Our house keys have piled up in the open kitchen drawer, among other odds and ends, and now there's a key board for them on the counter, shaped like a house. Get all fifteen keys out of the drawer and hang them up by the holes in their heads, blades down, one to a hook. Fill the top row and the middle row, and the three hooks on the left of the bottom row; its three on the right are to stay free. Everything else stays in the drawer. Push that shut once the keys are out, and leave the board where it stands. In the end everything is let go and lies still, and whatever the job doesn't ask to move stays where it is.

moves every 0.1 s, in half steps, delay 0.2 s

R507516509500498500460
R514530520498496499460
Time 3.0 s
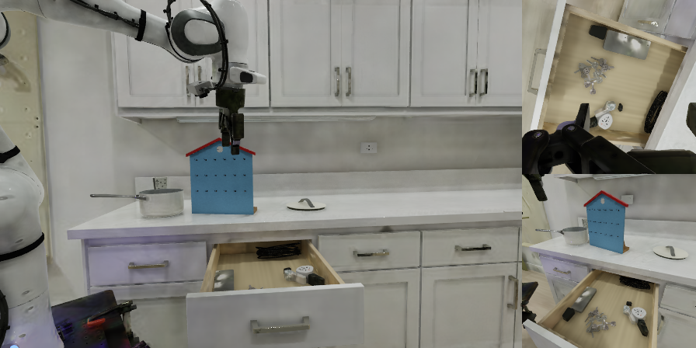C504 R479497424493596526463474589087e373435357

R525562536498488496460
R536588552497482493460
R545622564493468489460
R548644571490456485460
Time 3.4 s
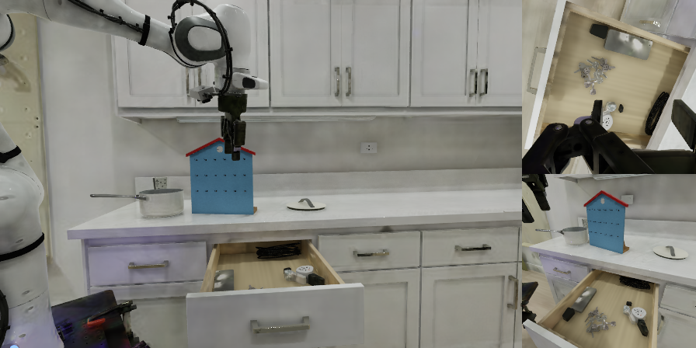C504 R481503426493597524460475588055e377435360

R549660569487446483469
R550666565484438484479
R548668557482432483488
R548668552481430484500
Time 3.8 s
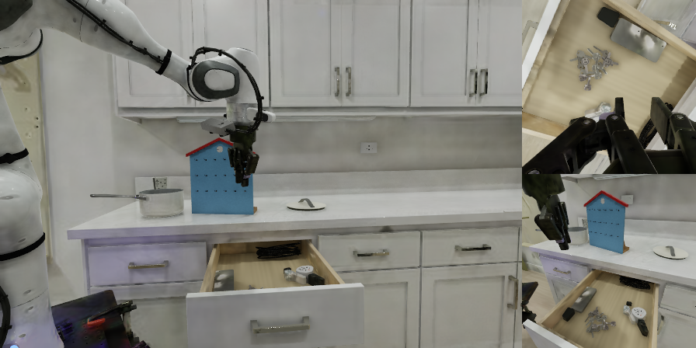C504 R486522435494598519442481579023e385435367

R546668548481430484500
R542668546482432487500
R540662542484440488500
R540656542486448492500
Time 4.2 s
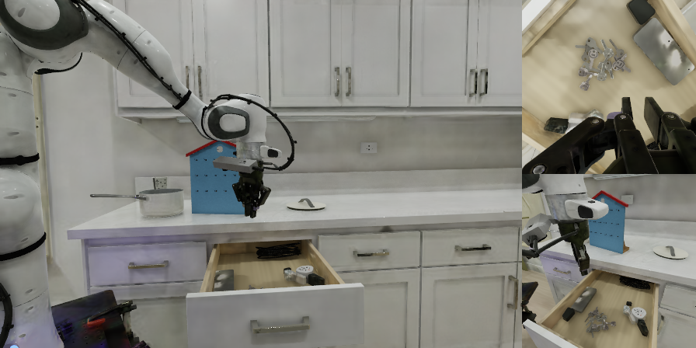C504 R492551443496600507416493554015e399439381

R538630537490462494500
R537608532492472493500
R534572525496480495500
R527542521499486495500
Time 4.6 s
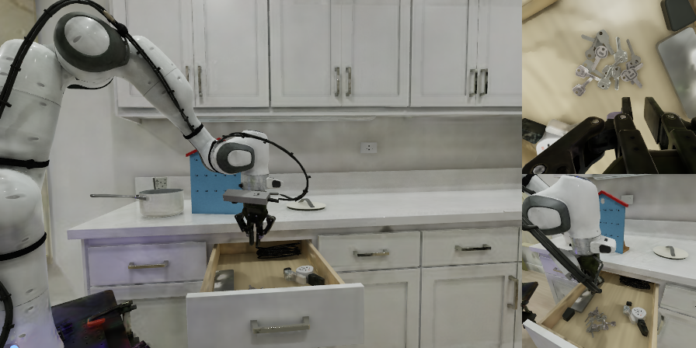C504 R495574448498600501407498535015e410445391

R521516515500492496500
R516500512500494496500
R513494510
R511492509
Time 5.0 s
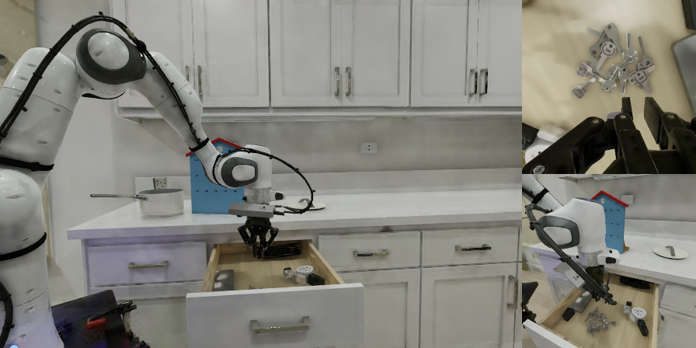C504 R497580449498600500405499532015e414448395

R511494509
R509494508
R508496507
R504498505
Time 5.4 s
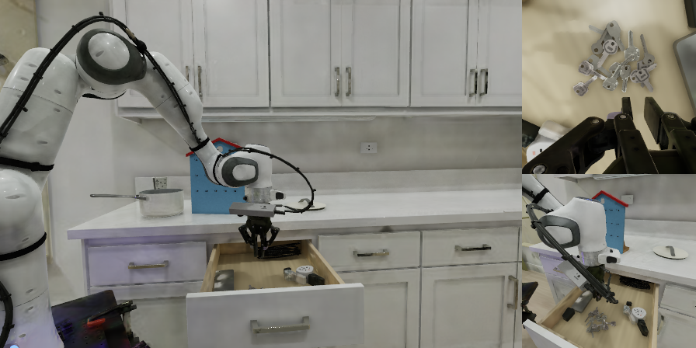C504 R497579449499600500405499531015e414448395

R503500502
hold
hold
hold
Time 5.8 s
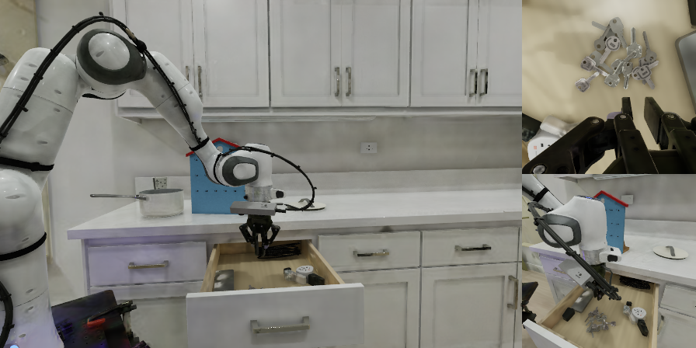C504 R498579450500600500405500530015e414448396

R493492508500494500500
R485482517500488500500
R468512537500468500500
R450544552499448502500
R443586557499426502500
R442620554499414502500
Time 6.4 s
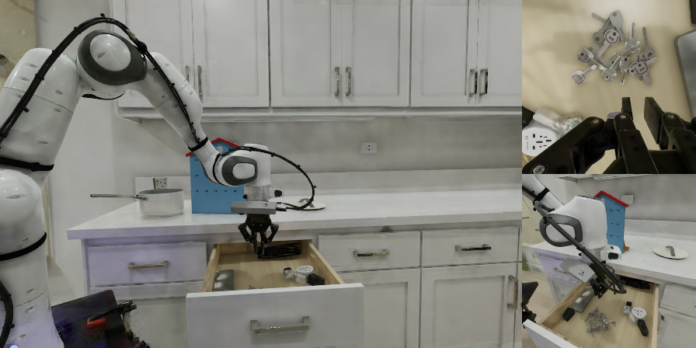C504 R495580455500600500401500517015e415450398

R456626539500426500500
R470620524500440500500
R486584508502464501500
R497552501502480501500
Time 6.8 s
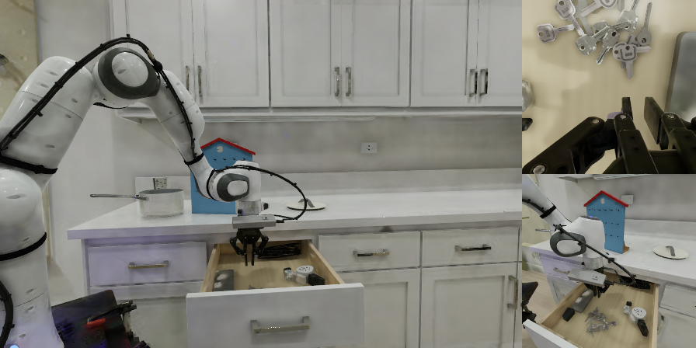C504 R487597463500600499403500478015e419455403

R507518497502490501500
R508500498
R507492500
R504492498
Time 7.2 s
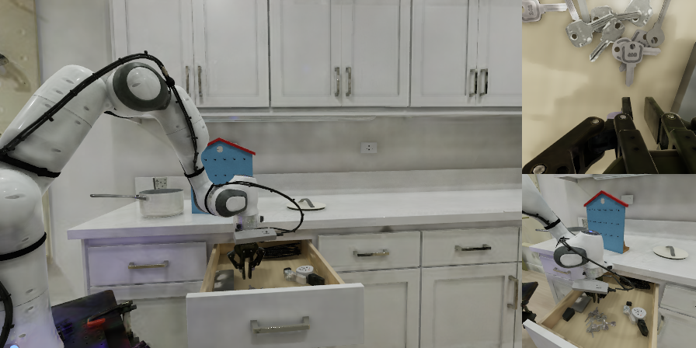C504 R486604463500600499405500469015e422459406

R502494497
R500496496
R500496496
R500496496
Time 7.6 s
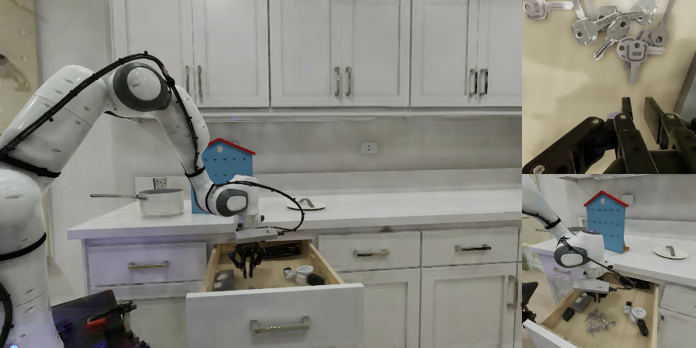C504 R487604464500600500405500468015e422459406

R498496496
R497496498
R496496500
R496496500
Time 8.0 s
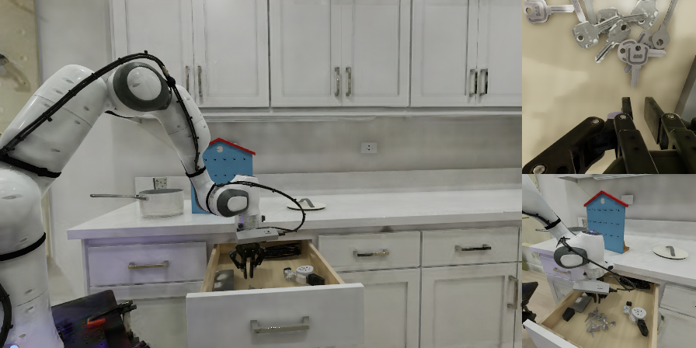C504 R487604463500600500405500469015e423459405

R497496498
R498496496
R498496496
R501504491
R502510485500502500500
R505516480
R506520478500504500500
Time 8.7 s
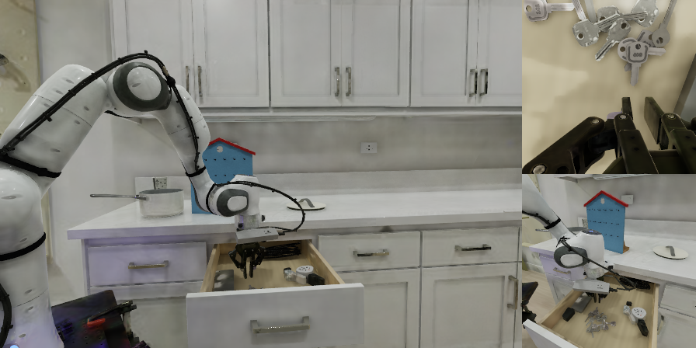C504 R487604463500600500405500469015e423459405

R505522480
R505524484
R505526491
R505530496
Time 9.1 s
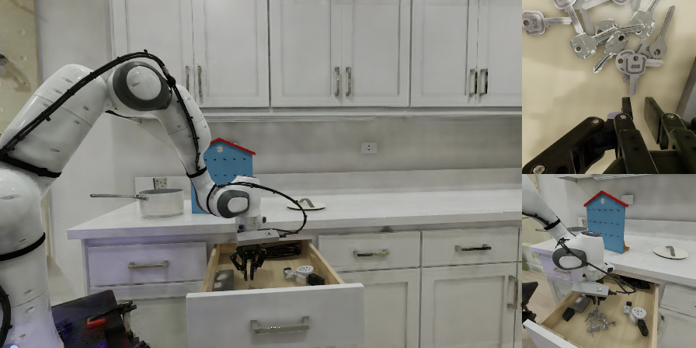C504 R488605460499600499405499470015e424459405

R505528499
R506526501
R506522501
R506518501
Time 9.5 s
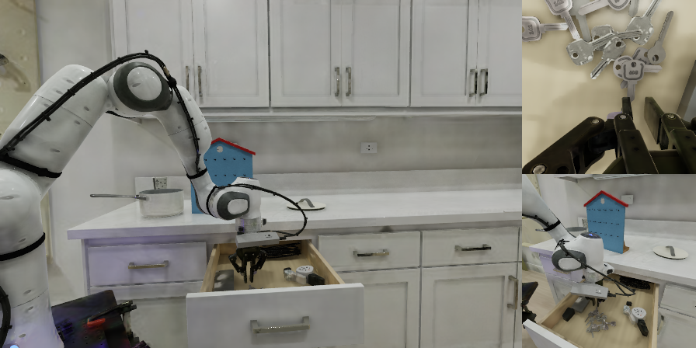C504 R487606459499600499405499470015e424459405

R508518502
R508516502
R506516501
R504512500
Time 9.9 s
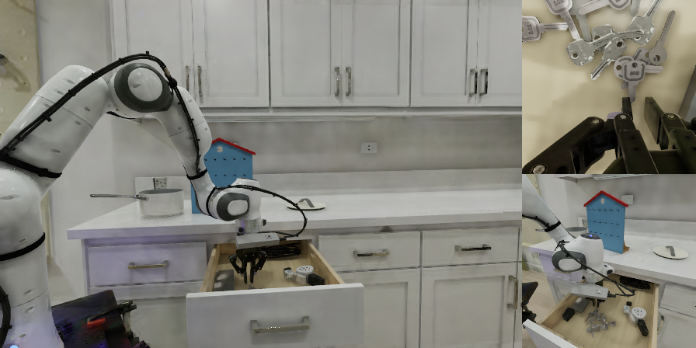C504 R488607460499600500405499470015e424460405

R503506499
hold
hold
R502496501
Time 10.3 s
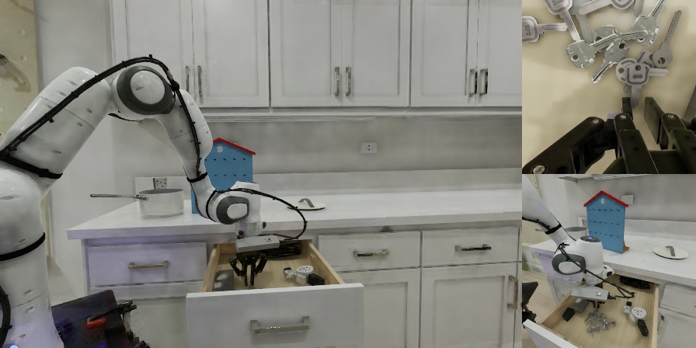C504 R488609459500600500405500470015e425461405

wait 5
R497500501
R498504499
R498506499
R498508499
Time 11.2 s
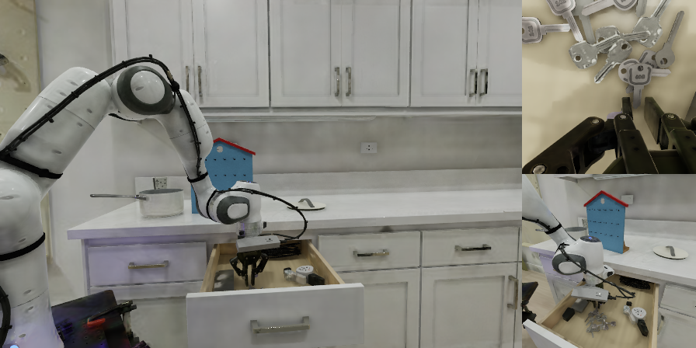C504 R488609460500600500405500470015e425461405

R498510499
R498510499
R498512499
R498514499
R498514499
R500514500
R499516502
R501516503
R501514503
R502512504
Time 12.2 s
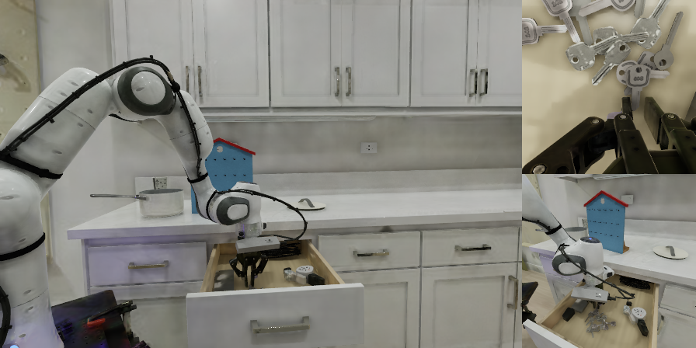C504 R488610459500600500405500470015e426462406

R502510504
R502510504
R502510504
R502510504
R501508503
R501508503
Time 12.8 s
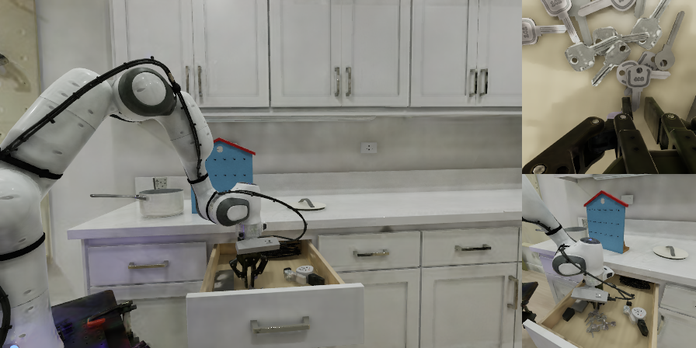C504 R488610459500600500405500470015e426462406

R500508500
R500508500
R500508500
R500508500
R500508500
R498508499
R498508499
R498504499499500502484
R498500499499500502484
R500500500500500500487
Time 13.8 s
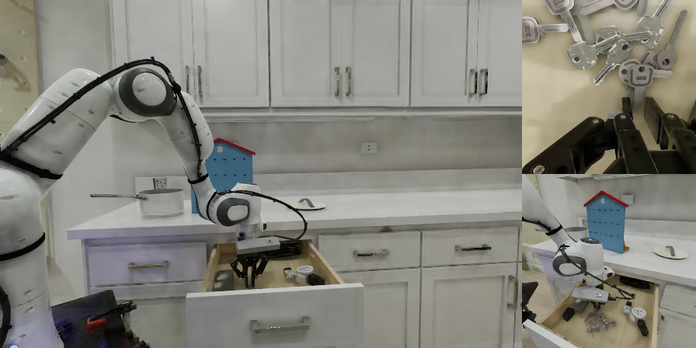C504 R488610460500600500405500470012e426462406

R500500500500500500493
R500500500500500500493
R500500500500500500493
R500492500
R500484500
R499456502
R497426501
R490378506506520501493
R479334504511538502493
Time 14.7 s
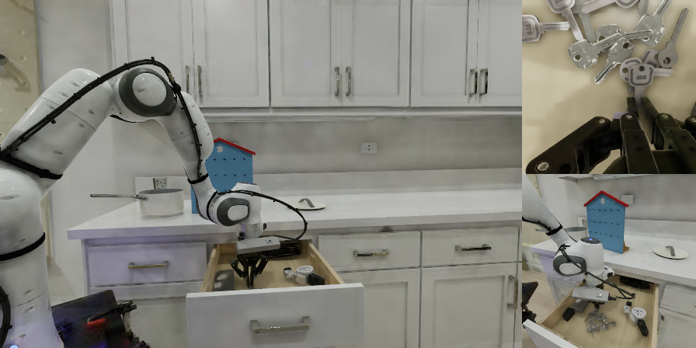C504 R489609461501600501405501470006e425461405

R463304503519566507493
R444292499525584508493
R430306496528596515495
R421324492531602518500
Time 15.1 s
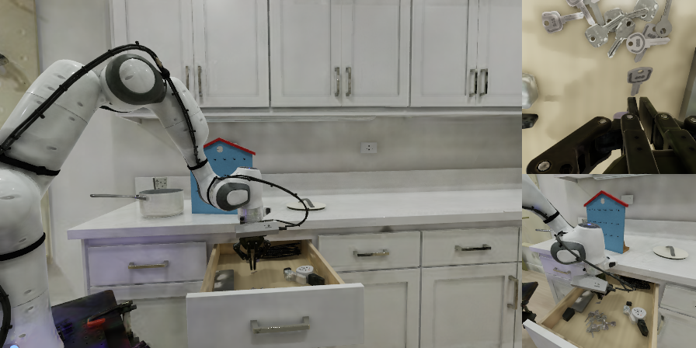C504 R491590466503599511400503496000e418453400

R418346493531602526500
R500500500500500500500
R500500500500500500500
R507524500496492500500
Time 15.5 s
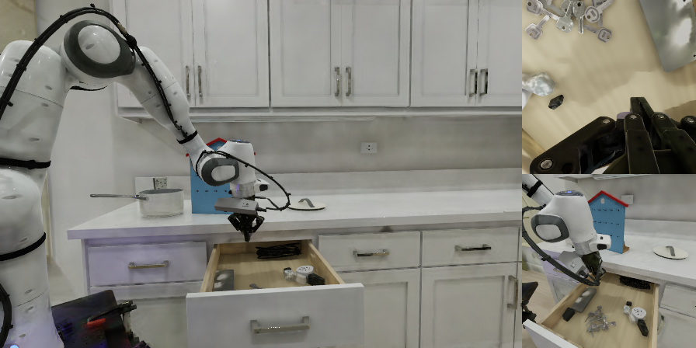C504 R486570469504597525407494537000e408444393

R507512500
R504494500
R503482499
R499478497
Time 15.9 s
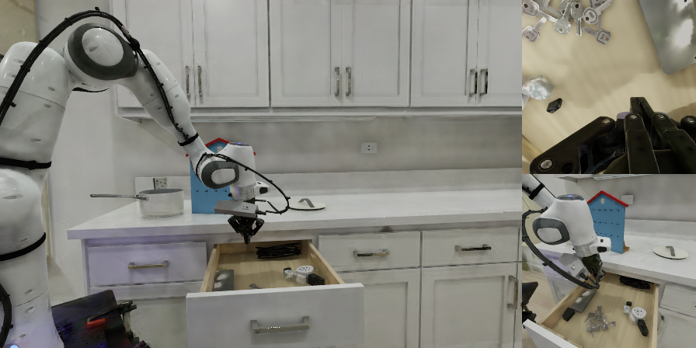C504 R487576469503597523406495534000e409445394

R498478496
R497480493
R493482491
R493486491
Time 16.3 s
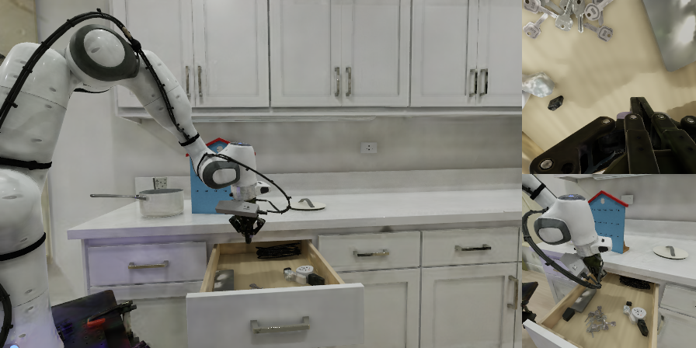C504 R488575470504597523406495534000e409445394

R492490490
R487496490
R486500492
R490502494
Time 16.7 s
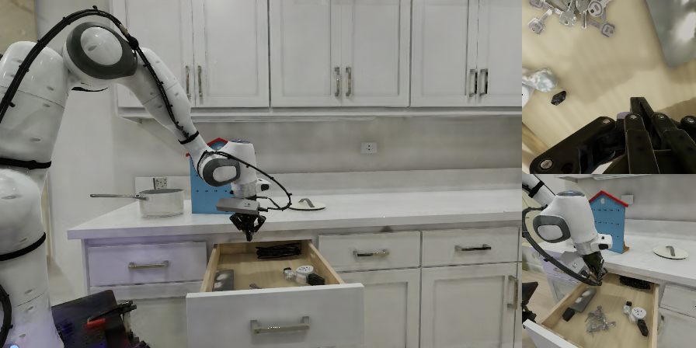C504 R488572469504597524406496534000e409445393

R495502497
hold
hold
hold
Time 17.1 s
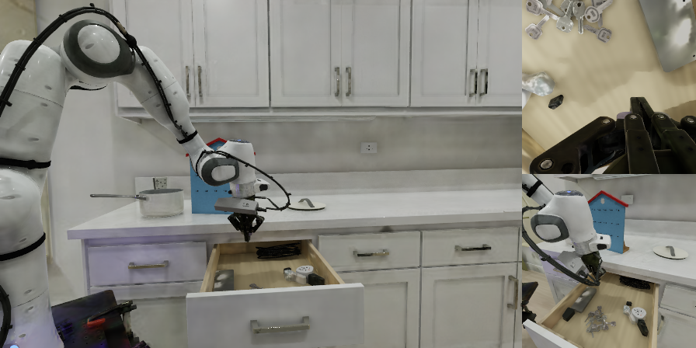C504 R487573468503597523406495534000e408444392

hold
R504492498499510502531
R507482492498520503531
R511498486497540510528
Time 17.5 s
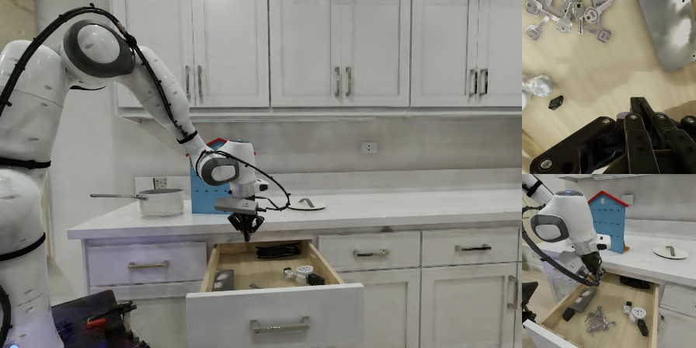C504 R487573468503597523406495535003e408444392

R517516480495554513519
R518538478492574516511
R518552481491586518500
R518562490491596518500
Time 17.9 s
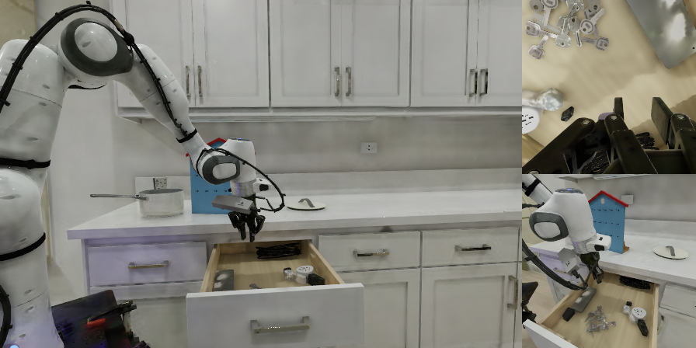C504 R488572465503598520418490557031e408444392

R517568494490600517500
R522566499488602516500
R525564501489602514500
R527562502488602512500
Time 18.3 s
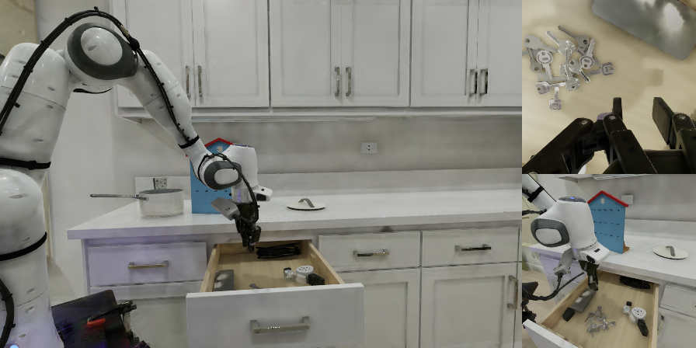C504 R488580461501599515458487590031e410446396

R528562500487602511500
R528564500487602511500
R527566502486602508500
R527568505487600506500
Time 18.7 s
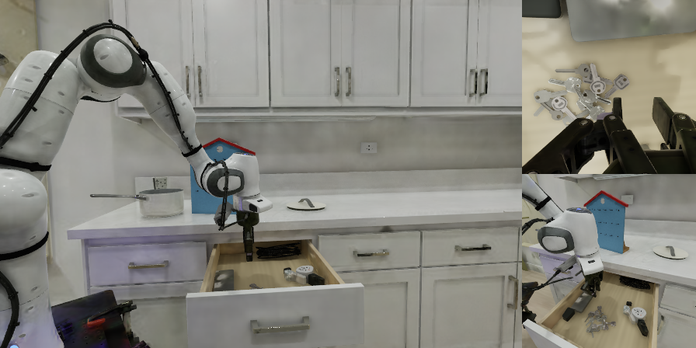C504 R489587459500600509510491599031e411450402

R526572506488596504500
R525572508489582503500
R524570510490570501500
R522558511493548500500
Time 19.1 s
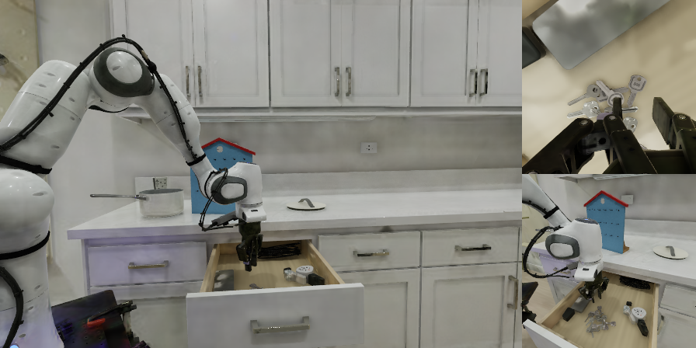C504 R490595457499600503556498583031e413454409

R521546512494532499500
R520530514497516498500
R518518513499508497500
R517512515
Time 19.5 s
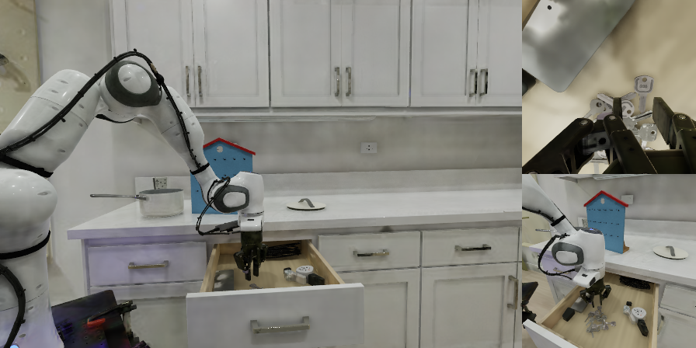C504 R491602457498600500572501570031e414459413

R515510514
R513510513
R513510513
R513510510
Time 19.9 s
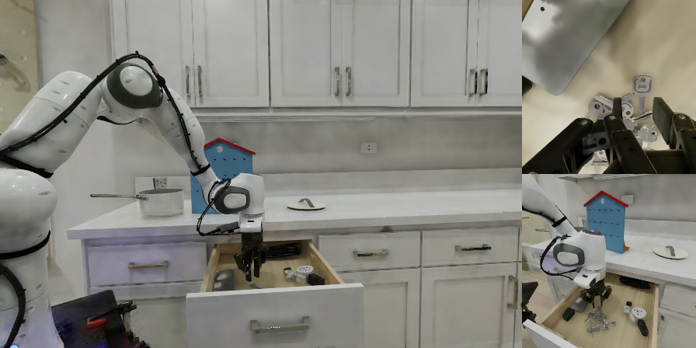C504 R491602457499600501573501569031e414460415

R509510508
R505506503
R503504499
hold
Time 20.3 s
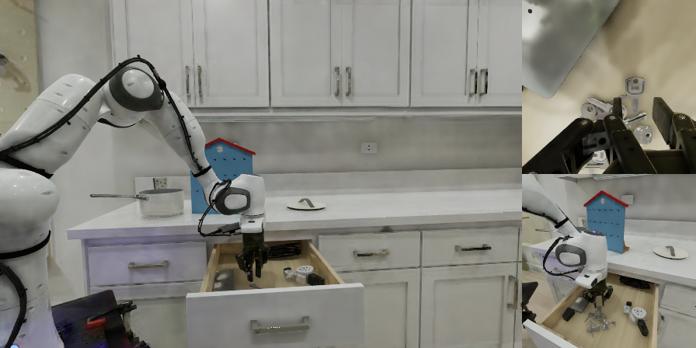C504 R493604459500600500573500568031e414461416

R499496497
R498496499
R498496499
R497496501
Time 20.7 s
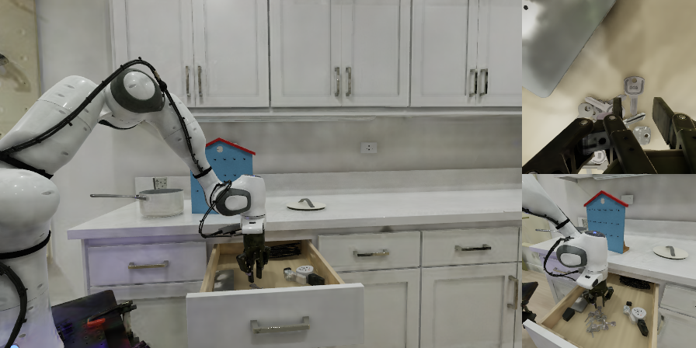C504 R493604459500600500573500569031e414462417

R497496501
R497496501
R497496501
R497496501
R486512515
R474528529500498500500
R475534530
R482538522
R496534511
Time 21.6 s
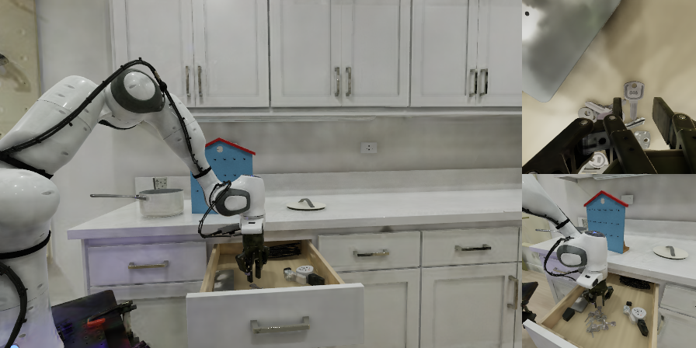C504 R491605461499600500572501570031e414462418

R506526506
R510520506
R510516506
R512514507
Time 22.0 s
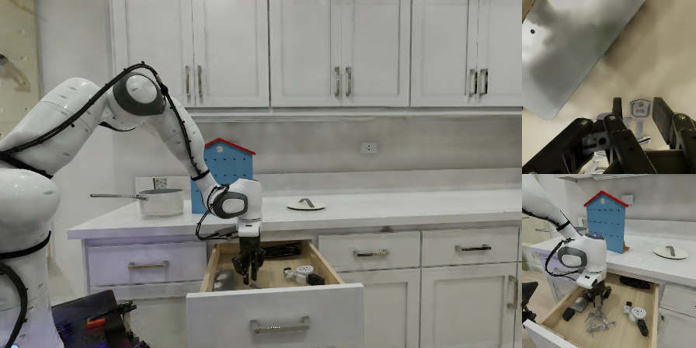C504 R489607461498600499571502570031e414463419

R508514507
R504510505
R502506504
hold
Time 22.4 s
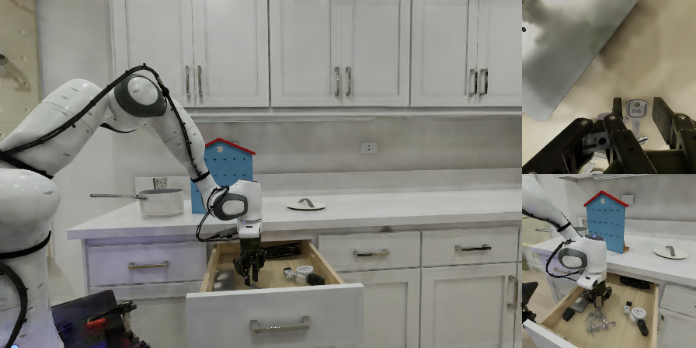C504 R490609462500600500571501570031e414464420

hold
hold
hold
hold
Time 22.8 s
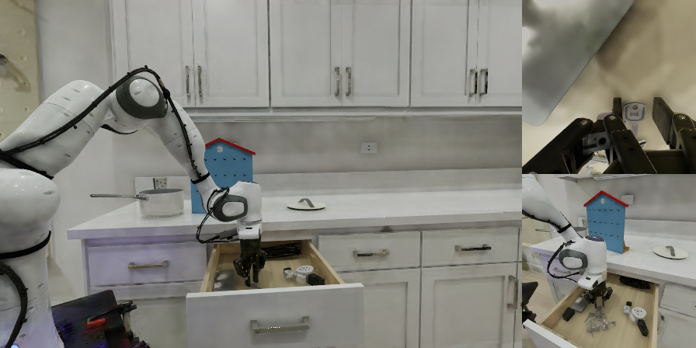C504 R490609463500600500572500569031e414465420

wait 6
R498502499
R498504499
R498506499
R498508499
R498510499
R498510499
R498510499
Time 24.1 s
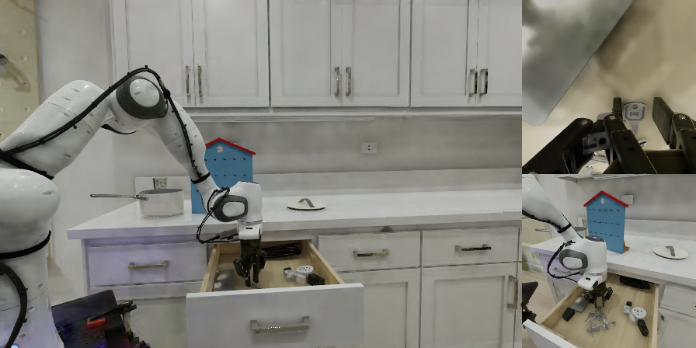C504 R490610462500600500572500569031e415465420

R499510497
R501510498
R501508498
R503506499
R502504501
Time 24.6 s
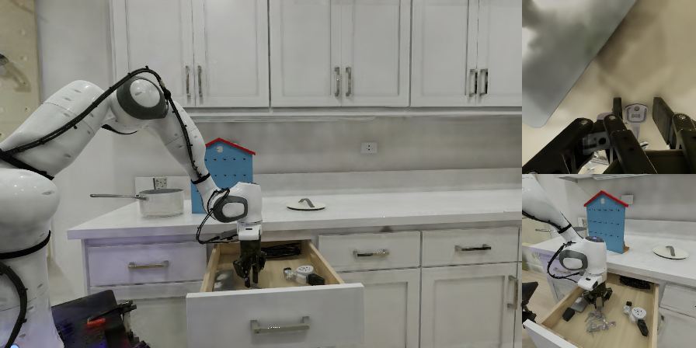C504 R490610462500600500572500569031e415465420

hold
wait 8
R500502500500500500469
R500500500500500500469
R498500499500500500472
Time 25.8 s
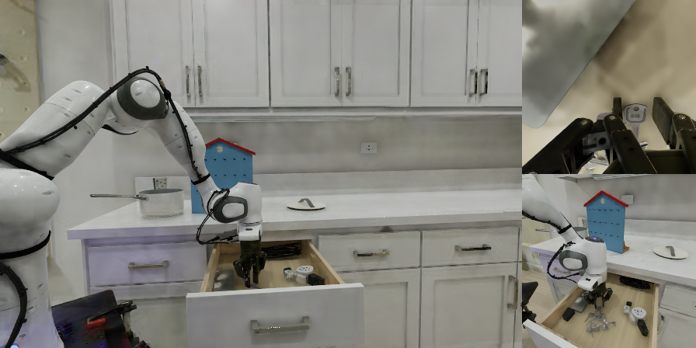C504 R490610462500600500572500569029e415465420

R498496496499500502479
R498496496499500502479
R498496496499500502479
R498496496
R498496496
R498496496
R498496496
R498496496
R498496496
R498496496
R498496496
R498496496
R498496496
R498496496
R497496498
R497496498
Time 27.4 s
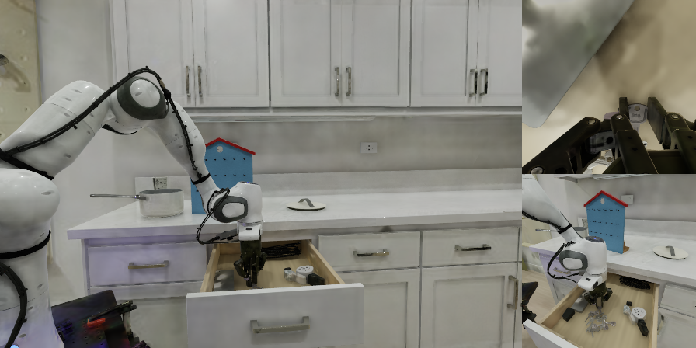C504 R490610462500600500572500569020e415465420

R498496499
R498496499
R507472492e494484487
R522428478e485460467
R531404472e481448458
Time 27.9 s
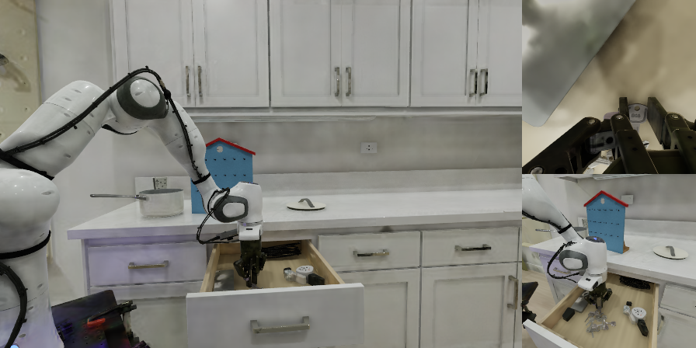C504 R490610462499600500572501569020e415464419

R527412479e481452461
R511436493
R497468501
R492488502
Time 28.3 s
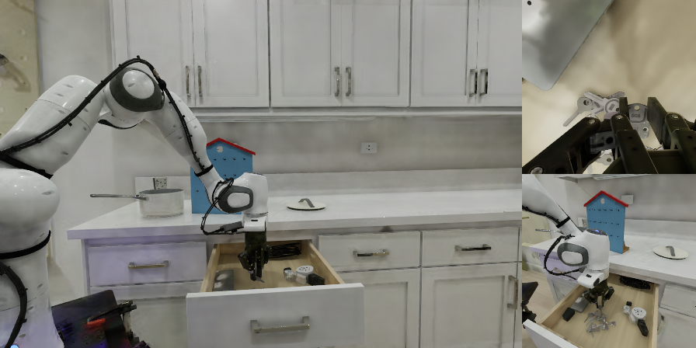C504 R495600458498600500573502569020e414461416

R493496500
R495494504
R497492505
R499492506
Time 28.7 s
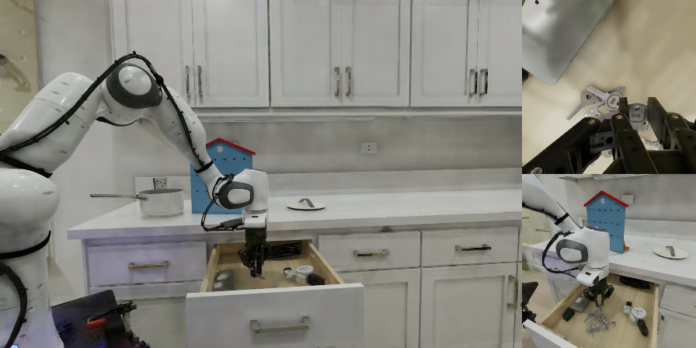C504 R494599457498600499572502569020e413460415

R501492503
R504494500
R505498499
R505500499
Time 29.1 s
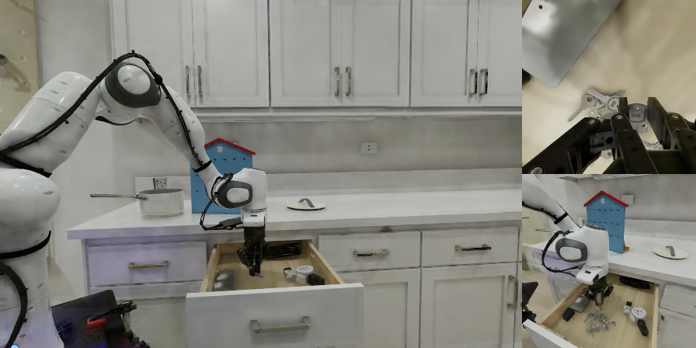C504 R493598458498600500571502570020e413459415

R504502498
hold
hold
hold
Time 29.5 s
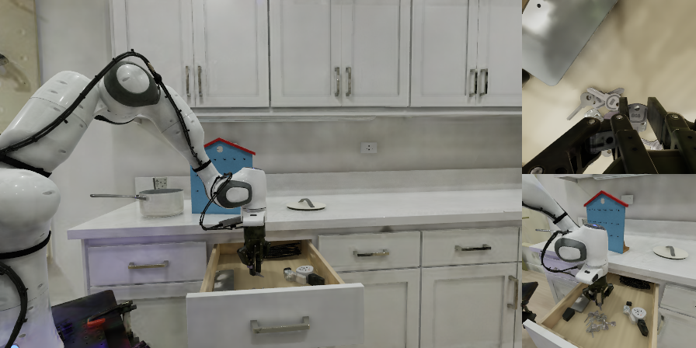C504 R493598458499600500572501569020e412459414

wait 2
R501484503
R501464503501502498490
R498428508505504499490
R491396511512508500490
R479360520522514502490
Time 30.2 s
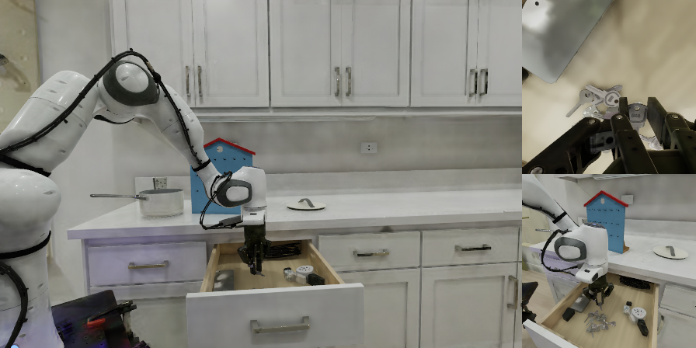C504 R495595459501600500573499569020e411456413

R465338523529520506490
R450326533537526508490
R437322539545532511490
R426328549555536514490
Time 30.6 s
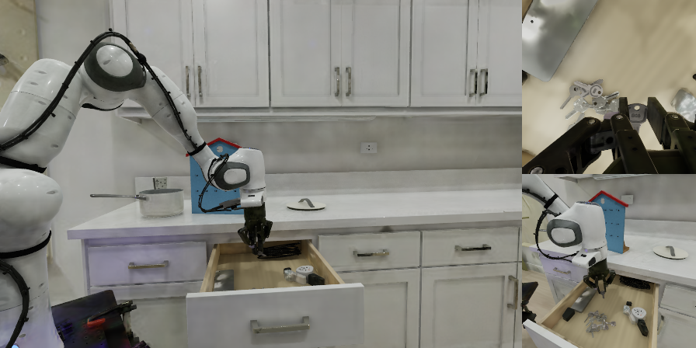C504 R495575463505599512578489561020e405448403

R419334554560538517490
R415340561564538517490
R414344565566540518490
R409348571568540519490
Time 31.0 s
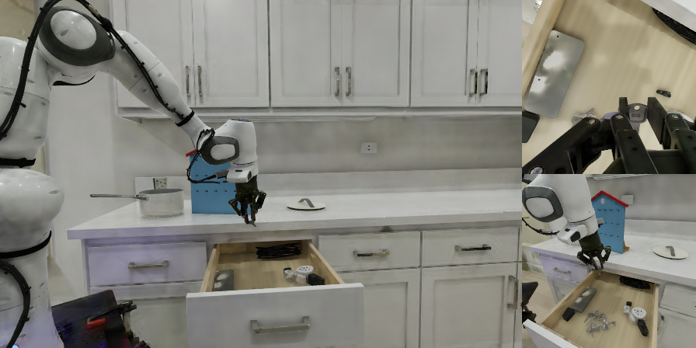C504 R487550472504593537589479541020e397439386

R403352573568538522490
R399356575567536524490
R397360576565534527490
R394366576561528527490
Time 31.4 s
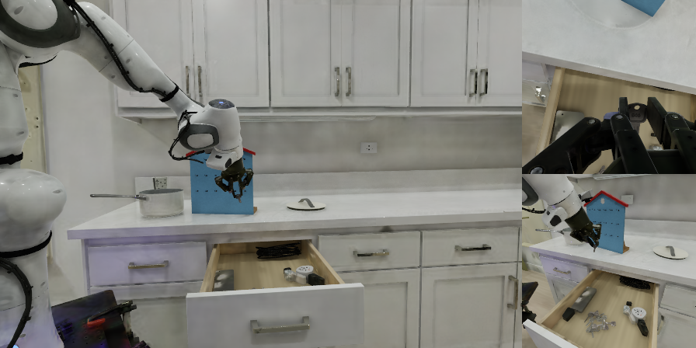C504 R475529483506576565597479515020e390435371

R391370577557524525490
R390380583550518521490
R389386588544516517490
R398410600532510512490
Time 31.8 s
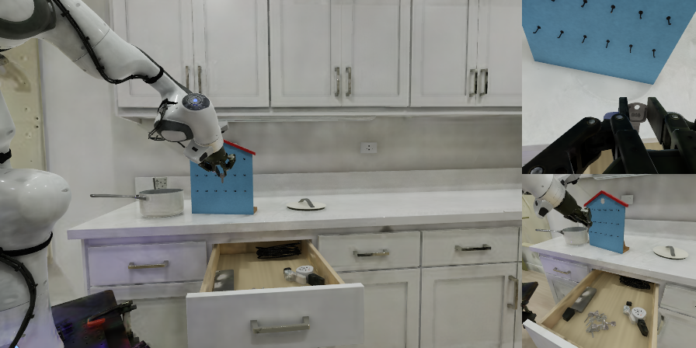C504 R459510496507554584600492496020e386435362

R409426613525508508490
R441454614514504504490
R473480612507504500490
R501498592504504498490
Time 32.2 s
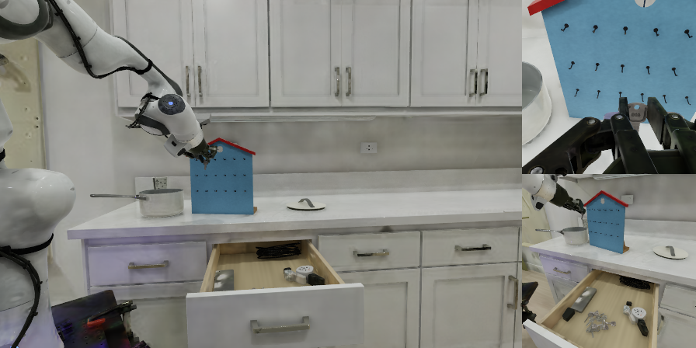C504 R441500508507542590600501492020e385435361

R516506575502506497490
R519504553500504496490
R516494540503504495490
R511488532503502495490
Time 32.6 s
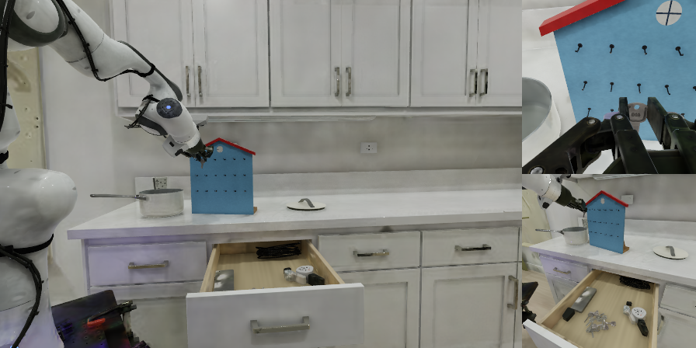C504 R440501516507542590600502492020e385434368

R510486527503502495490
R509486524
R509488524
R508492521
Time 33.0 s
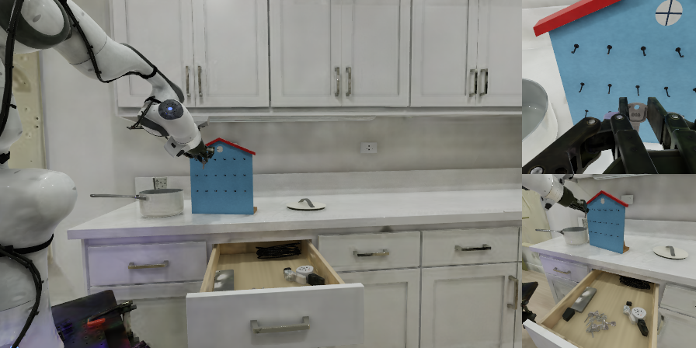C504 R440501518507542591600501491020e385435371

R507496516
R506500510
R505500503
R503500499
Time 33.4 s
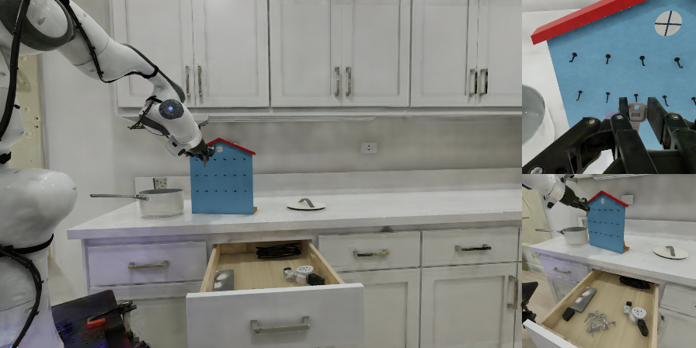C504 R441500521509541591600500491020e385435373

R502498497
R501498494
R500498496
R499498495
R498498496
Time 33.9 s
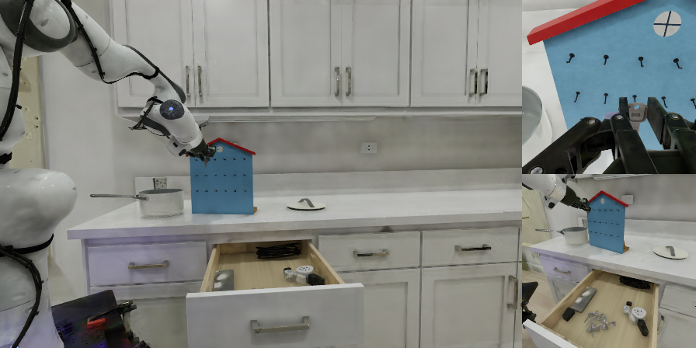C504 R442500521509541591600499490020e385435374

R496498495
R496498495
R496498495
R484492504
R472488511
R450478529
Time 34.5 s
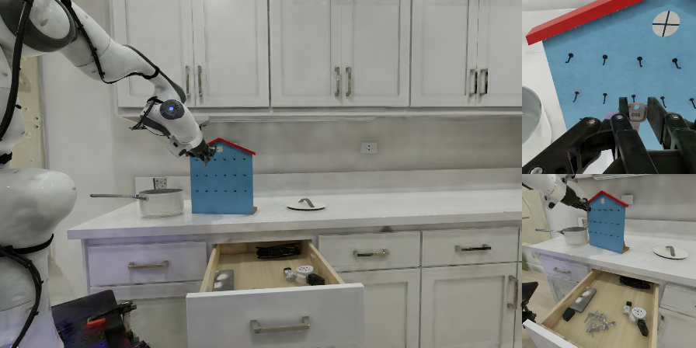C504 R442500521509541591600499490020e385435374

R432470543499502502490
R418468563496504502490
R409472578495504504490
R427492582493504503490
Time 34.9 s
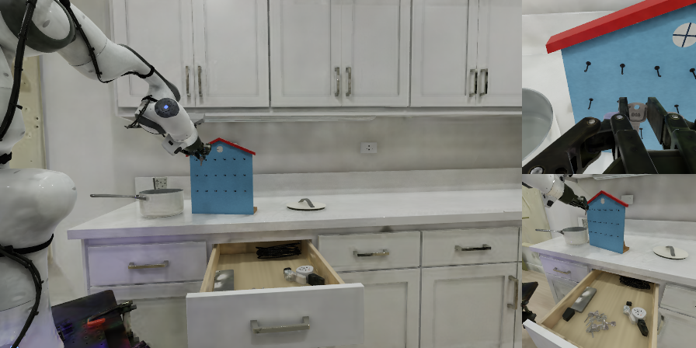C504 R433496525508541591600499491020e383435375

R451514585495504501490
R482528569495504501490
R501530552495504501490
R509522536497506501490
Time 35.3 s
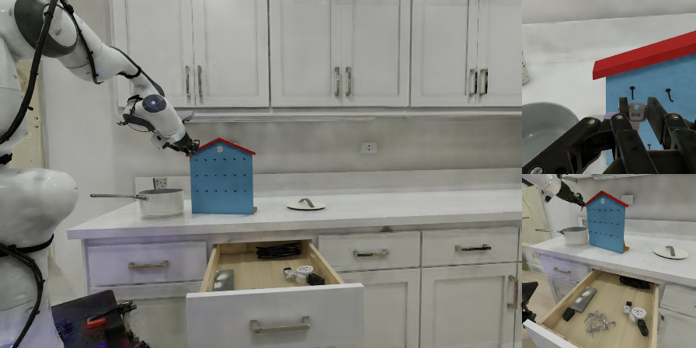C504 R422495534507542590600499492020e382435379

R509510524
R508502519
R505500515
R503500514
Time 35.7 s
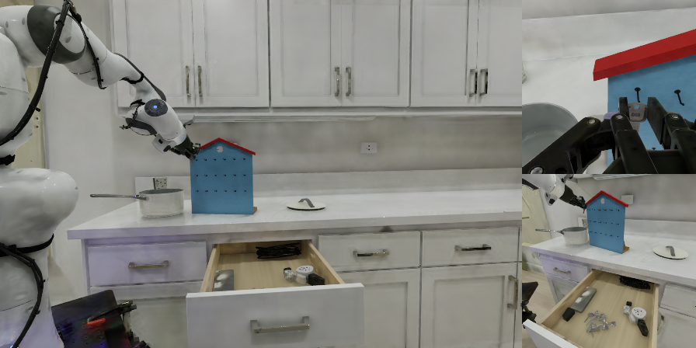C504 R422497537508544590600500491020e381436384

R504504512
R503504511
R501504510
R501504505
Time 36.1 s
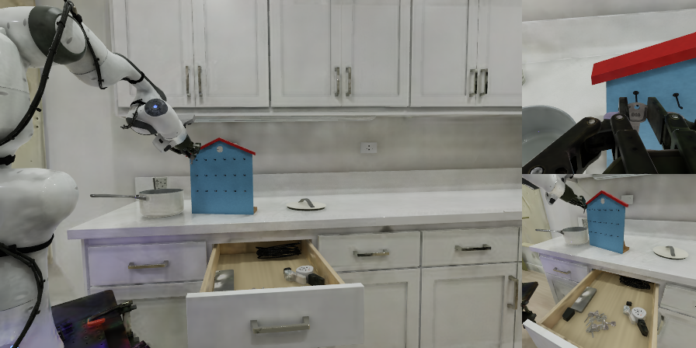C504 R423497538509543590599500490020e381436385

hold
hold
hold
R499496497
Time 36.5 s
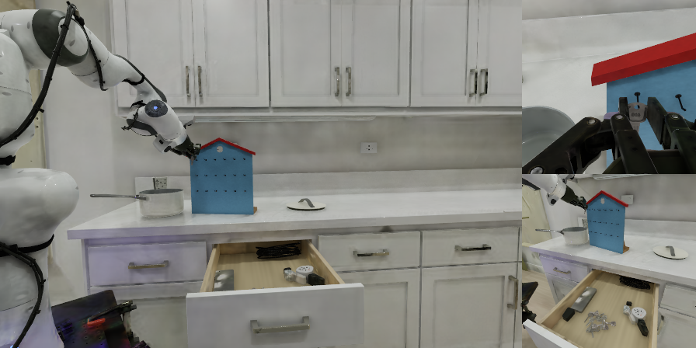C504 R423498539510544589599500489020e381436386

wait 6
R501502498
R504504500
R505508503
R506510506
R505512508
R504512509
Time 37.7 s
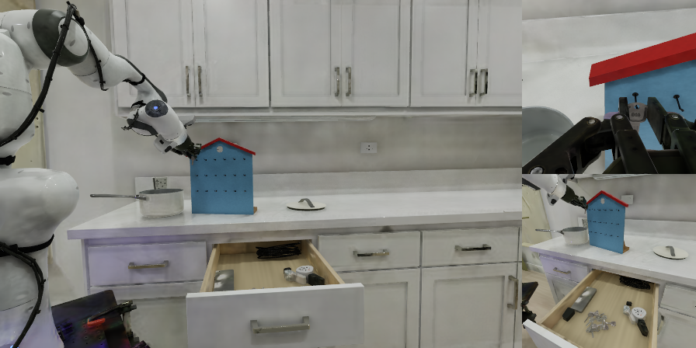C504 R423498539510544589599499489020e381436386

R504512509
R504510512
R504508512
R504508512
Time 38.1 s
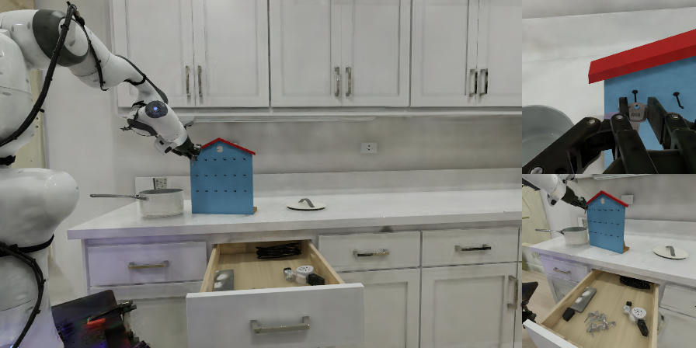C504 R423498538510544589599499489020e381437387

R504508512
R504508512
R503508511
R501506510
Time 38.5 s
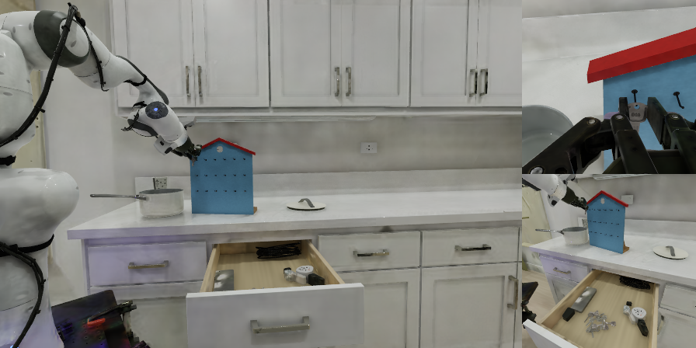C504 R424499539511544589599499489020e381437388

R502506508
R502504508
R501502505
R501500503
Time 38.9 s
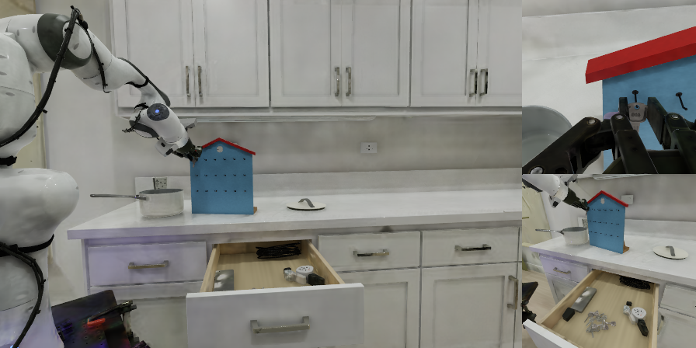C504 R424500541510544589599499489020e381437389

hold
hold
hold
hold
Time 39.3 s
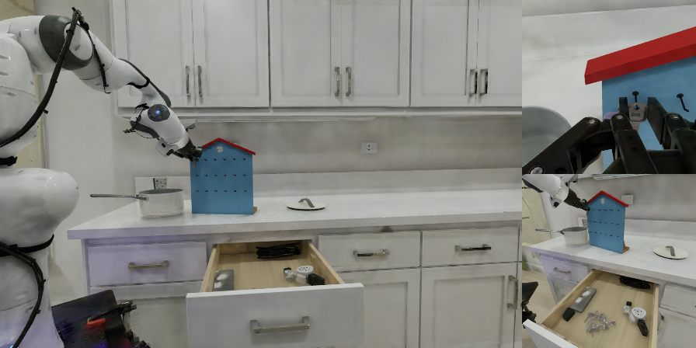C504 R424501541510544589599499489020e381437390

hold
hold
hold
hold
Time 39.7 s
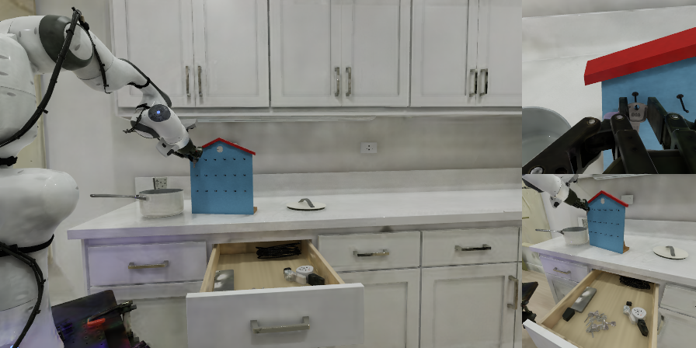C504 R424501541510544589599499489020e382437390

hold
R497498498500500500514
R497498498500500500509
R497498498500500500509
R497498498500500500508
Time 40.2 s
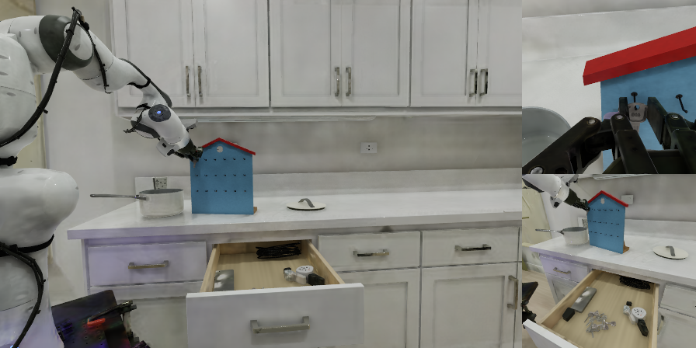C504 R425501541510544589599499489021e382437390

R498492480
R498484461
R506478420
R510478382
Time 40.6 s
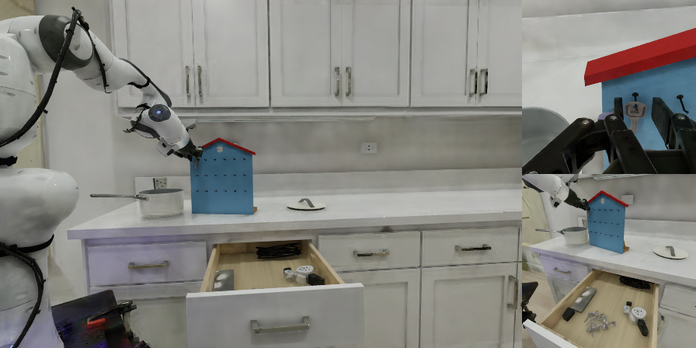C504 R424500541510543590599500489029e382437388

R527490341493498500500
R540504312486498501500
R553528299479498504500
R554548297475496506500
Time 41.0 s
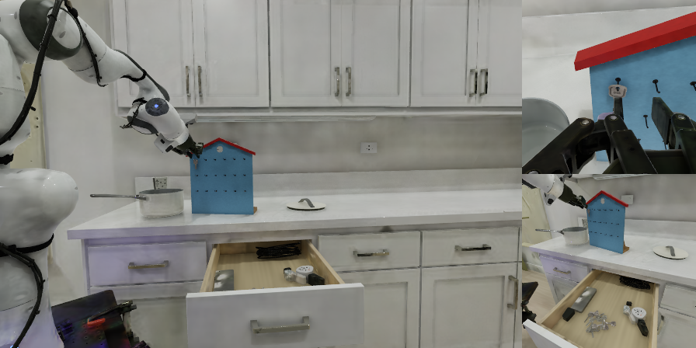C504 R430497526511545589599497489029e382435375

R557570303469496509500
R560582310464496509500
R564592324458498508500
R565598336455498506500
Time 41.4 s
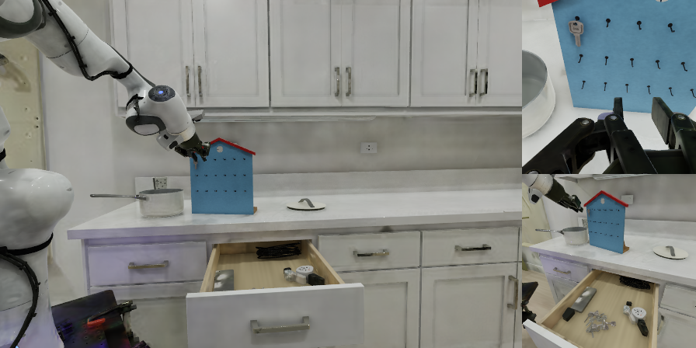C504 R442504499509557582600497491029e380435357

R570604348452500506500
R574610360450500505500
R578618370448500506500
R583626377446500505500
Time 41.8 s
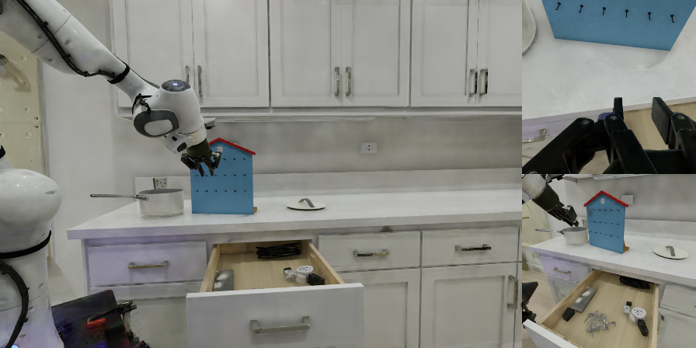C504 R454518475507574567600496494029e374436351

R587638386443500506500
R591644394443500506500
R592650404445500507500
R593656411448500506500
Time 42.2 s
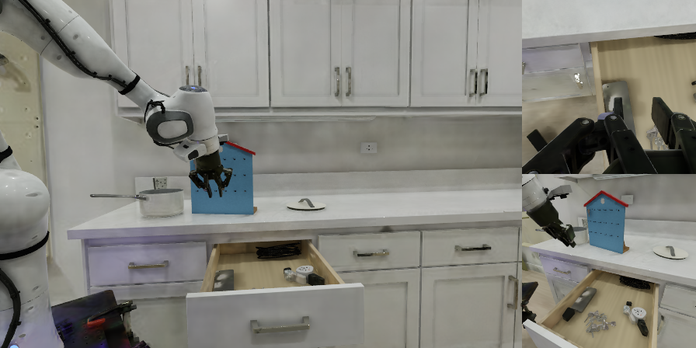C504 R465536456505589546600496497029e377435358

R588666420449500507500
R584672426450500505500
R578680440454498503500
R575686449458498500500
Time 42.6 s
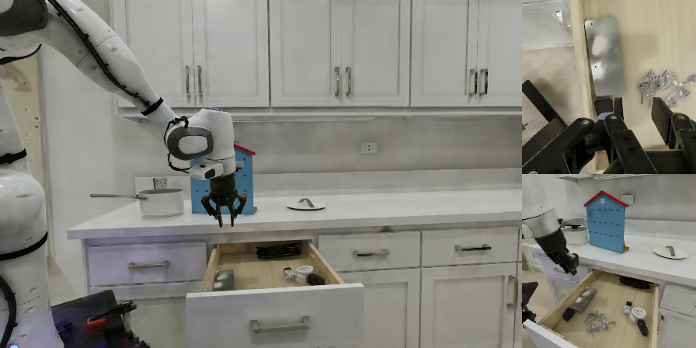C504 R474558442501597524600499499029e389436371

R568686464466500498500
R560686473471500499500
R549662485479500497500
R542640492484500495500
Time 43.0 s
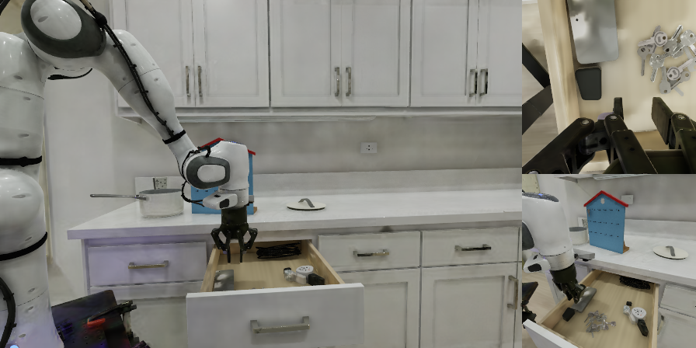C504 R480584434498600507600502500029e404441386

R535596500490500494500
R528562508494500494500
R523532512
R518514513
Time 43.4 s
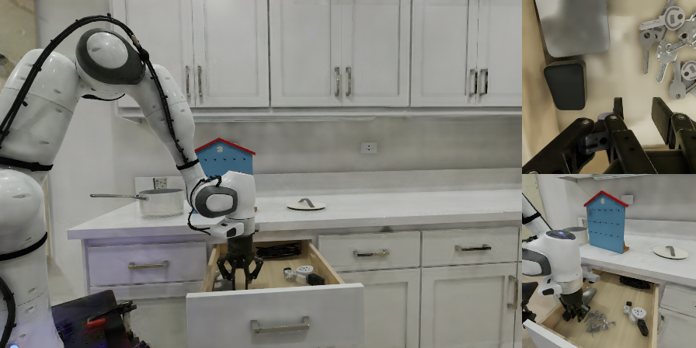C504 R483601431498600500600502500029e414449397

R515506514
R512504512
R510506511
R510506511
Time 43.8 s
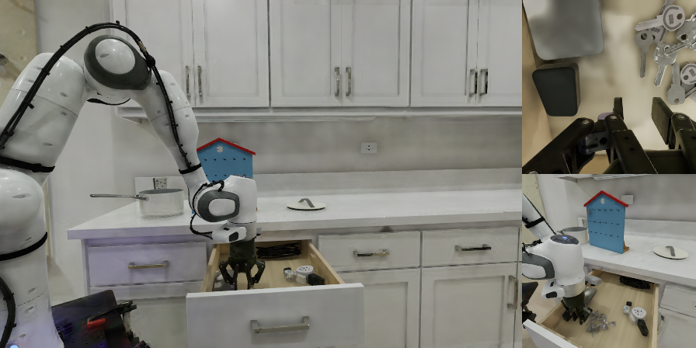C504 R484602432498600500600502500029e416450399

R508506510
R506506506
R502506504
R502504501
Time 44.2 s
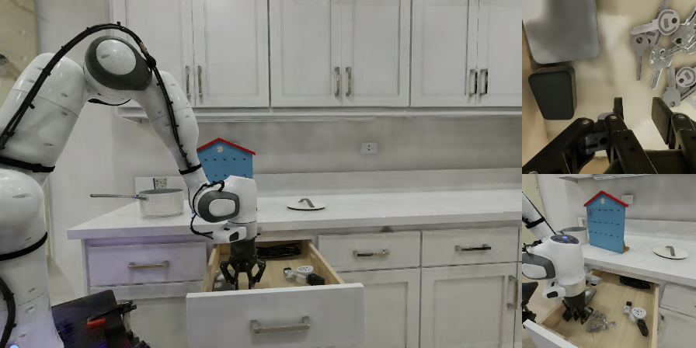C504 R485603433500600500600500500029e416451399

hold
hold
hold
hold
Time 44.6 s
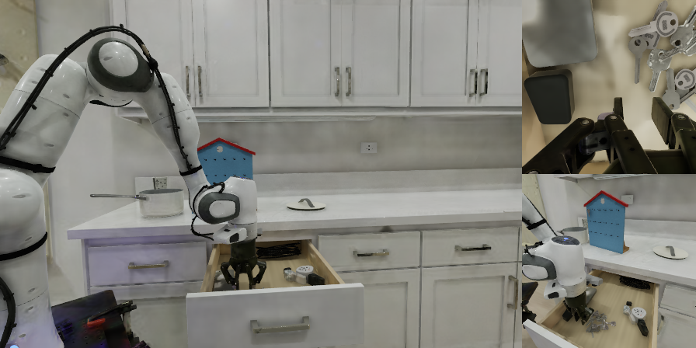C504 R486603434500600500600500500029e417451400

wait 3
R500512516500500500483
R503528534500500500483
R503536534500500500487
R502540527
R502532515
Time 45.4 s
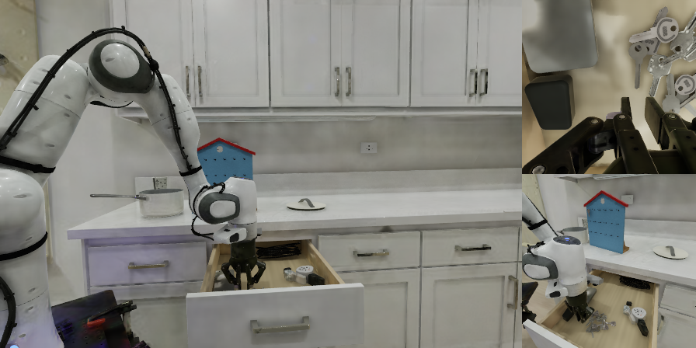C504 R486605436500600500600500500012e417453401

R502520508
R503510507
R500502507
R499502506
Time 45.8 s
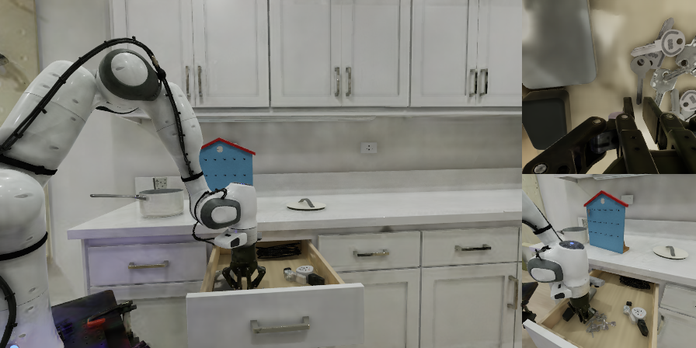C504 R486609437501600499600499500013e419455404

R498502503
hold
hold
hold
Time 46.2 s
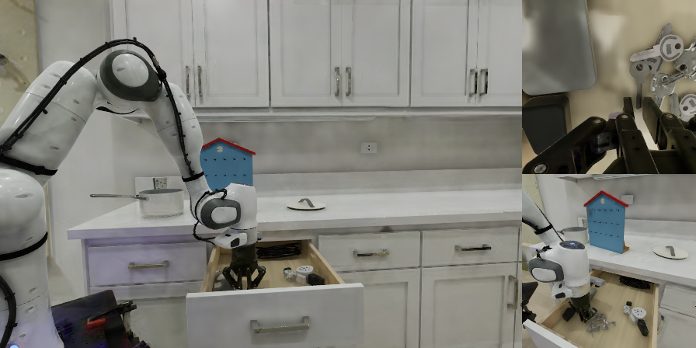C504 R486609438500600500600500499013e419455404

hold
hold
hold
R500502500
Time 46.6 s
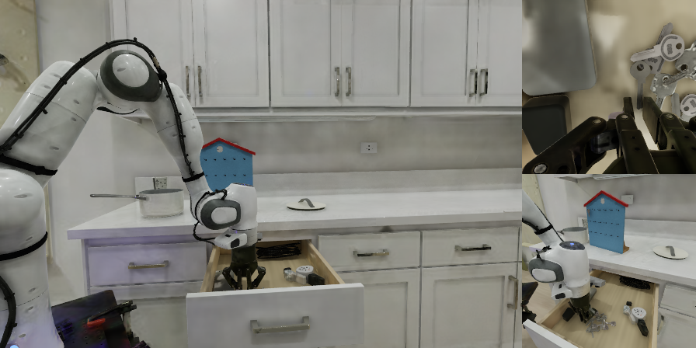C504 R486609438500600500600500499013e419455404

R500506500
R500508500
R500508500
R500508500
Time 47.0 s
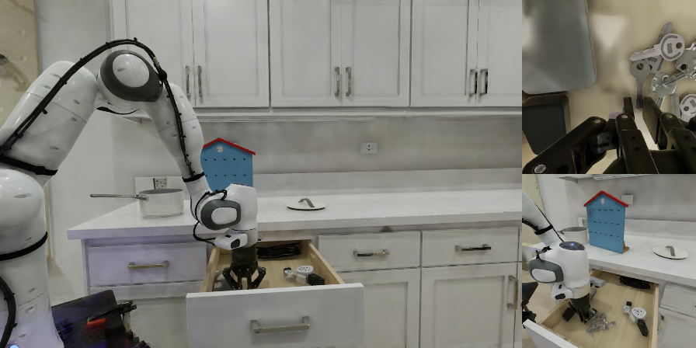C504 R486609438500600500600500500013e420456404

R502506501
R502504501
hold
hold
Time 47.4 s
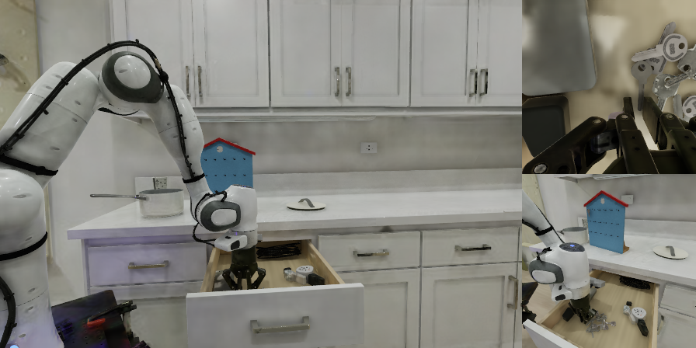C504 R486610438500600500600500500013e420456404

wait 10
R500502500500500500487
R500500500500500500487
R498500499500500500490
R497496498
R497496498
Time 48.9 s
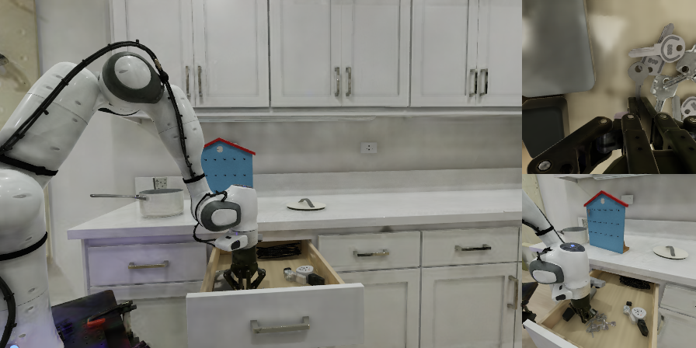C504 R486610438500600500600500500004e420456404

R497496498
R497496498
R497496498
R497496498
R497496498
R497496498
R497496498
R497496498
R497496498
R497496498
R497496498
R497496498
R497496498
R497496498
R497488498
R498480499
R497452501
R500422504
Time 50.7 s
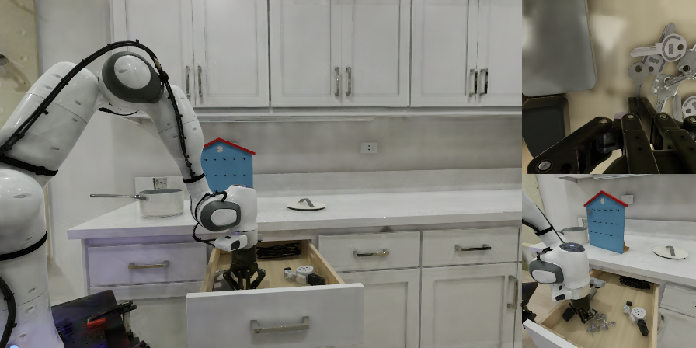C504 R485610438500600500600500500004e419455404

R492378509503500499496
R483344513506500501496
R470318524513502501496
R456304530519504500496
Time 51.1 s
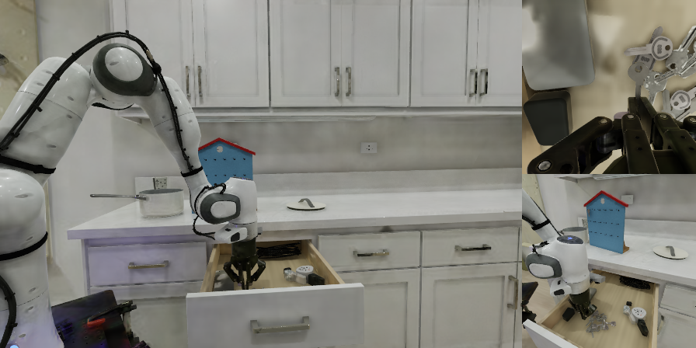C504 R486599440501600503600499500004e414450399

R444304539526504499496
R434308544532504501496
R425318555539506500496
R420324564544506501496
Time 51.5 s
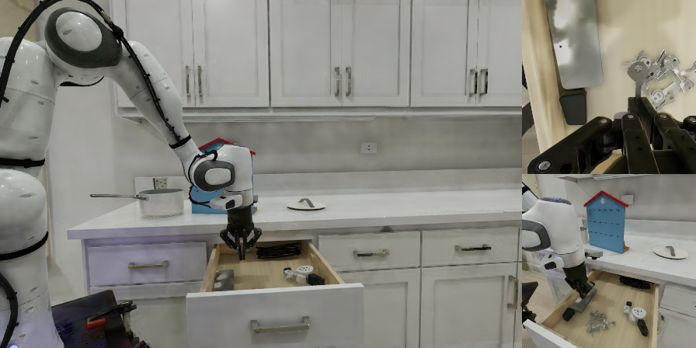C504 R482573446503599515600497499004e401440385

R414334574548504501496
R409338583551502500496
R406346591553502501496
R408350596554502500496
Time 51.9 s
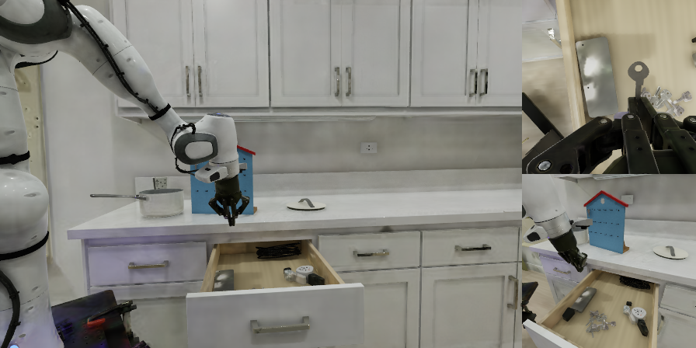C504 R473549458505592538600496495004e387435370

R412356604555504498496
R414362609553504497496
R414372616551504496496
R414378624550504498496
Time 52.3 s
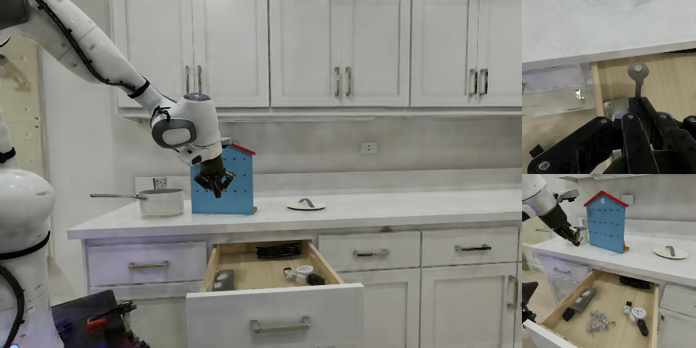C504 R459528473506579561600498493004e379435358

R417388632546502497496
R420396638543502498496
R428408652536502498496
R436416665532502498496
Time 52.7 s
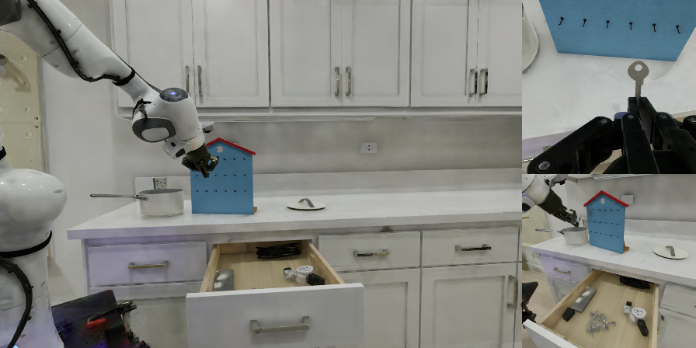C504 R445512491508561579600499491004e379435354

R457442677522502499496
R474466687515502498496
R497492673508504498496
R512510656504504498496
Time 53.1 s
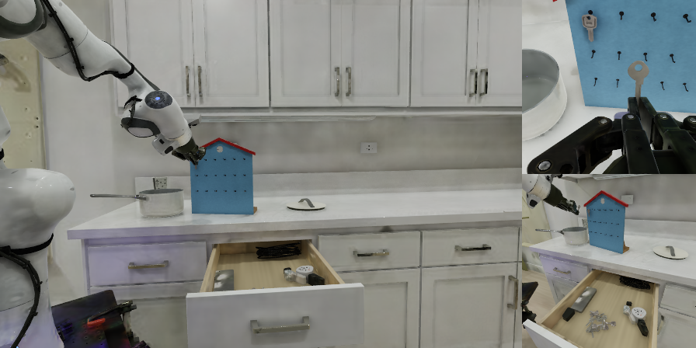C504 R433503511507550587600501492004e383435362

R521512620
R526506590
R521494562
R515482544
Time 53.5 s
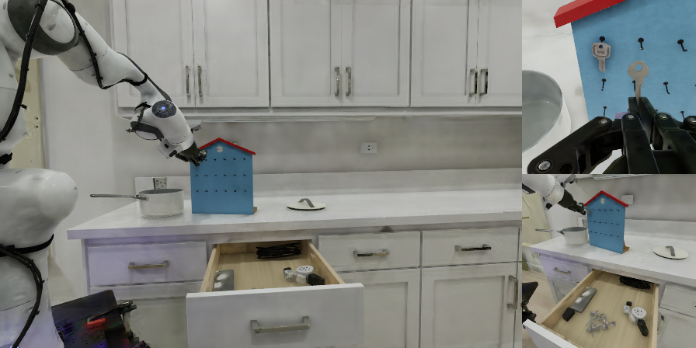C504 R432507526508550586600501491004e383435378

R510478534
R509478528
R507480527
R505482526
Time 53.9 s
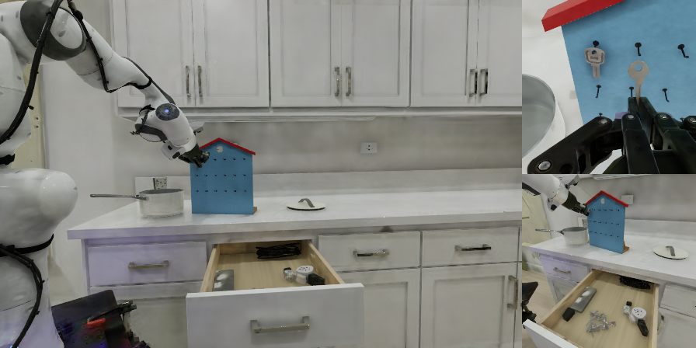C504 R433507528508550586600501490004e384436382

R504486524
R503494518
R503500511
R502502504
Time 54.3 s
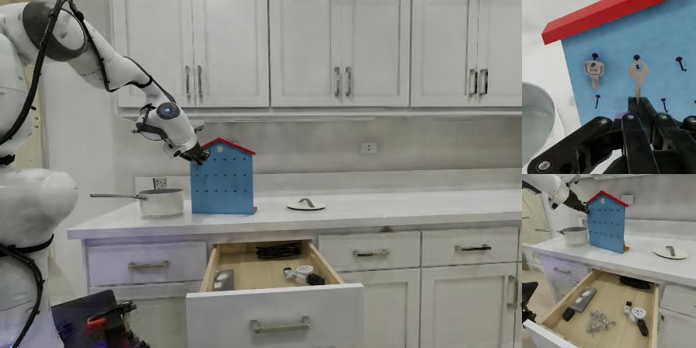C504 R434505531509548587599500490004e384436383

hold
hold
R498498496
R498498496
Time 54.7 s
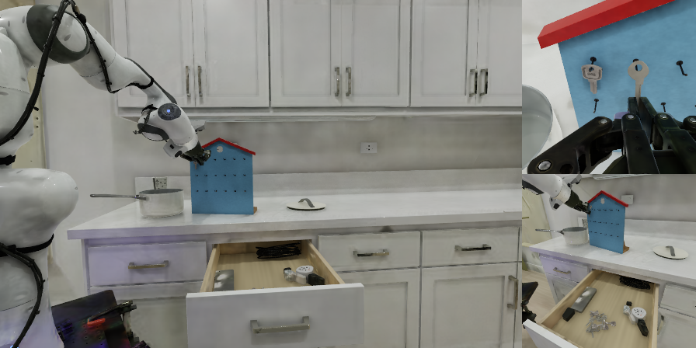C504 R435505532509548587599500490004e384436385

R498498496
R498498496
R498498496
R498498496
R498498496
R498502496e499500497
R498508499497500501496e501500503
R500512500e500502504
R500512500e500502504
R500512500
R500512500
R500512500
R500512500
R500510500
R500508500
R499506502
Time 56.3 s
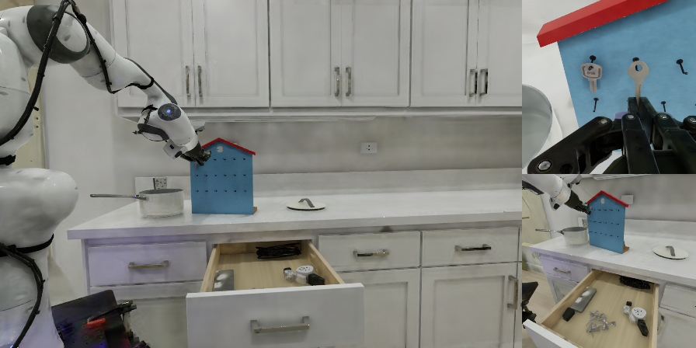C504 R435506532509549587599500490004e384436385

hold
hold
hold
hold
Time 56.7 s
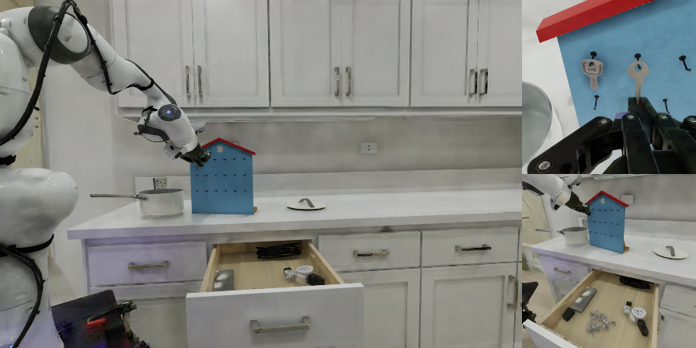C504 R434507532509549587599500490004e384436385

R503498499
hold
hold
hold
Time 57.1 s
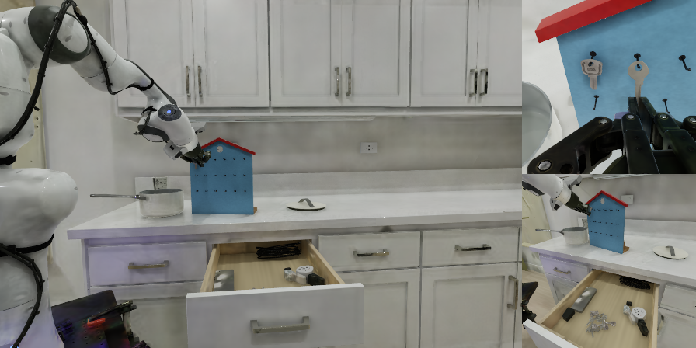C504 R435507532509549586599500490004e384436385

hold
R500500500
R501500503
R501504505
R503506507
R504508509
R504508509
R503506511
R503502511
R503500511
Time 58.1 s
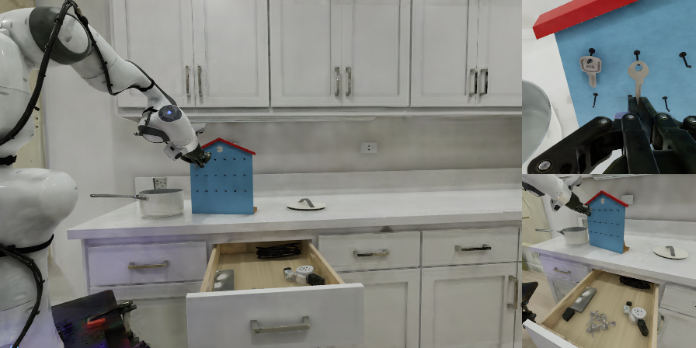C504 R435508532509550586599500489004e384436386

R504498512
R504498512
R504498512
R503502511
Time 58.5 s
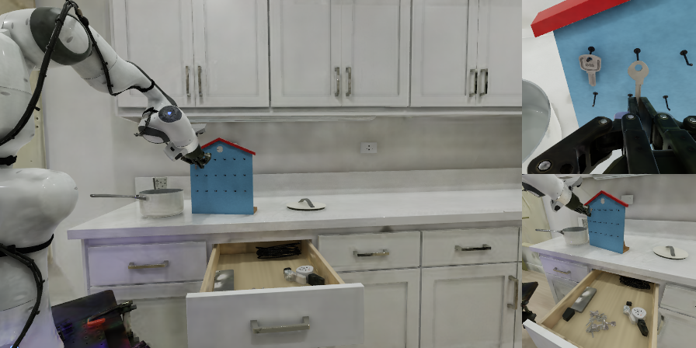C504 R435508533509550586599501489004e384437387

R502504508
R502506508
R502506508
R501504505
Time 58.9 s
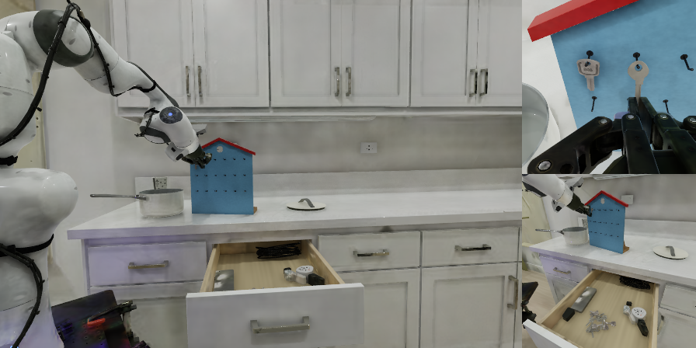C504 R435509534509549586599500489004e384437388

hold
hold
hold
hold
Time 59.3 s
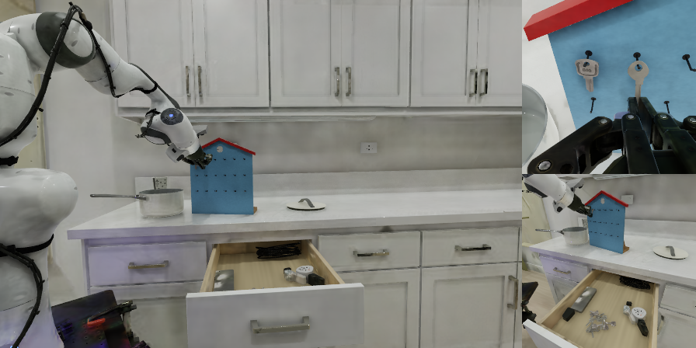C504 R435509535509550586599500489004e384437389

hold
R499498497498498499514
R499498497498500499512
R499498497498500499510
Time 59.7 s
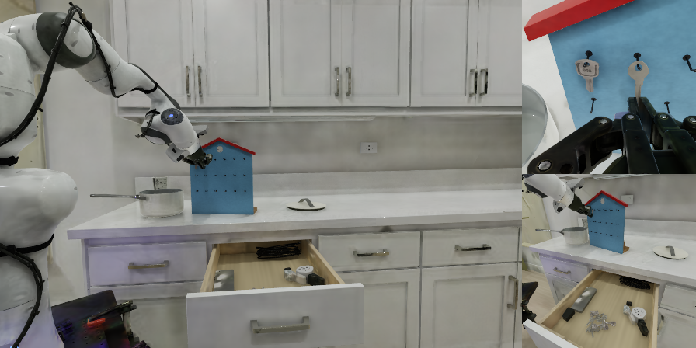C504 R435509535509549586599500489005e384437389

hold
R500492481
R499484462
R508476423
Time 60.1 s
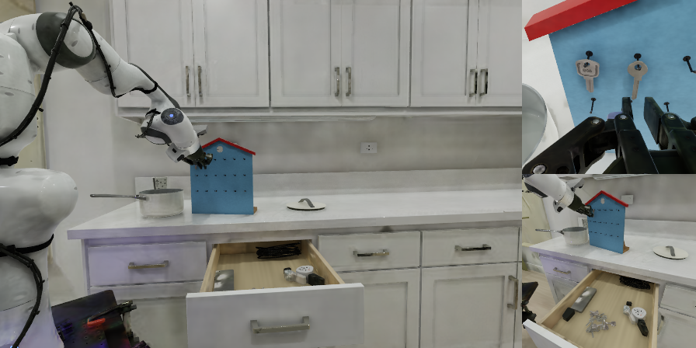C504 R435509535509550586600499490015e384437388

R516472388
R536484349493494491500
R551496325488488481500
R564520319481478470500
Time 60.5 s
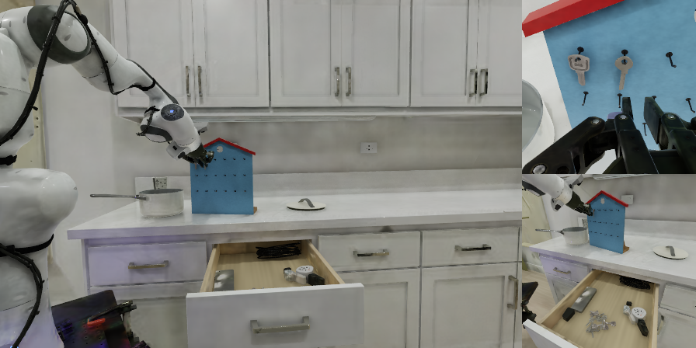C504 R440506526511551586599496490015e384436381

R567540321475470464500
R573560331467460454500
R577572343463452445500
R580580359458442438500
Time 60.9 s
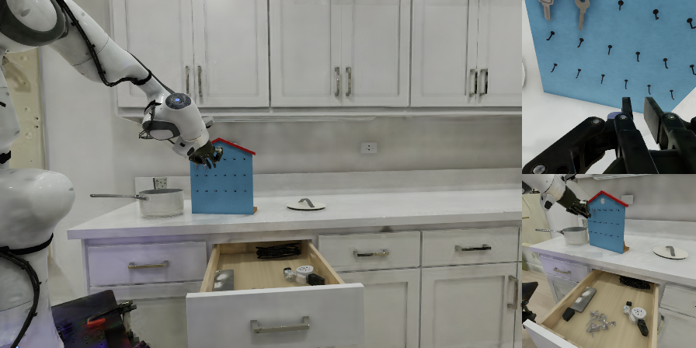C504 R453509505512557581598480500015e385435367

R582586370455436436500
R583590384453430435500
R583592396452426436500
R586600407450422440500
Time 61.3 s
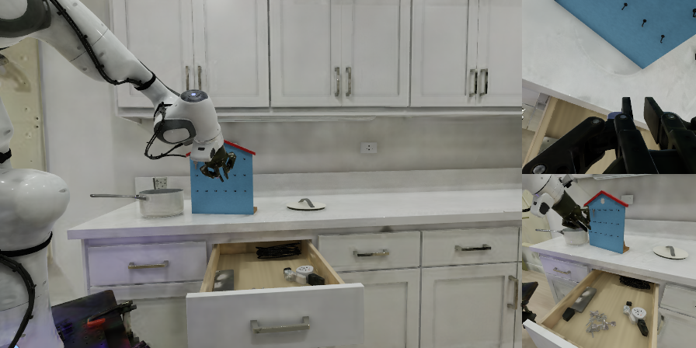C504 R469522482511573568579452538015e386435362

R588606415449418441500
R592612424448416446500
R598616430446414449500
R597626435446410454500
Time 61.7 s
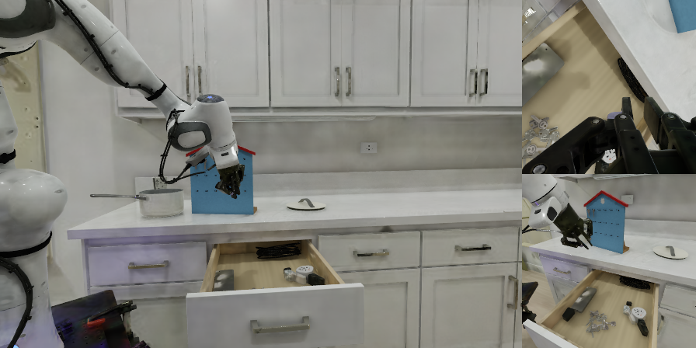C504 R480537466511584553541448575015e389435367

R600634438446408458500
R598646442447408464500
R596654445447410468500
R588666455452416476500
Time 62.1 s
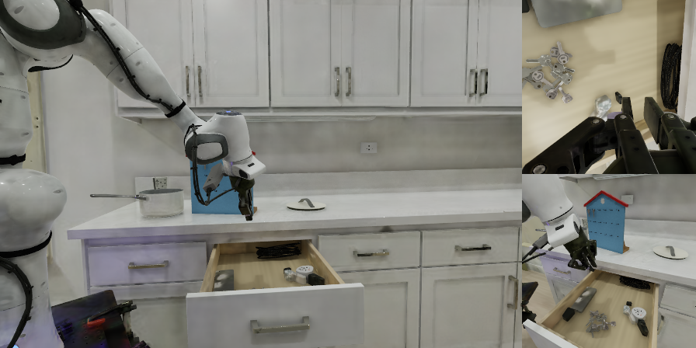C504 R493555455511593535493466594015e397438381

R580672464456422481500
R566674479464434486500
R557672490472446488500
R546650502481462489500
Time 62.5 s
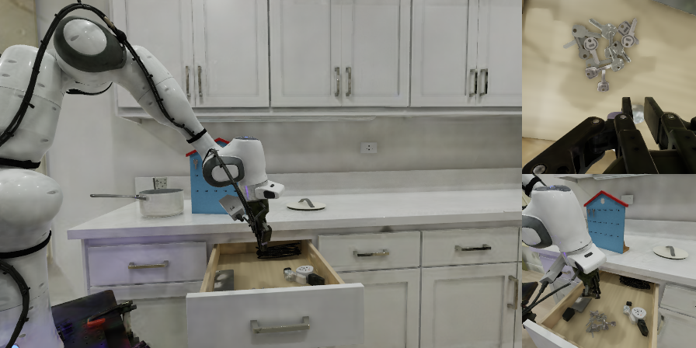C504 R502579446509598516454490588015e407447399

R539626509490474489500
R531584514496484491500
R526552515500490493500
R523522516504494493500
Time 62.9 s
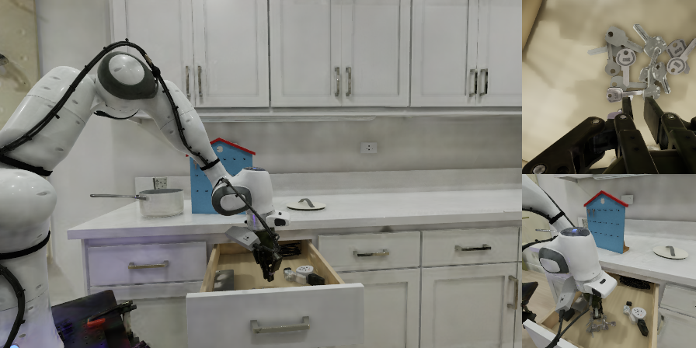C504 R505600443509599508441499581015e415457410

R519504518504496493500
R516496516504496493500
R512496514504496493500
R511498513504496493500
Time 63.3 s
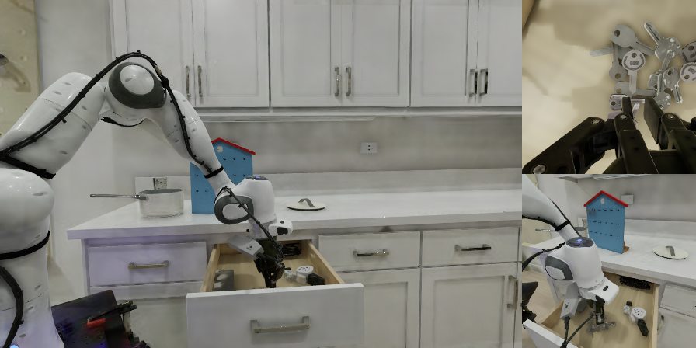C504 R506603444510599508440500580015e418461412

R509498512503496495500
R508500510
R506500506
R505500503
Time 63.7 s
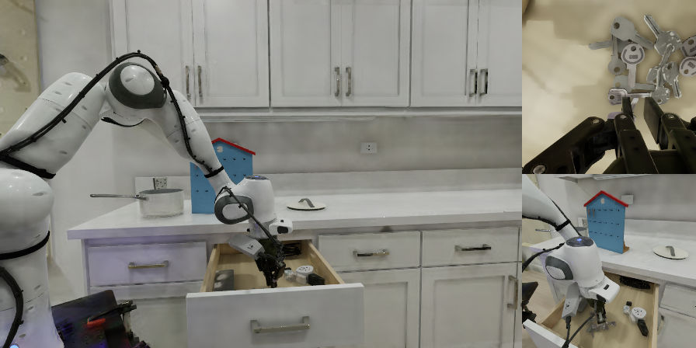C504 R507602445511599509438500579015e418461412

hold
hold
hold
hold
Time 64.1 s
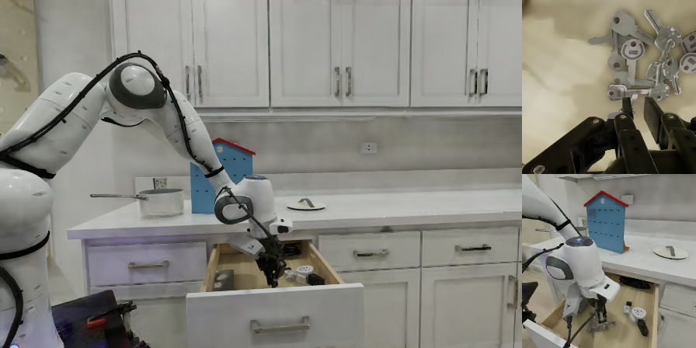C504 R508602446512599509438500578015e418461412

hold
R496488500498490499500
R493476500497478498500
R483466501494454499500
R470458503490436497500
R456454504487414499500
R442454500486400501500
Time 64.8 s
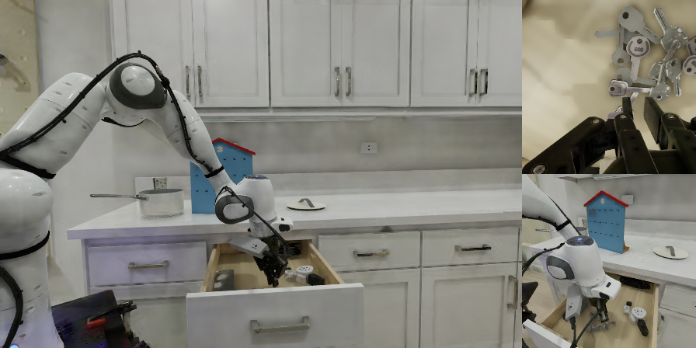C504 R508601446512599509428503570015e418460412

R433460495485390502500
R429466490484388504500
R430472488484386504500
R430476488484384504500
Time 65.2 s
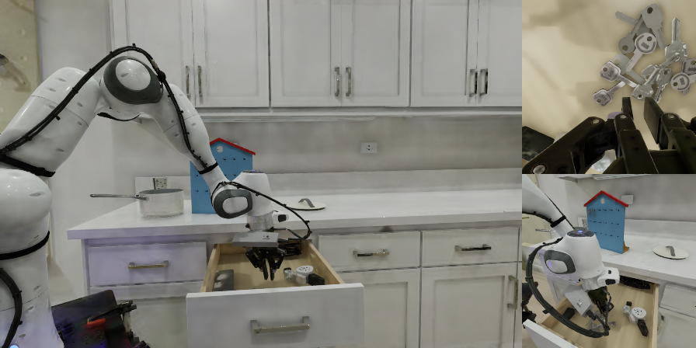C504 R504598449512599507404510527015e417457409

R430480488485382505500
R433482488485382505500
R434484486484384507500
R434486486485384505500
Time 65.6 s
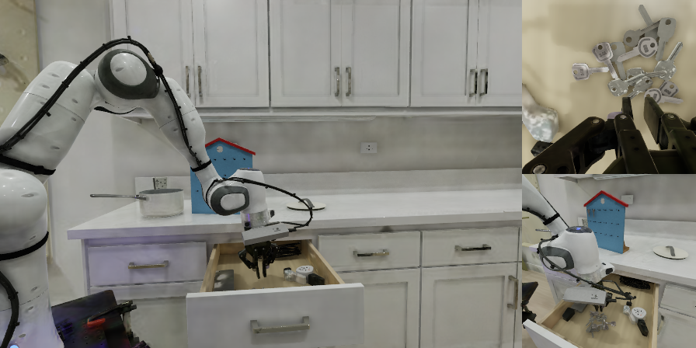C504 R497597450509599506408510461015e417454404

R434490486487384506500
R432494485487382506500
R433500483487386506500
R436506483487392506500
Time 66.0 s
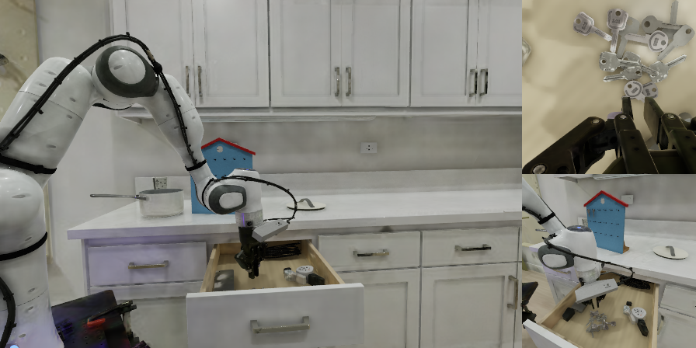C504 R491598452505600504446506416015e418453402

R444512481489408507500
R451516480489422507500
R464516478491444507500
R474518477492462505500
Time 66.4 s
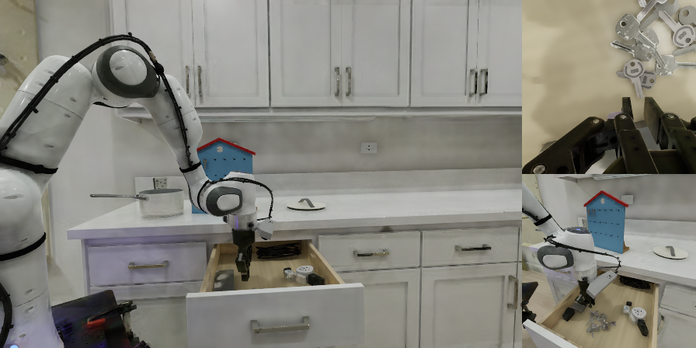C504 R484601453502600503493503400015e419453401

R481514477492478505500
R485508479493488503500
R486504480493494503500
R487500483495496501500
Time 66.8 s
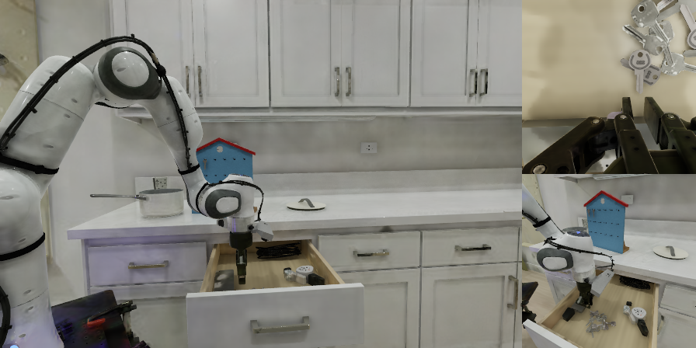C504 R483603452501600502507502400015e420454400

R489498484495498501500
R489498484495498501500
R489498484
R489498487
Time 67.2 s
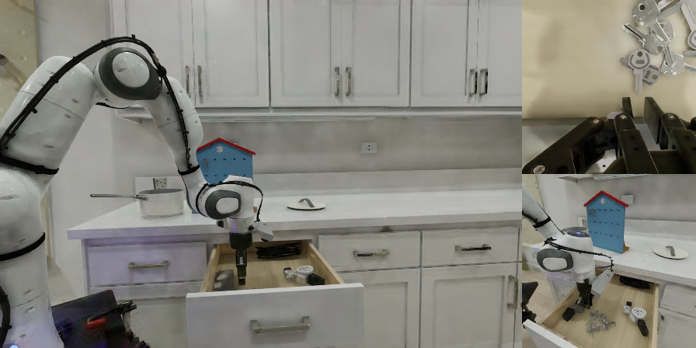C504 R482603452501600502509501400015e420454400

R492496490
R494492494
R497492498
R498492499
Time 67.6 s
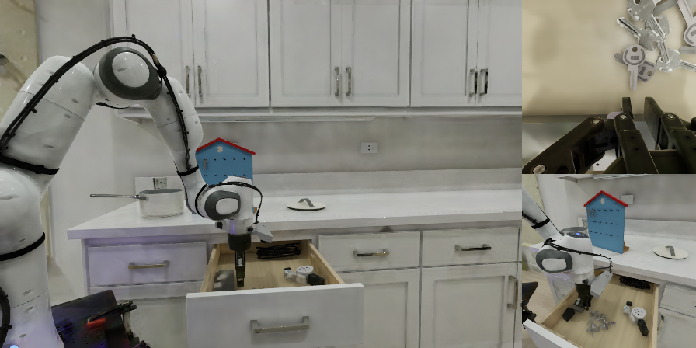C504 R481604450500600500510500400015e420454400

R498492499
R498496499
hold
hold
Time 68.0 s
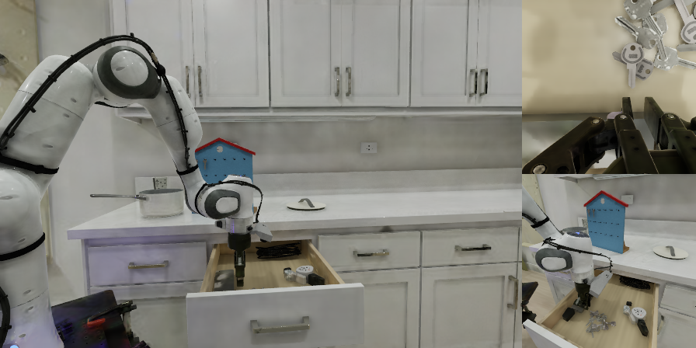C504 R481603450500600500509500400015e419453400

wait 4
R520516505
R539530509
R538536511
R536544510
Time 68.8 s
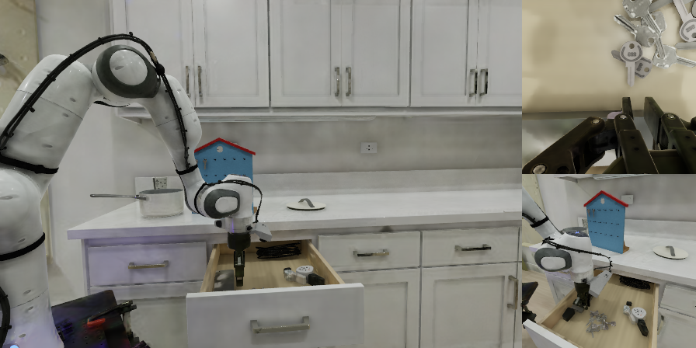C504 R481603450500600500509500400015e420454400

R528540508e539534509
R524532507e532528505
R520524510
R518518513
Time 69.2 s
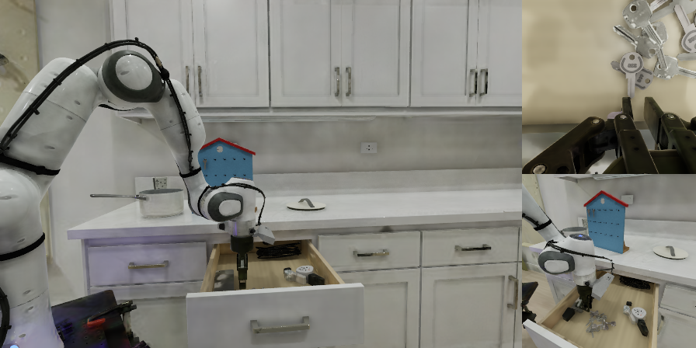C504 R484606449500600499509499400015e422455401

R514516515
R512514514
R508512510
R507508504
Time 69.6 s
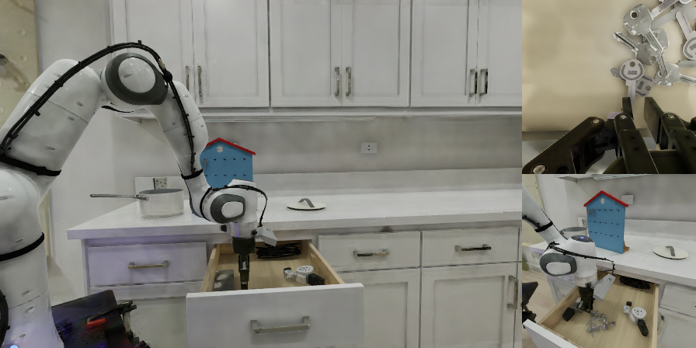C504 R485607450500600499509499400015e424457401

R503504502
hold
hold
hold
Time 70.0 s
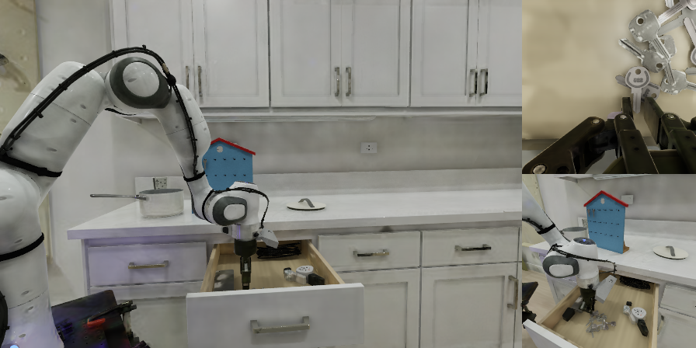C504 R486609451500600500509500400015e425458401

R498496499
R499496497
R498498496
R498498496
R498498496
R498498496
R498500496
R498504496
R498506496
R499508497
R498510499
R500512500
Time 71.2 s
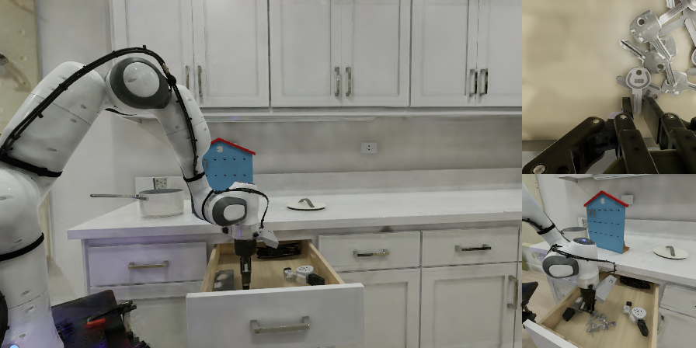C504 R486609451500600500509500400015e425458401

R500510500e513508494
R500510500e513506494
R500510500
R500510500
R499510502
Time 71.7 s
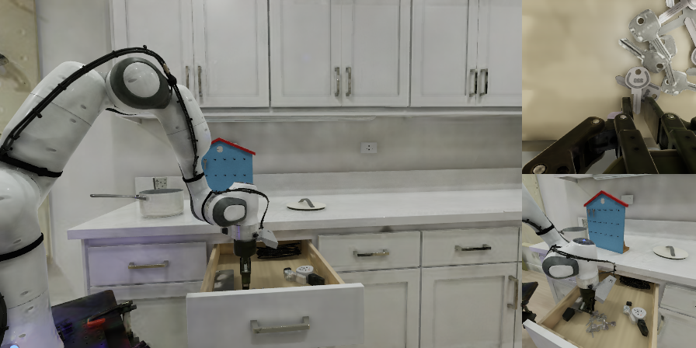C504 R486609451500600500509499400015e426458401

R498508503
R499506502
R499506502
R500506500
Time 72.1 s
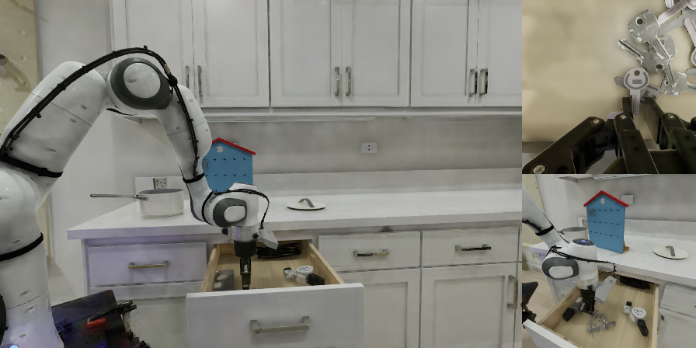C504 R486610451500600500509500400015e426459400

R500506500
R500506500
R500506500
R500506500
R500506500
R500506500
R500504500
R500502500499498502485
R500500500499498502485
R499502502499498502488
R497502501499498502493
R497502501499498502493
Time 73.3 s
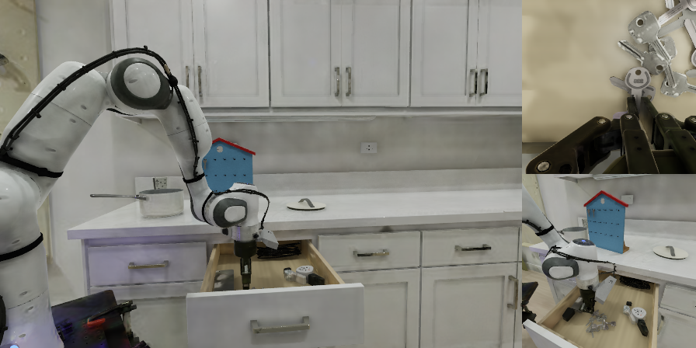C504 R486610451500600500509500400006e427459400

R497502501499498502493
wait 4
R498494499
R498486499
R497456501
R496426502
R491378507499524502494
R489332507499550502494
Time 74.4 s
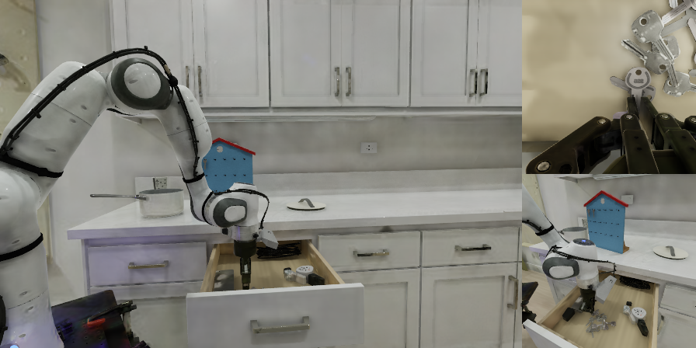C504 R486609452500600500509500400006e425457399

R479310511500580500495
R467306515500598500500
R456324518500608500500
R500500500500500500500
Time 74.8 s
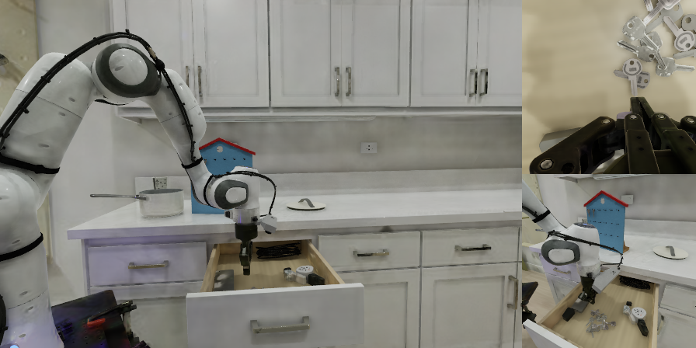C504 R486590455500600500479500402000e419451396

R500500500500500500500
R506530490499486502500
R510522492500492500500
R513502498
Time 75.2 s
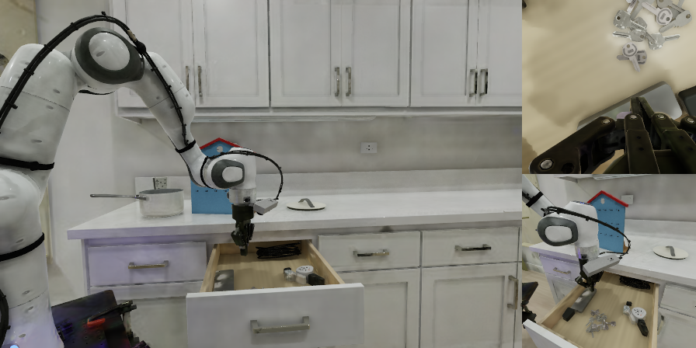C504 R484583457501600499463499407000e413447394

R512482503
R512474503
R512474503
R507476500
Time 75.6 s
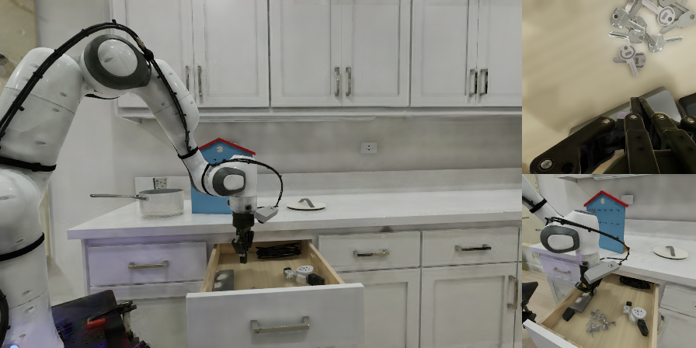C504 R485587457500600498465498406000e415449396

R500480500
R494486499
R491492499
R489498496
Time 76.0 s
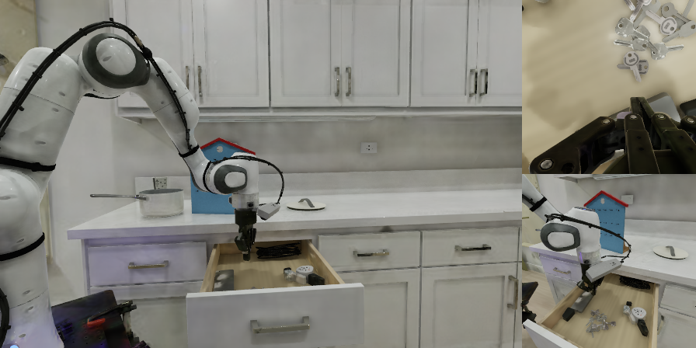C504 R487585457502600499466500406000e415448396

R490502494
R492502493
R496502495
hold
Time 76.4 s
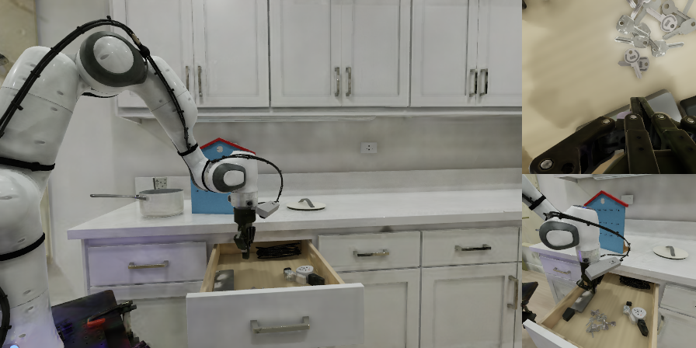C504 R486584457501600500466500406000e414448395

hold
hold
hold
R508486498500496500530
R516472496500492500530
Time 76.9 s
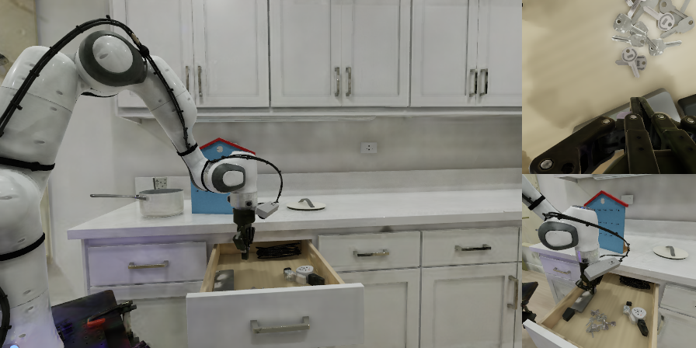C504 R485584456501600499466500406000e413448395

R548482487502476501527
R576496478501462503519
R599528471498440503510
R615560468497424505500
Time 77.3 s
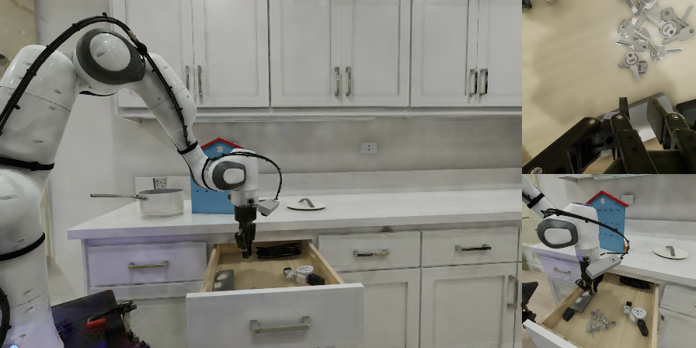C504 R489581455503600501475502403029e415448394

R614594477497418505500
R609616486497418505500
R589618495497434505500
R571610505498450503500e608594490
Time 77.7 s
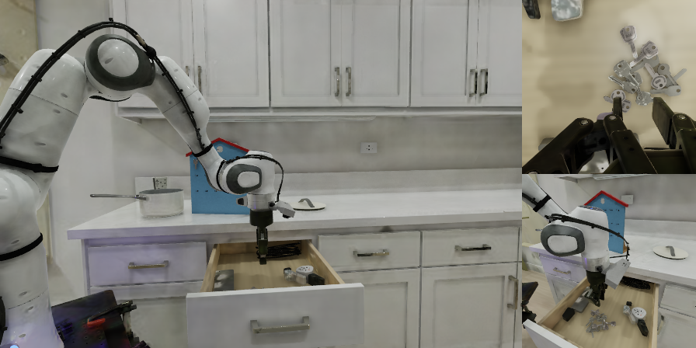C504 R503588448502600501513501401031e423453394

R551586512501468503500e586576481
R536562517502480501500
R530538516504490500500
R523522516e532528486
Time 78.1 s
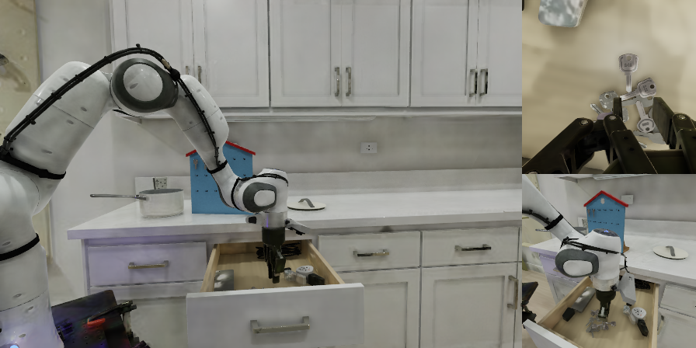C504 R509601447499600500534500406031e433462394

R519514516
R518514513
R517516510
R515516509
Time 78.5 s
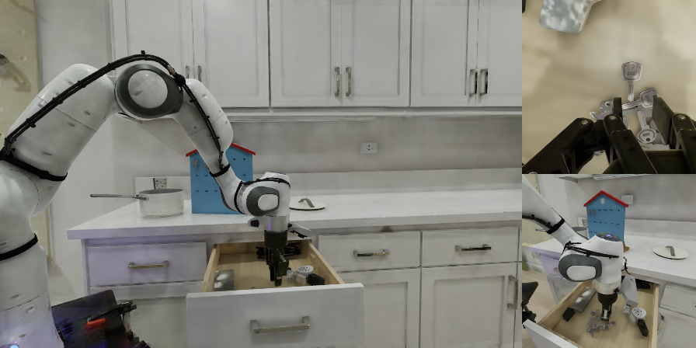C504 R510601448499600501536501407031e436464393

R514516508
R510514506
R507508504
R502502504
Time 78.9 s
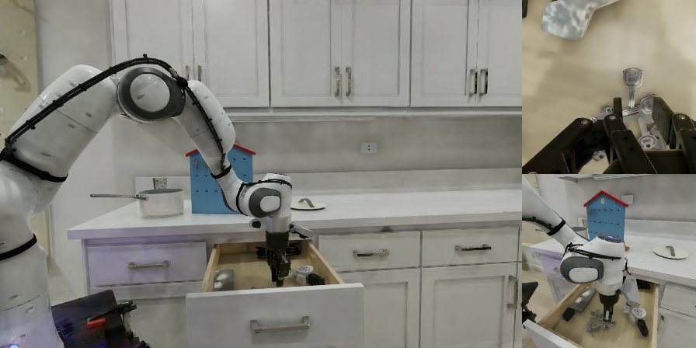C504 R512603448499600501537501407031e438465392

hold
R497496501
R497496498
R498496496
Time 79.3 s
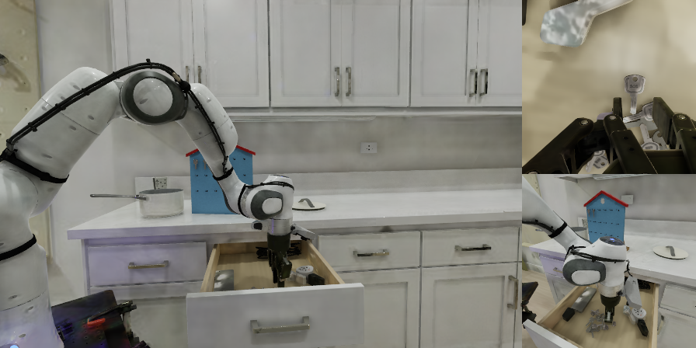C504 R513604449499600502536502407031e439467392

R498498496
R498498496
R498498496
R498498496
R498498496
R510512503
R521528508
R521534508
R521540508e534542490
R516534508e531536488
R514526508
R513516510
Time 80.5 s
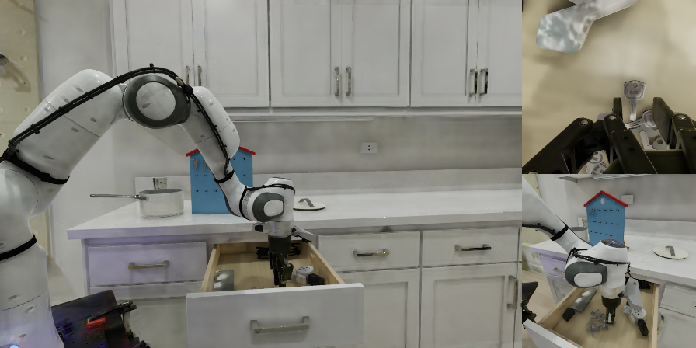C504 R514607449500600500536500407031e440469392

R513510510
R510508511
R507508511
R505508508
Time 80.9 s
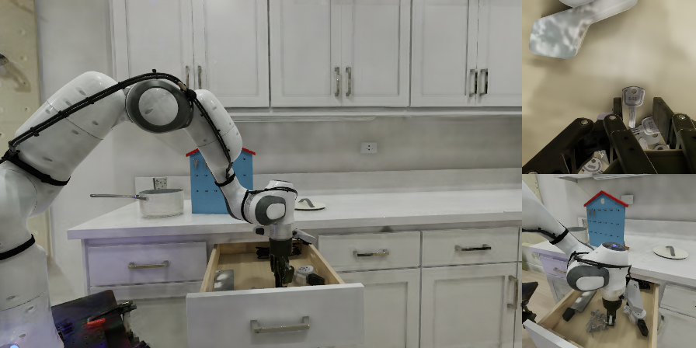C504 R515608449500600501536500407031e442471391

R502508504
R502504501
hold
hold
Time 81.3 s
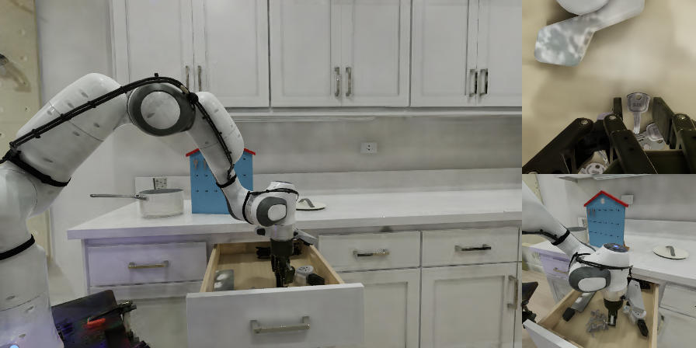C504 R516609450500600502536502407031e443472390

R497498498
R497498498
R498498496
R498498496
R498498496
R498498496
R498498496
R498502496
R497504498
R498506499
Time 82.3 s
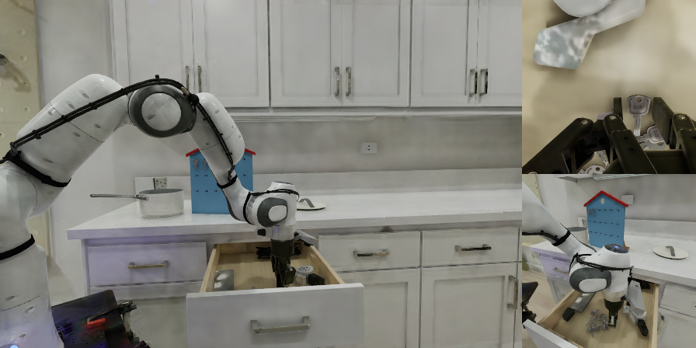C504 R516609451499600502536502407031e444473390

R498508499e513510478
R498510499e517514471
R498510499
R500510500
R501508503
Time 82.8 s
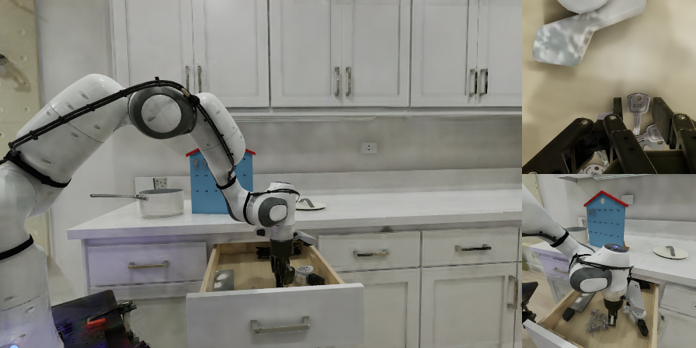C504 R515610450500600500536500407031e444473388

R499506506
R498504508
R499504506
R501504503
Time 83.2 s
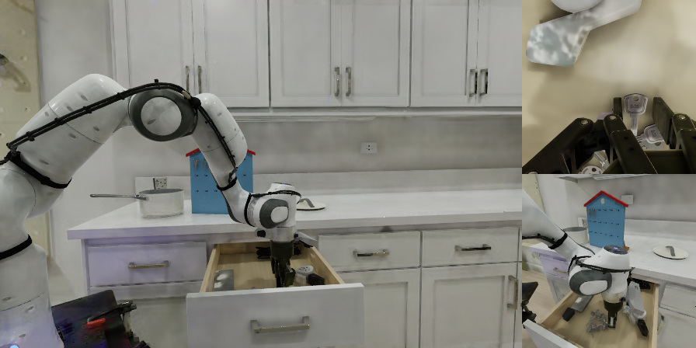C504 R515610450500600501536501407031e445474387

R503504499
R503504499
R501504498
R501504498
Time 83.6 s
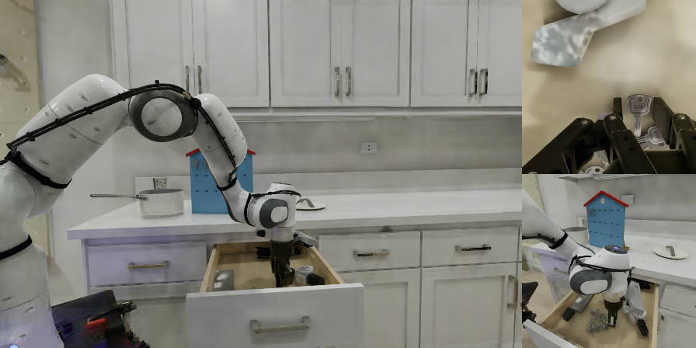C504 R515610450500600501536501407031e445474387

R501504498
R498504499
R498504499
R498504499
R498504499
R498502499500502500469
R498498499500502500469
R498498499500500500472
R496500502500500500479e503502490
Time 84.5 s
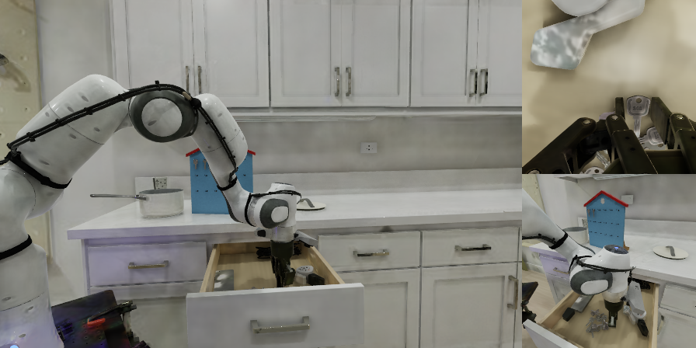C504 R516610450500600501535501406021e446474387

R496500502500500500479e503502490
R496500502500500500479
R496500502
R496500502
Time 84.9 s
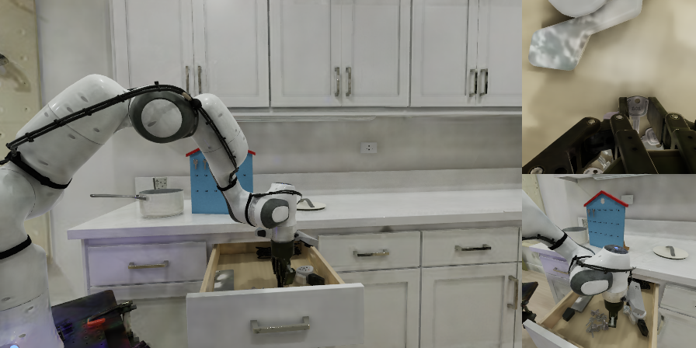C504 R516610450500600501536501407021e446474386

R496500502
R496500502
R496500502
R496500502
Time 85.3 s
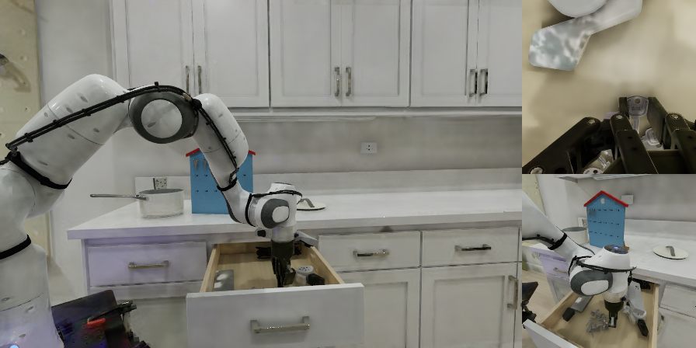C504 R516610450500600501536501407021e446474386

R496500502
hold
hold
hold
hold
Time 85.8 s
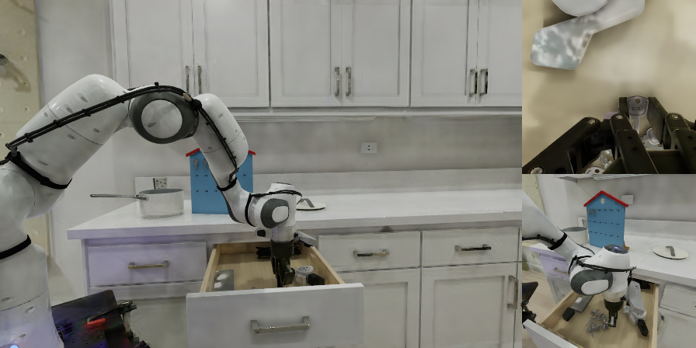C504 R515610451500600501536501407021e446474385

R498494499
R498486499
R495470497
R491454495e490476473
R484440488e482460464
R476428481
R468430472
R459436466
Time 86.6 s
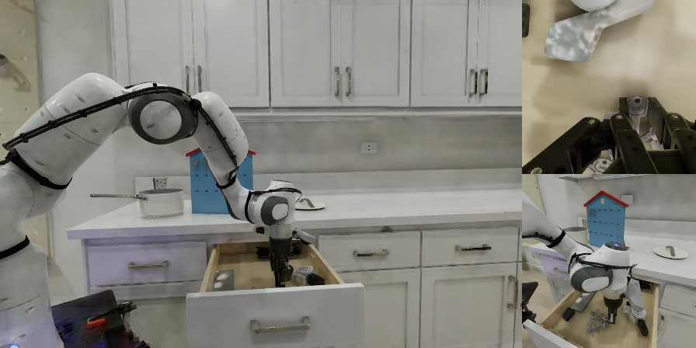C504 R514607452498600503535503406021e446473383

R465446470495500497490
R474426473496500495490e461442472
R486404477496500495490e456438469
R496414476496500495490
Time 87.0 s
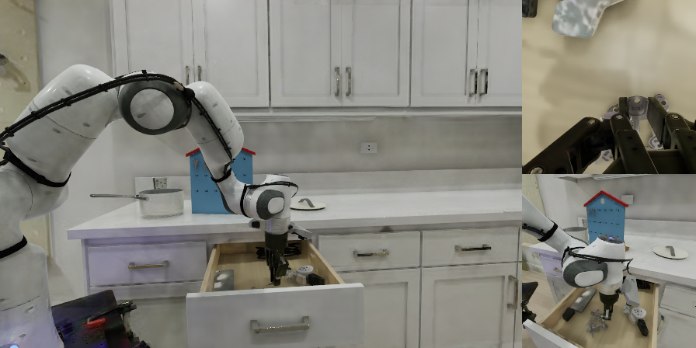C504 R509602451497600503535504406021e444468379

R499434474494500494490
R497458475494500494490
R493474480496500495490
R492478481
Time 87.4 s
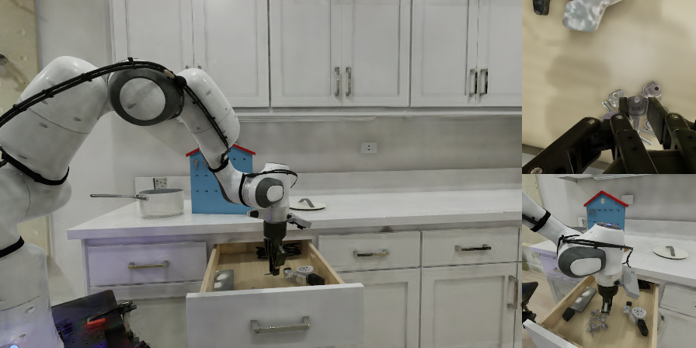C504 R509594450498600503535503406021e441465376

R496478484
R499476486
R500480488
R500488493
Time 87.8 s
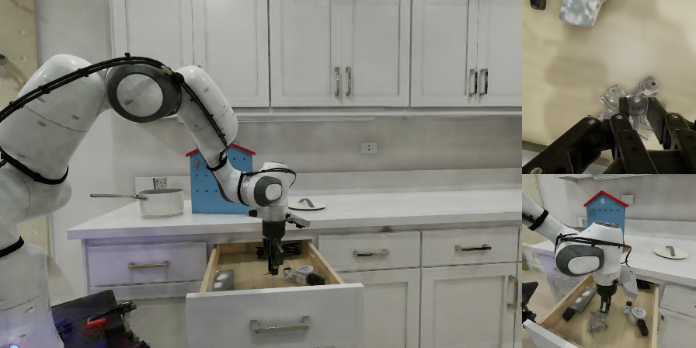C504 R508593449499600502535502406021e440463376

hold
hold
R502506504
R504506505
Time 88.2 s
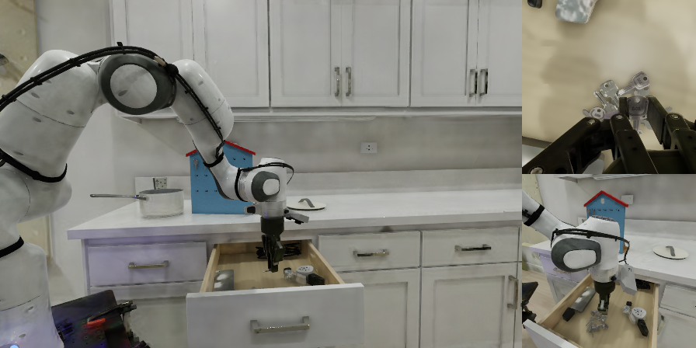C504 R508590447500600500535500406021e438461376

R506506506
R505506508
R505506508
R502506508
R502506508
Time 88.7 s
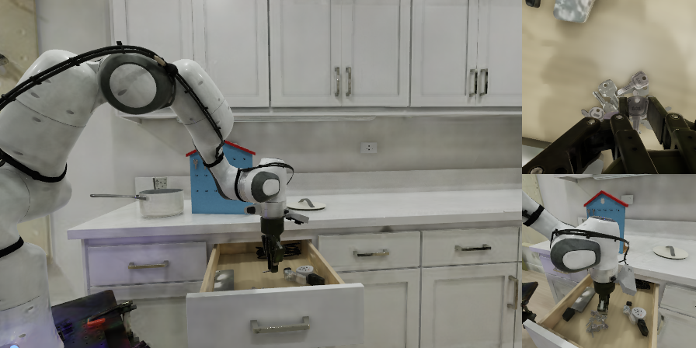C504 R508590447500600501535500406021e438461376

R500506507
R501504505
R502502504
R502500504
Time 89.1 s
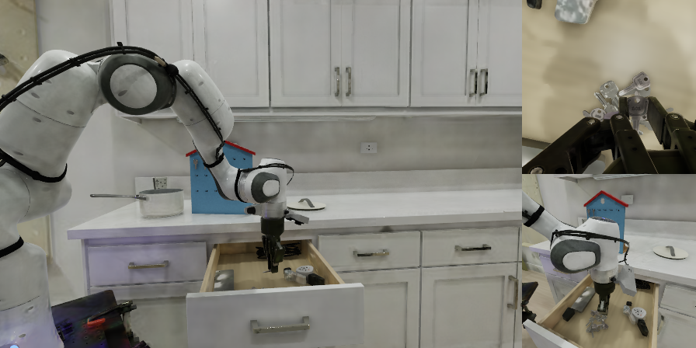C504 R508591447500600501535501406021e438461376

R504498505
R505498503
R503498502
hold
hold
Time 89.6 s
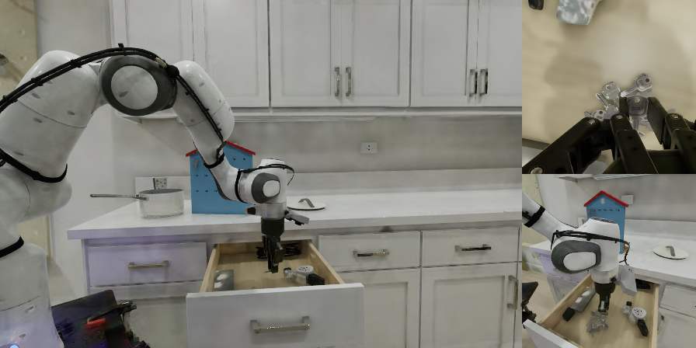C504 R509591448500600502535502406021e439462376

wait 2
R498498496497502501490e497498505
R496492488496514502490e486488515
R493480480493534503490e471474529
R494458471492554502490e449456539
R494424466491574499490e423438547
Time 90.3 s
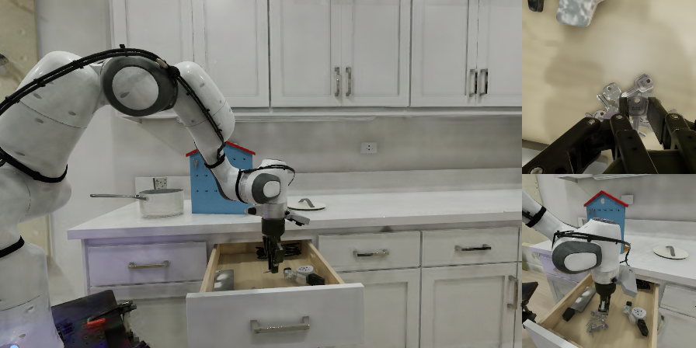C504 R509592448498600502530503405021e437461378

R495388469495588497490e401422545
R494354475501598498490e381412536
R487332483510604499490e371410521
R478324489521604501490e369414501
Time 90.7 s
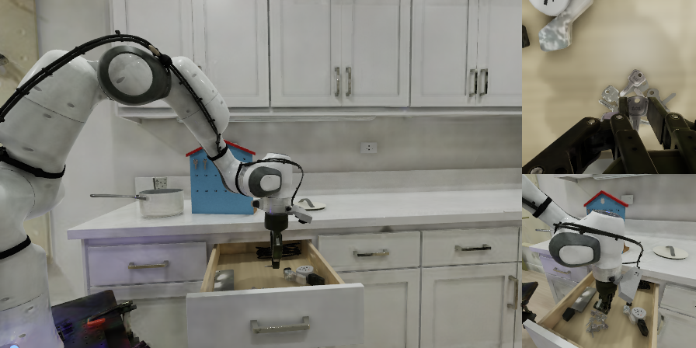C504 R511582446498600503491503400021e429455384

R470328496527598505490e375422483
R464348497530586509490e388436473
R461378495528570512490e407450468
R461420491520550510490e434464470
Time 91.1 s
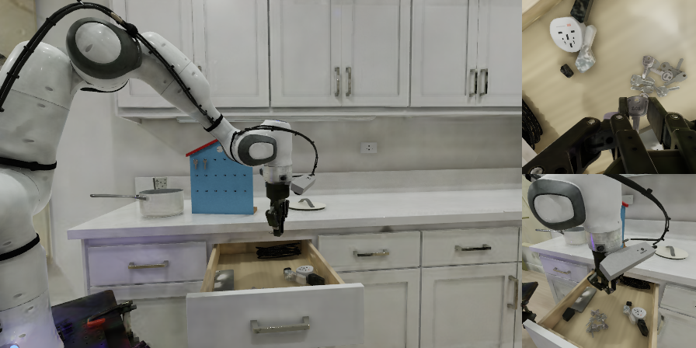C504 R513555450504598518446517418021e415446386

R463464485511530509490e458478477
R466494482502518508490
R469510482498510508490
R475512483496508507490
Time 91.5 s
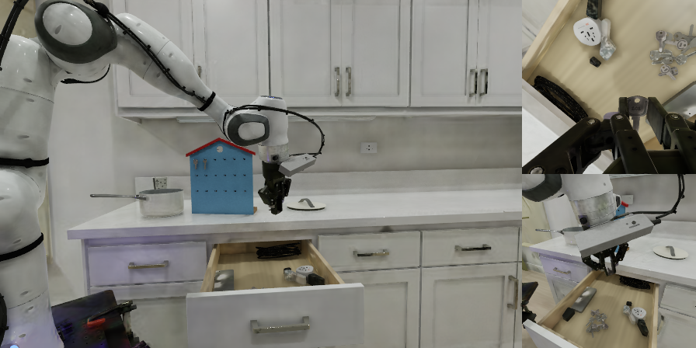C504 R512544451506596527431523431021e407441384

R477510484497506505490
R480508483497506505490
R481506484498504503490
R485500486
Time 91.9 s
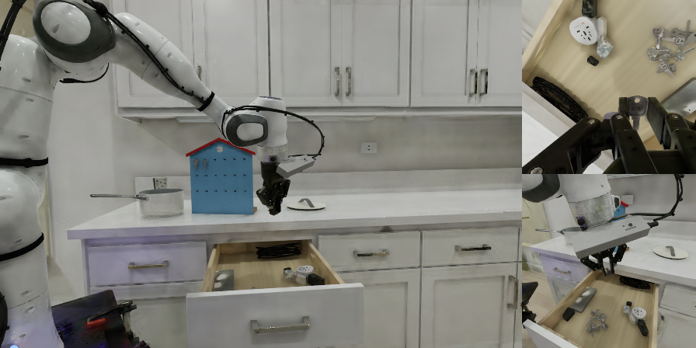C504 R510545450505596526429522433021e406441383

R489496491
R494496494
R498498496
R502500497
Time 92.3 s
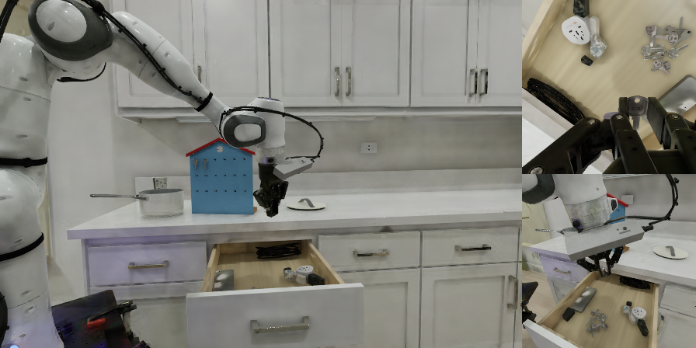C504 R508545449504596526428521434021e405440383

R504502498
R504502500
R504502500
R504502500
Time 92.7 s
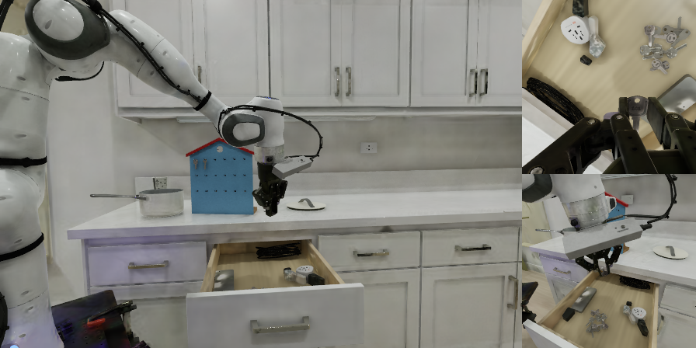C504 R508545448504597526429521433021e405440382

R503502502
R503502502
R503502502
R503502502
R503482502499504502490
R502462504501506503490
R497424510500524507490
R488390516503542511490
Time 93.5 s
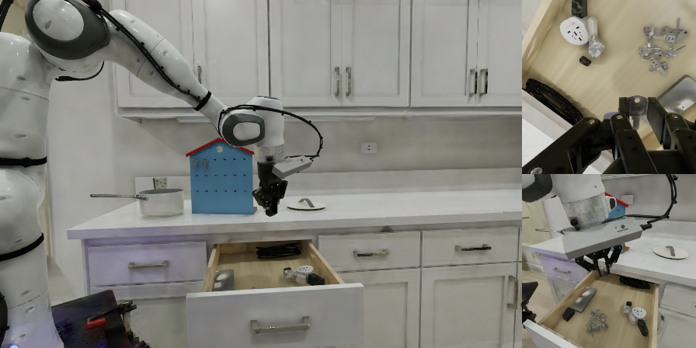C504 R508544448504597525428520434021e404440382

R472370527504568516490
R458362540507586520490
R444376551506598525490
R439394555505602526490
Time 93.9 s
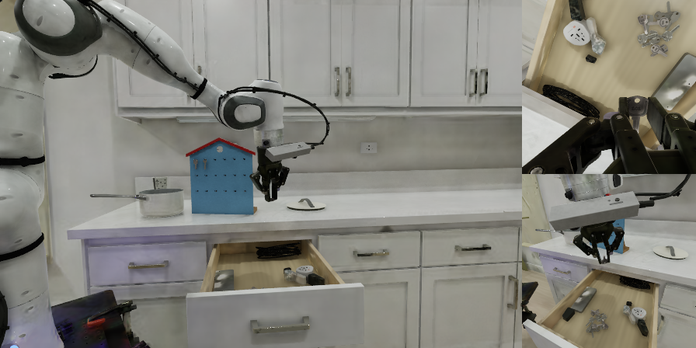C504 R507528451504597525410514458021e400438380

R438416556504606528490
R441432556504606528490
R443444557509606528490
R443450557511606528490
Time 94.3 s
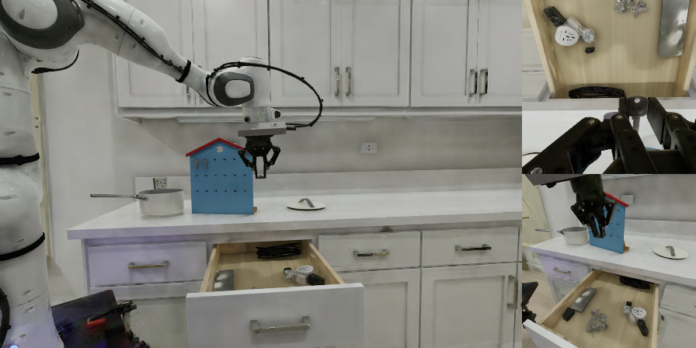C504 R498514459504597525401501511021e394436377

R443454557515606530490
R441456556518606532490
R440462557523604532490
R439466559526604534490
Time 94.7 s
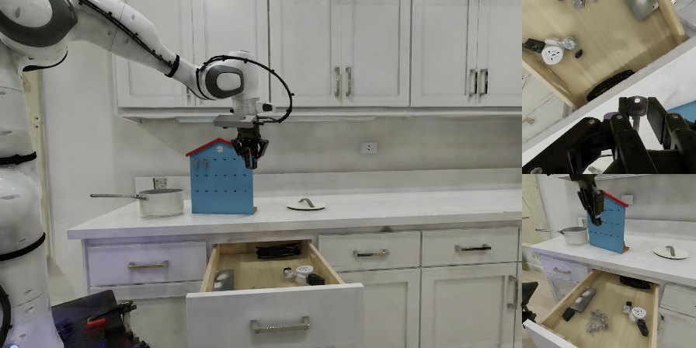C504 R490507467504596528422485561021e390436376

R438470561532602536490
R439474564536602538490
R439478564538600541490
R440480562542598544490
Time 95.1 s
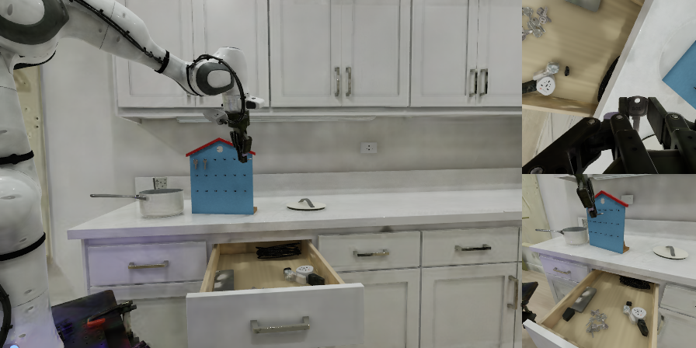C504 R482501476504593537468466589021e386435374

R440480562542596546490
R440482562543594549490
R437484563544592554490
R437484563545590557490
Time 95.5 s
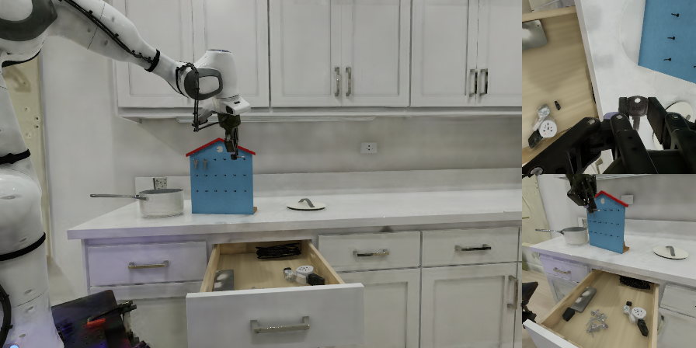C504 R474498485505586551522449583021e382434372

R438486565546586563490
R439488566547584565490
R439490571549580569490
R438494572550576572490
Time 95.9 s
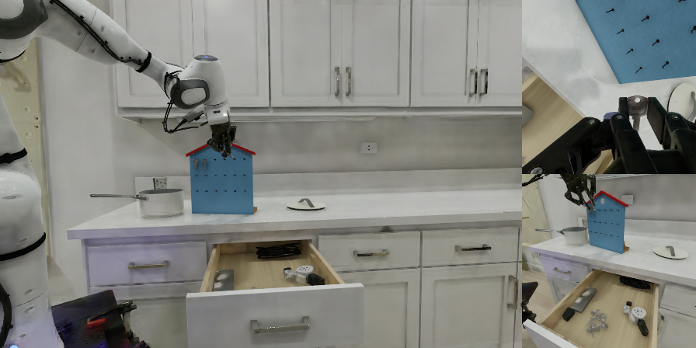C504 R465495497505574567568449552021e378434370

R436498583551570575490
R436502592551566579490
R440512611547556573490
R446524629544546563490
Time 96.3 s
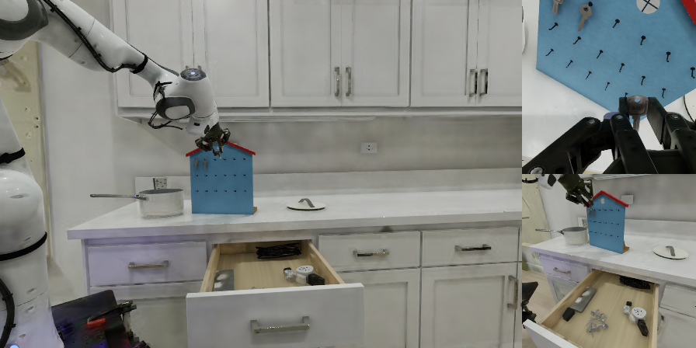C504 R454493510505557582595473513021e377434371

R470534624529532541490
R493540617518520520490
R515536588508514507490
R525528564503510502490
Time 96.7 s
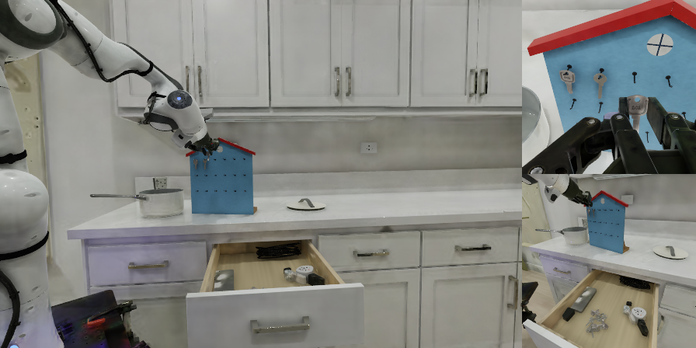C504 R443495526506542591600499494021e380435378

R526520539500508500490
R523512521501508498490
R517508510499508497490
R516508505499508497490
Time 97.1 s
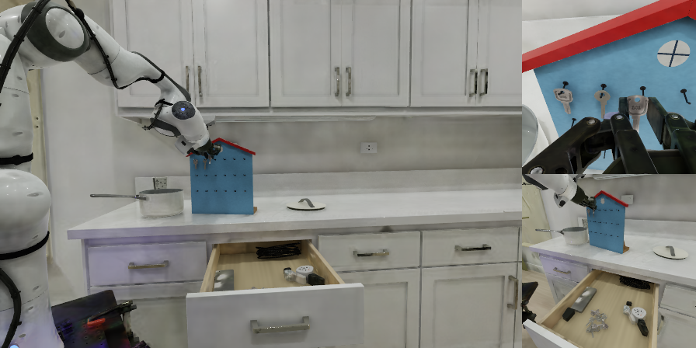C504 R444498533506540591600501493021e385436384

R514510504499508497490
R512512503498508499490
R510512503498506499490
R507510504
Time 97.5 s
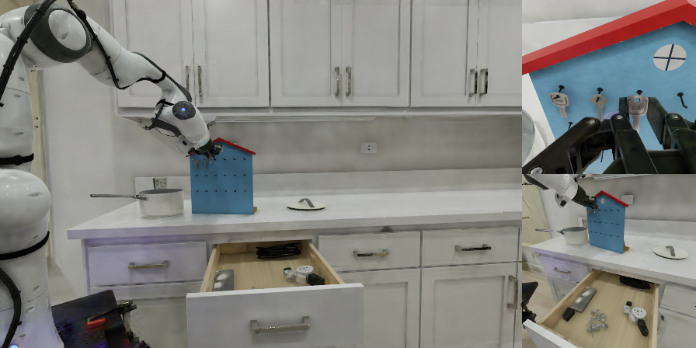C504 R445498534507540591600501492021e385436385

R505504503
hold
hold
hold
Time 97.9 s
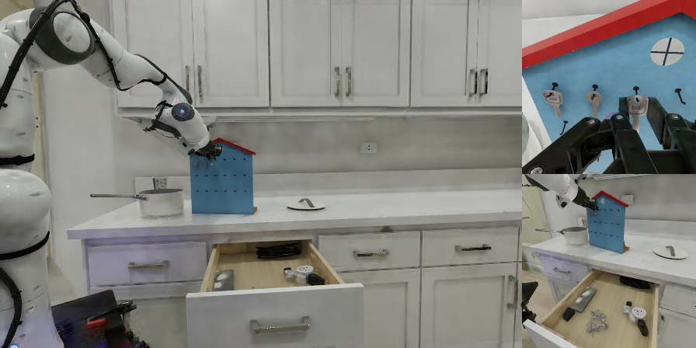C504 R446499534509541591599500490021e386437387

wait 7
R499502497
R499504497
R500508500
R502510501
R501512503
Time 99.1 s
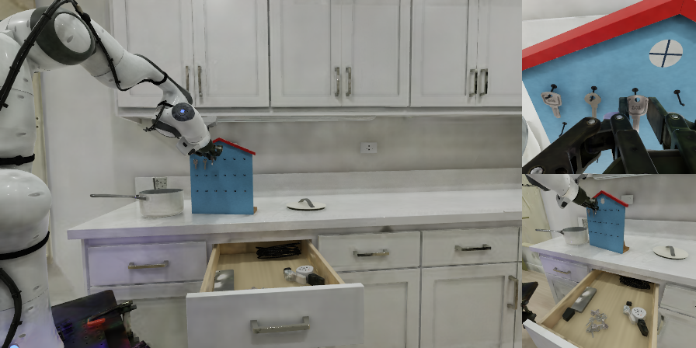C504 R446499534509541591599500490021e386437387

R502512504
R501512505
R501510505
R501508505
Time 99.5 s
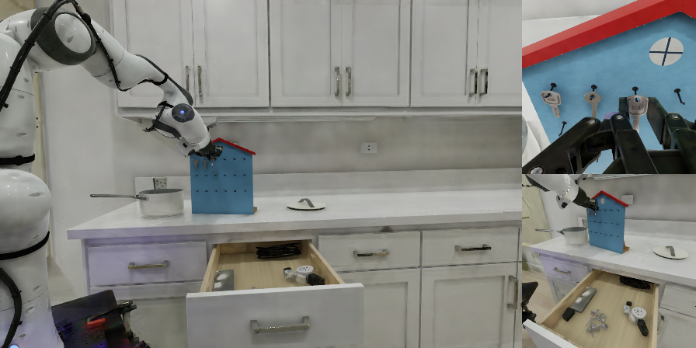C504 R446500534509541591599500490021e386437387

R501506505
R503506507
R503506507
R502506508
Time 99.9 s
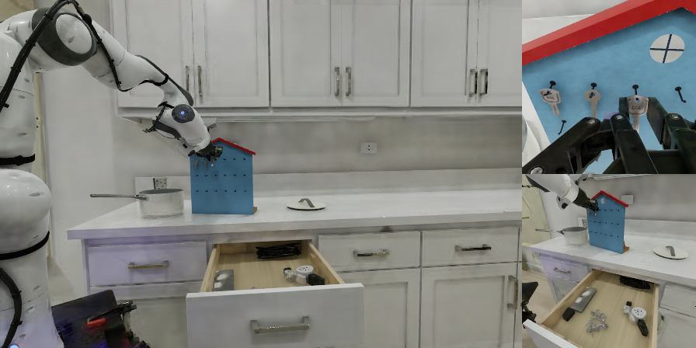C504 R446501534509541591599500490021e387437387

R502504508
R504504509
R503504511
R502502508
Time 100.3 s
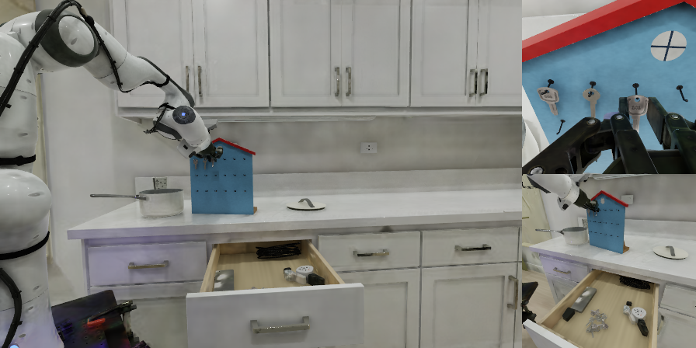C504 R447502535509541591599500490021e387437388

R501502505
hold
hold
hold
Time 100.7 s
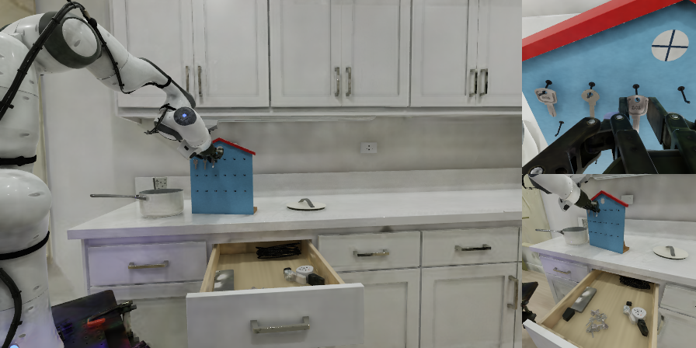C504 R447502536509541591600500490021e388438389

hold
R500498500500500500514
R500498500500500500511
R500500500500500500511
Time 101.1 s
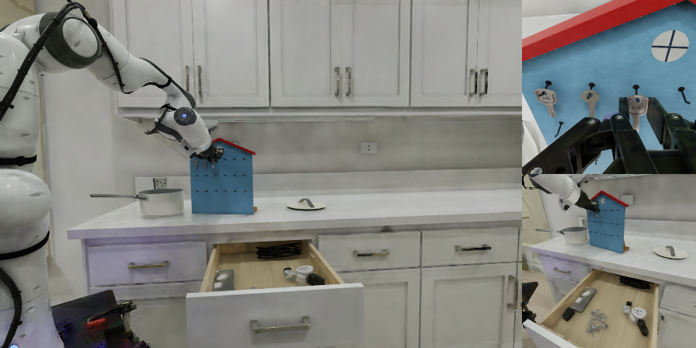C504 R447502536509541591600500490021e388438389

R501500498500500500505
R500494481
R499488462
R502488422499500497500
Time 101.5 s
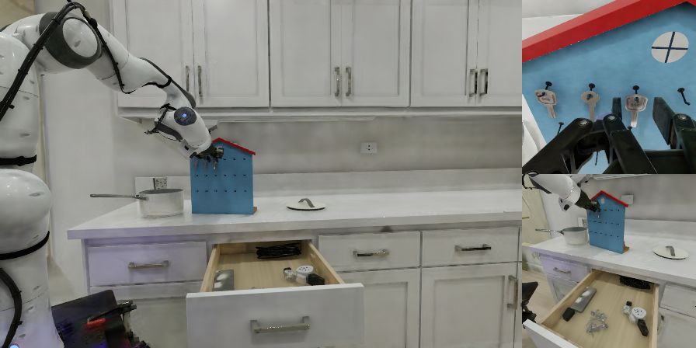C504 R447502536509541591600500490032e387438389

R503486385497496493500
R512504347488482469500
R517522324480468448500
R520544326470454429500
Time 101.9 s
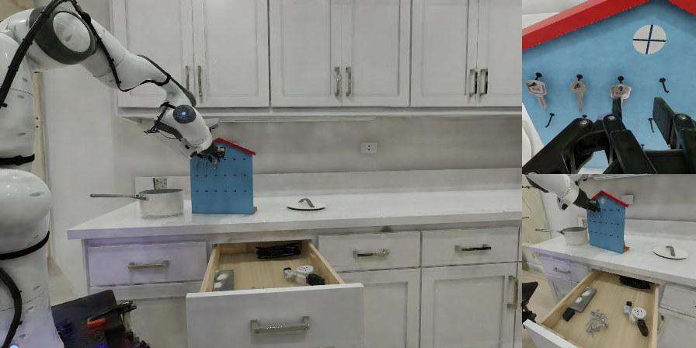C504 R451501527512542590599495489032e385436384

R518560338466448421500
R513566361463440417500
R511570381461436416500
R509568396462432419500
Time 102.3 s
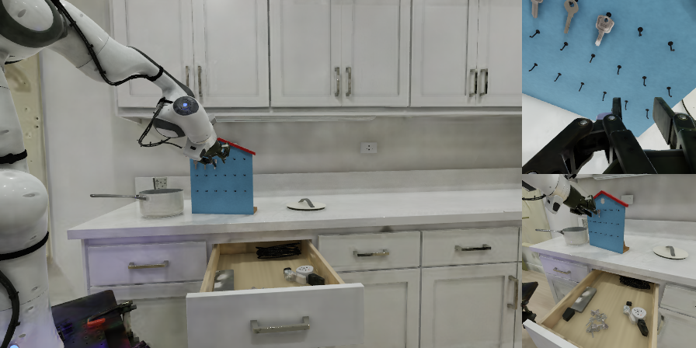C504 R459507506512551585589457513032e380434374

R510568406461430421500
R510566413462428424500
R510566417462424424500
R509566422463422426500
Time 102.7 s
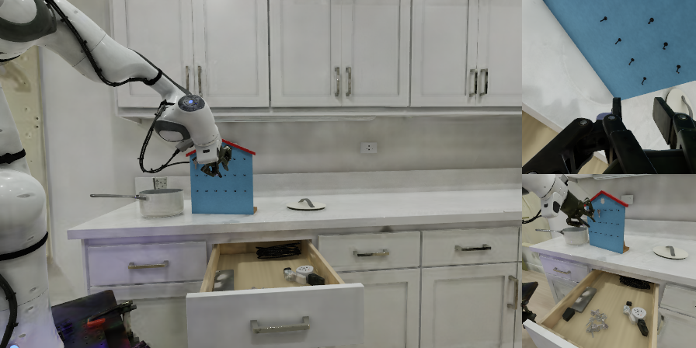C504 R464516494511562578554431548032e379434371

R510568425461420428500
R511570427461416432500
R513574431462414435500
R516576435461412440500
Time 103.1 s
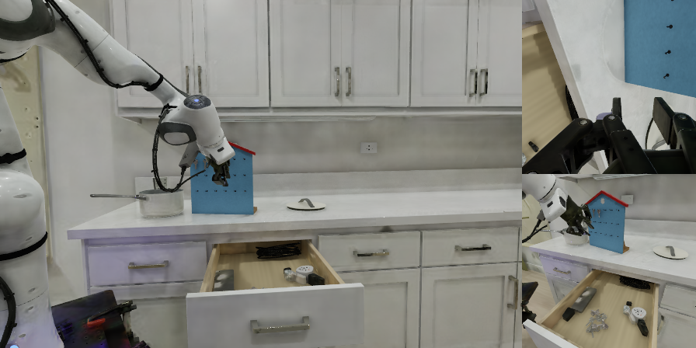C504 R468524486510571569502430572032e381434371

R517578436461410440500
R515578439461408444500
R514576441462406447500
R515576444463404450500
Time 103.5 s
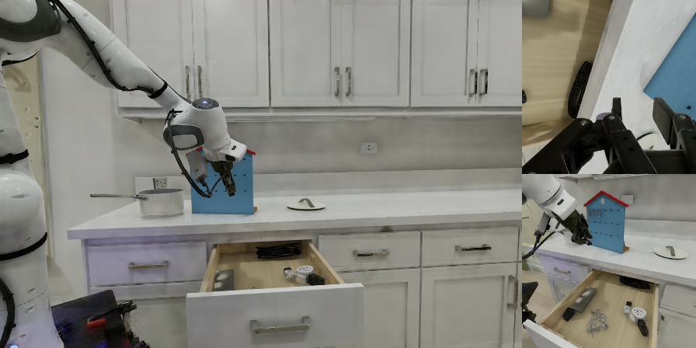C504 R472533478508580559450452572032e384435373

R518574446463402452500
R519574449464400455500
R521576450464400460500
R523578451464398462500
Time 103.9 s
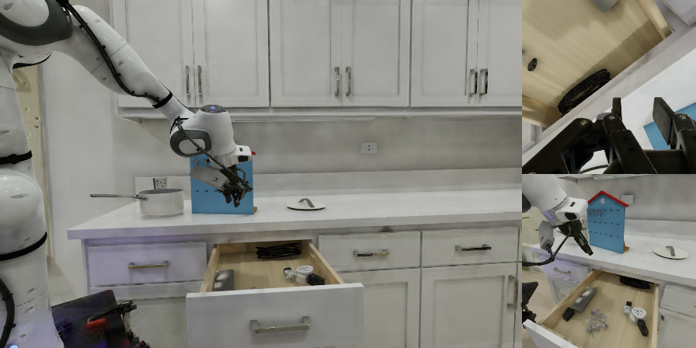C504 R475543472507588548412483545032e388435376

R523580451462396466500
R523582451465394470500
R522582452465394472500
R522586452465392477500
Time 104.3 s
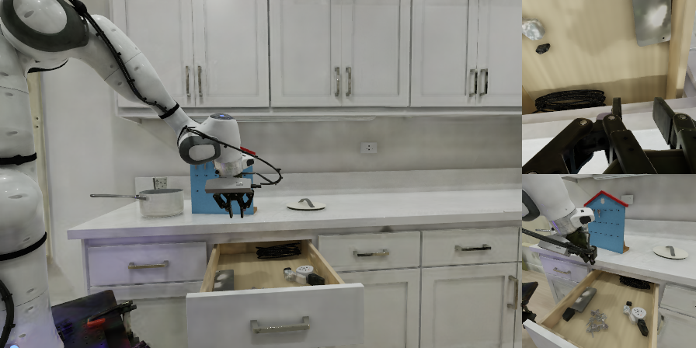C504 R479554466506593535400507497032e394437380

R522588452466392479500
R521594454465392484500
R521598454466392487500
R519608456467390489500
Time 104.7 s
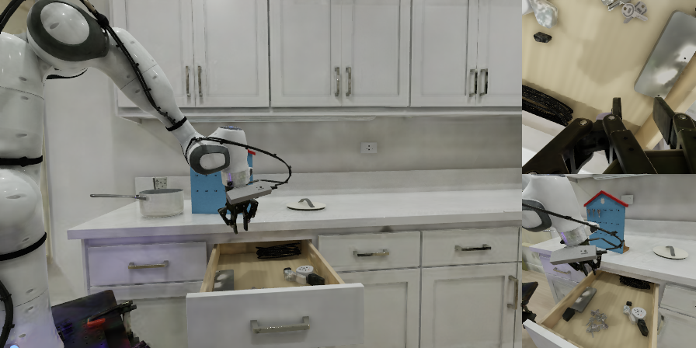C504 R482566462504597523418517445032e401440386

R519616456467390492500
R519628460469394498500
R518638466472398500500
R513630475477418503500
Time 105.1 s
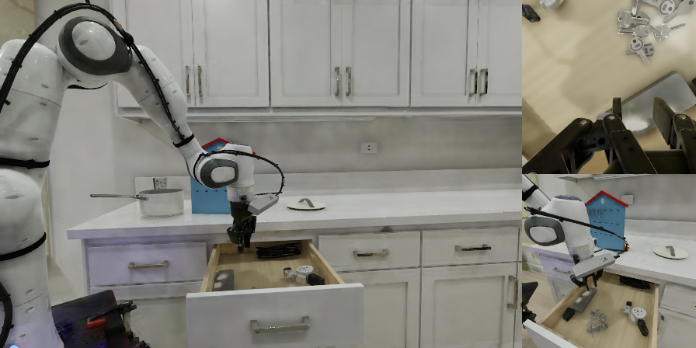C504 R485582456503599510461510409032e410446393

R510620483485436502500
R508588491492458502500
R506558494496474502500
R503528495499486502500
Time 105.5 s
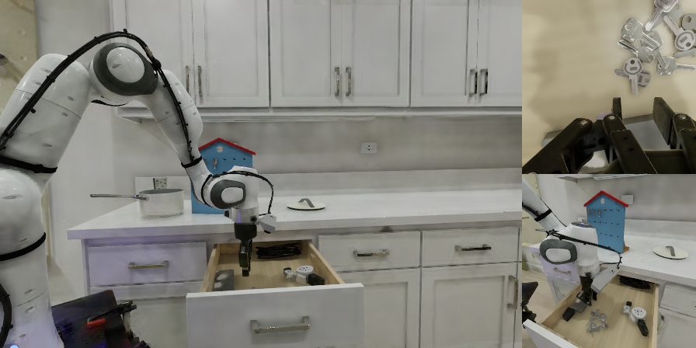C504 R487600454501600501496501400032e419453400

R501508494499492502500
R498500492499494502500
R496498491
R494500490
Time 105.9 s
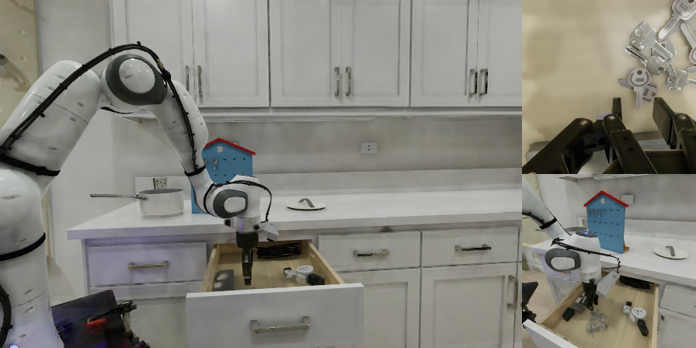C504 R488603454501600500500500400032e422456402

R493500489
R493500489
R492500490
R491500492
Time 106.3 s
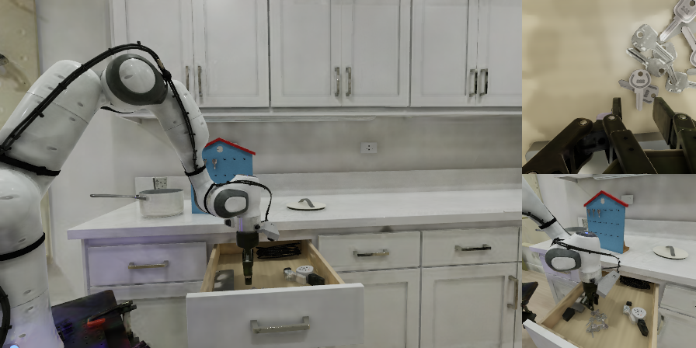C504 R488603454501600501502501400032e422456402

R490500494
R490498497
R493496496
R497496498
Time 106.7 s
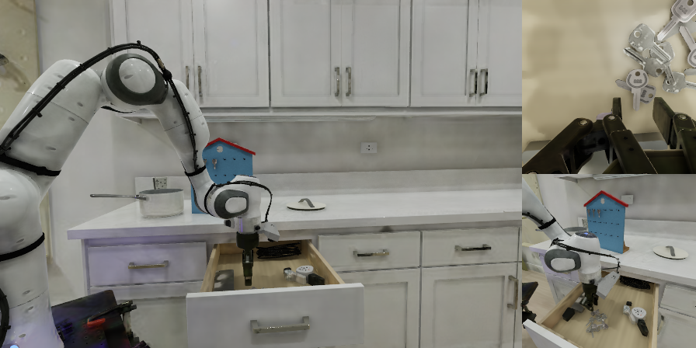C504 R488604453500600500502500400032e423457401

R499494497
R498494499
R500494500
R500494500
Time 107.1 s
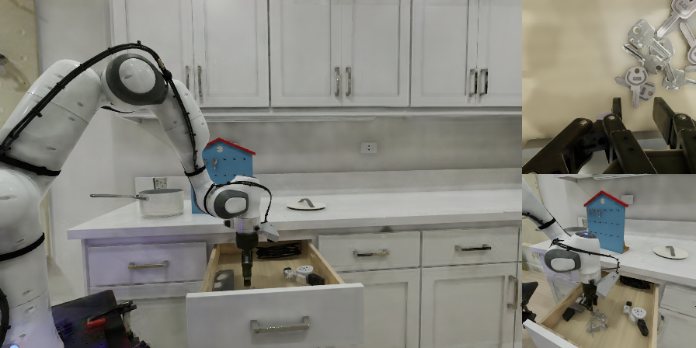C504 R487604453500600500503500400032e423456401

R500494500
R500496500
hold
hold
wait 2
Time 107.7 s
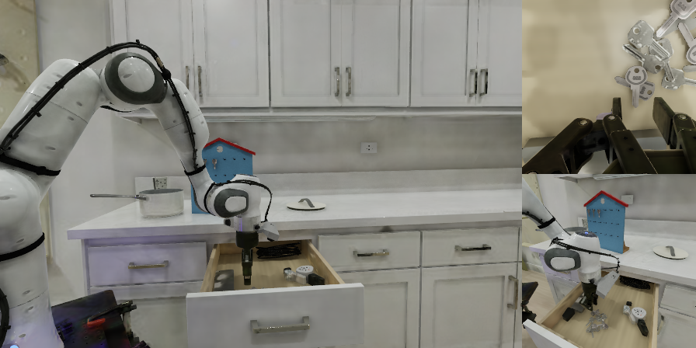C504 R487603453500600500502500400032e422456401

R502486497500506500500
R507472497502510501500
R528456489502526504500
R546446481505542508500
R572456473509560512500
R589468472510572515500
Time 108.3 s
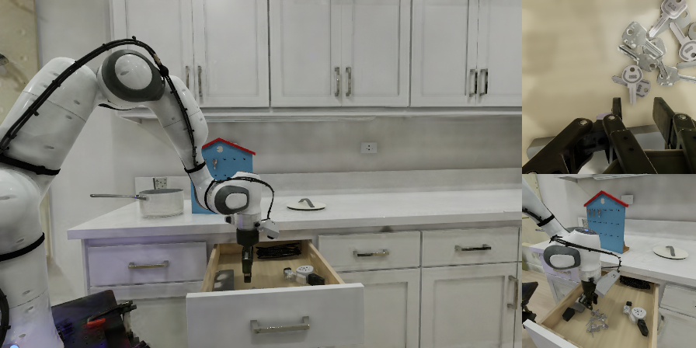C504 R489599452499600500492500400032e422455399

R596498471509576517500
R598522477508576519500
R583552489506564517500
R570574500505550515500
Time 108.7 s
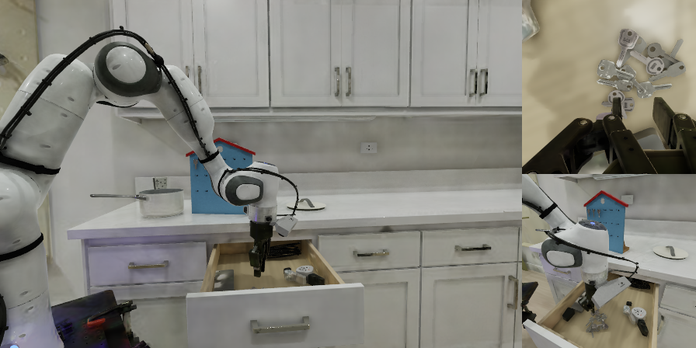C504 R500593445493600505457501410032e424455396

R550572509503532511500
R536562514503520507500
R525542517502510504500
R520526517503506502500
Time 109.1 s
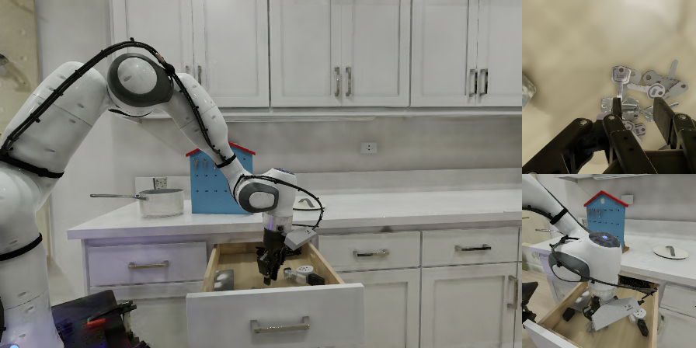C504 R506600443488599507439499421032e430460397

R520518514504504500500
R518514513
R516516512
R516516512
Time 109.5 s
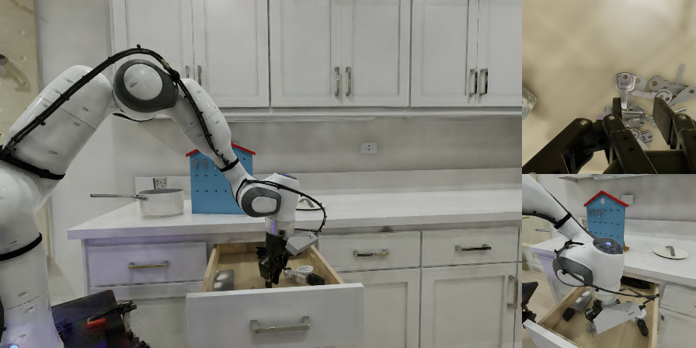C504 R507601443488599508438499422032e432462398

R514516511
R512514507
R508510502
R504504500
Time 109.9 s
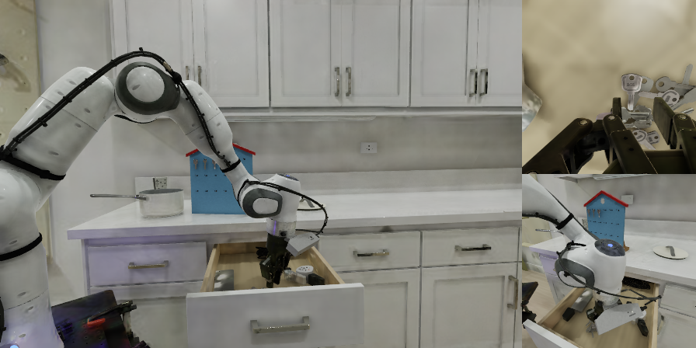C504 R508603445488599509437499423032e433464398

hold
R501496498
R499496497
R499496497
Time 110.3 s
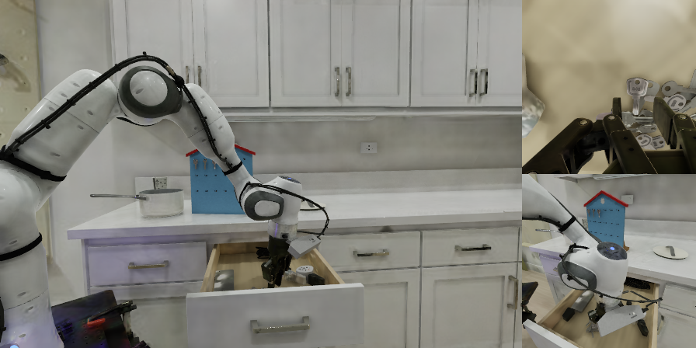C504 R509604445488599510437500422032e434465399

R497496498
R497496498
R497496498
R497496498
R497496498
R493482500500496500500
R490468501499490497500
R470452508499474495500
R446444512497458489500
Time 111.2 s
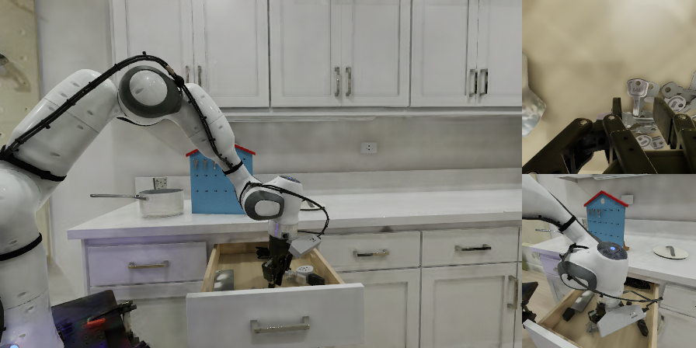C504 R510603445488599510438500421032e433464398

R419452519494438487500
R401464525491426483500
R399488526492422481500
R400510524492420479500
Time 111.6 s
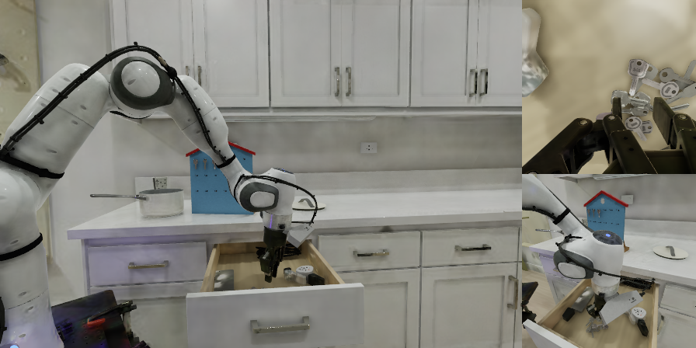C504 R503596448490599506460502408032e428459398

R419532515494434483500
R437544509495446485500
R463538503497464489500
R483530501498478492500
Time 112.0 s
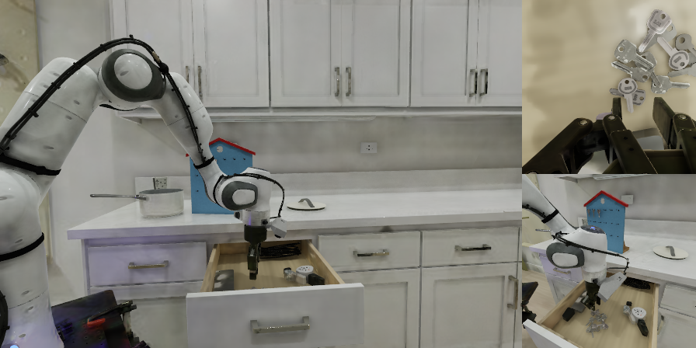C504 R490599452496600501494501400032e423455399

R496518502499488495500
R501512505499492495500
R503510507499494495500
R503510507499496495500
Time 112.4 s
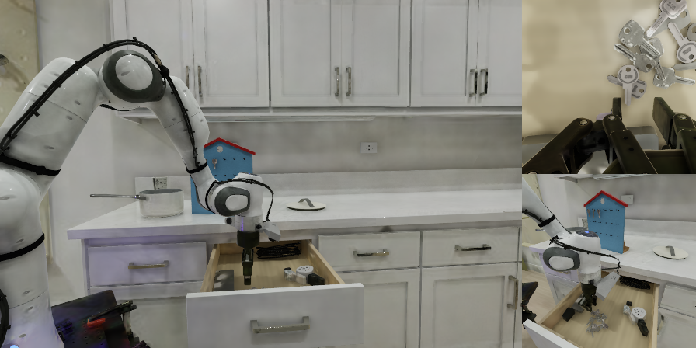C504 R487602451497600500502500400032e422455400

R503510507500496496500
R503510507500496496500
R500510507
R499508506
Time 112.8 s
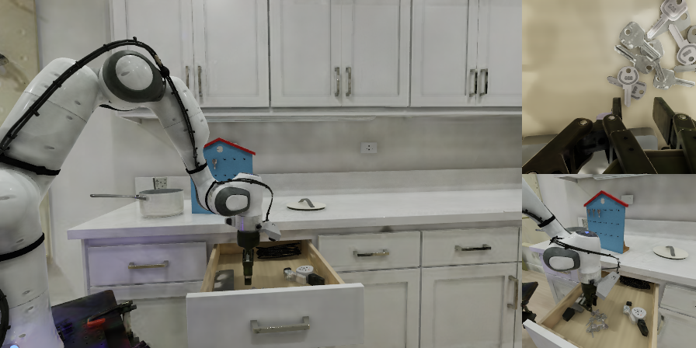C504 R488602451499600500503500400032e422456400

R497504505
hold
hold
hold
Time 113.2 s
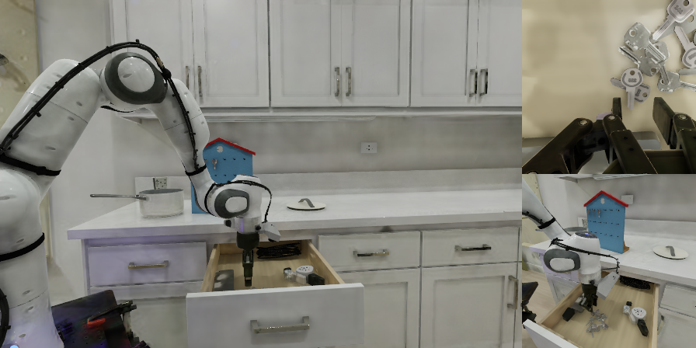C504 R488603452500600500505500400032e423456401

hold
R512512503
R525528505500504500500
R525534505
R523538504
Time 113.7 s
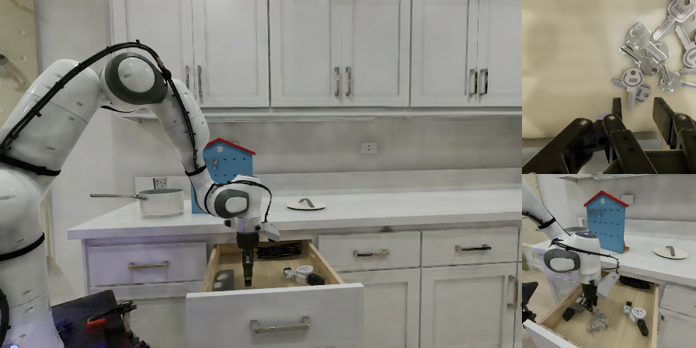C504 R488604452500600500504500400032e423457401

R520528502
R519518500
R517508499
R517502499
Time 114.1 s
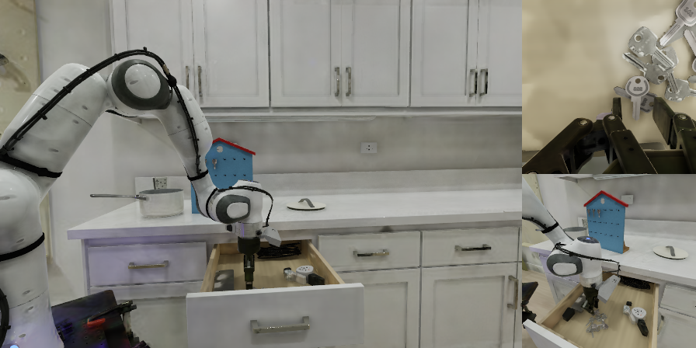C504 R489608453500600500503500400032e425459403

R515502498
R515502498
R513502498
R508504498
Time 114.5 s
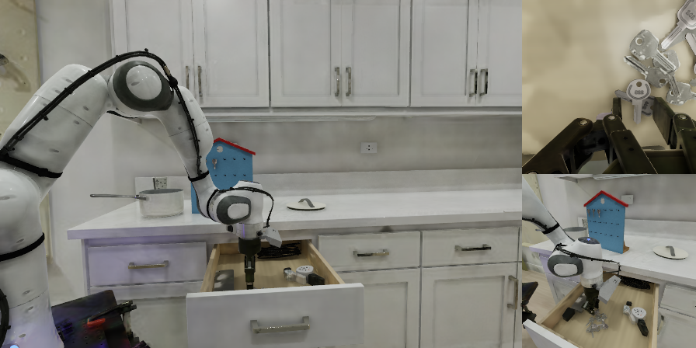C504 R490608453500600500503500400032e426460403

R503504499
hold
hold
R496498500
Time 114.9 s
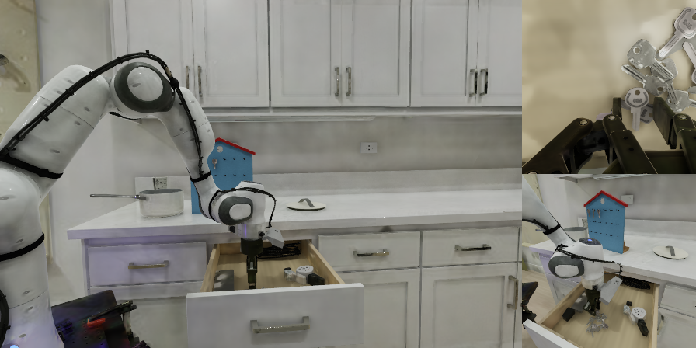C504 R491609453500600500502500400032e426460403

R496496500
R496496500
R496496500
R496496500
R496496500
R496496500
R497496501
R497500501
R497504501
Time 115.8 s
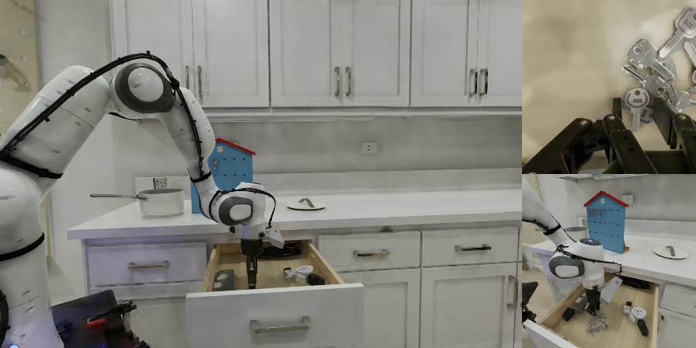C504 R491609453500600500503500400032e427461403

R497506501
R497508501
R497510501
R497512501
R497512501
R497512501
R499512502
R499510502
R499510502
R501506503
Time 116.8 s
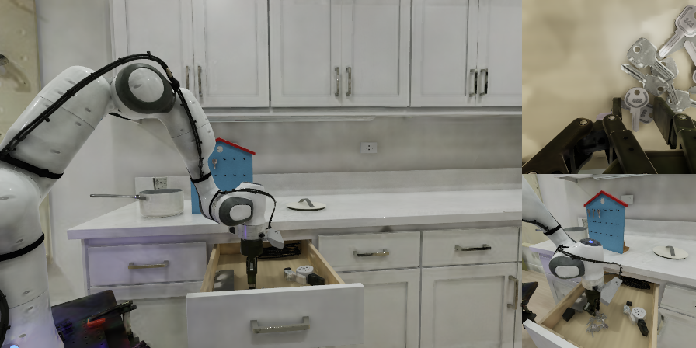C504 R491610452499600500503500400032e427461403

R501506503
R501506503
R501506503
R502506501
R502506501
R502506501
R502506501
R502506501
R502506501
R500506500
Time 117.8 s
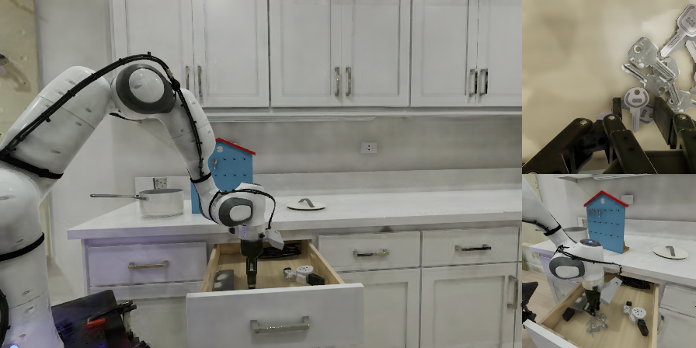C504 R491610453499600500503500400032e427461403

R500502500500500500468
R500500500500500500468
R498502499500500500471
R498502496500500500478
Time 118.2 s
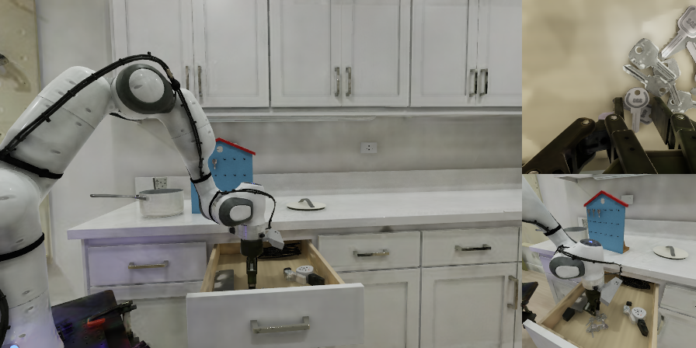C504 R491610453500600500503500400022e427461403

R498502496500500500478
R498502496500500500478
R498502496
R498502496
R498502496
R498502496
R498502496
R498502496
R498502496
R498502496
R498502496
R498502496
R498502496
R498502496
R498502496
R498502496
R498502496
R485476498e491482483
R463430499e471450450
R454404496e460434434
R460406490e461434437
R473418475
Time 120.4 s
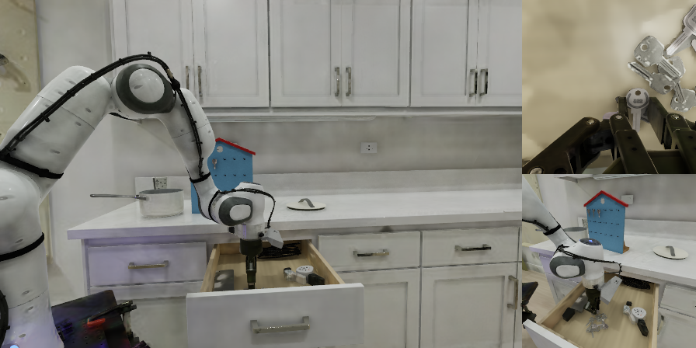C504 R488608456500600501504501400022e426460402

R483438469496504500490
R485456470495504501490
R488464474495504501490
R488466477495504501490
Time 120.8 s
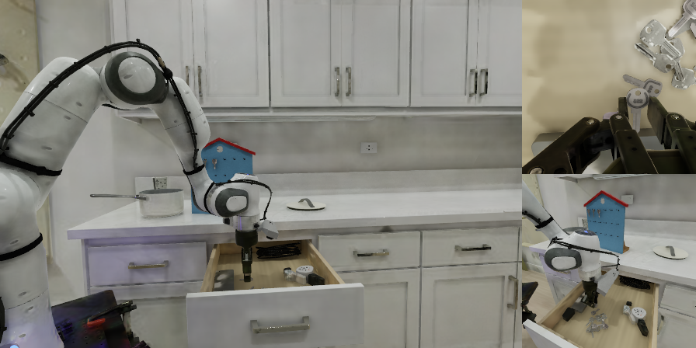C504 R487602456500600502504502400022e424456398

R493466480
R497470486
R497478493
R498490499
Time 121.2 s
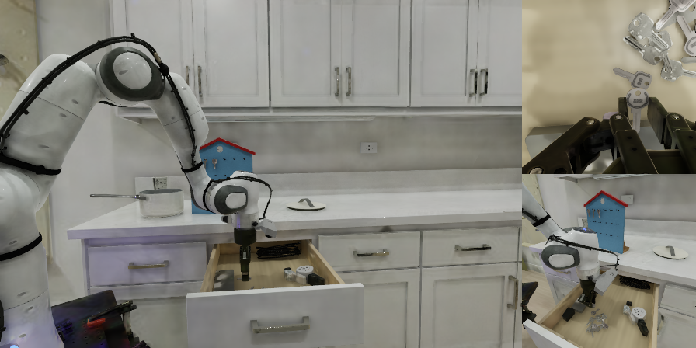C504 R485599453500600500503500400022e423454396

hold
R501508503
R502508504
R504508505
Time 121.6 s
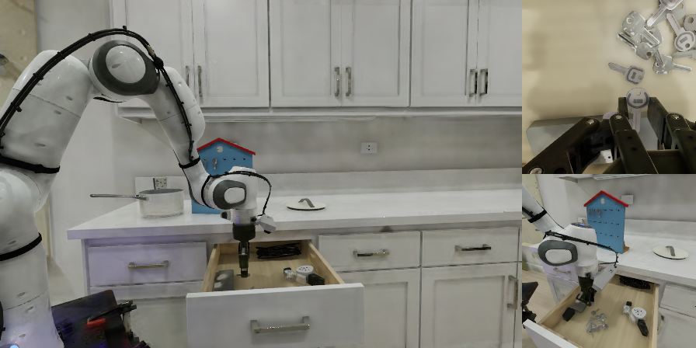C504 R485597452500600500502500400022e421452395

R506508506
R506508506
R506508506
R506506506
R506506506
R509504505
R507502504
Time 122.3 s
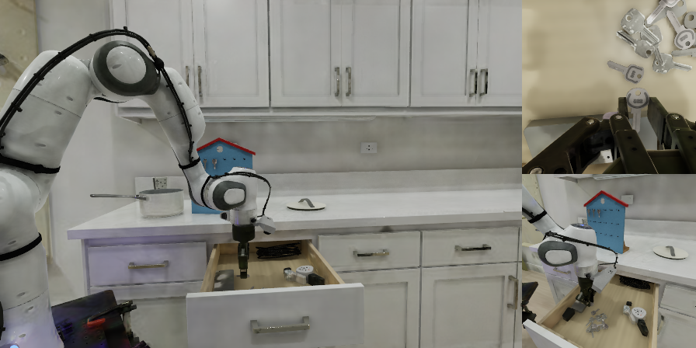C504 R484597452499600499502500400022e421452395

R505500503
R503500502
hold
hold
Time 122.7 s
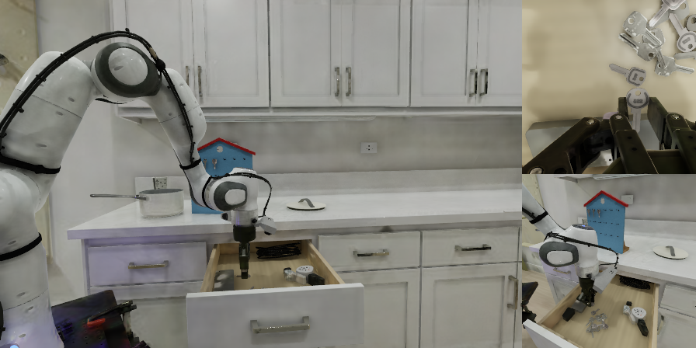C504 R485598453499600500502500400022e422453395

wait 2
R500480500500502500490
R500460500500504500490
R496422502500526500490
R491386504500546500490
R479358508499574502490
R467344513498592503490
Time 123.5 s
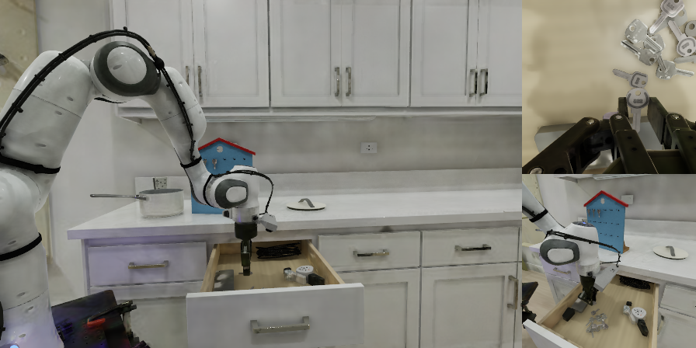C504 R487593454501600501494501400022e419451394

R460352516500606504490
R459366515499610506490
R459384515500614507490
R460396516500614507490
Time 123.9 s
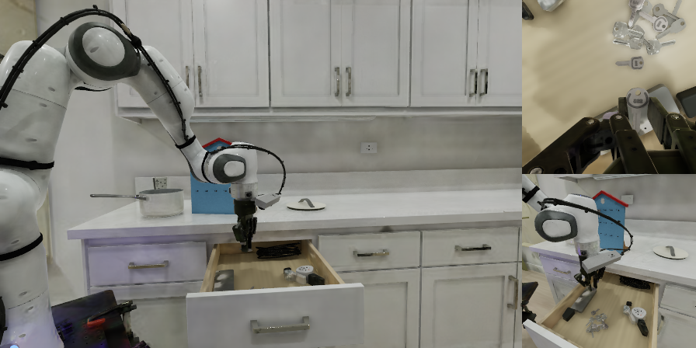C504 R486572458503600500448502415022e410444390

R461406519501616505490
R461410519501616505490
R460414520505616508490
R461414523509614508490
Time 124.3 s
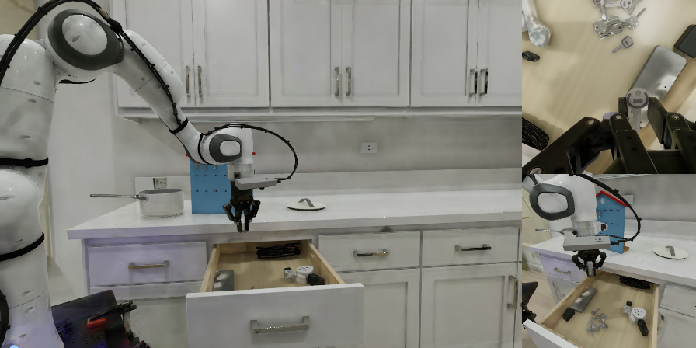C504 R483559462503600500410503457022e403441388

R461418523513614510490
R461420523514614511490
R459422522518612513490
R458424524521612515490
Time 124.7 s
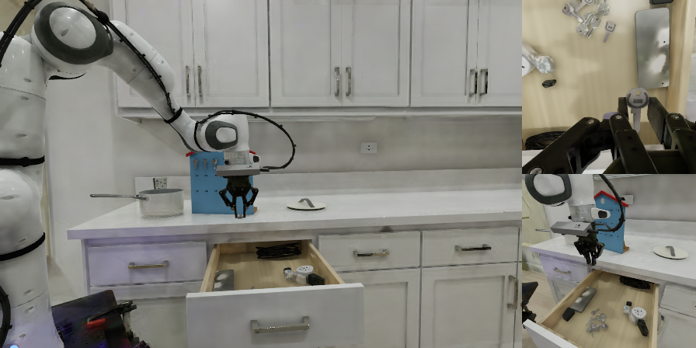C504 R481548467503600505401502514022e398439385

R455426524524610519490
R455430524527610521490
R454432526529608522490
R456436527532608524490
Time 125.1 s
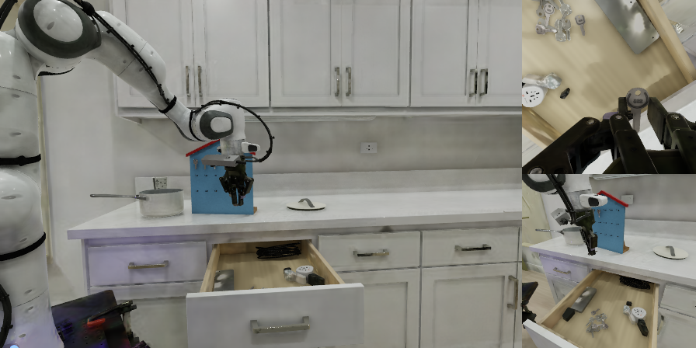C504 R478538473503599515424492565022e394437382

R455440529535606528490
R454442531535606530490
R453442532538604534490
R452442534538602537490
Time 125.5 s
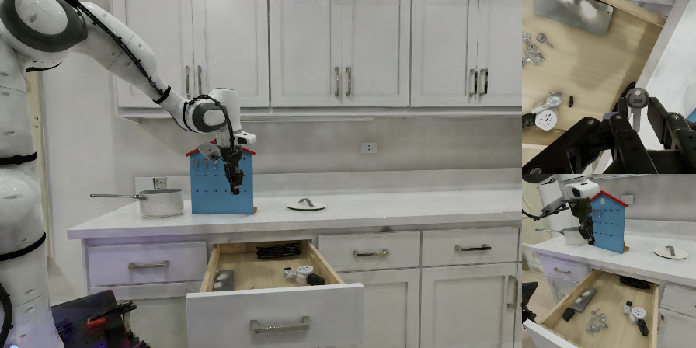C504 R475529479503595530470473591022e389436379

R452444537540598542490
R452444537542596546490
R453444540544594552490
R455444541544592554490
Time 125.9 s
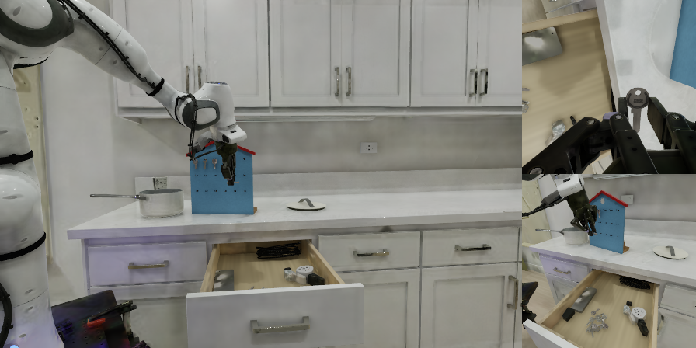C504 R472520486505589546524454586022e385435375

R453444544546586560490
R452444548546584563490
R450444556549578566490
R451444562549576569490
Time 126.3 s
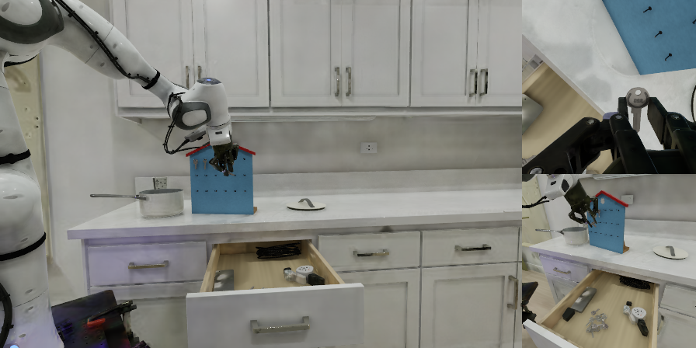C504 R468512495506577563570451552022e382435374

R450444575551570575490
R450444587553566578490
R455452611553552571490
R461458635551542563490
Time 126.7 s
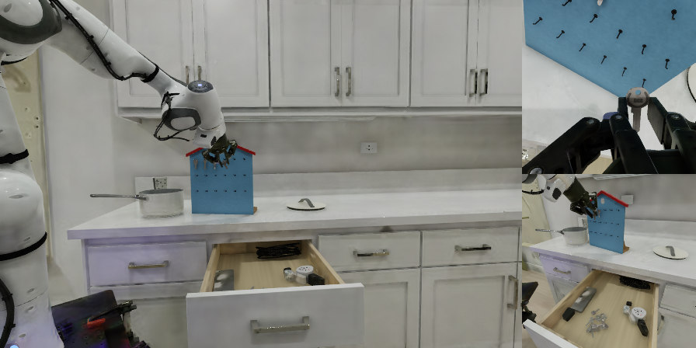C504 R462504506508560579596473511022e381435374

R477482636535526542490
R493504629523514523490
R505514596512508512490
R512514570507504504490
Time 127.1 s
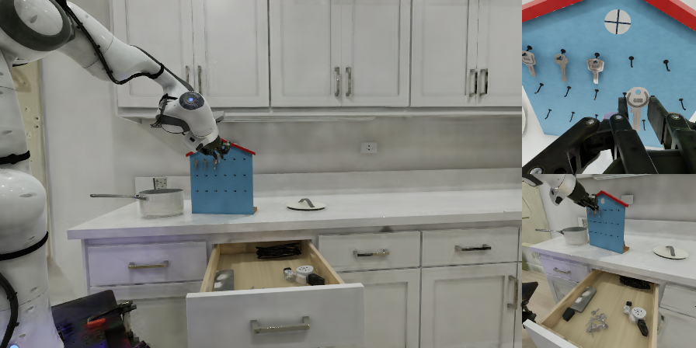C504 R456499522508545589600498492022e384435380

R512504542505504503490
R506496525
R501490514
R497490510
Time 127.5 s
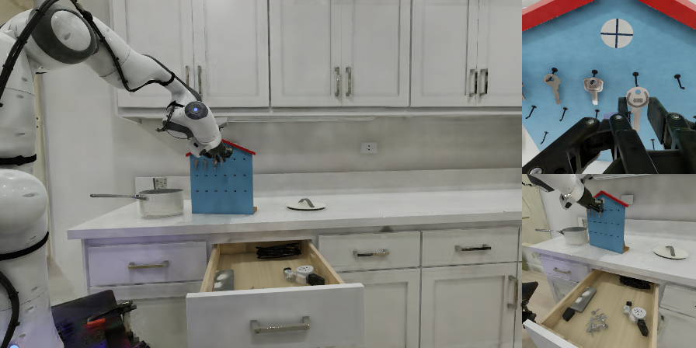C504 R458502530509544589600500490022e389437386

R495492509
R495494509
R494496506
R497498505
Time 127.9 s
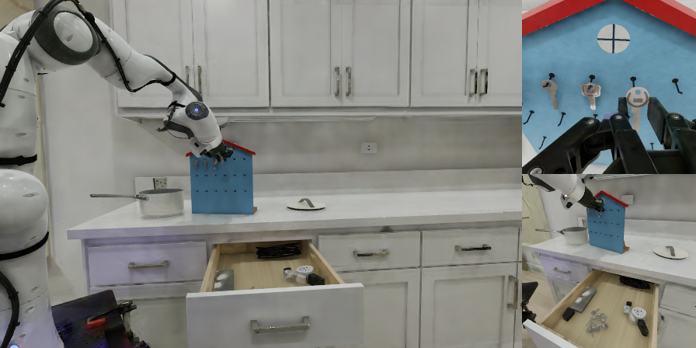C504 R458501530509543590599500490022e389437387

hold
hold
hold
hold
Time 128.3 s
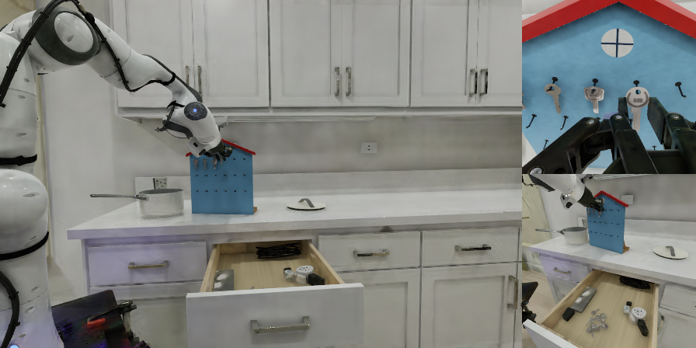C504 R457501531509542590599500489022e389437387

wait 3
R500504500
R502508501
R502510504
R503512507
R503510507
R503508507
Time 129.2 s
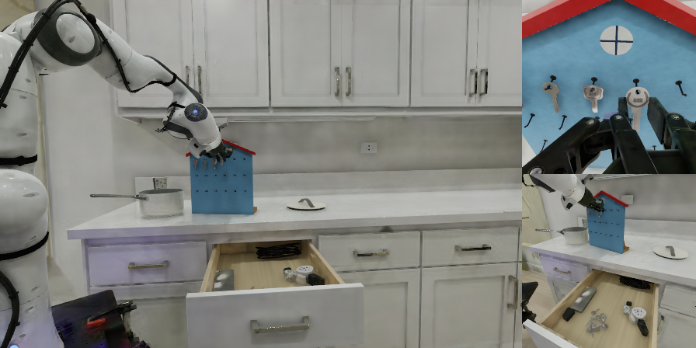C504 R457502531509542590599500489022e389438388

R501504505
R501502505
hold
hold
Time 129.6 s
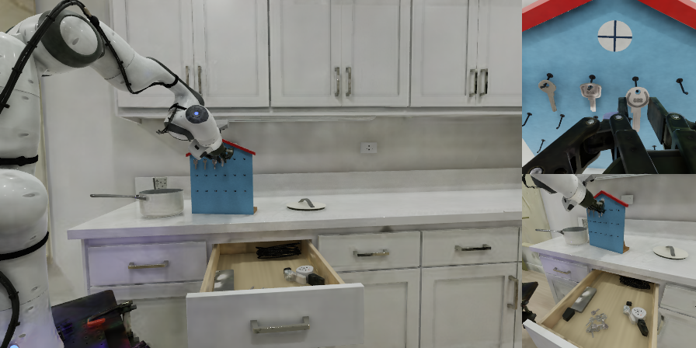C504 R458503532509542590599501489022e390438389

R499502502
hold
R501504503
R500504504
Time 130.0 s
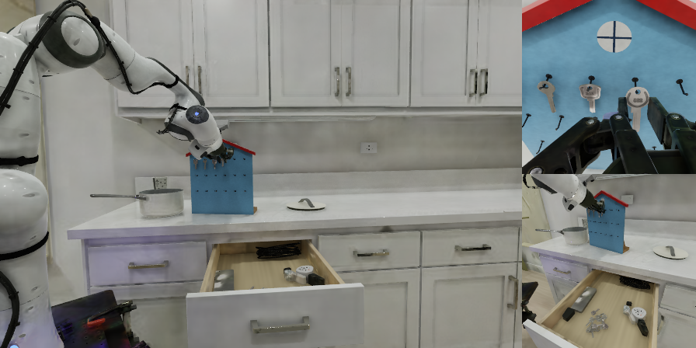C504 R458503532509542590599501489022e390438389

R500506507
R502506508
R502506508
R501504505
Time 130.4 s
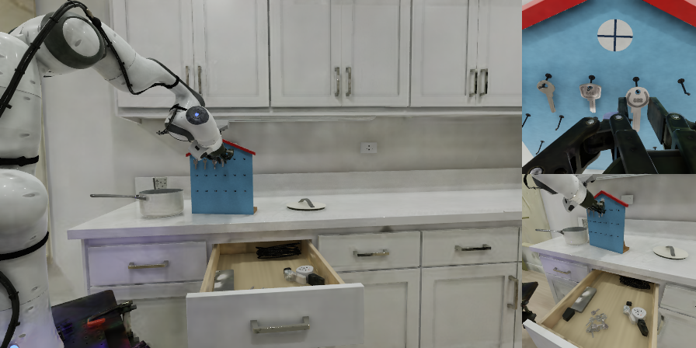C504 R458504533509542590599500489022e391438390

hold
hold
hold
hold
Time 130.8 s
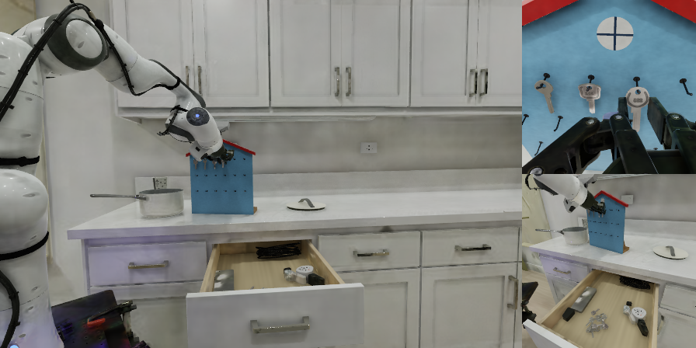C504 R458504534509542590599501489022e391439390

R501498498500500500514
R501498498500500500508
R501498498500500500508
hold
R499494478
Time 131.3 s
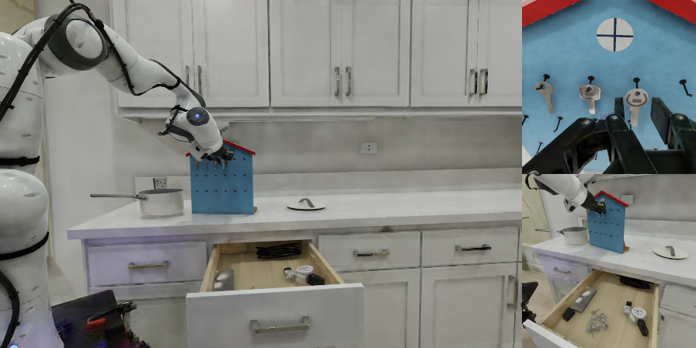C504 R458504534510542590599500489029e391439390

R498488461
R505488421498498496500
R510492382497496493500
R522518343485484475500
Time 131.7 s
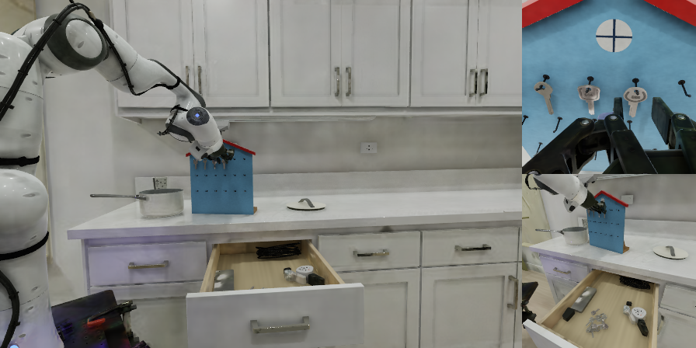C504 R459504533510542590599500489029e390438388

R527542318475472460500
R529570319464456443500
R527590330456446434500
R523600353452438429500
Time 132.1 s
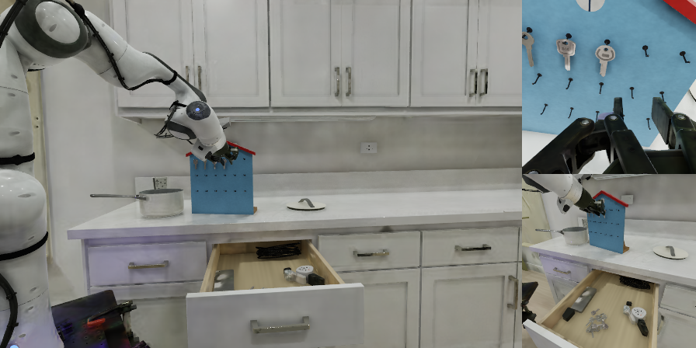C504 R467507513513549586598480497029e387436381

R520602372449432430500
R518602392449426433500
R519600402448422434500
R520602412450418440500
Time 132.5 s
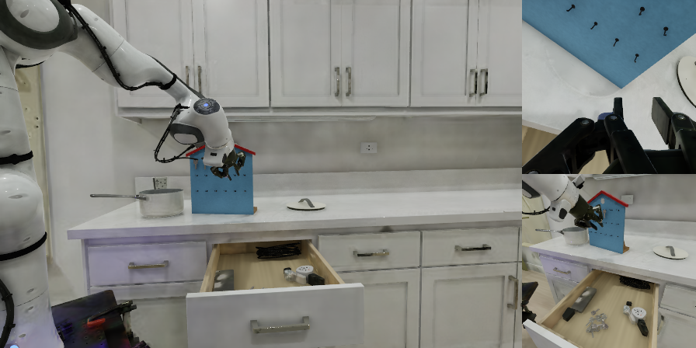C504 R474521495511565575579448533029e386435377

R523606418449416441500
R524610421450412447500
R525612424448410450500
R525614427448408458500
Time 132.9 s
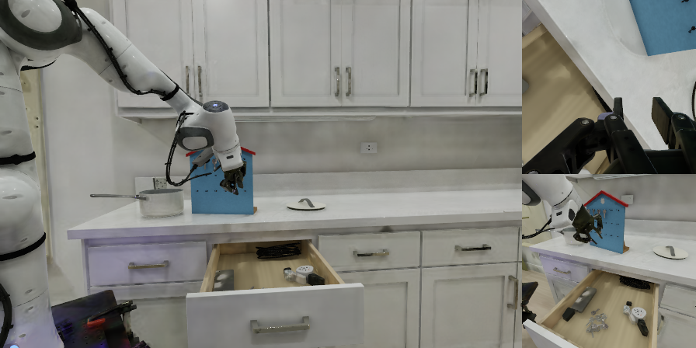C504 R480534484510579561537441571029e390436379

R528614430449406460500
R529616436450402467500
R531618437450400470500
R531626440451398477500
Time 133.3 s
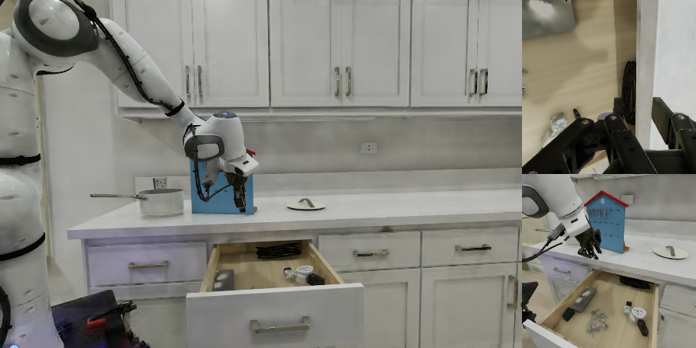C504 R484550476508590543486458590029e397438384

R534632439450396482500
R533646441450396486500
R535656442450396491500
R530666446455404497500
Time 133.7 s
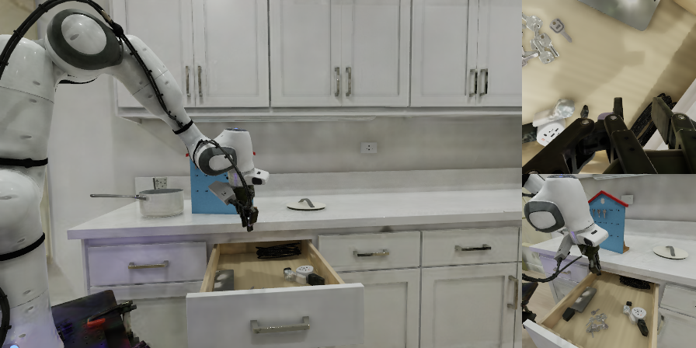C504 R488568469505597524438484576029e407444391

R527672451460414501500
R522652459468438502500
R520630467476456504500
R517588475485474502500
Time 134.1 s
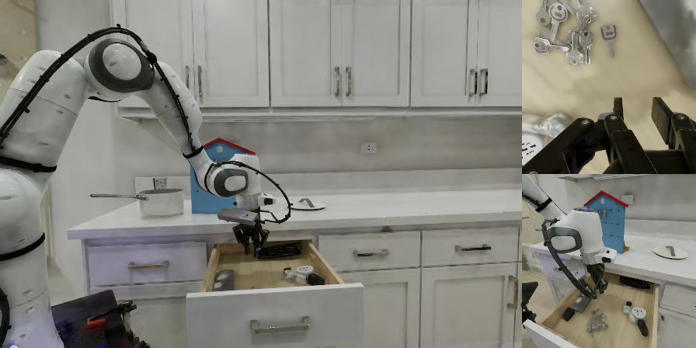C504 R491591464501600506410498544029e419453399

R516556481490486501500
R513526482494492499500
R510510480494496499500
R506502478494496499500
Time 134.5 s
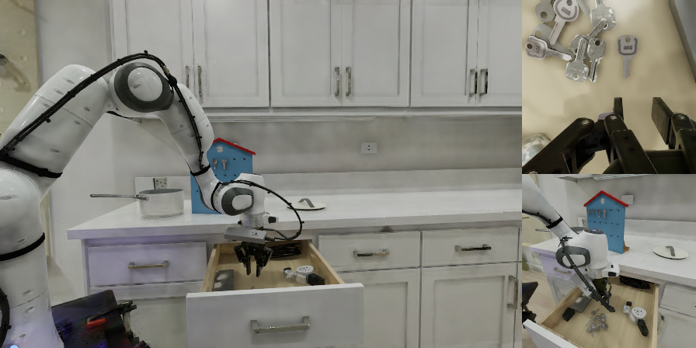C504 R492603464499600503406498535029e425460404

R505500475494496499500
R505502475493496500500
R504502474493498500500
R502502478493498500500
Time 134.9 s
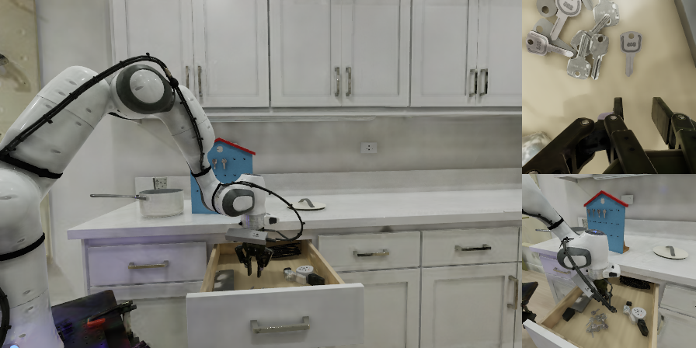C504 R493603464500600503406499534029e425461404

R497502482
R493502489
R490500494
R492500498
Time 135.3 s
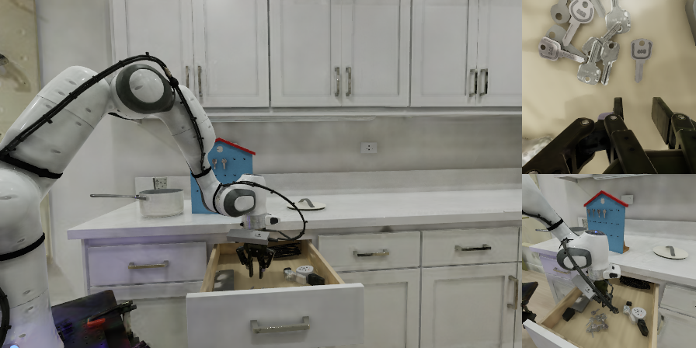C504 R494603462500600500406500533029e426461404

R494498499
R496498500
R497498501
hold
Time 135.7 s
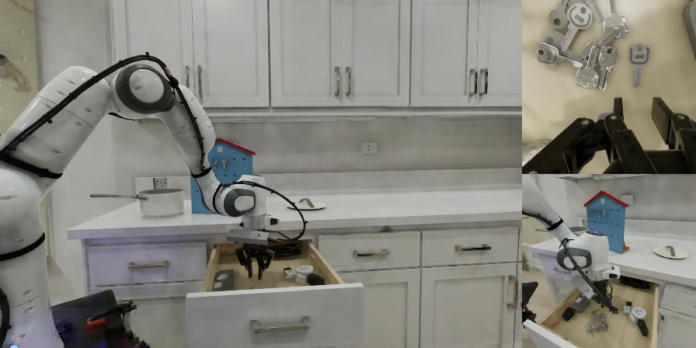C504 R493604461500600499406500533029e426461404

hold
hold
hold
hold
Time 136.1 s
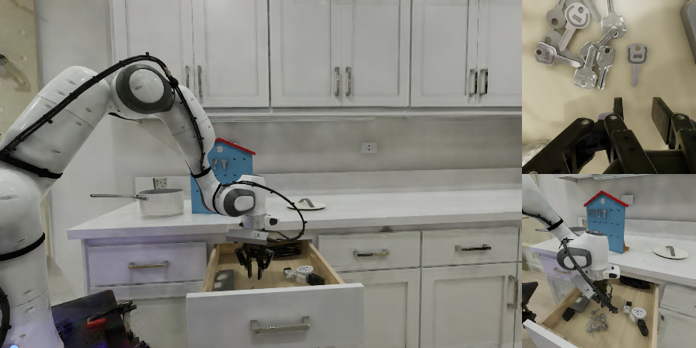C504 R493604461500600499406500533029e425461404

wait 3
R491512483500500500489
R483528466500498500489
R485534467503498499492
R492532479
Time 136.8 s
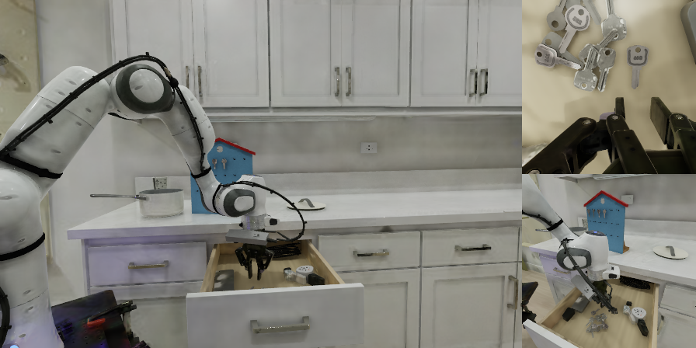C504 R492604460499600499406500534023e425461404

R501522494505498496500
R506514501505496496500
R510510506505496496500
R510508506505496496500
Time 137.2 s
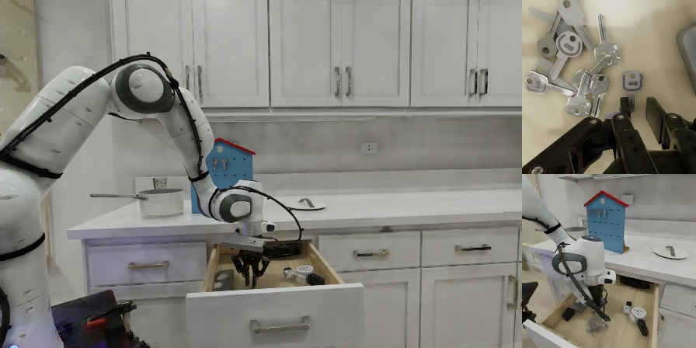C504 R489608456498600498406499534018e426461404

R510508506505498496500
R510508506507498497500
R510508503
R506508501
R503508502
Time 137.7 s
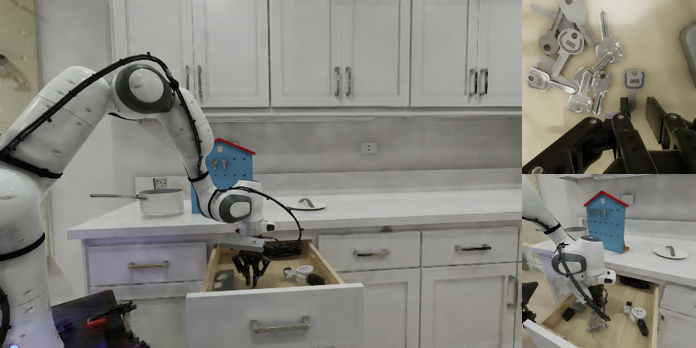C504 R490608457500600499406500533018e426461404

R501504503
R499502506
R498500508
R498498508
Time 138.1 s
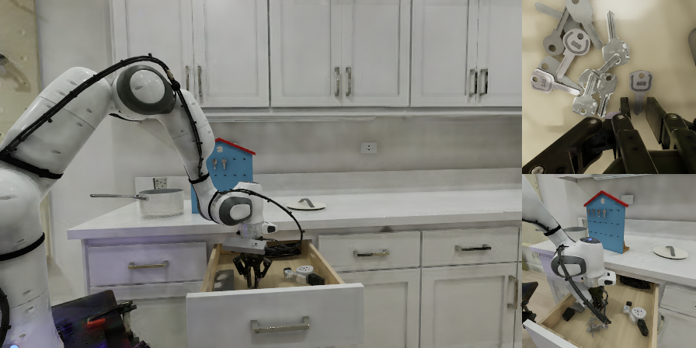C504 R491609456500600499406501533018e426461404

R500498504
hold
hold
hold
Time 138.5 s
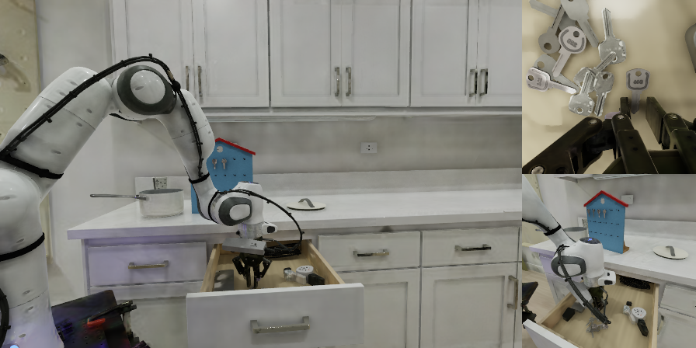C504 R491609457500600500406500533018e427461404

R502502501
R499506502
R499508502
R500510500
R500510500
R502510501
R502508501
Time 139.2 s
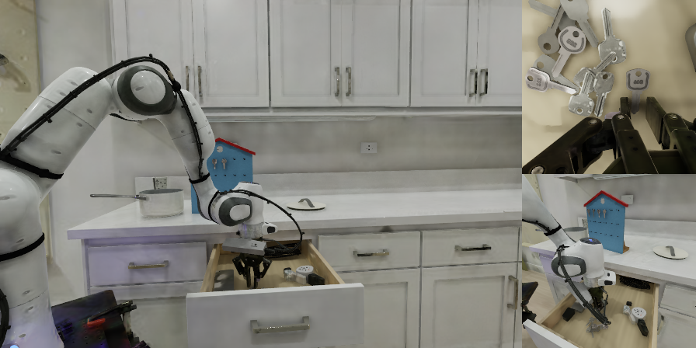C504 R491609457500600500406499533018e427462404

R503508502
R503506502
R503504502
R502504501
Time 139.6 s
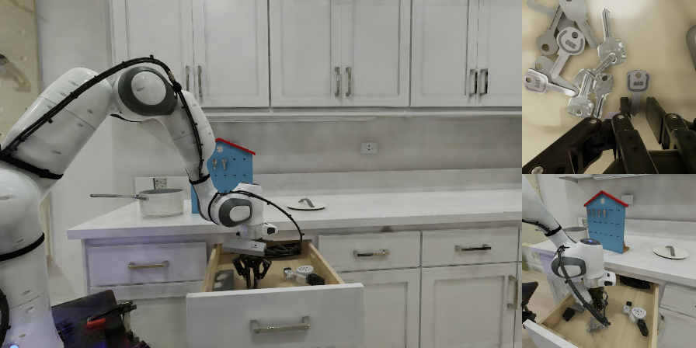C504 R491610457500600500406500533018e427462404

R502504501
R502504501
R502504501
R502504501
R500504500
R500504500
R498504499
R498504499
R498502499497500501481
R498500499497500501481
R498500499497500501484
R497500498497500501493
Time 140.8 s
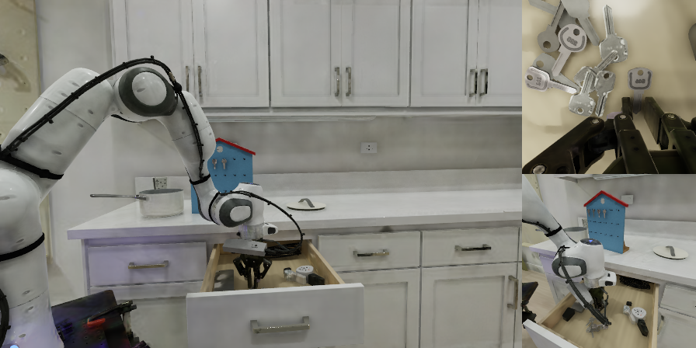C504 R491610457500600501406500533007e427462405

R497500498497500501493
R497500498497500501493
R497500498
R497500498
R497500498
R498500496
R498500496
R498500496
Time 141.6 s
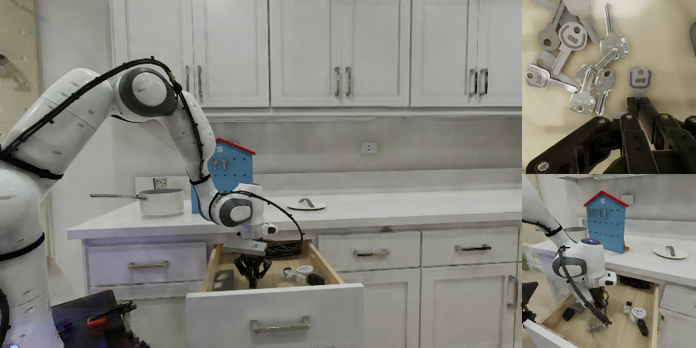C504 R491610458500600500406500533006e427462405

R498500496
R498500496
R498500496
R499500495
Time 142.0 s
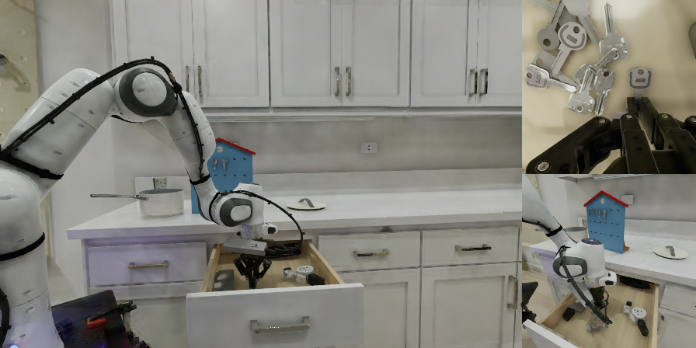C504 R491610458500600500406500533006e427462405

R498500496
R498500496
R498500496
R503476507e491490495
R510430527e477472488
R514404539e469464486
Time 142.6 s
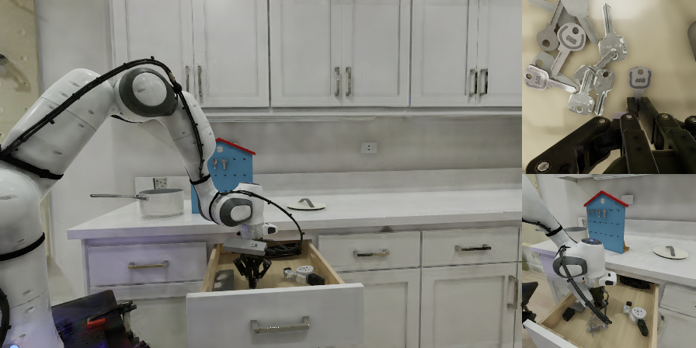C504 R491610458500600500406500533006e427462405

R515408537e470464484
R512426526
R507450511
R505468503
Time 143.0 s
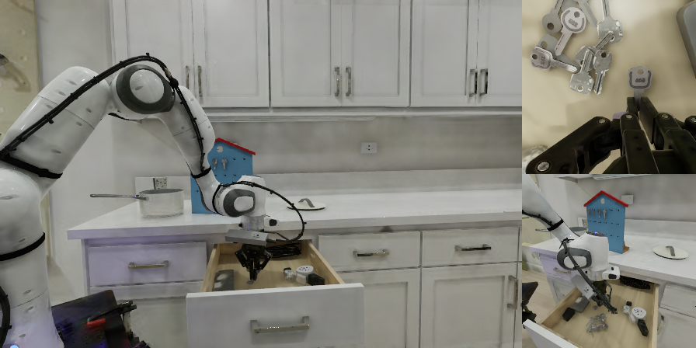C504 R492602462498600498406499533006e425460405

R505476503
R505476503
R505476503
R503480502
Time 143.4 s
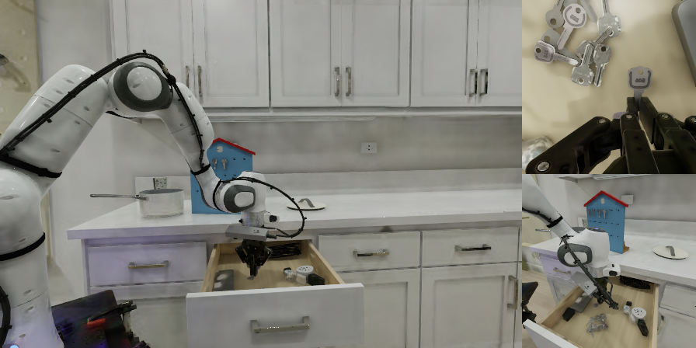C504 R492601462499600498406499533006e424459404

R500486500
R498494496
R496500495
R496504495
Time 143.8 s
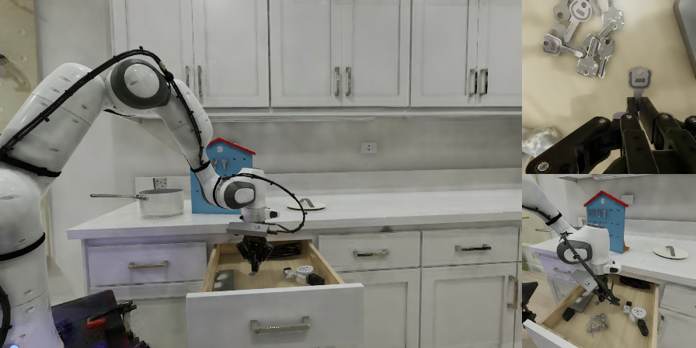C504 R493598463500600499406500533006e423458404

R498504496
hold
hold
hold
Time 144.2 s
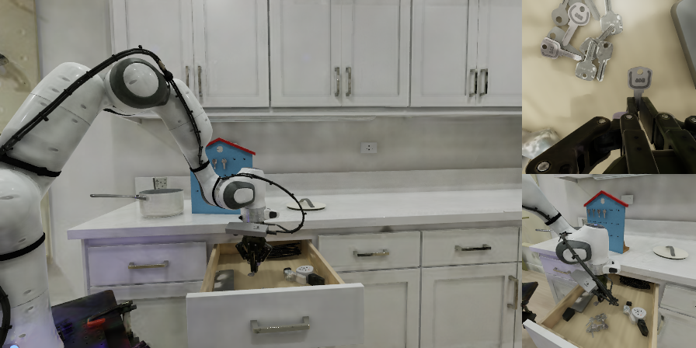C504 R493598462500600499406500533006e423458403

hold
R500500504
R500500504
R500500504
hold
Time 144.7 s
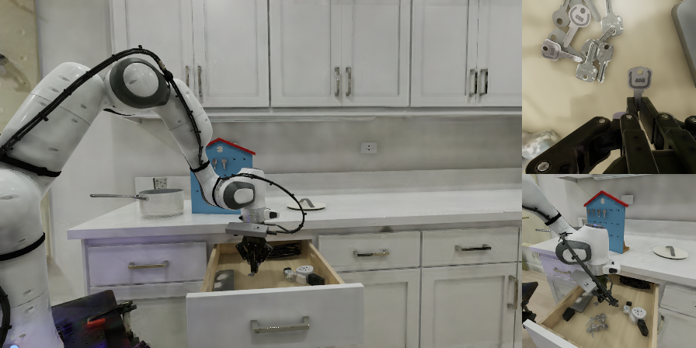C504 R493598462499600499406500533006e423458403

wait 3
R502480501
R501462503503502499493
R499424506507518500493
R491394507512532500493
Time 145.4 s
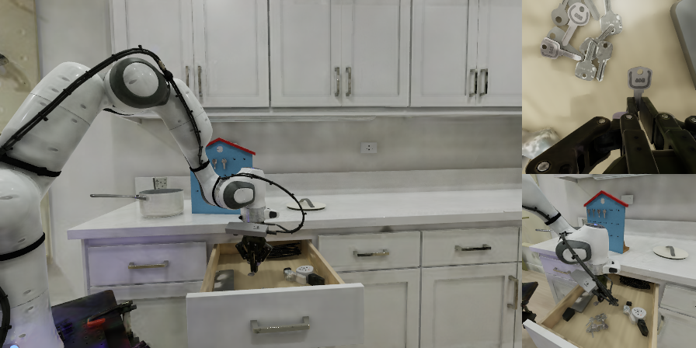C504 R493597463500600500406500533006e422456402

R479364511523558504493
R467346515530578509493
R458348519536592514493
R454358522538598518493
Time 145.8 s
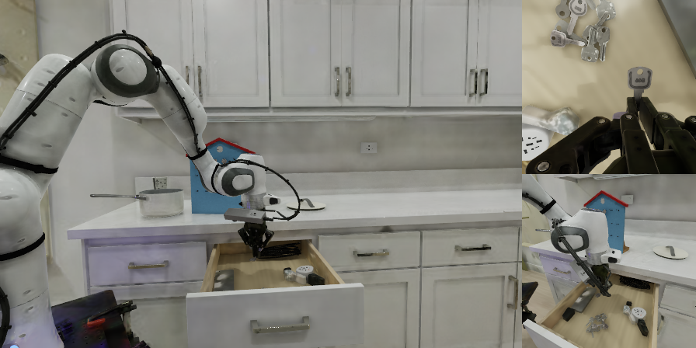C504 R495583465502600507413499550006e417451398

R453376523539600524493
R454390526539600528493
R456400530542598532493
R462406533542598535493
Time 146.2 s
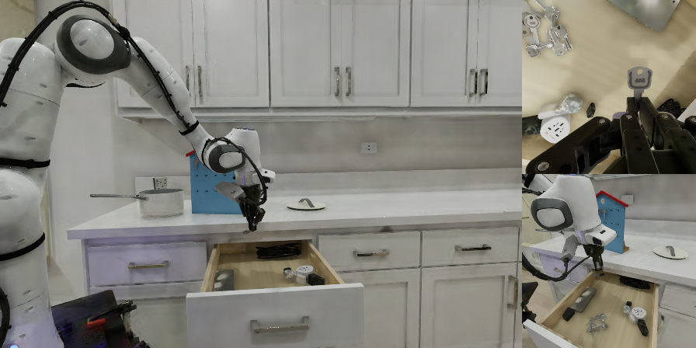C504 R491559470503596527453477585006e405442389

R464410537542596539493
R466412541543594542493
R467414543542592546493
R467414548543590549493
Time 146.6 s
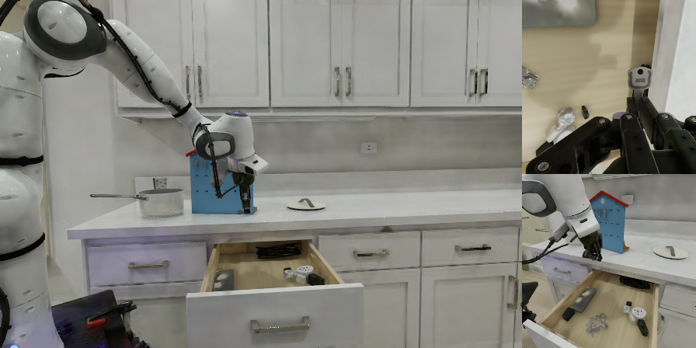C504 R486545476503589545503455589006e397438383

R467414550544588554493
R467414555545586557493
R465414558546584563493
R465416563544580566493
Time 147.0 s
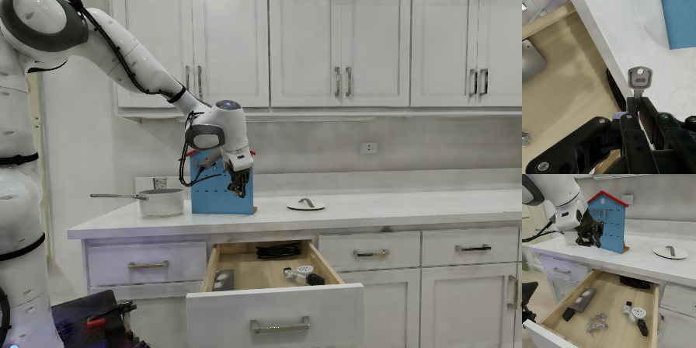C504 R481531483505578562552445566006e391436378

R462414571546576572493
R463412578545572576493
R460408597544568578493
R460404614545564581493
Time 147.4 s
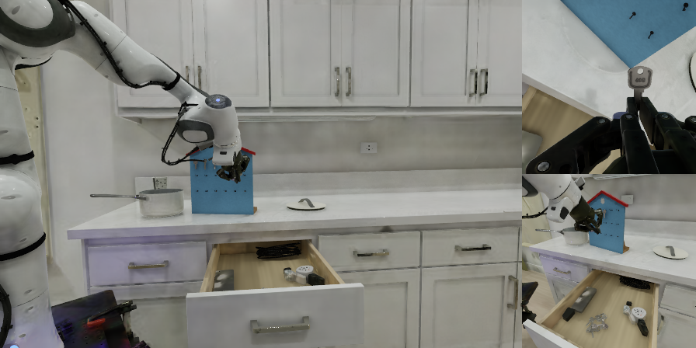C504 R475518492506564576587459528006e386435376

R466416636538552569493
R472432649533542557493
R490468641521528538493
R507502632512518523493
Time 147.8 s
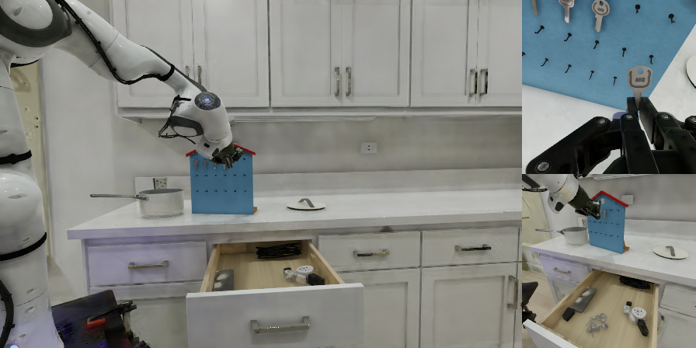C504 R467504508507551586599489498006e385435377

R521522601505512515493
R528528577504510509493
R529522552503508507493
R525512536504508505493
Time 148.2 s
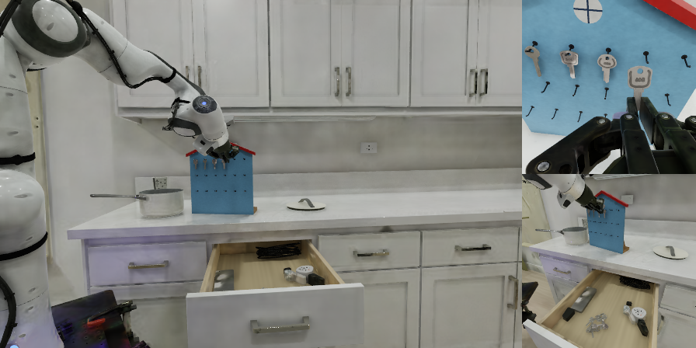C504 R465504521507548587600498493006e388436383

R519506527504508505493
R514502523504506505493
R513504522502506504493
R513506522502506504493
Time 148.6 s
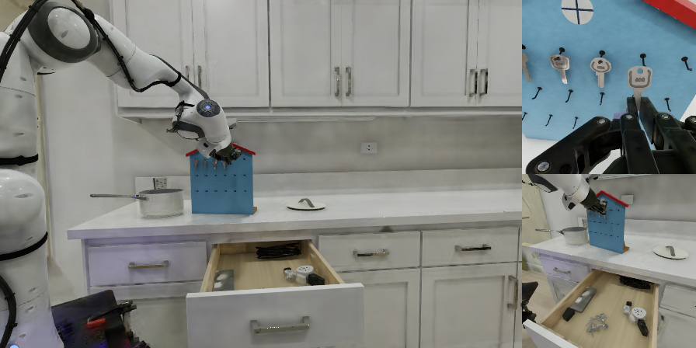C504 R466504523507548587600498492006e391437386

R512508519502506504493
R511508513
R508506507
R506500501
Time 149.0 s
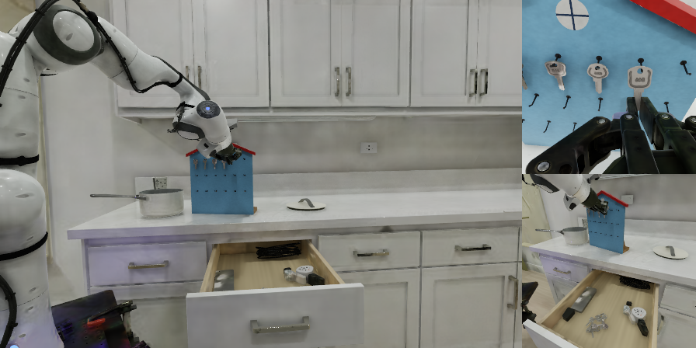C504 R467505526509547588599500490006e392438387

R504496498
R500494496
R498496496
R495498497
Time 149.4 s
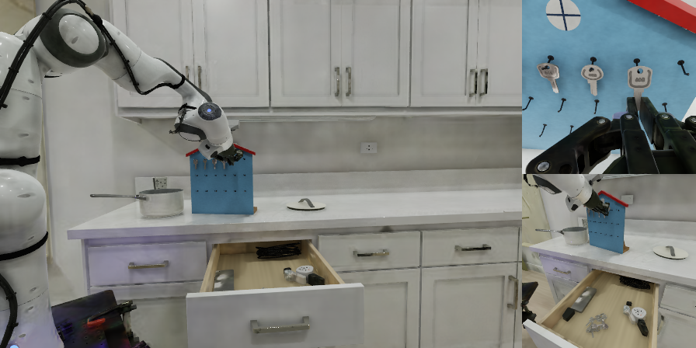C504 R469505527509547588599501489006e393438389

R495500497
R496500495
R496500495
R496500495
R497500493
R498502496
R498506499
R499510502
R500512504
R500514507
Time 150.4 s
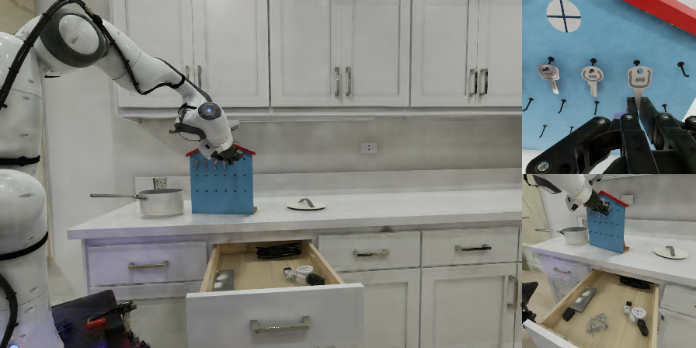C504 R468505527509547588599500489006e393438389

R502514508
R502514508
R504514509
R504512509
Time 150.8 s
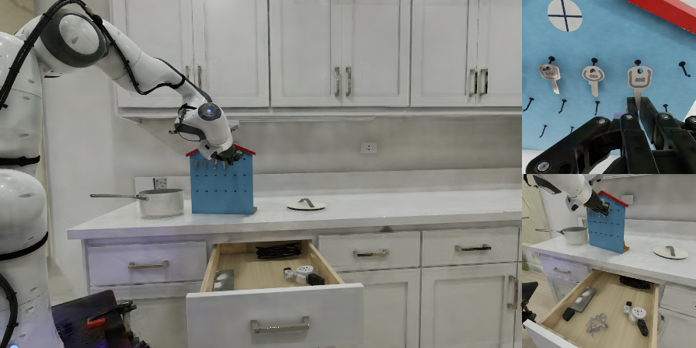C504 R468506527509547588599500490006e393438389

R505512508
R505510508
R504510509
R506510510
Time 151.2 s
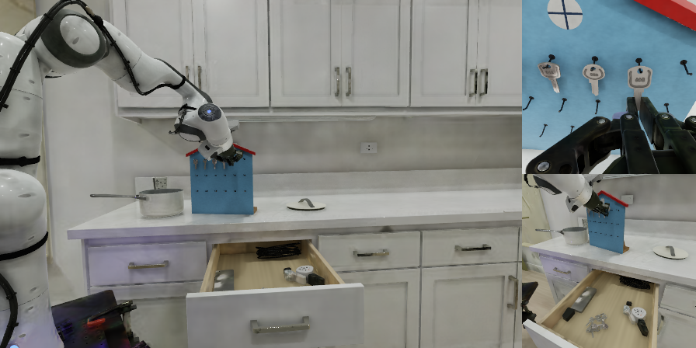C504 R468506527509547588599500490006e393439389

R507508511
R506506513
R505504515
R505504515
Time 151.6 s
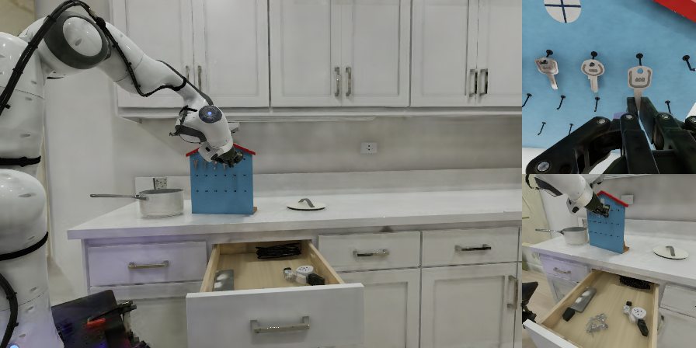C504 R468508527509547588599500490006e394439390

R505504515
R503502514
R503504514
R503504514
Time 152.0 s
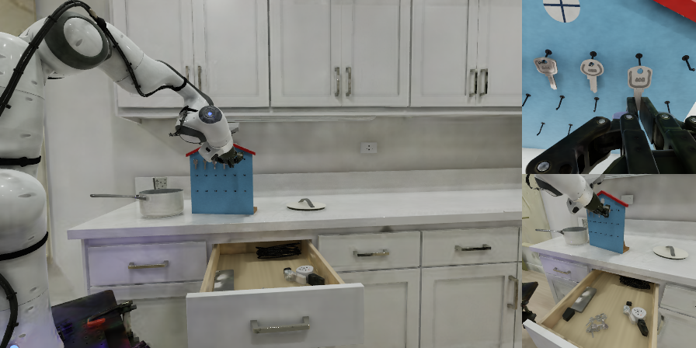C504 R468508528509547588599500490006e394439390

R503504514
R503504511
R501502505
R501496498
R498494492
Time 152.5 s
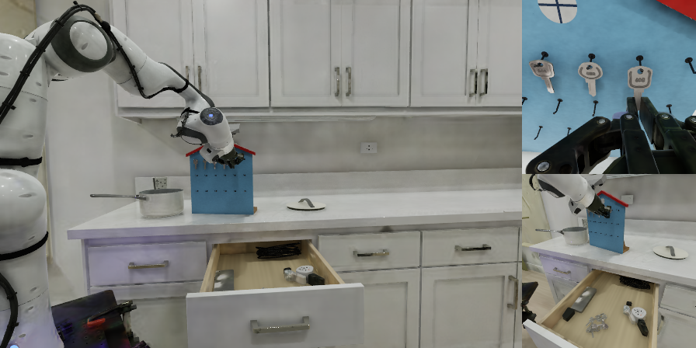C504 R469509530509547588599500490006e395440392

R499494490
R499494490
R499494490
R496494491
R496494491
R496496491
R496498491
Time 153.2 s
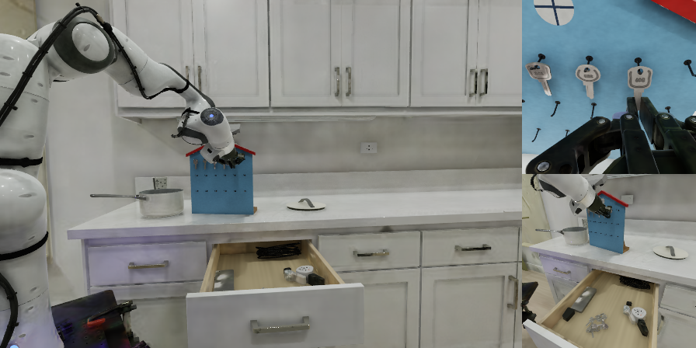C504 R469509530509547588599500489006e395440392

R498498492
R497498493
R498500496
hold
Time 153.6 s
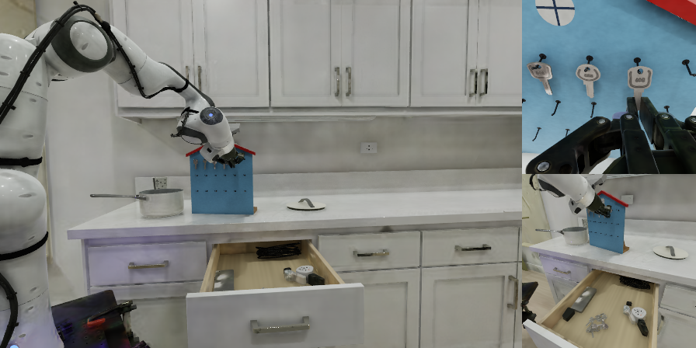C504 R469508529510547588599500489006e395440391

R497504501
R496504502
R498504503
R498502503
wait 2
R501500503500498500523
R501500503500498500523
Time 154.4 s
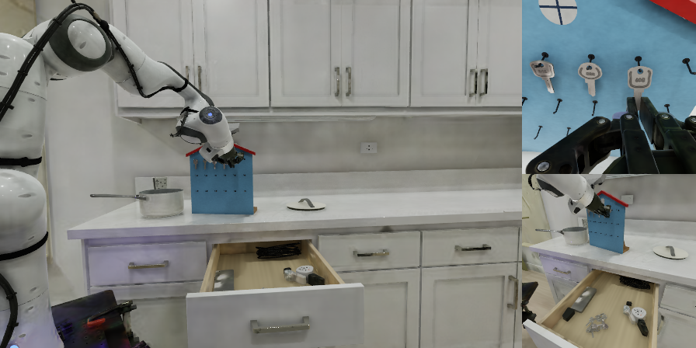C504 R469508529510547588599500489006e394439391

R501500503500498500522
R502500501500500500513
R500494484500500500505
R499486467
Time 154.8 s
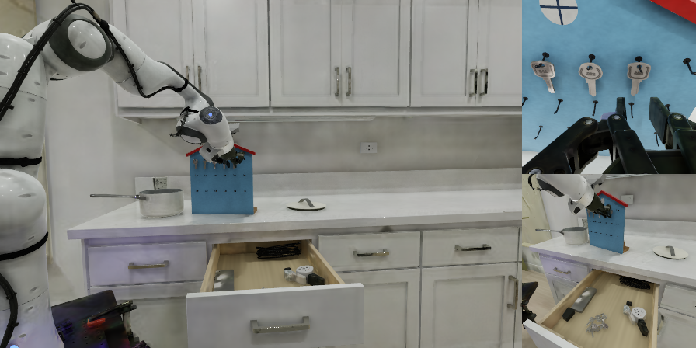C504 R469508529509547588599500489029e394439391

R504484428499498497500
R508480393497496493500
R521498356489482472500
R531516332479470453500
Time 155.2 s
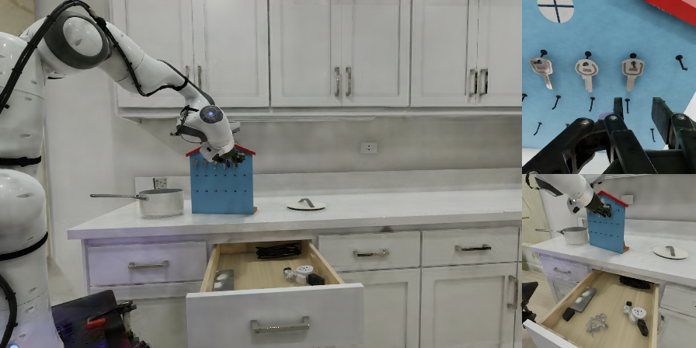C504 R470507524509547588599499490029e393438387

R534538334472456434500
R533552347465448426500
R529558373466442421500
R529560394464436420500
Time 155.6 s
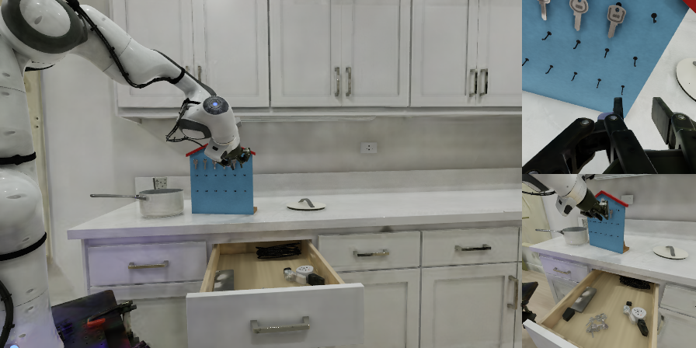C504 R477510504509554584597475506029e389436380

R527558411465432423500
R529558420465430423500
R532556426465426426500
R534556432466422428500
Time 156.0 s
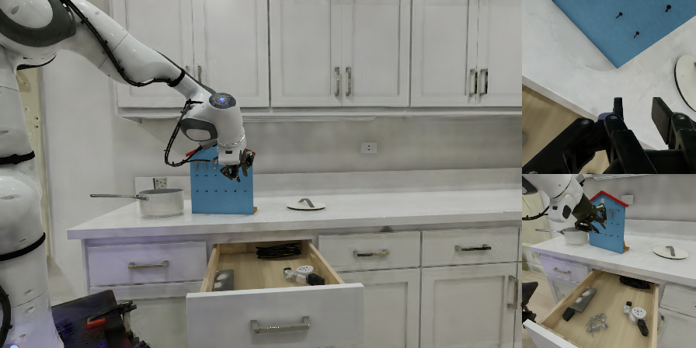C504 R483521486507567574568443546029e388435376

R537558438466420433500
R539562442467418434500
R542564446467414438500
R543566451466412440500
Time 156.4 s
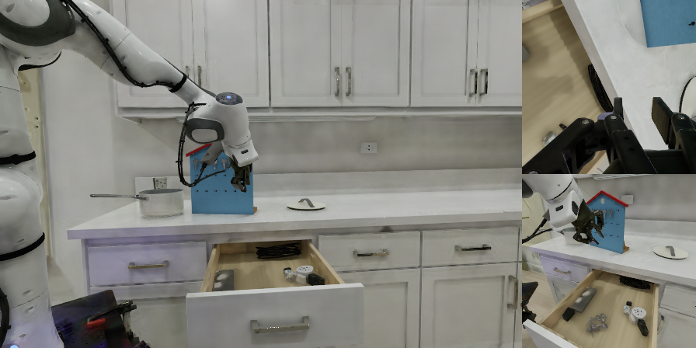C504 R487529475505577563521437575029e390436376

R546564455467410443500
R548562459469406447500
R548562463470404449500
R552564464470402452500
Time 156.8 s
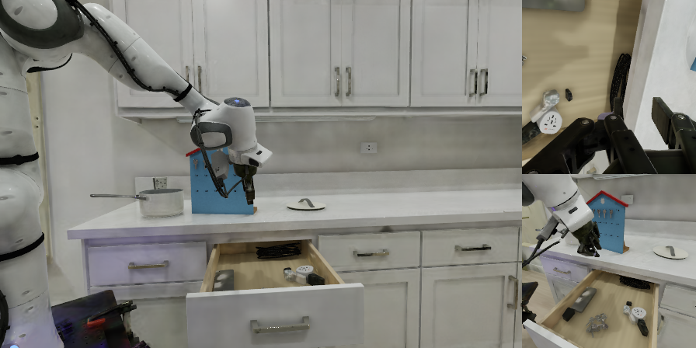C504 R490539466503586551468453582029e394437378

R551568465470400456500
R552570468471400459500
R552572468470398464500
R552574471471396466500
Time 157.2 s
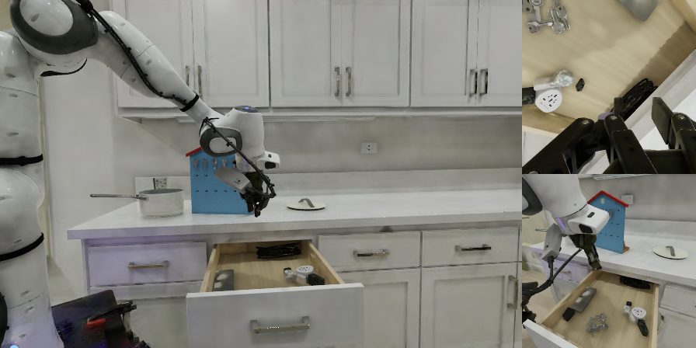C504 R494550459501593538424477560029e400439381

R552578471471394471500
R553582474471394474500
R552588475474392477500
R551594477474392482500
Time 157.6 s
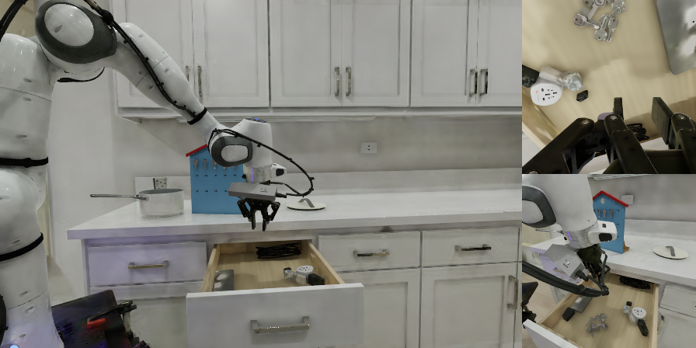C504 R498562452499597523401496515029e408442385

R550606479473390486500
R550618483474390489500
R547632491478396494500
R544646496480404498500
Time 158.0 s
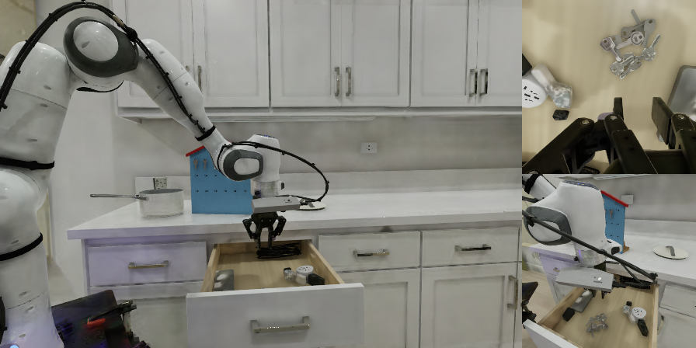C504 R502577445497600508408501461029e417448390

R541634506487426499500
R540620515492446498500
R539584521499468495500
R536554526502482492500
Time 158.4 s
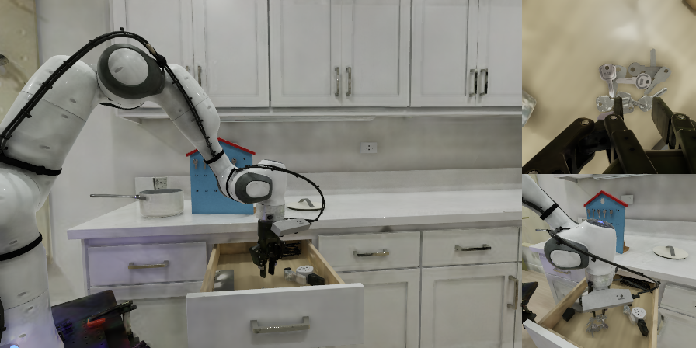C504 R504597441494600496430493429029e427457395

R533524527503490490500
R531508526505492491500
R528500524505494491500
R526500523504494493500
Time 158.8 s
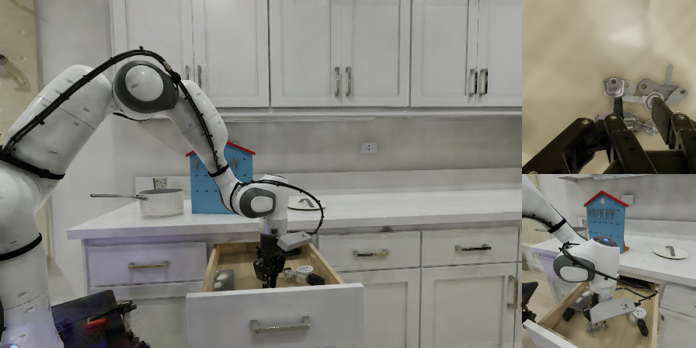C504 R505603442494600495434492425029e431462398

R523500523504494493500
R522502522504494493500
R518504520504496493500
R513506513
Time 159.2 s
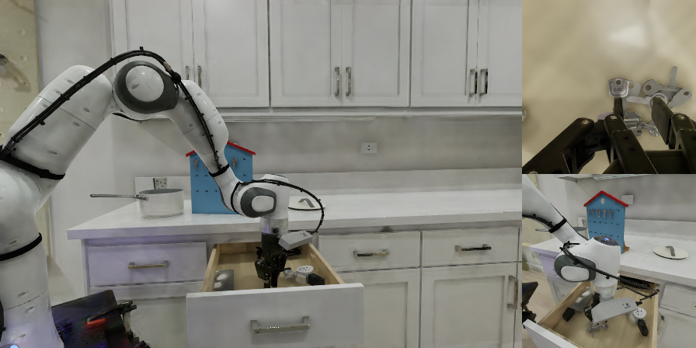C504 R507603443495600496436494424029e432462398

R507506504
R503502502
hold
hold
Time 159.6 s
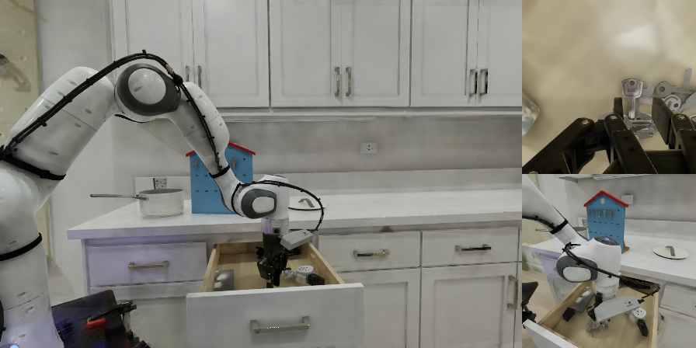C504 R508604445497600497436496423030e432463398

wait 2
R497498498
R497498498
R497498498
R497498498
R497498498
R509514489
R521528480499498502500
R521536480
R520538486
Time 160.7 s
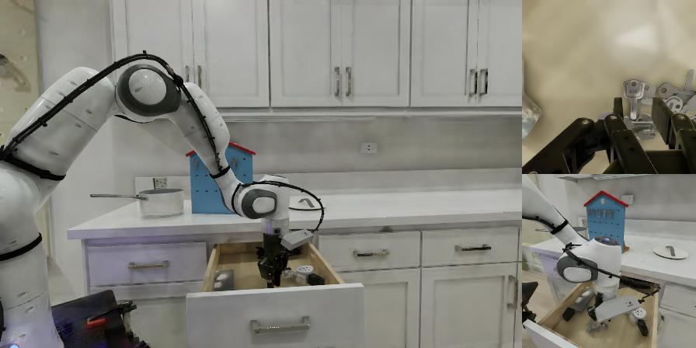C504 R509604444497600497436496423030e433464398

R516530496
R512520503
R510510506
R509506505
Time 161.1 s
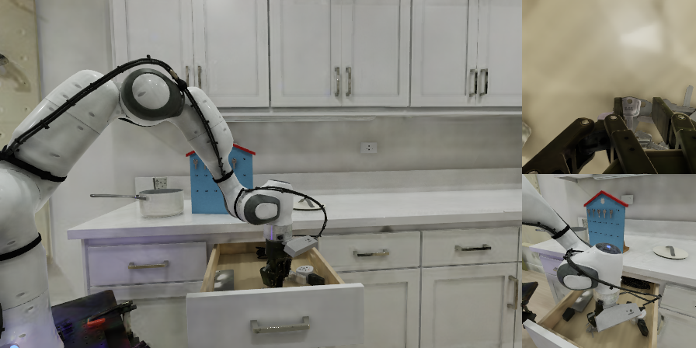C504 R510608442496600496437495423030e435466398

R509504505
R507506504
R505506503
R502504501
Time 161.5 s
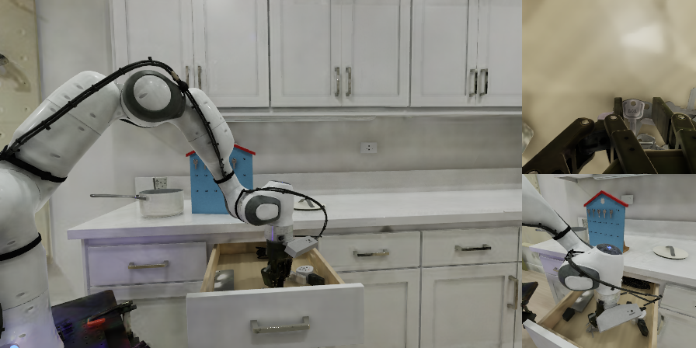C504 R511608442497600497437495423030e435467399

hold
hold
hold
hold
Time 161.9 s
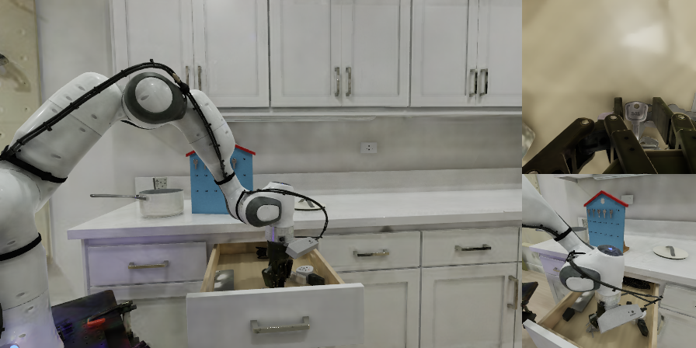C504 R511609442497600497437495422030e436467399

R498502499
R498506499
R498508499
R498510499
R498510499
R500510500
R500506500
R500506500
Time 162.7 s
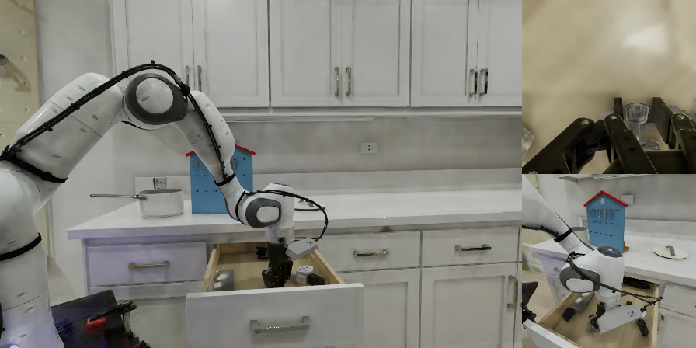C504 R511610442497600497437495422030e436468399

R500506500
R500506500
R500506500
R500506500
R500506500
R500506500
R500506500
R500506500
R500506500
R500506500
R498506499
R498504499500500500470
R498500499500500500470
R498500499500500500473
R496502500500500500479
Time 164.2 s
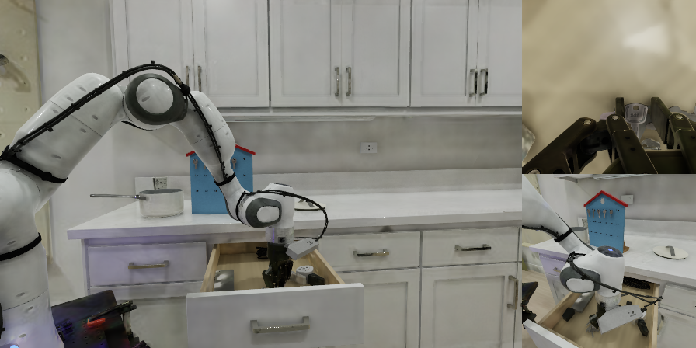C504 R512610442497600497437496422021e436468399

R497502498500500500479
R497502498500500500479
R497502498
R494502499
R495502497
R495502497
R494502499
R495502497
R495502497
R495502497
R495502497
R495502497
R495502497
R495502497
R495502497
R495502497
R495502497
R487476506e489482491
R470430519e470454475
R461404526e458438468
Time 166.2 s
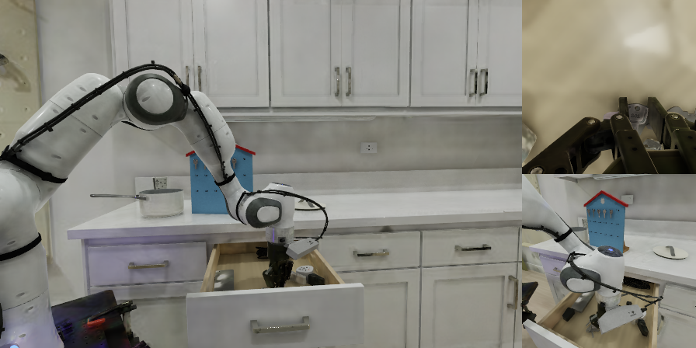C504 R512610443497600497437496422021e436467399

R464406518e460440469
R468420499
R471440483495504504490
R475458476495504504490
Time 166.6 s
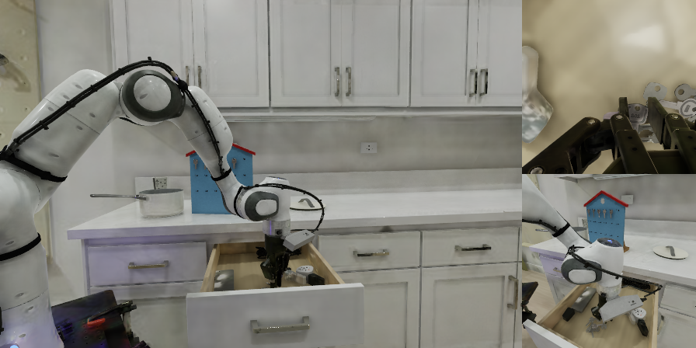C504 R510603449499600499439498421021e435465398

R476464478495504504490
R477466479497504505490
R481464484
R487468490
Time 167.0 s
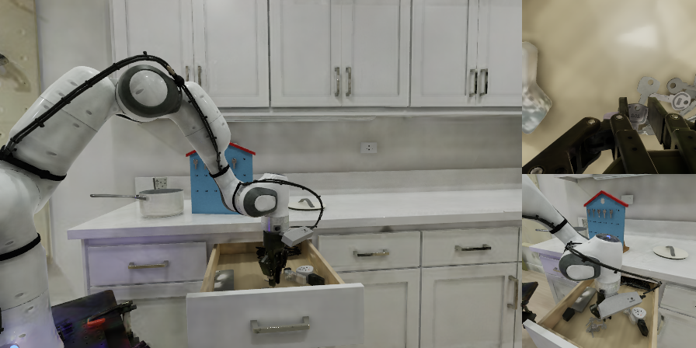C504 R508602447498600497438496421021e433463396

R493478496
R497490501
hold
R502508504
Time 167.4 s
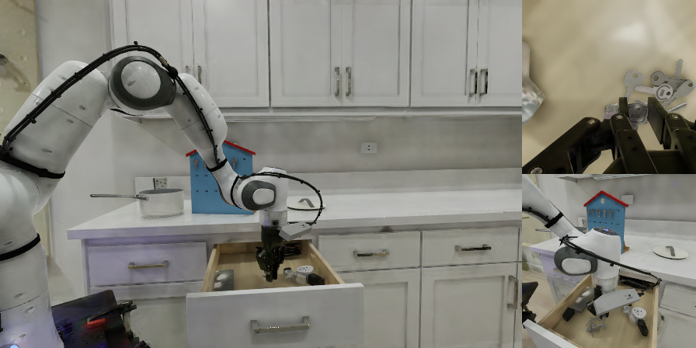C504 R507597445497600497437496422021e431460395

R503510502
R505508503
R507508504
R507506504
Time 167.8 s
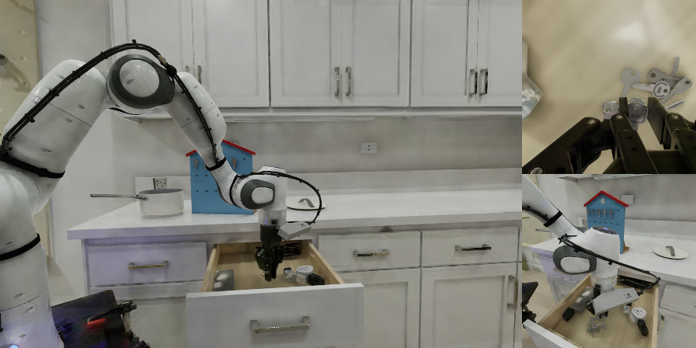C504 R506597445497600497437495422021e431459395

R507506504
R507506504
R509506505
R509504505
R509502505
R507500504
R505500503
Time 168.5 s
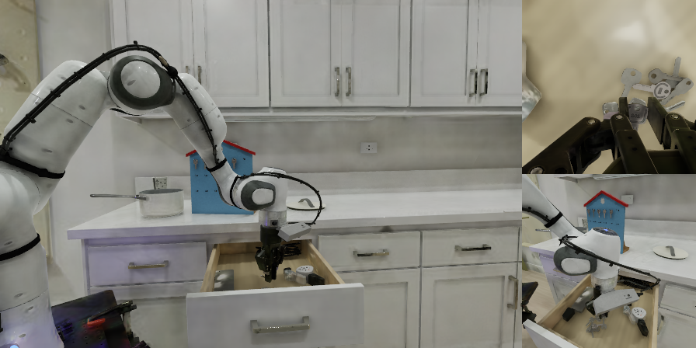C504 R506598446496600497437495422021e431460395

hold
hold
hold
hold
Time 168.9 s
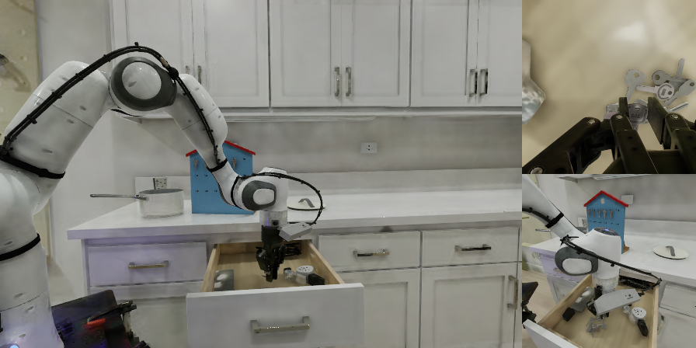C504 R507598446497600497437496422021e431460395

R498480499500502500490
R498462499501504498490
R495422504504522498490
R490386506508538498490
R478352513515564502490
R466334514520584505490
R453338516523598509490
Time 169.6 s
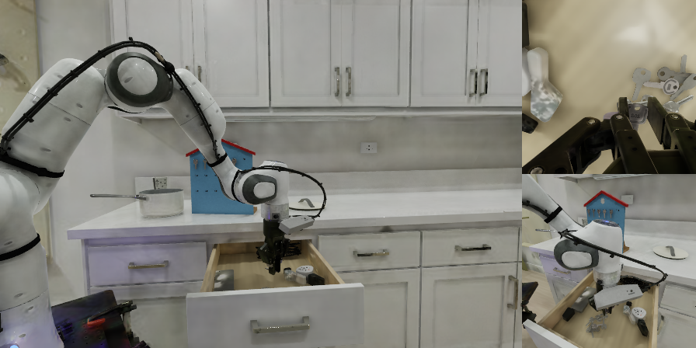C504 R510590448500600500429500430021e429457394

R445352514523604512490
R440372515525606517490
R438386519527606521490
R441398521527606525490
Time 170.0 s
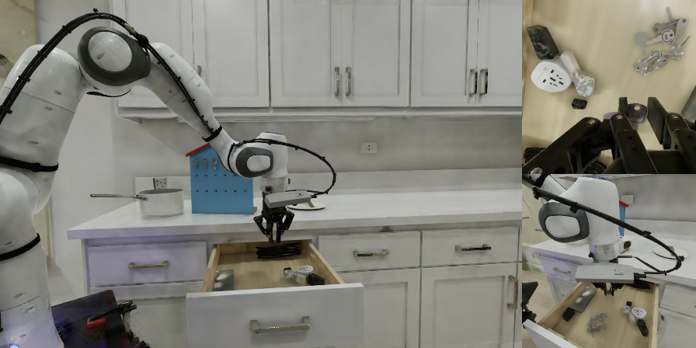C504 R509565454502599515403505477021e418448388

R443402522527604528490
R446408524528604531490
R445410525529602534490
R447414526529602538490
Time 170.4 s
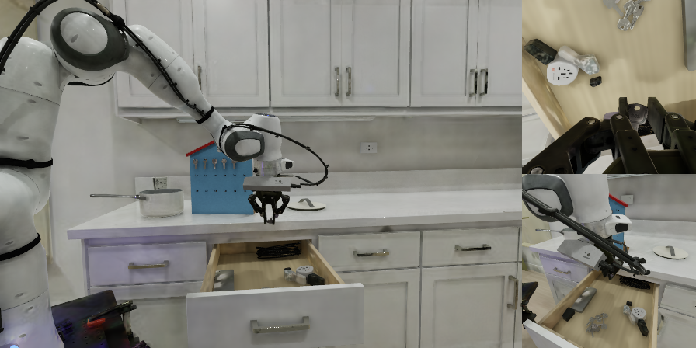C504 R506551459502596528405493530021e409442385

R449416528530600539490
R449418530532600545490
R450422533533598546490
R452424534533596550490
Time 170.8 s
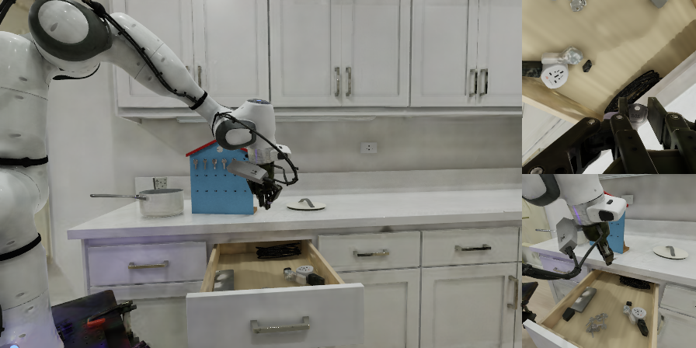C504 R502539465503591541435471570021e403439382

R453426535532594552490
R454426538533594554490
R454428542533592557490
R453428547533590562490
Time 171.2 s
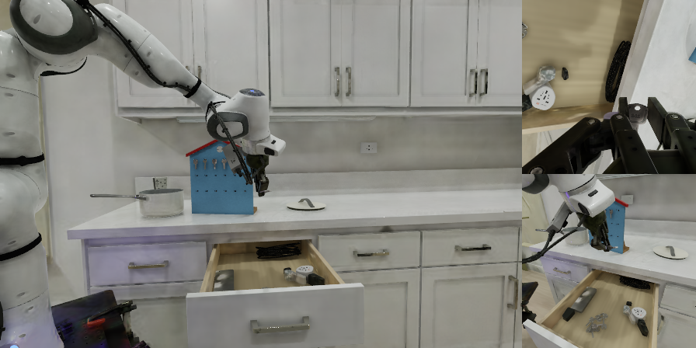C504 R498528472504584554483447583021e397437380

R452430548534586564490
R452430553534584567490
R451430555535582570490
R451430559536580573490
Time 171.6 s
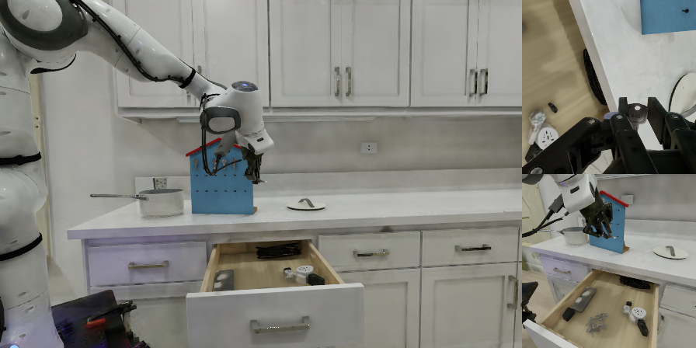C504 R495519479505577564531438572021e394436378

R450430564535576574490
R450428572534572579490
R449426581535570582490
R450422603536568584490
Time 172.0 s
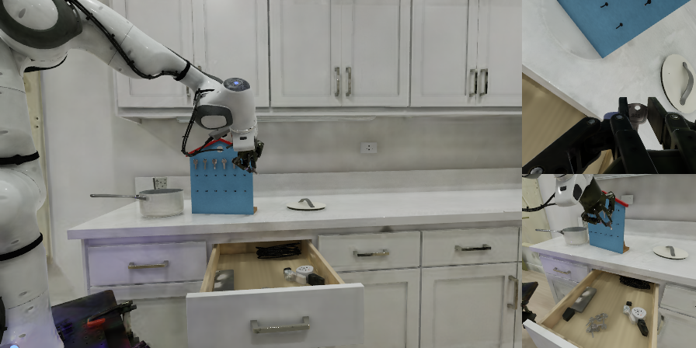C504 R490509489507567574575447541021e391436378

R452422623538564585490
R457438642531552572490
R466458654526540558490
R483490641517524538490
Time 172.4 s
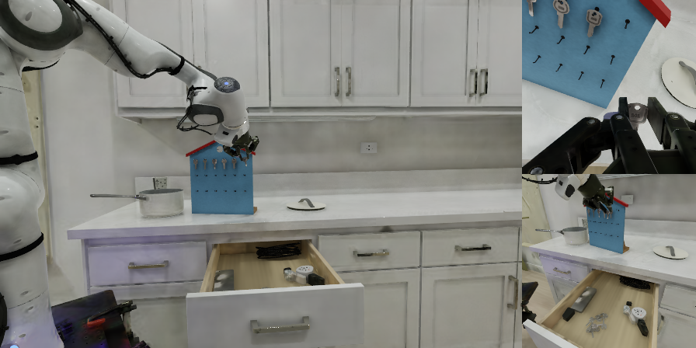C504 R482497506508555583599483501021e390436380

R498512627512514523490
R508520591506508513490
R514516562506506510490
R512506538505504508490
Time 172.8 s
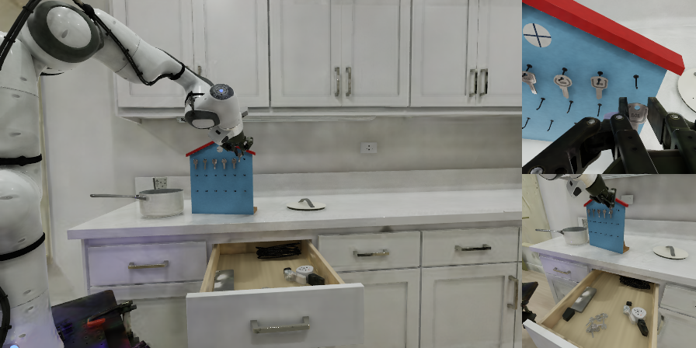C504 R479497524509551585600497492021e395438387

R506496522504504505490
R501492514502504504490
R497492510
R495494509
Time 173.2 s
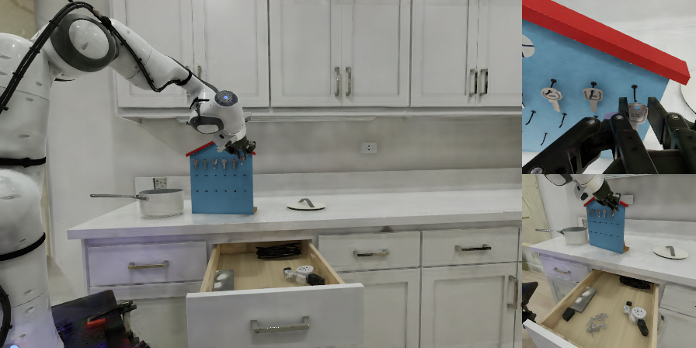C504 R481498528508551586600499491021e398440390

R495496509
R496498507
R497500505
hold
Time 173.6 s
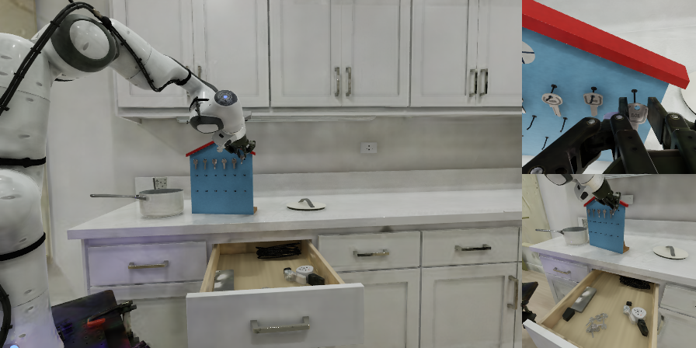C504 R480497529509550586599500490021e398440391

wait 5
R503500499
R503502502
R503506502
R504508505
R504510505
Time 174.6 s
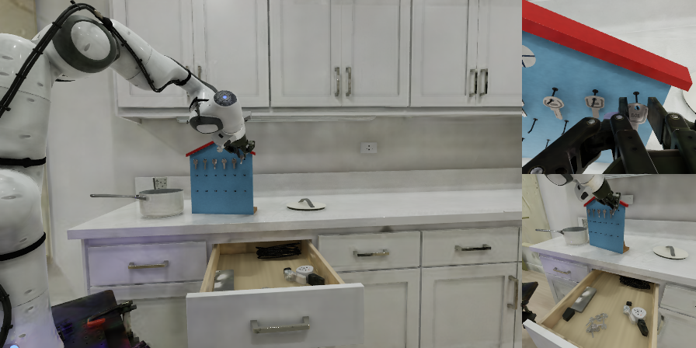C504 R480498529509550586599500490021e399440391

R503508507
R501506505
R500502504
R500502504
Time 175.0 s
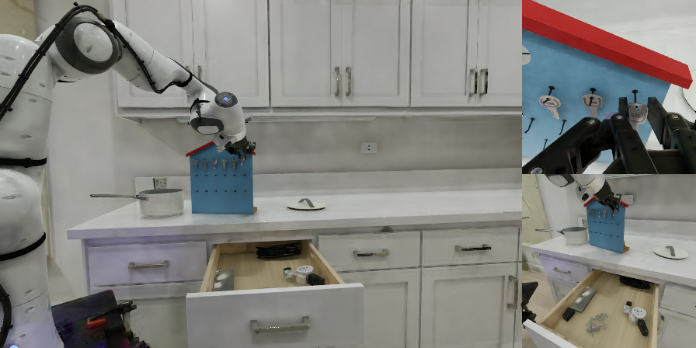C504 R481499530509551586599501489021e399441392

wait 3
R501502503
R501504503
R501506505
R502508508
R500506507
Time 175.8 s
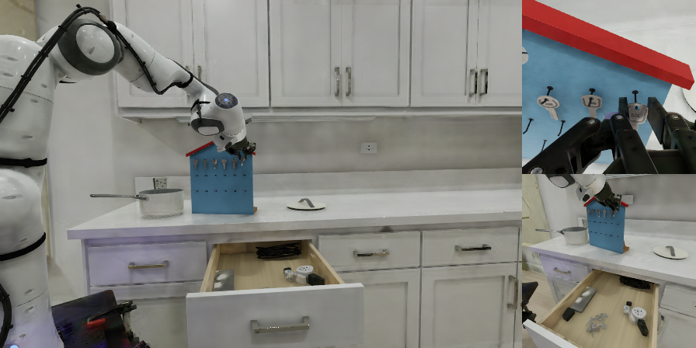C504 R481500530509551586599500489021e400441392

R501502505
hold
hold
hold
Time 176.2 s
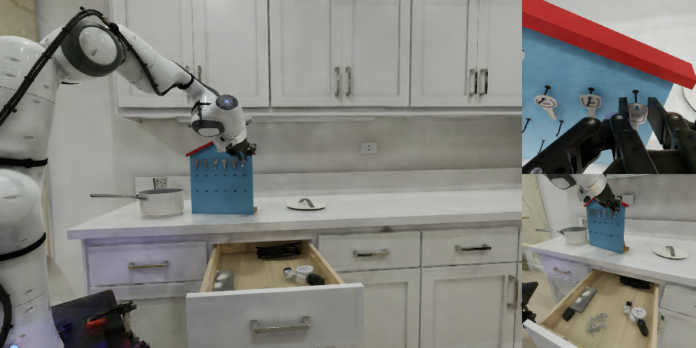C504 R481501531509551586599500490021e400442393

hold
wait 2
R497500501502500501514
R498500499500500500508
R498500499500500500508
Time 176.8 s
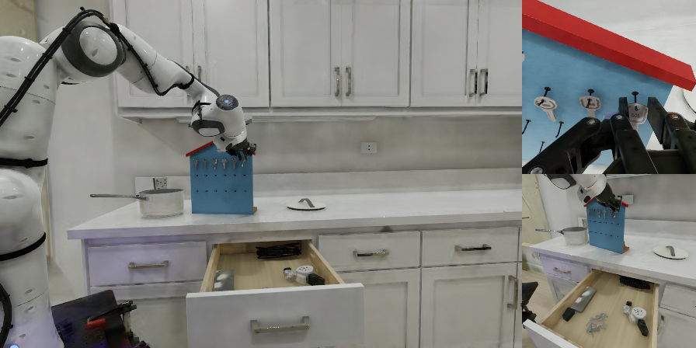C504 R481500531509550586599500490021e400442393

hold
R500494481
R499486462
R502482422499498497500
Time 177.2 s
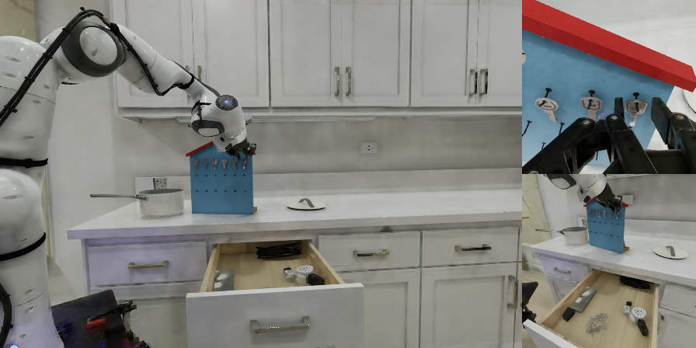C504 R481500532509550586599500490028e400441392

R503480383
R507504341489488487500
R508526311479478476500
R510558303467466462500
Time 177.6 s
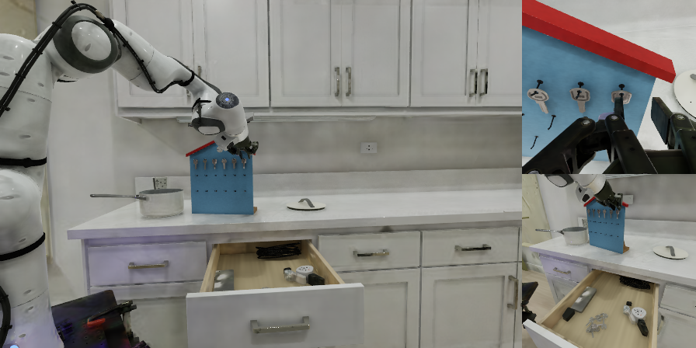C504 R485499523511550586599496489028e398440389

R512584304459456452500
R512606321452444443500
R512616335447434440500
R511622353445426439500
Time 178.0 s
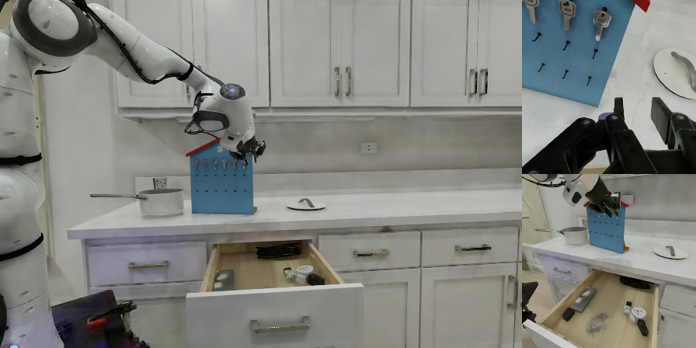C504 R492508497511561579595471509028e394437381

R513620366444422441500
R515622378444418446500
R517626389444414450500
R520630396445410455500
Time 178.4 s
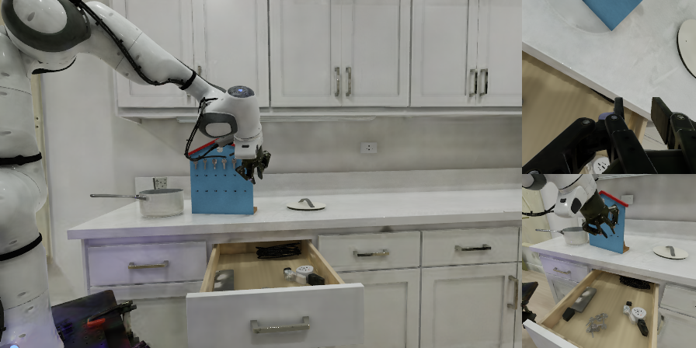C504 R497525478509577563571451551028e396437380

R523634399445408460500
R525638403446404465500
R528642407446402470500
R531650414447400475500
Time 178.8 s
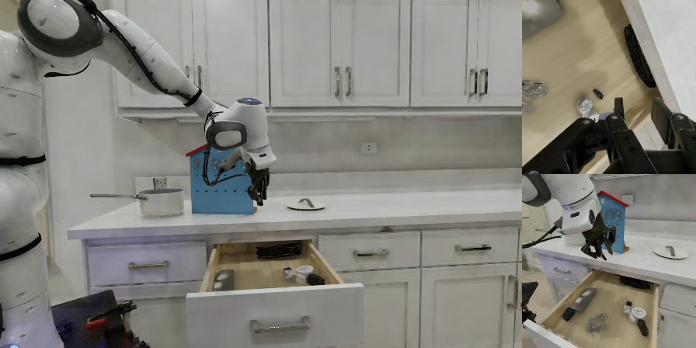C504 R501544465506590543527457586028e403439382

R533656417449400481500
R535668426452404487500
R537676431454408491500
R535678442461422495500
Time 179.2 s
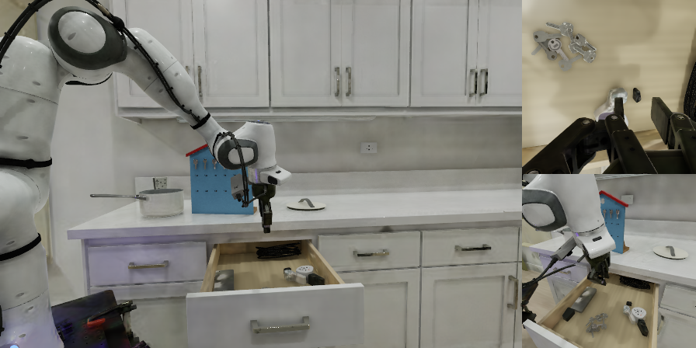C504 R504566454502598521476480595028e413445387

R533676452467432497500
R528650465476452497500
R523626474482466499500
R518582481487480499500
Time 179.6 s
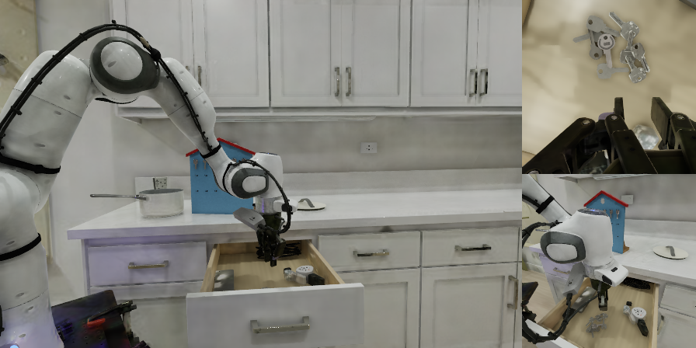C504 R507592448499600506443495582028e426455393

R516550484489488498500
R514520485492494498500
R511504486493496496500
R509498482493496496500
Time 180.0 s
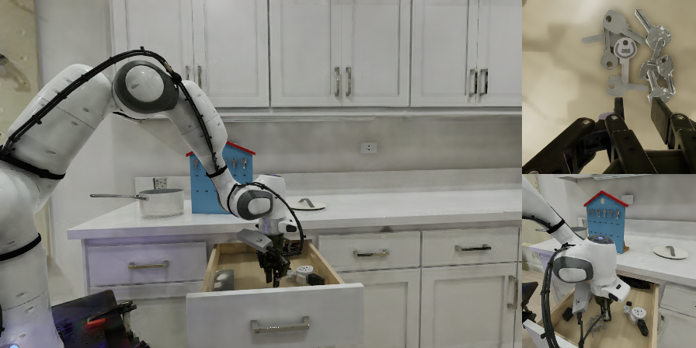C504 R508603448498600503438497578028e432462397

R507496481492496498500
R505498480492496498500
R503498479492498498500
R501498482494498499500
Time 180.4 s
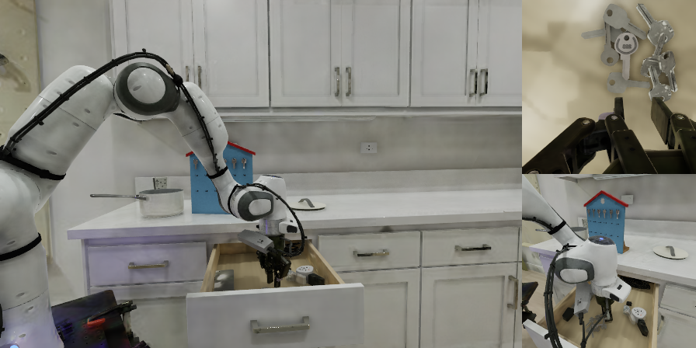C504 R509603448499600503437498578028e432463398

R498498487
R495498492
R493498496
R493498496
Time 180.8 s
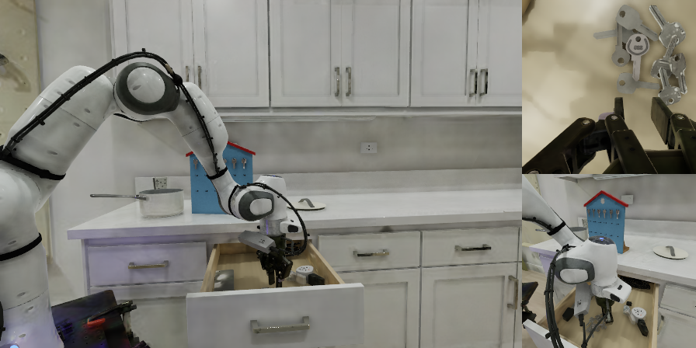C504 R510603446501600500436500577028e432463398

R492498498
R493498496
R493498496
R495496497
R497496498
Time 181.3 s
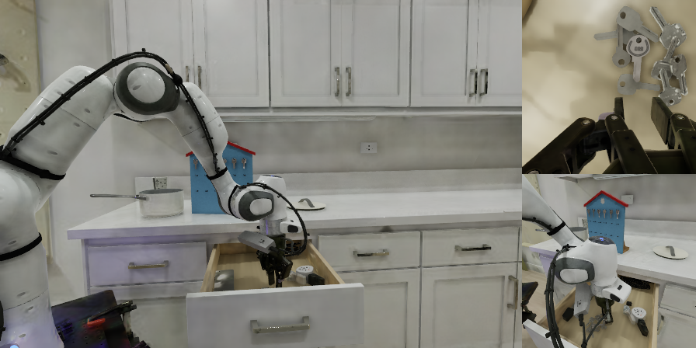C504 R509603446500600500436500577028e432463398

R498496499
R498496499
R498496499
R498496499
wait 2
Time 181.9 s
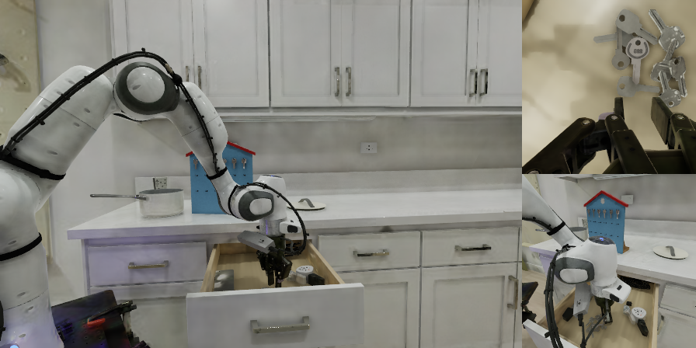C504 R509603446500600500436500577028e432462398

hold
hold
hold
R487516490500502500485
R473530479500502500485
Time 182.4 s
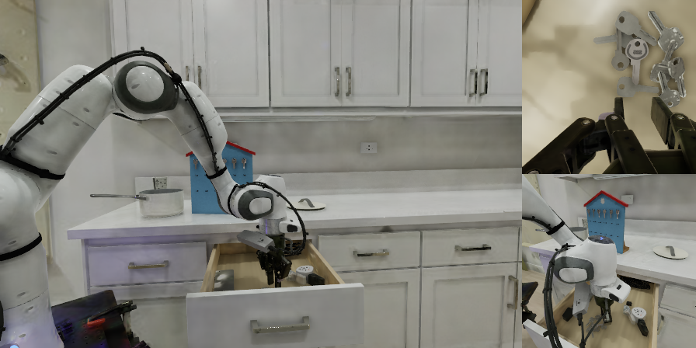C504 R509603445500600500436500577028e432462398

R476534481500502500488
R487534490
R501522498
R509514505503500495500
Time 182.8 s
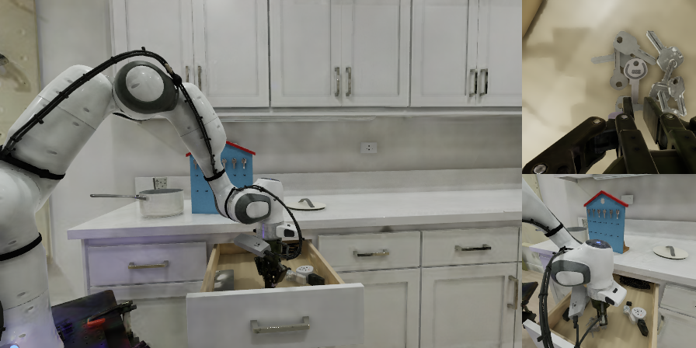C504 R504607442497600498437500578013e432462398

R512510507503500495500
R514510508504500493500
R514510508504500493500
R514510508503500495500
R511510504
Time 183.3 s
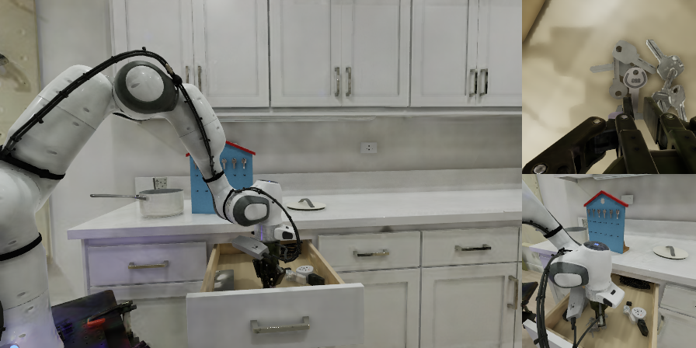C504 R504607442498600499437500578013e432462398

R510510503
R507510504
R505508503
R503504502
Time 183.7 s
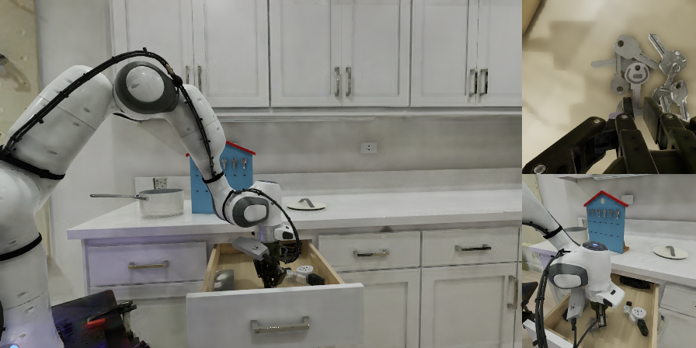C504 R505608443499600500437500578013e432462398

R505500503
R505498503
R505498503
hold
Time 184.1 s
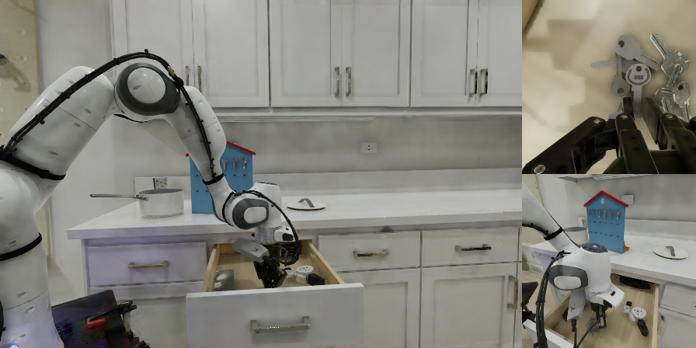C504 R505608443500600500437500578013e432463398

hold
hold
hold
hold
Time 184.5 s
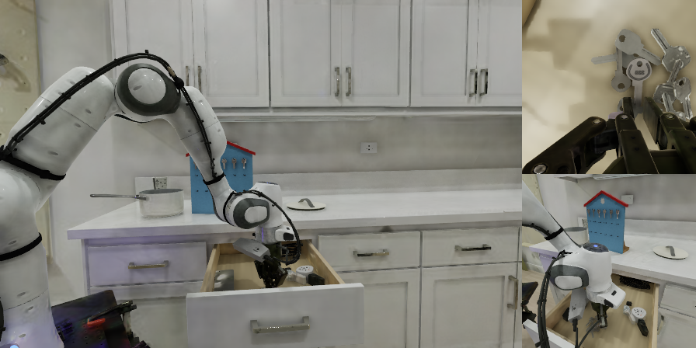C504 R506609443500600500437500578013e432463398

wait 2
R497502498
R497506498
R497508498
R498508499
R498508499
R499508502
R499508502
R499508502
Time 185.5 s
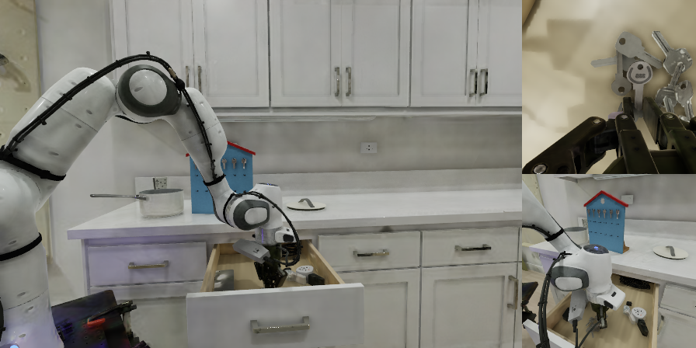C504 R506610443500600499437500578013e433464399

R500508500
R500508500
R500508500
R500508500
R498506499
R498506499
R498506499
R498506499
R498506499
R498506499
R498506499
R498504499500500500486
R498500499500500500486
R497502501500500500489
R496502500500500500494
R496502500502500501494
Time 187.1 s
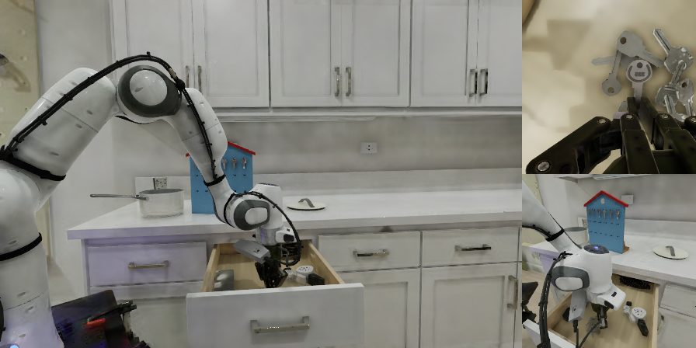C504 R506610443500600499437500578006e433464399

R496502500502500501494
hold
hold
hold
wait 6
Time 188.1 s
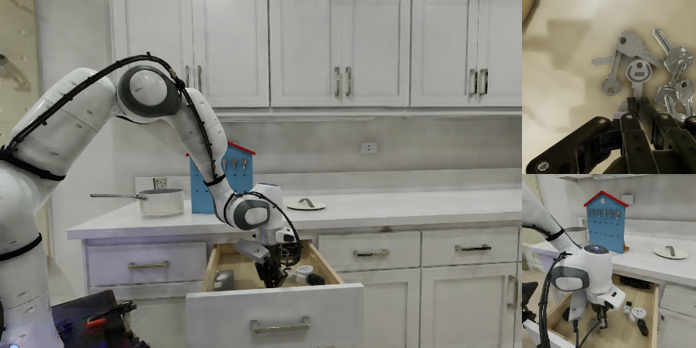C504 R506610443500600500437500578006e433464399

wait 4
R496494500
R496486500
R495458501
R492430502
R483384509504508500494
R473338514507516500494
R452302525516534500494
R432284532521548501494
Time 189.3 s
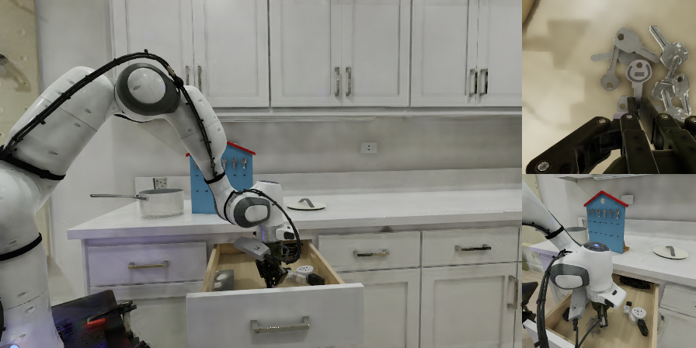C504 R506604445500600502439498579006e429460397

R407288538527564505494
R391298542533574508494
R379316546538584514494
R374330548543590518494
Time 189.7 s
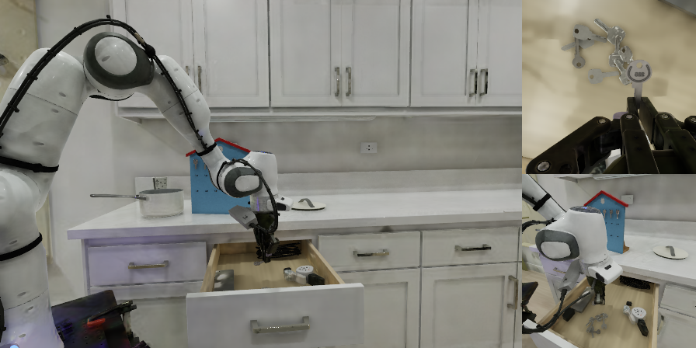C504 R500578453501599516463486592006e416448390

R371346551544592524494
R375358553545592527494
R378370555546592532494
R382378557547590535494
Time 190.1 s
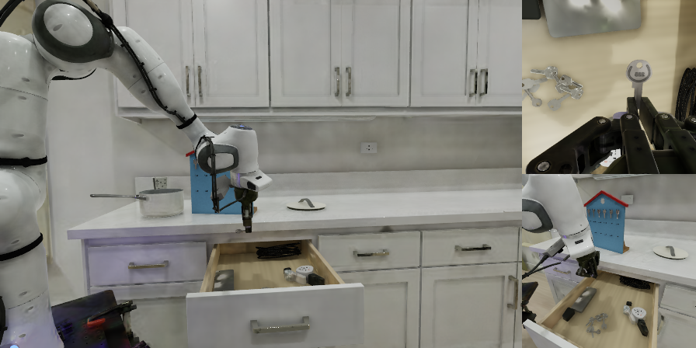C504 R484557464501593537510463592006e399439382

R382388560548588540494
R382392565548586545494
R381398571546582551494
R380400575549578555494
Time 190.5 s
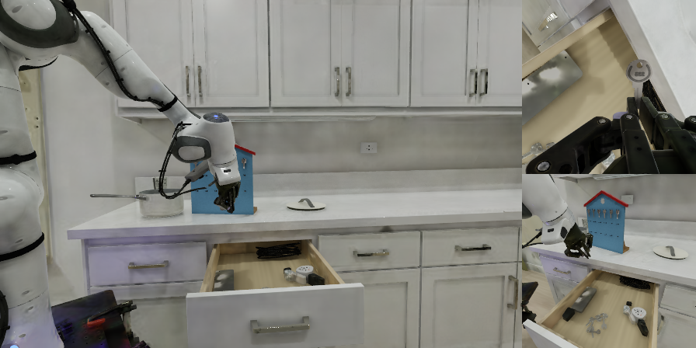C504 R468544476503581558556450566006e386435376

R378404583550574560494
R376408591551570563494
R375414600548560564494
R377420608545554562494
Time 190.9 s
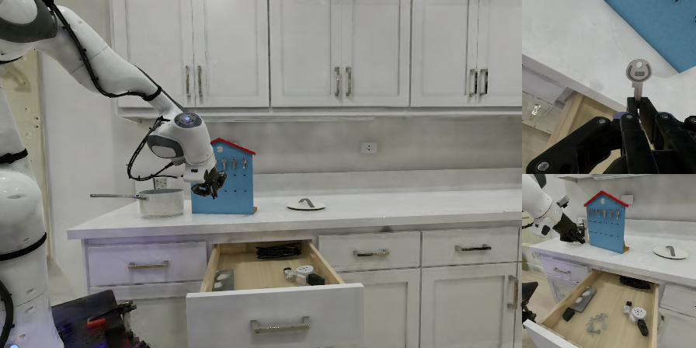C504 R451533490506565575588461526006e378434372

R387428623541544557494
R397434637536536552494
R419454647527526537494
R440476655518518525494
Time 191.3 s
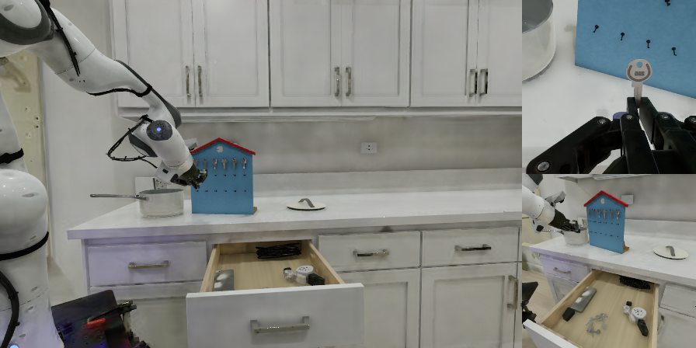C504 R431525506508550586599489498006e376435374

R468496644509510512494
R487508630503506507494
R504506598
R512498570
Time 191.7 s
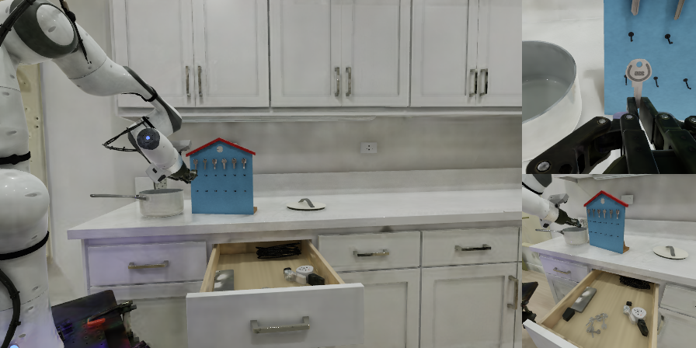C504 R421525525508545589600500491006e381436384

R511486544
R507474527
R504466516
R500464512
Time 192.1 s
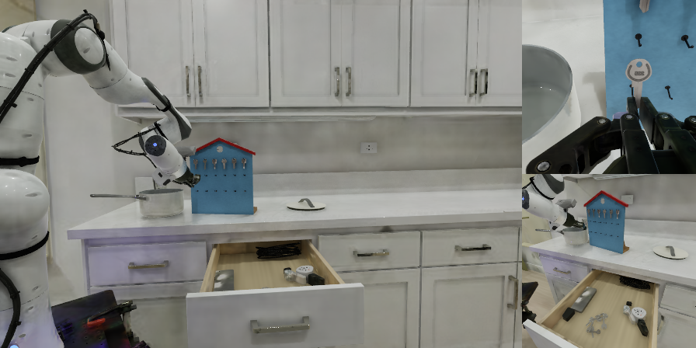C504 R423530532508546588600501490006e387439392

R499464509
R499466509
R499470506
R499478502
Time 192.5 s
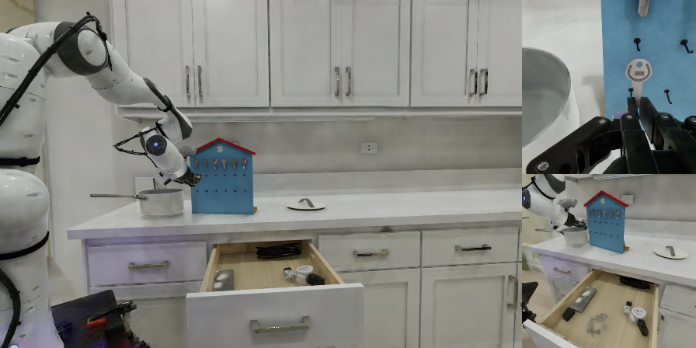C504 R423528533509545589599501490006e388439393

R499486497
R499492495
R499496495
R499498495
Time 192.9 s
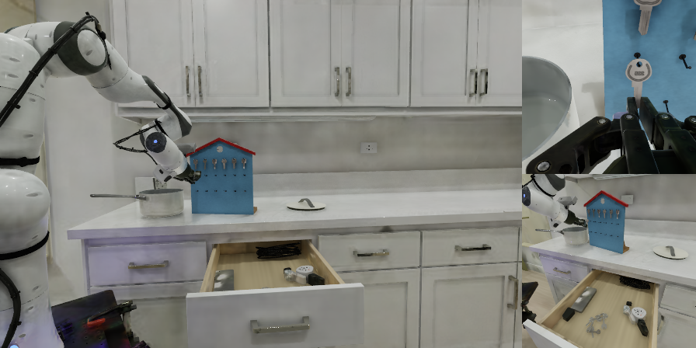C504 R423526534509545589599500489006e388439393

R499500495
R499502495
R499504495
R499504495
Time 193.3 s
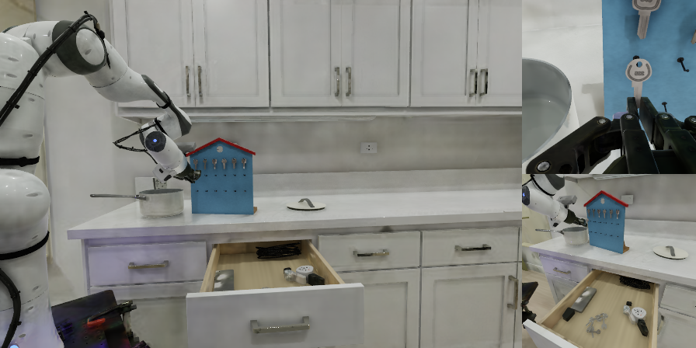C504 R423525534510544589599500489006e387439393

hold
hold
hold
hold
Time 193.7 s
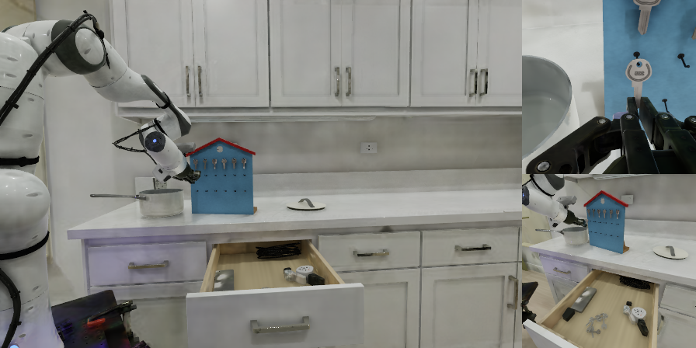C504 R423526533510545589599500489006e387439392

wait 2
R501502505
R503506511
R503508514
R504510516
R506512517
R508512519
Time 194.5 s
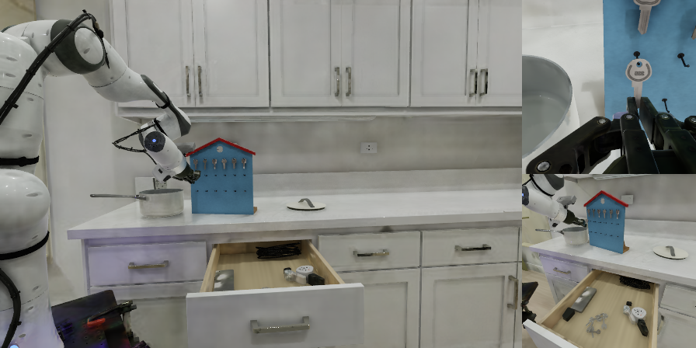C504 R423526533510545589599500489006e387439392

R507514520
R507514520
R508512521
R508510521
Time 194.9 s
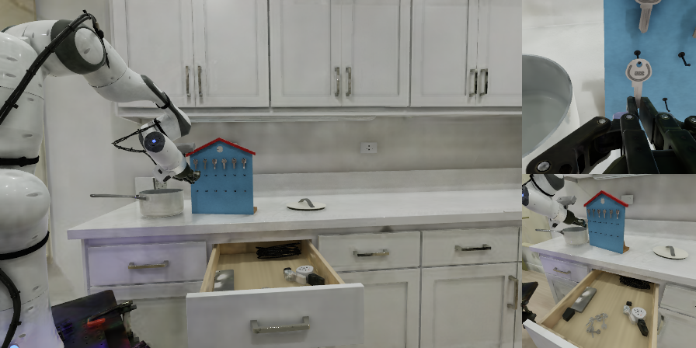C504 R423526533510545589599500489006e387439392

R508510521
R508508521
R509510524
R509512524
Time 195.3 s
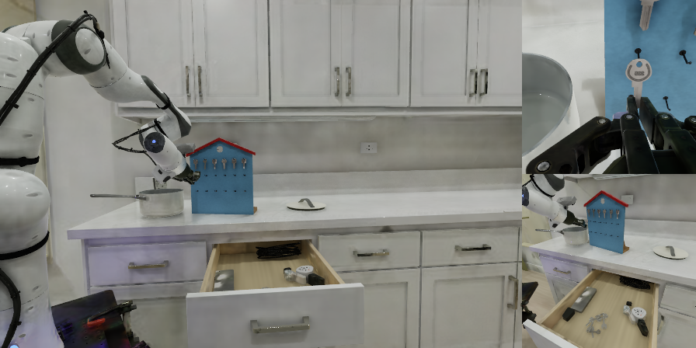C504 R423526533510545589599500489006e388439393

R510512522
R508512519
R505508515
R503506511
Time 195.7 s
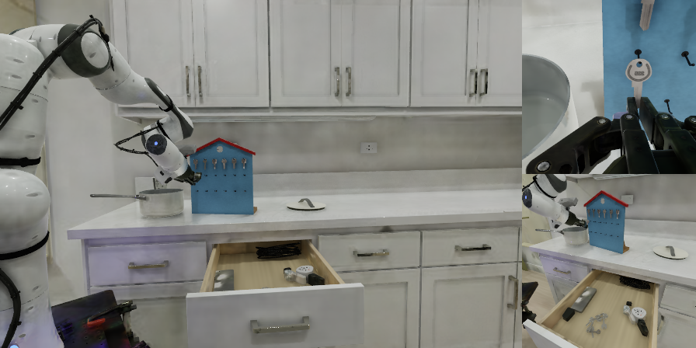C504 R424528536509545589599500489006e389440395

R502502508
R502502508
R503500507
R501502505
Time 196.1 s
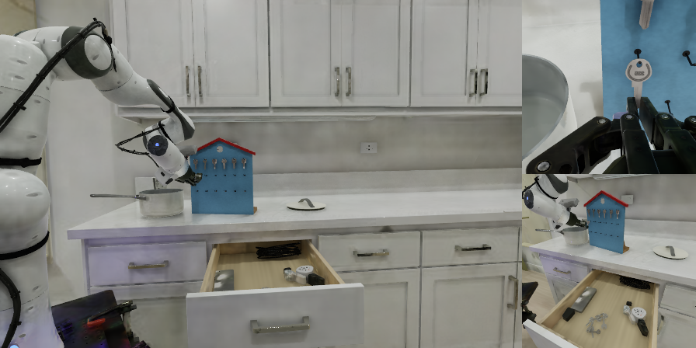C504 R424528536509545589599500489006e390440396

R500502504
hold
hold
hold
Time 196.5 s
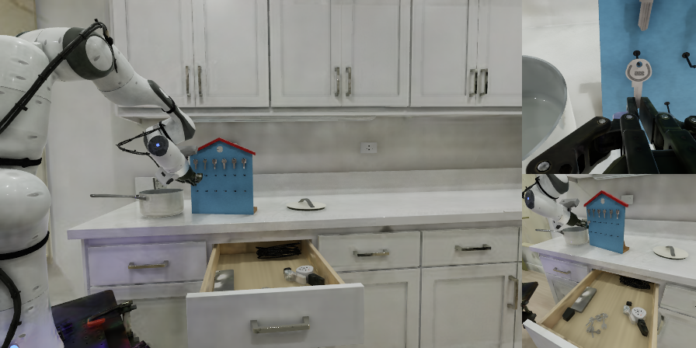C504 R424528537509545589599500489006e390440396

hold
hold
R501498498500500500524
R501498498500500500524
R501498498500500500523
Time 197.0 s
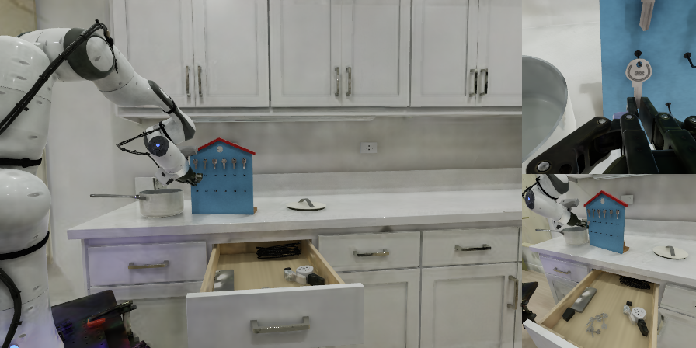C504 R424529537509545589599500490007e390440396

R501498498500500500514
R501492479500500500505
R501484463
R513476424501498498500
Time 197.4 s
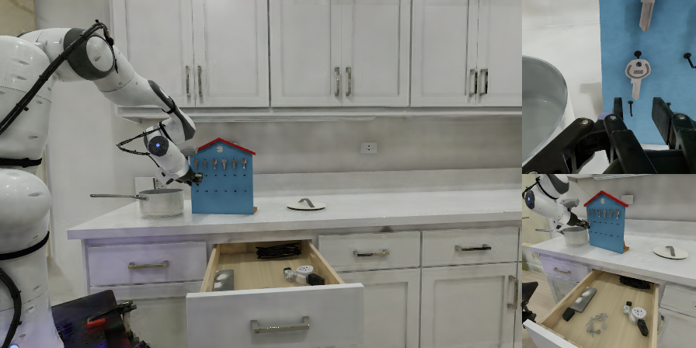C504 R424529537509545589599500489030e390440396

R524468386499498497500
R547472347492488479500
R563480321483478462500
R575496316474464442500
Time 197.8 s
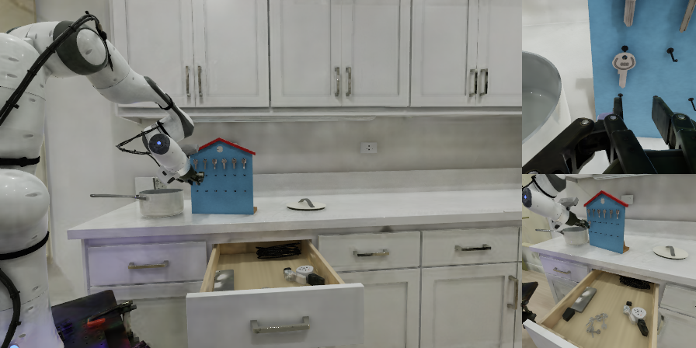C504 R428527531509545589600498491030e387438391

R582510320468454429500
R578524339464446425500
R574534358460440423500
R567540377460434423500
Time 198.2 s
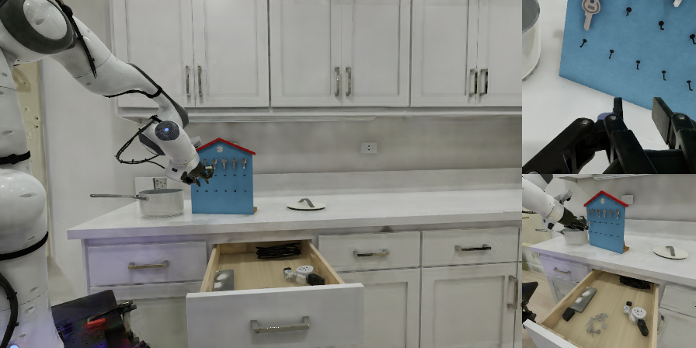C504 R444526506510555583592463514030e380435378

R566542390460430423500
R564542401459424424500
R563542407460422427500
R564544412460418430500
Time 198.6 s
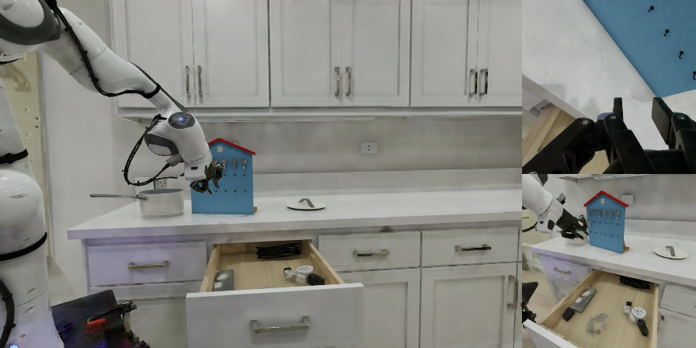C504 R456532491508568573560438550030e379434374

R564548417459416431500
R565554422459412436500
R565558430460410439500
R569558436461406444500
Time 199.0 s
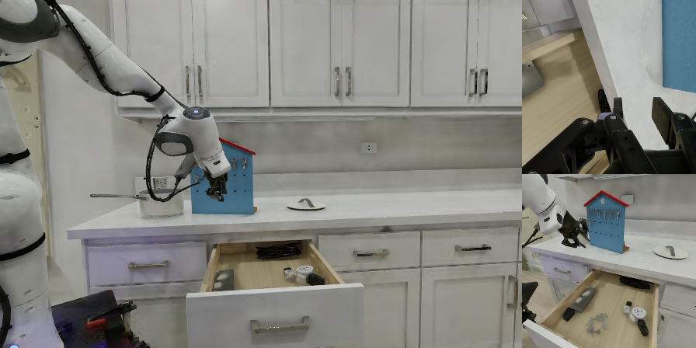C504 R466538478507579562510438578030e381435374

R573558441462404447500
R576562443462402451500
R577564446461400456500
R576568447461398460500
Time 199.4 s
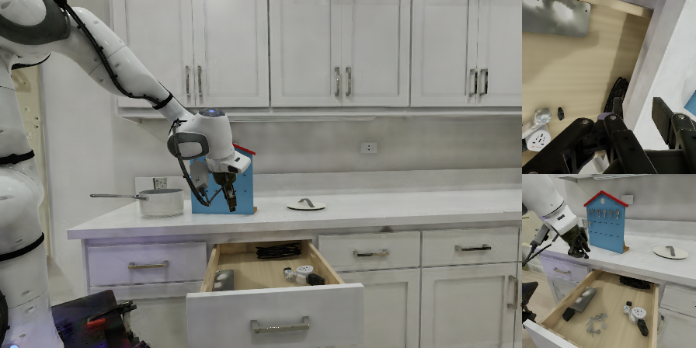C504 R476546469506587548456459580030e388435376

R577572448462396463500
R577578448463394468500
R577584448464392471500
R576594450465392477500
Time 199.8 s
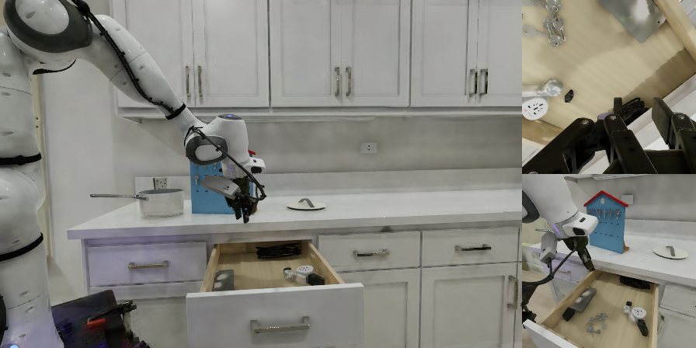C504 R486556460504594533415486551030e398438381

R577602453466390479500
R576620455465390484500
R575634456465388488500
R567648466469400493500
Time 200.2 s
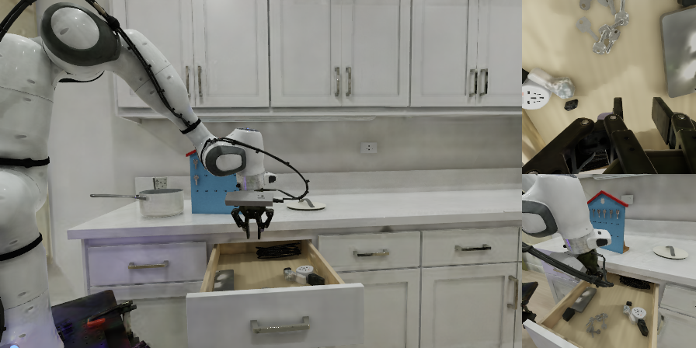C504 R495570452502598517400502501030e410444387

R560658473473410498500
R546642486479434499500
R538624495487454499500
R530584504495472497500
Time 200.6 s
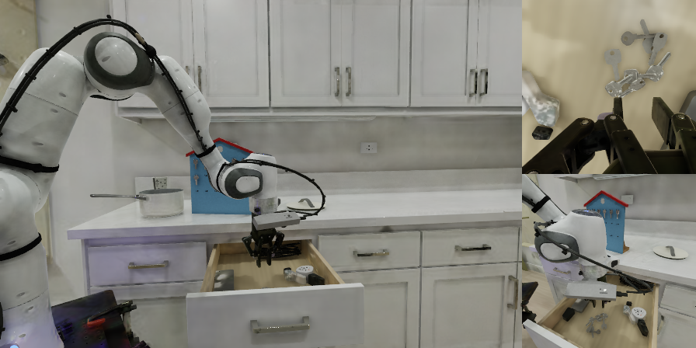C504 R502592446499600502410500456030e423453393

R525552508498484496500
R523522509500490496500
R519504507501494494500
R518496506501496494500
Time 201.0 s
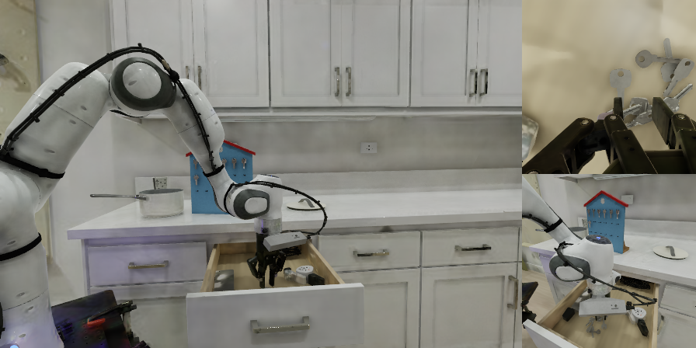C504 R503604445497600499415497447030e431461397

R514496504501496494500
R512496503500496496500
R512498503500496496500
R510498503
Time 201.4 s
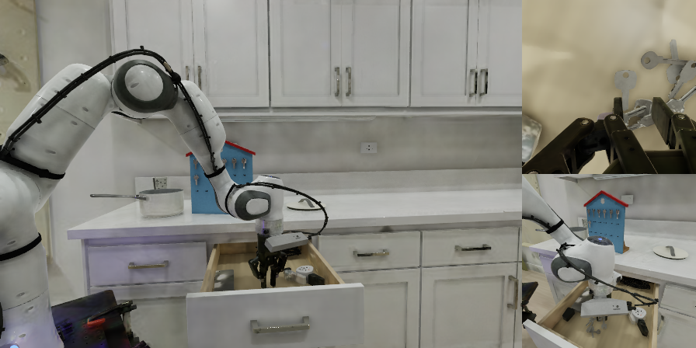C504 R504604446498600499416498446030e431461397

R505500503
hold
hold
R498502503
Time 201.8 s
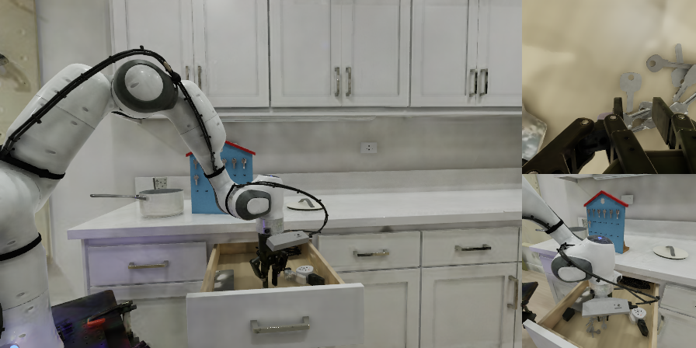C504 R506603446500600499416499445030e431461397

R498502503
hold
hold
hold
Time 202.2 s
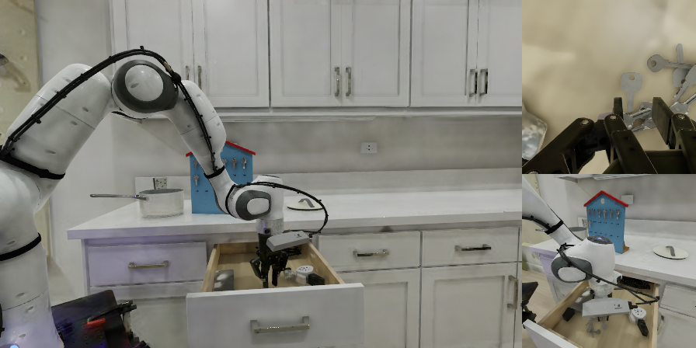C504 R506603446500600499416499445030e432462397

hold
R510514492
R517530482
R516536484
R513538489
R508526495
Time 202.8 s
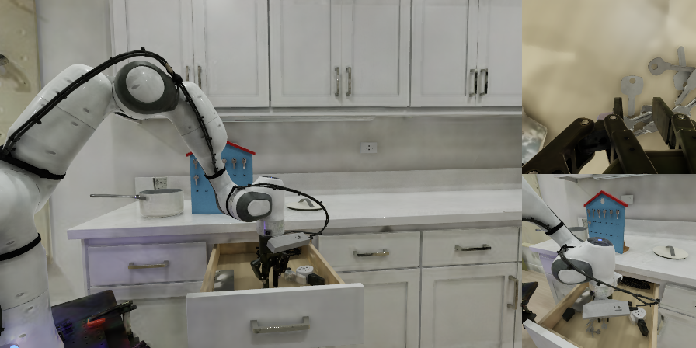C504 R507606444500600499416499446030e433463397

R504512500
R503502502
R502498501
hold
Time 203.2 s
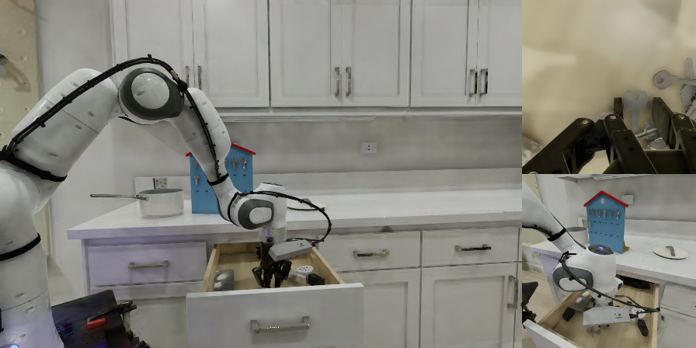C504 R508609444499600499416499446030e435465397

hold
hold
R500502500
R500506500
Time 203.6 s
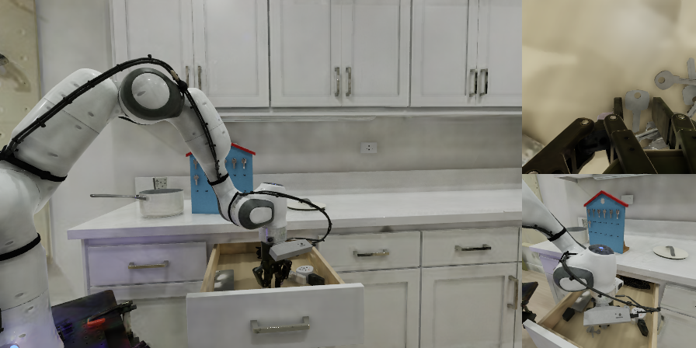C504 R508609444500600500416499446030e435465397

R500508500
R500508500
R500510500
R502508501
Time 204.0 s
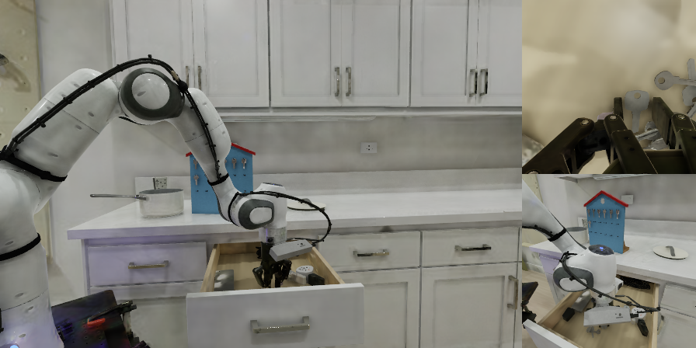C504 R508610444499600499416499445030e435465397

R502506501
R503504499
R503504499
R503504499
R503504499
R500504500
R500504500
R500504500
R500504500
R500504500
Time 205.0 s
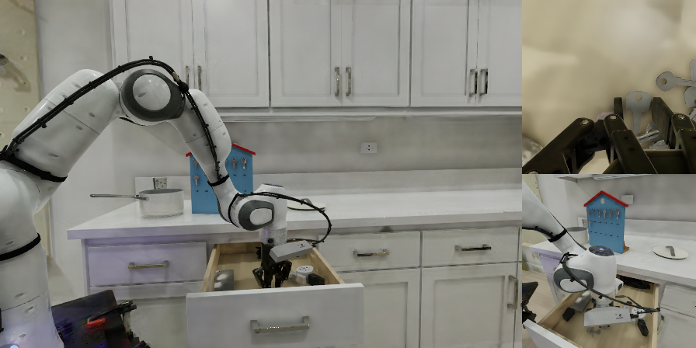C504 R508610444500600500416499445030e435466397

R498504499
R498504499
R498504499
R498504499
R498504499
R498504499
R498504499
R498502499500502500470
R498500499500502500470
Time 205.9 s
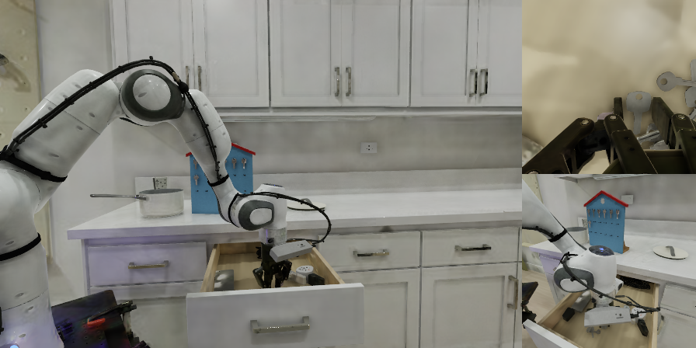C504 R508610444500600499416499445030e435466398

R497500498500502500473
R495500497502502501478
R495500497502502501478
R495500497502502501478
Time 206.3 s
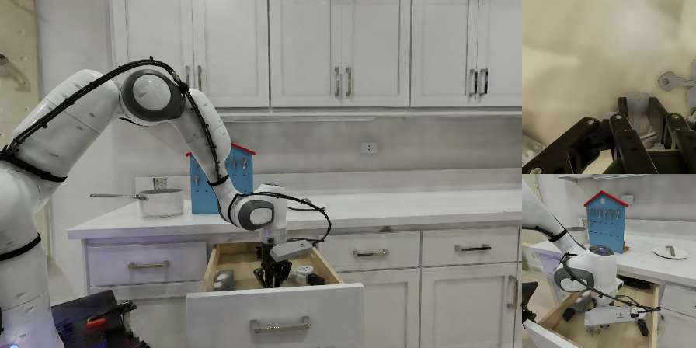C504 R508610444500600500416500445022e435466398

R495502497
R495502497
R495502497
R495502497
R495502497
R495502497
R495502497
R495502497
R495502497
R495502497
R495502497
R495502497
R495502497
R495502497
R495502497
R490476508e492484490
R477430526e475460476
R472404535e466446468
R475406527e466448468
R477420507
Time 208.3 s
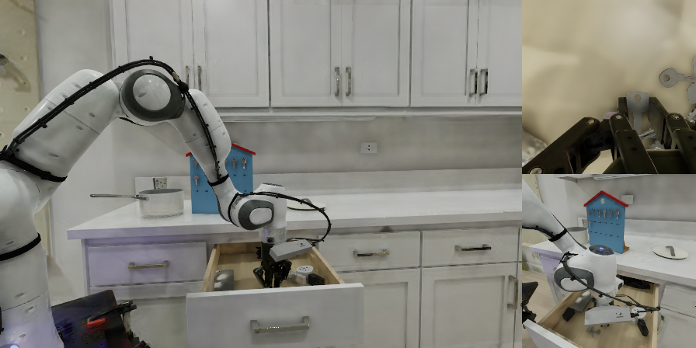C504 R508608448501600501416501445022e434465397

R481444489493502503490
R482460483493502503490
R484468484493500503490
R486468485493500503490
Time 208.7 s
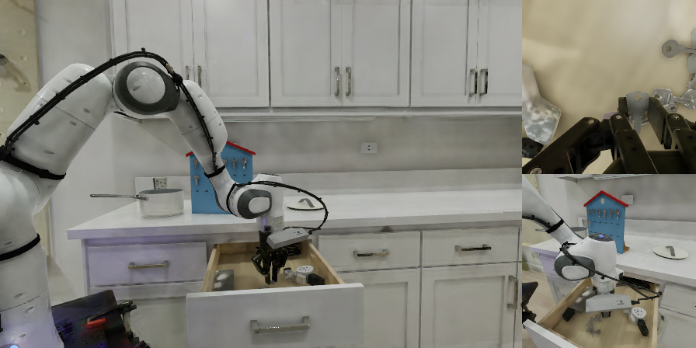C504 R507602450501600502416502446022e432462396

R488468488
R492474493
R495484497
R496496500
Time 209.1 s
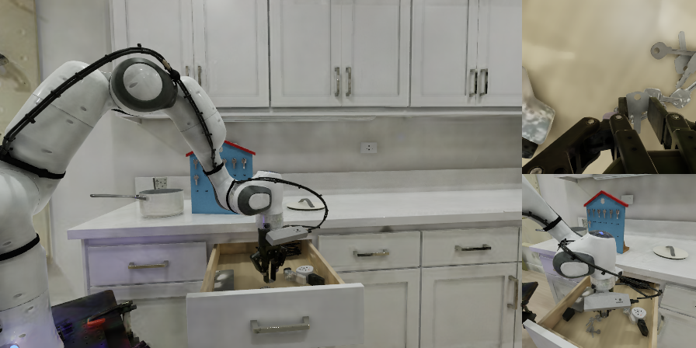C504 R505599449500600499416499446022e431460394

R497504501
R502508501
R503506502
R505506503
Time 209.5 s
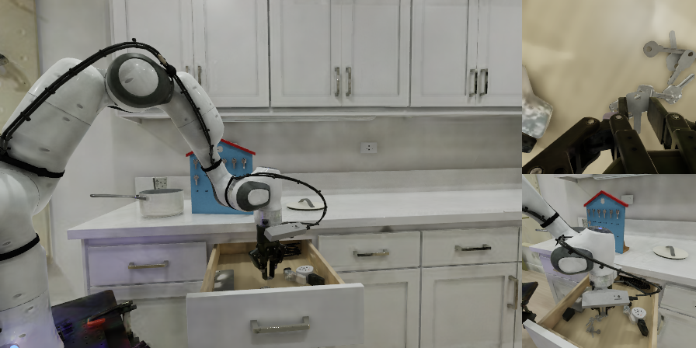C504 R504597448499600499416499446022e430459394

R505504503
R505504503
R505504503
R505504503
R505504503
R505486503503502499490
R504466505
R499426509503518499490
R490388513502532501490
R469348521502560501490
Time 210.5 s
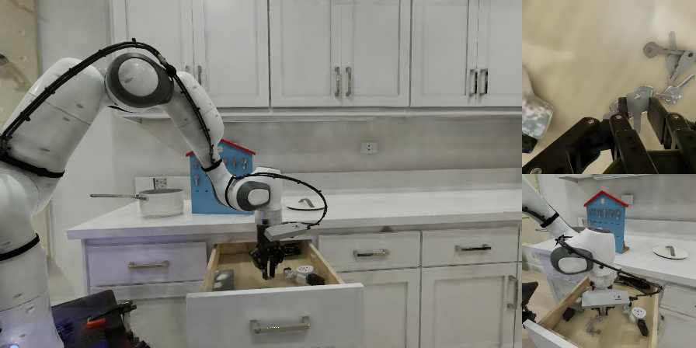C504 R505597448500600499416500446022e429458393

R452322530501582503490
R435324538501598503490
R424336541501606503490
R421362539501610503490
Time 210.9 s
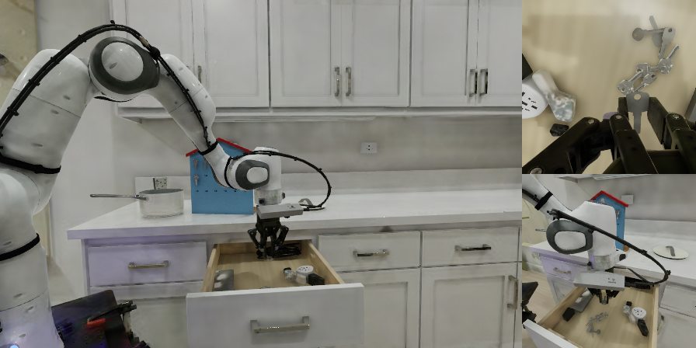C504 R503575453501600500402500480022e420450391

R419382538501614503490
R420400536505614503490
R420408536507614504490
R419416538513614505490
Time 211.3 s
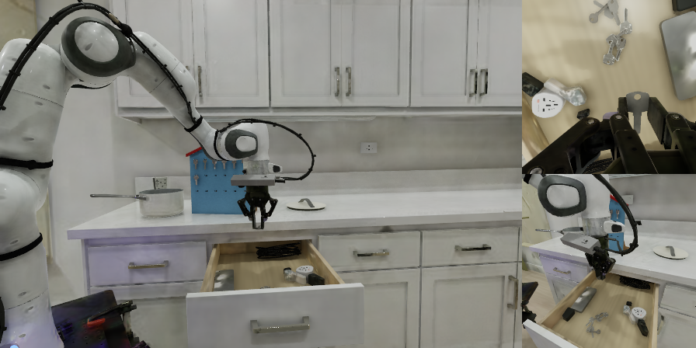C504 R496557460501600500404501529022e410444389

R419420538518614509490
R418424540524612510490
R416426539528610512490
R418430540530610516490
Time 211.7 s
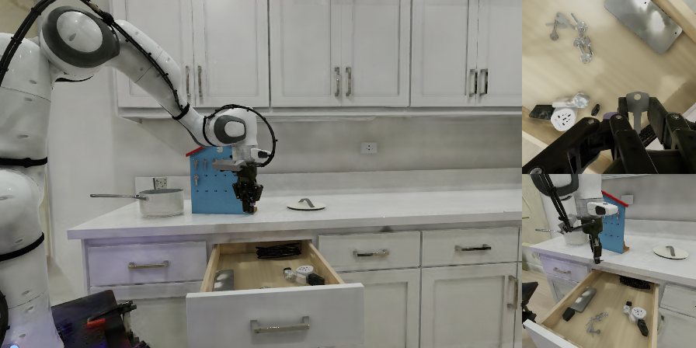C504 R486544468502600507441496581022e401440386

R419434545535608516490
R421438551537606520490
R420442552541606522490
R419444554542604527490
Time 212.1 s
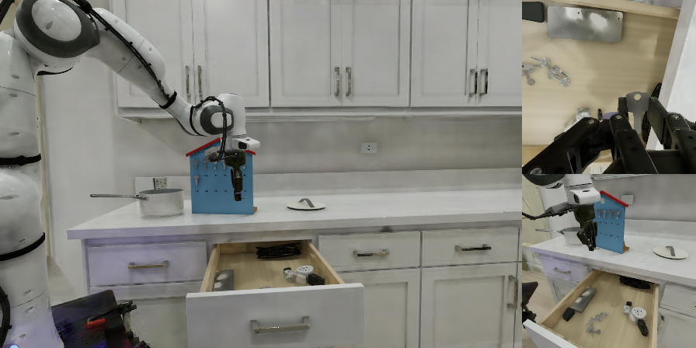C504 R477534476501598520493480598022e393437381

R418446556544602531490
R417446557546598537490
R417448557548596540490
R416448562551594547490
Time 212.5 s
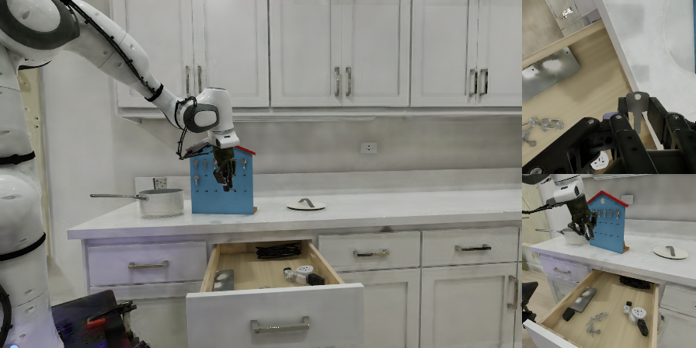C504 R467526486503592539546464581022e385435377

R414450565552592550490
R412452573553586555490
R411454579556582559490
R406458595555576563490
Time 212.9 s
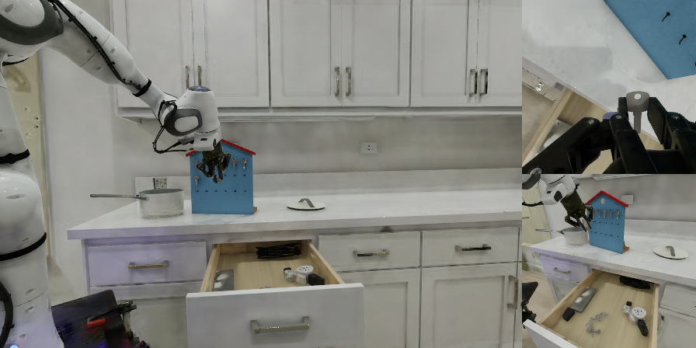C504 R455519498505580560584464541022e380434374

R404462610556570566490
R413478625551554556490
R427496638543540545490
R459518634529524526490
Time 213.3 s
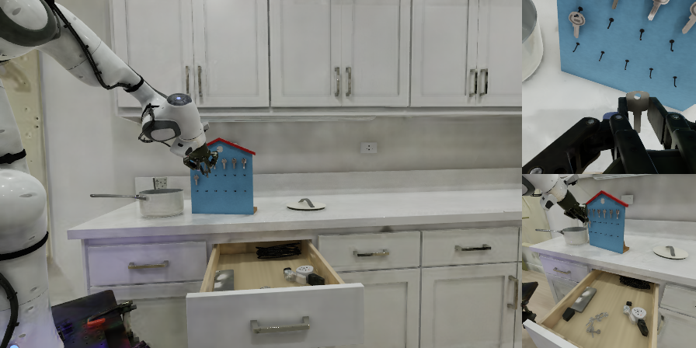C504 R440512514506561579599488501022e378435376

R488534626516514512490
R511534595507508504490
R519528570503506502490
R517516543502506501490
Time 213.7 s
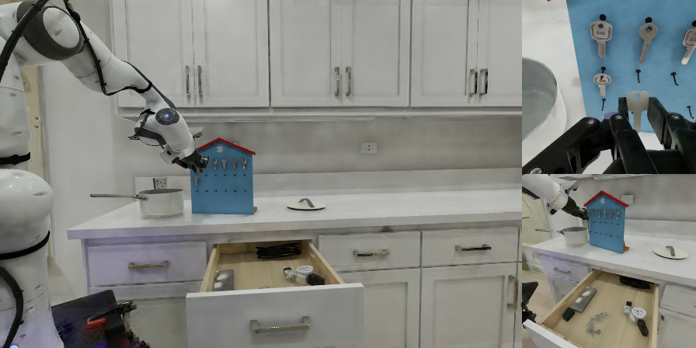C504 R432515530506552585600500493022e383436385

R511504525503506499490
R506498513501506498490
R502496508
R500498507
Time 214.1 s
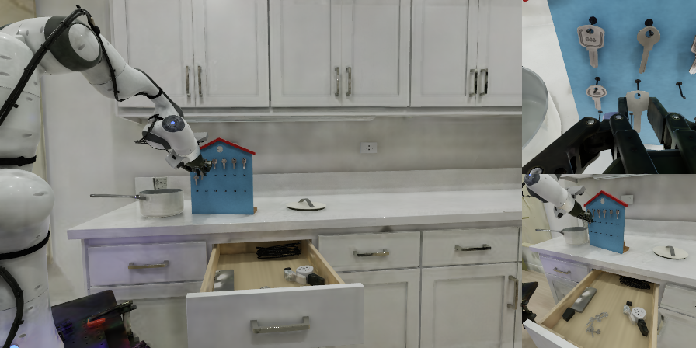C504 R434517534507552585600501492022e386438391

R500500504
R500502504
R501504503
R503502502
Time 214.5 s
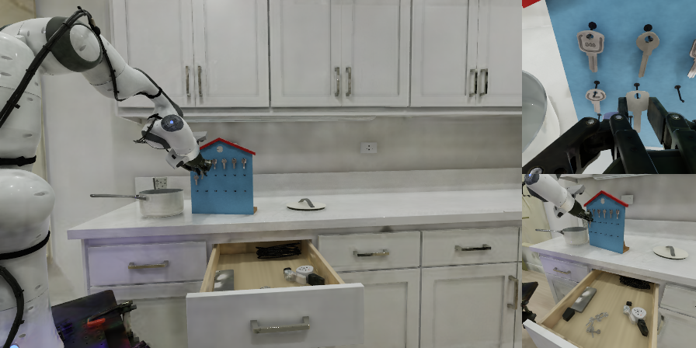C504 R434516535508552585600500490022e386438391

R503502502
hold
hold
hold
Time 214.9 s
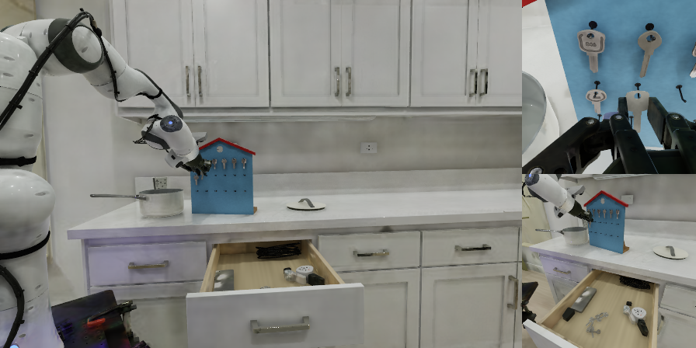C504 R434517535509552585599500490022e386438392

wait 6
R501504498
R503510499
R503514502
R504516505
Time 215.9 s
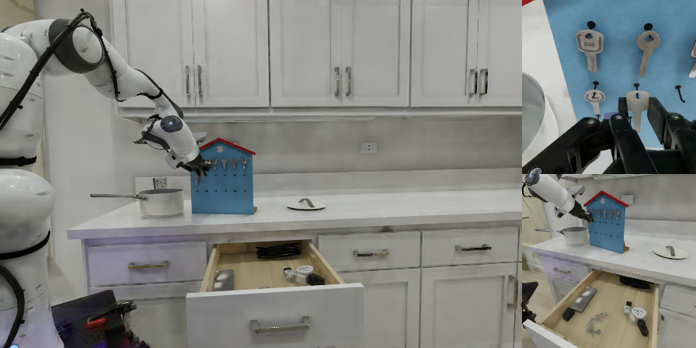C504 R434517535509551585599500489022e387439392

R502514508
R504510509
R502506508
R502504508
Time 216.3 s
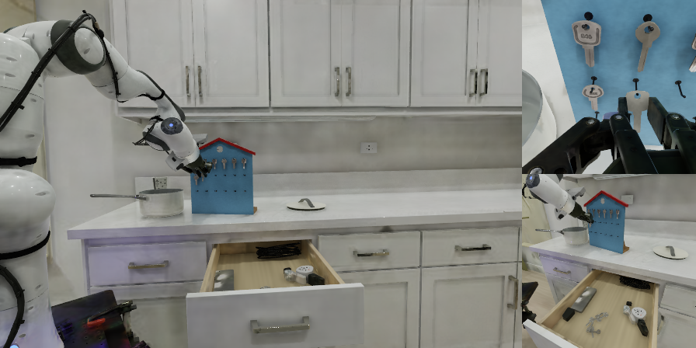C504 R435519535509552585599500489022e387439393

R501502505
R501502505
R501502505
R501504505
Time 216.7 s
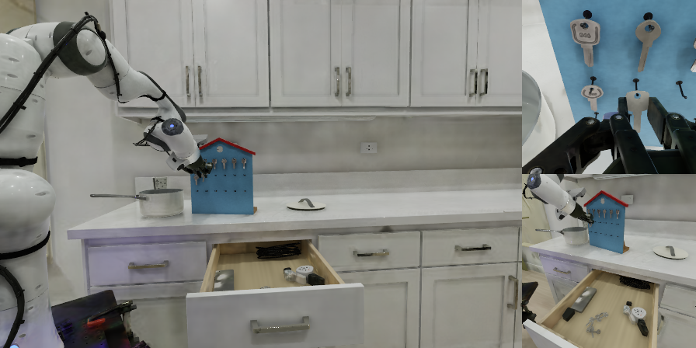C504 R435519536509552585599500489022e388439394

R501506505
R501506505
R502506508
R502506508
R502506508
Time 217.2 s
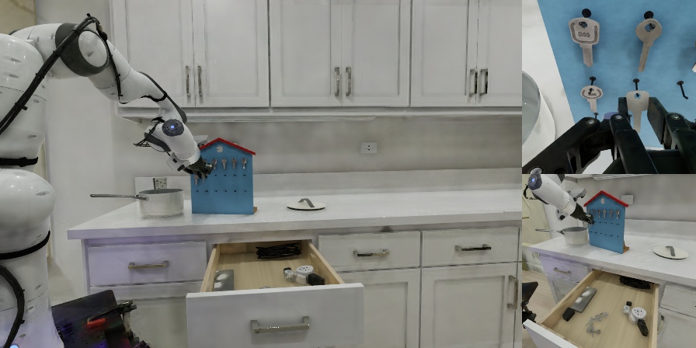C504 R435520537509552585599500490022e388439395

R501504505
R501502503
hold
hold
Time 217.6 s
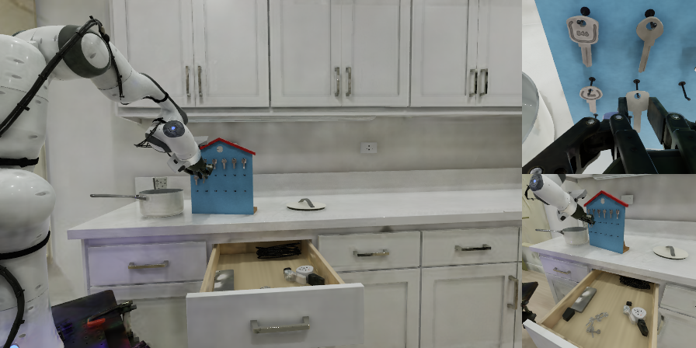C504 R435521537509552585599500490022e389440395

hold
R500500500500500500514
R500500500500500500509
R500500500500500500509
hold
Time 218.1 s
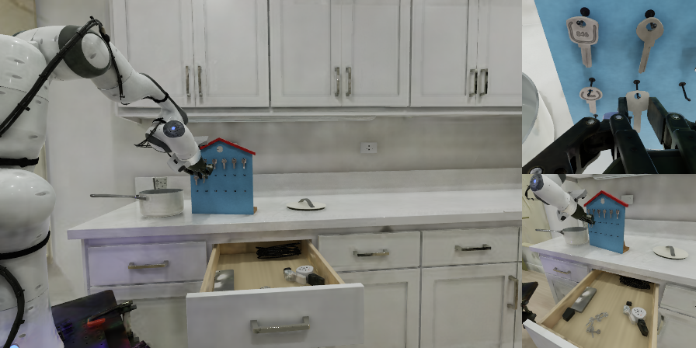C504 R435521537509551585599500490028e389440395

R501492482
R504484465
R519474430
R532466396
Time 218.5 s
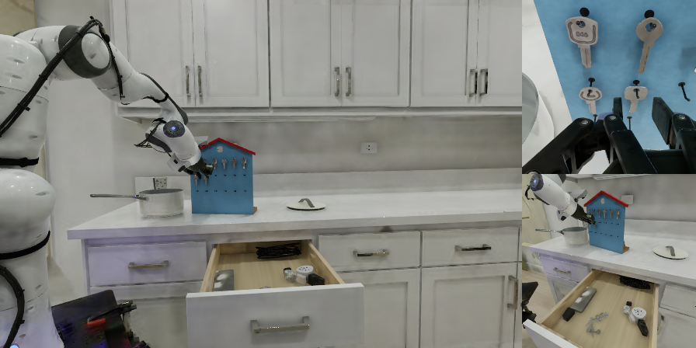C504 R436521537509551585599500489030e388439394

R555468358495498501500
R571474335491496504500
R583492322484496507500
R585508318478496510500
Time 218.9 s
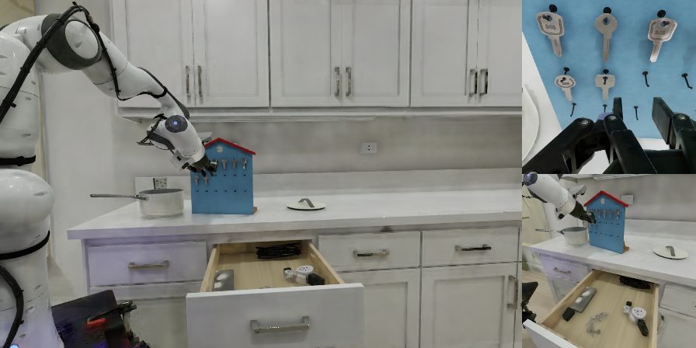C504 R446516525512552584599497488030e386437387

R585526323469496512500
R583538330465496512500
R583550338460498513500
R583558342457498514500
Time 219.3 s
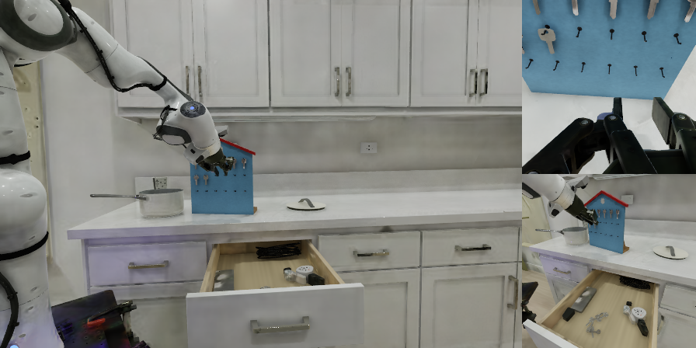C504 R465517502511562578599497489030e384435377

R583568345452500513500
R583574349451500512500
R583584357450506517500
R584594364450514521500
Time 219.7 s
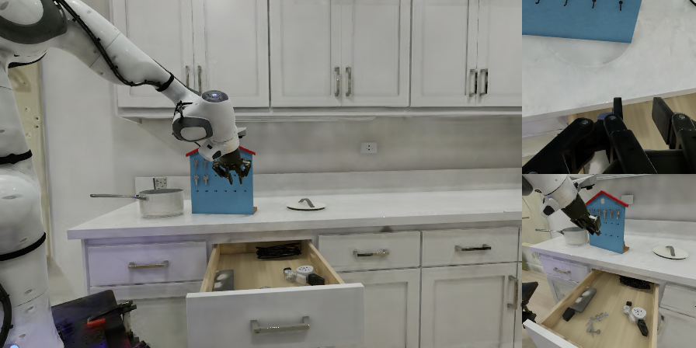C504 R481525479509577563599496490030e386435374

R581612369450528529500
R577622371450540533500
R564638377452556537500
R555646381455566536500
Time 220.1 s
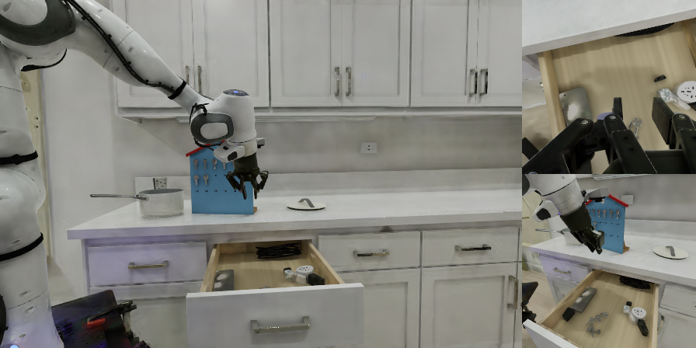C504 R494538460508590543598502479030e394436377

R539658393456576534500
R527666400458580531500
R515674416461580526500
R509680431464580518500
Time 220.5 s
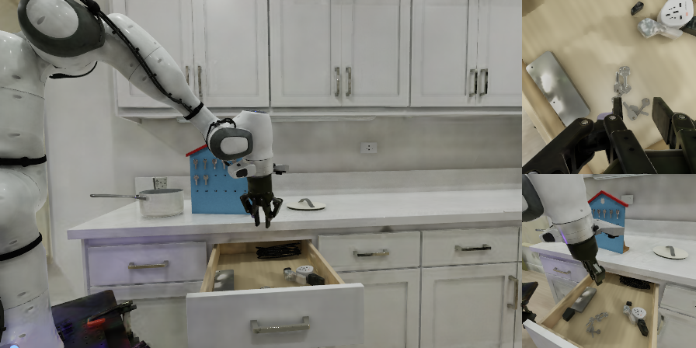C504 R502560444504598522584509446030e406441383

R505678449469570512500
R498676464473560507500
R499650478479544504500e531574628
R501626491486532501500
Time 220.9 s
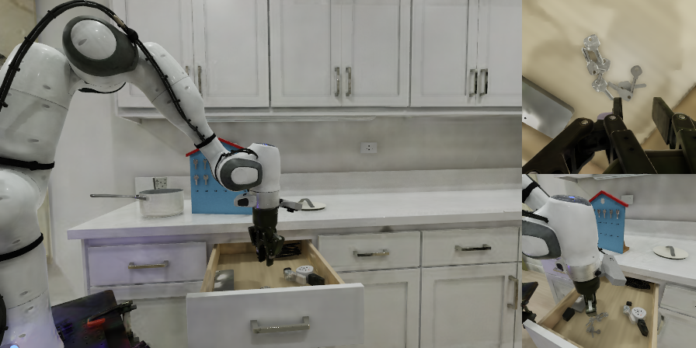C504 R502586434500600506558505419030e416449393

R503586495490522501500
R503556490493514500500
R503528488496510502500e499522532
R499510490499508502500e494510522
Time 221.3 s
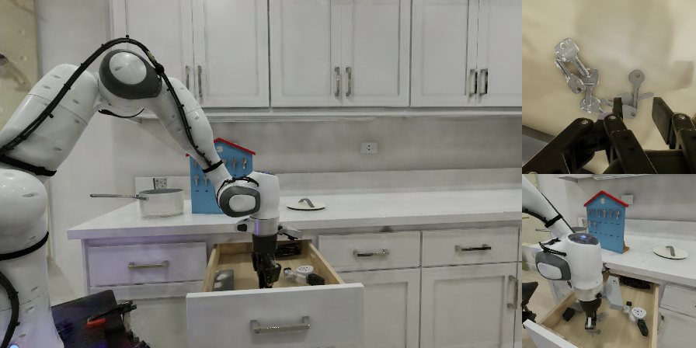C504 R502602434501600500549500413030e419457406

R494504494
R487504495
R486506492
R486506489
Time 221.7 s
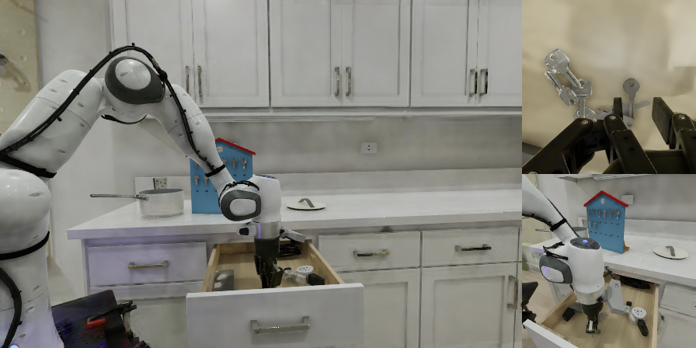C504 R504602434502600501546499411030e419459409

R486506489
R486504492
R487502495
R490500497
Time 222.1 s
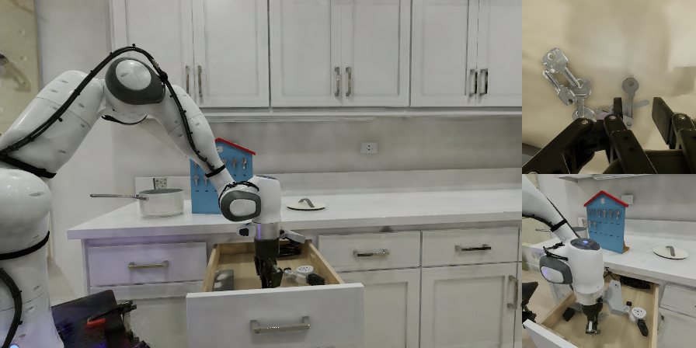C504 R503603433501600500546499411030e419459409

R494498499
R496498500
R497496501
R497496501
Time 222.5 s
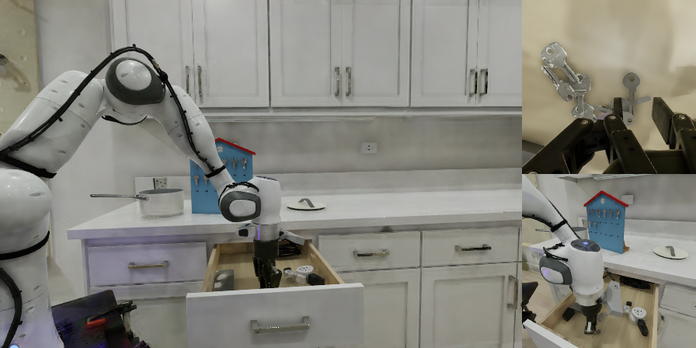C504 R502604433500600500545500411030e419459409

R497496501
R497496501
R497496501
R499496502
R499496502
R499496502
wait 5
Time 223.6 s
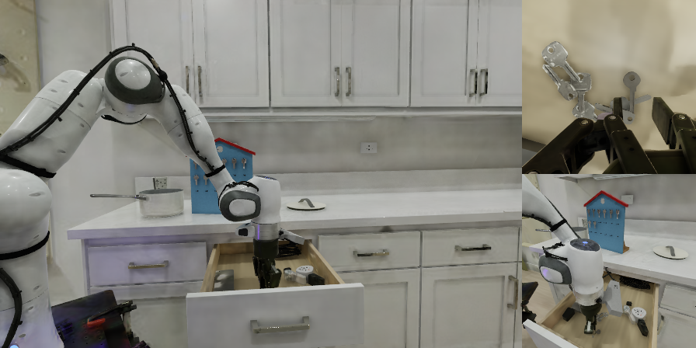C504 R502603433500600500545500411030e419459409

hold
R514516511
R532532521500498500500
R532540521
R532544517e513554552
R526542511e508548549
R524534507
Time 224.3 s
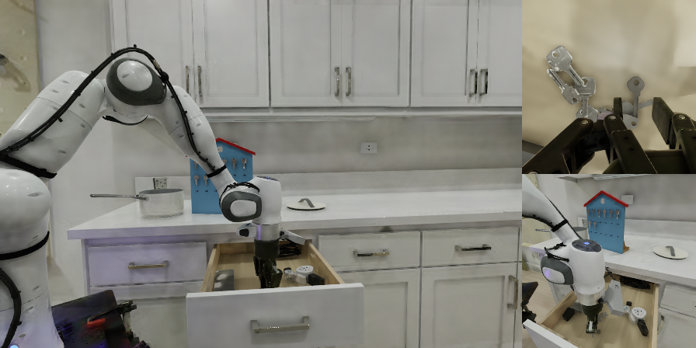C504 R503605435499600502546502411030e420461410

R522524506493498496500
R520516505495498497500
R520512502495498497500
R516512500
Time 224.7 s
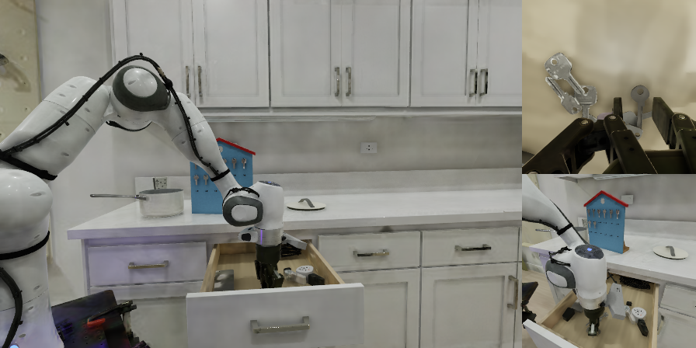C504 R504608435499600502546502411030e421464413

R512510500
R505508499
R501504498
hold
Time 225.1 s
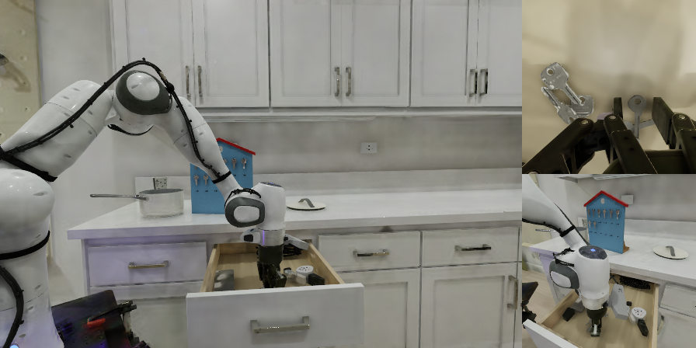C504 R506609436500600500547500412030e421465415

R498496499
R497496501
R497496501
R497496501
R497496501
R497496501
R497496501
R497496501
R497500501
R497504501
R497506501
R497508501e488512523
R497508501e485516528
R498510499
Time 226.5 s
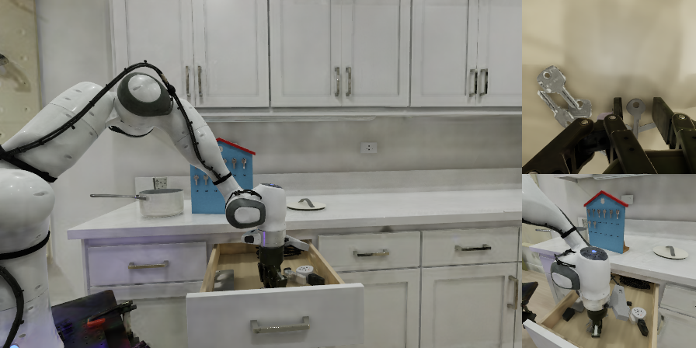C504 R506609436500600500546500411030e421466416

R502512497
R503514495
R505514491
R505512491
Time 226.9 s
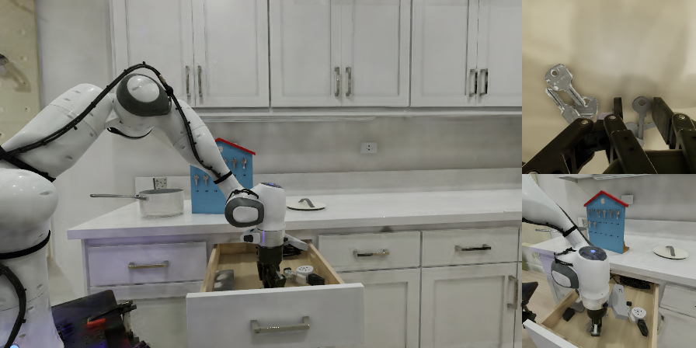C504 R505609437499600501546502411030e419467418

R506512494
R505508499
R506504501
R503504502
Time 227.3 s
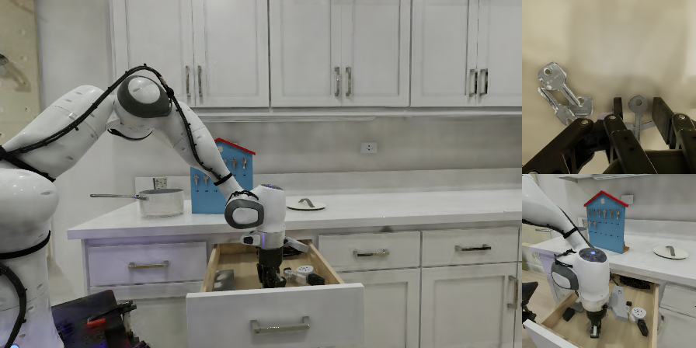C504 R506610435500600500546500411030e419468419

R502504501
R500504500
R500504500
R500504500
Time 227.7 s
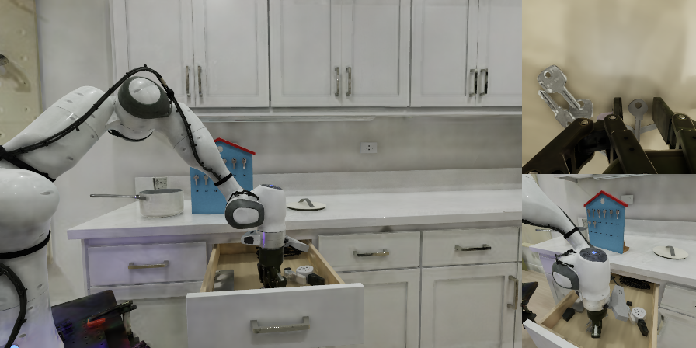C504 R506610436500600500547500412030e419468419

R500504500
R500504500
R500504500
R500504500
R500504500
R500502500500502500469
R500500500500502500469
R498500499500500500472
R496500500500500500482e492502509
R496500500500500500482e492502509
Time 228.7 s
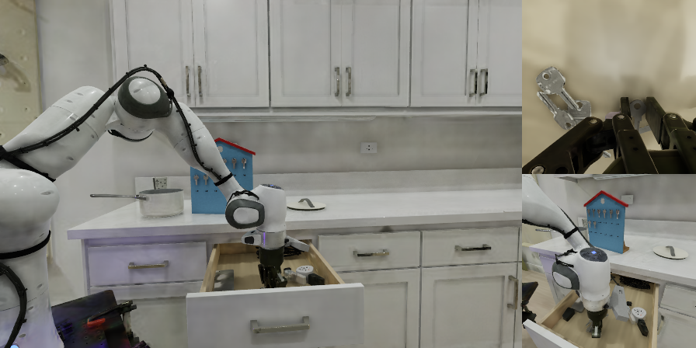C504 R507610435500600500546500411017e419468420

R496500500499500502483
R494500499
R494500499
R494500499
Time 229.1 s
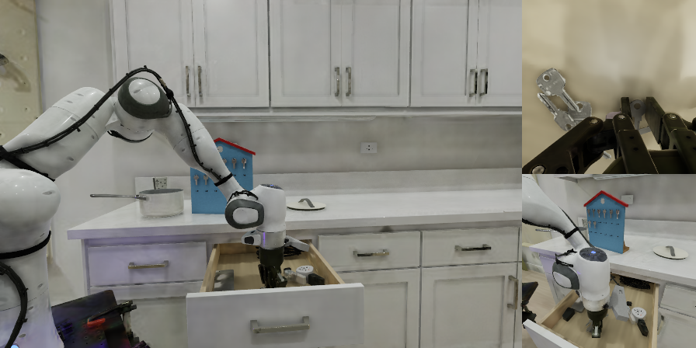C504 R507610436501600500546499411017e419469420

R494500499
R494500499
R494500499
R496500500
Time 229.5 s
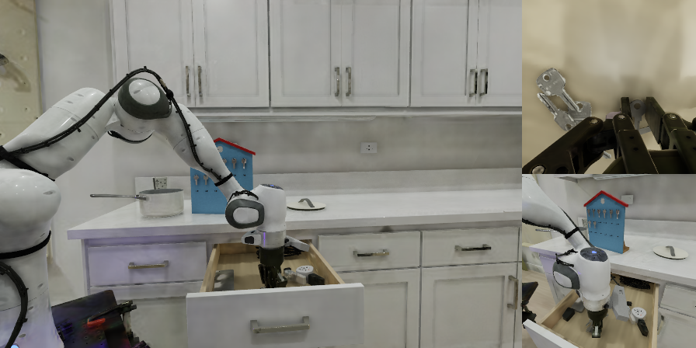C504 R507610436500600500546500411017e418469421

hold
hold
hold
hold
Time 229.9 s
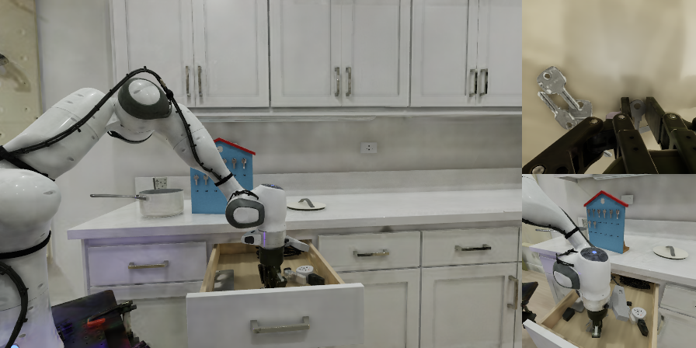C504 R506610436500600500546500411017e418469421

R502496501
R505494503
R507486504
R511480504e486502512
R508466502e475492511
R504452500
R491442495
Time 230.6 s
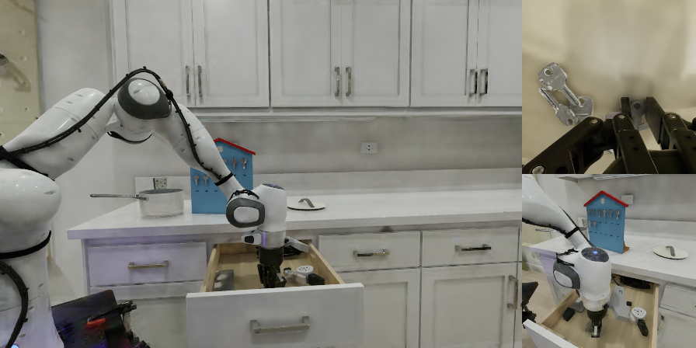C504 R505609435498600499546500411017e417469422

R477436488
R470442484e454452484
R468446488505502499490e456454483
R470454491507502497490
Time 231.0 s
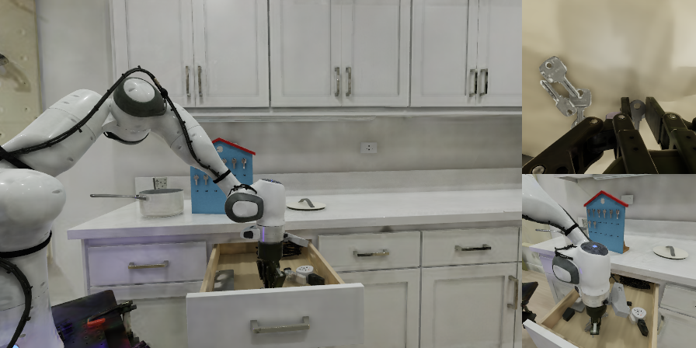C504 R504605434499600497547497412017e413468423

R474460494507502497490
R476464493507502500490
R484466495508502498490
R489468498508502498490e484472481
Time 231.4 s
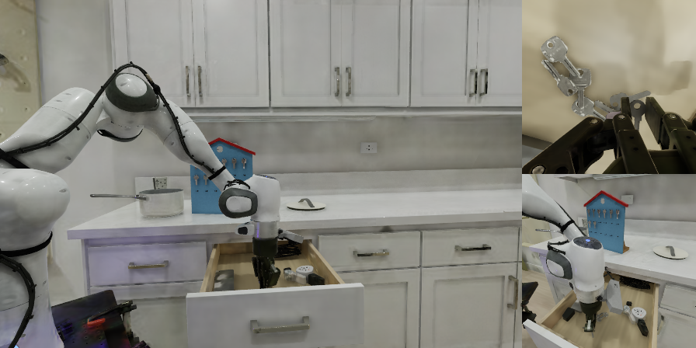C504 R501602432499600496547497412017e409465424

R495470501508500498490e485474482
R495472504508500498490
R495476504507500497490
R498478503505502499490
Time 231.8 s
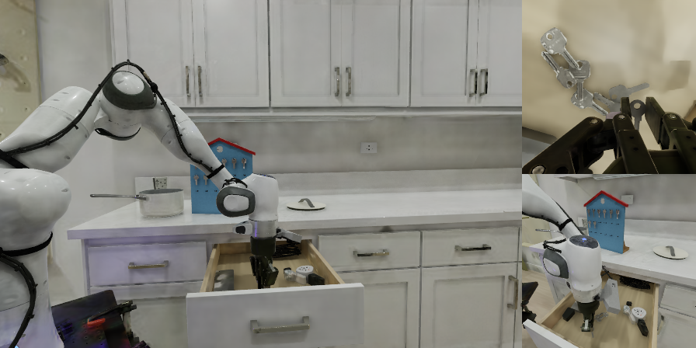C504 R500601432499600497547498412017e407464424

R498478503505502499490
R498482503
R499486502
R500494500
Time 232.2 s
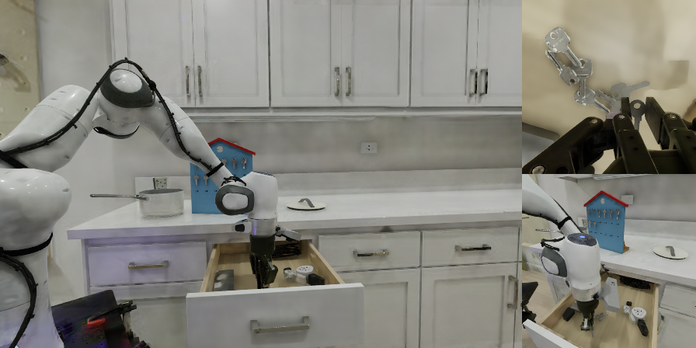C504 R500599432499600499546499411017e407463423

hold
R504504498
R507504497
R505504499
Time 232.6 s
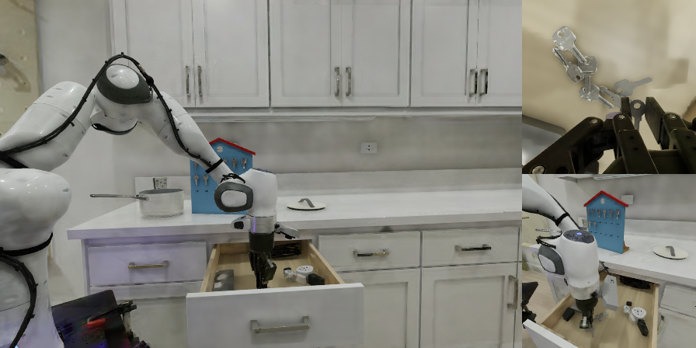C504 R499598432499600501546501411017e406461421

R505504499
R505504499
R504506498
R503506499
R503506499
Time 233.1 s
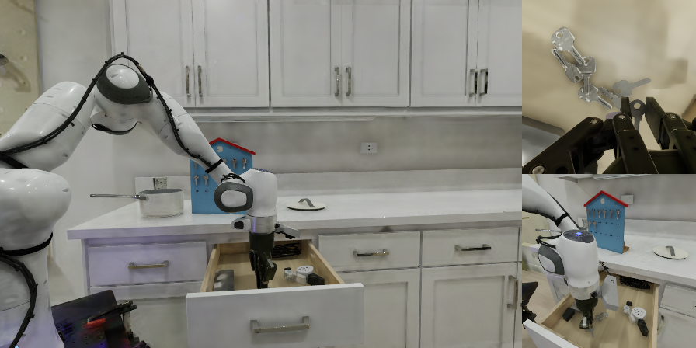C504 R499598432500600500546500411017e406461421

R503506499
R503506499
R503504499
hold
hold
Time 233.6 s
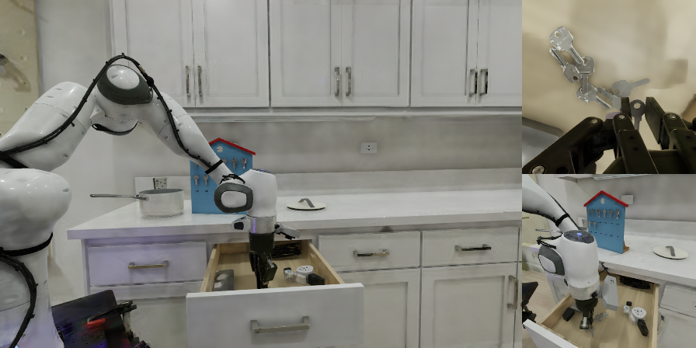C504 R499598432500600499546500411017e406461421

R502498504
R502498504
R498496508503496502490e505494491
R487486518508486510490e514478469
R473464533516470516490e526456434
R466424549529452522490e533428390
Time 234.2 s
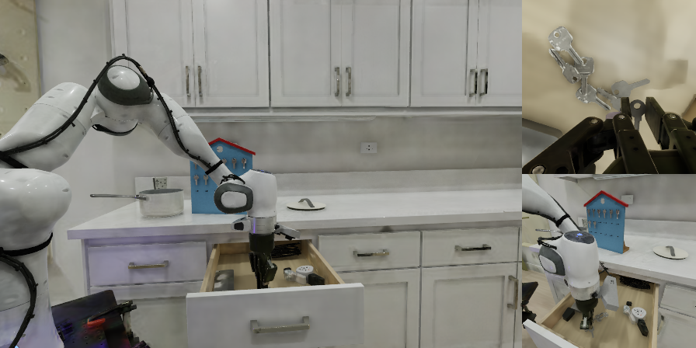C504 R499599432500600499548499412017e407461420

R468364558541436522490e526400343
R478298552546422516490e504384307
R491240530546414502490e471378287
R491286511534436497490e461406335
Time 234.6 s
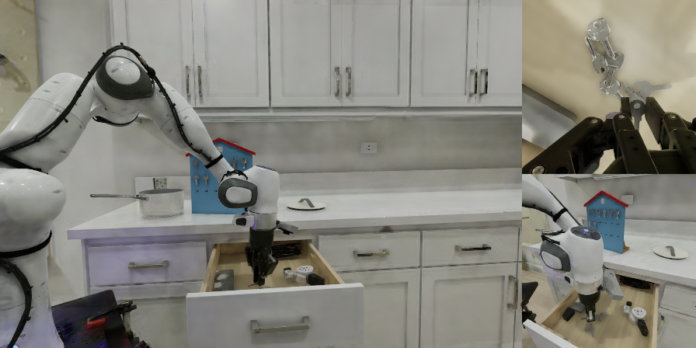C504 R497593439493600505566509426017e410456412

R491276483526436488490e432418345
R487284460512434479490e412434366
R486290442503432472490e400446382
R483308434496442472490e398456402
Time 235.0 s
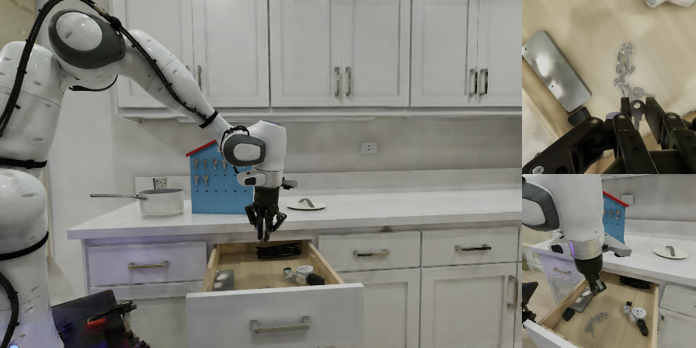C504 R502556441494598519590513459017e405442386

R478358440493458480490e414470430
R470422456495474492490e443484459
R470476473496486500490
R472508481497492505490
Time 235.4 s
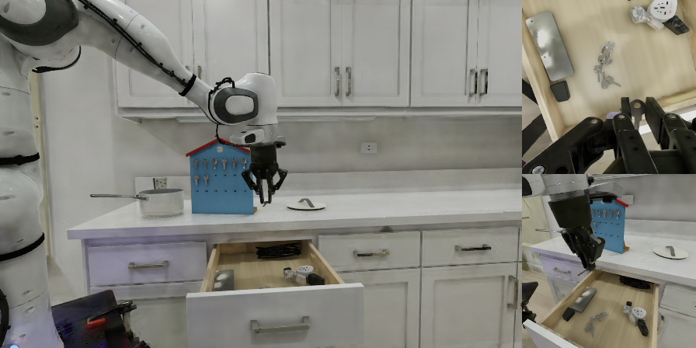C504 R503529435506598518598498481017e395436374

R475518483496494507490
R479514485498494508490
R482510487499496506490
R484508488499496506490
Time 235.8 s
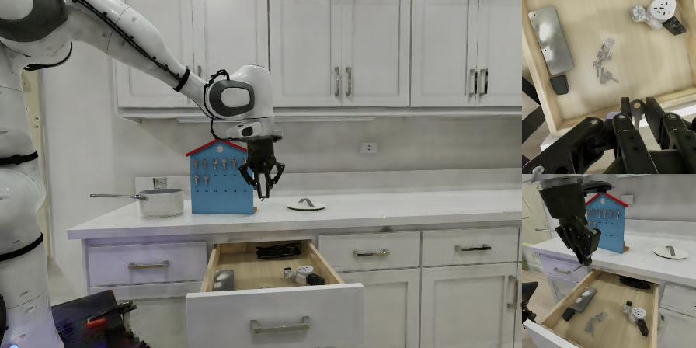C504 R502529434505598518599498483017e393436373

R488504493
R490500497
R495496501
R496496502
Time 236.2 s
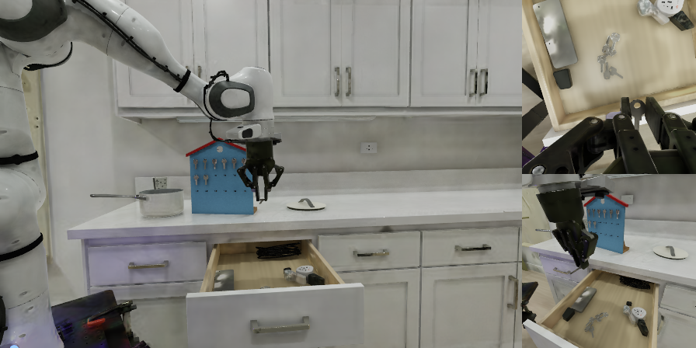C504 R500531432503599517599500485017e393436373

R498496503
R499496502
R499496502
hold
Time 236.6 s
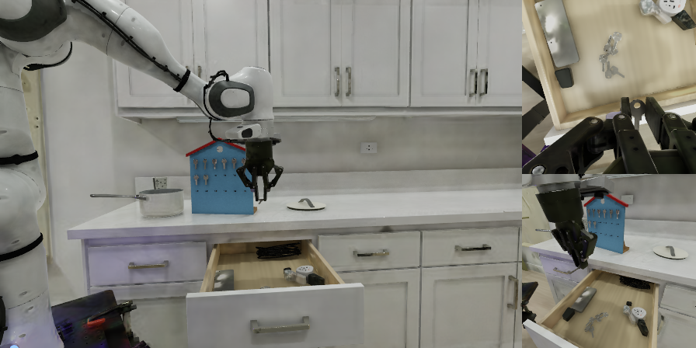C504 R500530432503599516599500485017e393436373

hold
R499480502
R498462503
R493424512505500499490
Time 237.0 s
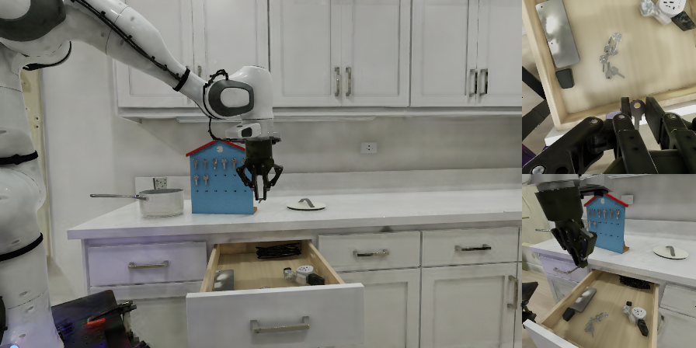C504 R500530432502599517599500485017e392435372

R488392523511500497490
R468372553521500496490
R448364579528500496490
R424386611537500497490
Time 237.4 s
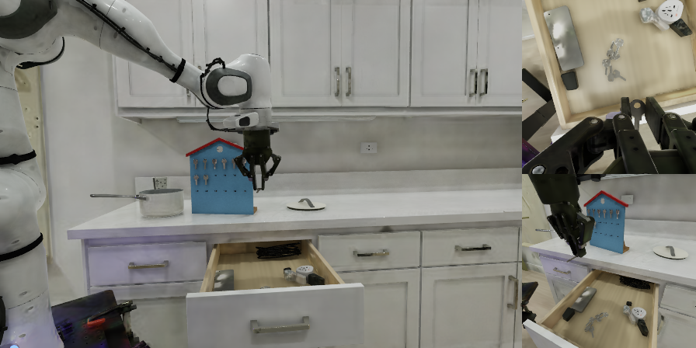C504 R498518435503598522599500485017e388435370

R410412630543498495490
R400448643547500495490
R401476650551502493490
R402500651556502492490
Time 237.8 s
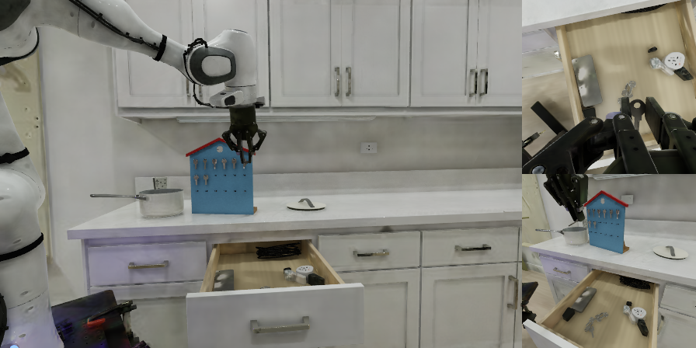C504 R485500453503591542599502489017e380434365

R403514650557502490490
R407526645557504490490
R410532642555504491490
R416538641550504490490
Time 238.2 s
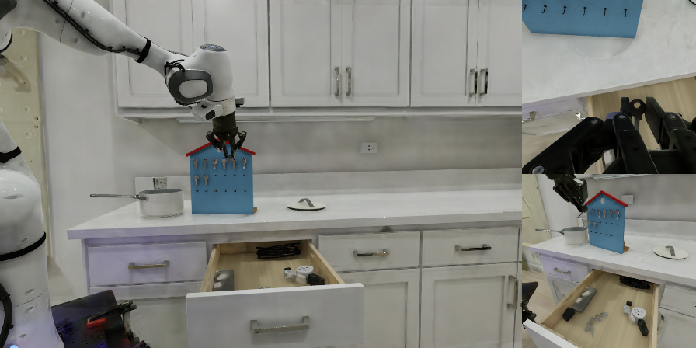C504 R469499479504573568600503491017e375434362

R424542639546504490490
R457538600528506491490
R466548608523506493490
R470552624523506493490
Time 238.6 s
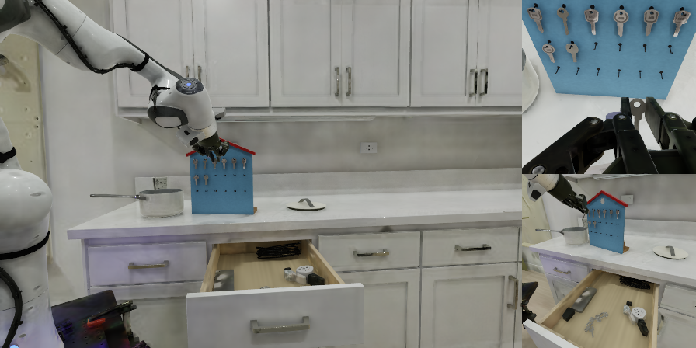C504 R454502499505552585600502492017e377434364

R472556649520506493490
R477568663513506494490
R493570652501506494490
R508570635496506495490
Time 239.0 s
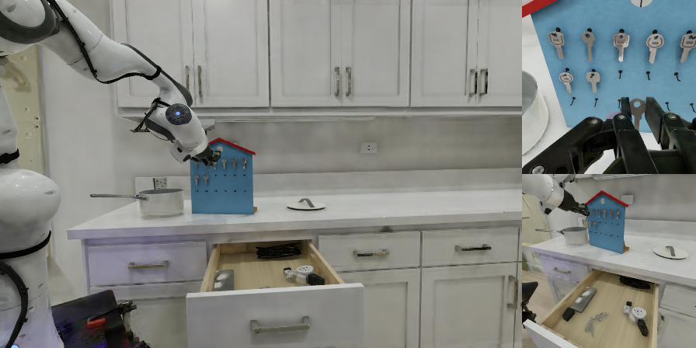C504 R445506516506538592600502493017e382435374

R520558598493508496490
R524544568493508496490
R523532539492508498490
R519524523492508498490
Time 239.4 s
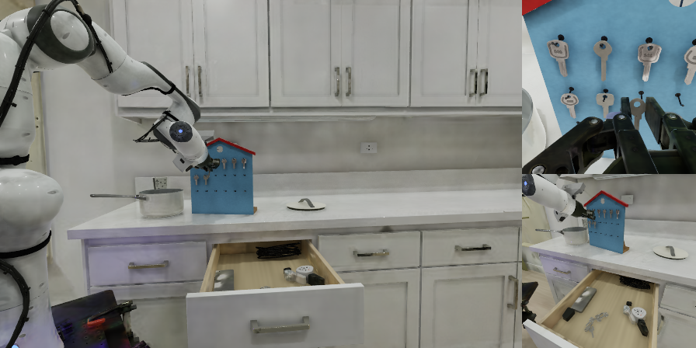C504 R444513531506537593600501493017e387437387

R515520514492506498490
R511520509492506498490
R509522508492506498490
R510524506491506499490
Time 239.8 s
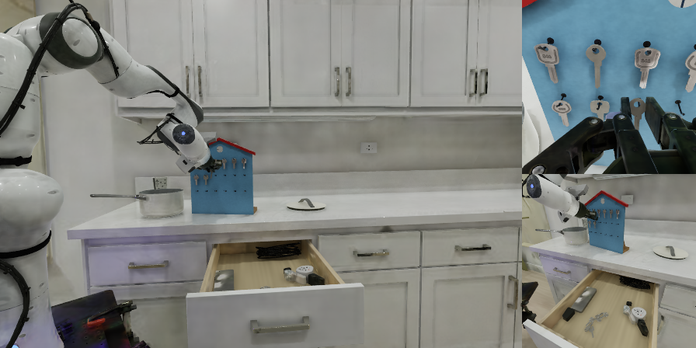C504 R445513533507536593600501492017e388438390

R508522507494504499490
R506516506496504500490
R507510504
R506502501
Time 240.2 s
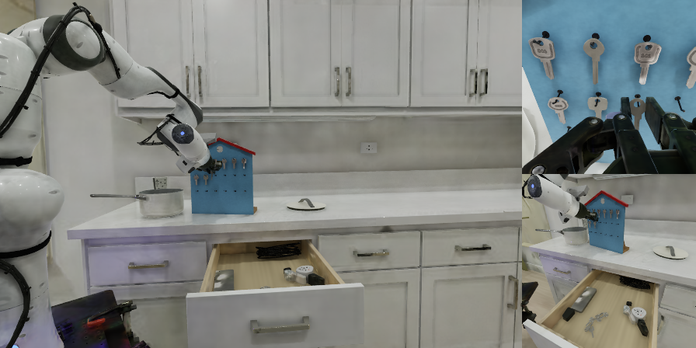C504 R445516534509539592600500491017e389439392

R505498499
R502496497
R500496496
R498496496
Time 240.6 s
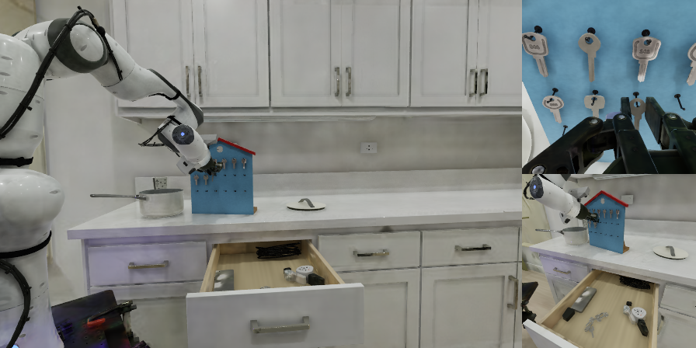C504 R446516535510540591599500489017e389439393

R497496498
R497496498
R497496498
R498496496
R498496496
R499500497
R498504499
R499508502
R500510504
R500512504
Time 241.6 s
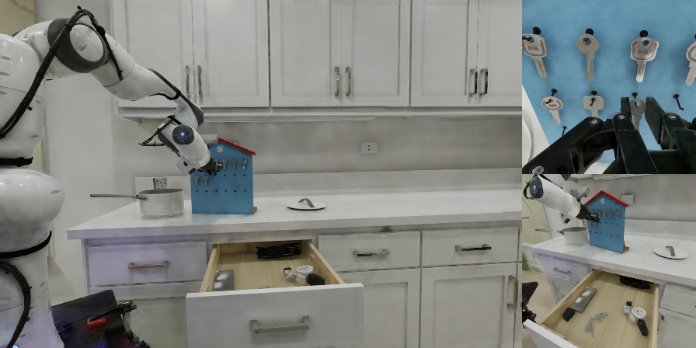C504 R446516535510540591599500489017e389439393

R501514505
R501514505
R500514507
R502514508
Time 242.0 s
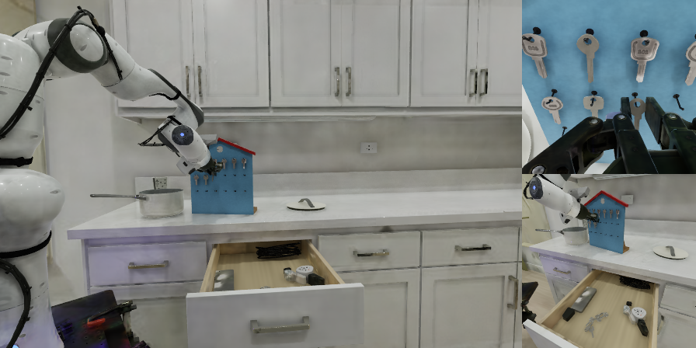C504 R446516535510539591599500489017e389439393

R502514508
R502514508
R502514508
R504514509
R503510511
R503506514
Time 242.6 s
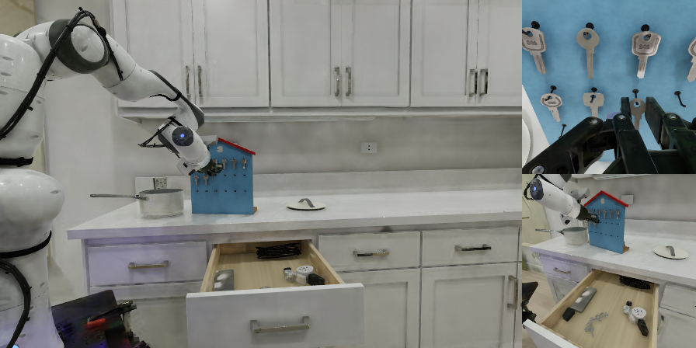C504 R446518535510540591599500489017e389439394

R503504514
R502502513
R499502509
R500500507
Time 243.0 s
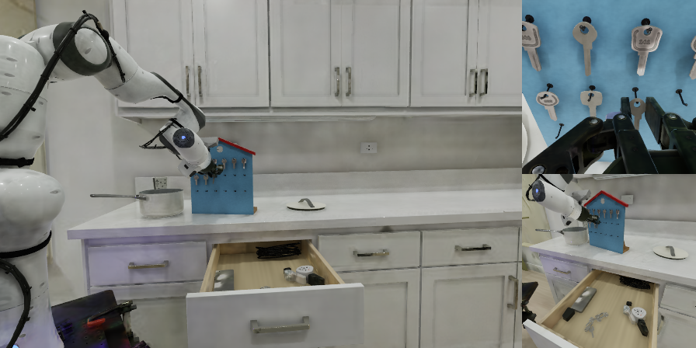C504 R447519536510540591599500489017e390440395

R500498504
R500496504
R500496504
R500496504
hold
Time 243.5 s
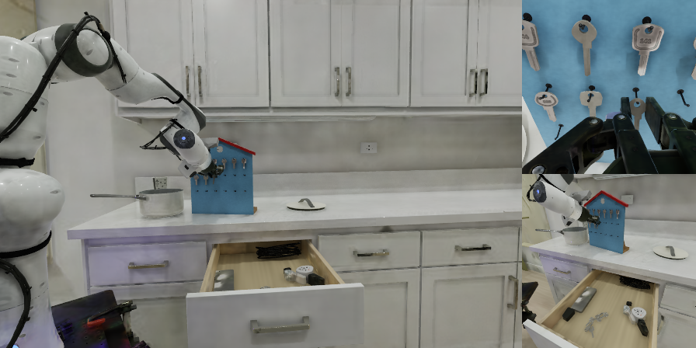C504 R447519537510540591599500489017e390440396

hold
hold
hold
R501500498500500500514
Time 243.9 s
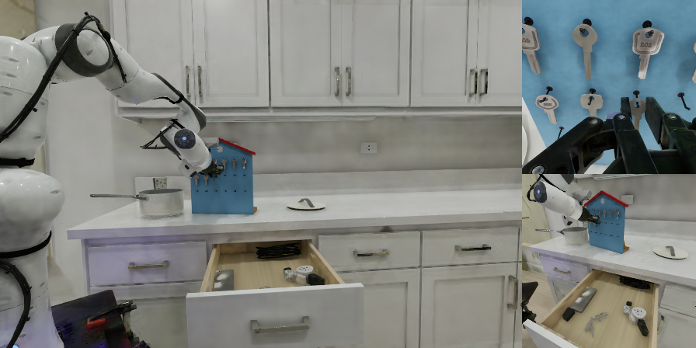C504 R447519537510539591599500490017e390440396

R501500498500500500508
R501500498500500500508
hold
R498494480
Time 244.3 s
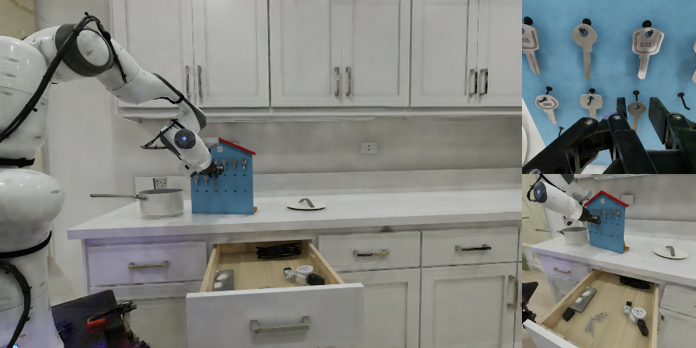C504 R447519537510539591599500490024e390440396

R498488461
R503480420
R508474381498498499500
R522478338491494495500
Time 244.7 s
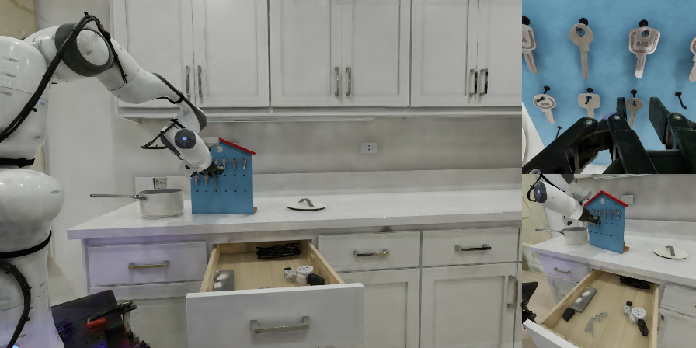C504 R448519535510540591599500489024e390439393

R531486309485492494500
R541504296476488490500
R543520292470486487500
R547538300461482484500
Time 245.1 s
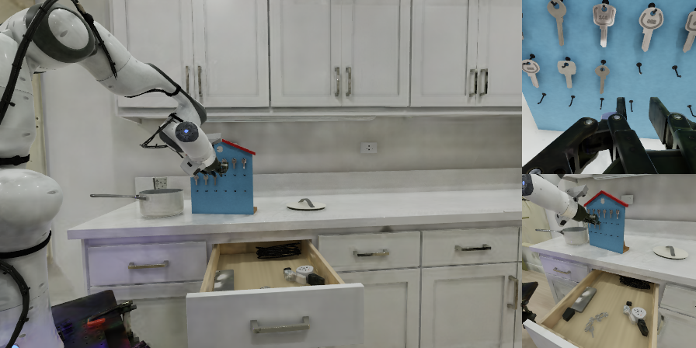C504 R457518515511545589599493491024e387436382

R551550309456480483500
R556564321451476480500
R560572329447474480500
R564582338442470480500
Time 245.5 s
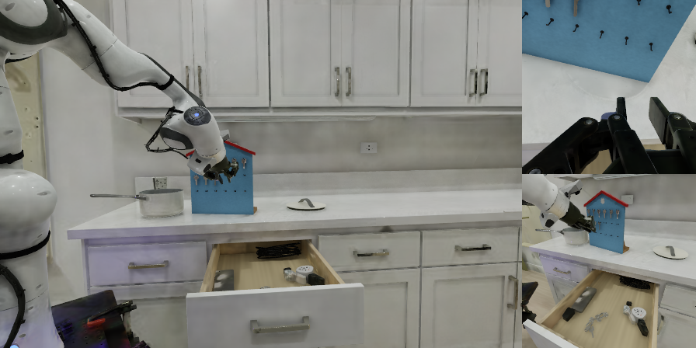C504 R469525488509562578598481504024e385435371

R569588346441466478500
R573598355440464480500
R579608363439462482500
R583622377438460486500
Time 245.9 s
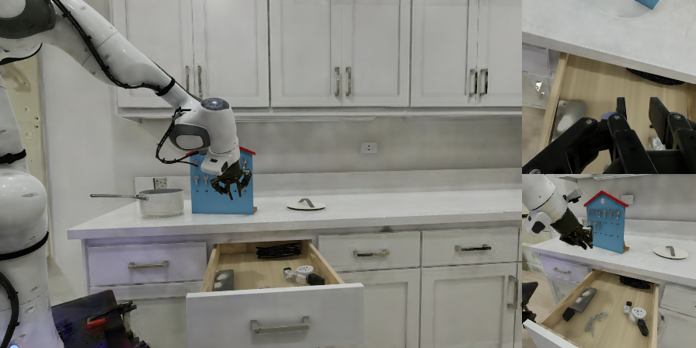C504 R480537464506581558593473527024e387435370

R588628387440458487500
R587642398444456492500
R586650407445456495500
R577662418450460498500
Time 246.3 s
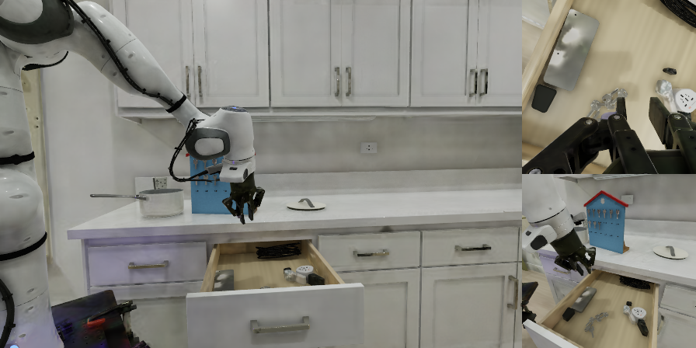C504 R491555445504594533583479551024e396437377

R572670431454462498500
R561670448462468501500
R555670463469472498500
R545648480479478497500
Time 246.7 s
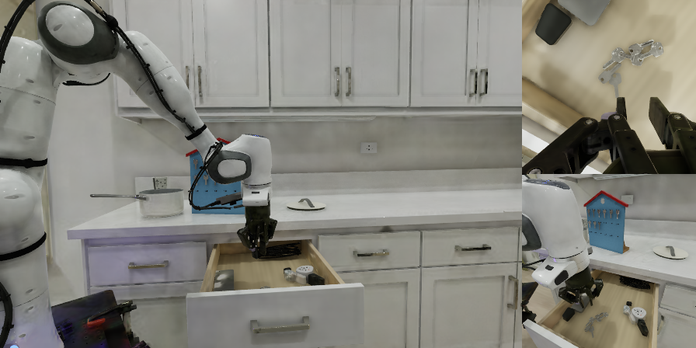C504 R499579432499599510572494569024e410444388

R536626491486484496500
R528584500493490496500
R524550507498492496500
R519520511500494496500
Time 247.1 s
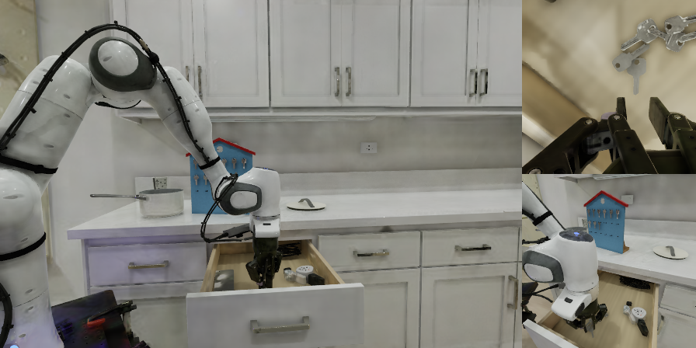C504 R502601428498600500567502574024e422454398

R516502512503494495500
R512496512503496495500
R508494510503496495500
R506496510502496497500
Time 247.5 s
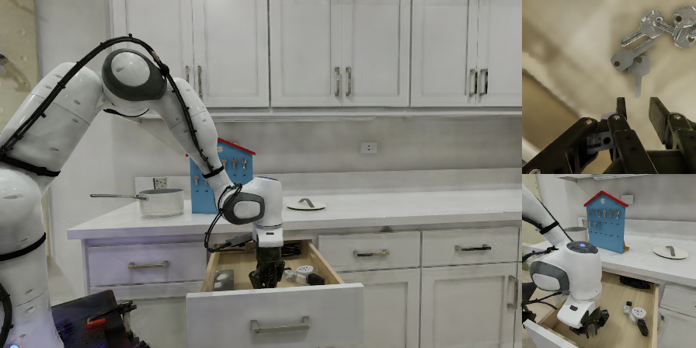C504 R504604428498600499566502575024e425457400

R506496510
R505496508
R502496504
hold
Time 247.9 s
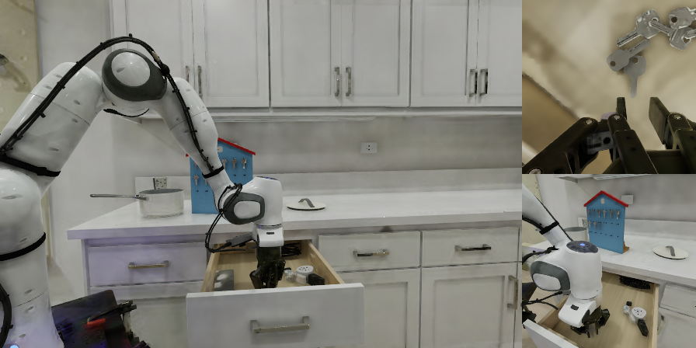C504 R504603429499600500565501576024e425457400

hold
hold
hold
hold
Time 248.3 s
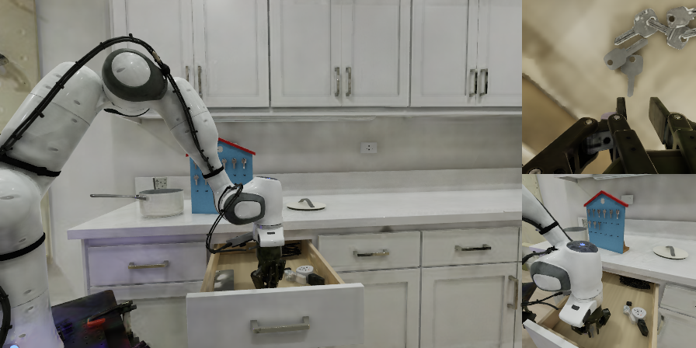C504 R505603429500600500565500576024e425457400

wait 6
R497500498
R497500498
R490516501500500500491
R482532503500502500491
R484538504500502500493
R492540505
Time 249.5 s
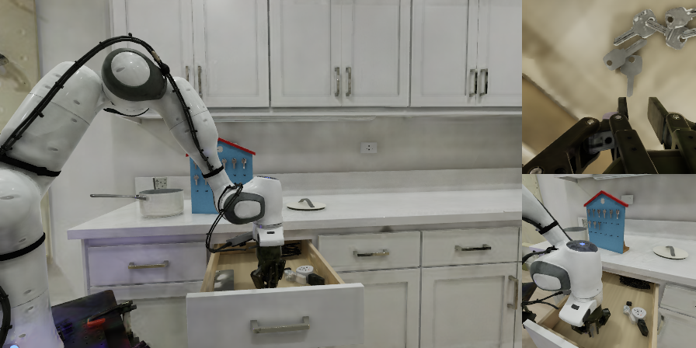C504 R504604429499600500565501576015e425457400

R502532504
R508526502
R511520502
R510518503
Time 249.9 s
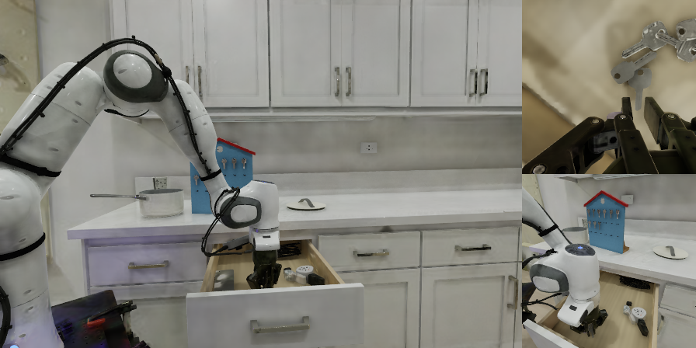C504 R501606430499600500565501576015e425458400

R510516503
R510516503
R510516503
R508512502
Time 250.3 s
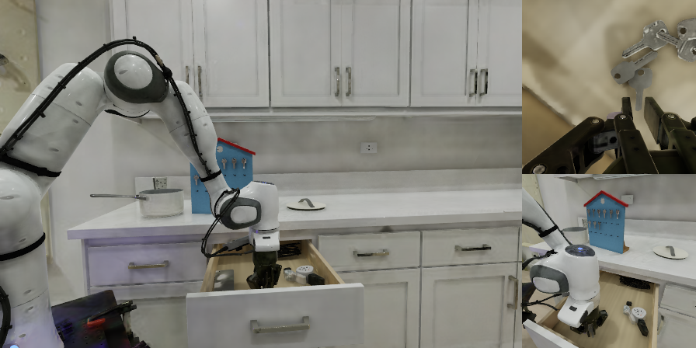C504 R502607429500600500565501576015e426458400

R507508504
R506502506
R504498505
R503498502
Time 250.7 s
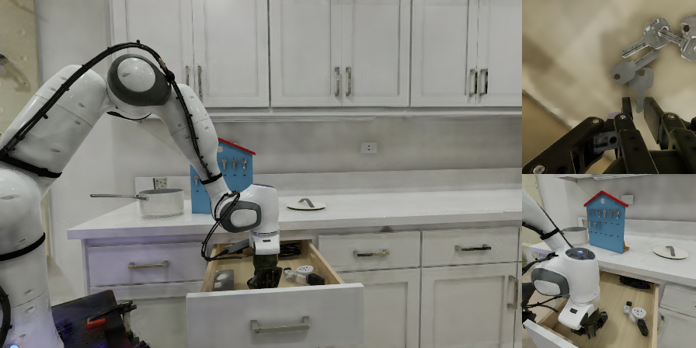C504 R502609430500600500566500575015e427459401

hold
hold
hold
hold
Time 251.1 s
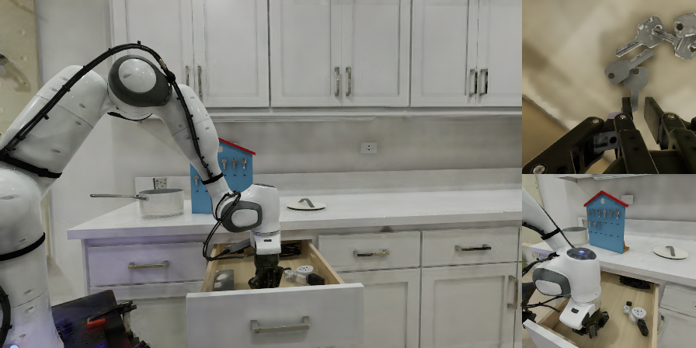C504 R503609430500600500566500575015e427460401

hold
hold
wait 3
R497502501
R497506501
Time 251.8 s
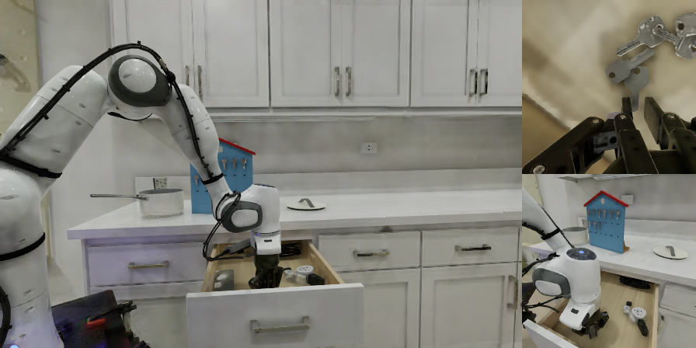C504 R503609430500600500566500575015e427460401

R497508501
R498508499
R500508500
R503506499
R504504500
R504504500
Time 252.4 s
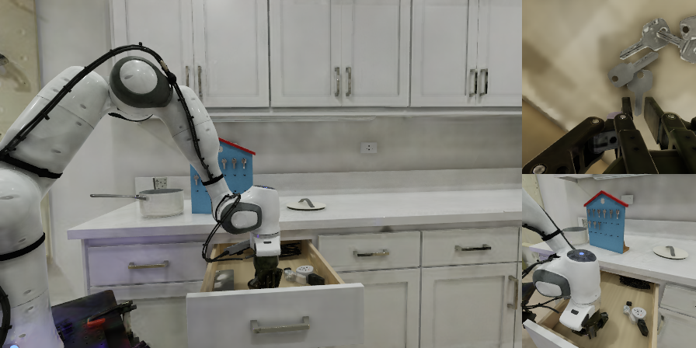C504 R502610430499600500566500575015e427460401

R503504499
R502504501
R502504501
R502504501
R502504501
R502504501
R502504501
R502504501
R502504501
R502504501
R502504501
R502502501500500500484
R500500500500500500484
R500502500500500500488
R498496499500500500494
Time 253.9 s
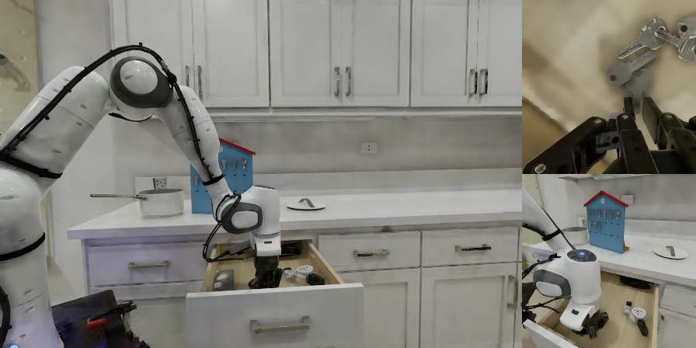C504 R503610430500600500566500575005e427460401

R498496499500500500495
R498496499500500500495
R498496499
R498496499
R498496499
R498496499
R498496499
R498496499
R498496499
R498496499
R498496499
R498496499
R498496499
R498496499
R498496499
R498492499
R498488499
R499486497
R500484496
R504482493
R505480491
R507468488
R507458488
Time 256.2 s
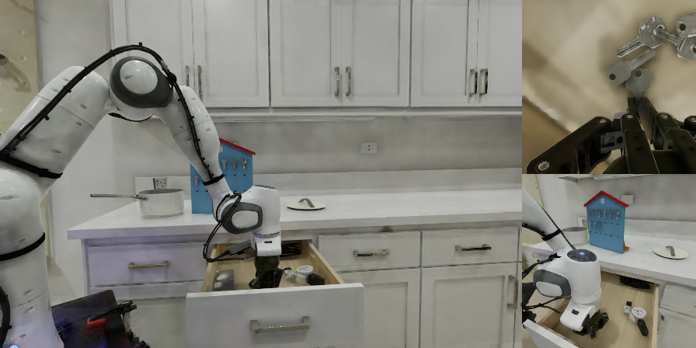C504 R503609430500600500566500575005e427460401

R507440488
R503424488
R497436486
R492452486
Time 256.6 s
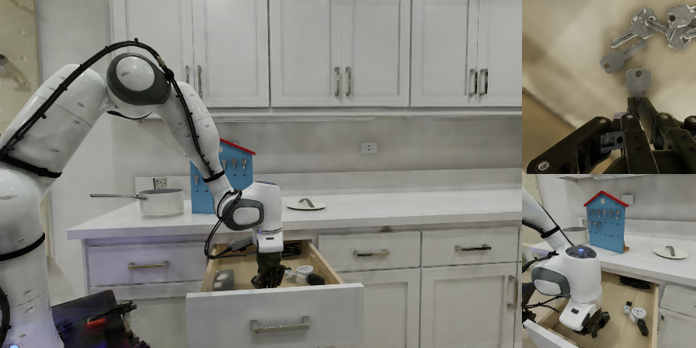C504 R506605430501600501566498575005e426458400

R489472487
R487486487495498504494
R488490486495498504494
R490490489
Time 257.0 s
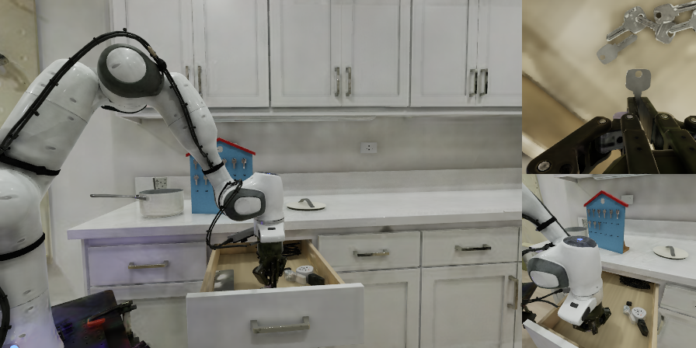C504 R506600429501600502566498575005e424455398

R494490494
R496492500
R496496502
hold
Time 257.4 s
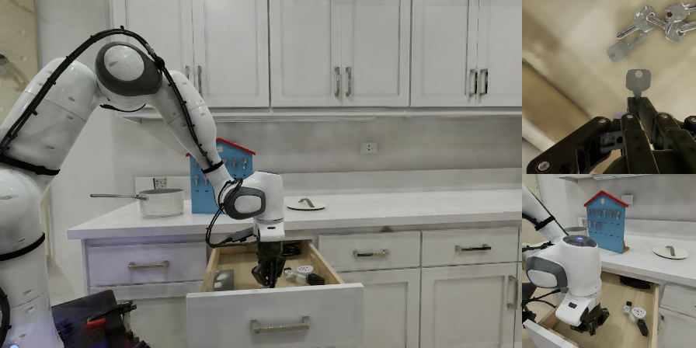C504 R505599428499600500565500576005e424455397

hold
hold
hold
R504502500
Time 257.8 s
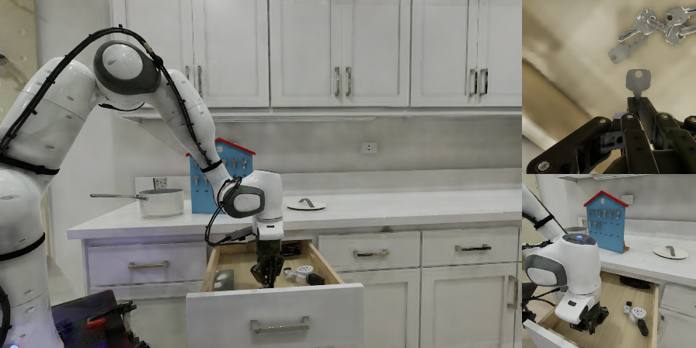C504 R504599428499600500565500576005e423454397

R504502500
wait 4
R503482502
R502462504
R498420508505504499494
R492384514510508499494
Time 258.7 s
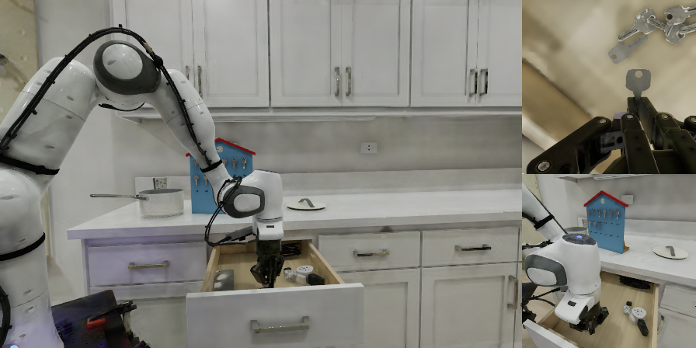C504 R505598428500600500566500575005e422453396

R476346528519516500494
R460322539528522500494
R439316559537530501494
R424320573545536503494
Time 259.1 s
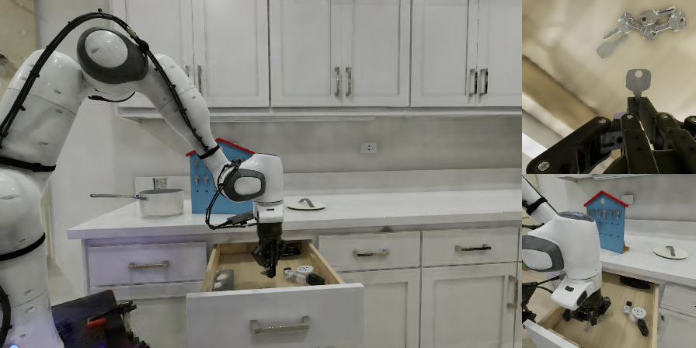C504 R506580432502600506570495571005e414447390

R410334593551542507494
R403346603557544511494
R400362613559546514494
R399372619560546517494
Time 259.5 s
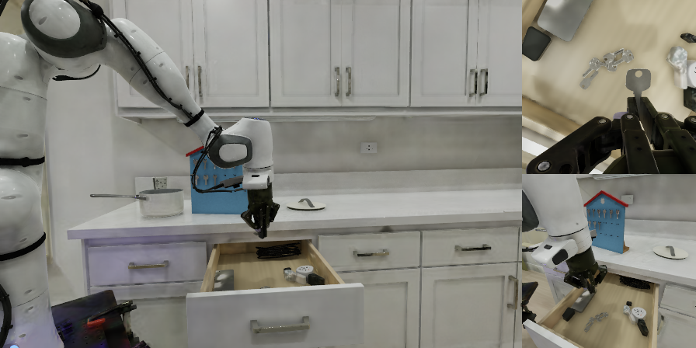C504 R497555445504596529583481552005e400438380

R400382624560546520494
R404390629562546521494
R408402634559544522494
R413412637558544523494
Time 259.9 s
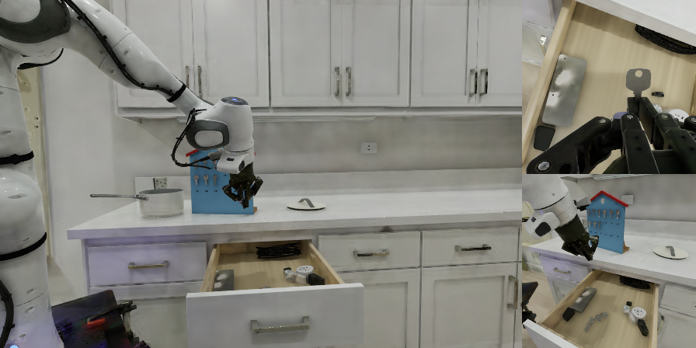C504 R483536465503583556594479526005e389435372

R418426642553540525494
R423436645548536524494
R431452650541530522494
R441460658537524520494
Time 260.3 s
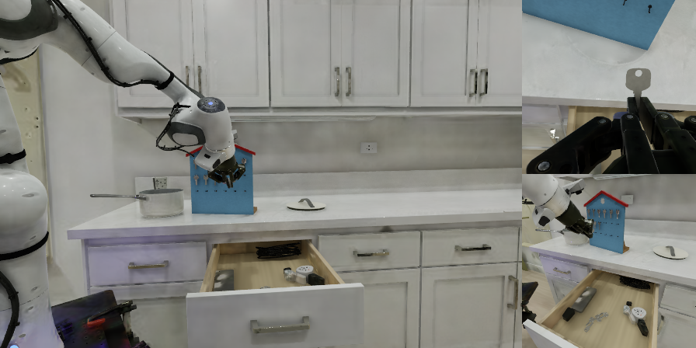C504 R468523488505563577599489503005e384434371

R461482663527520514494
R478504669518516509494
R500528652508512502494
R516544633501510498494
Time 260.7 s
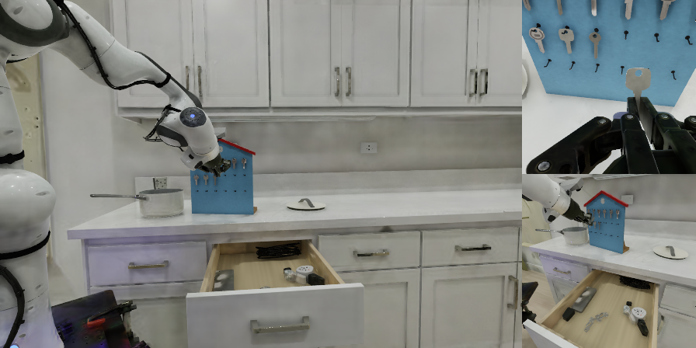C504 R455515510505549587600500494005e385435377

R529544596498508496494
R533538566498508496494
R532526540498508496494
R529516522500508496494
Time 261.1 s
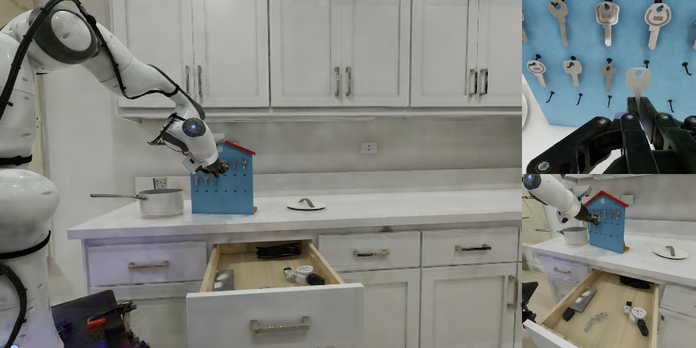C504 R453520525505548588600502494005e389438388

R522510513500508496494
R519510507500508496494
R518510506498508496494
R519512504498508496494
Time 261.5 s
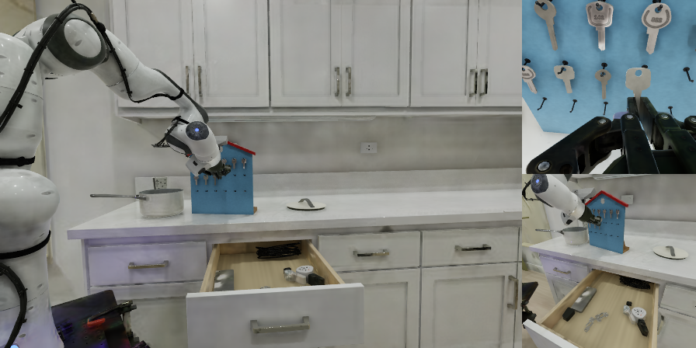C504 R455520527505547588600502493005e391439391

R513512505498506496494
R509510505
R507506504
R506502501
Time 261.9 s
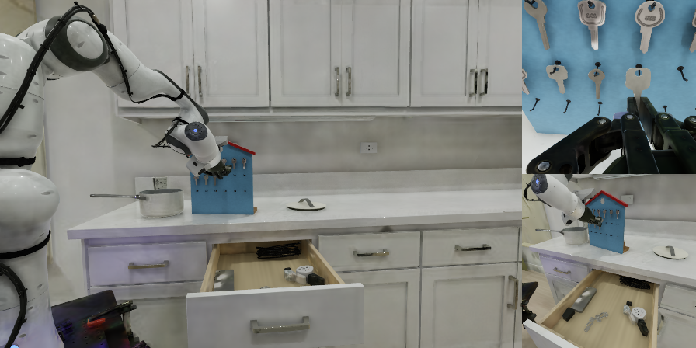C504 R456522528509548587599500490005e391439392

R503498499
R502496497
R500496496
R500498496
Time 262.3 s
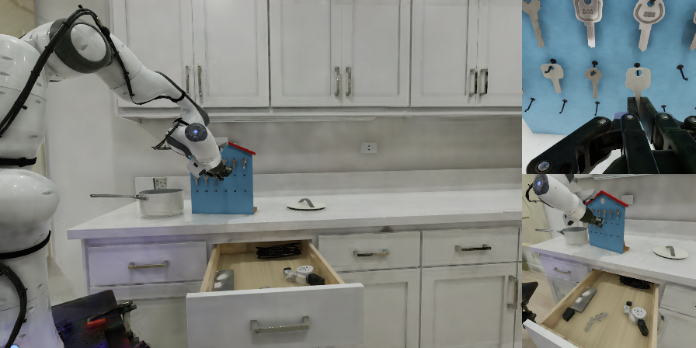C504 R457522528509548587599500490005e392440393

R499498497
R497498498
R497498498
R497498498
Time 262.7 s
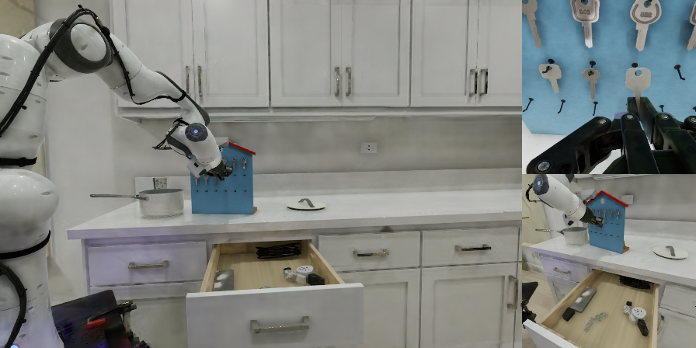C504 R457522528510548587599500489005e392440393

R497498498
R498498496
R498502499502500501494e501500498
R499510502507500500494e505502503
R501512503510500499494e506502506
R501512503507498500494e506502506
R498512503504496500494
R498510503
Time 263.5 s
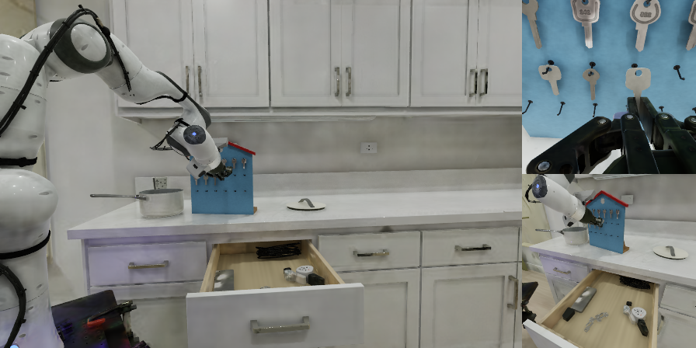C504 R457522528511545588599499488005e392440393

R499510502
R499508502
R502508501
R502506501
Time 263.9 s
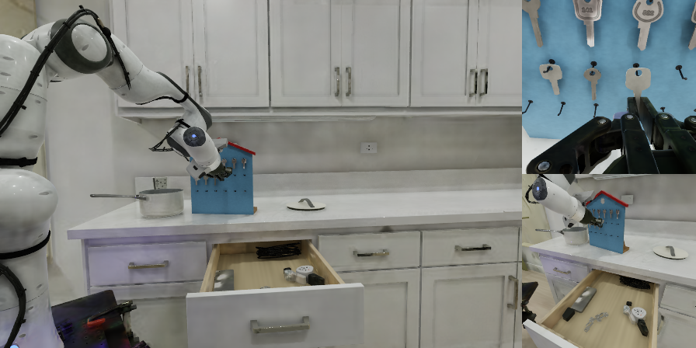C504 R457523529510544589599499489005e392440393

R500504500
hold
hold
hold
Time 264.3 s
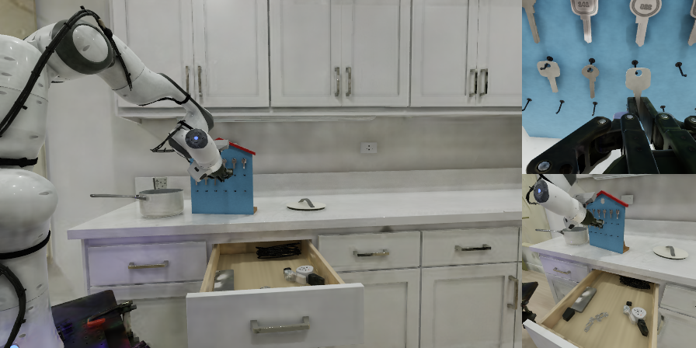C504 R458524529509544589599500490005e393440394

hold
hold
hold
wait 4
R500500500
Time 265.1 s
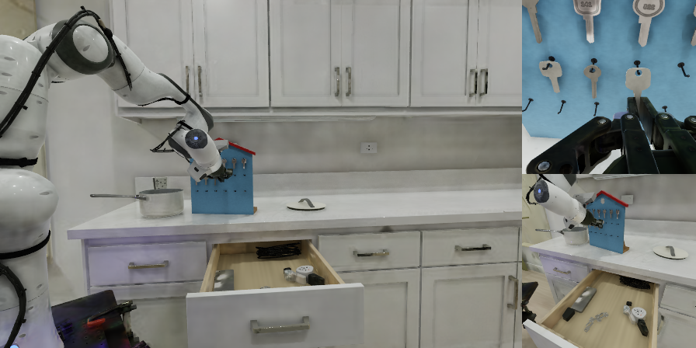C504 R457524529509544589600500490005e393440394

R502502501
R502504504
R503506507
R505508508
R504510509
R506508510
R506508510
R506506510
R507504511
R507504511
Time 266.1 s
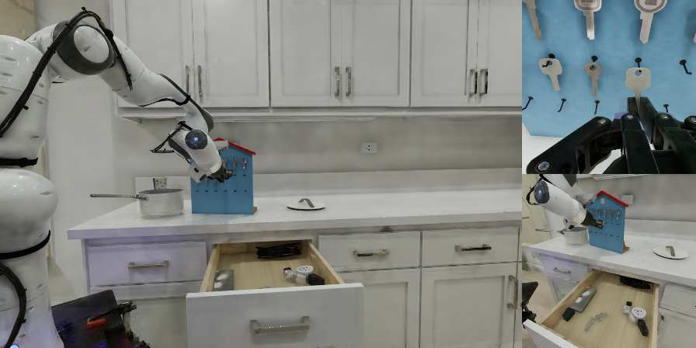C504 R457525529509544589600500490005e393440394

R507504511
R509504512
R508504514
R506506513
R504506512
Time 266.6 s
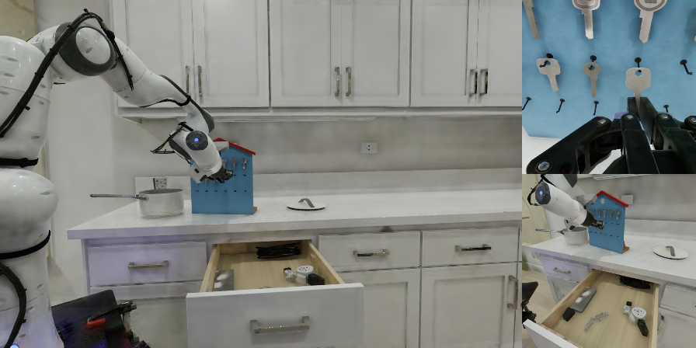C504 R457525530509544589600500490005e393441395

R502504508
R503502507
R502500504
hold
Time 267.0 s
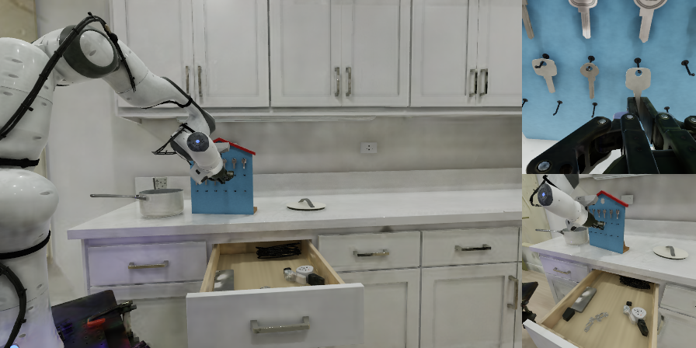C504 R458526531509544589600500490005e394441397

hold
hold
R502500501500500500521
R500500500500500500521
R501500498500500500520
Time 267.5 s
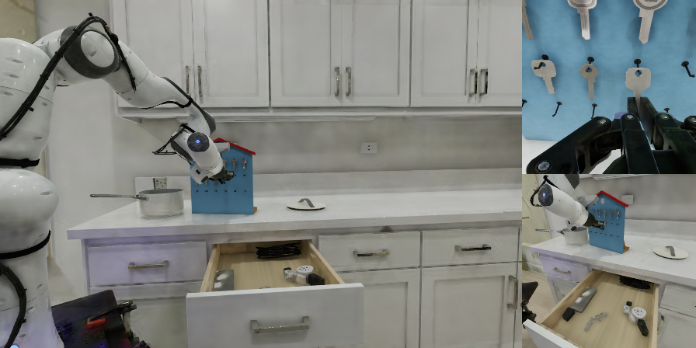C504 R458526531509544589600500490006e394441397

R501500498500500500511
R500494481
R498486464
R503482425498500499500
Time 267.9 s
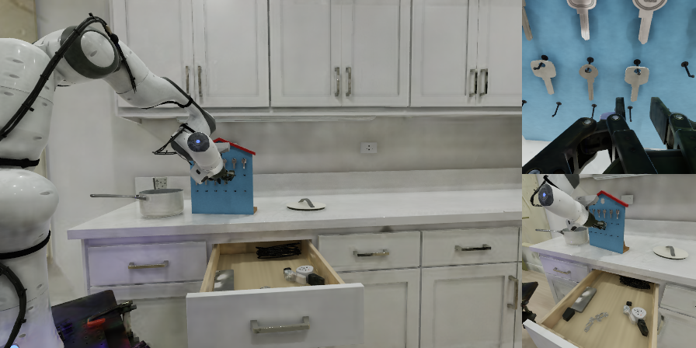C504 R458526531509544589599500490026e394441396

R502476387498498496500
R509484345487486478500
R513492314479472462500
R515508307470458445500
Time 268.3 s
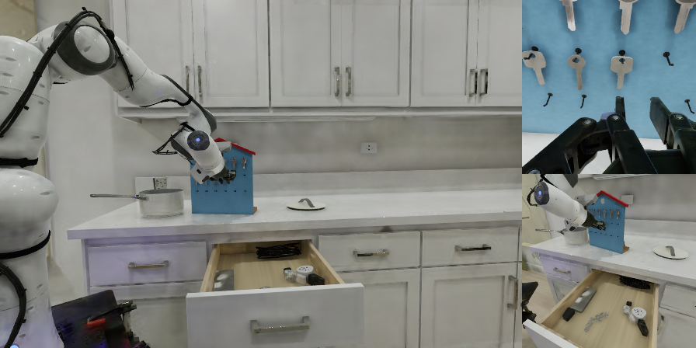C504 R462526522512546588599496489026e393439391

R516524309463448434500
R512536328459440429500
R509544345457434428500
R508550362456428429500
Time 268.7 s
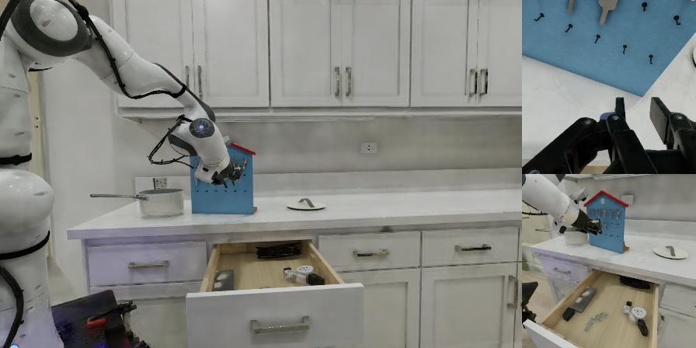C504 R469527500511556582594468509026e389436381

R510552373455426431500
R511554383456422434500
R513556389456420437500
R514556394458416442500
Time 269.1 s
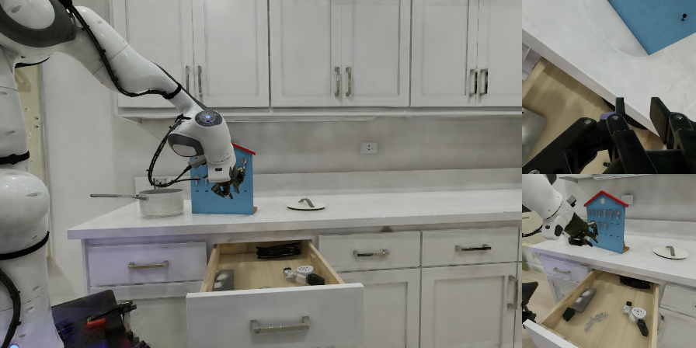C504 R476536480509572569563442552026e388435375

R517560398456412446500
R519564402456410448500
R521570406456408453500
R523580411456406457500
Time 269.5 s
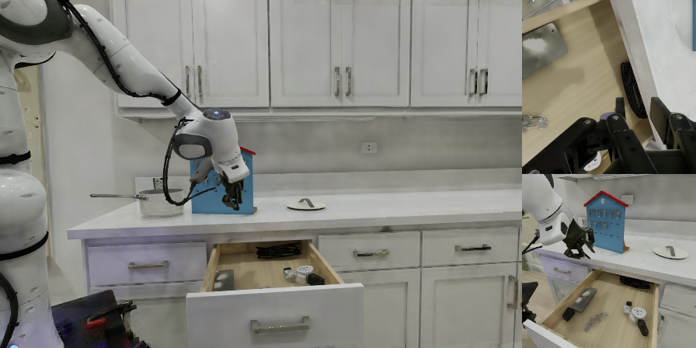C504 R480544466507583555516444582026e389435374

R525584412455404462500
R527588416455402466500
R531590421456400469500
R534598424457398474500
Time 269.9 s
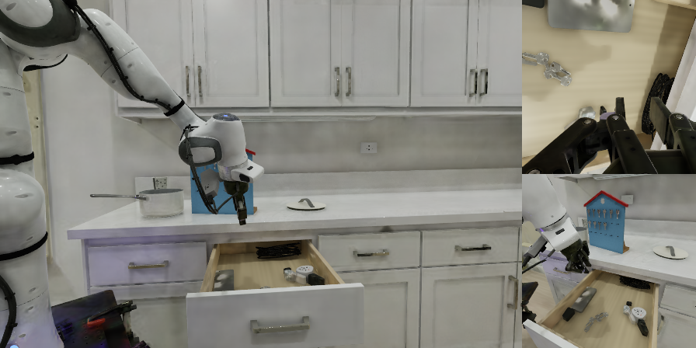C504 R484555454505592539465465587026e394436377

R534606427457396479500
R535622430458394484500
R537636431458394489500
R535650442462404494500
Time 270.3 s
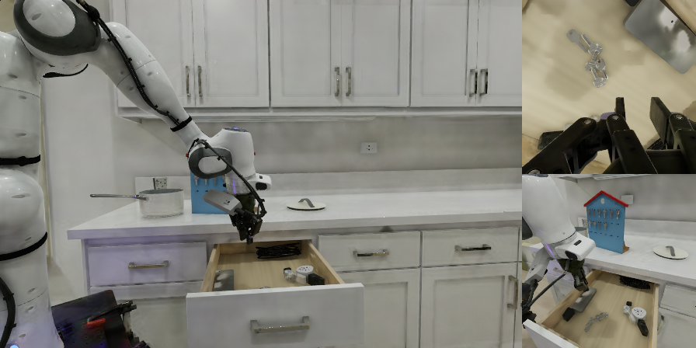C504 R488570443503598521422489562026e402440384

R534658451467414497500
R528642468476436497500
R525626482483454497500
R516586496492472498500
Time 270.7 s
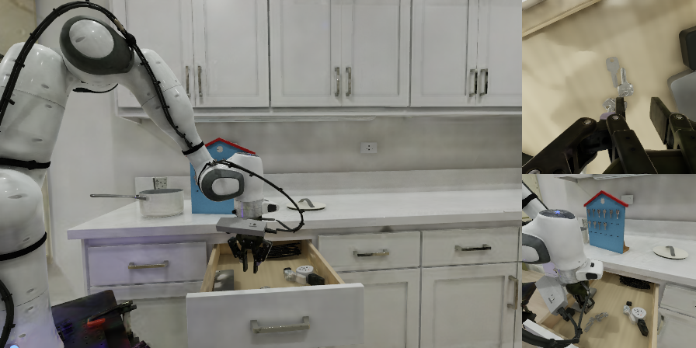C504 R491592435499600504403498524026e413447393

R512554503497484498500
R510524506499490497500
R509504505501494498500
R507496504
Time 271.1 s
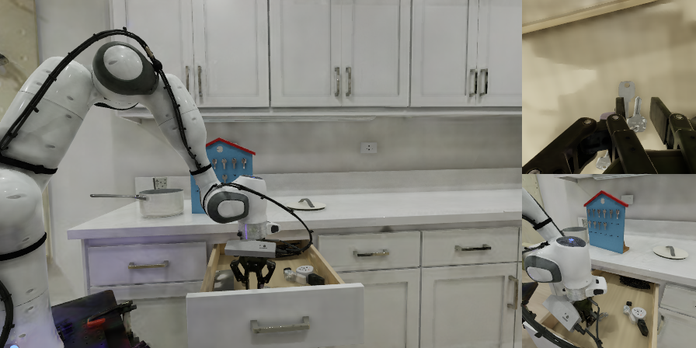C504 R493604434499600499401499514026e420454400

R503496502
R501496503
hold
hold
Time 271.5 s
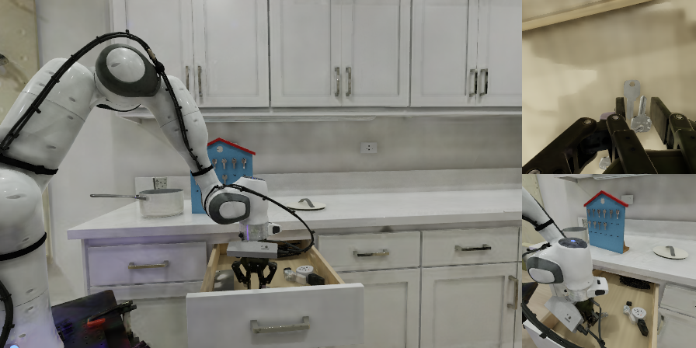C504 R493604434499600500401499513026e421454400

hold
hold
R498496499
R498496499
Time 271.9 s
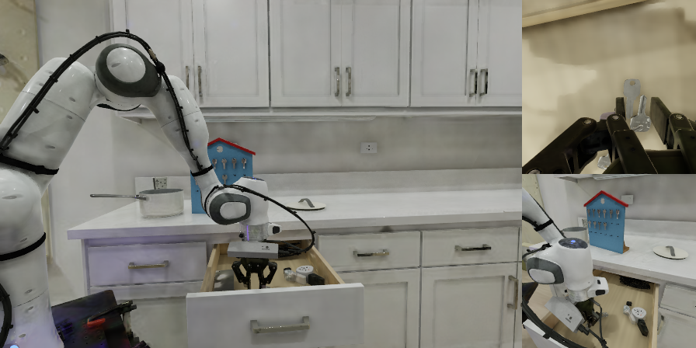C504 R494604434499600500401499512026e421454399

R498496499
R497496498
R497512482
R497528463
R495534465
R495538474
R496532488
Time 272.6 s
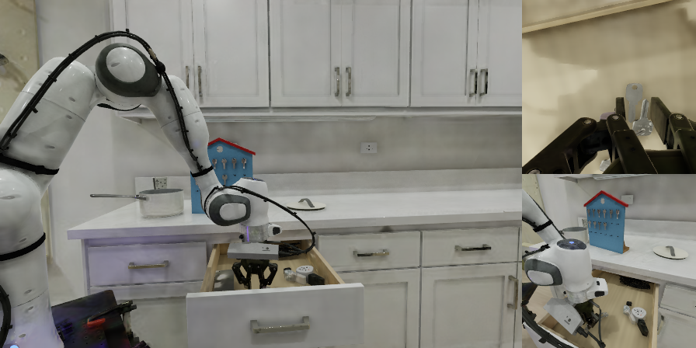C504 R494604432500600500401500512026e422454399

R497524498
R499518502
R499516502
R500514500
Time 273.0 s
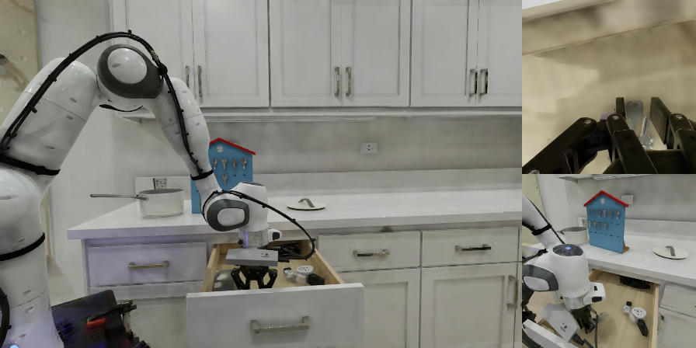C504 R493607430500600500401500512026e423455398

R500514500
R500514500
R502510501
R502506501
R503502502
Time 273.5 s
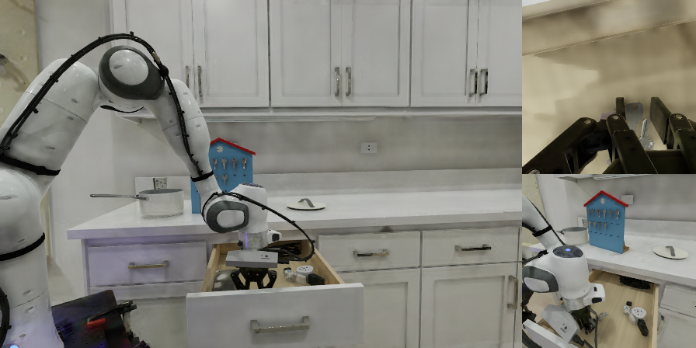C504 R493609429500600500401500512026e424456399

R502498504
R504498505
R502498504
hold
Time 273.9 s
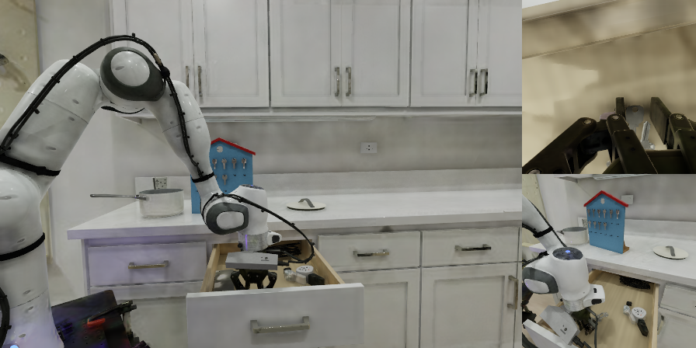C504 R493609429500600500401500512026e424456399

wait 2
R498504499
R498508499
R498508499
R500508500
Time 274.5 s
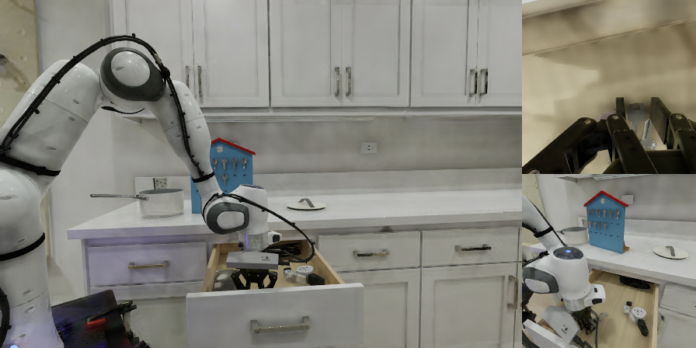C504 R493609430500600500401500512026e424456399

R500508500
R502506501
R502504501
R502504501
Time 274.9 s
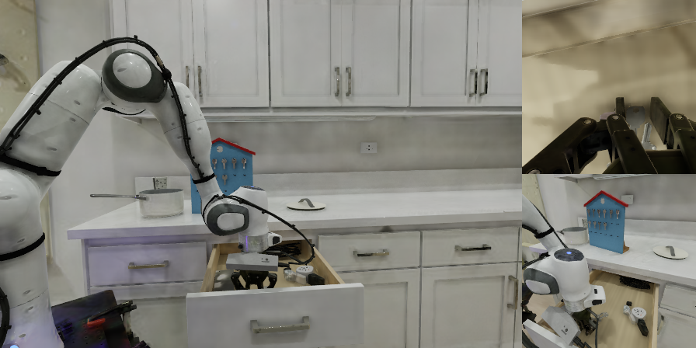C504 R493610430499600500401499512026e425457399

R500504500
R500504500
R500504500
R500504500
R500504500
R500504500
R499504497
R499504497
R499504497
R499504497
R499504497
R499502497500498500473
R499500497500498500473
R497500498500500500477
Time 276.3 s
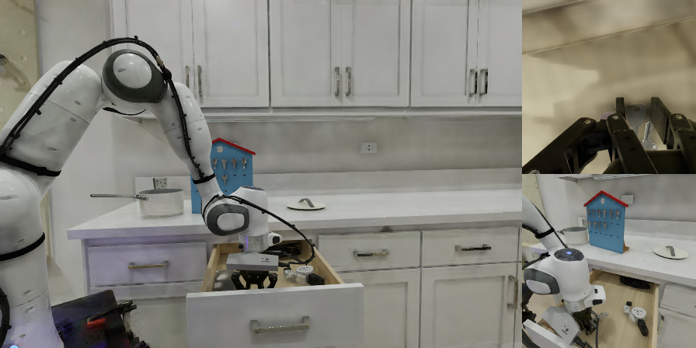C504 R494610430500600500401500512023e425457399

R495500497499500502483
R495500497499500502483
R495500497499500502483
R495502497
R495502497
R495502497
R495502497
R495502497
R495502497
R495502497
R495502497
R495502497
R495502497
R495502497
R495502497
R495502497
R495502497
R495502497
R497476510e486488496
R500430531e461468491
R500404542e448456485
R497406536e449456484
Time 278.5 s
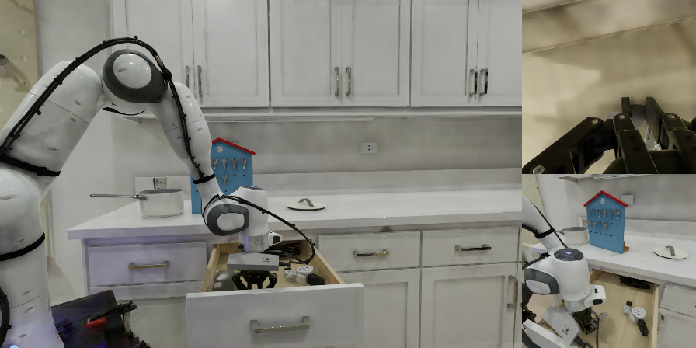C504 R494610431500600500401500511016e424456399

R494420518
R490442497
R489460487493504503490
R489466484493504503490
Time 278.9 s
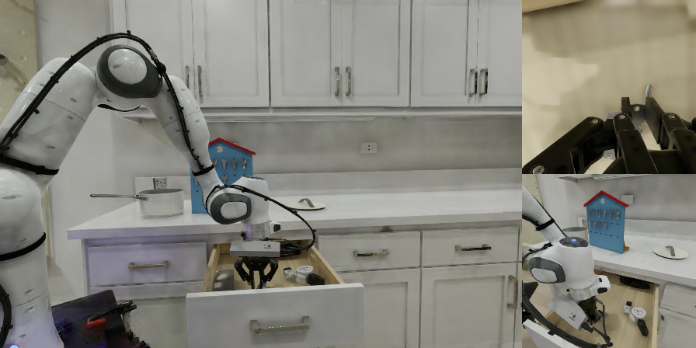C504 R495602437501600502401501510016e421454399

R489468487493502503490
R489468491
R490474497
R492484498
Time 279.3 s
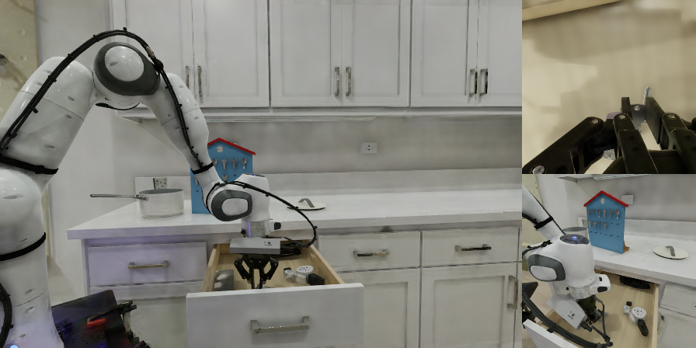C504 R495600435500600500401500511016e420453399

R493494496
R496504495
R499506497
R502506501
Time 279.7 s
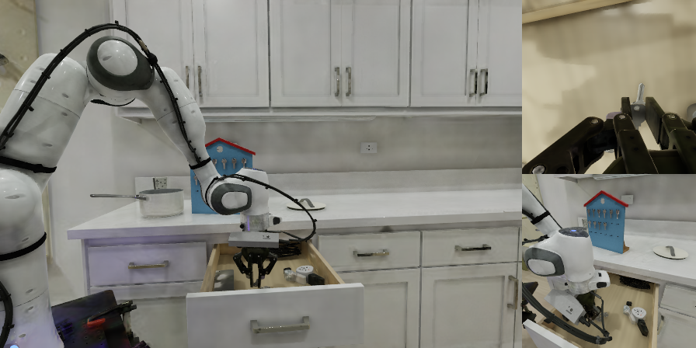C504 R494597435499600499401499511016e418451398

R503504502
R505504503
R505504503
R505504503
R505504503
R505504503
R505504503
R505484503501502498490
R504464505
R501426510508516498490
R496390514513530498490
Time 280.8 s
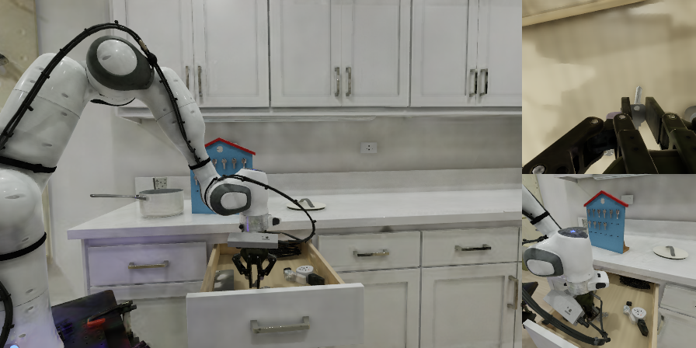C504 R494597435499600499401499511016e417450397

R486350524521556503490
R469326533528576508490
R455328543535590512490
R445338549539598516490
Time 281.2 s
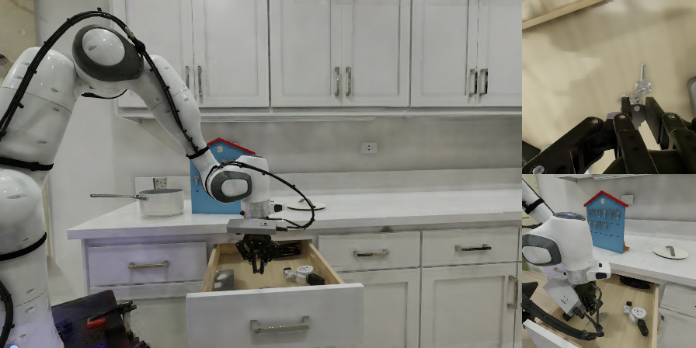C504 R497581439503600506406500533016e411446391

R440362553542600523490
R442380554542600527490
R443394557543600533490
R446402559544598536490
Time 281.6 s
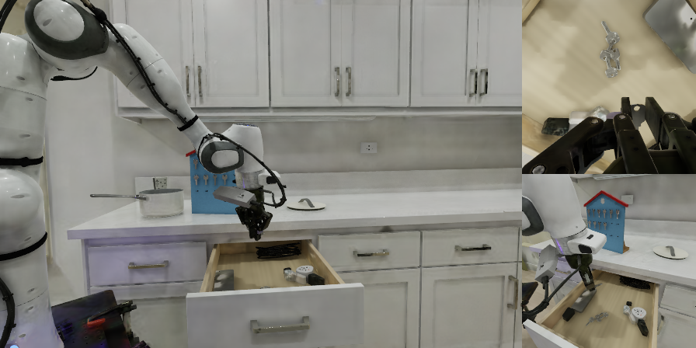C504 R493559448504597525433484573016e400439382

R448408564544596540490
R450410568543594545490
R452414572544592547490
R453418574544590552490
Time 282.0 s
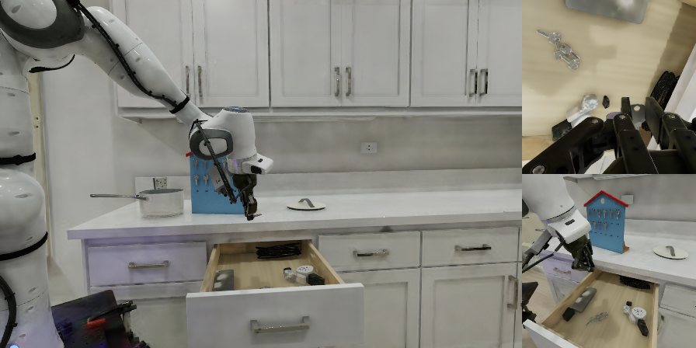C504 R488546458505590543480459589016e393436376

R455422576544588554490
R458424578545588557490
R459428580545584562490
R460430583544582566490
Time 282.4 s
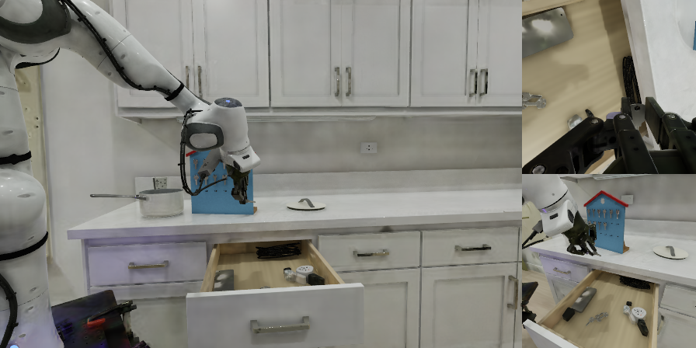C504 R483534470505580559532442575016e389435373

R460432590545578569490
R463432597544574571490
R464430611544570575490
R467430622546568579490
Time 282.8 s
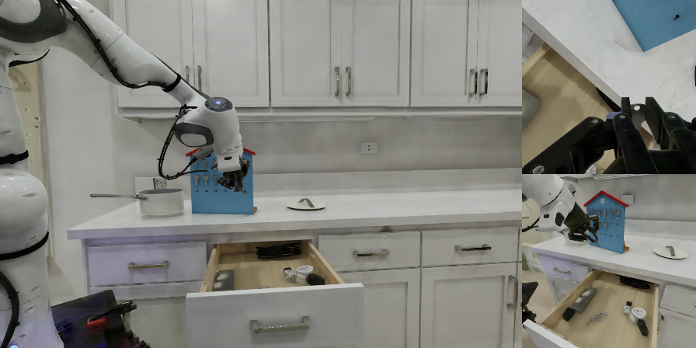C504 R477525483506567574575448541016e387435372

R469434642545562581490
R473444659542556581490
R483468669533544566490
R493488675523534551490
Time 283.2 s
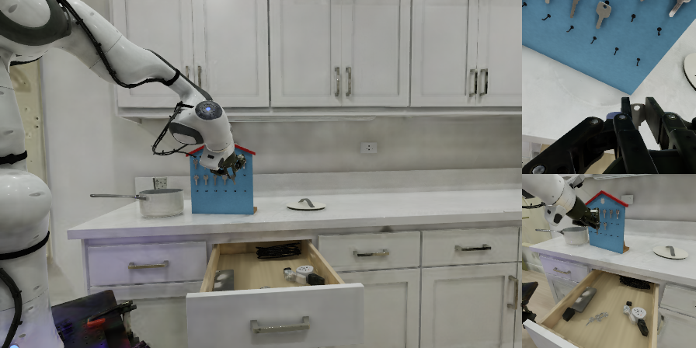C504 R470514501507551586597478505016e387435376

R504510656514522532490
R513522638508514519490
R522524599504510509490
R524518568503510507490
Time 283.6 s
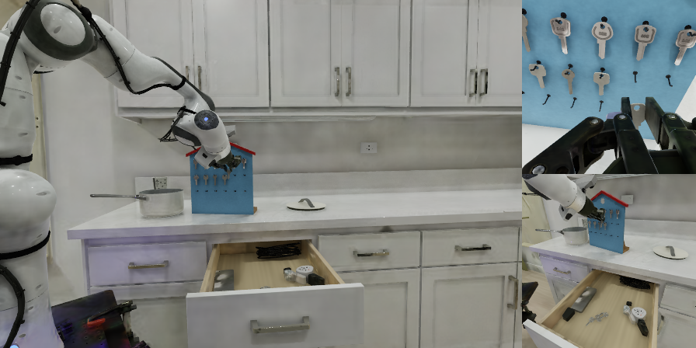C504 R466513522507545589600497494016e391438387

R522508541504508505490
R517500526502508504490
R513496517502506504490
R509496512502506504490
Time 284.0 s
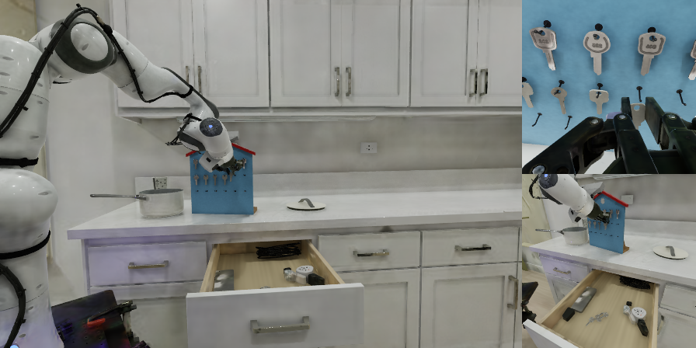C504 R468516529508545589600499492016e395440394

R507498511502506504490
R506500510502506504490
R506500510
R504500509
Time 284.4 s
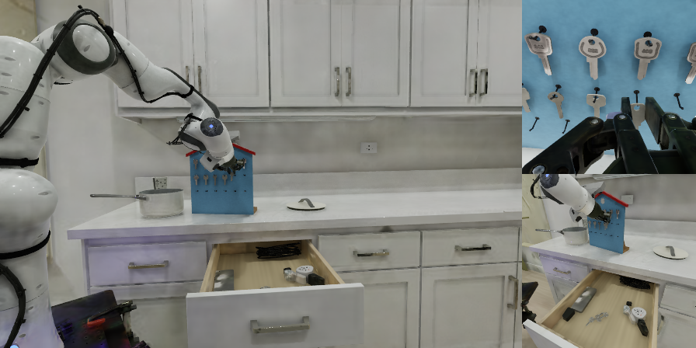C504 R468515530508544589600499491016e395441394

R504500505
hold
hold
hold
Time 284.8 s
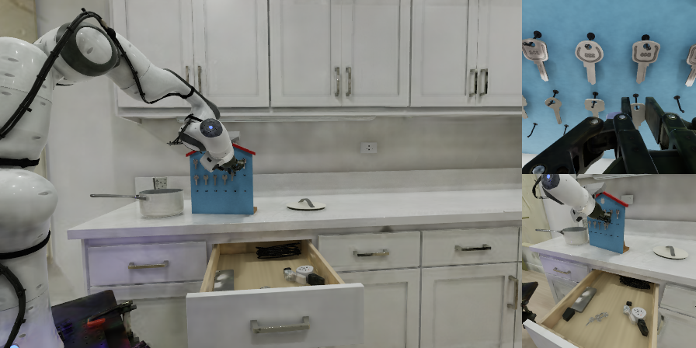C504 R469515531509544589599500489016e395441395

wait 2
R501502498
R500506500
R501510503
R502512504
R501512505
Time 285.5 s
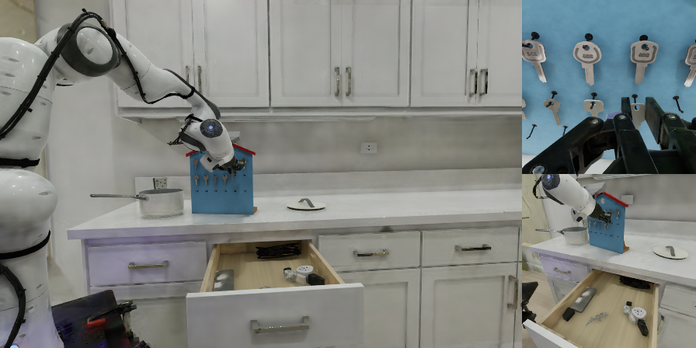C504 R469516531510544589599501489016e395441396

R503510507
R501508505
R501506505
R502504504
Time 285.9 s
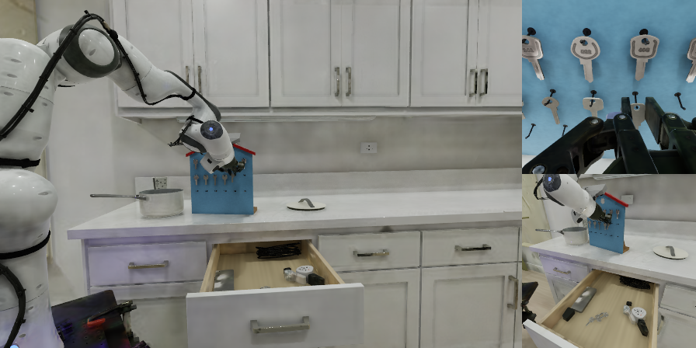C504 R469517532510544589599502488016e396442396

R502502504
hold
R501502503
R501504503
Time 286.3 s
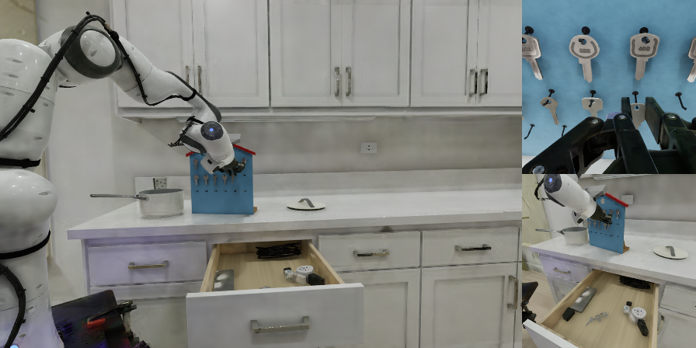C504 R469517532510544589599502489016e396442397

R502506504
R503508507
R502508508
R500504507
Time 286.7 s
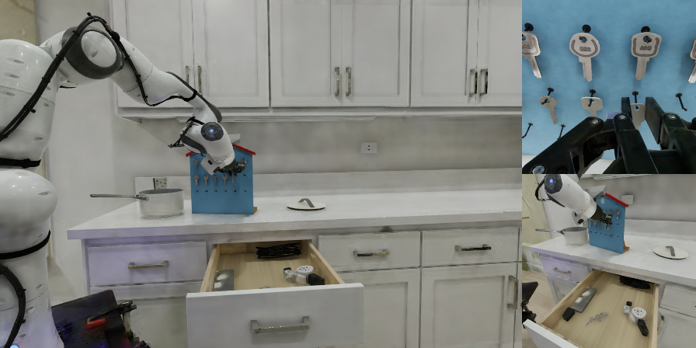C504 R469518532510544589599500489016e396442397

R500502504
hold
hold
hold
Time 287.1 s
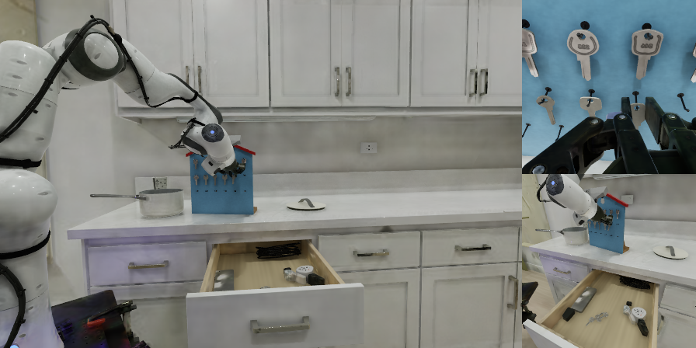C504 R470519533509544589599500489016e397443398

R500498500500500500514
R500500500500500500508
R500500500500500500508
hold
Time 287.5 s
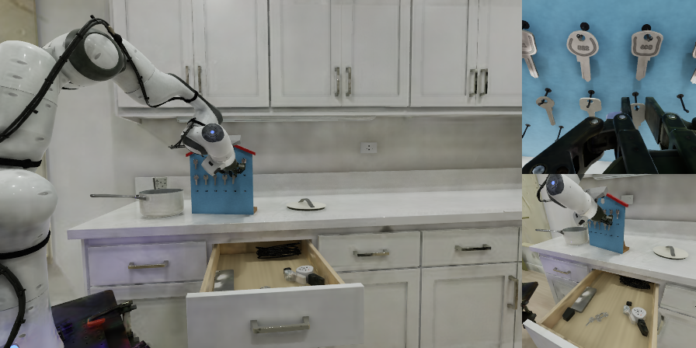C504 R470519533509544589599500489023e397443398

R498494480
R497486463
R498482422
R494478385497498501500
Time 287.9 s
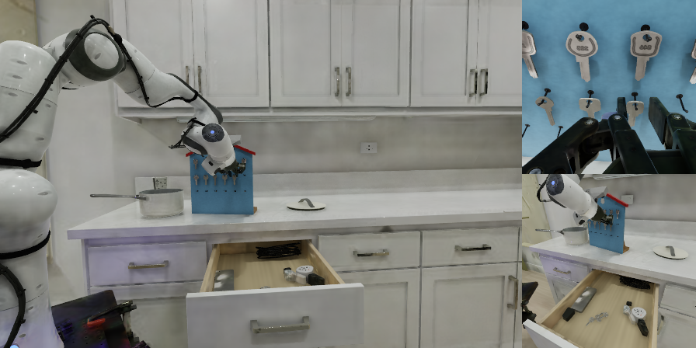C504 R470519533510544589599500489024e397442397

R495488341490496501500
R492498311484494504500
R492520295474494508500
R490540291467494513500
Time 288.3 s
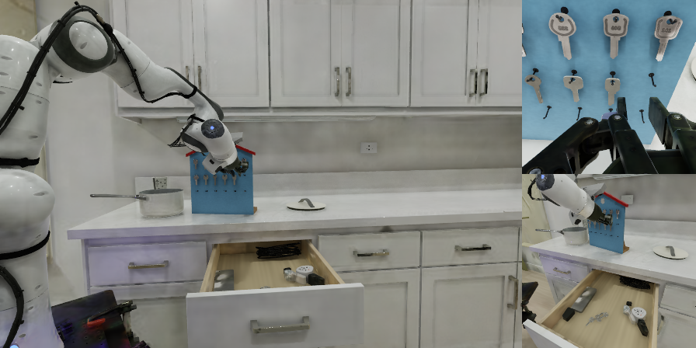C504 R475518518513547587599497487024e394439389

R488562297460496516500
R489576307455496517500
R491590315450498517500
R496600323446500517500
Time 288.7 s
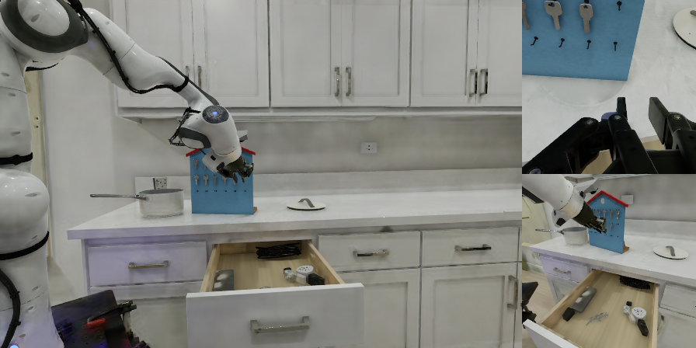C504 R481525490512563577599496488024e390436378

R498612331443502517500
R500618339440502518500
R504628349440502518500
R508640358439504517500
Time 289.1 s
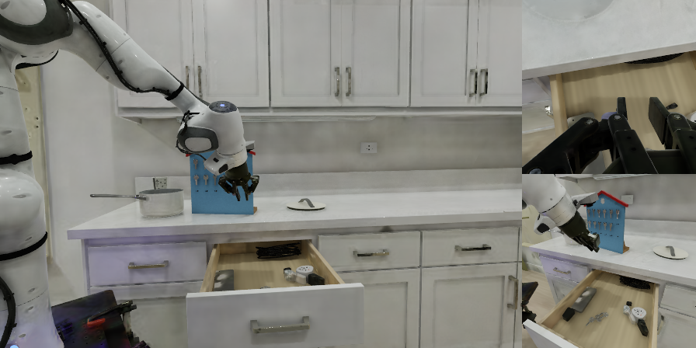C504 R484538468510580559599497488024e389435374

R513654370440504515500
R514664380441504516500
R512674395445504514500
R516678407449504511500
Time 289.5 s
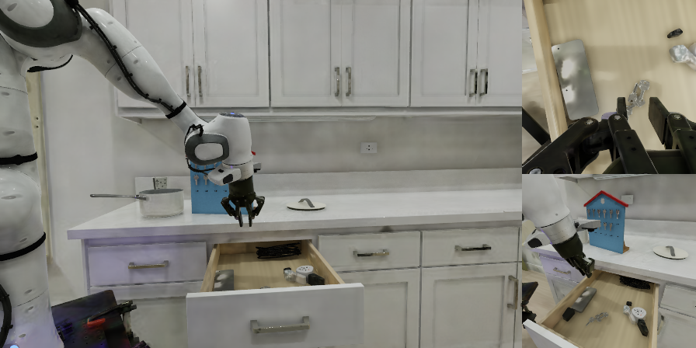C504 R488560446505595530599498488024e397437379

R518676427458504508500
R520674442465504505500
R516652461473504502500
R514630473478502501500
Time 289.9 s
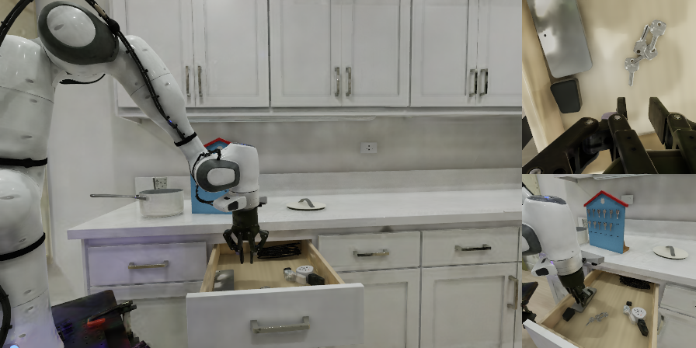C504 R489585435501600509599501487024e409444388

R511588486486502501500
R508554491489500498500
R507524492492500498500
R504506493494502499500
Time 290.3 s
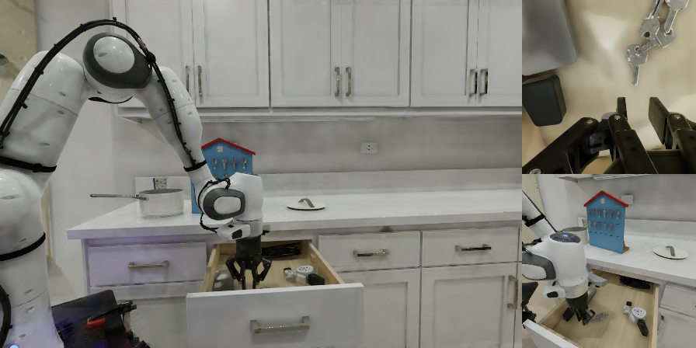C504 R490602432499600502599501487024e418451396

R501498491
R499496490
R496498488
R494500487495502501500
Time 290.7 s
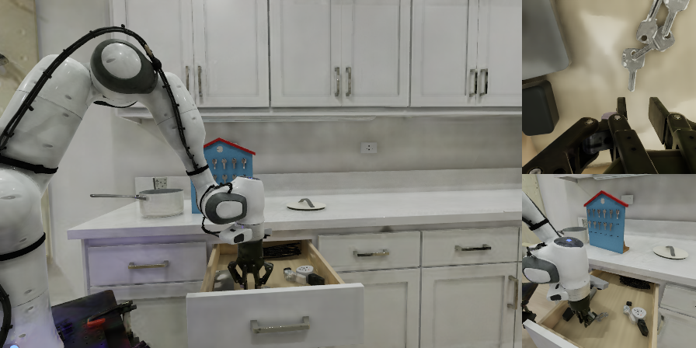C504 R491603433500600502599500487024e420453398

R494500487
R492500490
R491500492
R491500495
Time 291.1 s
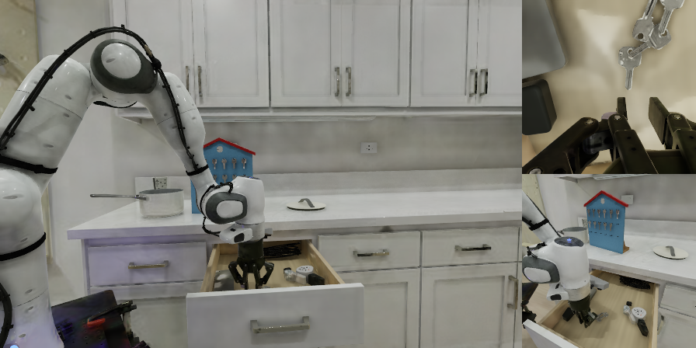C504 R492603432501600501599499486024e420453398

R493500496
R495498497
R497498498
hold
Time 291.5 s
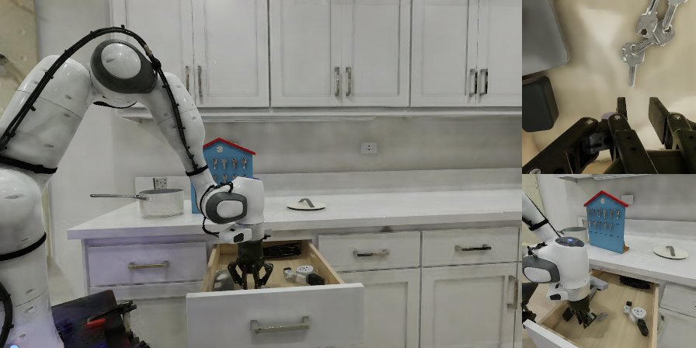C504 R491603432500600500599500486024e419453398

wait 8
R501512522501504498491
R502528543501510498491
R502534543501510498494
R505542538501508498500
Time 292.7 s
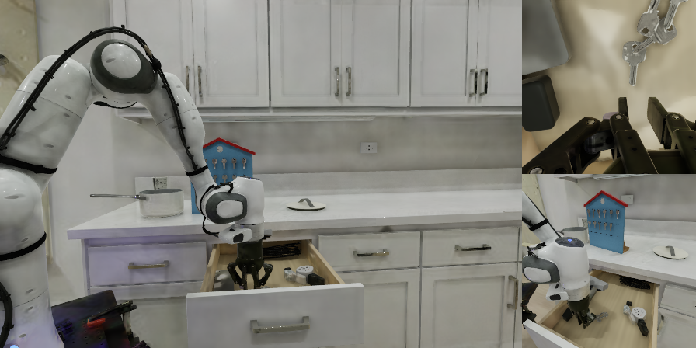C504 R490603432500600500599500484015e420453399

R510538527
R516532519
R518524517
R519520518
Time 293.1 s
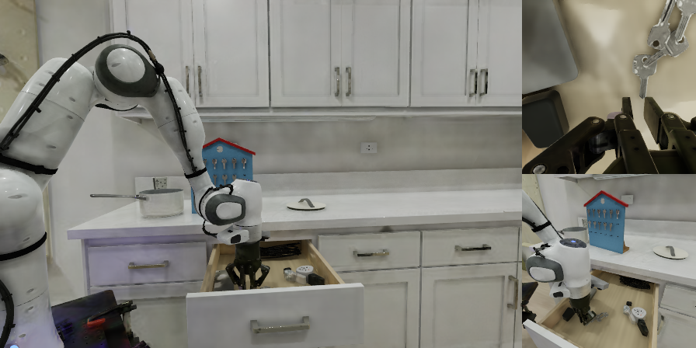C504 R488606435499600499598501483015e420454401

R518518517
R518518517
R514518515
R510516511
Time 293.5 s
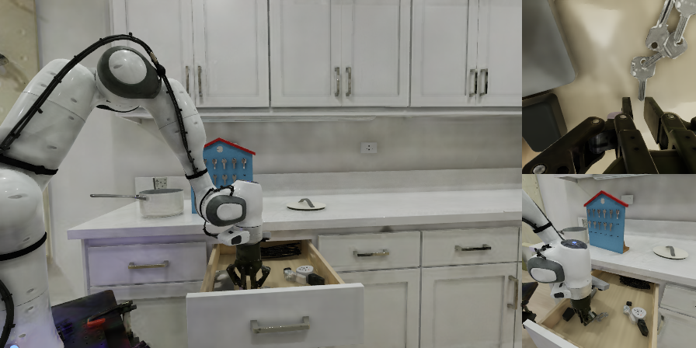C504 R489607435499600499598500481015e421455402

R506510506
R503504502
hold
R498494499
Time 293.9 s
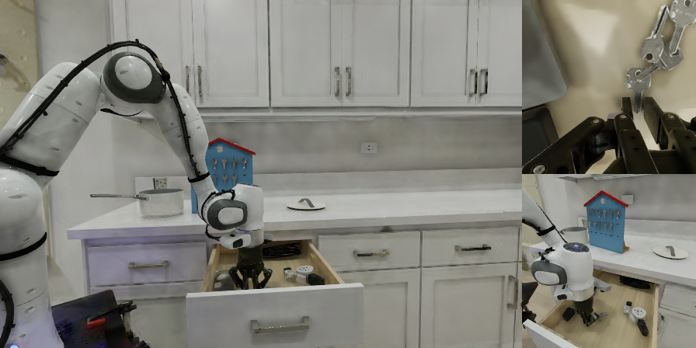C504 R491609437500600500598500481015e422457403

R498494499
R497494498
R497494498
R497494498
R497494498
R497494498
R497494498
R497498498
R497502498
R495506497
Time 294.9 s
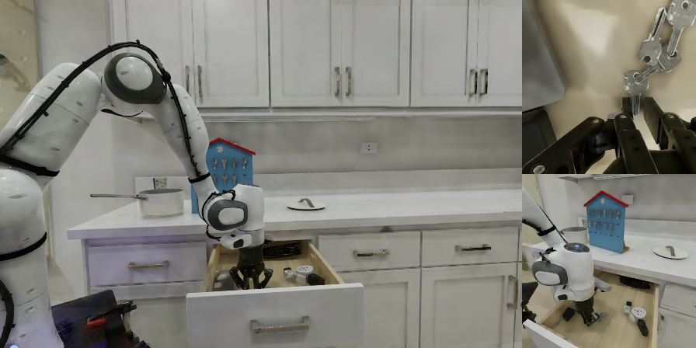C504 R491609437501600500598499481015e422457403

R495508497
R495510497
R496512495
R498510496
R498510496
R498510496
R498510496
R499510497
R501508498
R503506499
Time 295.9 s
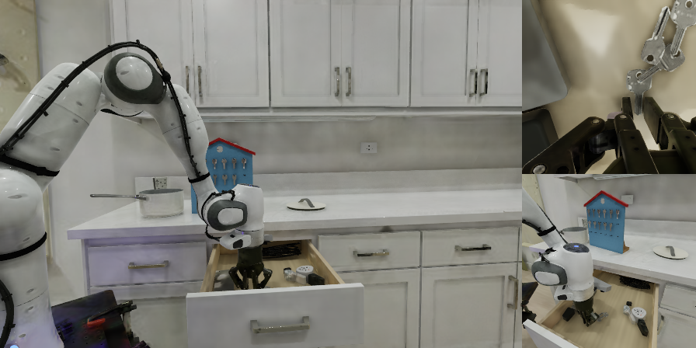C504 R490610437500600500598500481015e422457403

R503506499
R502504501
hold
hold
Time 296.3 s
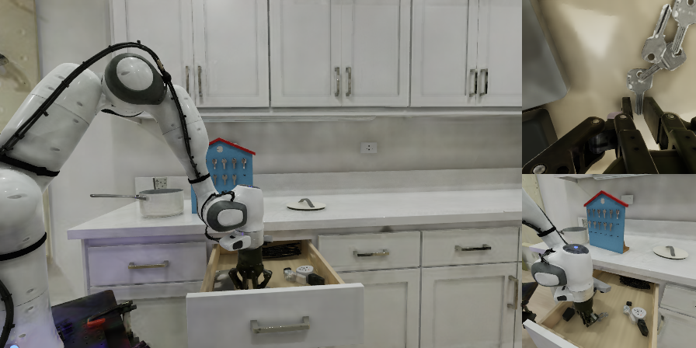C504 R490610437500600500598500481015e422457403

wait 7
R502502501499500502485
R502500501499500502485
R502500501499500502487
R498494499499500502494
R498494499499500502494
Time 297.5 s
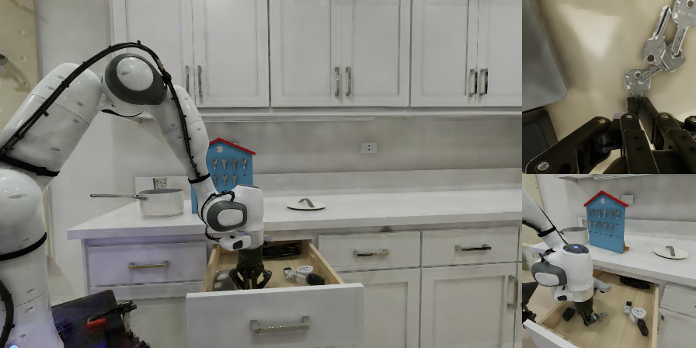C504 R491610437500600500598500481006e422457403

R498496499499500502494
R498496499
R498496499
R498496499
R498496499
R498496499
R498496499
R498496499
R498496499
R498496499
R498496499
R499496497
R501496498
R501496498
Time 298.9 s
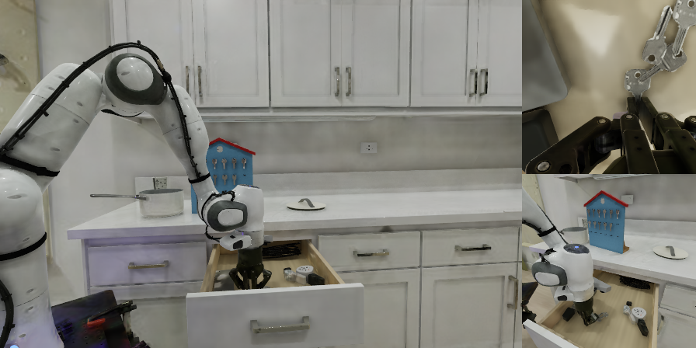C504 R490610437500600500598500481006e422457403

R501496498
R501492498
R501488498
R500486493
R498486487
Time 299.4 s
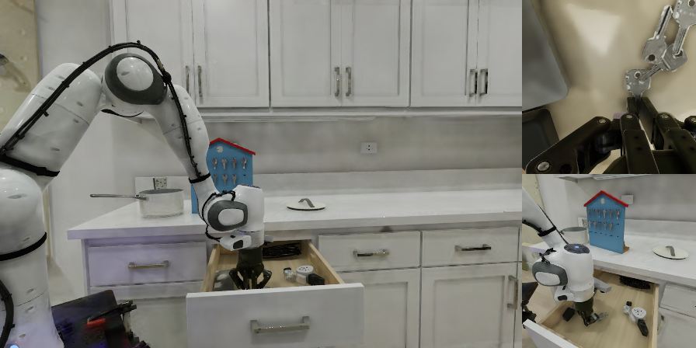C504 R490610437499600500598501481006e422457403

R493482477
R489480468
R484468460
R480456455
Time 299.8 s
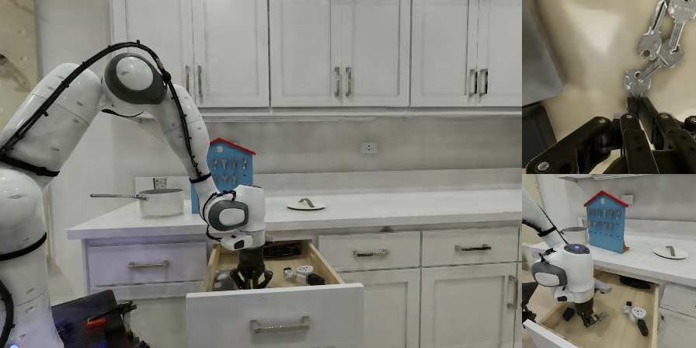C504 R491610435500600499598500481006e422457403

R480436460
R478420466
R478432475
R478450482
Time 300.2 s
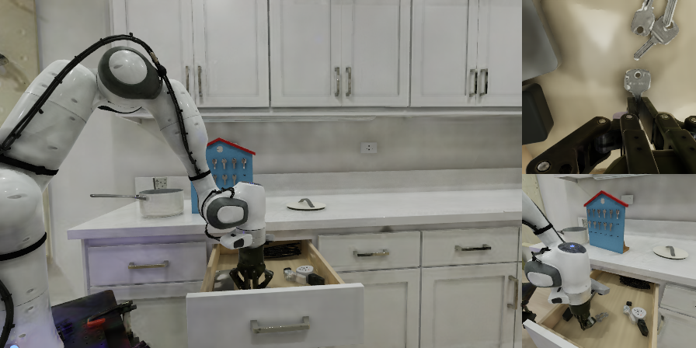C504 R491605430499600499598501480006e420454400

R478470487
R480484490
R483490490
R488490493
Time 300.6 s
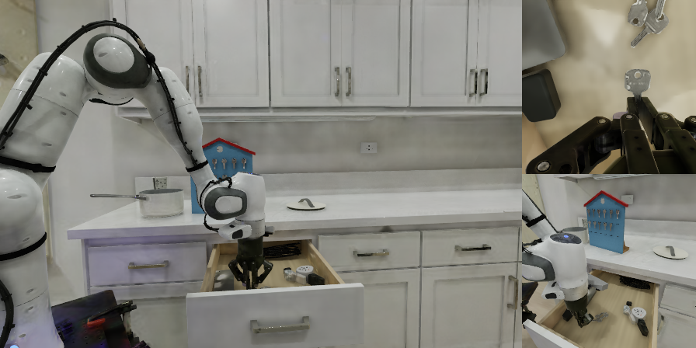C504 R490600429499600500598501480006e417450397

R493490496
R498492499
R502494501
hold
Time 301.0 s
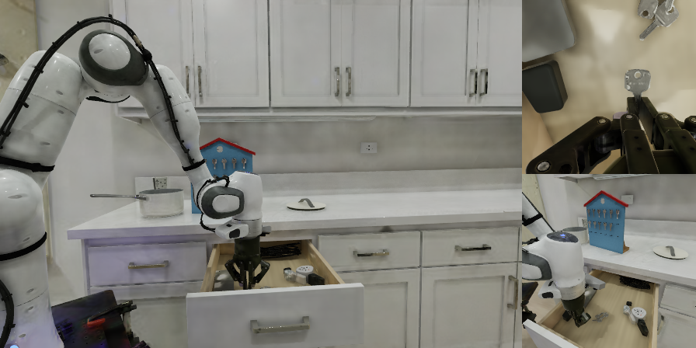C504 R488599428499600500598501482006e416449396

R503502502
R503504502
R503504502
R503504502
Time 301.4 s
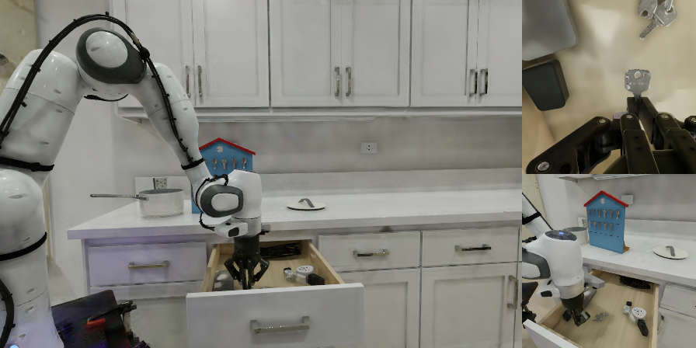C504 R488598428499600500598501481006e415449395

R503504502
R504504500
R504504500
R504504500
R503484502
R503464502
R501424510505498499494
R497386517513498498494
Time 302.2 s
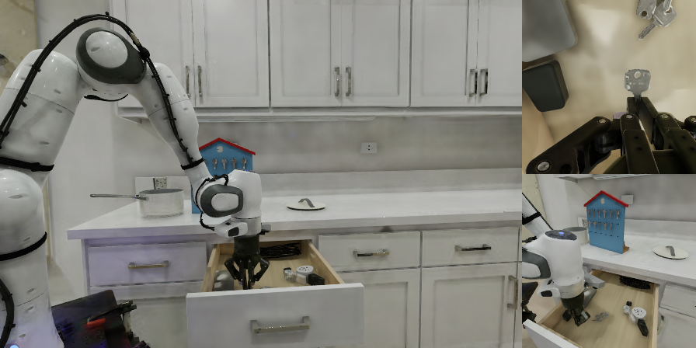C504 R489598428500600500598500481006e414448394

R487344534523498500494
R476316544532496501494
R464306565544494501494
R456308581553492501494
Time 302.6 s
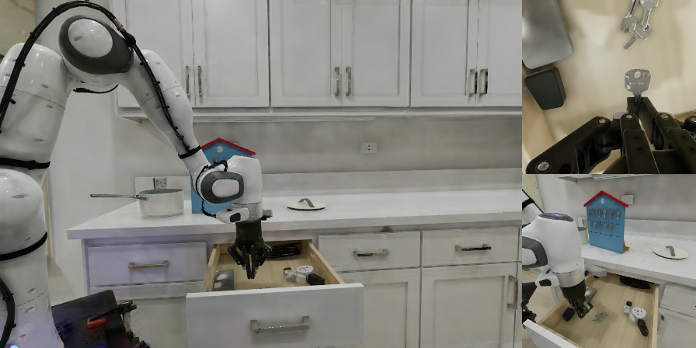C504 R492581433504600507598497481006e407443388

R449322600560490501494
R447336615564490499494
R450350631565488497494
R452362639566488495494
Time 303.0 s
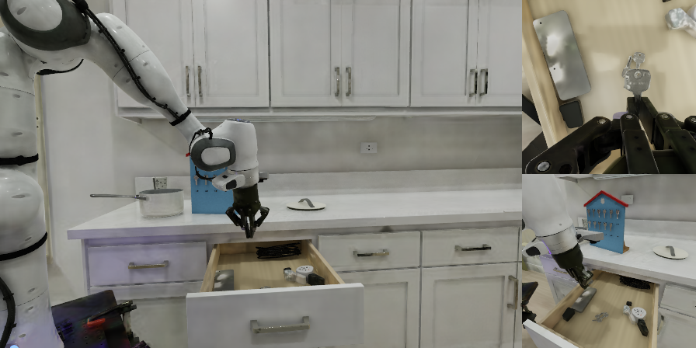C504 R490555446507594534598500482006e395437377

R456372651565488492494
R464380658566490491494
R475390667563492489494
R482400674558494488494
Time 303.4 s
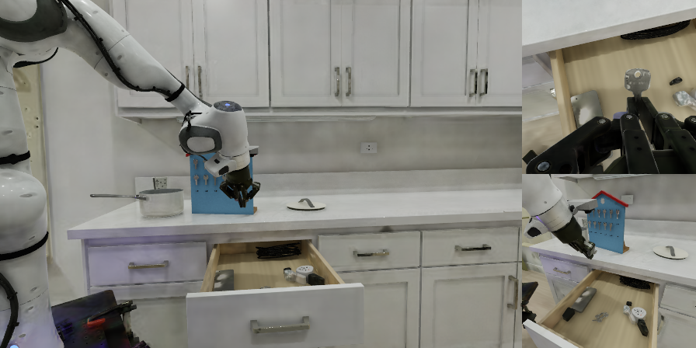C504 R483536468506577563599503486006e389435372

R489416682551496489494
R497432692545498487494
R507460695532498489494
R514482695524500491494
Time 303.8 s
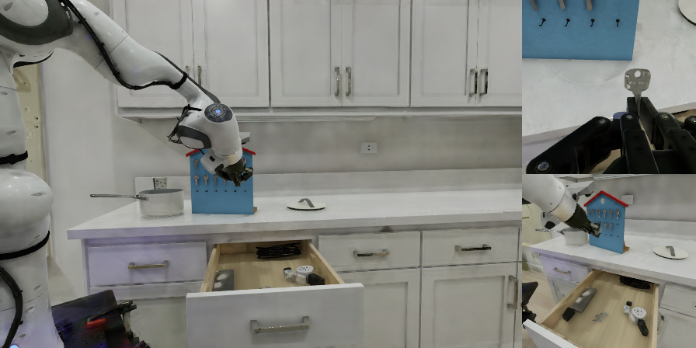C504 R478521492507556583599503489006e390436376

R521504671514500492494
R527518649509502493494
R529520608505502496494
R528514577505502496494
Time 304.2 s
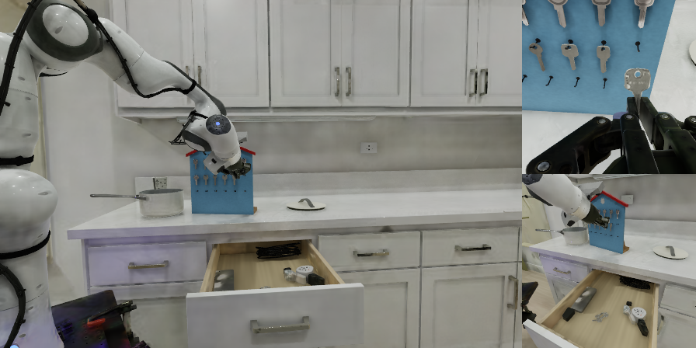C504 R476520515508548587600501491006e394439388

R525504548505502496494
R521496531507502497494
R514492523507502497494
R512490519505502499494
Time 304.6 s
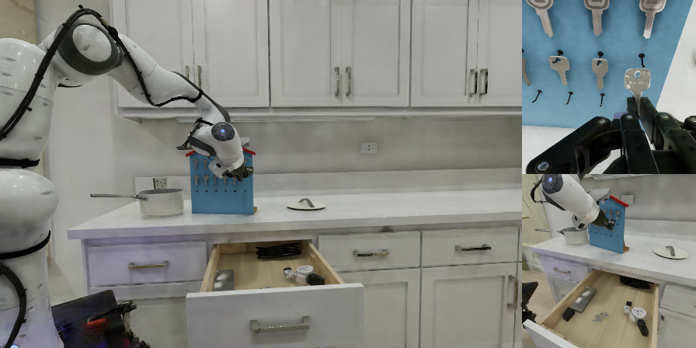C504 R478523522508548587600501491006e398442395

R510492518
R510492518
R510496515
R507500511
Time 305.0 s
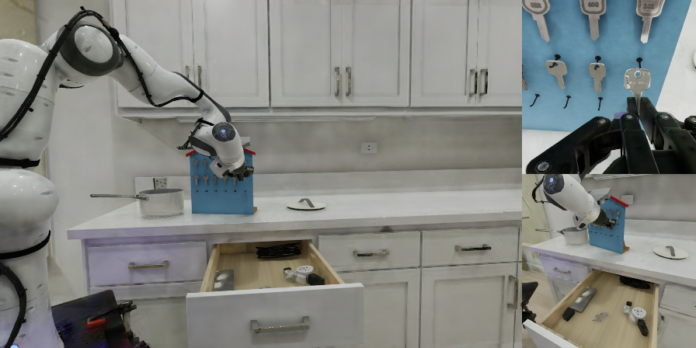C504 R479522523508547588599501490006e398442396

R506502506
R504500500
hold
hold
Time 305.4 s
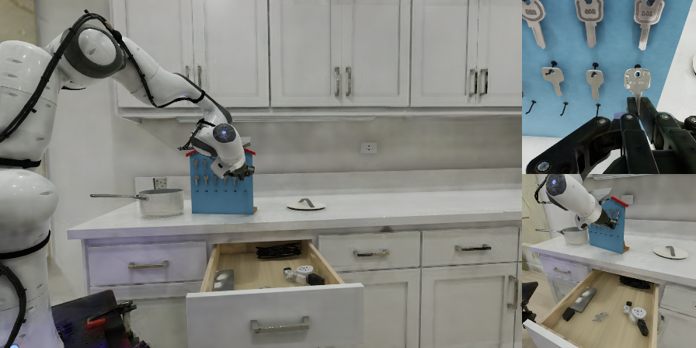C504 R480522525509546588599501490006e399443397

hold
R497498498
R497498498
R497498498
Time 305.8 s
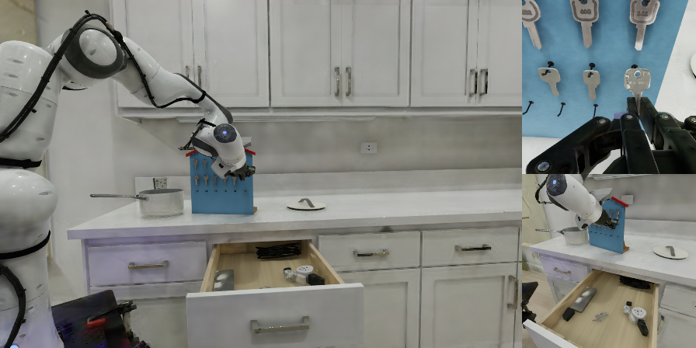C504 R480522525509546588599500490006e399443397

R497498498
R497498498
R497500498
R498502499e500500500
R499510502e502502504
R501514503e505504508
R501514503e505504508
R502514504
R503512502
R503510502
R503508502
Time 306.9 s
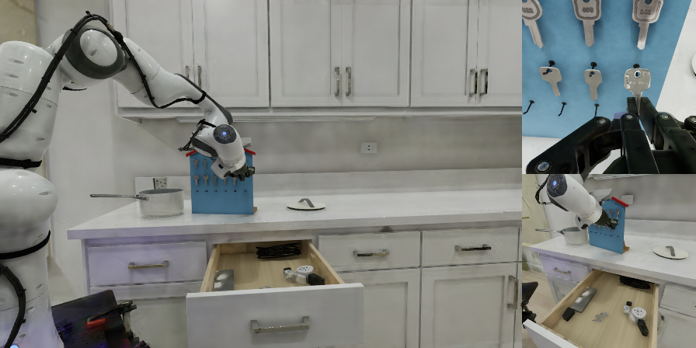C504 R480523525509546588599500490006e399443398

R503508502
R502506504
R501504503
hold
hold
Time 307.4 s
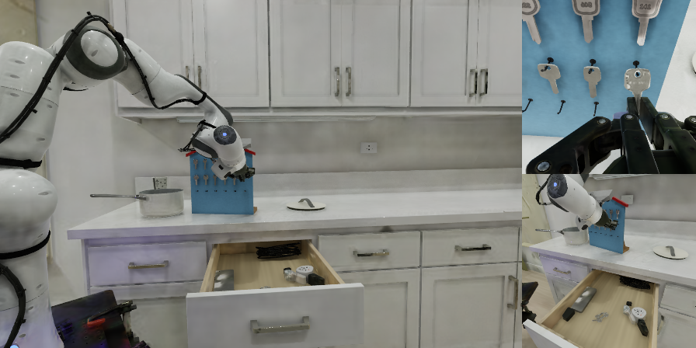C504 R480524525509546588599501490006e399443398

R502498504
hold
hold
hold
hold
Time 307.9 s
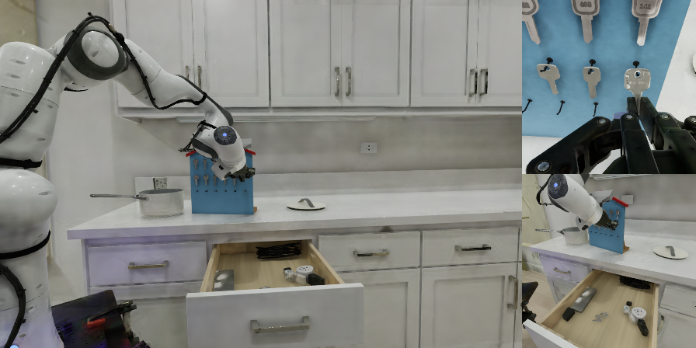C504 R480524525509546588599500490006e400443398

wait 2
R501502503
R501506505
R503508507
R503508507
R501506505
R502504504
hold
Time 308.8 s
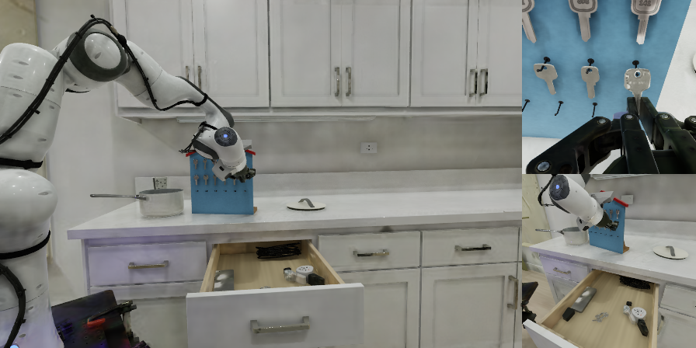C504 R481525526509546588599501490006e400444399

hold
R501500503
hold
R500502504
R500504504
R500506507
R500508507
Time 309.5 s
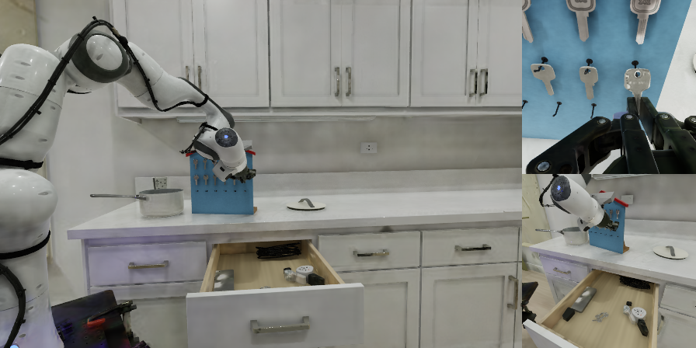C504 R481525527509546588599501490006e400444400

R500506507
R501504505
hold
hold
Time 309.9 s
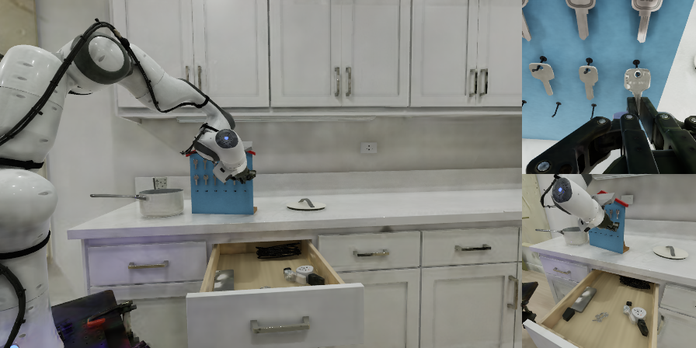C504 R481526528509546588599501490006e401445401

hold
hold
hold
R498500499500500500514
R498500499500500500508
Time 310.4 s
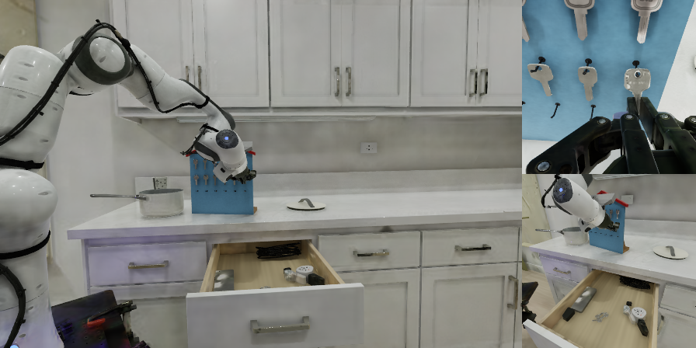C504 R481526528509546588599501490006e401445401

R499500497500500500508
hold
R498494480
R497486463
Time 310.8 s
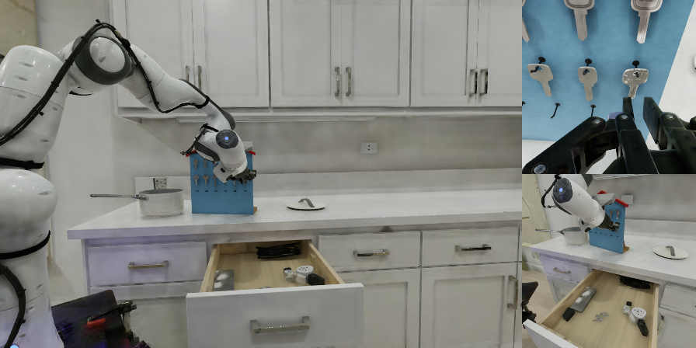C504 R481526528509546588599501490013e401445401

R496484425498500499500
R494482389496498500500
R492494346487498502500
R489508319479496504500
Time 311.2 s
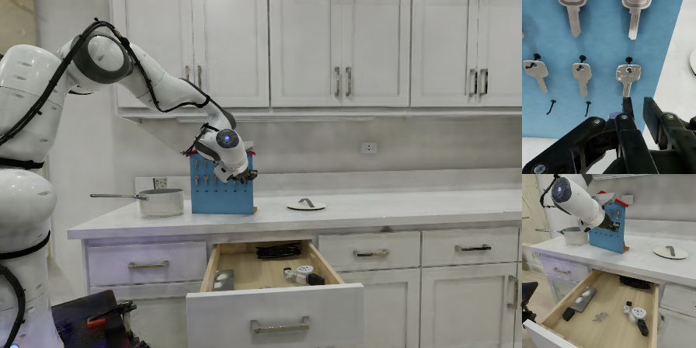C504 R483526523511547588599500488013e400443398

R487532308470496508500
R482550308461496511500
R482572317452496513500
R483584326447498515500
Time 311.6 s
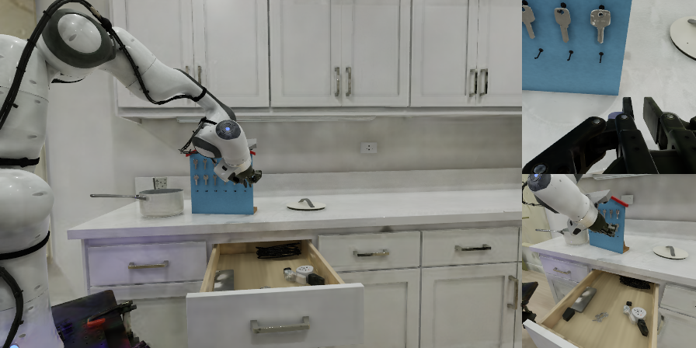C504 R487529502512556582599496488013e398440389

R486598336441500516500
R488608344440504518500
R492618353440520527500
R497626361438538533500
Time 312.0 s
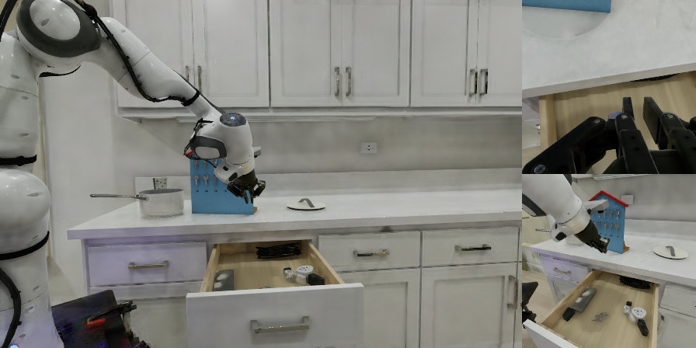C504 R489542478509577563599497489013e396438383

R503638374440558539500
R508648386440572539500
R510658401444584534500
R512664414448590529500
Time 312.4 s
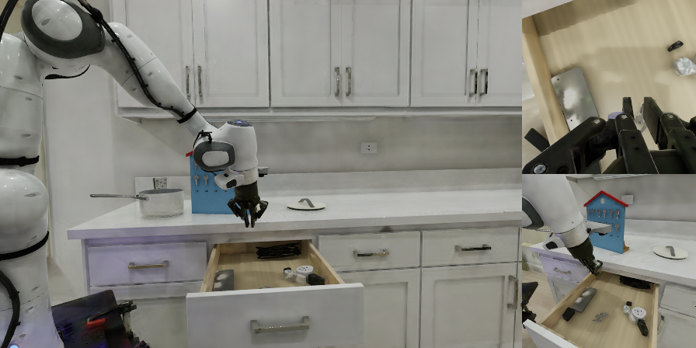C504 R490563456505594533594507466013e401440386

R513662435455584520500
R515660451460576513500
R517638468468556507500
R520618482477542500500e522576611
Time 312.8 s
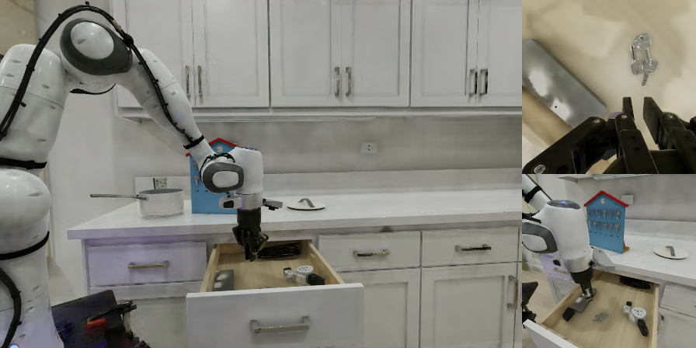C504 R490587445499599510570508429013e409447398

R520580491485526498500e504560591
R517548499491516495500
R517520503494508494500
R513502501496504495500
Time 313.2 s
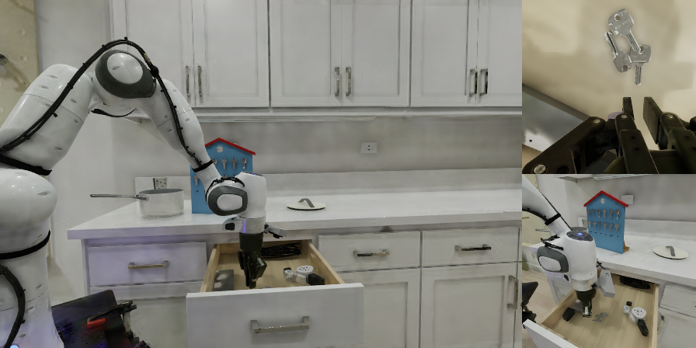C504 R491603442498600501556502417013e413456410

R513492498
R509490496
R507490497
R502492497
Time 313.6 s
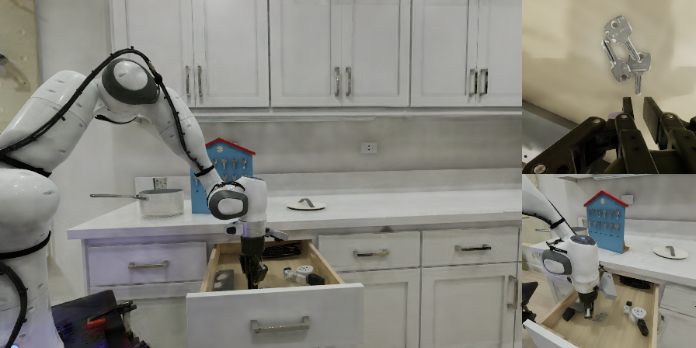C504 R492604442499600500556501417013e413458413

R500494500
R498496499
R497498498
R498500496
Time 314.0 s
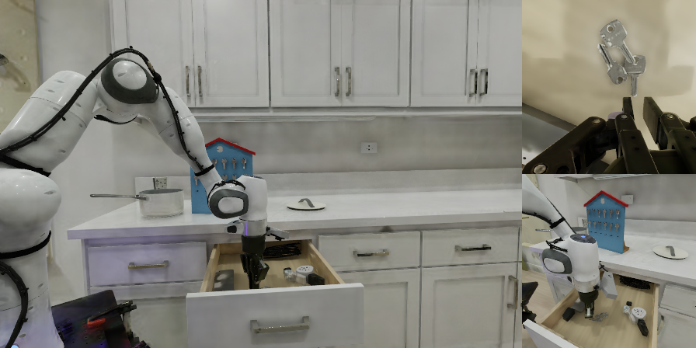C504 R493603443500600500555499417013e412458414

R496502495
R496502495
R495502497
R497500498
R497500498
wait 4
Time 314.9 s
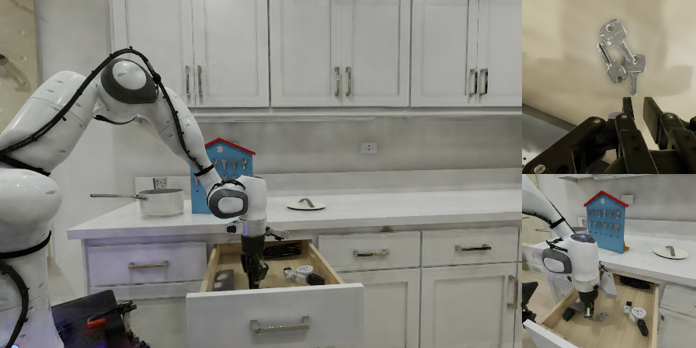C504 R492603442500600499555499416013e412458414

hold
R503514502502498501500
R508528502502496501500
R507536504
R509538505e505534535
R513530510e502530532
R515520509
R514512511
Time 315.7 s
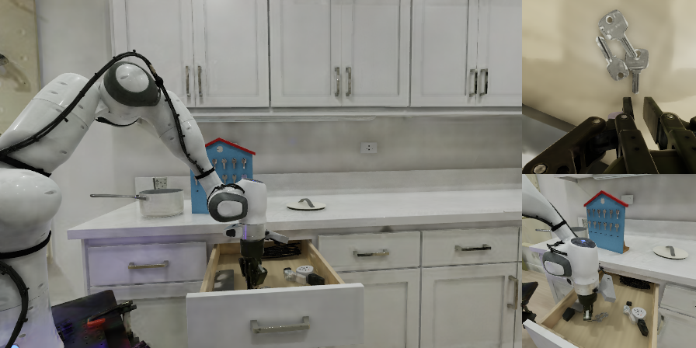C504 R491607441498600499555500416013e413460416

R515506509
R515502509
R515502506
R510504506
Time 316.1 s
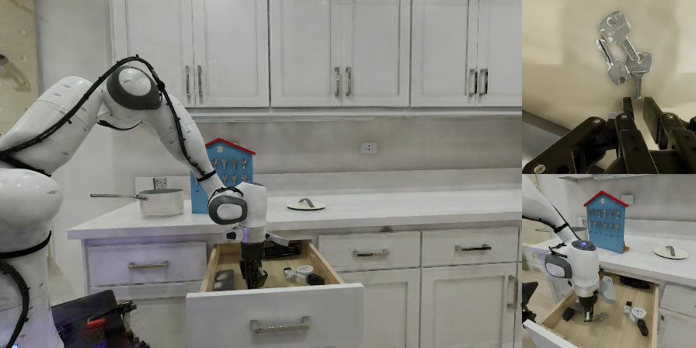C504 R492608442499600499555500417013e413462418

R507504504
R503504502
hold
hold
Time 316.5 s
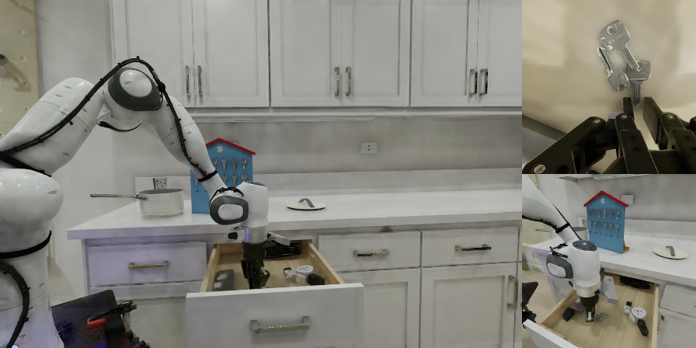C504 R493608442499600500556500417013e413462418

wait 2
R500502500
R498506499
R498508499
R500510500e490512517
R500510500e488514521
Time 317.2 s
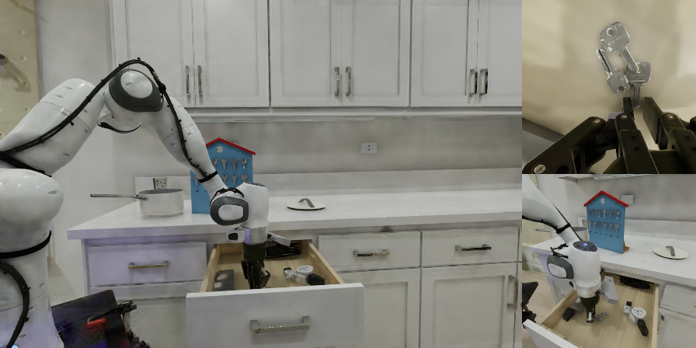C504 R493609442500600500556500417013e413463419

R500508500
R497506501
R497504501
hold
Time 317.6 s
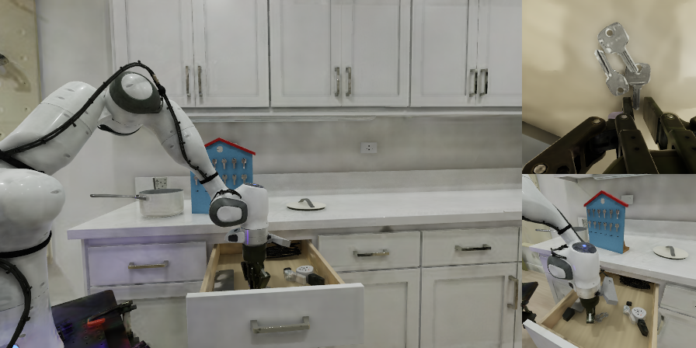C504 R494610442501600500556500417013e412464421

hold
hold
hold
hold
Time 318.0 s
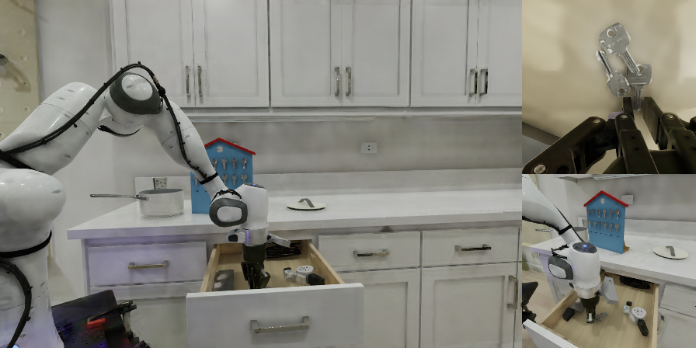C504 R494610443500600500556500417013e411464421

hold
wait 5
R498502499500500500486
R498500499500500500486
R498500499500500500489
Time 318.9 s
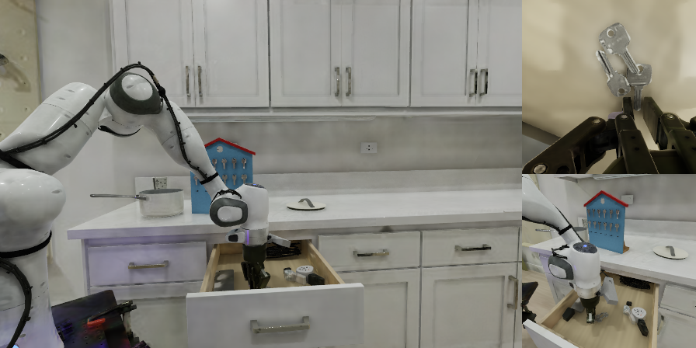C504 R494610442500600500556500417011e412465422

R497500501500500500494
R497500501500500500494e492504509
R497502501500500500494
hold
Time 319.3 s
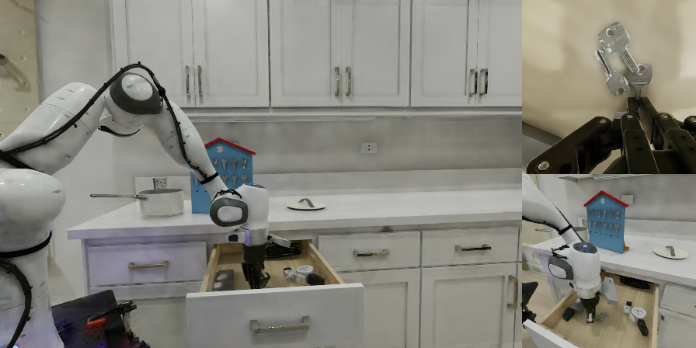C504 R494610442500600500556500417005e411465422

hold
hold
hold
hold
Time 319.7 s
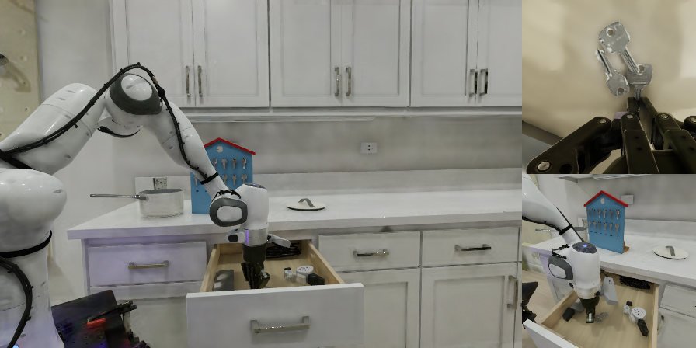C504 R493610442500600500556500417005e411465422

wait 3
R500498500
R500494500
R500492500
R500490500
R503488499e486500508
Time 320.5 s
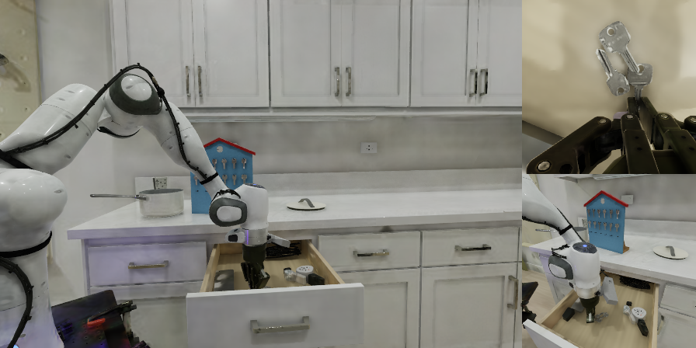C504 R493610442500600500556500417005e410465423

R503484499e483500509
R505472499
R510460499
R512440500
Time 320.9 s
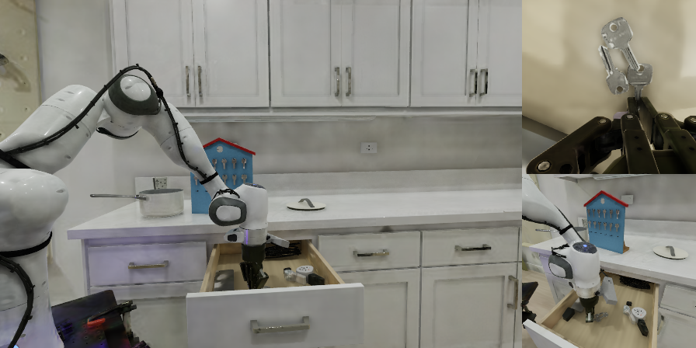C504 R492610442499600499556500417005e408465424

R512422500
R509430501e474464477
R503442502e480466479
R500458500
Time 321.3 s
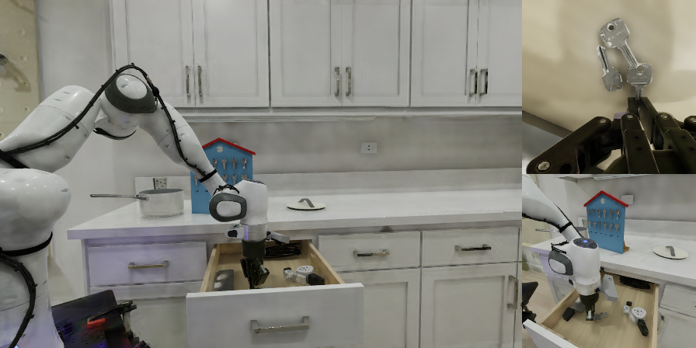C504 R493605442500600498557499418005e406465425

R498470499
R499474497
R500474496
R499476497
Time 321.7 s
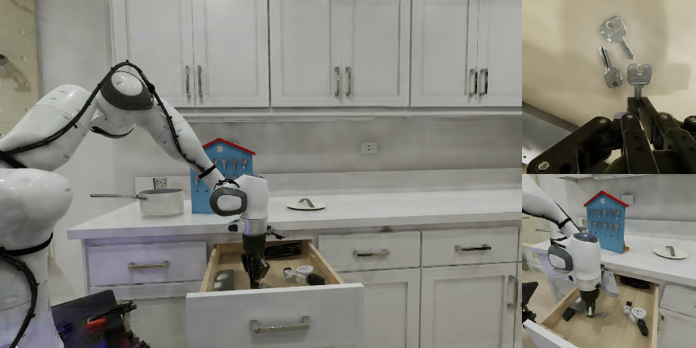C504 R493603443500600498557499418005e404463424

R497480498
R497486498
R497494498
hold
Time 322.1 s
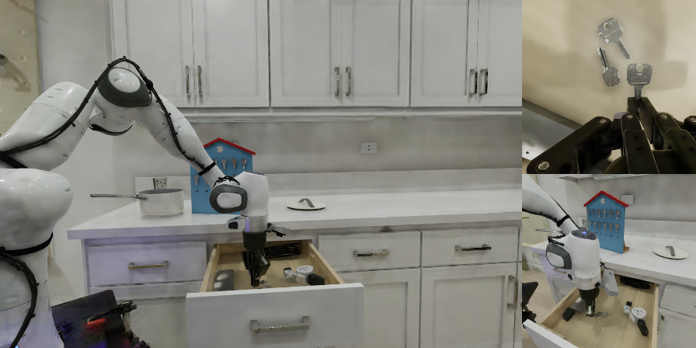C504 R493599443500600500556500417005e404461423

R501504498
R503506499
R504506500
R506504501
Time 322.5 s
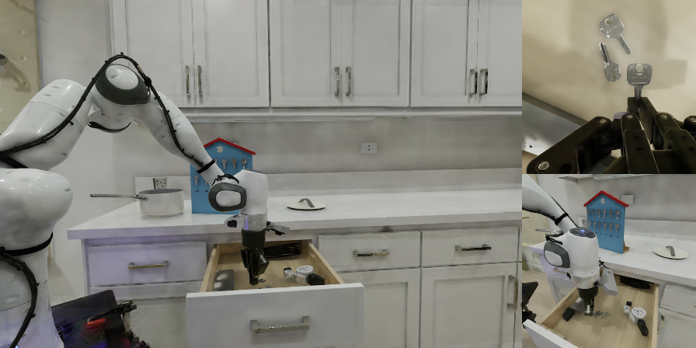C504 R493599442499600500556501417005e404460421

R506504501
R506504501
R506504501
R506504501
R502502504500496500495e507500497
R493494508506486506495e516486477
R484474516514472511495e527464444
R477440526525454513495e532438403
R478392533535438512495e528412360
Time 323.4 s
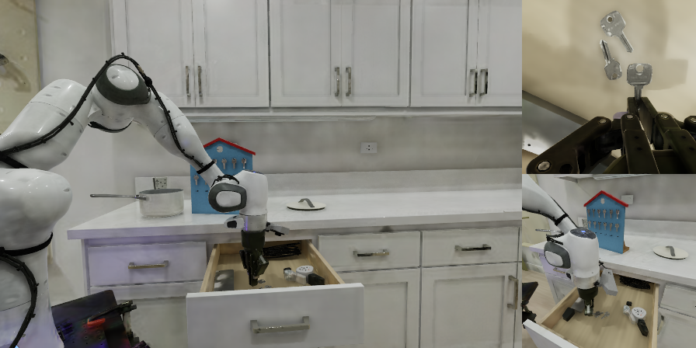C504 R492600443498600500560501420005e405458418

R484340535544426505495e509396326
R489296522545418494495e481390307
R492270502540414484495e447394305
R491268480530416474495e417408320
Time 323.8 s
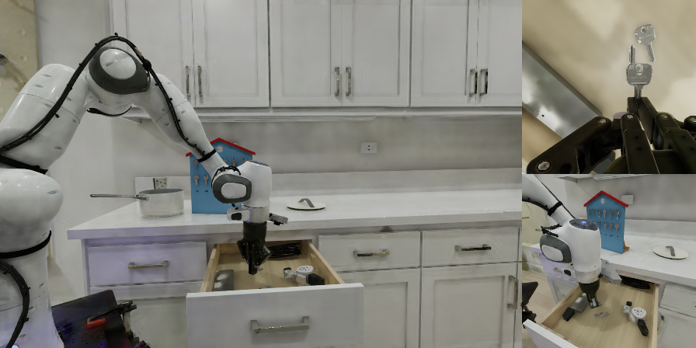C504 R493585448494599513582512445005e408450403

R484290465518424469495e401428350
R479334457509436470495e403450386
R473394460503454479495e423468426
R470454473501472491495e452484460
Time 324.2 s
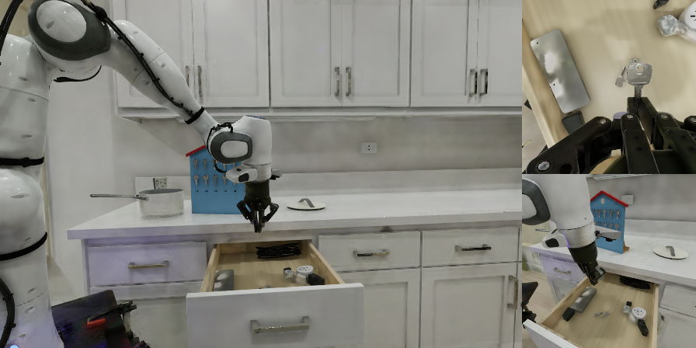C504 R497551446503597525598502480005e401439382

R471494483498484499495
R474516489498490503495
R479518492497492505495
R482516494498494503495
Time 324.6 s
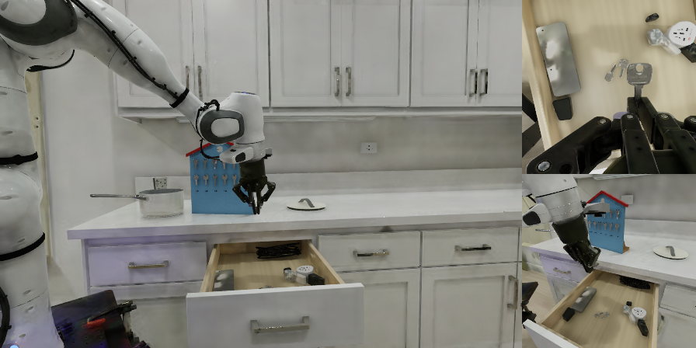C504 R496543444507596526599496490005e394436375

R485512494500494504495
R487510495
R490506497
R494502499
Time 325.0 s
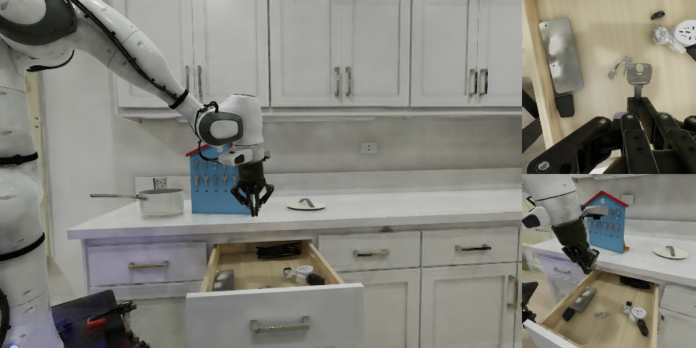C504 R494545443506597525600496492005e394436375

R496498502
R498498503
R498498503
R500498504
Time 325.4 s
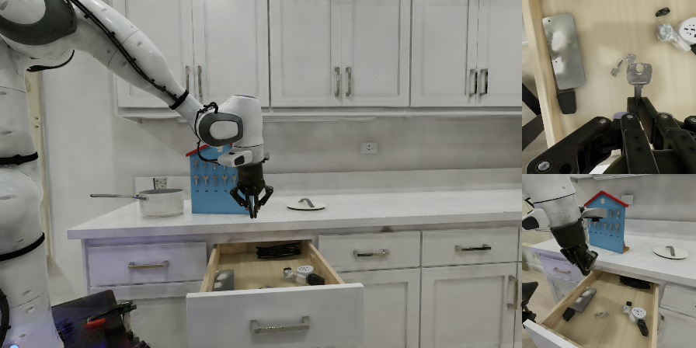C504 R494545443504597525600497493005e394436375

hold
hold
hold
R501478503
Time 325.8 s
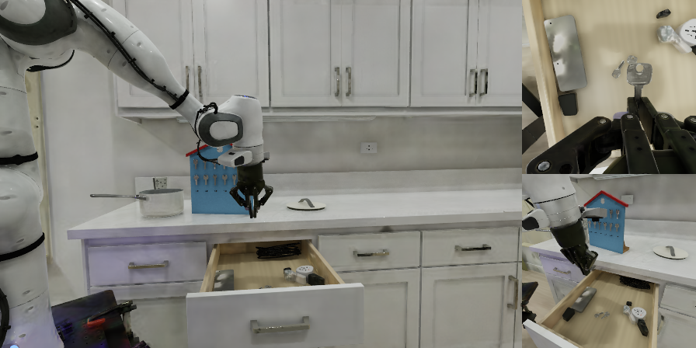C504 R494545443504597526600498493005e394436375

R500458504
R496422519505500499494
R490394532508502498495
R473378568515502498495
R456376602522504499494
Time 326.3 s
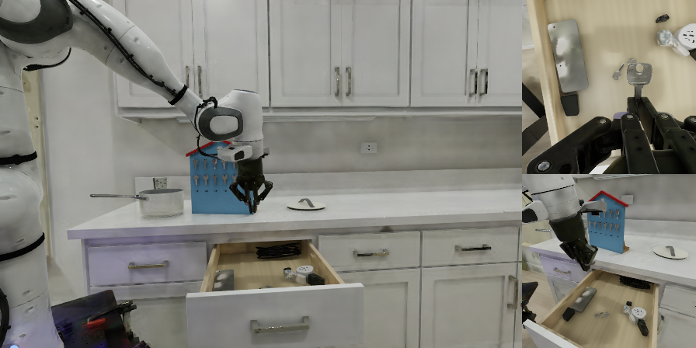C504 R493538445504596528600498494005e391435373

R433402632529504499495
R418428649533504499495
R406464653538506499494
R402488651543508498494
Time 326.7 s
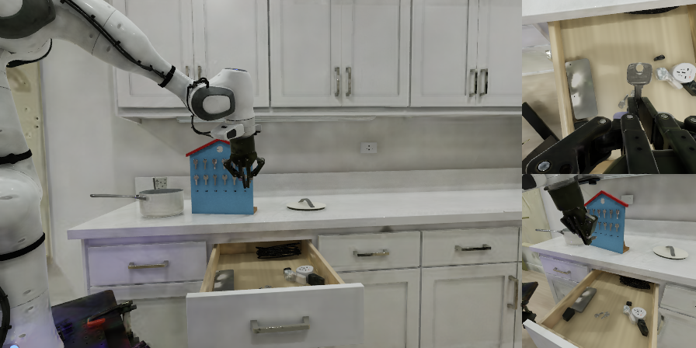C504 R484520462504591541600498495005e385435370

R394512642544510496494
R389526632545508494495
R383536621545508494495
R383540610544506493495
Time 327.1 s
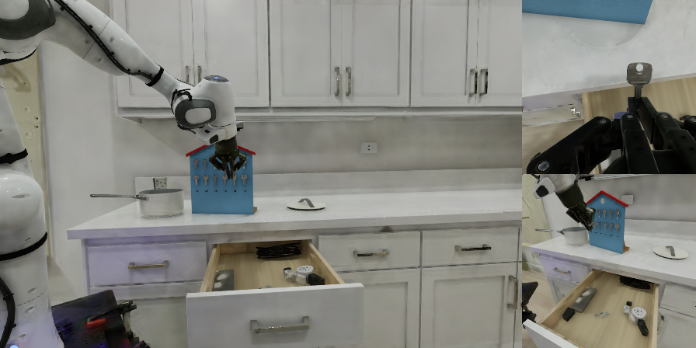C504 R468518487504579562600501493005e382434371

R422534568527506493494
R431540561523508493494
R461534542513508494494
R452540553516508493494
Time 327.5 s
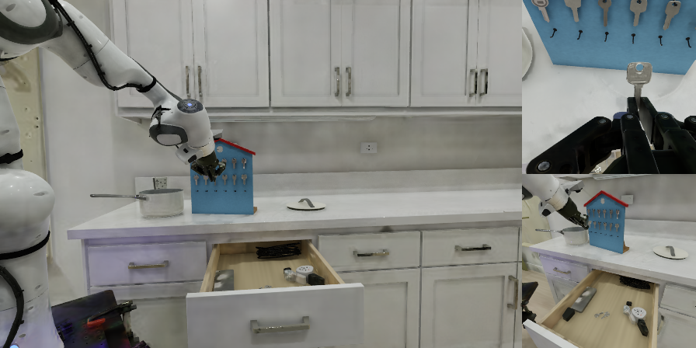C504 R450521502504564577600502493005e381434372

R460542548511506493494
R443552564513506494494
R460548555508506495494
R448556567508506495494
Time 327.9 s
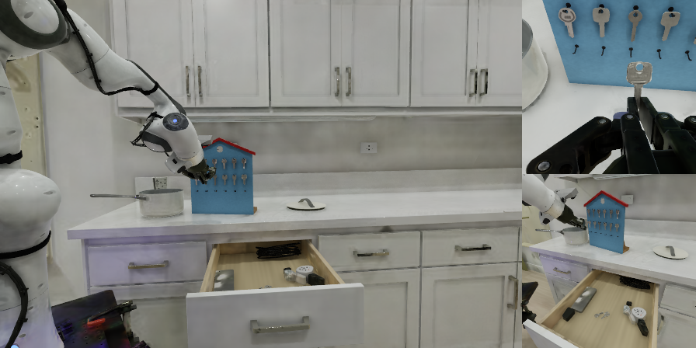C504 R440525509505555584600502493005e382435376

R464552556503506495494
R451566571501506494494
R441580583500506496494
R447586589496506495494
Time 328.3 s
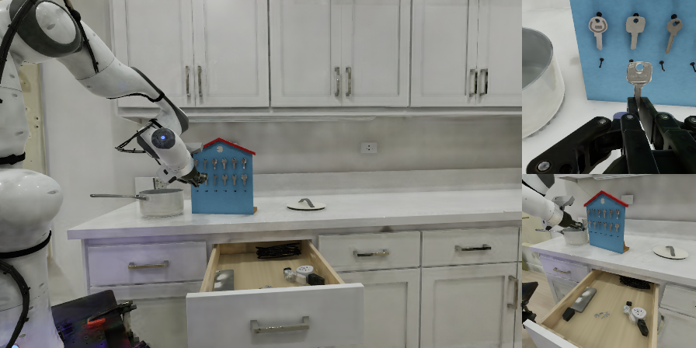C504 R430529518506547588600502492005e383436383

R461590589490504497494
R485578568488504497494
R502564548487504499494
R509550524487504499494
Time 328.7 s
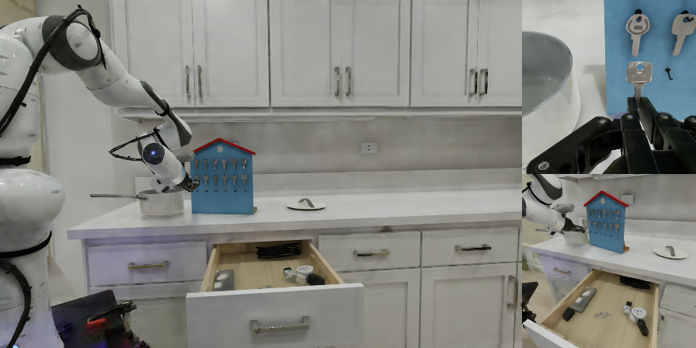C504 R421536530507543590600501492005e386439393

R511538509487504499494
R507532500487504499494
R506530494488504500494
R505530491488504500494
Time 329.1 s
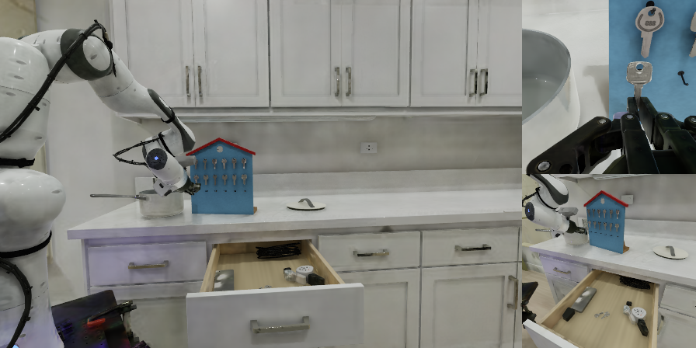C504 R422538534507544590600501491005e388441398

R505532491488504500494
R504528493488502500494
R502520497493502500494
R503512499
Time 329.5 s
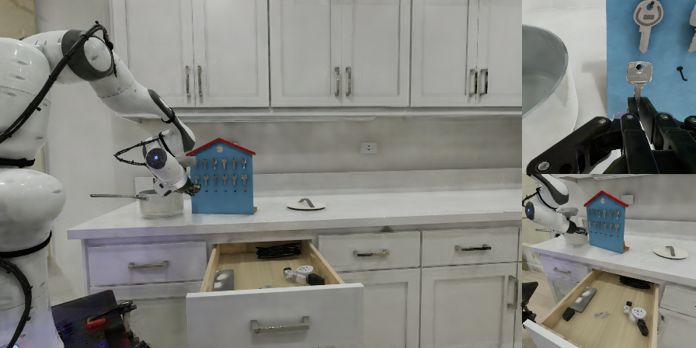C504 R422541533508547588600500490005e388441399

R502504501
hold
hold
R501496498
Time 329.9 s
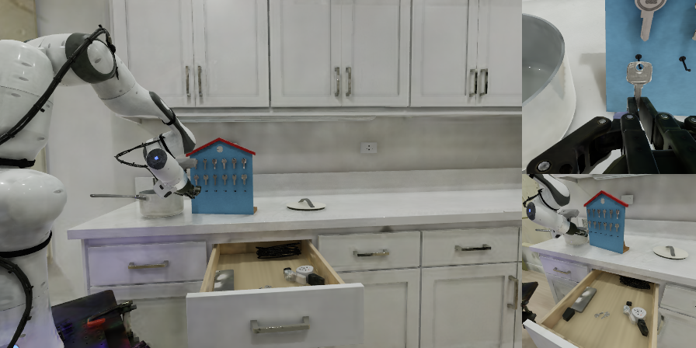C504 R423543533509549587599500490005e388442400

hold
hold
hold
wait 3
R501504503
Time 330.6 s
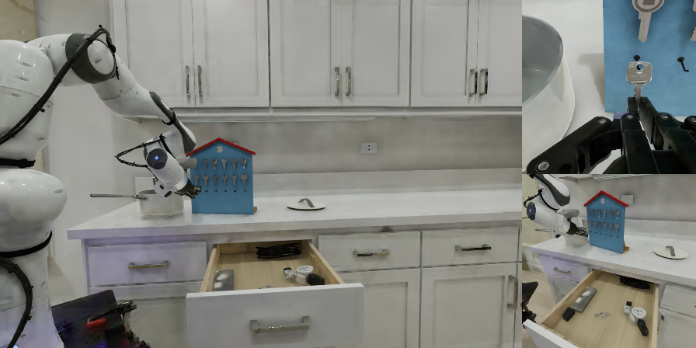C504 R423542534509548587599500489005e388442400

R500510507
R500510507
R503514511
R503514514
R505514515
R504514516
R503512514
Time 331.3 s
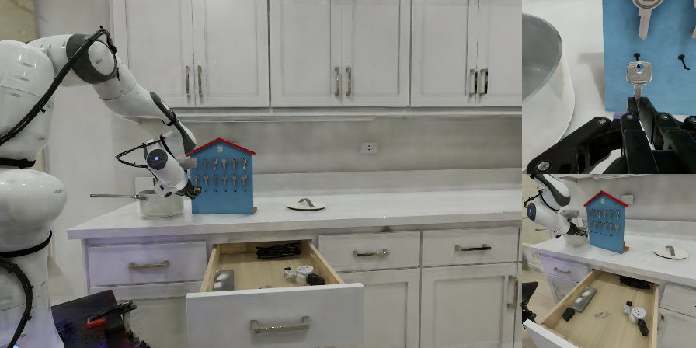C504 R423543534509549587599501489005e389442401

R503510514
R502508513
R502506513
R502506513
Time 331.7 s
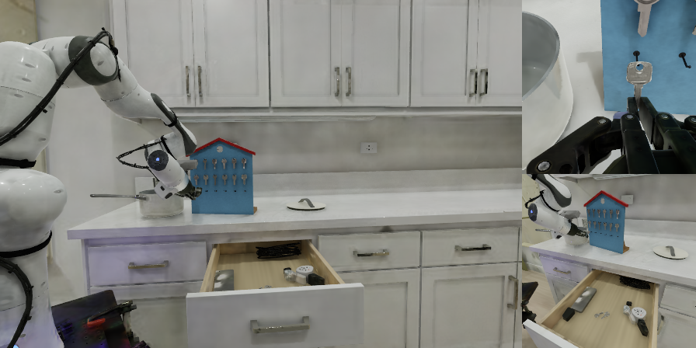C504 R423544534509549587599501489005e389443402

R502506513
R502508513
R502508513
R502508513
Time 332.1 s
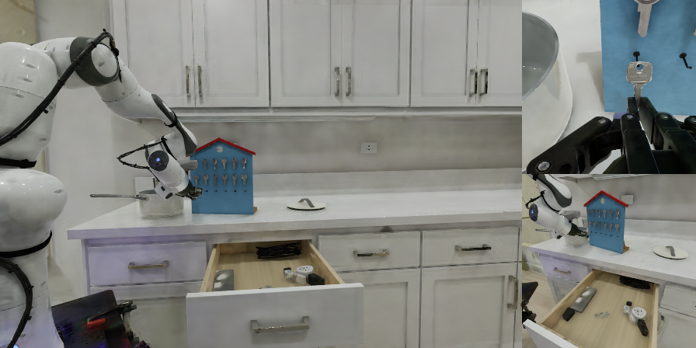C504 R423545535509549587599501489005e389443403

R502506513
R501504510
R501500505
R502498504
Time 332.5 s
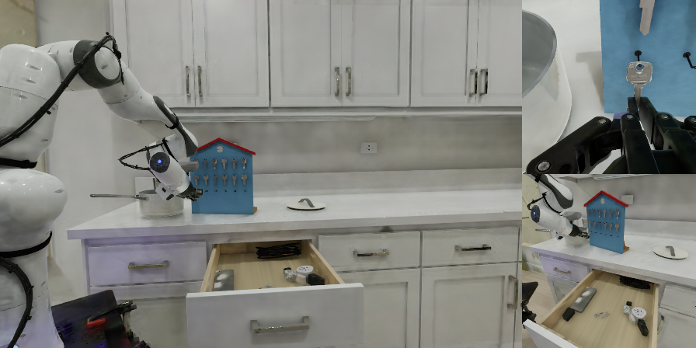C504 R424546536509549587599501489005e390444404

hold
Re490500501
Re490500501
hold
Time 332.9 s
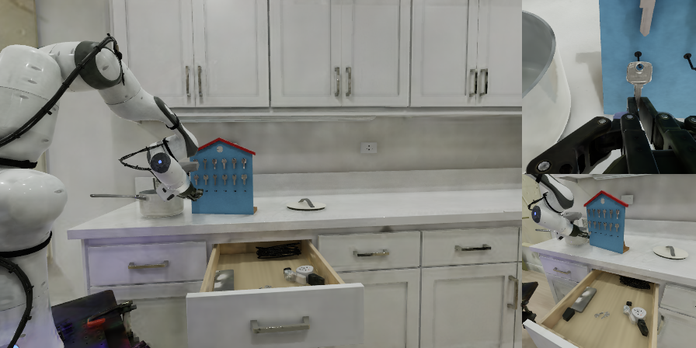C504 R424546537509549587599501489005e389444405

hold
hold
hold
hold
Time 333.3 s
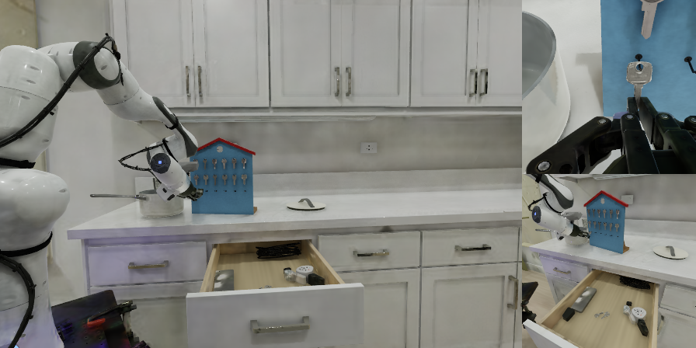C504 R424546537509548587599500490005e389444405

R497502498
R497502498
R498502496500500500514
R498502496500500500510
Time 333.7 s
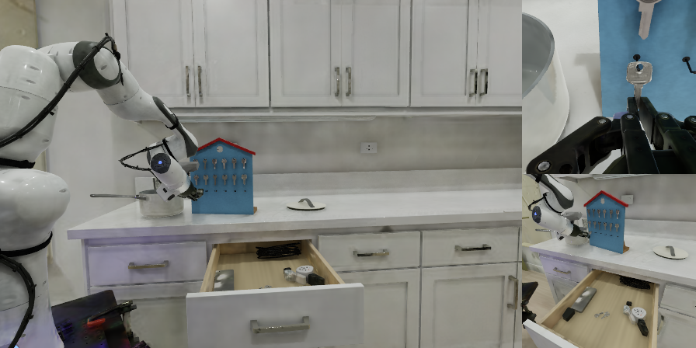C504 R424546537509548587599500490005e389444405

R499500497500500500509
hold
R500490481
R501480463
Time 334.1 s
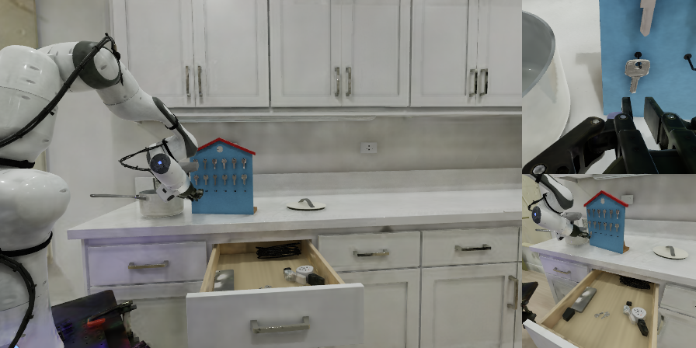C504 R424546537509548587599500490015e388444405

R512470426
R524456393498500499500
R552454359493500500500
R574456337486500503500
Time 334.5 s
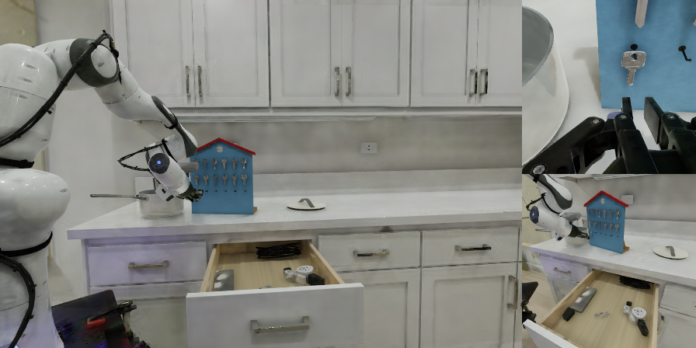C504 R425546531510550586599500489015e388442400

R595470326477502507500
R604482327472504509500
R602498342466504510500
R573500383474504508500
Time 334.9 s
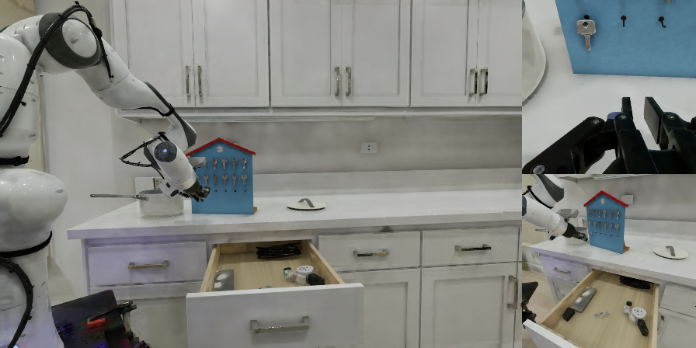C504 R439543509508559581599502488015e387437388

R571506393472504509500
R548504424480504507500
R568512417472504509500
R555506435478504506500
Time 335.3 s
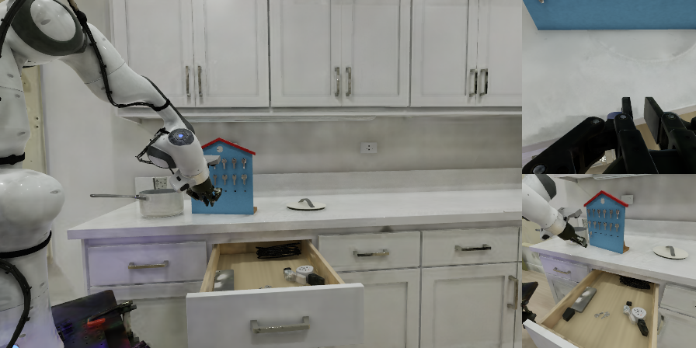C504 R452546493507571570599505485015e386436379

R580516417468506507500
R601530402460508509500
R621544388452510511500
R634562385447512510500
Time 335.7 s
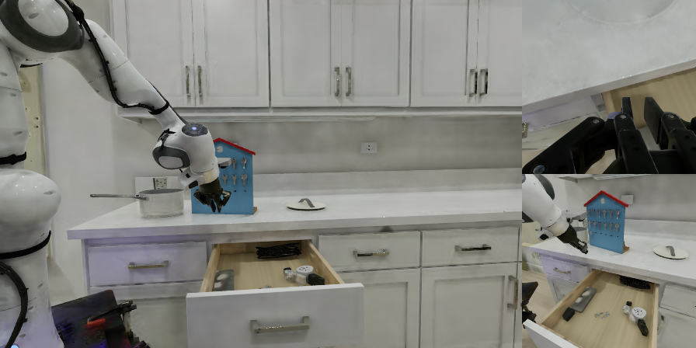C504 R461550481506581558598506482015e389436378

R643576394445512509500
R643596409447512508500
R642610422447512508500
R632630435450510505500
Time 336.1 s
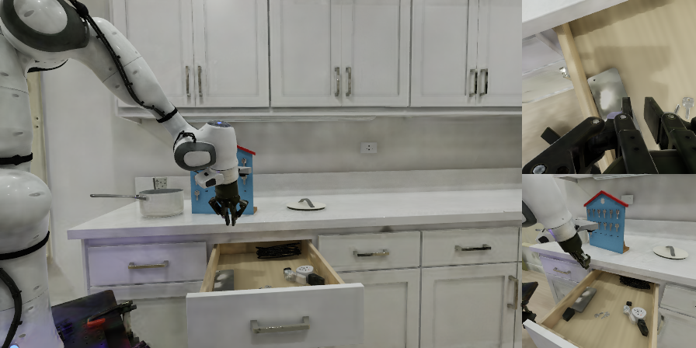C504 R477560461503594534596507474015e396438382

R626646445453510505500
R608656460461506502500
R593662474467504501500
R572642489475502499500
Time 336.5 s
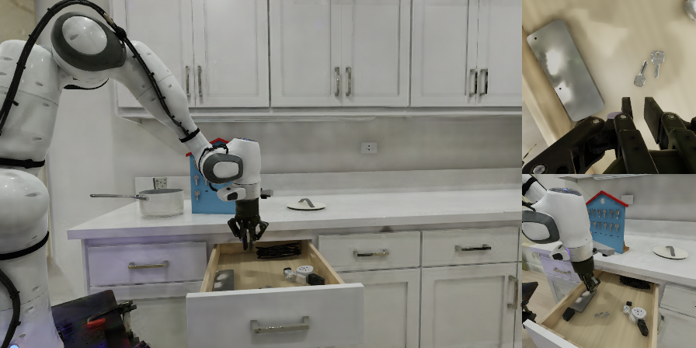C504 R492580449500599511594504466015e408446395

R557622502483500497500
R547582512491498495500e554562542
R541550517497496493500e538542523
R536522522501496494500
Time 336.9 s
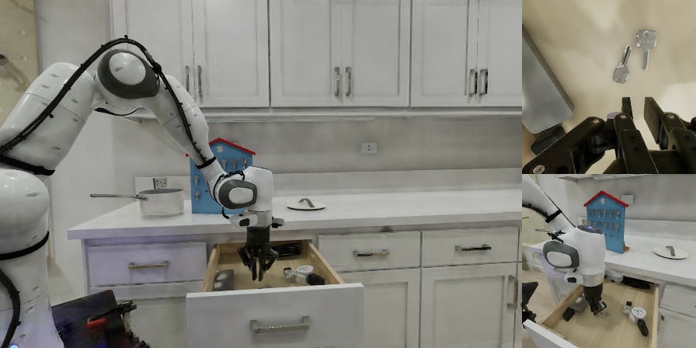C504 R496600445497600499593503464015e418456407

R532504521504496493500
R529496522504496493500
R525496520504496493500
R524498519504496493500
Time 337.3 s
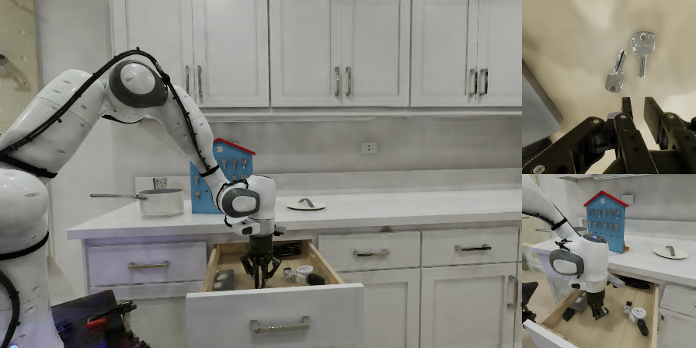C504 R498603445497600498593502464015e420460409

R524498519504496493500
R519498516
R513500510
R509502505
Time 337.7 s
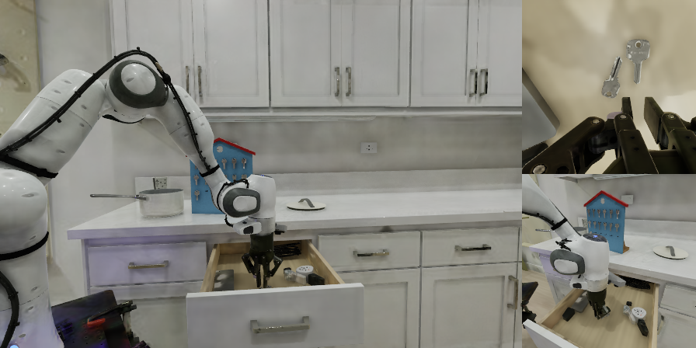C504 R500603447500600500594500465015e421460409

R503504502
hold
hold
hold
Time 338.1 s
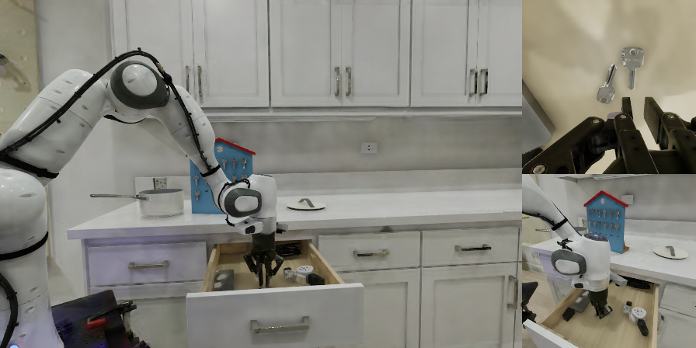C504 R501603447500600500594500466015e422460408

hold
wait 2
R502514515500504500500
R508530530500506500500
R508536530
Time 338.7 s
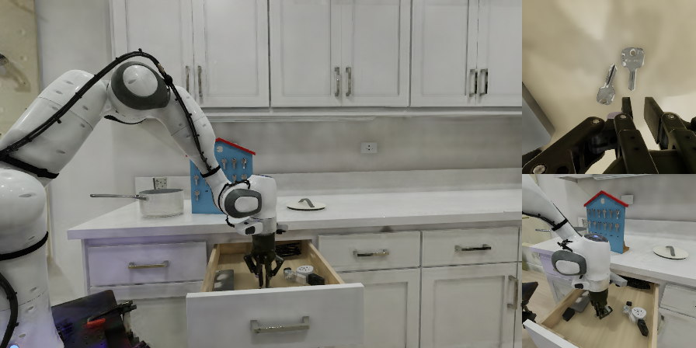C504 R501603448500600500594500465015e422461409

R506538522
R504528512
R503516507
R504506505
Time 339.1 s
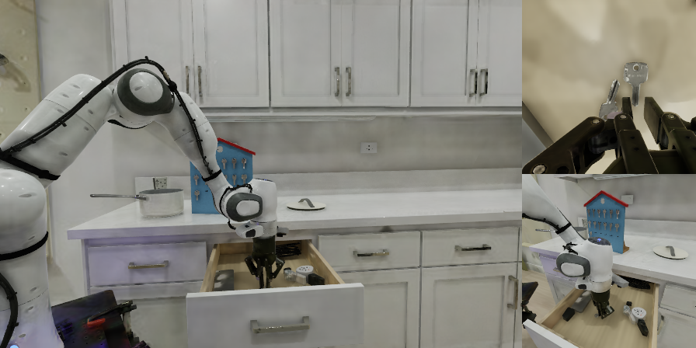C504 R502608451500600499593499464015e423464411

R501500505
R500498504
hold
hold
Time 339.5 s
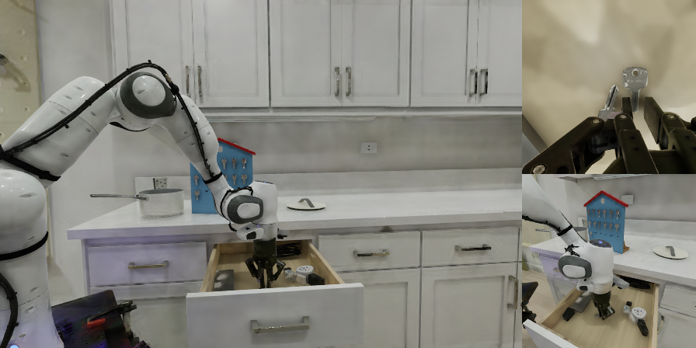C504 R502609451501600500593499463015e424465412

hold
R498504499
R498508499
R498510499
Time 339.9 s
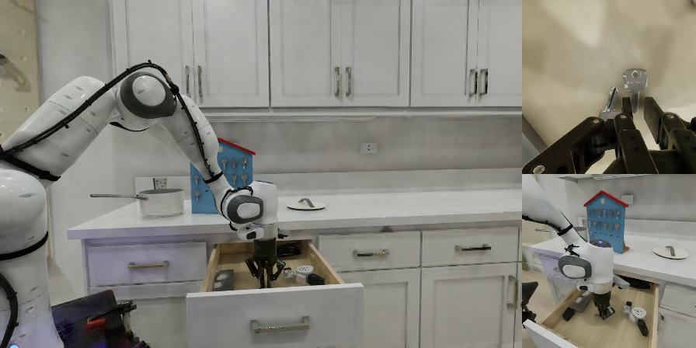C504 R502609451500600500593500462015e424465412

R498510499
R500508500
R501508503
R502506504
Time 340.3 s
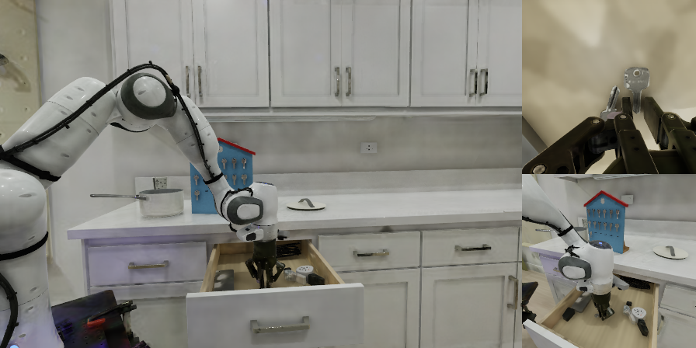C504 R502610451500600500592500462015e424466412

R502504504
R501504503
R501504503
R501504503
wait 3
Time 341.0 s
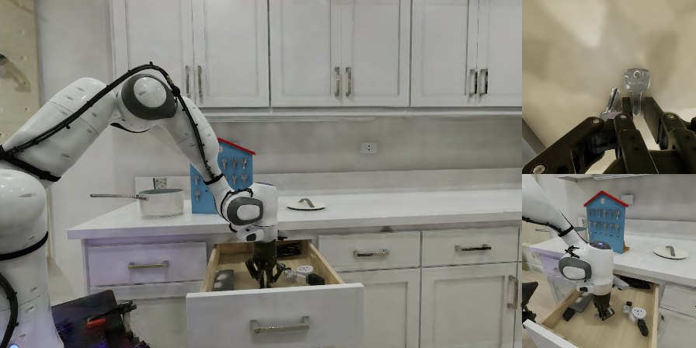C504 R502610451500600500593500463015e425466412

hold
hold
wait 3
R500502500499500502484
R500500500499500502484
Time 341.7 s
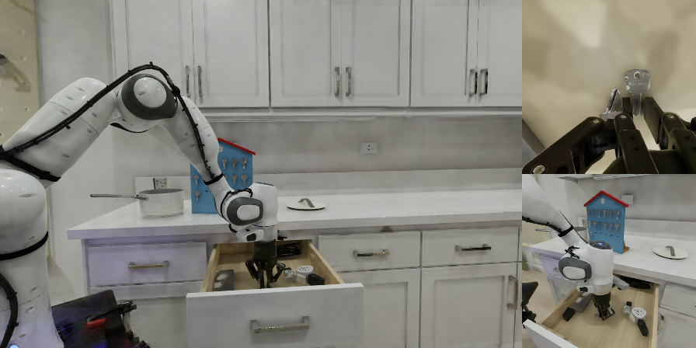C504 R502610451500600500593500463015e425466412

R499500497499500502487
R499496495499502502494
R497496493499502502494
R497496493499502502494
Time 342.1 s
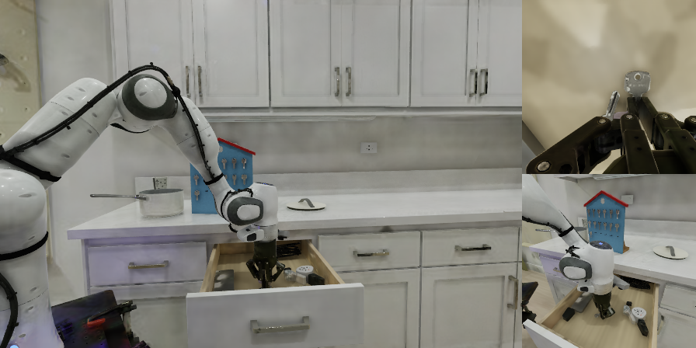C504 R502610452500600500593500463006e425466412

R497496493
R497496493
R497496493
R497496493
R497496493
R497496493
R497496493
R497496493
R497496493
R496496495
R496496495
R495496497
R495496497
R496496500
R496496500
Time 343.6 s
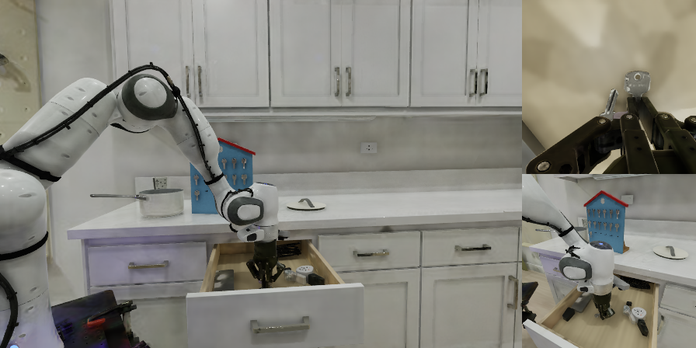C504 R502610451500600500593500462006e425466412

R497496501
R497496501
R499496502
R499496502
R499496502
R499496502
R499496502
R499496502
R499488502
R499480502
R498452503
R498426503
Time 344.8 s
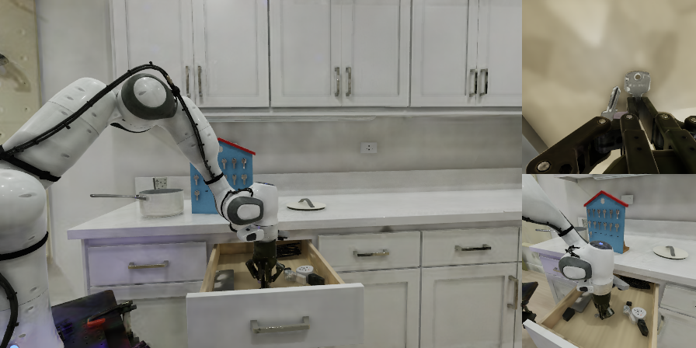C504 R502609451499600500593501462006e424465412

R487384511507498497494
R475352518512496496494
R451332531524492496494
R431324541531490495494
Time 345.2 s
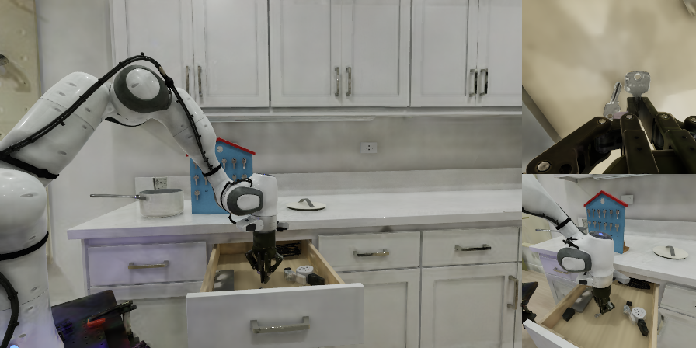C504 R501598454500600502593501463006e419458408

R412332554541488494494
R394340567551486493494
R386356578557484490494
R386366586562484486494
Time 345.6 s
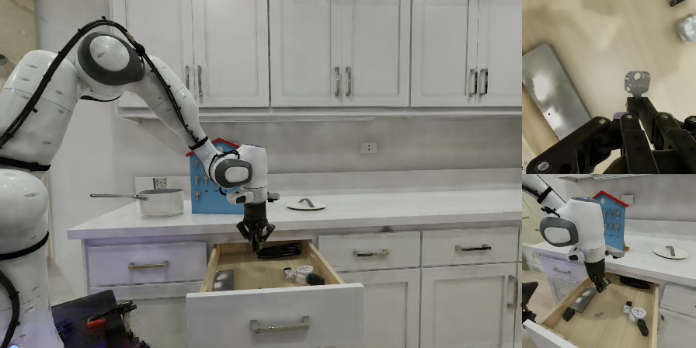C504 R491573463501598519594506467006e407446396

R387382588563484480494
R389390592564486478494
R390402595562488474494
R391410600559490475494
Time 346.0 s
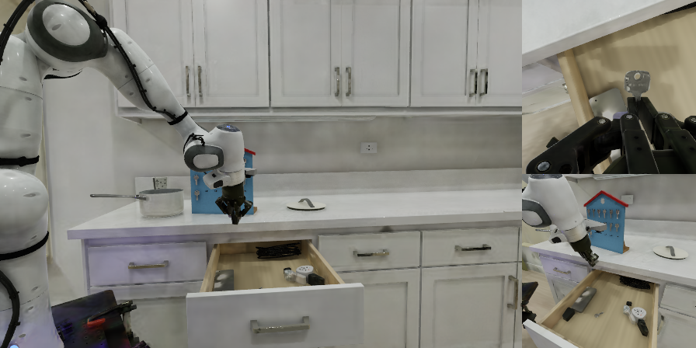C504 R472554479501586551597511478006e395438384

R396422608555492475494
R401432611550494474494
R440456576531498479494
R448468588526500480494
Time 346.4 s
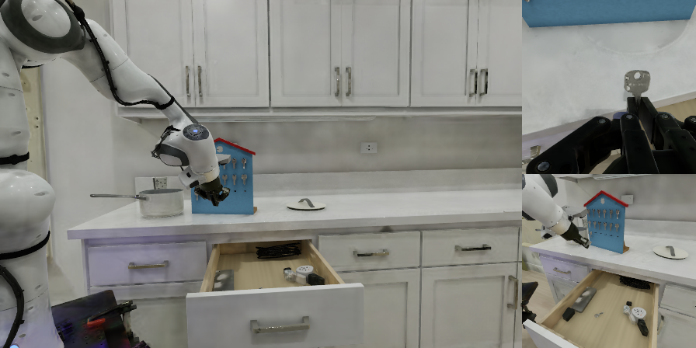C504 R451541496503565576599509488006e386435379

R450470607526502480494
R449482635524504484494
R451504652515504486494
R476532642503504490494
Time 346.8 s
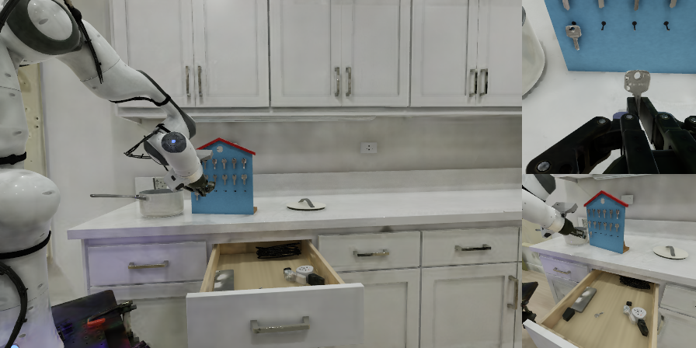C504 R438534510505550587600504492006e385436382

R498552627495506492494
R521556594492508493494
R532552568491508495494
R531540542491508495494
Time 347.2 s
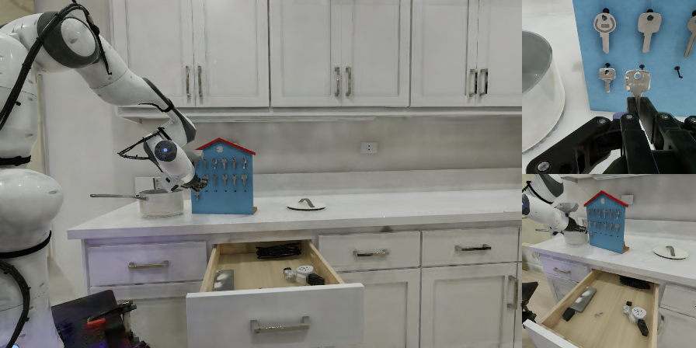C504 R430534526505545589600503493006e387438390

R530530525491508495494
R525522513491508495494
R523520509492508498494
R519520507492508498494
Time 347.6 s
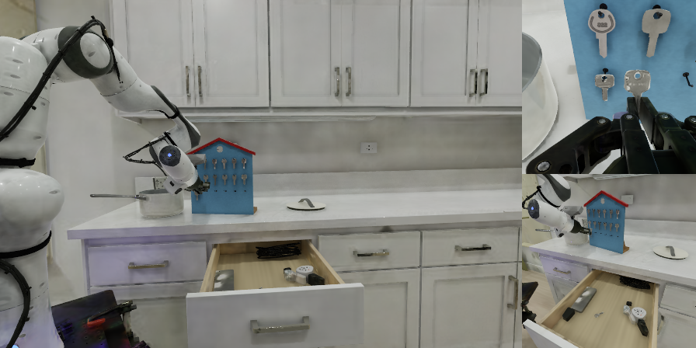C504 R432537532506545589600502493006e389441397

R519522507492506498494
R516520508492506498494
R510516506495504497494
R507510504
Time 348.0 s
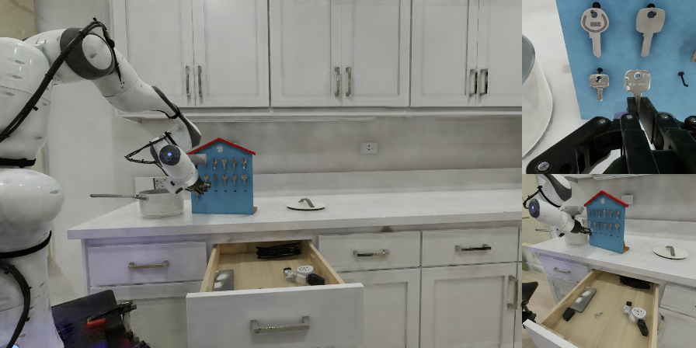C504 R434538532508547588600501491006e390441398

R502504501
hold
R499496497
R499494497
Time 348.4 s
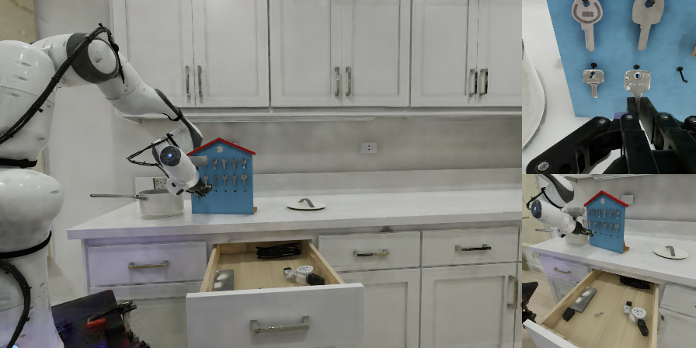C504 R434541533509548587599500489006e391442400

R499494497
R499496497
R499496497
R498496496
R498496496
R498496496
R501502498
R502506501
R502510504
R503512507
R505514508
R504514509
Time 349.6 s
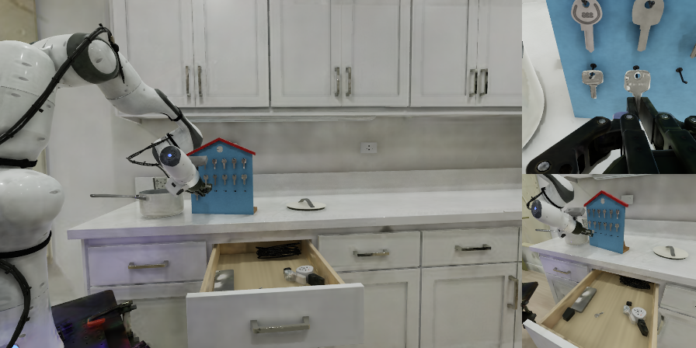C504 R434540533510548587599499489006e391442400

R506516510
R506516510
R506516510
R504514512
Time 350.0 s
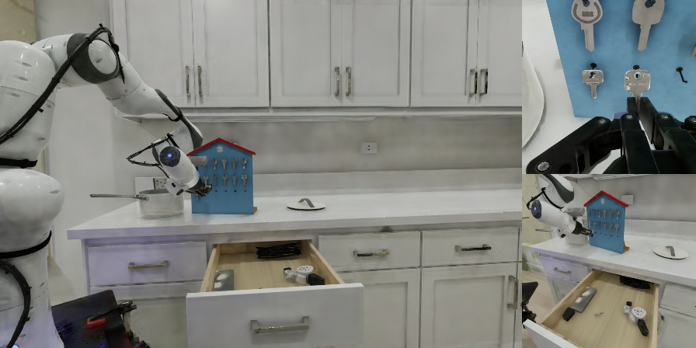C504 R434541533510548587599499489006e391442401

R506512513
R506512513
R508514514
R507516516
R505514515
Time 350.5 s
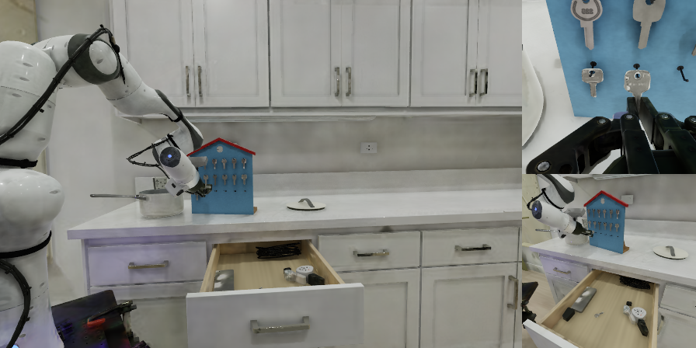C504 R435541534510548587599499489006e391443401

R505512515
R503506514
R503504511
R502502508
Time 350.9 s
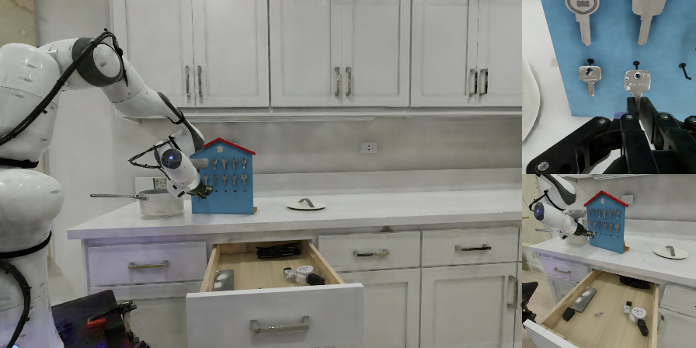C504 R435543535510549587599499489006e392444403

R501500505
R501500505
R501500505
R500500504
R500500504
hold
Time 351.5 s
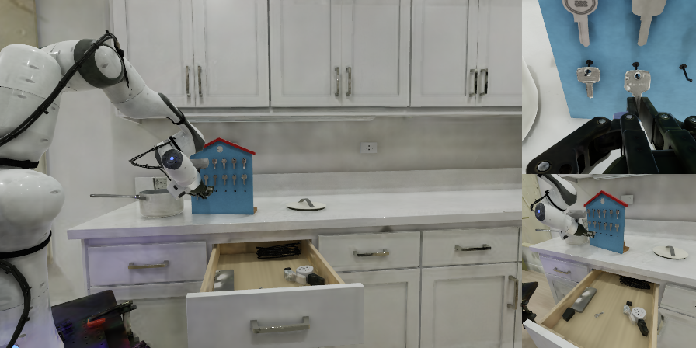C504 R435543535510549587599499489006e392444404

hold
hold
hold
hold
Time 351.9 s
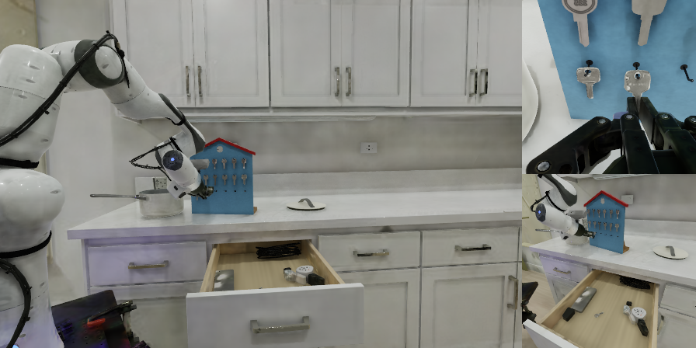C504 R435544536510548587599499489006e392444404

R500498500502500501514
R500498500502500501513
R500498500502500501512
hold
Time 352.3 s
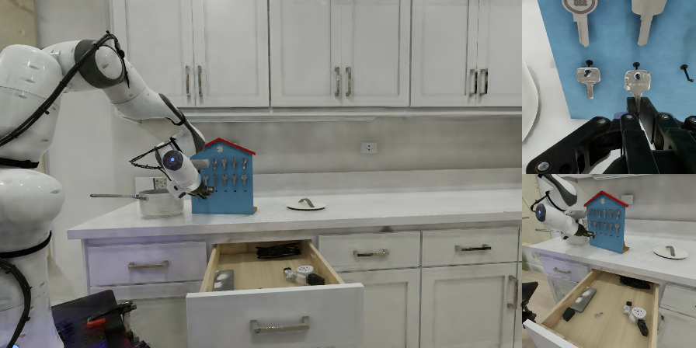C504 R435543536509548587599500490015e392444404

R502494478
R500488461
R514480422497498498500
R523472388494494494500
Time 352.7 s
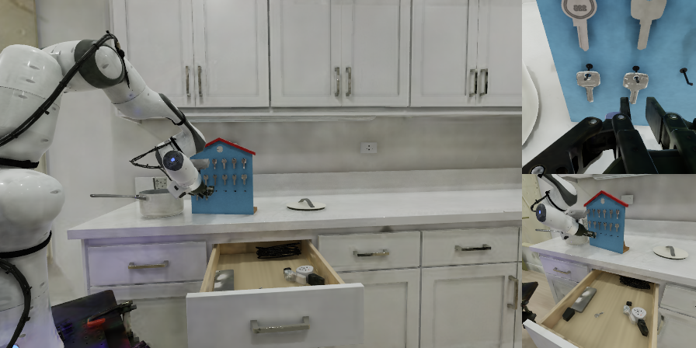C504 R436543536510547588599500489018e392443402

R549474352484482476500
R569480329476472462500
R580496327466458447500
R581512334460450439500
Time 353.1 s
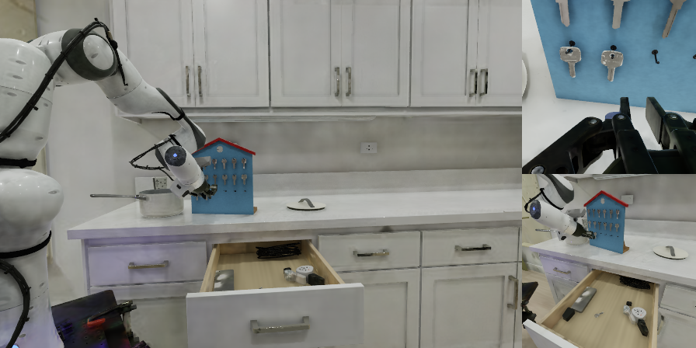C504 R443542524510552585599491494018e391441397

R574526353455440436500
R569534369452434436500
R564540385451428438500
R564542394452424441500
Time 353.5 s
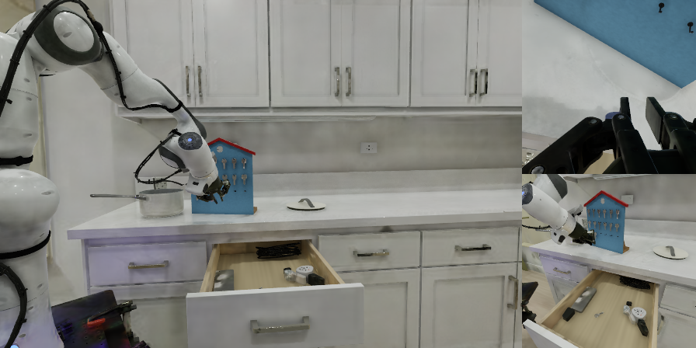C504 R460545501509567573586457529018e391438387

R563546402452418443500
R564550408451416445500
R568558413451412450500
R572566419451408454500
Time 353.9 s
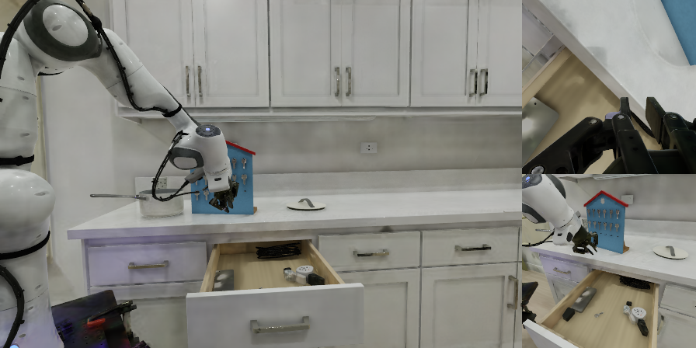C504 R471550487506582558551448568018e393438386

R576572427452406460500
R582576433453404462500
R584586438453400470500
R584594441453398474500
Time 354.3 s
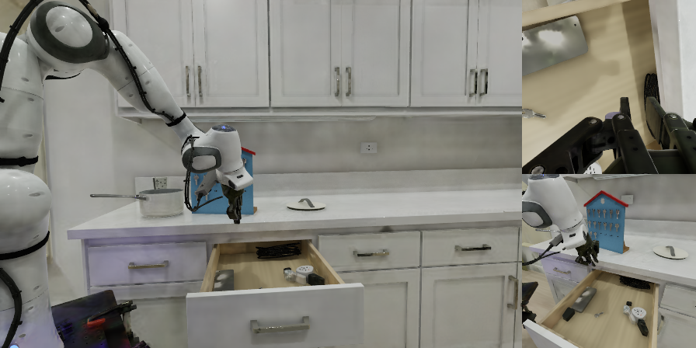C504 R481560474504592539502461592018e399440389

R586612442454396479500
R587628445454396484500
R577646453458406491500
R569656462463414496500
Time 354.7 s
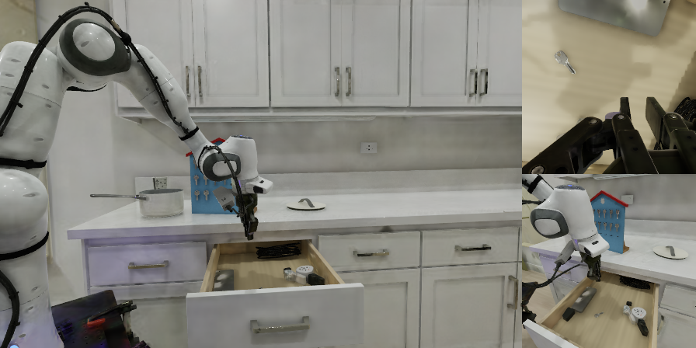C504 R491574465502598518451485586018e408446397

R551642477473436498500
R536624491481454500500
R524586503489474498500
R520552510497484498500
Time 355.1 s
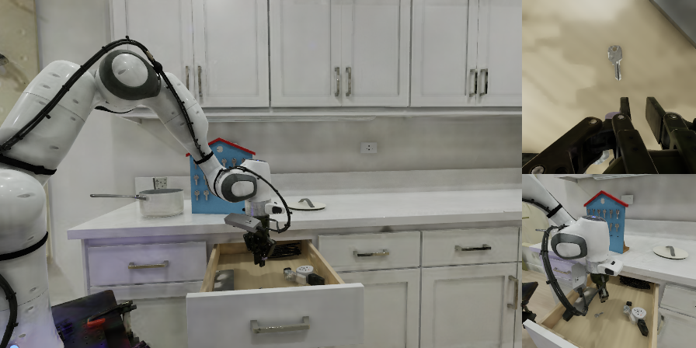C504 R498596458499600502424498565018e419457406

R518522513499490497500
R514506511502494497500
R513498510502496497500
R509498508
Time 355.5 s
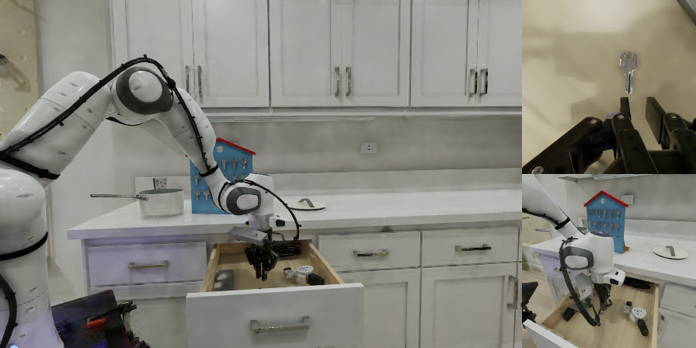C504 R499603458498600499421499561018e423462410

R508498507
R509500505
R507500504
R505500503
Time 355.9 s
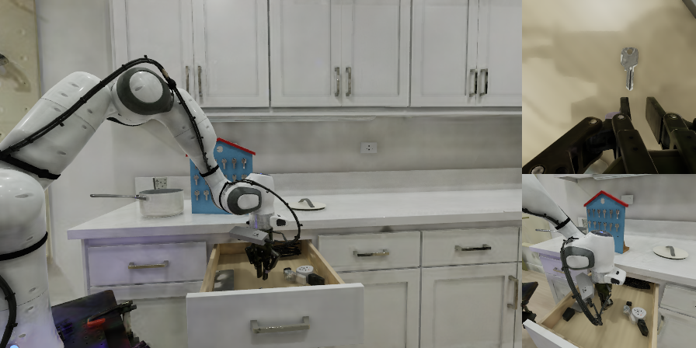C504 R500602459499600499420499560018e423462409

hold
hold
hold
hold
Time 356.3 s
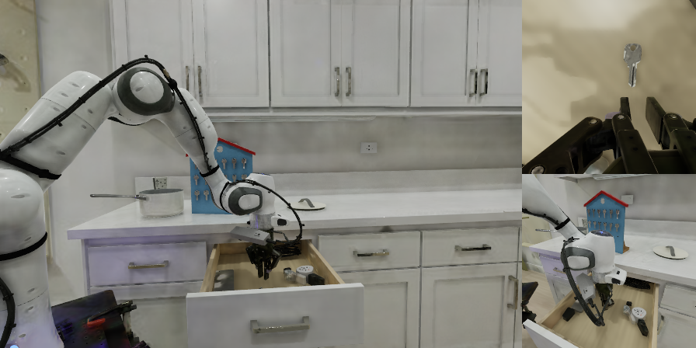C504 R500602459499600500420499560018e424462409

hold
hold
hold
R490520482
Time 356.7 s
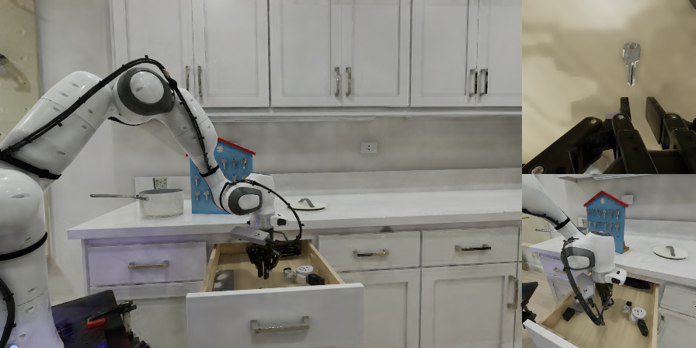C504 R500602460499600500420500560018e424462409

R480538467
R480544467
R483540474
R489522487
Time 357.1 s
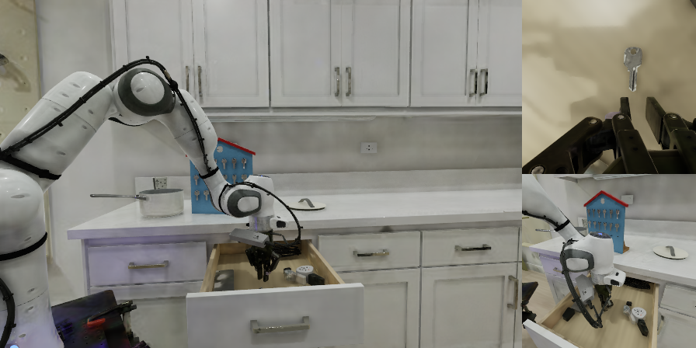C504 R500605458500600500420500561018e425463409

R493508496
R495500497
R495496497
R495496497
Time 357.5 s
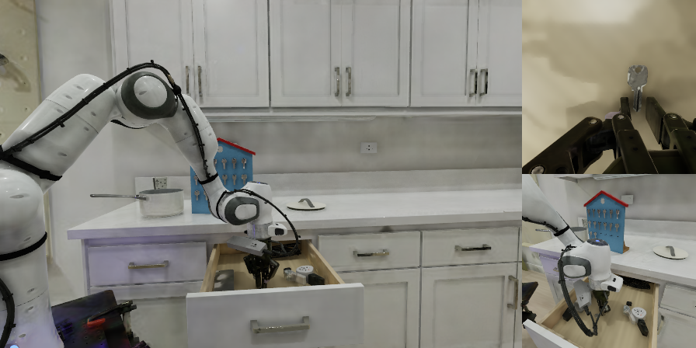C504 R498609456500600499421500561018e426464409

R495496497
R495496497
R495496497
R495496497
R497494498
R496494500
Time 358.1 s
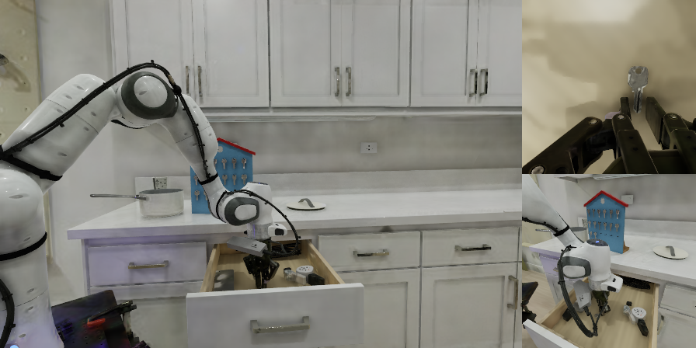C504 R498610455500600499420500560018e426464409

R497494501
R497494501
hold
hold
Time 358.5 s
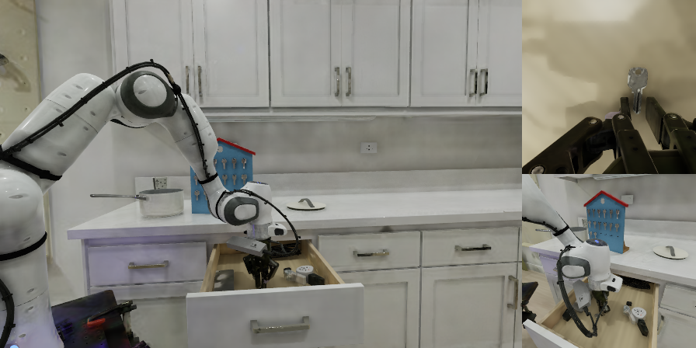C504 R498609455500600500420500560018e426464409

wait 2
R500506500
R500508500
R502510501
R502512501
R503512502
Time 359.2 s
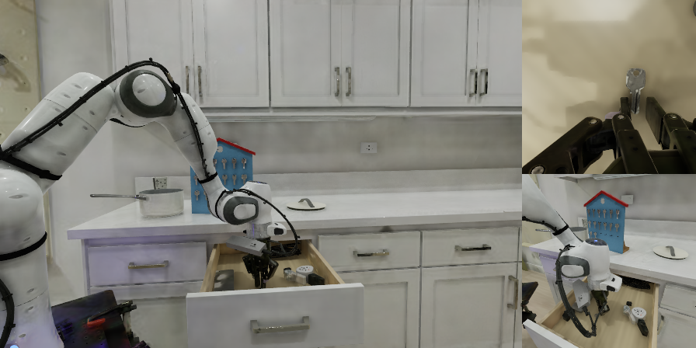C504 R497609455499600500420500560018e425464409

R503514502
R505512503
R505512503
R505512503
R506512501
R506512501
R506512501
R505508503
R505504503
R505504503
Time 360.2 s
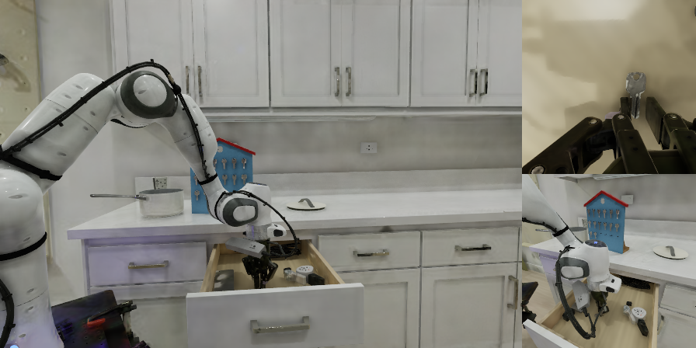C504 R497610455499600500420500560018e426464409

R504504505
R505504503
R503504502
R500504500
R498504499
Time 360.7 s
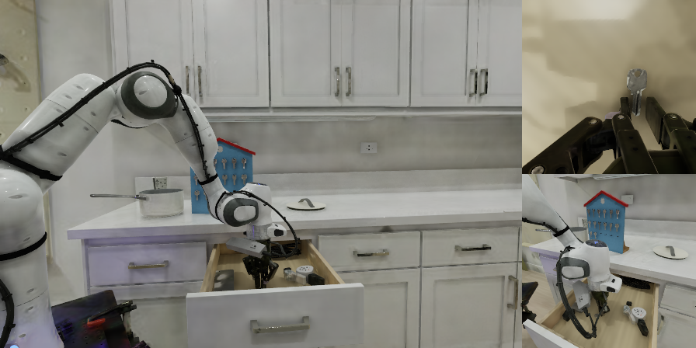C504 R498610456500600500420500560018e426464409

R498504499
R498504499
R498504499
R497504498
R497504498
R497504498
R497502498500500500482
R497502498500500500482
R497502498499500502485
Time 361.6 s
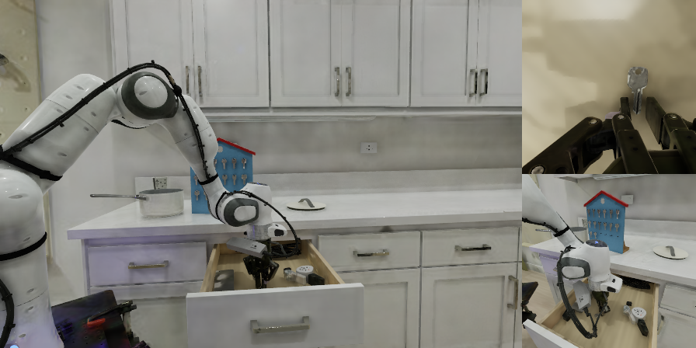C504 R498610456500600500420500560015e426465409

R496502500499500502493
R494502499499500502493
R494502499499500502493
R494502499
R494502499
R494502499
R494502499
R494502499
R494502499
R494502499
R494502499
R494502499
R494502499
R494502499
R494502499
R494502499
R493494500
R493486500
R492458502
R489430503
R480384514507518500493
R470340519514536499493
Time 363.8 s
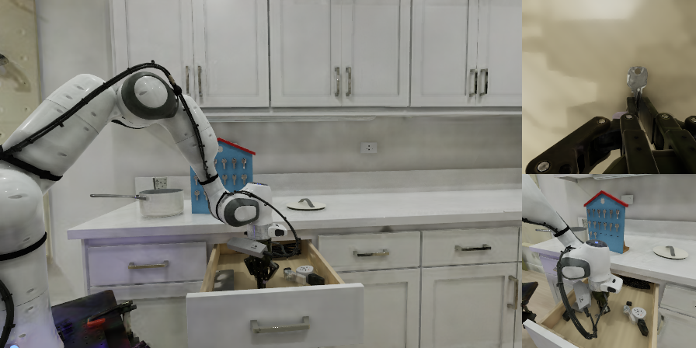C504 R498610456500600500420500560006e425463408

R449312530526564504493
R426304535534582509493
R410320537540592515493
R402340535543596518493
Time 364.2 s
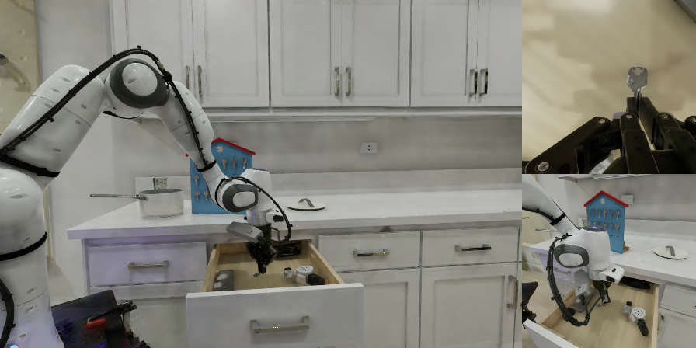C504 R498592463502599511437492577006e419456403

R402362535544598524493
R408378536543598526493
R413392536544598531493
R416398539544596536493
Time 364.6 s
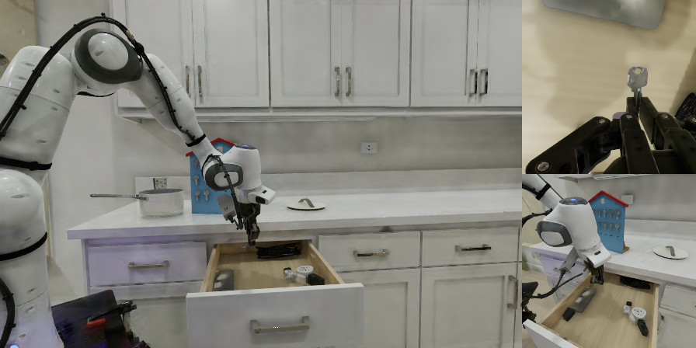C504 R488573471501594533482468593006e408445395

R417404541545592541493
R420406543545590546493
R421408546545586550493
R420412548545584553493
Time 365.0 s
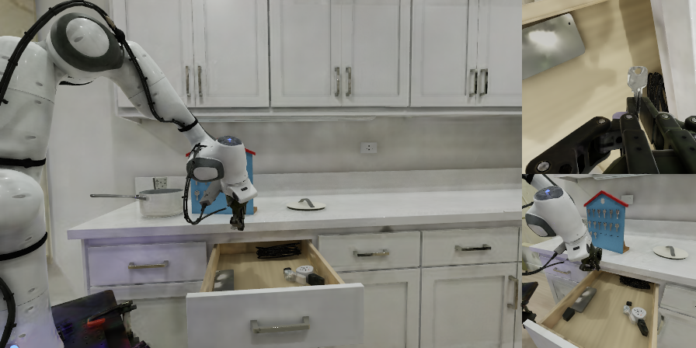C504 R478562481503585553533449580006e401441390

R419414554547580558493
R417416557546578563493
R417418565548572568493
R416420571547568573493
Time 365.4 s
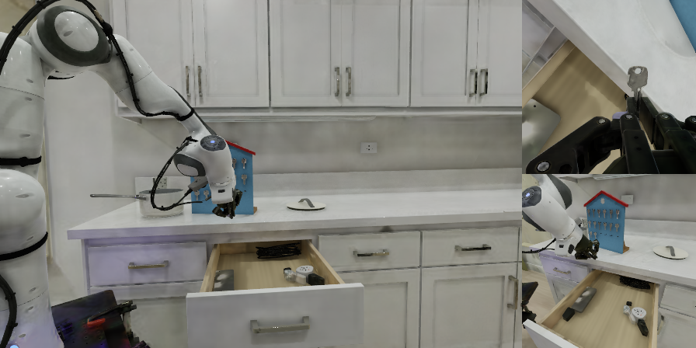C504 R468553491505571570574450545006e396439388

R409422590548562575493
R407422610550558576493
R414432628544544566493
R424446639537534555493
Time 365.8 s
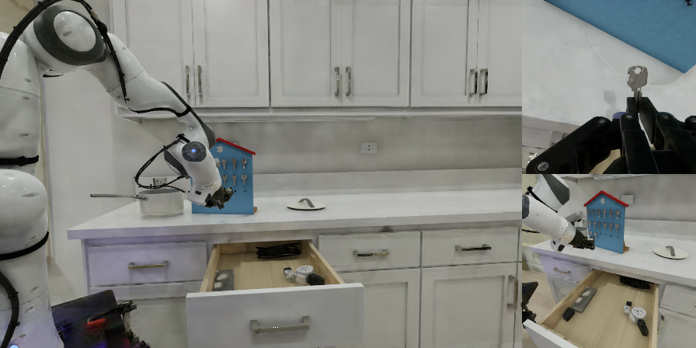C504 R456546505509556583597476506006e393438389

R451472629524520538493
R474492617514510523493
R496502584507506511493
R507502558503506507493
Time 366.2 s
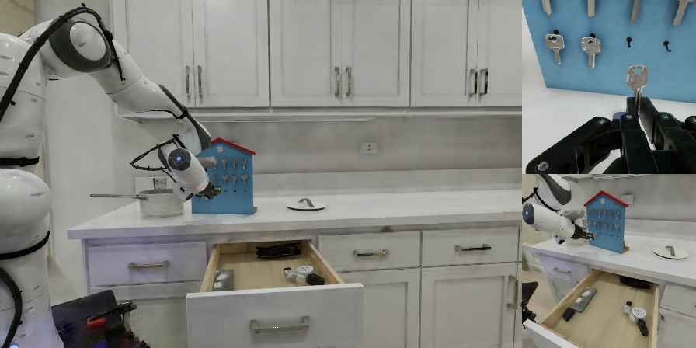C504 R445542523508545589600497492006e393440394

R508494533
R507484516
R503478507
R501474503
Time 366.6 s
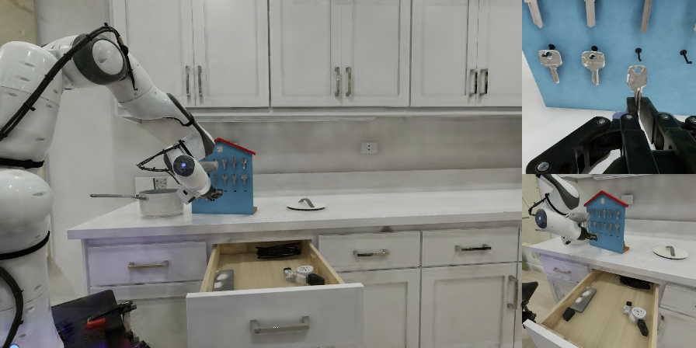C504 R446545530508544589600501491006e397443400

R499476502
R498476499
R498478499
R498482496
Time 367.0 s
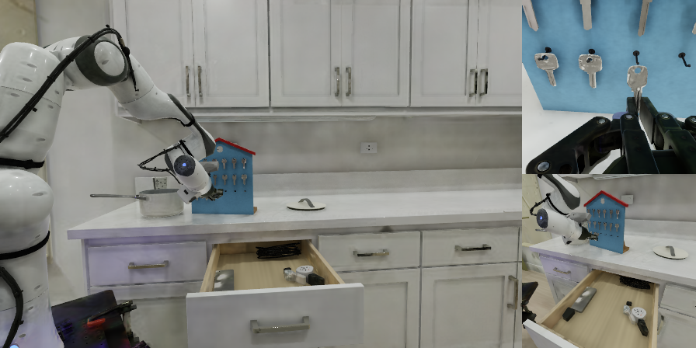C504 R446544530509544589600500490006e397444401

R500484493
R501490491
R500494493
R498500492
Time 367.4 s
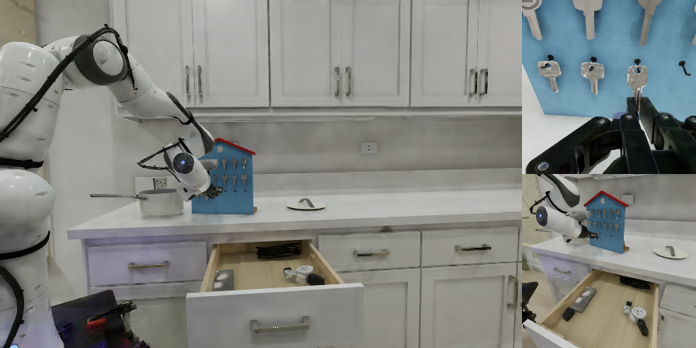C504 R446542531510544589599499490006e396443400

R495504492
R494504494
R495502497
hold
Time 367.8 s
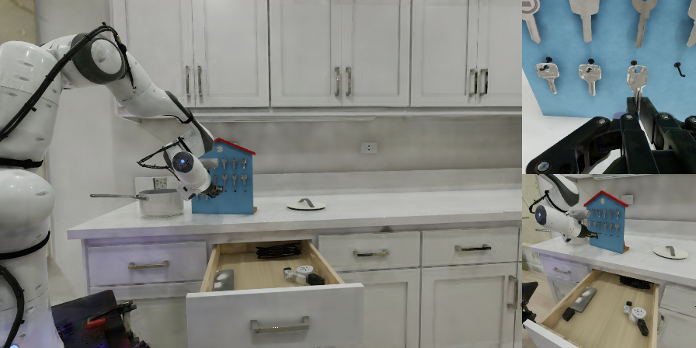C504 R446542530510544589599500489006e395443400

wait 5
R501504503
R500506504
R500508507
R502508508
R502508508
R502510508
R502510508
R503510511
R503510511
R504510509
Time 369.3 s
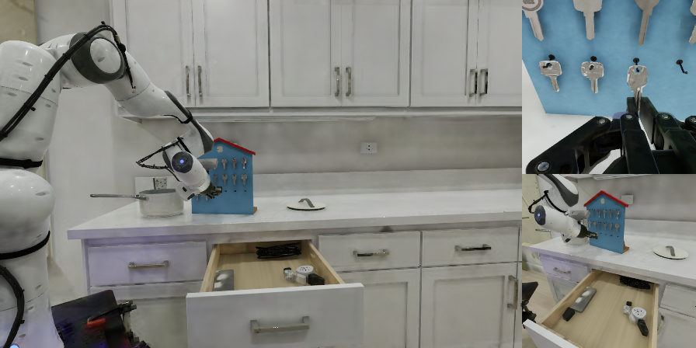C504 R446542530510544589599500489006e395443400

R506510510
R506510513
R507510516
R507510516
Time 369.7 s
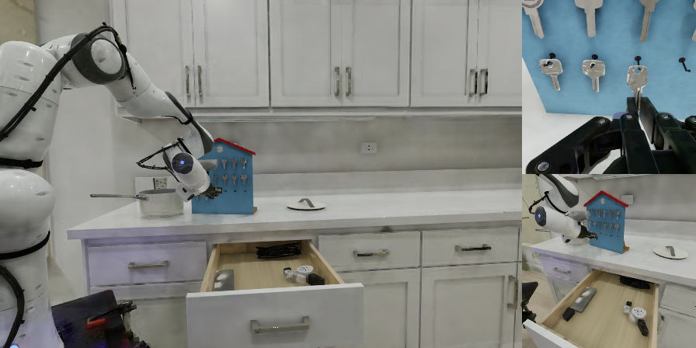C504 R445543530509544589599501489006e396443400

R507506516
R507504511
R506502510
R507500509
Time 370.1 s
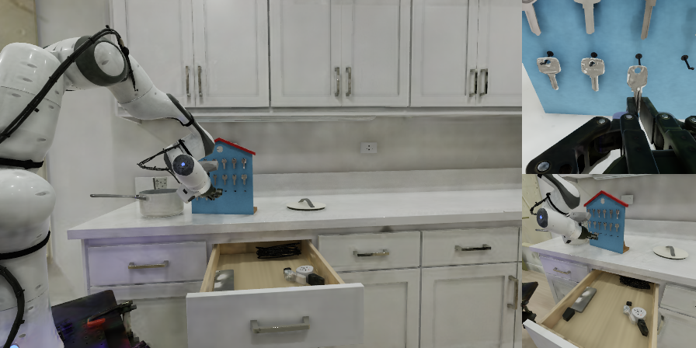C504 R445544531509544589599501489006e396444401

R505500508
R505498508
R504500505
R502500504
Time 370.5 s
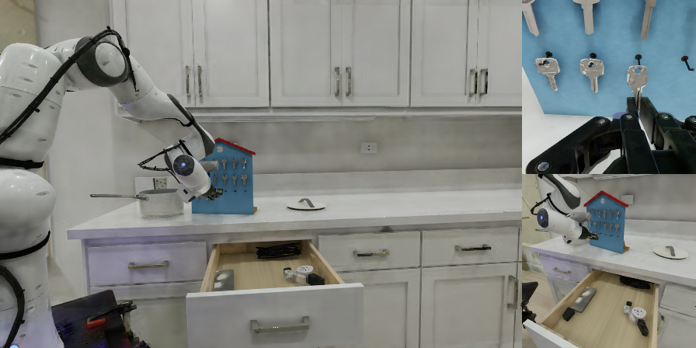C504 R446544532509544589599501490006e397444402

hold
hold
hold
hold
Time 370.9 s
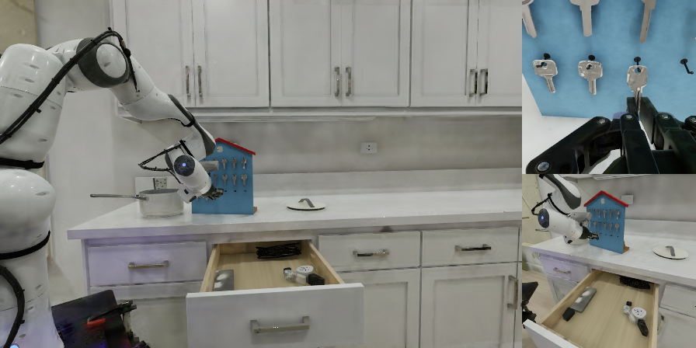C504 R446544532509544589599500490006e397444402

hold
R501500498
R504500498
R504502500
R503504502
R504506505
R504508505
R502506504
R502504504
hold
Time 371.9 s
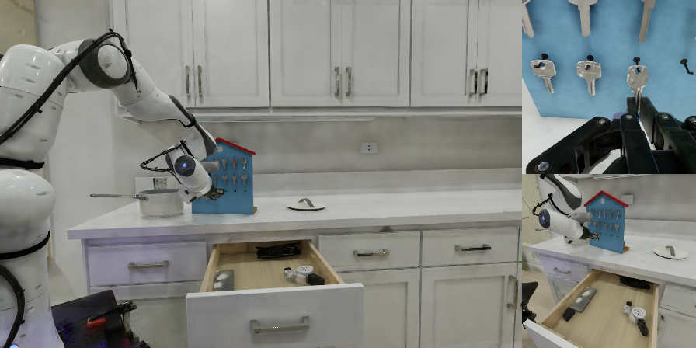C504 R447545533509544589599500490006e397445403

hold
hold
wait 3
R501502498500500500514
R501502498500500500509
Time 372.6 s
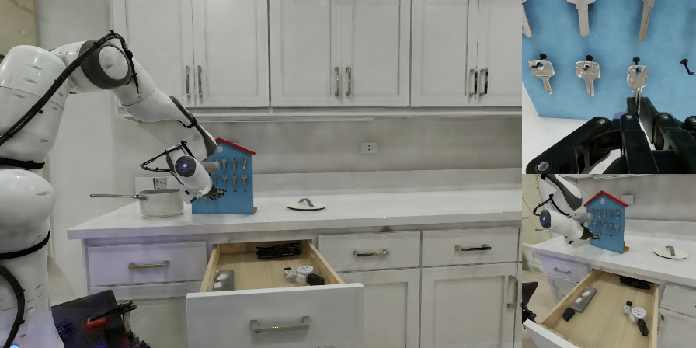C504 R447545533509544589599500490006e397445403

R501500498500500500508
hold
R498492480
R498486464
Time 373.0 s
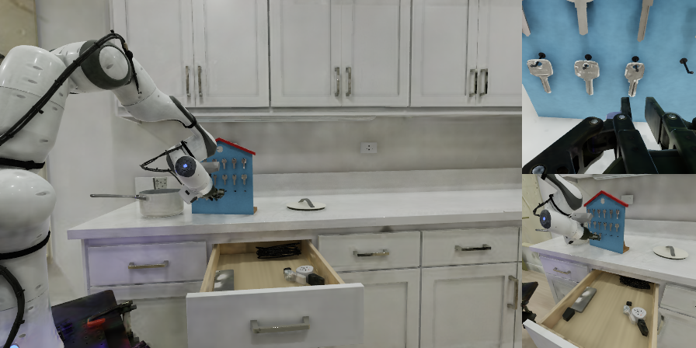C504 R447545533509544589599500489014e397445403

R501474424
R501464389500498500500
R507456344500494500500
R511452313503494502500
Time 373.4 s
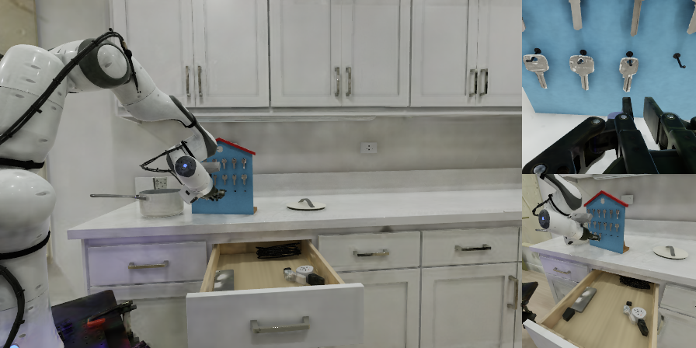C504 R449545528511545588599499488014e396443399

R515458295504492505500
R515466288504492505500
R512478288503490507500
R509486294503490507500
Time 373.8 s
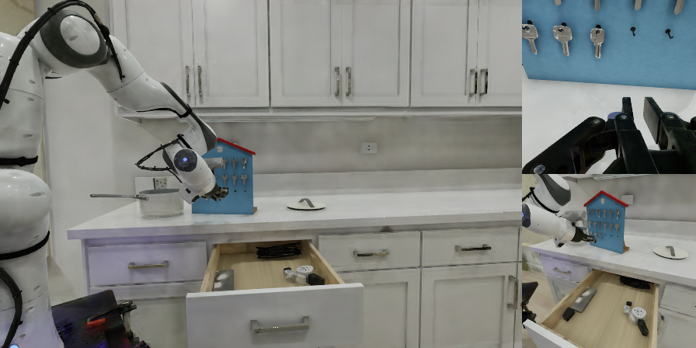C504 R457541504511546588599497490014e391438386

R511496299502490508500
R512502304504490509500
R515508311504490509500
R517514316503490507500
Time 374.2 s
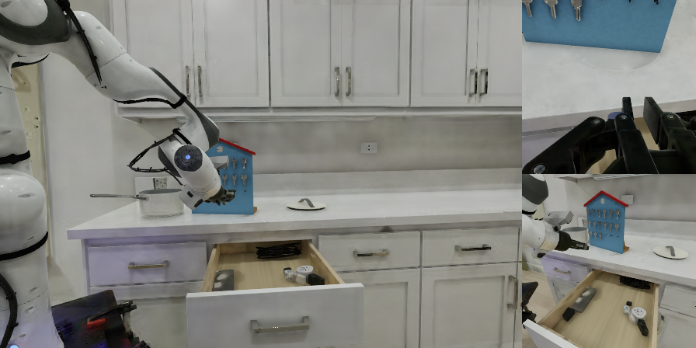C504 R465542475508547588600497493014e386435372

R521520321503490507500
R522524327503488507500
R526532332503488507500
R530542334501488505500
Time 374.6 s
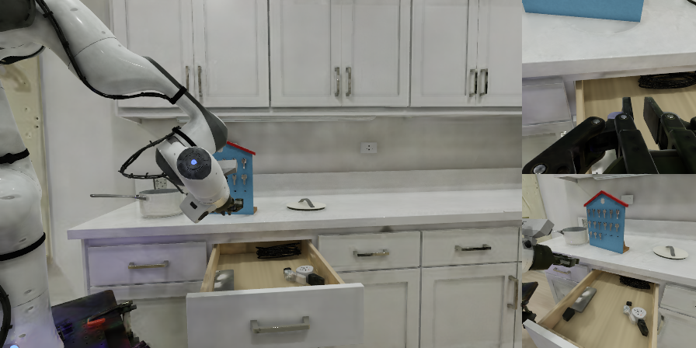C504 R473545448505547588600498495014e386435365

R535554339501486505500
R544564345499486506500
R551576349499486506500
R553586350499486506500
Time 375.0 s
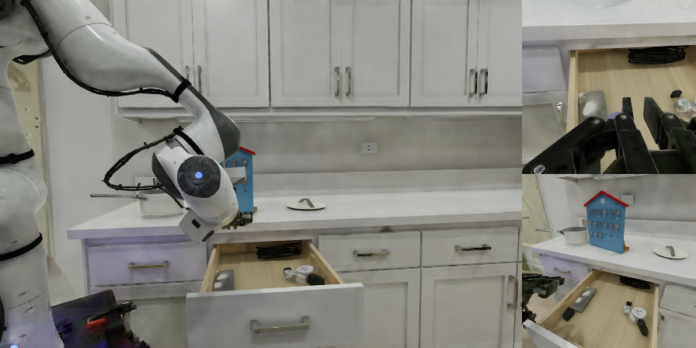C504 R481550422504546589600497498014e393436364

R554600355499484509500
R552610359499484509500
R551628372501484510500
R548644384501484510500
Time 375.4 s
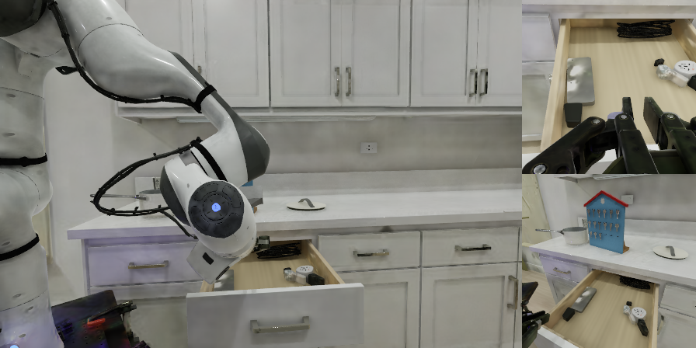C504 R491561400502547588600496500014e411442367

R536660428503484511500
R528672468504486512500
R515648525506488510500
R504618563508490510500e577584508
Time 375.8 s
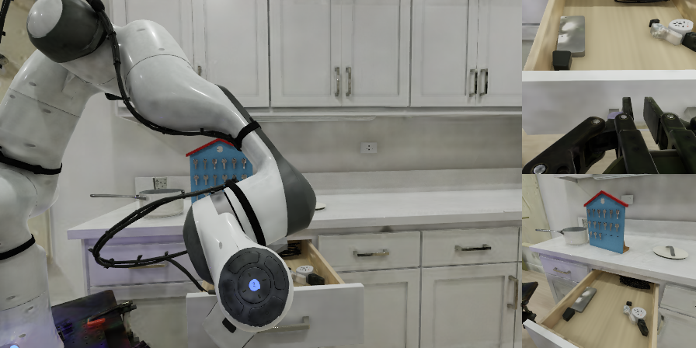C504 R498582384498550586600497504014e432455370

R496570570509494508500e541550506
R496534558509498505500
R497508528505500503500
R497496510
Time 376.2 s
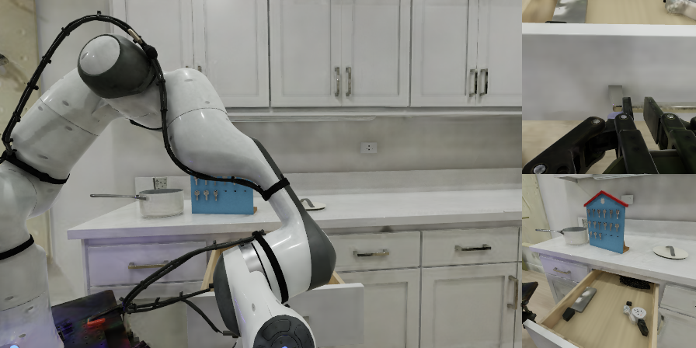C504 R499598393492549587600499509014e443467373

R495492501
R492494502
R489494503
R489494503
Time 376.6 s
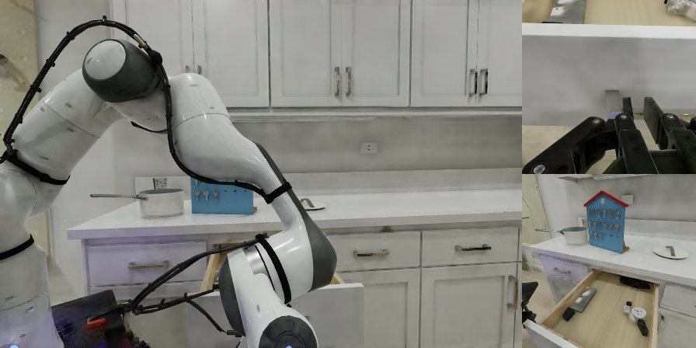C504 R500598394493548587600499509014e444468373

R489494503
R489494503
R492494502
R492494502
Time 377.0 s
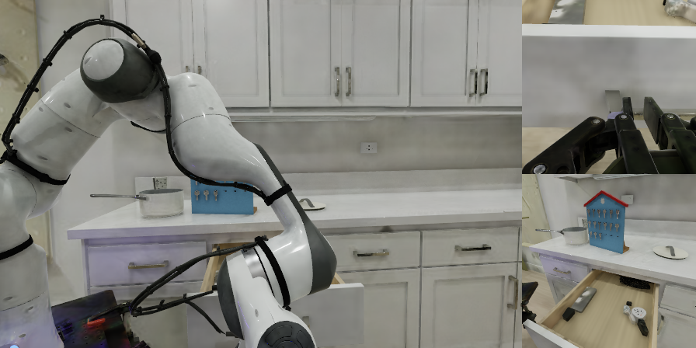C504 R499598394493547588600499508014e444468372

R495492501
R497494501
R498496499
hold
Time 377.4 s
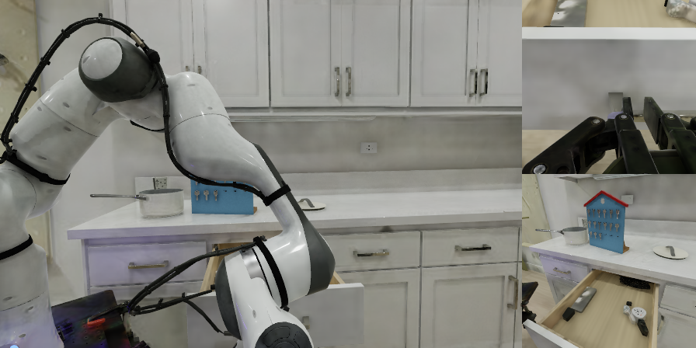C504 R499597395493547588600500508014e444468372

hold
hold
hold
hold
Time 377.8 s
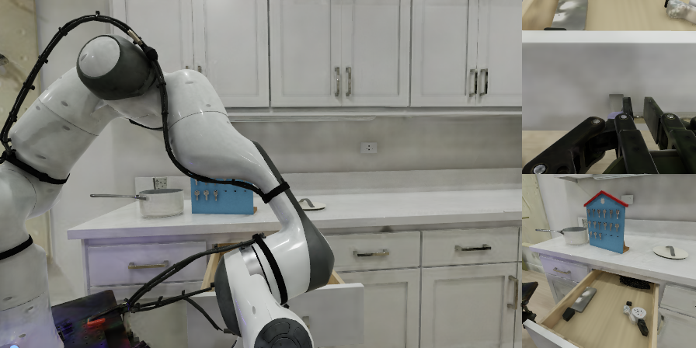C504 R498597395493547588600500508014e443467372

hold
R500502512
R498502522
R499502529
R498502534
R500500535
R503498534
R505496535
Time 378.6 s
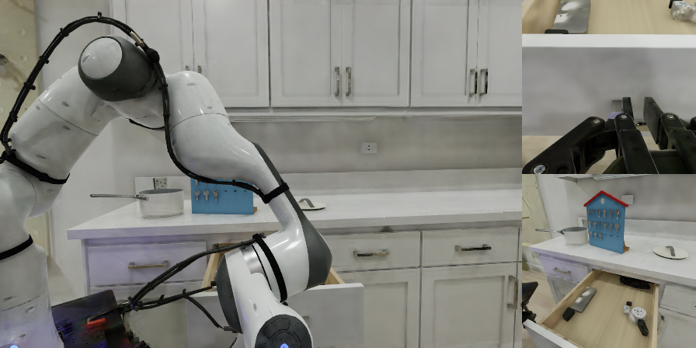C504 R497598398491547588599501510014e443467372

R503496537
R504496544
R502496550
R500496574
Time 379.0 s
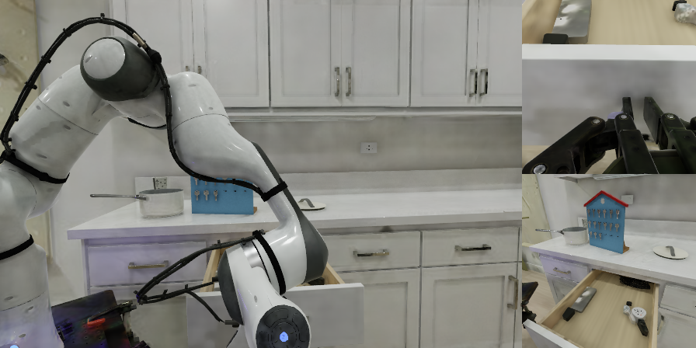C504 R497598402491548587599501510014e442466374

R497496594
R495496621
R492494638
R491494655
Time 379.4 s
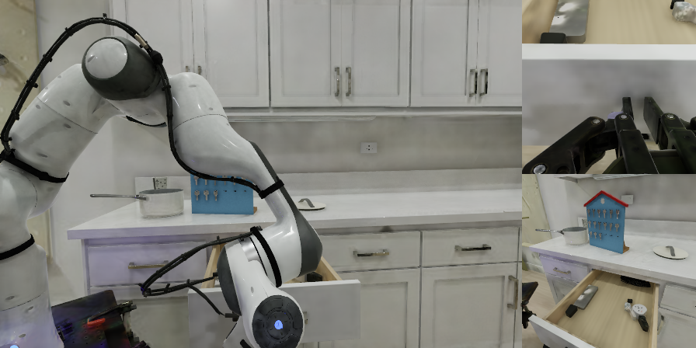C504 R497598410492548587600500509014e441465377

R489494666
R489494670
R490494669
R489494666
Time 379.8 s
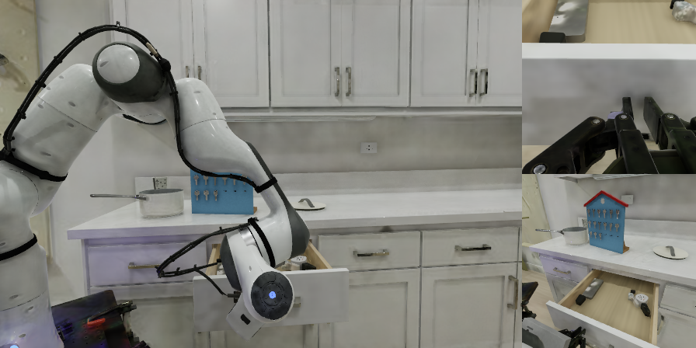C504 R495598430492548587600500509014e438464384

R490494662
R491494660
R492494661
R495496665
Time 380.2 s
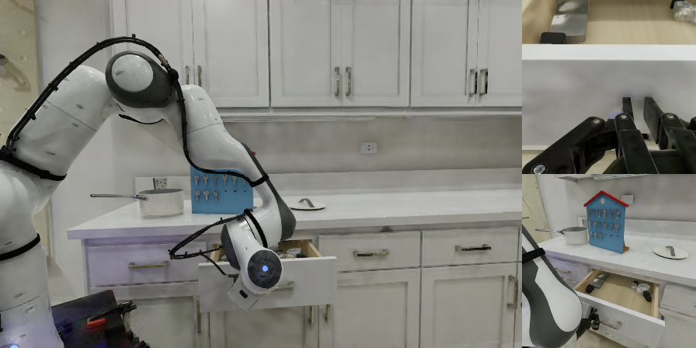C504 R493598450492548587600500509014e436463391

R495498667
R497502664
R499508658
R501512643
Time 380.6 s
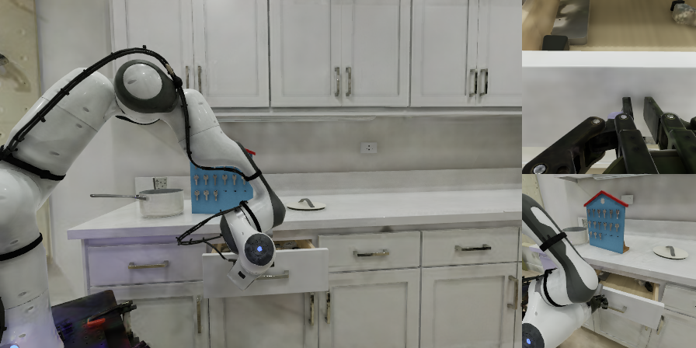C504 R491596473492549587600500509014e433464399

R504516626
R507520605e510544541
R509520590
R512522573
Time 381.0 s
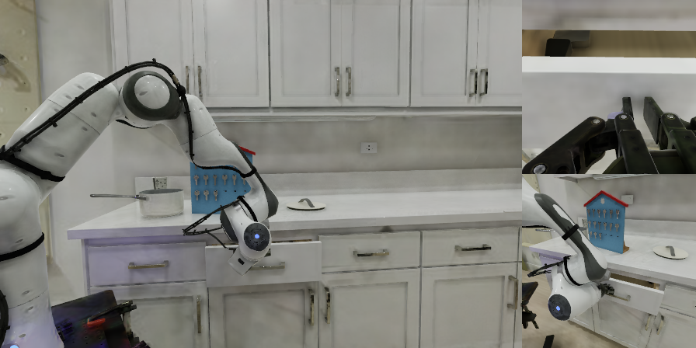C504 R489595490492549587600500510014e431466405

R511522563
R512520554
R511520551
R511520548
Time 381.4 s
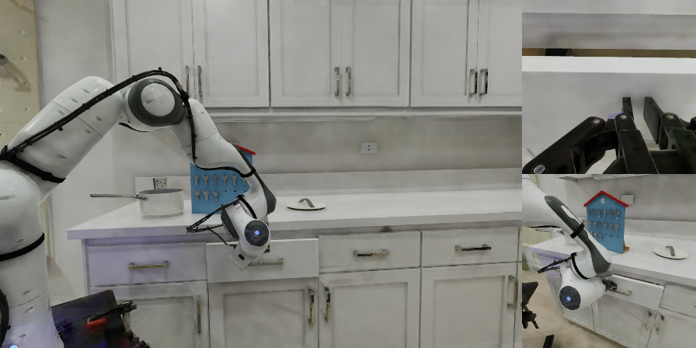C504 R489595497491548587600500510014e431468407

R509520547
R509520547
R509520547
R508520542
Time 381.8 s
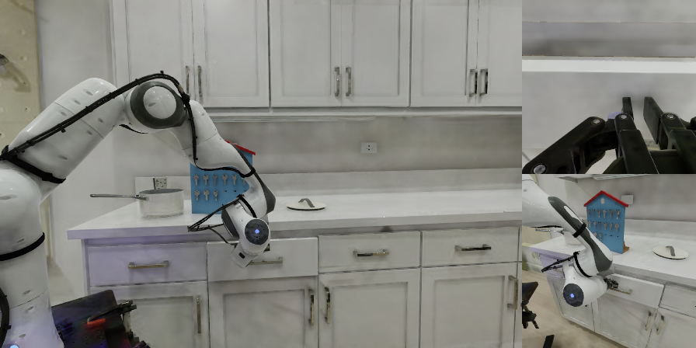C504 R489595500492548587600500510014e431469408

R509520536
R509520531
R510520527
R508520526
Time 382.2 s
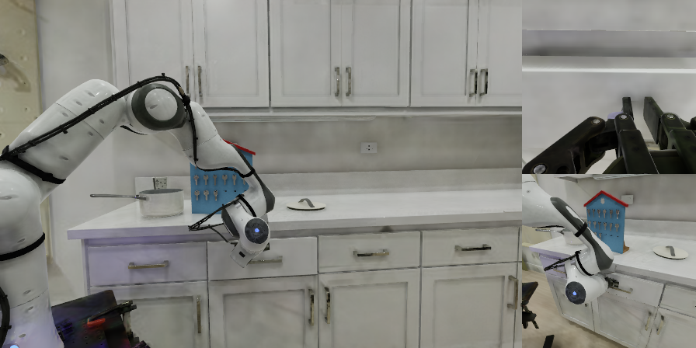C504 R489595502492548587600500510014e431470409

R508520526
R506518525
R505514519
R502510513
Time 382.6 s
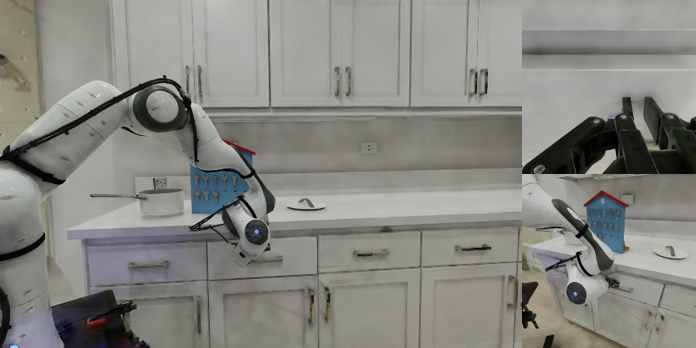C504 R489596503493548588600501508014e432471410

R501506510
R499500509
R498498511
R497496510
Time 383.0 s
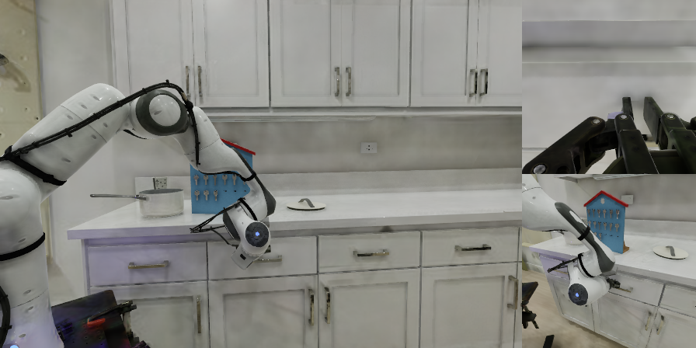C504 R490598504493548587600501508014e432473411

R497496510
R497496510
R497496510
R497496510
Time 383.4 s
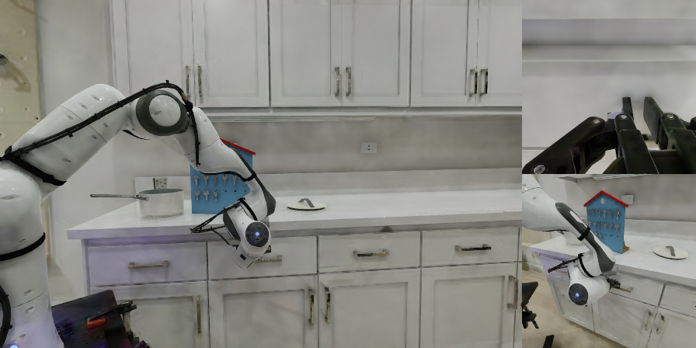C504 R490598504493548587600500508014e432473411

R497496510
R497496510
R497490501503500499540
R497484489503500499540
R498472464503498499540
R498460438503498499540
R500442400502498501540
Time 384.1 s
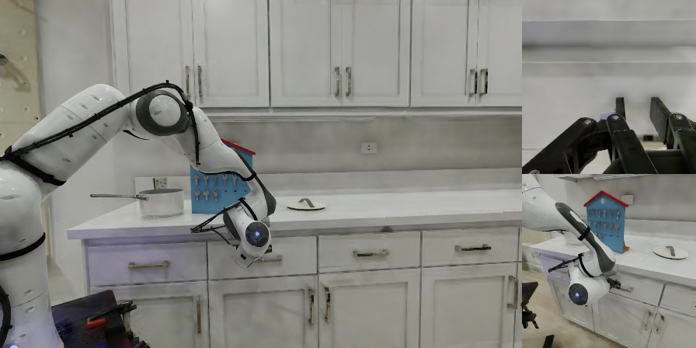C504 R491598504494548588600500507035e432472410

R498428366500498500540
R495424357500498500534
R486426364501498503525
R477442391501496503516
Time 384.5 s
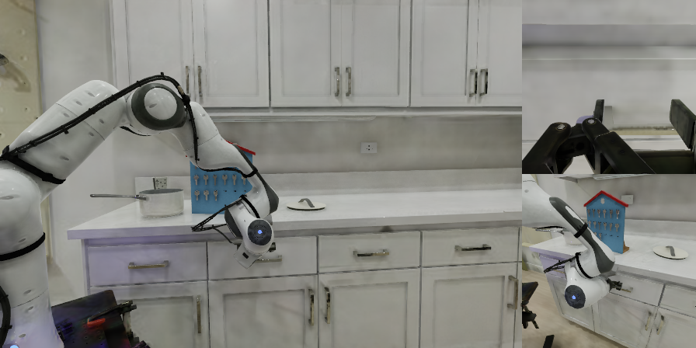C504 R495592495495548588600499506070e431468407

R470458414501496503508
R465472437
R467482450500496504500
R470486456501494503500
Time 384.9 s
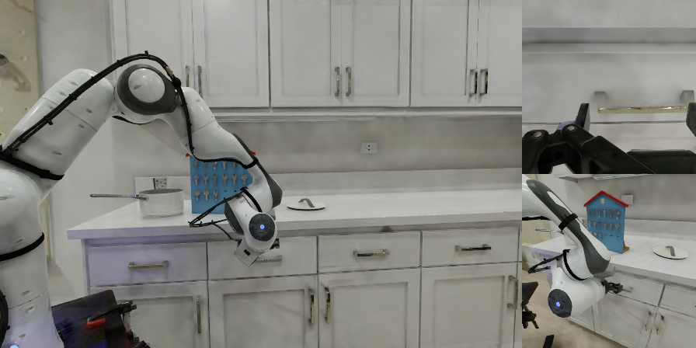C504 R495586486496547588600499506086e430463402

R472486458
R476486458
R477486456
R480488460
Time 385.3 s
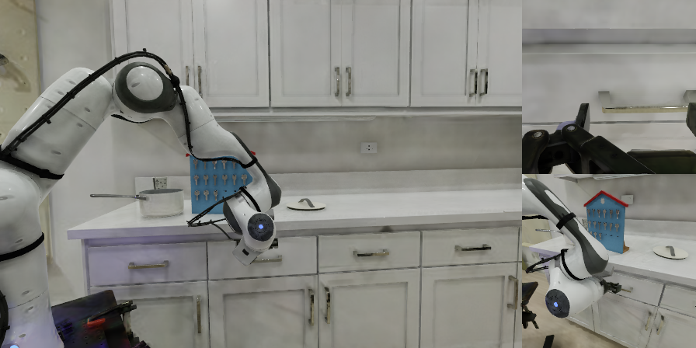C504 R494586486494547588600499507086e429461401

R483490469
R485496482
R490500494
R493504503
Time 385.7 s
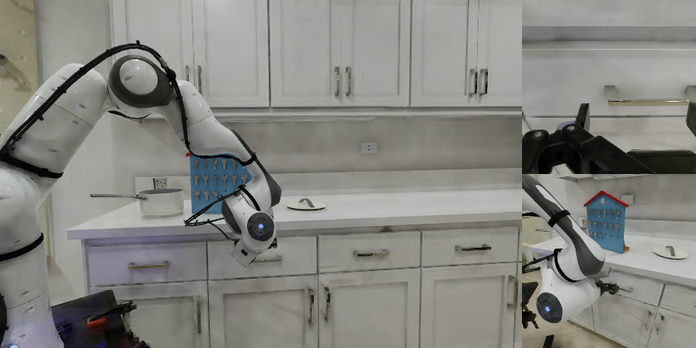C504 R493584481493546588600500508086e428460399

R499506506
R502506508
R503506507
R503506507
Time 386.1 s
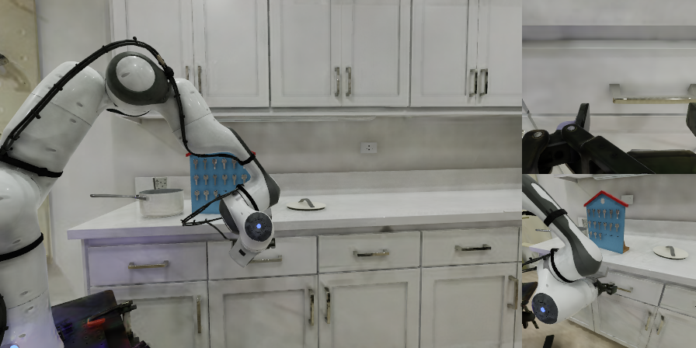C504 R491584480493546588600500508086e428459398

R506506506
R507506504
R507506504
R507506504
R507506504
R505506503
R503506502
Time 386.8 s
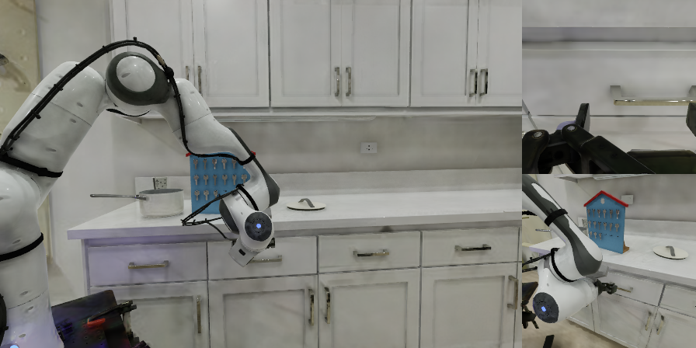C504 R491584481492546588600500508086e428459398

R502506501
R502504501
hold
hold
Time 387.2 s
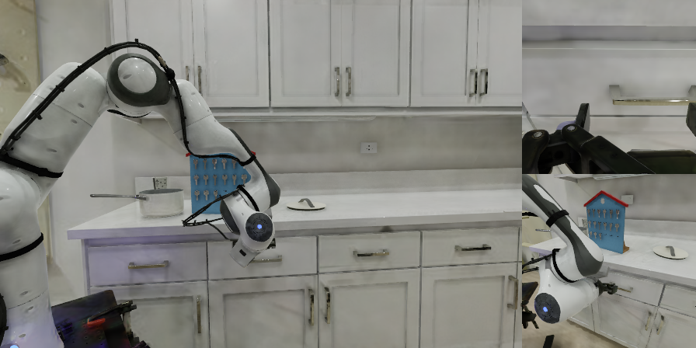C504 R491584481492546588600500509086e428459398

hold
hold
hold
hold
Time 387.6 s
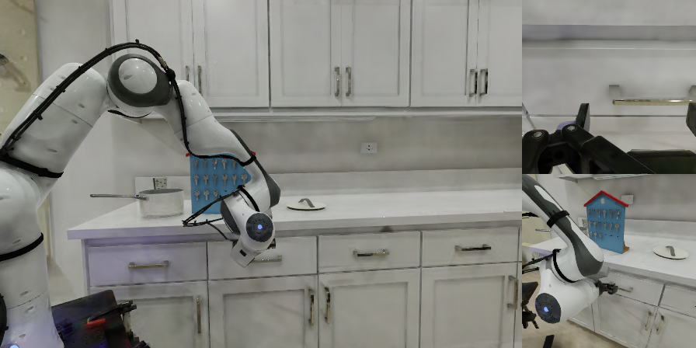C504 R491585481492546588600500509086e428459398

hold
hold
hold
hold
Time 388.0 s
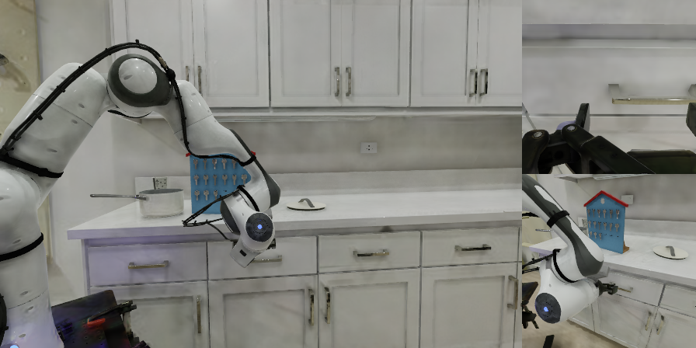C504 R492585481492547588600500509086e428459398

hold
hold
hold
hold
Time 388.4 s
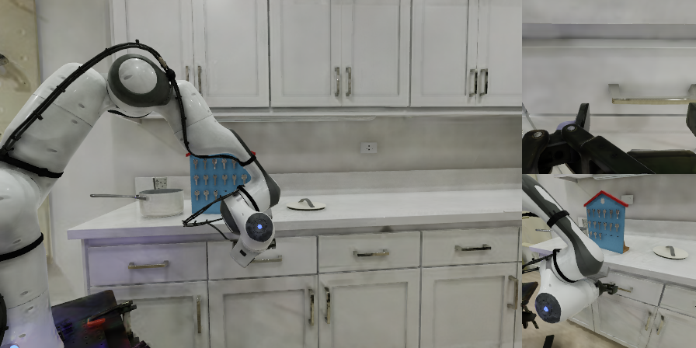C504 R492585481492547588600500509086e428459398

done
